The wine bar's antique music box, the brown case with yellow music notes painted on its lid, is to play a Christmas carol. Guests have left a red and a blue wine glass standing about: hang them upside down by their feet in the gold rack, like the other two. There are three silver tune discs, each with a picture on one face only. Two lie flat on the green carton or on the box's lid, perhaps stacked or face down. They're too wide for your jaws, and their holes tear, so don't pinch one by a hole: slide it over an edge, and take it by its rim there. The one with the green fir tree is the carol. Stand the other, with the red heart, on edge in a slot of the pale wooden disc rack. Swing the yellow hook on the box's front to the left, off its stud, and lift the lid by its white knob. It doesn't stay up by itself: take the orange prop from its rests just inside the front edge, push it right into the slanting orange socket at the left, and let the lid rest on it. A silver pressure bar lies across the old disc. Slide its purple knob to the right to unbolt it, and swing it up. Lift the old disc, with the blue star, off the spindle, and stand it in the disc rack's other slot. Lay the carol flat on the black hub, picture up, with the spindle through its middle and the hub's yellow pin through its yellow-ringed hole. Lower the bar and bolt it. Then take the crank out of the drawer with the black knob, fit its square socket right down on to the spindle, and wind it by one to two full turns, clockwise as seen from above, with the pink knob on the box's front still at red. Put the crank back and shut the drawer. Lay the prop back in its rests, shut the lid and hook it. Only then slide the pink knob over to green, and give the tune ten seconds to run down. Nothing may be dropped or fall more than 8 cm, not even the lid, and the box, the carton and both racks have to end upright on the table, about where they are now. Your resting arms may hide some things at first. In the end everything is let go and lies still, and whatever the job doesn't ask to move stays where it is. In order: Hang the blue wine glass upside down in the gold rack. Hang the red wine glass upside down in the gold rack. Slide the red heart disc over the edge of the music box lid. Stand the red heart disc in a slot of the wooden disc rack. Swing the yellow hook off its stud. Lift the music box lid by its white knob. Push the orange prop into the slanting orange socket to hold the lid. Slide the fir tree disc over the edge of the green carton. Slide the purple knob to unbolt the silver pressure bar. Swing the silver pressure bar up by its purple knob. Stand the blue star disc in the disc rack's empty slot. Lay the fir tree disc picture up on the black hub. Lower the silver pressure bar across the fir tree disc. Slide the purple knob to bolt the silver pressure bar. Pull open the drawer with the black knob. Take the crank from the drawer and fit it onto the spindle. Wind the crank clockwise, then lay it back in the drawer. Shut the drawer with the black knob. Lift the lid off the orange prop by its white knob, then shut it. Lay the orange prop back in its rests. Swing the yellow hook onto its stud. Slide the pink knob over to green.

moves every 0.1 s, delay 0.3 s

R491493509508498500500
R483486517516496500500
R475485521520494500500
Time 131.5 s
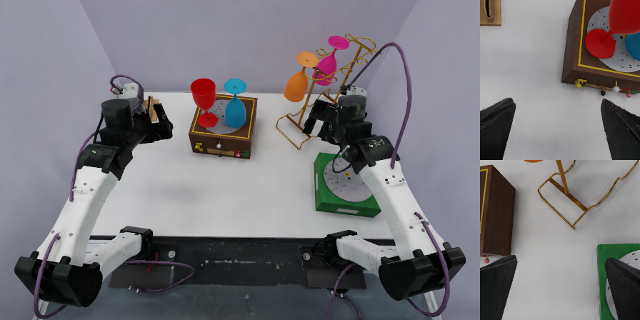C558 R561646372502547588596523485090 L437648373513544589597478497090

R473480522523493500500
R474476521524494501500
R474475520524494501500
R473475519524494501500
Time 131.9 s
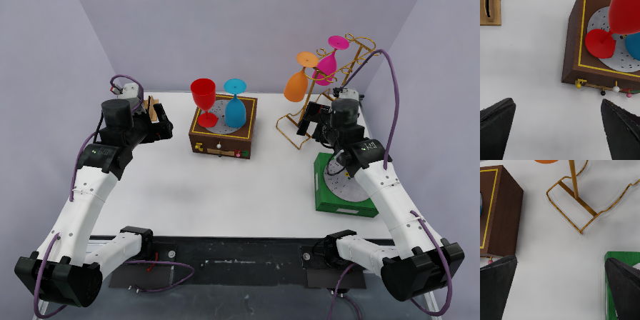C558 R556648374497542591597523492090 L437648373513544589597478497090

R472475518524494501500
R472477518523495502500
R471478518522495502500
R471480518522495502460
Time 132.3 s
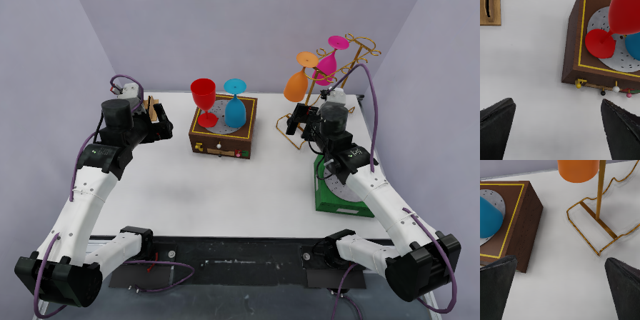C558 R547647379488525596597524506090 L437648373513544589597478497090

R471479516522494502460
R471479515523494502467
R470478514523494502493
R468477513523494503500
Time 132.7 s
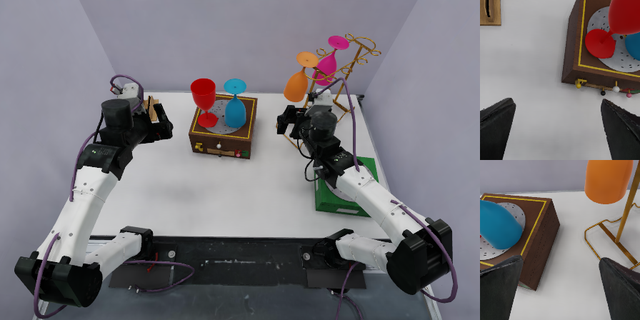C558 R539647383481513597596522515065 L437648373513544589597478497090

R467477511523494503500
R468478510523494503500
R468478509523494503500
R468479508523494503500
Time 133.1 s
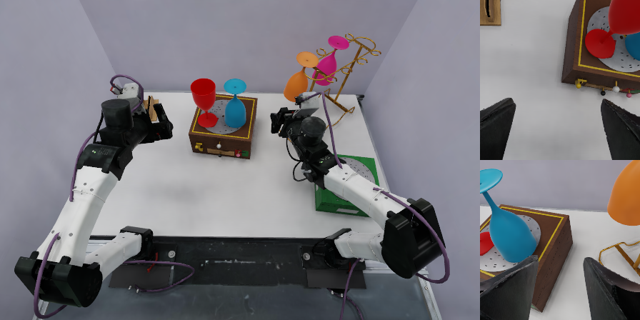C558 R529648388474497596595518526045 L437648373513544589597478497090

R467479506523493503500
R467480505522493503500
R467480504522492503500
R468482504520493503500
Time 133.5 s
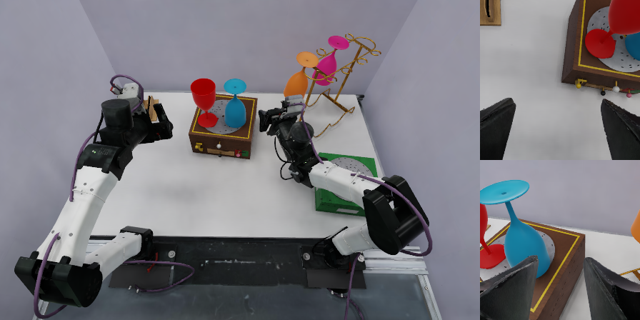C558 R520649391469485594593514533045 L437648373513544589597478497090

R471481504518494503500
R474477504516495504500
R481471502514496504500
R484472501513497504500
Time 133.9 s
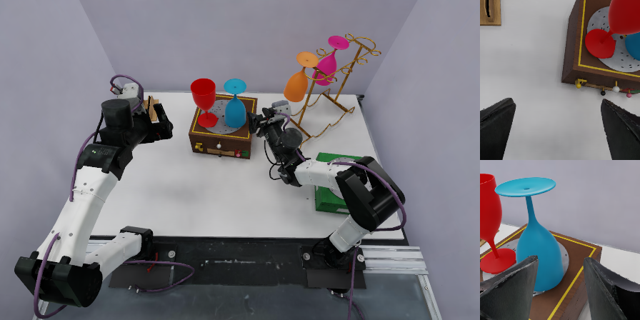C558 R512653394462476589591508541045 L437648373513544589597478497090

R486476501511497504500
R485480502510497504500
R485485502508497503500
R485484501508497503500
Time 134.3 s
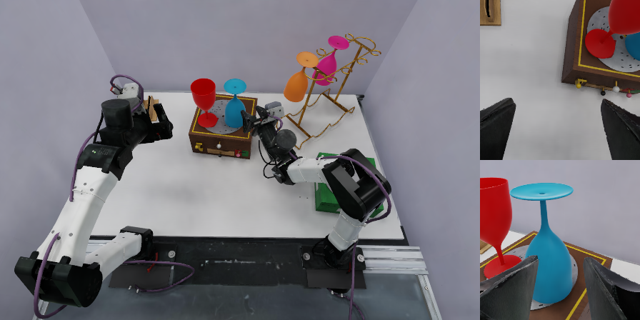C558 R507653396460469586590505544045 L437648373513544589597478497090

R485483501508497503500
R485483501508497503500
R488483500508497502500
R491483499507498502500
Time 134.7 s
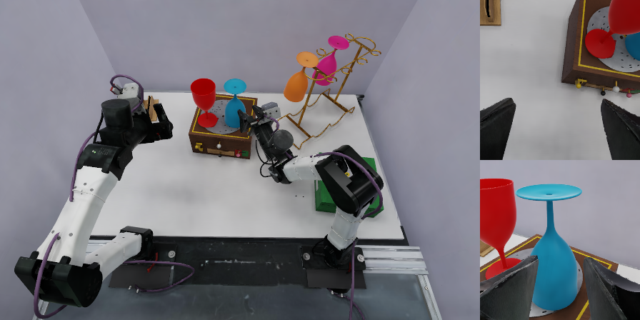C558 R504654397458467585589504546045 L437648373513544589597478497090

R493482498506498502500
R494481499506499503500
R494482499506499503500
R494482499506499503500
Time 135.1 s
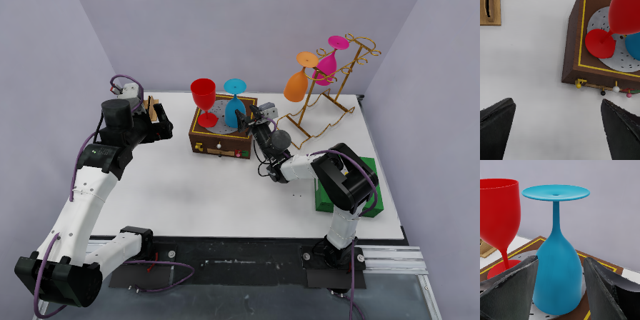C558 R502654398457465583588503547045 L437648373513544589597478497090

R495485499505499502500
R497492499503499501500
R498498499
hold
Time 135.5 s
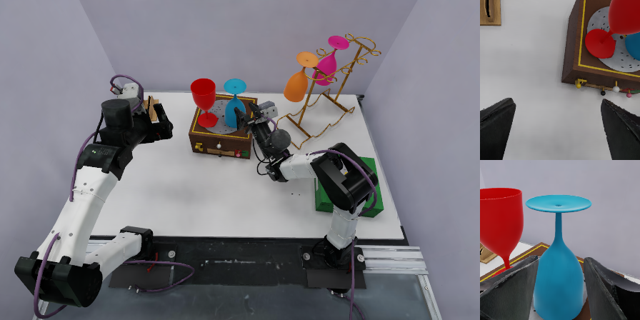C558 R501651398457462582588503548045 L437648373513544589597478497090

R499502500
hold
hold
hold
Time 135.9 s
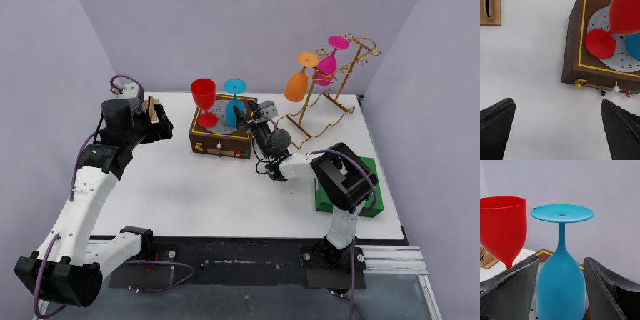C558 R501649397457460581588502548045 L437648373513544589597478497090

R497500510499501500482
R494500519499501500482
R495501519499501500488
R495506520
R495508518497501498500
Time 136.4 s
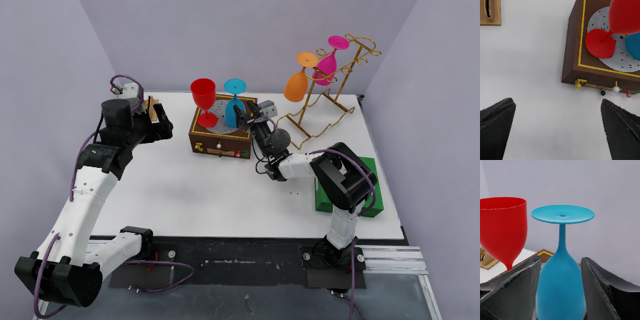C558 R500648398457459580588502548034 L437648373513544589597478497090

R494506520497501499500
R498506516497501499500
R500508514497501498500
R501508513496501498500
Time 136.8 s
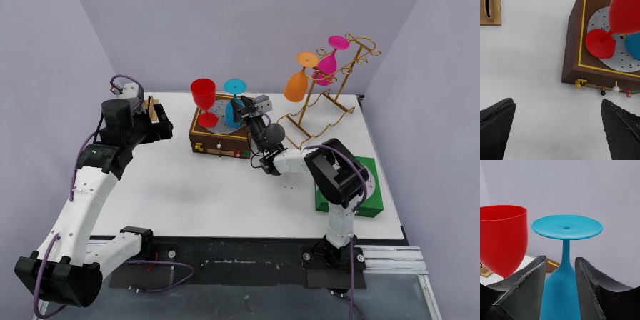C558 R496647403457457580587502549028 L437648373513544589597478497090

R501506515497501499500
R501506516497501499500
R502508514497501499500
R503508513496501498500
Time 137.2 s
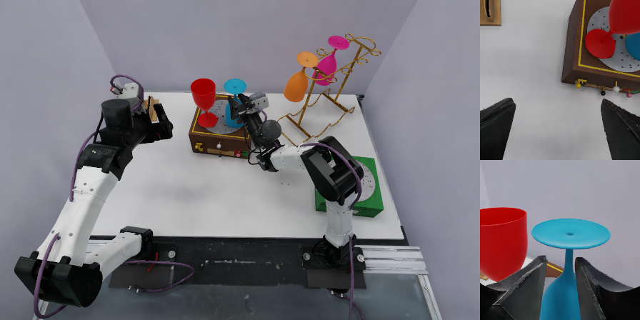C558 R494647405457458579587502549028 L437648373513544589597478497090

R503508513496501498500
R504506511497501499500
R504506510497501499500
R505509508497501499472
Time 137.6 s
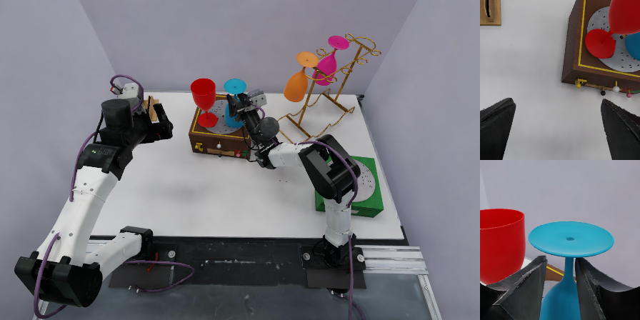C558 R493647408456458579587502549028 L437648373513544589597478497090

R505508507497501499472
R506507506497501499483
R506507506497501499490
R505507506497501499490
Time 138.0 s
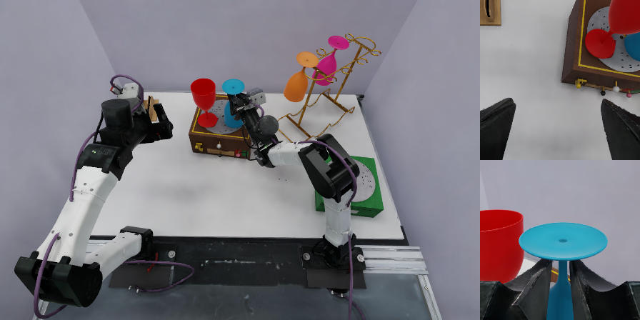C558 R493647409456458579587502549011 L437648373513544589597478497090

R504507505497502499490
R502506504497501499490
R501506502
R501506502
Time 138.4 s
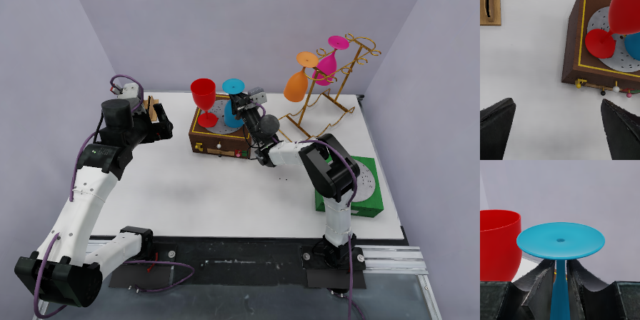C558 R494647410456458579587502549011 L437648373513544589597478497090

R501506501
R501506501
R501506501
R500506501
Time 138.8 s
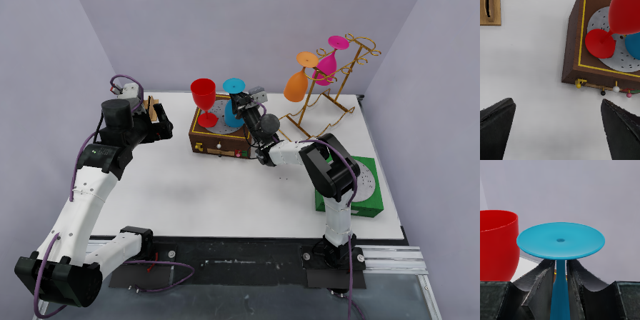C558 R494647410456459580587503549011 L437648373513544589597478497090

R500506501
R500506501
R500506501
R500505501
R500505500
R500504500
R500504500
R500503500
R500503500
R500503500
R500503500
R500503500
R500503500
R500503500
R500503500
R500503500
R500503500
R500503500
R501492499
R502482498499499499490
R517471493502499502490
R531461487507498506490
R543463484510498508490
R548463482512498509490
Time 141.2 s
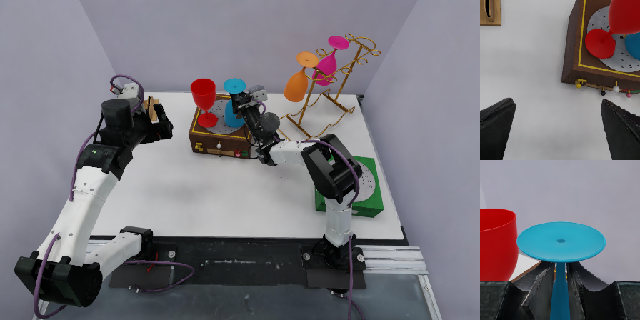C558 R494647410456464582587502549011 L437648373513544589597478497090

R541464481513497509490
R538466479513496509490
R537468478513496508490
R536469478513495508490
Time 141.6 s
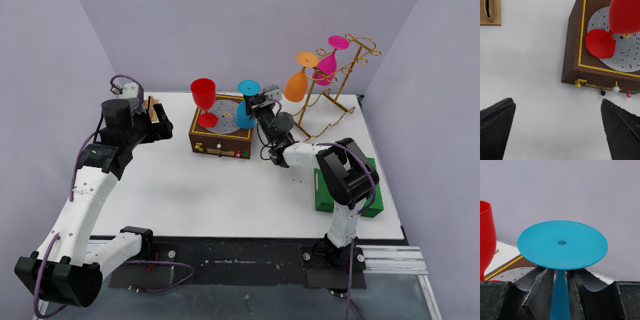C558 R507648408458466584589503546011 L437648373513544589597478497090

R537472478512495506490
R536473479512495505490
R533474479512495504490
R534476481512496503490
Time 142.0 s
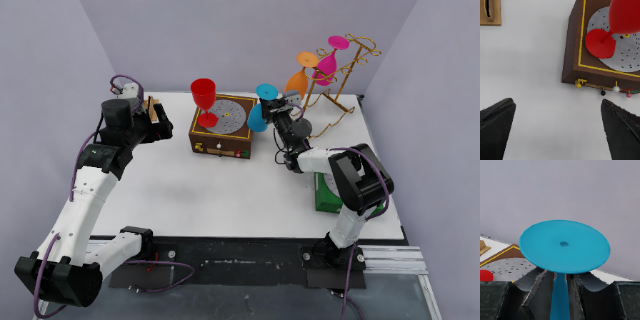C558 R521649405460465585589506544011 L437648373513544589597478497090

R533471481513495504490
R531459479517495506490
R532451479519495506490
R532449480519495505490
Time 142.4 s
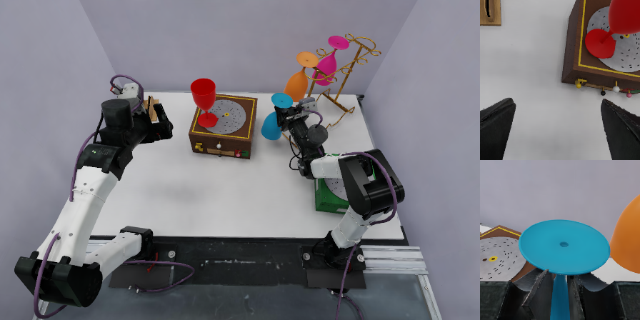C558 R534658403461473588590507542010 L437648373513544589597478497090

R530448481520495505490
R532448483520496504490
R531449484520496503490
R530449485520496502490
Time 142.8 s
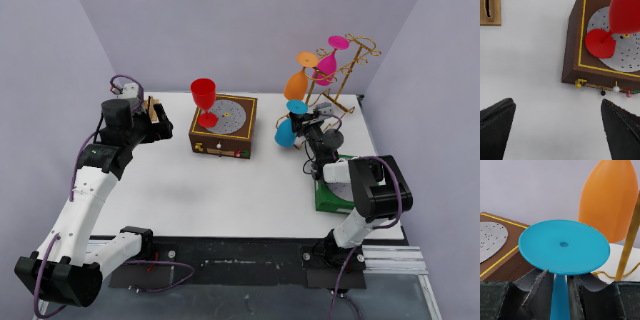C558 R550662400465477591592511539010 L437648373513544589597478497090

R531447487520496501490
R531446489521496500490
R529446490520496499490
R529445493521496498490
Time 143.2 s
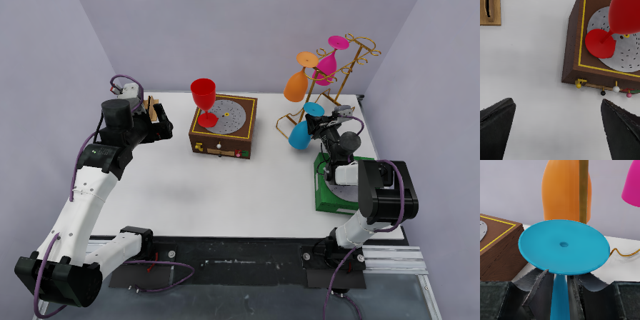C558 R562663399468479592593514535010 L437648373513544589597478497090

R529443496521496497490
R529441500521496496490
R530439504521496495490
R531441506520496494490
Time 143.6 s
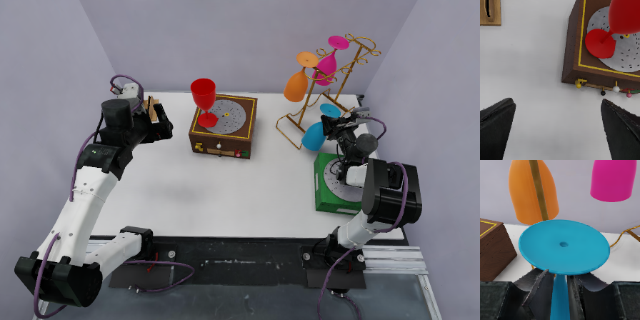C558 R578663398473480594593518531010 L437648373513544589597478497090

R529445507519496494490
R530446509518496494490
R529447510517496493490
R529447511517496493490
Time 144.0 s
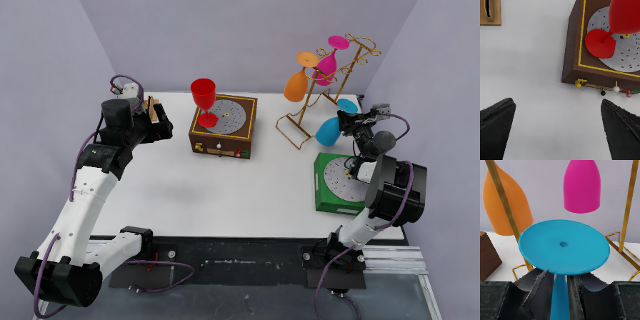C558 R590658400476476594594517529010 L437648373513544589597478497090

R529446512517497492490
R527448513516497492490
R524450512516497492490
R517452509515497492490
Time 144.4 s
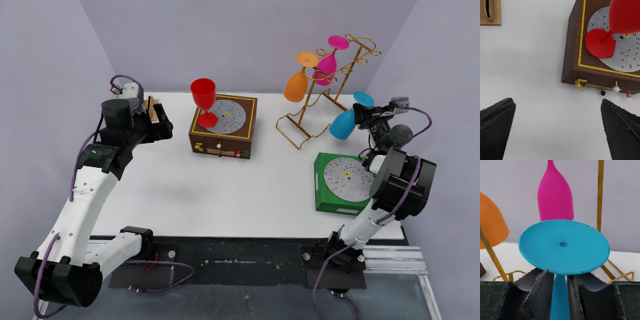C558 R603654404478474594595517527010 L437648373513544589597478497090

R511453508516497491490
R506454507516498490490
R504453507517498490490
R503454505517499490490
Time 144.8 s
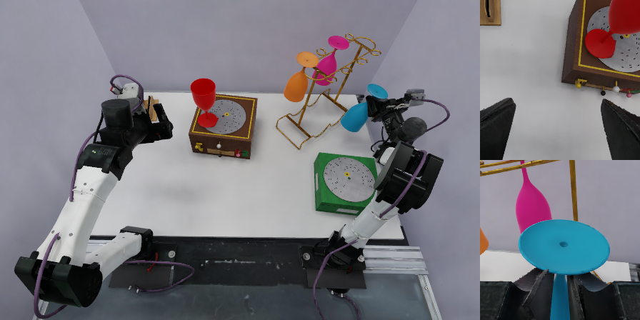C558 R613650409479472594595517526010 L437648373513544589597478497090

R501456502516499490490
R496457500516498490490
R493457500516498490490
R490456501516498490490
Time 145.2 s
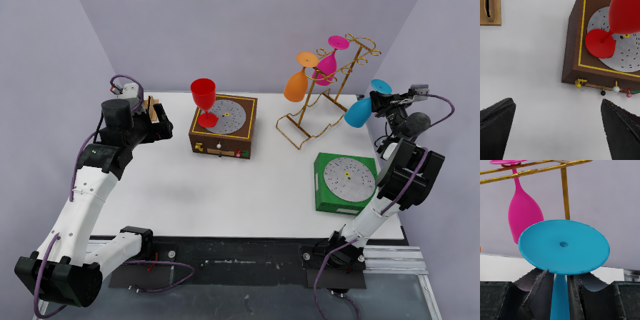C558 R616648413479471593595516526010 L437648373513544589597478497090

R488456502516498490490
R489456502517498490490
R489456501517498490490
R489456501517498490490
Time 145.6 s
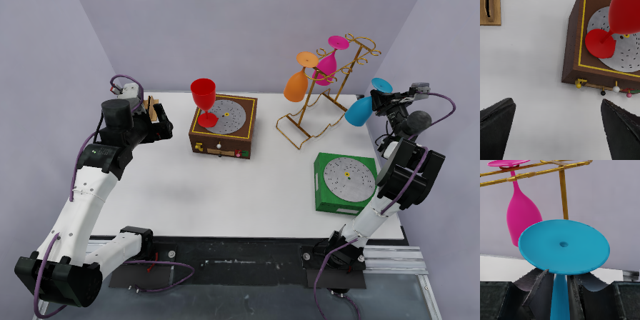C558 R616648413479471593595516526010 L437648373513544589597478497090

R490457499517498490490
R491457499517499490490
R491457499517499490490
R491457499517499490490
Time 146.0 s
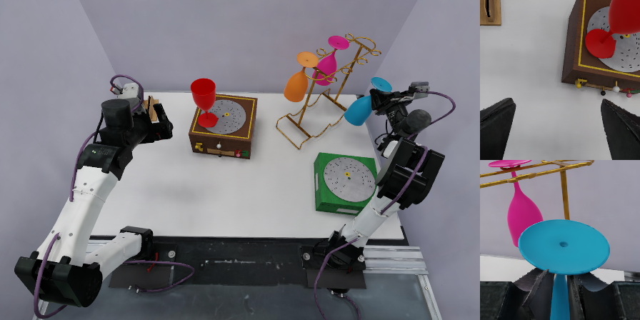C558 R616648414479471593595516527010 L437648373513544589597478497090

R492460498516499491490
R494467496514499492490
R496476494512500493490
R497483494509500495490
R498487495507500496490
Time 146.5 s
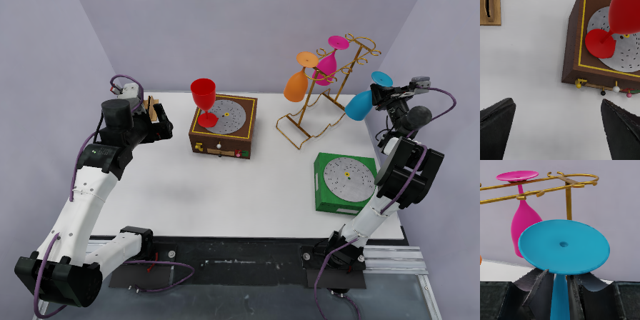C558 R614642415476467591595511529010 L437648373513544589597478497090

R499492497505500497490
R499495498503500498490
R500498499
hold
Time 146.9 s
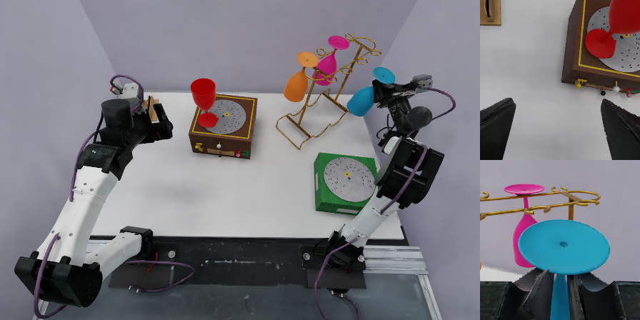C558 R614638414475462589595505529010 L437648373513544589597478497090

hold
R501502500
R501502500
R500502500
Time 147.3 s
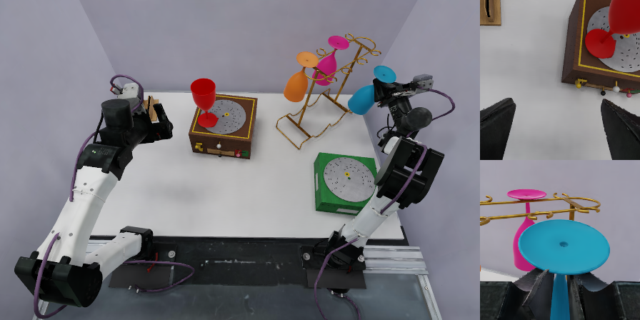C558 R613637414474460588596503529010 L437648373513544589597478497090

R500502500
R500502500
R500502500
R501502500
R500502500
R500502500
R496500505497500499490
R493497510494500497490
R489494514493500495490
R485487516493500493490
R483484514494500493490
R484483512495500493490
R488482506498500494490
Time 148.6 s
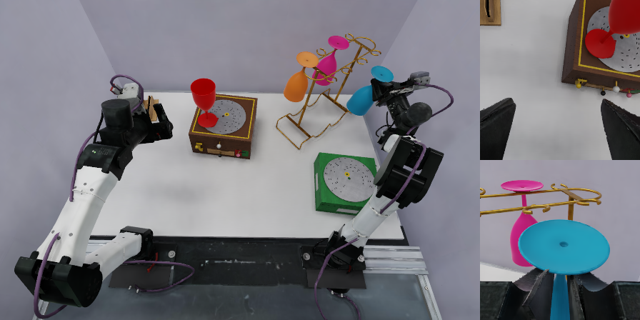C558 R613639417474466590596504529010 L437648373513544589597478497090

R490483504500501496490
R491484503502501497490
R489481504503501497490
R490479502504500497490
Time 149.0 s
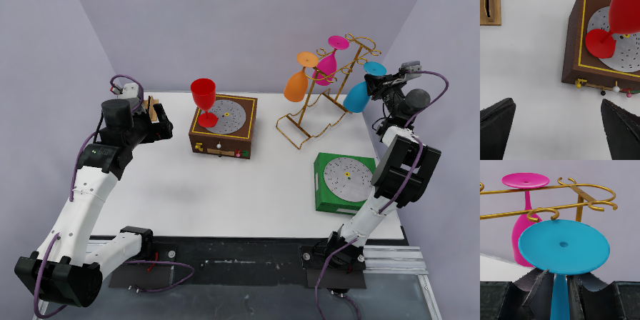C558 R609639422471475592595502530010 L437648373513544589597478497090

R492479502504501498490
R493482503504501498490
R492482504504501498490
R491482505505500498490
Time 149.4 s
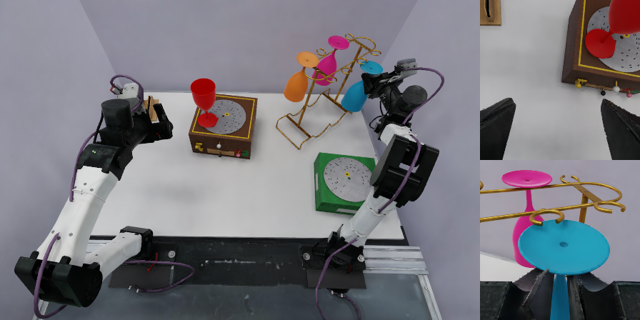C558 R607639424471476593595501530010 L437648373513544589597478497090

R493482503505500498490
R495481502505500498490
R496481501506500498490
R496481501506500498490
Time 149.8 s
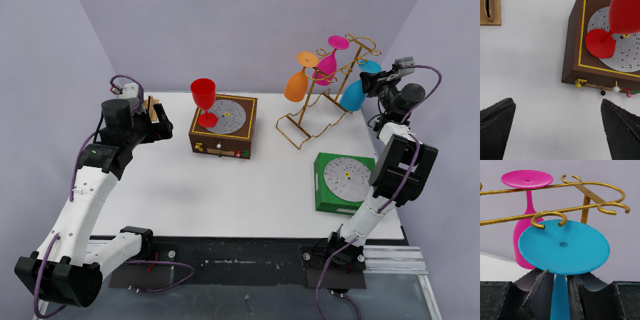C558 R606639425472477593596502530010 L437648373513544589597478497090

R496481500506500498490
R496481500506500498490
R496482500506500498490
R497482499506500498490
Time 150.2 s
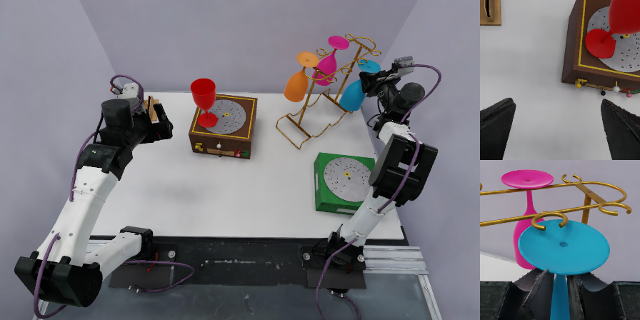C558 R606639426472478593596502530010 L437648373513544589597478497090

R498483499506500498490
R499484498505500498490
R500485497505500498490
R500487497505500498490
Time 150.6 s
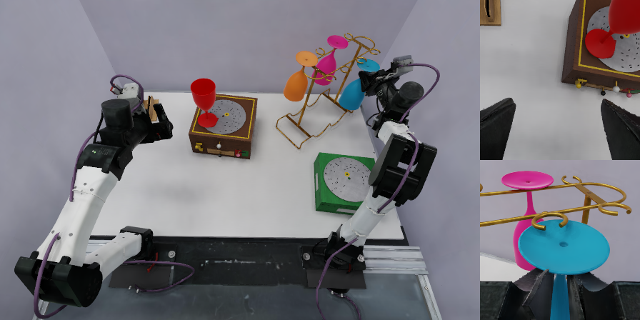C558 R605639426472477593596502529010 L437648373513544589597478497090

R500490497504500499490
R500492497503500499490
R500495498
R500497498
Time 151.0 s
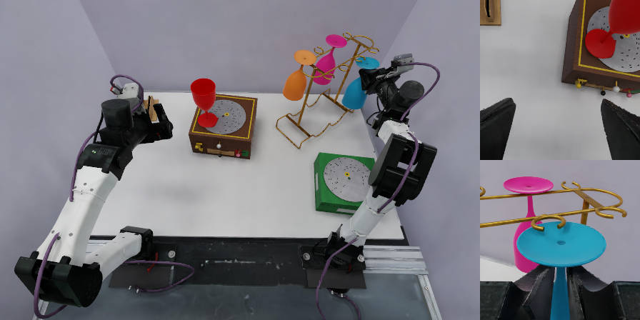C558 R605636426471475593596500530010 L437648373513544589597478497090

R500498498
hold
hold
hold
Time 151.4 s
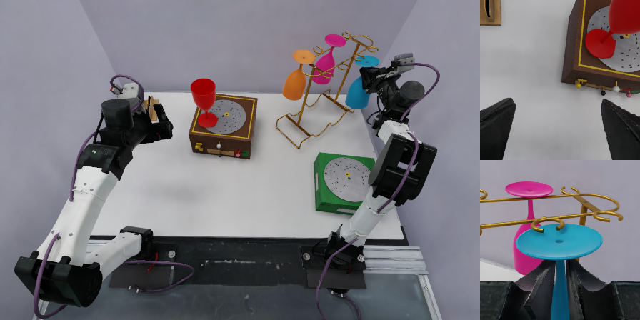C558 R605635426471473592596498530010 L437648373513544589597478497090

R503501498
R505502497500501500491
R505503497
R503504497
R503505496
R503507496
R503508495
R504509495
R505510495
R505512495
R505513494
R506513494
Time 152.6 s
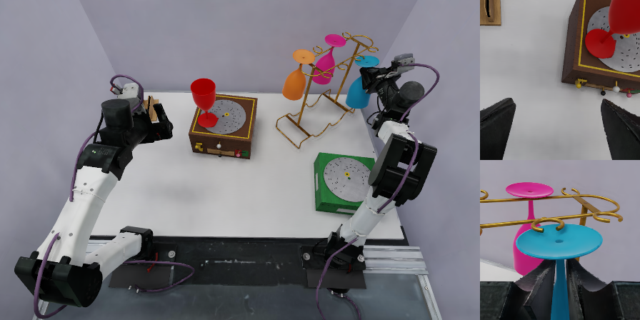C558 R605635426471473592595497530010 L437648373513544589597478497090

R508513491
R511513487
R514513484
R515512482497501501491
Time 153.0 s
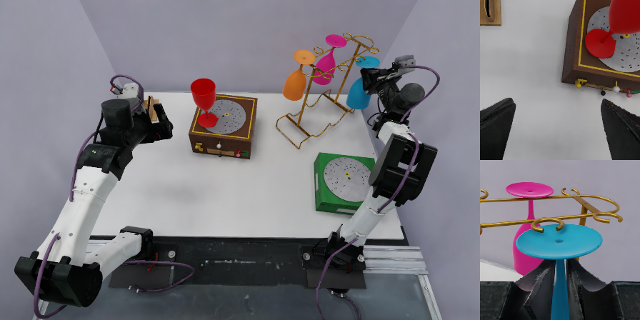C558 R605635425471472591595497530010 L437648373513544589597478497090

R515511481497500501491
R513509480497500501491
R509510484497500501491
R508510486497500502491
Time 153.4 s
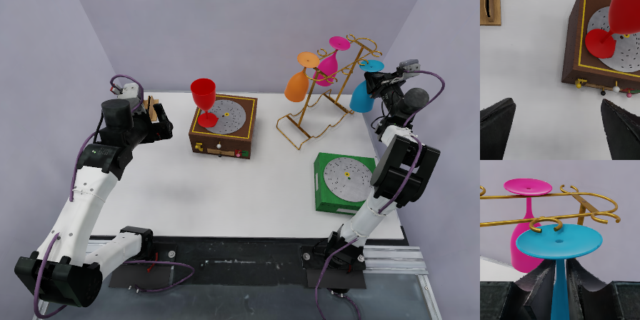C558 R609636421471471591596497529010 L437648373513544589597478497090

R506510487498499503491
R506510489498499503491
R505507490500499505491
R503504493501499507491
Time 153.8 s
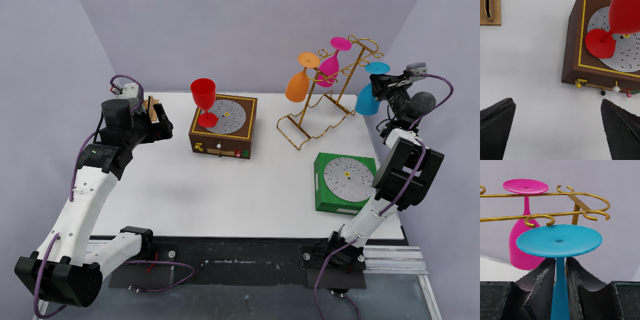C558 R612636418471471591596496529010 L437648373513544589597478497090

R501507495501498509491
R503516499498498512491
R506526503494499512491
R509533507491500512491
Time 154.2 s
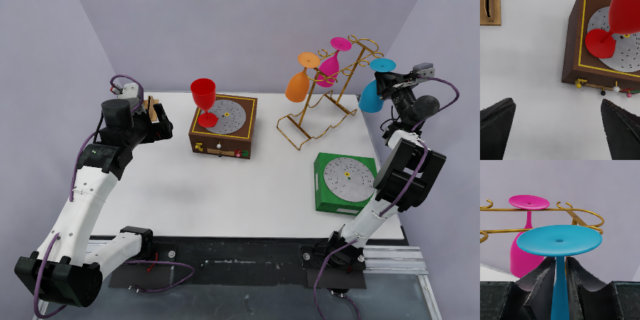C558 R612629415470463588595492530009 L437648373513544589597478497090

R511540510488501511491
R512544512486501511491
R513547513485502510491
R513548514485502510491
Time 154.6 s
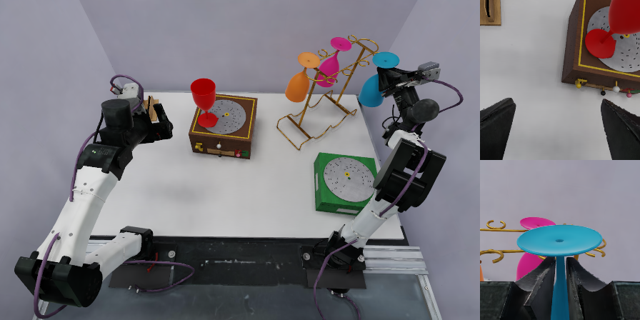C558 R610623412467454582594491532009 L437648373513544589597478497090

R513547514485502510491
R512543512486501509491
R508529508489501506491
R504513504494500503491
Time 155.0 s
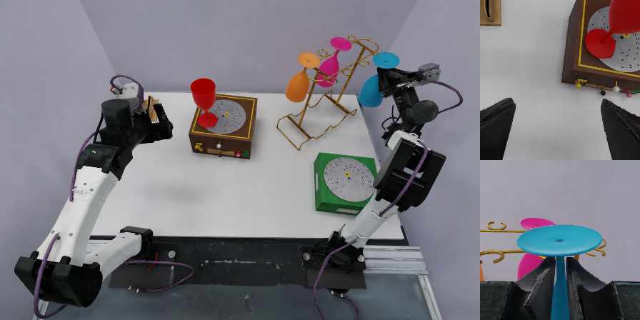C558 R611625413469454583595493532009 L437648373513544589597478497090

hold
R498497500
R498496499
R498495499
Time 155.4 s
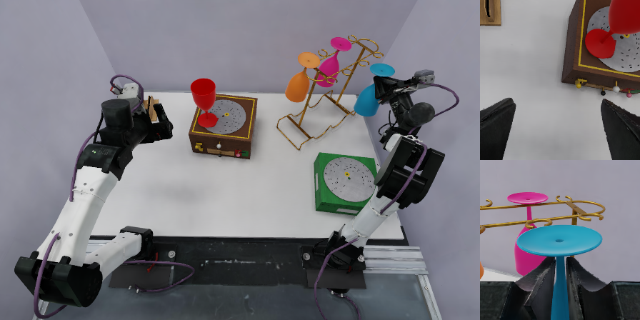C558 R613635415473462588595504531009 L437648373513544589597478497090

R498495499
R498495498
R498495499
R498495499
R498495499
R498495499
R498495499
R498495499
R498495499
R498495499
R498495499
R496494498502499500491
R493492497503499500491
R492491496504500501491
R493491494504500501491
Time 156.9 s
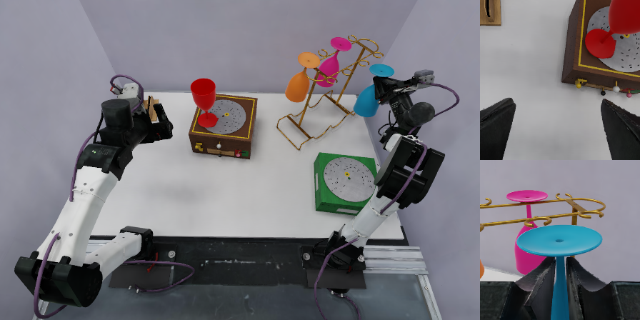C558 R613636415473462589595504531009 L437648373513544589597478497090

R494493495503500502491
R495496496502500503491
R493500502500500503491
R491504507499500504491
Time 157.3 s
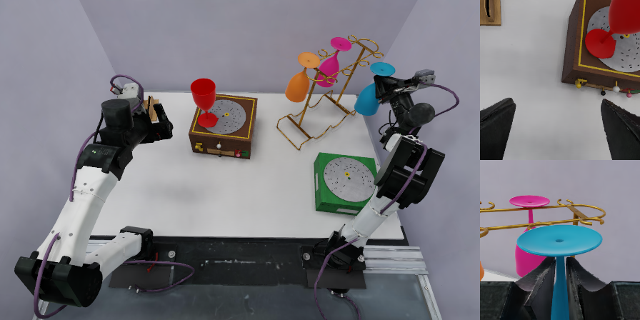C558 R613633415472460587595501531009 L437648373513544589597478497090

R488505511499500504491
R488505514499501504491
R492506515499502503491
R496507515498503503491
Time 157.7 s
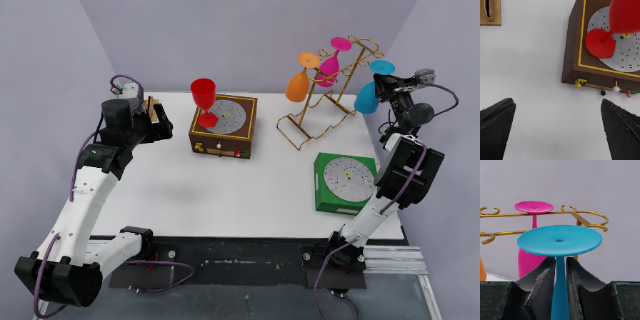C558 R611632415471458586595500532009 L437648373513544589597478497090

R499509515498503503491
R500513516496503504491
R499515517496503504491
R499518518495503504491
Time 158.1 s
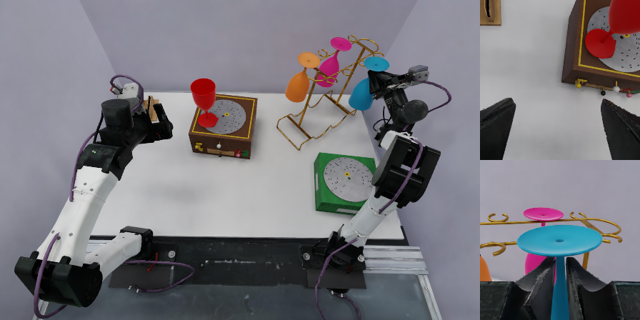C558 R607629417469456584594499534009 L437648373513544589597478497090

R500519517495503504491
R503519515495503504491
R505518512495503504491
R505517511495503504491
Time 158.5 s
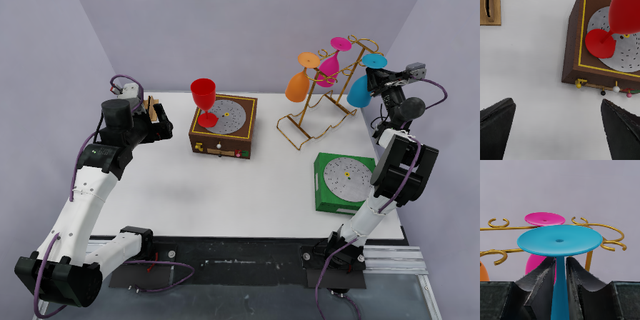C558 R605629418470455584594499534009 L437648373513544589597478497090

R504516511495502503491
R504516510495502503491
R503515509496502503491
R502512506497501502491
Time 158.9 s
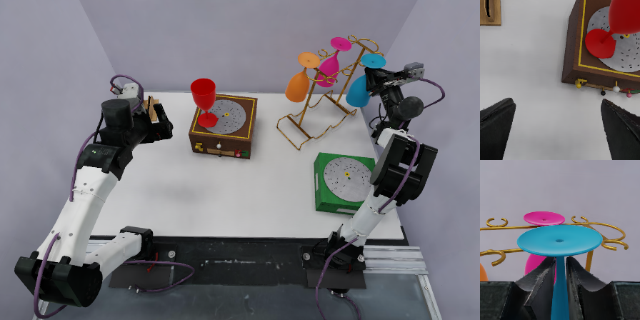C558 R605629419470455584594500533009 L437648373513544589597478497090

R501506503
hold
hold
R499499499
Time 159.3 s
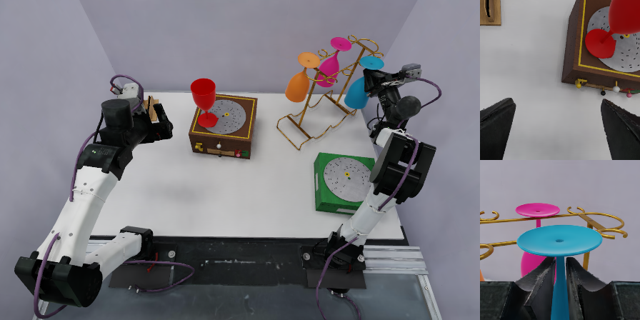C558 R606633422473458587595503531009 L437648373513544589597478497090

R499498499
R499499499
R499498499
hold
R499499499
R499499499
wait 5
R498499501
R496498503
R494499505
R493499507
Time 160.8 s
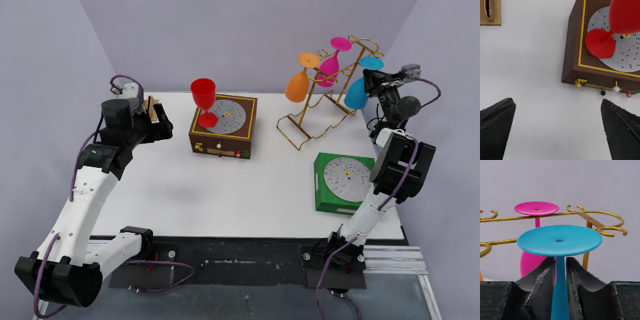C558 R606634422473458587595503531009 L437648373513544589597478497090

R494499509
R496499510
R497502511
R496504511
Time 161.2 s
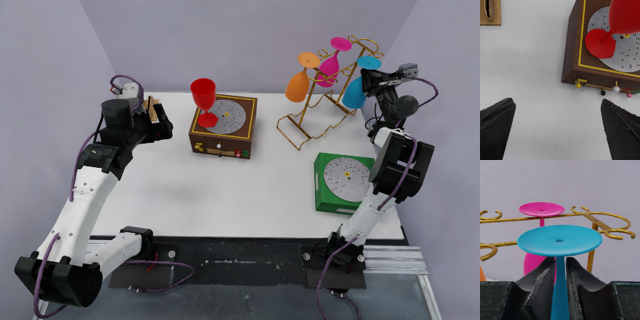C558 R604633423472458586595502532009 L437648373513544589597478497090

R495507511498500502491
R494508511497500502491
R496507509497500501491
R500505507
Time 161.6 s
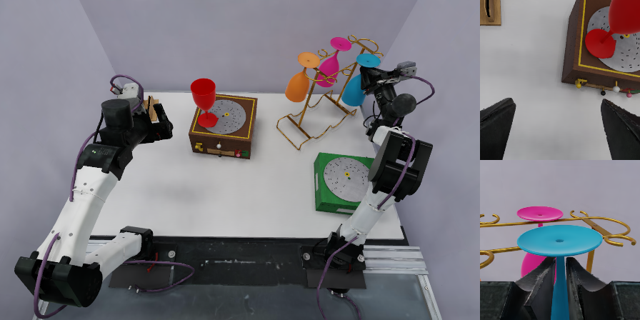C558 R603633424473456586595502531009 L437648373513544589597478497090

R504503505
R505503505
R505504505498501502491
R504503504
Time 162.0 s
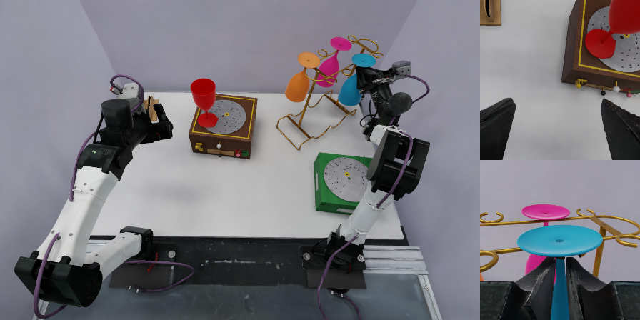C558 R601634426471457586595502532009 L437648373513544589597478497090

R503504503
R502502501
hold
hold
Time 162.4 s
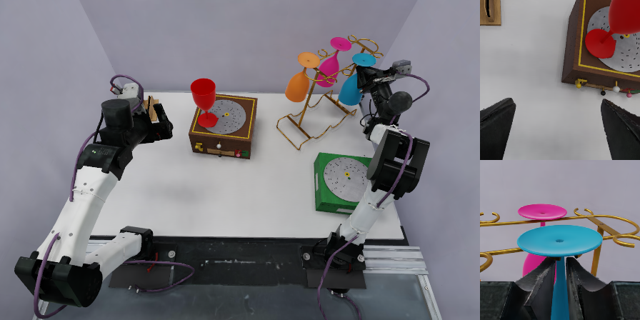C558 R601634427472458586595502532009 L437648373513544589597478497090

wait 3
R500499499500500500519
R500499499500500500519
R500499499500500500517
hold
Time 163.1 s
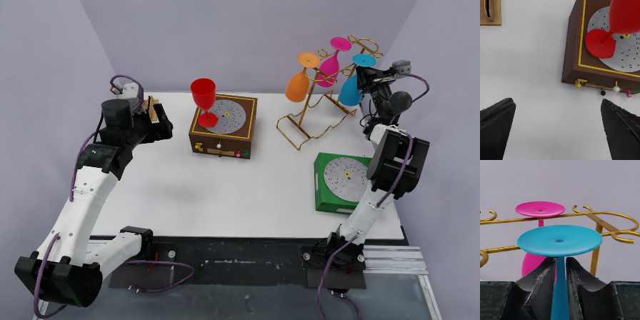C558 R602635427473458587595503531010 L437648373513544589597478497090

hold
hold
hold
R503500485502499499500
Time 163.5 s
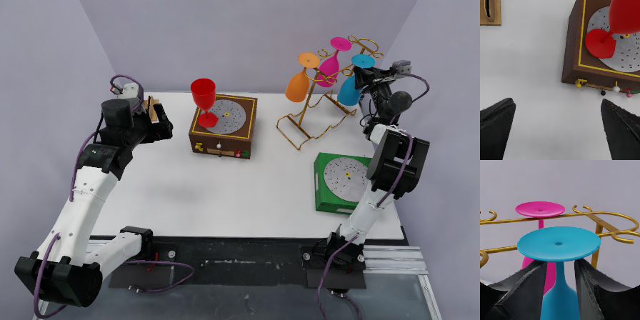C558 R602635427473458587595503531027 L437648373513544589597478497090

R507501470503497499500
R504501470503497498500
R506502464503498497500
R504499461504498496500
R487506461503498495500
R474512465502497494500
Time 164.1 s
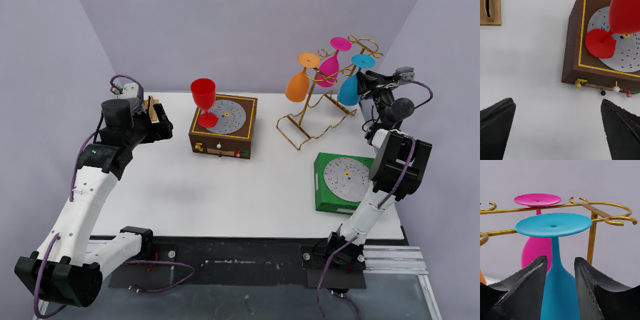C558 R605638423474458587595505531027 L437648373513544589597478497090

R471510474501497495500
R464511481500496494500
R458513484499495494500
R453518484497494495500
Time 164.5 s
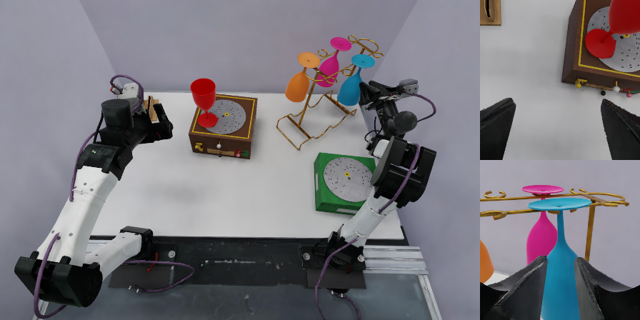C558 R605641413474459587595504530027 L437648373513544589597478497090

R451519485497494495500
R453518486496494495500
R454519487496494496500
R468514489497496497500
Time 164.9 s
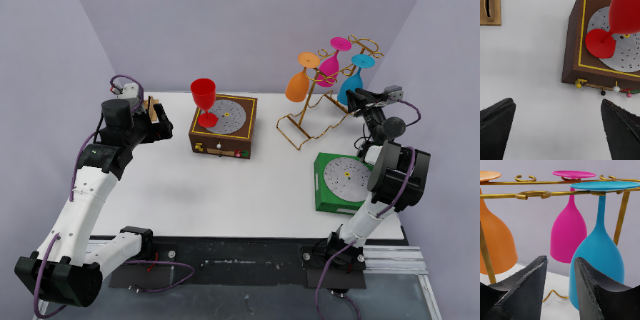C558 R593646410469462587594503535027 L437648373513544589597478497090

R468516490495496497500
R466518491494495497500
R457520490493493497500
R465516491494494497500
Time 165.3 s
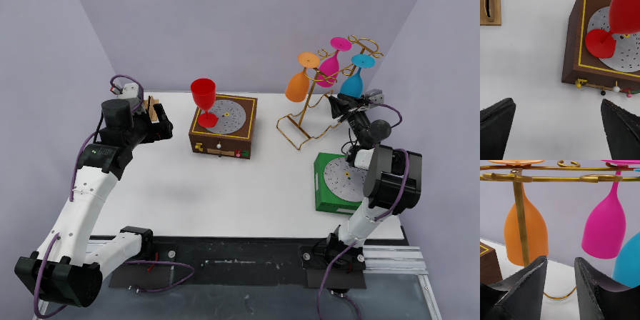C558 R580649407461465585591502542027 L437648373513544589597478497090

R466517491494494497500
R465517492493494496500
R456519491492492496500
R464517491493494496500
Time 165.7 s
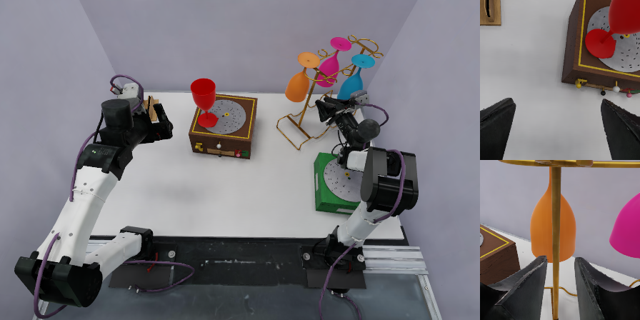C558 R569652406455470584588503548027 L437648373513544589597478497090

R466516492493494496518
R466516493493494496518
R457516493492492495512
R465512493495493496500
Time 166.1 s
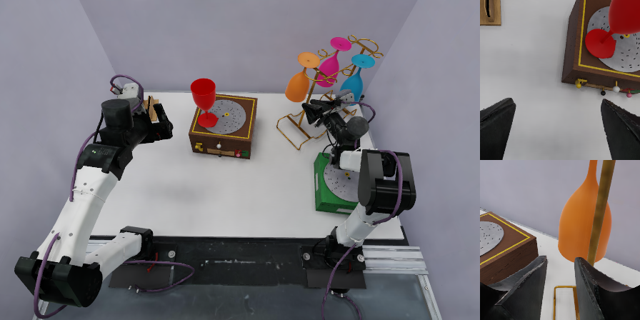C558 R557655405448475582584504555029 L437648373513544589597478497090

R465507495496493495500
R465502497497493495500
R457500498497492495500
R450502497497490495500
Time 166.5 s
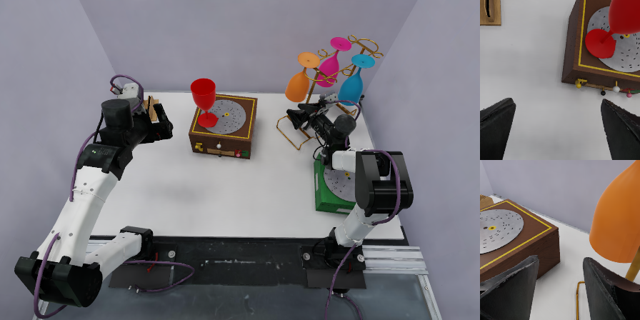C558 R546660404441483579579507561044 L437648373513544589597478497090

R451505497496490494500
R453509499495491494500
R453514500495492494500
R452518500494492493500
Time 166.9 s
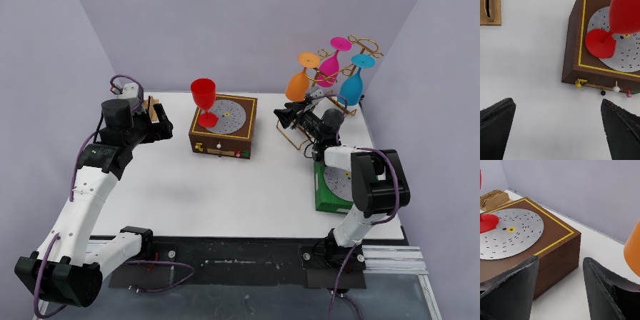C558 R533659404434487574574507567044 L437648373513544589597478497090

R452520500495492493500
R453518499496492493500
R453516498497492494500
R453517497497492494500
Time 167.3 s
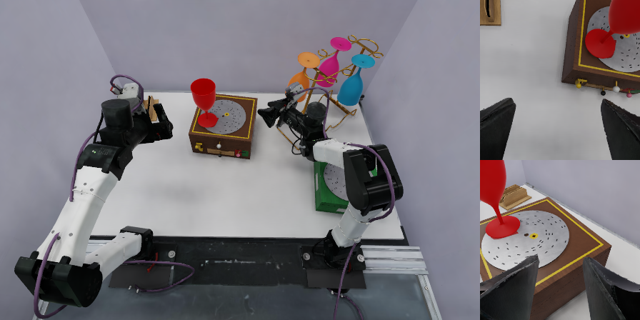C558 R518659404427492568567507574044 L437648373513544589597478497090

R453516496498492494500
R453516495499492495500
R456515494499492495500
R467513495500494496500
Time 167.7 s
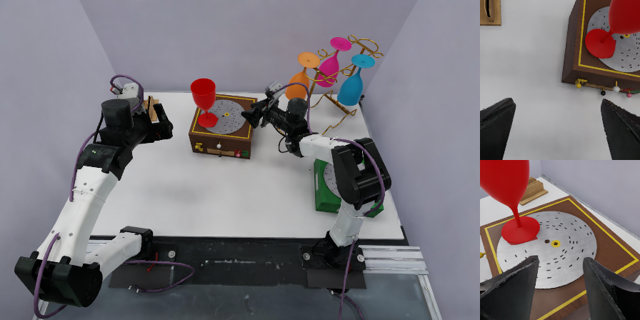C558 R504662404421497562561507579044 L437648373513544589597478497090

R472513494500494496500
R476511495501495497500
R477511495501495497500
R478511494501495498500
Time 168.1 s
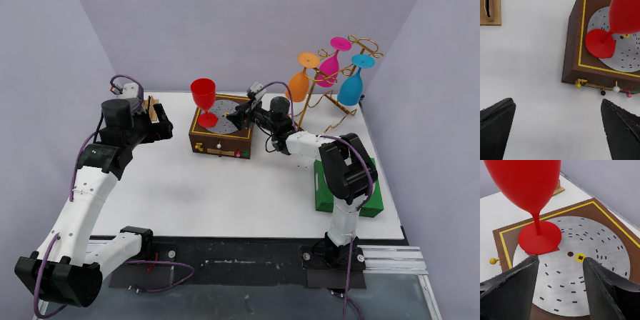C558 R491665403417500556556506583044 L437648373513544589597478497090

R481510494501496498500
R484508495501496498500
R485507496501497498500
R485506495501497498500
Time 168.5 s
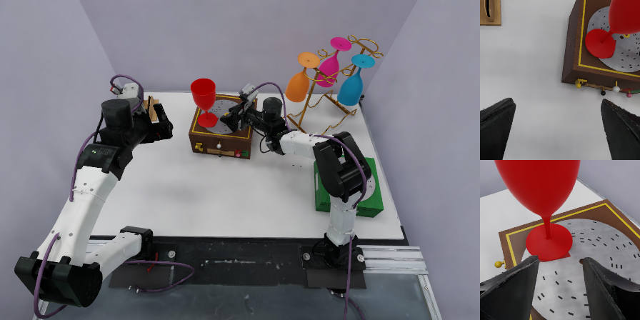C558 R486667402415501553553506584044 L437648373513544589597478497090

R485507495501497498500
R486508495501496498500
R489508496501497498500
R492507497501497498500
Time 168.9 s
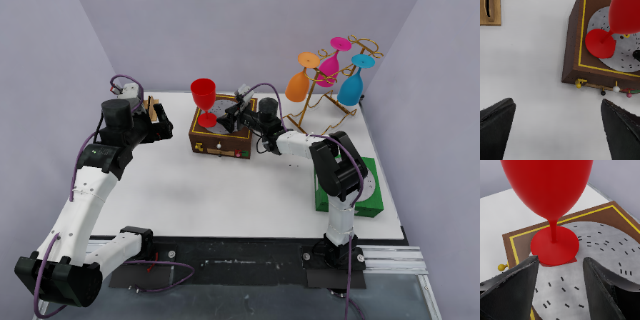C558 R483667402415502552552506585044 L437648373513544589597478497090

R494506496501497498500
R494505496501497498500
R494505496501497499500
R494505496501497499500
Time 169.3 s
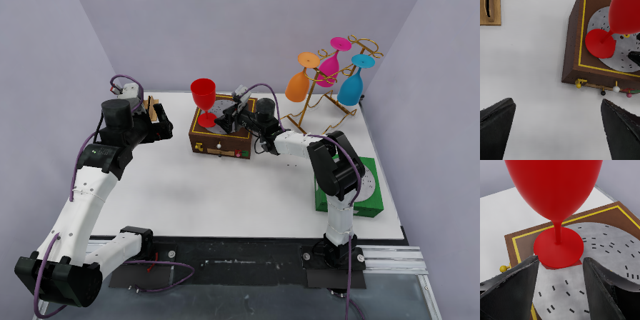C558 R481668402414502551551506586044 L437648373513544589597478497090

R495504496501498499500
R496502497
R497499498
R499499499
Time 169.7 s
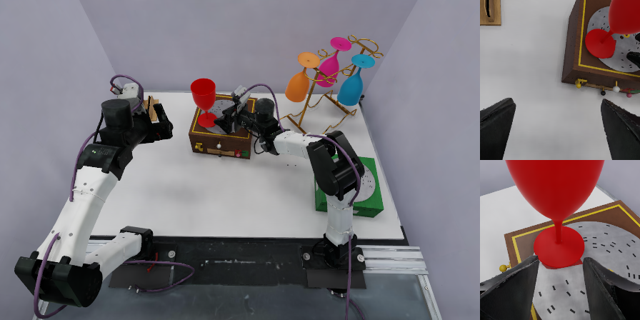C558 R480669402414503551551505586044 L437648373513544589597478497090

hold
hold
hold
R491501505500500500483
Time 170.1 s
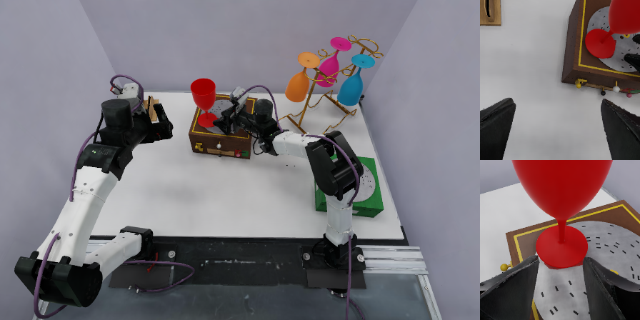C558 R479670401414503550550504586044 L437648373513544589597478497090

R482503511501500500483
R476505514500500500488
R477509512
R483510510
R492507508
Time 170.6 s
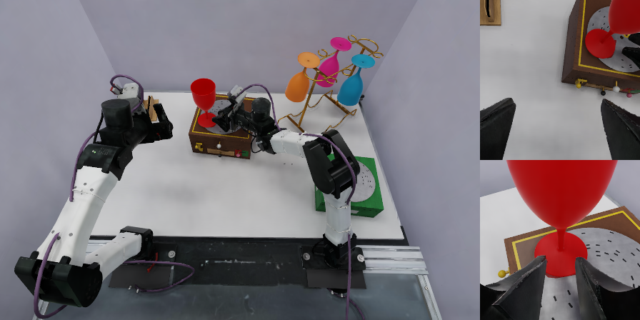C558 R476669403413502549549503587028 L437648373513544589597478497090

R494505508498503499500
R495505507499503499500
R493505508
R493507507498502499500
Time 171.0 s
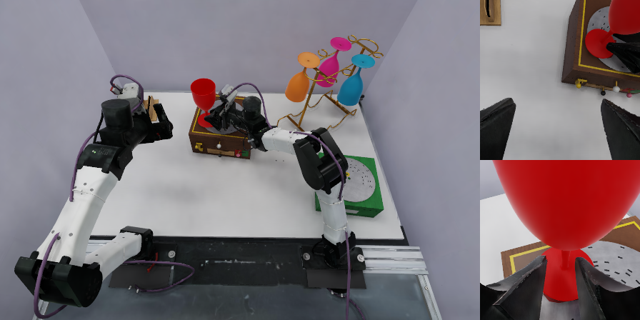C558 R470671406412502548548503588028 L437648373513544589597478497090

R494507506498502499500
R495506506498502499500
R495505506498503499500
R497504505498503499500
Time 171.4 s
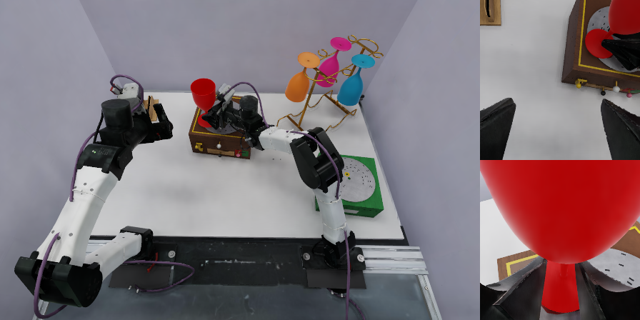C558 R467671408412501548548503588028 L437648373513544589597478497090

R499504504498503499500
R501505503498502499500
R502505503498502499500
R502504503498502499472
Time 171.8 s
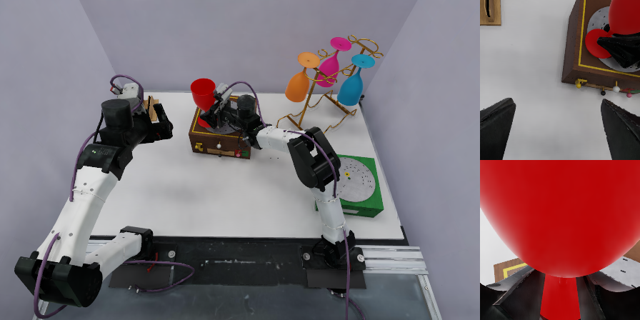C558 R466672409412501548548503588028 L437648373513544589597478497090

R502504503498502499472
R502503502498502499483
R502501502499502499493
R501498502500501500492
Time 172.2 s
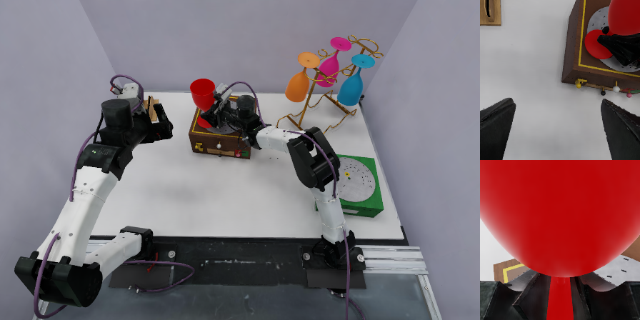C558 R466673409412502548548503588012 L437648373513544589597478497090

R501496501501501501492
R500495500
R500496500
R500495500
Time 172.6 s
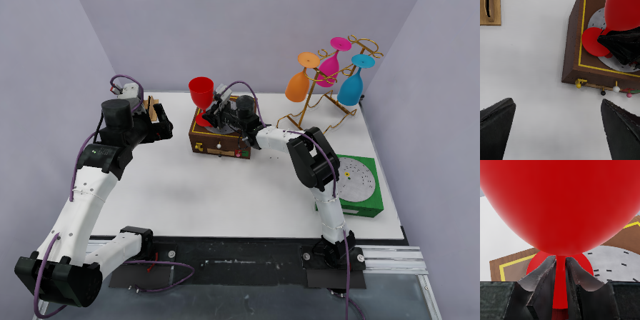C558 R466674409413504549550504587008 L437648373513544589597478497090

R500496499
R500496499
R500496499
R500496499
R500498499
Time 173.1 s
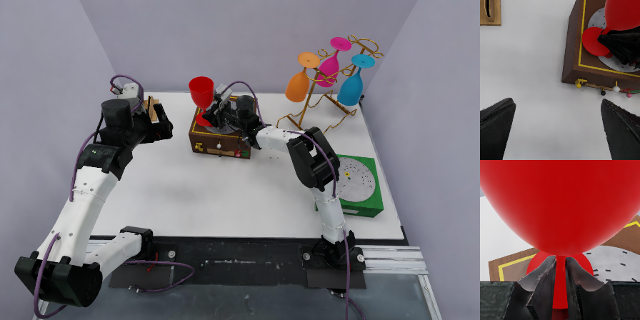C558 R466674409413504550550504586008 L437648373513544589597478497090

hold
hold
hold
hold
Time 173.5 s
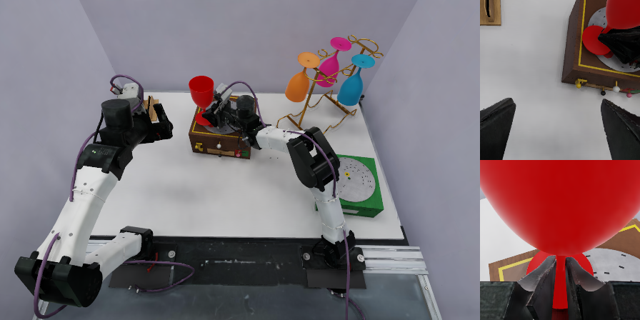C558 R466673410413503550550503587008 L437648373513544589597478497090

hold
R500501499499500499514
R500501499499500499514
R500501499499499499513
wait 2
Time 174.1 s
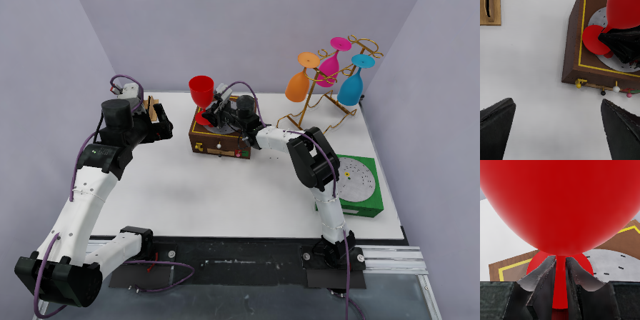C558 R466673410413502550550503587019 L437648373513544589597478497090

hold
hold
R498501500
R496501502500500500500
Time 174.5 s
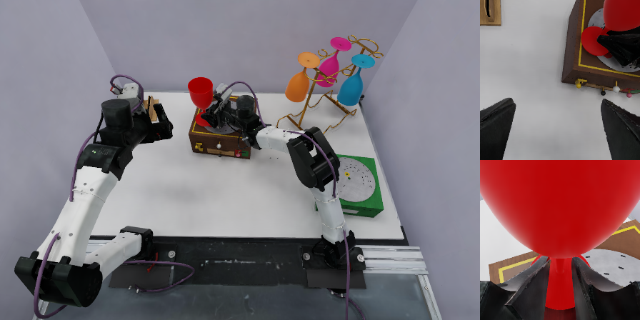C558 R466673410413502550550503587021 L437648373513544589597478497090

R495500503
R493500505
R493500504
R494502504
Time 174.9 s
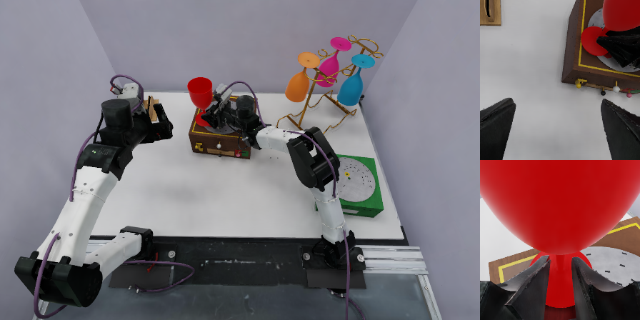C558 R466674409413504550550504587021 L437648373513544589597478497090

R496508504
R497510504
R497510504
R497510504
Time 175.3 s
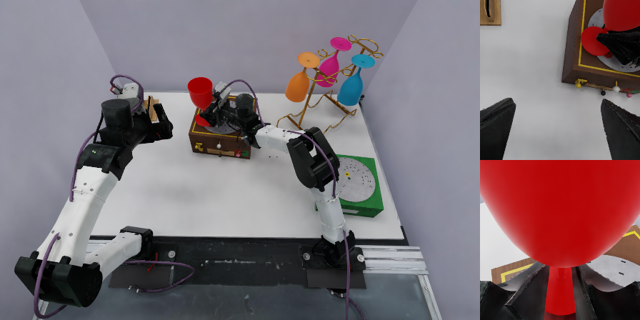C558 R465671410413502550550503587021 L437648373513544589597478497090

R497509503
R498507502
R499504501
hold
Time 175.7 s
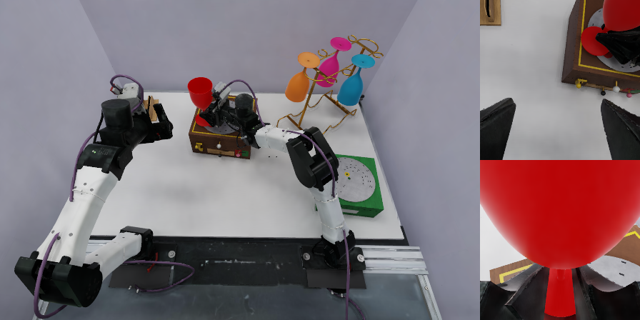C558 R465672410413502550550503587021 L437648373513544589597478497090

R500497501
R501498501
hold
hold
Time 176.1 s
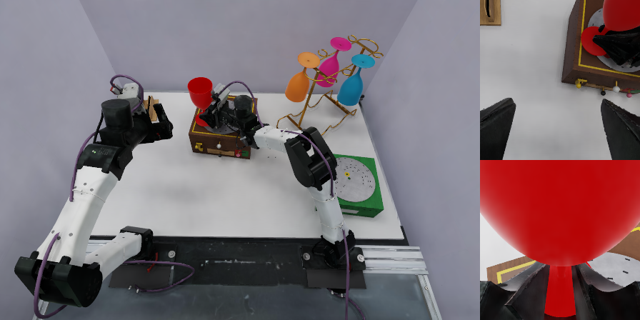C558 R464674410413503549549504587021 L437648373513544589597478497090

hold
R500500500500500500490
R500500500500500500490
R500500500500500500492
hold
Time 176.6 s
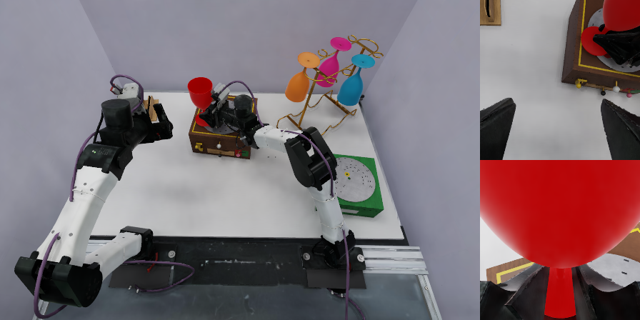C558 R464674410413503550550504587020 L437648373513544589597478497090

hold
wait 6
R500500500500500500488
R500500500500500500488
R500500500500500500490
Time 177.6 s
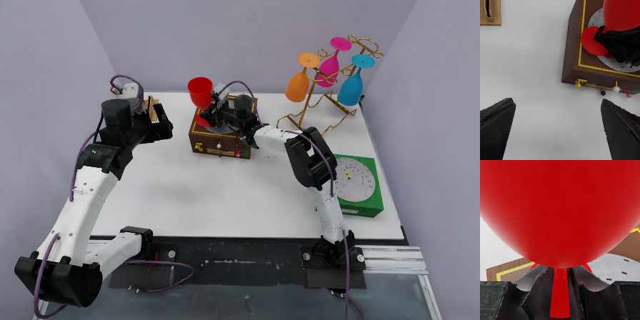C558 R464674411413503550550504587011 L437648373513544589597478497090

R500500500500500500491
R500500500500500500491
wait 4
R503490499496501501491
R506480499492501502491
R513472497487501505491
R520465495483501509491
R527463490479502512491
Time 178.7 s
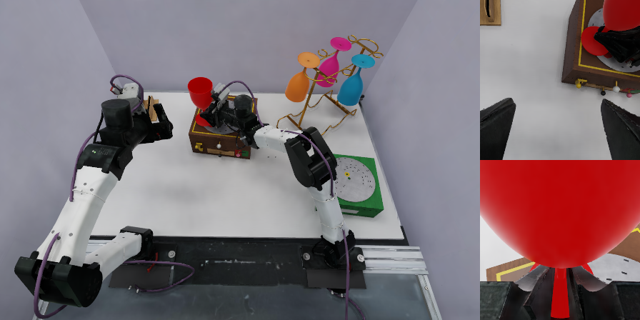C558 R464674411413503550550505586010 L437648373513544589597478497090

R535463489477503513491
R540469486475503513491
R539475483474502512491
R537481480474501511491
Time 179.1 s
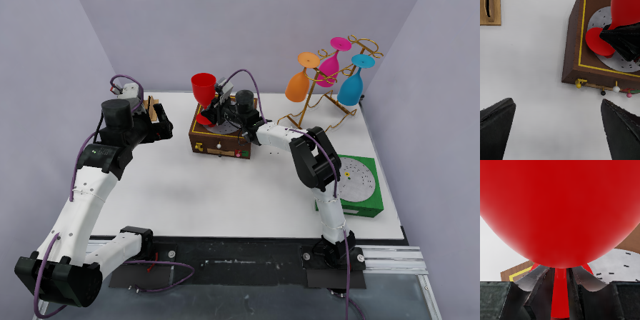C558 R468668410415506552552523582010 L437648373513544589597478497090

R535485478473500510491
R534487476473500510491
R534487475473500510491
R534488474473501509491
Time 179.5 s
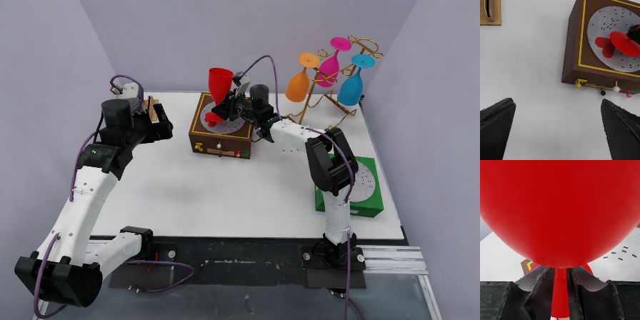C558 R478664407416509554552544573010 L437648373513544589597478497090

R533488473473500509491
R533489472473500509491
R532490472473500510491
R532492471473501510491
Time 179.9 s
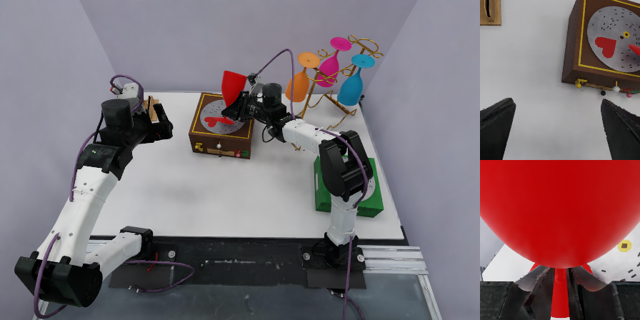C558 R487663402417516554550565557010 L437648373513544589597478497090

R531492471473501510491
R530491471473500511491
R529490472474500511491
R529490472474501512491
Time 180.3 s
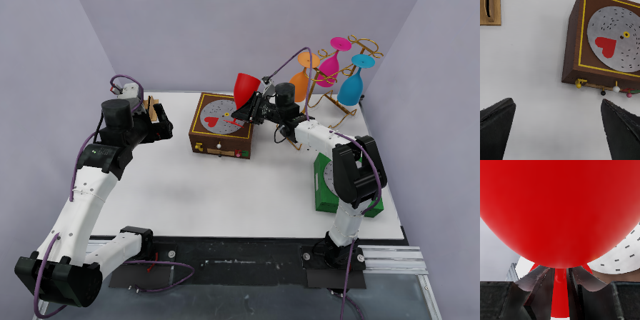C558 R496661397417522552545581538010 L437648373513544589597478497090

R529490472473501512491
R529489472473501513491
R528487473474501513491
R528487474474501513491
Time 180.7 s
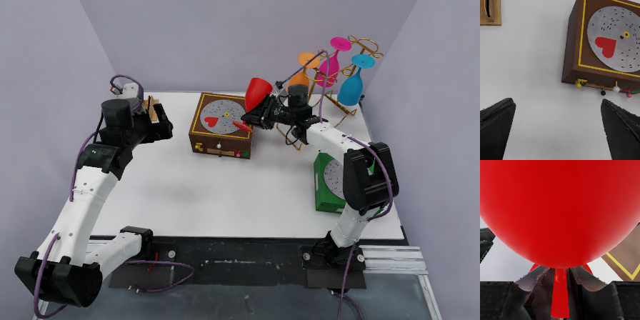C558 R504659392417526549538591515010 L437648373513544589597478497090

R528487474474501514491
R528487475474501514491
R529487475473501514491
R529486477473501515491
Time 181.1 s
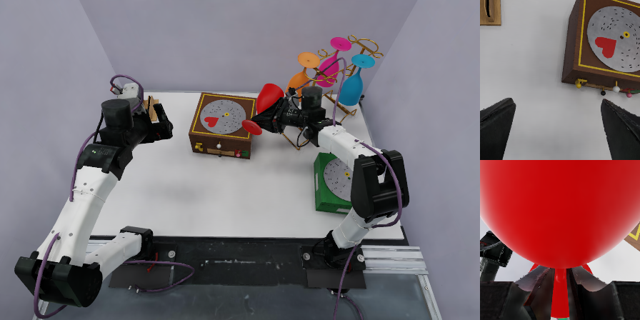C558 R513656387416527547525596490010 L437648373513544589597478497090

R529485477474501515491
R529485478474501515491
R529484479473501516491
R529483480473501516491
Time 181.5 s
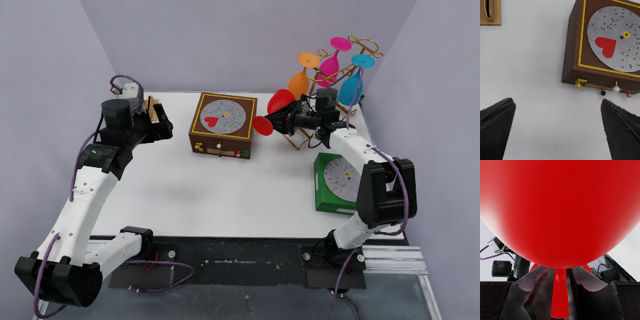C558 R521653385415527546513594470010 L437648373513544589597478497090

R530484481473501516491
R531484482473501516491
R531483483473502517491
R531482485473502517491
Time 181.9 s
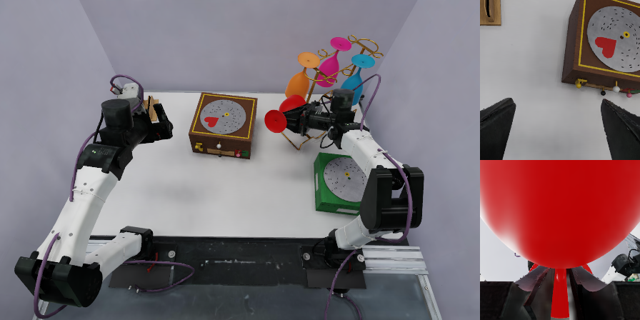C558 R531648383415525546498587450010 L437648373513544589597478497090

R532479487474502517491
R532478489475502517491
R533475491476502518491
R534475493476502518491
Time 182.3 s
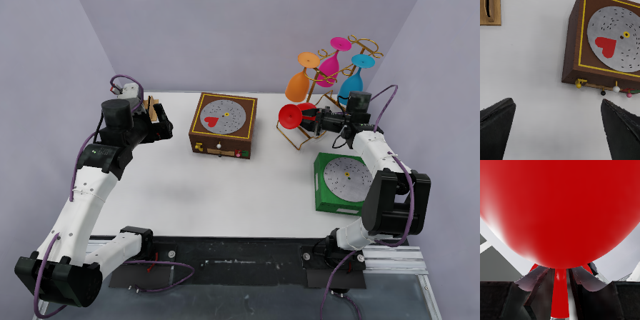C558 R543645382415523546481570431010 L437648373513544589597478497090

R535478495475502519491
R536482498475502519491
R536487500474503520491
R536491501474503520491
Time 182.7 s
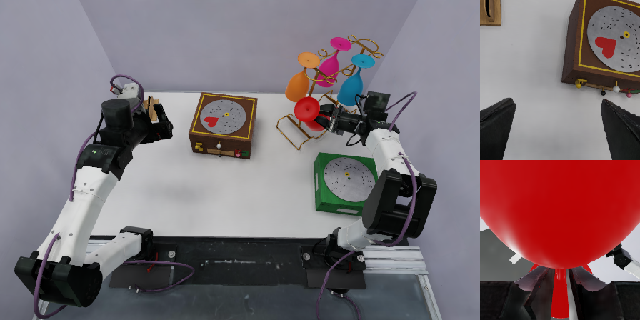C558 R553640383415521549469555422010 L437648373513544589597478497090

R537491501475503521491
R538491502476503522491
R537493502477504522491
R525494498482502518491
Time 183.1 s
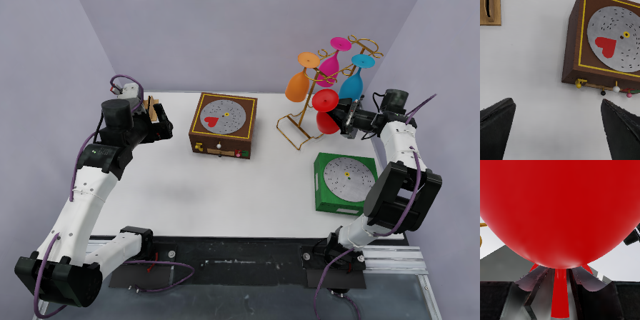C558 R565637386417520551457534416010 L437648373513544589597478497090

R521494498485501517491
R518493499489501515491
R520493501490502515491
R520494500491502515491
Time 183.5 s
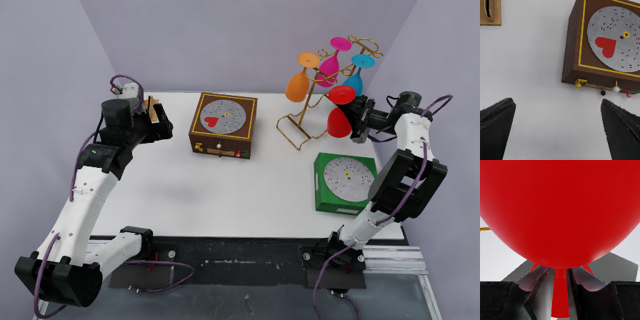C558 R577638389418520553448511415009 L437648373513544589597478497090

R514491498494501513491
R506490500497499511491
R500490500499498509491
R498489502500498508491
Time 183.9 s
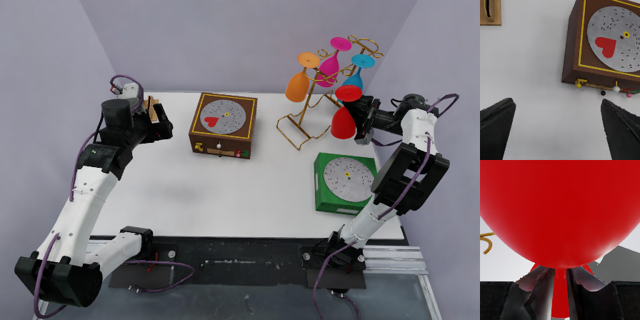C558 R582639391418520554446502416009 L437648373513544589597478497090

R499490502500498508491
R497491502500497508491
R495491504500497508491
R493491504499496508491
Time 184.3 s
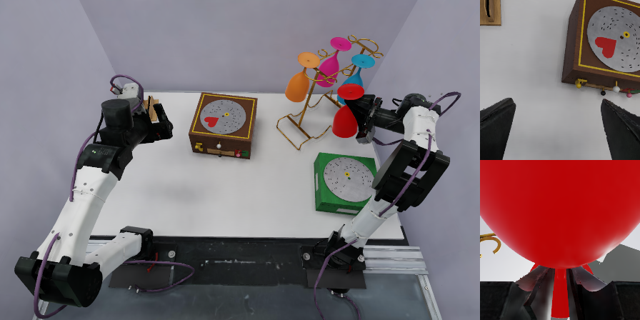C558 R583639392418520554446501416009 L437648373513544589597478497090

R493491501499497508491
R496491500499497508491
R498492498498498508491
R499492497499498508491
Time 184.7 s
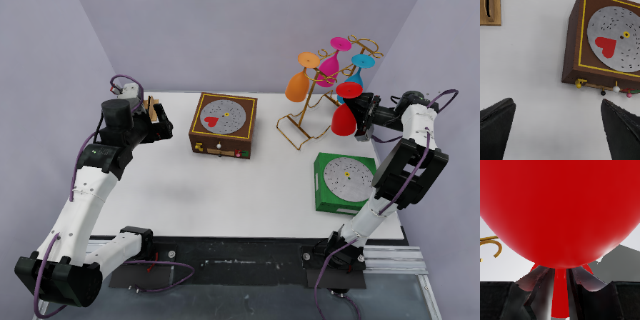C558 R582638394417520552447502415009 L437648373513544589597478497090

R498492496498499509491
R498492495498499509491
R498493496499499508491
R498494495499499506491
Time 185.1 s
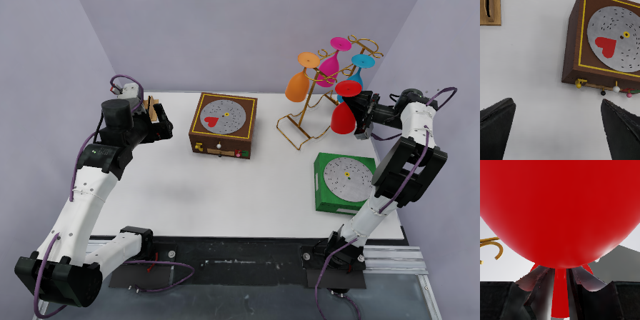C558 R582638395417519552448503415009 L437648373513544589597478497090

R498496496499499504491
R499497497
R499498498
hold
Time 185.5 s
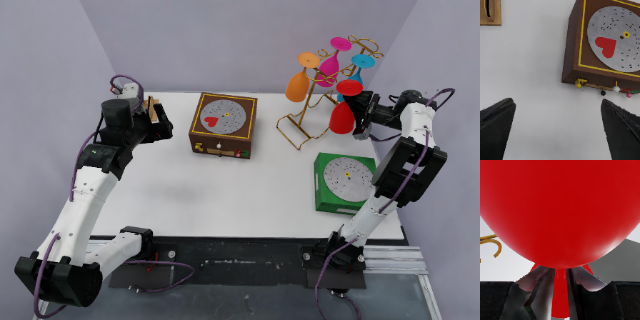C558 R582637395415515551448499414009 L437648373513544589597478497090

hold
hold
hold
R496500504501498499491
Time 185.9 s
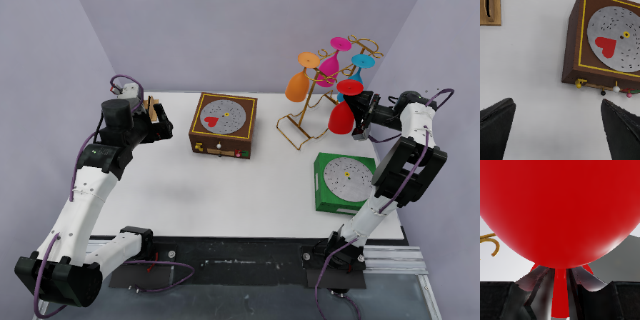C558 R582636394415514550449497414009 L437648373513544589597478497090

R491501509501497499491
R487501513501495499491
R488504515500495500491
R494504515500497500491
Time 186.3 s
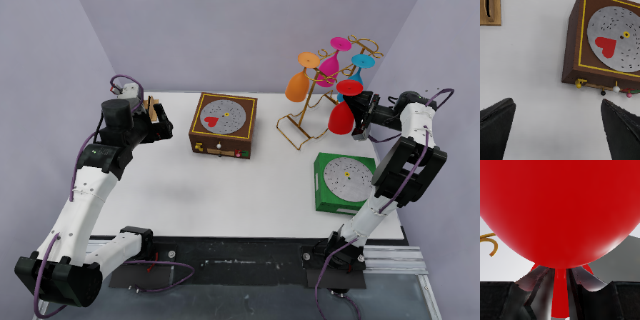C558 R580636394414514549450498413009 L437648373513544589597478497090

R497505513499498500491
R498504511
R498503512499498500491
R497504512
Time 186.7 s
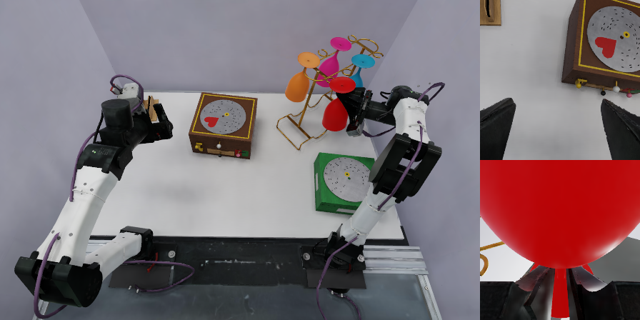C558 R576636397412514545454498411009 L437648373513544589597478497090

R497504514499498500491
R497506512
R499504510
R501504508
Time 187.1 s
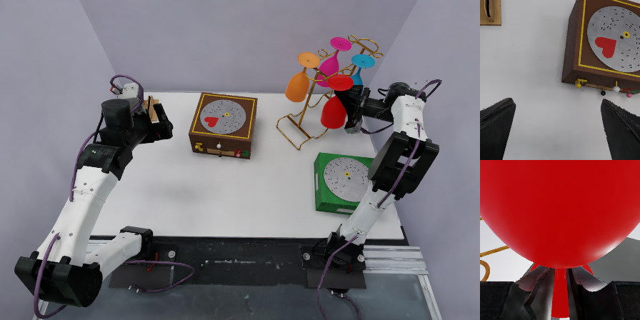C558 R575636399411514544456499410009 L437648373513544589597478497090

R502503507
R503503507
R503504507
R502504506
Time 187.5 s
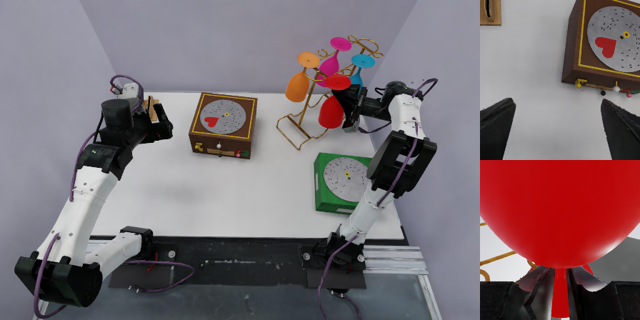C558 R574637400410514542457498410009 L437648373513544589597478497090

R502503506
R502502504
R501501502
hold
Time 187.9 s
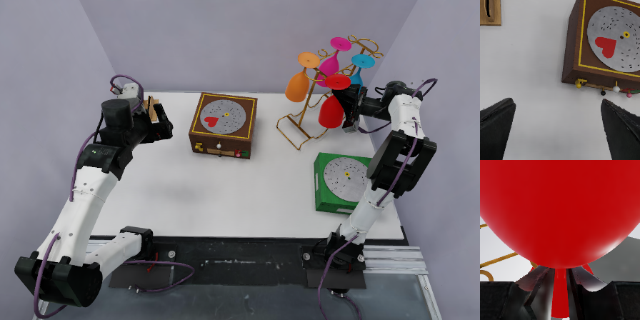C558 R574637401410513542457498410009 L437648373513544589597478497090

hold
hold
R498501502500499499491
R497501504
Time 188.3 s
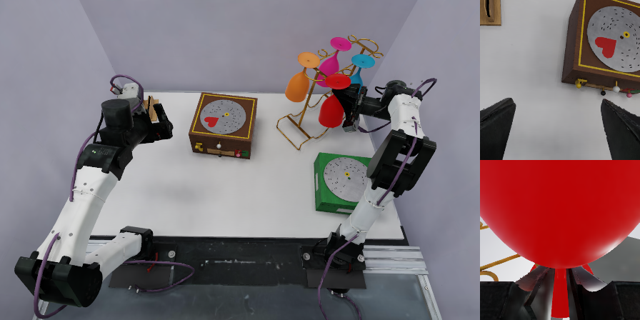C558 R574637402410513543457498410009 L437648373513544589597478497090

R495501506499498499491
R493503505498497500491
R493502505499497500491
R493503504
R494502503499498500491
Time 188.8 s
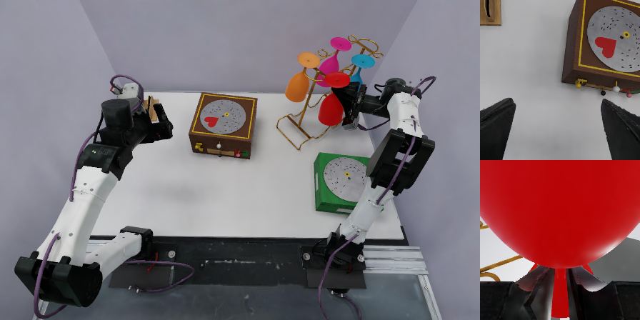C558 R574637404410513542458499409009 L437648373513544589597478497090

R495502504
R495503505499498500491
R495505505
R497504503
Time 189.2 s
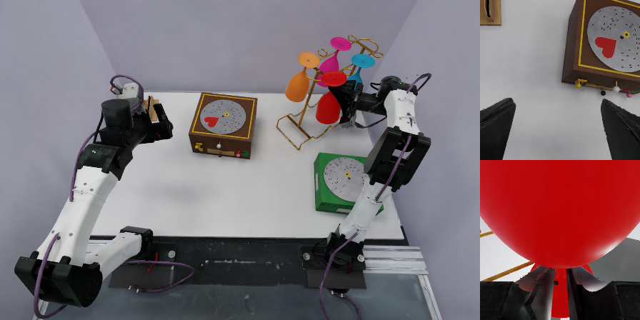C558 R572637406409514539460500408009 L437648373513544589597478497090

R498503500
R499502499
R499502499
R499502499
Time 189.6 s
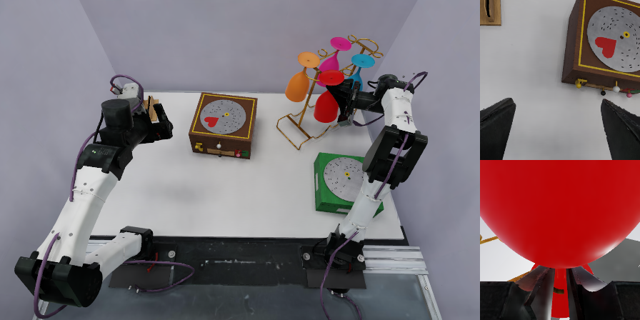C558 R571638407408514538462499408009 L437648373513544589597478497090

R499502499
R499502499
R499502499
R500502499
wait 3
R500501500499500500519 L506501506499504493500
R500501500499500500519 L512503513498508486500
R514501496501504499517 L513507518497509482500
R529501492502508499500 L512507521497509481500
R528501492502507498500 L512503515499508486500
R534494488506509496500 L512502514499508486500
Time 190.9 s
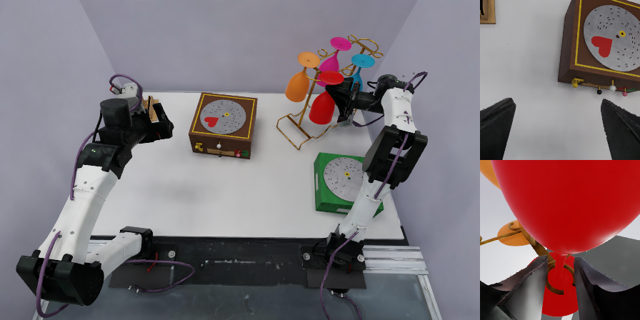C558 R571638407408514538462498408026 L437649374517545588596473495090

R535488485510510493500 L511500514500507485500
R530495483513509488500 L508505518498507484500
R526501481517508483500 L507509520496508483500
R518508482519506478500 L509508519496509483500
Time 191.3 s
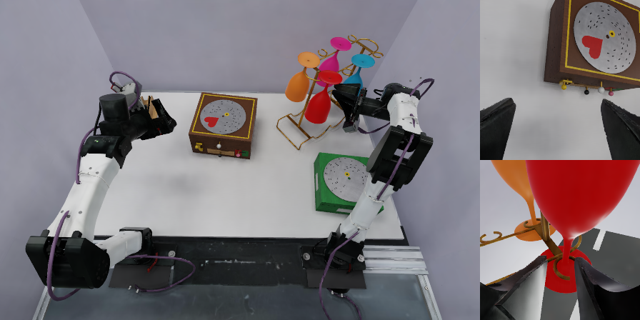C558 R579642406411514544455496411027 L439653380528547584591459492090

R511513484519504475500 L509505519497509482500
R507515484518503473500 L510501519498509482500
R506515485517503471500 L509498519499509482500
R505514484516502470500 L508497519500509482460
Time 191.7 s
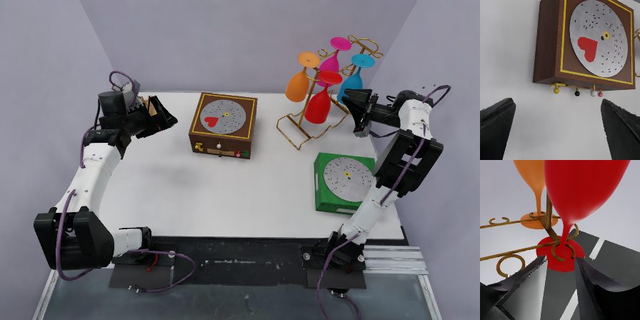C558 R585645401416519551450507414027 L439658385537549579585447493090

R505513485515502470500 L508496519500510483460
R502513486513501469500 L507497519499510483472
R500515486512500469500 L507497519499510483500
R499515486511500469500 L506498518499510482500
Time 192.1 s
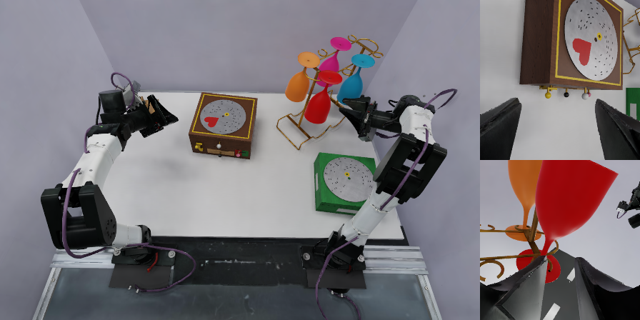C558 R585650396421531553453526416027 L440663390548547574575434493065

R499515487510499469500 L506499517498510482500
R497514488509498469500 L505499517498510482500
R495514489509497469500 L505498517498510482500
R493514490508496469500 L504498516498510482500
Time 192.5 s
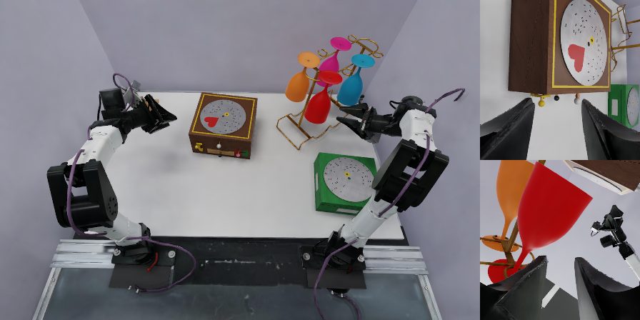C558 R583655391430545555462541417027 L441667396559543568564423493051

R493514490508496469500 L504499515498510482500
R494513491508495469500 L503499515497510482500
R494513492508494470500 L502500514497510483500
R494512493508494470500 L501500514497511483500
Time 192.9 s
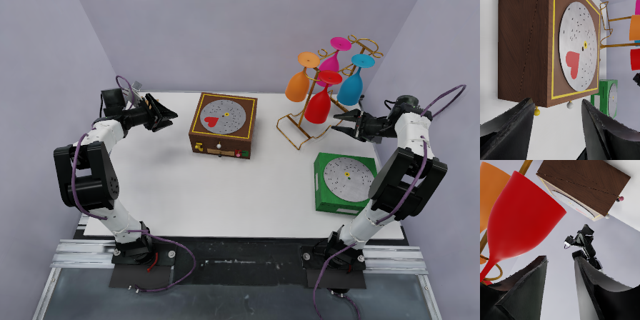C558 R579659386440559553477551417027 L441671402569537562551414495051

R494512494509494470500 L501501513496511483500
R493511495509493471478 L500501512496511482500
R493509497510493471479 L499502511495511482500
R492507499511492472486 L498504512495511483500
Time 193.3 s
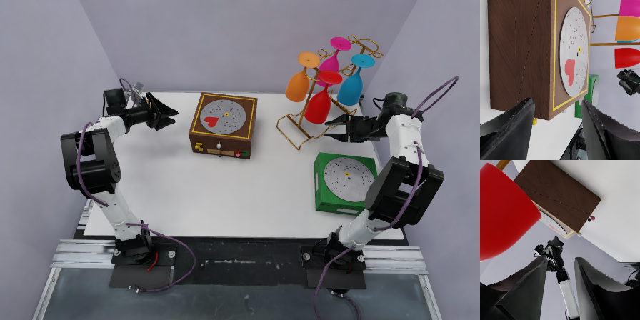C558 R573663382450571550497556417027 L441675408578530556538407497051

R492508500512492472500 L496505513495511485500
R491506502512492473500 L495507514495510486500
R491505504513492473500 L495508513495510486500
R490503507514491474500 L496504506496508489500
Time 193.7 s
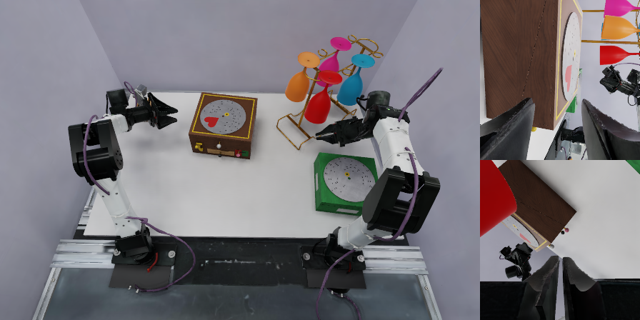C558 R566667378461579547519557420002 L440679414585522549524403502051

R490503508515491474500 L498499500498507492500
R489501510516491475500 L499493496499505495500
R488500511517491476500 L499489496501504497500
R487498513519491477500 L499491497501504497500
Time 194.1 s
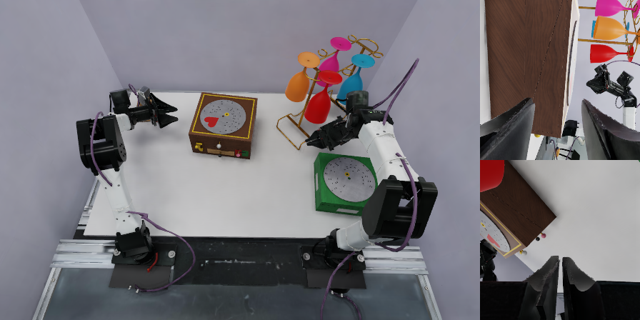C558 R558670375471584547541555427002 L439684419589515543514401506051

R486497515519491478500 L499493496500504497500
R484495518520490479500 L499494497500503498500
R482493521521490480500 L500498497
R480493524522490480500 L500502497
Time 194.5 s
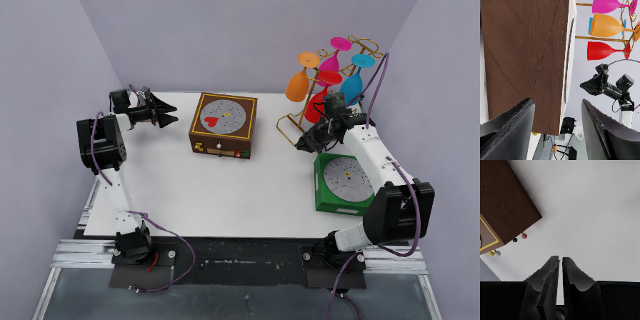C558 R548674373481585550564549441002 L439682419590513541512401505051

R478494525522491480500 L501503498
R476495529521491481500 L501503499
R475496532521491481500 L500503500
R474494536521490481500 L500502500
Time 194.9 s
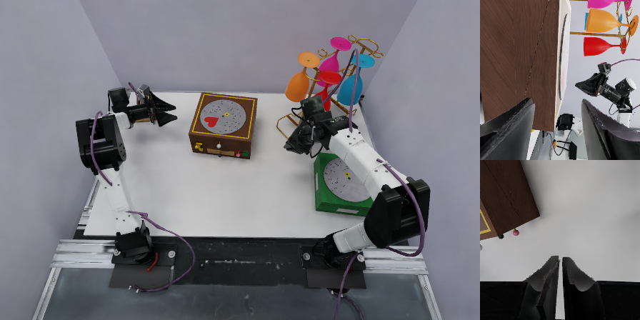C558 R539674374485581556578545456002 L438681418591512539511401504051

R471488541522490482500 L500502500
R469481548523489483500 L500502501
R468476554523488484500
R479475546520493489500
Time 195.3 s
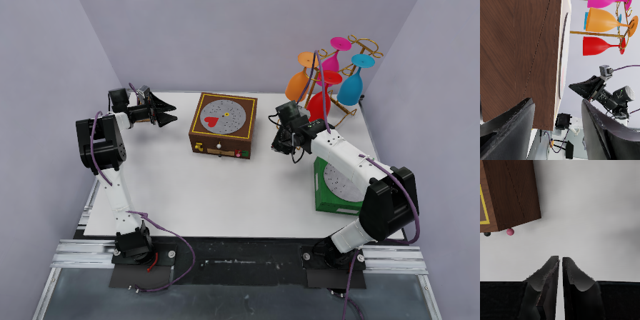C558 R529679376489579561591533474002 L439681418591512539510401506051

R482476547518491489500
R482477548516490487500
R484477544515491490500
R485479548514491490500
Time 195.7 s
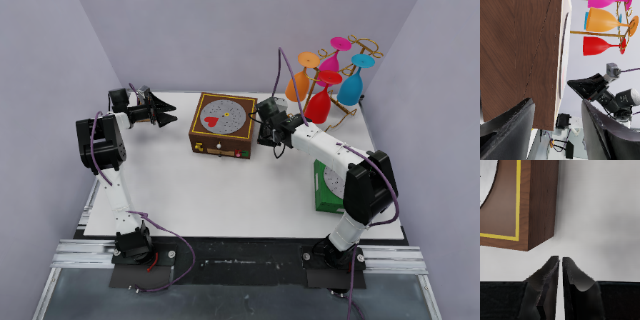C558 R519680384490574566597521492002 L439681418591512539510401506051

R490480548512491490500
R491476551513492491500
R493478549512494493500
R498482541510496495500
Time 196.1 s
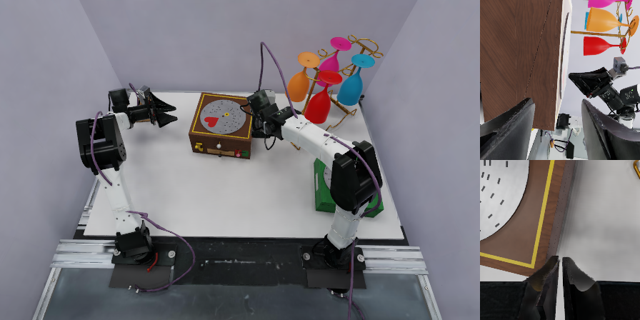C558 R514679394488572569599511505002 L439681418591512539511401506051

R500483538510499497500
R502483536510500499500
R503483530509501500500
R501485524508502501500
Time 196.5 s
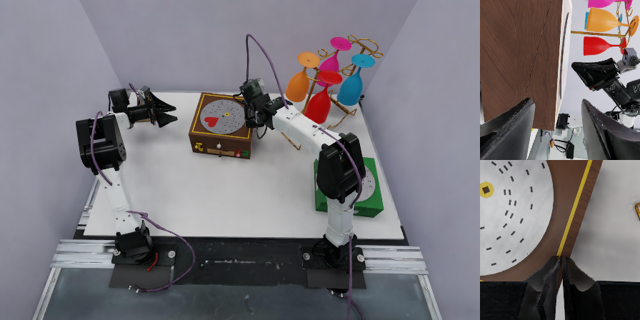C558 R509678404486569571599504515002 L439681418591512539511401506051

R500486521508503502500
R499489518508503502500
R497491517508503502500
R496492517508503502500
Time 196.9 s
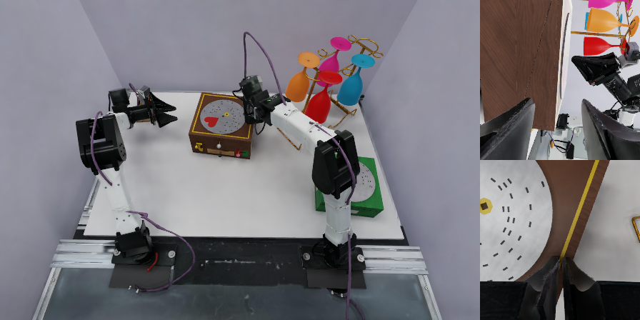C558 R509678408486569571598502517002 L438681418591512539511401506051

R495493517508503502500
R498492518508504502500
R498489517508504502500
R499487517509504503500
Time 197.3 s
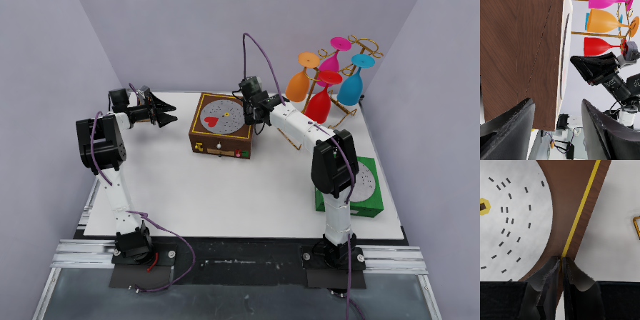C558 R509680408486569571598502517002 L438681418591512539511401506051

R499486517509504503500
R499486517509504503500
R499487516508504502500
R500488515508504502500
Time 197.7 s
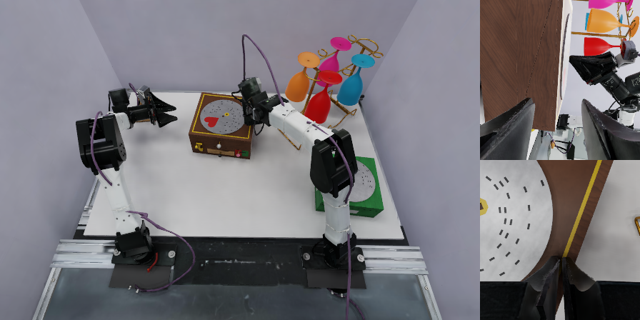C558 R508681409486569571598502517002 L438681418591512539511401506051

R500490512506503501500
R500491509505502501500
R500493505503501501500
R500495503
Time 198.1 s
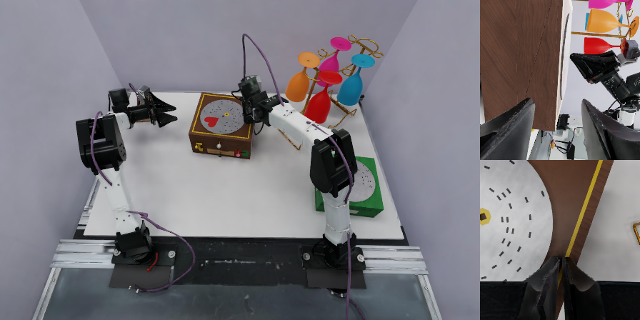C558 R508679411487566574599502516002 L438681418591512539511401506051

R500497501
R500497500
hold
hold
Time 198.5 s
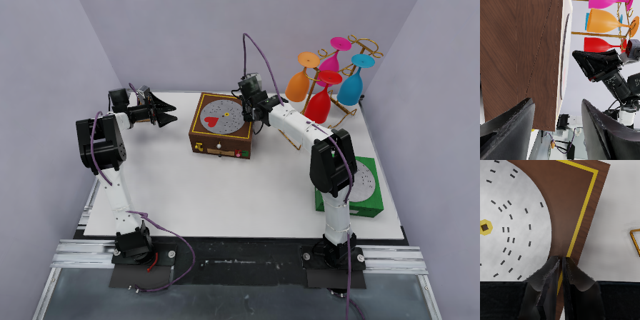C558 R508678413487563576599502515002 L438681418591512539511401506051

hold
hold
hold
R500505498
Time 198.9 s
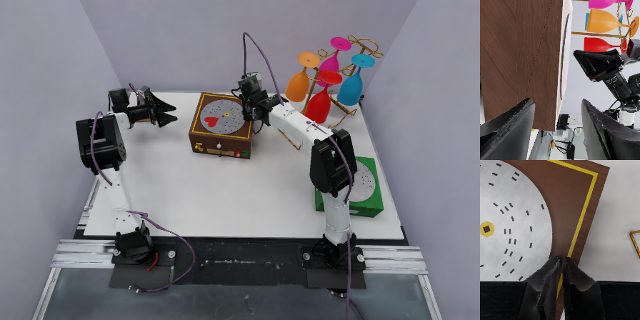C558 R508677413487563577599502515002 L438681418591512539511401506051

R500509498
R499513497
R499518497
R500522495
R500523495
R499518495
R499513496
R493512496
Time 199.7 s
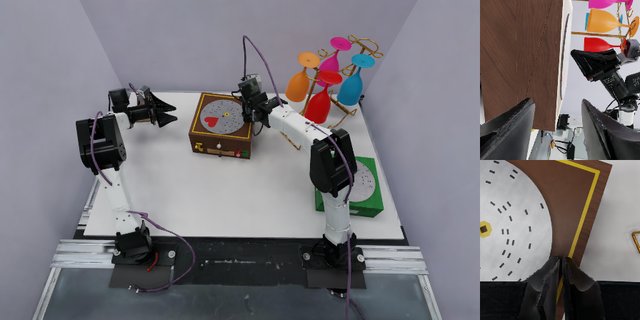C558 R508681413487563577599502515002 L438681418591512539511401506051

R487513496
R481512496
R476512497497500499500
R476513496496500499500
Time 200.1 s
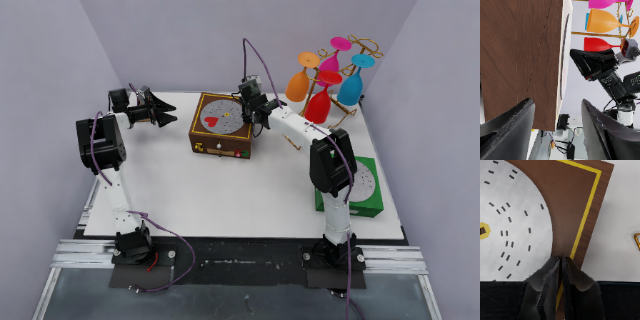C558 R507680414487561578599503514002 L438681418591512539511401506051

R476513495496500499500
R477513493496500499500
R477513493496500498500
R483513492495500498500
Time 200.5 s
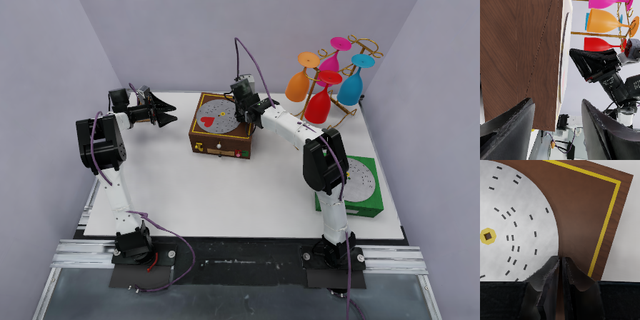C558 R501680415487560579599503514002 L438681418591512539511401506051

R485513492495500498500
R487513492495500498500
R487513493495500499500
R488513492496500499500
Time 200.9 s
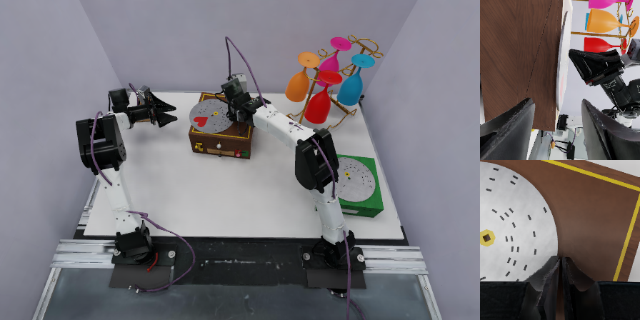C558 R495680416487560579599503514002 L438681418591512539511401506051

R489513491496500499500
R489513491496499499500
R487513492496499499500
R485513492496499499500
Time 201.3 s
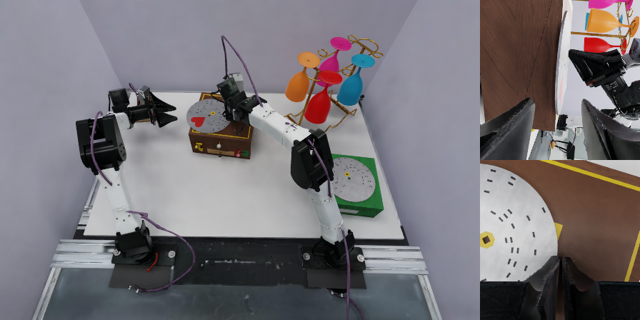C558 R492680417487561579599503514002 L438681418591512539511401506051

R487513492496499498500
R490513492496499498500
R494513491496499498500
R496513491496499498500
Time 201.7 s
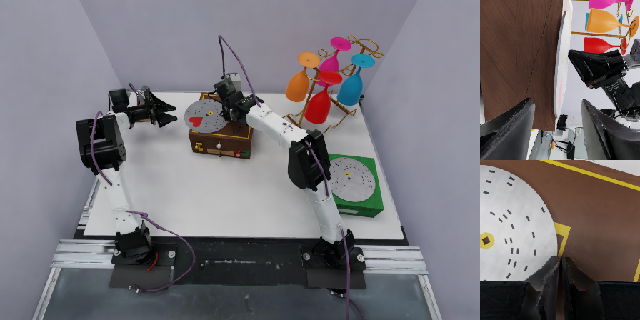C558 R489680417487560579599503514002 L438681418591512539511401506051

R497513491496499498500
R496513491496499498500
R497513492496499499500
R497512492496499499500
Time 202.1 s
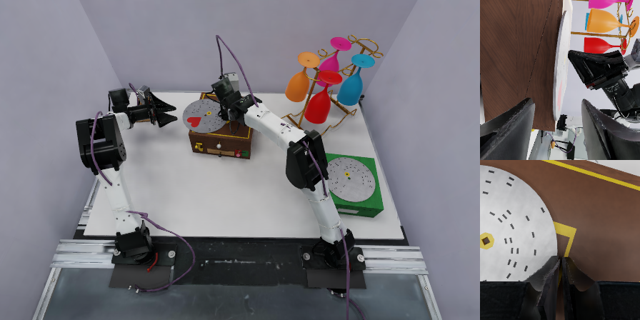C558 R489680417487560579599503514002 L438681418591512539511401506051

R498512493496499499500
R498512493496499499500
R498512493496498498500
R498512494496498498500
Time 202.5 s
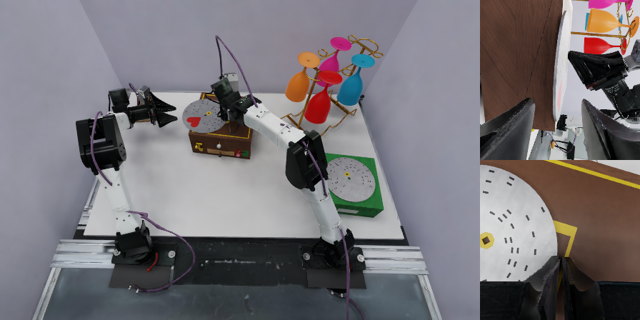C558 R488680417488560579599503513002 L438681418591512539511401506051

R499511495496498498500
R499511495496498498500
R505504493495499497500 L508501499501500499480
R511498492494499496500 L516501498501500499480
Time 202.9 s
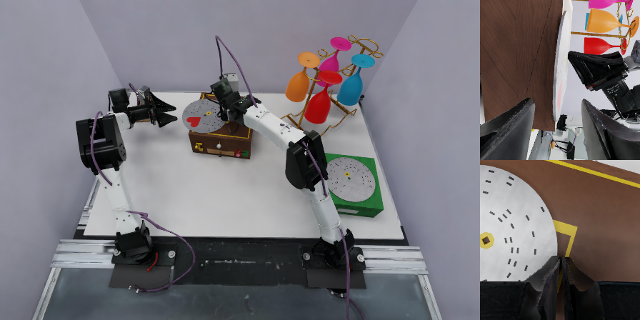C558 R488680417488560579599503512002 L438681418591512539511401506051

R511485497498500498500 L520503496501500498486
R511472503503501501500 L524502496501499498500
R510465496511503504500 L526498497502499498500
R509458486518504507500 L525495499503498498500
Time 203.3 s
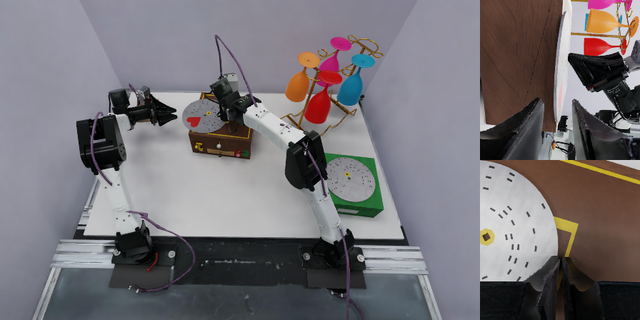C558 R488680415488563577599502513002 L439682418591511540510401505031

R511458472521505507500 L521492500504498499500
R510458465522506507500 L517492500504498499500
R508458477521506508500 L514492500503498499500
R510458481522507509538 L511493500502498499500
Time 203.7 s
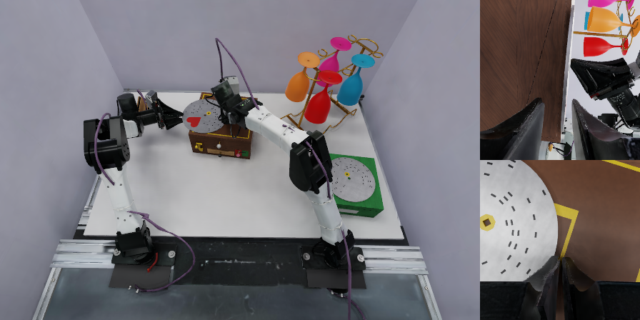C558 R489680410487561578599503514002 L446685416591510540508400506031

R513459481523508509538 L509494499
R514460482522508509527 L508494499
R510461476522507510500 L507495499
R510463475522507510500 L507496499
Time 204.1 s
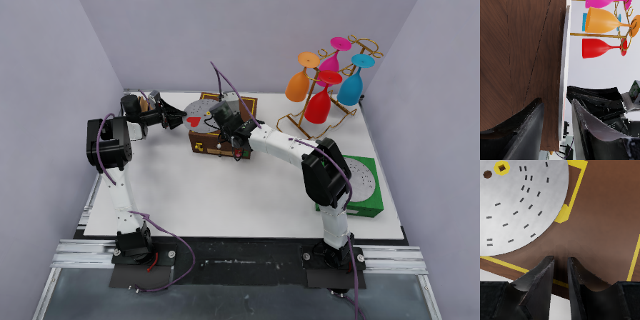C558 R490680396487553584599501515025 L449684417591508541507400504031

R514463481521508510500 L507496498
R516463480522508511500 L506496498501500500470
R515456482525509515500 L505496498501500500470
R516453485524510515500 L503494499502500500482
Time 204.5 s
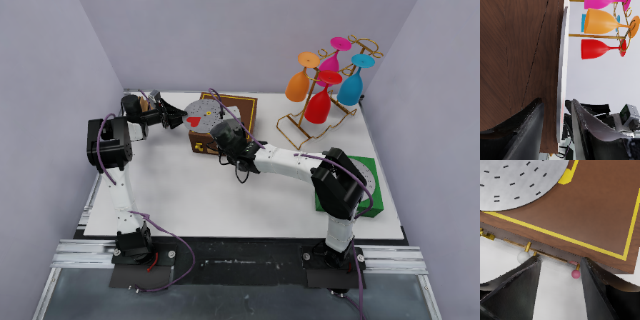C558 R491683380486545588598497517039 L449684417591507542506400504031

R514457484523509515500 L502504499
R513461485521508514500 L502505499
R516470483519508512500 L502505499
R514468491516508511500 L502505499
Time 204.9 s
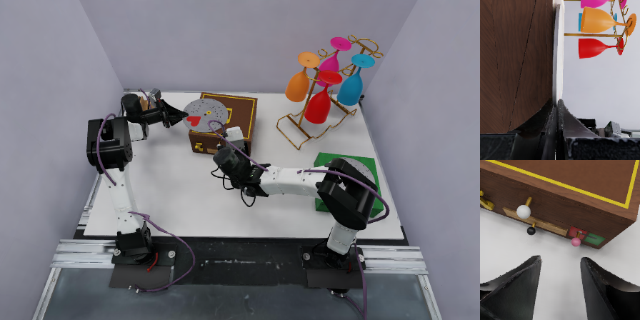C558 R492685370484534593598498518039 L450682416591506541505400502004

R511466495515508512500 L502504499
R510465498514508512500 L502504500
R511468497513507511500 L502503500
R510469498512507510500 L502503500
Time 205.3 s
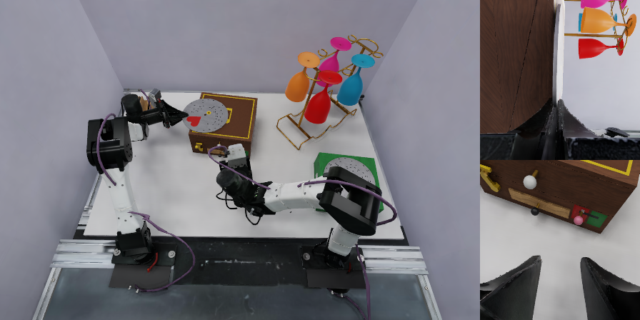C558 R493689361482528594598496519039 L450682416591506541505400502004

R510468501511507510500 L502503500
R510467503511508511500 L502503500
R510469503510508510500 L501503500
R510470503510507510500 L501503500
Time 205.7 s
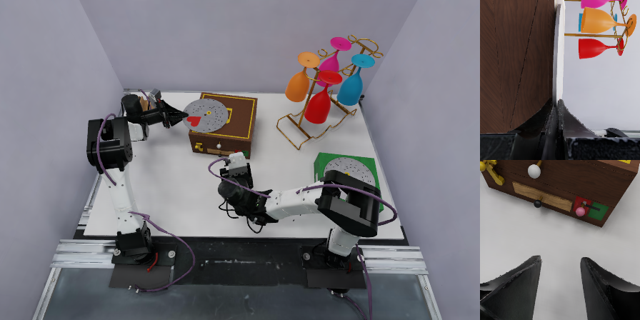C558 R494690357481524595598496520039 L450682416591506541506400503004

R509471503509507509500 L501503500
R510472504509507509500 L501503500
R509471506508507509500 L501503500
R509471508508508509500 L500503500
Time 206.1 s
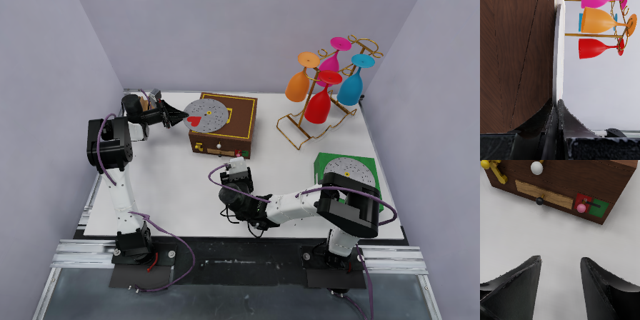C558 R494690354481521596598496521039 L450682416591506541506400502004

R509471510507508509500 L500503500
R509471510507508509500 L500503500
R509472510507507508500 L500503500
R509472510507507508500 L500503500
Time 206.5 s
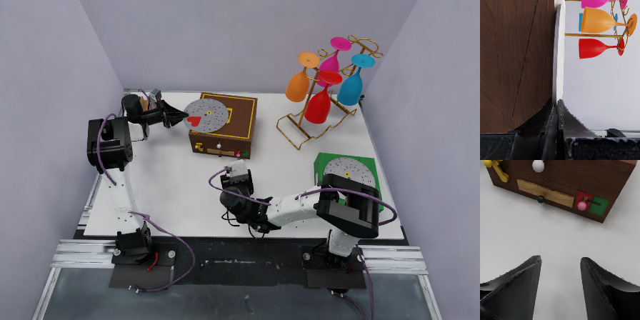C558 R494690353480520596598496521039 L450682416591506541506400502004

R508474509506506508500 L500503500
R506478507505505507500 L500503500
R503486505503503505500 L500503500
R502496504 L500503500
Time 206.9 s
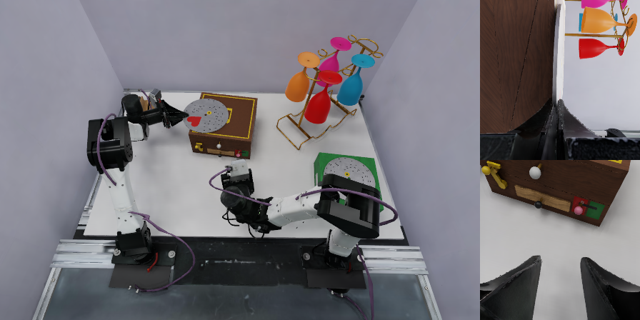C558 R495688354482517597598498518039 L450682416591506541506400502004

R501502502 L500503500
R501504501 L500503500
R500504500 L500503500
R500504500 L500503500
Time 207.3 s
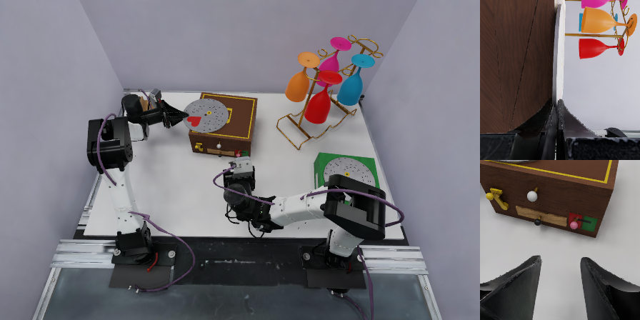C558 R496682355485511598599503515039 L450682416591506541506400502004

R499504500 L500503500
R499504499 L500503500
R499504499 L500503500
R499503499 L500503500
R499503499 L500503500
R499503499 L500503500
R499503499 L500503500
R499503499 L500503500
R499502499 L500503500
R499502500 L500503500
L500503500
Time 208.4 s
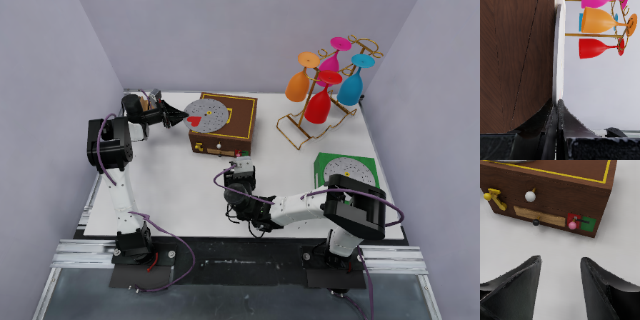C558 R496683355485511598599503515039 L450682416591506541506400502004

L500502500
L500502500
L500502500
L500502500
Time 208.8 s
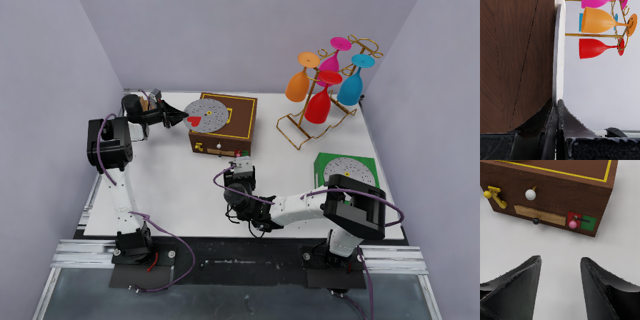C558 R496683355485512598599502515039 L450682416591506541506400502004

L500503500
L500502500
L500487500499499498497
L500472500499499496497
L495467503500497498497
L489461505502495500497
L475459510505490506497
L464458514509486512498
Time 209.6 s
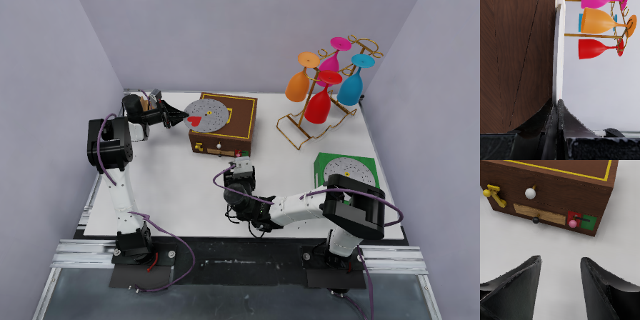C558 R496683355485512598599502515039 L451682416591506542505400504004

L454455518511484517498
L446452521513482520498
L443451521513482522498
L445451517512483522498
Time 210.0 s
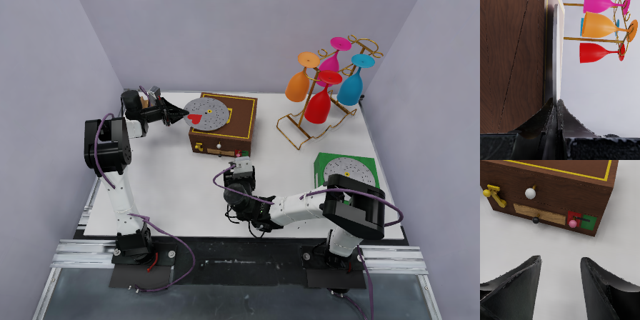C558 R496683355485512598599502515039 L450678417588512546511401504004

L449452515511484523498
L450454513511485524498
L449455513511485525498
L447456513510485526498
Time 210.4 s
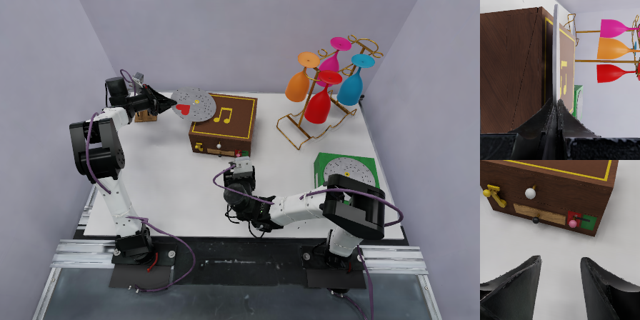C558 R496683355485512598599502515039 L439670423577524558531405498004

L445458513510485527498
L444460513510485528498
L444465512509485528498
L445469511508486528498
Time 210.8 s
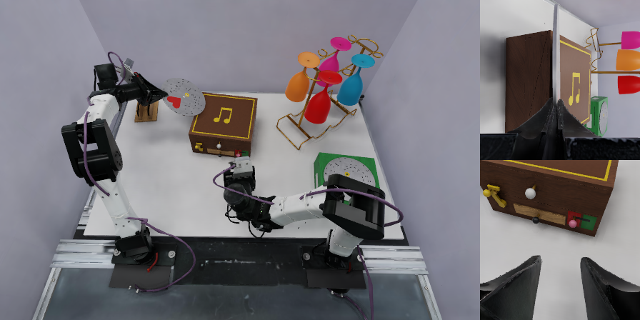C558 R496683355485512598599502515039 L431663426567536565551414495004

L451469511507488526498
L456470513507490525498
L457474514507491525498
L455476513506491524498
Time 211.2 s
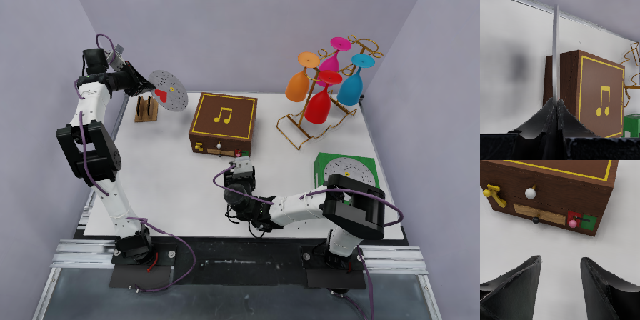C558 R496683355485512598599502515039 L420658430548548573574433496004

L456476513507491524498
L457473514508491525498
L457471515510490525498
L458467518511490525498
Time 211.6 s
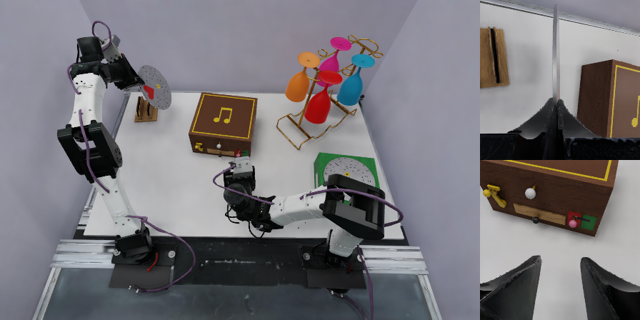C558 R496683355485512598599502515039 L410656433530557576589455498004

L458465520513490525498
L458462522515490524498
L462467521516490520498
L466468522518491516498
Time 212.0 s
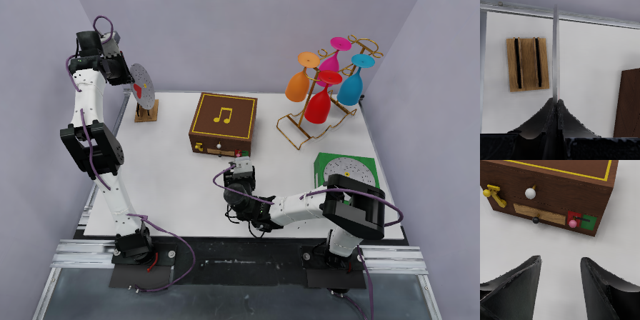C558 R496683355485512598599502515039 L401656435511562577598480502004

L474475521518493510498
L482481516516495504498
L488475513516496501498
L490464512518496500498
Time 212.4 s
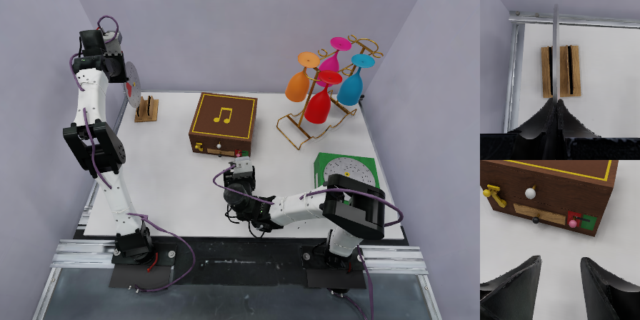C558 R496683355485512598599502515039 L394658438496562578600500505004

L491463510517496499498
L491466509515496498498
L491468508514496498498
L491471508513496498498
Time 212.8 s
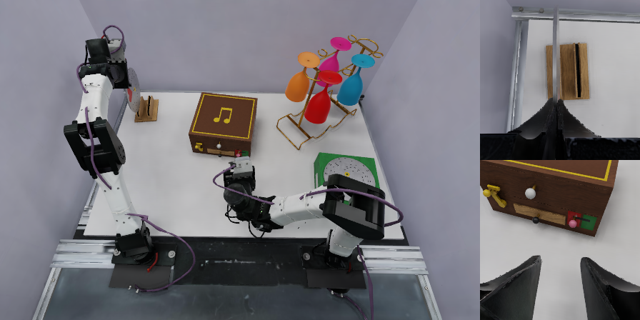C558 R496683355485512598599502515039 L393665439494562578600503505004

L492474507513496497498
L492477506512496497498
L492476506511496497498
L491476507511496497498
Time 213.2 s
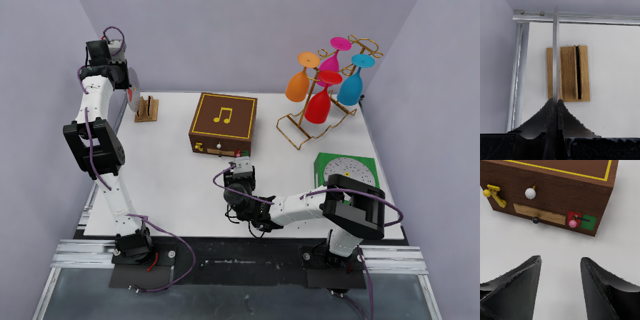C558 R496683355485512598599502515039 L393665439493561579600504505004

L492476507510496497498
L491476507510496497498
L492476507510496497498
L492476506510496497498
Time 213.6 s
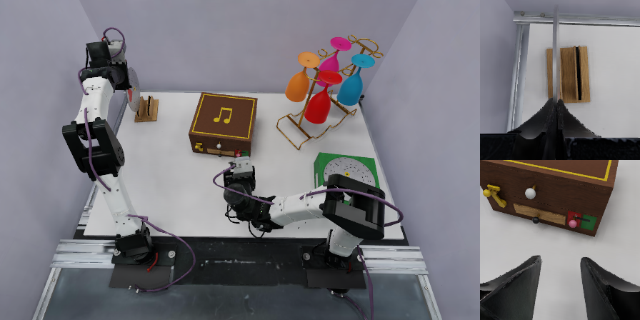C558 R496683355485512598599502515039 L393665439493560580600504506004

L492476506510497497498
L492477506509497497498
L494477505508498498498
L495478504507499499498
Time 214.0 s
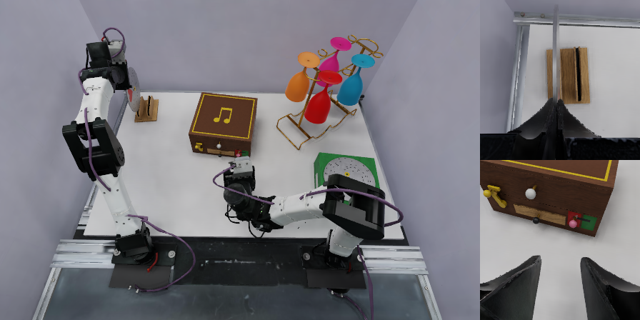C558 R496683355485512598599502515039 L393665439493559580600503506004

L496480503506500500498
L498482502505500501498
L500483502504501501498
L502485501503501501498
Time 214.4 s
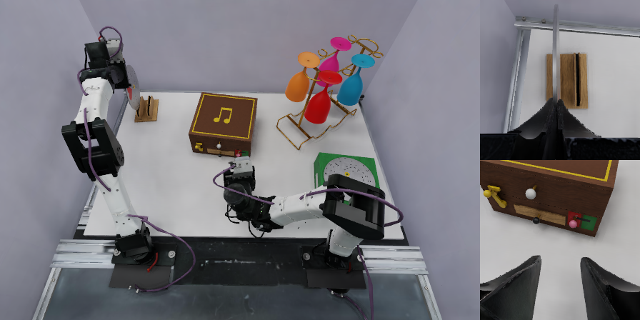C558 R496683355485512598599502515039 L392664440493557582600500509004

L502489501
L501496499
L501502499
L500506500
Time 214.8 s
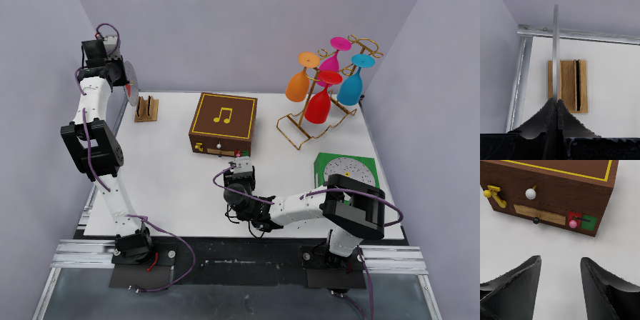C558 R496683355485512598599502515039 L392660441493553584600500509004

L501506500
L500506500
L500506500
L499506499
L499506499
L500505499
L500506500
L498507499
L495509498499499500498
L494510498
L493513498
L492513499
L494510500
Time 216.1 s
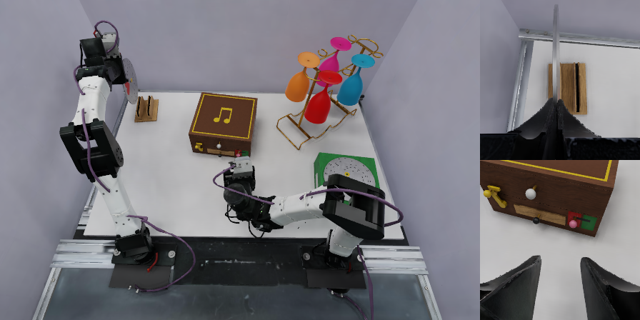C558 R496683355485512598599502515039 L392658441493552585600500509004

L497506501
L499504501
L499505501
L499505501
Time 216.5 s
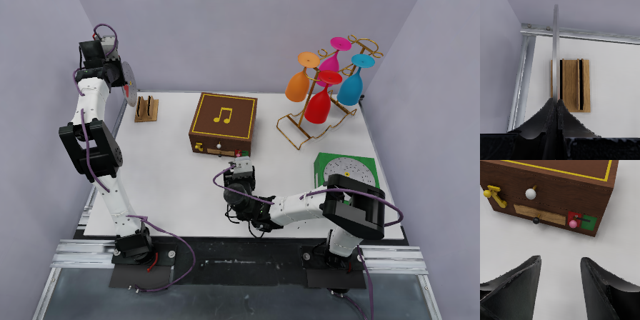C558 R496683355485512598599502515039 L390660440492553584600500510004

L500505501
L499504500
hold
hold
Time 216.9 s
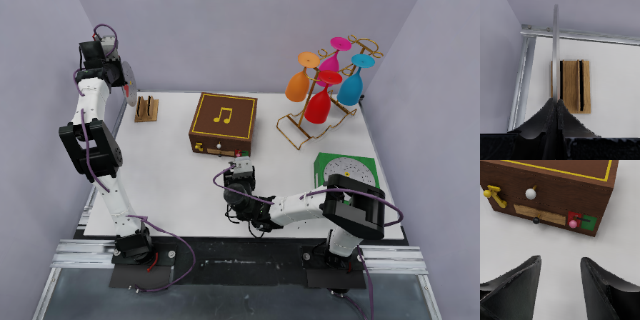C558 R496683355485512598599502515039 L390661441492553584600500510004

L499498500
hold
hold
hold
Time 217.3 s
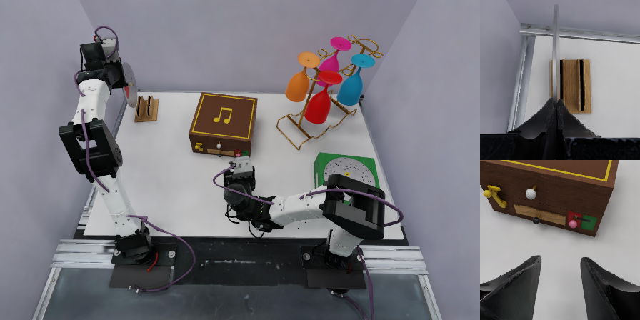C558 R496683355485512598599502515039 L390662441492553584600500509004

hold
L504499500
L506500501
L506500501
L504499500
L503501500
L503504501
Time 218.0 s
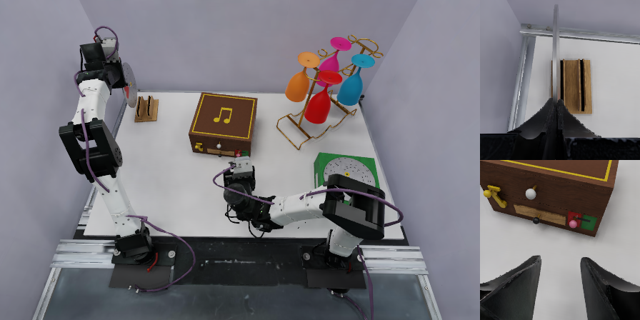C558 R496683355485512598599502515039 L390663441492553584600500509004

L503506501
L503505501
L503506501
L503511501
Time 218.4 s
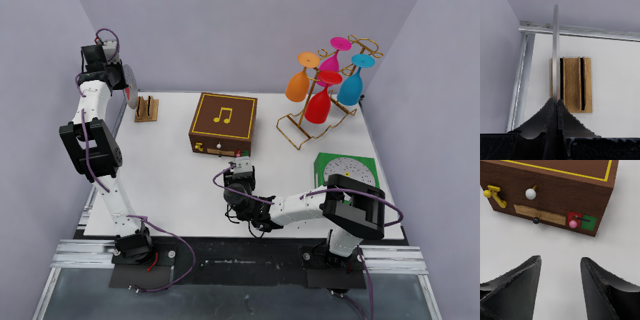C558 R496683355485512598599502515039 L390665441492554584600500509004

L503515501
L503518501
L503520500
L503520499496500499498
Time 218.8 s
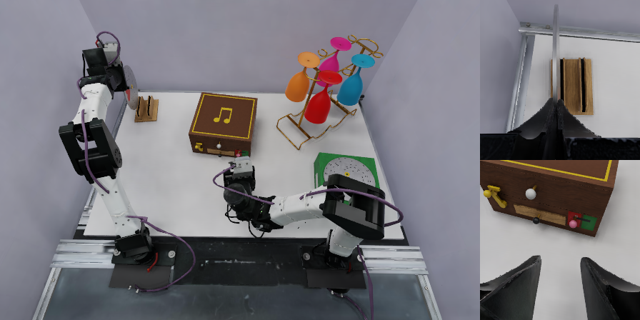C558 R496683355485512598599502515039 L390666441492552585600500509004

L503523499495500499498
L504526498494500499498
L504528498494500499498
L504530497494500499498
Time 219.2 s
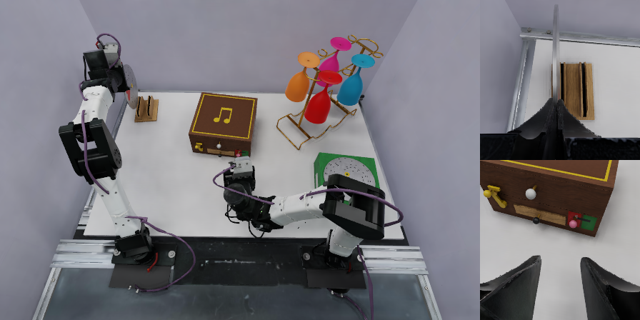C558 R496683355485512598599502515039 L390666441492549587600501509004

L504530496493500498498
L504530496492500498498
L504529496491500498498
L504529495491500498498
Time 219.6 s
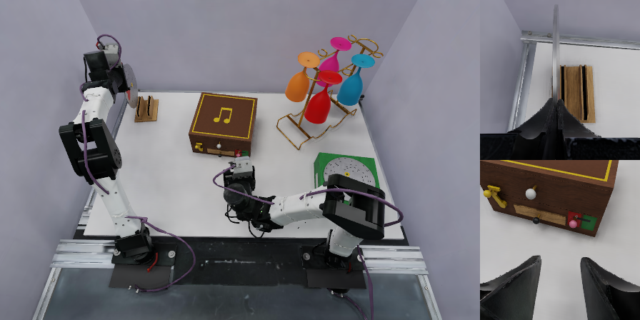C558 R496683355485512598599502515039 L389666442491546588600501509004

L504529495491500498498
L504530495491500498498
L504529495491500498498
L504528495492500498498
L504528496492500498498
L504528495492500498498
L504521495492500498498
L504514495492500498498
L504508495492500498498
L504500496493500498498
L504496496493499498498
L504494495494499498498
L503492497496499499498
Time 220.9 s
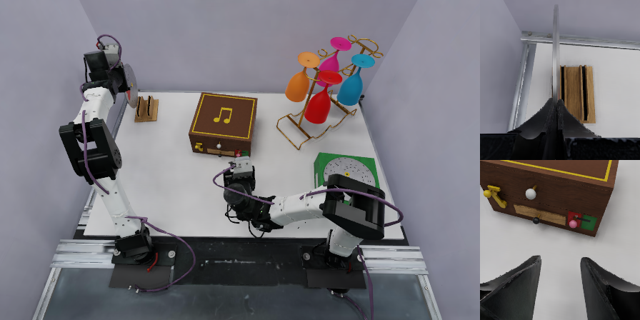C558 R496683355485512598599502515039 L390666442492547588600501509004

L503489497
L502486499
L502483500
L499475506504499501498
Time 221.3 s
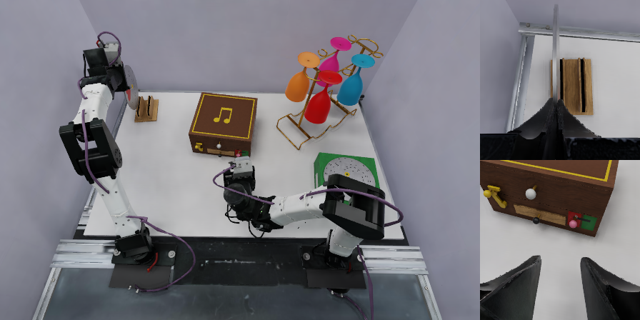C558 R496683355485512598599502515039 L390666440492552585600501509004

L498465510509499502498
L498462512511500502498
L498463512511500503498
L498463512511500503498
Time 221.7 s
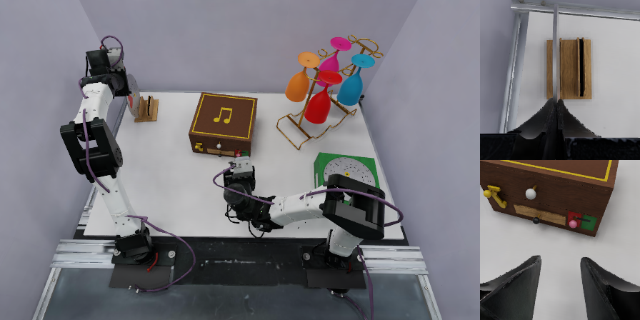C558 R496683355485512598599502515039 L391671437493561579600499509004

L498463513512500503498
L498466512511500502498
L499474509509500502498
L500481507507500501498
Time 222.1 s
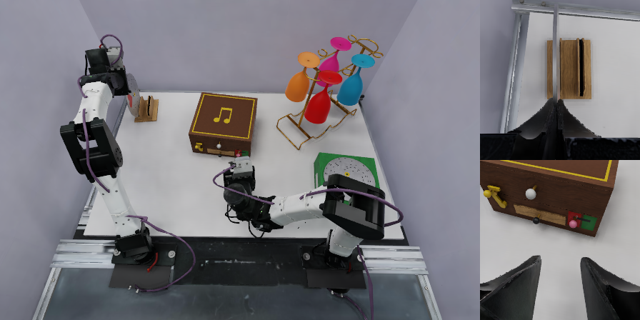C558 R496683355485512598599502515039 L391668438493560580600500509004

L500486504505500501498
L501489502503500501498
L501492500
L500493499
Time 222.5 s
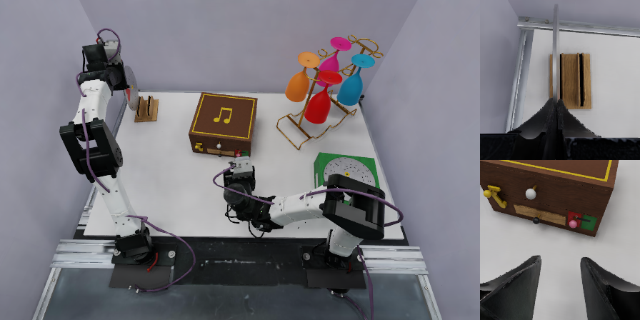C558 R496683355485512598599502515039 L391664440492555583600501509004

L500495499
L499496498
L499496498
L499496498
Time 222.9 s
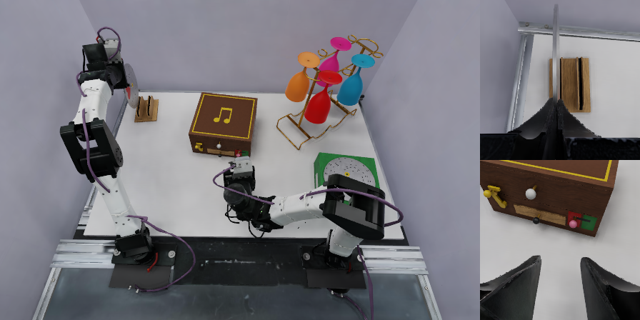C558 R496683355485512598599502515039 L391663441492554584600501509004

L499496498
L499496498
L500497499
L499498499
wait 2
L499502499
L500502499
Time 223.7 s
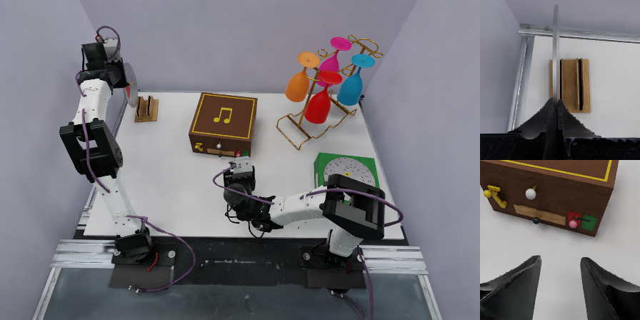C558 R496683355485512598599502515039 L391662441492553584600501509004

L500504499
L501505499
L501508499
L502511499
L502515500
L502520500
L502524501
L502526501
L502525502
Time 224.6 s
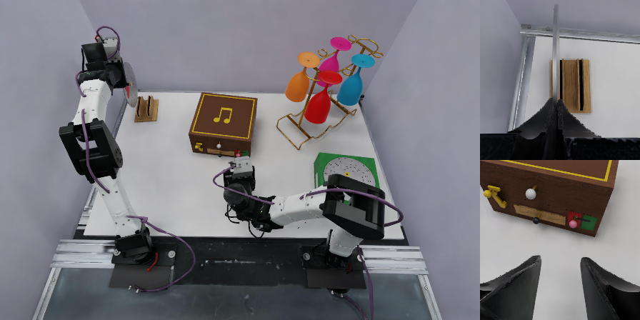C558 R496683355485512598599502515039 L391662440491553585600501509004

L502522503
L501519503
L501517502
L501517502
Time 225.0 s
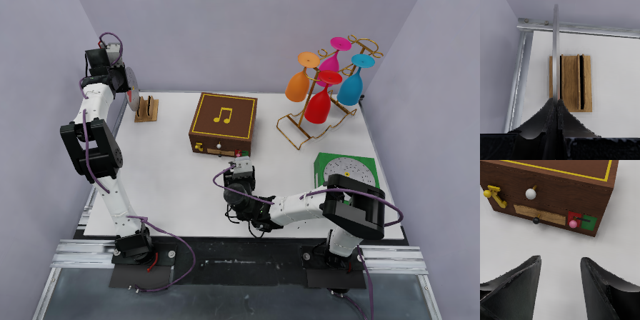C558 R496683355485512598599502515039 L391667440492554584600501509004

L501519502
L501521501
L502523501
L502522501
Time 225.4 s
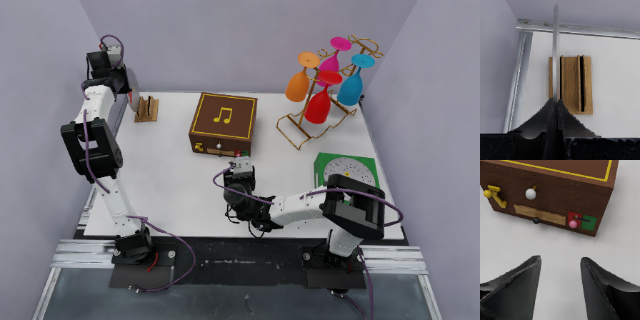C558 R496683355485512598599502515039 L391669441492553585600501509004

L502519501
L502516501
L501516501
L502516500
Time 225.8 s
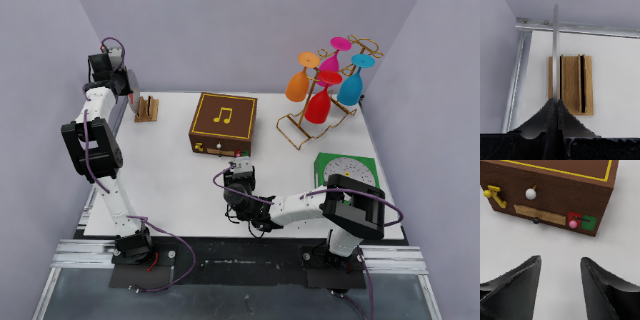C558 R496683355485512598599502515039 L391671441492552585600501509004

L501515500
L501513500
L501509501
L501507501
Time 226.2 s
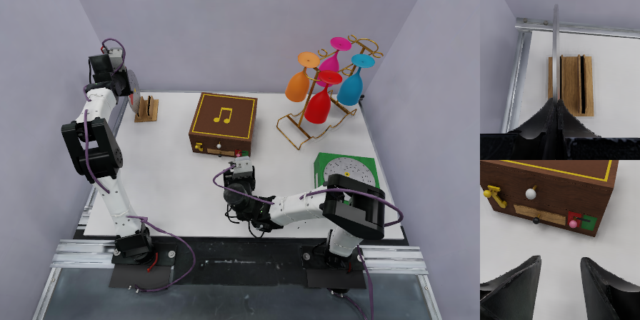C558 R496683355485512598599502515039 L391672441491552585600501509004

L501507501
L501507500
L500507500
L500507500
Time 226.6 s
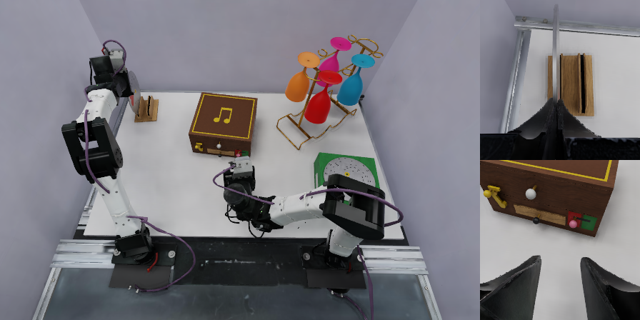C558 R496683355485512598599502515039 L391673441492552585600501509004

L500507500
L500506500
L500505500
L500503500
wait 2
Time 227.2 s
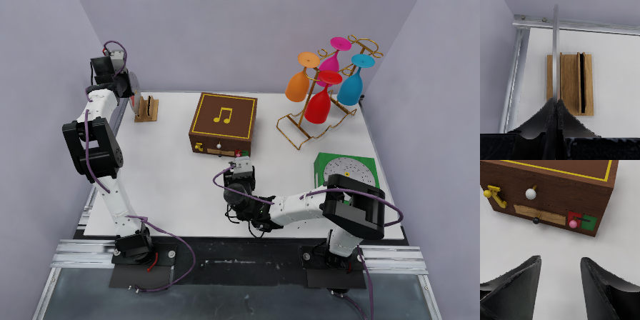C558 R496683355485512598599502515039 L391674441492553585600501509004

hold
L500499499500500499522
L500499499500500499522
L500500499500500500519
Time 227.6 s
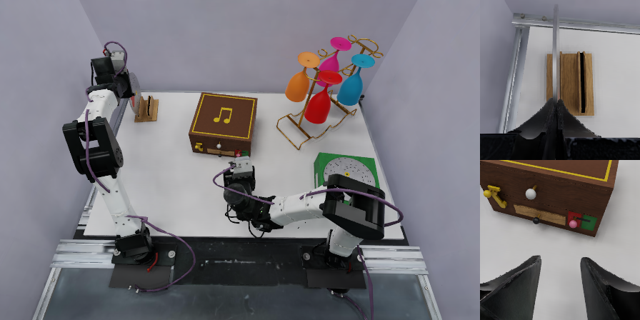C558 R496683355485512598599502515039 L391674441492553584600501509004

hold
hold
hold
hold
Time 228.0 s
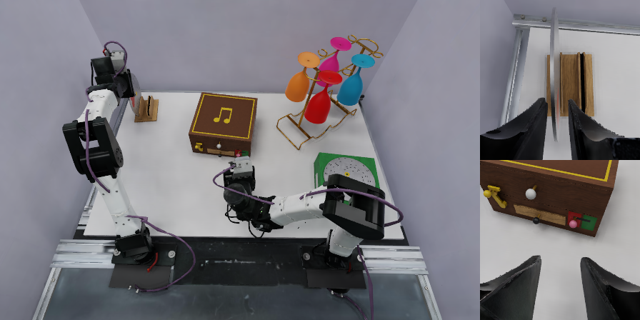C558 R496683355485512598599502515039 L391674441492553585600501509024

L500493488500500499500
L501485477501500499500
L511481467503501499500
L519468464507501499500
L516463477509501499500
L522469482509502498500
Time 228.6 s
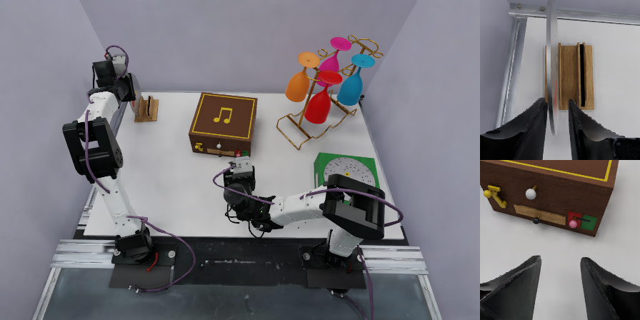C558 R496683355485512598599502515039 L393679436493557582600500509024

L529484484507503497500
L535500477503504496500
L538500475503504496500
L536493476505503497500
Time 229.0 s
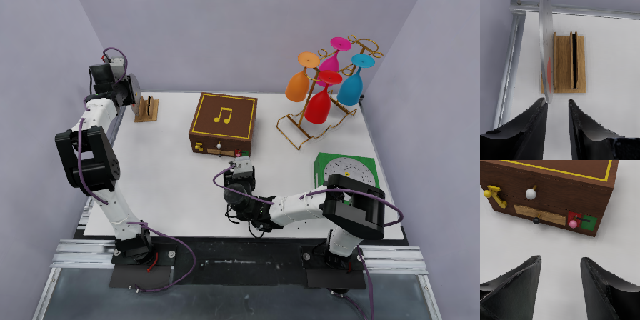C558 R496683355485512598599502515039 L396672429493552585600500508024

L533490476506503497500
L533491476505503497510
L532494476505502497510
L531497475504502497507
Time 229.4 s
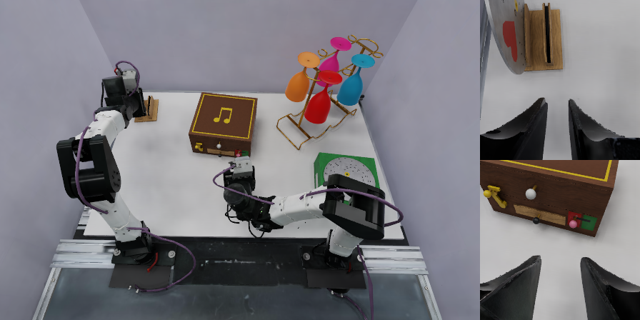C558 R496683355485512598599502515039 L408678419499555584600497503024

L531500474503502497500
L531499475504502497500
L530499476504501497500
L531500475503502497500
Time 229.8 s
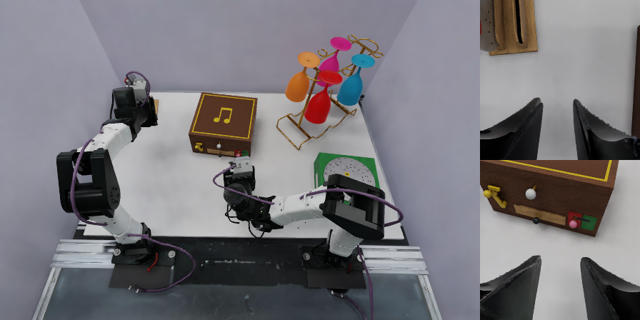C558 R496683355485512598599502515039 L419680410505554584600494498034

L531500476503502497500
L530500476503502496500
L531502476503502496500
L531502476503502496500
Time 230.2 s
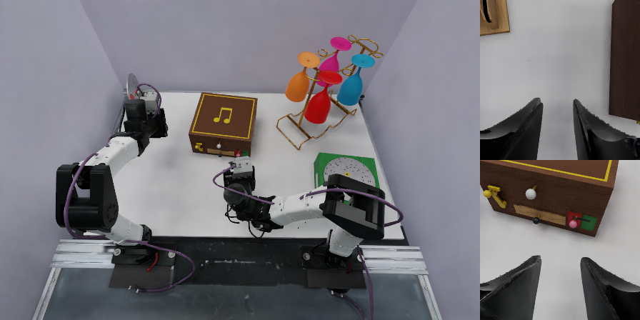C558 R496683355485512598599502515039 L429683400510554583599492493034

L531503477503502496500
L531502477503502496500
L532502478503503495500
L531501479503503495500
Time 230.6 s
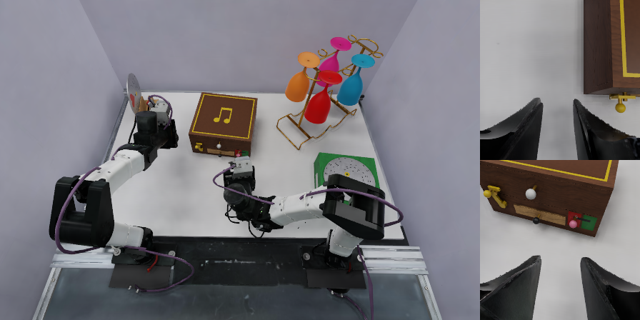C558 R496683355485512598599502515039 L440686391517554583599489487034

L529503486503503496500
L524505493502502497500
L520506498502502498500
L512505501
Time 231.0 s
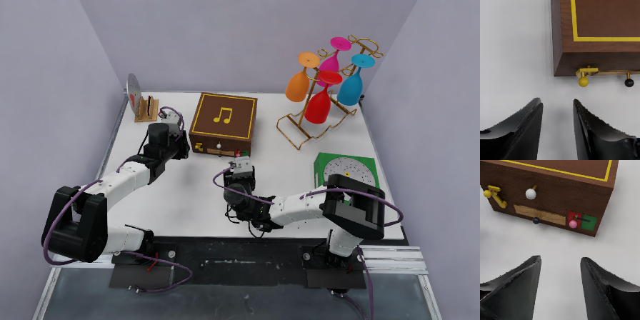C558 R496683355485512598599502515039 L452689381525552581597486479034

L507508505500499499500
L503509508
L502509510499498500500
L502507510
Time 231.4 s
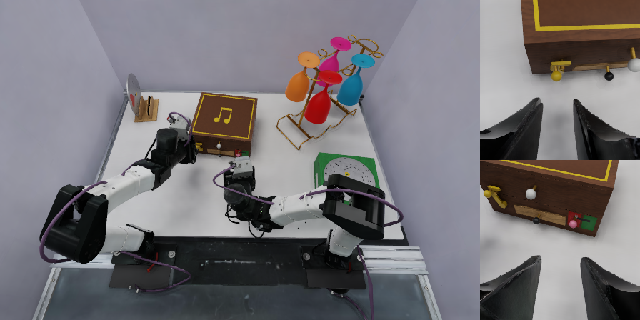C558 R496683355485512598599502515039 L458690380529551581596485475034

L502504510
L503501512500499499500
L503500513
L503498512
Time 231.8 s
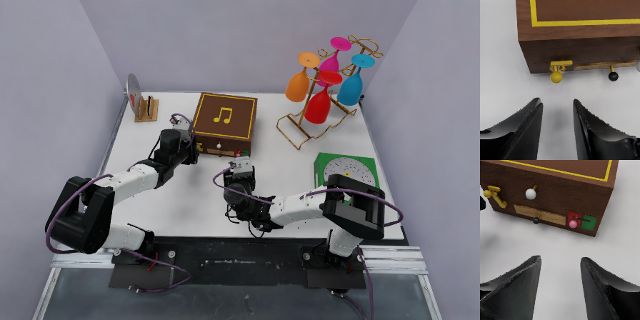C558 R496683355485512598599502515039 L458695381528553580596486475034

L503493511
L502489511503499499500
L502489510503499499500
L502489510503499499500
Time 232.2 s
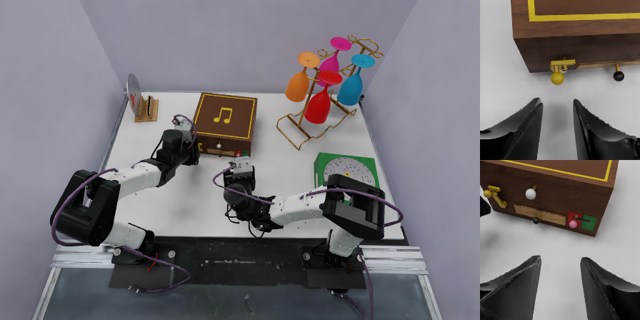C558 R496683355485512598599502515039 L459697382528555579596486476034

L501490509503499499500
L501492507
L500496505
L500499502
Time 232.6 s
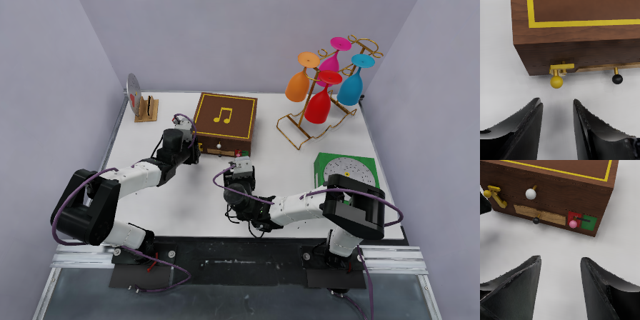C558 R496683355485512598599502515039 L459696383528554579596486476034

hold
hold
hold
L499503506500499500488
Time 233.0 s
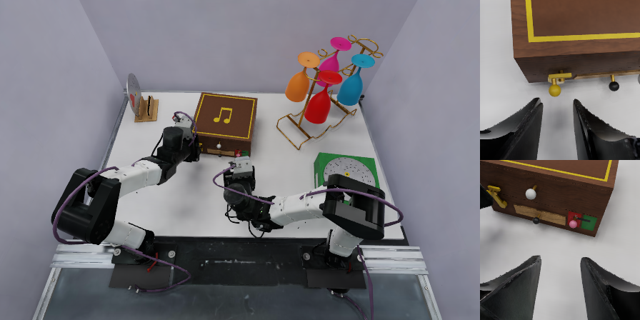C558 R496683355485512598599502515039 L460695385529552580596486475034

L499505513500498499488
L497507514499496495491
L495506512498493490500
L491504508497490484500
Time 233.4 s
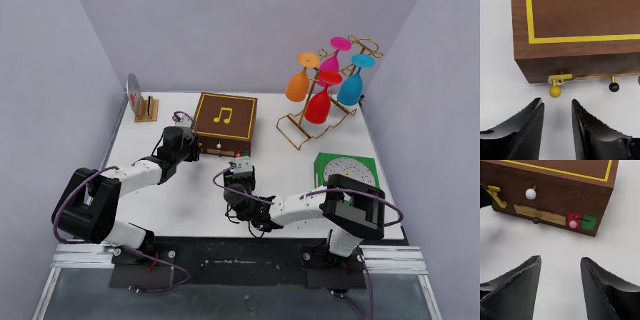C558 R496683355485512598599502515039 L460695385528552580596485476027

L490502505496489480500
L490505503495488477500
L490507501494487476500
L491506501496489482500
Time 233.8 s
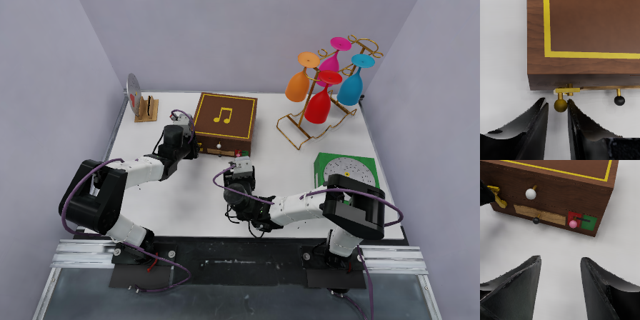C558 R496683355485512598599502515039 L459697389527553581596477483022

L491507501496490483500
L492509499496491484500
L492509499496491484500
L492510499496490484500
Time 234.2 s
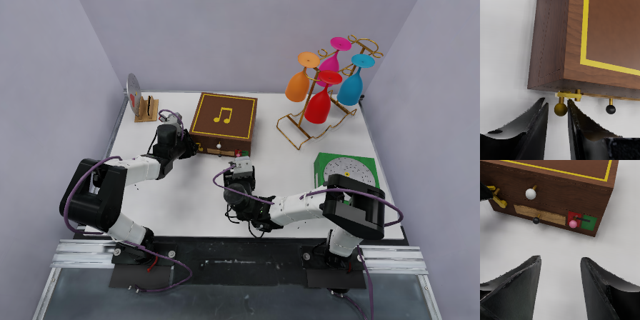C558 R496683355485512598599502515039 L457698390529552580591458495022

L493510499496490483500
L493509499497490484500
L494507499498493488500
L496504499499496493500
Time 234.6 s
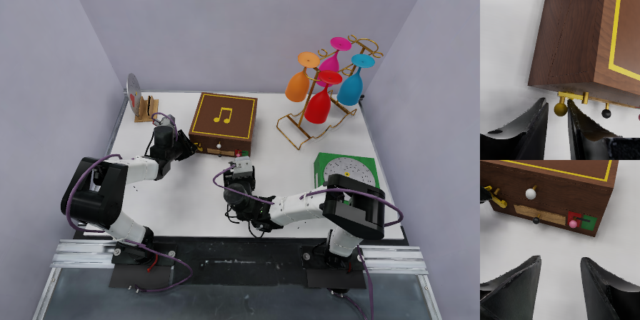C558 R496683355485512598599502515039 L456700390529552580584445505022

L497503499500498496500
L497502499
L497502499
L497502499
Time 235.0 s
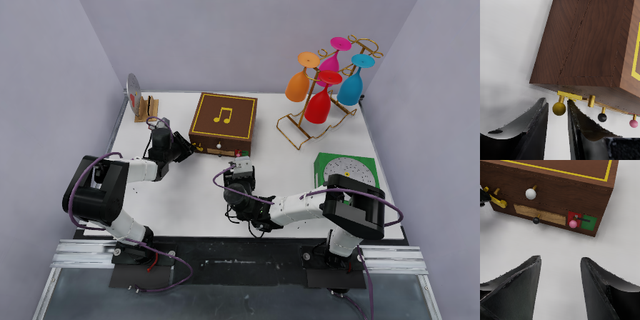C558 R496683355485512598599502515039 L455701390529552580577437512022

L497502499
L497501499
L498501499
L498502499
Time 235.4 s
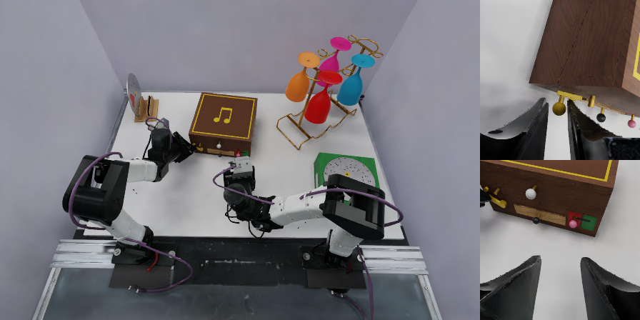C558 R496683355485512598599502515039 L455701390530551580576436513022

L498502499
L498502499
L498502499
L498502499
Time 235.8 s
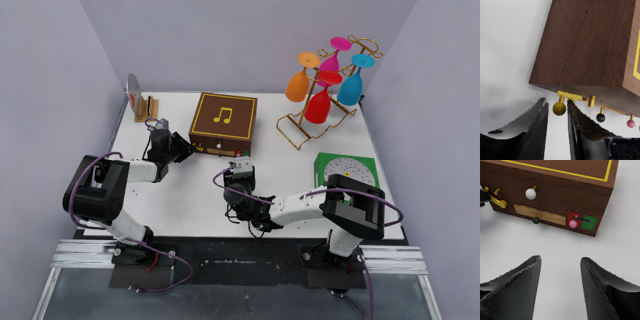C558 R496683355485512598599502515039 L454701390530550581575435512022

L499502499
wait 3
R492501512502505501500 L501503496499500501508
R483502524504510501500 L503504492497500501508
R480501529506512502500 L504505490497500501506
R478503531506512501500 L504501483496502501500
R479503530505511501500 L501499475495504501500
R477501528505510501500 L502496472495505500500
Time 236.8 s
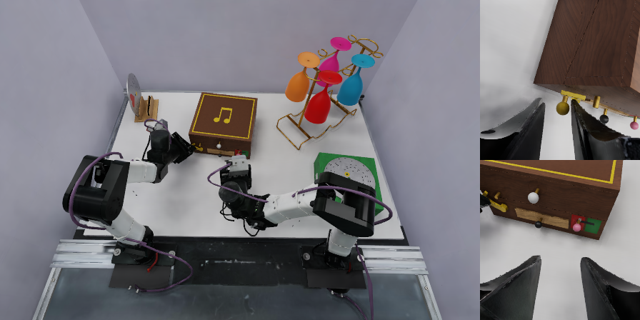C558 R492685359488511599599502511039 L453702390528551581575436514030

R477504531503508501500 L501493466493508500500
R479507532502506500500 L502493462491511500500
R486505525502504500500 L503497466491512500500
R494504526501503500500 L502491465489515500500
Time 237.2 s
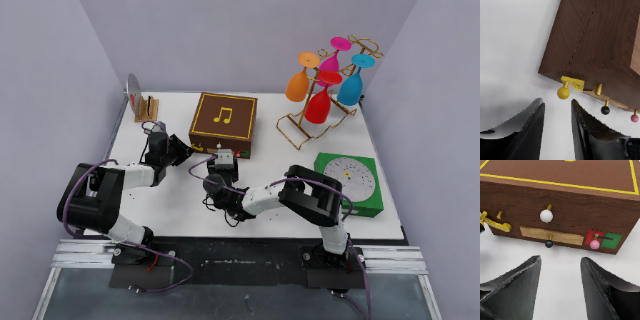C558 R483688368498507600600502502039 L452700386527552581576437515030

R500502526501502499500 L501487463487519500500
R500499523 L502486467488518499500
R498499516 L501470477494516498500
R497500506 L502468482496515498500
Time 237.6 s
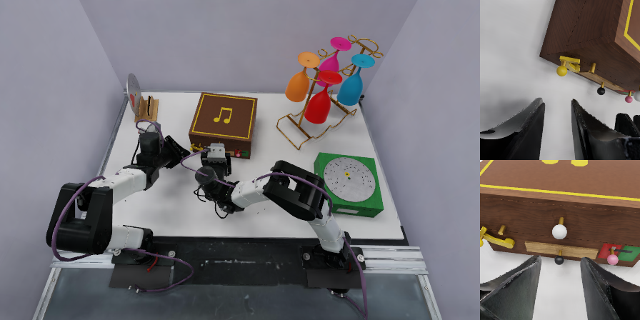C558 R480690377503505600600502497039 L449696379531556577577438514030

R494500500 L501467485497514498500
R494500500 L502473488498512498500
R494500500 L505476487498511499500
R494500500 L506480486498511499500
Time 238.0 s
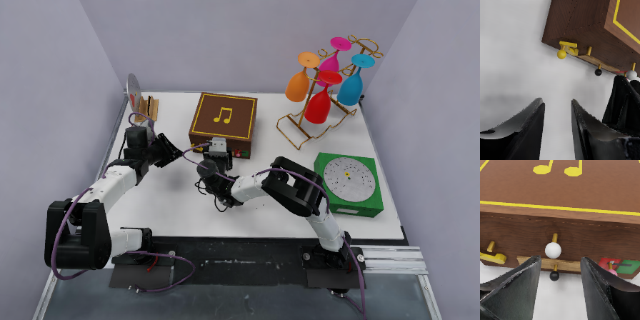C558 R481690382505505600600502494039 L445688375536559572578438511030

R495500499 L505478488499510498500
R497500500 L504477490500509498500
L506479491500509498500
L507481491500509498500
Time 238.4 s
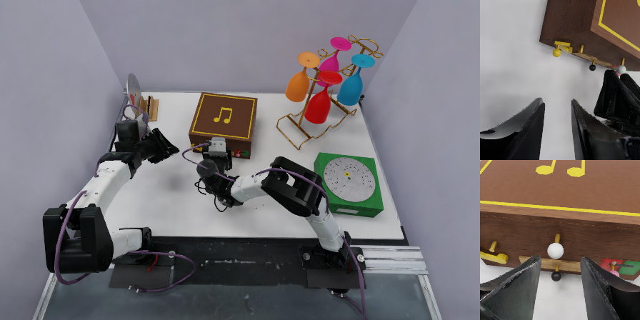C558 R480690382504505600600502495039 L442683374539560570579439509030

L507482491500508498500
L507483491500508498500
L507482492500508498500
L508483492501508498500
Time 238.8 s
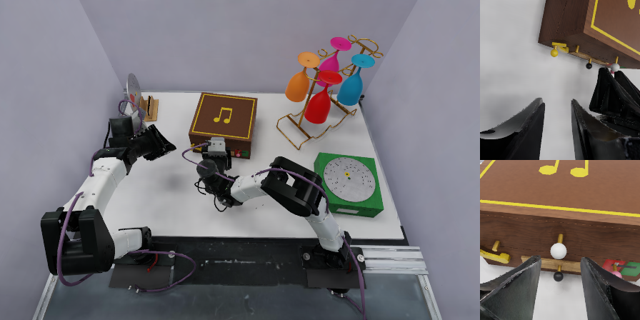C558 R480690382503505600600502497039 L441679374540560569579439507030

L509485493501507497500
L510489492500507497500
L510490493500507497500
L510489493501507497500
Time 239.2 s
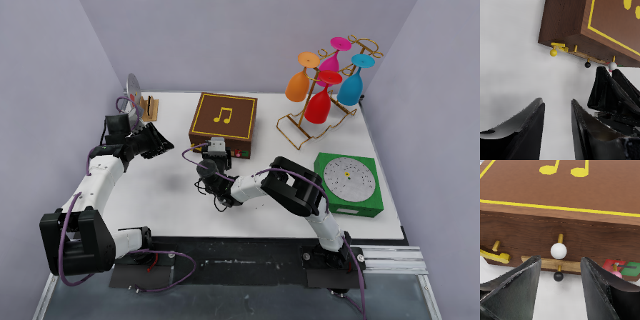C558 R480690382503505600600502497039 L440676374540560569579440506030

L510489494501506498500
L509490495501505498500
L507493496501504498500
L504497497
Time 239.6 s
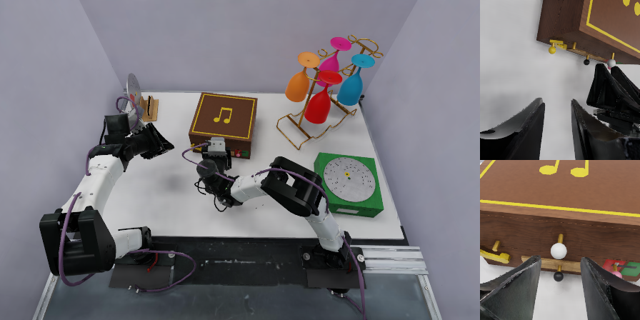C558 R480690382503505600600502497039 L440676373542560568579439505030

L502500498
hold
hold
hold
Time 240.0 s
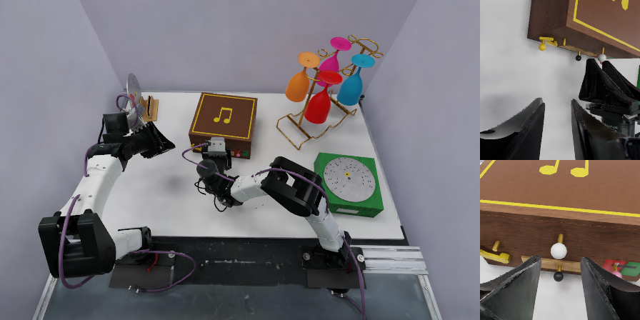C558 R480690382503505600600502497039 L442673372546558567578437501030

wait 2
R500500503499500500490
R499500507499500500490
R499500509499500500493
R500502510
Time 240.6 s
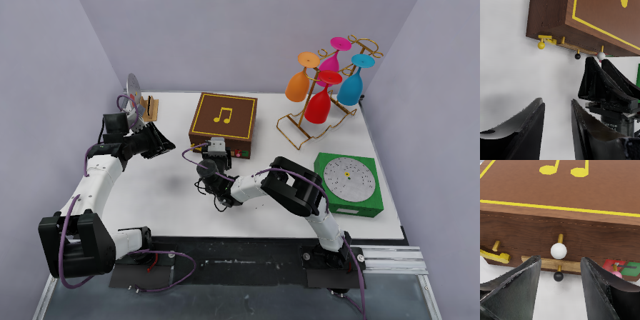C558 R480690382503505600600502497038 L442674372546558566578437501030

R502505511
R502505512
R501505509
R501504506
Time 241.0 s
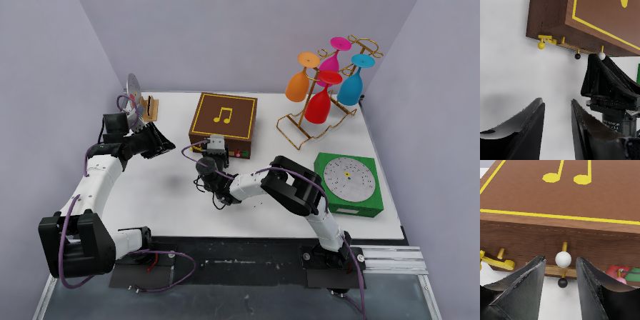C558 R479689384503504600600504496030 L442674372546558566578437501030

R501504503
R501504502
R502504502
R502504502498500498469
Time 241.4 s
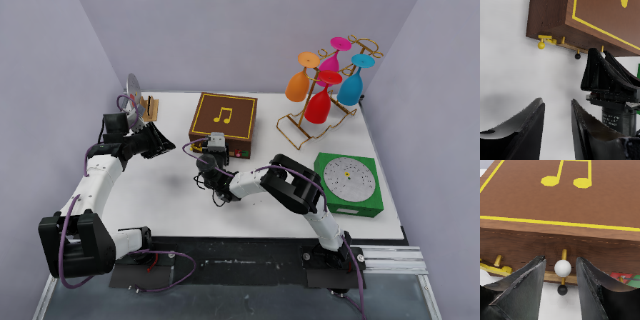C558 R479689386504504600600504496030 L442674372546558566578437501030

R502503502499500499469
R501502502499500499482
R501502502499499500485
R501502501499500500485
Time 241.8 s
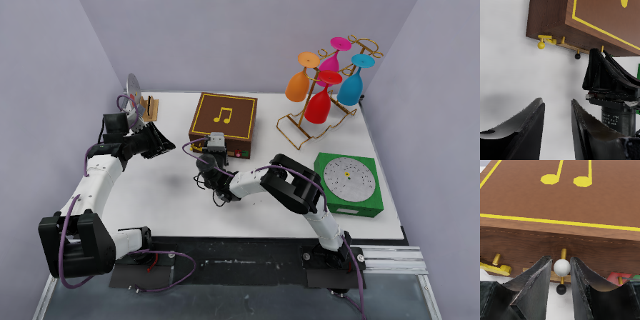C558 R479689386504505600600503495016 L442674372546558566578437501030

R501502501499500500485
R501502501
R501502501
R501502501
R501502501
R501502501
R501502501
R501502501
R501502501
R499493499500499500490
R498485497
R499476497
R499468496
R500460498502498500490
R501452499503498501490
R501445500504498502490
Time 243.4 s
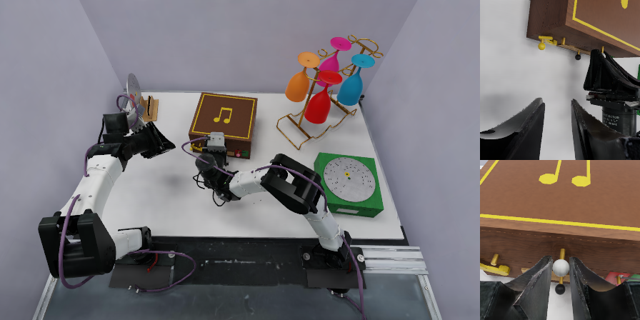C558 R479689386505506600600502495016 L442673372546558567578437501030

R501440502505499503490
R501436503506499503490
R502434505506499504490
R502431507507499505490
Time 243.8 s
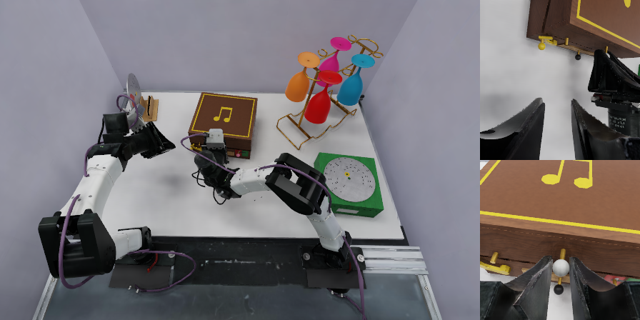C558 R479686386502508600600498498016 L442673372546558567578437501030

R502429508507498506490
R502428511508498506490
R503428513508498505490
R503428515509497504490
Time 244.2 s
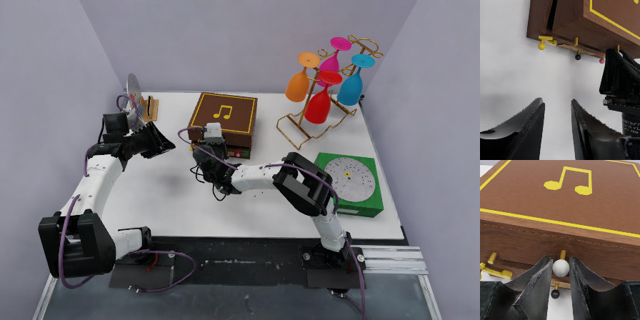C558 R479680386502509600600495499016 L442673372546558567578437501030

R504430516509497503490
R504432518508496503490
R505434519508496502490
R506437520508496501490
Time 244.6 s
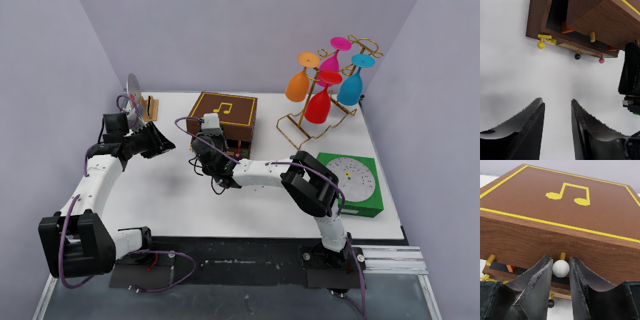C558 R479671388500508600600491501016 L442673372546558567578437501030

R506441520508495500490
R506445520507495499490
R506448520506494498490
R506452521506494498490
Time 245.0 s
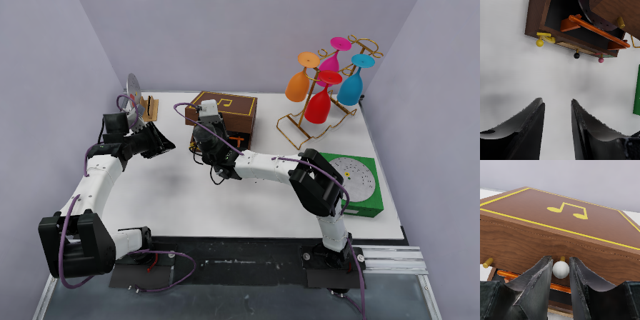C558 R479660392498505600599488503016 L442673372546558567578437501030

R506455521506493498490
R506459521505493498490
R506461521505493498490
R505464521504493498490
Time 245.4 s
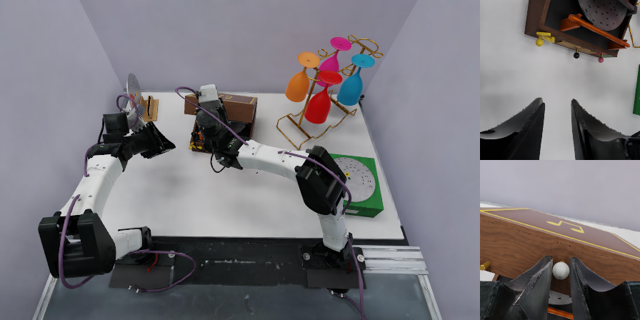C558 R479650398494502600599486506016 L442673372546558567578437501030

R505467521504493499490
R505469522504494500490
R504470522505494501490
R504471523505494502490
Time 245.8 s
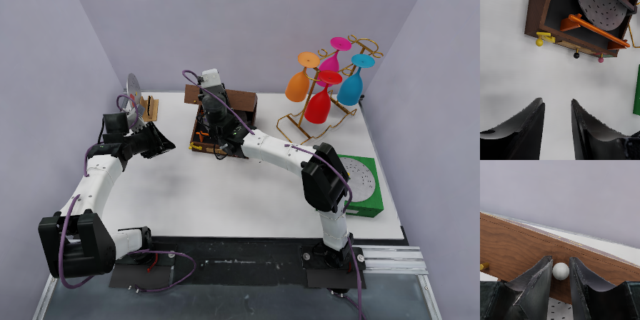C558 R480642404488500599598485512016 L442673372546558567578437501030

R504472524505494502490
R504474525504494503490
R504475525504494503490
R504478525504494504490
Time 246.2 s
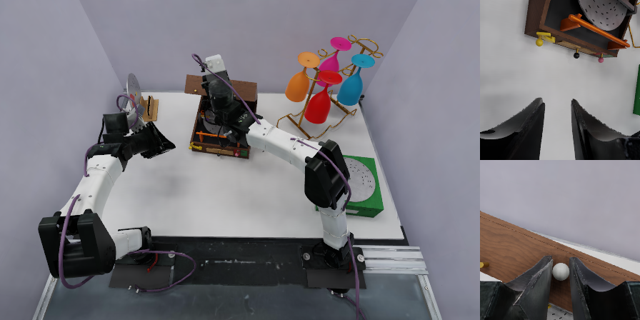C558 R481636410482499598597486518016 L442673372546558567578437501030

R504479525504493504490
R503481526503493505490
R503482527503493505490
R503484527502493505490
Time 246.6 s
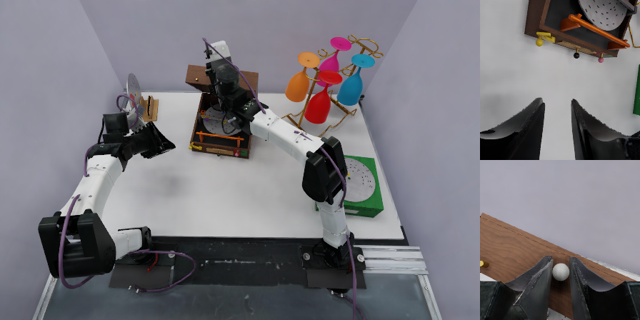C558 R482631418476498597596488523016 L442673372546558567578437501030

R503485526502492506490
R502490518502494504490
R502492516502494504490
R501493515501495504490
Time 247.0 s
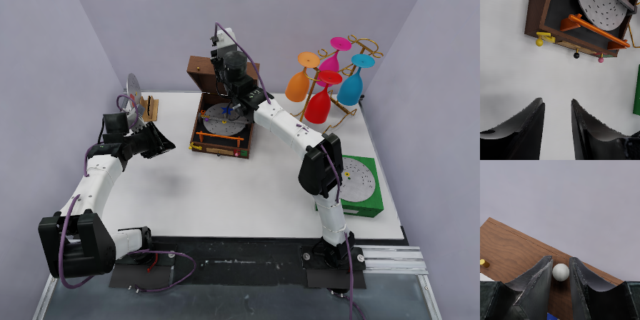C558 R484626426470496595595491529016 L442673372546558567578437501030

R502492517501495504490
R502494513501496504490
R501495510501497503490
R501496508501497503490
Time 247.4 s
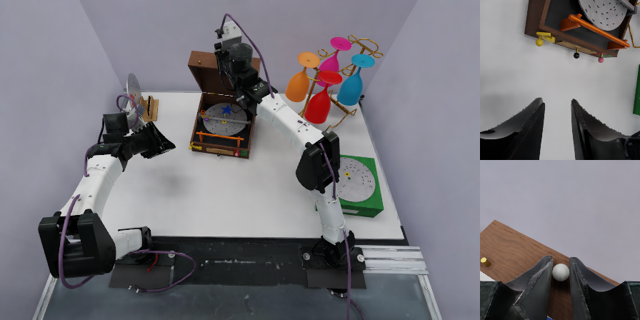C558 R484625431465495594594495534016 L442673372546558567578437501030

R501496510501497503490
R502496511501497503490
R501495511501497503490
R501496510501497503490
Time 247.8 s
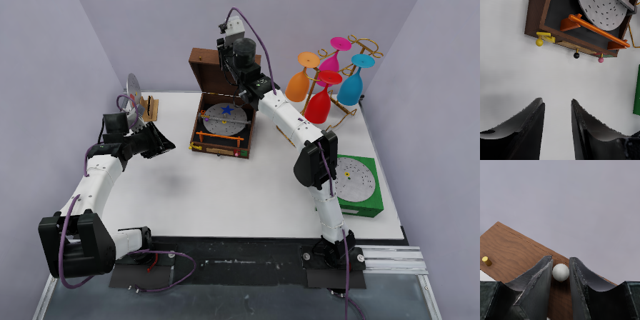C558 R485624435462494592593497538016 L442673372546558567578437501030

R501497507501498502490
R500497504
R500498502
R500498502
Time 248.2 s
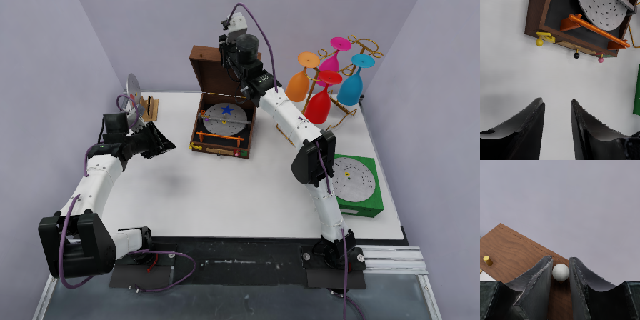C558 R485623437460494592592499540016 L442673372546558567578437501030

R500498501
R501498502
R500498501
R500498501
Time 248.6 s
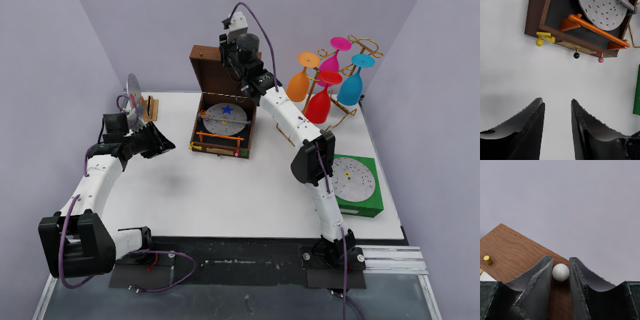C558 R485623438460494591592500540016 L442673372546558567578437501030

R500498501
R500498501
R500498501
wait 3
L505500506499493497500
L509499512498486494500
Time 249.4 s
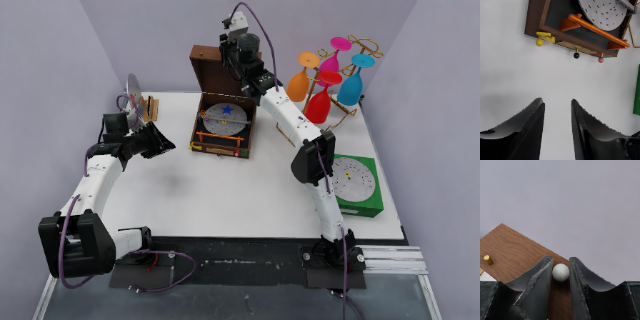C558 R486623438459493591591500541016 L442673372546558567578437501030

L515500514497484492500
L518498514497484491500
L517498514497484491500
L517499514497484491500
L518501513497484491500
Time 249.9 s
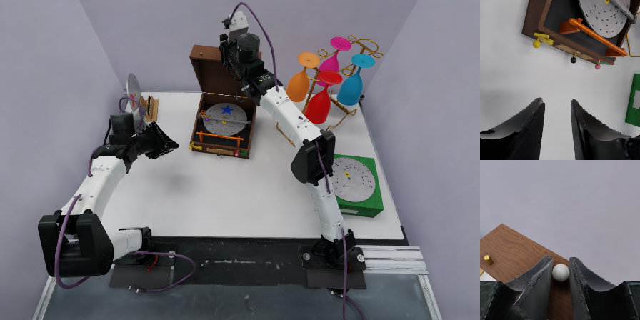C558 R486623438459493591591500541016 L446675374542559569574434511030

L518502513497485491500
L517502513497485491500
L517501513497484491500
L518502513497484491500
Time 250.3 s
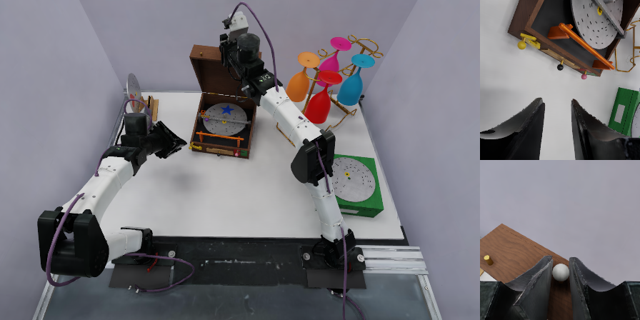C558 R486623438459493591591500541016 L452675376539559571568430521030

L519502512497484491500
L518502512497484491500
L517502513497484491500
L517501513497484491500
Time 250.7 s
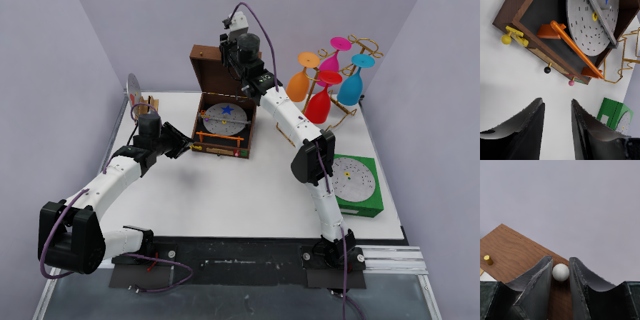C558 R486623438459493591591500541016 L458676378535559573559426532030

L518500513498484491500
L518498513498484491500
L519495514499484491500
L519494515500484492500
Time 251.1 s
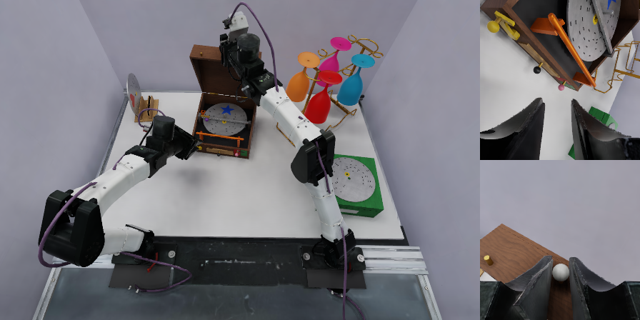C558 R486623438459493591591500541016 L464679379530561573549424543030

L519491516500484491500
L520489516501484491500
L520489516501483491500
L520490515501484492500
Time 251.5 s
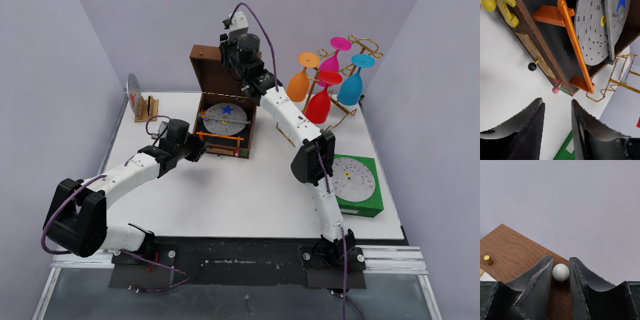C558 R486623438459493591591500541016 L470683380526564572539425553030

L520491514500484492500
L519492514500484492500
L520493513500484492500
L520494513500487494500
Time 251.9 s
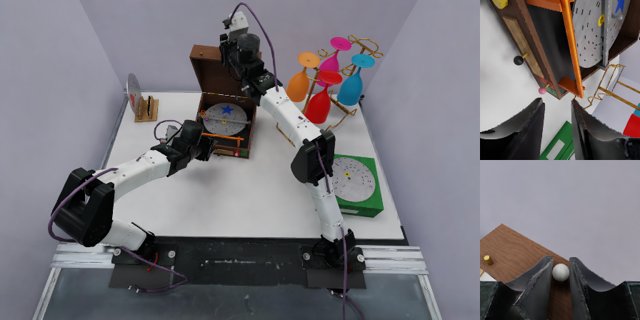C558 R486623438459493591591500541016 L477683382521564573527424559030

L519495514501489495500
L511494512501492497500
L506498512501494498500
L504499513501496499500
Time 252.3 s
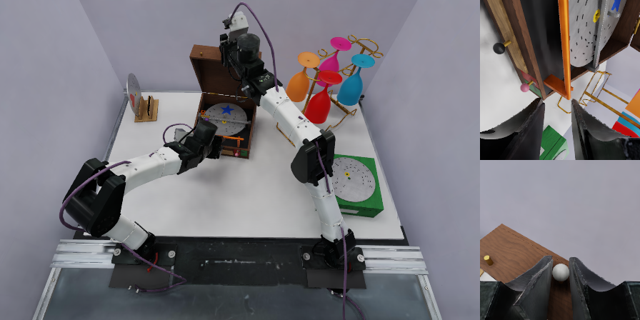C558 R486623438459493591591500541016 L484683384518564575515423562030

L505499514
L505498515502498500500
L503496515503498500500
L503495515503498500500
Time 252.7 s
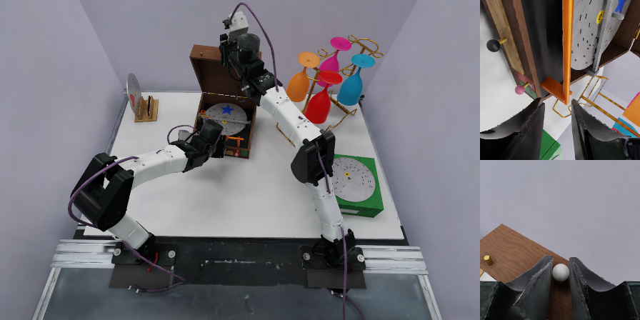C558 R486623438459493591591500541016 L487686386516565574511424564030

L503496515503499500500
L502496515
L501494513
L501492511
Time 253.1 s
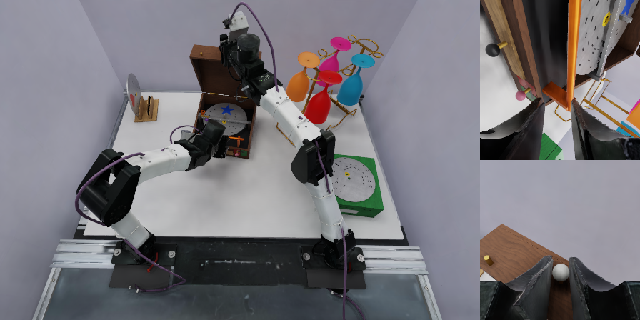C558 R486623438459493591591500541016 L488688388516566574512425565030

L502490509
L502490508
L502491508
L502491508
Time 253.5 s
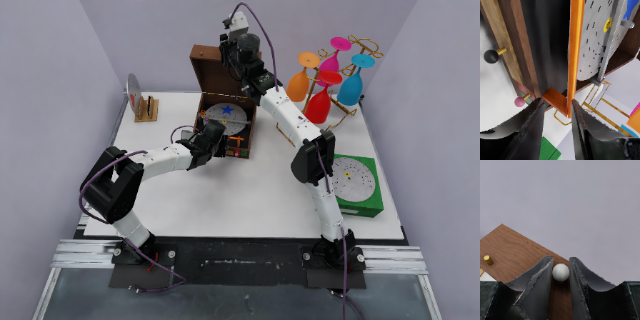C558 R486623438459493591591500541016 L487689389515566574511425565030

L501493507
L500497504
hold
hold
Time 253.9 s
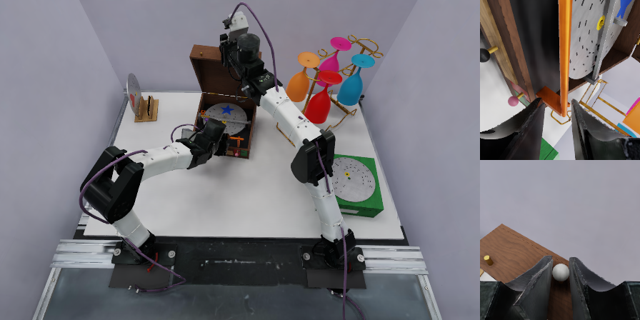C558 R486623438459493591591500541016 L488687390516564575510423563030

hold
hold
hold
L500502505
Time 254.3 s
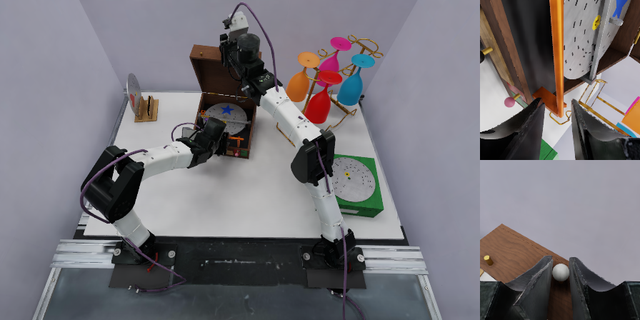C558 R486623438459493591591500541016 L488687391516564575511423563030

L500505508
L501507509
L500505507
L501503506
L502501506
L502502508
L502505507
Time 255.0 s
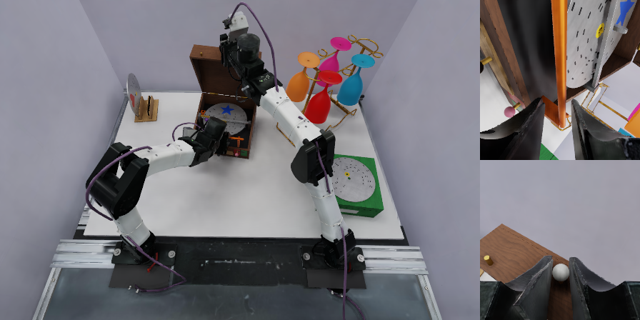C558 R486623438459493591591500541016 L488690393515565575511424564030

L502504505
L503501503
L503499501
L503498501
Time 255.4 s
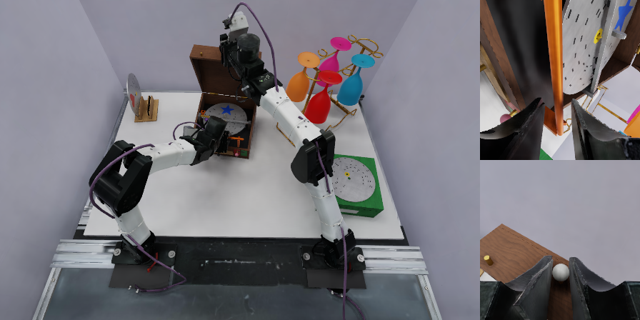C558 R486623438459493591591500541016 L488691396514564575511423563030

L502499500
L502499499500501499471
L502500499499501499471
L502500499499501499482
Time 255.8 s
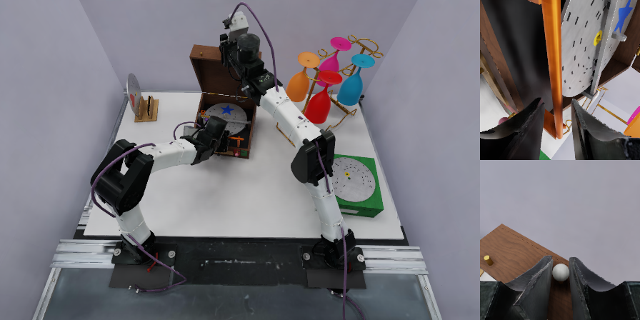C558 R486623438459493591591500541016 L488691396514564576511423563030

L501504497498501500494
L500504497498501500494
L500504497498501500494
L500504497
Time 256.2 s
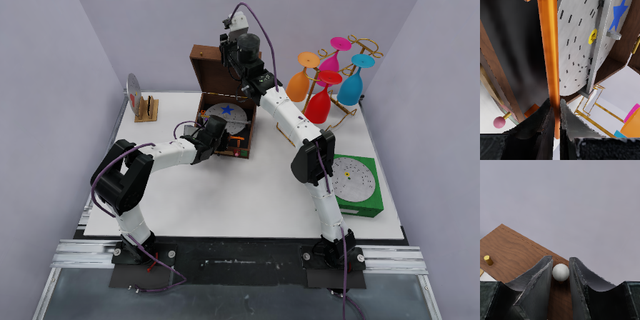C558 R486623438459493591591500541016 L489690397515563576510422562008

L500503497
L500503497
L500503497
L500503498
L500503498
L500503498
L500502498
L500502499
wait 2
L499495496498500501494
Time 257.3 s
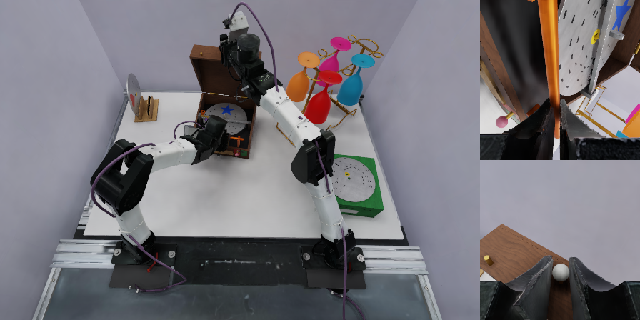C558 R486623438459493591591500541016 L489690396515563576511423563008

L498489494497501503494
L501477497500503502494
L505465502505506501494
L505460507513511501494
L505455513519514502494
L502456518524516503494
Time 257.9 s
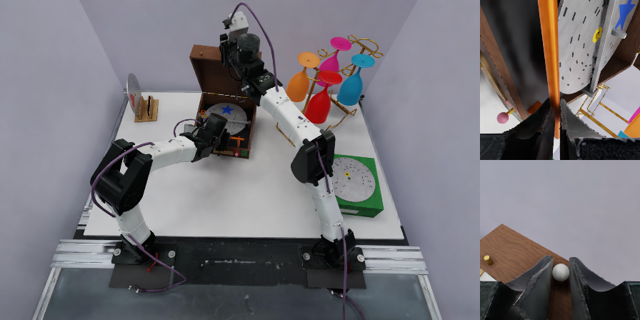C558 R486623438459493591591500541016 L490690396517567572513426566008

L501459519525516503494
L500465517525517504494
L500466516525517504494
L500465515526517504494
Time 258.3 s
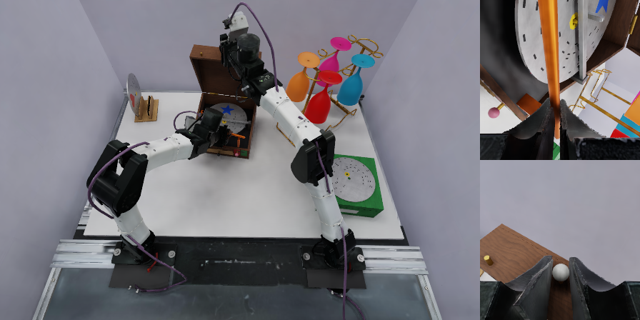C558 R486623438459493591591500541016 L490684398526560575524420556008

L499465515526517505494
L499467514526517505494
L499468514526517505494
L499472513525517506494
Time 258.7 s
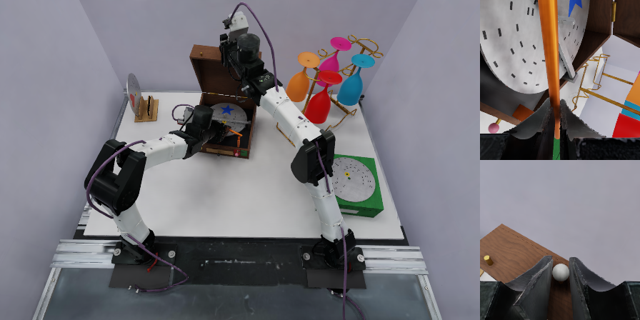C558 R486623438459493591591500541016 L489682401535552578533416542008

L498475512525518506494
L498479511524518507494
L498481511524518507494
L498481510524517506494
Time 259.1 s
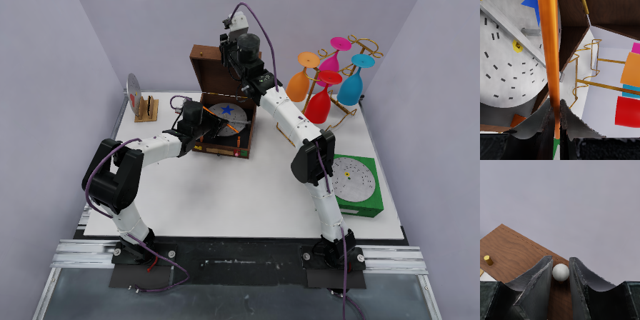C558 R486623438459493591591500541016 L487677405548540578543412519008

L499479510524518506494
L498477510525518506494
L498474511525518506494
L498471512527518505494
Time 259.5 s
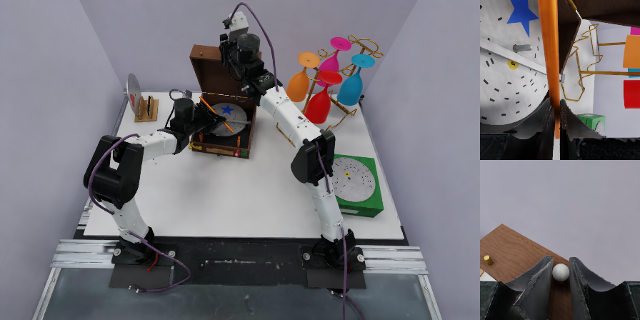C558 R486623438459493591591500541016 L485677407557534575548412503008

L498469513527518505494
L498471512527518505494
L497474511527518505494
L497476511527518505494
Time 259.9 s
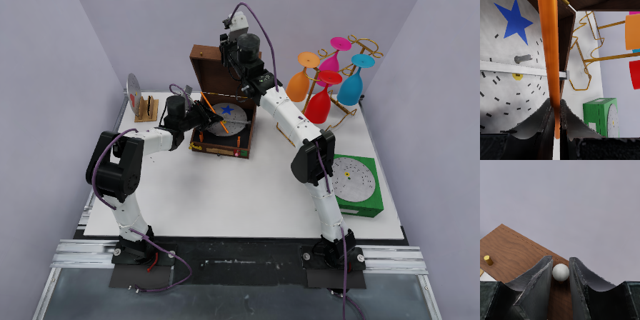C558 R486623438459493591591500541016 L483677409568528568551415485008

L496478510526518506494
L496479511526517506494
L495479511526517506494
L494481511525517506494
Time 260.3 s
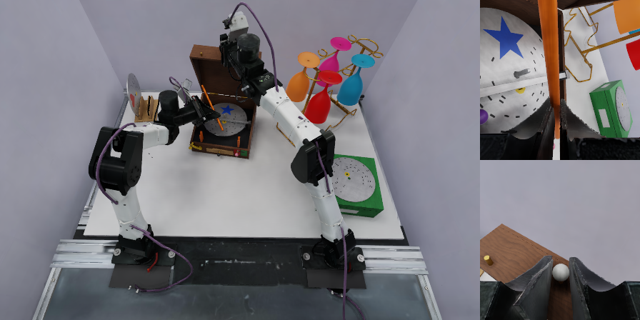C558 R486623438459493591591500541016 L481675411578521559549421464008

L493483512525517506494
L492485513525516507494
L492488514524515507494
L491491516523513508494
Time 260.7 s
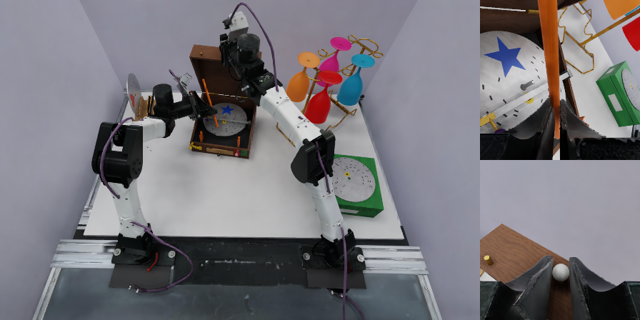C558 R486623438459493591591500541016 L478673415586516549544430445008

L490493518523512508494
L488495523523509510494
L487496528523507511494
L485496534522502513494
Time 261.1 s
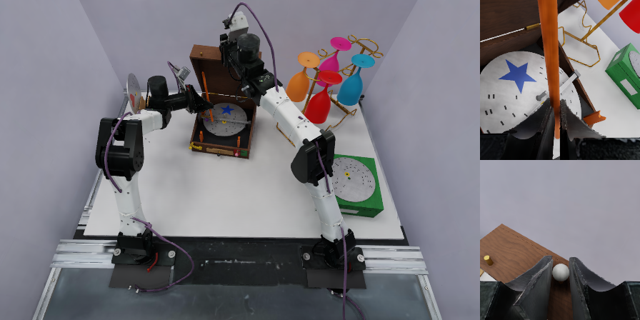C558 R486623438459493591591500541016 L475671420591512539538444427008

L485497535520499513494
L488499528515497511494
L490499526513495510494
L492500525512494509494
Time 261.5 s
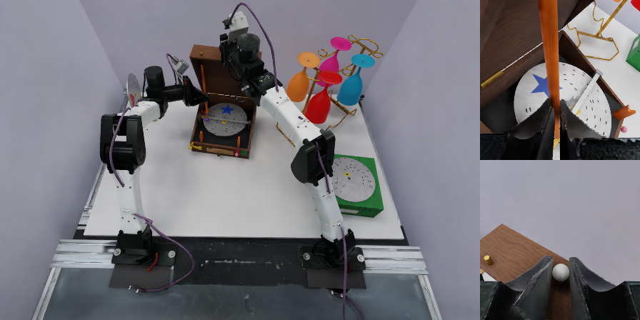C558 R486623438459493591591500541016 L471671429593512535537462415008

L493498523511494508494
L495501517510495505494
L496504510508496503494
L497506506506497502494
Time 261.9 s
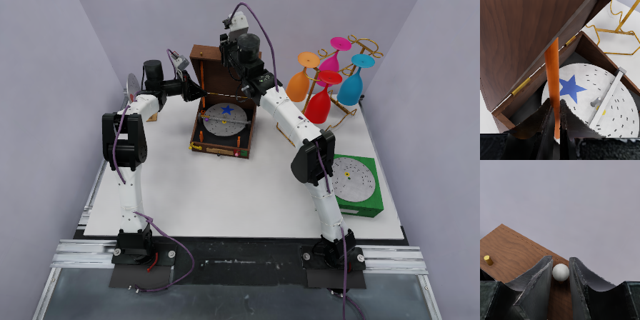C558 R486623438459493591591500541016 L468671435591515537540475412008

L497508505505497501494
L497510504504497501494
L498509504505497501494
L498509503504497501494
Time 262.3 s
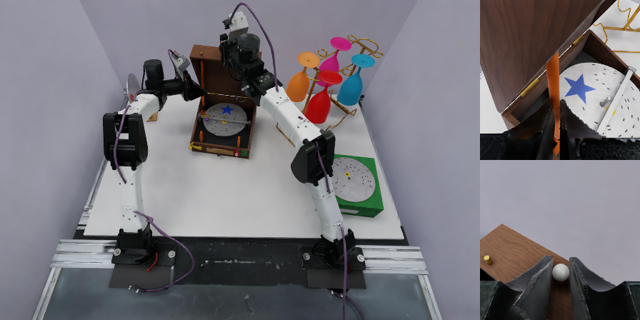C558 R486623438459493591591500541016 L468672436591516539541478412008

L498508503504497501494
L498504504505497501494
L498501506505497501494
L498498506505497501494
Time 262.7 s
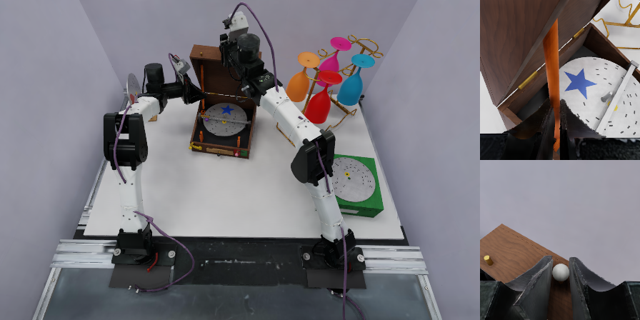C558 R486623438459493591591500541016 L468675435591517538542477412008

L498498506505497501494
L498498506505497501494
L498498506505497501494
L498498506505497501494
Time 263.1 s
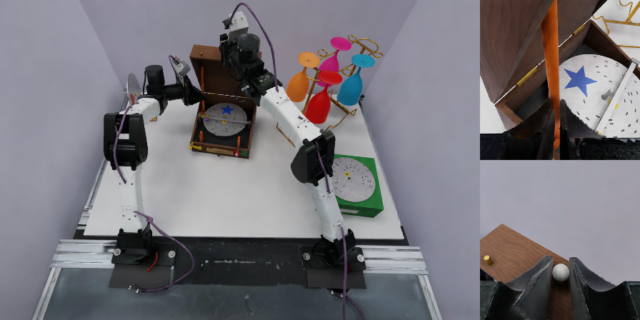C558 R486623438459493591591500541016 L468676435591517538542477412008

L499499504503498501494
L499498503
L500498501
hold
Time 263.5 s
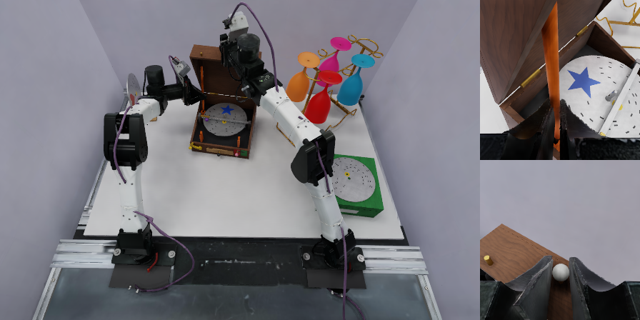C558 R486623438459493591591500541016 L467676436590516540543480412008

hold
hold
L500501500499500500494
L500503500497500499494
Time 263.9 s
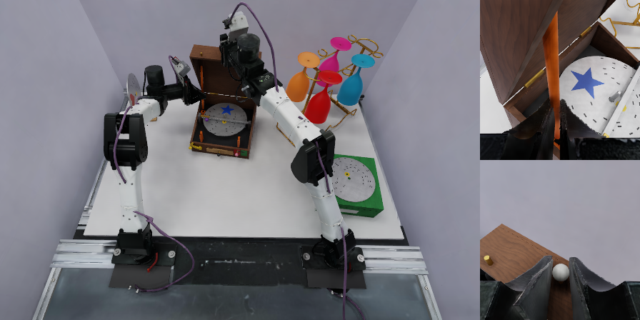C558 R486623438459493591591500541016 L467676437590516542544481412008

L500506500496500499494
L500508500494500498494
L500508500494500498494
L500507500495500498494
L500505500496500499494
L499503499496500499494
L500502499496500499494
L500502499496500499494
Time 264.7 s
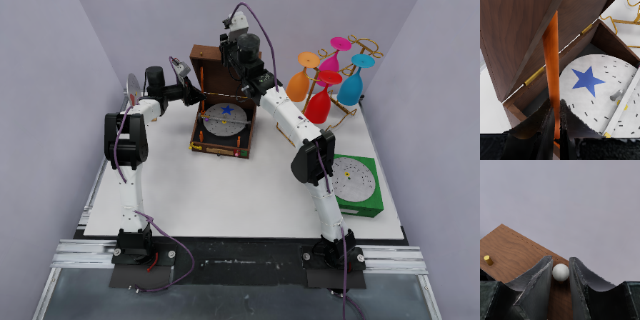C558 R486623438459493591591500541016 L467678437590516541544480413008

L500502499496500499494
L500502500497500499494
hold
hold
L499498500
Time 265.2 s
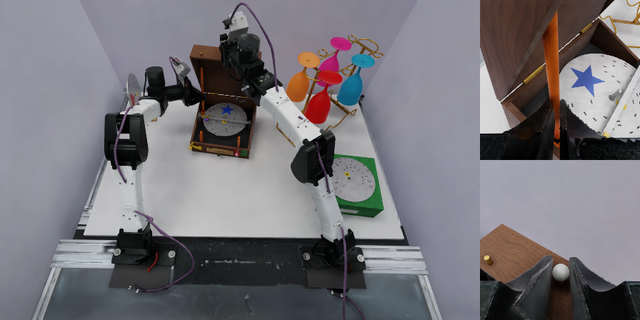C558 R486623438459493591591500541016 L467678436590517541544477413008

L500497500
L500497500
L500498500
L501498500
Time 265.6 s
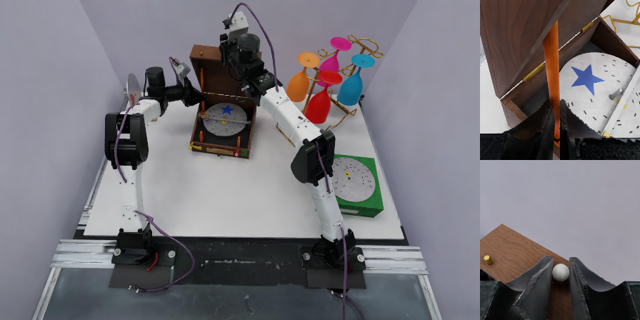C558 R486623438459493591591500541016 L467679437589517541544476414008

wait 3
L501500500
L501502499
L501503499
L500504498
L500506498
L500509497499500500494
L500513497
L500516496497500500494
L500519495497500500494
L500519495496500500494
L500521495496500501494
L500521496496500501494
L500522495496500501494
L500522495496500500494
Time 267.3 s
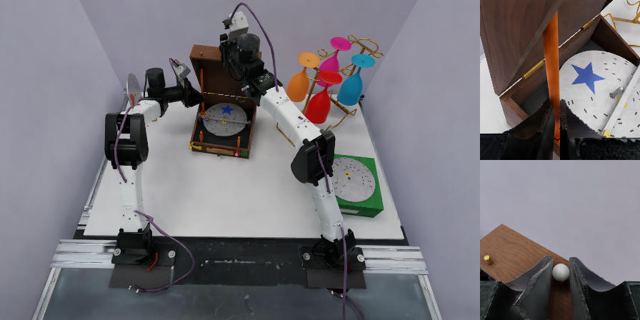C558 R486623438459493591591500541016 L467680436589518541544475414008

L500521495496500500494
L500518495496500500494
L500515496
L500512496
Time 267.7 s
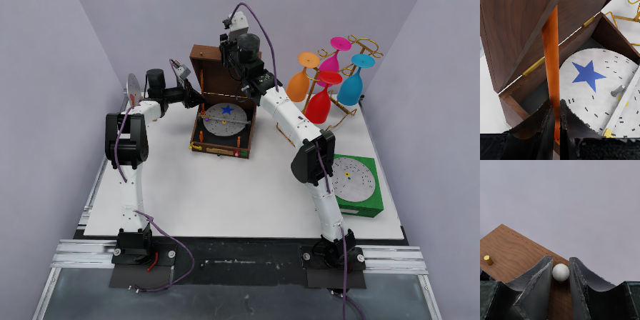C558 R486623438459493591591500541016 L467682436589518541545475414008

L500512496
L500511497
L500508497
L500506498
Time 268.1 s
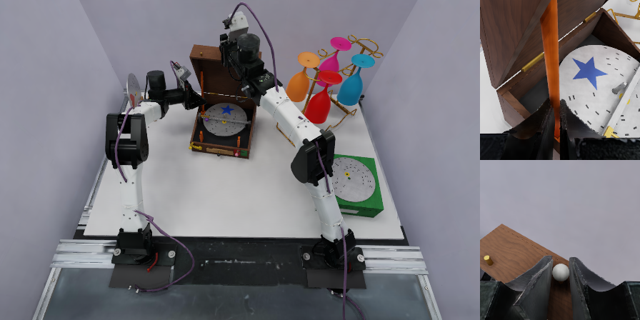C558 R486623438459493591591500541016 L467684436589519541545474415008

L500502499
L500502499
L500502499
L500502499
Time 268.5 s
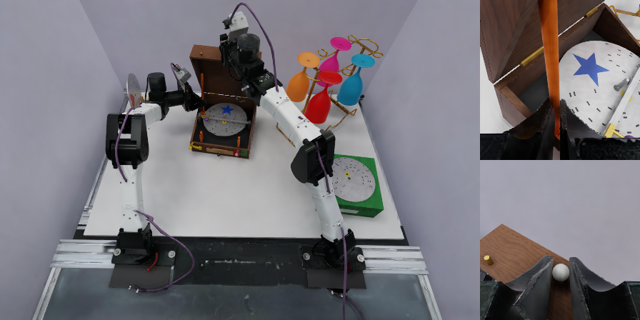C558 R486623438459493591591500541016 L467685435589519541545473415008

L500502499
L500502499
L501502499
L500502499
L500502499
L500502499
L500502499
L500502499
L500502499
L500502499
L500502499
L500502499
L500502499
L500502499
L500501499499501500514
L500500499499501500514
L500497498499501500518
L498494501501498501507
L490491497500499502507
L482490492500499502500
L472482492501496503500
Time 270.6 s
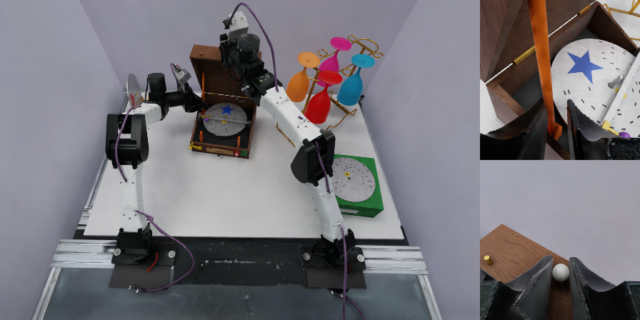C558 R486623438459493591591500541016 L467685434591518537541471413025

L463475495503491504500
L464472493505484507500
L469471491507479509500
R497501494500502499490 L482472486506476512500
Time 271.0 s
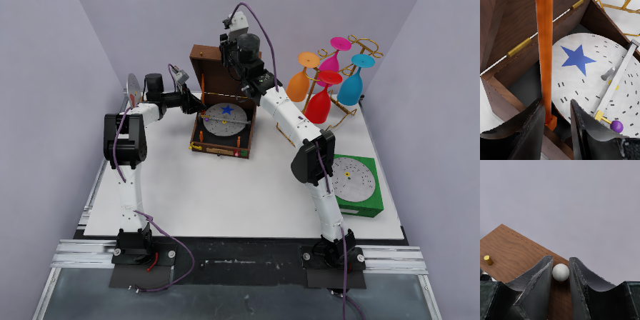C558 R486623438459493591591500541016 L464685431592519535539469414028

R494502487501504497490 L493466486508475515500
R494504483501507496490 L499465488508475517500
R495505480500509495490 L503468488507476517500
R495506478499509494490 L503472491505476517500
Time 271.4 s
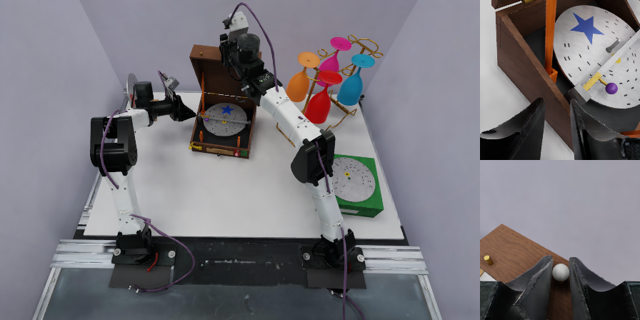C558 R486623438460492591591500540016 L455688423583529547555464425028

R495507477499508495490 L500476492504475517500
R494508476499506495490 L500475493504474518500
R494508475499505495490 L500473492505474518500
R495507481498504496490 L502470492507474518500
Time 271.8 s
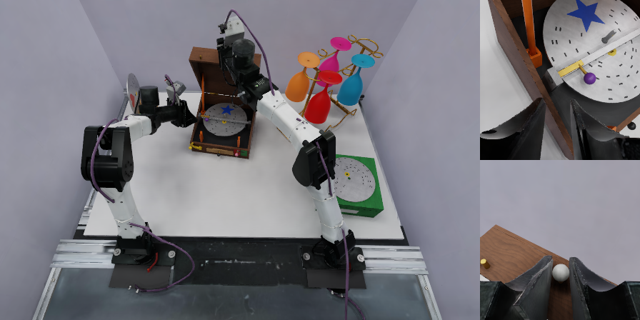C558 R485624434467492594595496532016 L457687414566545560574473439028

R496505486498502497490 L502468491507474517500
R496504490498501497490 L504467494509476515500
R496503491 L507465497510479513500
R496503492 L508469508512485509500
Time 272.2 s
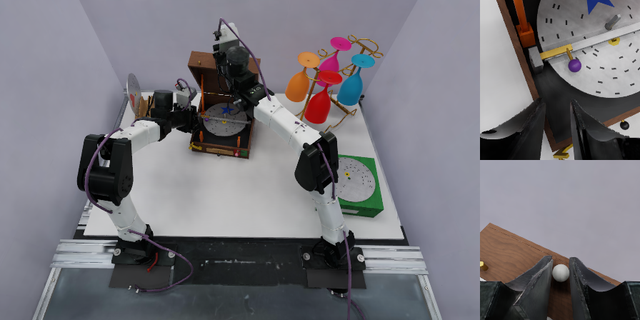C558 R484625430472492596596493528016 L461688408548557567586484452028

R496503492 L508472515512489505500
R496503492 L506471521513493501500
R496503493 L504474525513494500500
R496502495 L506475526513496499500
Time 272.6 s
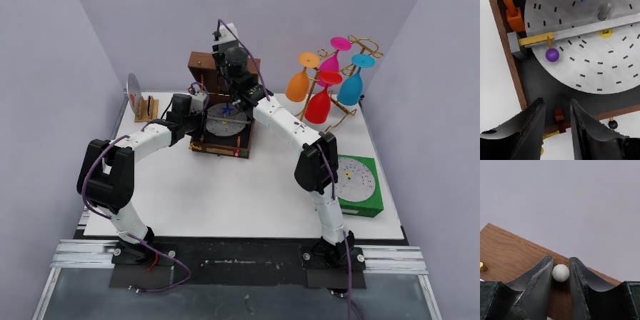C558 R484625430473492596596493527016 L465688403532563571592496462028

R497502497 L508472528514496498500
R498501498 L509467529515497497500
R498500499 L509464530516497497500
R498500499 L510463531516497497500
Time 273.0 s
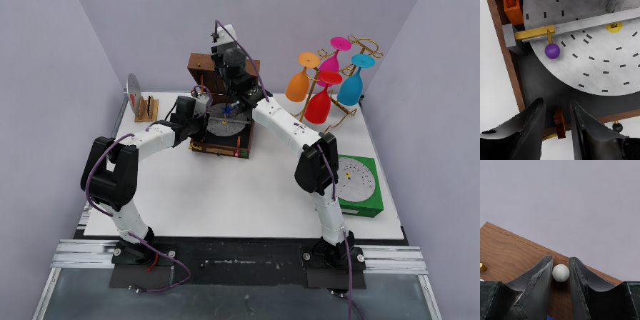C558 R484626428474494596596492526016 L465692403528566570593498464028

L510465530516497497500
L509464529516497497500
L508462526516497497500
L508459525516497497500
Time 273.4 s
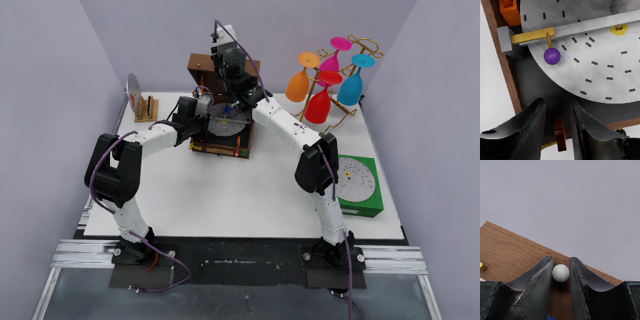C558 R484626428474494596596491526016 L466695405528566569593498464028

L508458525516497497500
L508458525516497497500
L508458525516497497500
L509461523515498496500
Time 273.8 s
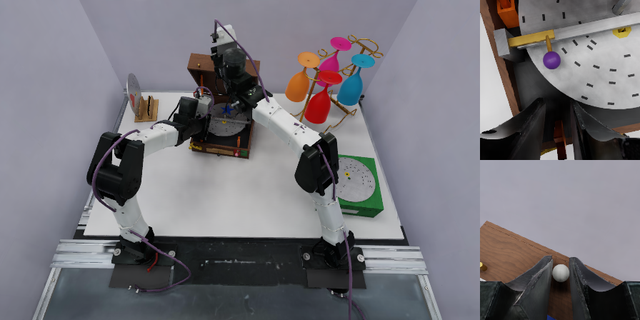C558 R484626428474494596596491526016 L466696406528566569593498464028

L511463520515500496500
L512465519514501495500
L512466519514501494500
L512466519514501494500
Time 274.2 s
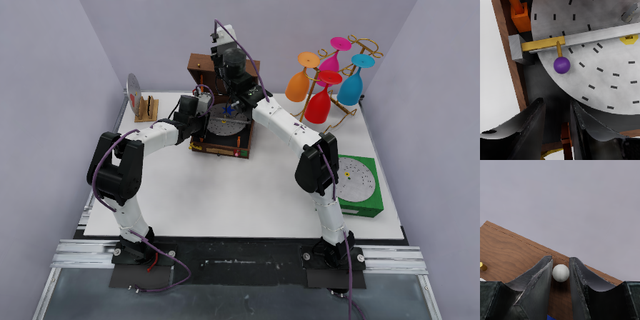C558 R484626428474495596596491526016 L465694407524566571594501467028

L513467518514502494500
L513467518514502494500
R498500500500499501521 L510475510510501495500
R499500500500499501521 L506484502507501497500
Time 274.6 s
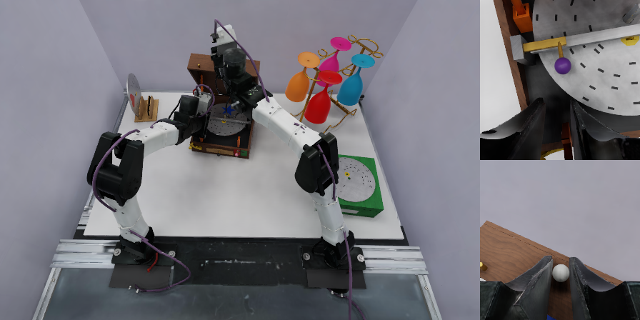C558 R484626428474495596596491526016 L464694407523566572595502468028

R504498488501500502519 L503492494503500498500
R518497478501506504500 L499501486500500500500
R527500469498507503500 L499500486
R531495465497508503500 L499501487
R530494473497509503500 L497503490
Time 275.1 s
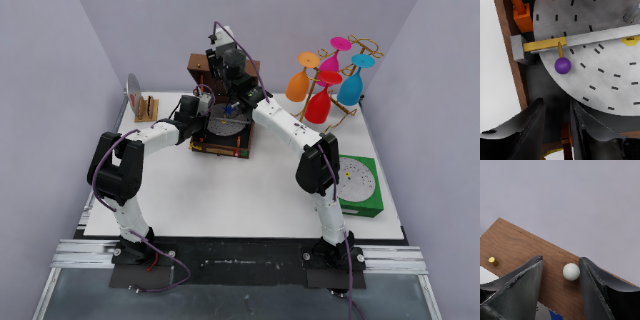C558 R482627426468496595594490531035 L464694407522566572595503468028

R539497480495511503500 L496505491
R545504484493512502500 L496505491
R550513485490513500500 L496505491
R554516485490513499500 L496501492
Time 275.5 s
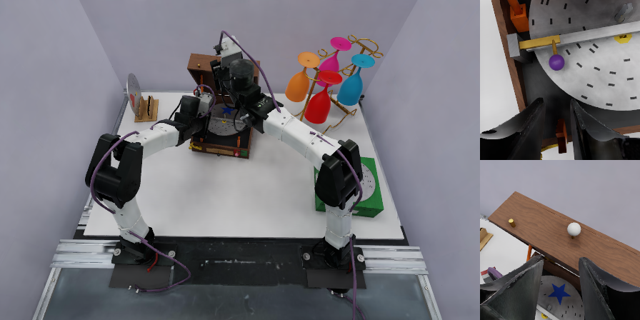C558 R486625412465498593593492535035 L465693406523565573595503468028

R555516486490513499500 L495498493
R555518489490513499500 L495496494497500501500
R557521493490512499500 L495496494496500501500
R557525494490512499500 L495495494496500501500
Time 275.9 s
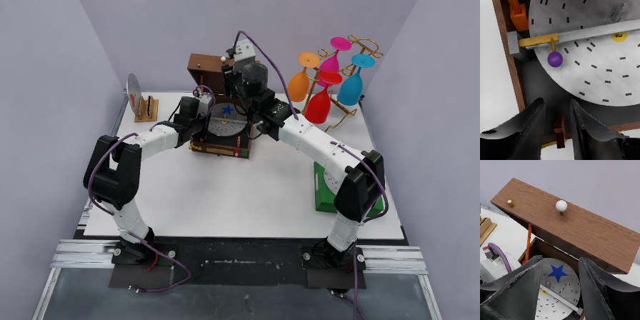C558 R494624402465504594593495535035 L465692405524563574595502468028

R555528495490511498500 L495494495496500502500
R554529496490511498500 L496491497496500502500
R553529496491511498500 L496488498496499502500
R552530497491511498500 L495489497496499502500
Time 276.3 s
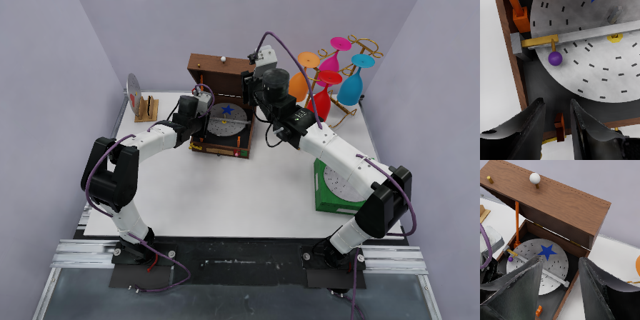C558 R509626394468511594595498532035 L465689404524563574595502467028

R553531497490511497500 L495491497497500501500
R553531498490511497500 L495493497498500501500
R553532498490511497500 L496494498
R552534498490511496470 L496494501500500500500
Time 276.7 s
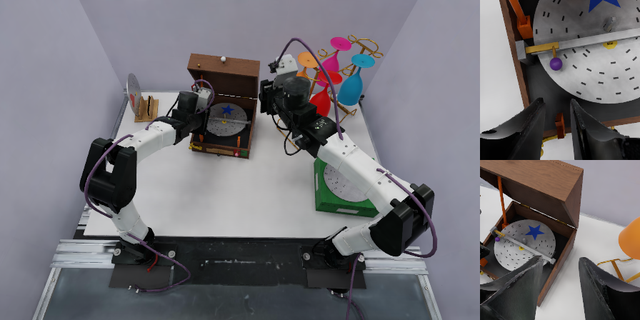C558 R522631389470516594595500530035 L466685405525562574595502467028

R552535497490510496470 L497494503502500499500
R551535498490510496481 L497494505503500498500
R552536497490510496500 L498494507504500498500
R551535496490510495500 L498497507504500498500
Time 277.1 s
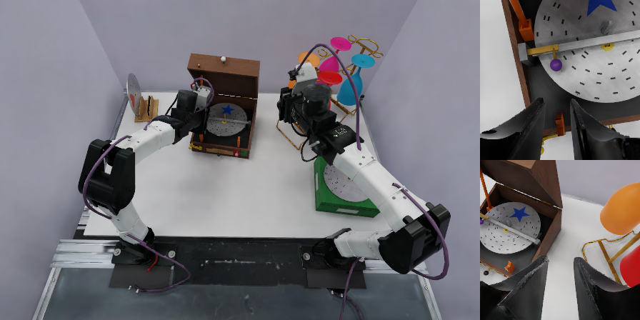C558 R533635385473522594596501528014 L466684405525561575594501467028

R550535496490510495500 L497500507504500498500
R551535495489510495500 L496504506
R552536495489510494500 L495507505
R551536494489510494500 L495508505
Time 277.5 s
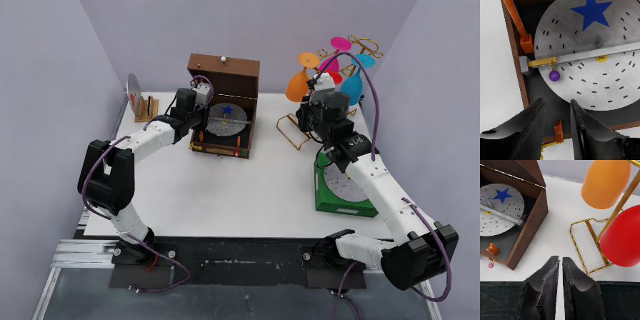C558 R546642381476528593597503524002 L467680407528556578594500466028

R550536492489510494500 L495512504
R550536491489510495500 L495515504
R550535491489510495500 L495517505497499501500
R551535490488510495500 L495519506496499501500
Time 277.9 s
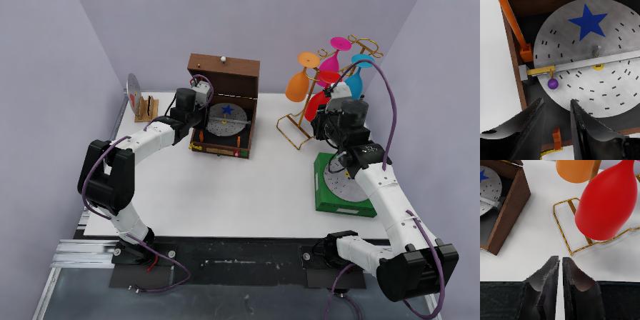C558 R558648377481534592598504519002 L468679409529552580594500466028

R551535489488510495500 L495521507496499502500
R550535488488509495500 L495523506495499502500
R550536486488510495500 L495523507495499502500
R550535484488509495500 L495521508496499502500
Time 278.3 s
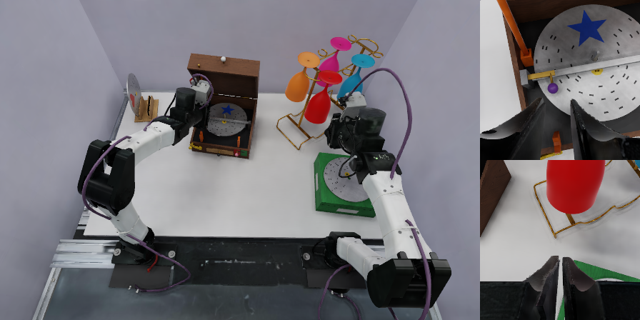C558 R570654373486540590599505514002 L469678410530551581594500466028

R549534484488509496500 L495520508496499502500
R550534483488509496500 L495518507496499502500
R550534483488509496500 L494515506496499502500
R548534482487509496500 L494513506497499502500
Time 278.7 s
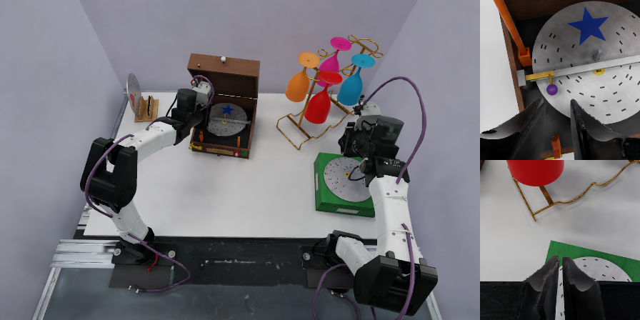C558 R582660368491546588600504507002 L469680410529552580594500466028

R549534481487509497500 L494513506497499502500
R550536481487509498500 L495513505497499502500
R550537480486509498500 L496511504497500501500
R550536480487509498500 L496506503
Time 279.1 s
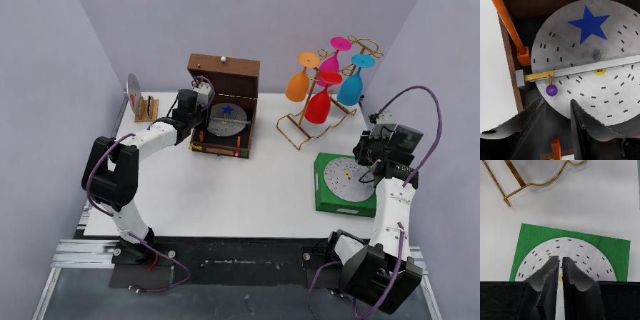C558 R594665363498550587600503501002 L469682411529552580594500466028

R550534481487508498500 L496501502
R550531482488508498500 L498499500
R540527486489507499500 L500501498
R534526488491507499500 L500502498
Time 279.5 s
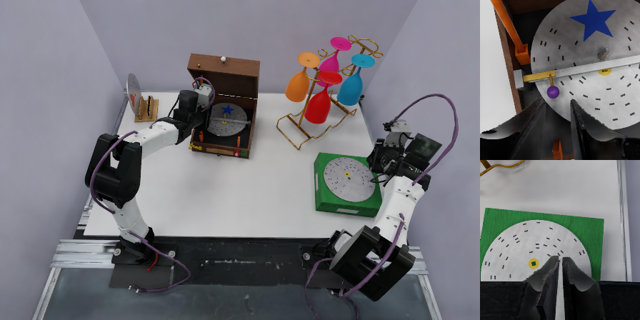C558 R607670358504555583600502494002 L468685412529554579594499466028

R529523490492507499500 L500502498
R529523491493508500500 L500502498
R527524492493508500500 L499502498
R522525493493507500500 L500502499
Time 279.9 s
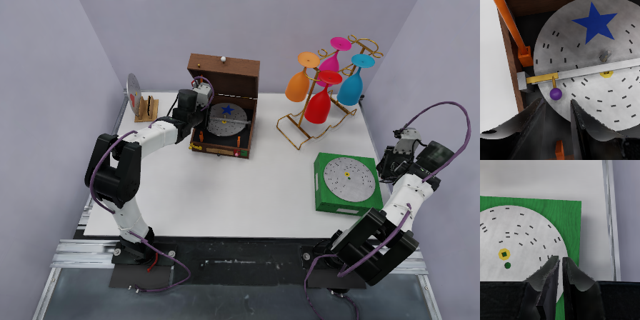C558 R615676354507560580599502489002 L468684412529554579594499466028

R517525493493506500500 L500501499
R515525492493506500500
R515525492493506500500
R515526492493506500500
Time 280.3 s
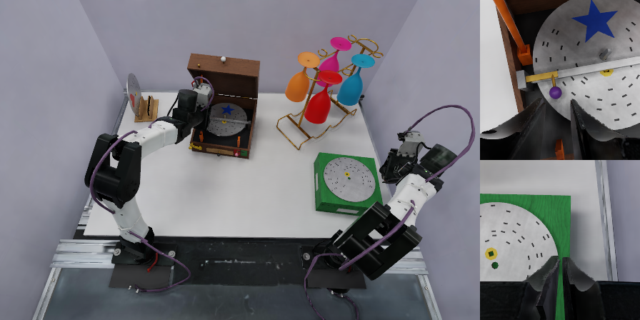C558 R618679354509561579599503487002 L468684412529554579594499466028

R515526492493506500500
R515524492493506500500
R516520493494506500500
R516517493494506499500
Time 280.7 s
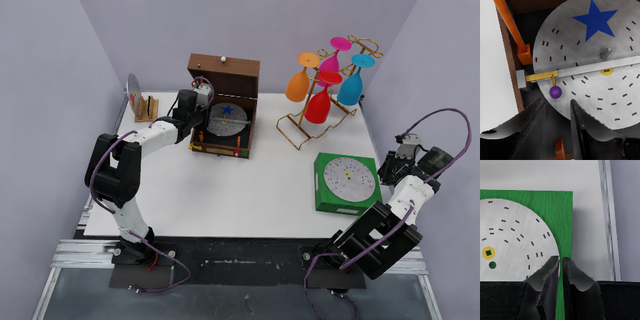C558 R618682353508561579599504487002 L468685412529554579594499466028

R516517493494506499500
R515517492494506500500
R514517492493506500500
R513515493494505500500
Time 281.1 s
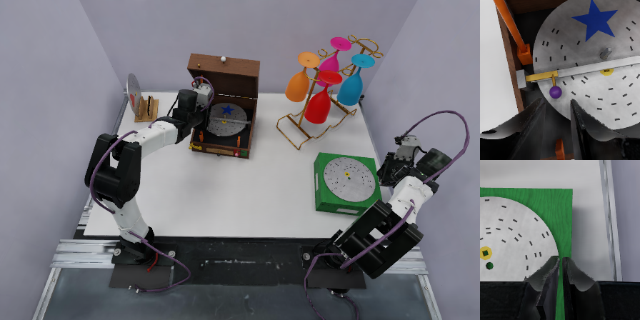C558 R618683353508561579599504487002 L468685412529554579594499466028

R509510494495504499500
R506504496497503498500
R504501498
hold
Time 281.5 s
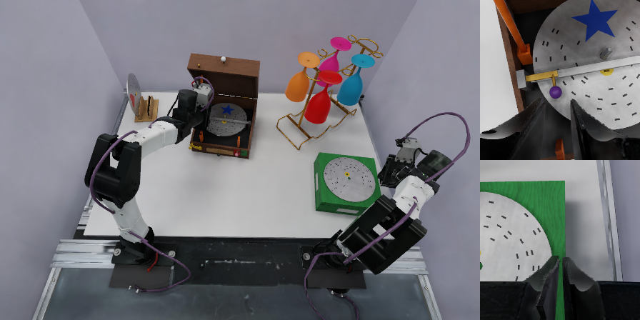C558 R621687352510565575598504483002 L468685412529554579594499466028

hold
hold
R498499501
R498499501
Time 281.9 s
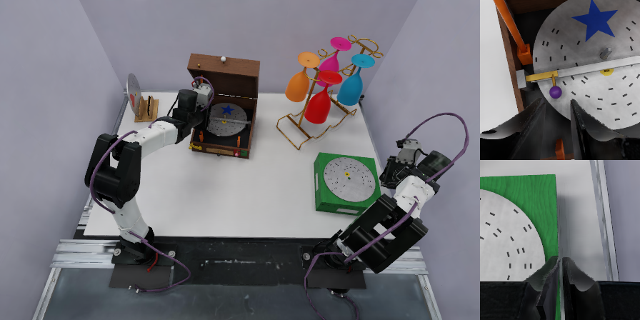C558 R622687351513566574598502481002 L468685412529554579594499466028

R498499501
hold
R496503501 L500503504500500501494
R494507502501499501500 L501507508500500501494
R493510502 L502510512500500501495
R494510503 L504512516
R496508504 L503505514
R498508504 L502497512503500499500
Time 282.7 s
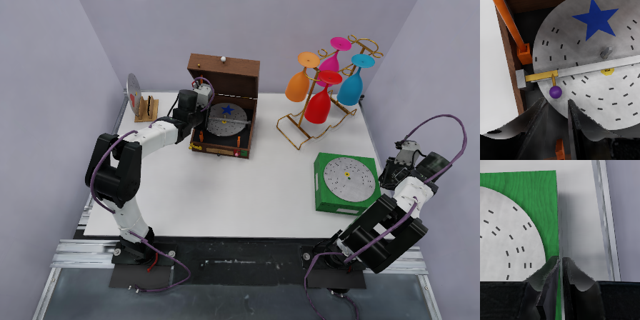C558 R621689351512567574598503481002 L468686412529555578594500466023

R498505504 L506492508504500499500
R496505502 L510493506503500499500
R490505501 L512494505503500499500
R484505501 L512493506503500499500
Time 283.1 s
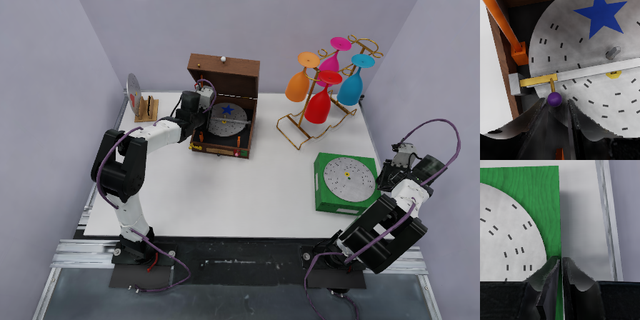C558 R621692351513565575598502481002 L469690414528557577594500466023

R479505501498500503500 L514495504
R476506500498500503500 L515495504
R477506499498501504500 L515496504
R477506499498501504500 L516496504
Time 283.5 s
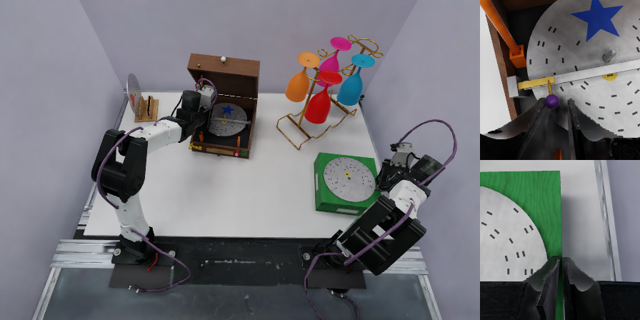C558 R619692352513564576598500483002 L470689414528557577594500465023

R477506499498502505500 L517496503
R477506499498502505500 L516495503
R477506498498502505500 L514495503502499498500
R478506498497502504500 L512495504502499497500
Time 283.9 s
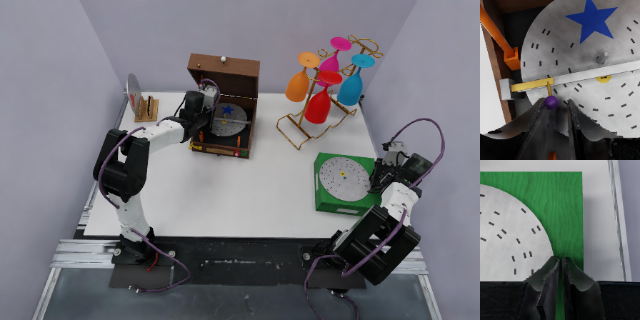C558 R615692353513564576599499483002 L472689414528557578594502465023

R478506498497502504500 L510495504501499497500
R478506498497502504500 L509495504501499497500
R484506497497502504500 L505496505501499497500
R489506496497502504500 L500497505
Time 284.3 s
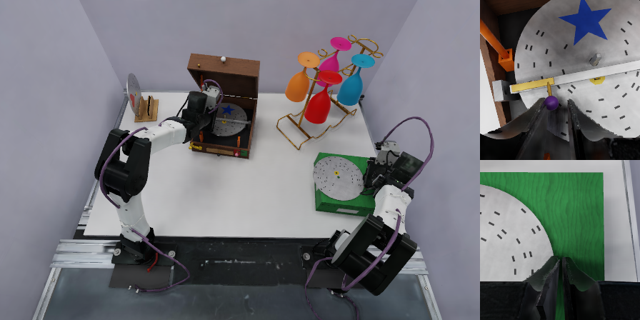C558 R609692354513563576599499483002 L473689414527556578594502465023

R497500495497503504500 L497498504
R501494495497503504500 L494498504
R502488495497502504500 L495498504
R504481495497502504500 L497498503
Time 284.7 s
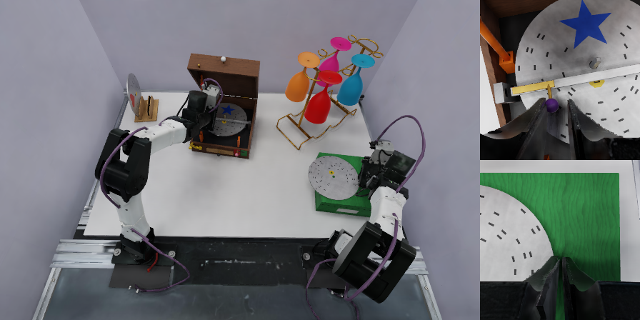C558 R606692354513563576599500483002 L473689414527556578594502466023

R505472498499501503500 L497498503
R504469500 L498498503
R501471500 L498498503
R499480499 L498498503
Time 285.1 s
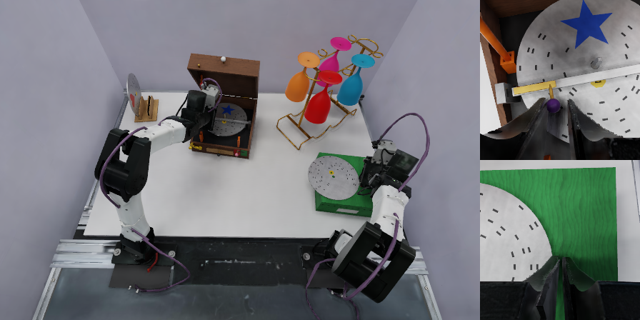C558 R606690353514565575598501481002 L473689414528556578594501466023

R498484498 L498498503
R498485498 L499498502
R499483499 L500498502
R501481501 L501498501
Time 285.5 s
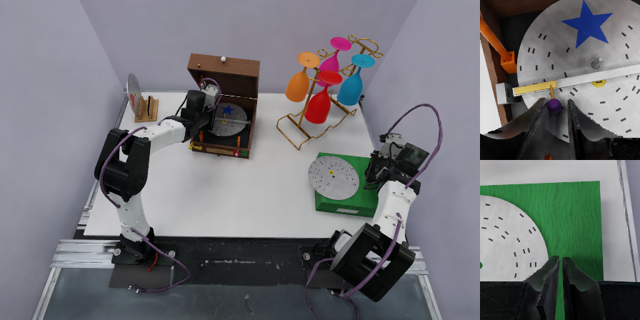C558 R608683353514565575598502480002 L473689415528556578594500466023

R501482501
R500483501
R500484501
R500487501
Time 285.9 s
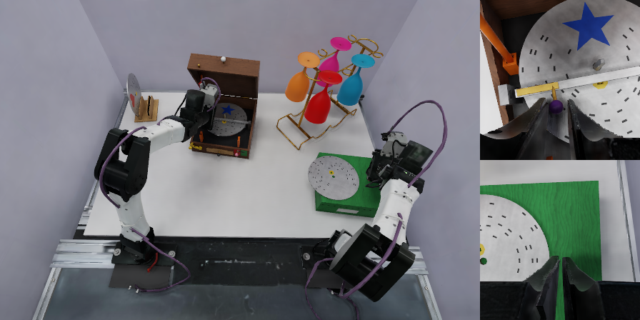C558 R608680353513566574598502480002 L473688415529555578594500466023

R500489501
R500492501
R499492501
R500492502
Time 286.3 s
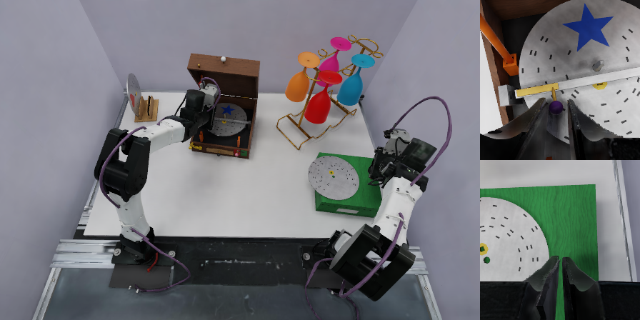C558 R608677353513566574598502480002 L473688415529555578594500466023

R500491502
R500492502
R500495501
hold
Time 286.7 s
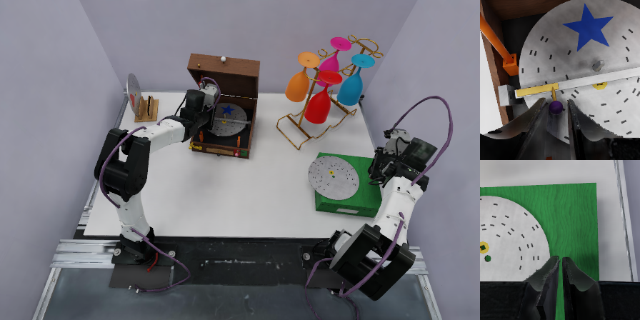C558 R608677352513566574598503481002 L473688415529555578594500466023

hold
hold
hold
hold
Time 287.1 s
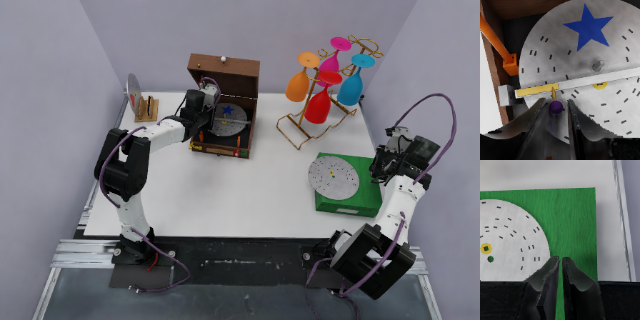C558 R608675353512565575598503481002 L473688415529555578594500466023

hold
L500502500
L499504500
L499504500
L499504500
L499505499
L499505499
L499505499500500501486
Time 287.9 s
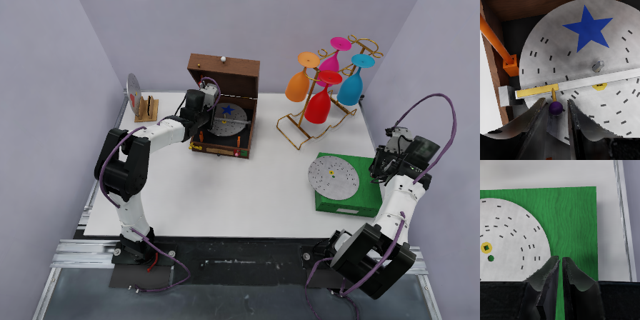C558 R608675353512566574598504482002 L473688415529555579594500466023

L499506498500499501486
L499506498499500501491
L499506498
L499506498
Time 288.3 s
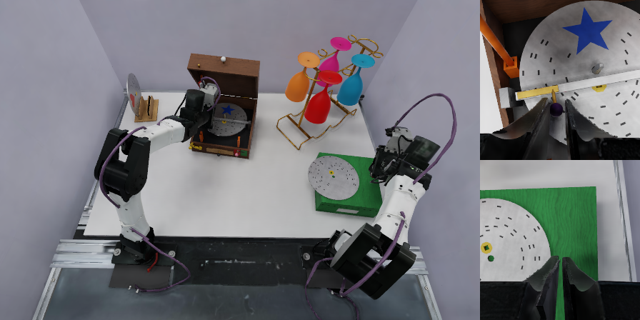C558 R608675353512566574598504482002 L473687416529554579594500466014

L499506498
L499506498499500501505
L499506498
L499506498
L499506498
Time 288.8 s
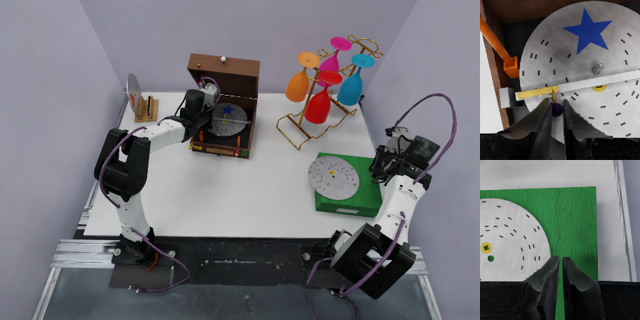C558 R608675353512566574598504482002 L473687416529554579594500466014

L499506498
L499506498
L499506498
L499506498
L502502498500500503500
L506497497501500505500
L507490498502500508500
L507483498504500512500
L509474498507501518500
L512465497509501523500
L515458496511502526500
L517453496512503526500
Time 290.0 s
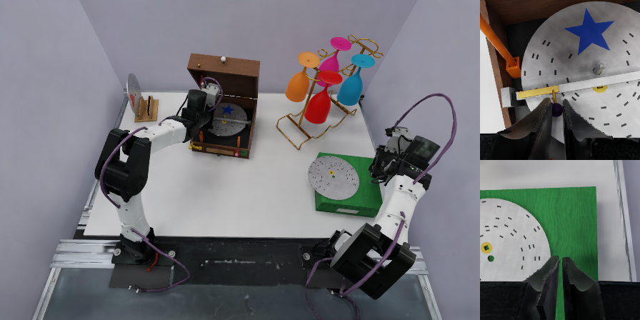C558 R608675353512566574598504482002 L473687416525554581594505467014

L521451495513505526500
L524450494513506526500
L527450494512507525500
L529452493512508525500
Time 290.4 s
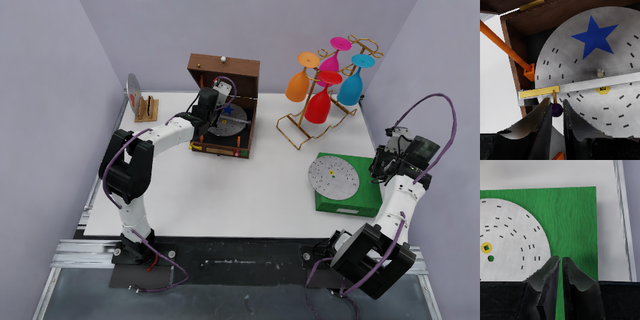C558 R608675353512566575598504482002 L474679416510551586590533470014

L531456493511508524500
L532461493510507525500
L533467493509507525500
L534470493509507526500
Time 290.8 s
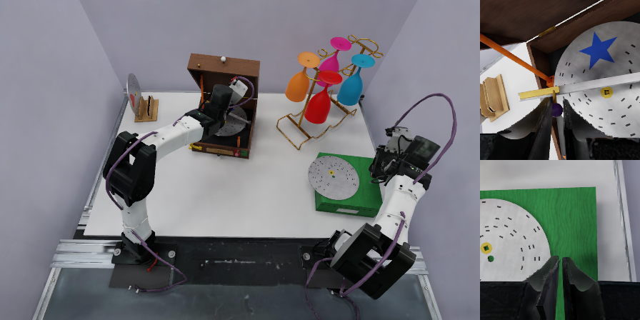C558 R608675353512566575598503482002 L479669415503543590578555471014

L535473493508507525500
L536476493508507526500
L538479492507508526500
L539481492507508526500
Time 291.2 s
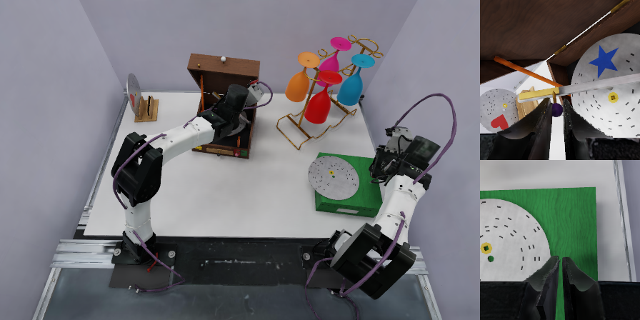C558 R608675353512566575598503482002 L487661413499535594561574473014

L540484492506509526500
L541487492506509526500
L542490492505509527500
L542492492505509527500
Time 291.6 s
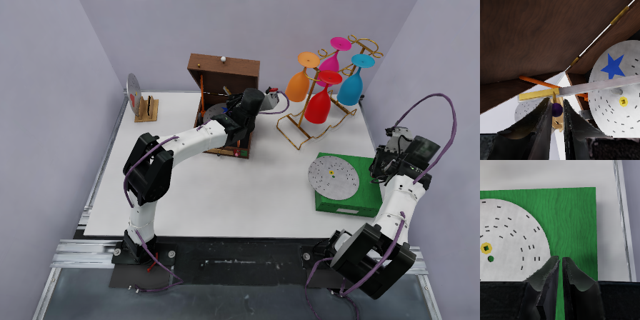C558 R608675353512566575598503482002 L496656412497527596540589477014

L540496492504509526500
L536498493503508523500
L531500494502507520500
L522500495501505515500
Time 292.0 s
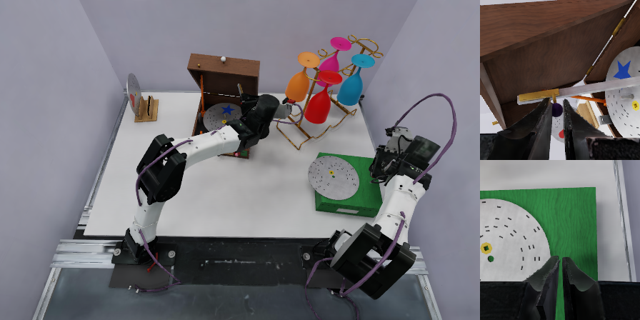C558 R608675353512566575598503482002 L507653410499519598513597481014

L519501496501504512500
L517501496500504511500
L517501496500504511500
L516501496500503511500
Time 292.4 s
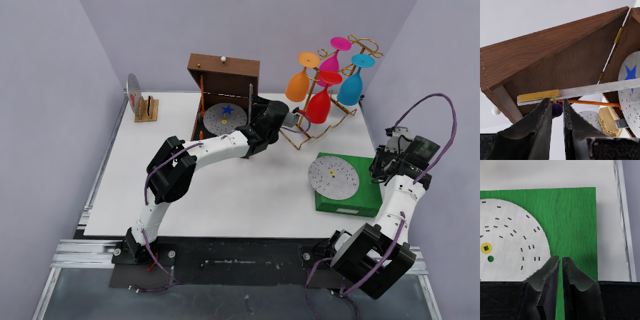C558 R608675353512566575598503482002 L513653409501517599498599483014

L516502496500503510500
L516502496500503510500
L514501497500503509500
L511501497500502507500
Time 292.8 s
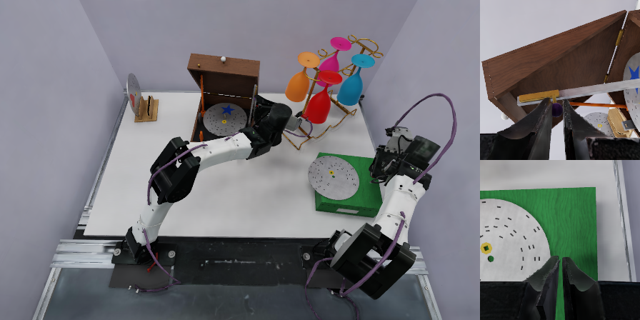C558 R608675353512566575598503482002 L516654408502516599489598485014

L508500497499502505500
L507500498499501503500
L506500498499501503500
L506500498499501503500
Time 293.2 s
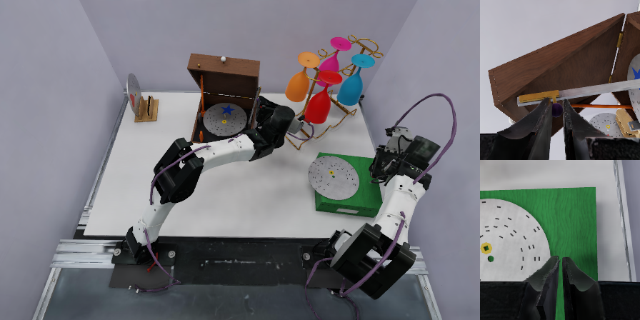C558 R608675353512566575598503482002 L518654408503515599484598486014

L505499498
L503499498
L502499498
L501498499
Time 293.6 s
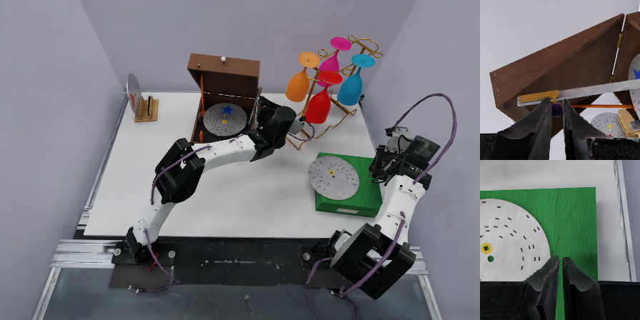C558 R608675353512566575598503482002 L519654407503515599482597486014

L501498499
L501498499
L501498499
L500498499
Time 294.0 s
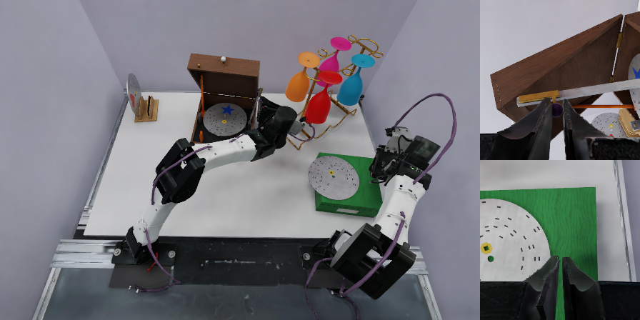C558 R608675353512566575598503482002 L519654407503516599481597485014

hold
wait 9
L500499499500500499523
L500499499500500499523
L500499500500500499518
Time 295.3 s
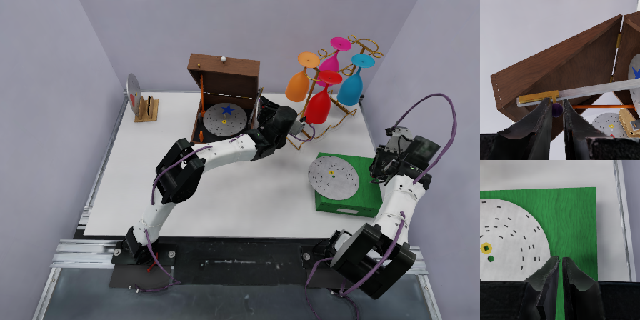C558 R608675353512566575598503482002 L520654407503516599481597485014

L498499502
L496499503
L496499503
L496499503
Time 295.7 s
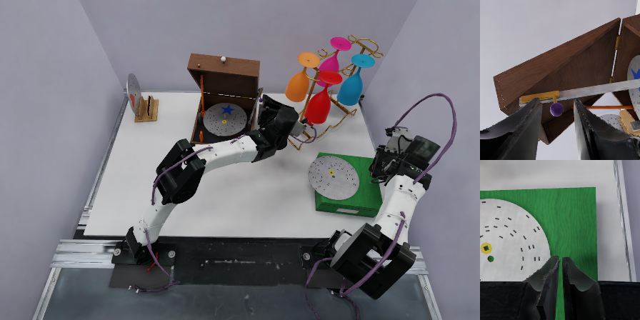C558 R608675353512566575598503482002 L521655406505516599480597485036

L494495490501498497500
L494492476502497495500
L490495468503500493500
L487495464505502490500
L479500471506503488500
L471505481507502486500
L469508489507502487500
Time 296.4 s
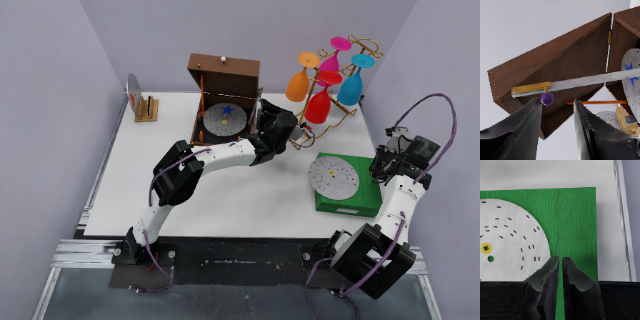C558 R608675353512566575598503482002 L519657401505517598480597484036

L469513491506502488495
L468514492506502488495
L468512492505502489500
L467512492506502489500
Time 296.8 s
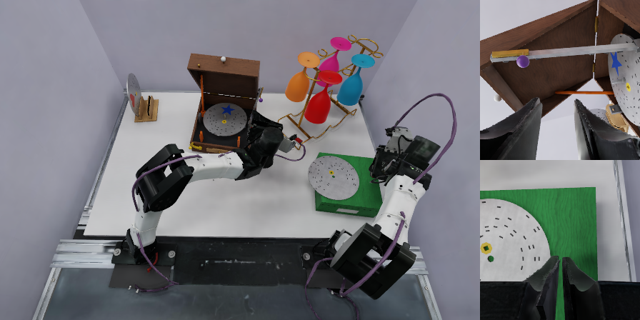C558 R608675353512566575598503482002 L511662394509515599485598487035

L467512491506503488500
L468512492506503488500
L467514491505503489500
L468513491506503488500
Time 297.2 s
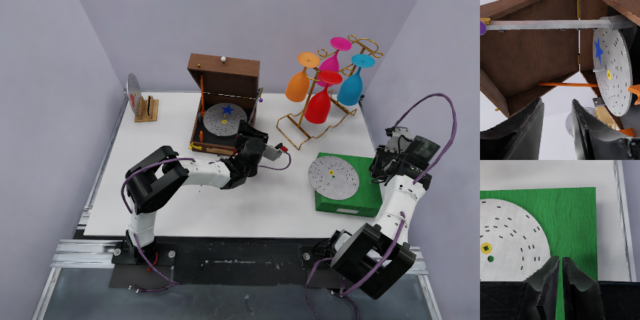C558 R608675353512566575598503482002 L500672391511513599490599488031

L469512491506503489500
L469513492505503490500
L470515493504503491500
L470517493504503493500
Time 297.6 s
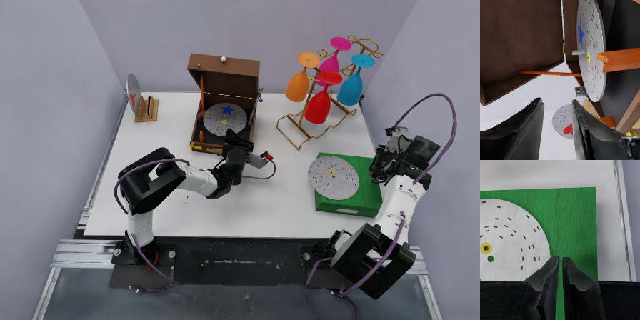C558 R608675353512566575598503482002 L489680388513512598494599488031

L476518499502502496500
L483519505501502498500
L491517507
L494517509499501501500
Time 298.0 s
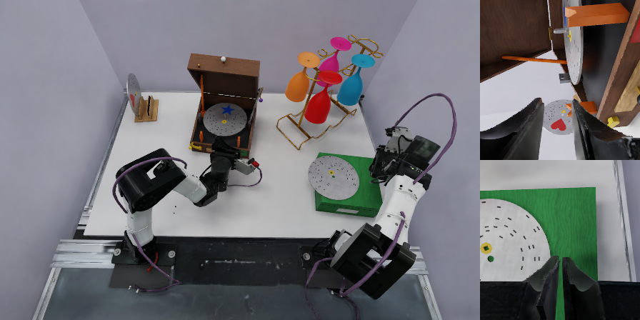C558 R608675353512566575598503482002 L480686387515511598497599489031

L497515510498500502500
L498512512
L499509510
L500508510
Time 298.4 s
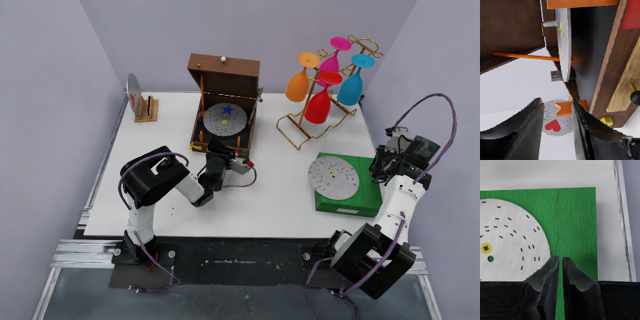C558 R608675353512566575598503482002 L477690389515512598498599489031

L500508509
L501507511
L500508511499499501500
L500509511
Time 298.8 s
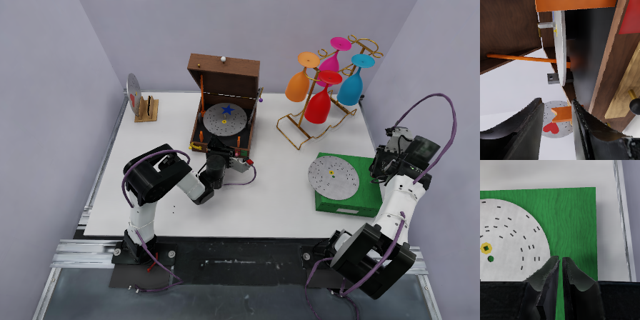C558 R608675353512566575598503482002 L477691392515512598498599488031

L500510509
L499510506
L498510503
L499510502
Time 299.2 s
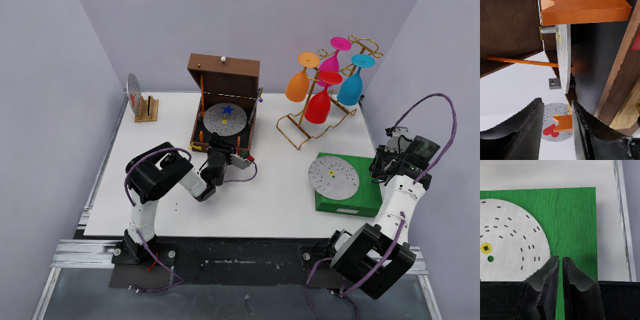C558 R608675353512566575598503482002 L478690395514511598499599489031

L499509502
L498509502
L498508501
L499505501
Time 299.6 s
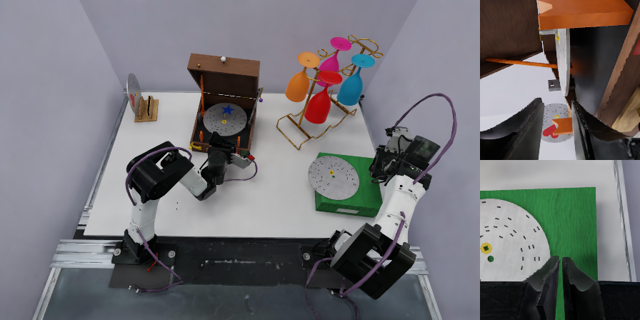C558 R608675353512566575598503482002 L478691396514511598499599489031

hold
hold
hold
hold
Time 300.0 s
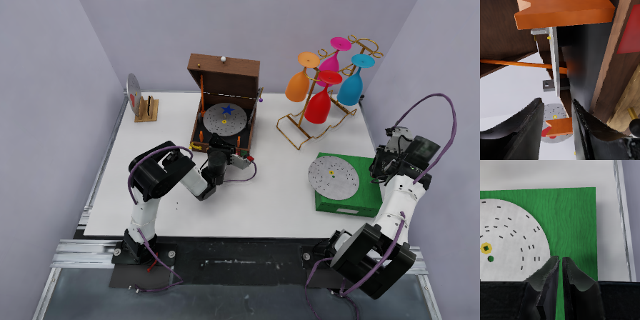C558 R608675353512566575598503482002 L478693396514513598498599487031

hold
L502498506501500500495
L503498512501500500495
L505498517
L504499519500501500500
L503501512
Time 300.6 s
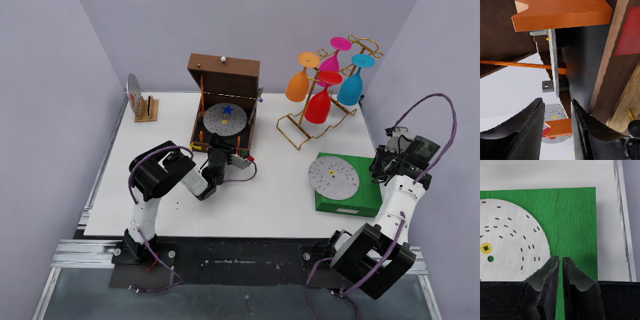C558 R608675353512566575598503482002 L478693397514513598498599487028

L502502506
L501503501
L502503500
L501502500499500501474
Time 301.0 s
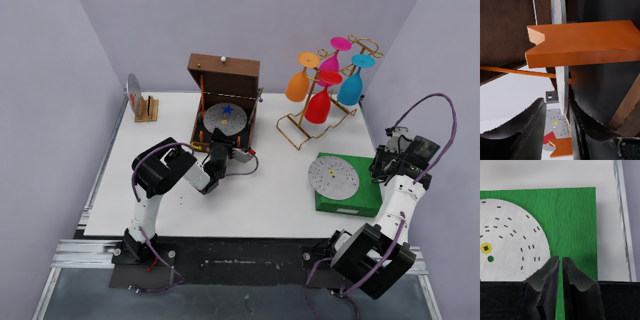C558 R608675353512566575598503482002 L479692402514511598500599489027

L501502500499500501474
L501502500499500501485
L501502500
hold
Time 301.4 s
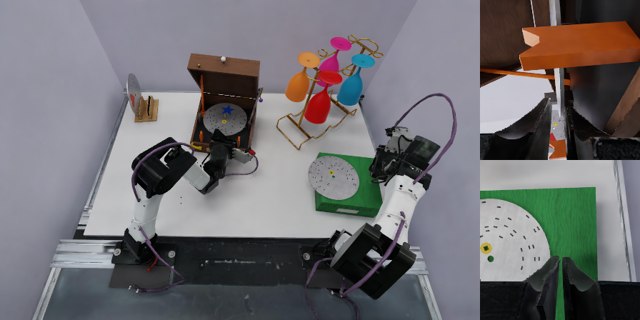C558 R608675353512566575598503482002 L479692402515512598499599488010

hold
L501495499
L501488499
L500481499
L500475499
L500470499
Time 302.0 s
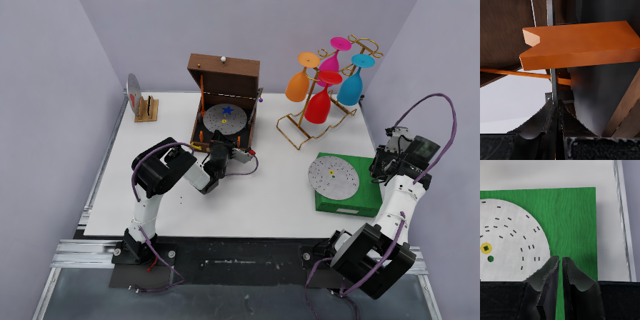C558 R608675353512566575598503482002 L479692402514512598499599488004

L500467499
L500462499502500497498
L500457499504500496498
L499459499506499495498
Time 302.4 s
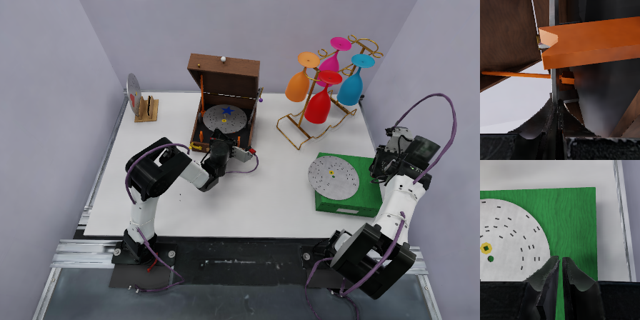C558 R608675353512566575598503482002 L479690402514516598495599484004

L499463499507499494498
L499470499507499494498
L500474500506499495498
L500474500506499495498
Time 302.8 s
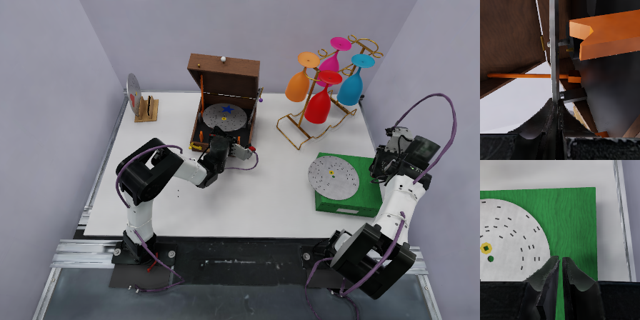C558 R608675353512566575598503482002 L479686402515519597493598482004

L500474500506498495498
L500474500506499495498
L499475500506499494498
L500481500505499495498
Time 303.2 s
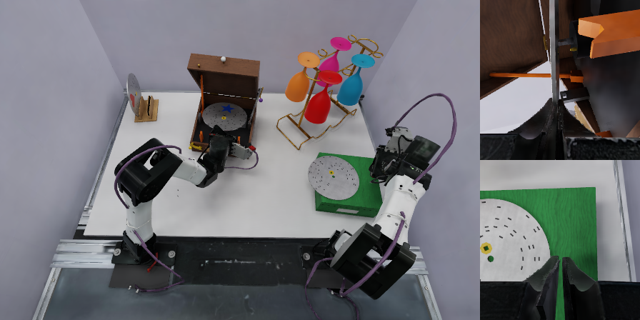C558 R608675353512566575598503482002 L479686402515519597493598482004

L500493500503499497498
L500503500
L501508500
L501509500
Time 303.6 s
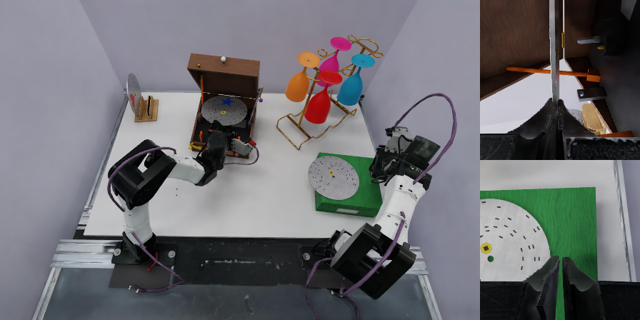C558 R608675353512566575598503482002 L479678403515513598498599487004

L502509499
L502510499
L501510499
L501509500
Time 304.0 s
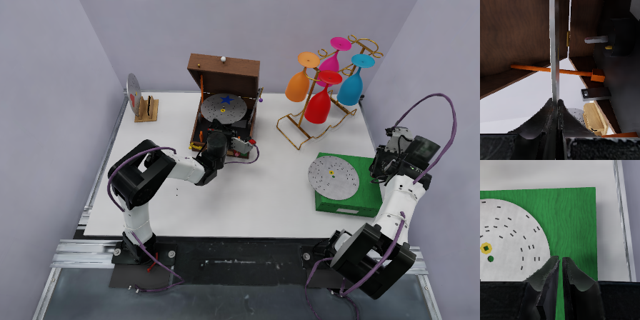C558 R608675353512566575598503482002 L479677403514511598499599489004

L501506499
L500503499
hold
hold
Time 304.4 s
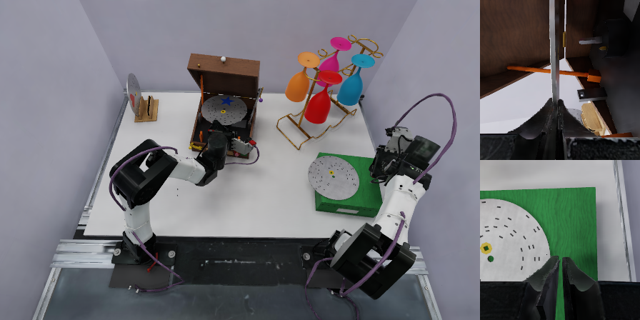C558 R608675353512566575598503482002 L479678403514512598499599488004

hold
L499498487499502501498
L497495475498504502498
L494490465498505502498
L493479462500505500498
L491474463501505499498
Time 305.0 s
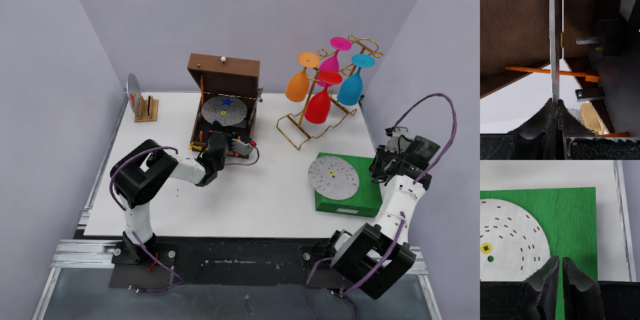C558 R608675353512566575598503482002 L479681400515515598497599486004

L490481463500505500498
L488489463498505502498
L488494463498505503498
L489494466497505500498
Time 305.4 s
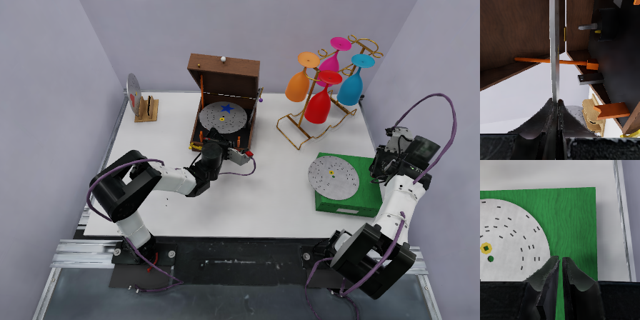C558 R608675353512566575598503482002 L477674389522513597497599488004

L489494469498505498498
L479491486497500491498
L470491501496495486498
L461497515493491483498
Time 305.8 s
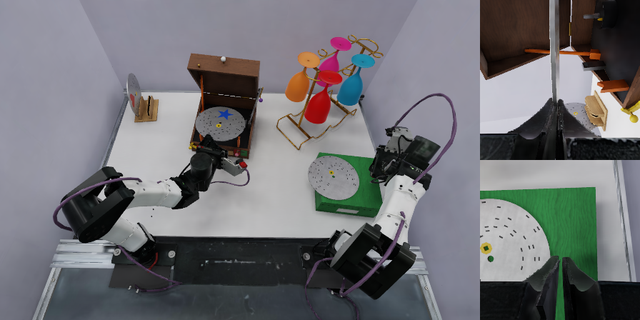C558 R608675353512566575598503482002 L474670378527512595498599488004

L456505521491488482498
L469506516492491487498
L473507515491492486498
L472505517491491485498
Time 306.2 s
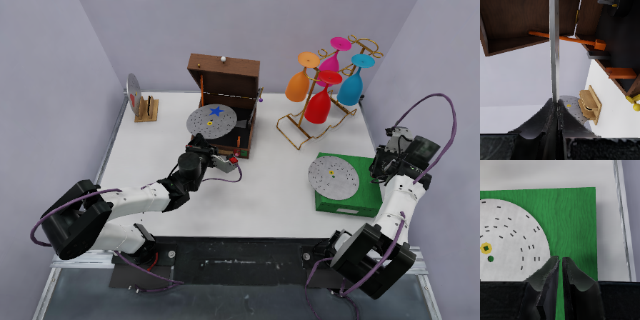C558 R608675353512566575598503482002 L465667379523511597512598486004

L478501515493493487498
L472502518492490487498
L473506518491490486498
L470508522490488483498
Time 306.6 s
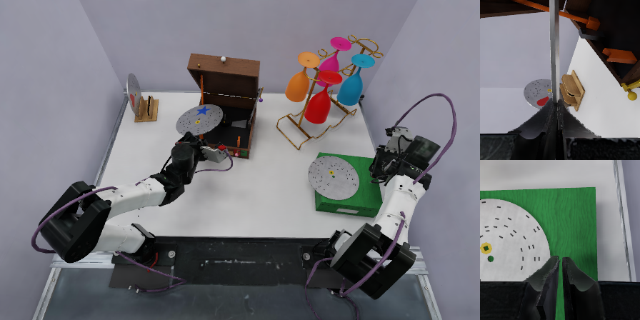C558 R608675353512566575598503482002 L456671384513517598527594480004

L465511524489485482498
L467513524489485482498
L470511524489486481498
L471508525491486480498
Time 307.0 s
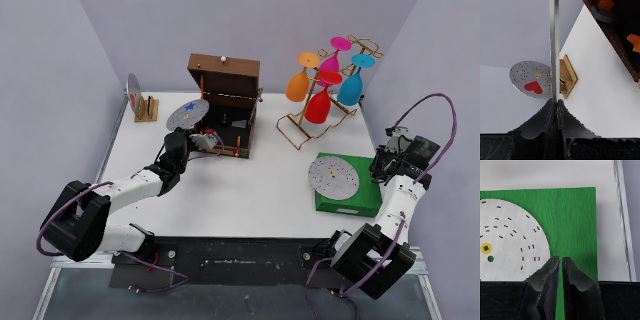C558 R608675353512566575598503482002 L446671390503523597542588478004

L471505525492486479498
L471502525493486479498
L472500525493486478498
L473498526494486478498
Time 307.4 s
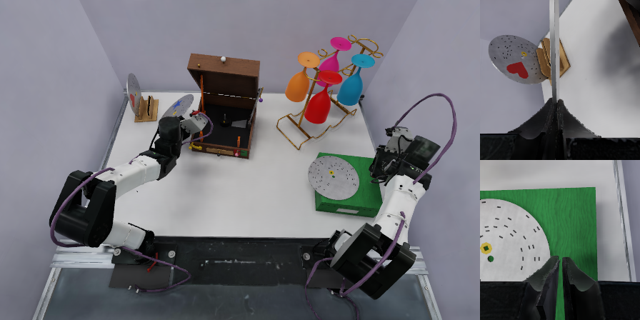C558 R608675353512566575598503482002 L437674398492531595561577479004

L473496526494487477498
L474495525494487477498
L474494525494488476498
L475492524494489475498
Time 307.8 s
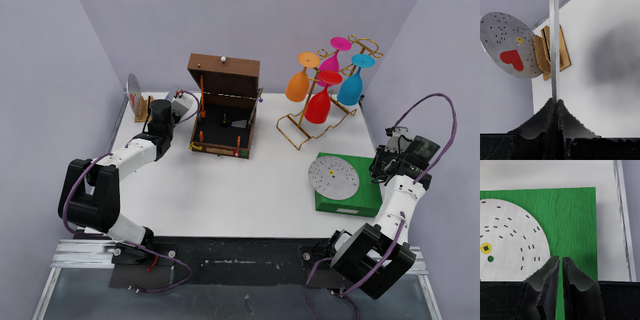C558 R608675353512566575598503482002 L429673407485538591577562487004

L476492524494490475498
L477492522492491474498
L479492521491492474498
L481492518489494473498
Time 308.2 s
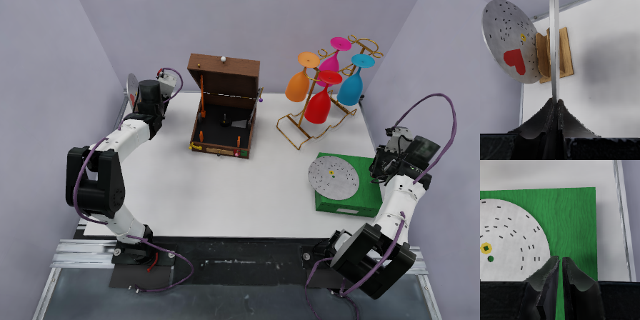C558 R608675353512566575598503482002 L421668417482543588590543497004

L481493515488495473498
L481495514489496475498
L481496513490497478498
L489502505491499484498
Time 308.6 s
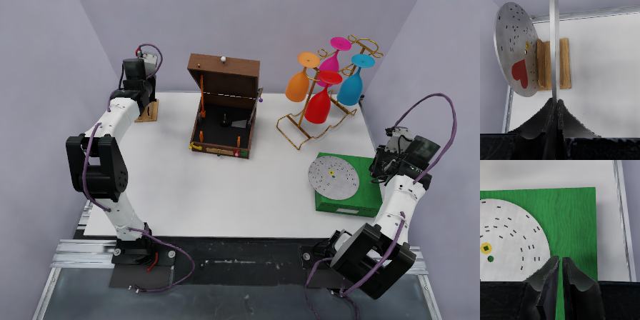C558 R608675353512566575598503482002 L413662429486551585598518506004

L491504503494501490498
L490504502498502495498
L492501502500502497498
L491503502501501499498
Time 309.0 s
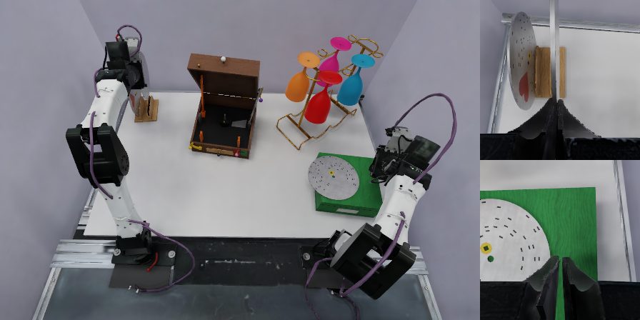C558 R608675353512566575598503482002 L408659435490557582599503510004

L488504501
L488506500
L488511499500500500498
L490511497
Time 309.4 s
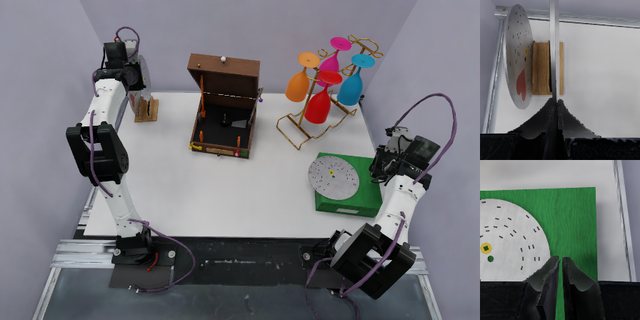C558 R608675353512566575598503482002 L407662435493559581600500509004

L491508498
L492507498500501500498
L492506497
L491504497
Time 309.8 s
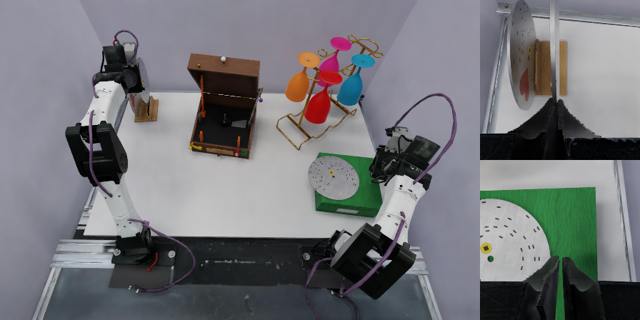C558 R608675353512566575598503482002 L405665435492559580599500510004

L492503498
L493500498
L494497499
L495497498
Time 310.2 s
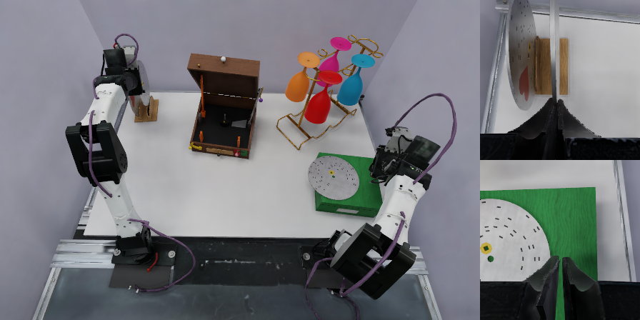C558 R608675353512566575598503482002 L404668435492560580599500511004

L495498498
L495498498
L497497498
L499496499
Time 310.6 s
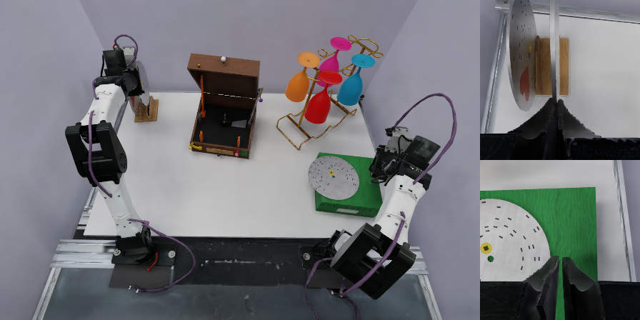C558 R608675353512566575598503482002 L404668435492559580599499510004

L501496499
L501496499
L501496499
L501495499
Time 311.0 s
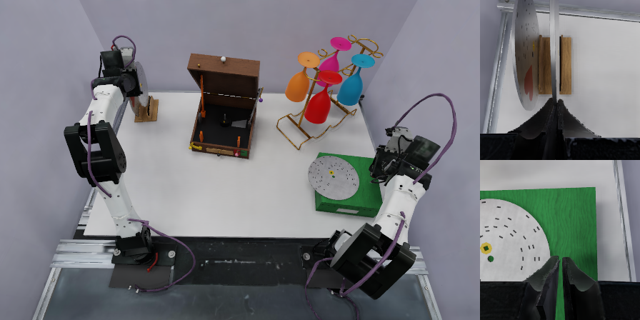C558 R608675353512566575598503482002 L402669435492559580600500510004

L501495499
L501495499
L500495499
L500495499
L500496499
L500497499
hold
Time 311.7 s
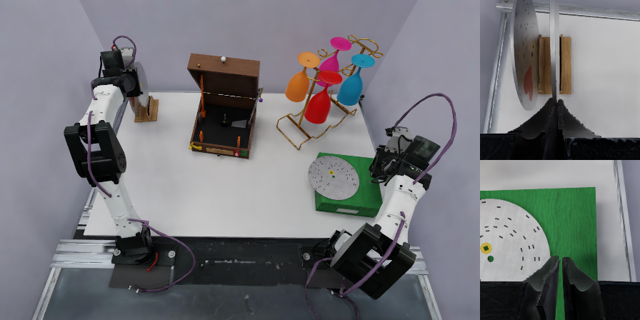C558 R608675353512566575598503482002 L402669435493559580600500509004

hold
L500502500
L500502500
L500502500
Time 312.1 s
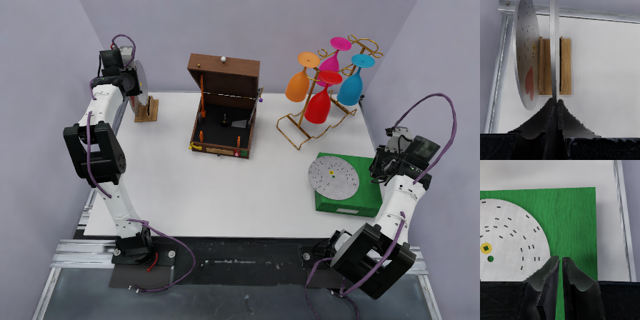C558 R608675353512566575598503482002 L402667434493559581600500509004

L499502500
L499502500
L501505500
L503508501
L504510501
L503509502
L502507503
L502507504
L503508504
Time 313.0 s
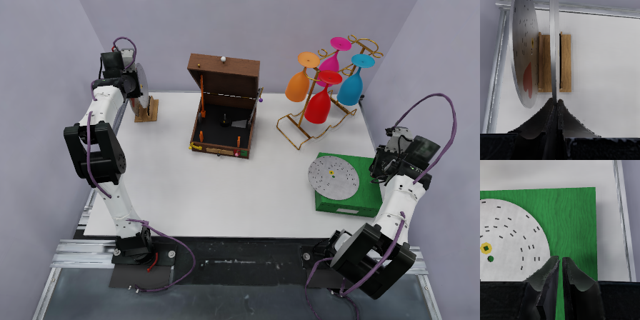C558 R608675353512566575598503482002 L403670434493560580600500509004

L502509504
L503510504
L503510505
L502510505
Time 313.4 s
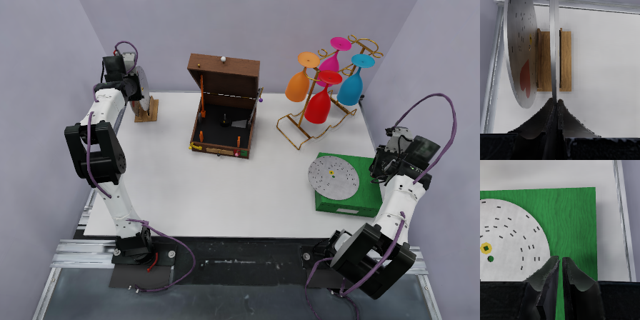C558 R608675353512566575598503482002 L403674433493560579600500509004

L502510505
L503511505
L502508505
L502507505
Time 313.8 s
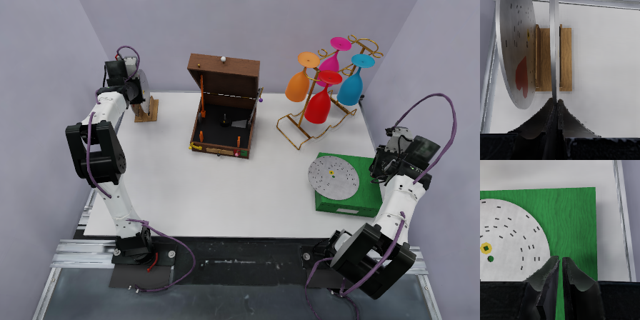C558 R608675353512566575598503482002 L403677433493560580600500509004

L502508505
L502511504
L503513504
L503510504
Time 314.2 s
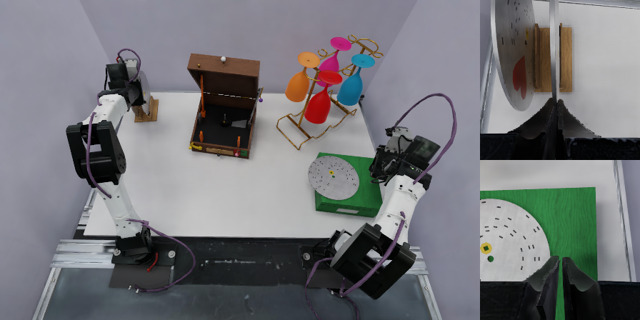C558 R608675353512566575598503482002 L403679434493559580600500509004

L502508504
L503507504
L503507504
L503507503
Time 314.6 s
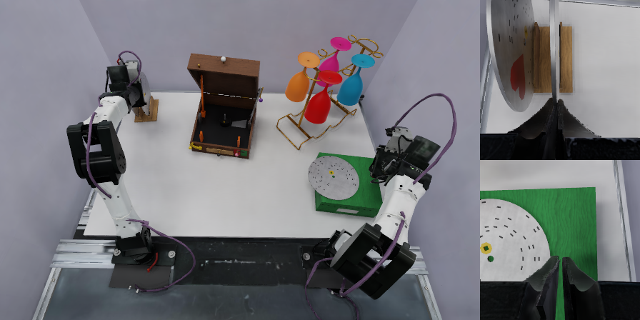C558 R608675353512566575598503482002 L403680434493559581600500509004

L503507504
L503507503
L503508503
L502508502
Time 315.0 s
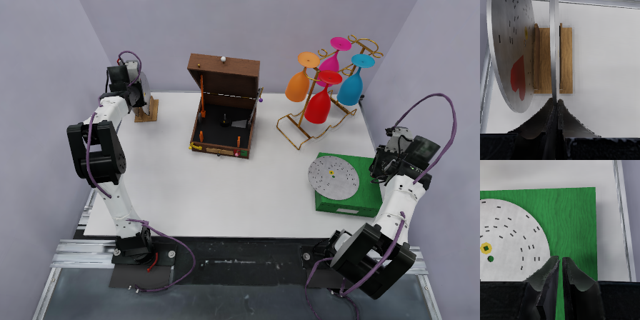C558 R608675353512566575598503482002 L403680434492558581600500509004

L501508501
L500508500
L500505500
hold
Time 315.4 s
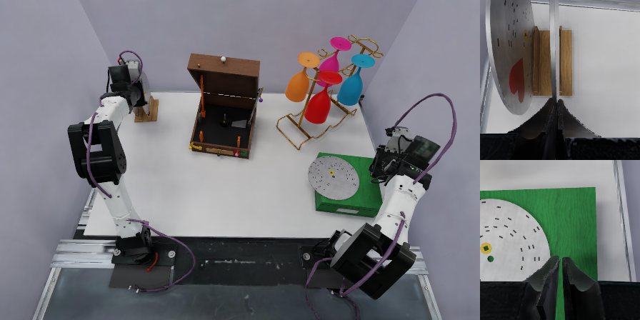C558 R608675353512566575598503482002 L403680434492558581600501510004

hold
hold
hold
L501500500499501500522
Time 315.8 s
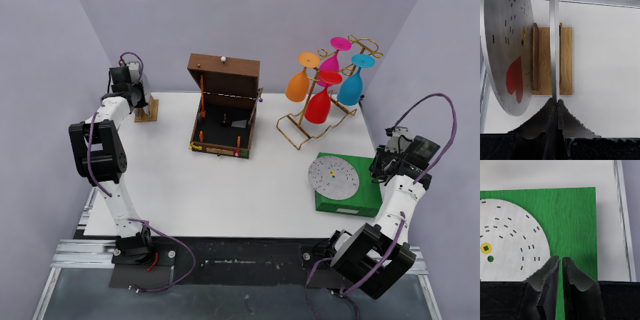C558 R608675353512566575598503482002 L403682434492559581599500510004

L501500500499501500522
L501500500499501500519
hold
hold
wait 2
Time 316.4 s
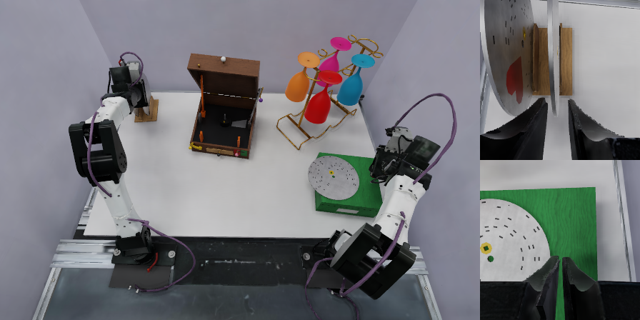C558 R608675353512566575598503482002 L403682435492559581599500510024

L501494488499501501500
L502487476499502501500
L513479469502506503500
L524469464506510506500
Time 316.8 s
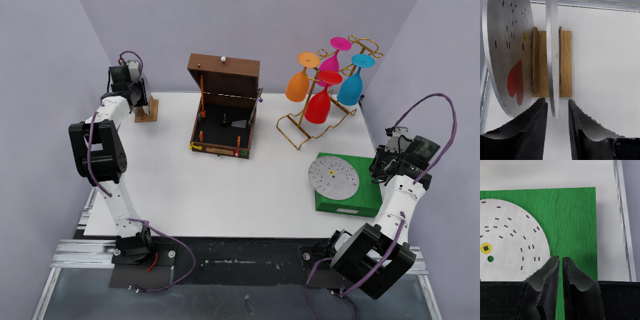C558 R608675353512566575598503482002 L403681435492558581600500510024

L534463468510514508500
L542464475513517510500
L538473482513516509500
L536482482512516509500
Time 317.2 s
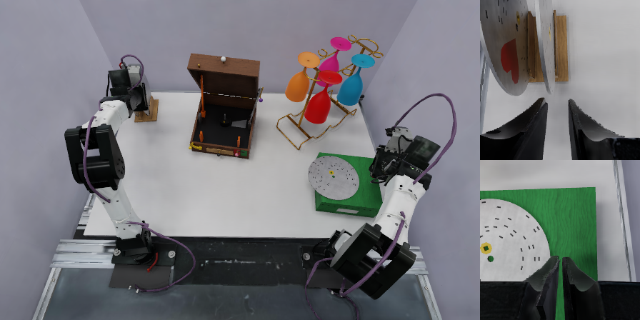C558 R608675353512566575598503482002 L407679427495559581600501505024

L534486481511516510500
L530486482511514509500
L534482481512515509500
L535481481514516509500
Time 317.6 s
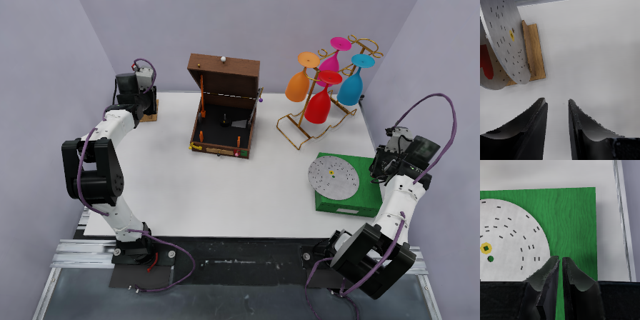C558 R608675353512566575598503482002 L419674420505551586599508489024

L529484483512513508500
L531486482513514509500
L533487481514515509500
L527490483512513508500
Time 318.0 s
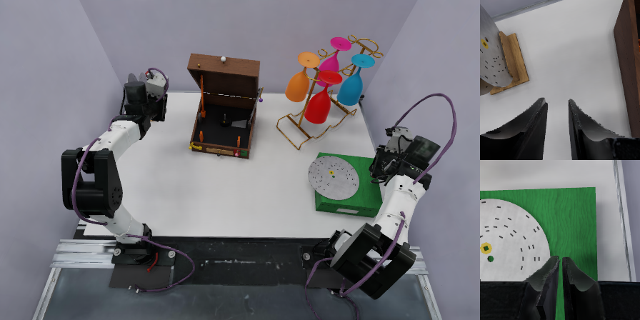C558 R608675353512566575598503482002 L430673414516546587595516475024

L530489482513514509500
L532487482514515509500
L526491483512512508500
L530491481513514508500
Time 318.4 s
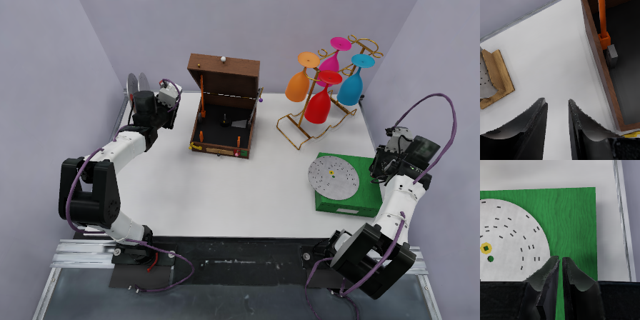C558 R608675353512566575598503482002 L440672409526540588590524463024

L530491482515515509500
L523493484513512507500
L528493482514513508500
L530493481516514508500
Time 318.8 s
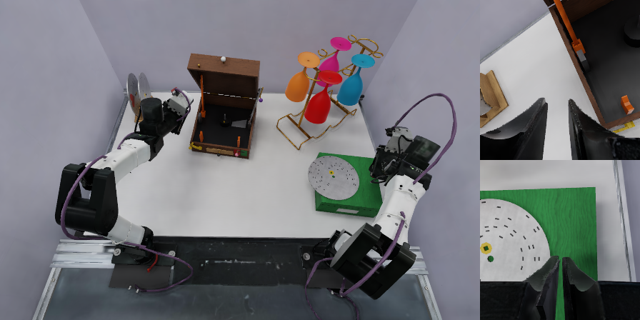C558 R608675353512566575598503482002 L449672404535535587582534453024

L524493484513511507500
L527494482514513507526
L528492483516514507526
L535497477518516508518
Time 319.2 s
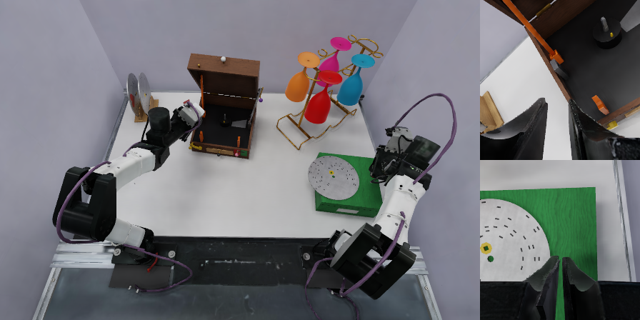C558 R608675353512566575598503482002 L459673399545530584572543446024

L540498475519518509500
L540497475520518509500
L539497477521518509500
L525499485516512506500
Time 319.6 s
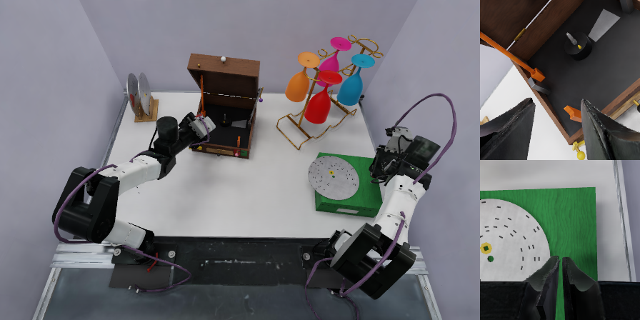C558 R608675353512566575598503482002 L469675393556525579560554441050

L525504484515512507500
L527505483516512507500
L522504484513510505500
L526507482514511506500
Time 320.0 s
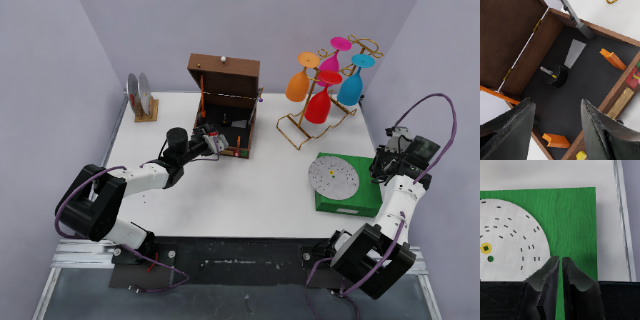C558 R608675353512566575598503482002 L481675387569517571544567441050

L527506481516512506500
L522505484513509505500
L525507481514511505500
L526505481515511505500
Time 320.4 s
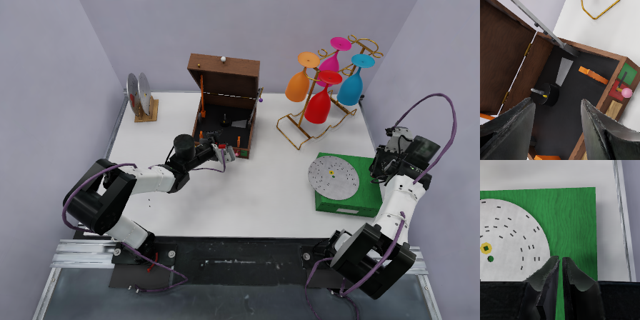C558 R608675353512566575598503482002 L489677383576513564534575444050

L521504484514509504500
L526508481514511505500
L527506480516511505500
L523504483514509504500
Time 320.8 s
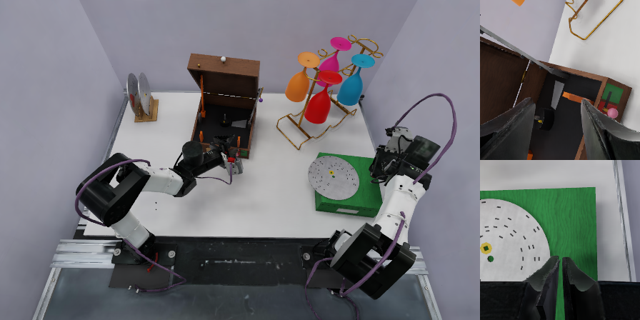C558 R608675353512566575598503482002 L499679378582510556524583449050

L527504482514510504500
L529499483516511503500
L526497487515509502500
L530498484516510503500
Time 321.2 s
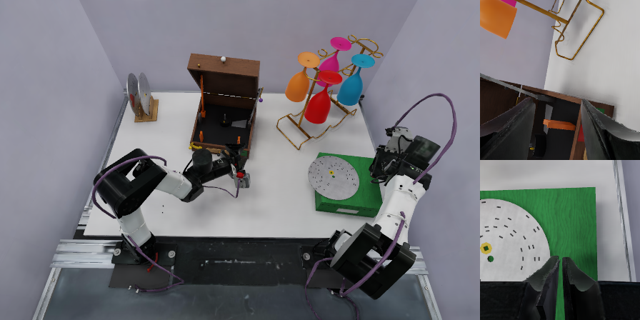C558 R608675353512566575598503482002 L508684372588510546513589455050

L532498484517511503500
L528497486515510502500
L531500484515510502500
L531502483516510503500
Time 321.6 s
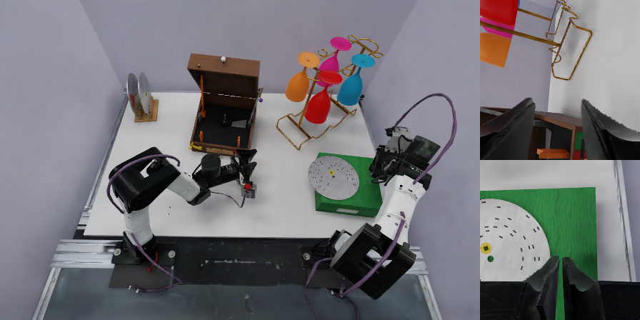C558 R608675353512566575598503482002 L518686367593509536504594466050

L530501485515509503500
L532503483515510503500
L533503483515510503500
L531504485513509503500
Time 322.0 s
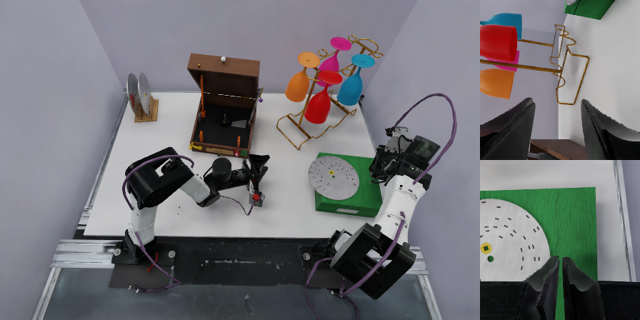C558 R608675353512566575598503482002 L527688362596508527498597476050

L533505484513509503500
L531505486511508503500
L530507488510507504500
L519508492506504504500
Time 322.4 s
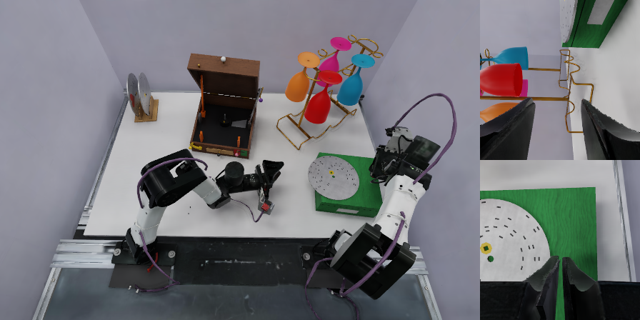C558 R608675353512566575598503482002 L538689357598507518495599490050

L515510495503502503500
L513510499
L515510500
L510509500
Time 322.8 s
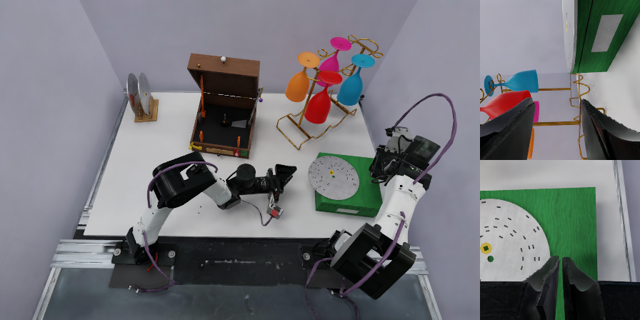C558 R608675353512566575598503482002 L548689353599506511494600500050

L507508501
L505508503
L506509504499498502500
L506510503
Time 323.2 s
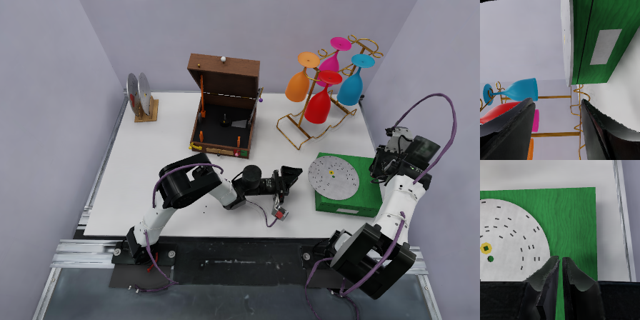C558 R608675353512566575598503482002 L553690352599506509494600500050

L506511503
L506510503499498502500
L503508503
L500507503
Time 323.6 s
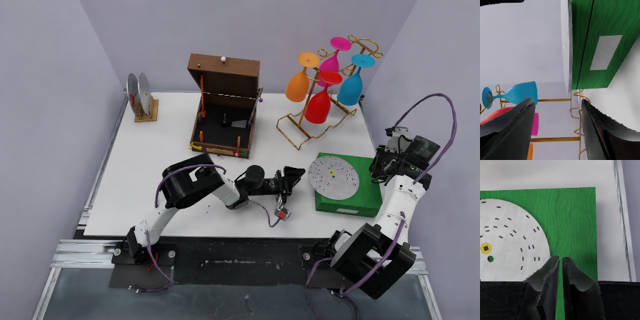C558 R608675353512566575598503482002 L555691352600506508494600500050

L498506503499498502500
L498505503500498502500
L498506503499498502500
L498505503
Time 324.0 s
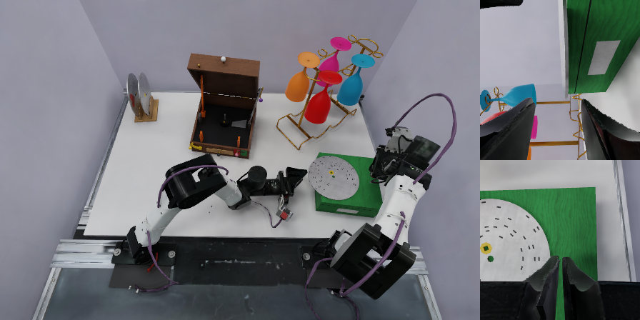C558 R608675353512566575598503482002 L557692352600506508494600500050

L498504503
L498503502
L498502501
hold
hold
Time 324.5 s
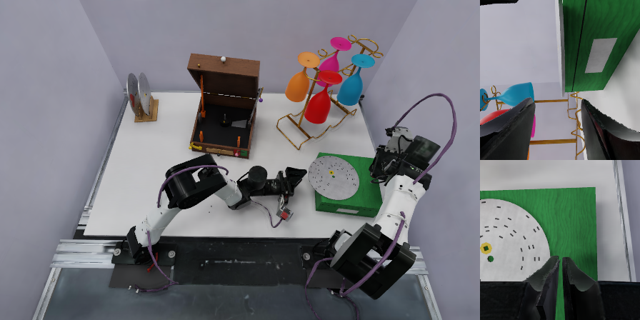C558 R608675353512566575598503482002 L557693352599507509493600500050

hold
L506501500500500500478
L514501501500500499478
L521501501500500499485
L526499501
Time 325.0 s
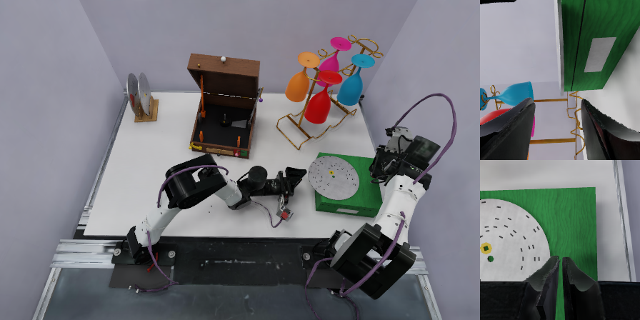C558 R608675353512566575598503482002 L557693353599507509493600500047

L524498499
L522497499500500498500
L516498500
L513499500
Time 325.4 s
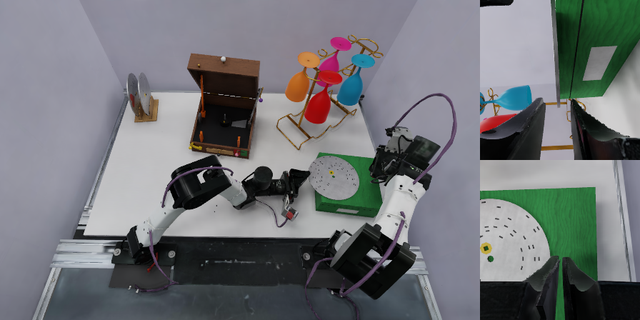C558 R608675353512566575598503482002 L562694353599507509493600500029

L508499499
L506496499
L504495499500500499472
L504495499500500499472
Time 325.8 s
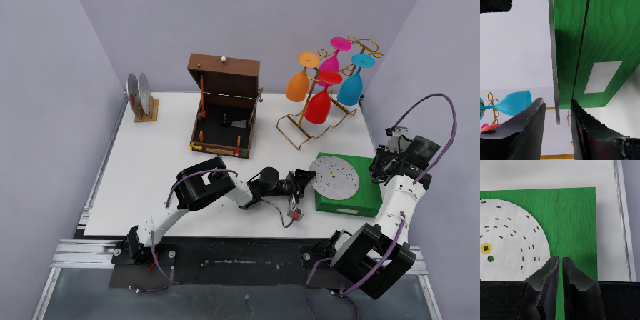C558 R608675353512566575598503482002 L566695353599506510494600500029

L504495498500500499484
L504497498
L503498498
L502499498
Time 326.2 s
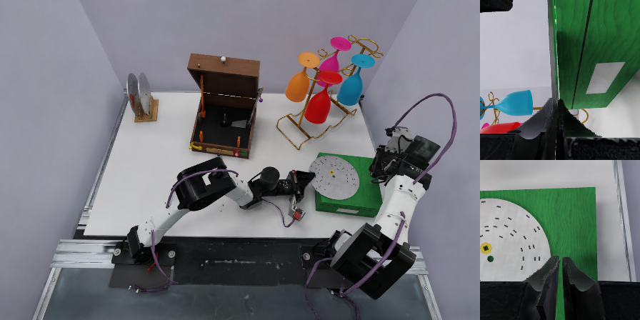C558 R608675353512566575598503482002 L567694353599506510494600501004

L498492500
L494483503
L491475503
L488467503
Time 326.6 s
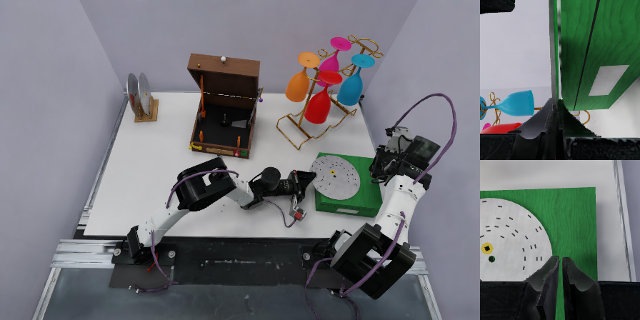C558 R608675353512566575598503482002 L567694353599505510495600501004

L489469502
L491473501
L493476502501500496498
L493477502502500495498
L493476502502500495498
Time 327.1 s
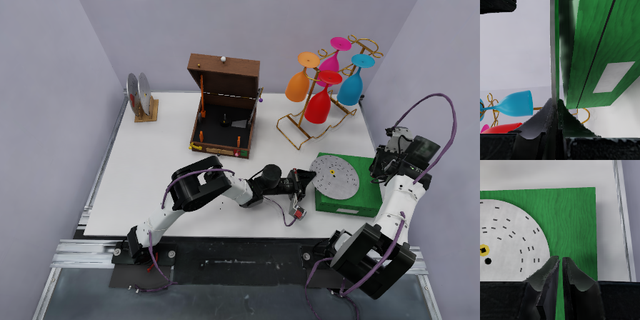C558 R608675353512566575598503482002 L566691353599510510490600499004

L494477502502500495498
L497478503502500495498
L499482502502500495498
L500489501502501497498
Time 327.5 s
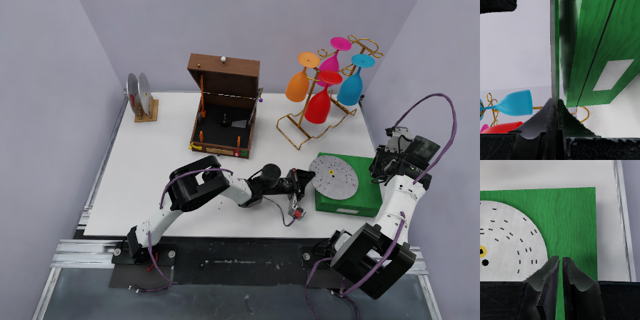C558 R608675353512566575598503482002 L565691353599510510490599498004

L501494500
L501496499
L501496500
L501497500
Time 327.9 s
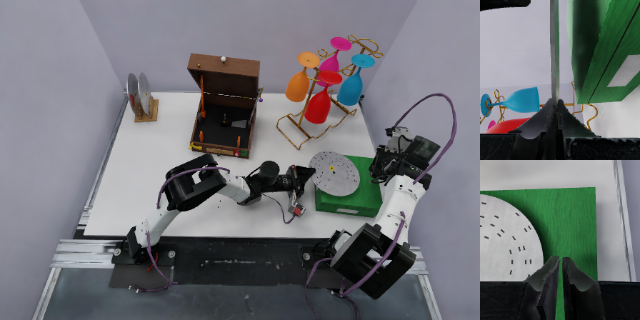C558 R608675353512566575598503482002 L565686353599508510492600499004

hold
hold
hold
hold
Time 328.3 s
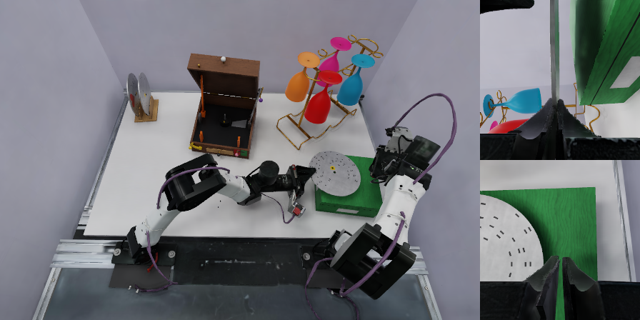C558 R608675353512566575598503482002 L565686353599506510494600500004

hold
L493494500493500497498
L486488500485500495498
L479485501480500493498
L475481502479500493498
L476480503480500493498
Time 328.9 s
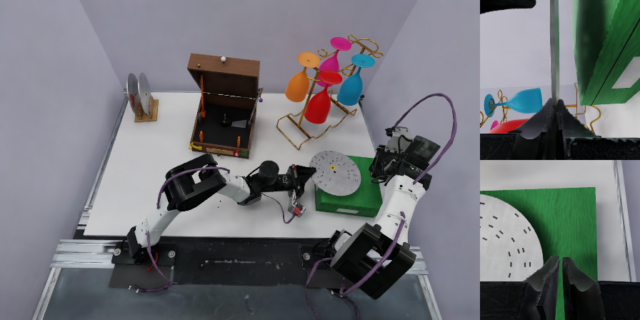C558 R608675353512566575598503482002 L564685353599505510495600496004

L477484502479500494498
L478490501479501495498
L478495501478501496498
L479498501478501496498
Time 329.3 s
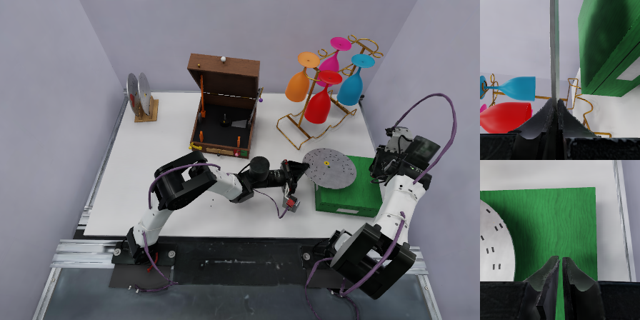C558 R608675353512566575598503482002 L557680355599501511501598481004

L479498501478501496498
L480498501478501496498
L480497500478501496498
L480498501478501496498
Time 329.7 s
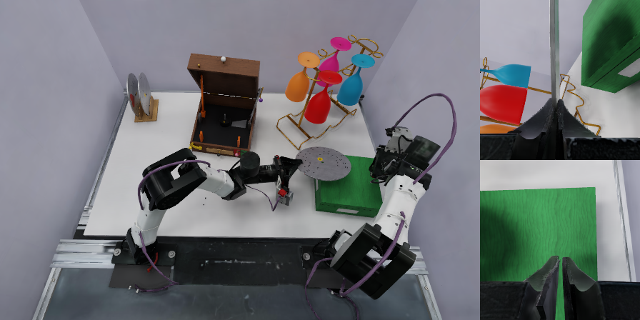C558 R608675353512566575598503482002 L551676356599499511505593464004

L480499500478501497498
L481501500478501497498
L481503500478501497498
L481504500478501497498
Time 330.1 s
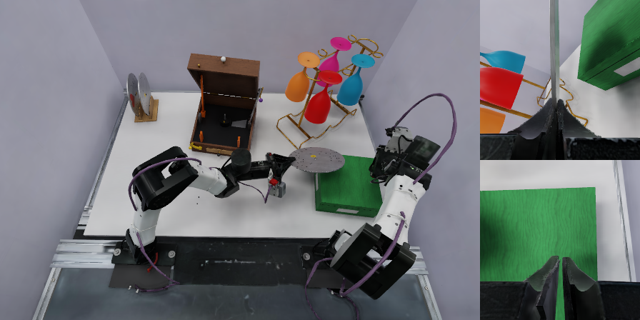C558 R608675353512566575598503482002 L545674357599497512509585448004

L481505500477501498498
L481505500477501498498
L482504500477501497498
L482506500477501497498
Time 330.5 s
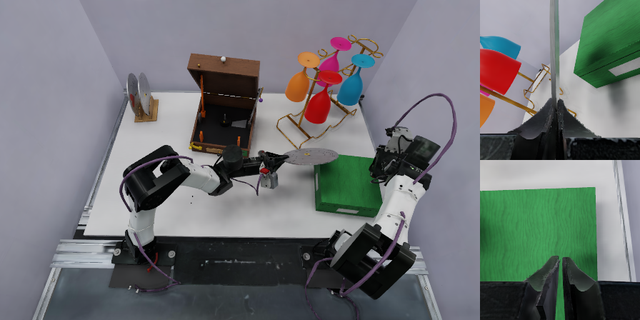C558 R608675353512566575598503482002 L539672359599496513512572432004

L482508500477501498498
L482509499477501498498
L482507499477501498498
L483507499477501498498
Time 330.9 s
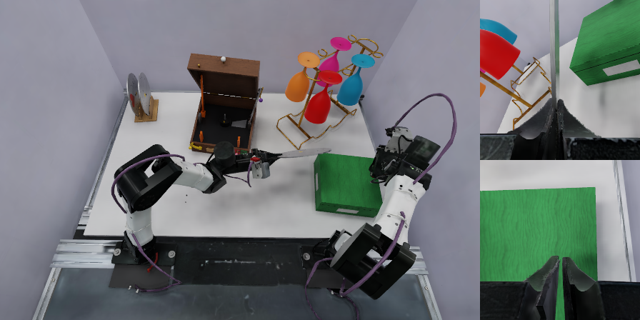C558 R608675353512566575598503482002 L534671360599494514514560421004

L483508499477501498498
L483508499477501498498
L482509499477501498498
L482509499477501497498
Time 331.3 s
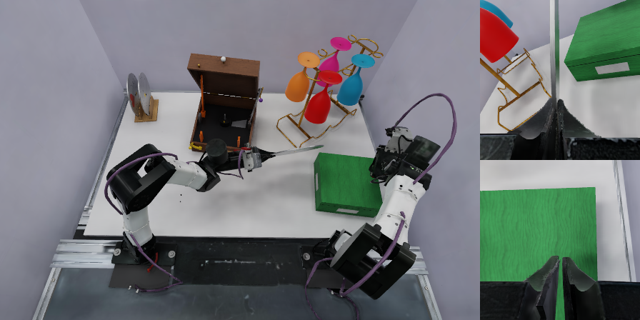C558 R608675353512566575598503482002 L529670361599494515516545412004

L482509499477501497498
L483509498476501497498
L483508498476501498498
R491497503503498493500 L483507498477501498498
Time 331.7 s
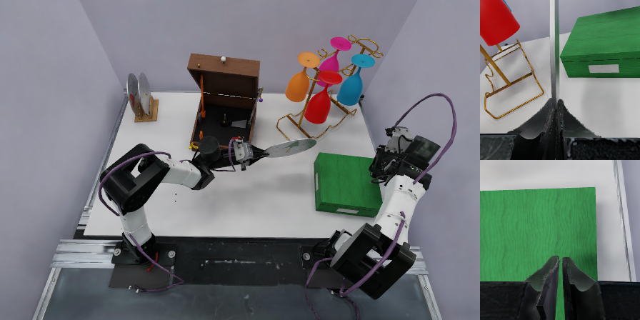C558 R608675353512566575598503482002 L523670362598494516517528406004

R483493506507497485500 L483508498477501498498
R474492506509493481500 L483511498476501498498
R469492506510492480500 L483513498475501498498
R474493506510492481500 L483512498475501498498
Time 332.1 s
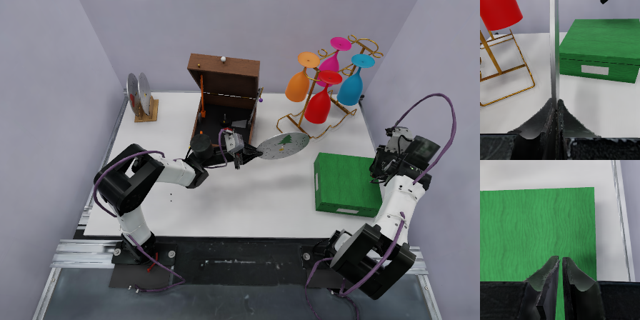C558 R607675353513565575598501482002 L518669363598493517518511402004

R475496506509493482500 L482509498476501498498
R476497505509493483500 L482508498476501497498
R476495505510492482500 L482508497476501497498
R477493506511492482500 L483510498475501497498
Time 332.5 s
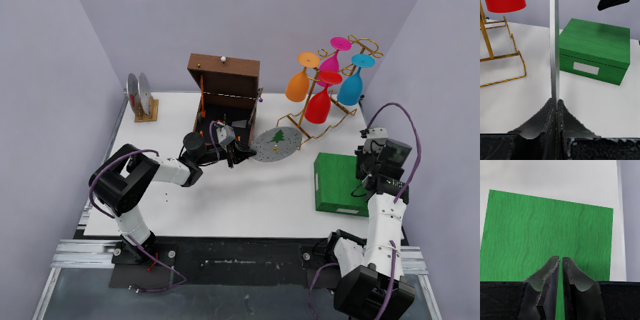C558 R595673354513554583599484495002 L513670364598494519518492402004

R478493506511492482500 L483510497475501498498
R477492506511493483500 L483508498475501498498
R477491505512493483500 L482508498475501498498
R476490504513493483500 L482510498474501498498
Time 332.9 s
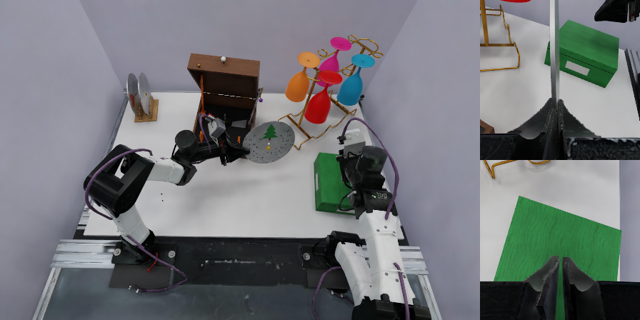C558 R584672355509545589595468507002 L507669364598493520518474405004

R476490504514493484500 L482514498473501498498
R476489503514493484540 L482515498472501498498
R475488503514493485540 L483513498472501498498
R473487502515494485535 L483510498473500498498
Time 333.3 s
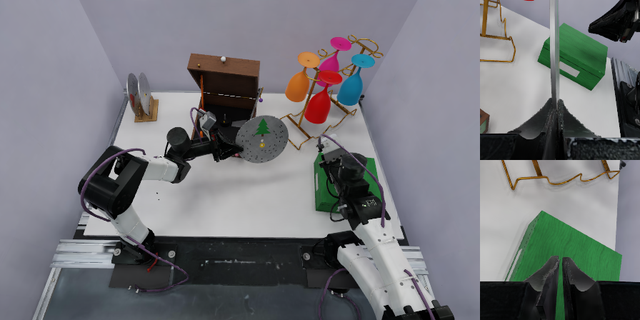C558 R573671356501536593587453516002 L502666365597492521516459410004

R471486502515494486509 L483509498473500497498
R469486501516494486506 L482511498472500497498
R469487500515494486500 L482514499471500498498
R467488499515495486500 L482514500471500498498
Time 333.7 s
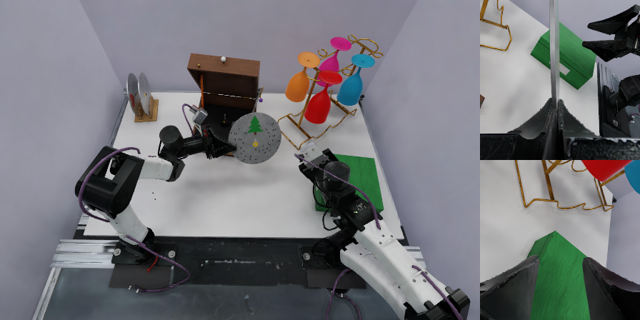C558 R560669356490524597575438523048 L496665366597493523514441420004

R465488497515495487500 L483512500471501497498
R463487496515496487500 L483512499471501497498
R463488495515496487500 L483513499471501497498
R477488497512499492500 L489513499476500498498
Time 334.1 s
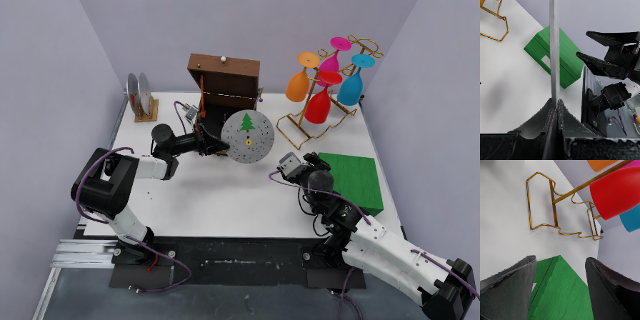C558 R547668355481515597561425524049 L490664368597493524512428432004

R477488496511499492500 L489513499476500498498
R474489495511499491500 L489513500475500498498
R475490494510498493500 L489513500477500499498
R470490493510497491500 L487513502476499498498
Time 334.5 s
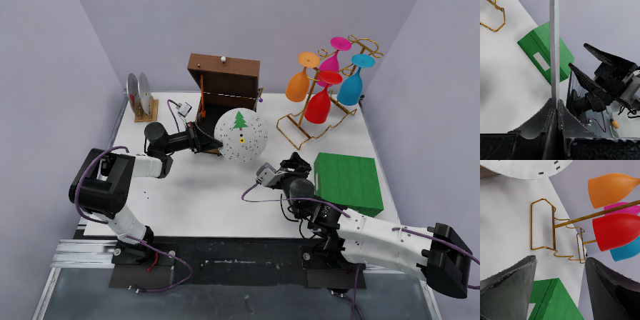C558 R536668355475511596547415522049 L485663368597494525509418443004

R468488493511497490500 L488512502476500498498
R471484493510498494500 L490512502477500498498
R467481493511497494500 L489512503476500497498
R464479493511497494500 L489511503476500497498
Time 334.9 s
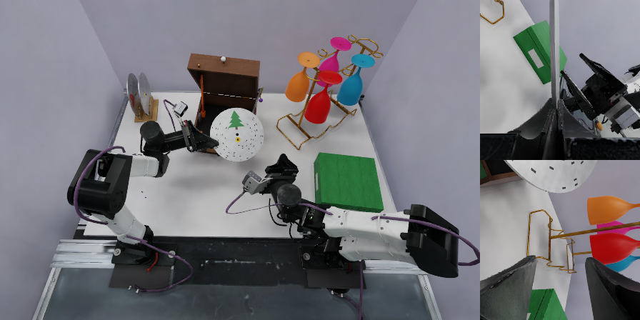C558 R527670353470509595535408519049 L482663369596495526508412453004

R467481493510497494500 L490511504478500497498
R464483492510496493500 L489511505477500497498
R463484492510495492500 L489511506476500497498
R465484492510495493500 L490511506477500497498
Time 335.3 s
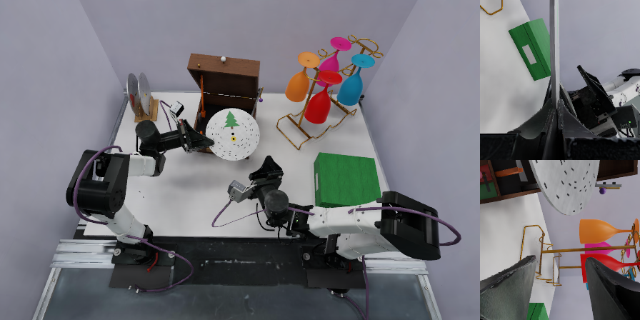C558 R516669351465506593522403514049 L478662369596496527506407464004

R463486492509494493500 L489511509478499497498
R466488493509494494500 L490511510480499497498
R466488494508494495500 L490511511481498498498
R473490494506495497500 L493513510482499498498
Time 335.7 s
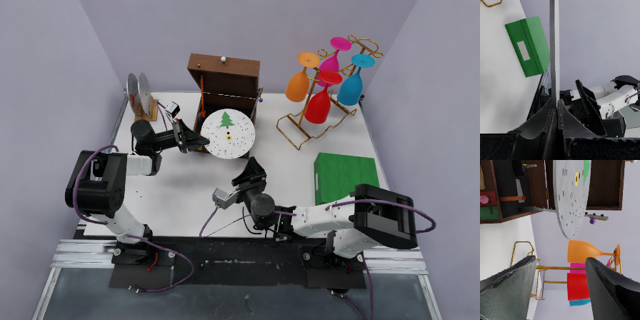C558 R505668349459504591509401508049 L475662370596496527504403475004

R479491500504497499500 L492514511481499498498
R484492505502498501500 L491514511481499497498
R485495508 L490514513480498497498
R490496506 L493515511482498498498
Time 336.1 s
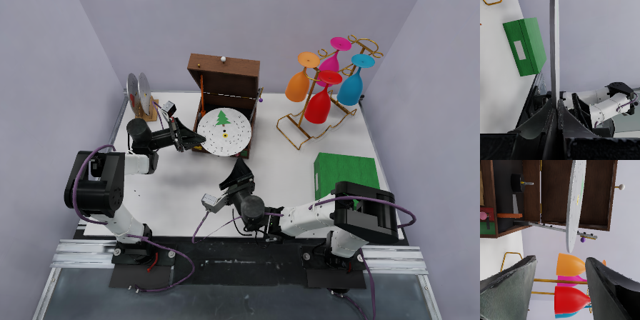C558 R497668349455502589501400503049 L472661371596497528502402481004

R493496508 L496515509484499498498
R495494508 L499515508486500499498
R494494510 L499514507487500499498
R494494510501501503500 L499515508488499499498
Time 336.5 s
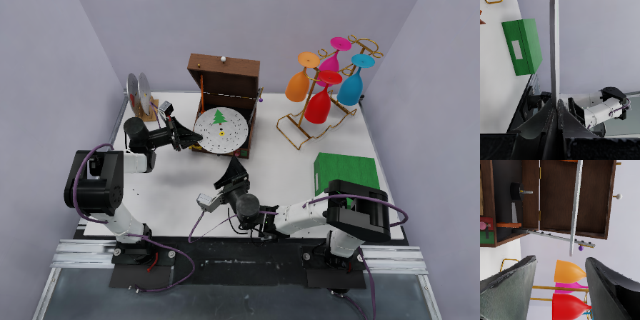C558 R493668350454502589499400502049 L469661373595497530501401487004

R494495510 L499515507488499499498
R495494508 L499514507489499499498
R496493506 L499510505491499499498
R497492503501500503500 L500504503495499500498
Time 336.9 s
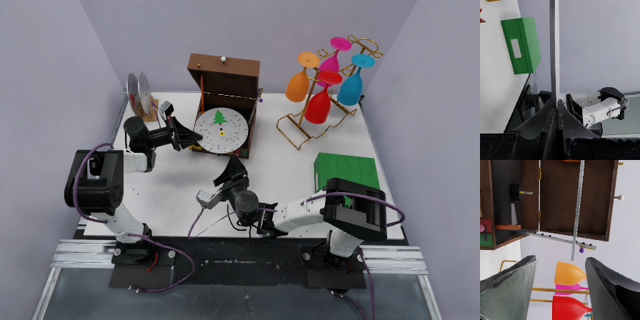C558 R493668352454502589499400502049 L469661373596498529500400490004

R496492502501500503500
R497493502
R497493502 L500498500
R498494501 L500497500
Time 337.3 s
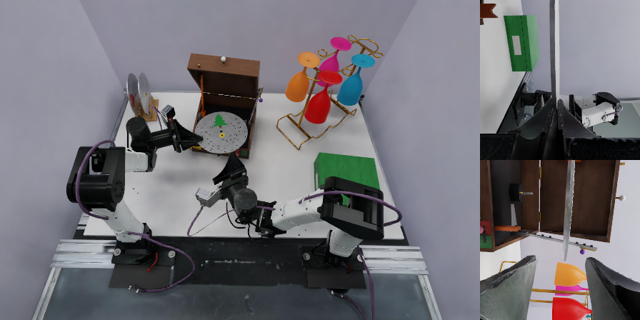C558 R492669354454503589499400502049 L469665375596500530500400501004

R499497501 L500497500
L500497499
L500497499
L500497499
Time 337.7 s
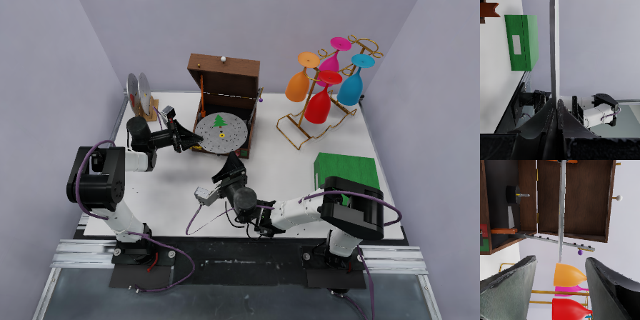C558 R491667354454501589501400502049 L469665375595501530500400502004

L500497499
L500497499
L500498499
hold
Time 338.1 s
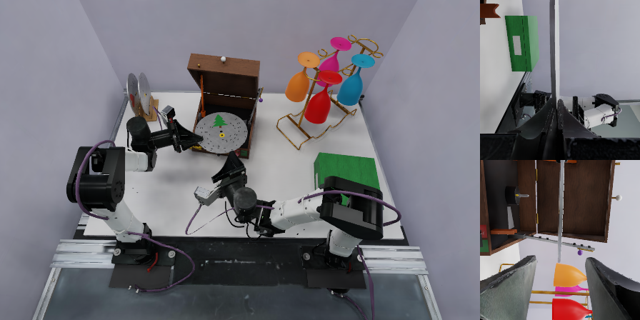C558 R491667354454501589502400502049 L469665375595501530500400501004

hold
hold
R498499506500500500472
R495499512500500500472
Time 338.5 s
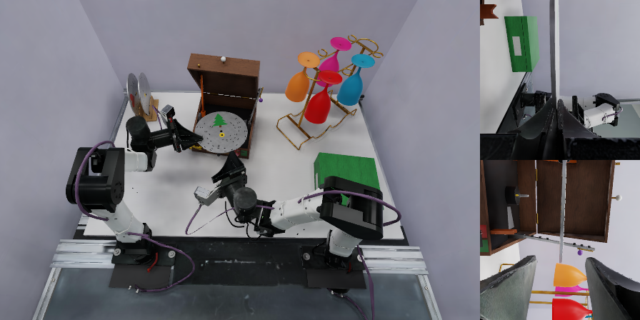C558 R491667354454501589502400502049 L469664375595500530500400500004

R495500511499500500480
R495501511
R494503509
R494504509
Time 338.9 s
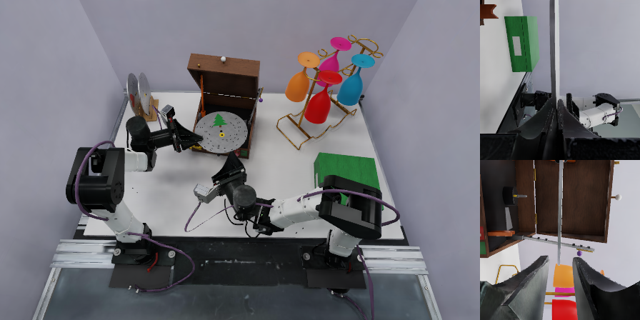C558 R491666356455500589503400501022 L469664375595500530500400500004

R495506507
R495507505498499497500
R495506506498499497500
R495506507
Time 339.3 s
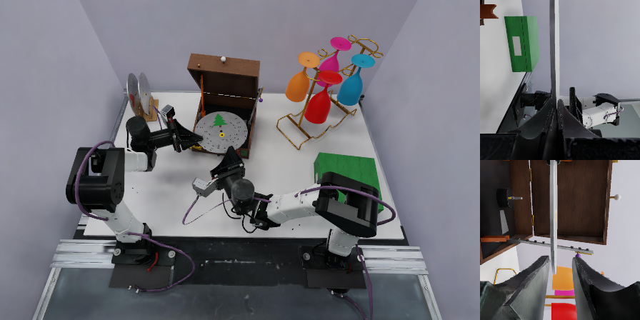C558 R490665360456499590504400501022 L469664375595500530500400500004

R496507506
R497507504498499498500
R497507503
R498506503
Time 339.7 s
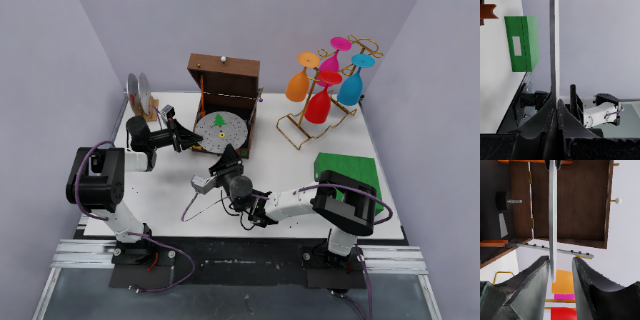C558 R489665362456499590504400501022 L469664375595500530500400500004

R498506502
R498506501
R498507499
R498507499498499498478
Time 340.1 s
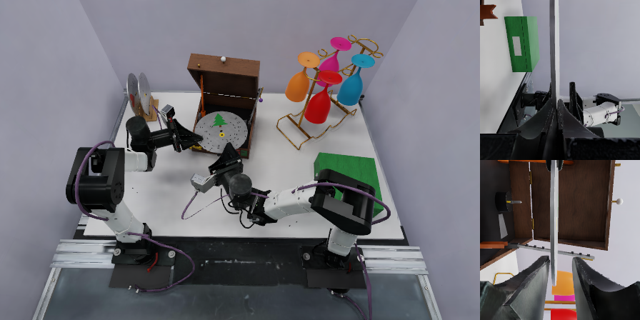C558 R489665363456499590504400501022 L469664375595500530500400499004

R499507499498499498478
R499505499499499498487
hold
hold
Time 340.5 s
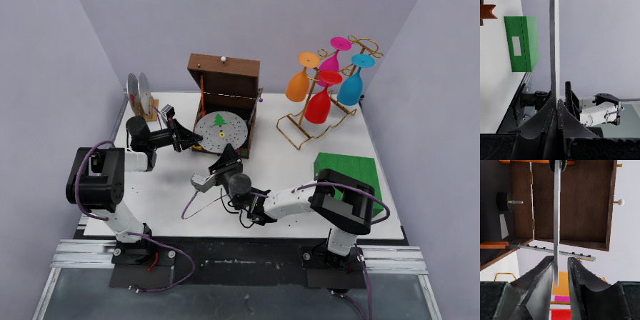C558 R488666363456500590503400502008 L469664375595500530500400500004

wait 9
L500501500500500500530
L500501500500500500530
L500501500499500499524
R503497501501502502497
R505494501501503504497
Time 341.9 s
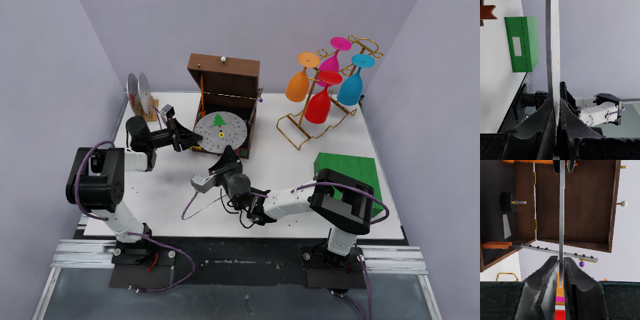C558 R488667363454502589501400503003 L469664375595500530501400499019

R504494501501503504497 L500501500497500499500
R504494501501503504497 L500502500497500499500
R504494501501503503497 L488503491498503500500
R504495501501502503497 L476504482499505500500
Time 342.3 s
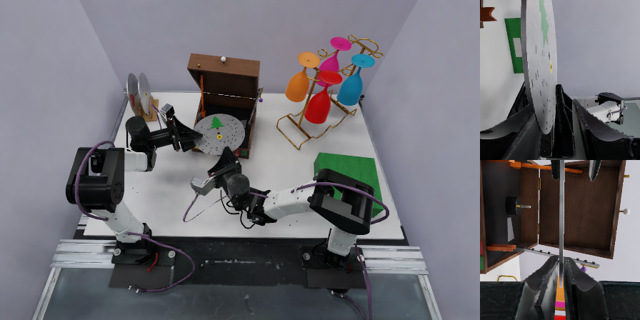C558 R487668363452504588499400504003 L469664375595500530501400497032

R502496501501501502497 L467505481501504502500
R501497501 L466504483504503503500
L475500489512502506500
L482498494518501508500
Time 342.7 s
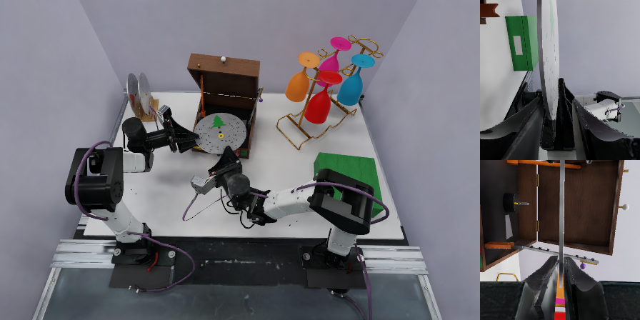C558 R488667363454502589501400503003 L463665373595500531500400499032

L486496498522501510500
L487494502525500511500
R495502509499504500497 L486491506526500512500
R491504518498509500497 L486489507527500512500
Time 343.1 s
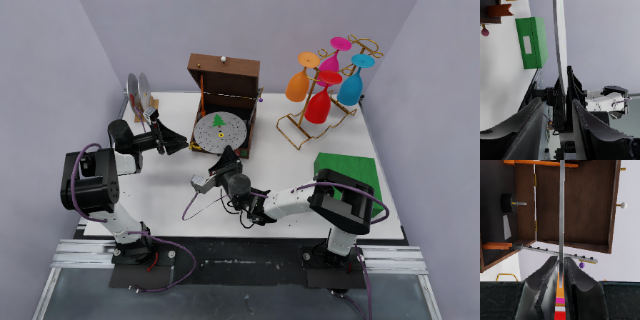C558 R488667363454501589502400502003 L456666373595501532504401490032

R487506527497513499497 L486489506527500513500
R484509533495515498497 L486491505527500512500
R487513534494516497497 L486491504526500513508
R489515533494515497497 L486490505527500513508
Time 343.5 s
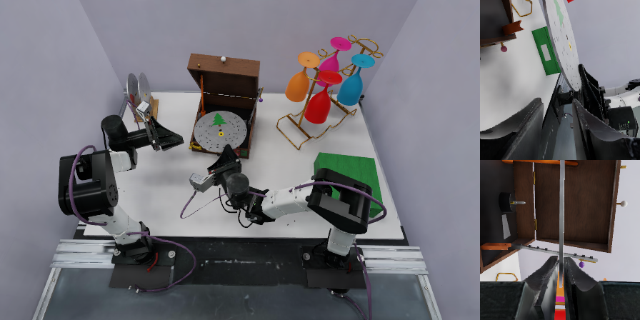C558 R487666365458501591503400502003 L452666375594502535514406468032

R492517532494513497497 L486489505527500513506
R495519532494511497497 L486488504527501513500
R498519531495509497497 L486489504526501513500
R499518531496508497497 L486488504526501513500
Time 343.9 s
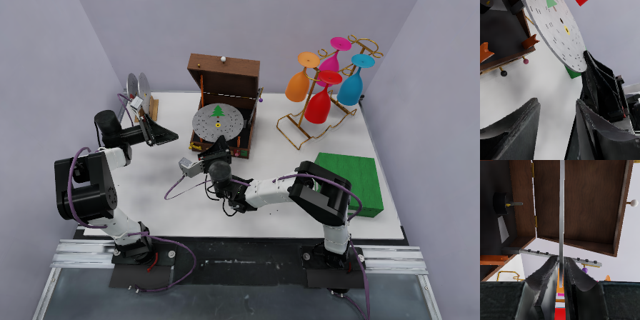C558 R482667375470503595504400504003 L447665378592504538525418448039

R499518531496506497497 L486487504526501513500
R499518531496505498497 L486487503526501513500
R499517531497504498497 L486486503527501513500
R497516532497504499497 L487486503527501514500
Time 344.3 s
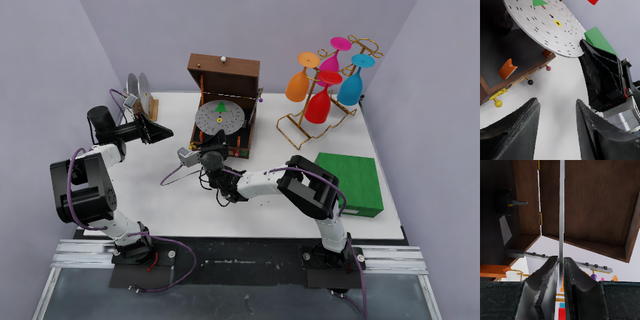C558 R482670384479506598503400506003 L443664381591505541535436431040

R495517530497502499497 L487485503526501514500
R494516526497501498497 L488484503525501513500
R494515520497500498497 L491486500520502510500
R493514515497500499497 L492487499517502509500
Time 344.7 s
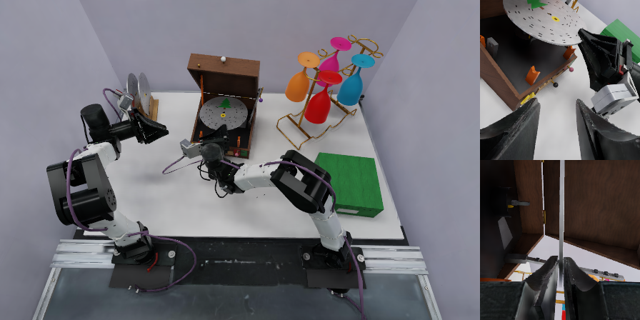C558 R484674393485507599502400507003 L438664383589506544542458420040

R492513512 L493486499516502508500
R492513511 L493484500515502508500
R494512509 L496486498511502506500
R495512510 L496485498511502506500
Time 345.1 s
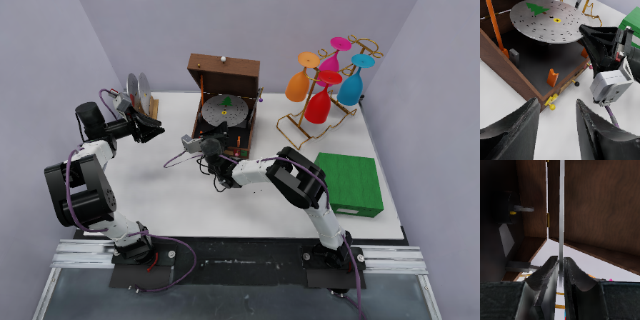C558 R484676398487508599502400508003 L434663386588506547547477415040

R495511510498500500497 L496486497511502505500
R494512510 L495486498511501506500
R494512510 L495485498511502506500
R494510508 L497486497509502504500
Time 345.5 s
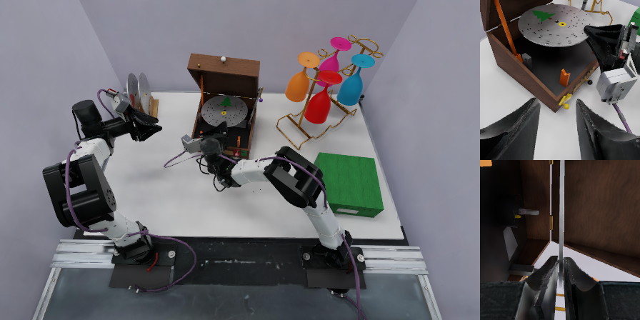C558 R484678399487508599501400509003 L432662387587507548548489413040

R495507507 L499486496507502503500
R495504506 L501489494504502501500
R495504506 L502490494503503501500
R495504506 L502490494503503501500
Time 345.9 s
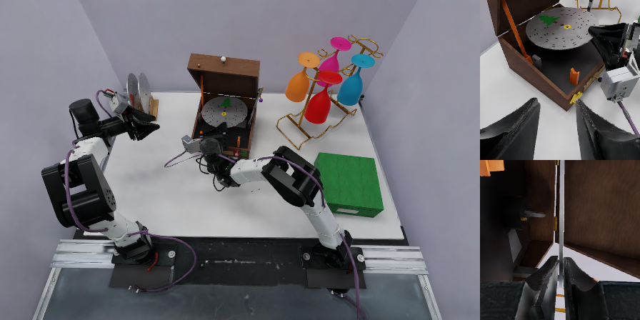C558 R484680400488509599500400509003 L430661388587507549550497413040

R496504505 L502490494503503500500
R498506503 L502489494502502500500
R499505501 L502491496
R499504500 L501495497
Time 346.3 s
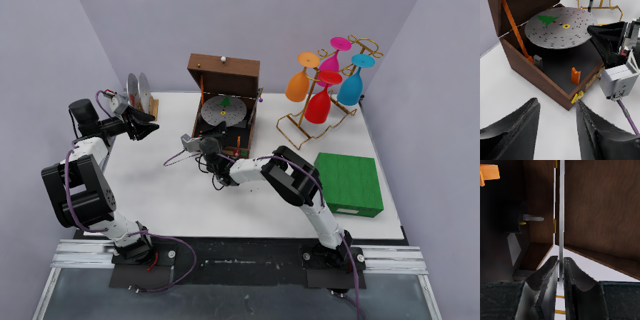C558 R483680401488508599502400509003 L430661388587507549549499413040

hold
L500502501
L500502501
L500502501
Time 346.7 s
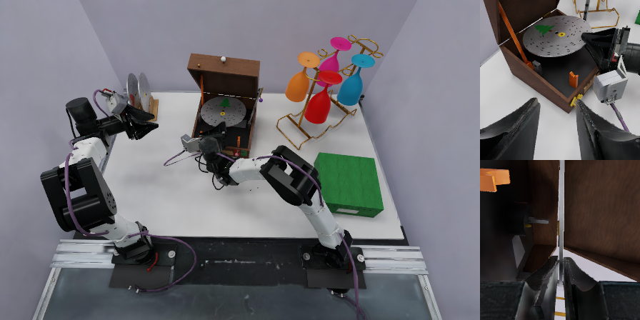C558 R482682402487510599501401511003 L431658387588506548548502412040

L500502501
L500502501
L500502501
L500502501
L500502501
L500502501
L499502501
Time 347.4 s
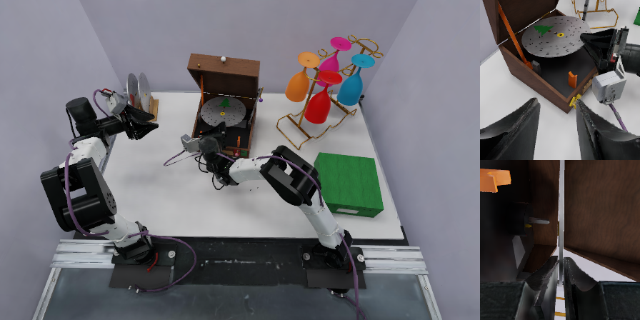C558 R482682402487510599501401510003 L431658387588506548548502412040

L499502501
L499502501
L500502501
L500502501
L499502501
R500501499500501500497 L499502501
R501502499
R501504499
R502506499500502500497
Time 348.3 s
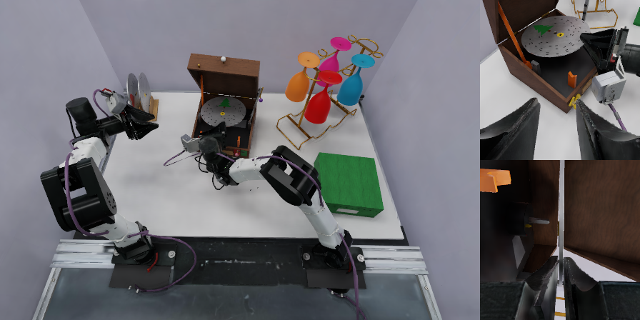C558 R482682402487510599501401510003 L431658387588506548548501412040

R502508498
R502508498
R502505498
R503502499
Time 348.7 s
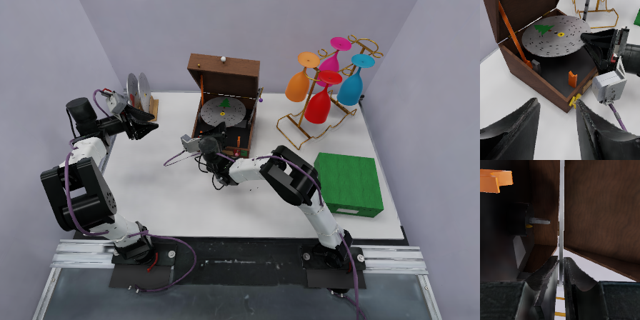C558 R482682402487510599501401511003 L431658387588506548548501412040

R503501499
R503501499
R502501498
R502502498
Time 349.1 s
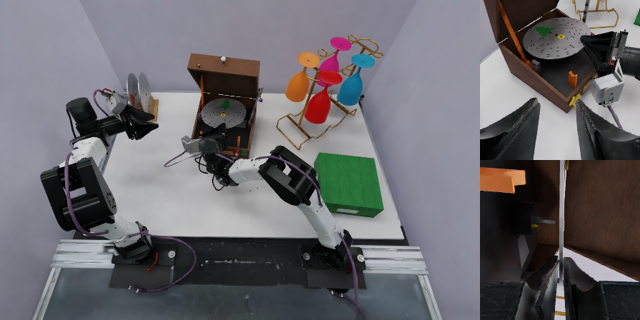C558 R482684402488511599501401511003 L431658387588506548548501412040

R502503499
R502503499
R502504500
R501504499
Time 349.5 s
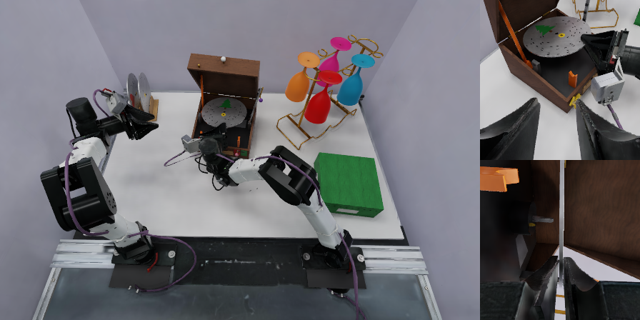C558 R483683402489510599502401510003 L431658387588506548548501412040

R501504499
R500504499
R501503499
R501503499
R501502500
hold
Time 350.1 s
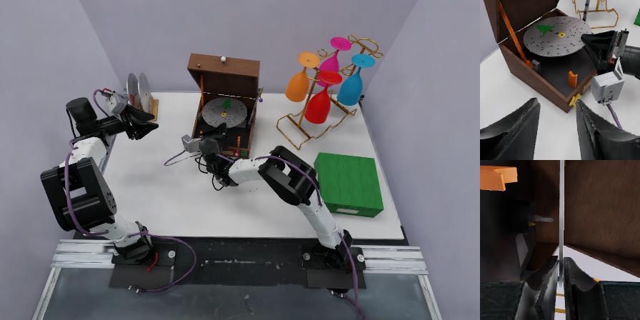C558 R483683402489509599502401510003 L431658387588506548548501412040

hold
hold
R499501500
R499503500501500499497
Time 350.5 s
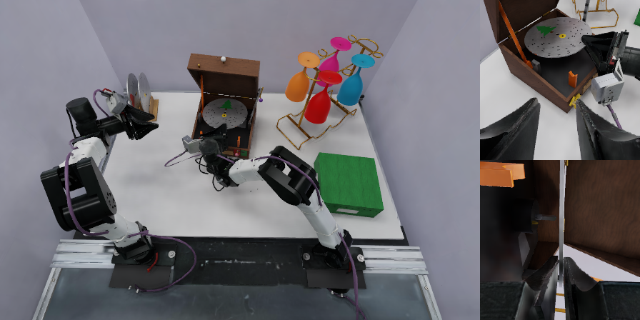C558 R483684402489510599502401510003 L431658387588506548548501412040

R499505500
R499506500
R499506500
R499504500
R500505500
R499507500
R499508500
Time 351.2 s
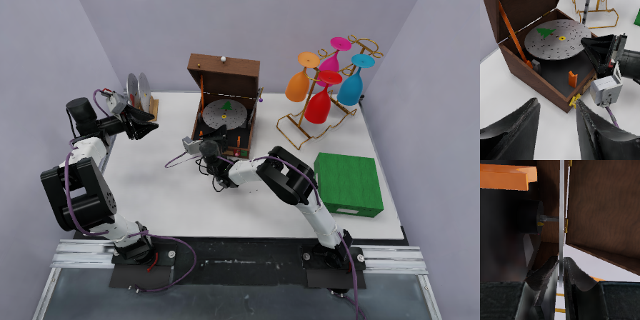C558 R483686402489509599502401510003 L431658387588506548548501412040

R499510500
R499509500
R499509500499500497497
R499509500499500496497
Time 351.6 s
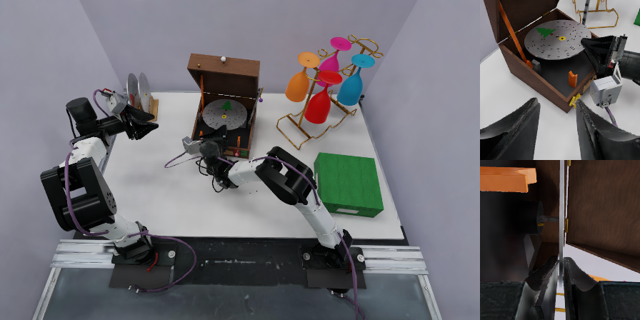C558 R483686402490508599504400508003 L431658387588506548548501412040

R499509500499500496497
R499508500499499496497
R499508500498499495497
R499508500498499496497
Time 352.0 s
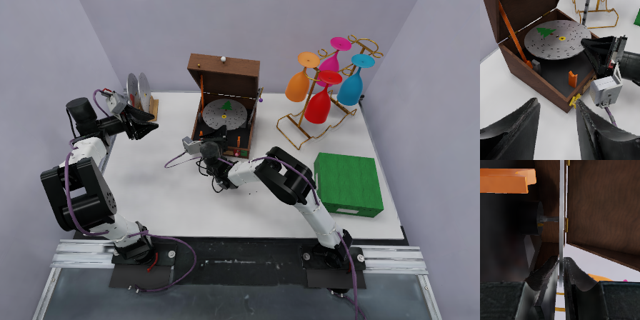C558 R483686402490507599505400507003 L431658387588506548548501412040

R499508500498499496497
R500508500498499497497
R499508500498499497497
R499508500498500498497
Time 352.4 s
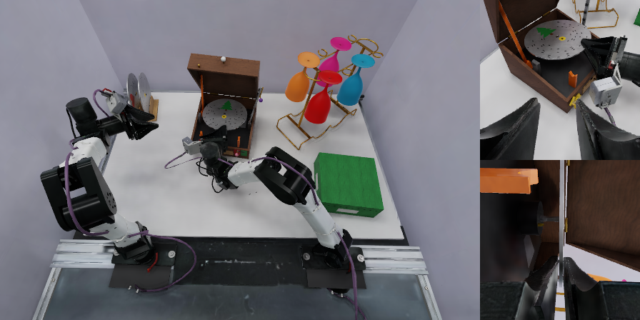C558 R483686402490506599504400507003 L431658387588506548548501412040

R499507499
R499507500
R500504500
R500492500
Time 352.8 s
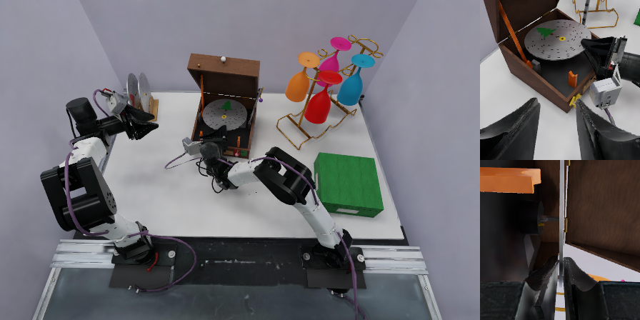C558 R483687402490507599503400507003 L431658387588506548548501412040

R499486500502500504497
R499486500502500504497
R499486500502500504519
R500486501502500504519
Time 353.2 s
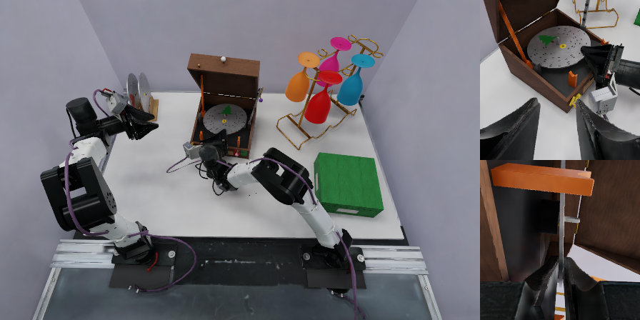C558 R483692401490511599498401511003 L431658387588506548548501412040

R500487501502500504517
R500487500502500503500
R499487500502500502500
R499488500
R500492501
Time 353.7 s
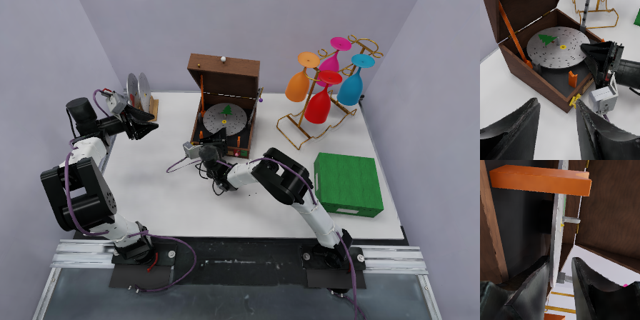C558 R483692401490511599499401511021 L431658387588506548548501412040

R503496491502501502500
R505499481502502503500
R508500473501502501500
R507500467500503500500
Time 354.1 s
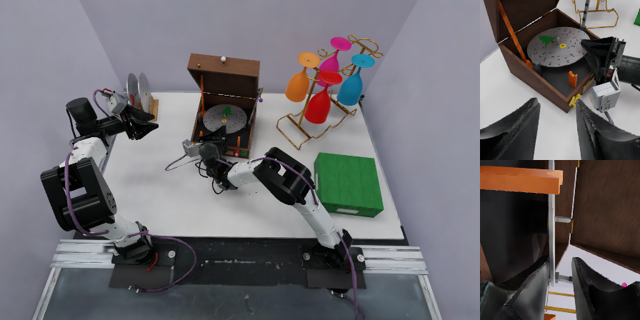C558 R483689401490509599501400510021 L431658387588506548548501412040

R506493465499502501500
R508487466498502503500
R518489467495501510500
R526494468492501516500
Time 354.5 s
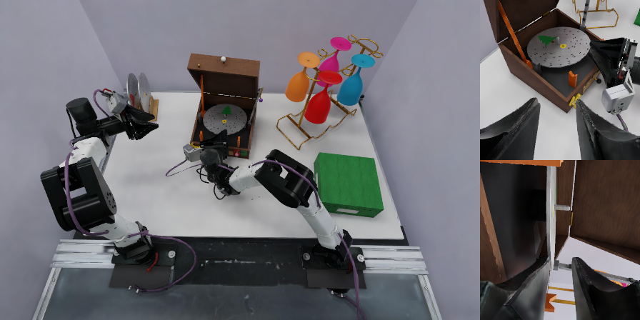C558 R484688395490509599501400509021 L431658387588506548548501412040

R537504473489502519500 L507501505503496506500
R542511477487502520500 L513503510505492511500
R531517484489502514500 L513503509505492511500
R531521486489502514500 L519498506507492513500
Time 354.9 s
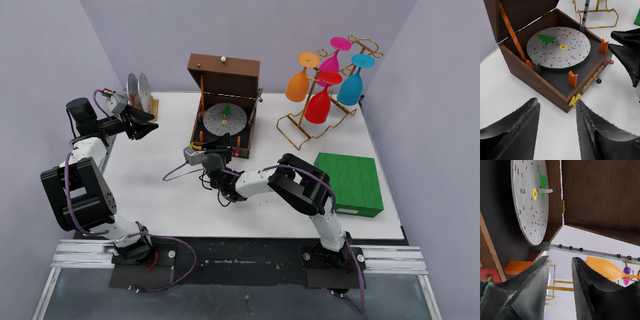C558 R488680385487509599514402511021 L430658387587506548548501412040

R533522487488502515500 L519494505508492514500
R530525489489501510500 L515494504507494512500
R535520490489502512500 L517493504508494513500
R535518490489502515500 L517494504508493513500
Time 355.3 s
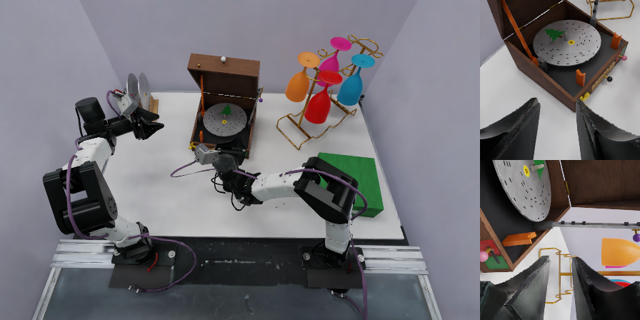C558 R497677378486513598534408518021 L435660389583513554553508416040

R543523486487502516518 L522494504508493515500
R546522485486503518518 L525491504510493517500
R545522485486503519513 L523490505510492517500
R543524484485502519500 L521491506510491518500
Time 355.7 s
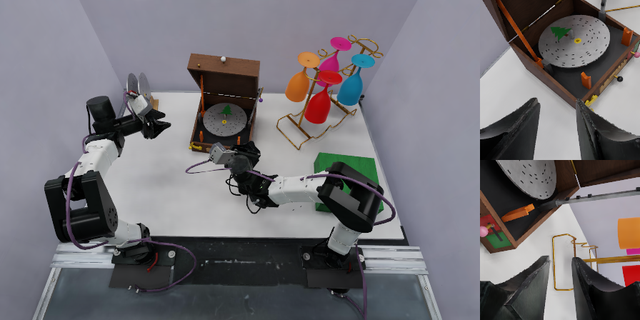C558 R509677374484518597552418524027 L442660390579519558555521419040

R542528482483502518500 L519492506510491518500
R541530480482502517500 L518491506511491518500
R539531478481502517500 L517488507512491518500
R539533476480501517500 L518485507512491517500
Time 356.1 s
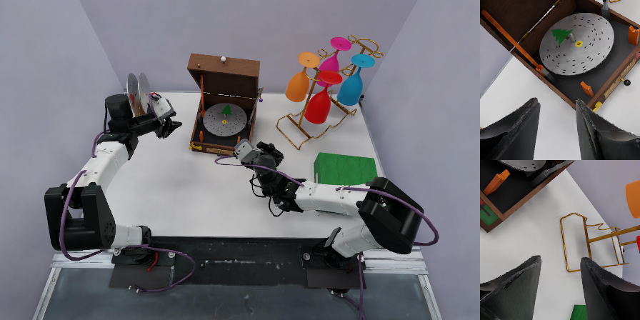C558 R522675370483521596569433527039 L450660390574526562554534423040

R538534474479501516500 L518482507513492517500
R537535473478501516500 L517479508514492517500
R534534471477501516500 L517474509515492516500
R533536469475501516500 L518469511517492516500
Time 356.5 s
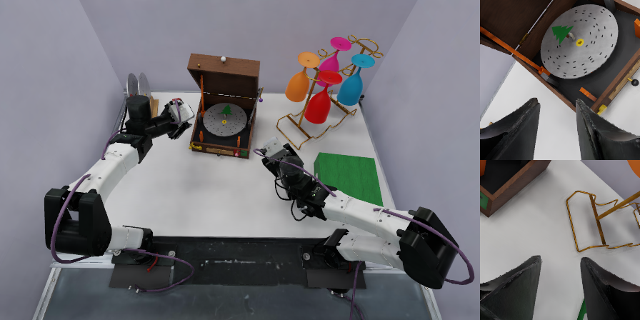C558 R535674364480525595584455530039 L458662391566534567550547427040

R533532472477502515500 L519468511517492515500
R533528475479504515500 L519470512516491515500
R534525479481506514500 L519473512515491515500
R534524481481507514500 L519474512515491515500
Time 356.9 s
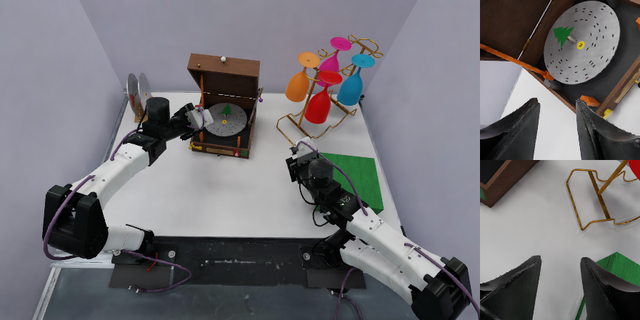C558 R547672357477527593593479529039 L466661390559538572543561433040

R519523486484503509500 L519474511515491514500
R504520490487499505500 L519473511515491514500
R491516494489494502500 L520471511515491513500
R492513497492495501500 L521470510516491512500
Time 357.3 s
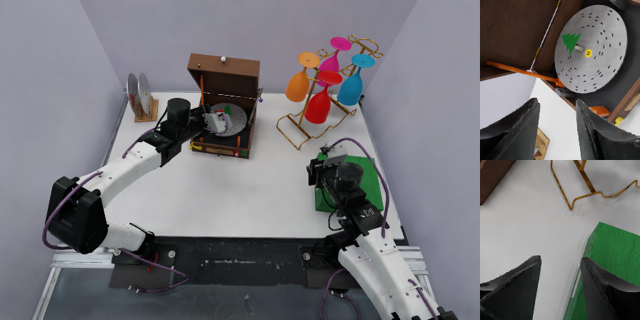C558 R562672352484530594598497518039 L474659391550539577534573441040

R495510499493497500500 L522469509516491512500
R497508500494498500500 L522469509516491512500
R498507501495499499500 L523466510517491511500
R499504501497500500500 L523465509517491510500
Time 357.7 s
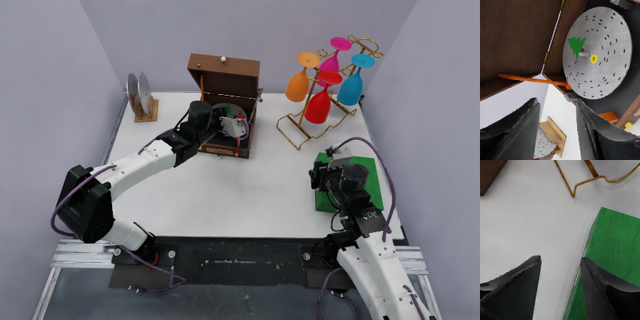C558 R562675350481535592598502520039 L482659392541540582523582448040

L523465508517491510500
R501498501 L524465507517491509500
R501498501 L525466506517490509500
R501498501 L525467505516490509500
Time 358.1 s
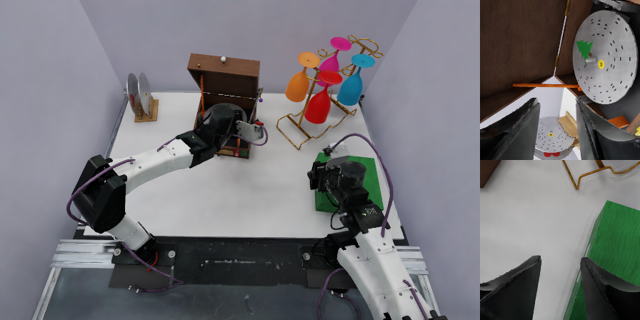C558 R561677350480540590598503521039 L490659393531539587511589456040

L525467505516490509500
L524467504516490509500
L524468503515490509500
L525469502515490509500
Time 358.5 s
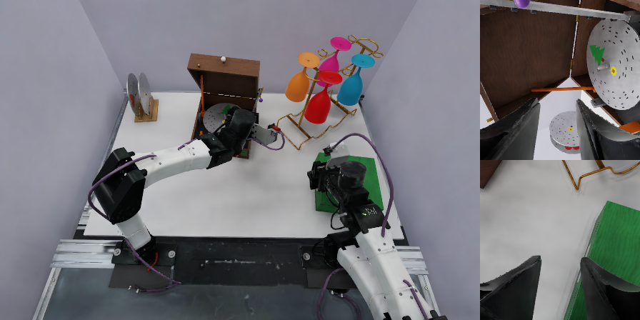C558 R561677350480539590598503521039 L498657394522534592499594466040

L527470501514491509500
L527471500513491509500
L526473502512493506500
L524476504511494504500
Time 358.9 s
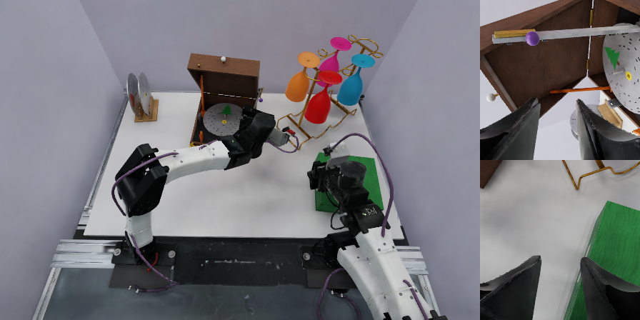C558 R561677350480539590598503521039 L508655395512526596485596476040

L517481510509496500500
L510484513507496498500
L506485513506497496500
L503482510506498495500
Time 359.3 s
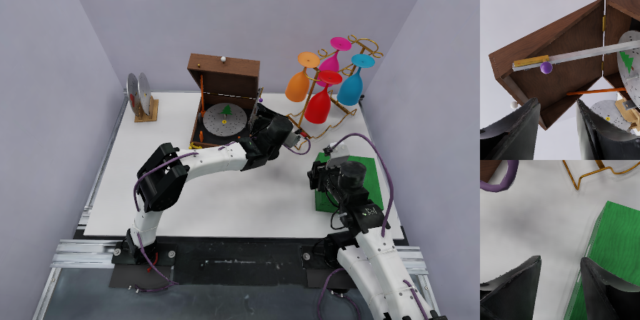C558 R561677350480539590598503521039 L516654396507521597477595481040

L501482509505498494500
L499482510505497493500
L499483512505497493500
L499486512505498494500
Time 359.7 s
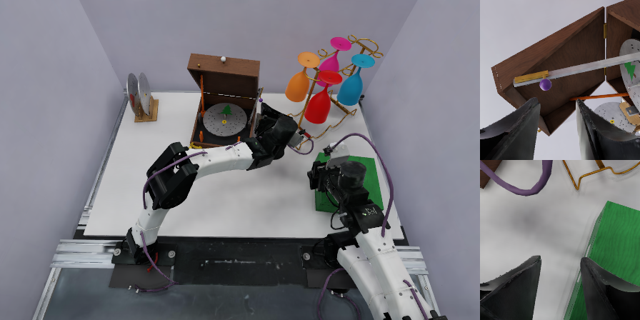C558 R561677350480539590598503521039 L519656398506520598474595482040

L500488512504498494500
L501487511504499494500
L502484509505499494500
L502483506505499494500
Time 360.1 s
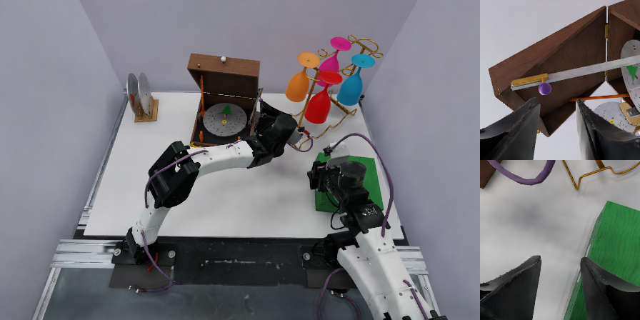C558 R561677350480539590598503521039 L518657400505520598475595482040

L502481504505499494500
L502481503505499493500
L502481504505499493500
L502480504505499494500
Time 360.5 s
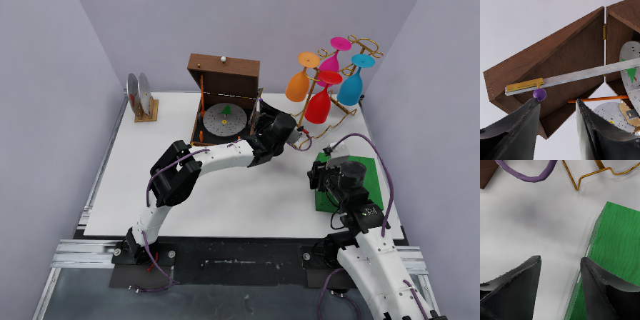C558 R561677350480539590598503521039 L518658402504520598474595482040

L501482503504499494500
L500489502503499496500
L498496501
L498499500
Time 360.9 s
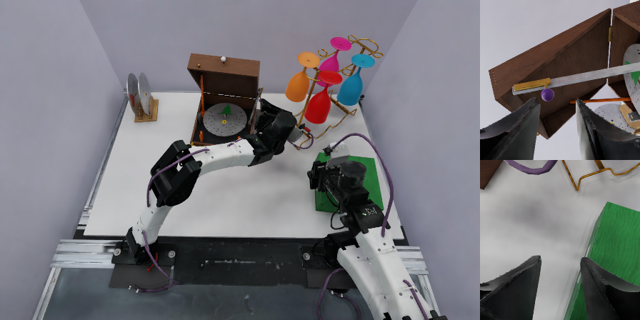C558 R561677350480539590598503521039 L519654403505517598479596485040

hold
L498501500
L499502499
L499502499
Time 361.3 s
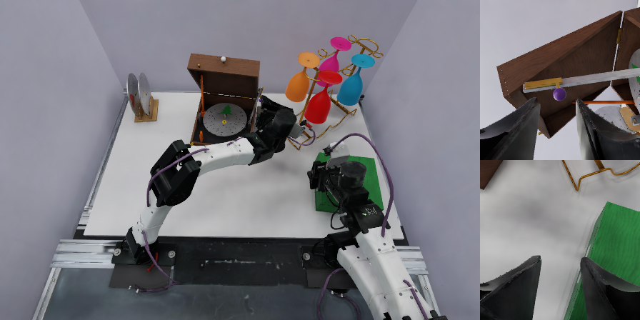C558 R561677350480539590598503521039 L519653403505515599481597486040

hold
hold
hold
L499502504499501501491
L499502507499501501491
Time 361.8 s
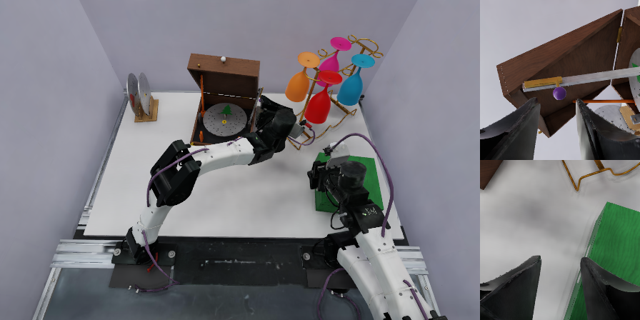C558 R561677350480539590598503521039 L519653403504515599481597486040

L499503510499501501493
L501503508
L503502509
L505501508
L505499510
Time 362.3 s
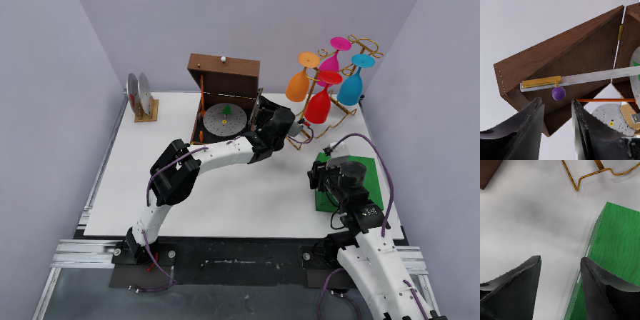C558 R561677350480539590598503521039 L517653405502515599481597485031

L504500510
L504500507
L505501504
L506500502
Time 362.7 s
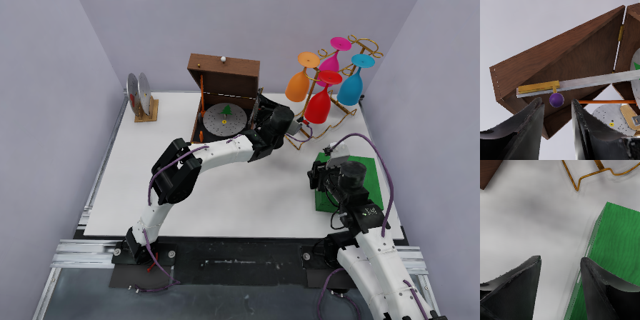C558 R561677350480539590598503521039 L517654407502515599481597485031

L506500502
L506500502499503500478
L505500501499502500478
L503502500499501501485
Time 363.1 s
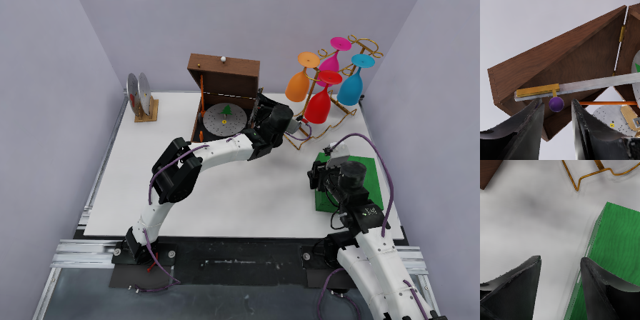C558 R561677350480539590598503521039 L517654408502515599481597485031

L502501500
L502502500
L502501500
L502502500500501500504
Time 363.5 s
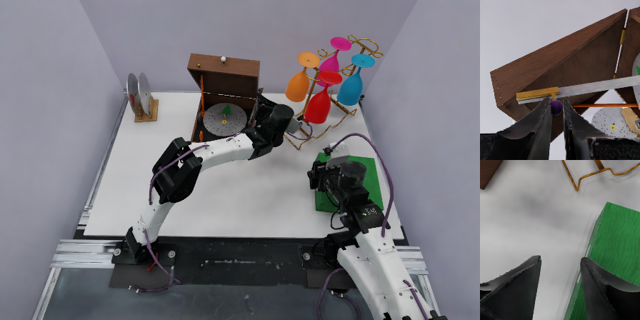C558 R561677350480539590598503521039 L517653408503516599480597485014

L502502500
L502502500
L502501500
L502501500
L502501500
L502501500
L502501500
L491499502499499493500
L481496503498497486500
L471495504497495479500
L462494505497493473500
L454493506496492470500
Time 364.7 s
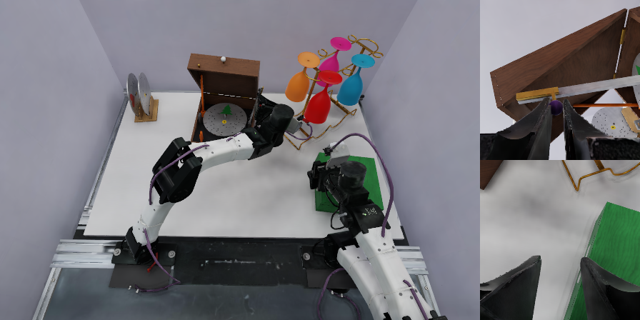C558 R561677350480539590598503521039 L517654408503516599481597485014

L451495506495491469500
L451499506495490469500
L451502506494490469500
L451506505493490470500
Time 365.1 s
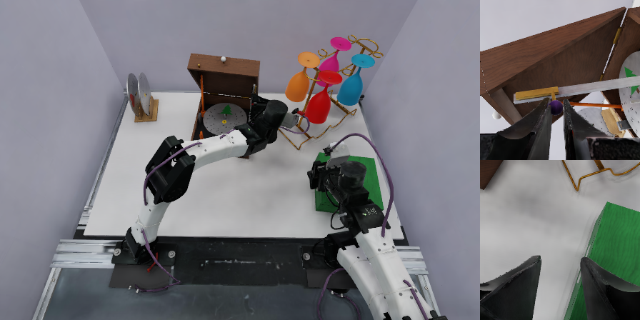C558 R561677350480539590598503521039 L511653409503519598500598481014

L452508505493490470500
L453512504492490471500
L454515503492490471500
L456517503491490471500
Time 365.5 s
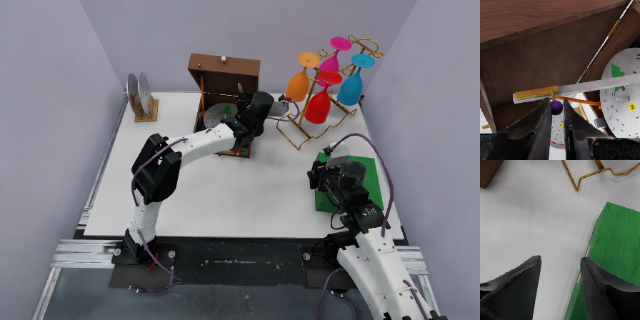C558 R561677350480539590598503521039 L501654412502524597527593476014

L458520502491491471500
L462522502491492472500
L465524502491492471500
L470526502491493471500
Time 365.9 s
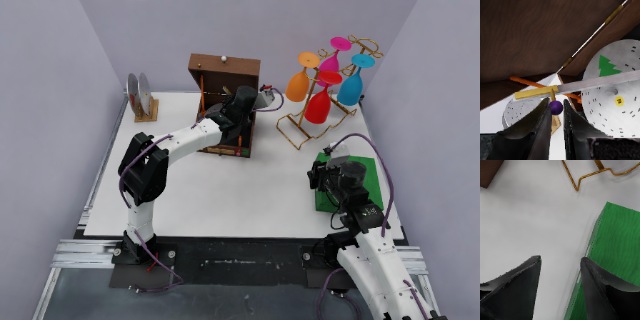C558 R561677350480539590598503521039 L491659413502532595552581471014

L474526501491494471500
L479527501491495471500
L483526500491496470500
L488524500492497470500
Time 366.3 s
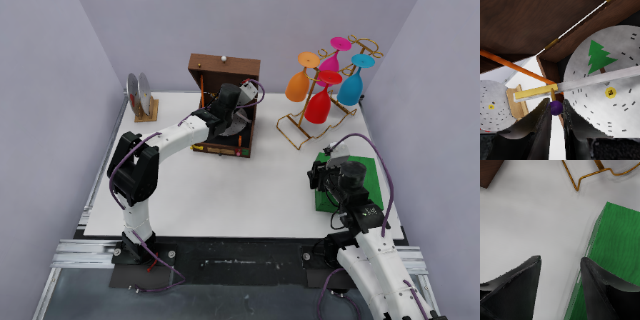C558 R561677350480539590598503521039 L482667415504542591571563468014

L492519500494497470500
L496509499497497476500
L498503499498497480500
L499501499499497483500
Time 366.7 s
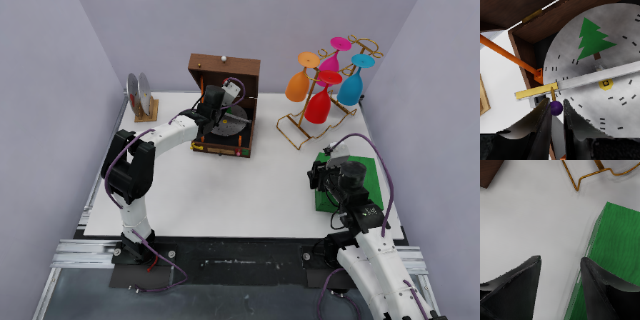C558 R561677350480539590598503521039 L475679415511553584585539465014

L499501499499497484500
L499503499499497484500
L499499499500497488500
L499500499500496489500
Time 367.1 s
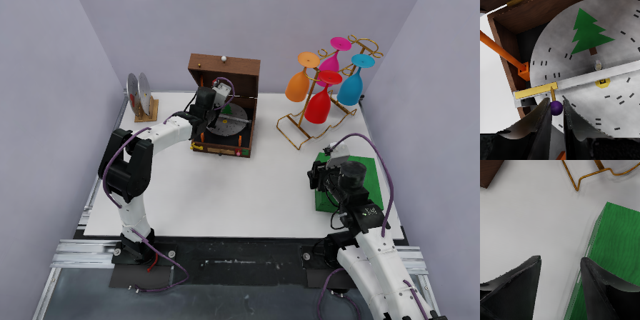C558 R561677350480539590598503521039 L474684415519556581590523463014

L499501499500496489500
L499502499499496489500
L499503499499497489500
L498504499499497489500
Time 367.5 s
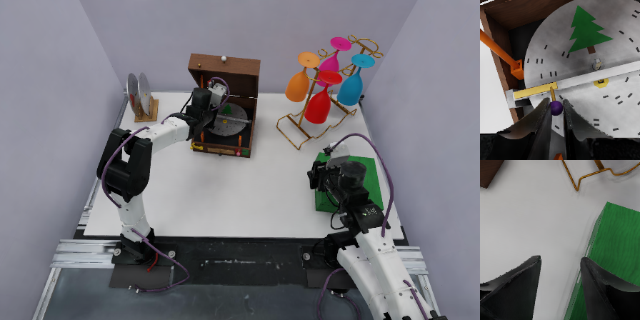C558 R561677350480539590598503521039 L474686415523556580592515463014

L498504500499497490500
L498501500500497492500
L499498499500496494500
L499497499501496496500
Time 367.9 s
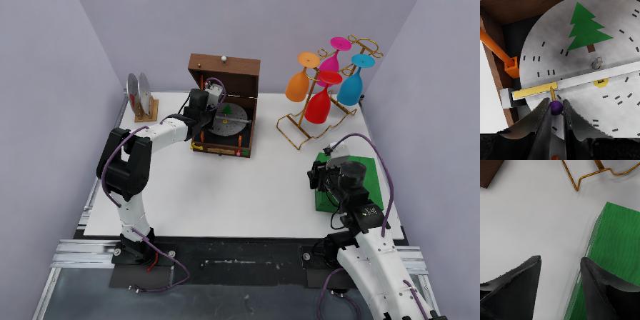C558 R561677350480539590598503521039 L473688415527556578593507463014

L498496500501496496500
L498496500501496496500
L498496500501497496500
L499496499501497497500
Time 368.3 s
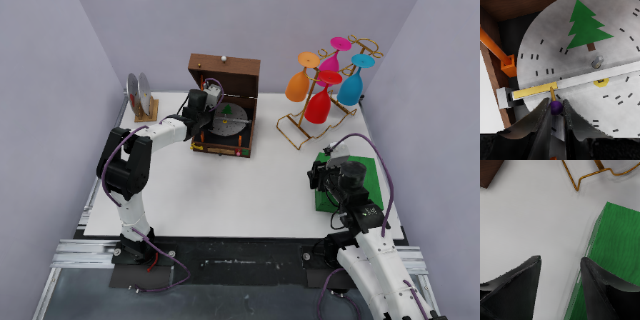C558 R561677350480539590598503521039 L473689415528557577593504463014

L499495500
L499494500
L497494500
L497494500
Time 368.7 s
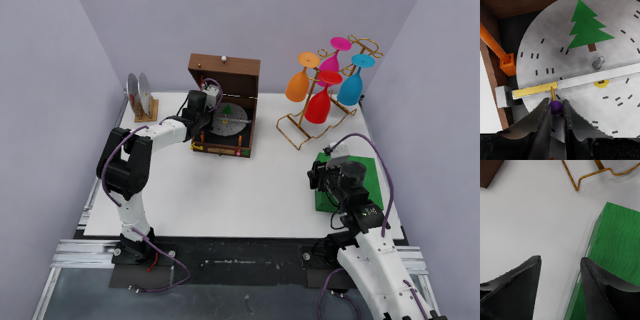C558 R561677350480539590598503521039 L473690415528556578594501465014

L498494500
L499494500
L499495500
L499495500
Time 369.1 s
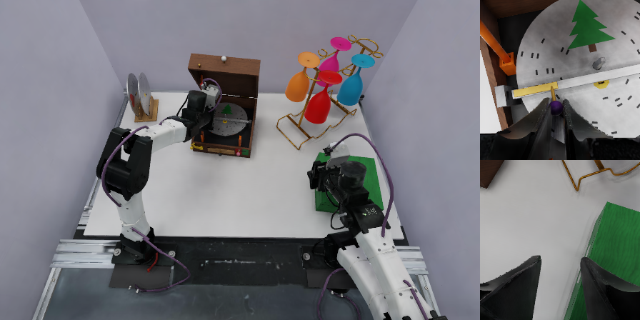C558 R561677350480539590598503521039 L473690415528556578594500466014

L498495500
L499495500
L499497500
hold
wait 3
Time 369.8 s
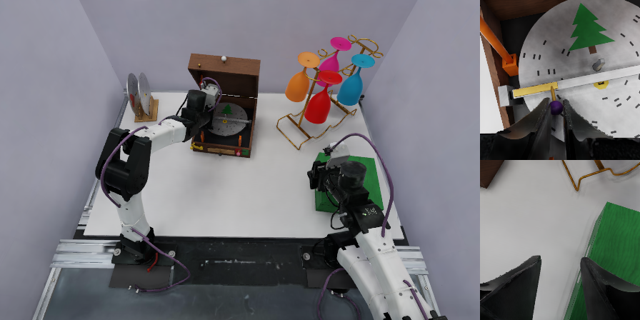C558 R561677350480539590598503521039 L473688415528555579594500467014

hold
L500501499500501501514
L500501499500501501509
L500501499500501501507
L500504500
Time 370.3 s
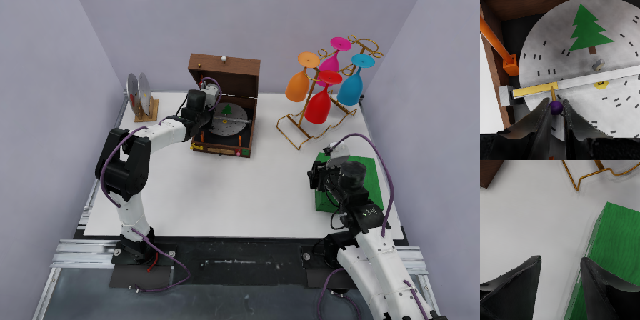C558 R561677350480539590598503521039 L473688415528555579594500467015

L500507500
L500507500
L500507500
L499506501499499500500
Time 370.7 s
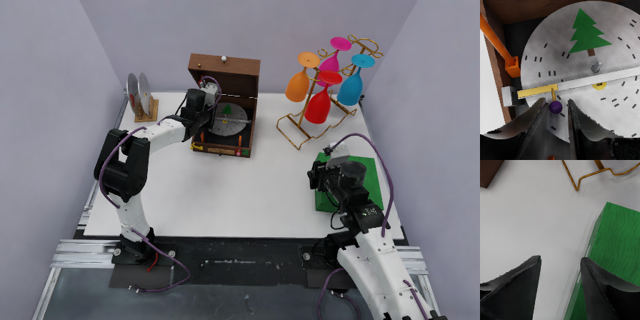C558 R561677350480539590598503521039 L473686415528554579594500466023

L497505501499497499500
L495505502499497499500
L494505501
L492505502
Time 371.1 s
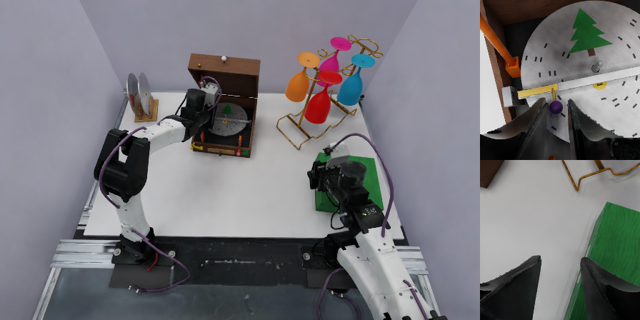C558 R561677350480539590598503521039 L473686416528554579594501466023

L490505502
L489505502
L489505501
L489504501
L489503501
L489501501
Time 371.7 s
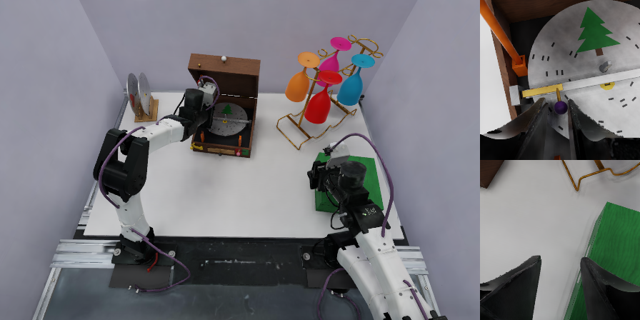C558 R561677350480539590598503521039 L471687416527554580595501468023

L489500501
L491499501
L492499501
L491499501
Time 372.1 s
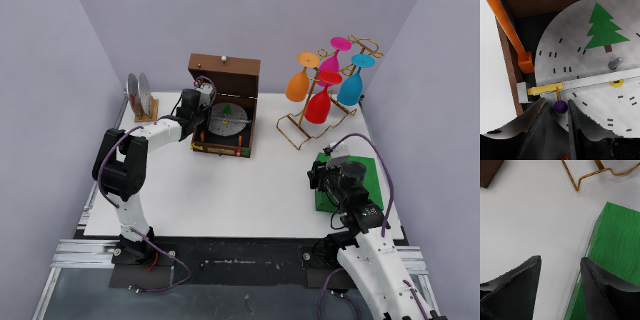C558 R561677350480539590598503521039 L469688416528555579595499467023

L491499501
L494499500
L497499500
L500499499501499501500
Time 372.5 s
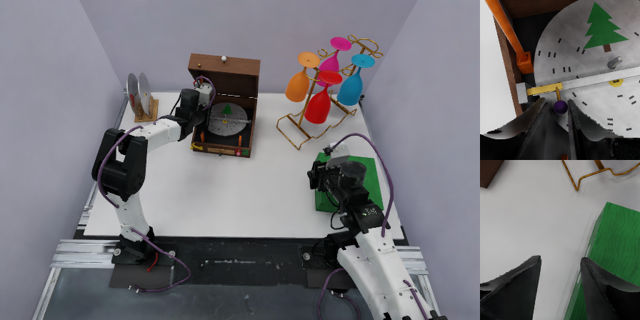C558 R561677350480539590598503521039 L469688416529555579594499467023

hold
L503499499
L506499499
L505499499
L503499499
L503498499
L503499499
L503499499
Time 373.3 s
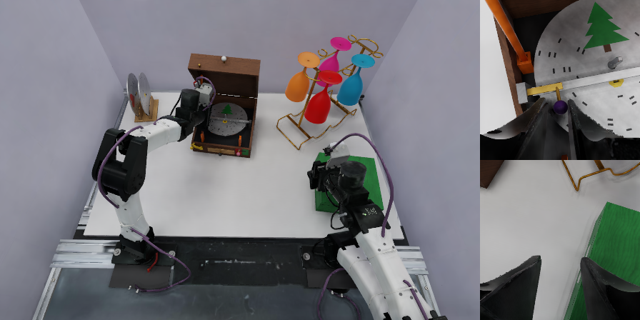C558 R561677350480539590598503521039 L469688416528555579594499467023

L503499499
L503499500
L503499499
L503499500
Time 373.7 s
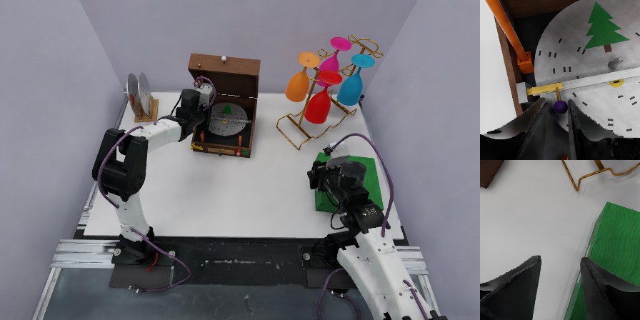C558 R561677350480539590598503521039 L469688416527555579595500468023

L503499500
L503499500
L502499500
L502499500
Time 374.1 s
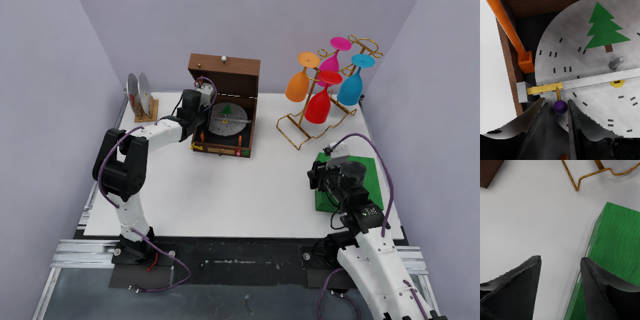C558 R561677350480539590598503521039 L469688416526555580595501468023

L502499500
L502499500
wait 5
L496494489498499500505
L492489479496499501505
L490482471495497501500
L490477468495495501500
L503484465493494501500
L513496462490493503500
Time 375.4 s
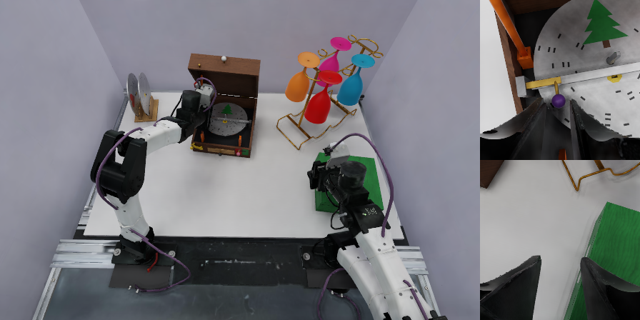C558 R561677350480539590598503521039 L468687414526555579595500469027

L517507463489493504500
L516517462488493504509
L511520463490493503509
L506520466492493503506
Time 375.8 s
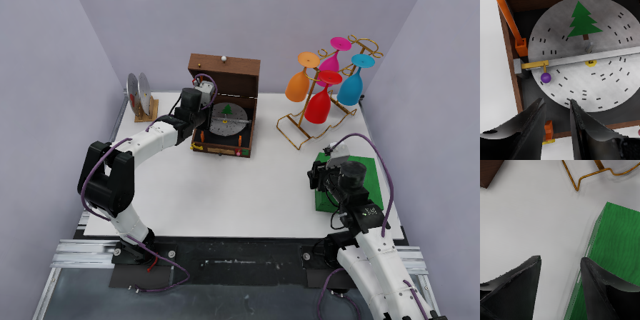C558 R561677350480539590598503521039 L474678403525557578595498470027

L503528466492494503500
L501533469493494503500
L498534473493494503500
L499534479494495502500
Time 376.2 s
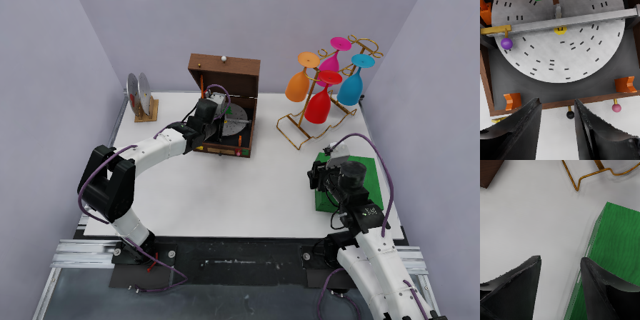C558 R561677350480539590598503521039 L479682393523562575596498472036

L501527486496496501500
L500525490497496501500
L500524492497497502500
L499523499497497503500
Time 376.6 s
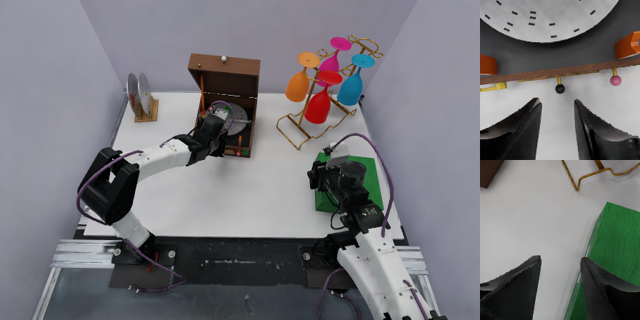C558 R561677350480539590598503521039 L481693384520568570597498474036

L497523504497497504500
L495523507497497504500
L494520508497498504500
L494517509498498503500
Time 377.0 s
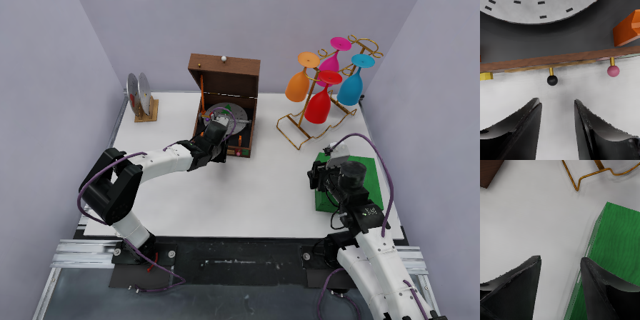C558 R561677350480539590598503521039 L482697381521569569597497475036

L494516510498498503500
L495516509498498503500
L494514509498498503500
L494510508499498503500
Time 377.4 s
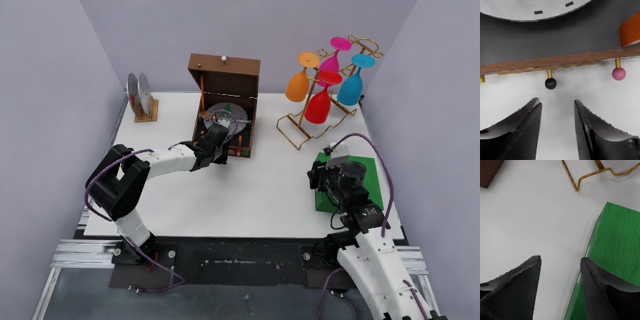C558 R561677350480539590598503521039 L483701382520571568597497475036

L494507508499498503500
L494506507499498503500
L494506507499498503500
L494506507499498503500
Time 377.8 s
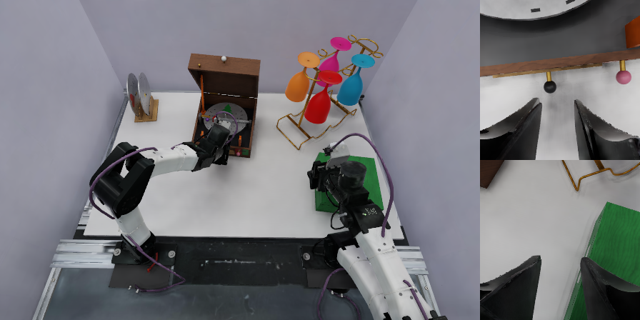C558 R561677350480539590598503521039 L483704382519571568597498475036

L494505506499499503500
L496501505
L497499503
L498499501
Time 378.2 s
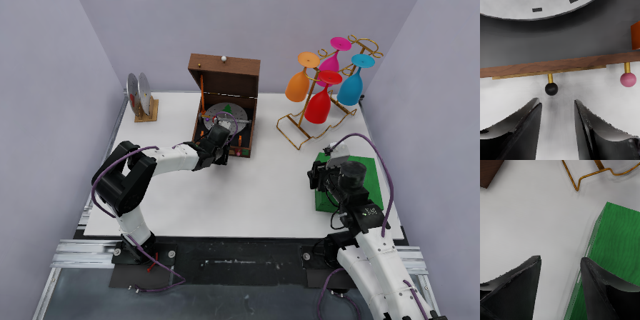C558 R561677350480539590598503521039 L482705383518572567597498476036

L498501499
L498502498
L498502498
L499502498
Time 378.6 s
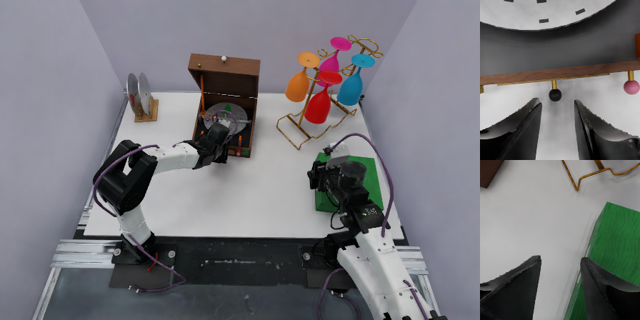C558 R561677350480539590598503521039 L482705385517572568597499476036

L499502498
hold
hold
hold
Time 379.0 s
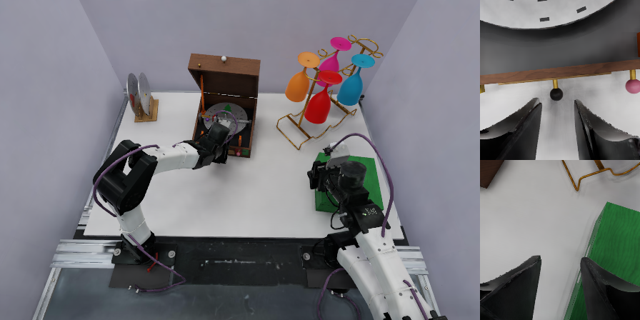C558 R561677350480539590598503521039 L481705385517572567597500476036

L500503503500499500494
L501506505500499499494
L501507507
L502505509
L504502511502500498500
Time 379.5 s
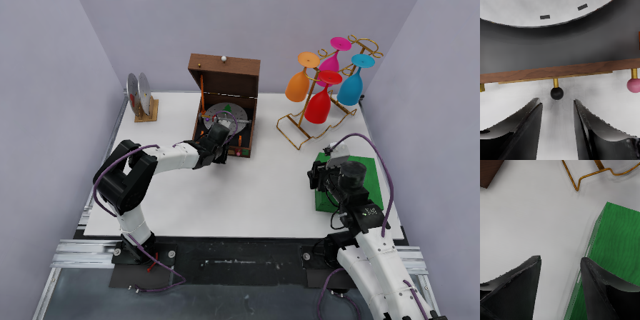C558 R561677350480539590598503521039 L481706384516573567597500476033

L507500513503500497500
L507498512504501497500
L507497510504501497500
L506495507503501497500
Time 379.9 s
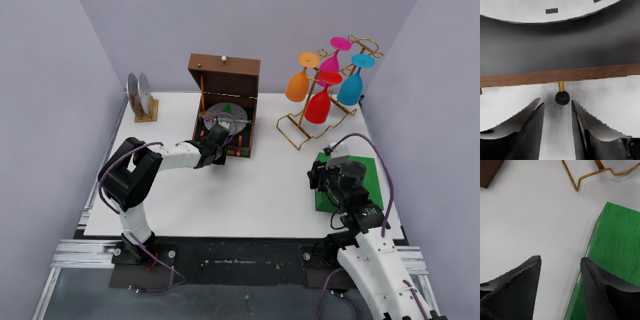C558 R561677350480539590598503521039 L480710385514574565597502477031

L506494506503501497500
L506495506503501497500
L506495505503501497500
L505495505502501497500
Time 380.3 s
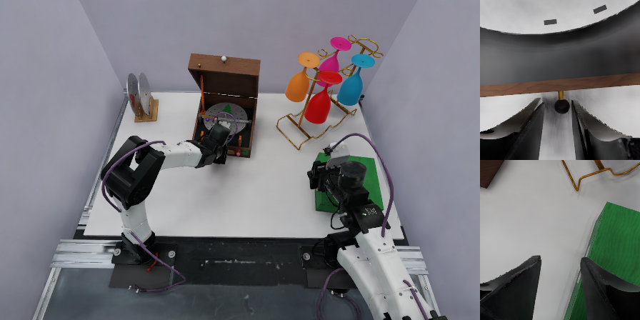C558 R561677350480539590598503521039 L480710387514574566597502477031

L504497503501501498478
L503498501501501499478
L502499500500501499486
hold
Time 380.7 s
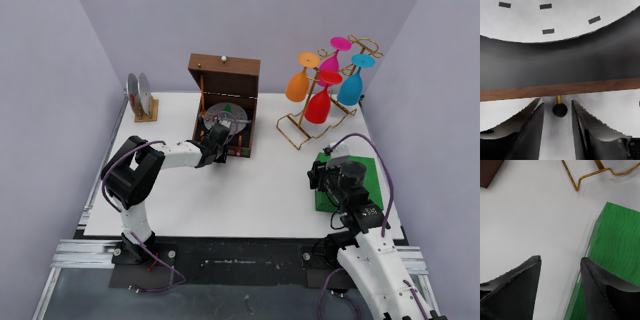C558 R561677350480539590598503521039 L481709388515572567597501477027

hold
hold
L499500501501499500504
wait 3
L499500491
L500500482500500500500
L498500473
L495501466
L495501461
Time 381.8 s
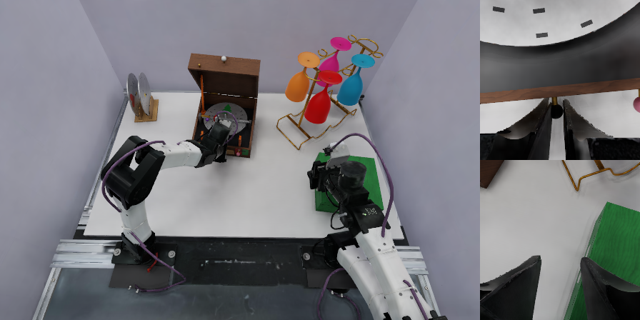C558 R561677350480539590598503521039 L482709388517572567597499476014

L495501461
L495501463
L495501466
L496501471
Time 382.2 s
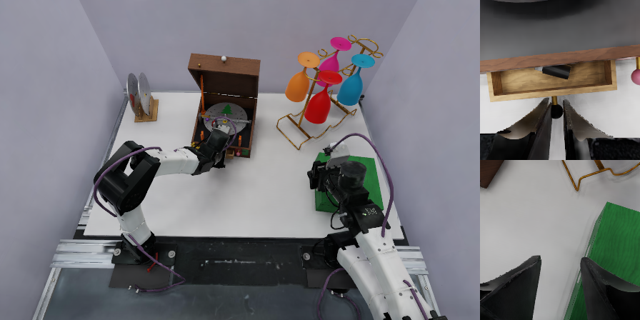C558 R561677350480539590598503521039 L481709380518571568597499476014

L497501478
L497501480
L497501480
L497501478
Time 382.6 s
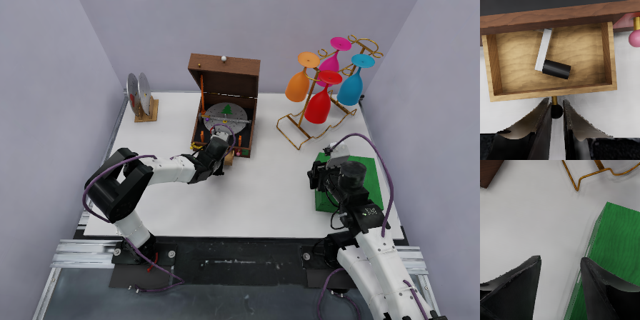C558 R561677350480539590598503521039 L480709374517571568597499476014

L497501477
L497501478
L497501479
L497501482
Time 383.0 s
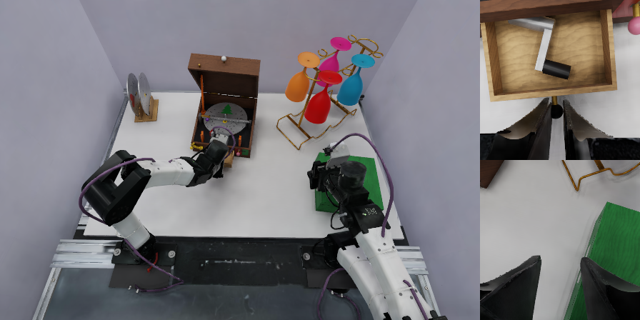C558 R561677350480539590598503521039 L480709372517571569597499476014

L497501484
L498501486
L498501487
L498501487
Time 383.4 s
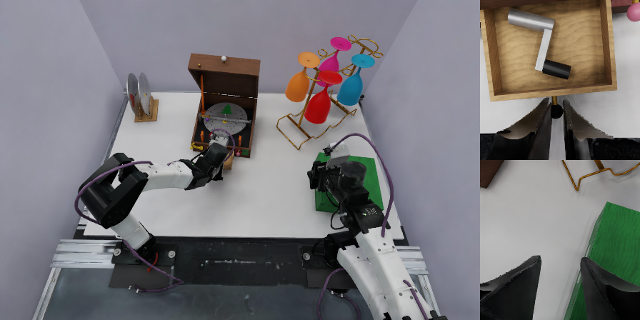C558 R561677350480539590598503521039 L479709370517571569597500476014

L498501487
L498501489
L498501493
L499501497
hold
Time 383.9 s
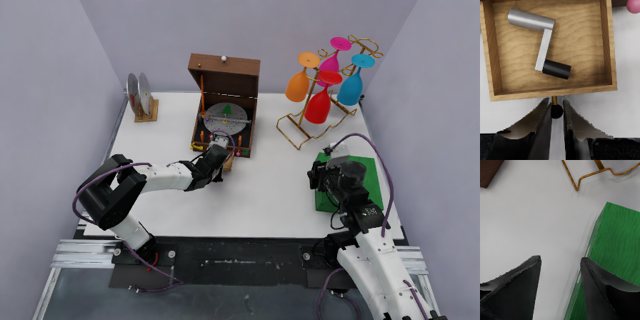C558 R561677350480539590598503521039 L479709368517571568597500476014

hold
hold
L499501499500500500515
L499500499500500500515
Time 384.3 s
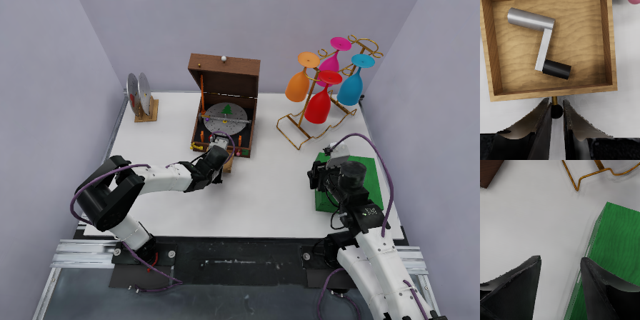C558 R561677350480539590598503521039 L479709366516572568597500476014

L499501500500500500513
L500502500
L500503500
L500503500
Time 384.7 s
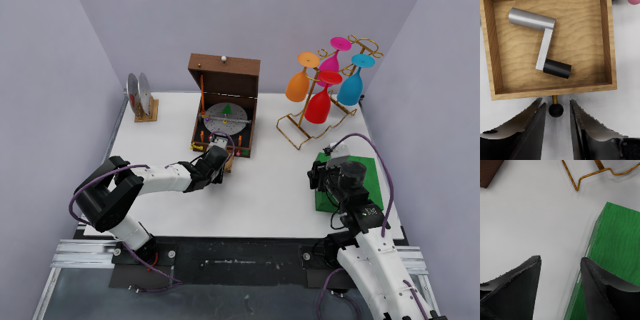C558 R561677350480539590598503521039 L479709366517572568597499477028

L500503500
L496494495496502504500
L493485490494504506500
L495476493494508507500
L502464500497513505500
L506469505497519506500
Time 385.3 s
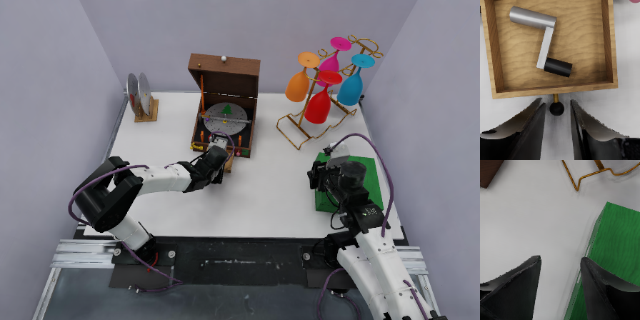C558 R561677350480539590598503521039 L478709365515573566597501477028

L506479504496524508500
L503488502494526510500
L502491501494527511500
L504492501494527511500
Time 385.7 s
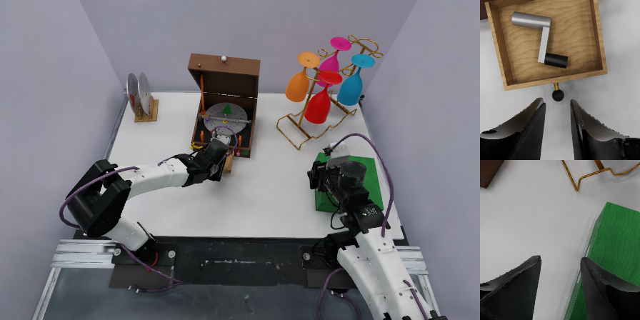C558 R561677350480539590598503521039 L478701364518576562594505467028

L504494501494527511500
L504497501493528512500
L503497501493528512500
L503497501494528511500
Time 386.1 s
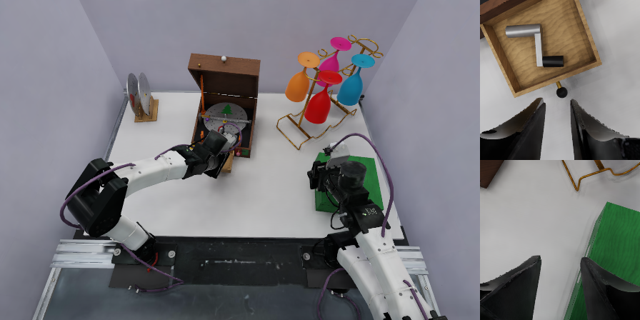C558 R561677350480539590598503521039 L479698365524581553582512445028

L503497501494528511500
L502497500494528510500
L503497501493527510500
L502497501493527510500
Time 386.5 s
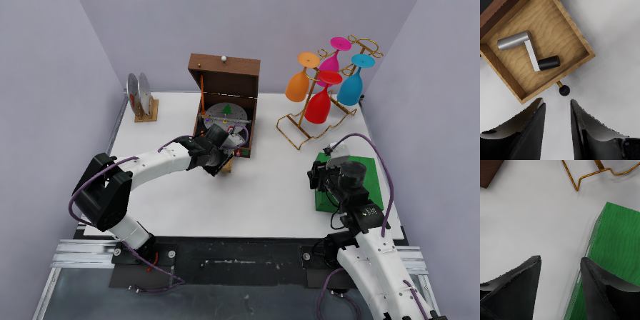C558 R561677350480539590598503521039 L479698365525586544568517428028

L502497501493527510500
L501498501493528510500
L501498500492528510500
L500499501492528509500
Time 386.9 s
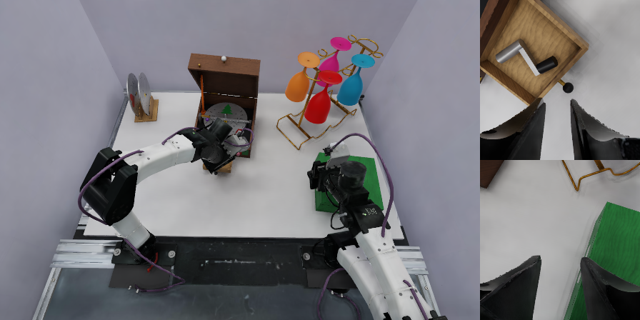C558 R561677350480539590598503521039 L479697366525591534548519414028

L500499501492528509500
L499500500492528509500
L499499500491527510500
L500499500491527510500
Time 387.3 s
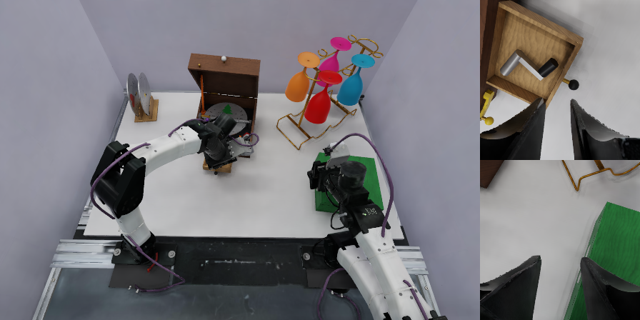C558 R561677350480539590598503521039 L480696367522594524524519405028

L499499500491527510500
L499500499490528510500
L499500498490528510500
L499500497489528510500
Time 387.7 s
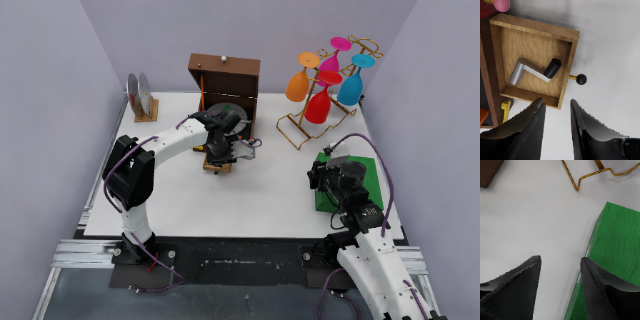C558 R561677350480539590598503521039 L480695369517597516500516401028

L499500497489527510500
L499502496487524509500
L501504495486521509500
L500509495486514507500
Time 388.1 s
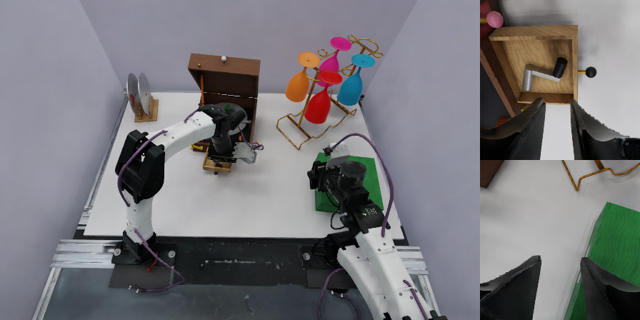C558 R561677350480539590598503521039 L480695372510599508476510403028

L499512495486508505500
L498512494488504503500
L499510494489502502500
L500509494490501501500
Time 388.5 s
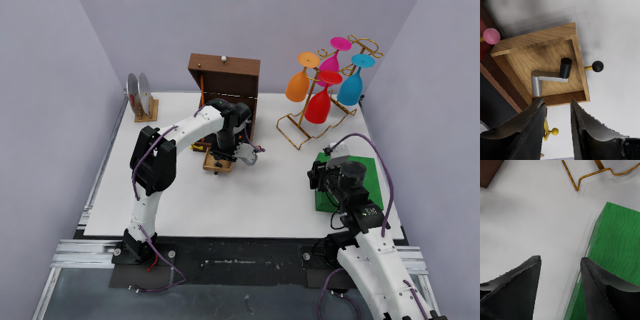C558 R561677350480539590598503521039 L481696374503600499460500408028

L501508494490501501500
L500509494490501501500
L499510494490501501500
L499507494491501500500
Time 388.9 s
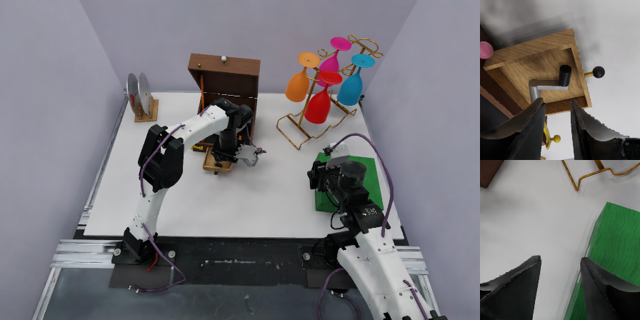C558 R561677350480539590598503521039 L482699375499600494459494409028

L499504493492501500500
L498501493493501499500
L498500493493501499500
L498500493493501499500
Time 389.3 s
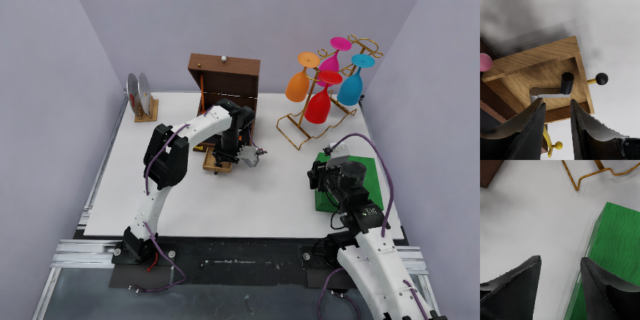C558 R561677350480539590598503521039 L482702375497600491459490409028

L498500494493501499500
L498501494494501499500
L498502495496500499500
L499501496
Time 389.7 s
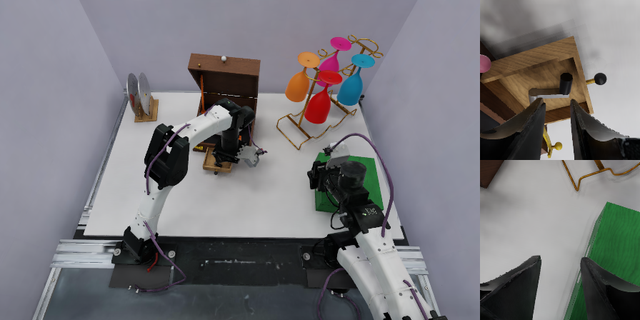C558 R561677350480539590598503521039 L482701374498599489459489410028

L500501498
hold
hold
hold
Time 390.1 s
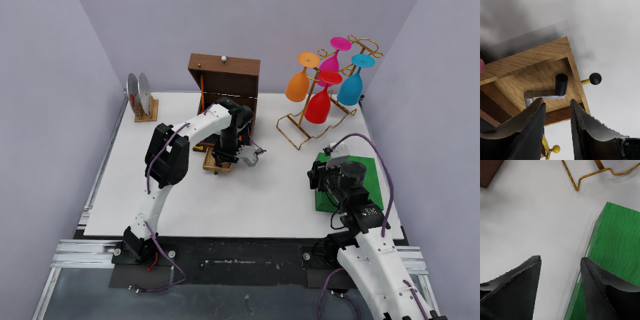C558 R561677350480539590598503521039 L482701373498599485459486410028

L501506499500501501500
L502509498
L503510498
L503511500
L505512503
L505511504
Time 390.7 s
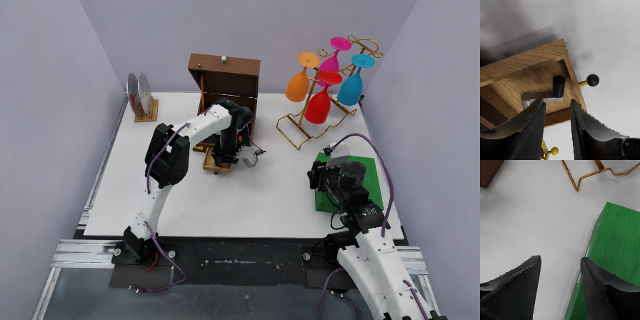C558 R561677350480539590598503521039 L482702373498599484459484410028

L505510505
L505510505
L505510506
L504510506
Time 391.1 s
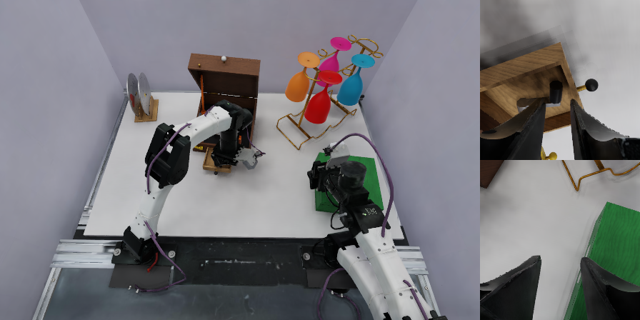C558 R561677350480539590598503521039 L481704372497599483459483410028

L504510506
L504509507
L504507506
L504506506
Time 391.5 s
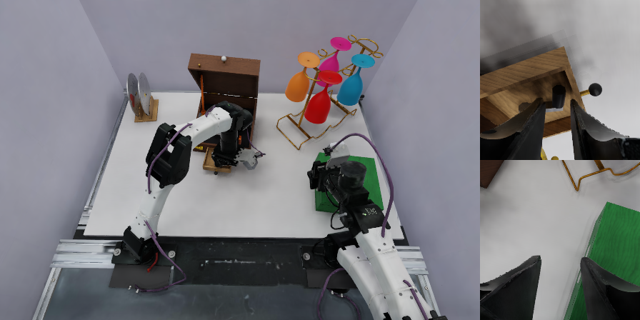C558 R561677350480539590598503521039 L481706373497598483459483410028

L504504505
L504504505
L504504505
L504504505
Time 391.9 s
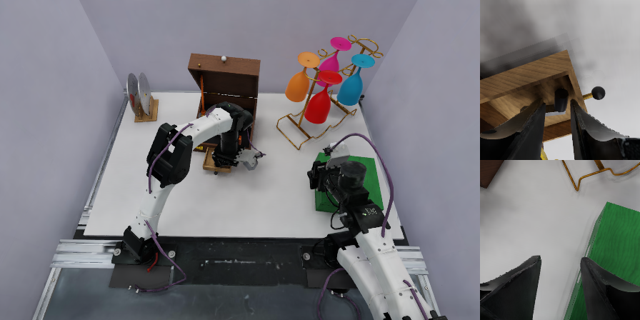C558 R561677350480539590598503521039 L482707373497598483459483410028

L504503504
L502502503
L502502504
L502502504
L501502504
L501502504
L501502503
L501501502
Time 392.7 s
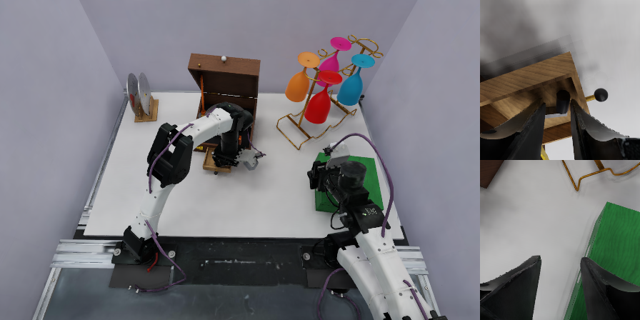C558 R561677350480539590598503521039 L482707373497599484458484410028

L501501501
hold
hold
L500501500499500500488
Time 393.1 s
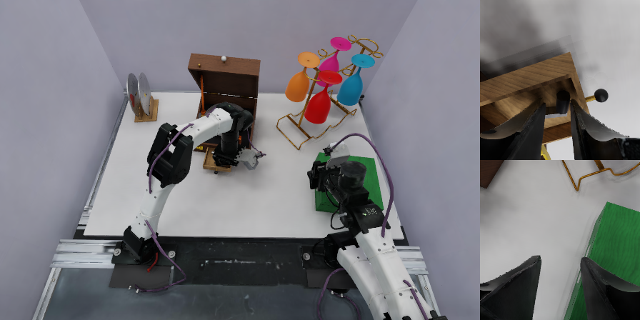C558 R561677350480539590598503521039 L482707374497599485458485410028

L500501500499500500488
L501501499499500500491
L500500495
L500500495
L499500496
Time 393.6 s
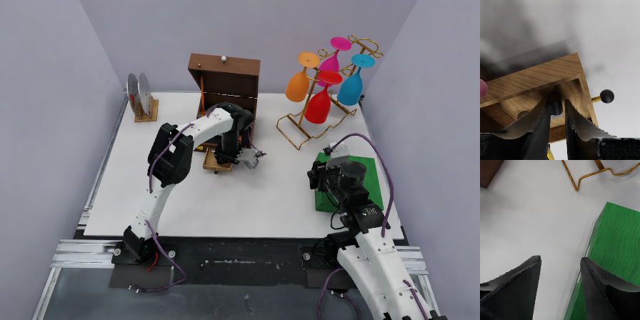C558 R561677350480539590598503521039 L483708375498599486458487410017

L499500496498500500493
L499500496498500500493
L499500495498499501495
L498500495
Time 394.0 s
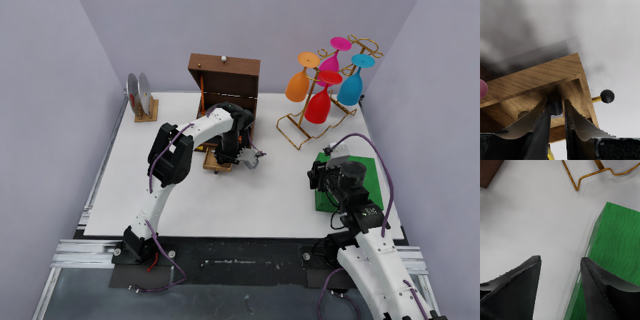C558 R561677350480539590598503521039 L483708375498599486458487410015

L498500495
L498500495
L499500495498499501488
L499500496
L499500496
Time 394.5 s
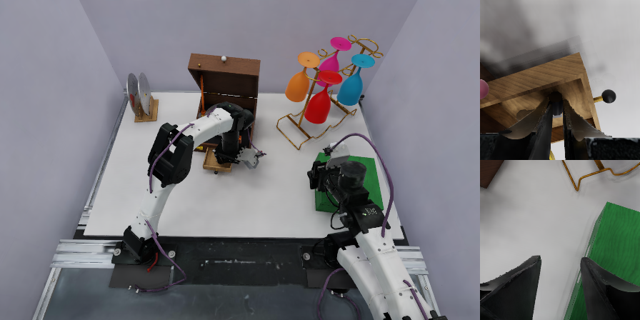C558 R561677350480539590598503521039 L483708375498599486458487410013

L499500497
L499500497
L499500498
hold
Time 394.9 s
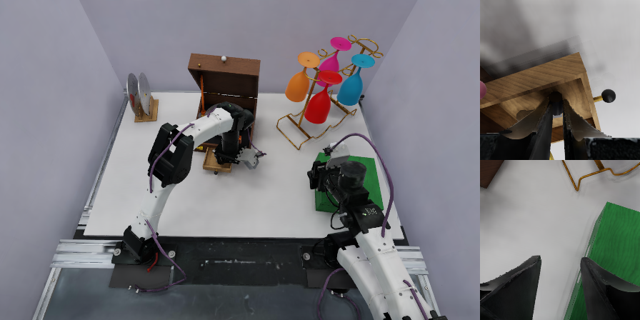C558 R561677350480539590598503521039 L483708375498599485458486410013

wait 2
L497491496499500501490
L496482494497500502490
L499474497501499499490
L504466506506498494490
L507460509511498490490
L508452511515497487490
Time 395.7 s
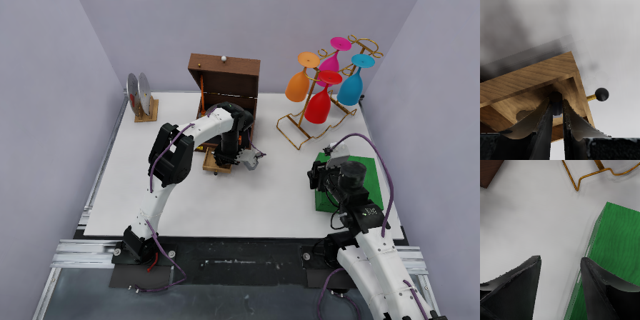C558 R561677350480539590598503521039 L482707373496598481459481411013

L508446512517496485490
L509444513519494484490
L510449518520490483490
L511455520519486482490
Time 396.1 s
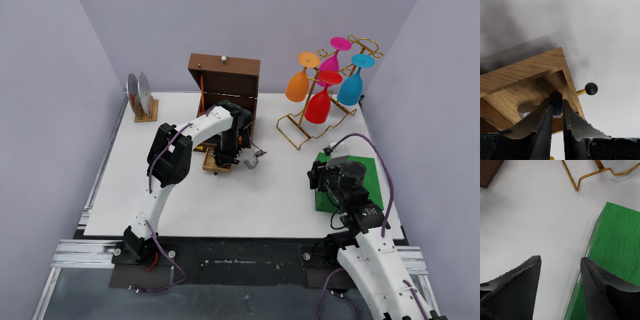C558 R561677350480539590598503521039 L482703371498598481461482410013

L510460524519482481490
L510461528520479480490
L508461531521477480490
L507459533521477480490
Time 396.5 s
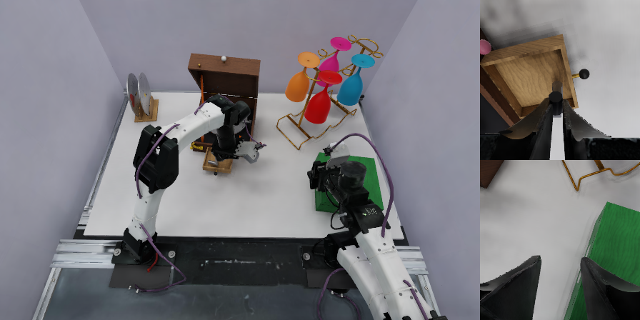C558 R561677350480539590598503521039 L483694371510599490467494406013

L508457533522477480490
L507457534522477480490
L507456534523477480490
L506455534523476480490
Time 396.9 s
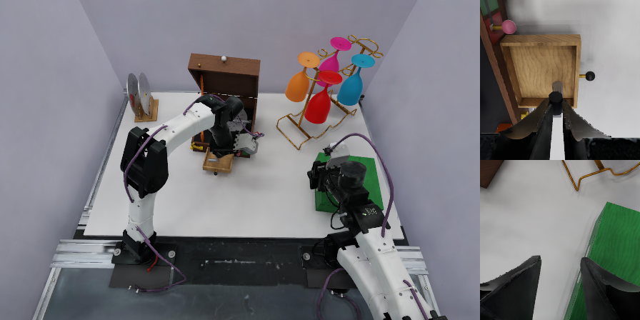C558 R561677350480539590598503521039 L483690373522598502490505401013

L505453535524476480490
L504452536524475480490
L503451538525475480490
L502450539525475480490
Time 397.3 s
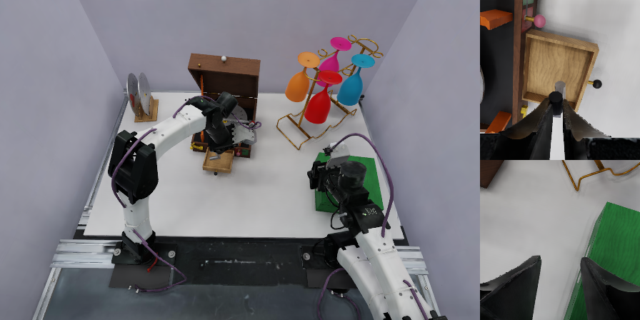C558 R561677350480539590598503521039 L484688376530594514508512401012

L501449539525475480490
L500447539526474480490
L500445538526474480490
L500444537526474480490
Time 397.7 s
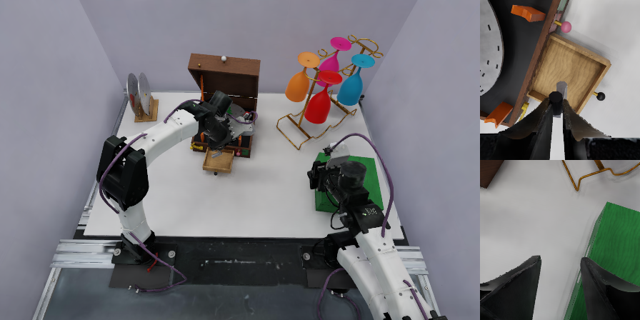C558 R561677350480539590598503521039 L485685379536589528530518406012

L501442537526474479490
L501442535526475478490
L500441534526475478490
L498440534527474478490
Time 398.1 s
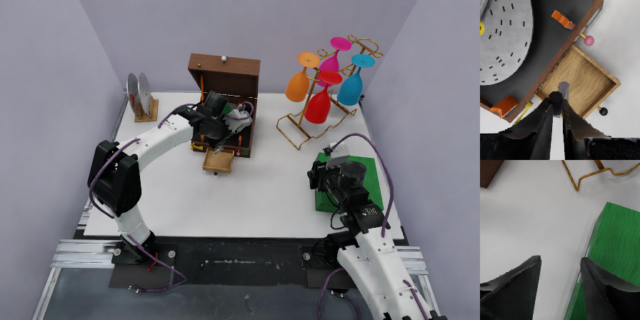C558 R561677350480539590598503521039 L484682383538582544551521416012

L498438535527474478490
L498437534527474477490
L499435532527475477490
L499435530527475477490
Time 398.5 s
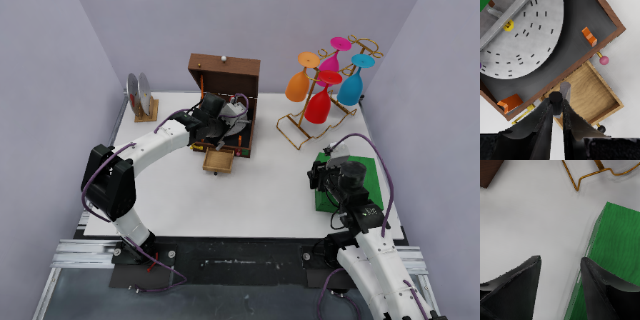C558 R561677350480539590598503521039 L484679387536573558569521431012

L498434528527474477490
L497433527527474476490
L495432527528474476490
L494431527528474476490
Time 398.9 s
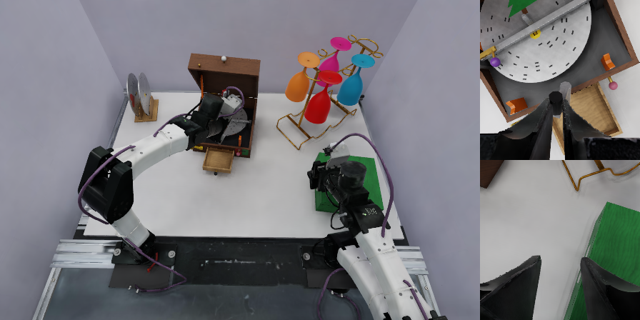C558 R561677350480539590598503521039 L484676391531564571584517448013

L495429527529475476490
L496428527530476477490
L496434530531482480490
L496441532532487484490
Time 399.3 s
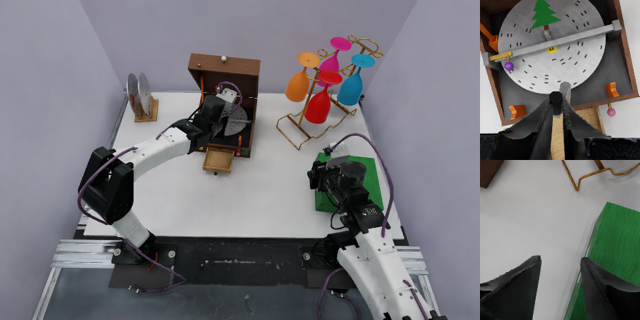C558 R561677350480539590598503521039 L484672396523553582594511467013

L497451534532491487490
L498458535532493489490
L496463535530494490490
L495463533529494491490
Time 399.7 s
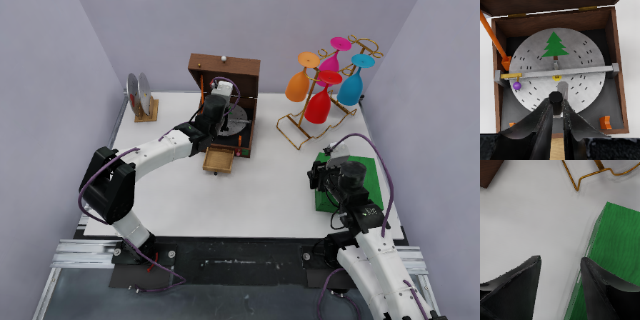C558 R561677350480539590598503521039 L486666402518536592598503479013

L491457527526494491490
L490457520523494492490
L490458515519494492490
L490461512517494493490
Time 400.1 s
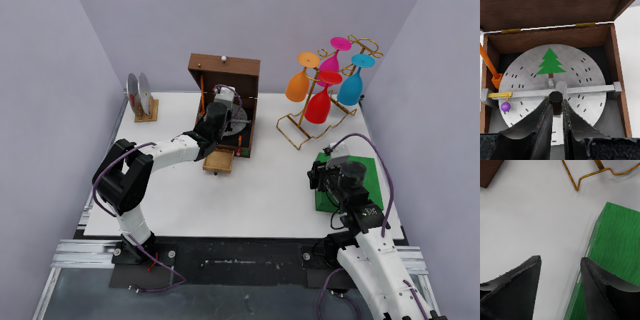C558 R561677350480539590598503521039 L488672408519526595598503479013

L489466512514494494490
L488466510514494495490
L488466510513494495490
L488467510514494494490
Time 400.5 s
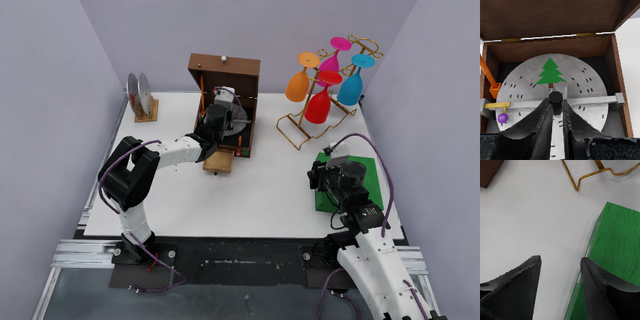C558 R561677350480539590598503521039 L488672411519521596598503480012

L488469511513494495490
L488472511513494495490
L488472510512494495490
L488471508511494496490
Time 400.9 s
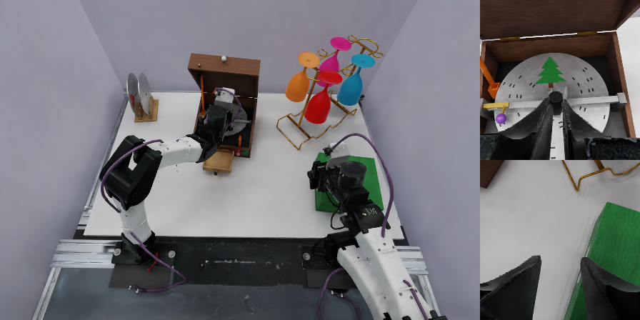C558 R561677350480539590598503521039 L488673411519520596598503480012

L488471507511494496490
L487471507511494496490
L487471507511494496490
L487471507511494496490
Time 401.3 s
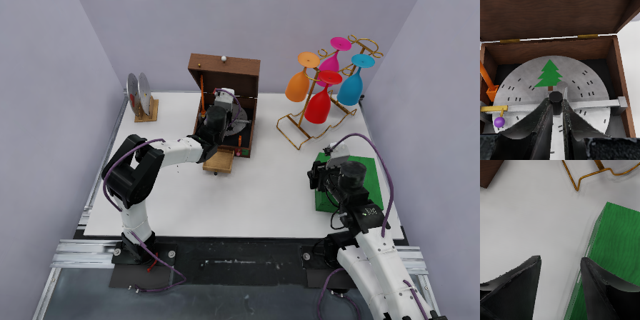C558 R561677350480539590598503521039 L489674412519519596598502480012

L489471506510495496490
L493472505509496496490
L497474503508498496490
L500477502507499496490
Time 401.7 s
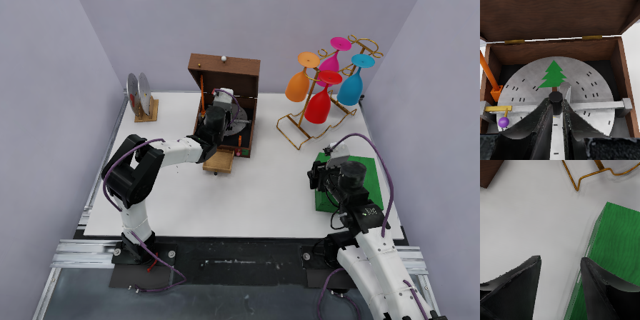C558 R561677350480539590598503521039 L486673413516517597599503483012

L501480501506500496490
L501484500504501497490
L501488499503501498490
L501491499
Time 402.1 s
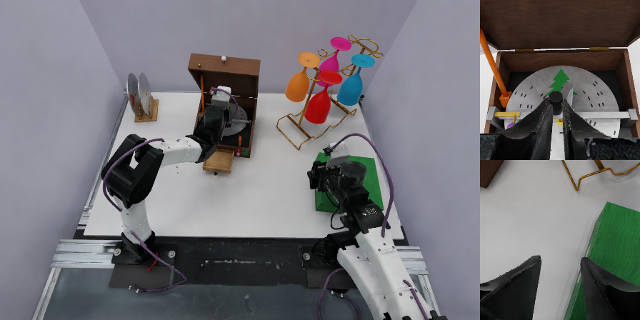C558 R561677350480539590598503521039 L485670414514512598599502486012

L501496500
hold
L501504500
L501504500
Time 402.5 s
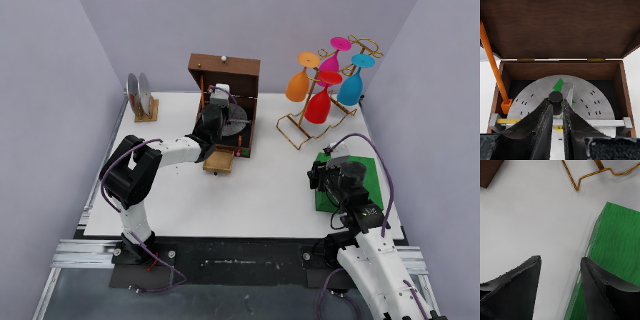C558 R561677350480539590598503521039 L485666414514508599599500486012

L501504500
L501504500
L501504500
L501503500
L501503500
L501503500
L501503500
L501503500
L502504499498497501490
L503505499498494500490
L502505499498491500490
L502504500499489500490
L504505500499488500490
L503508500498487500490
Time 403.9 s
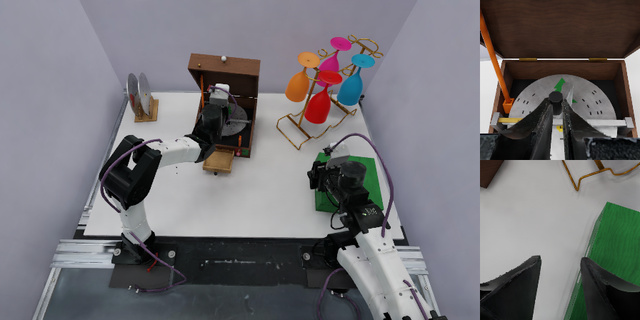C558 R561677350480539590598503521039 L484666414512509599599500488012

L501509500498487499490
L500509500498486499490
L500508500498486498490
L501508499498486498490
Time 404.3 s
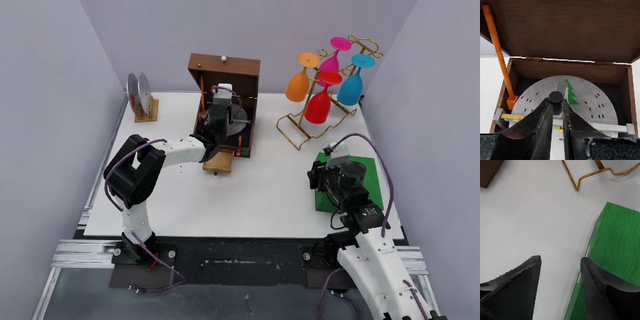C558 R561677350480539590598503521039 L485666414503509600600501497012

L501509499498486499490
L501510498498486499490
L501510498498489499490
L501509498498492499490
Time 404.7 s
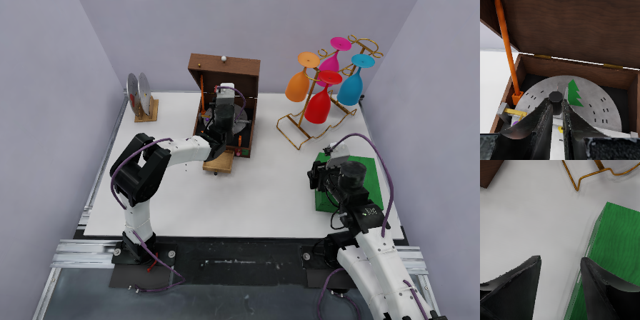C558 R561677350480539590598503521039 L485666415492509599600501508012

L502508498499495499490
L503507499499497499490
L504507499
L505507499
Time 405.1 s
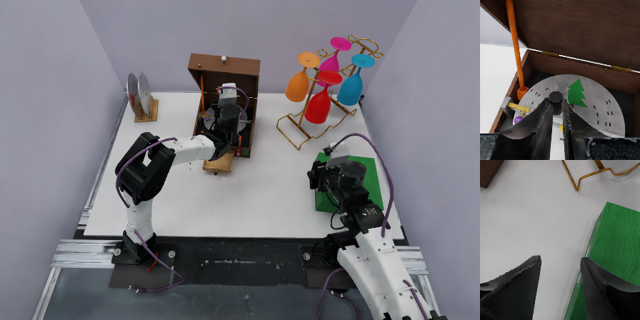C558 R561677350480539590598503521039 L484667415483509598599501517012

L505506499
L504504499
L502501499
hold
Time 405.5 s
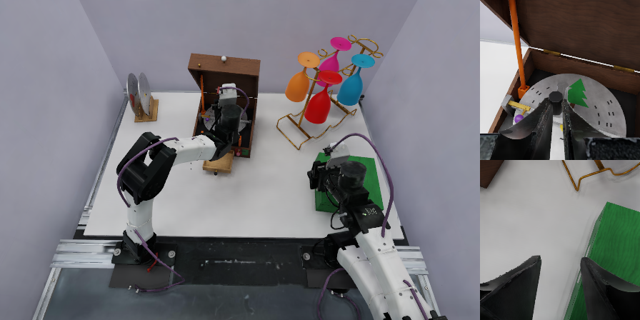C558 R561677350480539590598503521039 L484669415482510598598500518012

hold
hold
hold
L498500501500503500490
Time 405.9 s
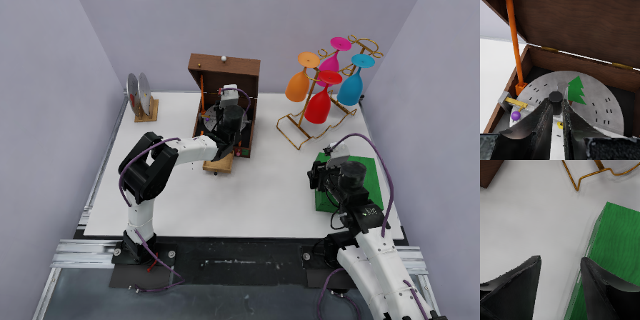C558 R561677350480539590598503521039 L485669414481510598598500519012

L497500501500505500490
L497500501500508500490
L497500500501510501490
L496499499501511501490
L495493500502511500490
L496490499503512500490
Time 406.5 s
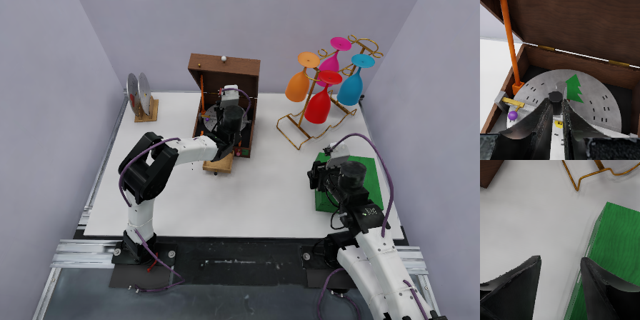C558 R561677350480539590598503521039 L486670414485511598599501515012

L498487498503513499490
L498487498504513499490
L498488498503513500490
L498488498504510500490
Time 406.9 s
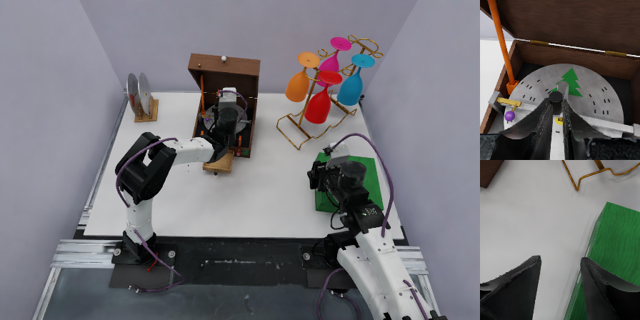C558 R561677350480539590598503521039 L486673414493513599600501507012

L498488498504507500490
L497488498504505500490
L497488498503504500490
L496488498503504499490
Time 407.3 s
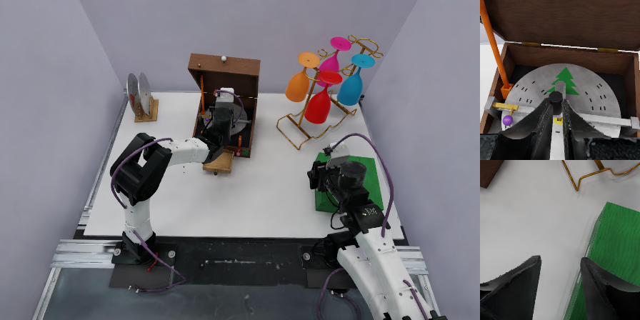C558 R561677350480539590598503521039 L486673414502513599600501498012

L497488498503503499490
L498489498503501499490
L499492499
L499496500
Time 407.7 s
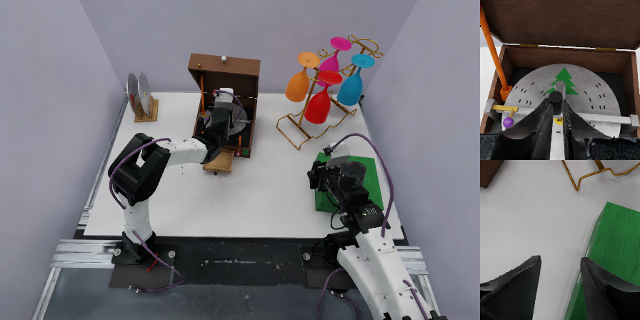C558 R561677350480539590598503521039 L486672414505513599600501495012

hold
L499503500
L499503500
L499503500
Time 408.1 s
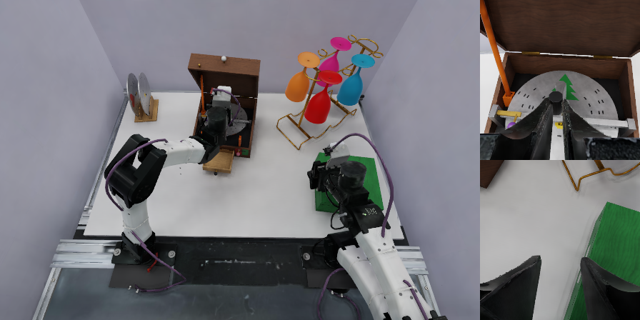C558 R561677350480539590598503521039 L485669414506510599600500494012

L499503500
L499503501
L499503501
L500503500
L500503500
L500503500
L499503501
L499503501
L500503500
L500503500
L501503500
L500503501
L502504499
L505506498500498500490
L504506499
L505505499
L506504498
L506503498
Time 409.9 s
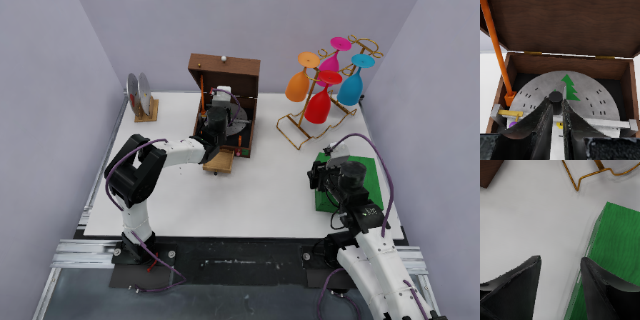C558 R561677350480539590598503521039 L484669414505510599600500495012

L506504498502501500490
L506506498
L506508497502501500490
L506507497
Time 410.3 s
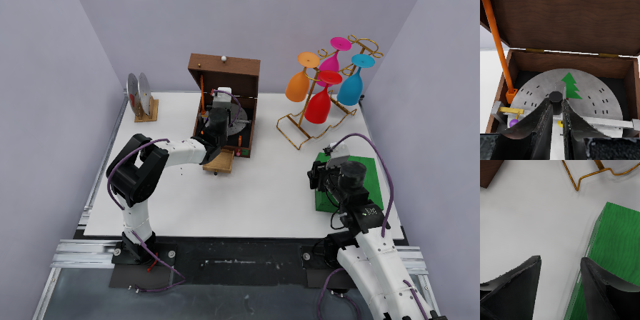C558 R561677350480539590598503521039 L484670414503510599600500497012

L506507496504502501490
L506509495504503501490
L506511495505503502490
L506512495504503503490
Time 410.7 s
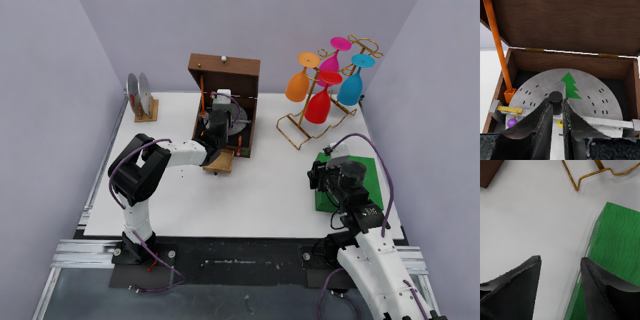C558 R561677350480539590598503521039 L484671414503508600600499497012

L507514495503503503490
L506516495502503504490
L506518495500503504490
L506520496498502504490
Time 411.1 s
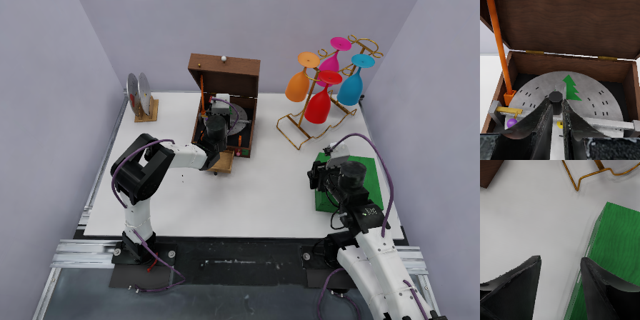C558 R561677350480539590598503521039 L484672413503501600600498497012

L506523496497502505490
L507525496496502505490
L506524496495502505490
L505524496494502506490
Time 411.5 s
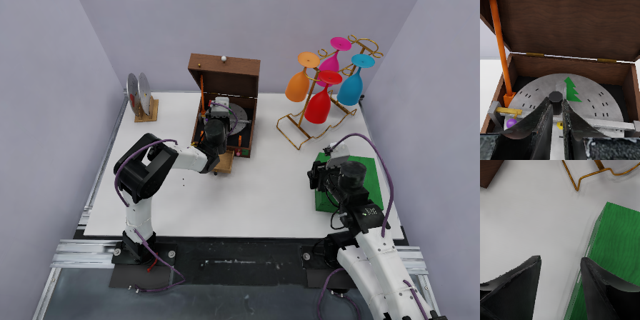C558 R561677350480539590598503521039 L484672413503497600600497497012

L505524496494502506490
L505524496494502506490
L505524496494502506490
L505524497493502507490
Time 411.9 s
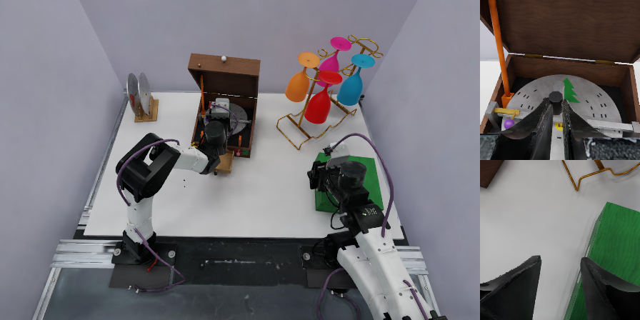C558 R561677350480539590598503521039 L484672413503495600600496496012

L504524497493502506490
L503523497493502506490
L502522497494502506490
L502521498494501506490
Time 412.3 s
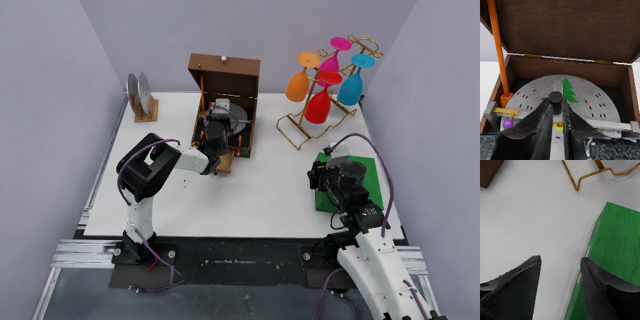C558 R561677350480539590598503521039 L485672413504494600600496496012

L501521498494501505490
L501521498493501505490
L500521498493501505490
L500521498493501505490
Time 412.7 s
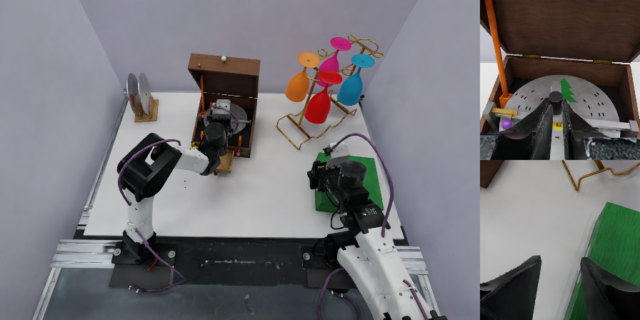C558 R561677350480539590598503521039 L485672412505494600600497495012

R489493509505495502500 L500516499495500504490
R478487518510490504500 L500512499496500503490
R478487518511491504500 L499511500496500502490
R477492520510490504500 L499507500498500501490
R476495519509490504500 L499502501500499500490
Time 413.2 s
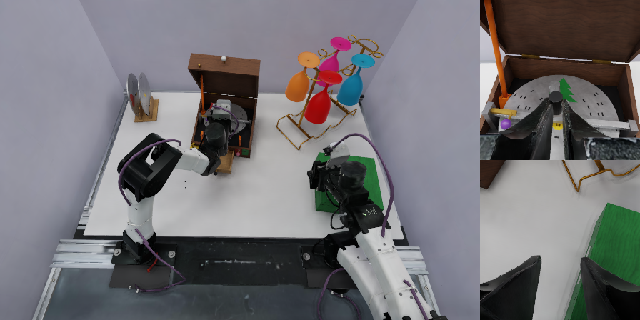C558 R560676351479537590598503522039 L485672412505494600600497495012

R474495522510489505500 L499502501
R472496522510488505500 L499502501
R471495522511487505500 L498502501
R470492522512487505500 L497502501
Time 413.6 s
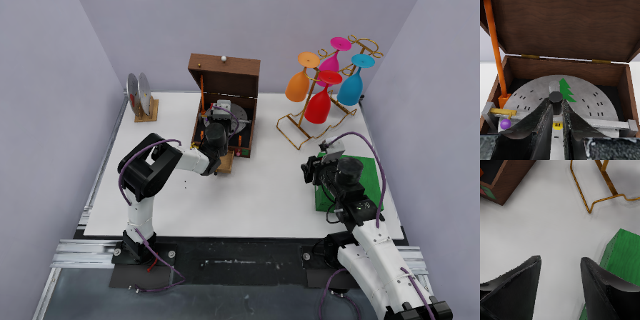C558 R555675356470530591595505530039 L486672412505493600600497495012

R470490522513487505500 L497502501
R470490521513487505500 L498502501
R470490520513487505500 L498502501
R470489519513487505500 L498502501
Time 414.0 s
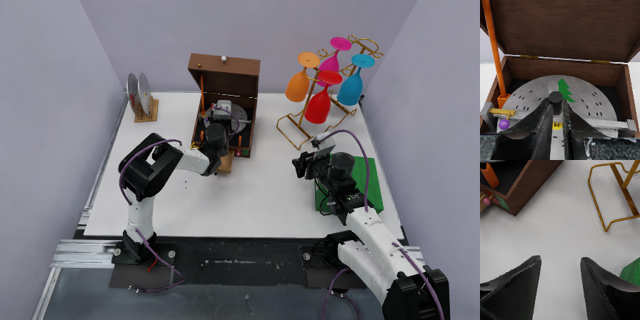C558 R548677363460525588592507540039 L486672412505493600600497495012

R470490518513487505500 L498502501
R471489518513487505500 L498502501
R471487518513487505500 L499502501
R470487519513487505500 L499502501
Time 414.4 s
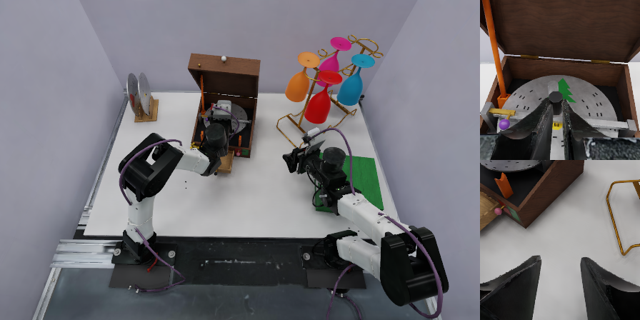C558 R541680370450520584587508549039 L486672412505493600600497495012

R469483520514487506500 L499502501
R468479522515487506500 L499502501
R468478523515487506500 L499502501
R468479522515487506500 L499502501
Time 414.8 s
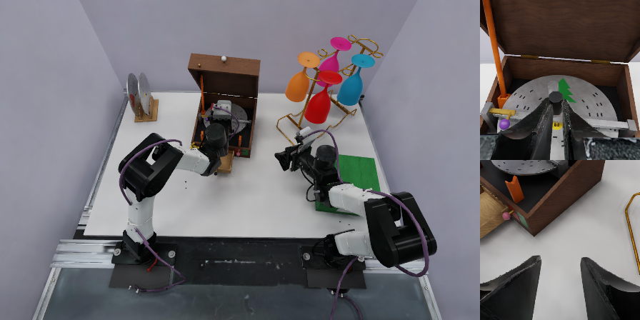C558 R534684376440515578580509559039 L486672412505493600600497495012

R471483521513488505500 L499502501
R475487518510490504500 L499502501
R479489514508491504500 L499502501
R484488509507494503500 L499502501
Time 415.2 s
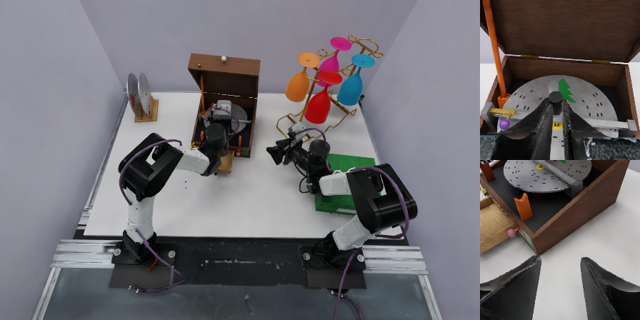C558 R527685383432507573573507568039 L486672412505493600600497495012

R485489507506495503500 L499502501
R486491507505495502500 L499502501
R486491508505495502500 L499502501
R487494509504496502500 L499502501
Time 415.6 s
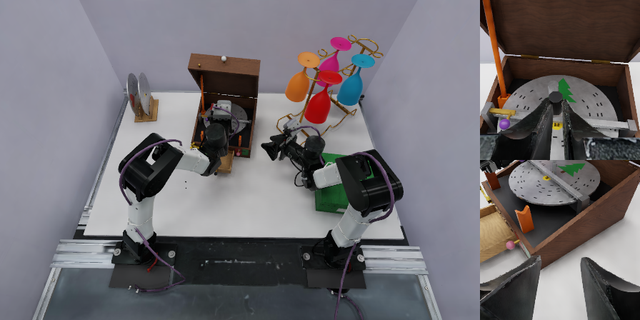C558 R524685386428503569569505572039 L486672412505493600600497495012

R488495507503496502500 L499502501
R487494507503496502500 L499502501
R488494506503496502500 L499502501
R490493504503497502500 L499502501
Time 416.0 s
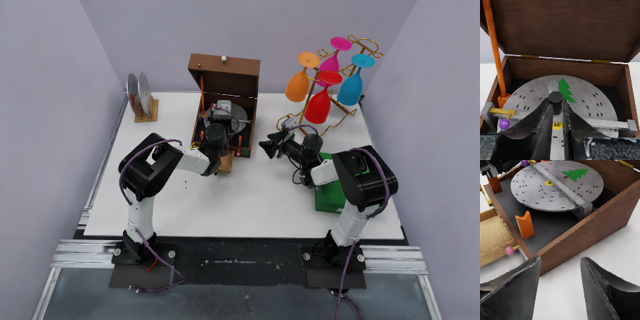C558 R522685388426501567567505574039 L486672412505493600600497495012

R492493502503498502500 L499502501
R493493501502498501500 L499502501
R493493501502498501500 L499502501
R493494501 L499501501
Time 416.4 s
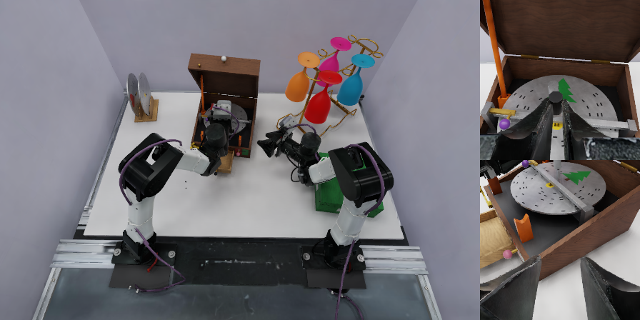C558 R520686390425501566566504575039 L486672412505493600600497495012

R494494501 L499502501
R497497501 L499502501
L499502501
L499502501
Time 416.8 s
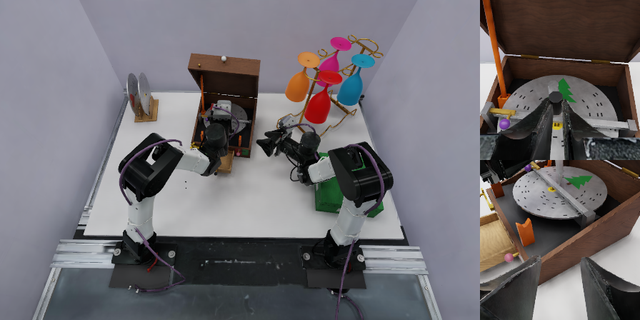C558 R519684390424499565565503576039 L486672412505493600600497495012

L499502501
L499492501
L500482500
L500473500
L500464500
L500465499
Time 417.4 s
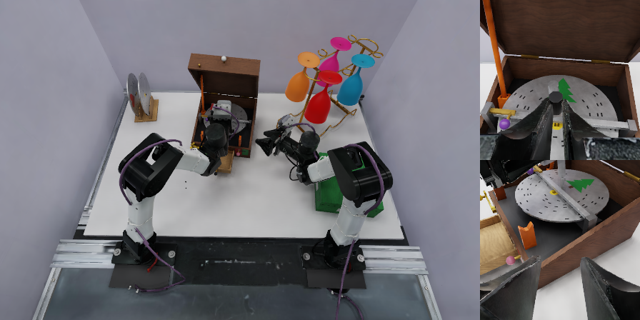C558 R519684390423499564564503577039 L486672412505493600600497495012

L500466499504500497490
L500468499506500496490
L500468500506500495490
L500468500507500495490
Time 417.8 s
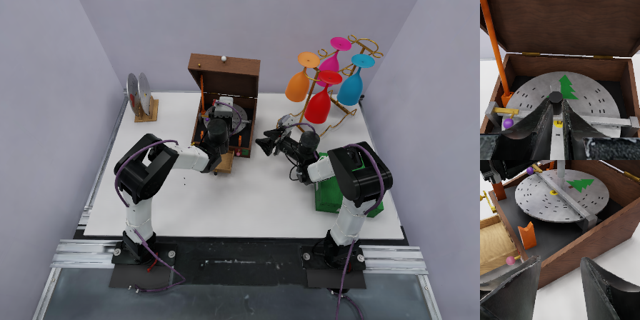C558 R519684390423499564564503577039 L486672412505500600600502495012

L500468500507500495490
L499469500506502495490
L497470502505505495490
L498472502505507495490
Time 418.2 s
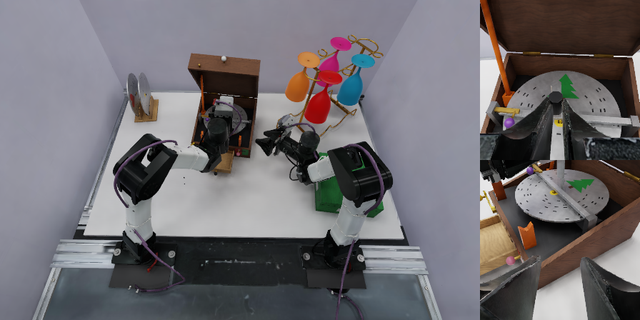C558 R519684390423499564564503577039 L486672412505500600600503495012

L500476502504510496490
L500484503503510496490
L502491502501511497490
L503493501501512497490
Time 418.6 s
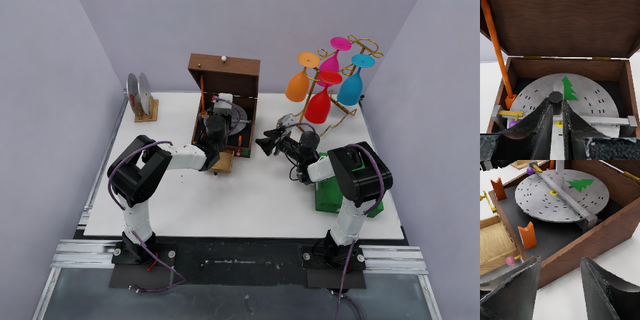C558 R519684390423499564564503577039 L485668412507501600600503493012

L503493500500512497490
L503493499500512497490
L503492499501512496490
L503493499501511496490
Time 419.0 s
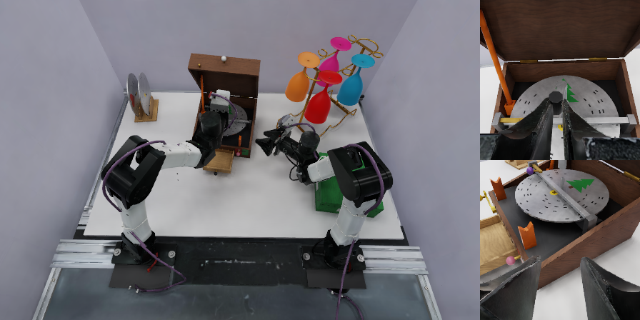C558 R519684390423499564564503577039 L485668413515503599599504485012

L503495499502509496490
L503497499503507496490
L503497499503505495490
L502497499504504495490
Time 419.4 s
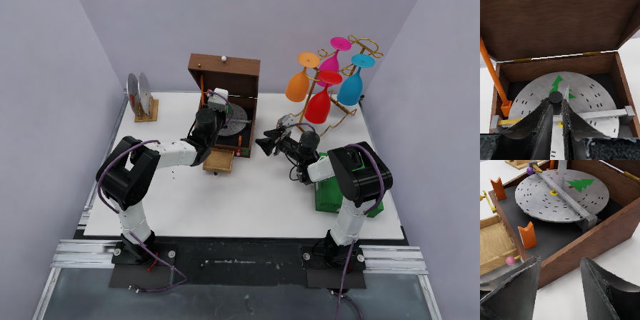C558 R519684390423499564564503577039 L485668413523507597597504476012

L501497501505502494490
L500496501505502495490
L500493502505501494490
L501491503506501494490
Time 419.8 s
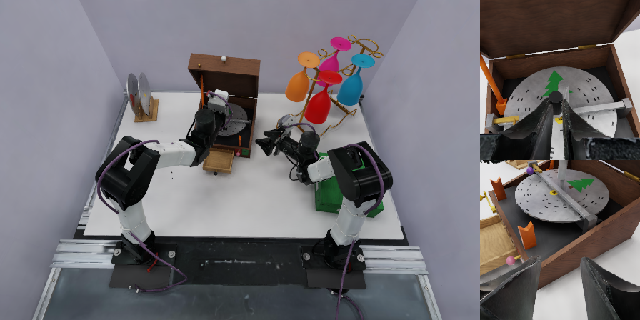C558 R519684390423499564564503577039 L485671412527509596596505473012

L501490503506501494490
L501490503506501494490
L501490503506501494490
L500491503505501495490
L500493503505501496490
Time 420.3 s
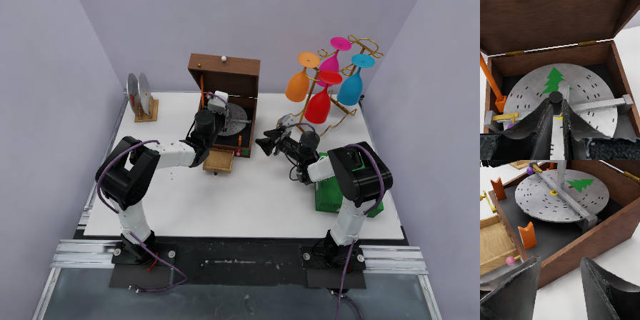C558 R519684390423499564564503577039 L485671412527509596596505472012

L501495502504501497490
L502497501503501498490
L502498501
L501498500
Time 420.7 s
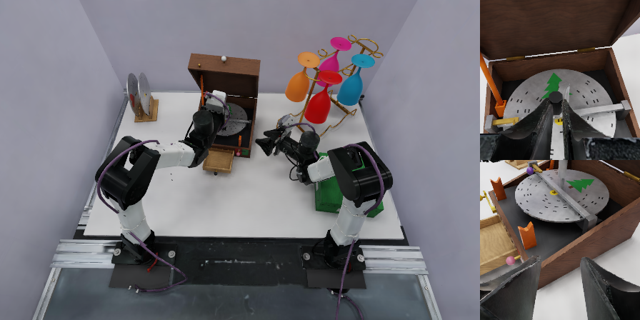C558 R519684390423499564564503577039 L485670412528505596596502472012

hold
hold
hold
hold
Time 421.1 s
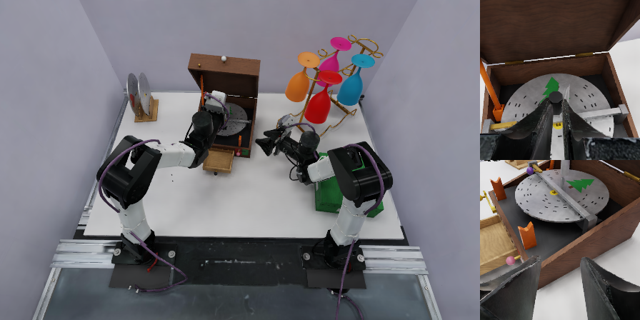C558 R519684390423499564564503577039 L485669412529502596596501471012

L501501500498497500490
L503500500497494500490
L502500501495491500490
L502499502495488501490
L503497503495487500490
L501498504494487501490
L499500504494486501490
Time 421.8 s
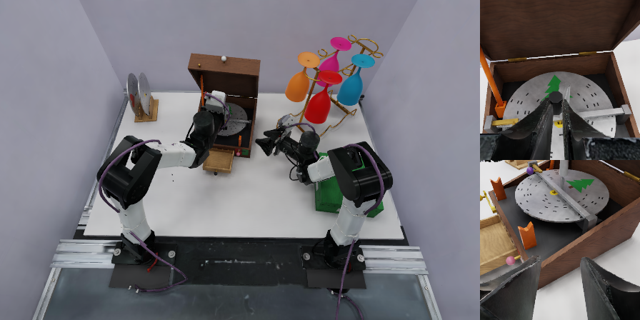C558 R519684390423499564564503577039 L485669413525504597597500475012

L498500503493486501490
L498501502494486501490
L499501501494487501490
L498503500495490501490
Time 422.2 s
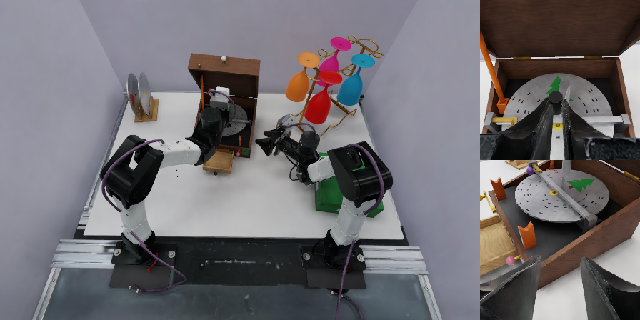C558 R519684390423499564564503577039 L486668414515507599599499485012

L499504500496493501490
L499505499497495501490
L501503499498497501490
L502502499498498501490
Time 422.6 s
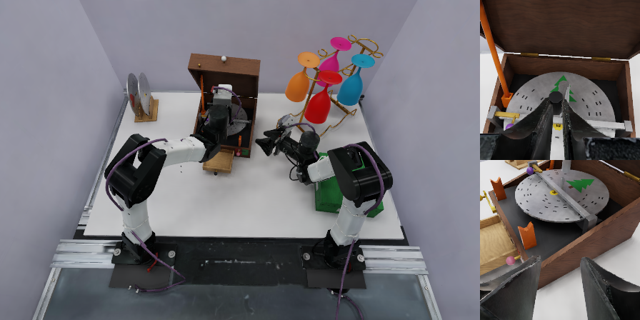C558 R519684390423499564564503577039 L485668414505511599600499495012

L503502499
L503502499
L503501499
L503501499
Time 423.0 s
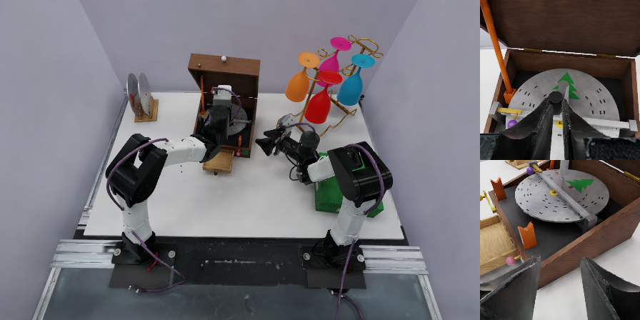C558 R519684390423499564564503577039 L485670414503512599600499497012

L503500499
L503499499
L502498500
hold
hold
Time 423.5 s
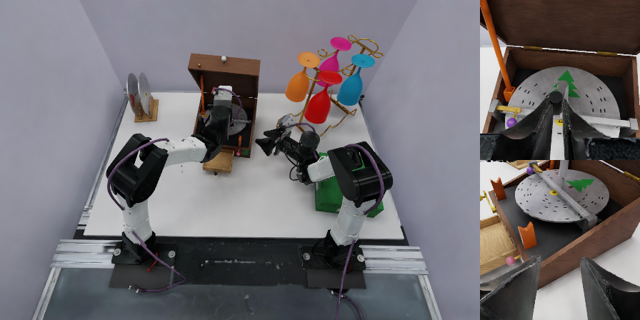C558 R519684390423499564564503577039 L485670414503513599600500497012

hold
hold
hold
hold
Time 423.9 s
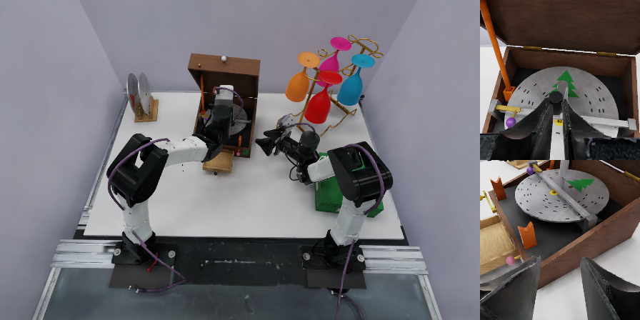C558 R519684390423499564564503577039 L486670414502514599600500498012

L499499501
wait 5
L499500501
hold
L499501501
hold
L500502500
L500502500
L500503500
L500503500
L501504500500499500490
L500503500
L500503501
L499502501
L499503501
L499503501500500500490
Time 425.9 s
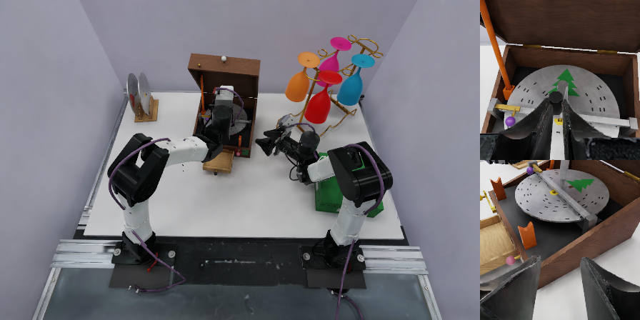C558 R519684390423499564564503577039 L486671414502514599600501498012

L499503501
L500503500
L500503500
L500503500
L499503500
L500503500
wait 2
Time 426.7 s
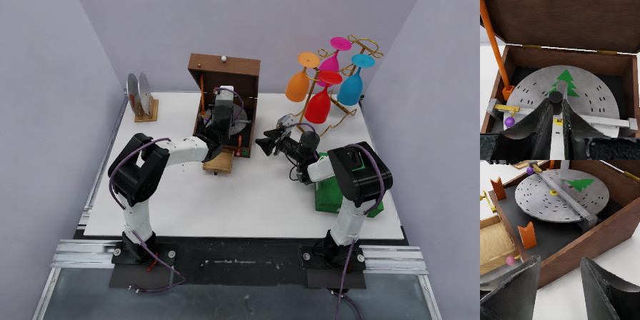C558 R519684390423499564564503577039 L486671414502514599600501498012

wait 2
L500501500
L500502500
L500503500500500501490
L500503499
L500503498502500500490
L500504498503500500490
L499504498504500500490
L500505498504500501490
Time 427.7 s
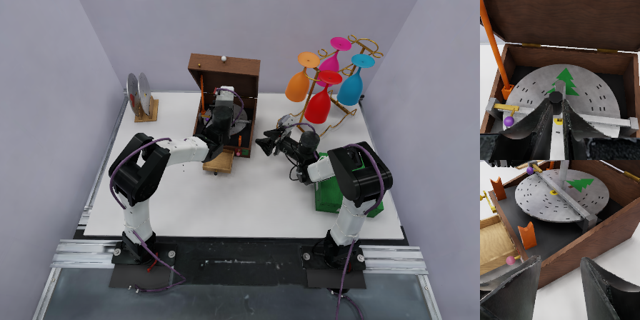C558 R519684390423499564564503577039 L486672415502514599600501498012

L500505497504500501490
L500505497504500502490
L500505497504500502490
L500506498504500502490
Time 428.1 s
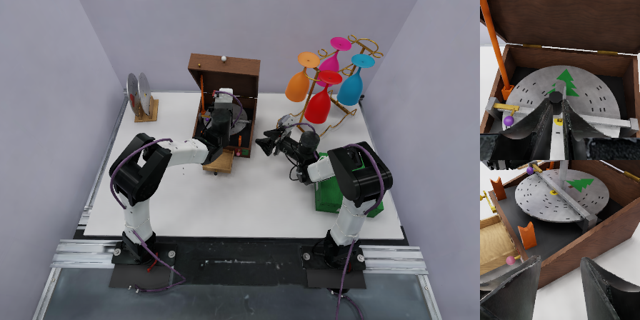C558 R519684390423499564564503577039 L485672414501511599600499499012

L500506498504500502490
L500506498503500502490
L500506498503501502490
L500507498503501502490
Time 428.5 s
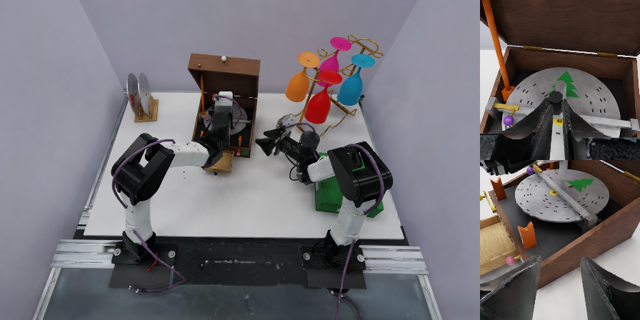C558 R519684390423499564564503577039 L485672413501506600600499499012

L499508498503501502490
L500509498
L500509499
L501510499
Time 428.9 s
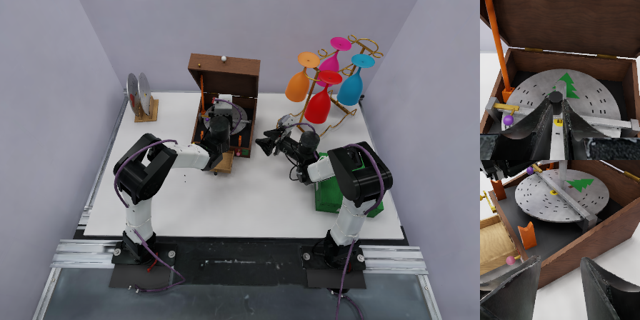C558 R519684390423499564564503577039 L485672413501502600600498499012

L501511499
L501513499
L500514499498501502490
L500515499498501503490
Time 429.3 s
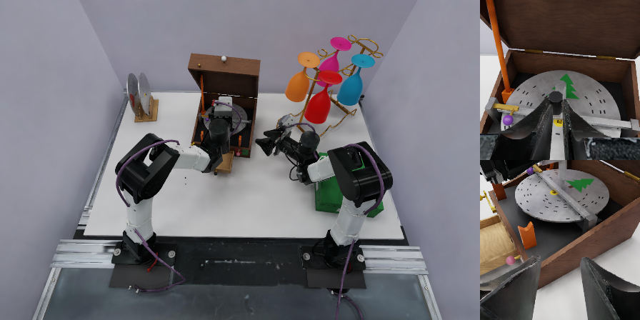C558 R519684390423499564564503577039 L485673412501500600600498499012

L499516499497501503490
L499517500497501503490
L499519500496501504490
L499519500496501504490
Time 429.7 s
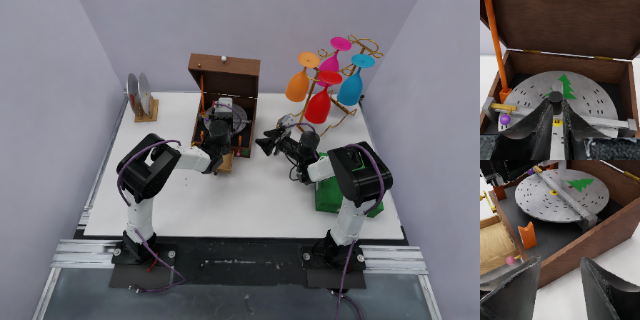C558 R519684390423499564564503577039 L486673412502498600600497498012

L499518500496500504490
L498518500495500504490
L498518500495500505490
L497518500495500505490
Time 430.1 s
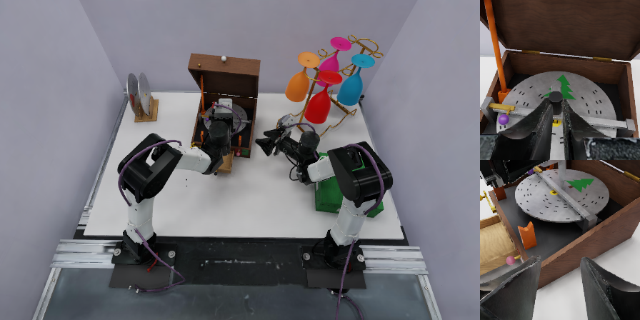C558 R519684390423499564564503577039 L486673412502497600600496498012

L497518500495500505490
L497518500495500505490
L497518500495500505490
L497517499495500507490
L498517497495500508490
L495518498494501508490
L492519499494501508490
L491518499495501507490
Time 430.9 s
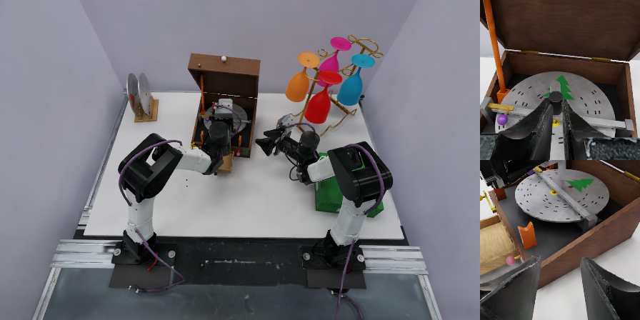C558 R519684390423499564564503577039 L487673412502497600600496498012

L490519500495502507490
L491516500495503506490
L495513498496503505490
L495513498496503505490
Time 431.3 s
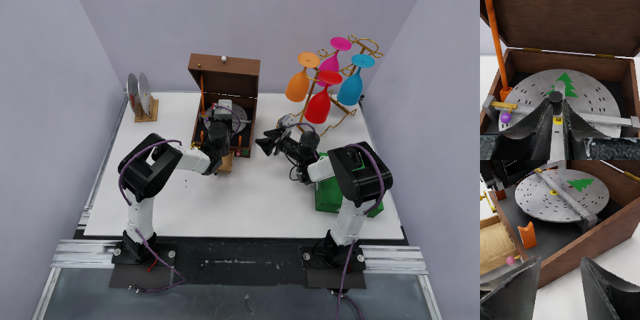C558 R519684390423499564564503577039 L484675412502498600600499498012

L496513498496503505490
L499514498496503505490
L501515498496503505490
L501515498496502505490
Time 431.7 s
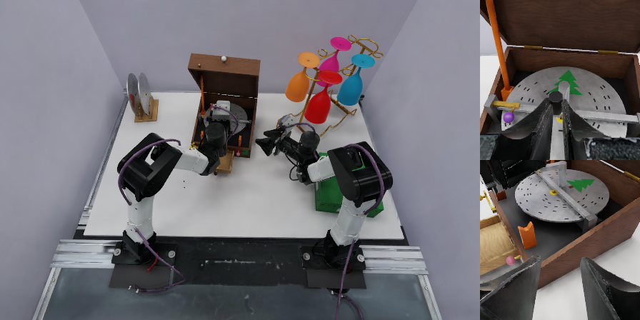C558 R519684390423499564564503577039 L484676412504498600600499496012

L502514498496502504490
L503514498497502504490
L503514498497502504490
L503514498497502504490
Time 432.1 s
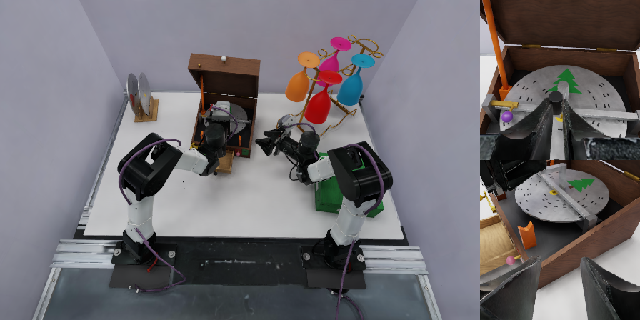C558 R519684390423499564564503577039 L484677412506498600600499494012

L503514498496502504490
L502514498496502504490
L502514498496502504490
L502514498496502504490
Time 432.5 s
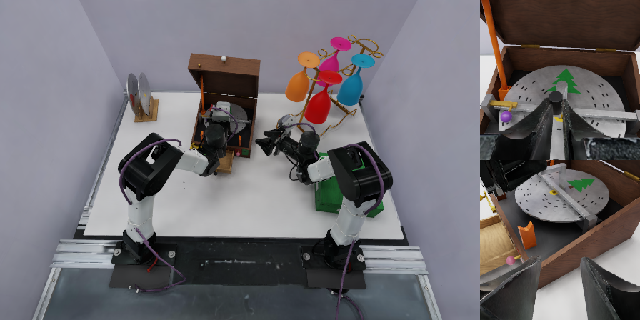C558 R519684390423499564564503577039 L485677412506497600600499494012

L502514498496502504490
L502514498496502504490
L501507499498501502490
L500500500500500500490
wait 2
L500500500500500500514
L500500500500500500513
L500500500500500500512
L500498500
L500496500
L500496500
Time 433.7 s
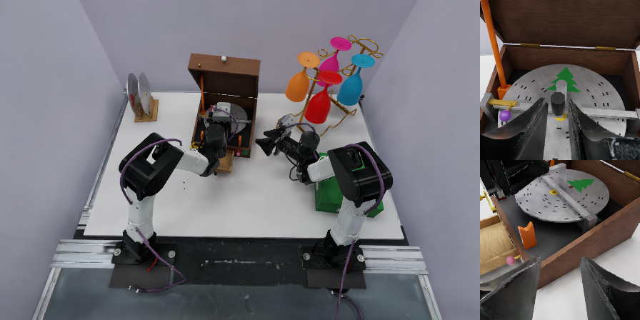C558 R519684390423499564564503577039 L485678412506498600600499494024

L500496500
L498494501501502500500
L496492502501504501500
L496490502501506501500
L497488501502508501500
L500487499502507501500
L502486497502505500500
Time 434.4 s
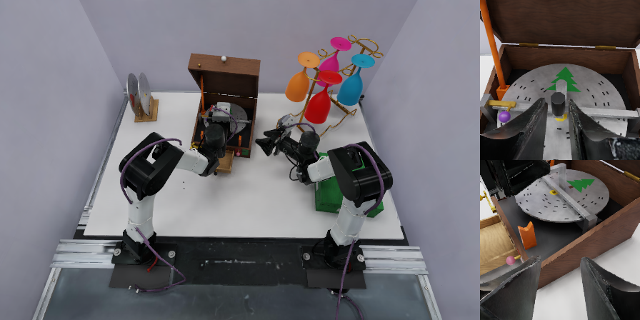C558 R519684390423499564564503577039 L484678413508498600600500492024

L502486497502503500500
L501487497
L500488497
L499488497
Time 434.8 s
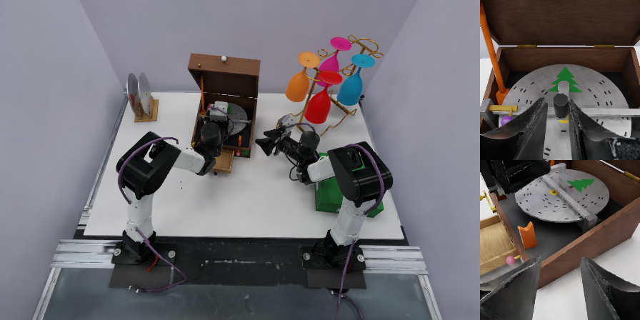C558 R519684390423499564564503577039 L484678414513498599599500487024

L499489498
L499493499
hold
L500504500
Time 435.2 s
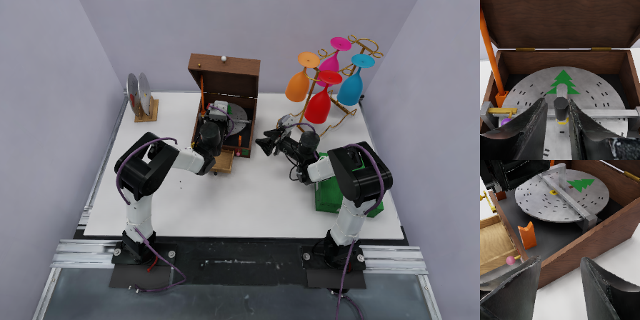C558 R519684390423499564564503577039 L484676413514497599599500486024

L500504500
L500504500
L500503500
L500503500
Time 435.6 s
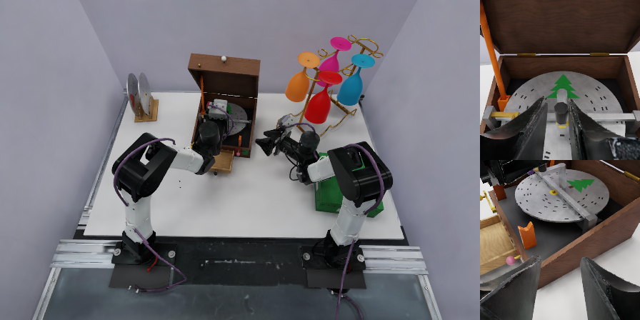C558 R519684390423499564564503577039 L484674413514496599599500486024

L500502500
L500502500
L500502500
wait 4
L500501500500500500476
L500502500500500500476
L500501500500500500486
L500501501500500500489
L499501500500500500489
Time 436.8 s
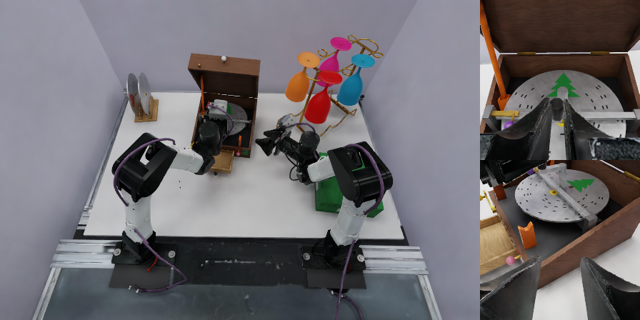C558 R519684390423499564564503577039 L484674413514497599599500486013

L500501500500500500489
L500501500
L499501501
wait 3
L489506502498497501490
L478511505497495502490
L471510508497493502490
L464510511497491503490
L469510512496493503490
L473509512496494503490
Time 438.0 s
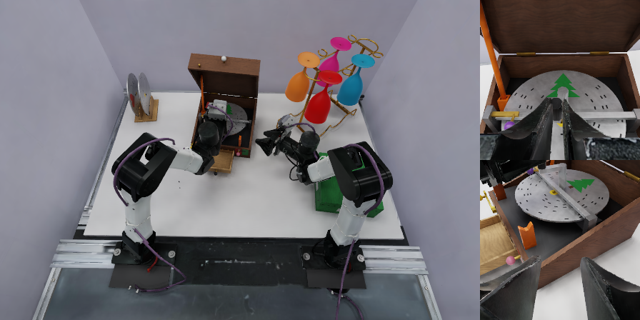C558 R519684390423499564564503577039 L483674413515496599599500485012

L476509514497495502490
L478508516497495502490
L481508519497495502490
L485507521497496502490
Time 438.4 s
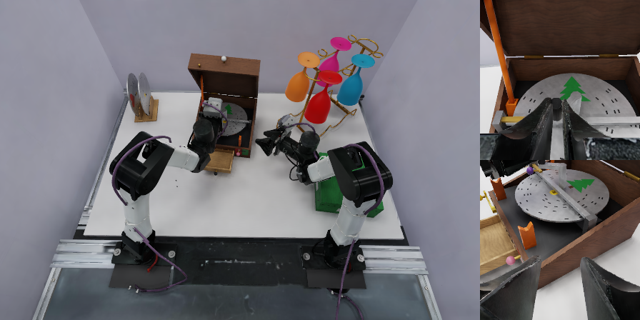C558 R519684390423499564564503577039 L480674416516496599599500484012

L491507521496497502490
L496507521496499502490
L504507519496500502490
L510507518496502501490
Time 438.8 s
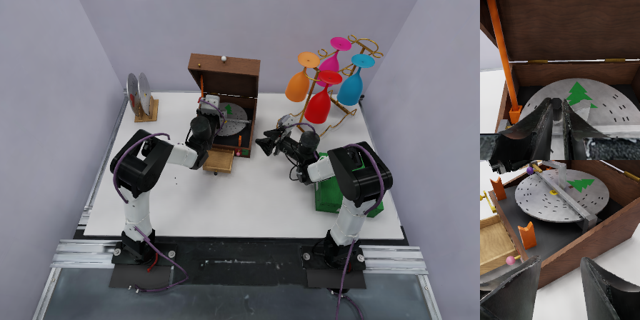C558 R519684390423499564564503577039 L478674420517495598599500483012

L516507516496503501490
L521507515496505501490
L526507513496506501490
L528507511496506501490
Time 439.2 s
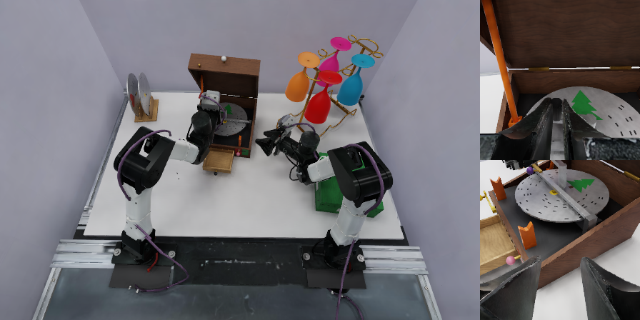C558 R519684390423499564564503577039 L478674424516495599599500484012

L531507508496507501490
L534507506496506501490
L536507503496506501490
L536507500496506501490
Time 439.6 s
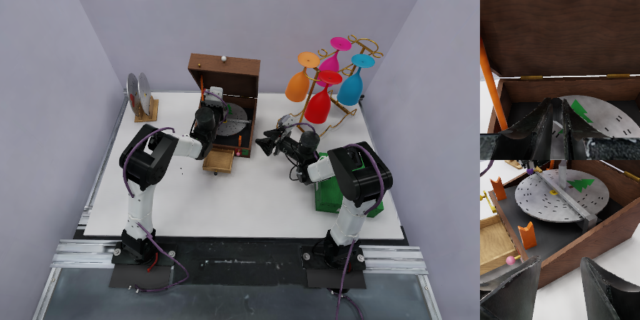C558 R519684390423499564564503577039 L481674429517495598599500483012

L531507498496505501490
L529508496496505501490
L529508495496505501490
L531508495496505501490
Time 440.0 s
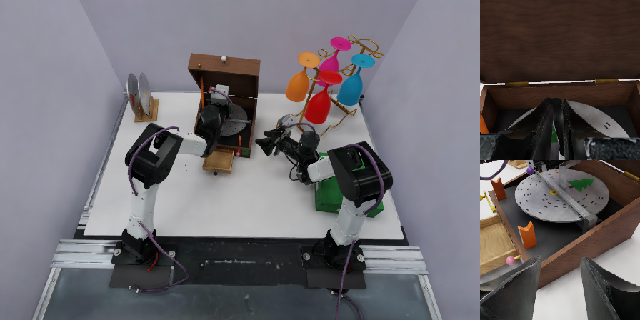C558 R519684390423499564564503577039 L487674430519495598598500481012

L529508495496505501490
L529508494496505501490
L528508493496505502490
L528508492496504502490
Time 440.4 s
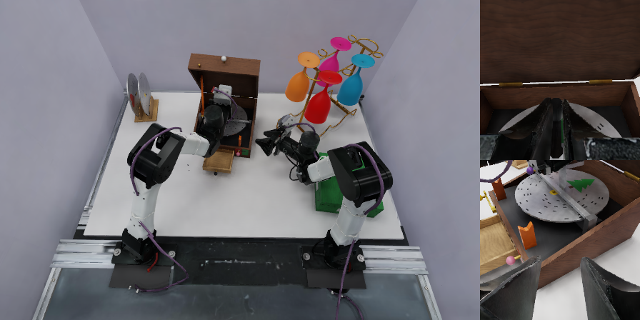C558 R519684390423499564564503577039 L489674430519495598598500481012

L528508492496505502490
L526508493496505502490
L523508495496505502490
L521508496496505502490
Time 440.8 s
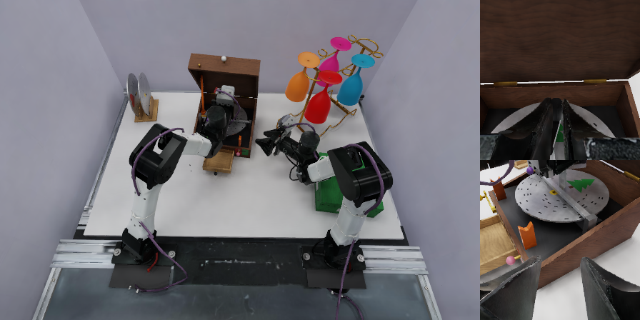C558 R519684390423499564564503577039 L491674429518495598598500482012

L522508495496505502490
L522508495496505502490
L521508495496506501490
L519508496497506501490
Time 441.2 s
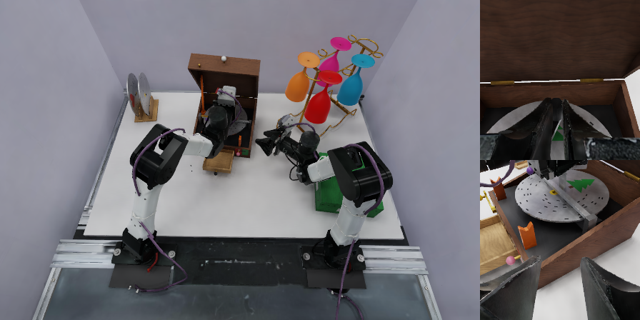C558 R519684390423499564564503577039 L492674429518495598598500482012

L518508497497507501490
L518508497497507501490
L515508495497504501490
L513508493497501502490
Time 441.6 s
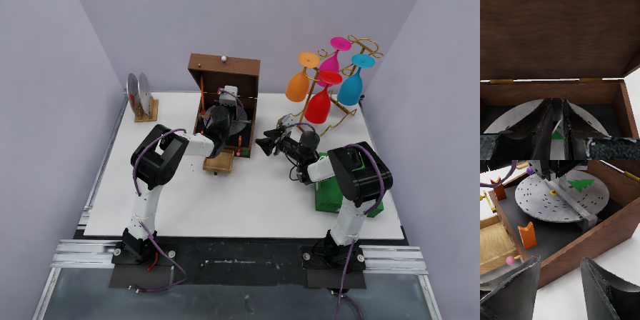C558 R519684390423499564564503577039 L492675429516496599599500484012

L518509488497502502490
L522509483497504502490
L517509482497503502490
L513510480497503502490
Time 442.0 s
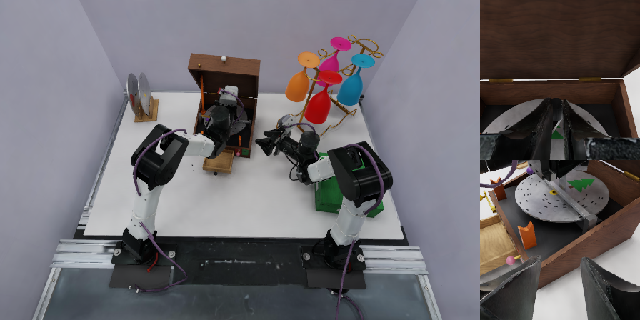C558 R519684390423499564564503577039 L493675428516497599599500484012

L509511478497502502490
L504511477496501502490
L498512477496500502490
L492512478495498503490
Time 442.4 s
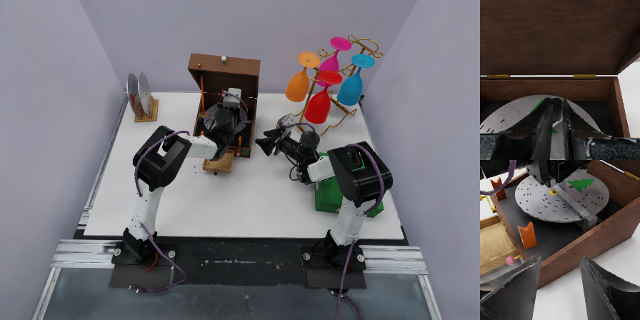C558 R519684390423499564564503577039 L495674426514496599599501486012

L485512480495496503490
L478513483495494503490
L472512485495493503490
L467513486495492504490
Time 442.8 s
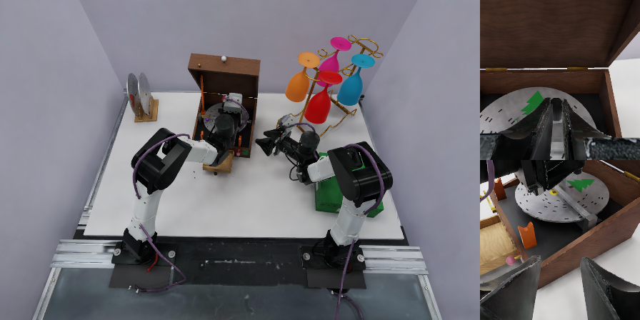C558 R519684390423499564564503577039 L496674421515495599599500485012

L463513489494491504490
L460513491495490504490
L459513493495490504490
L457513495495489504490
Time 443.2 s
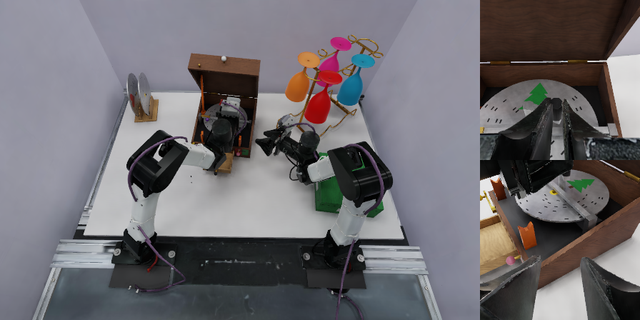C558 R519684390423499564564503577039 L494674416516495599599500484012

L455512497495489504490
L453512500495489504490
L452512502495490504490
L452511504495490504490
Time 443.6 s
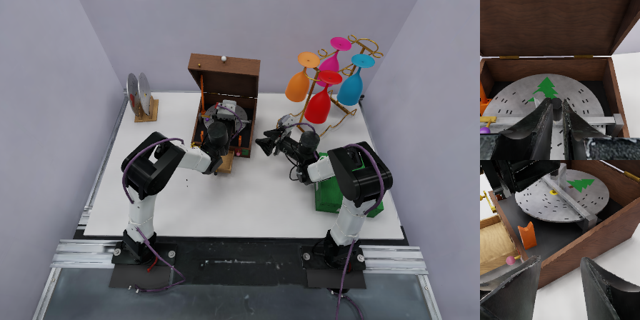C558 R519684390423499564564503577039 L491674413515495599599500485012

L452511507495490504490
L452511510495490504490
L453510513496490504490
L452510515496490503490
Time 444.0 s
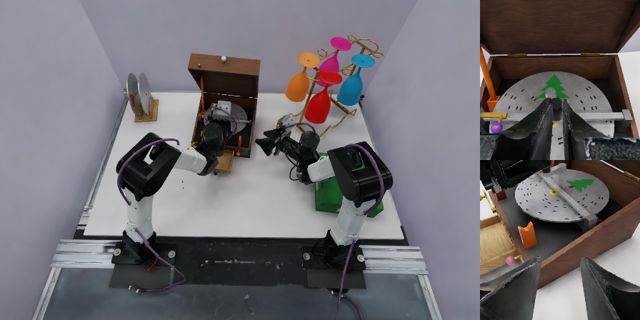C558 R519684390423499564564503577039 L487674412516495599599500484012

L452509519496490503490
L452509521496489503490
L454509523496489503490
L458508524496490503490
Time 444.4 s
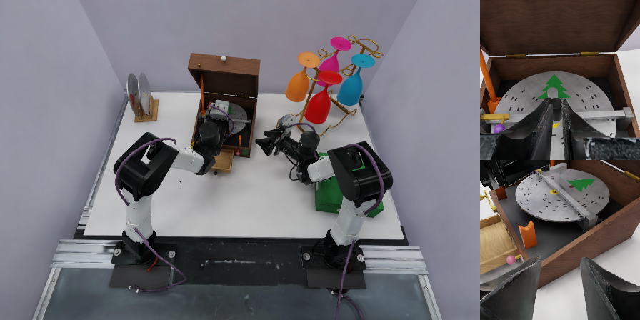C558 R519684390423499564564503577039 L486674413520495598598499480012

L467508525496492503490
L479508522496496503490
L487508516497498502490
L492508512497499502490
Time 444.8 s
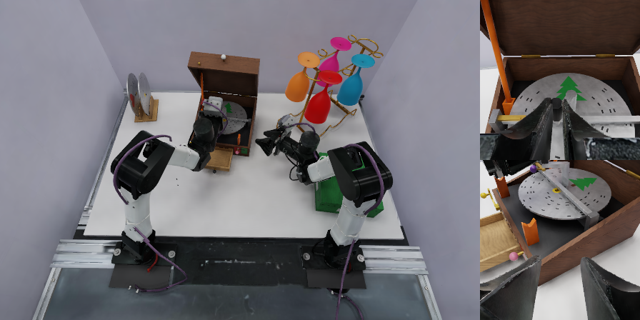C558 R519684390423499564564503577039 L479674419515496599599499485012

L496507511497500501490
L498507511497501501490
L500507511497502501490
L499507508497502501490
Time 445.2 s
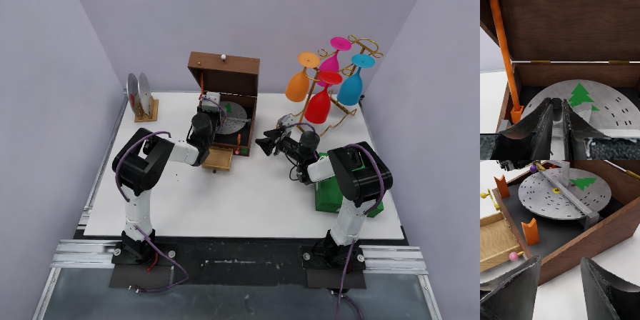C558 R519684390423499564564503577039 L478674422514496599599500486012

L498507506497502501490
L498507504497502501490
L498507503497502501490
L498507503497501501490
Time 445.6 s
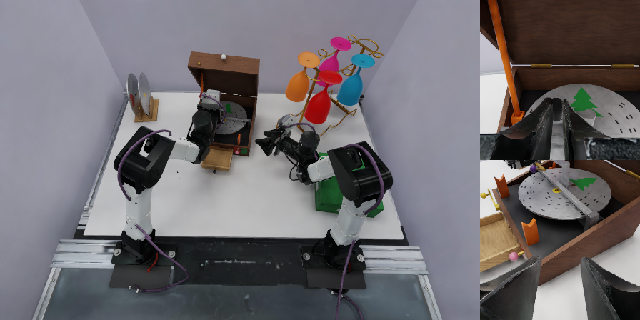C558 R519684390423499564564503577039 L478674424514496599599500486012

L498507503497501501490
L498507503497501501490
L498507502
L499507501
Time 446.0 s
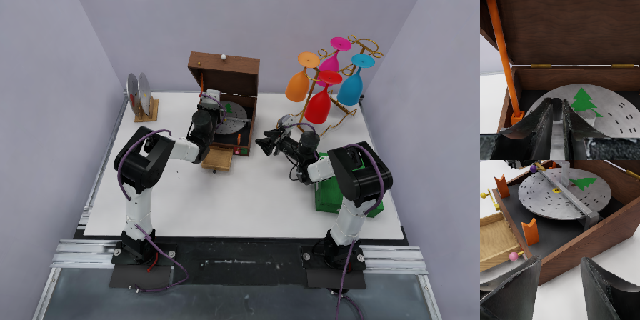C558 R519684390423499564564503577039 L478674425515496599599501485012

L499507500
L498507499
L498507499
L498506499
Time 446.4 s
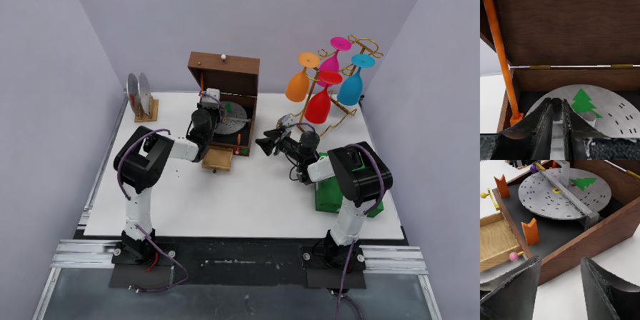C558 R519684390423499564564503577039 L478674425516497599599501484012

L499506499
L498505499
L500502499
L502500500500500500490
L500498499501500499490
L497495499502500498490
L494494499503500494490
L491495498503500490490
L496491496504501492490
L499487495506501497490
L501484495506500501490
L502480495506500504490
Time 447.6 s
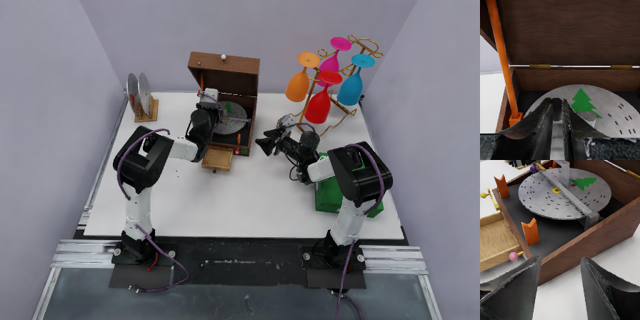C558 R519684390423499564564503577039 L477675425516496599599497484012

L497479497505499501490
L493478498505498497490
L491476498504498494490
L490475498504498491490
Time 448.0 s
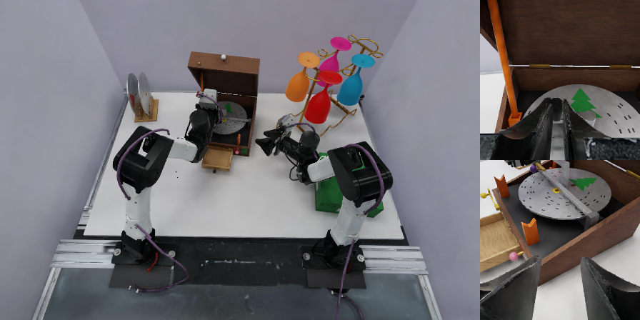C558 R519684390423499564564503577039 L477675425517496598598497483012

L496471496504499495490
L500468495505499498490
L502467496505499502490
L504466497505499506490
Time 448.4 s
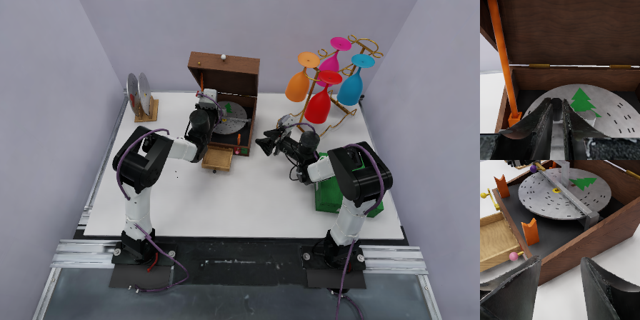C558 R519684390423499564564503577039 L477675425517497598598496483012

L504465499505498507490
L503466500504498505490
L502467500503498502490
L501467499503498500490
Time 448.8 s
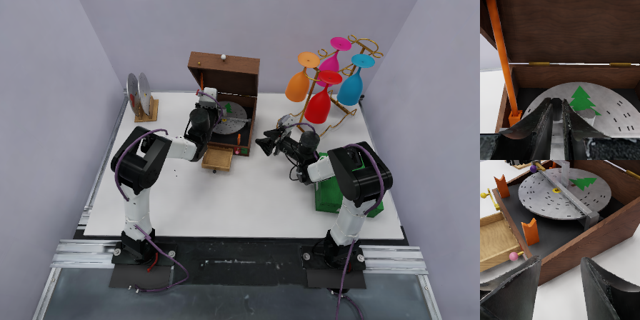C558 R519684390423499564564503577039 L477675425517499598598498483012

L501468498505498499490
L500468497506498499490
L500467497507498498490
L500467497507498498490
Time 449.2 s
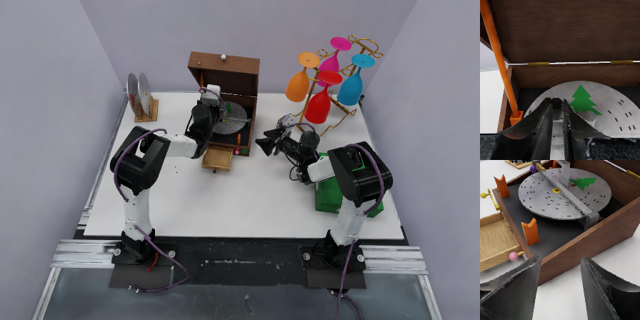C558 R519684390423499564564503577039 L478674426517504598598501483012

L500468498507499498490
L500469499508499498490
L500469501509499497490
L500470502509499496490
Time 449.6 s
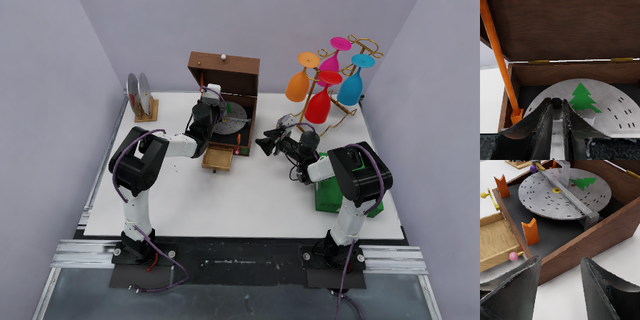C558 R519684390423499564564503577039 L478674425517506598599502483012

L500470502509500496490
L500471502509500496490
L500471502509500496490
L500472502509500496490
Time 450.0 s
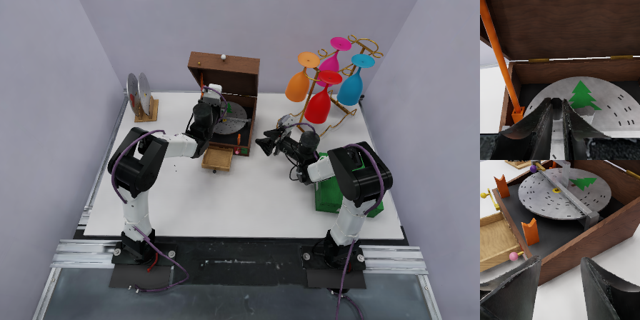C558 R519684390423499564564503577039 L478674424516507598599503483012

L497483501506500496490
L494493499503499497490
L491493498505499493490
L488493497506499488490
L490490495508500490490
L494489495508500493490
L497497496504500499490
L499521497495500506490
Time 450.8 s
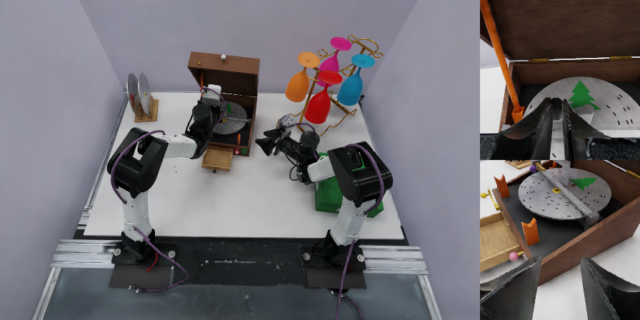C558 R519684390423499564564503577039 L478672424516504599599501483012

L496544500488500507490
L492553503485500504490
L491553503485500500490
L492553502485501497490
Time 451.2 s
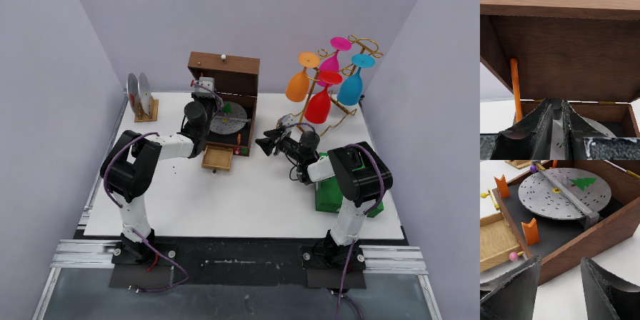C558 R519684390423499564564503577039 L477655423515484597599496484012

L497550501485501501490
L502549500485501506490
L503549500484501508490
L501550501484501508490
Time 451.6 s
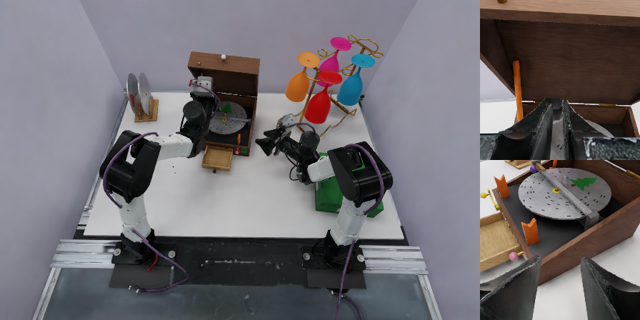C558 R519684390423499564564503577039 L476654423515483597598493484012

L501553502483501508490
L502556503483501508490
L502557504483501508490
L502558504483501508490
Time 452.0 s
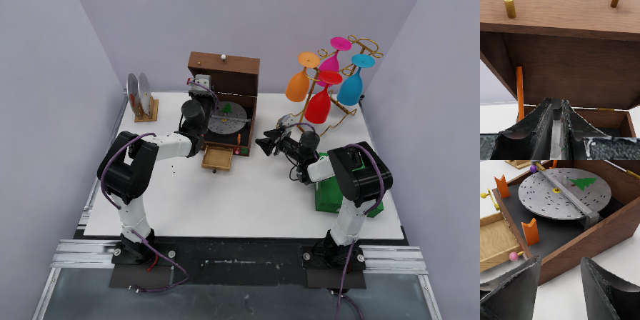C558 R519684390423499564564503577039 L475651423514482597598492484012

L502558504483501508490
L502556503484501507490
L502553503485501506490
L501547502487501506490
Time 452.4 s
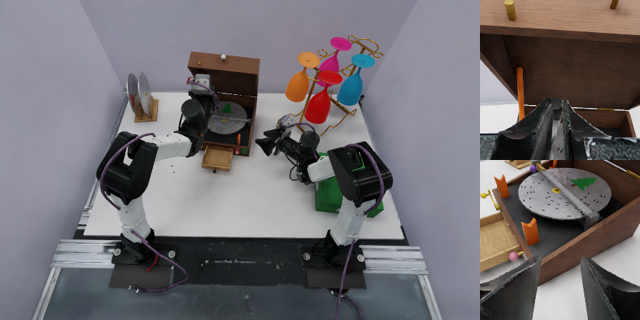C558 R519684390423499564564503577039 L475652423514483597598493484012

L500536500490501504490
L499521499494500502490
L499505499
L500497500
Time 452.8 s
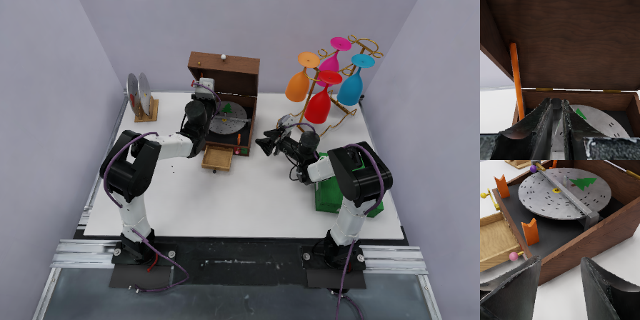C558 R519684390423499564564503577039 L476662423516493599599496484012

L499496500
L499495500
L499496500
L499496500
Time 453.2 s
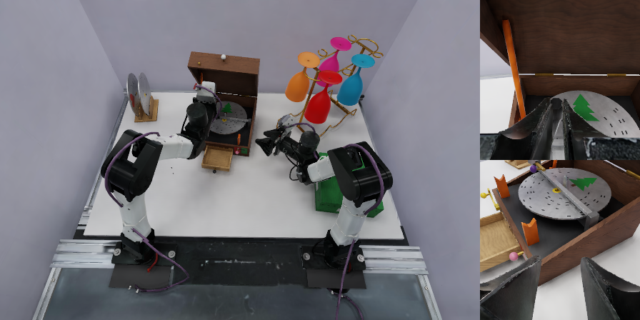C558 R519684390423499564564503577039 L476666423516498599599498484012

L499496500
L499496500
L499496500
L499496500
L499496500
L499497500
L499498500
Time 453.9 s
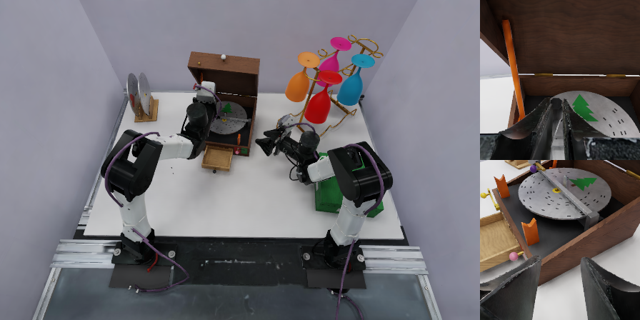C558 R519684390423499564564503577039 L476666423516498599599497484012

hold
hold
hold
hold
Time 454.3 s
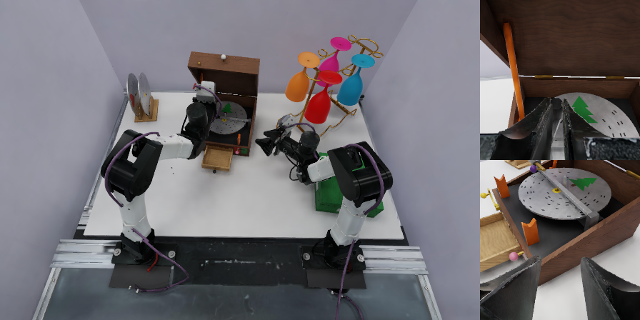C558 R519684390423499564564503577039 L476666423516497599599497484012

R507504494497507498500 L500497490497502503490
R515507488493513496500 L500494481495503506490
R520507479491517495500 L503496475492507511490
R521500474492517495500 L506494474490511516490
R520498474493517495500 L511500476488514519490
R522503474492517495500 L514512476485516523490
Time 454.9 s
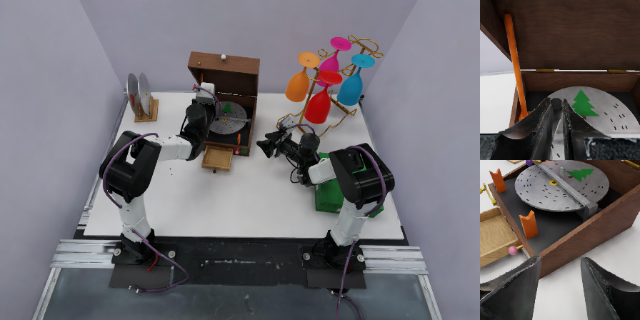C558 R520686388427503568568506573039 L475667421516500599599498484012

R523508473490517494500 L514519477484516524490
R524511472489517494500 L513518476484517524490
R526511471489518494500 L513510476485517523490
R526512470489518494500 L513502477487517522490
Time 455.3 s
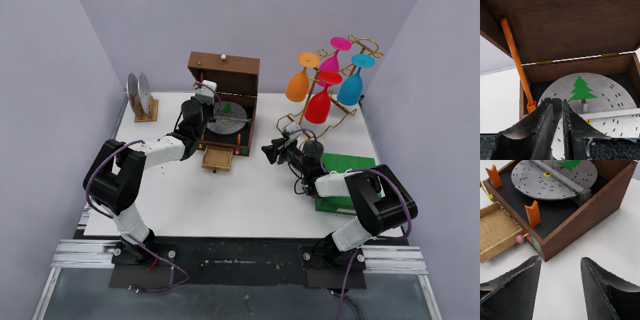C558 R525682378438509578578506562039 L475666414526514596596512473012

R528515470488518493500 L513496478488517522490
R529516470487518492500 L512498477488518522490
R528512470489516493500 L511501476487518522490
R525508470491515494500 L510503474487518521490
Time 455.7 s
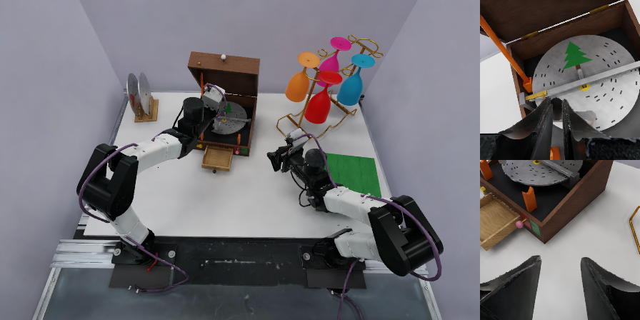C558 R529679371447514584585505552039 L476670409532530590589524460012

R523506470493513495500 L510503474487518521490
R521505471494512496500 L510502474488518521490
R518510481494510496500 L509501475488518521490
R514514490494508496500 L508504475488518521490
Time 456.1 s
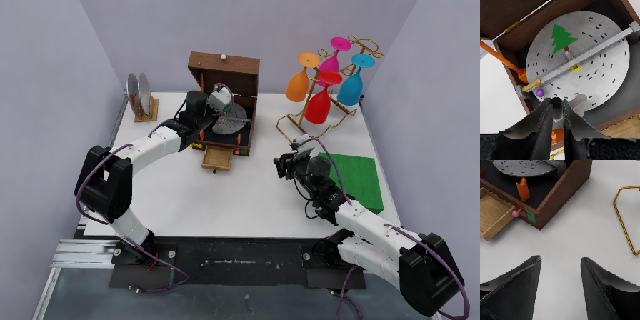C558 R534675362457517589590504542039 L478671404536546581577534446012

R511516498494507496500 L508509476486518521490
R507516499494505496500 L507515476485518521490
R504510499496503498500 L507520476484519522490
R503506500498502499500 L506522475483519522490
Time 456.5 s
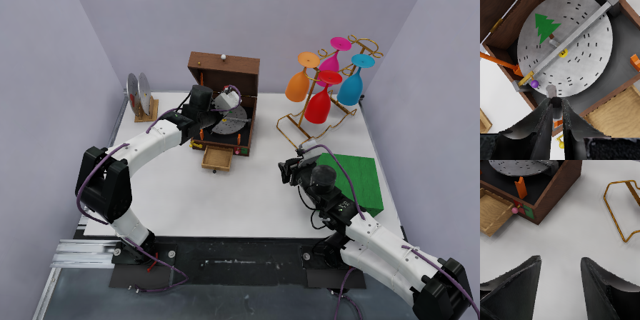C558 R537673356463518591593504537039 L479669399538559572563541434012

R502503500 L506521475483519522490
R501502500 L506519476484519521490
L505520475484519521490
L504520474483519521490
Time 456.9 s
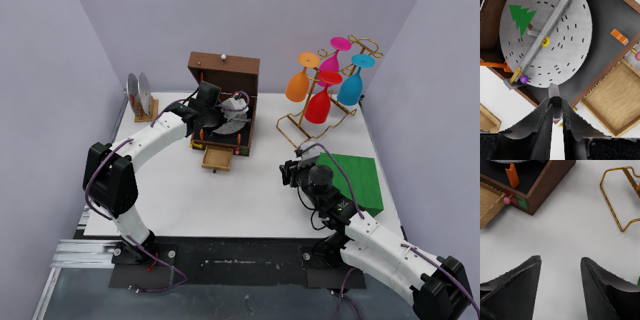C558 R538676356466522591594503534039 L480672395535572560545543422012

L504519474483519521490
L503519474483518522490
L501520473482518522490
L499519472482518522490
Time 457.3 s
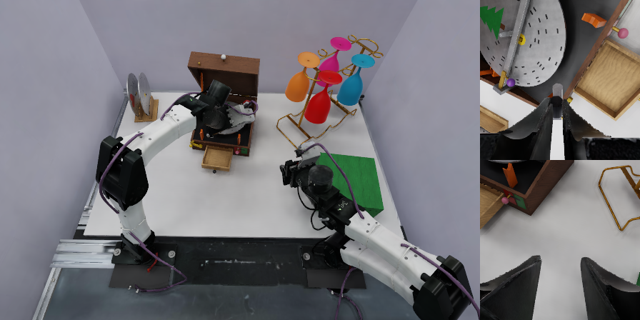C558 R538676356467522592594503533039 L482676391529584547526540412012

L497518473482517523490
L495517472482517523490
L498518474482516521490
L499520475482515519490
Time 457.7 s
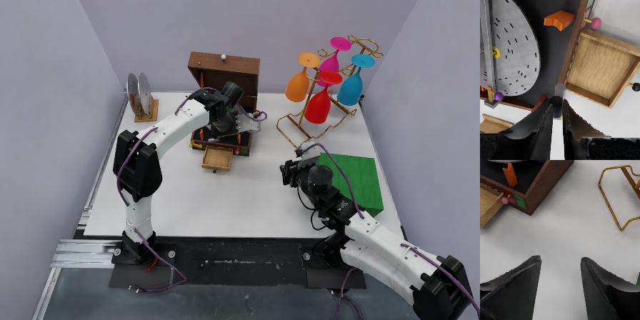C558 R538676356467522592594503533039 L485681387519593531504531405012

L498521481485511514490
L496520486487507510490
L495516490490505507490
L495512493491504505490
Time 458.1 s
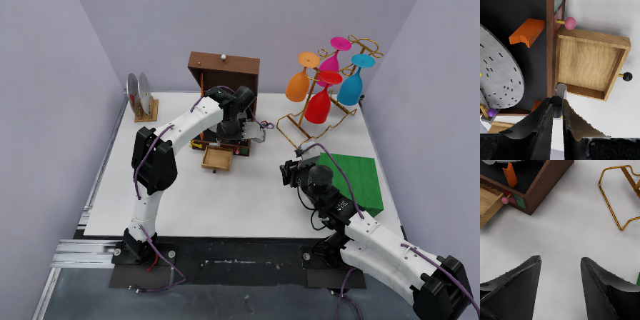C558 R539676356467522592594503533039 L487685385510597521490522403012

L495510493492503504490
L495510493492502504490
L495511491491502504490
L495511492491502503490
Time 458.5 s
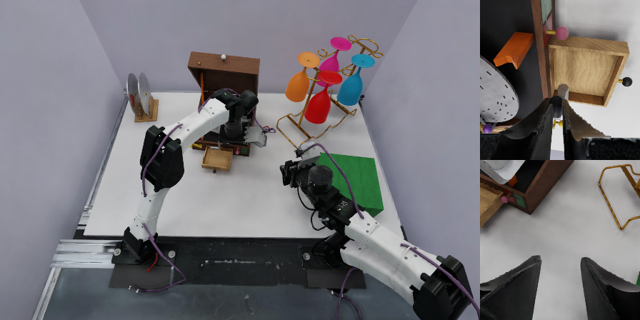C558 R539676356467523592594503533039 L488690385506599516486517402012

L495511491491502503490
L494508491492502503490
L494505491492502503490
L494503491493502503490
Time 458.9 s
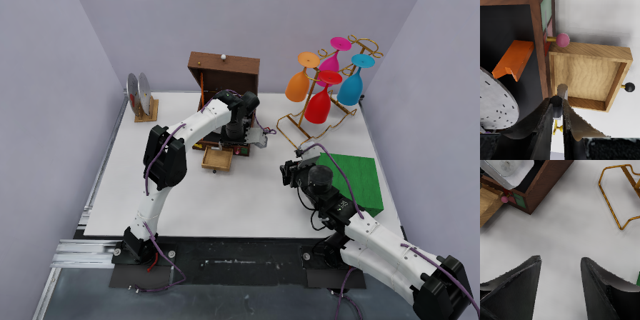C558 R539676356467523592594503533039 L488692386505599514486515402012

L494502490493502503490
L493503489493502503490
L493503489493502503490
L493503490493502503490
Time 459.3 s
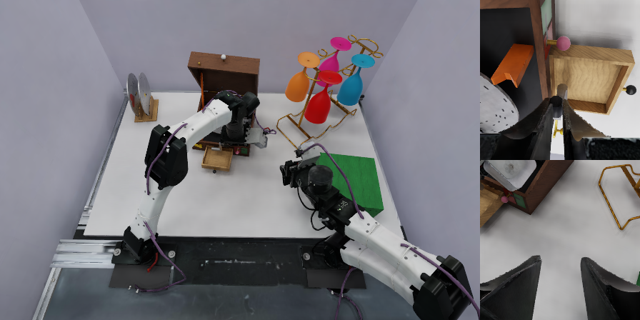C558 R539676356467523592594503533039 L489693386505599514486514402012

L494502491494502502490
L496501493496501502490
L497500495
L499500497
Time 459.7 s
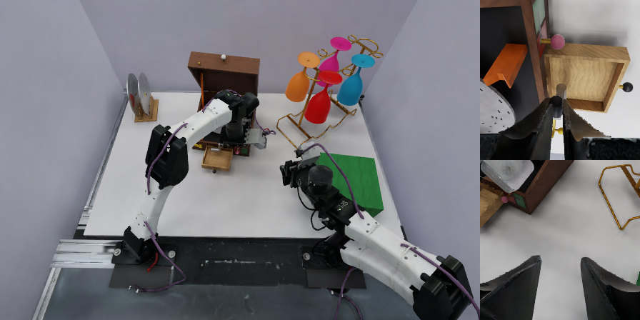C558 R539676356467523592594503533039 L488694385504599510485511402012

hold
hold
hold
L501505500499500500490
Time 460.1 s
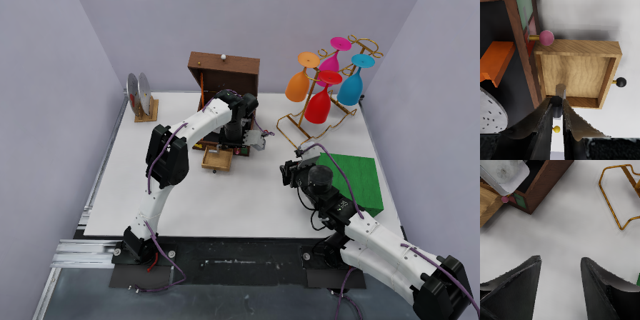C558 R538676356467523592594503534039 L486694383502600507484507402012

L500511499498500500490
L500515497497500500490
L500519494496501501490
L500520489496501501490
L501519486497501500490
L501516485
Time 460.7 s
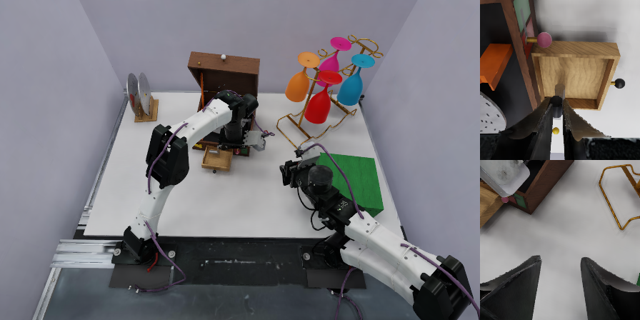C558 R538676356467523591594503534039 L486695383502600505484506401012

L501511485499500499490
L501514483
L501517483
L501516488
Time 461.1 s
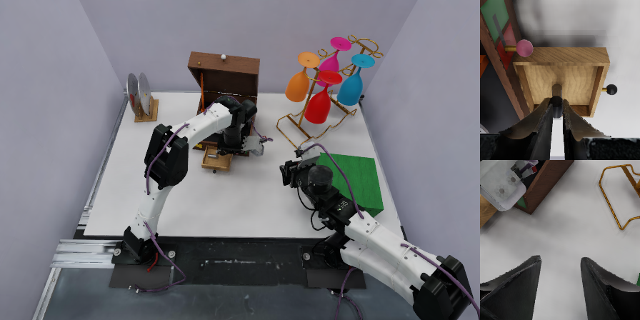C558 R538676356467523591594503534039 L485699380501600503483503401012

L504510496
L508504500503499497490
L507504499503499497490
L506505498502499497490
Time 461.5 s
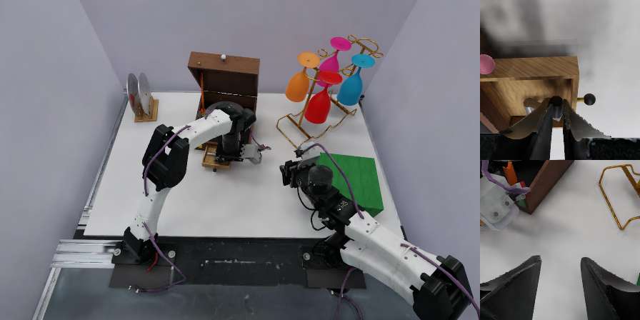C558 R538676356467523591594503534039 L483704375498600498482497402012

L506506498502499497490
L506506498502499497490
L506504499503499498490
L506502498502499498490
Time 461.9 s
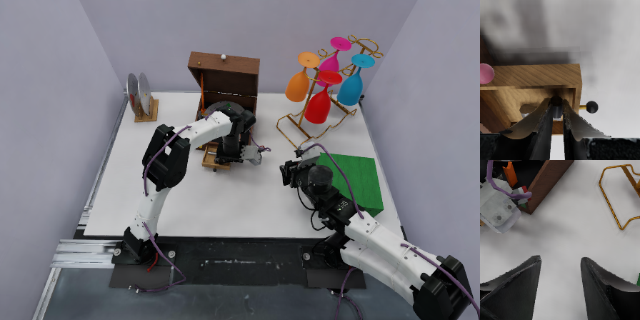C558 R538676356467523591594503534039 L483706375499600498482498402012

L506500498502499498490
L505500498
L505500498502499498490
L505500498502499498490
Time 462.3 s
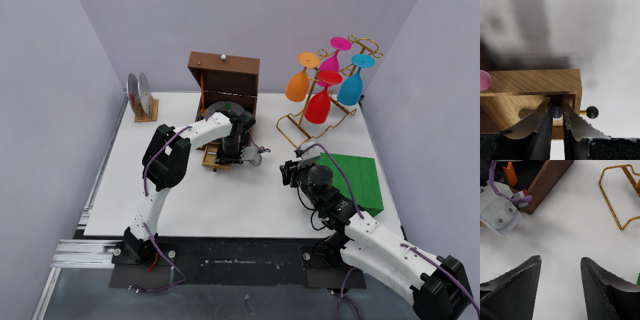C558 R538676356467523592594503534039 L484708375499600498482498402012

L505500498
L505500498
L504500498
L504500497
L503500498
L502500498
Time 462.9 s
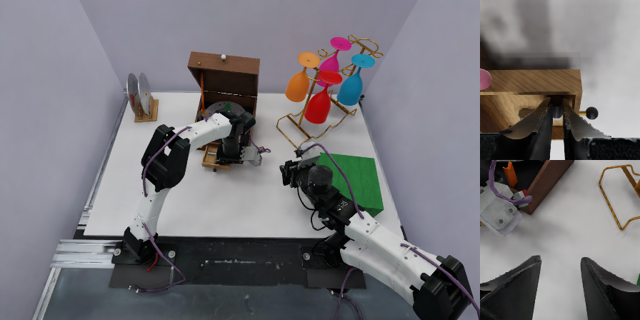C558 R538676356467523592594503534039 L484708375500600500484500401012

hold
hold
hold
L501500499499500499514
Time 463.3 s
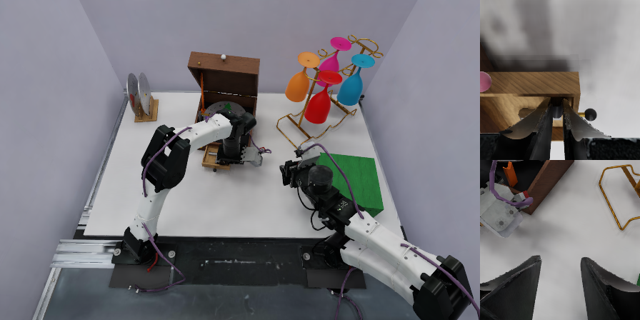C558 R538676356467523592594503534039 L484708374500600501483501401012

L501500499499500499511
L501500499499500499510
L497499500
L497499500
L497499500
L497486500
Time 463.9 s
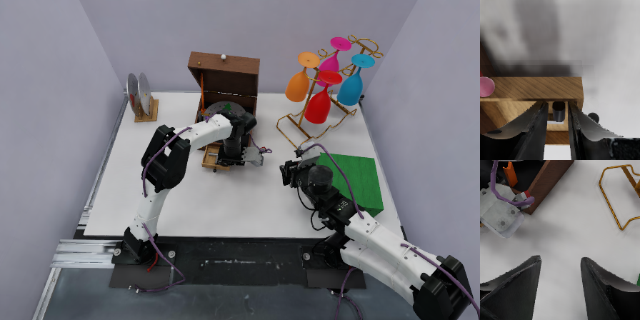C558 R538676356467523592594503534039 L486708374502600500483501401023

L496473499501500501500
L495469493506499501478
L494468488512499501478
L493473480520499501487
L493480480526498501489
L493490480527497501490
L494497486527496501490
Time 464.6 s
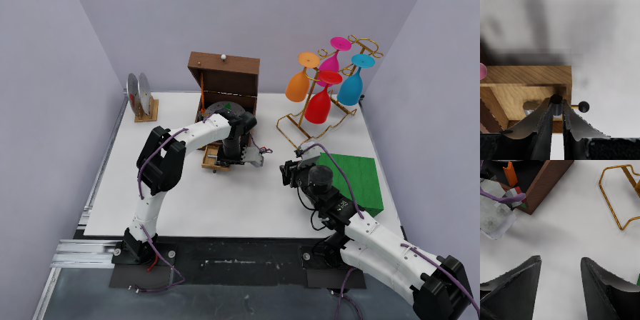C558 R538676356467523592594503534039 L485703370503600503483504402012

L498498504523495500490
L500501516519494499490
L502502522515494498490
L500506520512495499490
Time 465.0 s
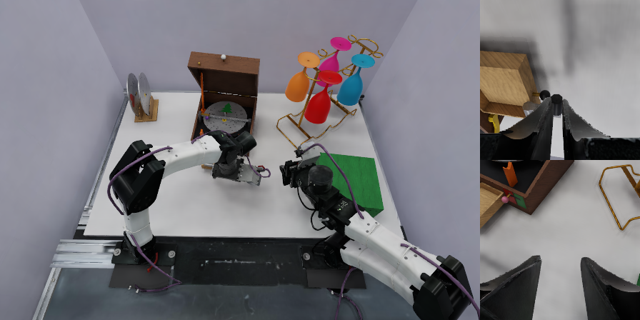C558 R538676356467523592594503534039 L482702356503598521479521405012

L499505517511496500490
L500501517510496500490
L499501518509497501490
L499500519508497501490
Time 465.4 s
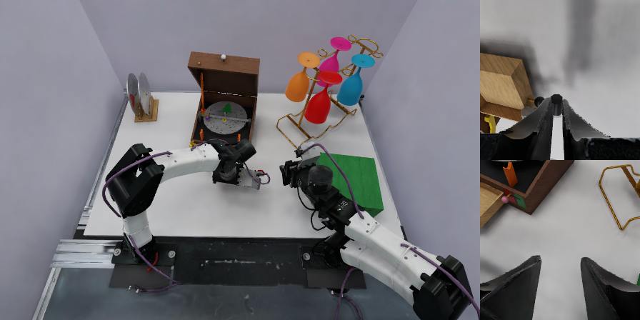C558 R538676356467523592594503534039 L482705357504596526482526405012

L498502520508497502490
L496505521507497502490
L495505521507497503490
L495505519506497503490
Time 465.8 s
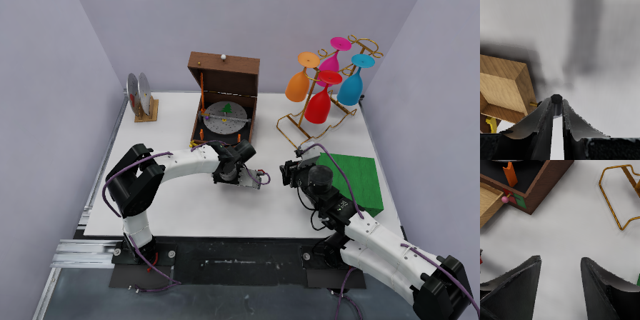C558 R538676356467523592594503534039 L483706359506596528483529406012

L494504518506497504490
L494503517506497504490
L493502517506497504490
L493502517506497503490
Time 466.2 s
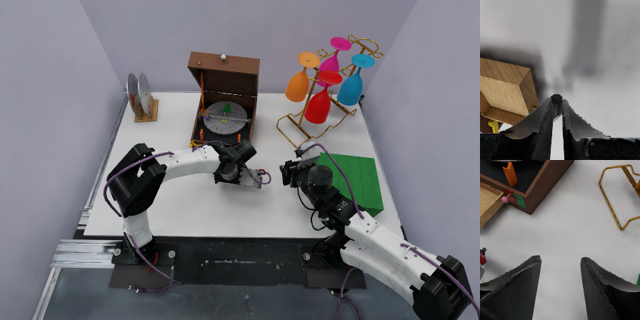C558 R538676356467523592594503534039 L484706359507595529484530406012

L493502517506497503490
L494501515505498503490
L495499512505498503490
L497497508504499502490
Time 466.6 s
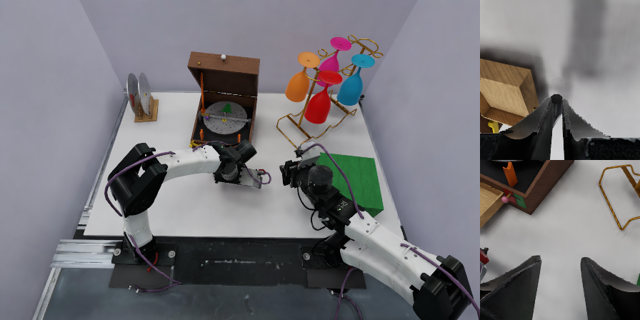C558 R538676356467523592594503534039 L484707360506595530484530406012

L499496506503500501490
L500496504
L501497502
L502498501
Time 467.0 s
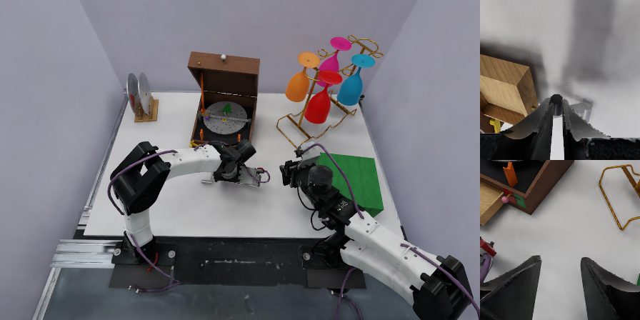C558 R538676356467523592594503534039 L483708363503594533485533407012

L502498500
L502498500
L502498500
L502498500
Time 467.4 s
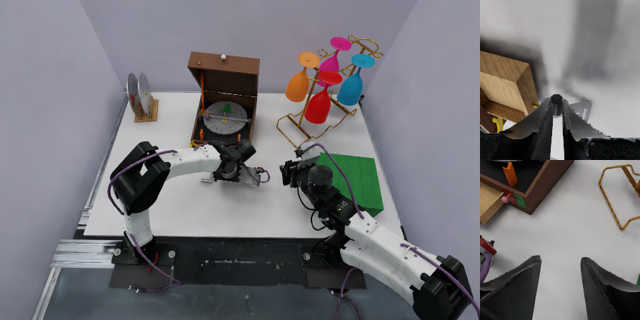C558 R538676356467523592594503534039 L482708363503594534485534407012

L502498500
L502498500
L502498500
L502498500
L502498500
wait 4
L500493496497501499490
L500486493495501499490
L499480490494501498490
L497476488492501498490
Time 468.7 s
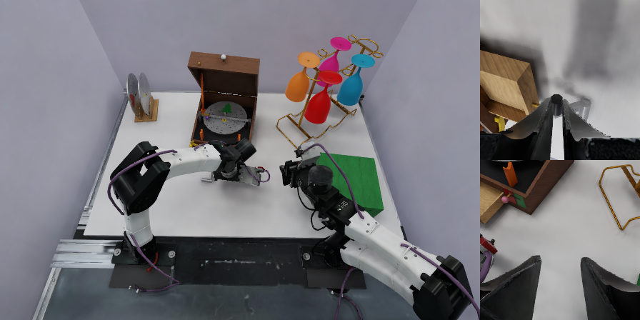C558 R538676356467523592594503534039 L483707364503594534485534407012

L494475487491501499490
L493474487490501501490
L492476489489501502490
L491478489488501503490
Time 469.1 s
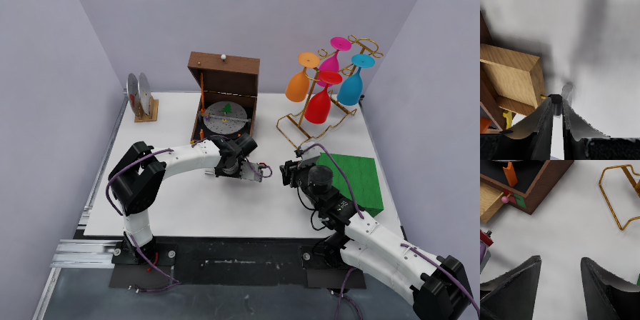C558 R538676356467523592594503534039 L484701364506594532485533407012

L491486497488501504490
L491495504487501505490
L493507512486501506490
L493516516485501507490
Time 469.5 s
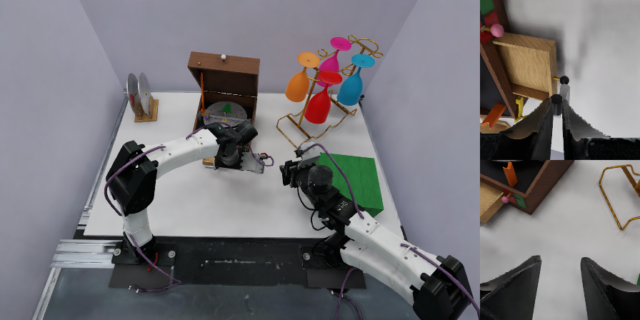C558 R538676356467523592594503534039 L485689366509595529486530406012

L495517518486501506490
L496515518487502505490
L498512518487502504490
L498512517487502505490
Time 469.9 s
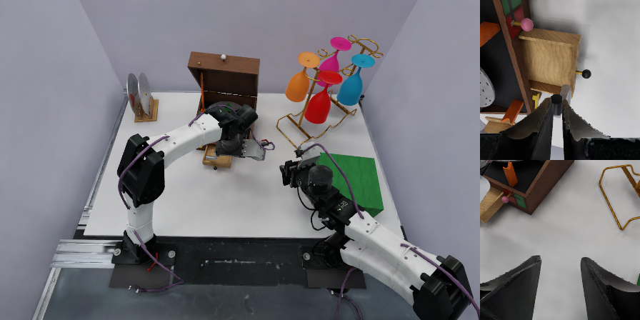C558 R538676356467523592594503534039 L486688374507597525486525404012

L497517511486502505490
L495521503486502505490
L493525492486502505490
L493526488487501504490
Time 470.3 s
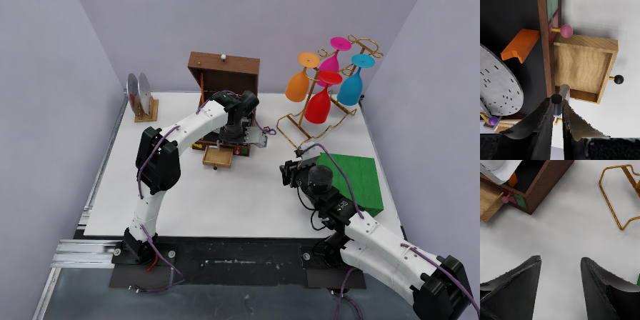C558 R538676356467523592594503534039 L488688386507597522486522404012

L495526485488501503490
L496526486489501503490
L496526481488501503490
L496528475487501503490
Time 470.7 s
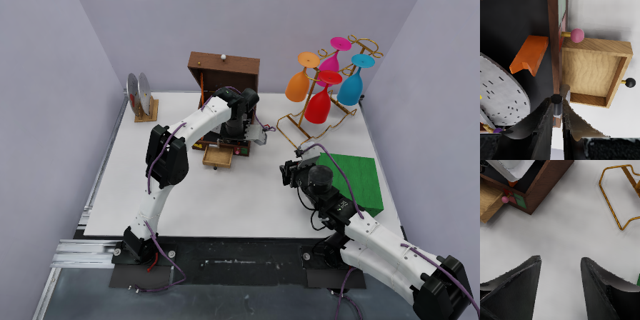C558 R538676356467523592594503534039 L488691389504599516485517403012

L495529471486501503490
L495528468487501503490
L497524472488500502490
L498520474490500501490
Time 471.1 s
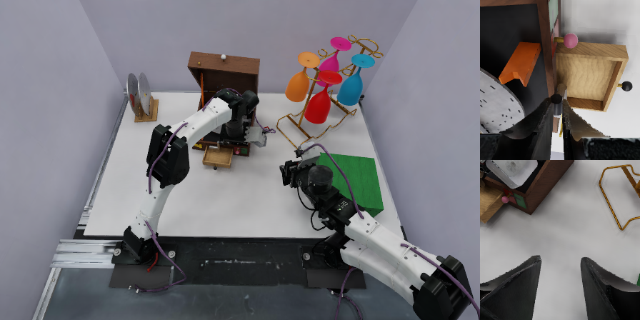C558 R538676356467523592594503534039 L488694387503599512484513402012

L499519476490500501490
L498523476489500501490
L498526477488500502490
L497528477487499502490
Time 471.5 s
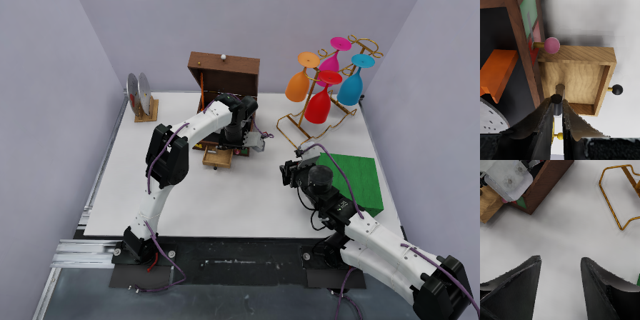C558 R538676356467523592594503534039 L486697385502600509483510402012

L497531476487499502490
L496534476486499502490
L496537476485499502490
L495537475485499503490
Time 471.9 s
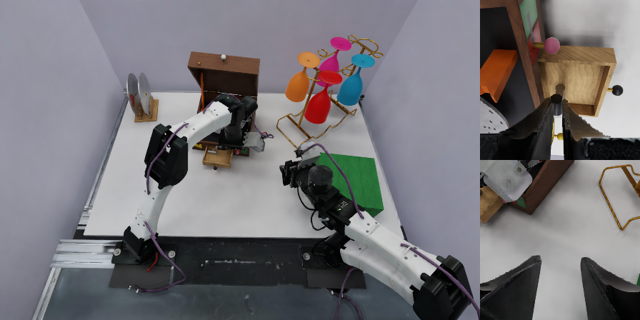C558 R538676356467523592594503534039 L486697385502599510483510402012

L495537474484500503490
L496536473484500503490
L494536472484500504490
L495536472484499504490
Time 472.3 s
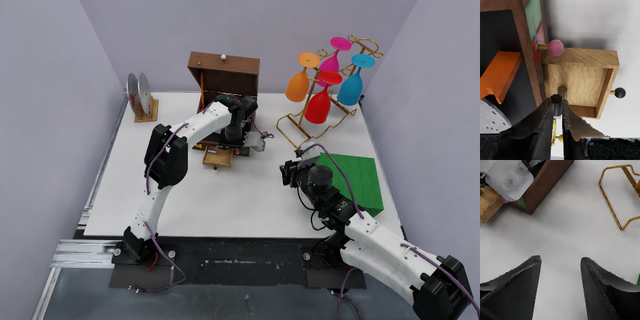C558 R538676356467523592594503534039 L487698386504599512483512402011

L494536472483499504490
L493536471483499504490
L493536472483499504490
L494536471483500504490
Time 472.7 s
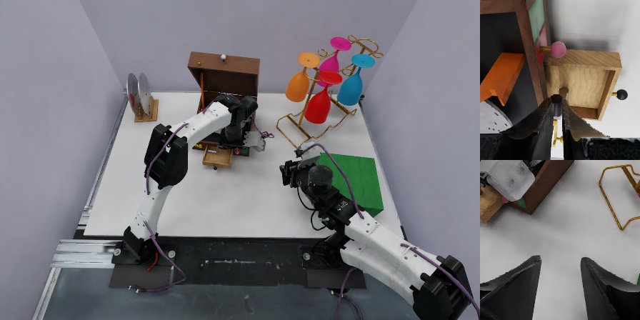C558 R538676356467523592594503534039 L487698386504599512483512402011

L495529471484500504490
L496523470485500504490
L496517471486500504490
L495511472487500504490
L495511472487500504490
L495511474488500503490
L496511477489500503490
L496511478490500503490
L496511478490500503490
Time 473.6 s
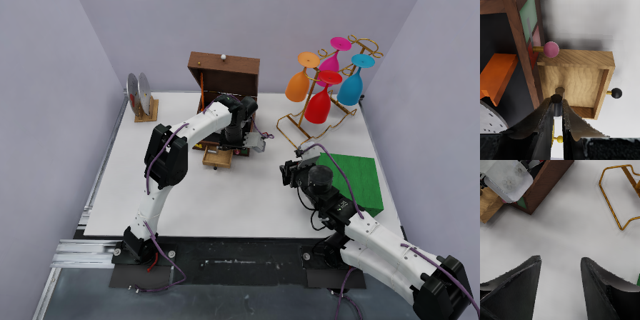C558 R538676356467523592594503534039 L487698385504599509483510402011

L496511479490500503490
L496511480490499503490
L497510485492499502490
L498509491495499502490
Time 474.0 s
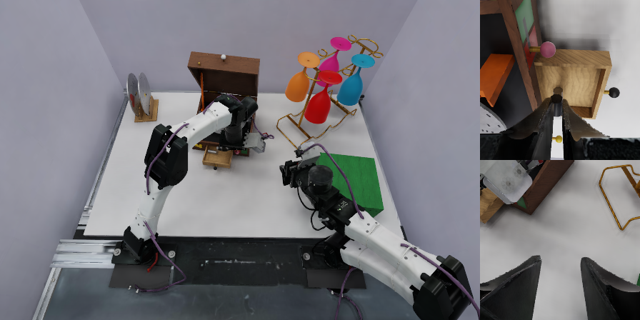C558 R538676356467523592594503534039 L487698383503600507482507402011

L499507496
L500505500
L501502502
L501499503
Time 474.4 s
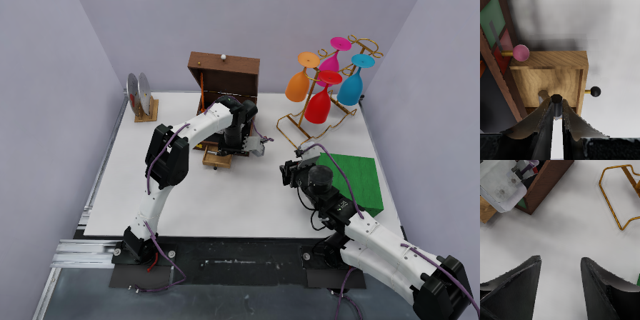C558 R538676356467523592594503534039 L486700378501600499483499401011

L502499504
L502499504
L502498504
L502499504
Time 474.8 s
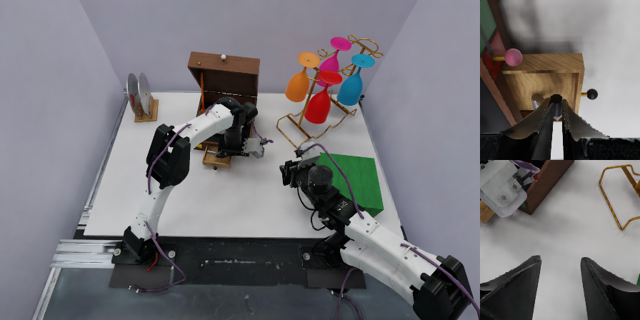C558 R538676356467523592594503534039 L485701378500600498483498401011

L502498504
L501499503
L501499503
L500498502
L499498501
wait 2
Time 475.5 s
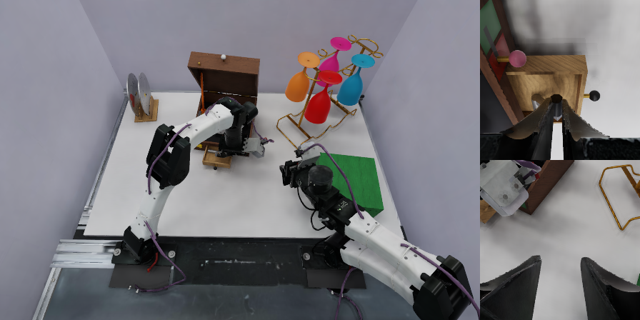C558 R538676356467523592594503534039 L486701379501600499483500401011

hold
L499503500
L498508500499500500490
L498508500
L498509500
L498511500498500500490
L497512500
L497514500497499501490
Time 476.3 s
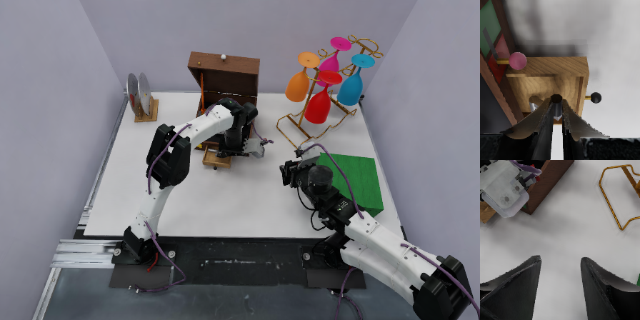C558 R538676356467523592594503534039 L486702379501600500483500401011

L497516499497499501490
L497517499496499501490
L497514499497500500490
L497510499
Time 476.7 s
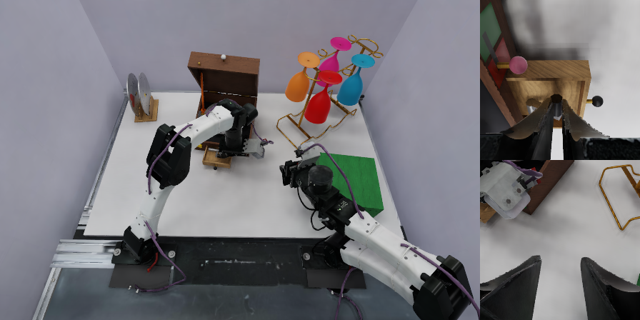C558 R538676356467523592594503534039 L486703379500600500483500401011

L497507499
L497505499
L497505499
L497505499498499500514
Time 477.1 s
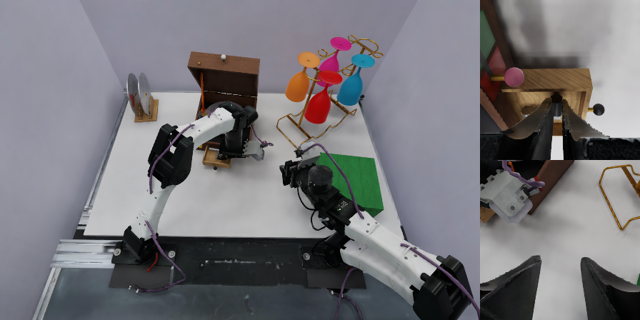C558 R538676356467523592594503534039 L486706379500600499483499401011

L497505499498499500514
L497505499498499500513
L497505499
L498505498
L499504498
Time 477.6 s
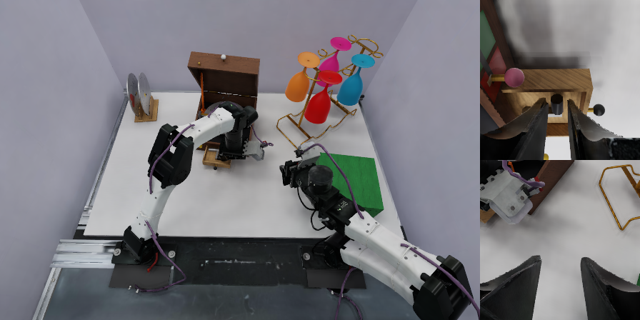C558 R538676356467523592594503534039 L486706379500600499483499401023

L499503498
L499502499
hold
hold
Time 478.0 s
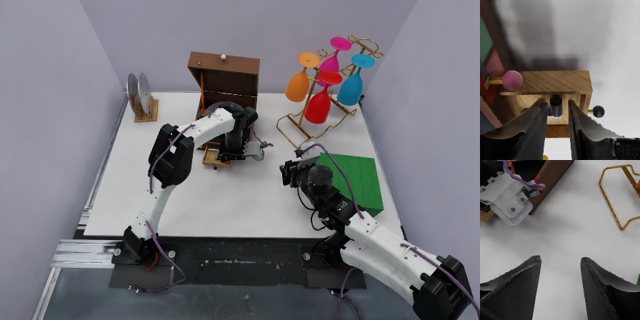C558 R538676356467523592594503534039 L486707379499600498484498401024

hold
L500489499
L501479497501501500500
L502470497502501500500
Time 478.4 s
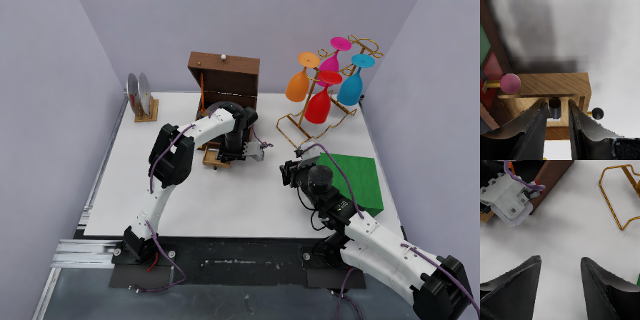C558 R538676356467523592594503534039 L486707379500600498484498401024

L502463497504501499500
L500467491510501498500
L498472485516500498500
L498476480521500498500
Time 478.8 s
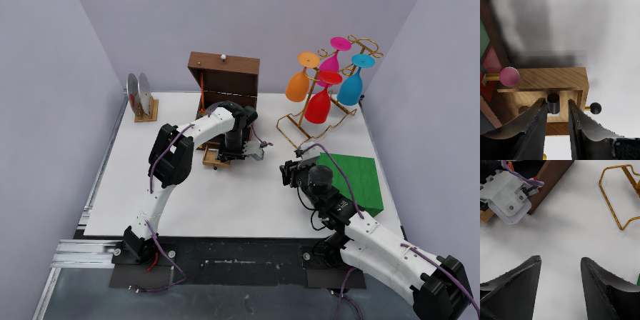C558 R538676356467523592594503534039 L486705378500600497484497401024

L505476486525500496500
L509481493525499495500
L509485504521498495500
L509486507519498495500
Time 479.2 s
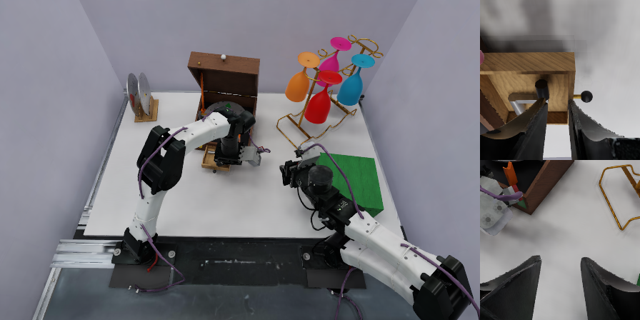C558 R538676356467523592594503534039 L482703371498600503483503402024

L508485508517498495500
L507485503517498496500
L508482501517499496500
L508482501517499495500
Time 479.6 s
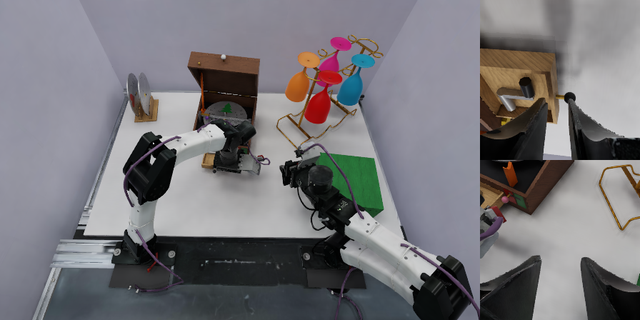C558 R538676356467523592594503534039 L482704367500599516482516403024

L507482501517499495500
L507482504515498495500
L508482507512498496500
L509482509510498496500
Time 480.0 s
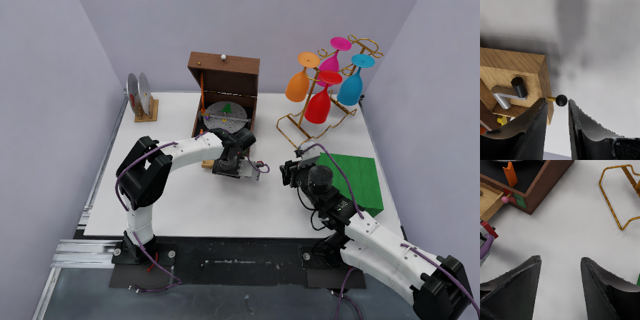C558 R538676356467523592594503534039 L481704364500597523482522404024

L507483508509498496500
L507483507508499497500
L507483507508499497500
L506485505507499497500
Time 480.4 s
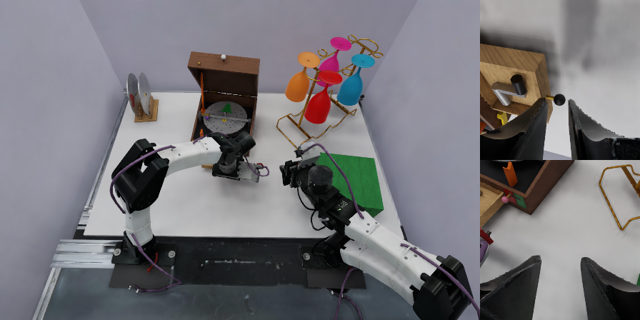C558 R538676356467523592594503534039 L481704364501596527482527405024

L505488504505499497500
L503492503503500498500
L501498502
hold
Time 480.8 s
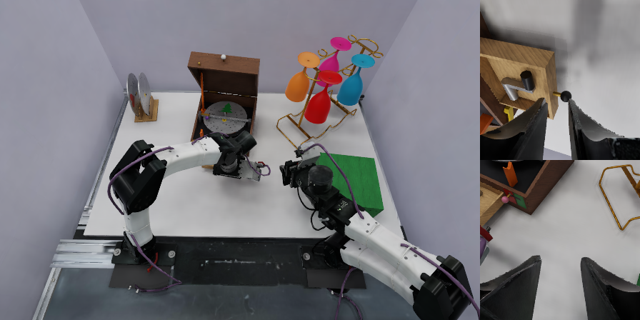C558 R538676356467523592594503534039 L483701365503595532484532407024

hold
hold
L499507493499500500476
L499512486499500500476
L499518486499500500486
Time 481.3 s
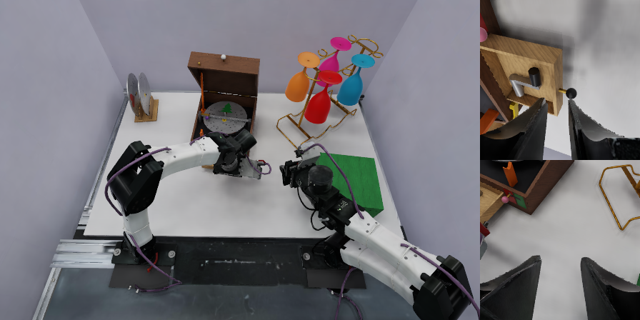C558 R538676356467523592594503534039 L483700366504594534485534407024

L499520489
L500515501
L499511510502498499500
L500509515502498499500
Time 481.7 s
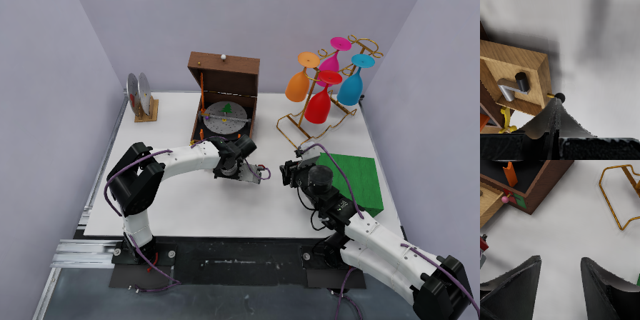C558 R538676356467523592594503534039 L483703363503594533483533407000

L498509517502498501500
L498510521503499501500
L498509526505499502500
L501506531508500501500
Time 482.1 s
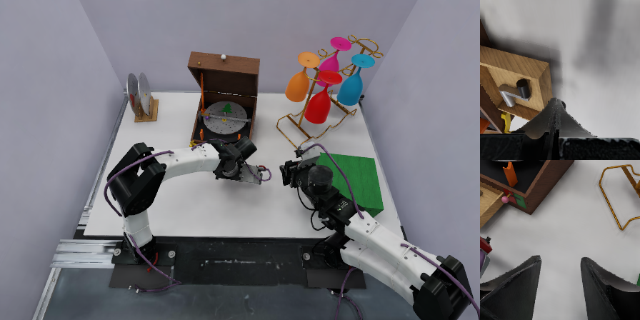C558 R538676356467523592594503534039 L484704364506593536485536408000

L503504535511500500500
L504503539513500500500
L504502542514500499500
L503502534511500500500
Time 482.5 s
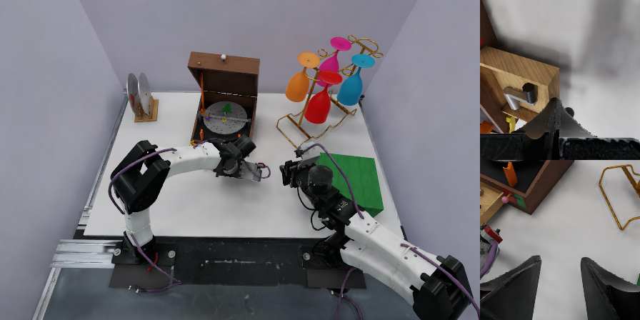C558 R538676356467523592594503534039 L484706369505592540486540409000

L503502532510500500500
L503502530510500500500
L503502530510500500500
L502502525508500500500
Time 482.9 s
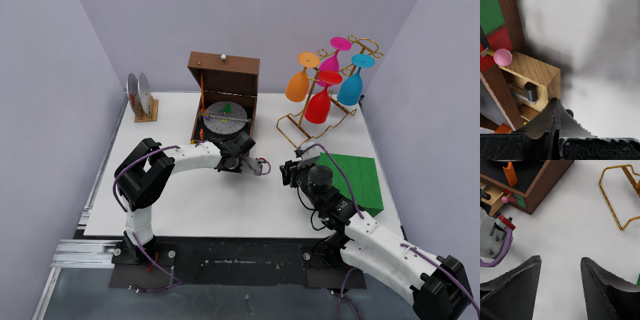C558 R538676356467523592594503534039 L485706377507587548487549414000

L502502522505500500500
L501502521504501500500
L502502521503500500500
L502502521
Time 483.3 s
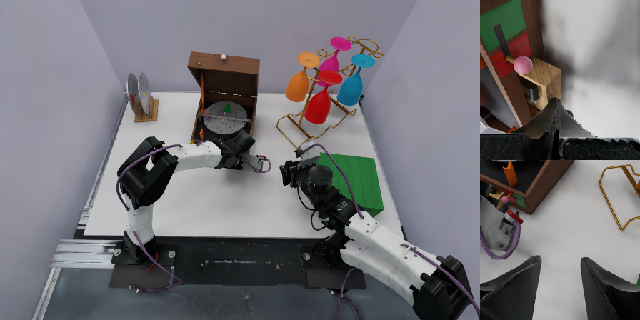C558 R538676356467523592594503534039 L486707381507584554487555417000

L501502521
L501502520
L501502517
L501503514
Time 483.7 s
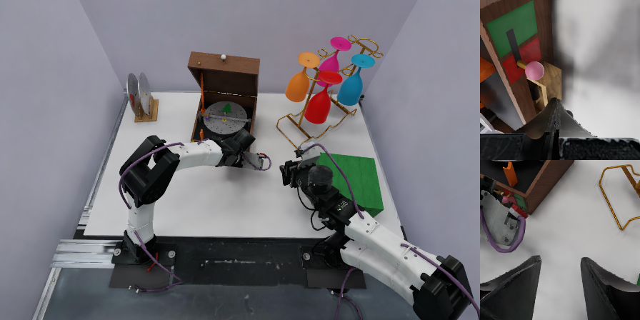C558 R538676356467523592594503534039 L487707385507583555488556418000

L500503511
L500503510
L500503510
L500503510
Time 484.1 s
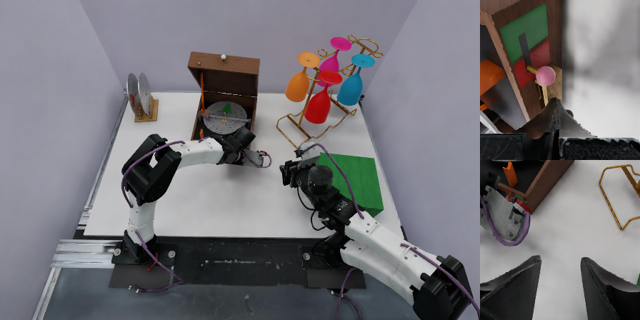C558 R538676356467523592594503534039 L487706387507583556488556418000

L500503509
L500503506
L500502502
hold
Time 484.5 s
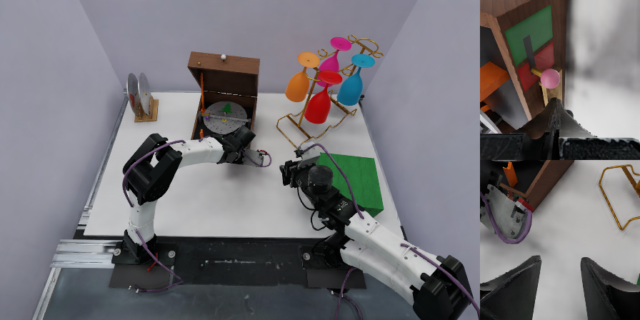C558 R538676356467523592594503534039 L487707388507582556487557419000

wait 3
R494489509503501501500 L500496491499500499500
R487478518506502501500 L499492481498499499500
R482468525509503502500 L498488472496498499500
R477458531510503502500 L493484470495495494500
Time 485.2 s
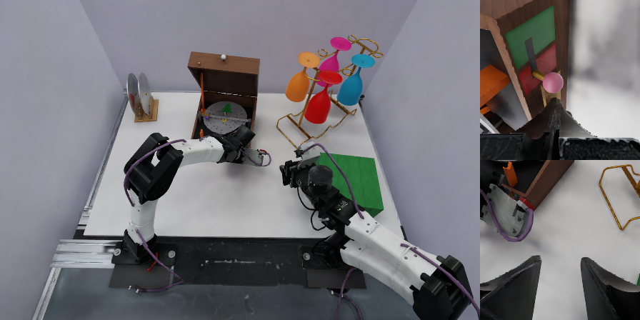C558 R538676356467523591594503534039 L487707389507582556487557419000

R475451533512503503500 L489480468494491489500
R481458527510503503500 L489483470494491489500
R480459527510502503500 L486486474493489487500
R480461527509502502500 L484491477491487486500
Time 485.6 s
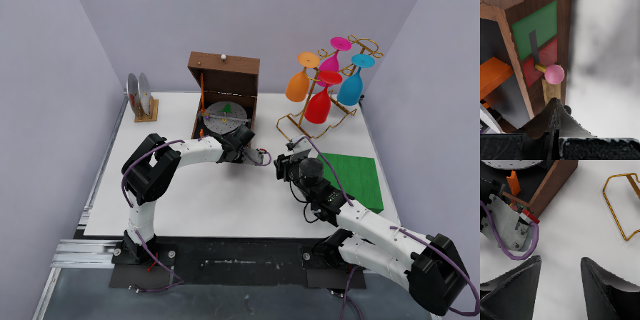C558 R533674362467523592594501534039 L486705387508582556491557418000

R481465525507502501500 L482496478491488488500
R479464525507502500500 L480494479491487487500
R478463525507502500500 L481493478491486485500
R482468522506502500500 L484494478491488487500
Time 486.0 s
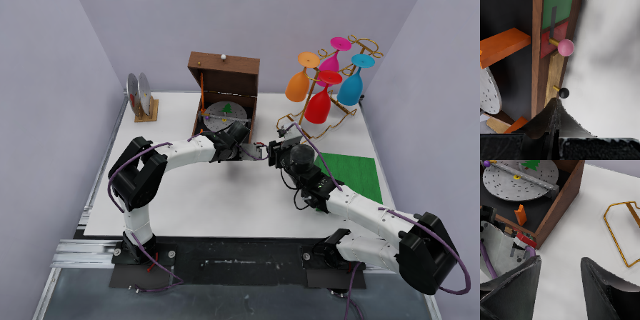C558 R525665371467517593594499533039 L484699385514582555508555417000

R481468523506502499500 L484493479491487486500
R480467524506503499500 L484493479491487485500
R482469521505503499500 L485496478491489487500
R481468522505502499500 L484495478491488486500
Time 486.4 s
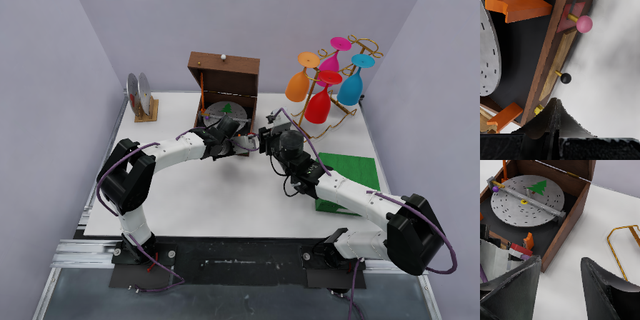C558 R519659377468514594594498533039 L481696384518582554522550417000

R482469522505502498500 L485494478491487485500
R484473520504502498500 L487497478491489487500
R481473521504502498500 L486496479491488486500
R481474521504502497500 L487496479490488485500
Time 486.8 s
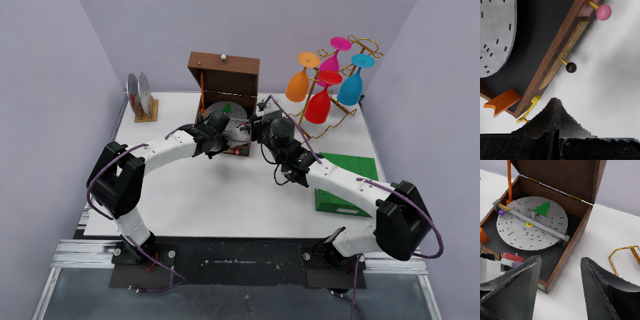C558 R513651384468510594595496532039 L477694384523581554538544418000

R483475520503502497500 L488498478490489486500
R481474522504502498500 L487496478490488485532
R481474523504502498500 L488496478490488484532
R482477521503502498500 L489498478491489485526
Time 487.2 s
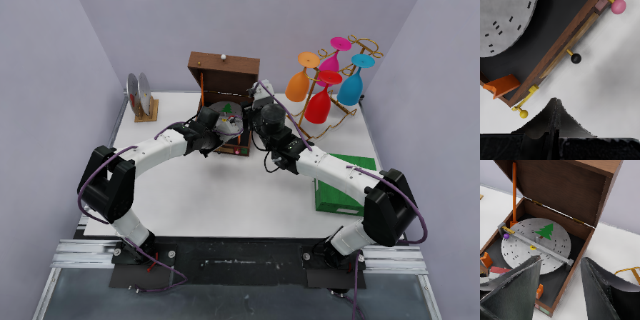C558 R506643391468505595595494532039 L473691383527580554552535422000

R481478525503502498500 L489497478491489485500
R482479527503502497500 L490497478490489484500
R484481526503502498500 L492496480491490485500
R484485529503501498500 L490496480491489484500
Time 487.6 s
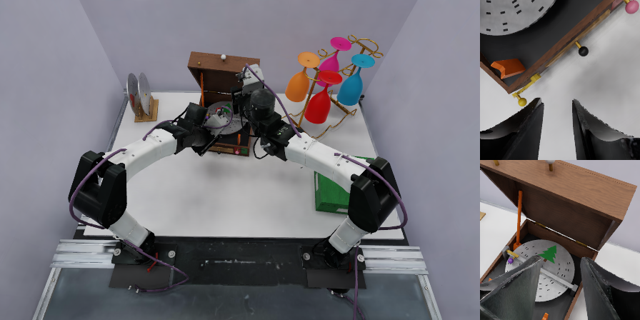C558 R499636398469501595595493531039 L469688383531578554565524428032

R484488532503501498500 L490496479491488483500
R486489530502501498500 L493498479491490484500
R486492532502501499500 L492496480491488482500
R490494535 L491494481491488480500
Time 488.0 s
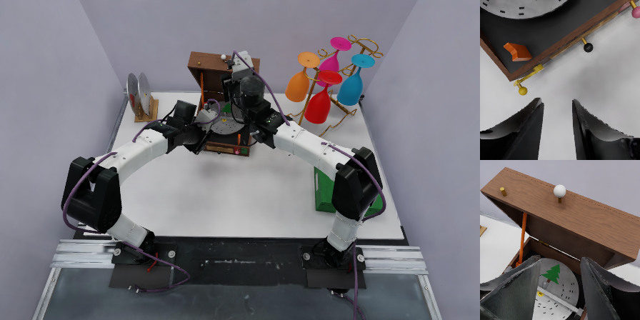C558 R492630406469497595595492531039 L465686382535576555575512435032

R493492539502502500500 L489493480490486478500
R495493539 L488491482491485477500
R500497526 L490490482491485476500
R502499514 L492491481491485476500
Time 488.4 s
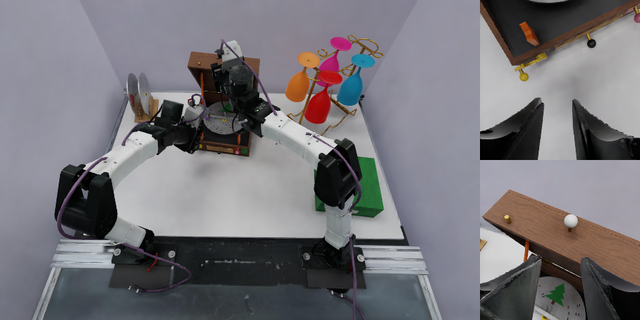C558 R486628416470494595595492530039 L460684381539574555584497445032

R504499505 L492490482491485476500
R505496503 L492490483491485475500
R505495503 L492490483491485475500
R505494504 L492490483491486475500
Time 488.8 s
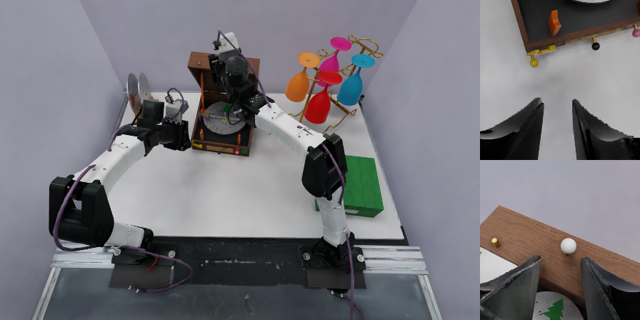C558 R484628424471493596596493528039 L453680380542569559590478462032

R505495504 L493492484492487477500
R504496503 L495493485493489480500
R502502502 L497496485494491484500
R499504500 L502498486495495488500
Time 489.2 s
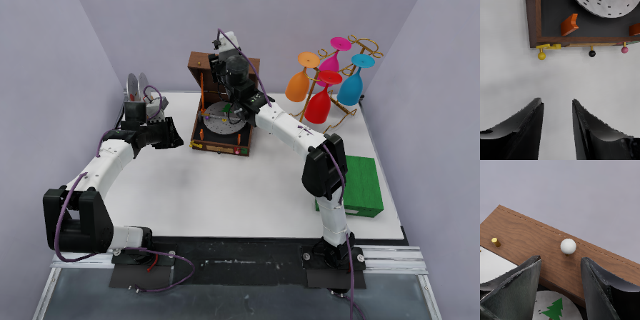C558 R485627424471493595595492529039 L446676380544564563589459479032

R498503500 L503499487495497489500
R499502500 L503500487495497490500
R499502500 L501500487495496490500
L501500487496496490500
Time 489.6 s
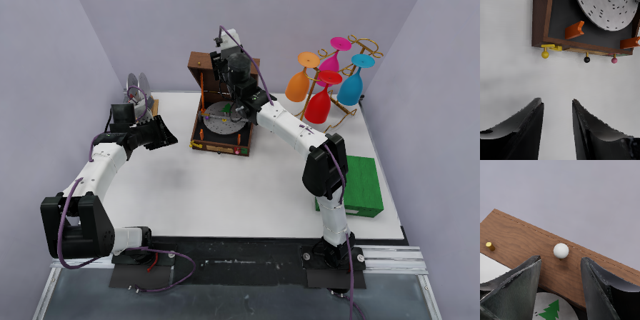C558 R486626424471493596596491528039 L442674379545560566585447491032

L501500487496496490500
L502501487496497491500
L505501488496499493500
L508502488497500494500
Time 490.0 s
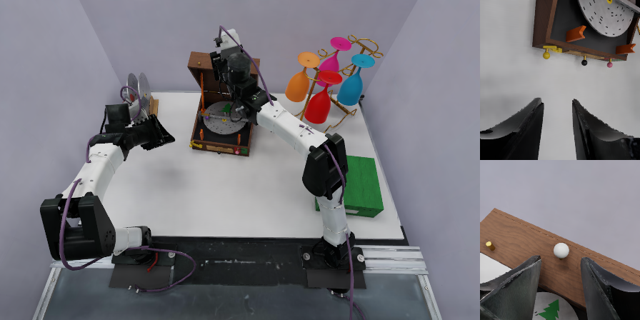C558 R486626424471494596596491528039 L440673379544559567582443496032

L510503488497501495500
L510503488497501496500
L509503488497502496500
L509503488497502496500
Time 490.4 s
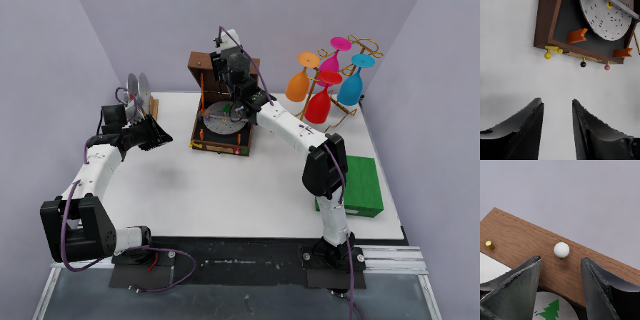C558 R486627424471494596596491528039 L439673379544558568580440499032

L507503490498501496500
L506503492498501497500
L504503495
L502501498
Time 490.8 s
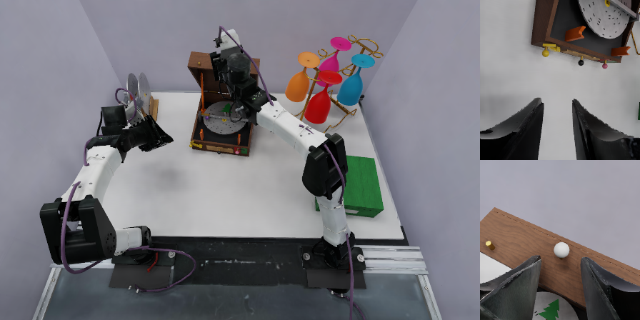C558 R486627424471494596596491528039 L439673378545558568579439499032

L501501499
hold
hold
R498500504500500501490
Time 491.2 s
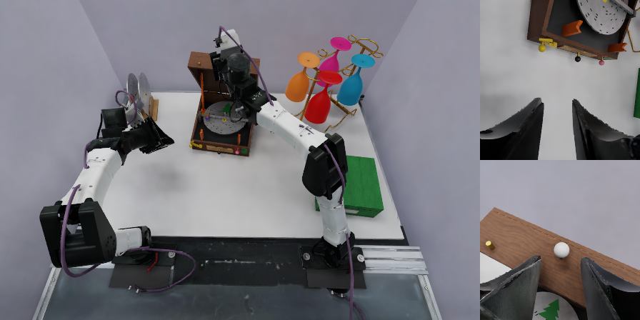C558 R486627424471494596596491528039 L440673376547558567578437500032

R498499507500500500490
R497499510500500500493
R499495508
R501493507
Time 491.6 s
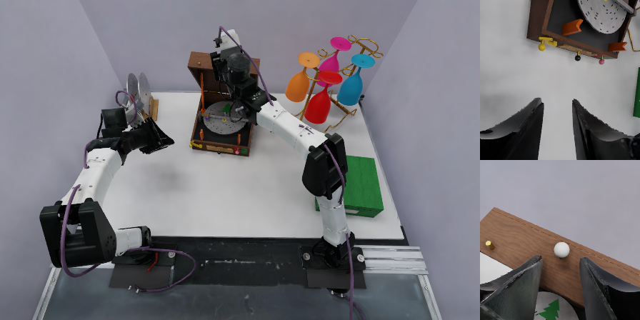C558 R485627425471494596596491528034 L440673376547558567578437500032

R502492508
R502493510
R502495510
R503498507
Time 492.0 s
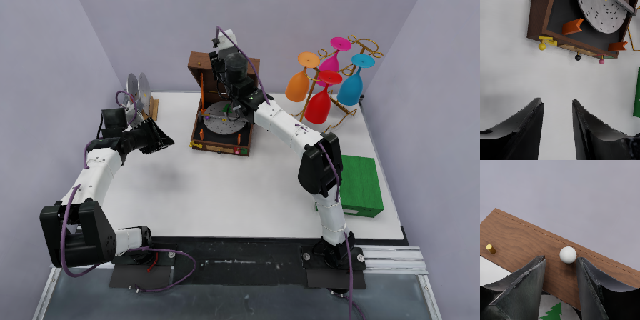C558 R484628427471494595595491529030 L440673376547558567578437500032

R504498504
R504496502
R504494502
R504495502500501500469
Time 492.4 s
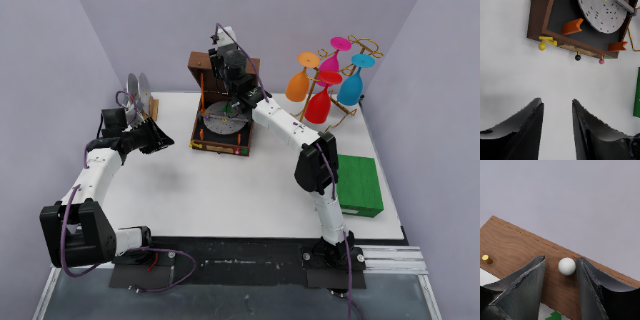C558 R483628429471493595595491529030 L440673376547558567578437500032

R505495502500501500469
R502496500500500501482
R499497498500499501485
R500497499500500500485
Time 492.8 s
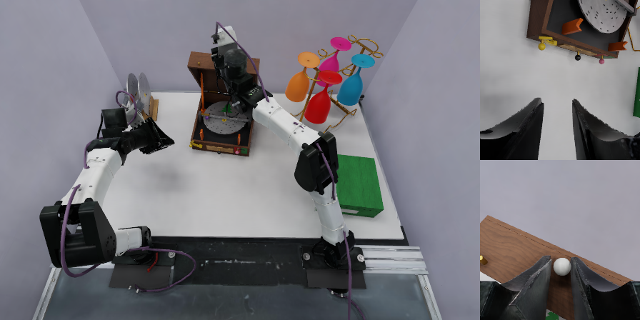C558 R484627430472494596596491528017 L440673376547558567578437500032

R500497499500500500485
R500497499
R499497499
R500497499
R500497499
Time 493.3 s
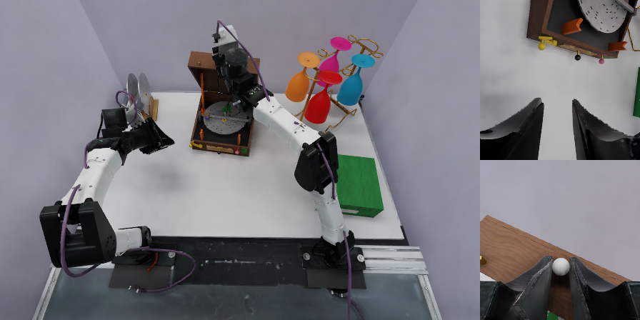C558 R484627430472494596596491528016 L440673376547558567578437500032

R500497499
R500497499
R500497499
R501497500
R501497500
R501497500
R500497499
R500497499
R500497500
R501497500
R500497500
R500497499
R500497499
R500498500
R501498500
R501498500
R500498500
R500498499
R500498499
R500498500
R501498500
R501496505501498502490 L504498511506505501500
R501494511501496503490 L508495521512510502500
R501492516501495504490 L509495528515513502500
R501490520501493505490 L509494530516514502500
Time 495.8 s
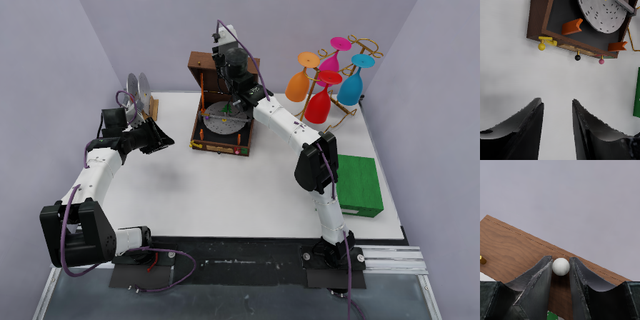C558 R484627430472495596596491528016 L440673376547558567578437500032

R501491521501492505490 L509492530516514502500
R501492520500492505490 L509492529516514502500
R501492520500492506490 L510492528516514501500
R501493520500492506490 L509493527516514501500
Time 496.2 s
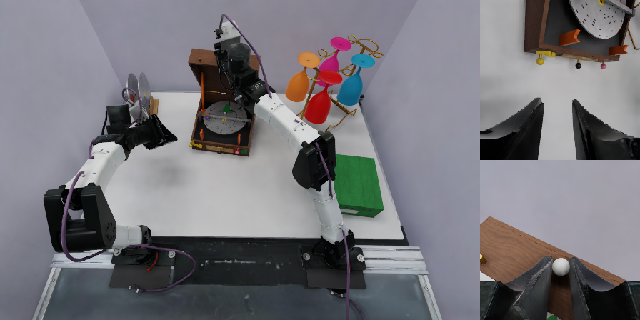C558 R485626434469495595595493531016 L442675383552554566578439489032

R500494514501493505490 L509494527516514501500
R499496507501495504490 L509493527516514501500
R499497502501496502490 L510494526516514501500
R499497501500497502490 L509494525515514501500
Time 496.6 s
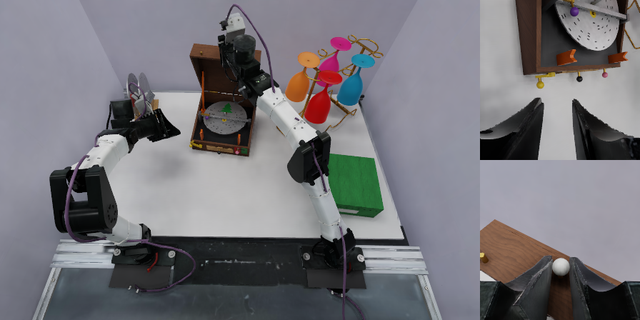C558 R486624441464493593593498536016 L444676392559548565577441474032

R499497501500497502490 L509494525515514501500
R499497501501498502490 L509494525515514501500
R499497501501498502490 L509495524515514501500
R499497500 L509496522514514500500
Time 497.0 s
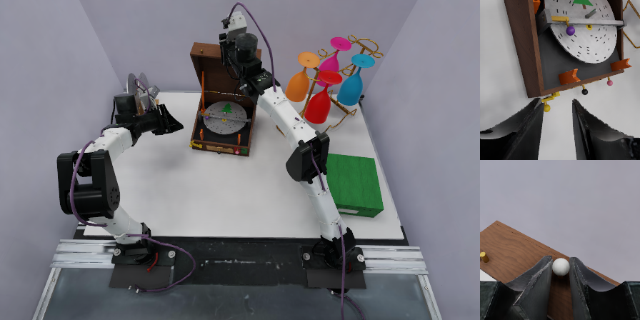C558 R486624441463493593593498537016 L446677399565542563574445462032

R499497500 L508497522514514500500
R499498500 L508497522514514501500
R499497500 L508497521513514501500
R499498500 L508498521513514501500
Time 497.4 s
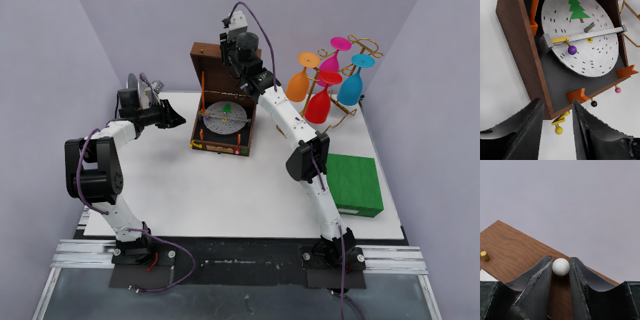C558 R486624442461494592592499539016 L447678407571537560570449449032

R499498500 L508499519512514501500
R499498500 L508501518512514500500
R499498499 L509502517511514500500
R499498499 L509502517511514500500
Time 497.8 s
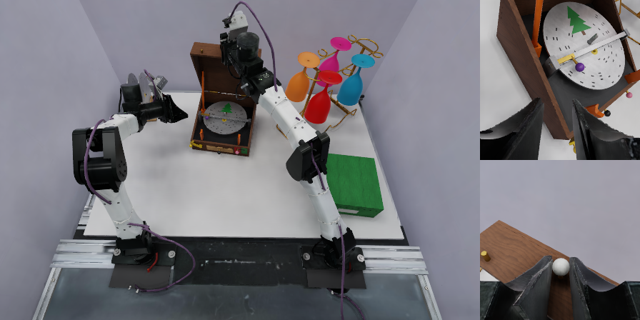C558 R486624442461493592592499539016 L449679416577531556563457436032

R499498499 L510502518511514501500
L510502517511514501500
L511503516510513500500
R502498500 L511506514508512500500
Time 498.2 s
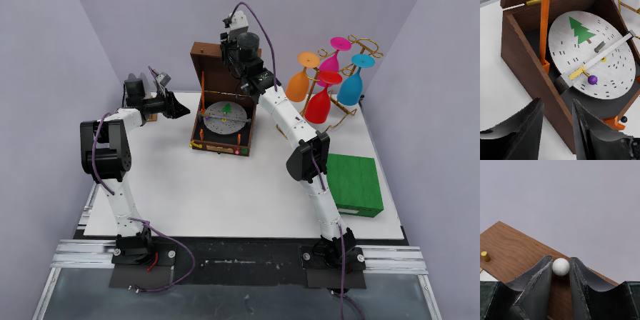C558 R486624442461492592592500539016 L450681424582527550557463426032

R502498500 L512507514505510500500
R502498500 L513506514504507500500
L511504507502505499500
L512505502500504499500
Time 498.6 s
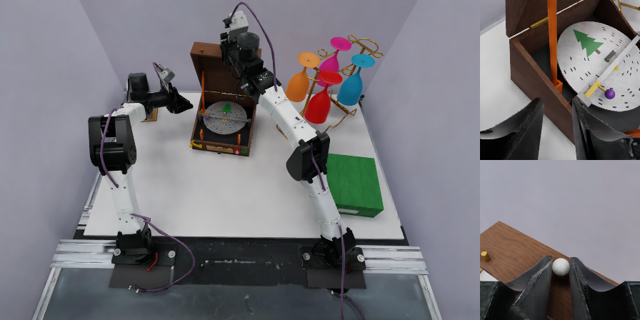C558 R486624442461492592592500539016 L453681430586523546551472419032

L511504502500503499500
L511503504
L508502502
L508503501
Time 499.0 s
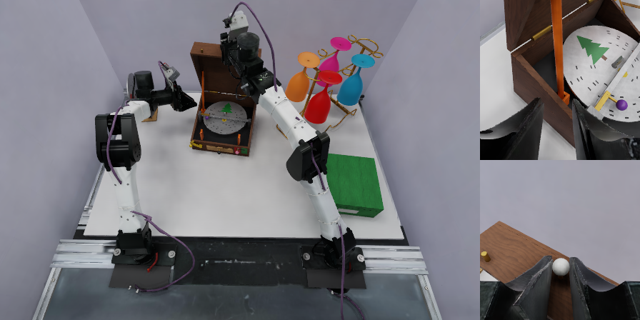C558 R486624442461492592592500539016 L456683434588522543548474416032

L507503502
L508503503499501499500
L508504504
L507504503
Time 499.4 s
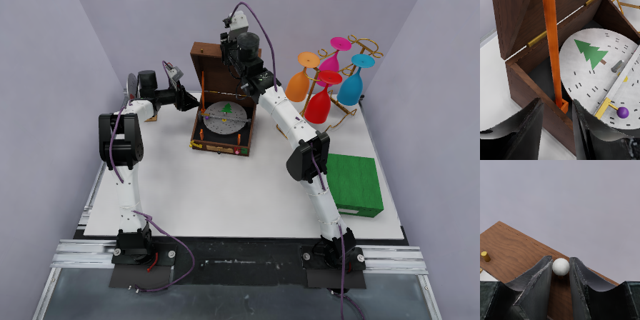C558 R486624442461492592592500539016 L459683435588522541546475415032

L504504501
L501503501
L500502501
L499502501
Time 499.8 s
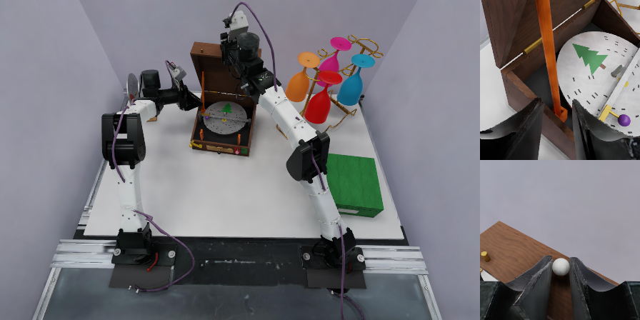C558 R486624442461492592592500539016 L462684436589521540545475414032

L500502501
L499502501
L499502501
hold
hold
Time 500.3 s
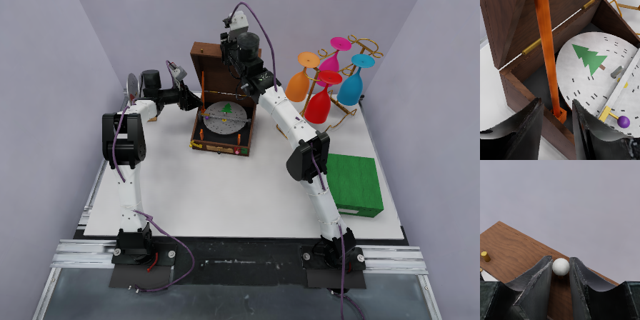C558 R486624442461492592592500539016 L462684436589521540545475414032

hold
hold
L503501501501500500500
L506502502
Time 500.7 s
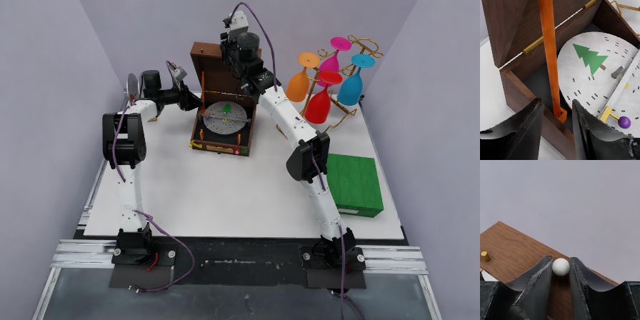C558 R486624442461492592592500539016 L462684436589521540545474415032

L508503503502500500500
L510503503502501499500
L511505503502501499500
L511506503502500499500
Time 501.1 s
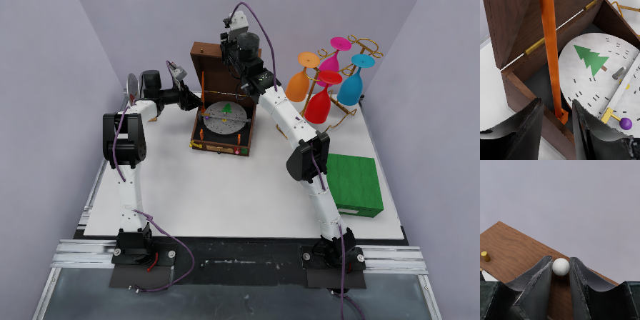C558 R486624442461492592592500539016 L462684436589521541545475415032

L509506502
L506506500
L502506499
L500505498
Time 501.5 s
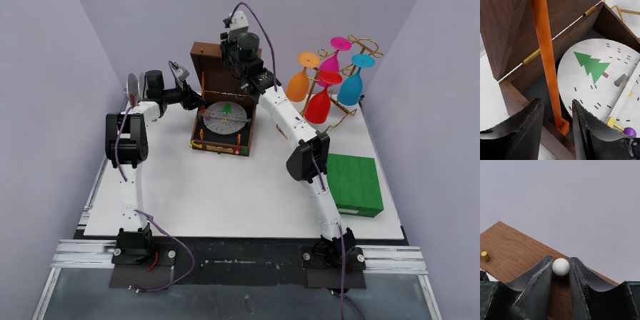C558 R486624442461492592592500539016 L465684438589519541545477413032

L500506498
L500506498498500500474
L500506498498500500474
L500505497498500500483
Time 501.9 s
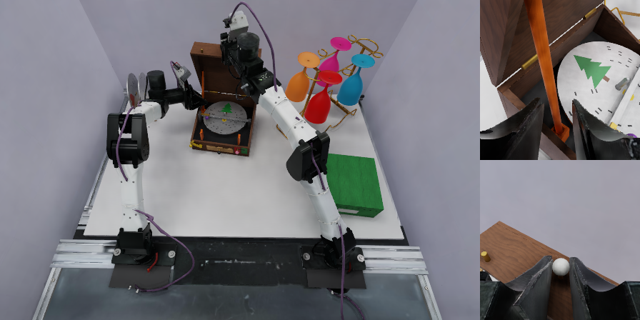C558 R486624442461492592592500539016 L466684438589518542545478413032

L499505499
L499505499
L499505499
L499505499
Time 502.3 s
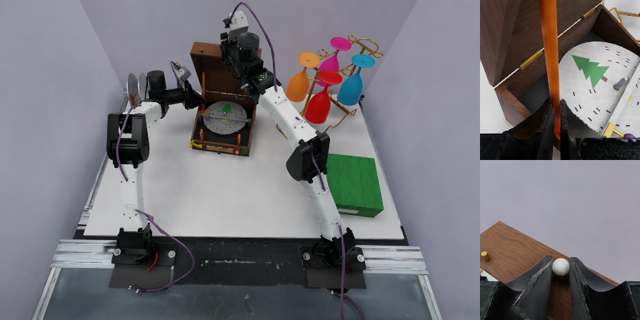C558 R486624442461492592592500539016 L466684438590518541544477413008

L499505499
L499505499
L499505498
L499505498
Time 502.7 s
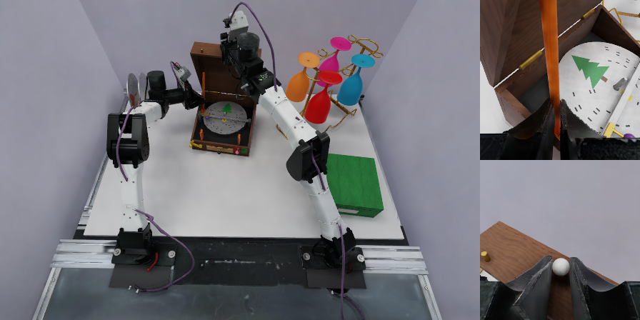C558 R486624442461492592592500539016 L466684438590517541544477413008

L499505498
L499505499
L499505499
L499501499500500501500
L498498499502500501500
L498494499503500500500
L498490499505500500500
L499484501505500500500
L499478502505500500500
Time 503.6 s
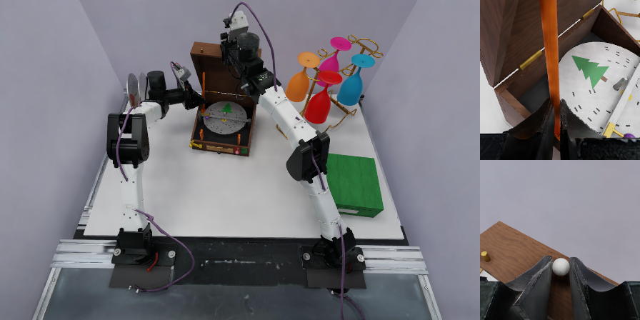C558 R486624442461492592592500539016 L466684438590517541544478413008

L500473504505500500500
L500467505505500500500
L500461507506500500500
L500455508507500500500
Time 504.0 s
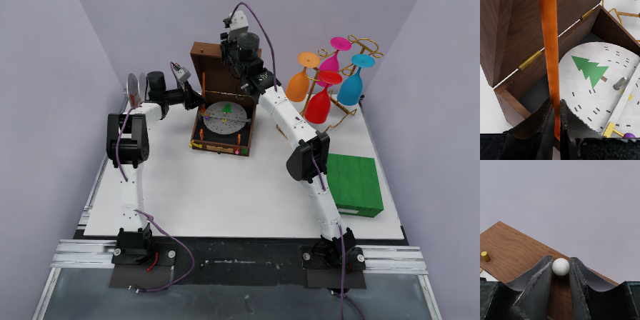C558 R486624442461492592592500539016 L466684437590516541544479413008

L500456508508500500500
L500459506509500500500
L500463505509501500500
L500464504509501500500
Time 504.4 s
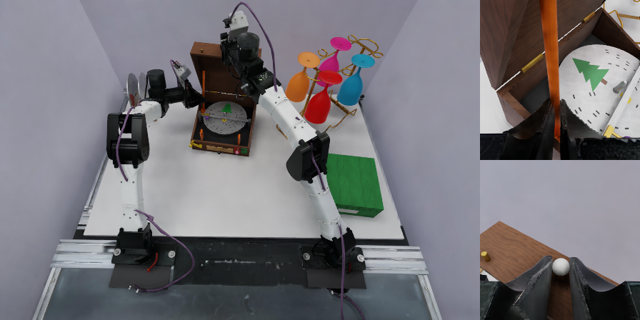C558 R486624442461492592592500539016 L466682438589518542545477414008

L500464504509501500500
L500464504510501500500
L500466504509501500500
L499471503509501500500
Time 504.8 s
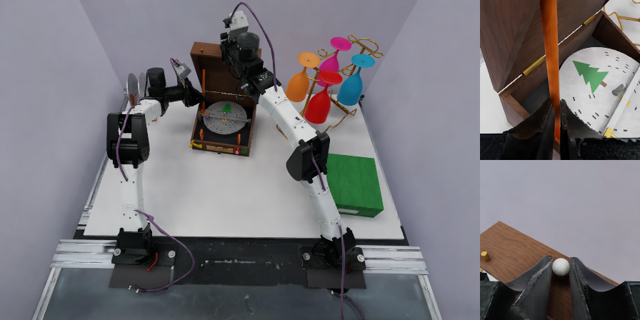C558 R486624442461492592592500539016 L467681439589518542545476414008

L499476501507500500500
L500485499504500499500
L500494499
L500503499
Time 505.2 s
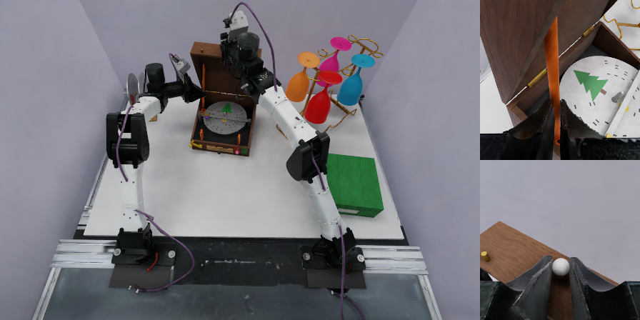C558 R486624442461492592592500539016 L467676440589516542545481413008

L500510498497500499500
L500510498496500499500
L500511498496500499500
L500510498496501500500
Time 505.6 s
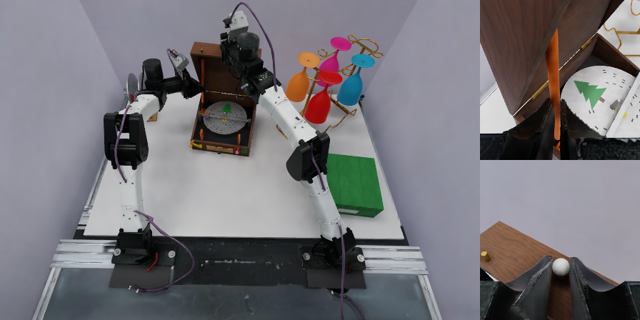C558 R486624442461492592592500539016 L467670441589513543545487412008

L500509498497501500500
L500507499
L500507499
L500507499
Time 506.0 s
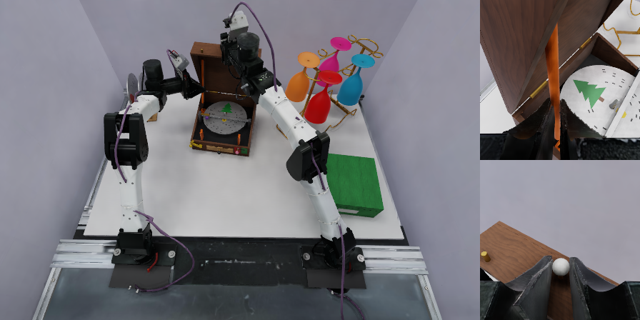C558 R486624442461492592592500539016 L467671440589513543545486412008

L500507499
L500506499
L500506500
L500505501
L500504501
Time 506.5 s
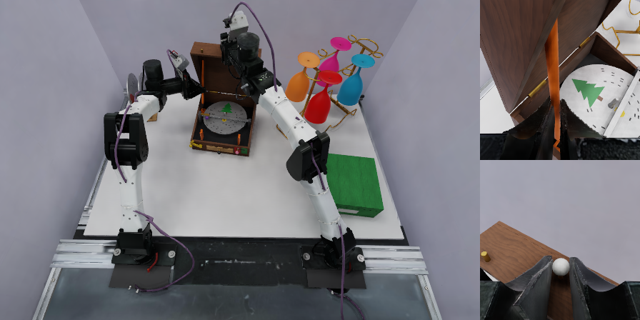C558 R486624442461492592592500539016 L467671440589514543544484412008

L500504501
L500503501
hold
hold
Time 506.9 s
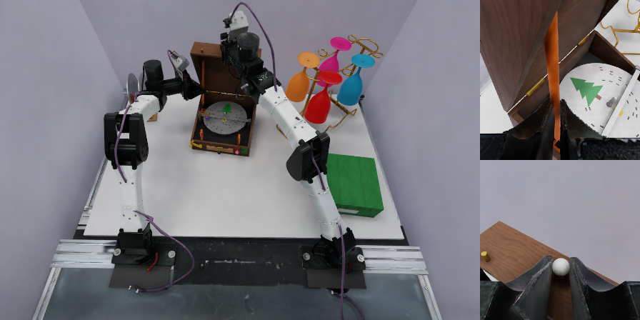C558 R486624442461492592592500539016 L467672440590514542544483412008

hold
hold
hold
L501492492501499500500
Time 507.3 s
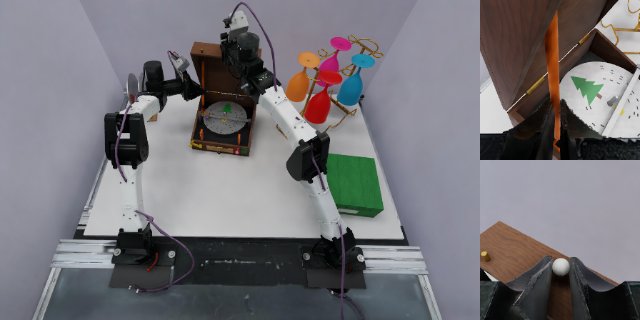C558 R486624442461492592592500539016 L467673440590514542544483412008

L503486482502498499500
L504482476500495498500
L504467474501493497500
L508457482498487494500
L511456491495483492500
L515463495492480489500
L516469495490479488500
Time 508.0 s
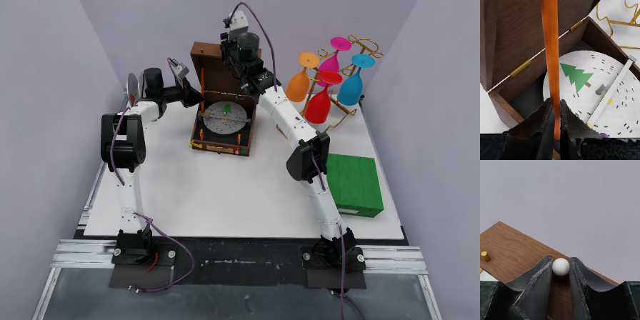C558 R486624442461492592592500539016 L466675433588516544547477414008

L514474493489479486500
L512473493490479486500
L511472492491478485500
L510471490492478485500
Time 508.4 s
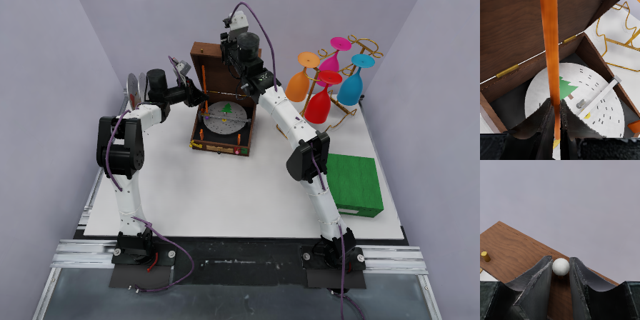C558 R486624442461492592592500539016 L471672430582517555557465426008

L510473488491478485500
L510474488491479485500
L508476487491479485500
L507480486490479485500
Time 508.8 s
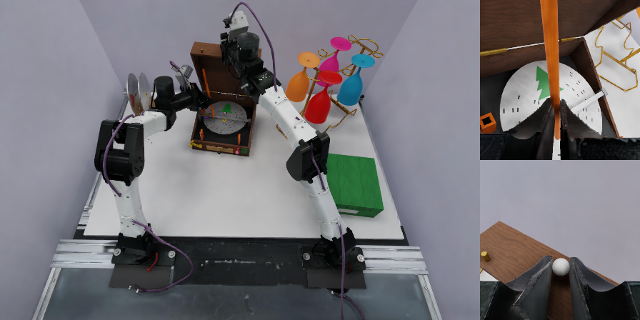C558 R486624442461492592592500539016 L475672425572520566565446446008

L506483485489478485500
L505483486489478485500
L504485485489478485500
L503488484488478486500
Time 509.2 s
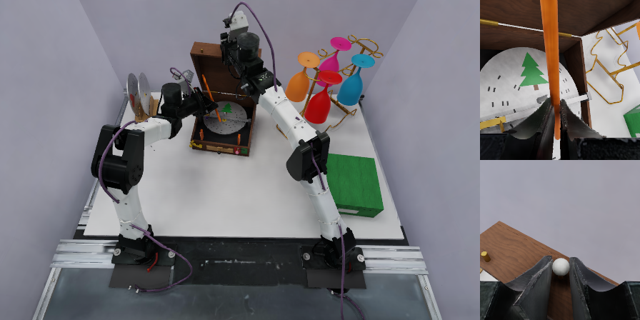C558 R486624442461492592592500539016 L479673420564524573567435463008

L501491484487478486500
L501492484487478486500
L499493485487478486500
L498495484487478486500
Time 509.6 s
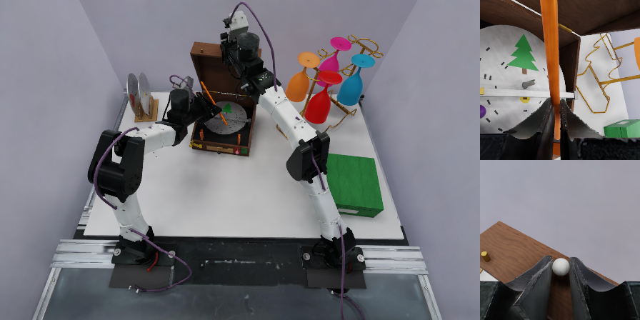C558 R486624442461492592592500539016 L482674415552530580564424487008

L497495485487477486500
L497496485487477487500
L497495485487477487500
L496496485487477487500
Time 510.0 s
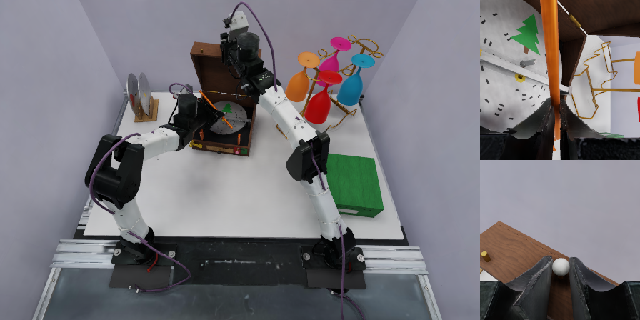C558 R486624442461492592592500539016 L484676410542538582556418509008

L495496486488476487500
L494495487488476487500
L495493487489475487500
L495490488490475488500
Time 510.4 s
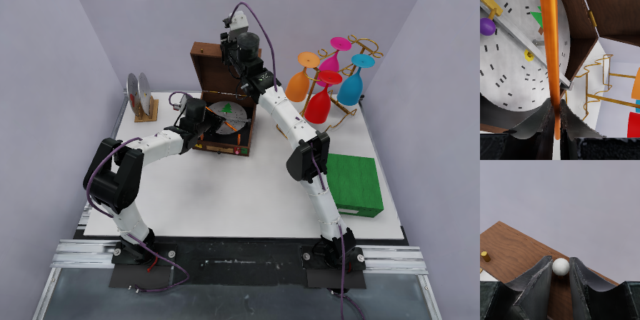C558 R486624442461492592592500539016 L485678406533547582547417529008

L496486490491475488500
L497483491492475488500
L498481491493475487500
L499482491493476488500
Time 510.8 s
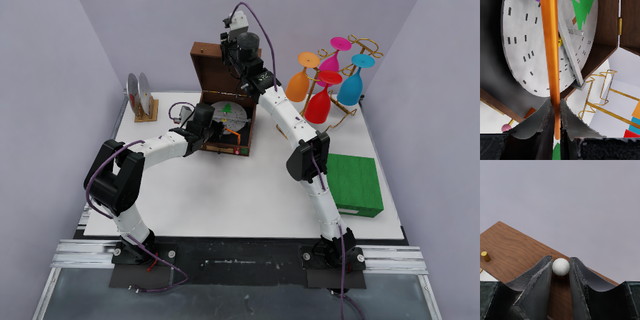C558 R486624442461492592592500539016 L485683402522558579534420550008

L502486494497482490500
L503489498500487492500
L500496501502491496500
L498499502502493498500
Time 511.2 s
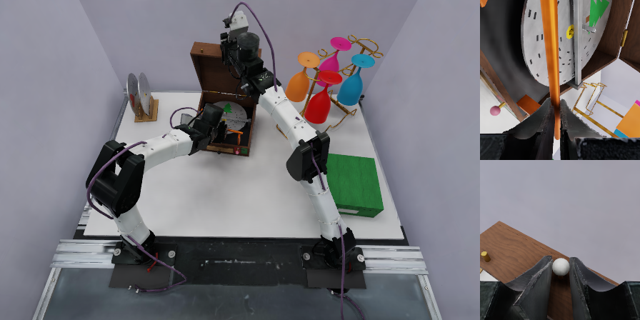C558 R486624442461492592592500539016 L487682399514565575516424563008

L497503502502495500500
L497506501502495501500
L497508501502496501500
L497509501503496501500
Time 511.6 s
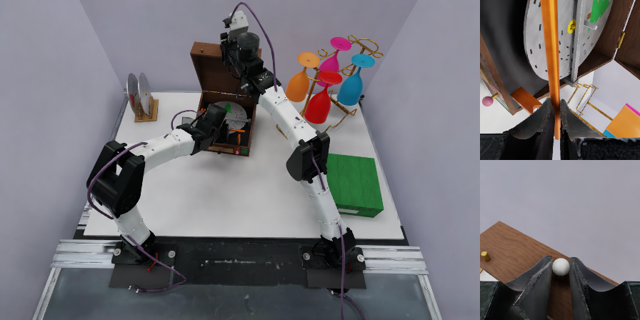C558 R486624442461492592592500539016 L488681398513565575508424565008

L497507501503496501500
L497503502503496501500
L498500502503496501500
L498498502504496500500
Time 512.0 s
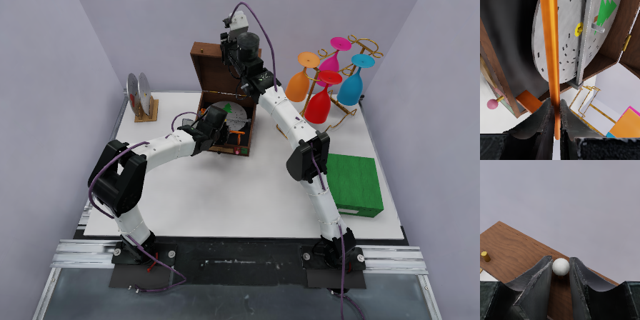C558 R486624442461492592592500539016 L488684398513566574509425566008

L498498502504496500500
L498498502504496500500
L498498502503497501500
L498498502502498500500
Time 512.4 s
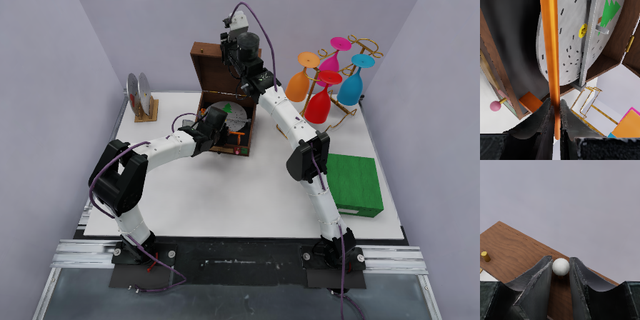C558 R486624442461492592592500539016 L488684398512566574509425566008

L498498502
L498499501
hold
hold
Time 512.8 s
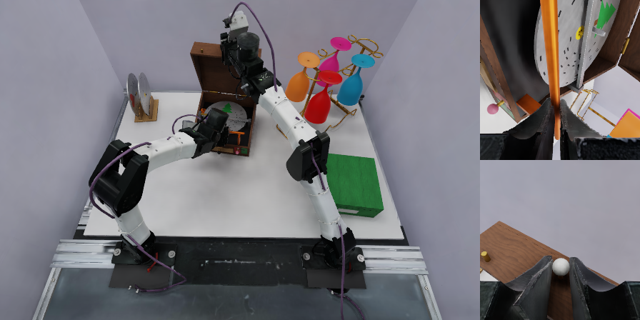C558 R486624442461492592592500539016 L488684398510564576508423564008

L498504500
L497507501
L498506501
L498507502500499500500
L499507503
L497509503
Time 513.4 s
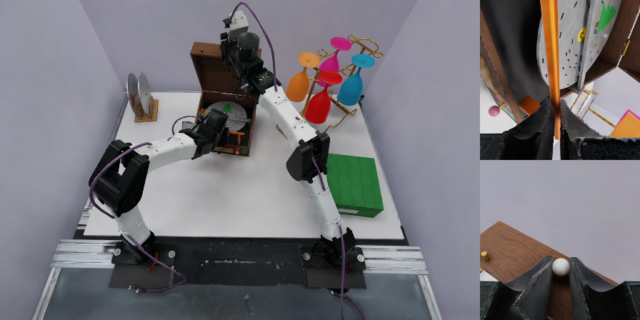C558 R486624442461492592592500539016 L487685398510564576507423564008

L497512503
L497512503
L498510503
L498507503
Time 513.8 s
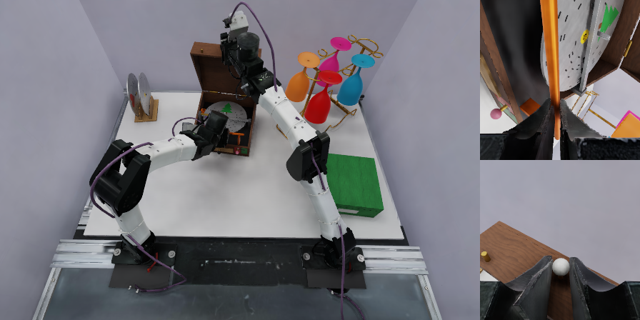C558 R486624442461492592592500539016 L487687398510564576507423563008

L498505502
L498504502
L498504502
L498504501499500500519
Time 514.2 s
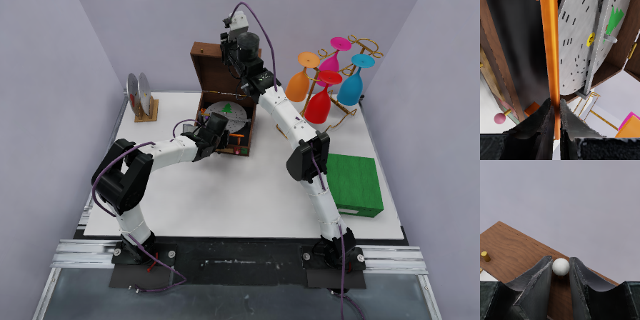C558 R486624442461492592592500539016 L487689398510563577507423563008

L498504501499500500519
L499504501499500500515
L498504501
L498503500
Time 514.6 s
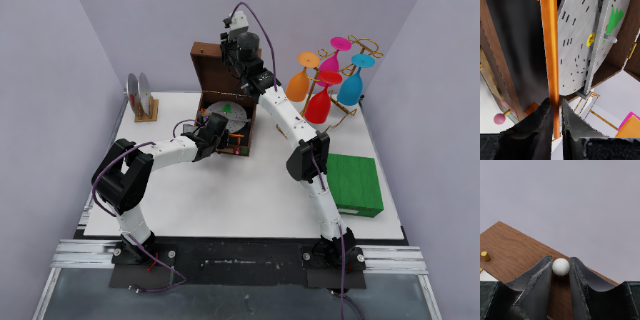C558 R486624442461492592592500539016 L488689398510563577507423563025

hold
hold
hold
hold
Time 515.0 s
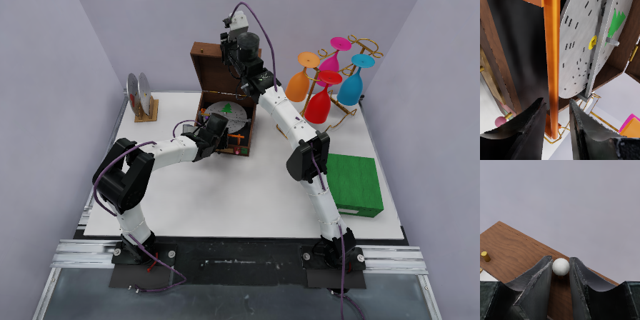C558 R486624442461492592592500539016 L487690399510564577507423563026

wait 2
L500496490499500501500
L498492480498500502500
L500485475499503502500
L502476473501506502500
L497471476504512504500
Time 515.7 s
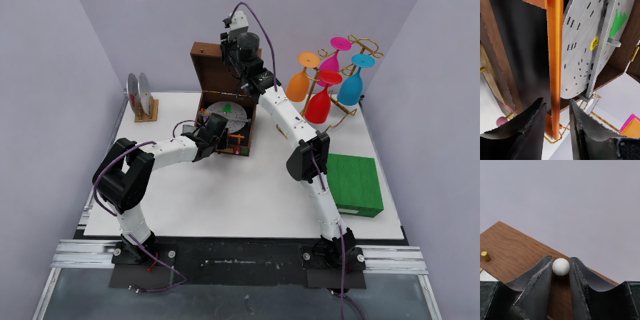C558 R486624442461492592592500539016 L487690398509564576507424564026

L491475480506517507500
L482483482506521511500
L477485486507522512500
L475485488508523512500
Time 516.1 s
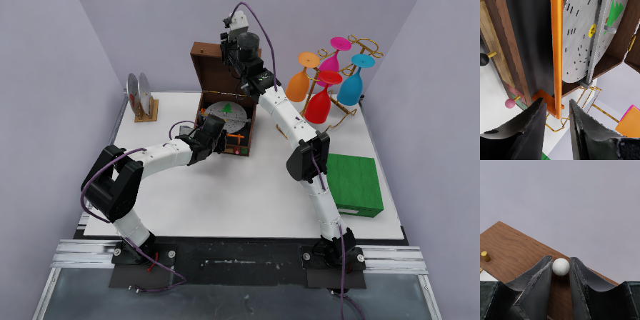C558 R486624442461492592592500539016 L486685392513564576510423563026

L477484488509524512500
L479485486509525512500
L479486486508525512500
L479486485508525512506
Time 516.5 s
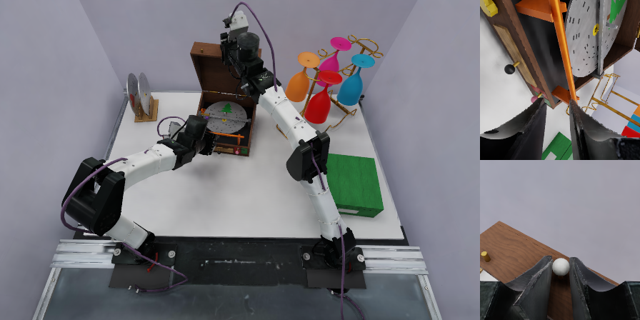C558 R486624442461492592592500539016 L476684388519564575528423558026

L479487485508525512506
L479489482508525512505
L479491481507526513500
L479492480507526513500
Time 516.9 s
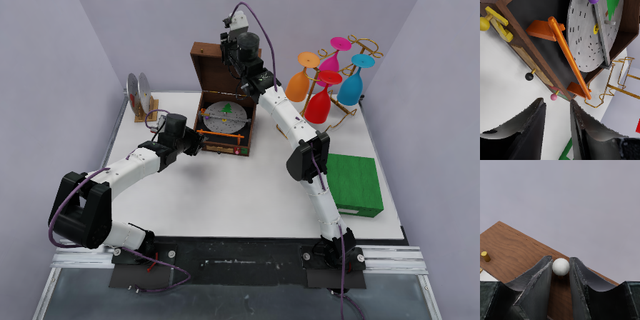C558 R486624442461492592592500539016 L467681385527561574545424547029

L480492480507526513500
L481493479507526512500
L481493479507526512500
L482491482506523511500
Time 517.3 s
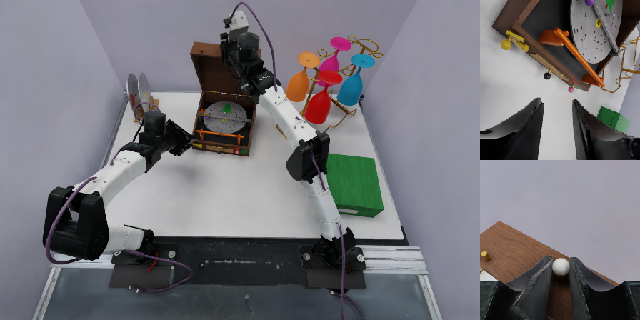C558 R486624442461492592592500539016 L457679382534560573559426533032

L484489486506519509500
L488485490507516508500
L495482495507513505500
L497480497508511504500
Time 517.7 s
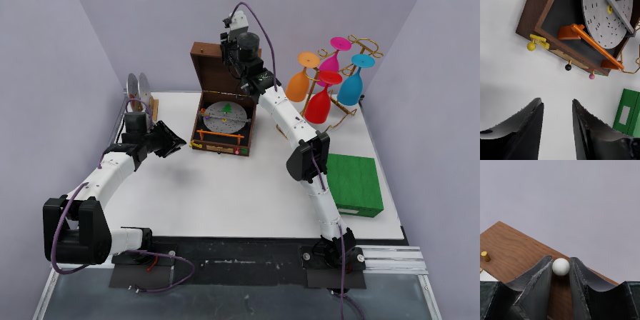C558 R486624442461492592592500539016 L448679378540561568570432519032

L497481498507510503500
L495481499507509503500
L495480500507508503500
L496480500507508503500
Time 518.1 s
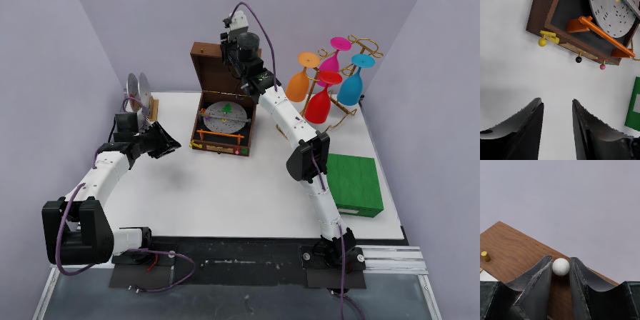C558 R486624442461492592592500539016 L444679376543561566575435512032

L496482500506508503500
L497483500506507503500
L499484500505506502500
L502485500504506501500
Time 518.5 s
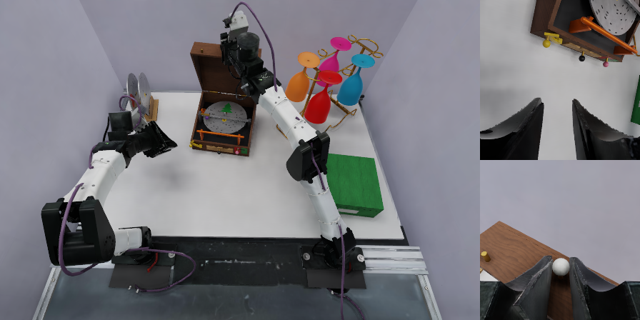C558 R486624442461492592592500539016 L441677376544561566577437507032

L503485500504505500500
L504485501504504500500
L504486502504504500500
L504487501504504500500
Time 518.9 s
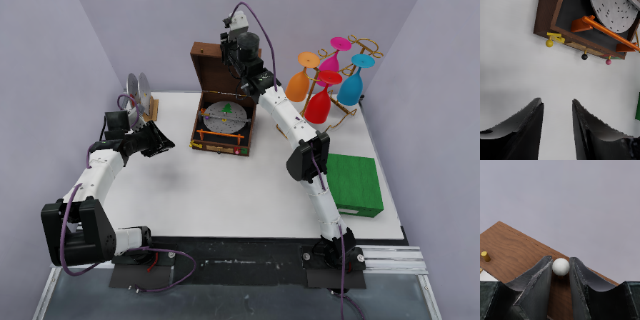C558 R486624442461492592592500539016 L440677376545561566578438505032

L503488501504503500500
L503492500503502500500
L502495500
L501497500
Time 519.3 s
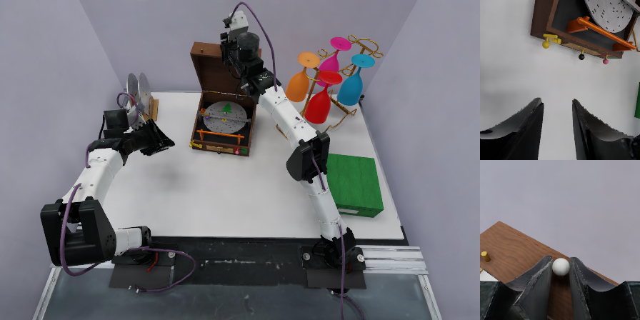C558 R486624442461492592592500539016 L440675376546559566578437502032

hold
hold
hold
R497503488500503498490
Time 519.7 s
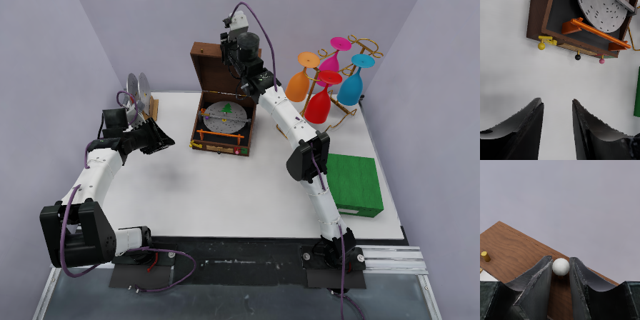C558 R486624442461492592592500539016 L441673376547558567578437500032

R494506475501506495490
R494509466501509494490
R495511464501512493490
R496512468502513495490
R496513469503513495490
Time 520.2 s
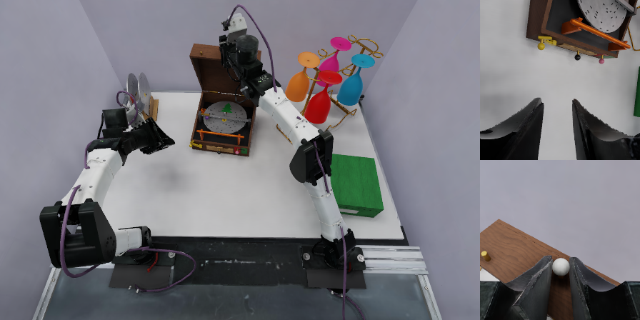C558 R485625438462494592592497538016 L441673376547558567578437500032

R496515469503512496490
R496517469502512496490
R496519469502512497490
R496520470501512497490
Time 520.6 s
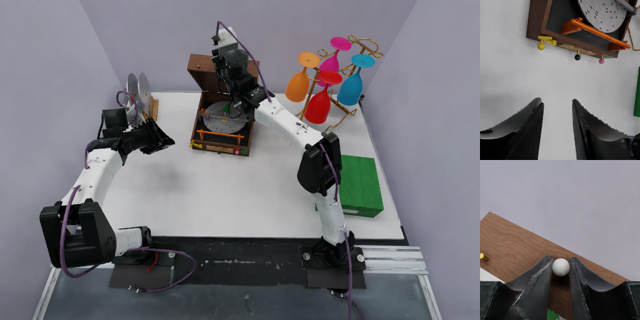C558 R483629425471497596595489528016 L441673376547558567578437500032

R497522470501511497490
R497524470500511497490
R496527470500510499490
R497528471499510500490
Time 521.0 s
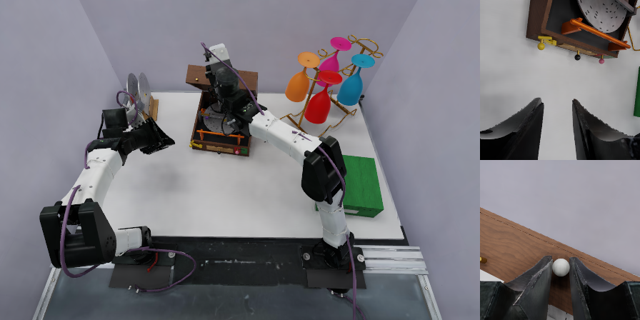C558 R482634417479498598597485521016 L441673376547558567578437500032

R497530472499509502490
R497531473498509504490
R497534474498508507490
R497536474497508509490
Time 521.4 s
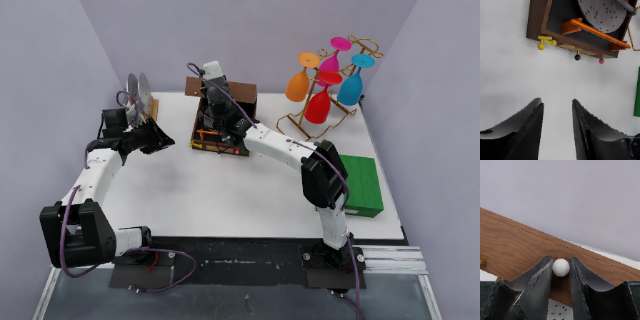C558 R481641408486498599597482513016 L441673376547558567578437500032

R497538475497508511490
R497540477497508512490
R498541478497508513490
R498544479497508513490
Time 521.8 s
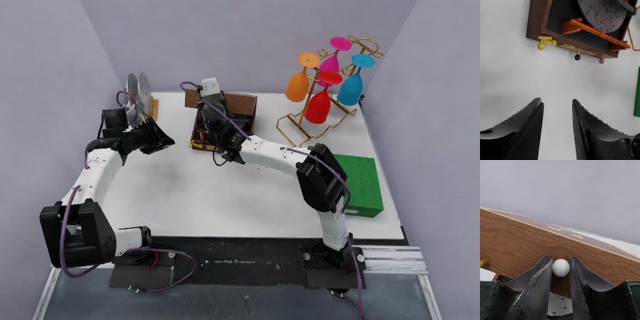C558 R480649401491499600598484509016 L441673376547558567578437500032

R498546481497508512490
R498550482497508511490
R497554484497508508490
R497561485496508505490
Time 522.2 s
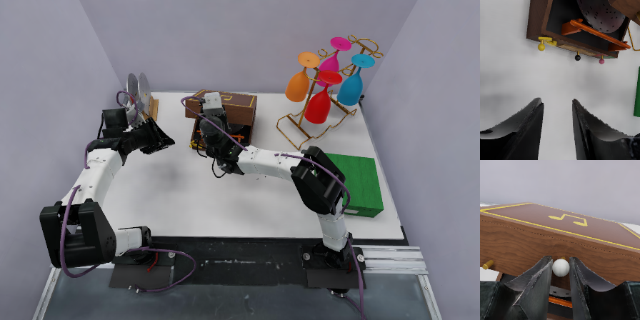C558 R479658395495500600600495505016 L441673376547558567578437500032

R496567486495507502490
R496574487495506500490
R496567490495505498490
R496569492494504496490
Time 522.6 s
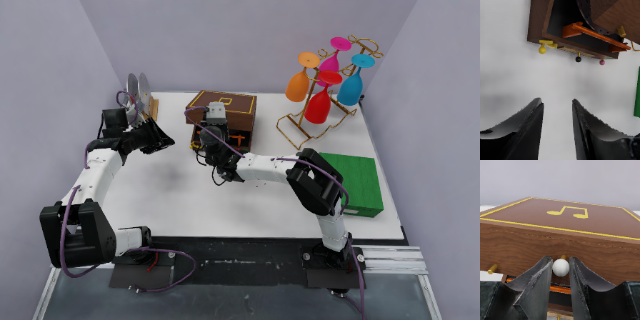C558 R480662393499499600600503501016 L441673376547558567578437500032

R496569494493502495490
R496571495493501494490
R496573496493500493490
R497572497492500492490
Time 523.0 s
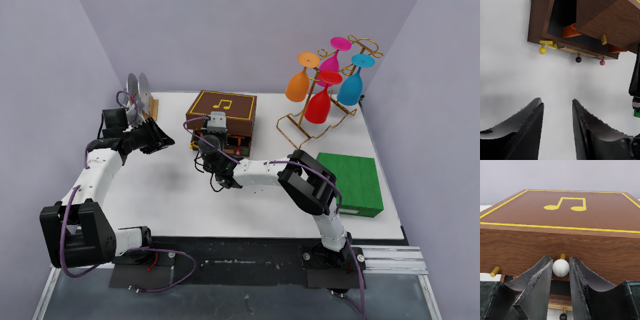C558 R479668391504498600600508496016 L441673376547558567578437500032

R497570498492499492490
R498566499492499491490
R498566500492498491490
R498567500492498490490
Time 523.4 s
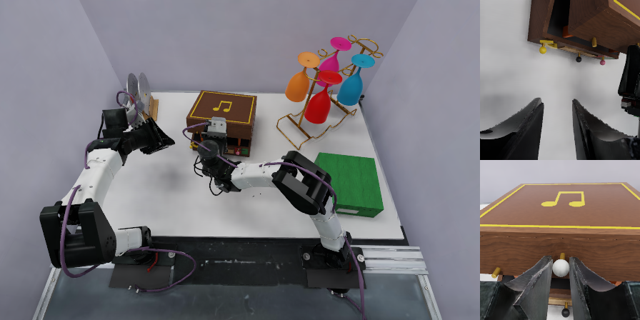C558 R479672390506498600599510494016 L441673376547558567578437500032

R498569501491498490490
R497570501491498490490
R497567500491497490490
R497564501492497490490
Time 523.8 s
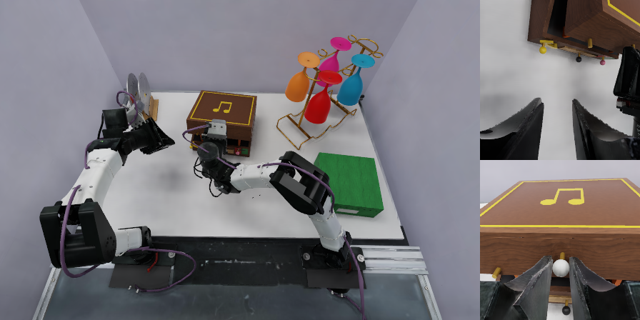C558 R479674389507498600599511493016 L441673376547558567578437500032

R498562501492497489490
R498560501492497489490
R498560501492496489490
R498559501492496489490
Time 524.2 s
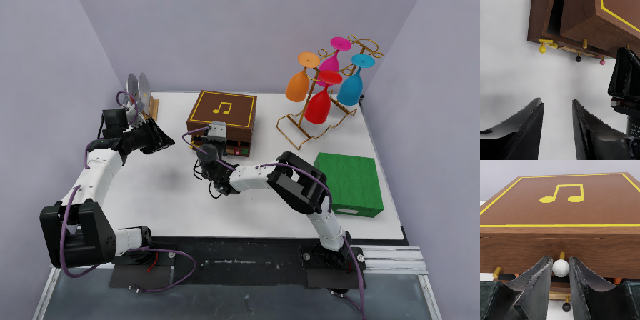C558 R479676389508498600599511492016 L441673376547558567578437500032

R498559501492496489490
R498556501492497489490
R499550501492497490490
R499543501493497490490
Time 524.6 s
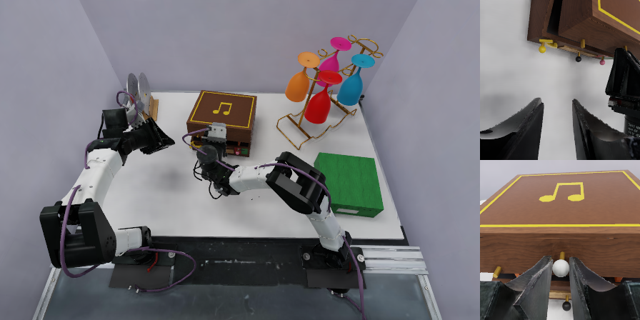C558 R479678389508498600599511492016 L441673376547558567578437500032

R500536501494497491490
R500533501494497491490
R500531501495497491490
R500525501495498492490
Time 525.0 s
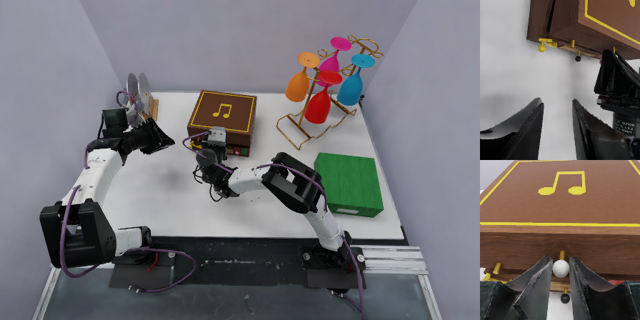C558 R479683389507500600599510493016 L441673376547558567578437500032

R501520501496498493490
R501514501497499494490
R501509500498499495490
R501506500499500496490
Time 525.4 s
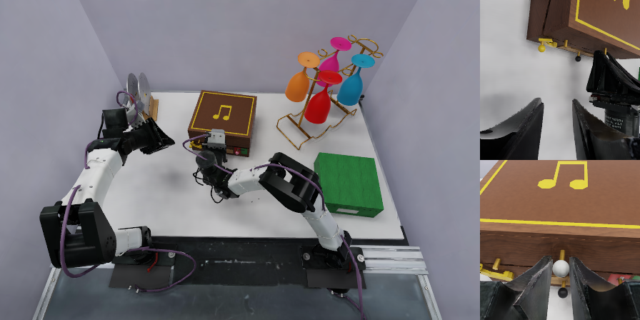C558 R478688389506503600600507494016 L441673376547558567578437500032

R501506500499500496490
R500504499500500498490
R498501498500500499490
R498501498
R498501498
R498501498500500499521
R499502498500500499521
R499502498500500499519
R502501498
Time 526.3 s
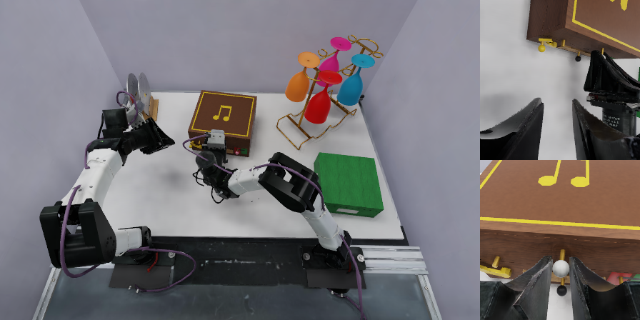C558 R478689389505504600600506494016 L441673376547558567578437500032

R504501498500503499500
R504501498500503499500
R504501499500503499500
R504500485 L503506513507498501500
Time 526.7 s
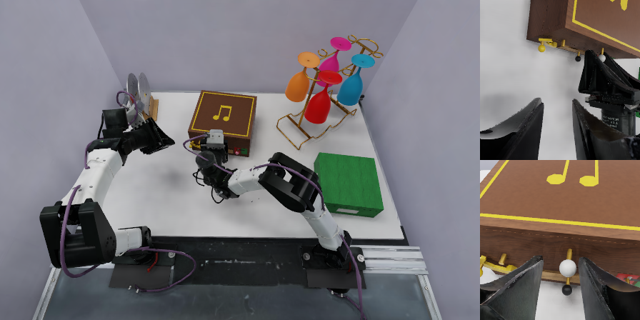C558 R477690389501505600600506498035 L441673376547558567578437500032

R503500473 L506512527514496502500
R508498462499500499500 L511523530516496503500
R510492454499497500500 L515527530516496502500
R519479456499495502500 L515529528513497501500
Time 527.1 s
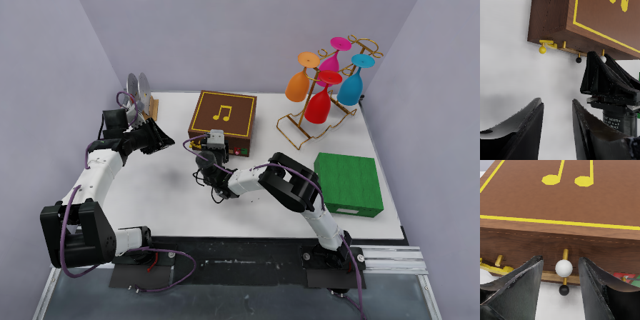C558 R478691388505505600600504495035 L441676377545556569578438499032

R525467462500494505500 L514528526510497501500
R521469475500495506500 L510515522509497500500
R520475476499495505500 L510511519506498500500
R516484476498493503500 L509510516504499500500
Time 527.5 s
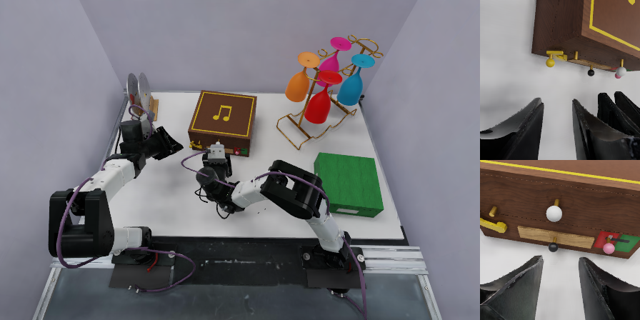C558 R481693375501508600600498500035 L445688381543552573580440496032

R517491473497492501500 L510513514501500500500
R510490479498493502500 L509512509
R507489483498494503500 L508509508
R506491485498494502500 L507505508501501500500
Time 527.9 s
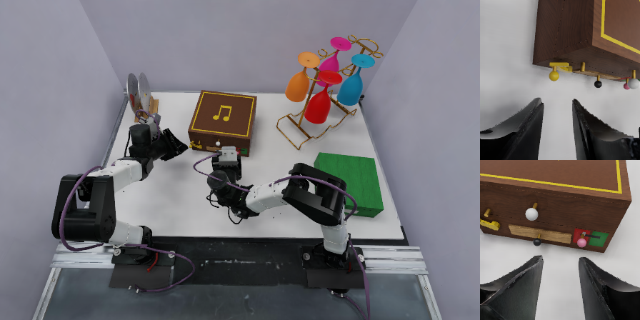C558 R490687367497509600600500503035 L448694385542550576580440495032

R508494484498494501500 L507506508
R506493484498494501500 L506507508
R504493486498494502500 L507504508500501500500
R504494487498495502500 L507502509
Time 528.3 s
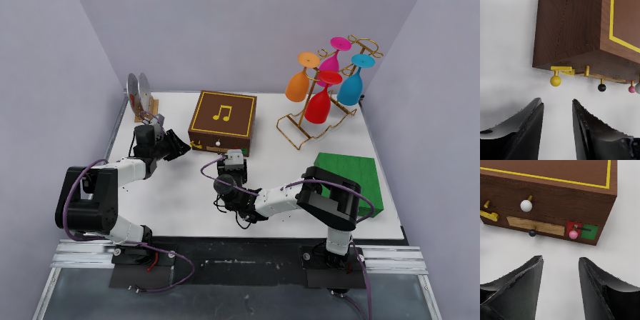C558 R492685364494509599600501506035 L450696387543550575580440495032

R505495488498495502500 L507500509
R505495487498495502500 L507499510501501500500
R504495488499495502500 L506497511
R501495491499496502500 L505496510
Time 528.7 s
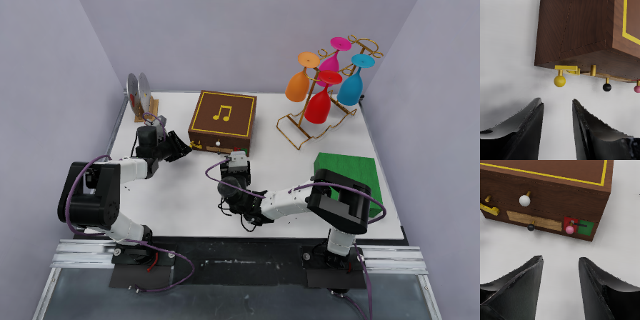C558 R494684361491511599600501509035 L450699387543552574580440495032

R500496493499496502500 L504494510
R499497494499497502500 L504494510
R499496495499497502500 L504494510
R499496495499497502500 L504494510
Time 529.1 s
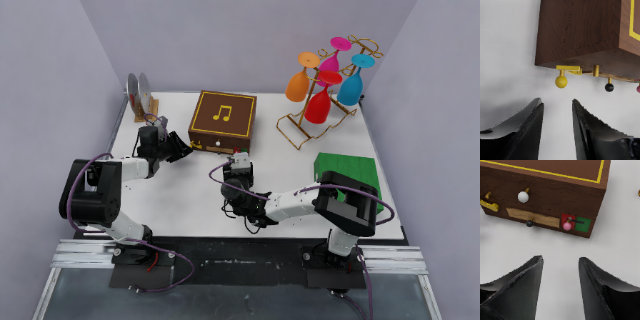C558 R496683359490511599599501510035 L451700387543553573580440496032

R499496495499498502500 L504494508
R499498497 L503496505
R499501498 L501498502
R500502500
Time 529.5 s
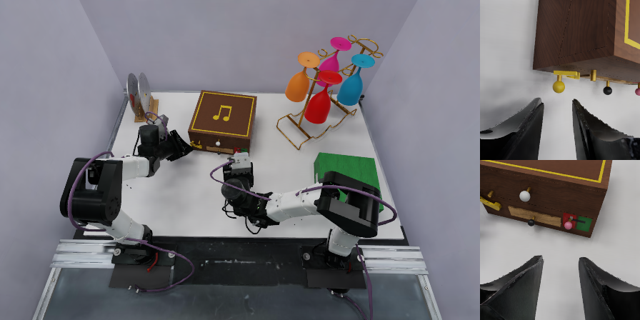C558 R495683359488512599599502512035 L452699388543552574580440495032

R501502500
hold
hold
hold
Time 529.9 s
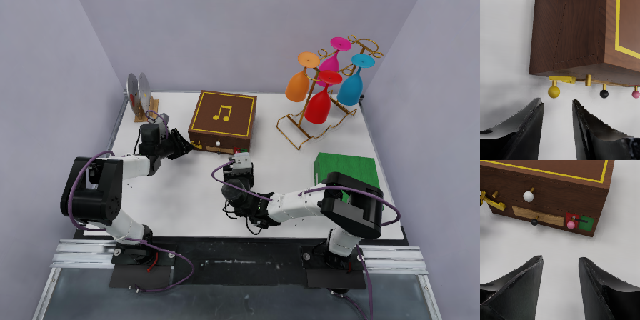C558 R495682358487512598599503513035 L452699389544551574580440494032

hold
L502505504498498498489
L503510509497497495489
L506509511499499499492
L508504509502502503500
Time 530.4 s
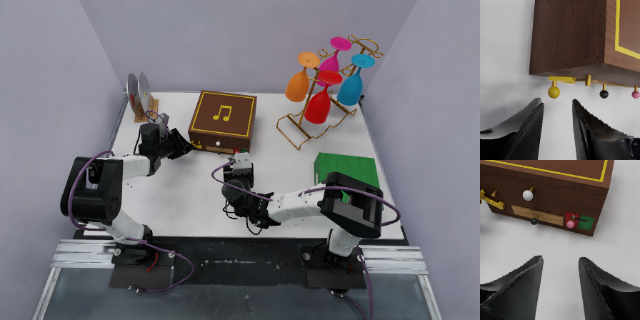C558 R495683358487512598599503513035 L452699390543551574580440494030

L510494506507507510500
L510488504511510515500
L510488501512512520500
L511488498513514523500
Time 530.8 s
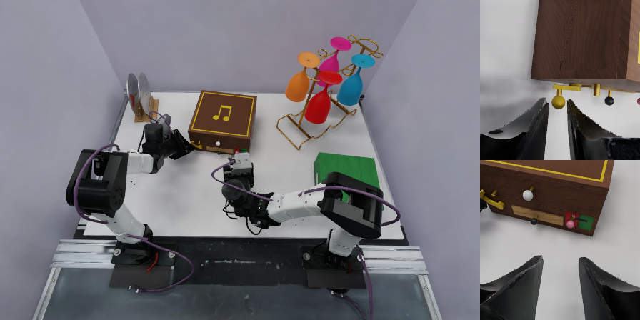C558 R495683358487512598599503513035 L454702392543553573579439497022

L512486497513515522500
L511486496512514520500
L508489496510512518500
L511489495509512517500
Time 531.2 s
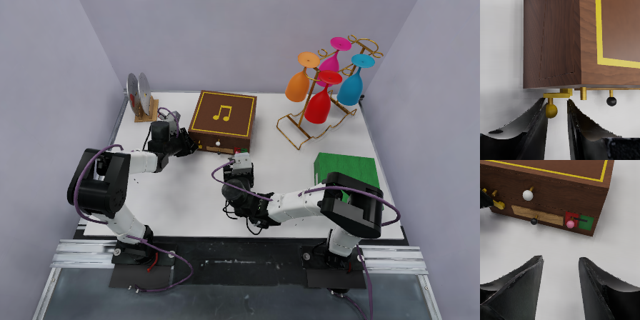C558 R495683358487512598599503513035 L457701393542552574587454483022

L514489495509512515500
L516488494509513515500
L517489493507513511500
L516488494505511506500
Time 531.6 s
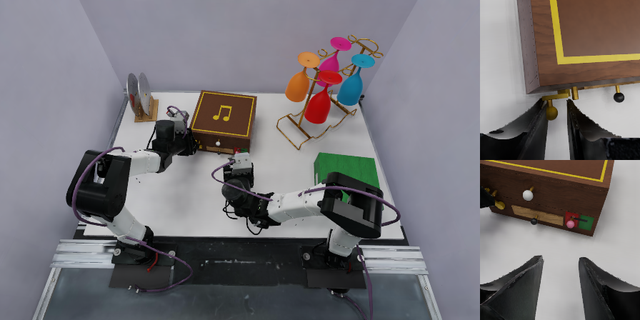C558 R495683358487512598599503513035 L458700393539553575592472472021

L509490495503507503500
L506491496502505501500
L506491496502505501500
L506491496502505501500
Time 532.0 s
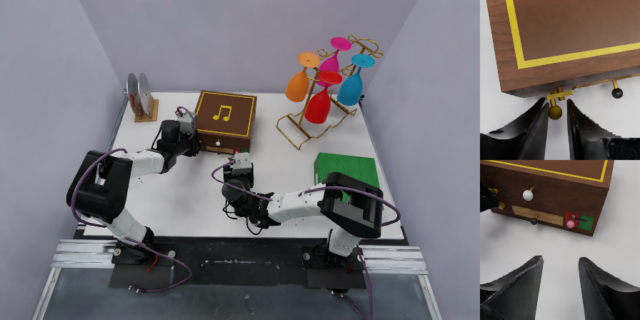C558 R495683358487512598599503513035 L461699392539553575592483464021

L506492496502504500500
L506492497502504499500
L505494499501503499500
L503497500
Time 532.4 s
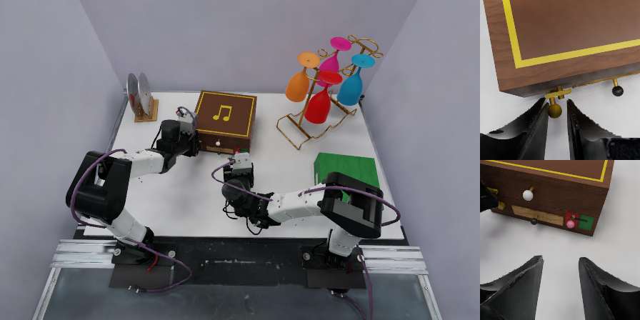C558 R495683358487512598599503513035 L461699392539554575591485462021

L503497500
L503497500
L503497500
L503497500
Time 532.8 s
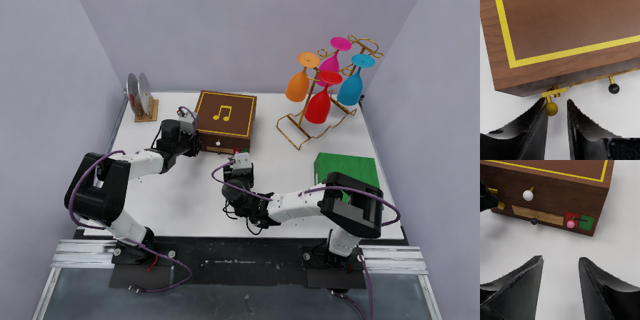C558 R495683358487512598599503513035 L461698391540554574591486461022

L503497500
R502513506493501497500 L498496500501501498509
R505525512485502495500 L493495499501500498509
R504528517481504494500 L486488489501500499506
R502524520480504496500 L478485480
R500522518480504497500 L472487469502498501500
R501521514480504498500 L467497461502497502500
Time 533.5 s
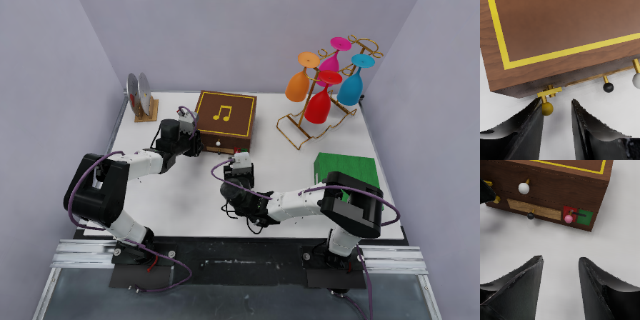C558 R497686360490520597599501510035 L462695391544551574589484457031

R500518509484503498500 L467518467497495505500
R501516508485503499500 L465524468497495506500
R501515508485503499500 L465523468499496505500
R500511509487503499500 L465525470499496505500
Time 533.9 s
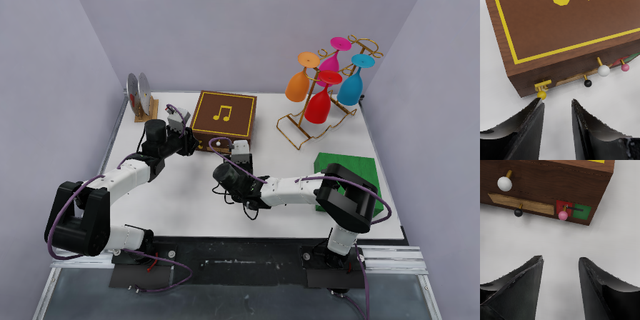C558 R497690366496535594600501504035 L458681382550539577586485451031

R499509511487504500500 L464518469502496504500
R498509511487504501500 L467516470502497504500
R498508510488503501500 L470521471500497504500
R497508514489503501500 L476525481496496504500
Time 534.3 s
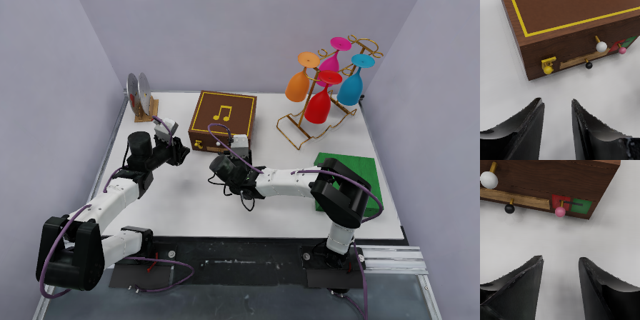C558 R497694369499544590600500501035 L453679374552533579585488449031

R497508517490503501500 L485531491492496503500
R496507520493502502500 L488538497488495503500
R497506520496502502500 L486540499487493503500
R498504517498501502500 L485539500487492503500
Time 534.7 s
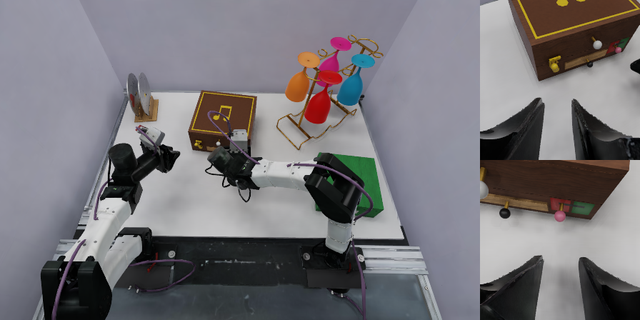C558 R496696373502552586600501498035 L447672367554522581584495446031

R495500513 L484537500488491503500
R494498513 L486533500489491502500
R494497513 L487521501493492502500
R495498514 L490508503498494502500
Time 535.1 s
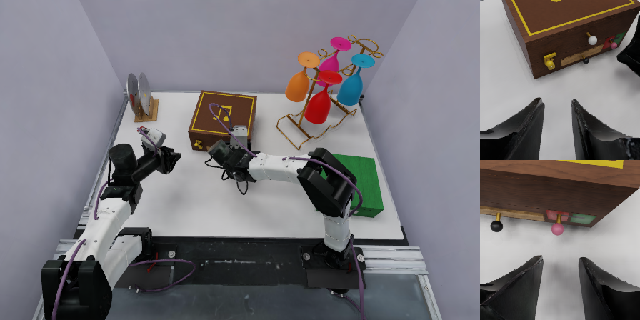C558 R497699377504555583600501495035 L448675367555525579583494444031

R496499515500500502500 L494500503501496501500
R496499515 L497498502
R495498514 L500497501
R495496511 L501496501
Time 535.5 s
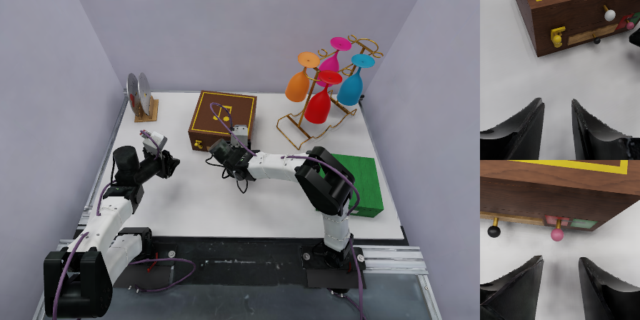C558 R497701379504556583600501494035 L445683366550534580586491450031

R494494509 L501495501
R494493508 L502495501
R494493507 L502495501
R494494507 L502496501
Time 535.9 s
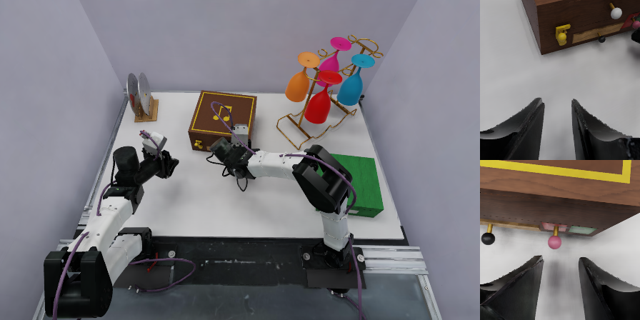C558 R498702381505556583600500494035 L444684366548534581587491452031

R495495506 L501498500
R497497504 L501499500
hold
hold
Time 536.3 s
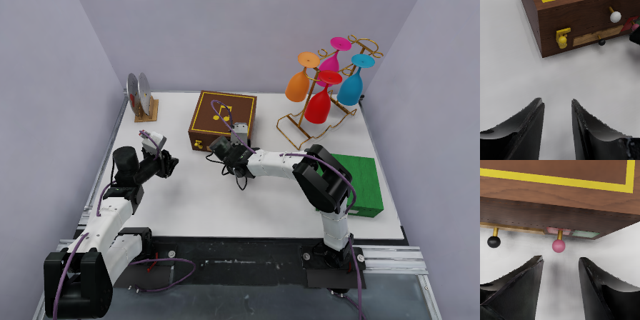C558 R497701382504556583600502494035 L444683367548533581587492452031

hold
hold
hold
R501503505500501499485
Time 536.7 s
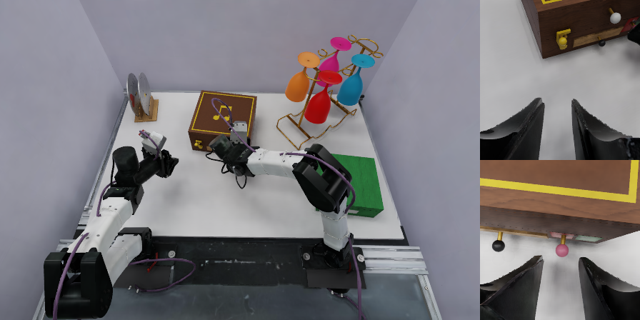C558 R496700383503556583600503495035 L444683367548532581587492451031

R501507510500501499485
R504508511500501499489
R507507509
R509502504
R509500500
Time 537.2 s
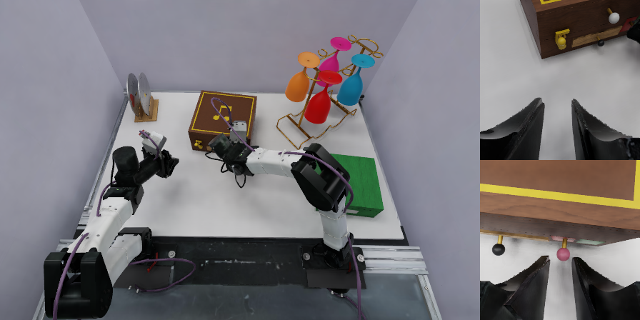C558 R496702385504556583600502494021 L444683367549532581587492451031

R512501497
R515502495
R518500494
R519497494
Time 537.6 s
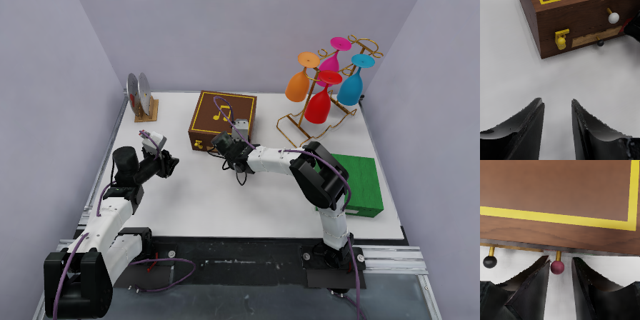C558 R498703387504556583600503494021 L444683367549532581587492451031

R518496494
R518496494
R518496494
R518496494
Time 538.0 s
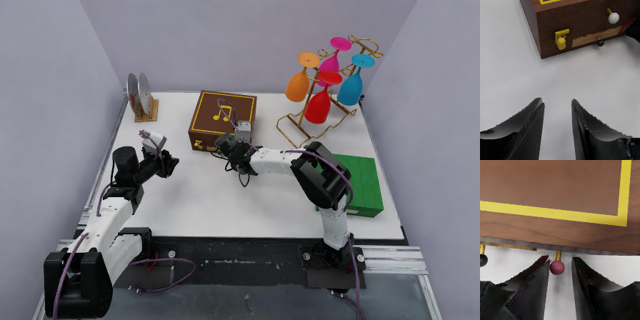C558 R500704387503556583600503494021 L444683367549532581587492451031

R515496495
R512496495
R511495495
R511495495
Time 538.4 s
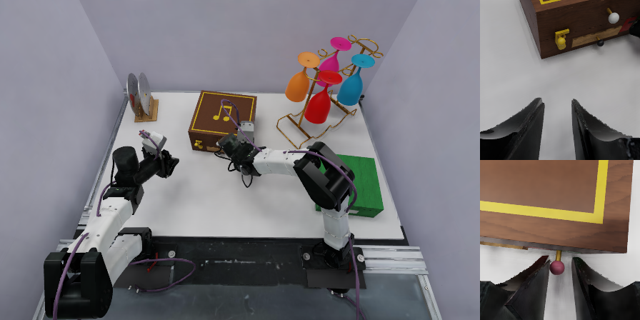C558 R502704386503556583600503494021 L444683367549532581587492451031

R511495495
R509496496
R505496497
R505498499
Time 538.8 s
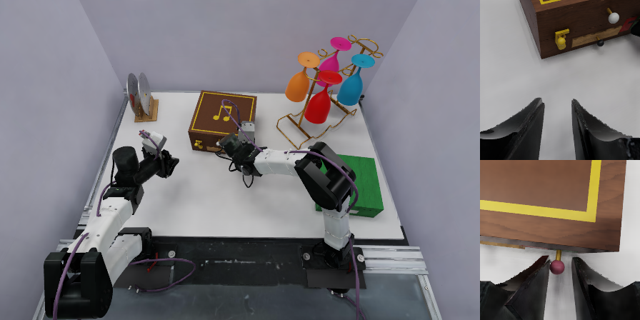C558 R503704386503556583600503494021 L444683367549532581587492451031

R505499499
R505500500
R505500500
R505500500
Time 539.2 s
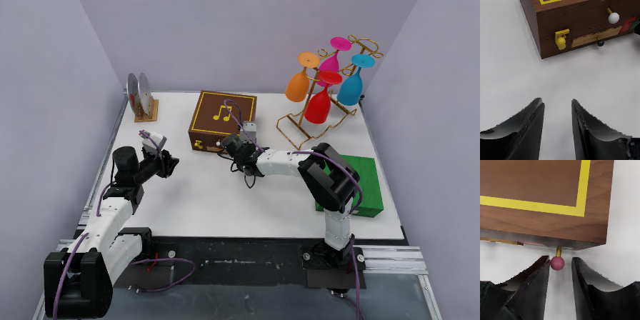C558 R503703385502556583600504495021 L444683367549532581587492451031

R505500500
R505500500
R504500500
R504500500
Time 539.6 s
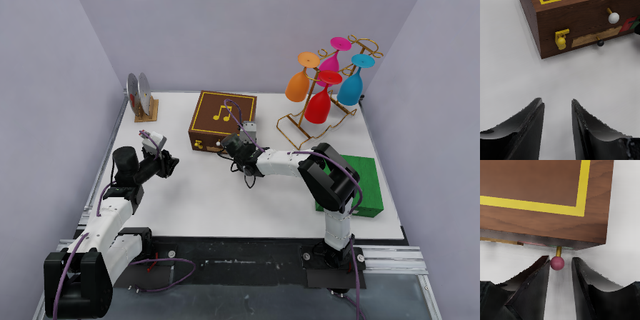C558 R503703385502556583600504495021 L444683367549532581587492451031

R504500500
R504500500
R504500500
R504500500
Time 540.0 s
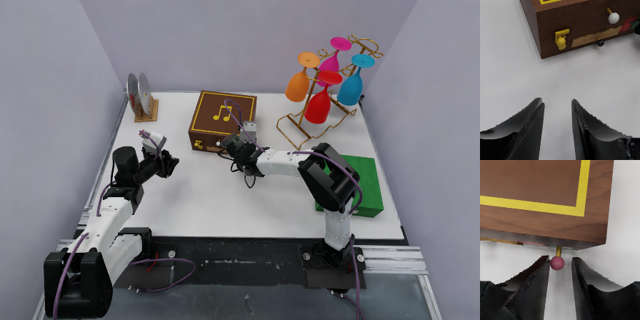C558 R503703385502556583600504495021 L444683367549532581587492451031

R504500499
R504500500
R504500500
R499499498500501499511
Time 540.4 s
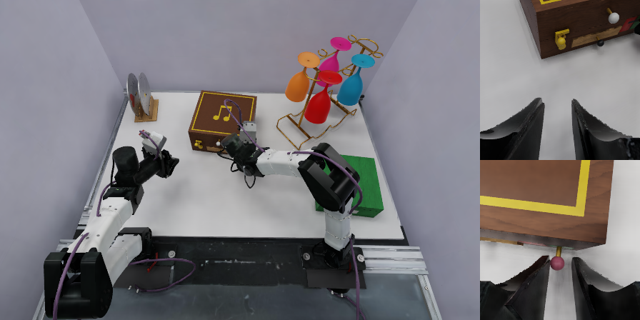C558 R503703385502556583600504495021 L444683367549532581587492451031

R494498496500500499511
R493491485500500499507
R489483474
R490475465
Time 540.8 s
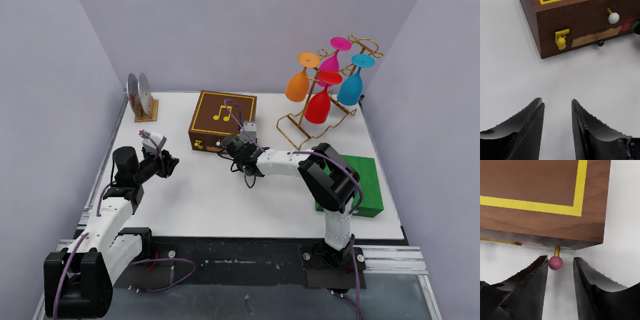C558 R505703385504556583600502494031 L444683367549532581587492451031

R490472458
R487476457498498504500
R485483456497497505500
R485495468496497505500
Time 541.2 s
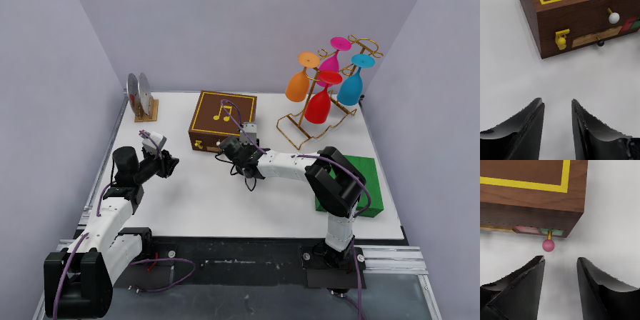C558 R506697379507554584600498492032 L444683367549532581587492451031

R485503480496498505500
R485509490496498505500
R484511494496497505500
R481509495497497506500
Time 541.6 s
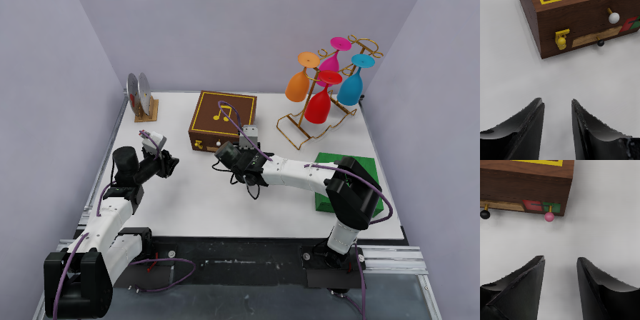C558 R505688369507553584600498493032 L444683367549532581587492451031

R480509496497496506500
R481509496497496506500
R482508497497496505500
R485507498498497504500
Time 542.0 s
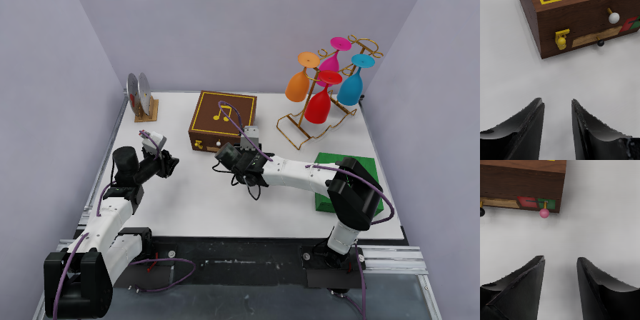C558 R506688368509554584600498491032 L444683367549532581587492451031

R490504500499498503500
R494500501
R497497502
R499497501
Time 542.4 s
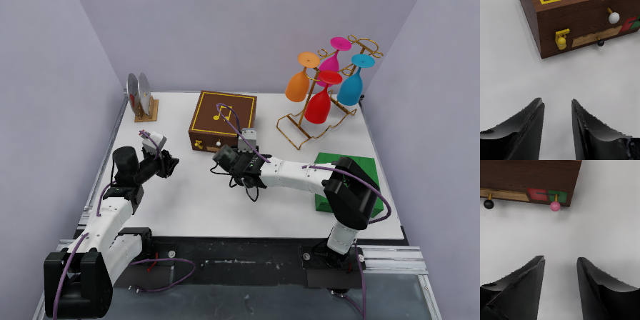C558 R503690367505556583600501494032 L444683367549532581587492451031

R500497501
R501498501
R501498501
R501498501
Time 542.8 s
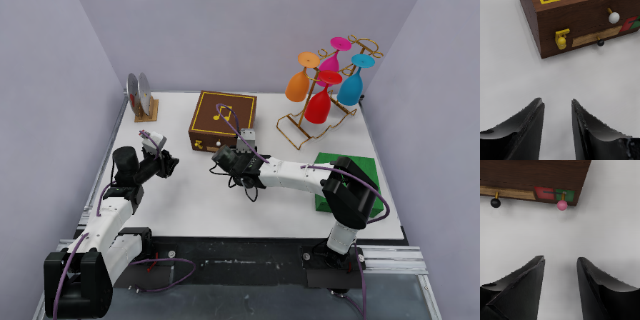C558 R502691367503556583600503494032 L444683367549532581587492451031

R501498501
R501498501
R501498501
R501498501
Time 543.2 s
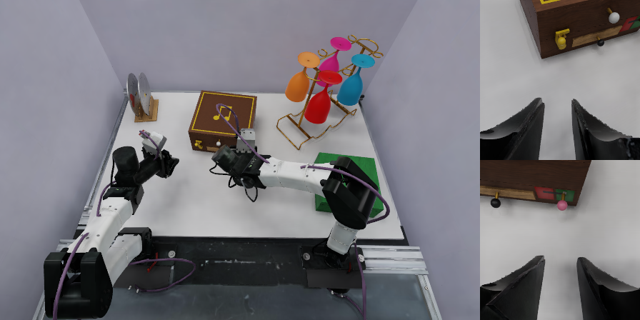C558 R502691367503556583600503494032 L444683367549532581587492451031

R501498501
R501498501
R501498500
R501498501
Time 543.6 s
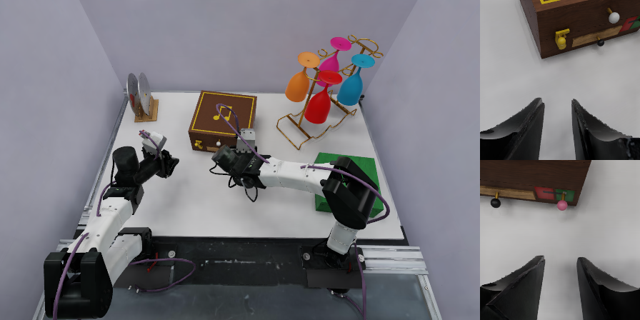C558 R502691367503556583600503494032 L444683367549532581587492451031

R501498501
R501498500
hold
hold
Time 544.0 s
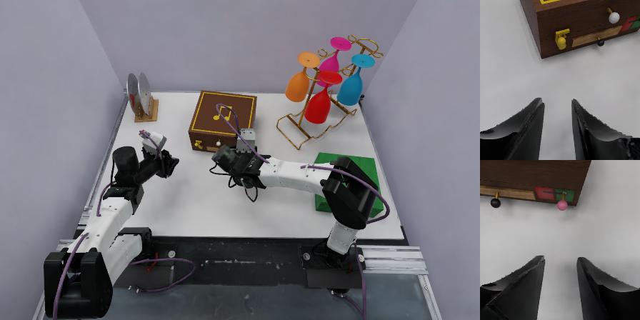C558 R502691367503556583600503494032 L444683367549532581587492451031

hold
hold
hold
hold
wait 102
done
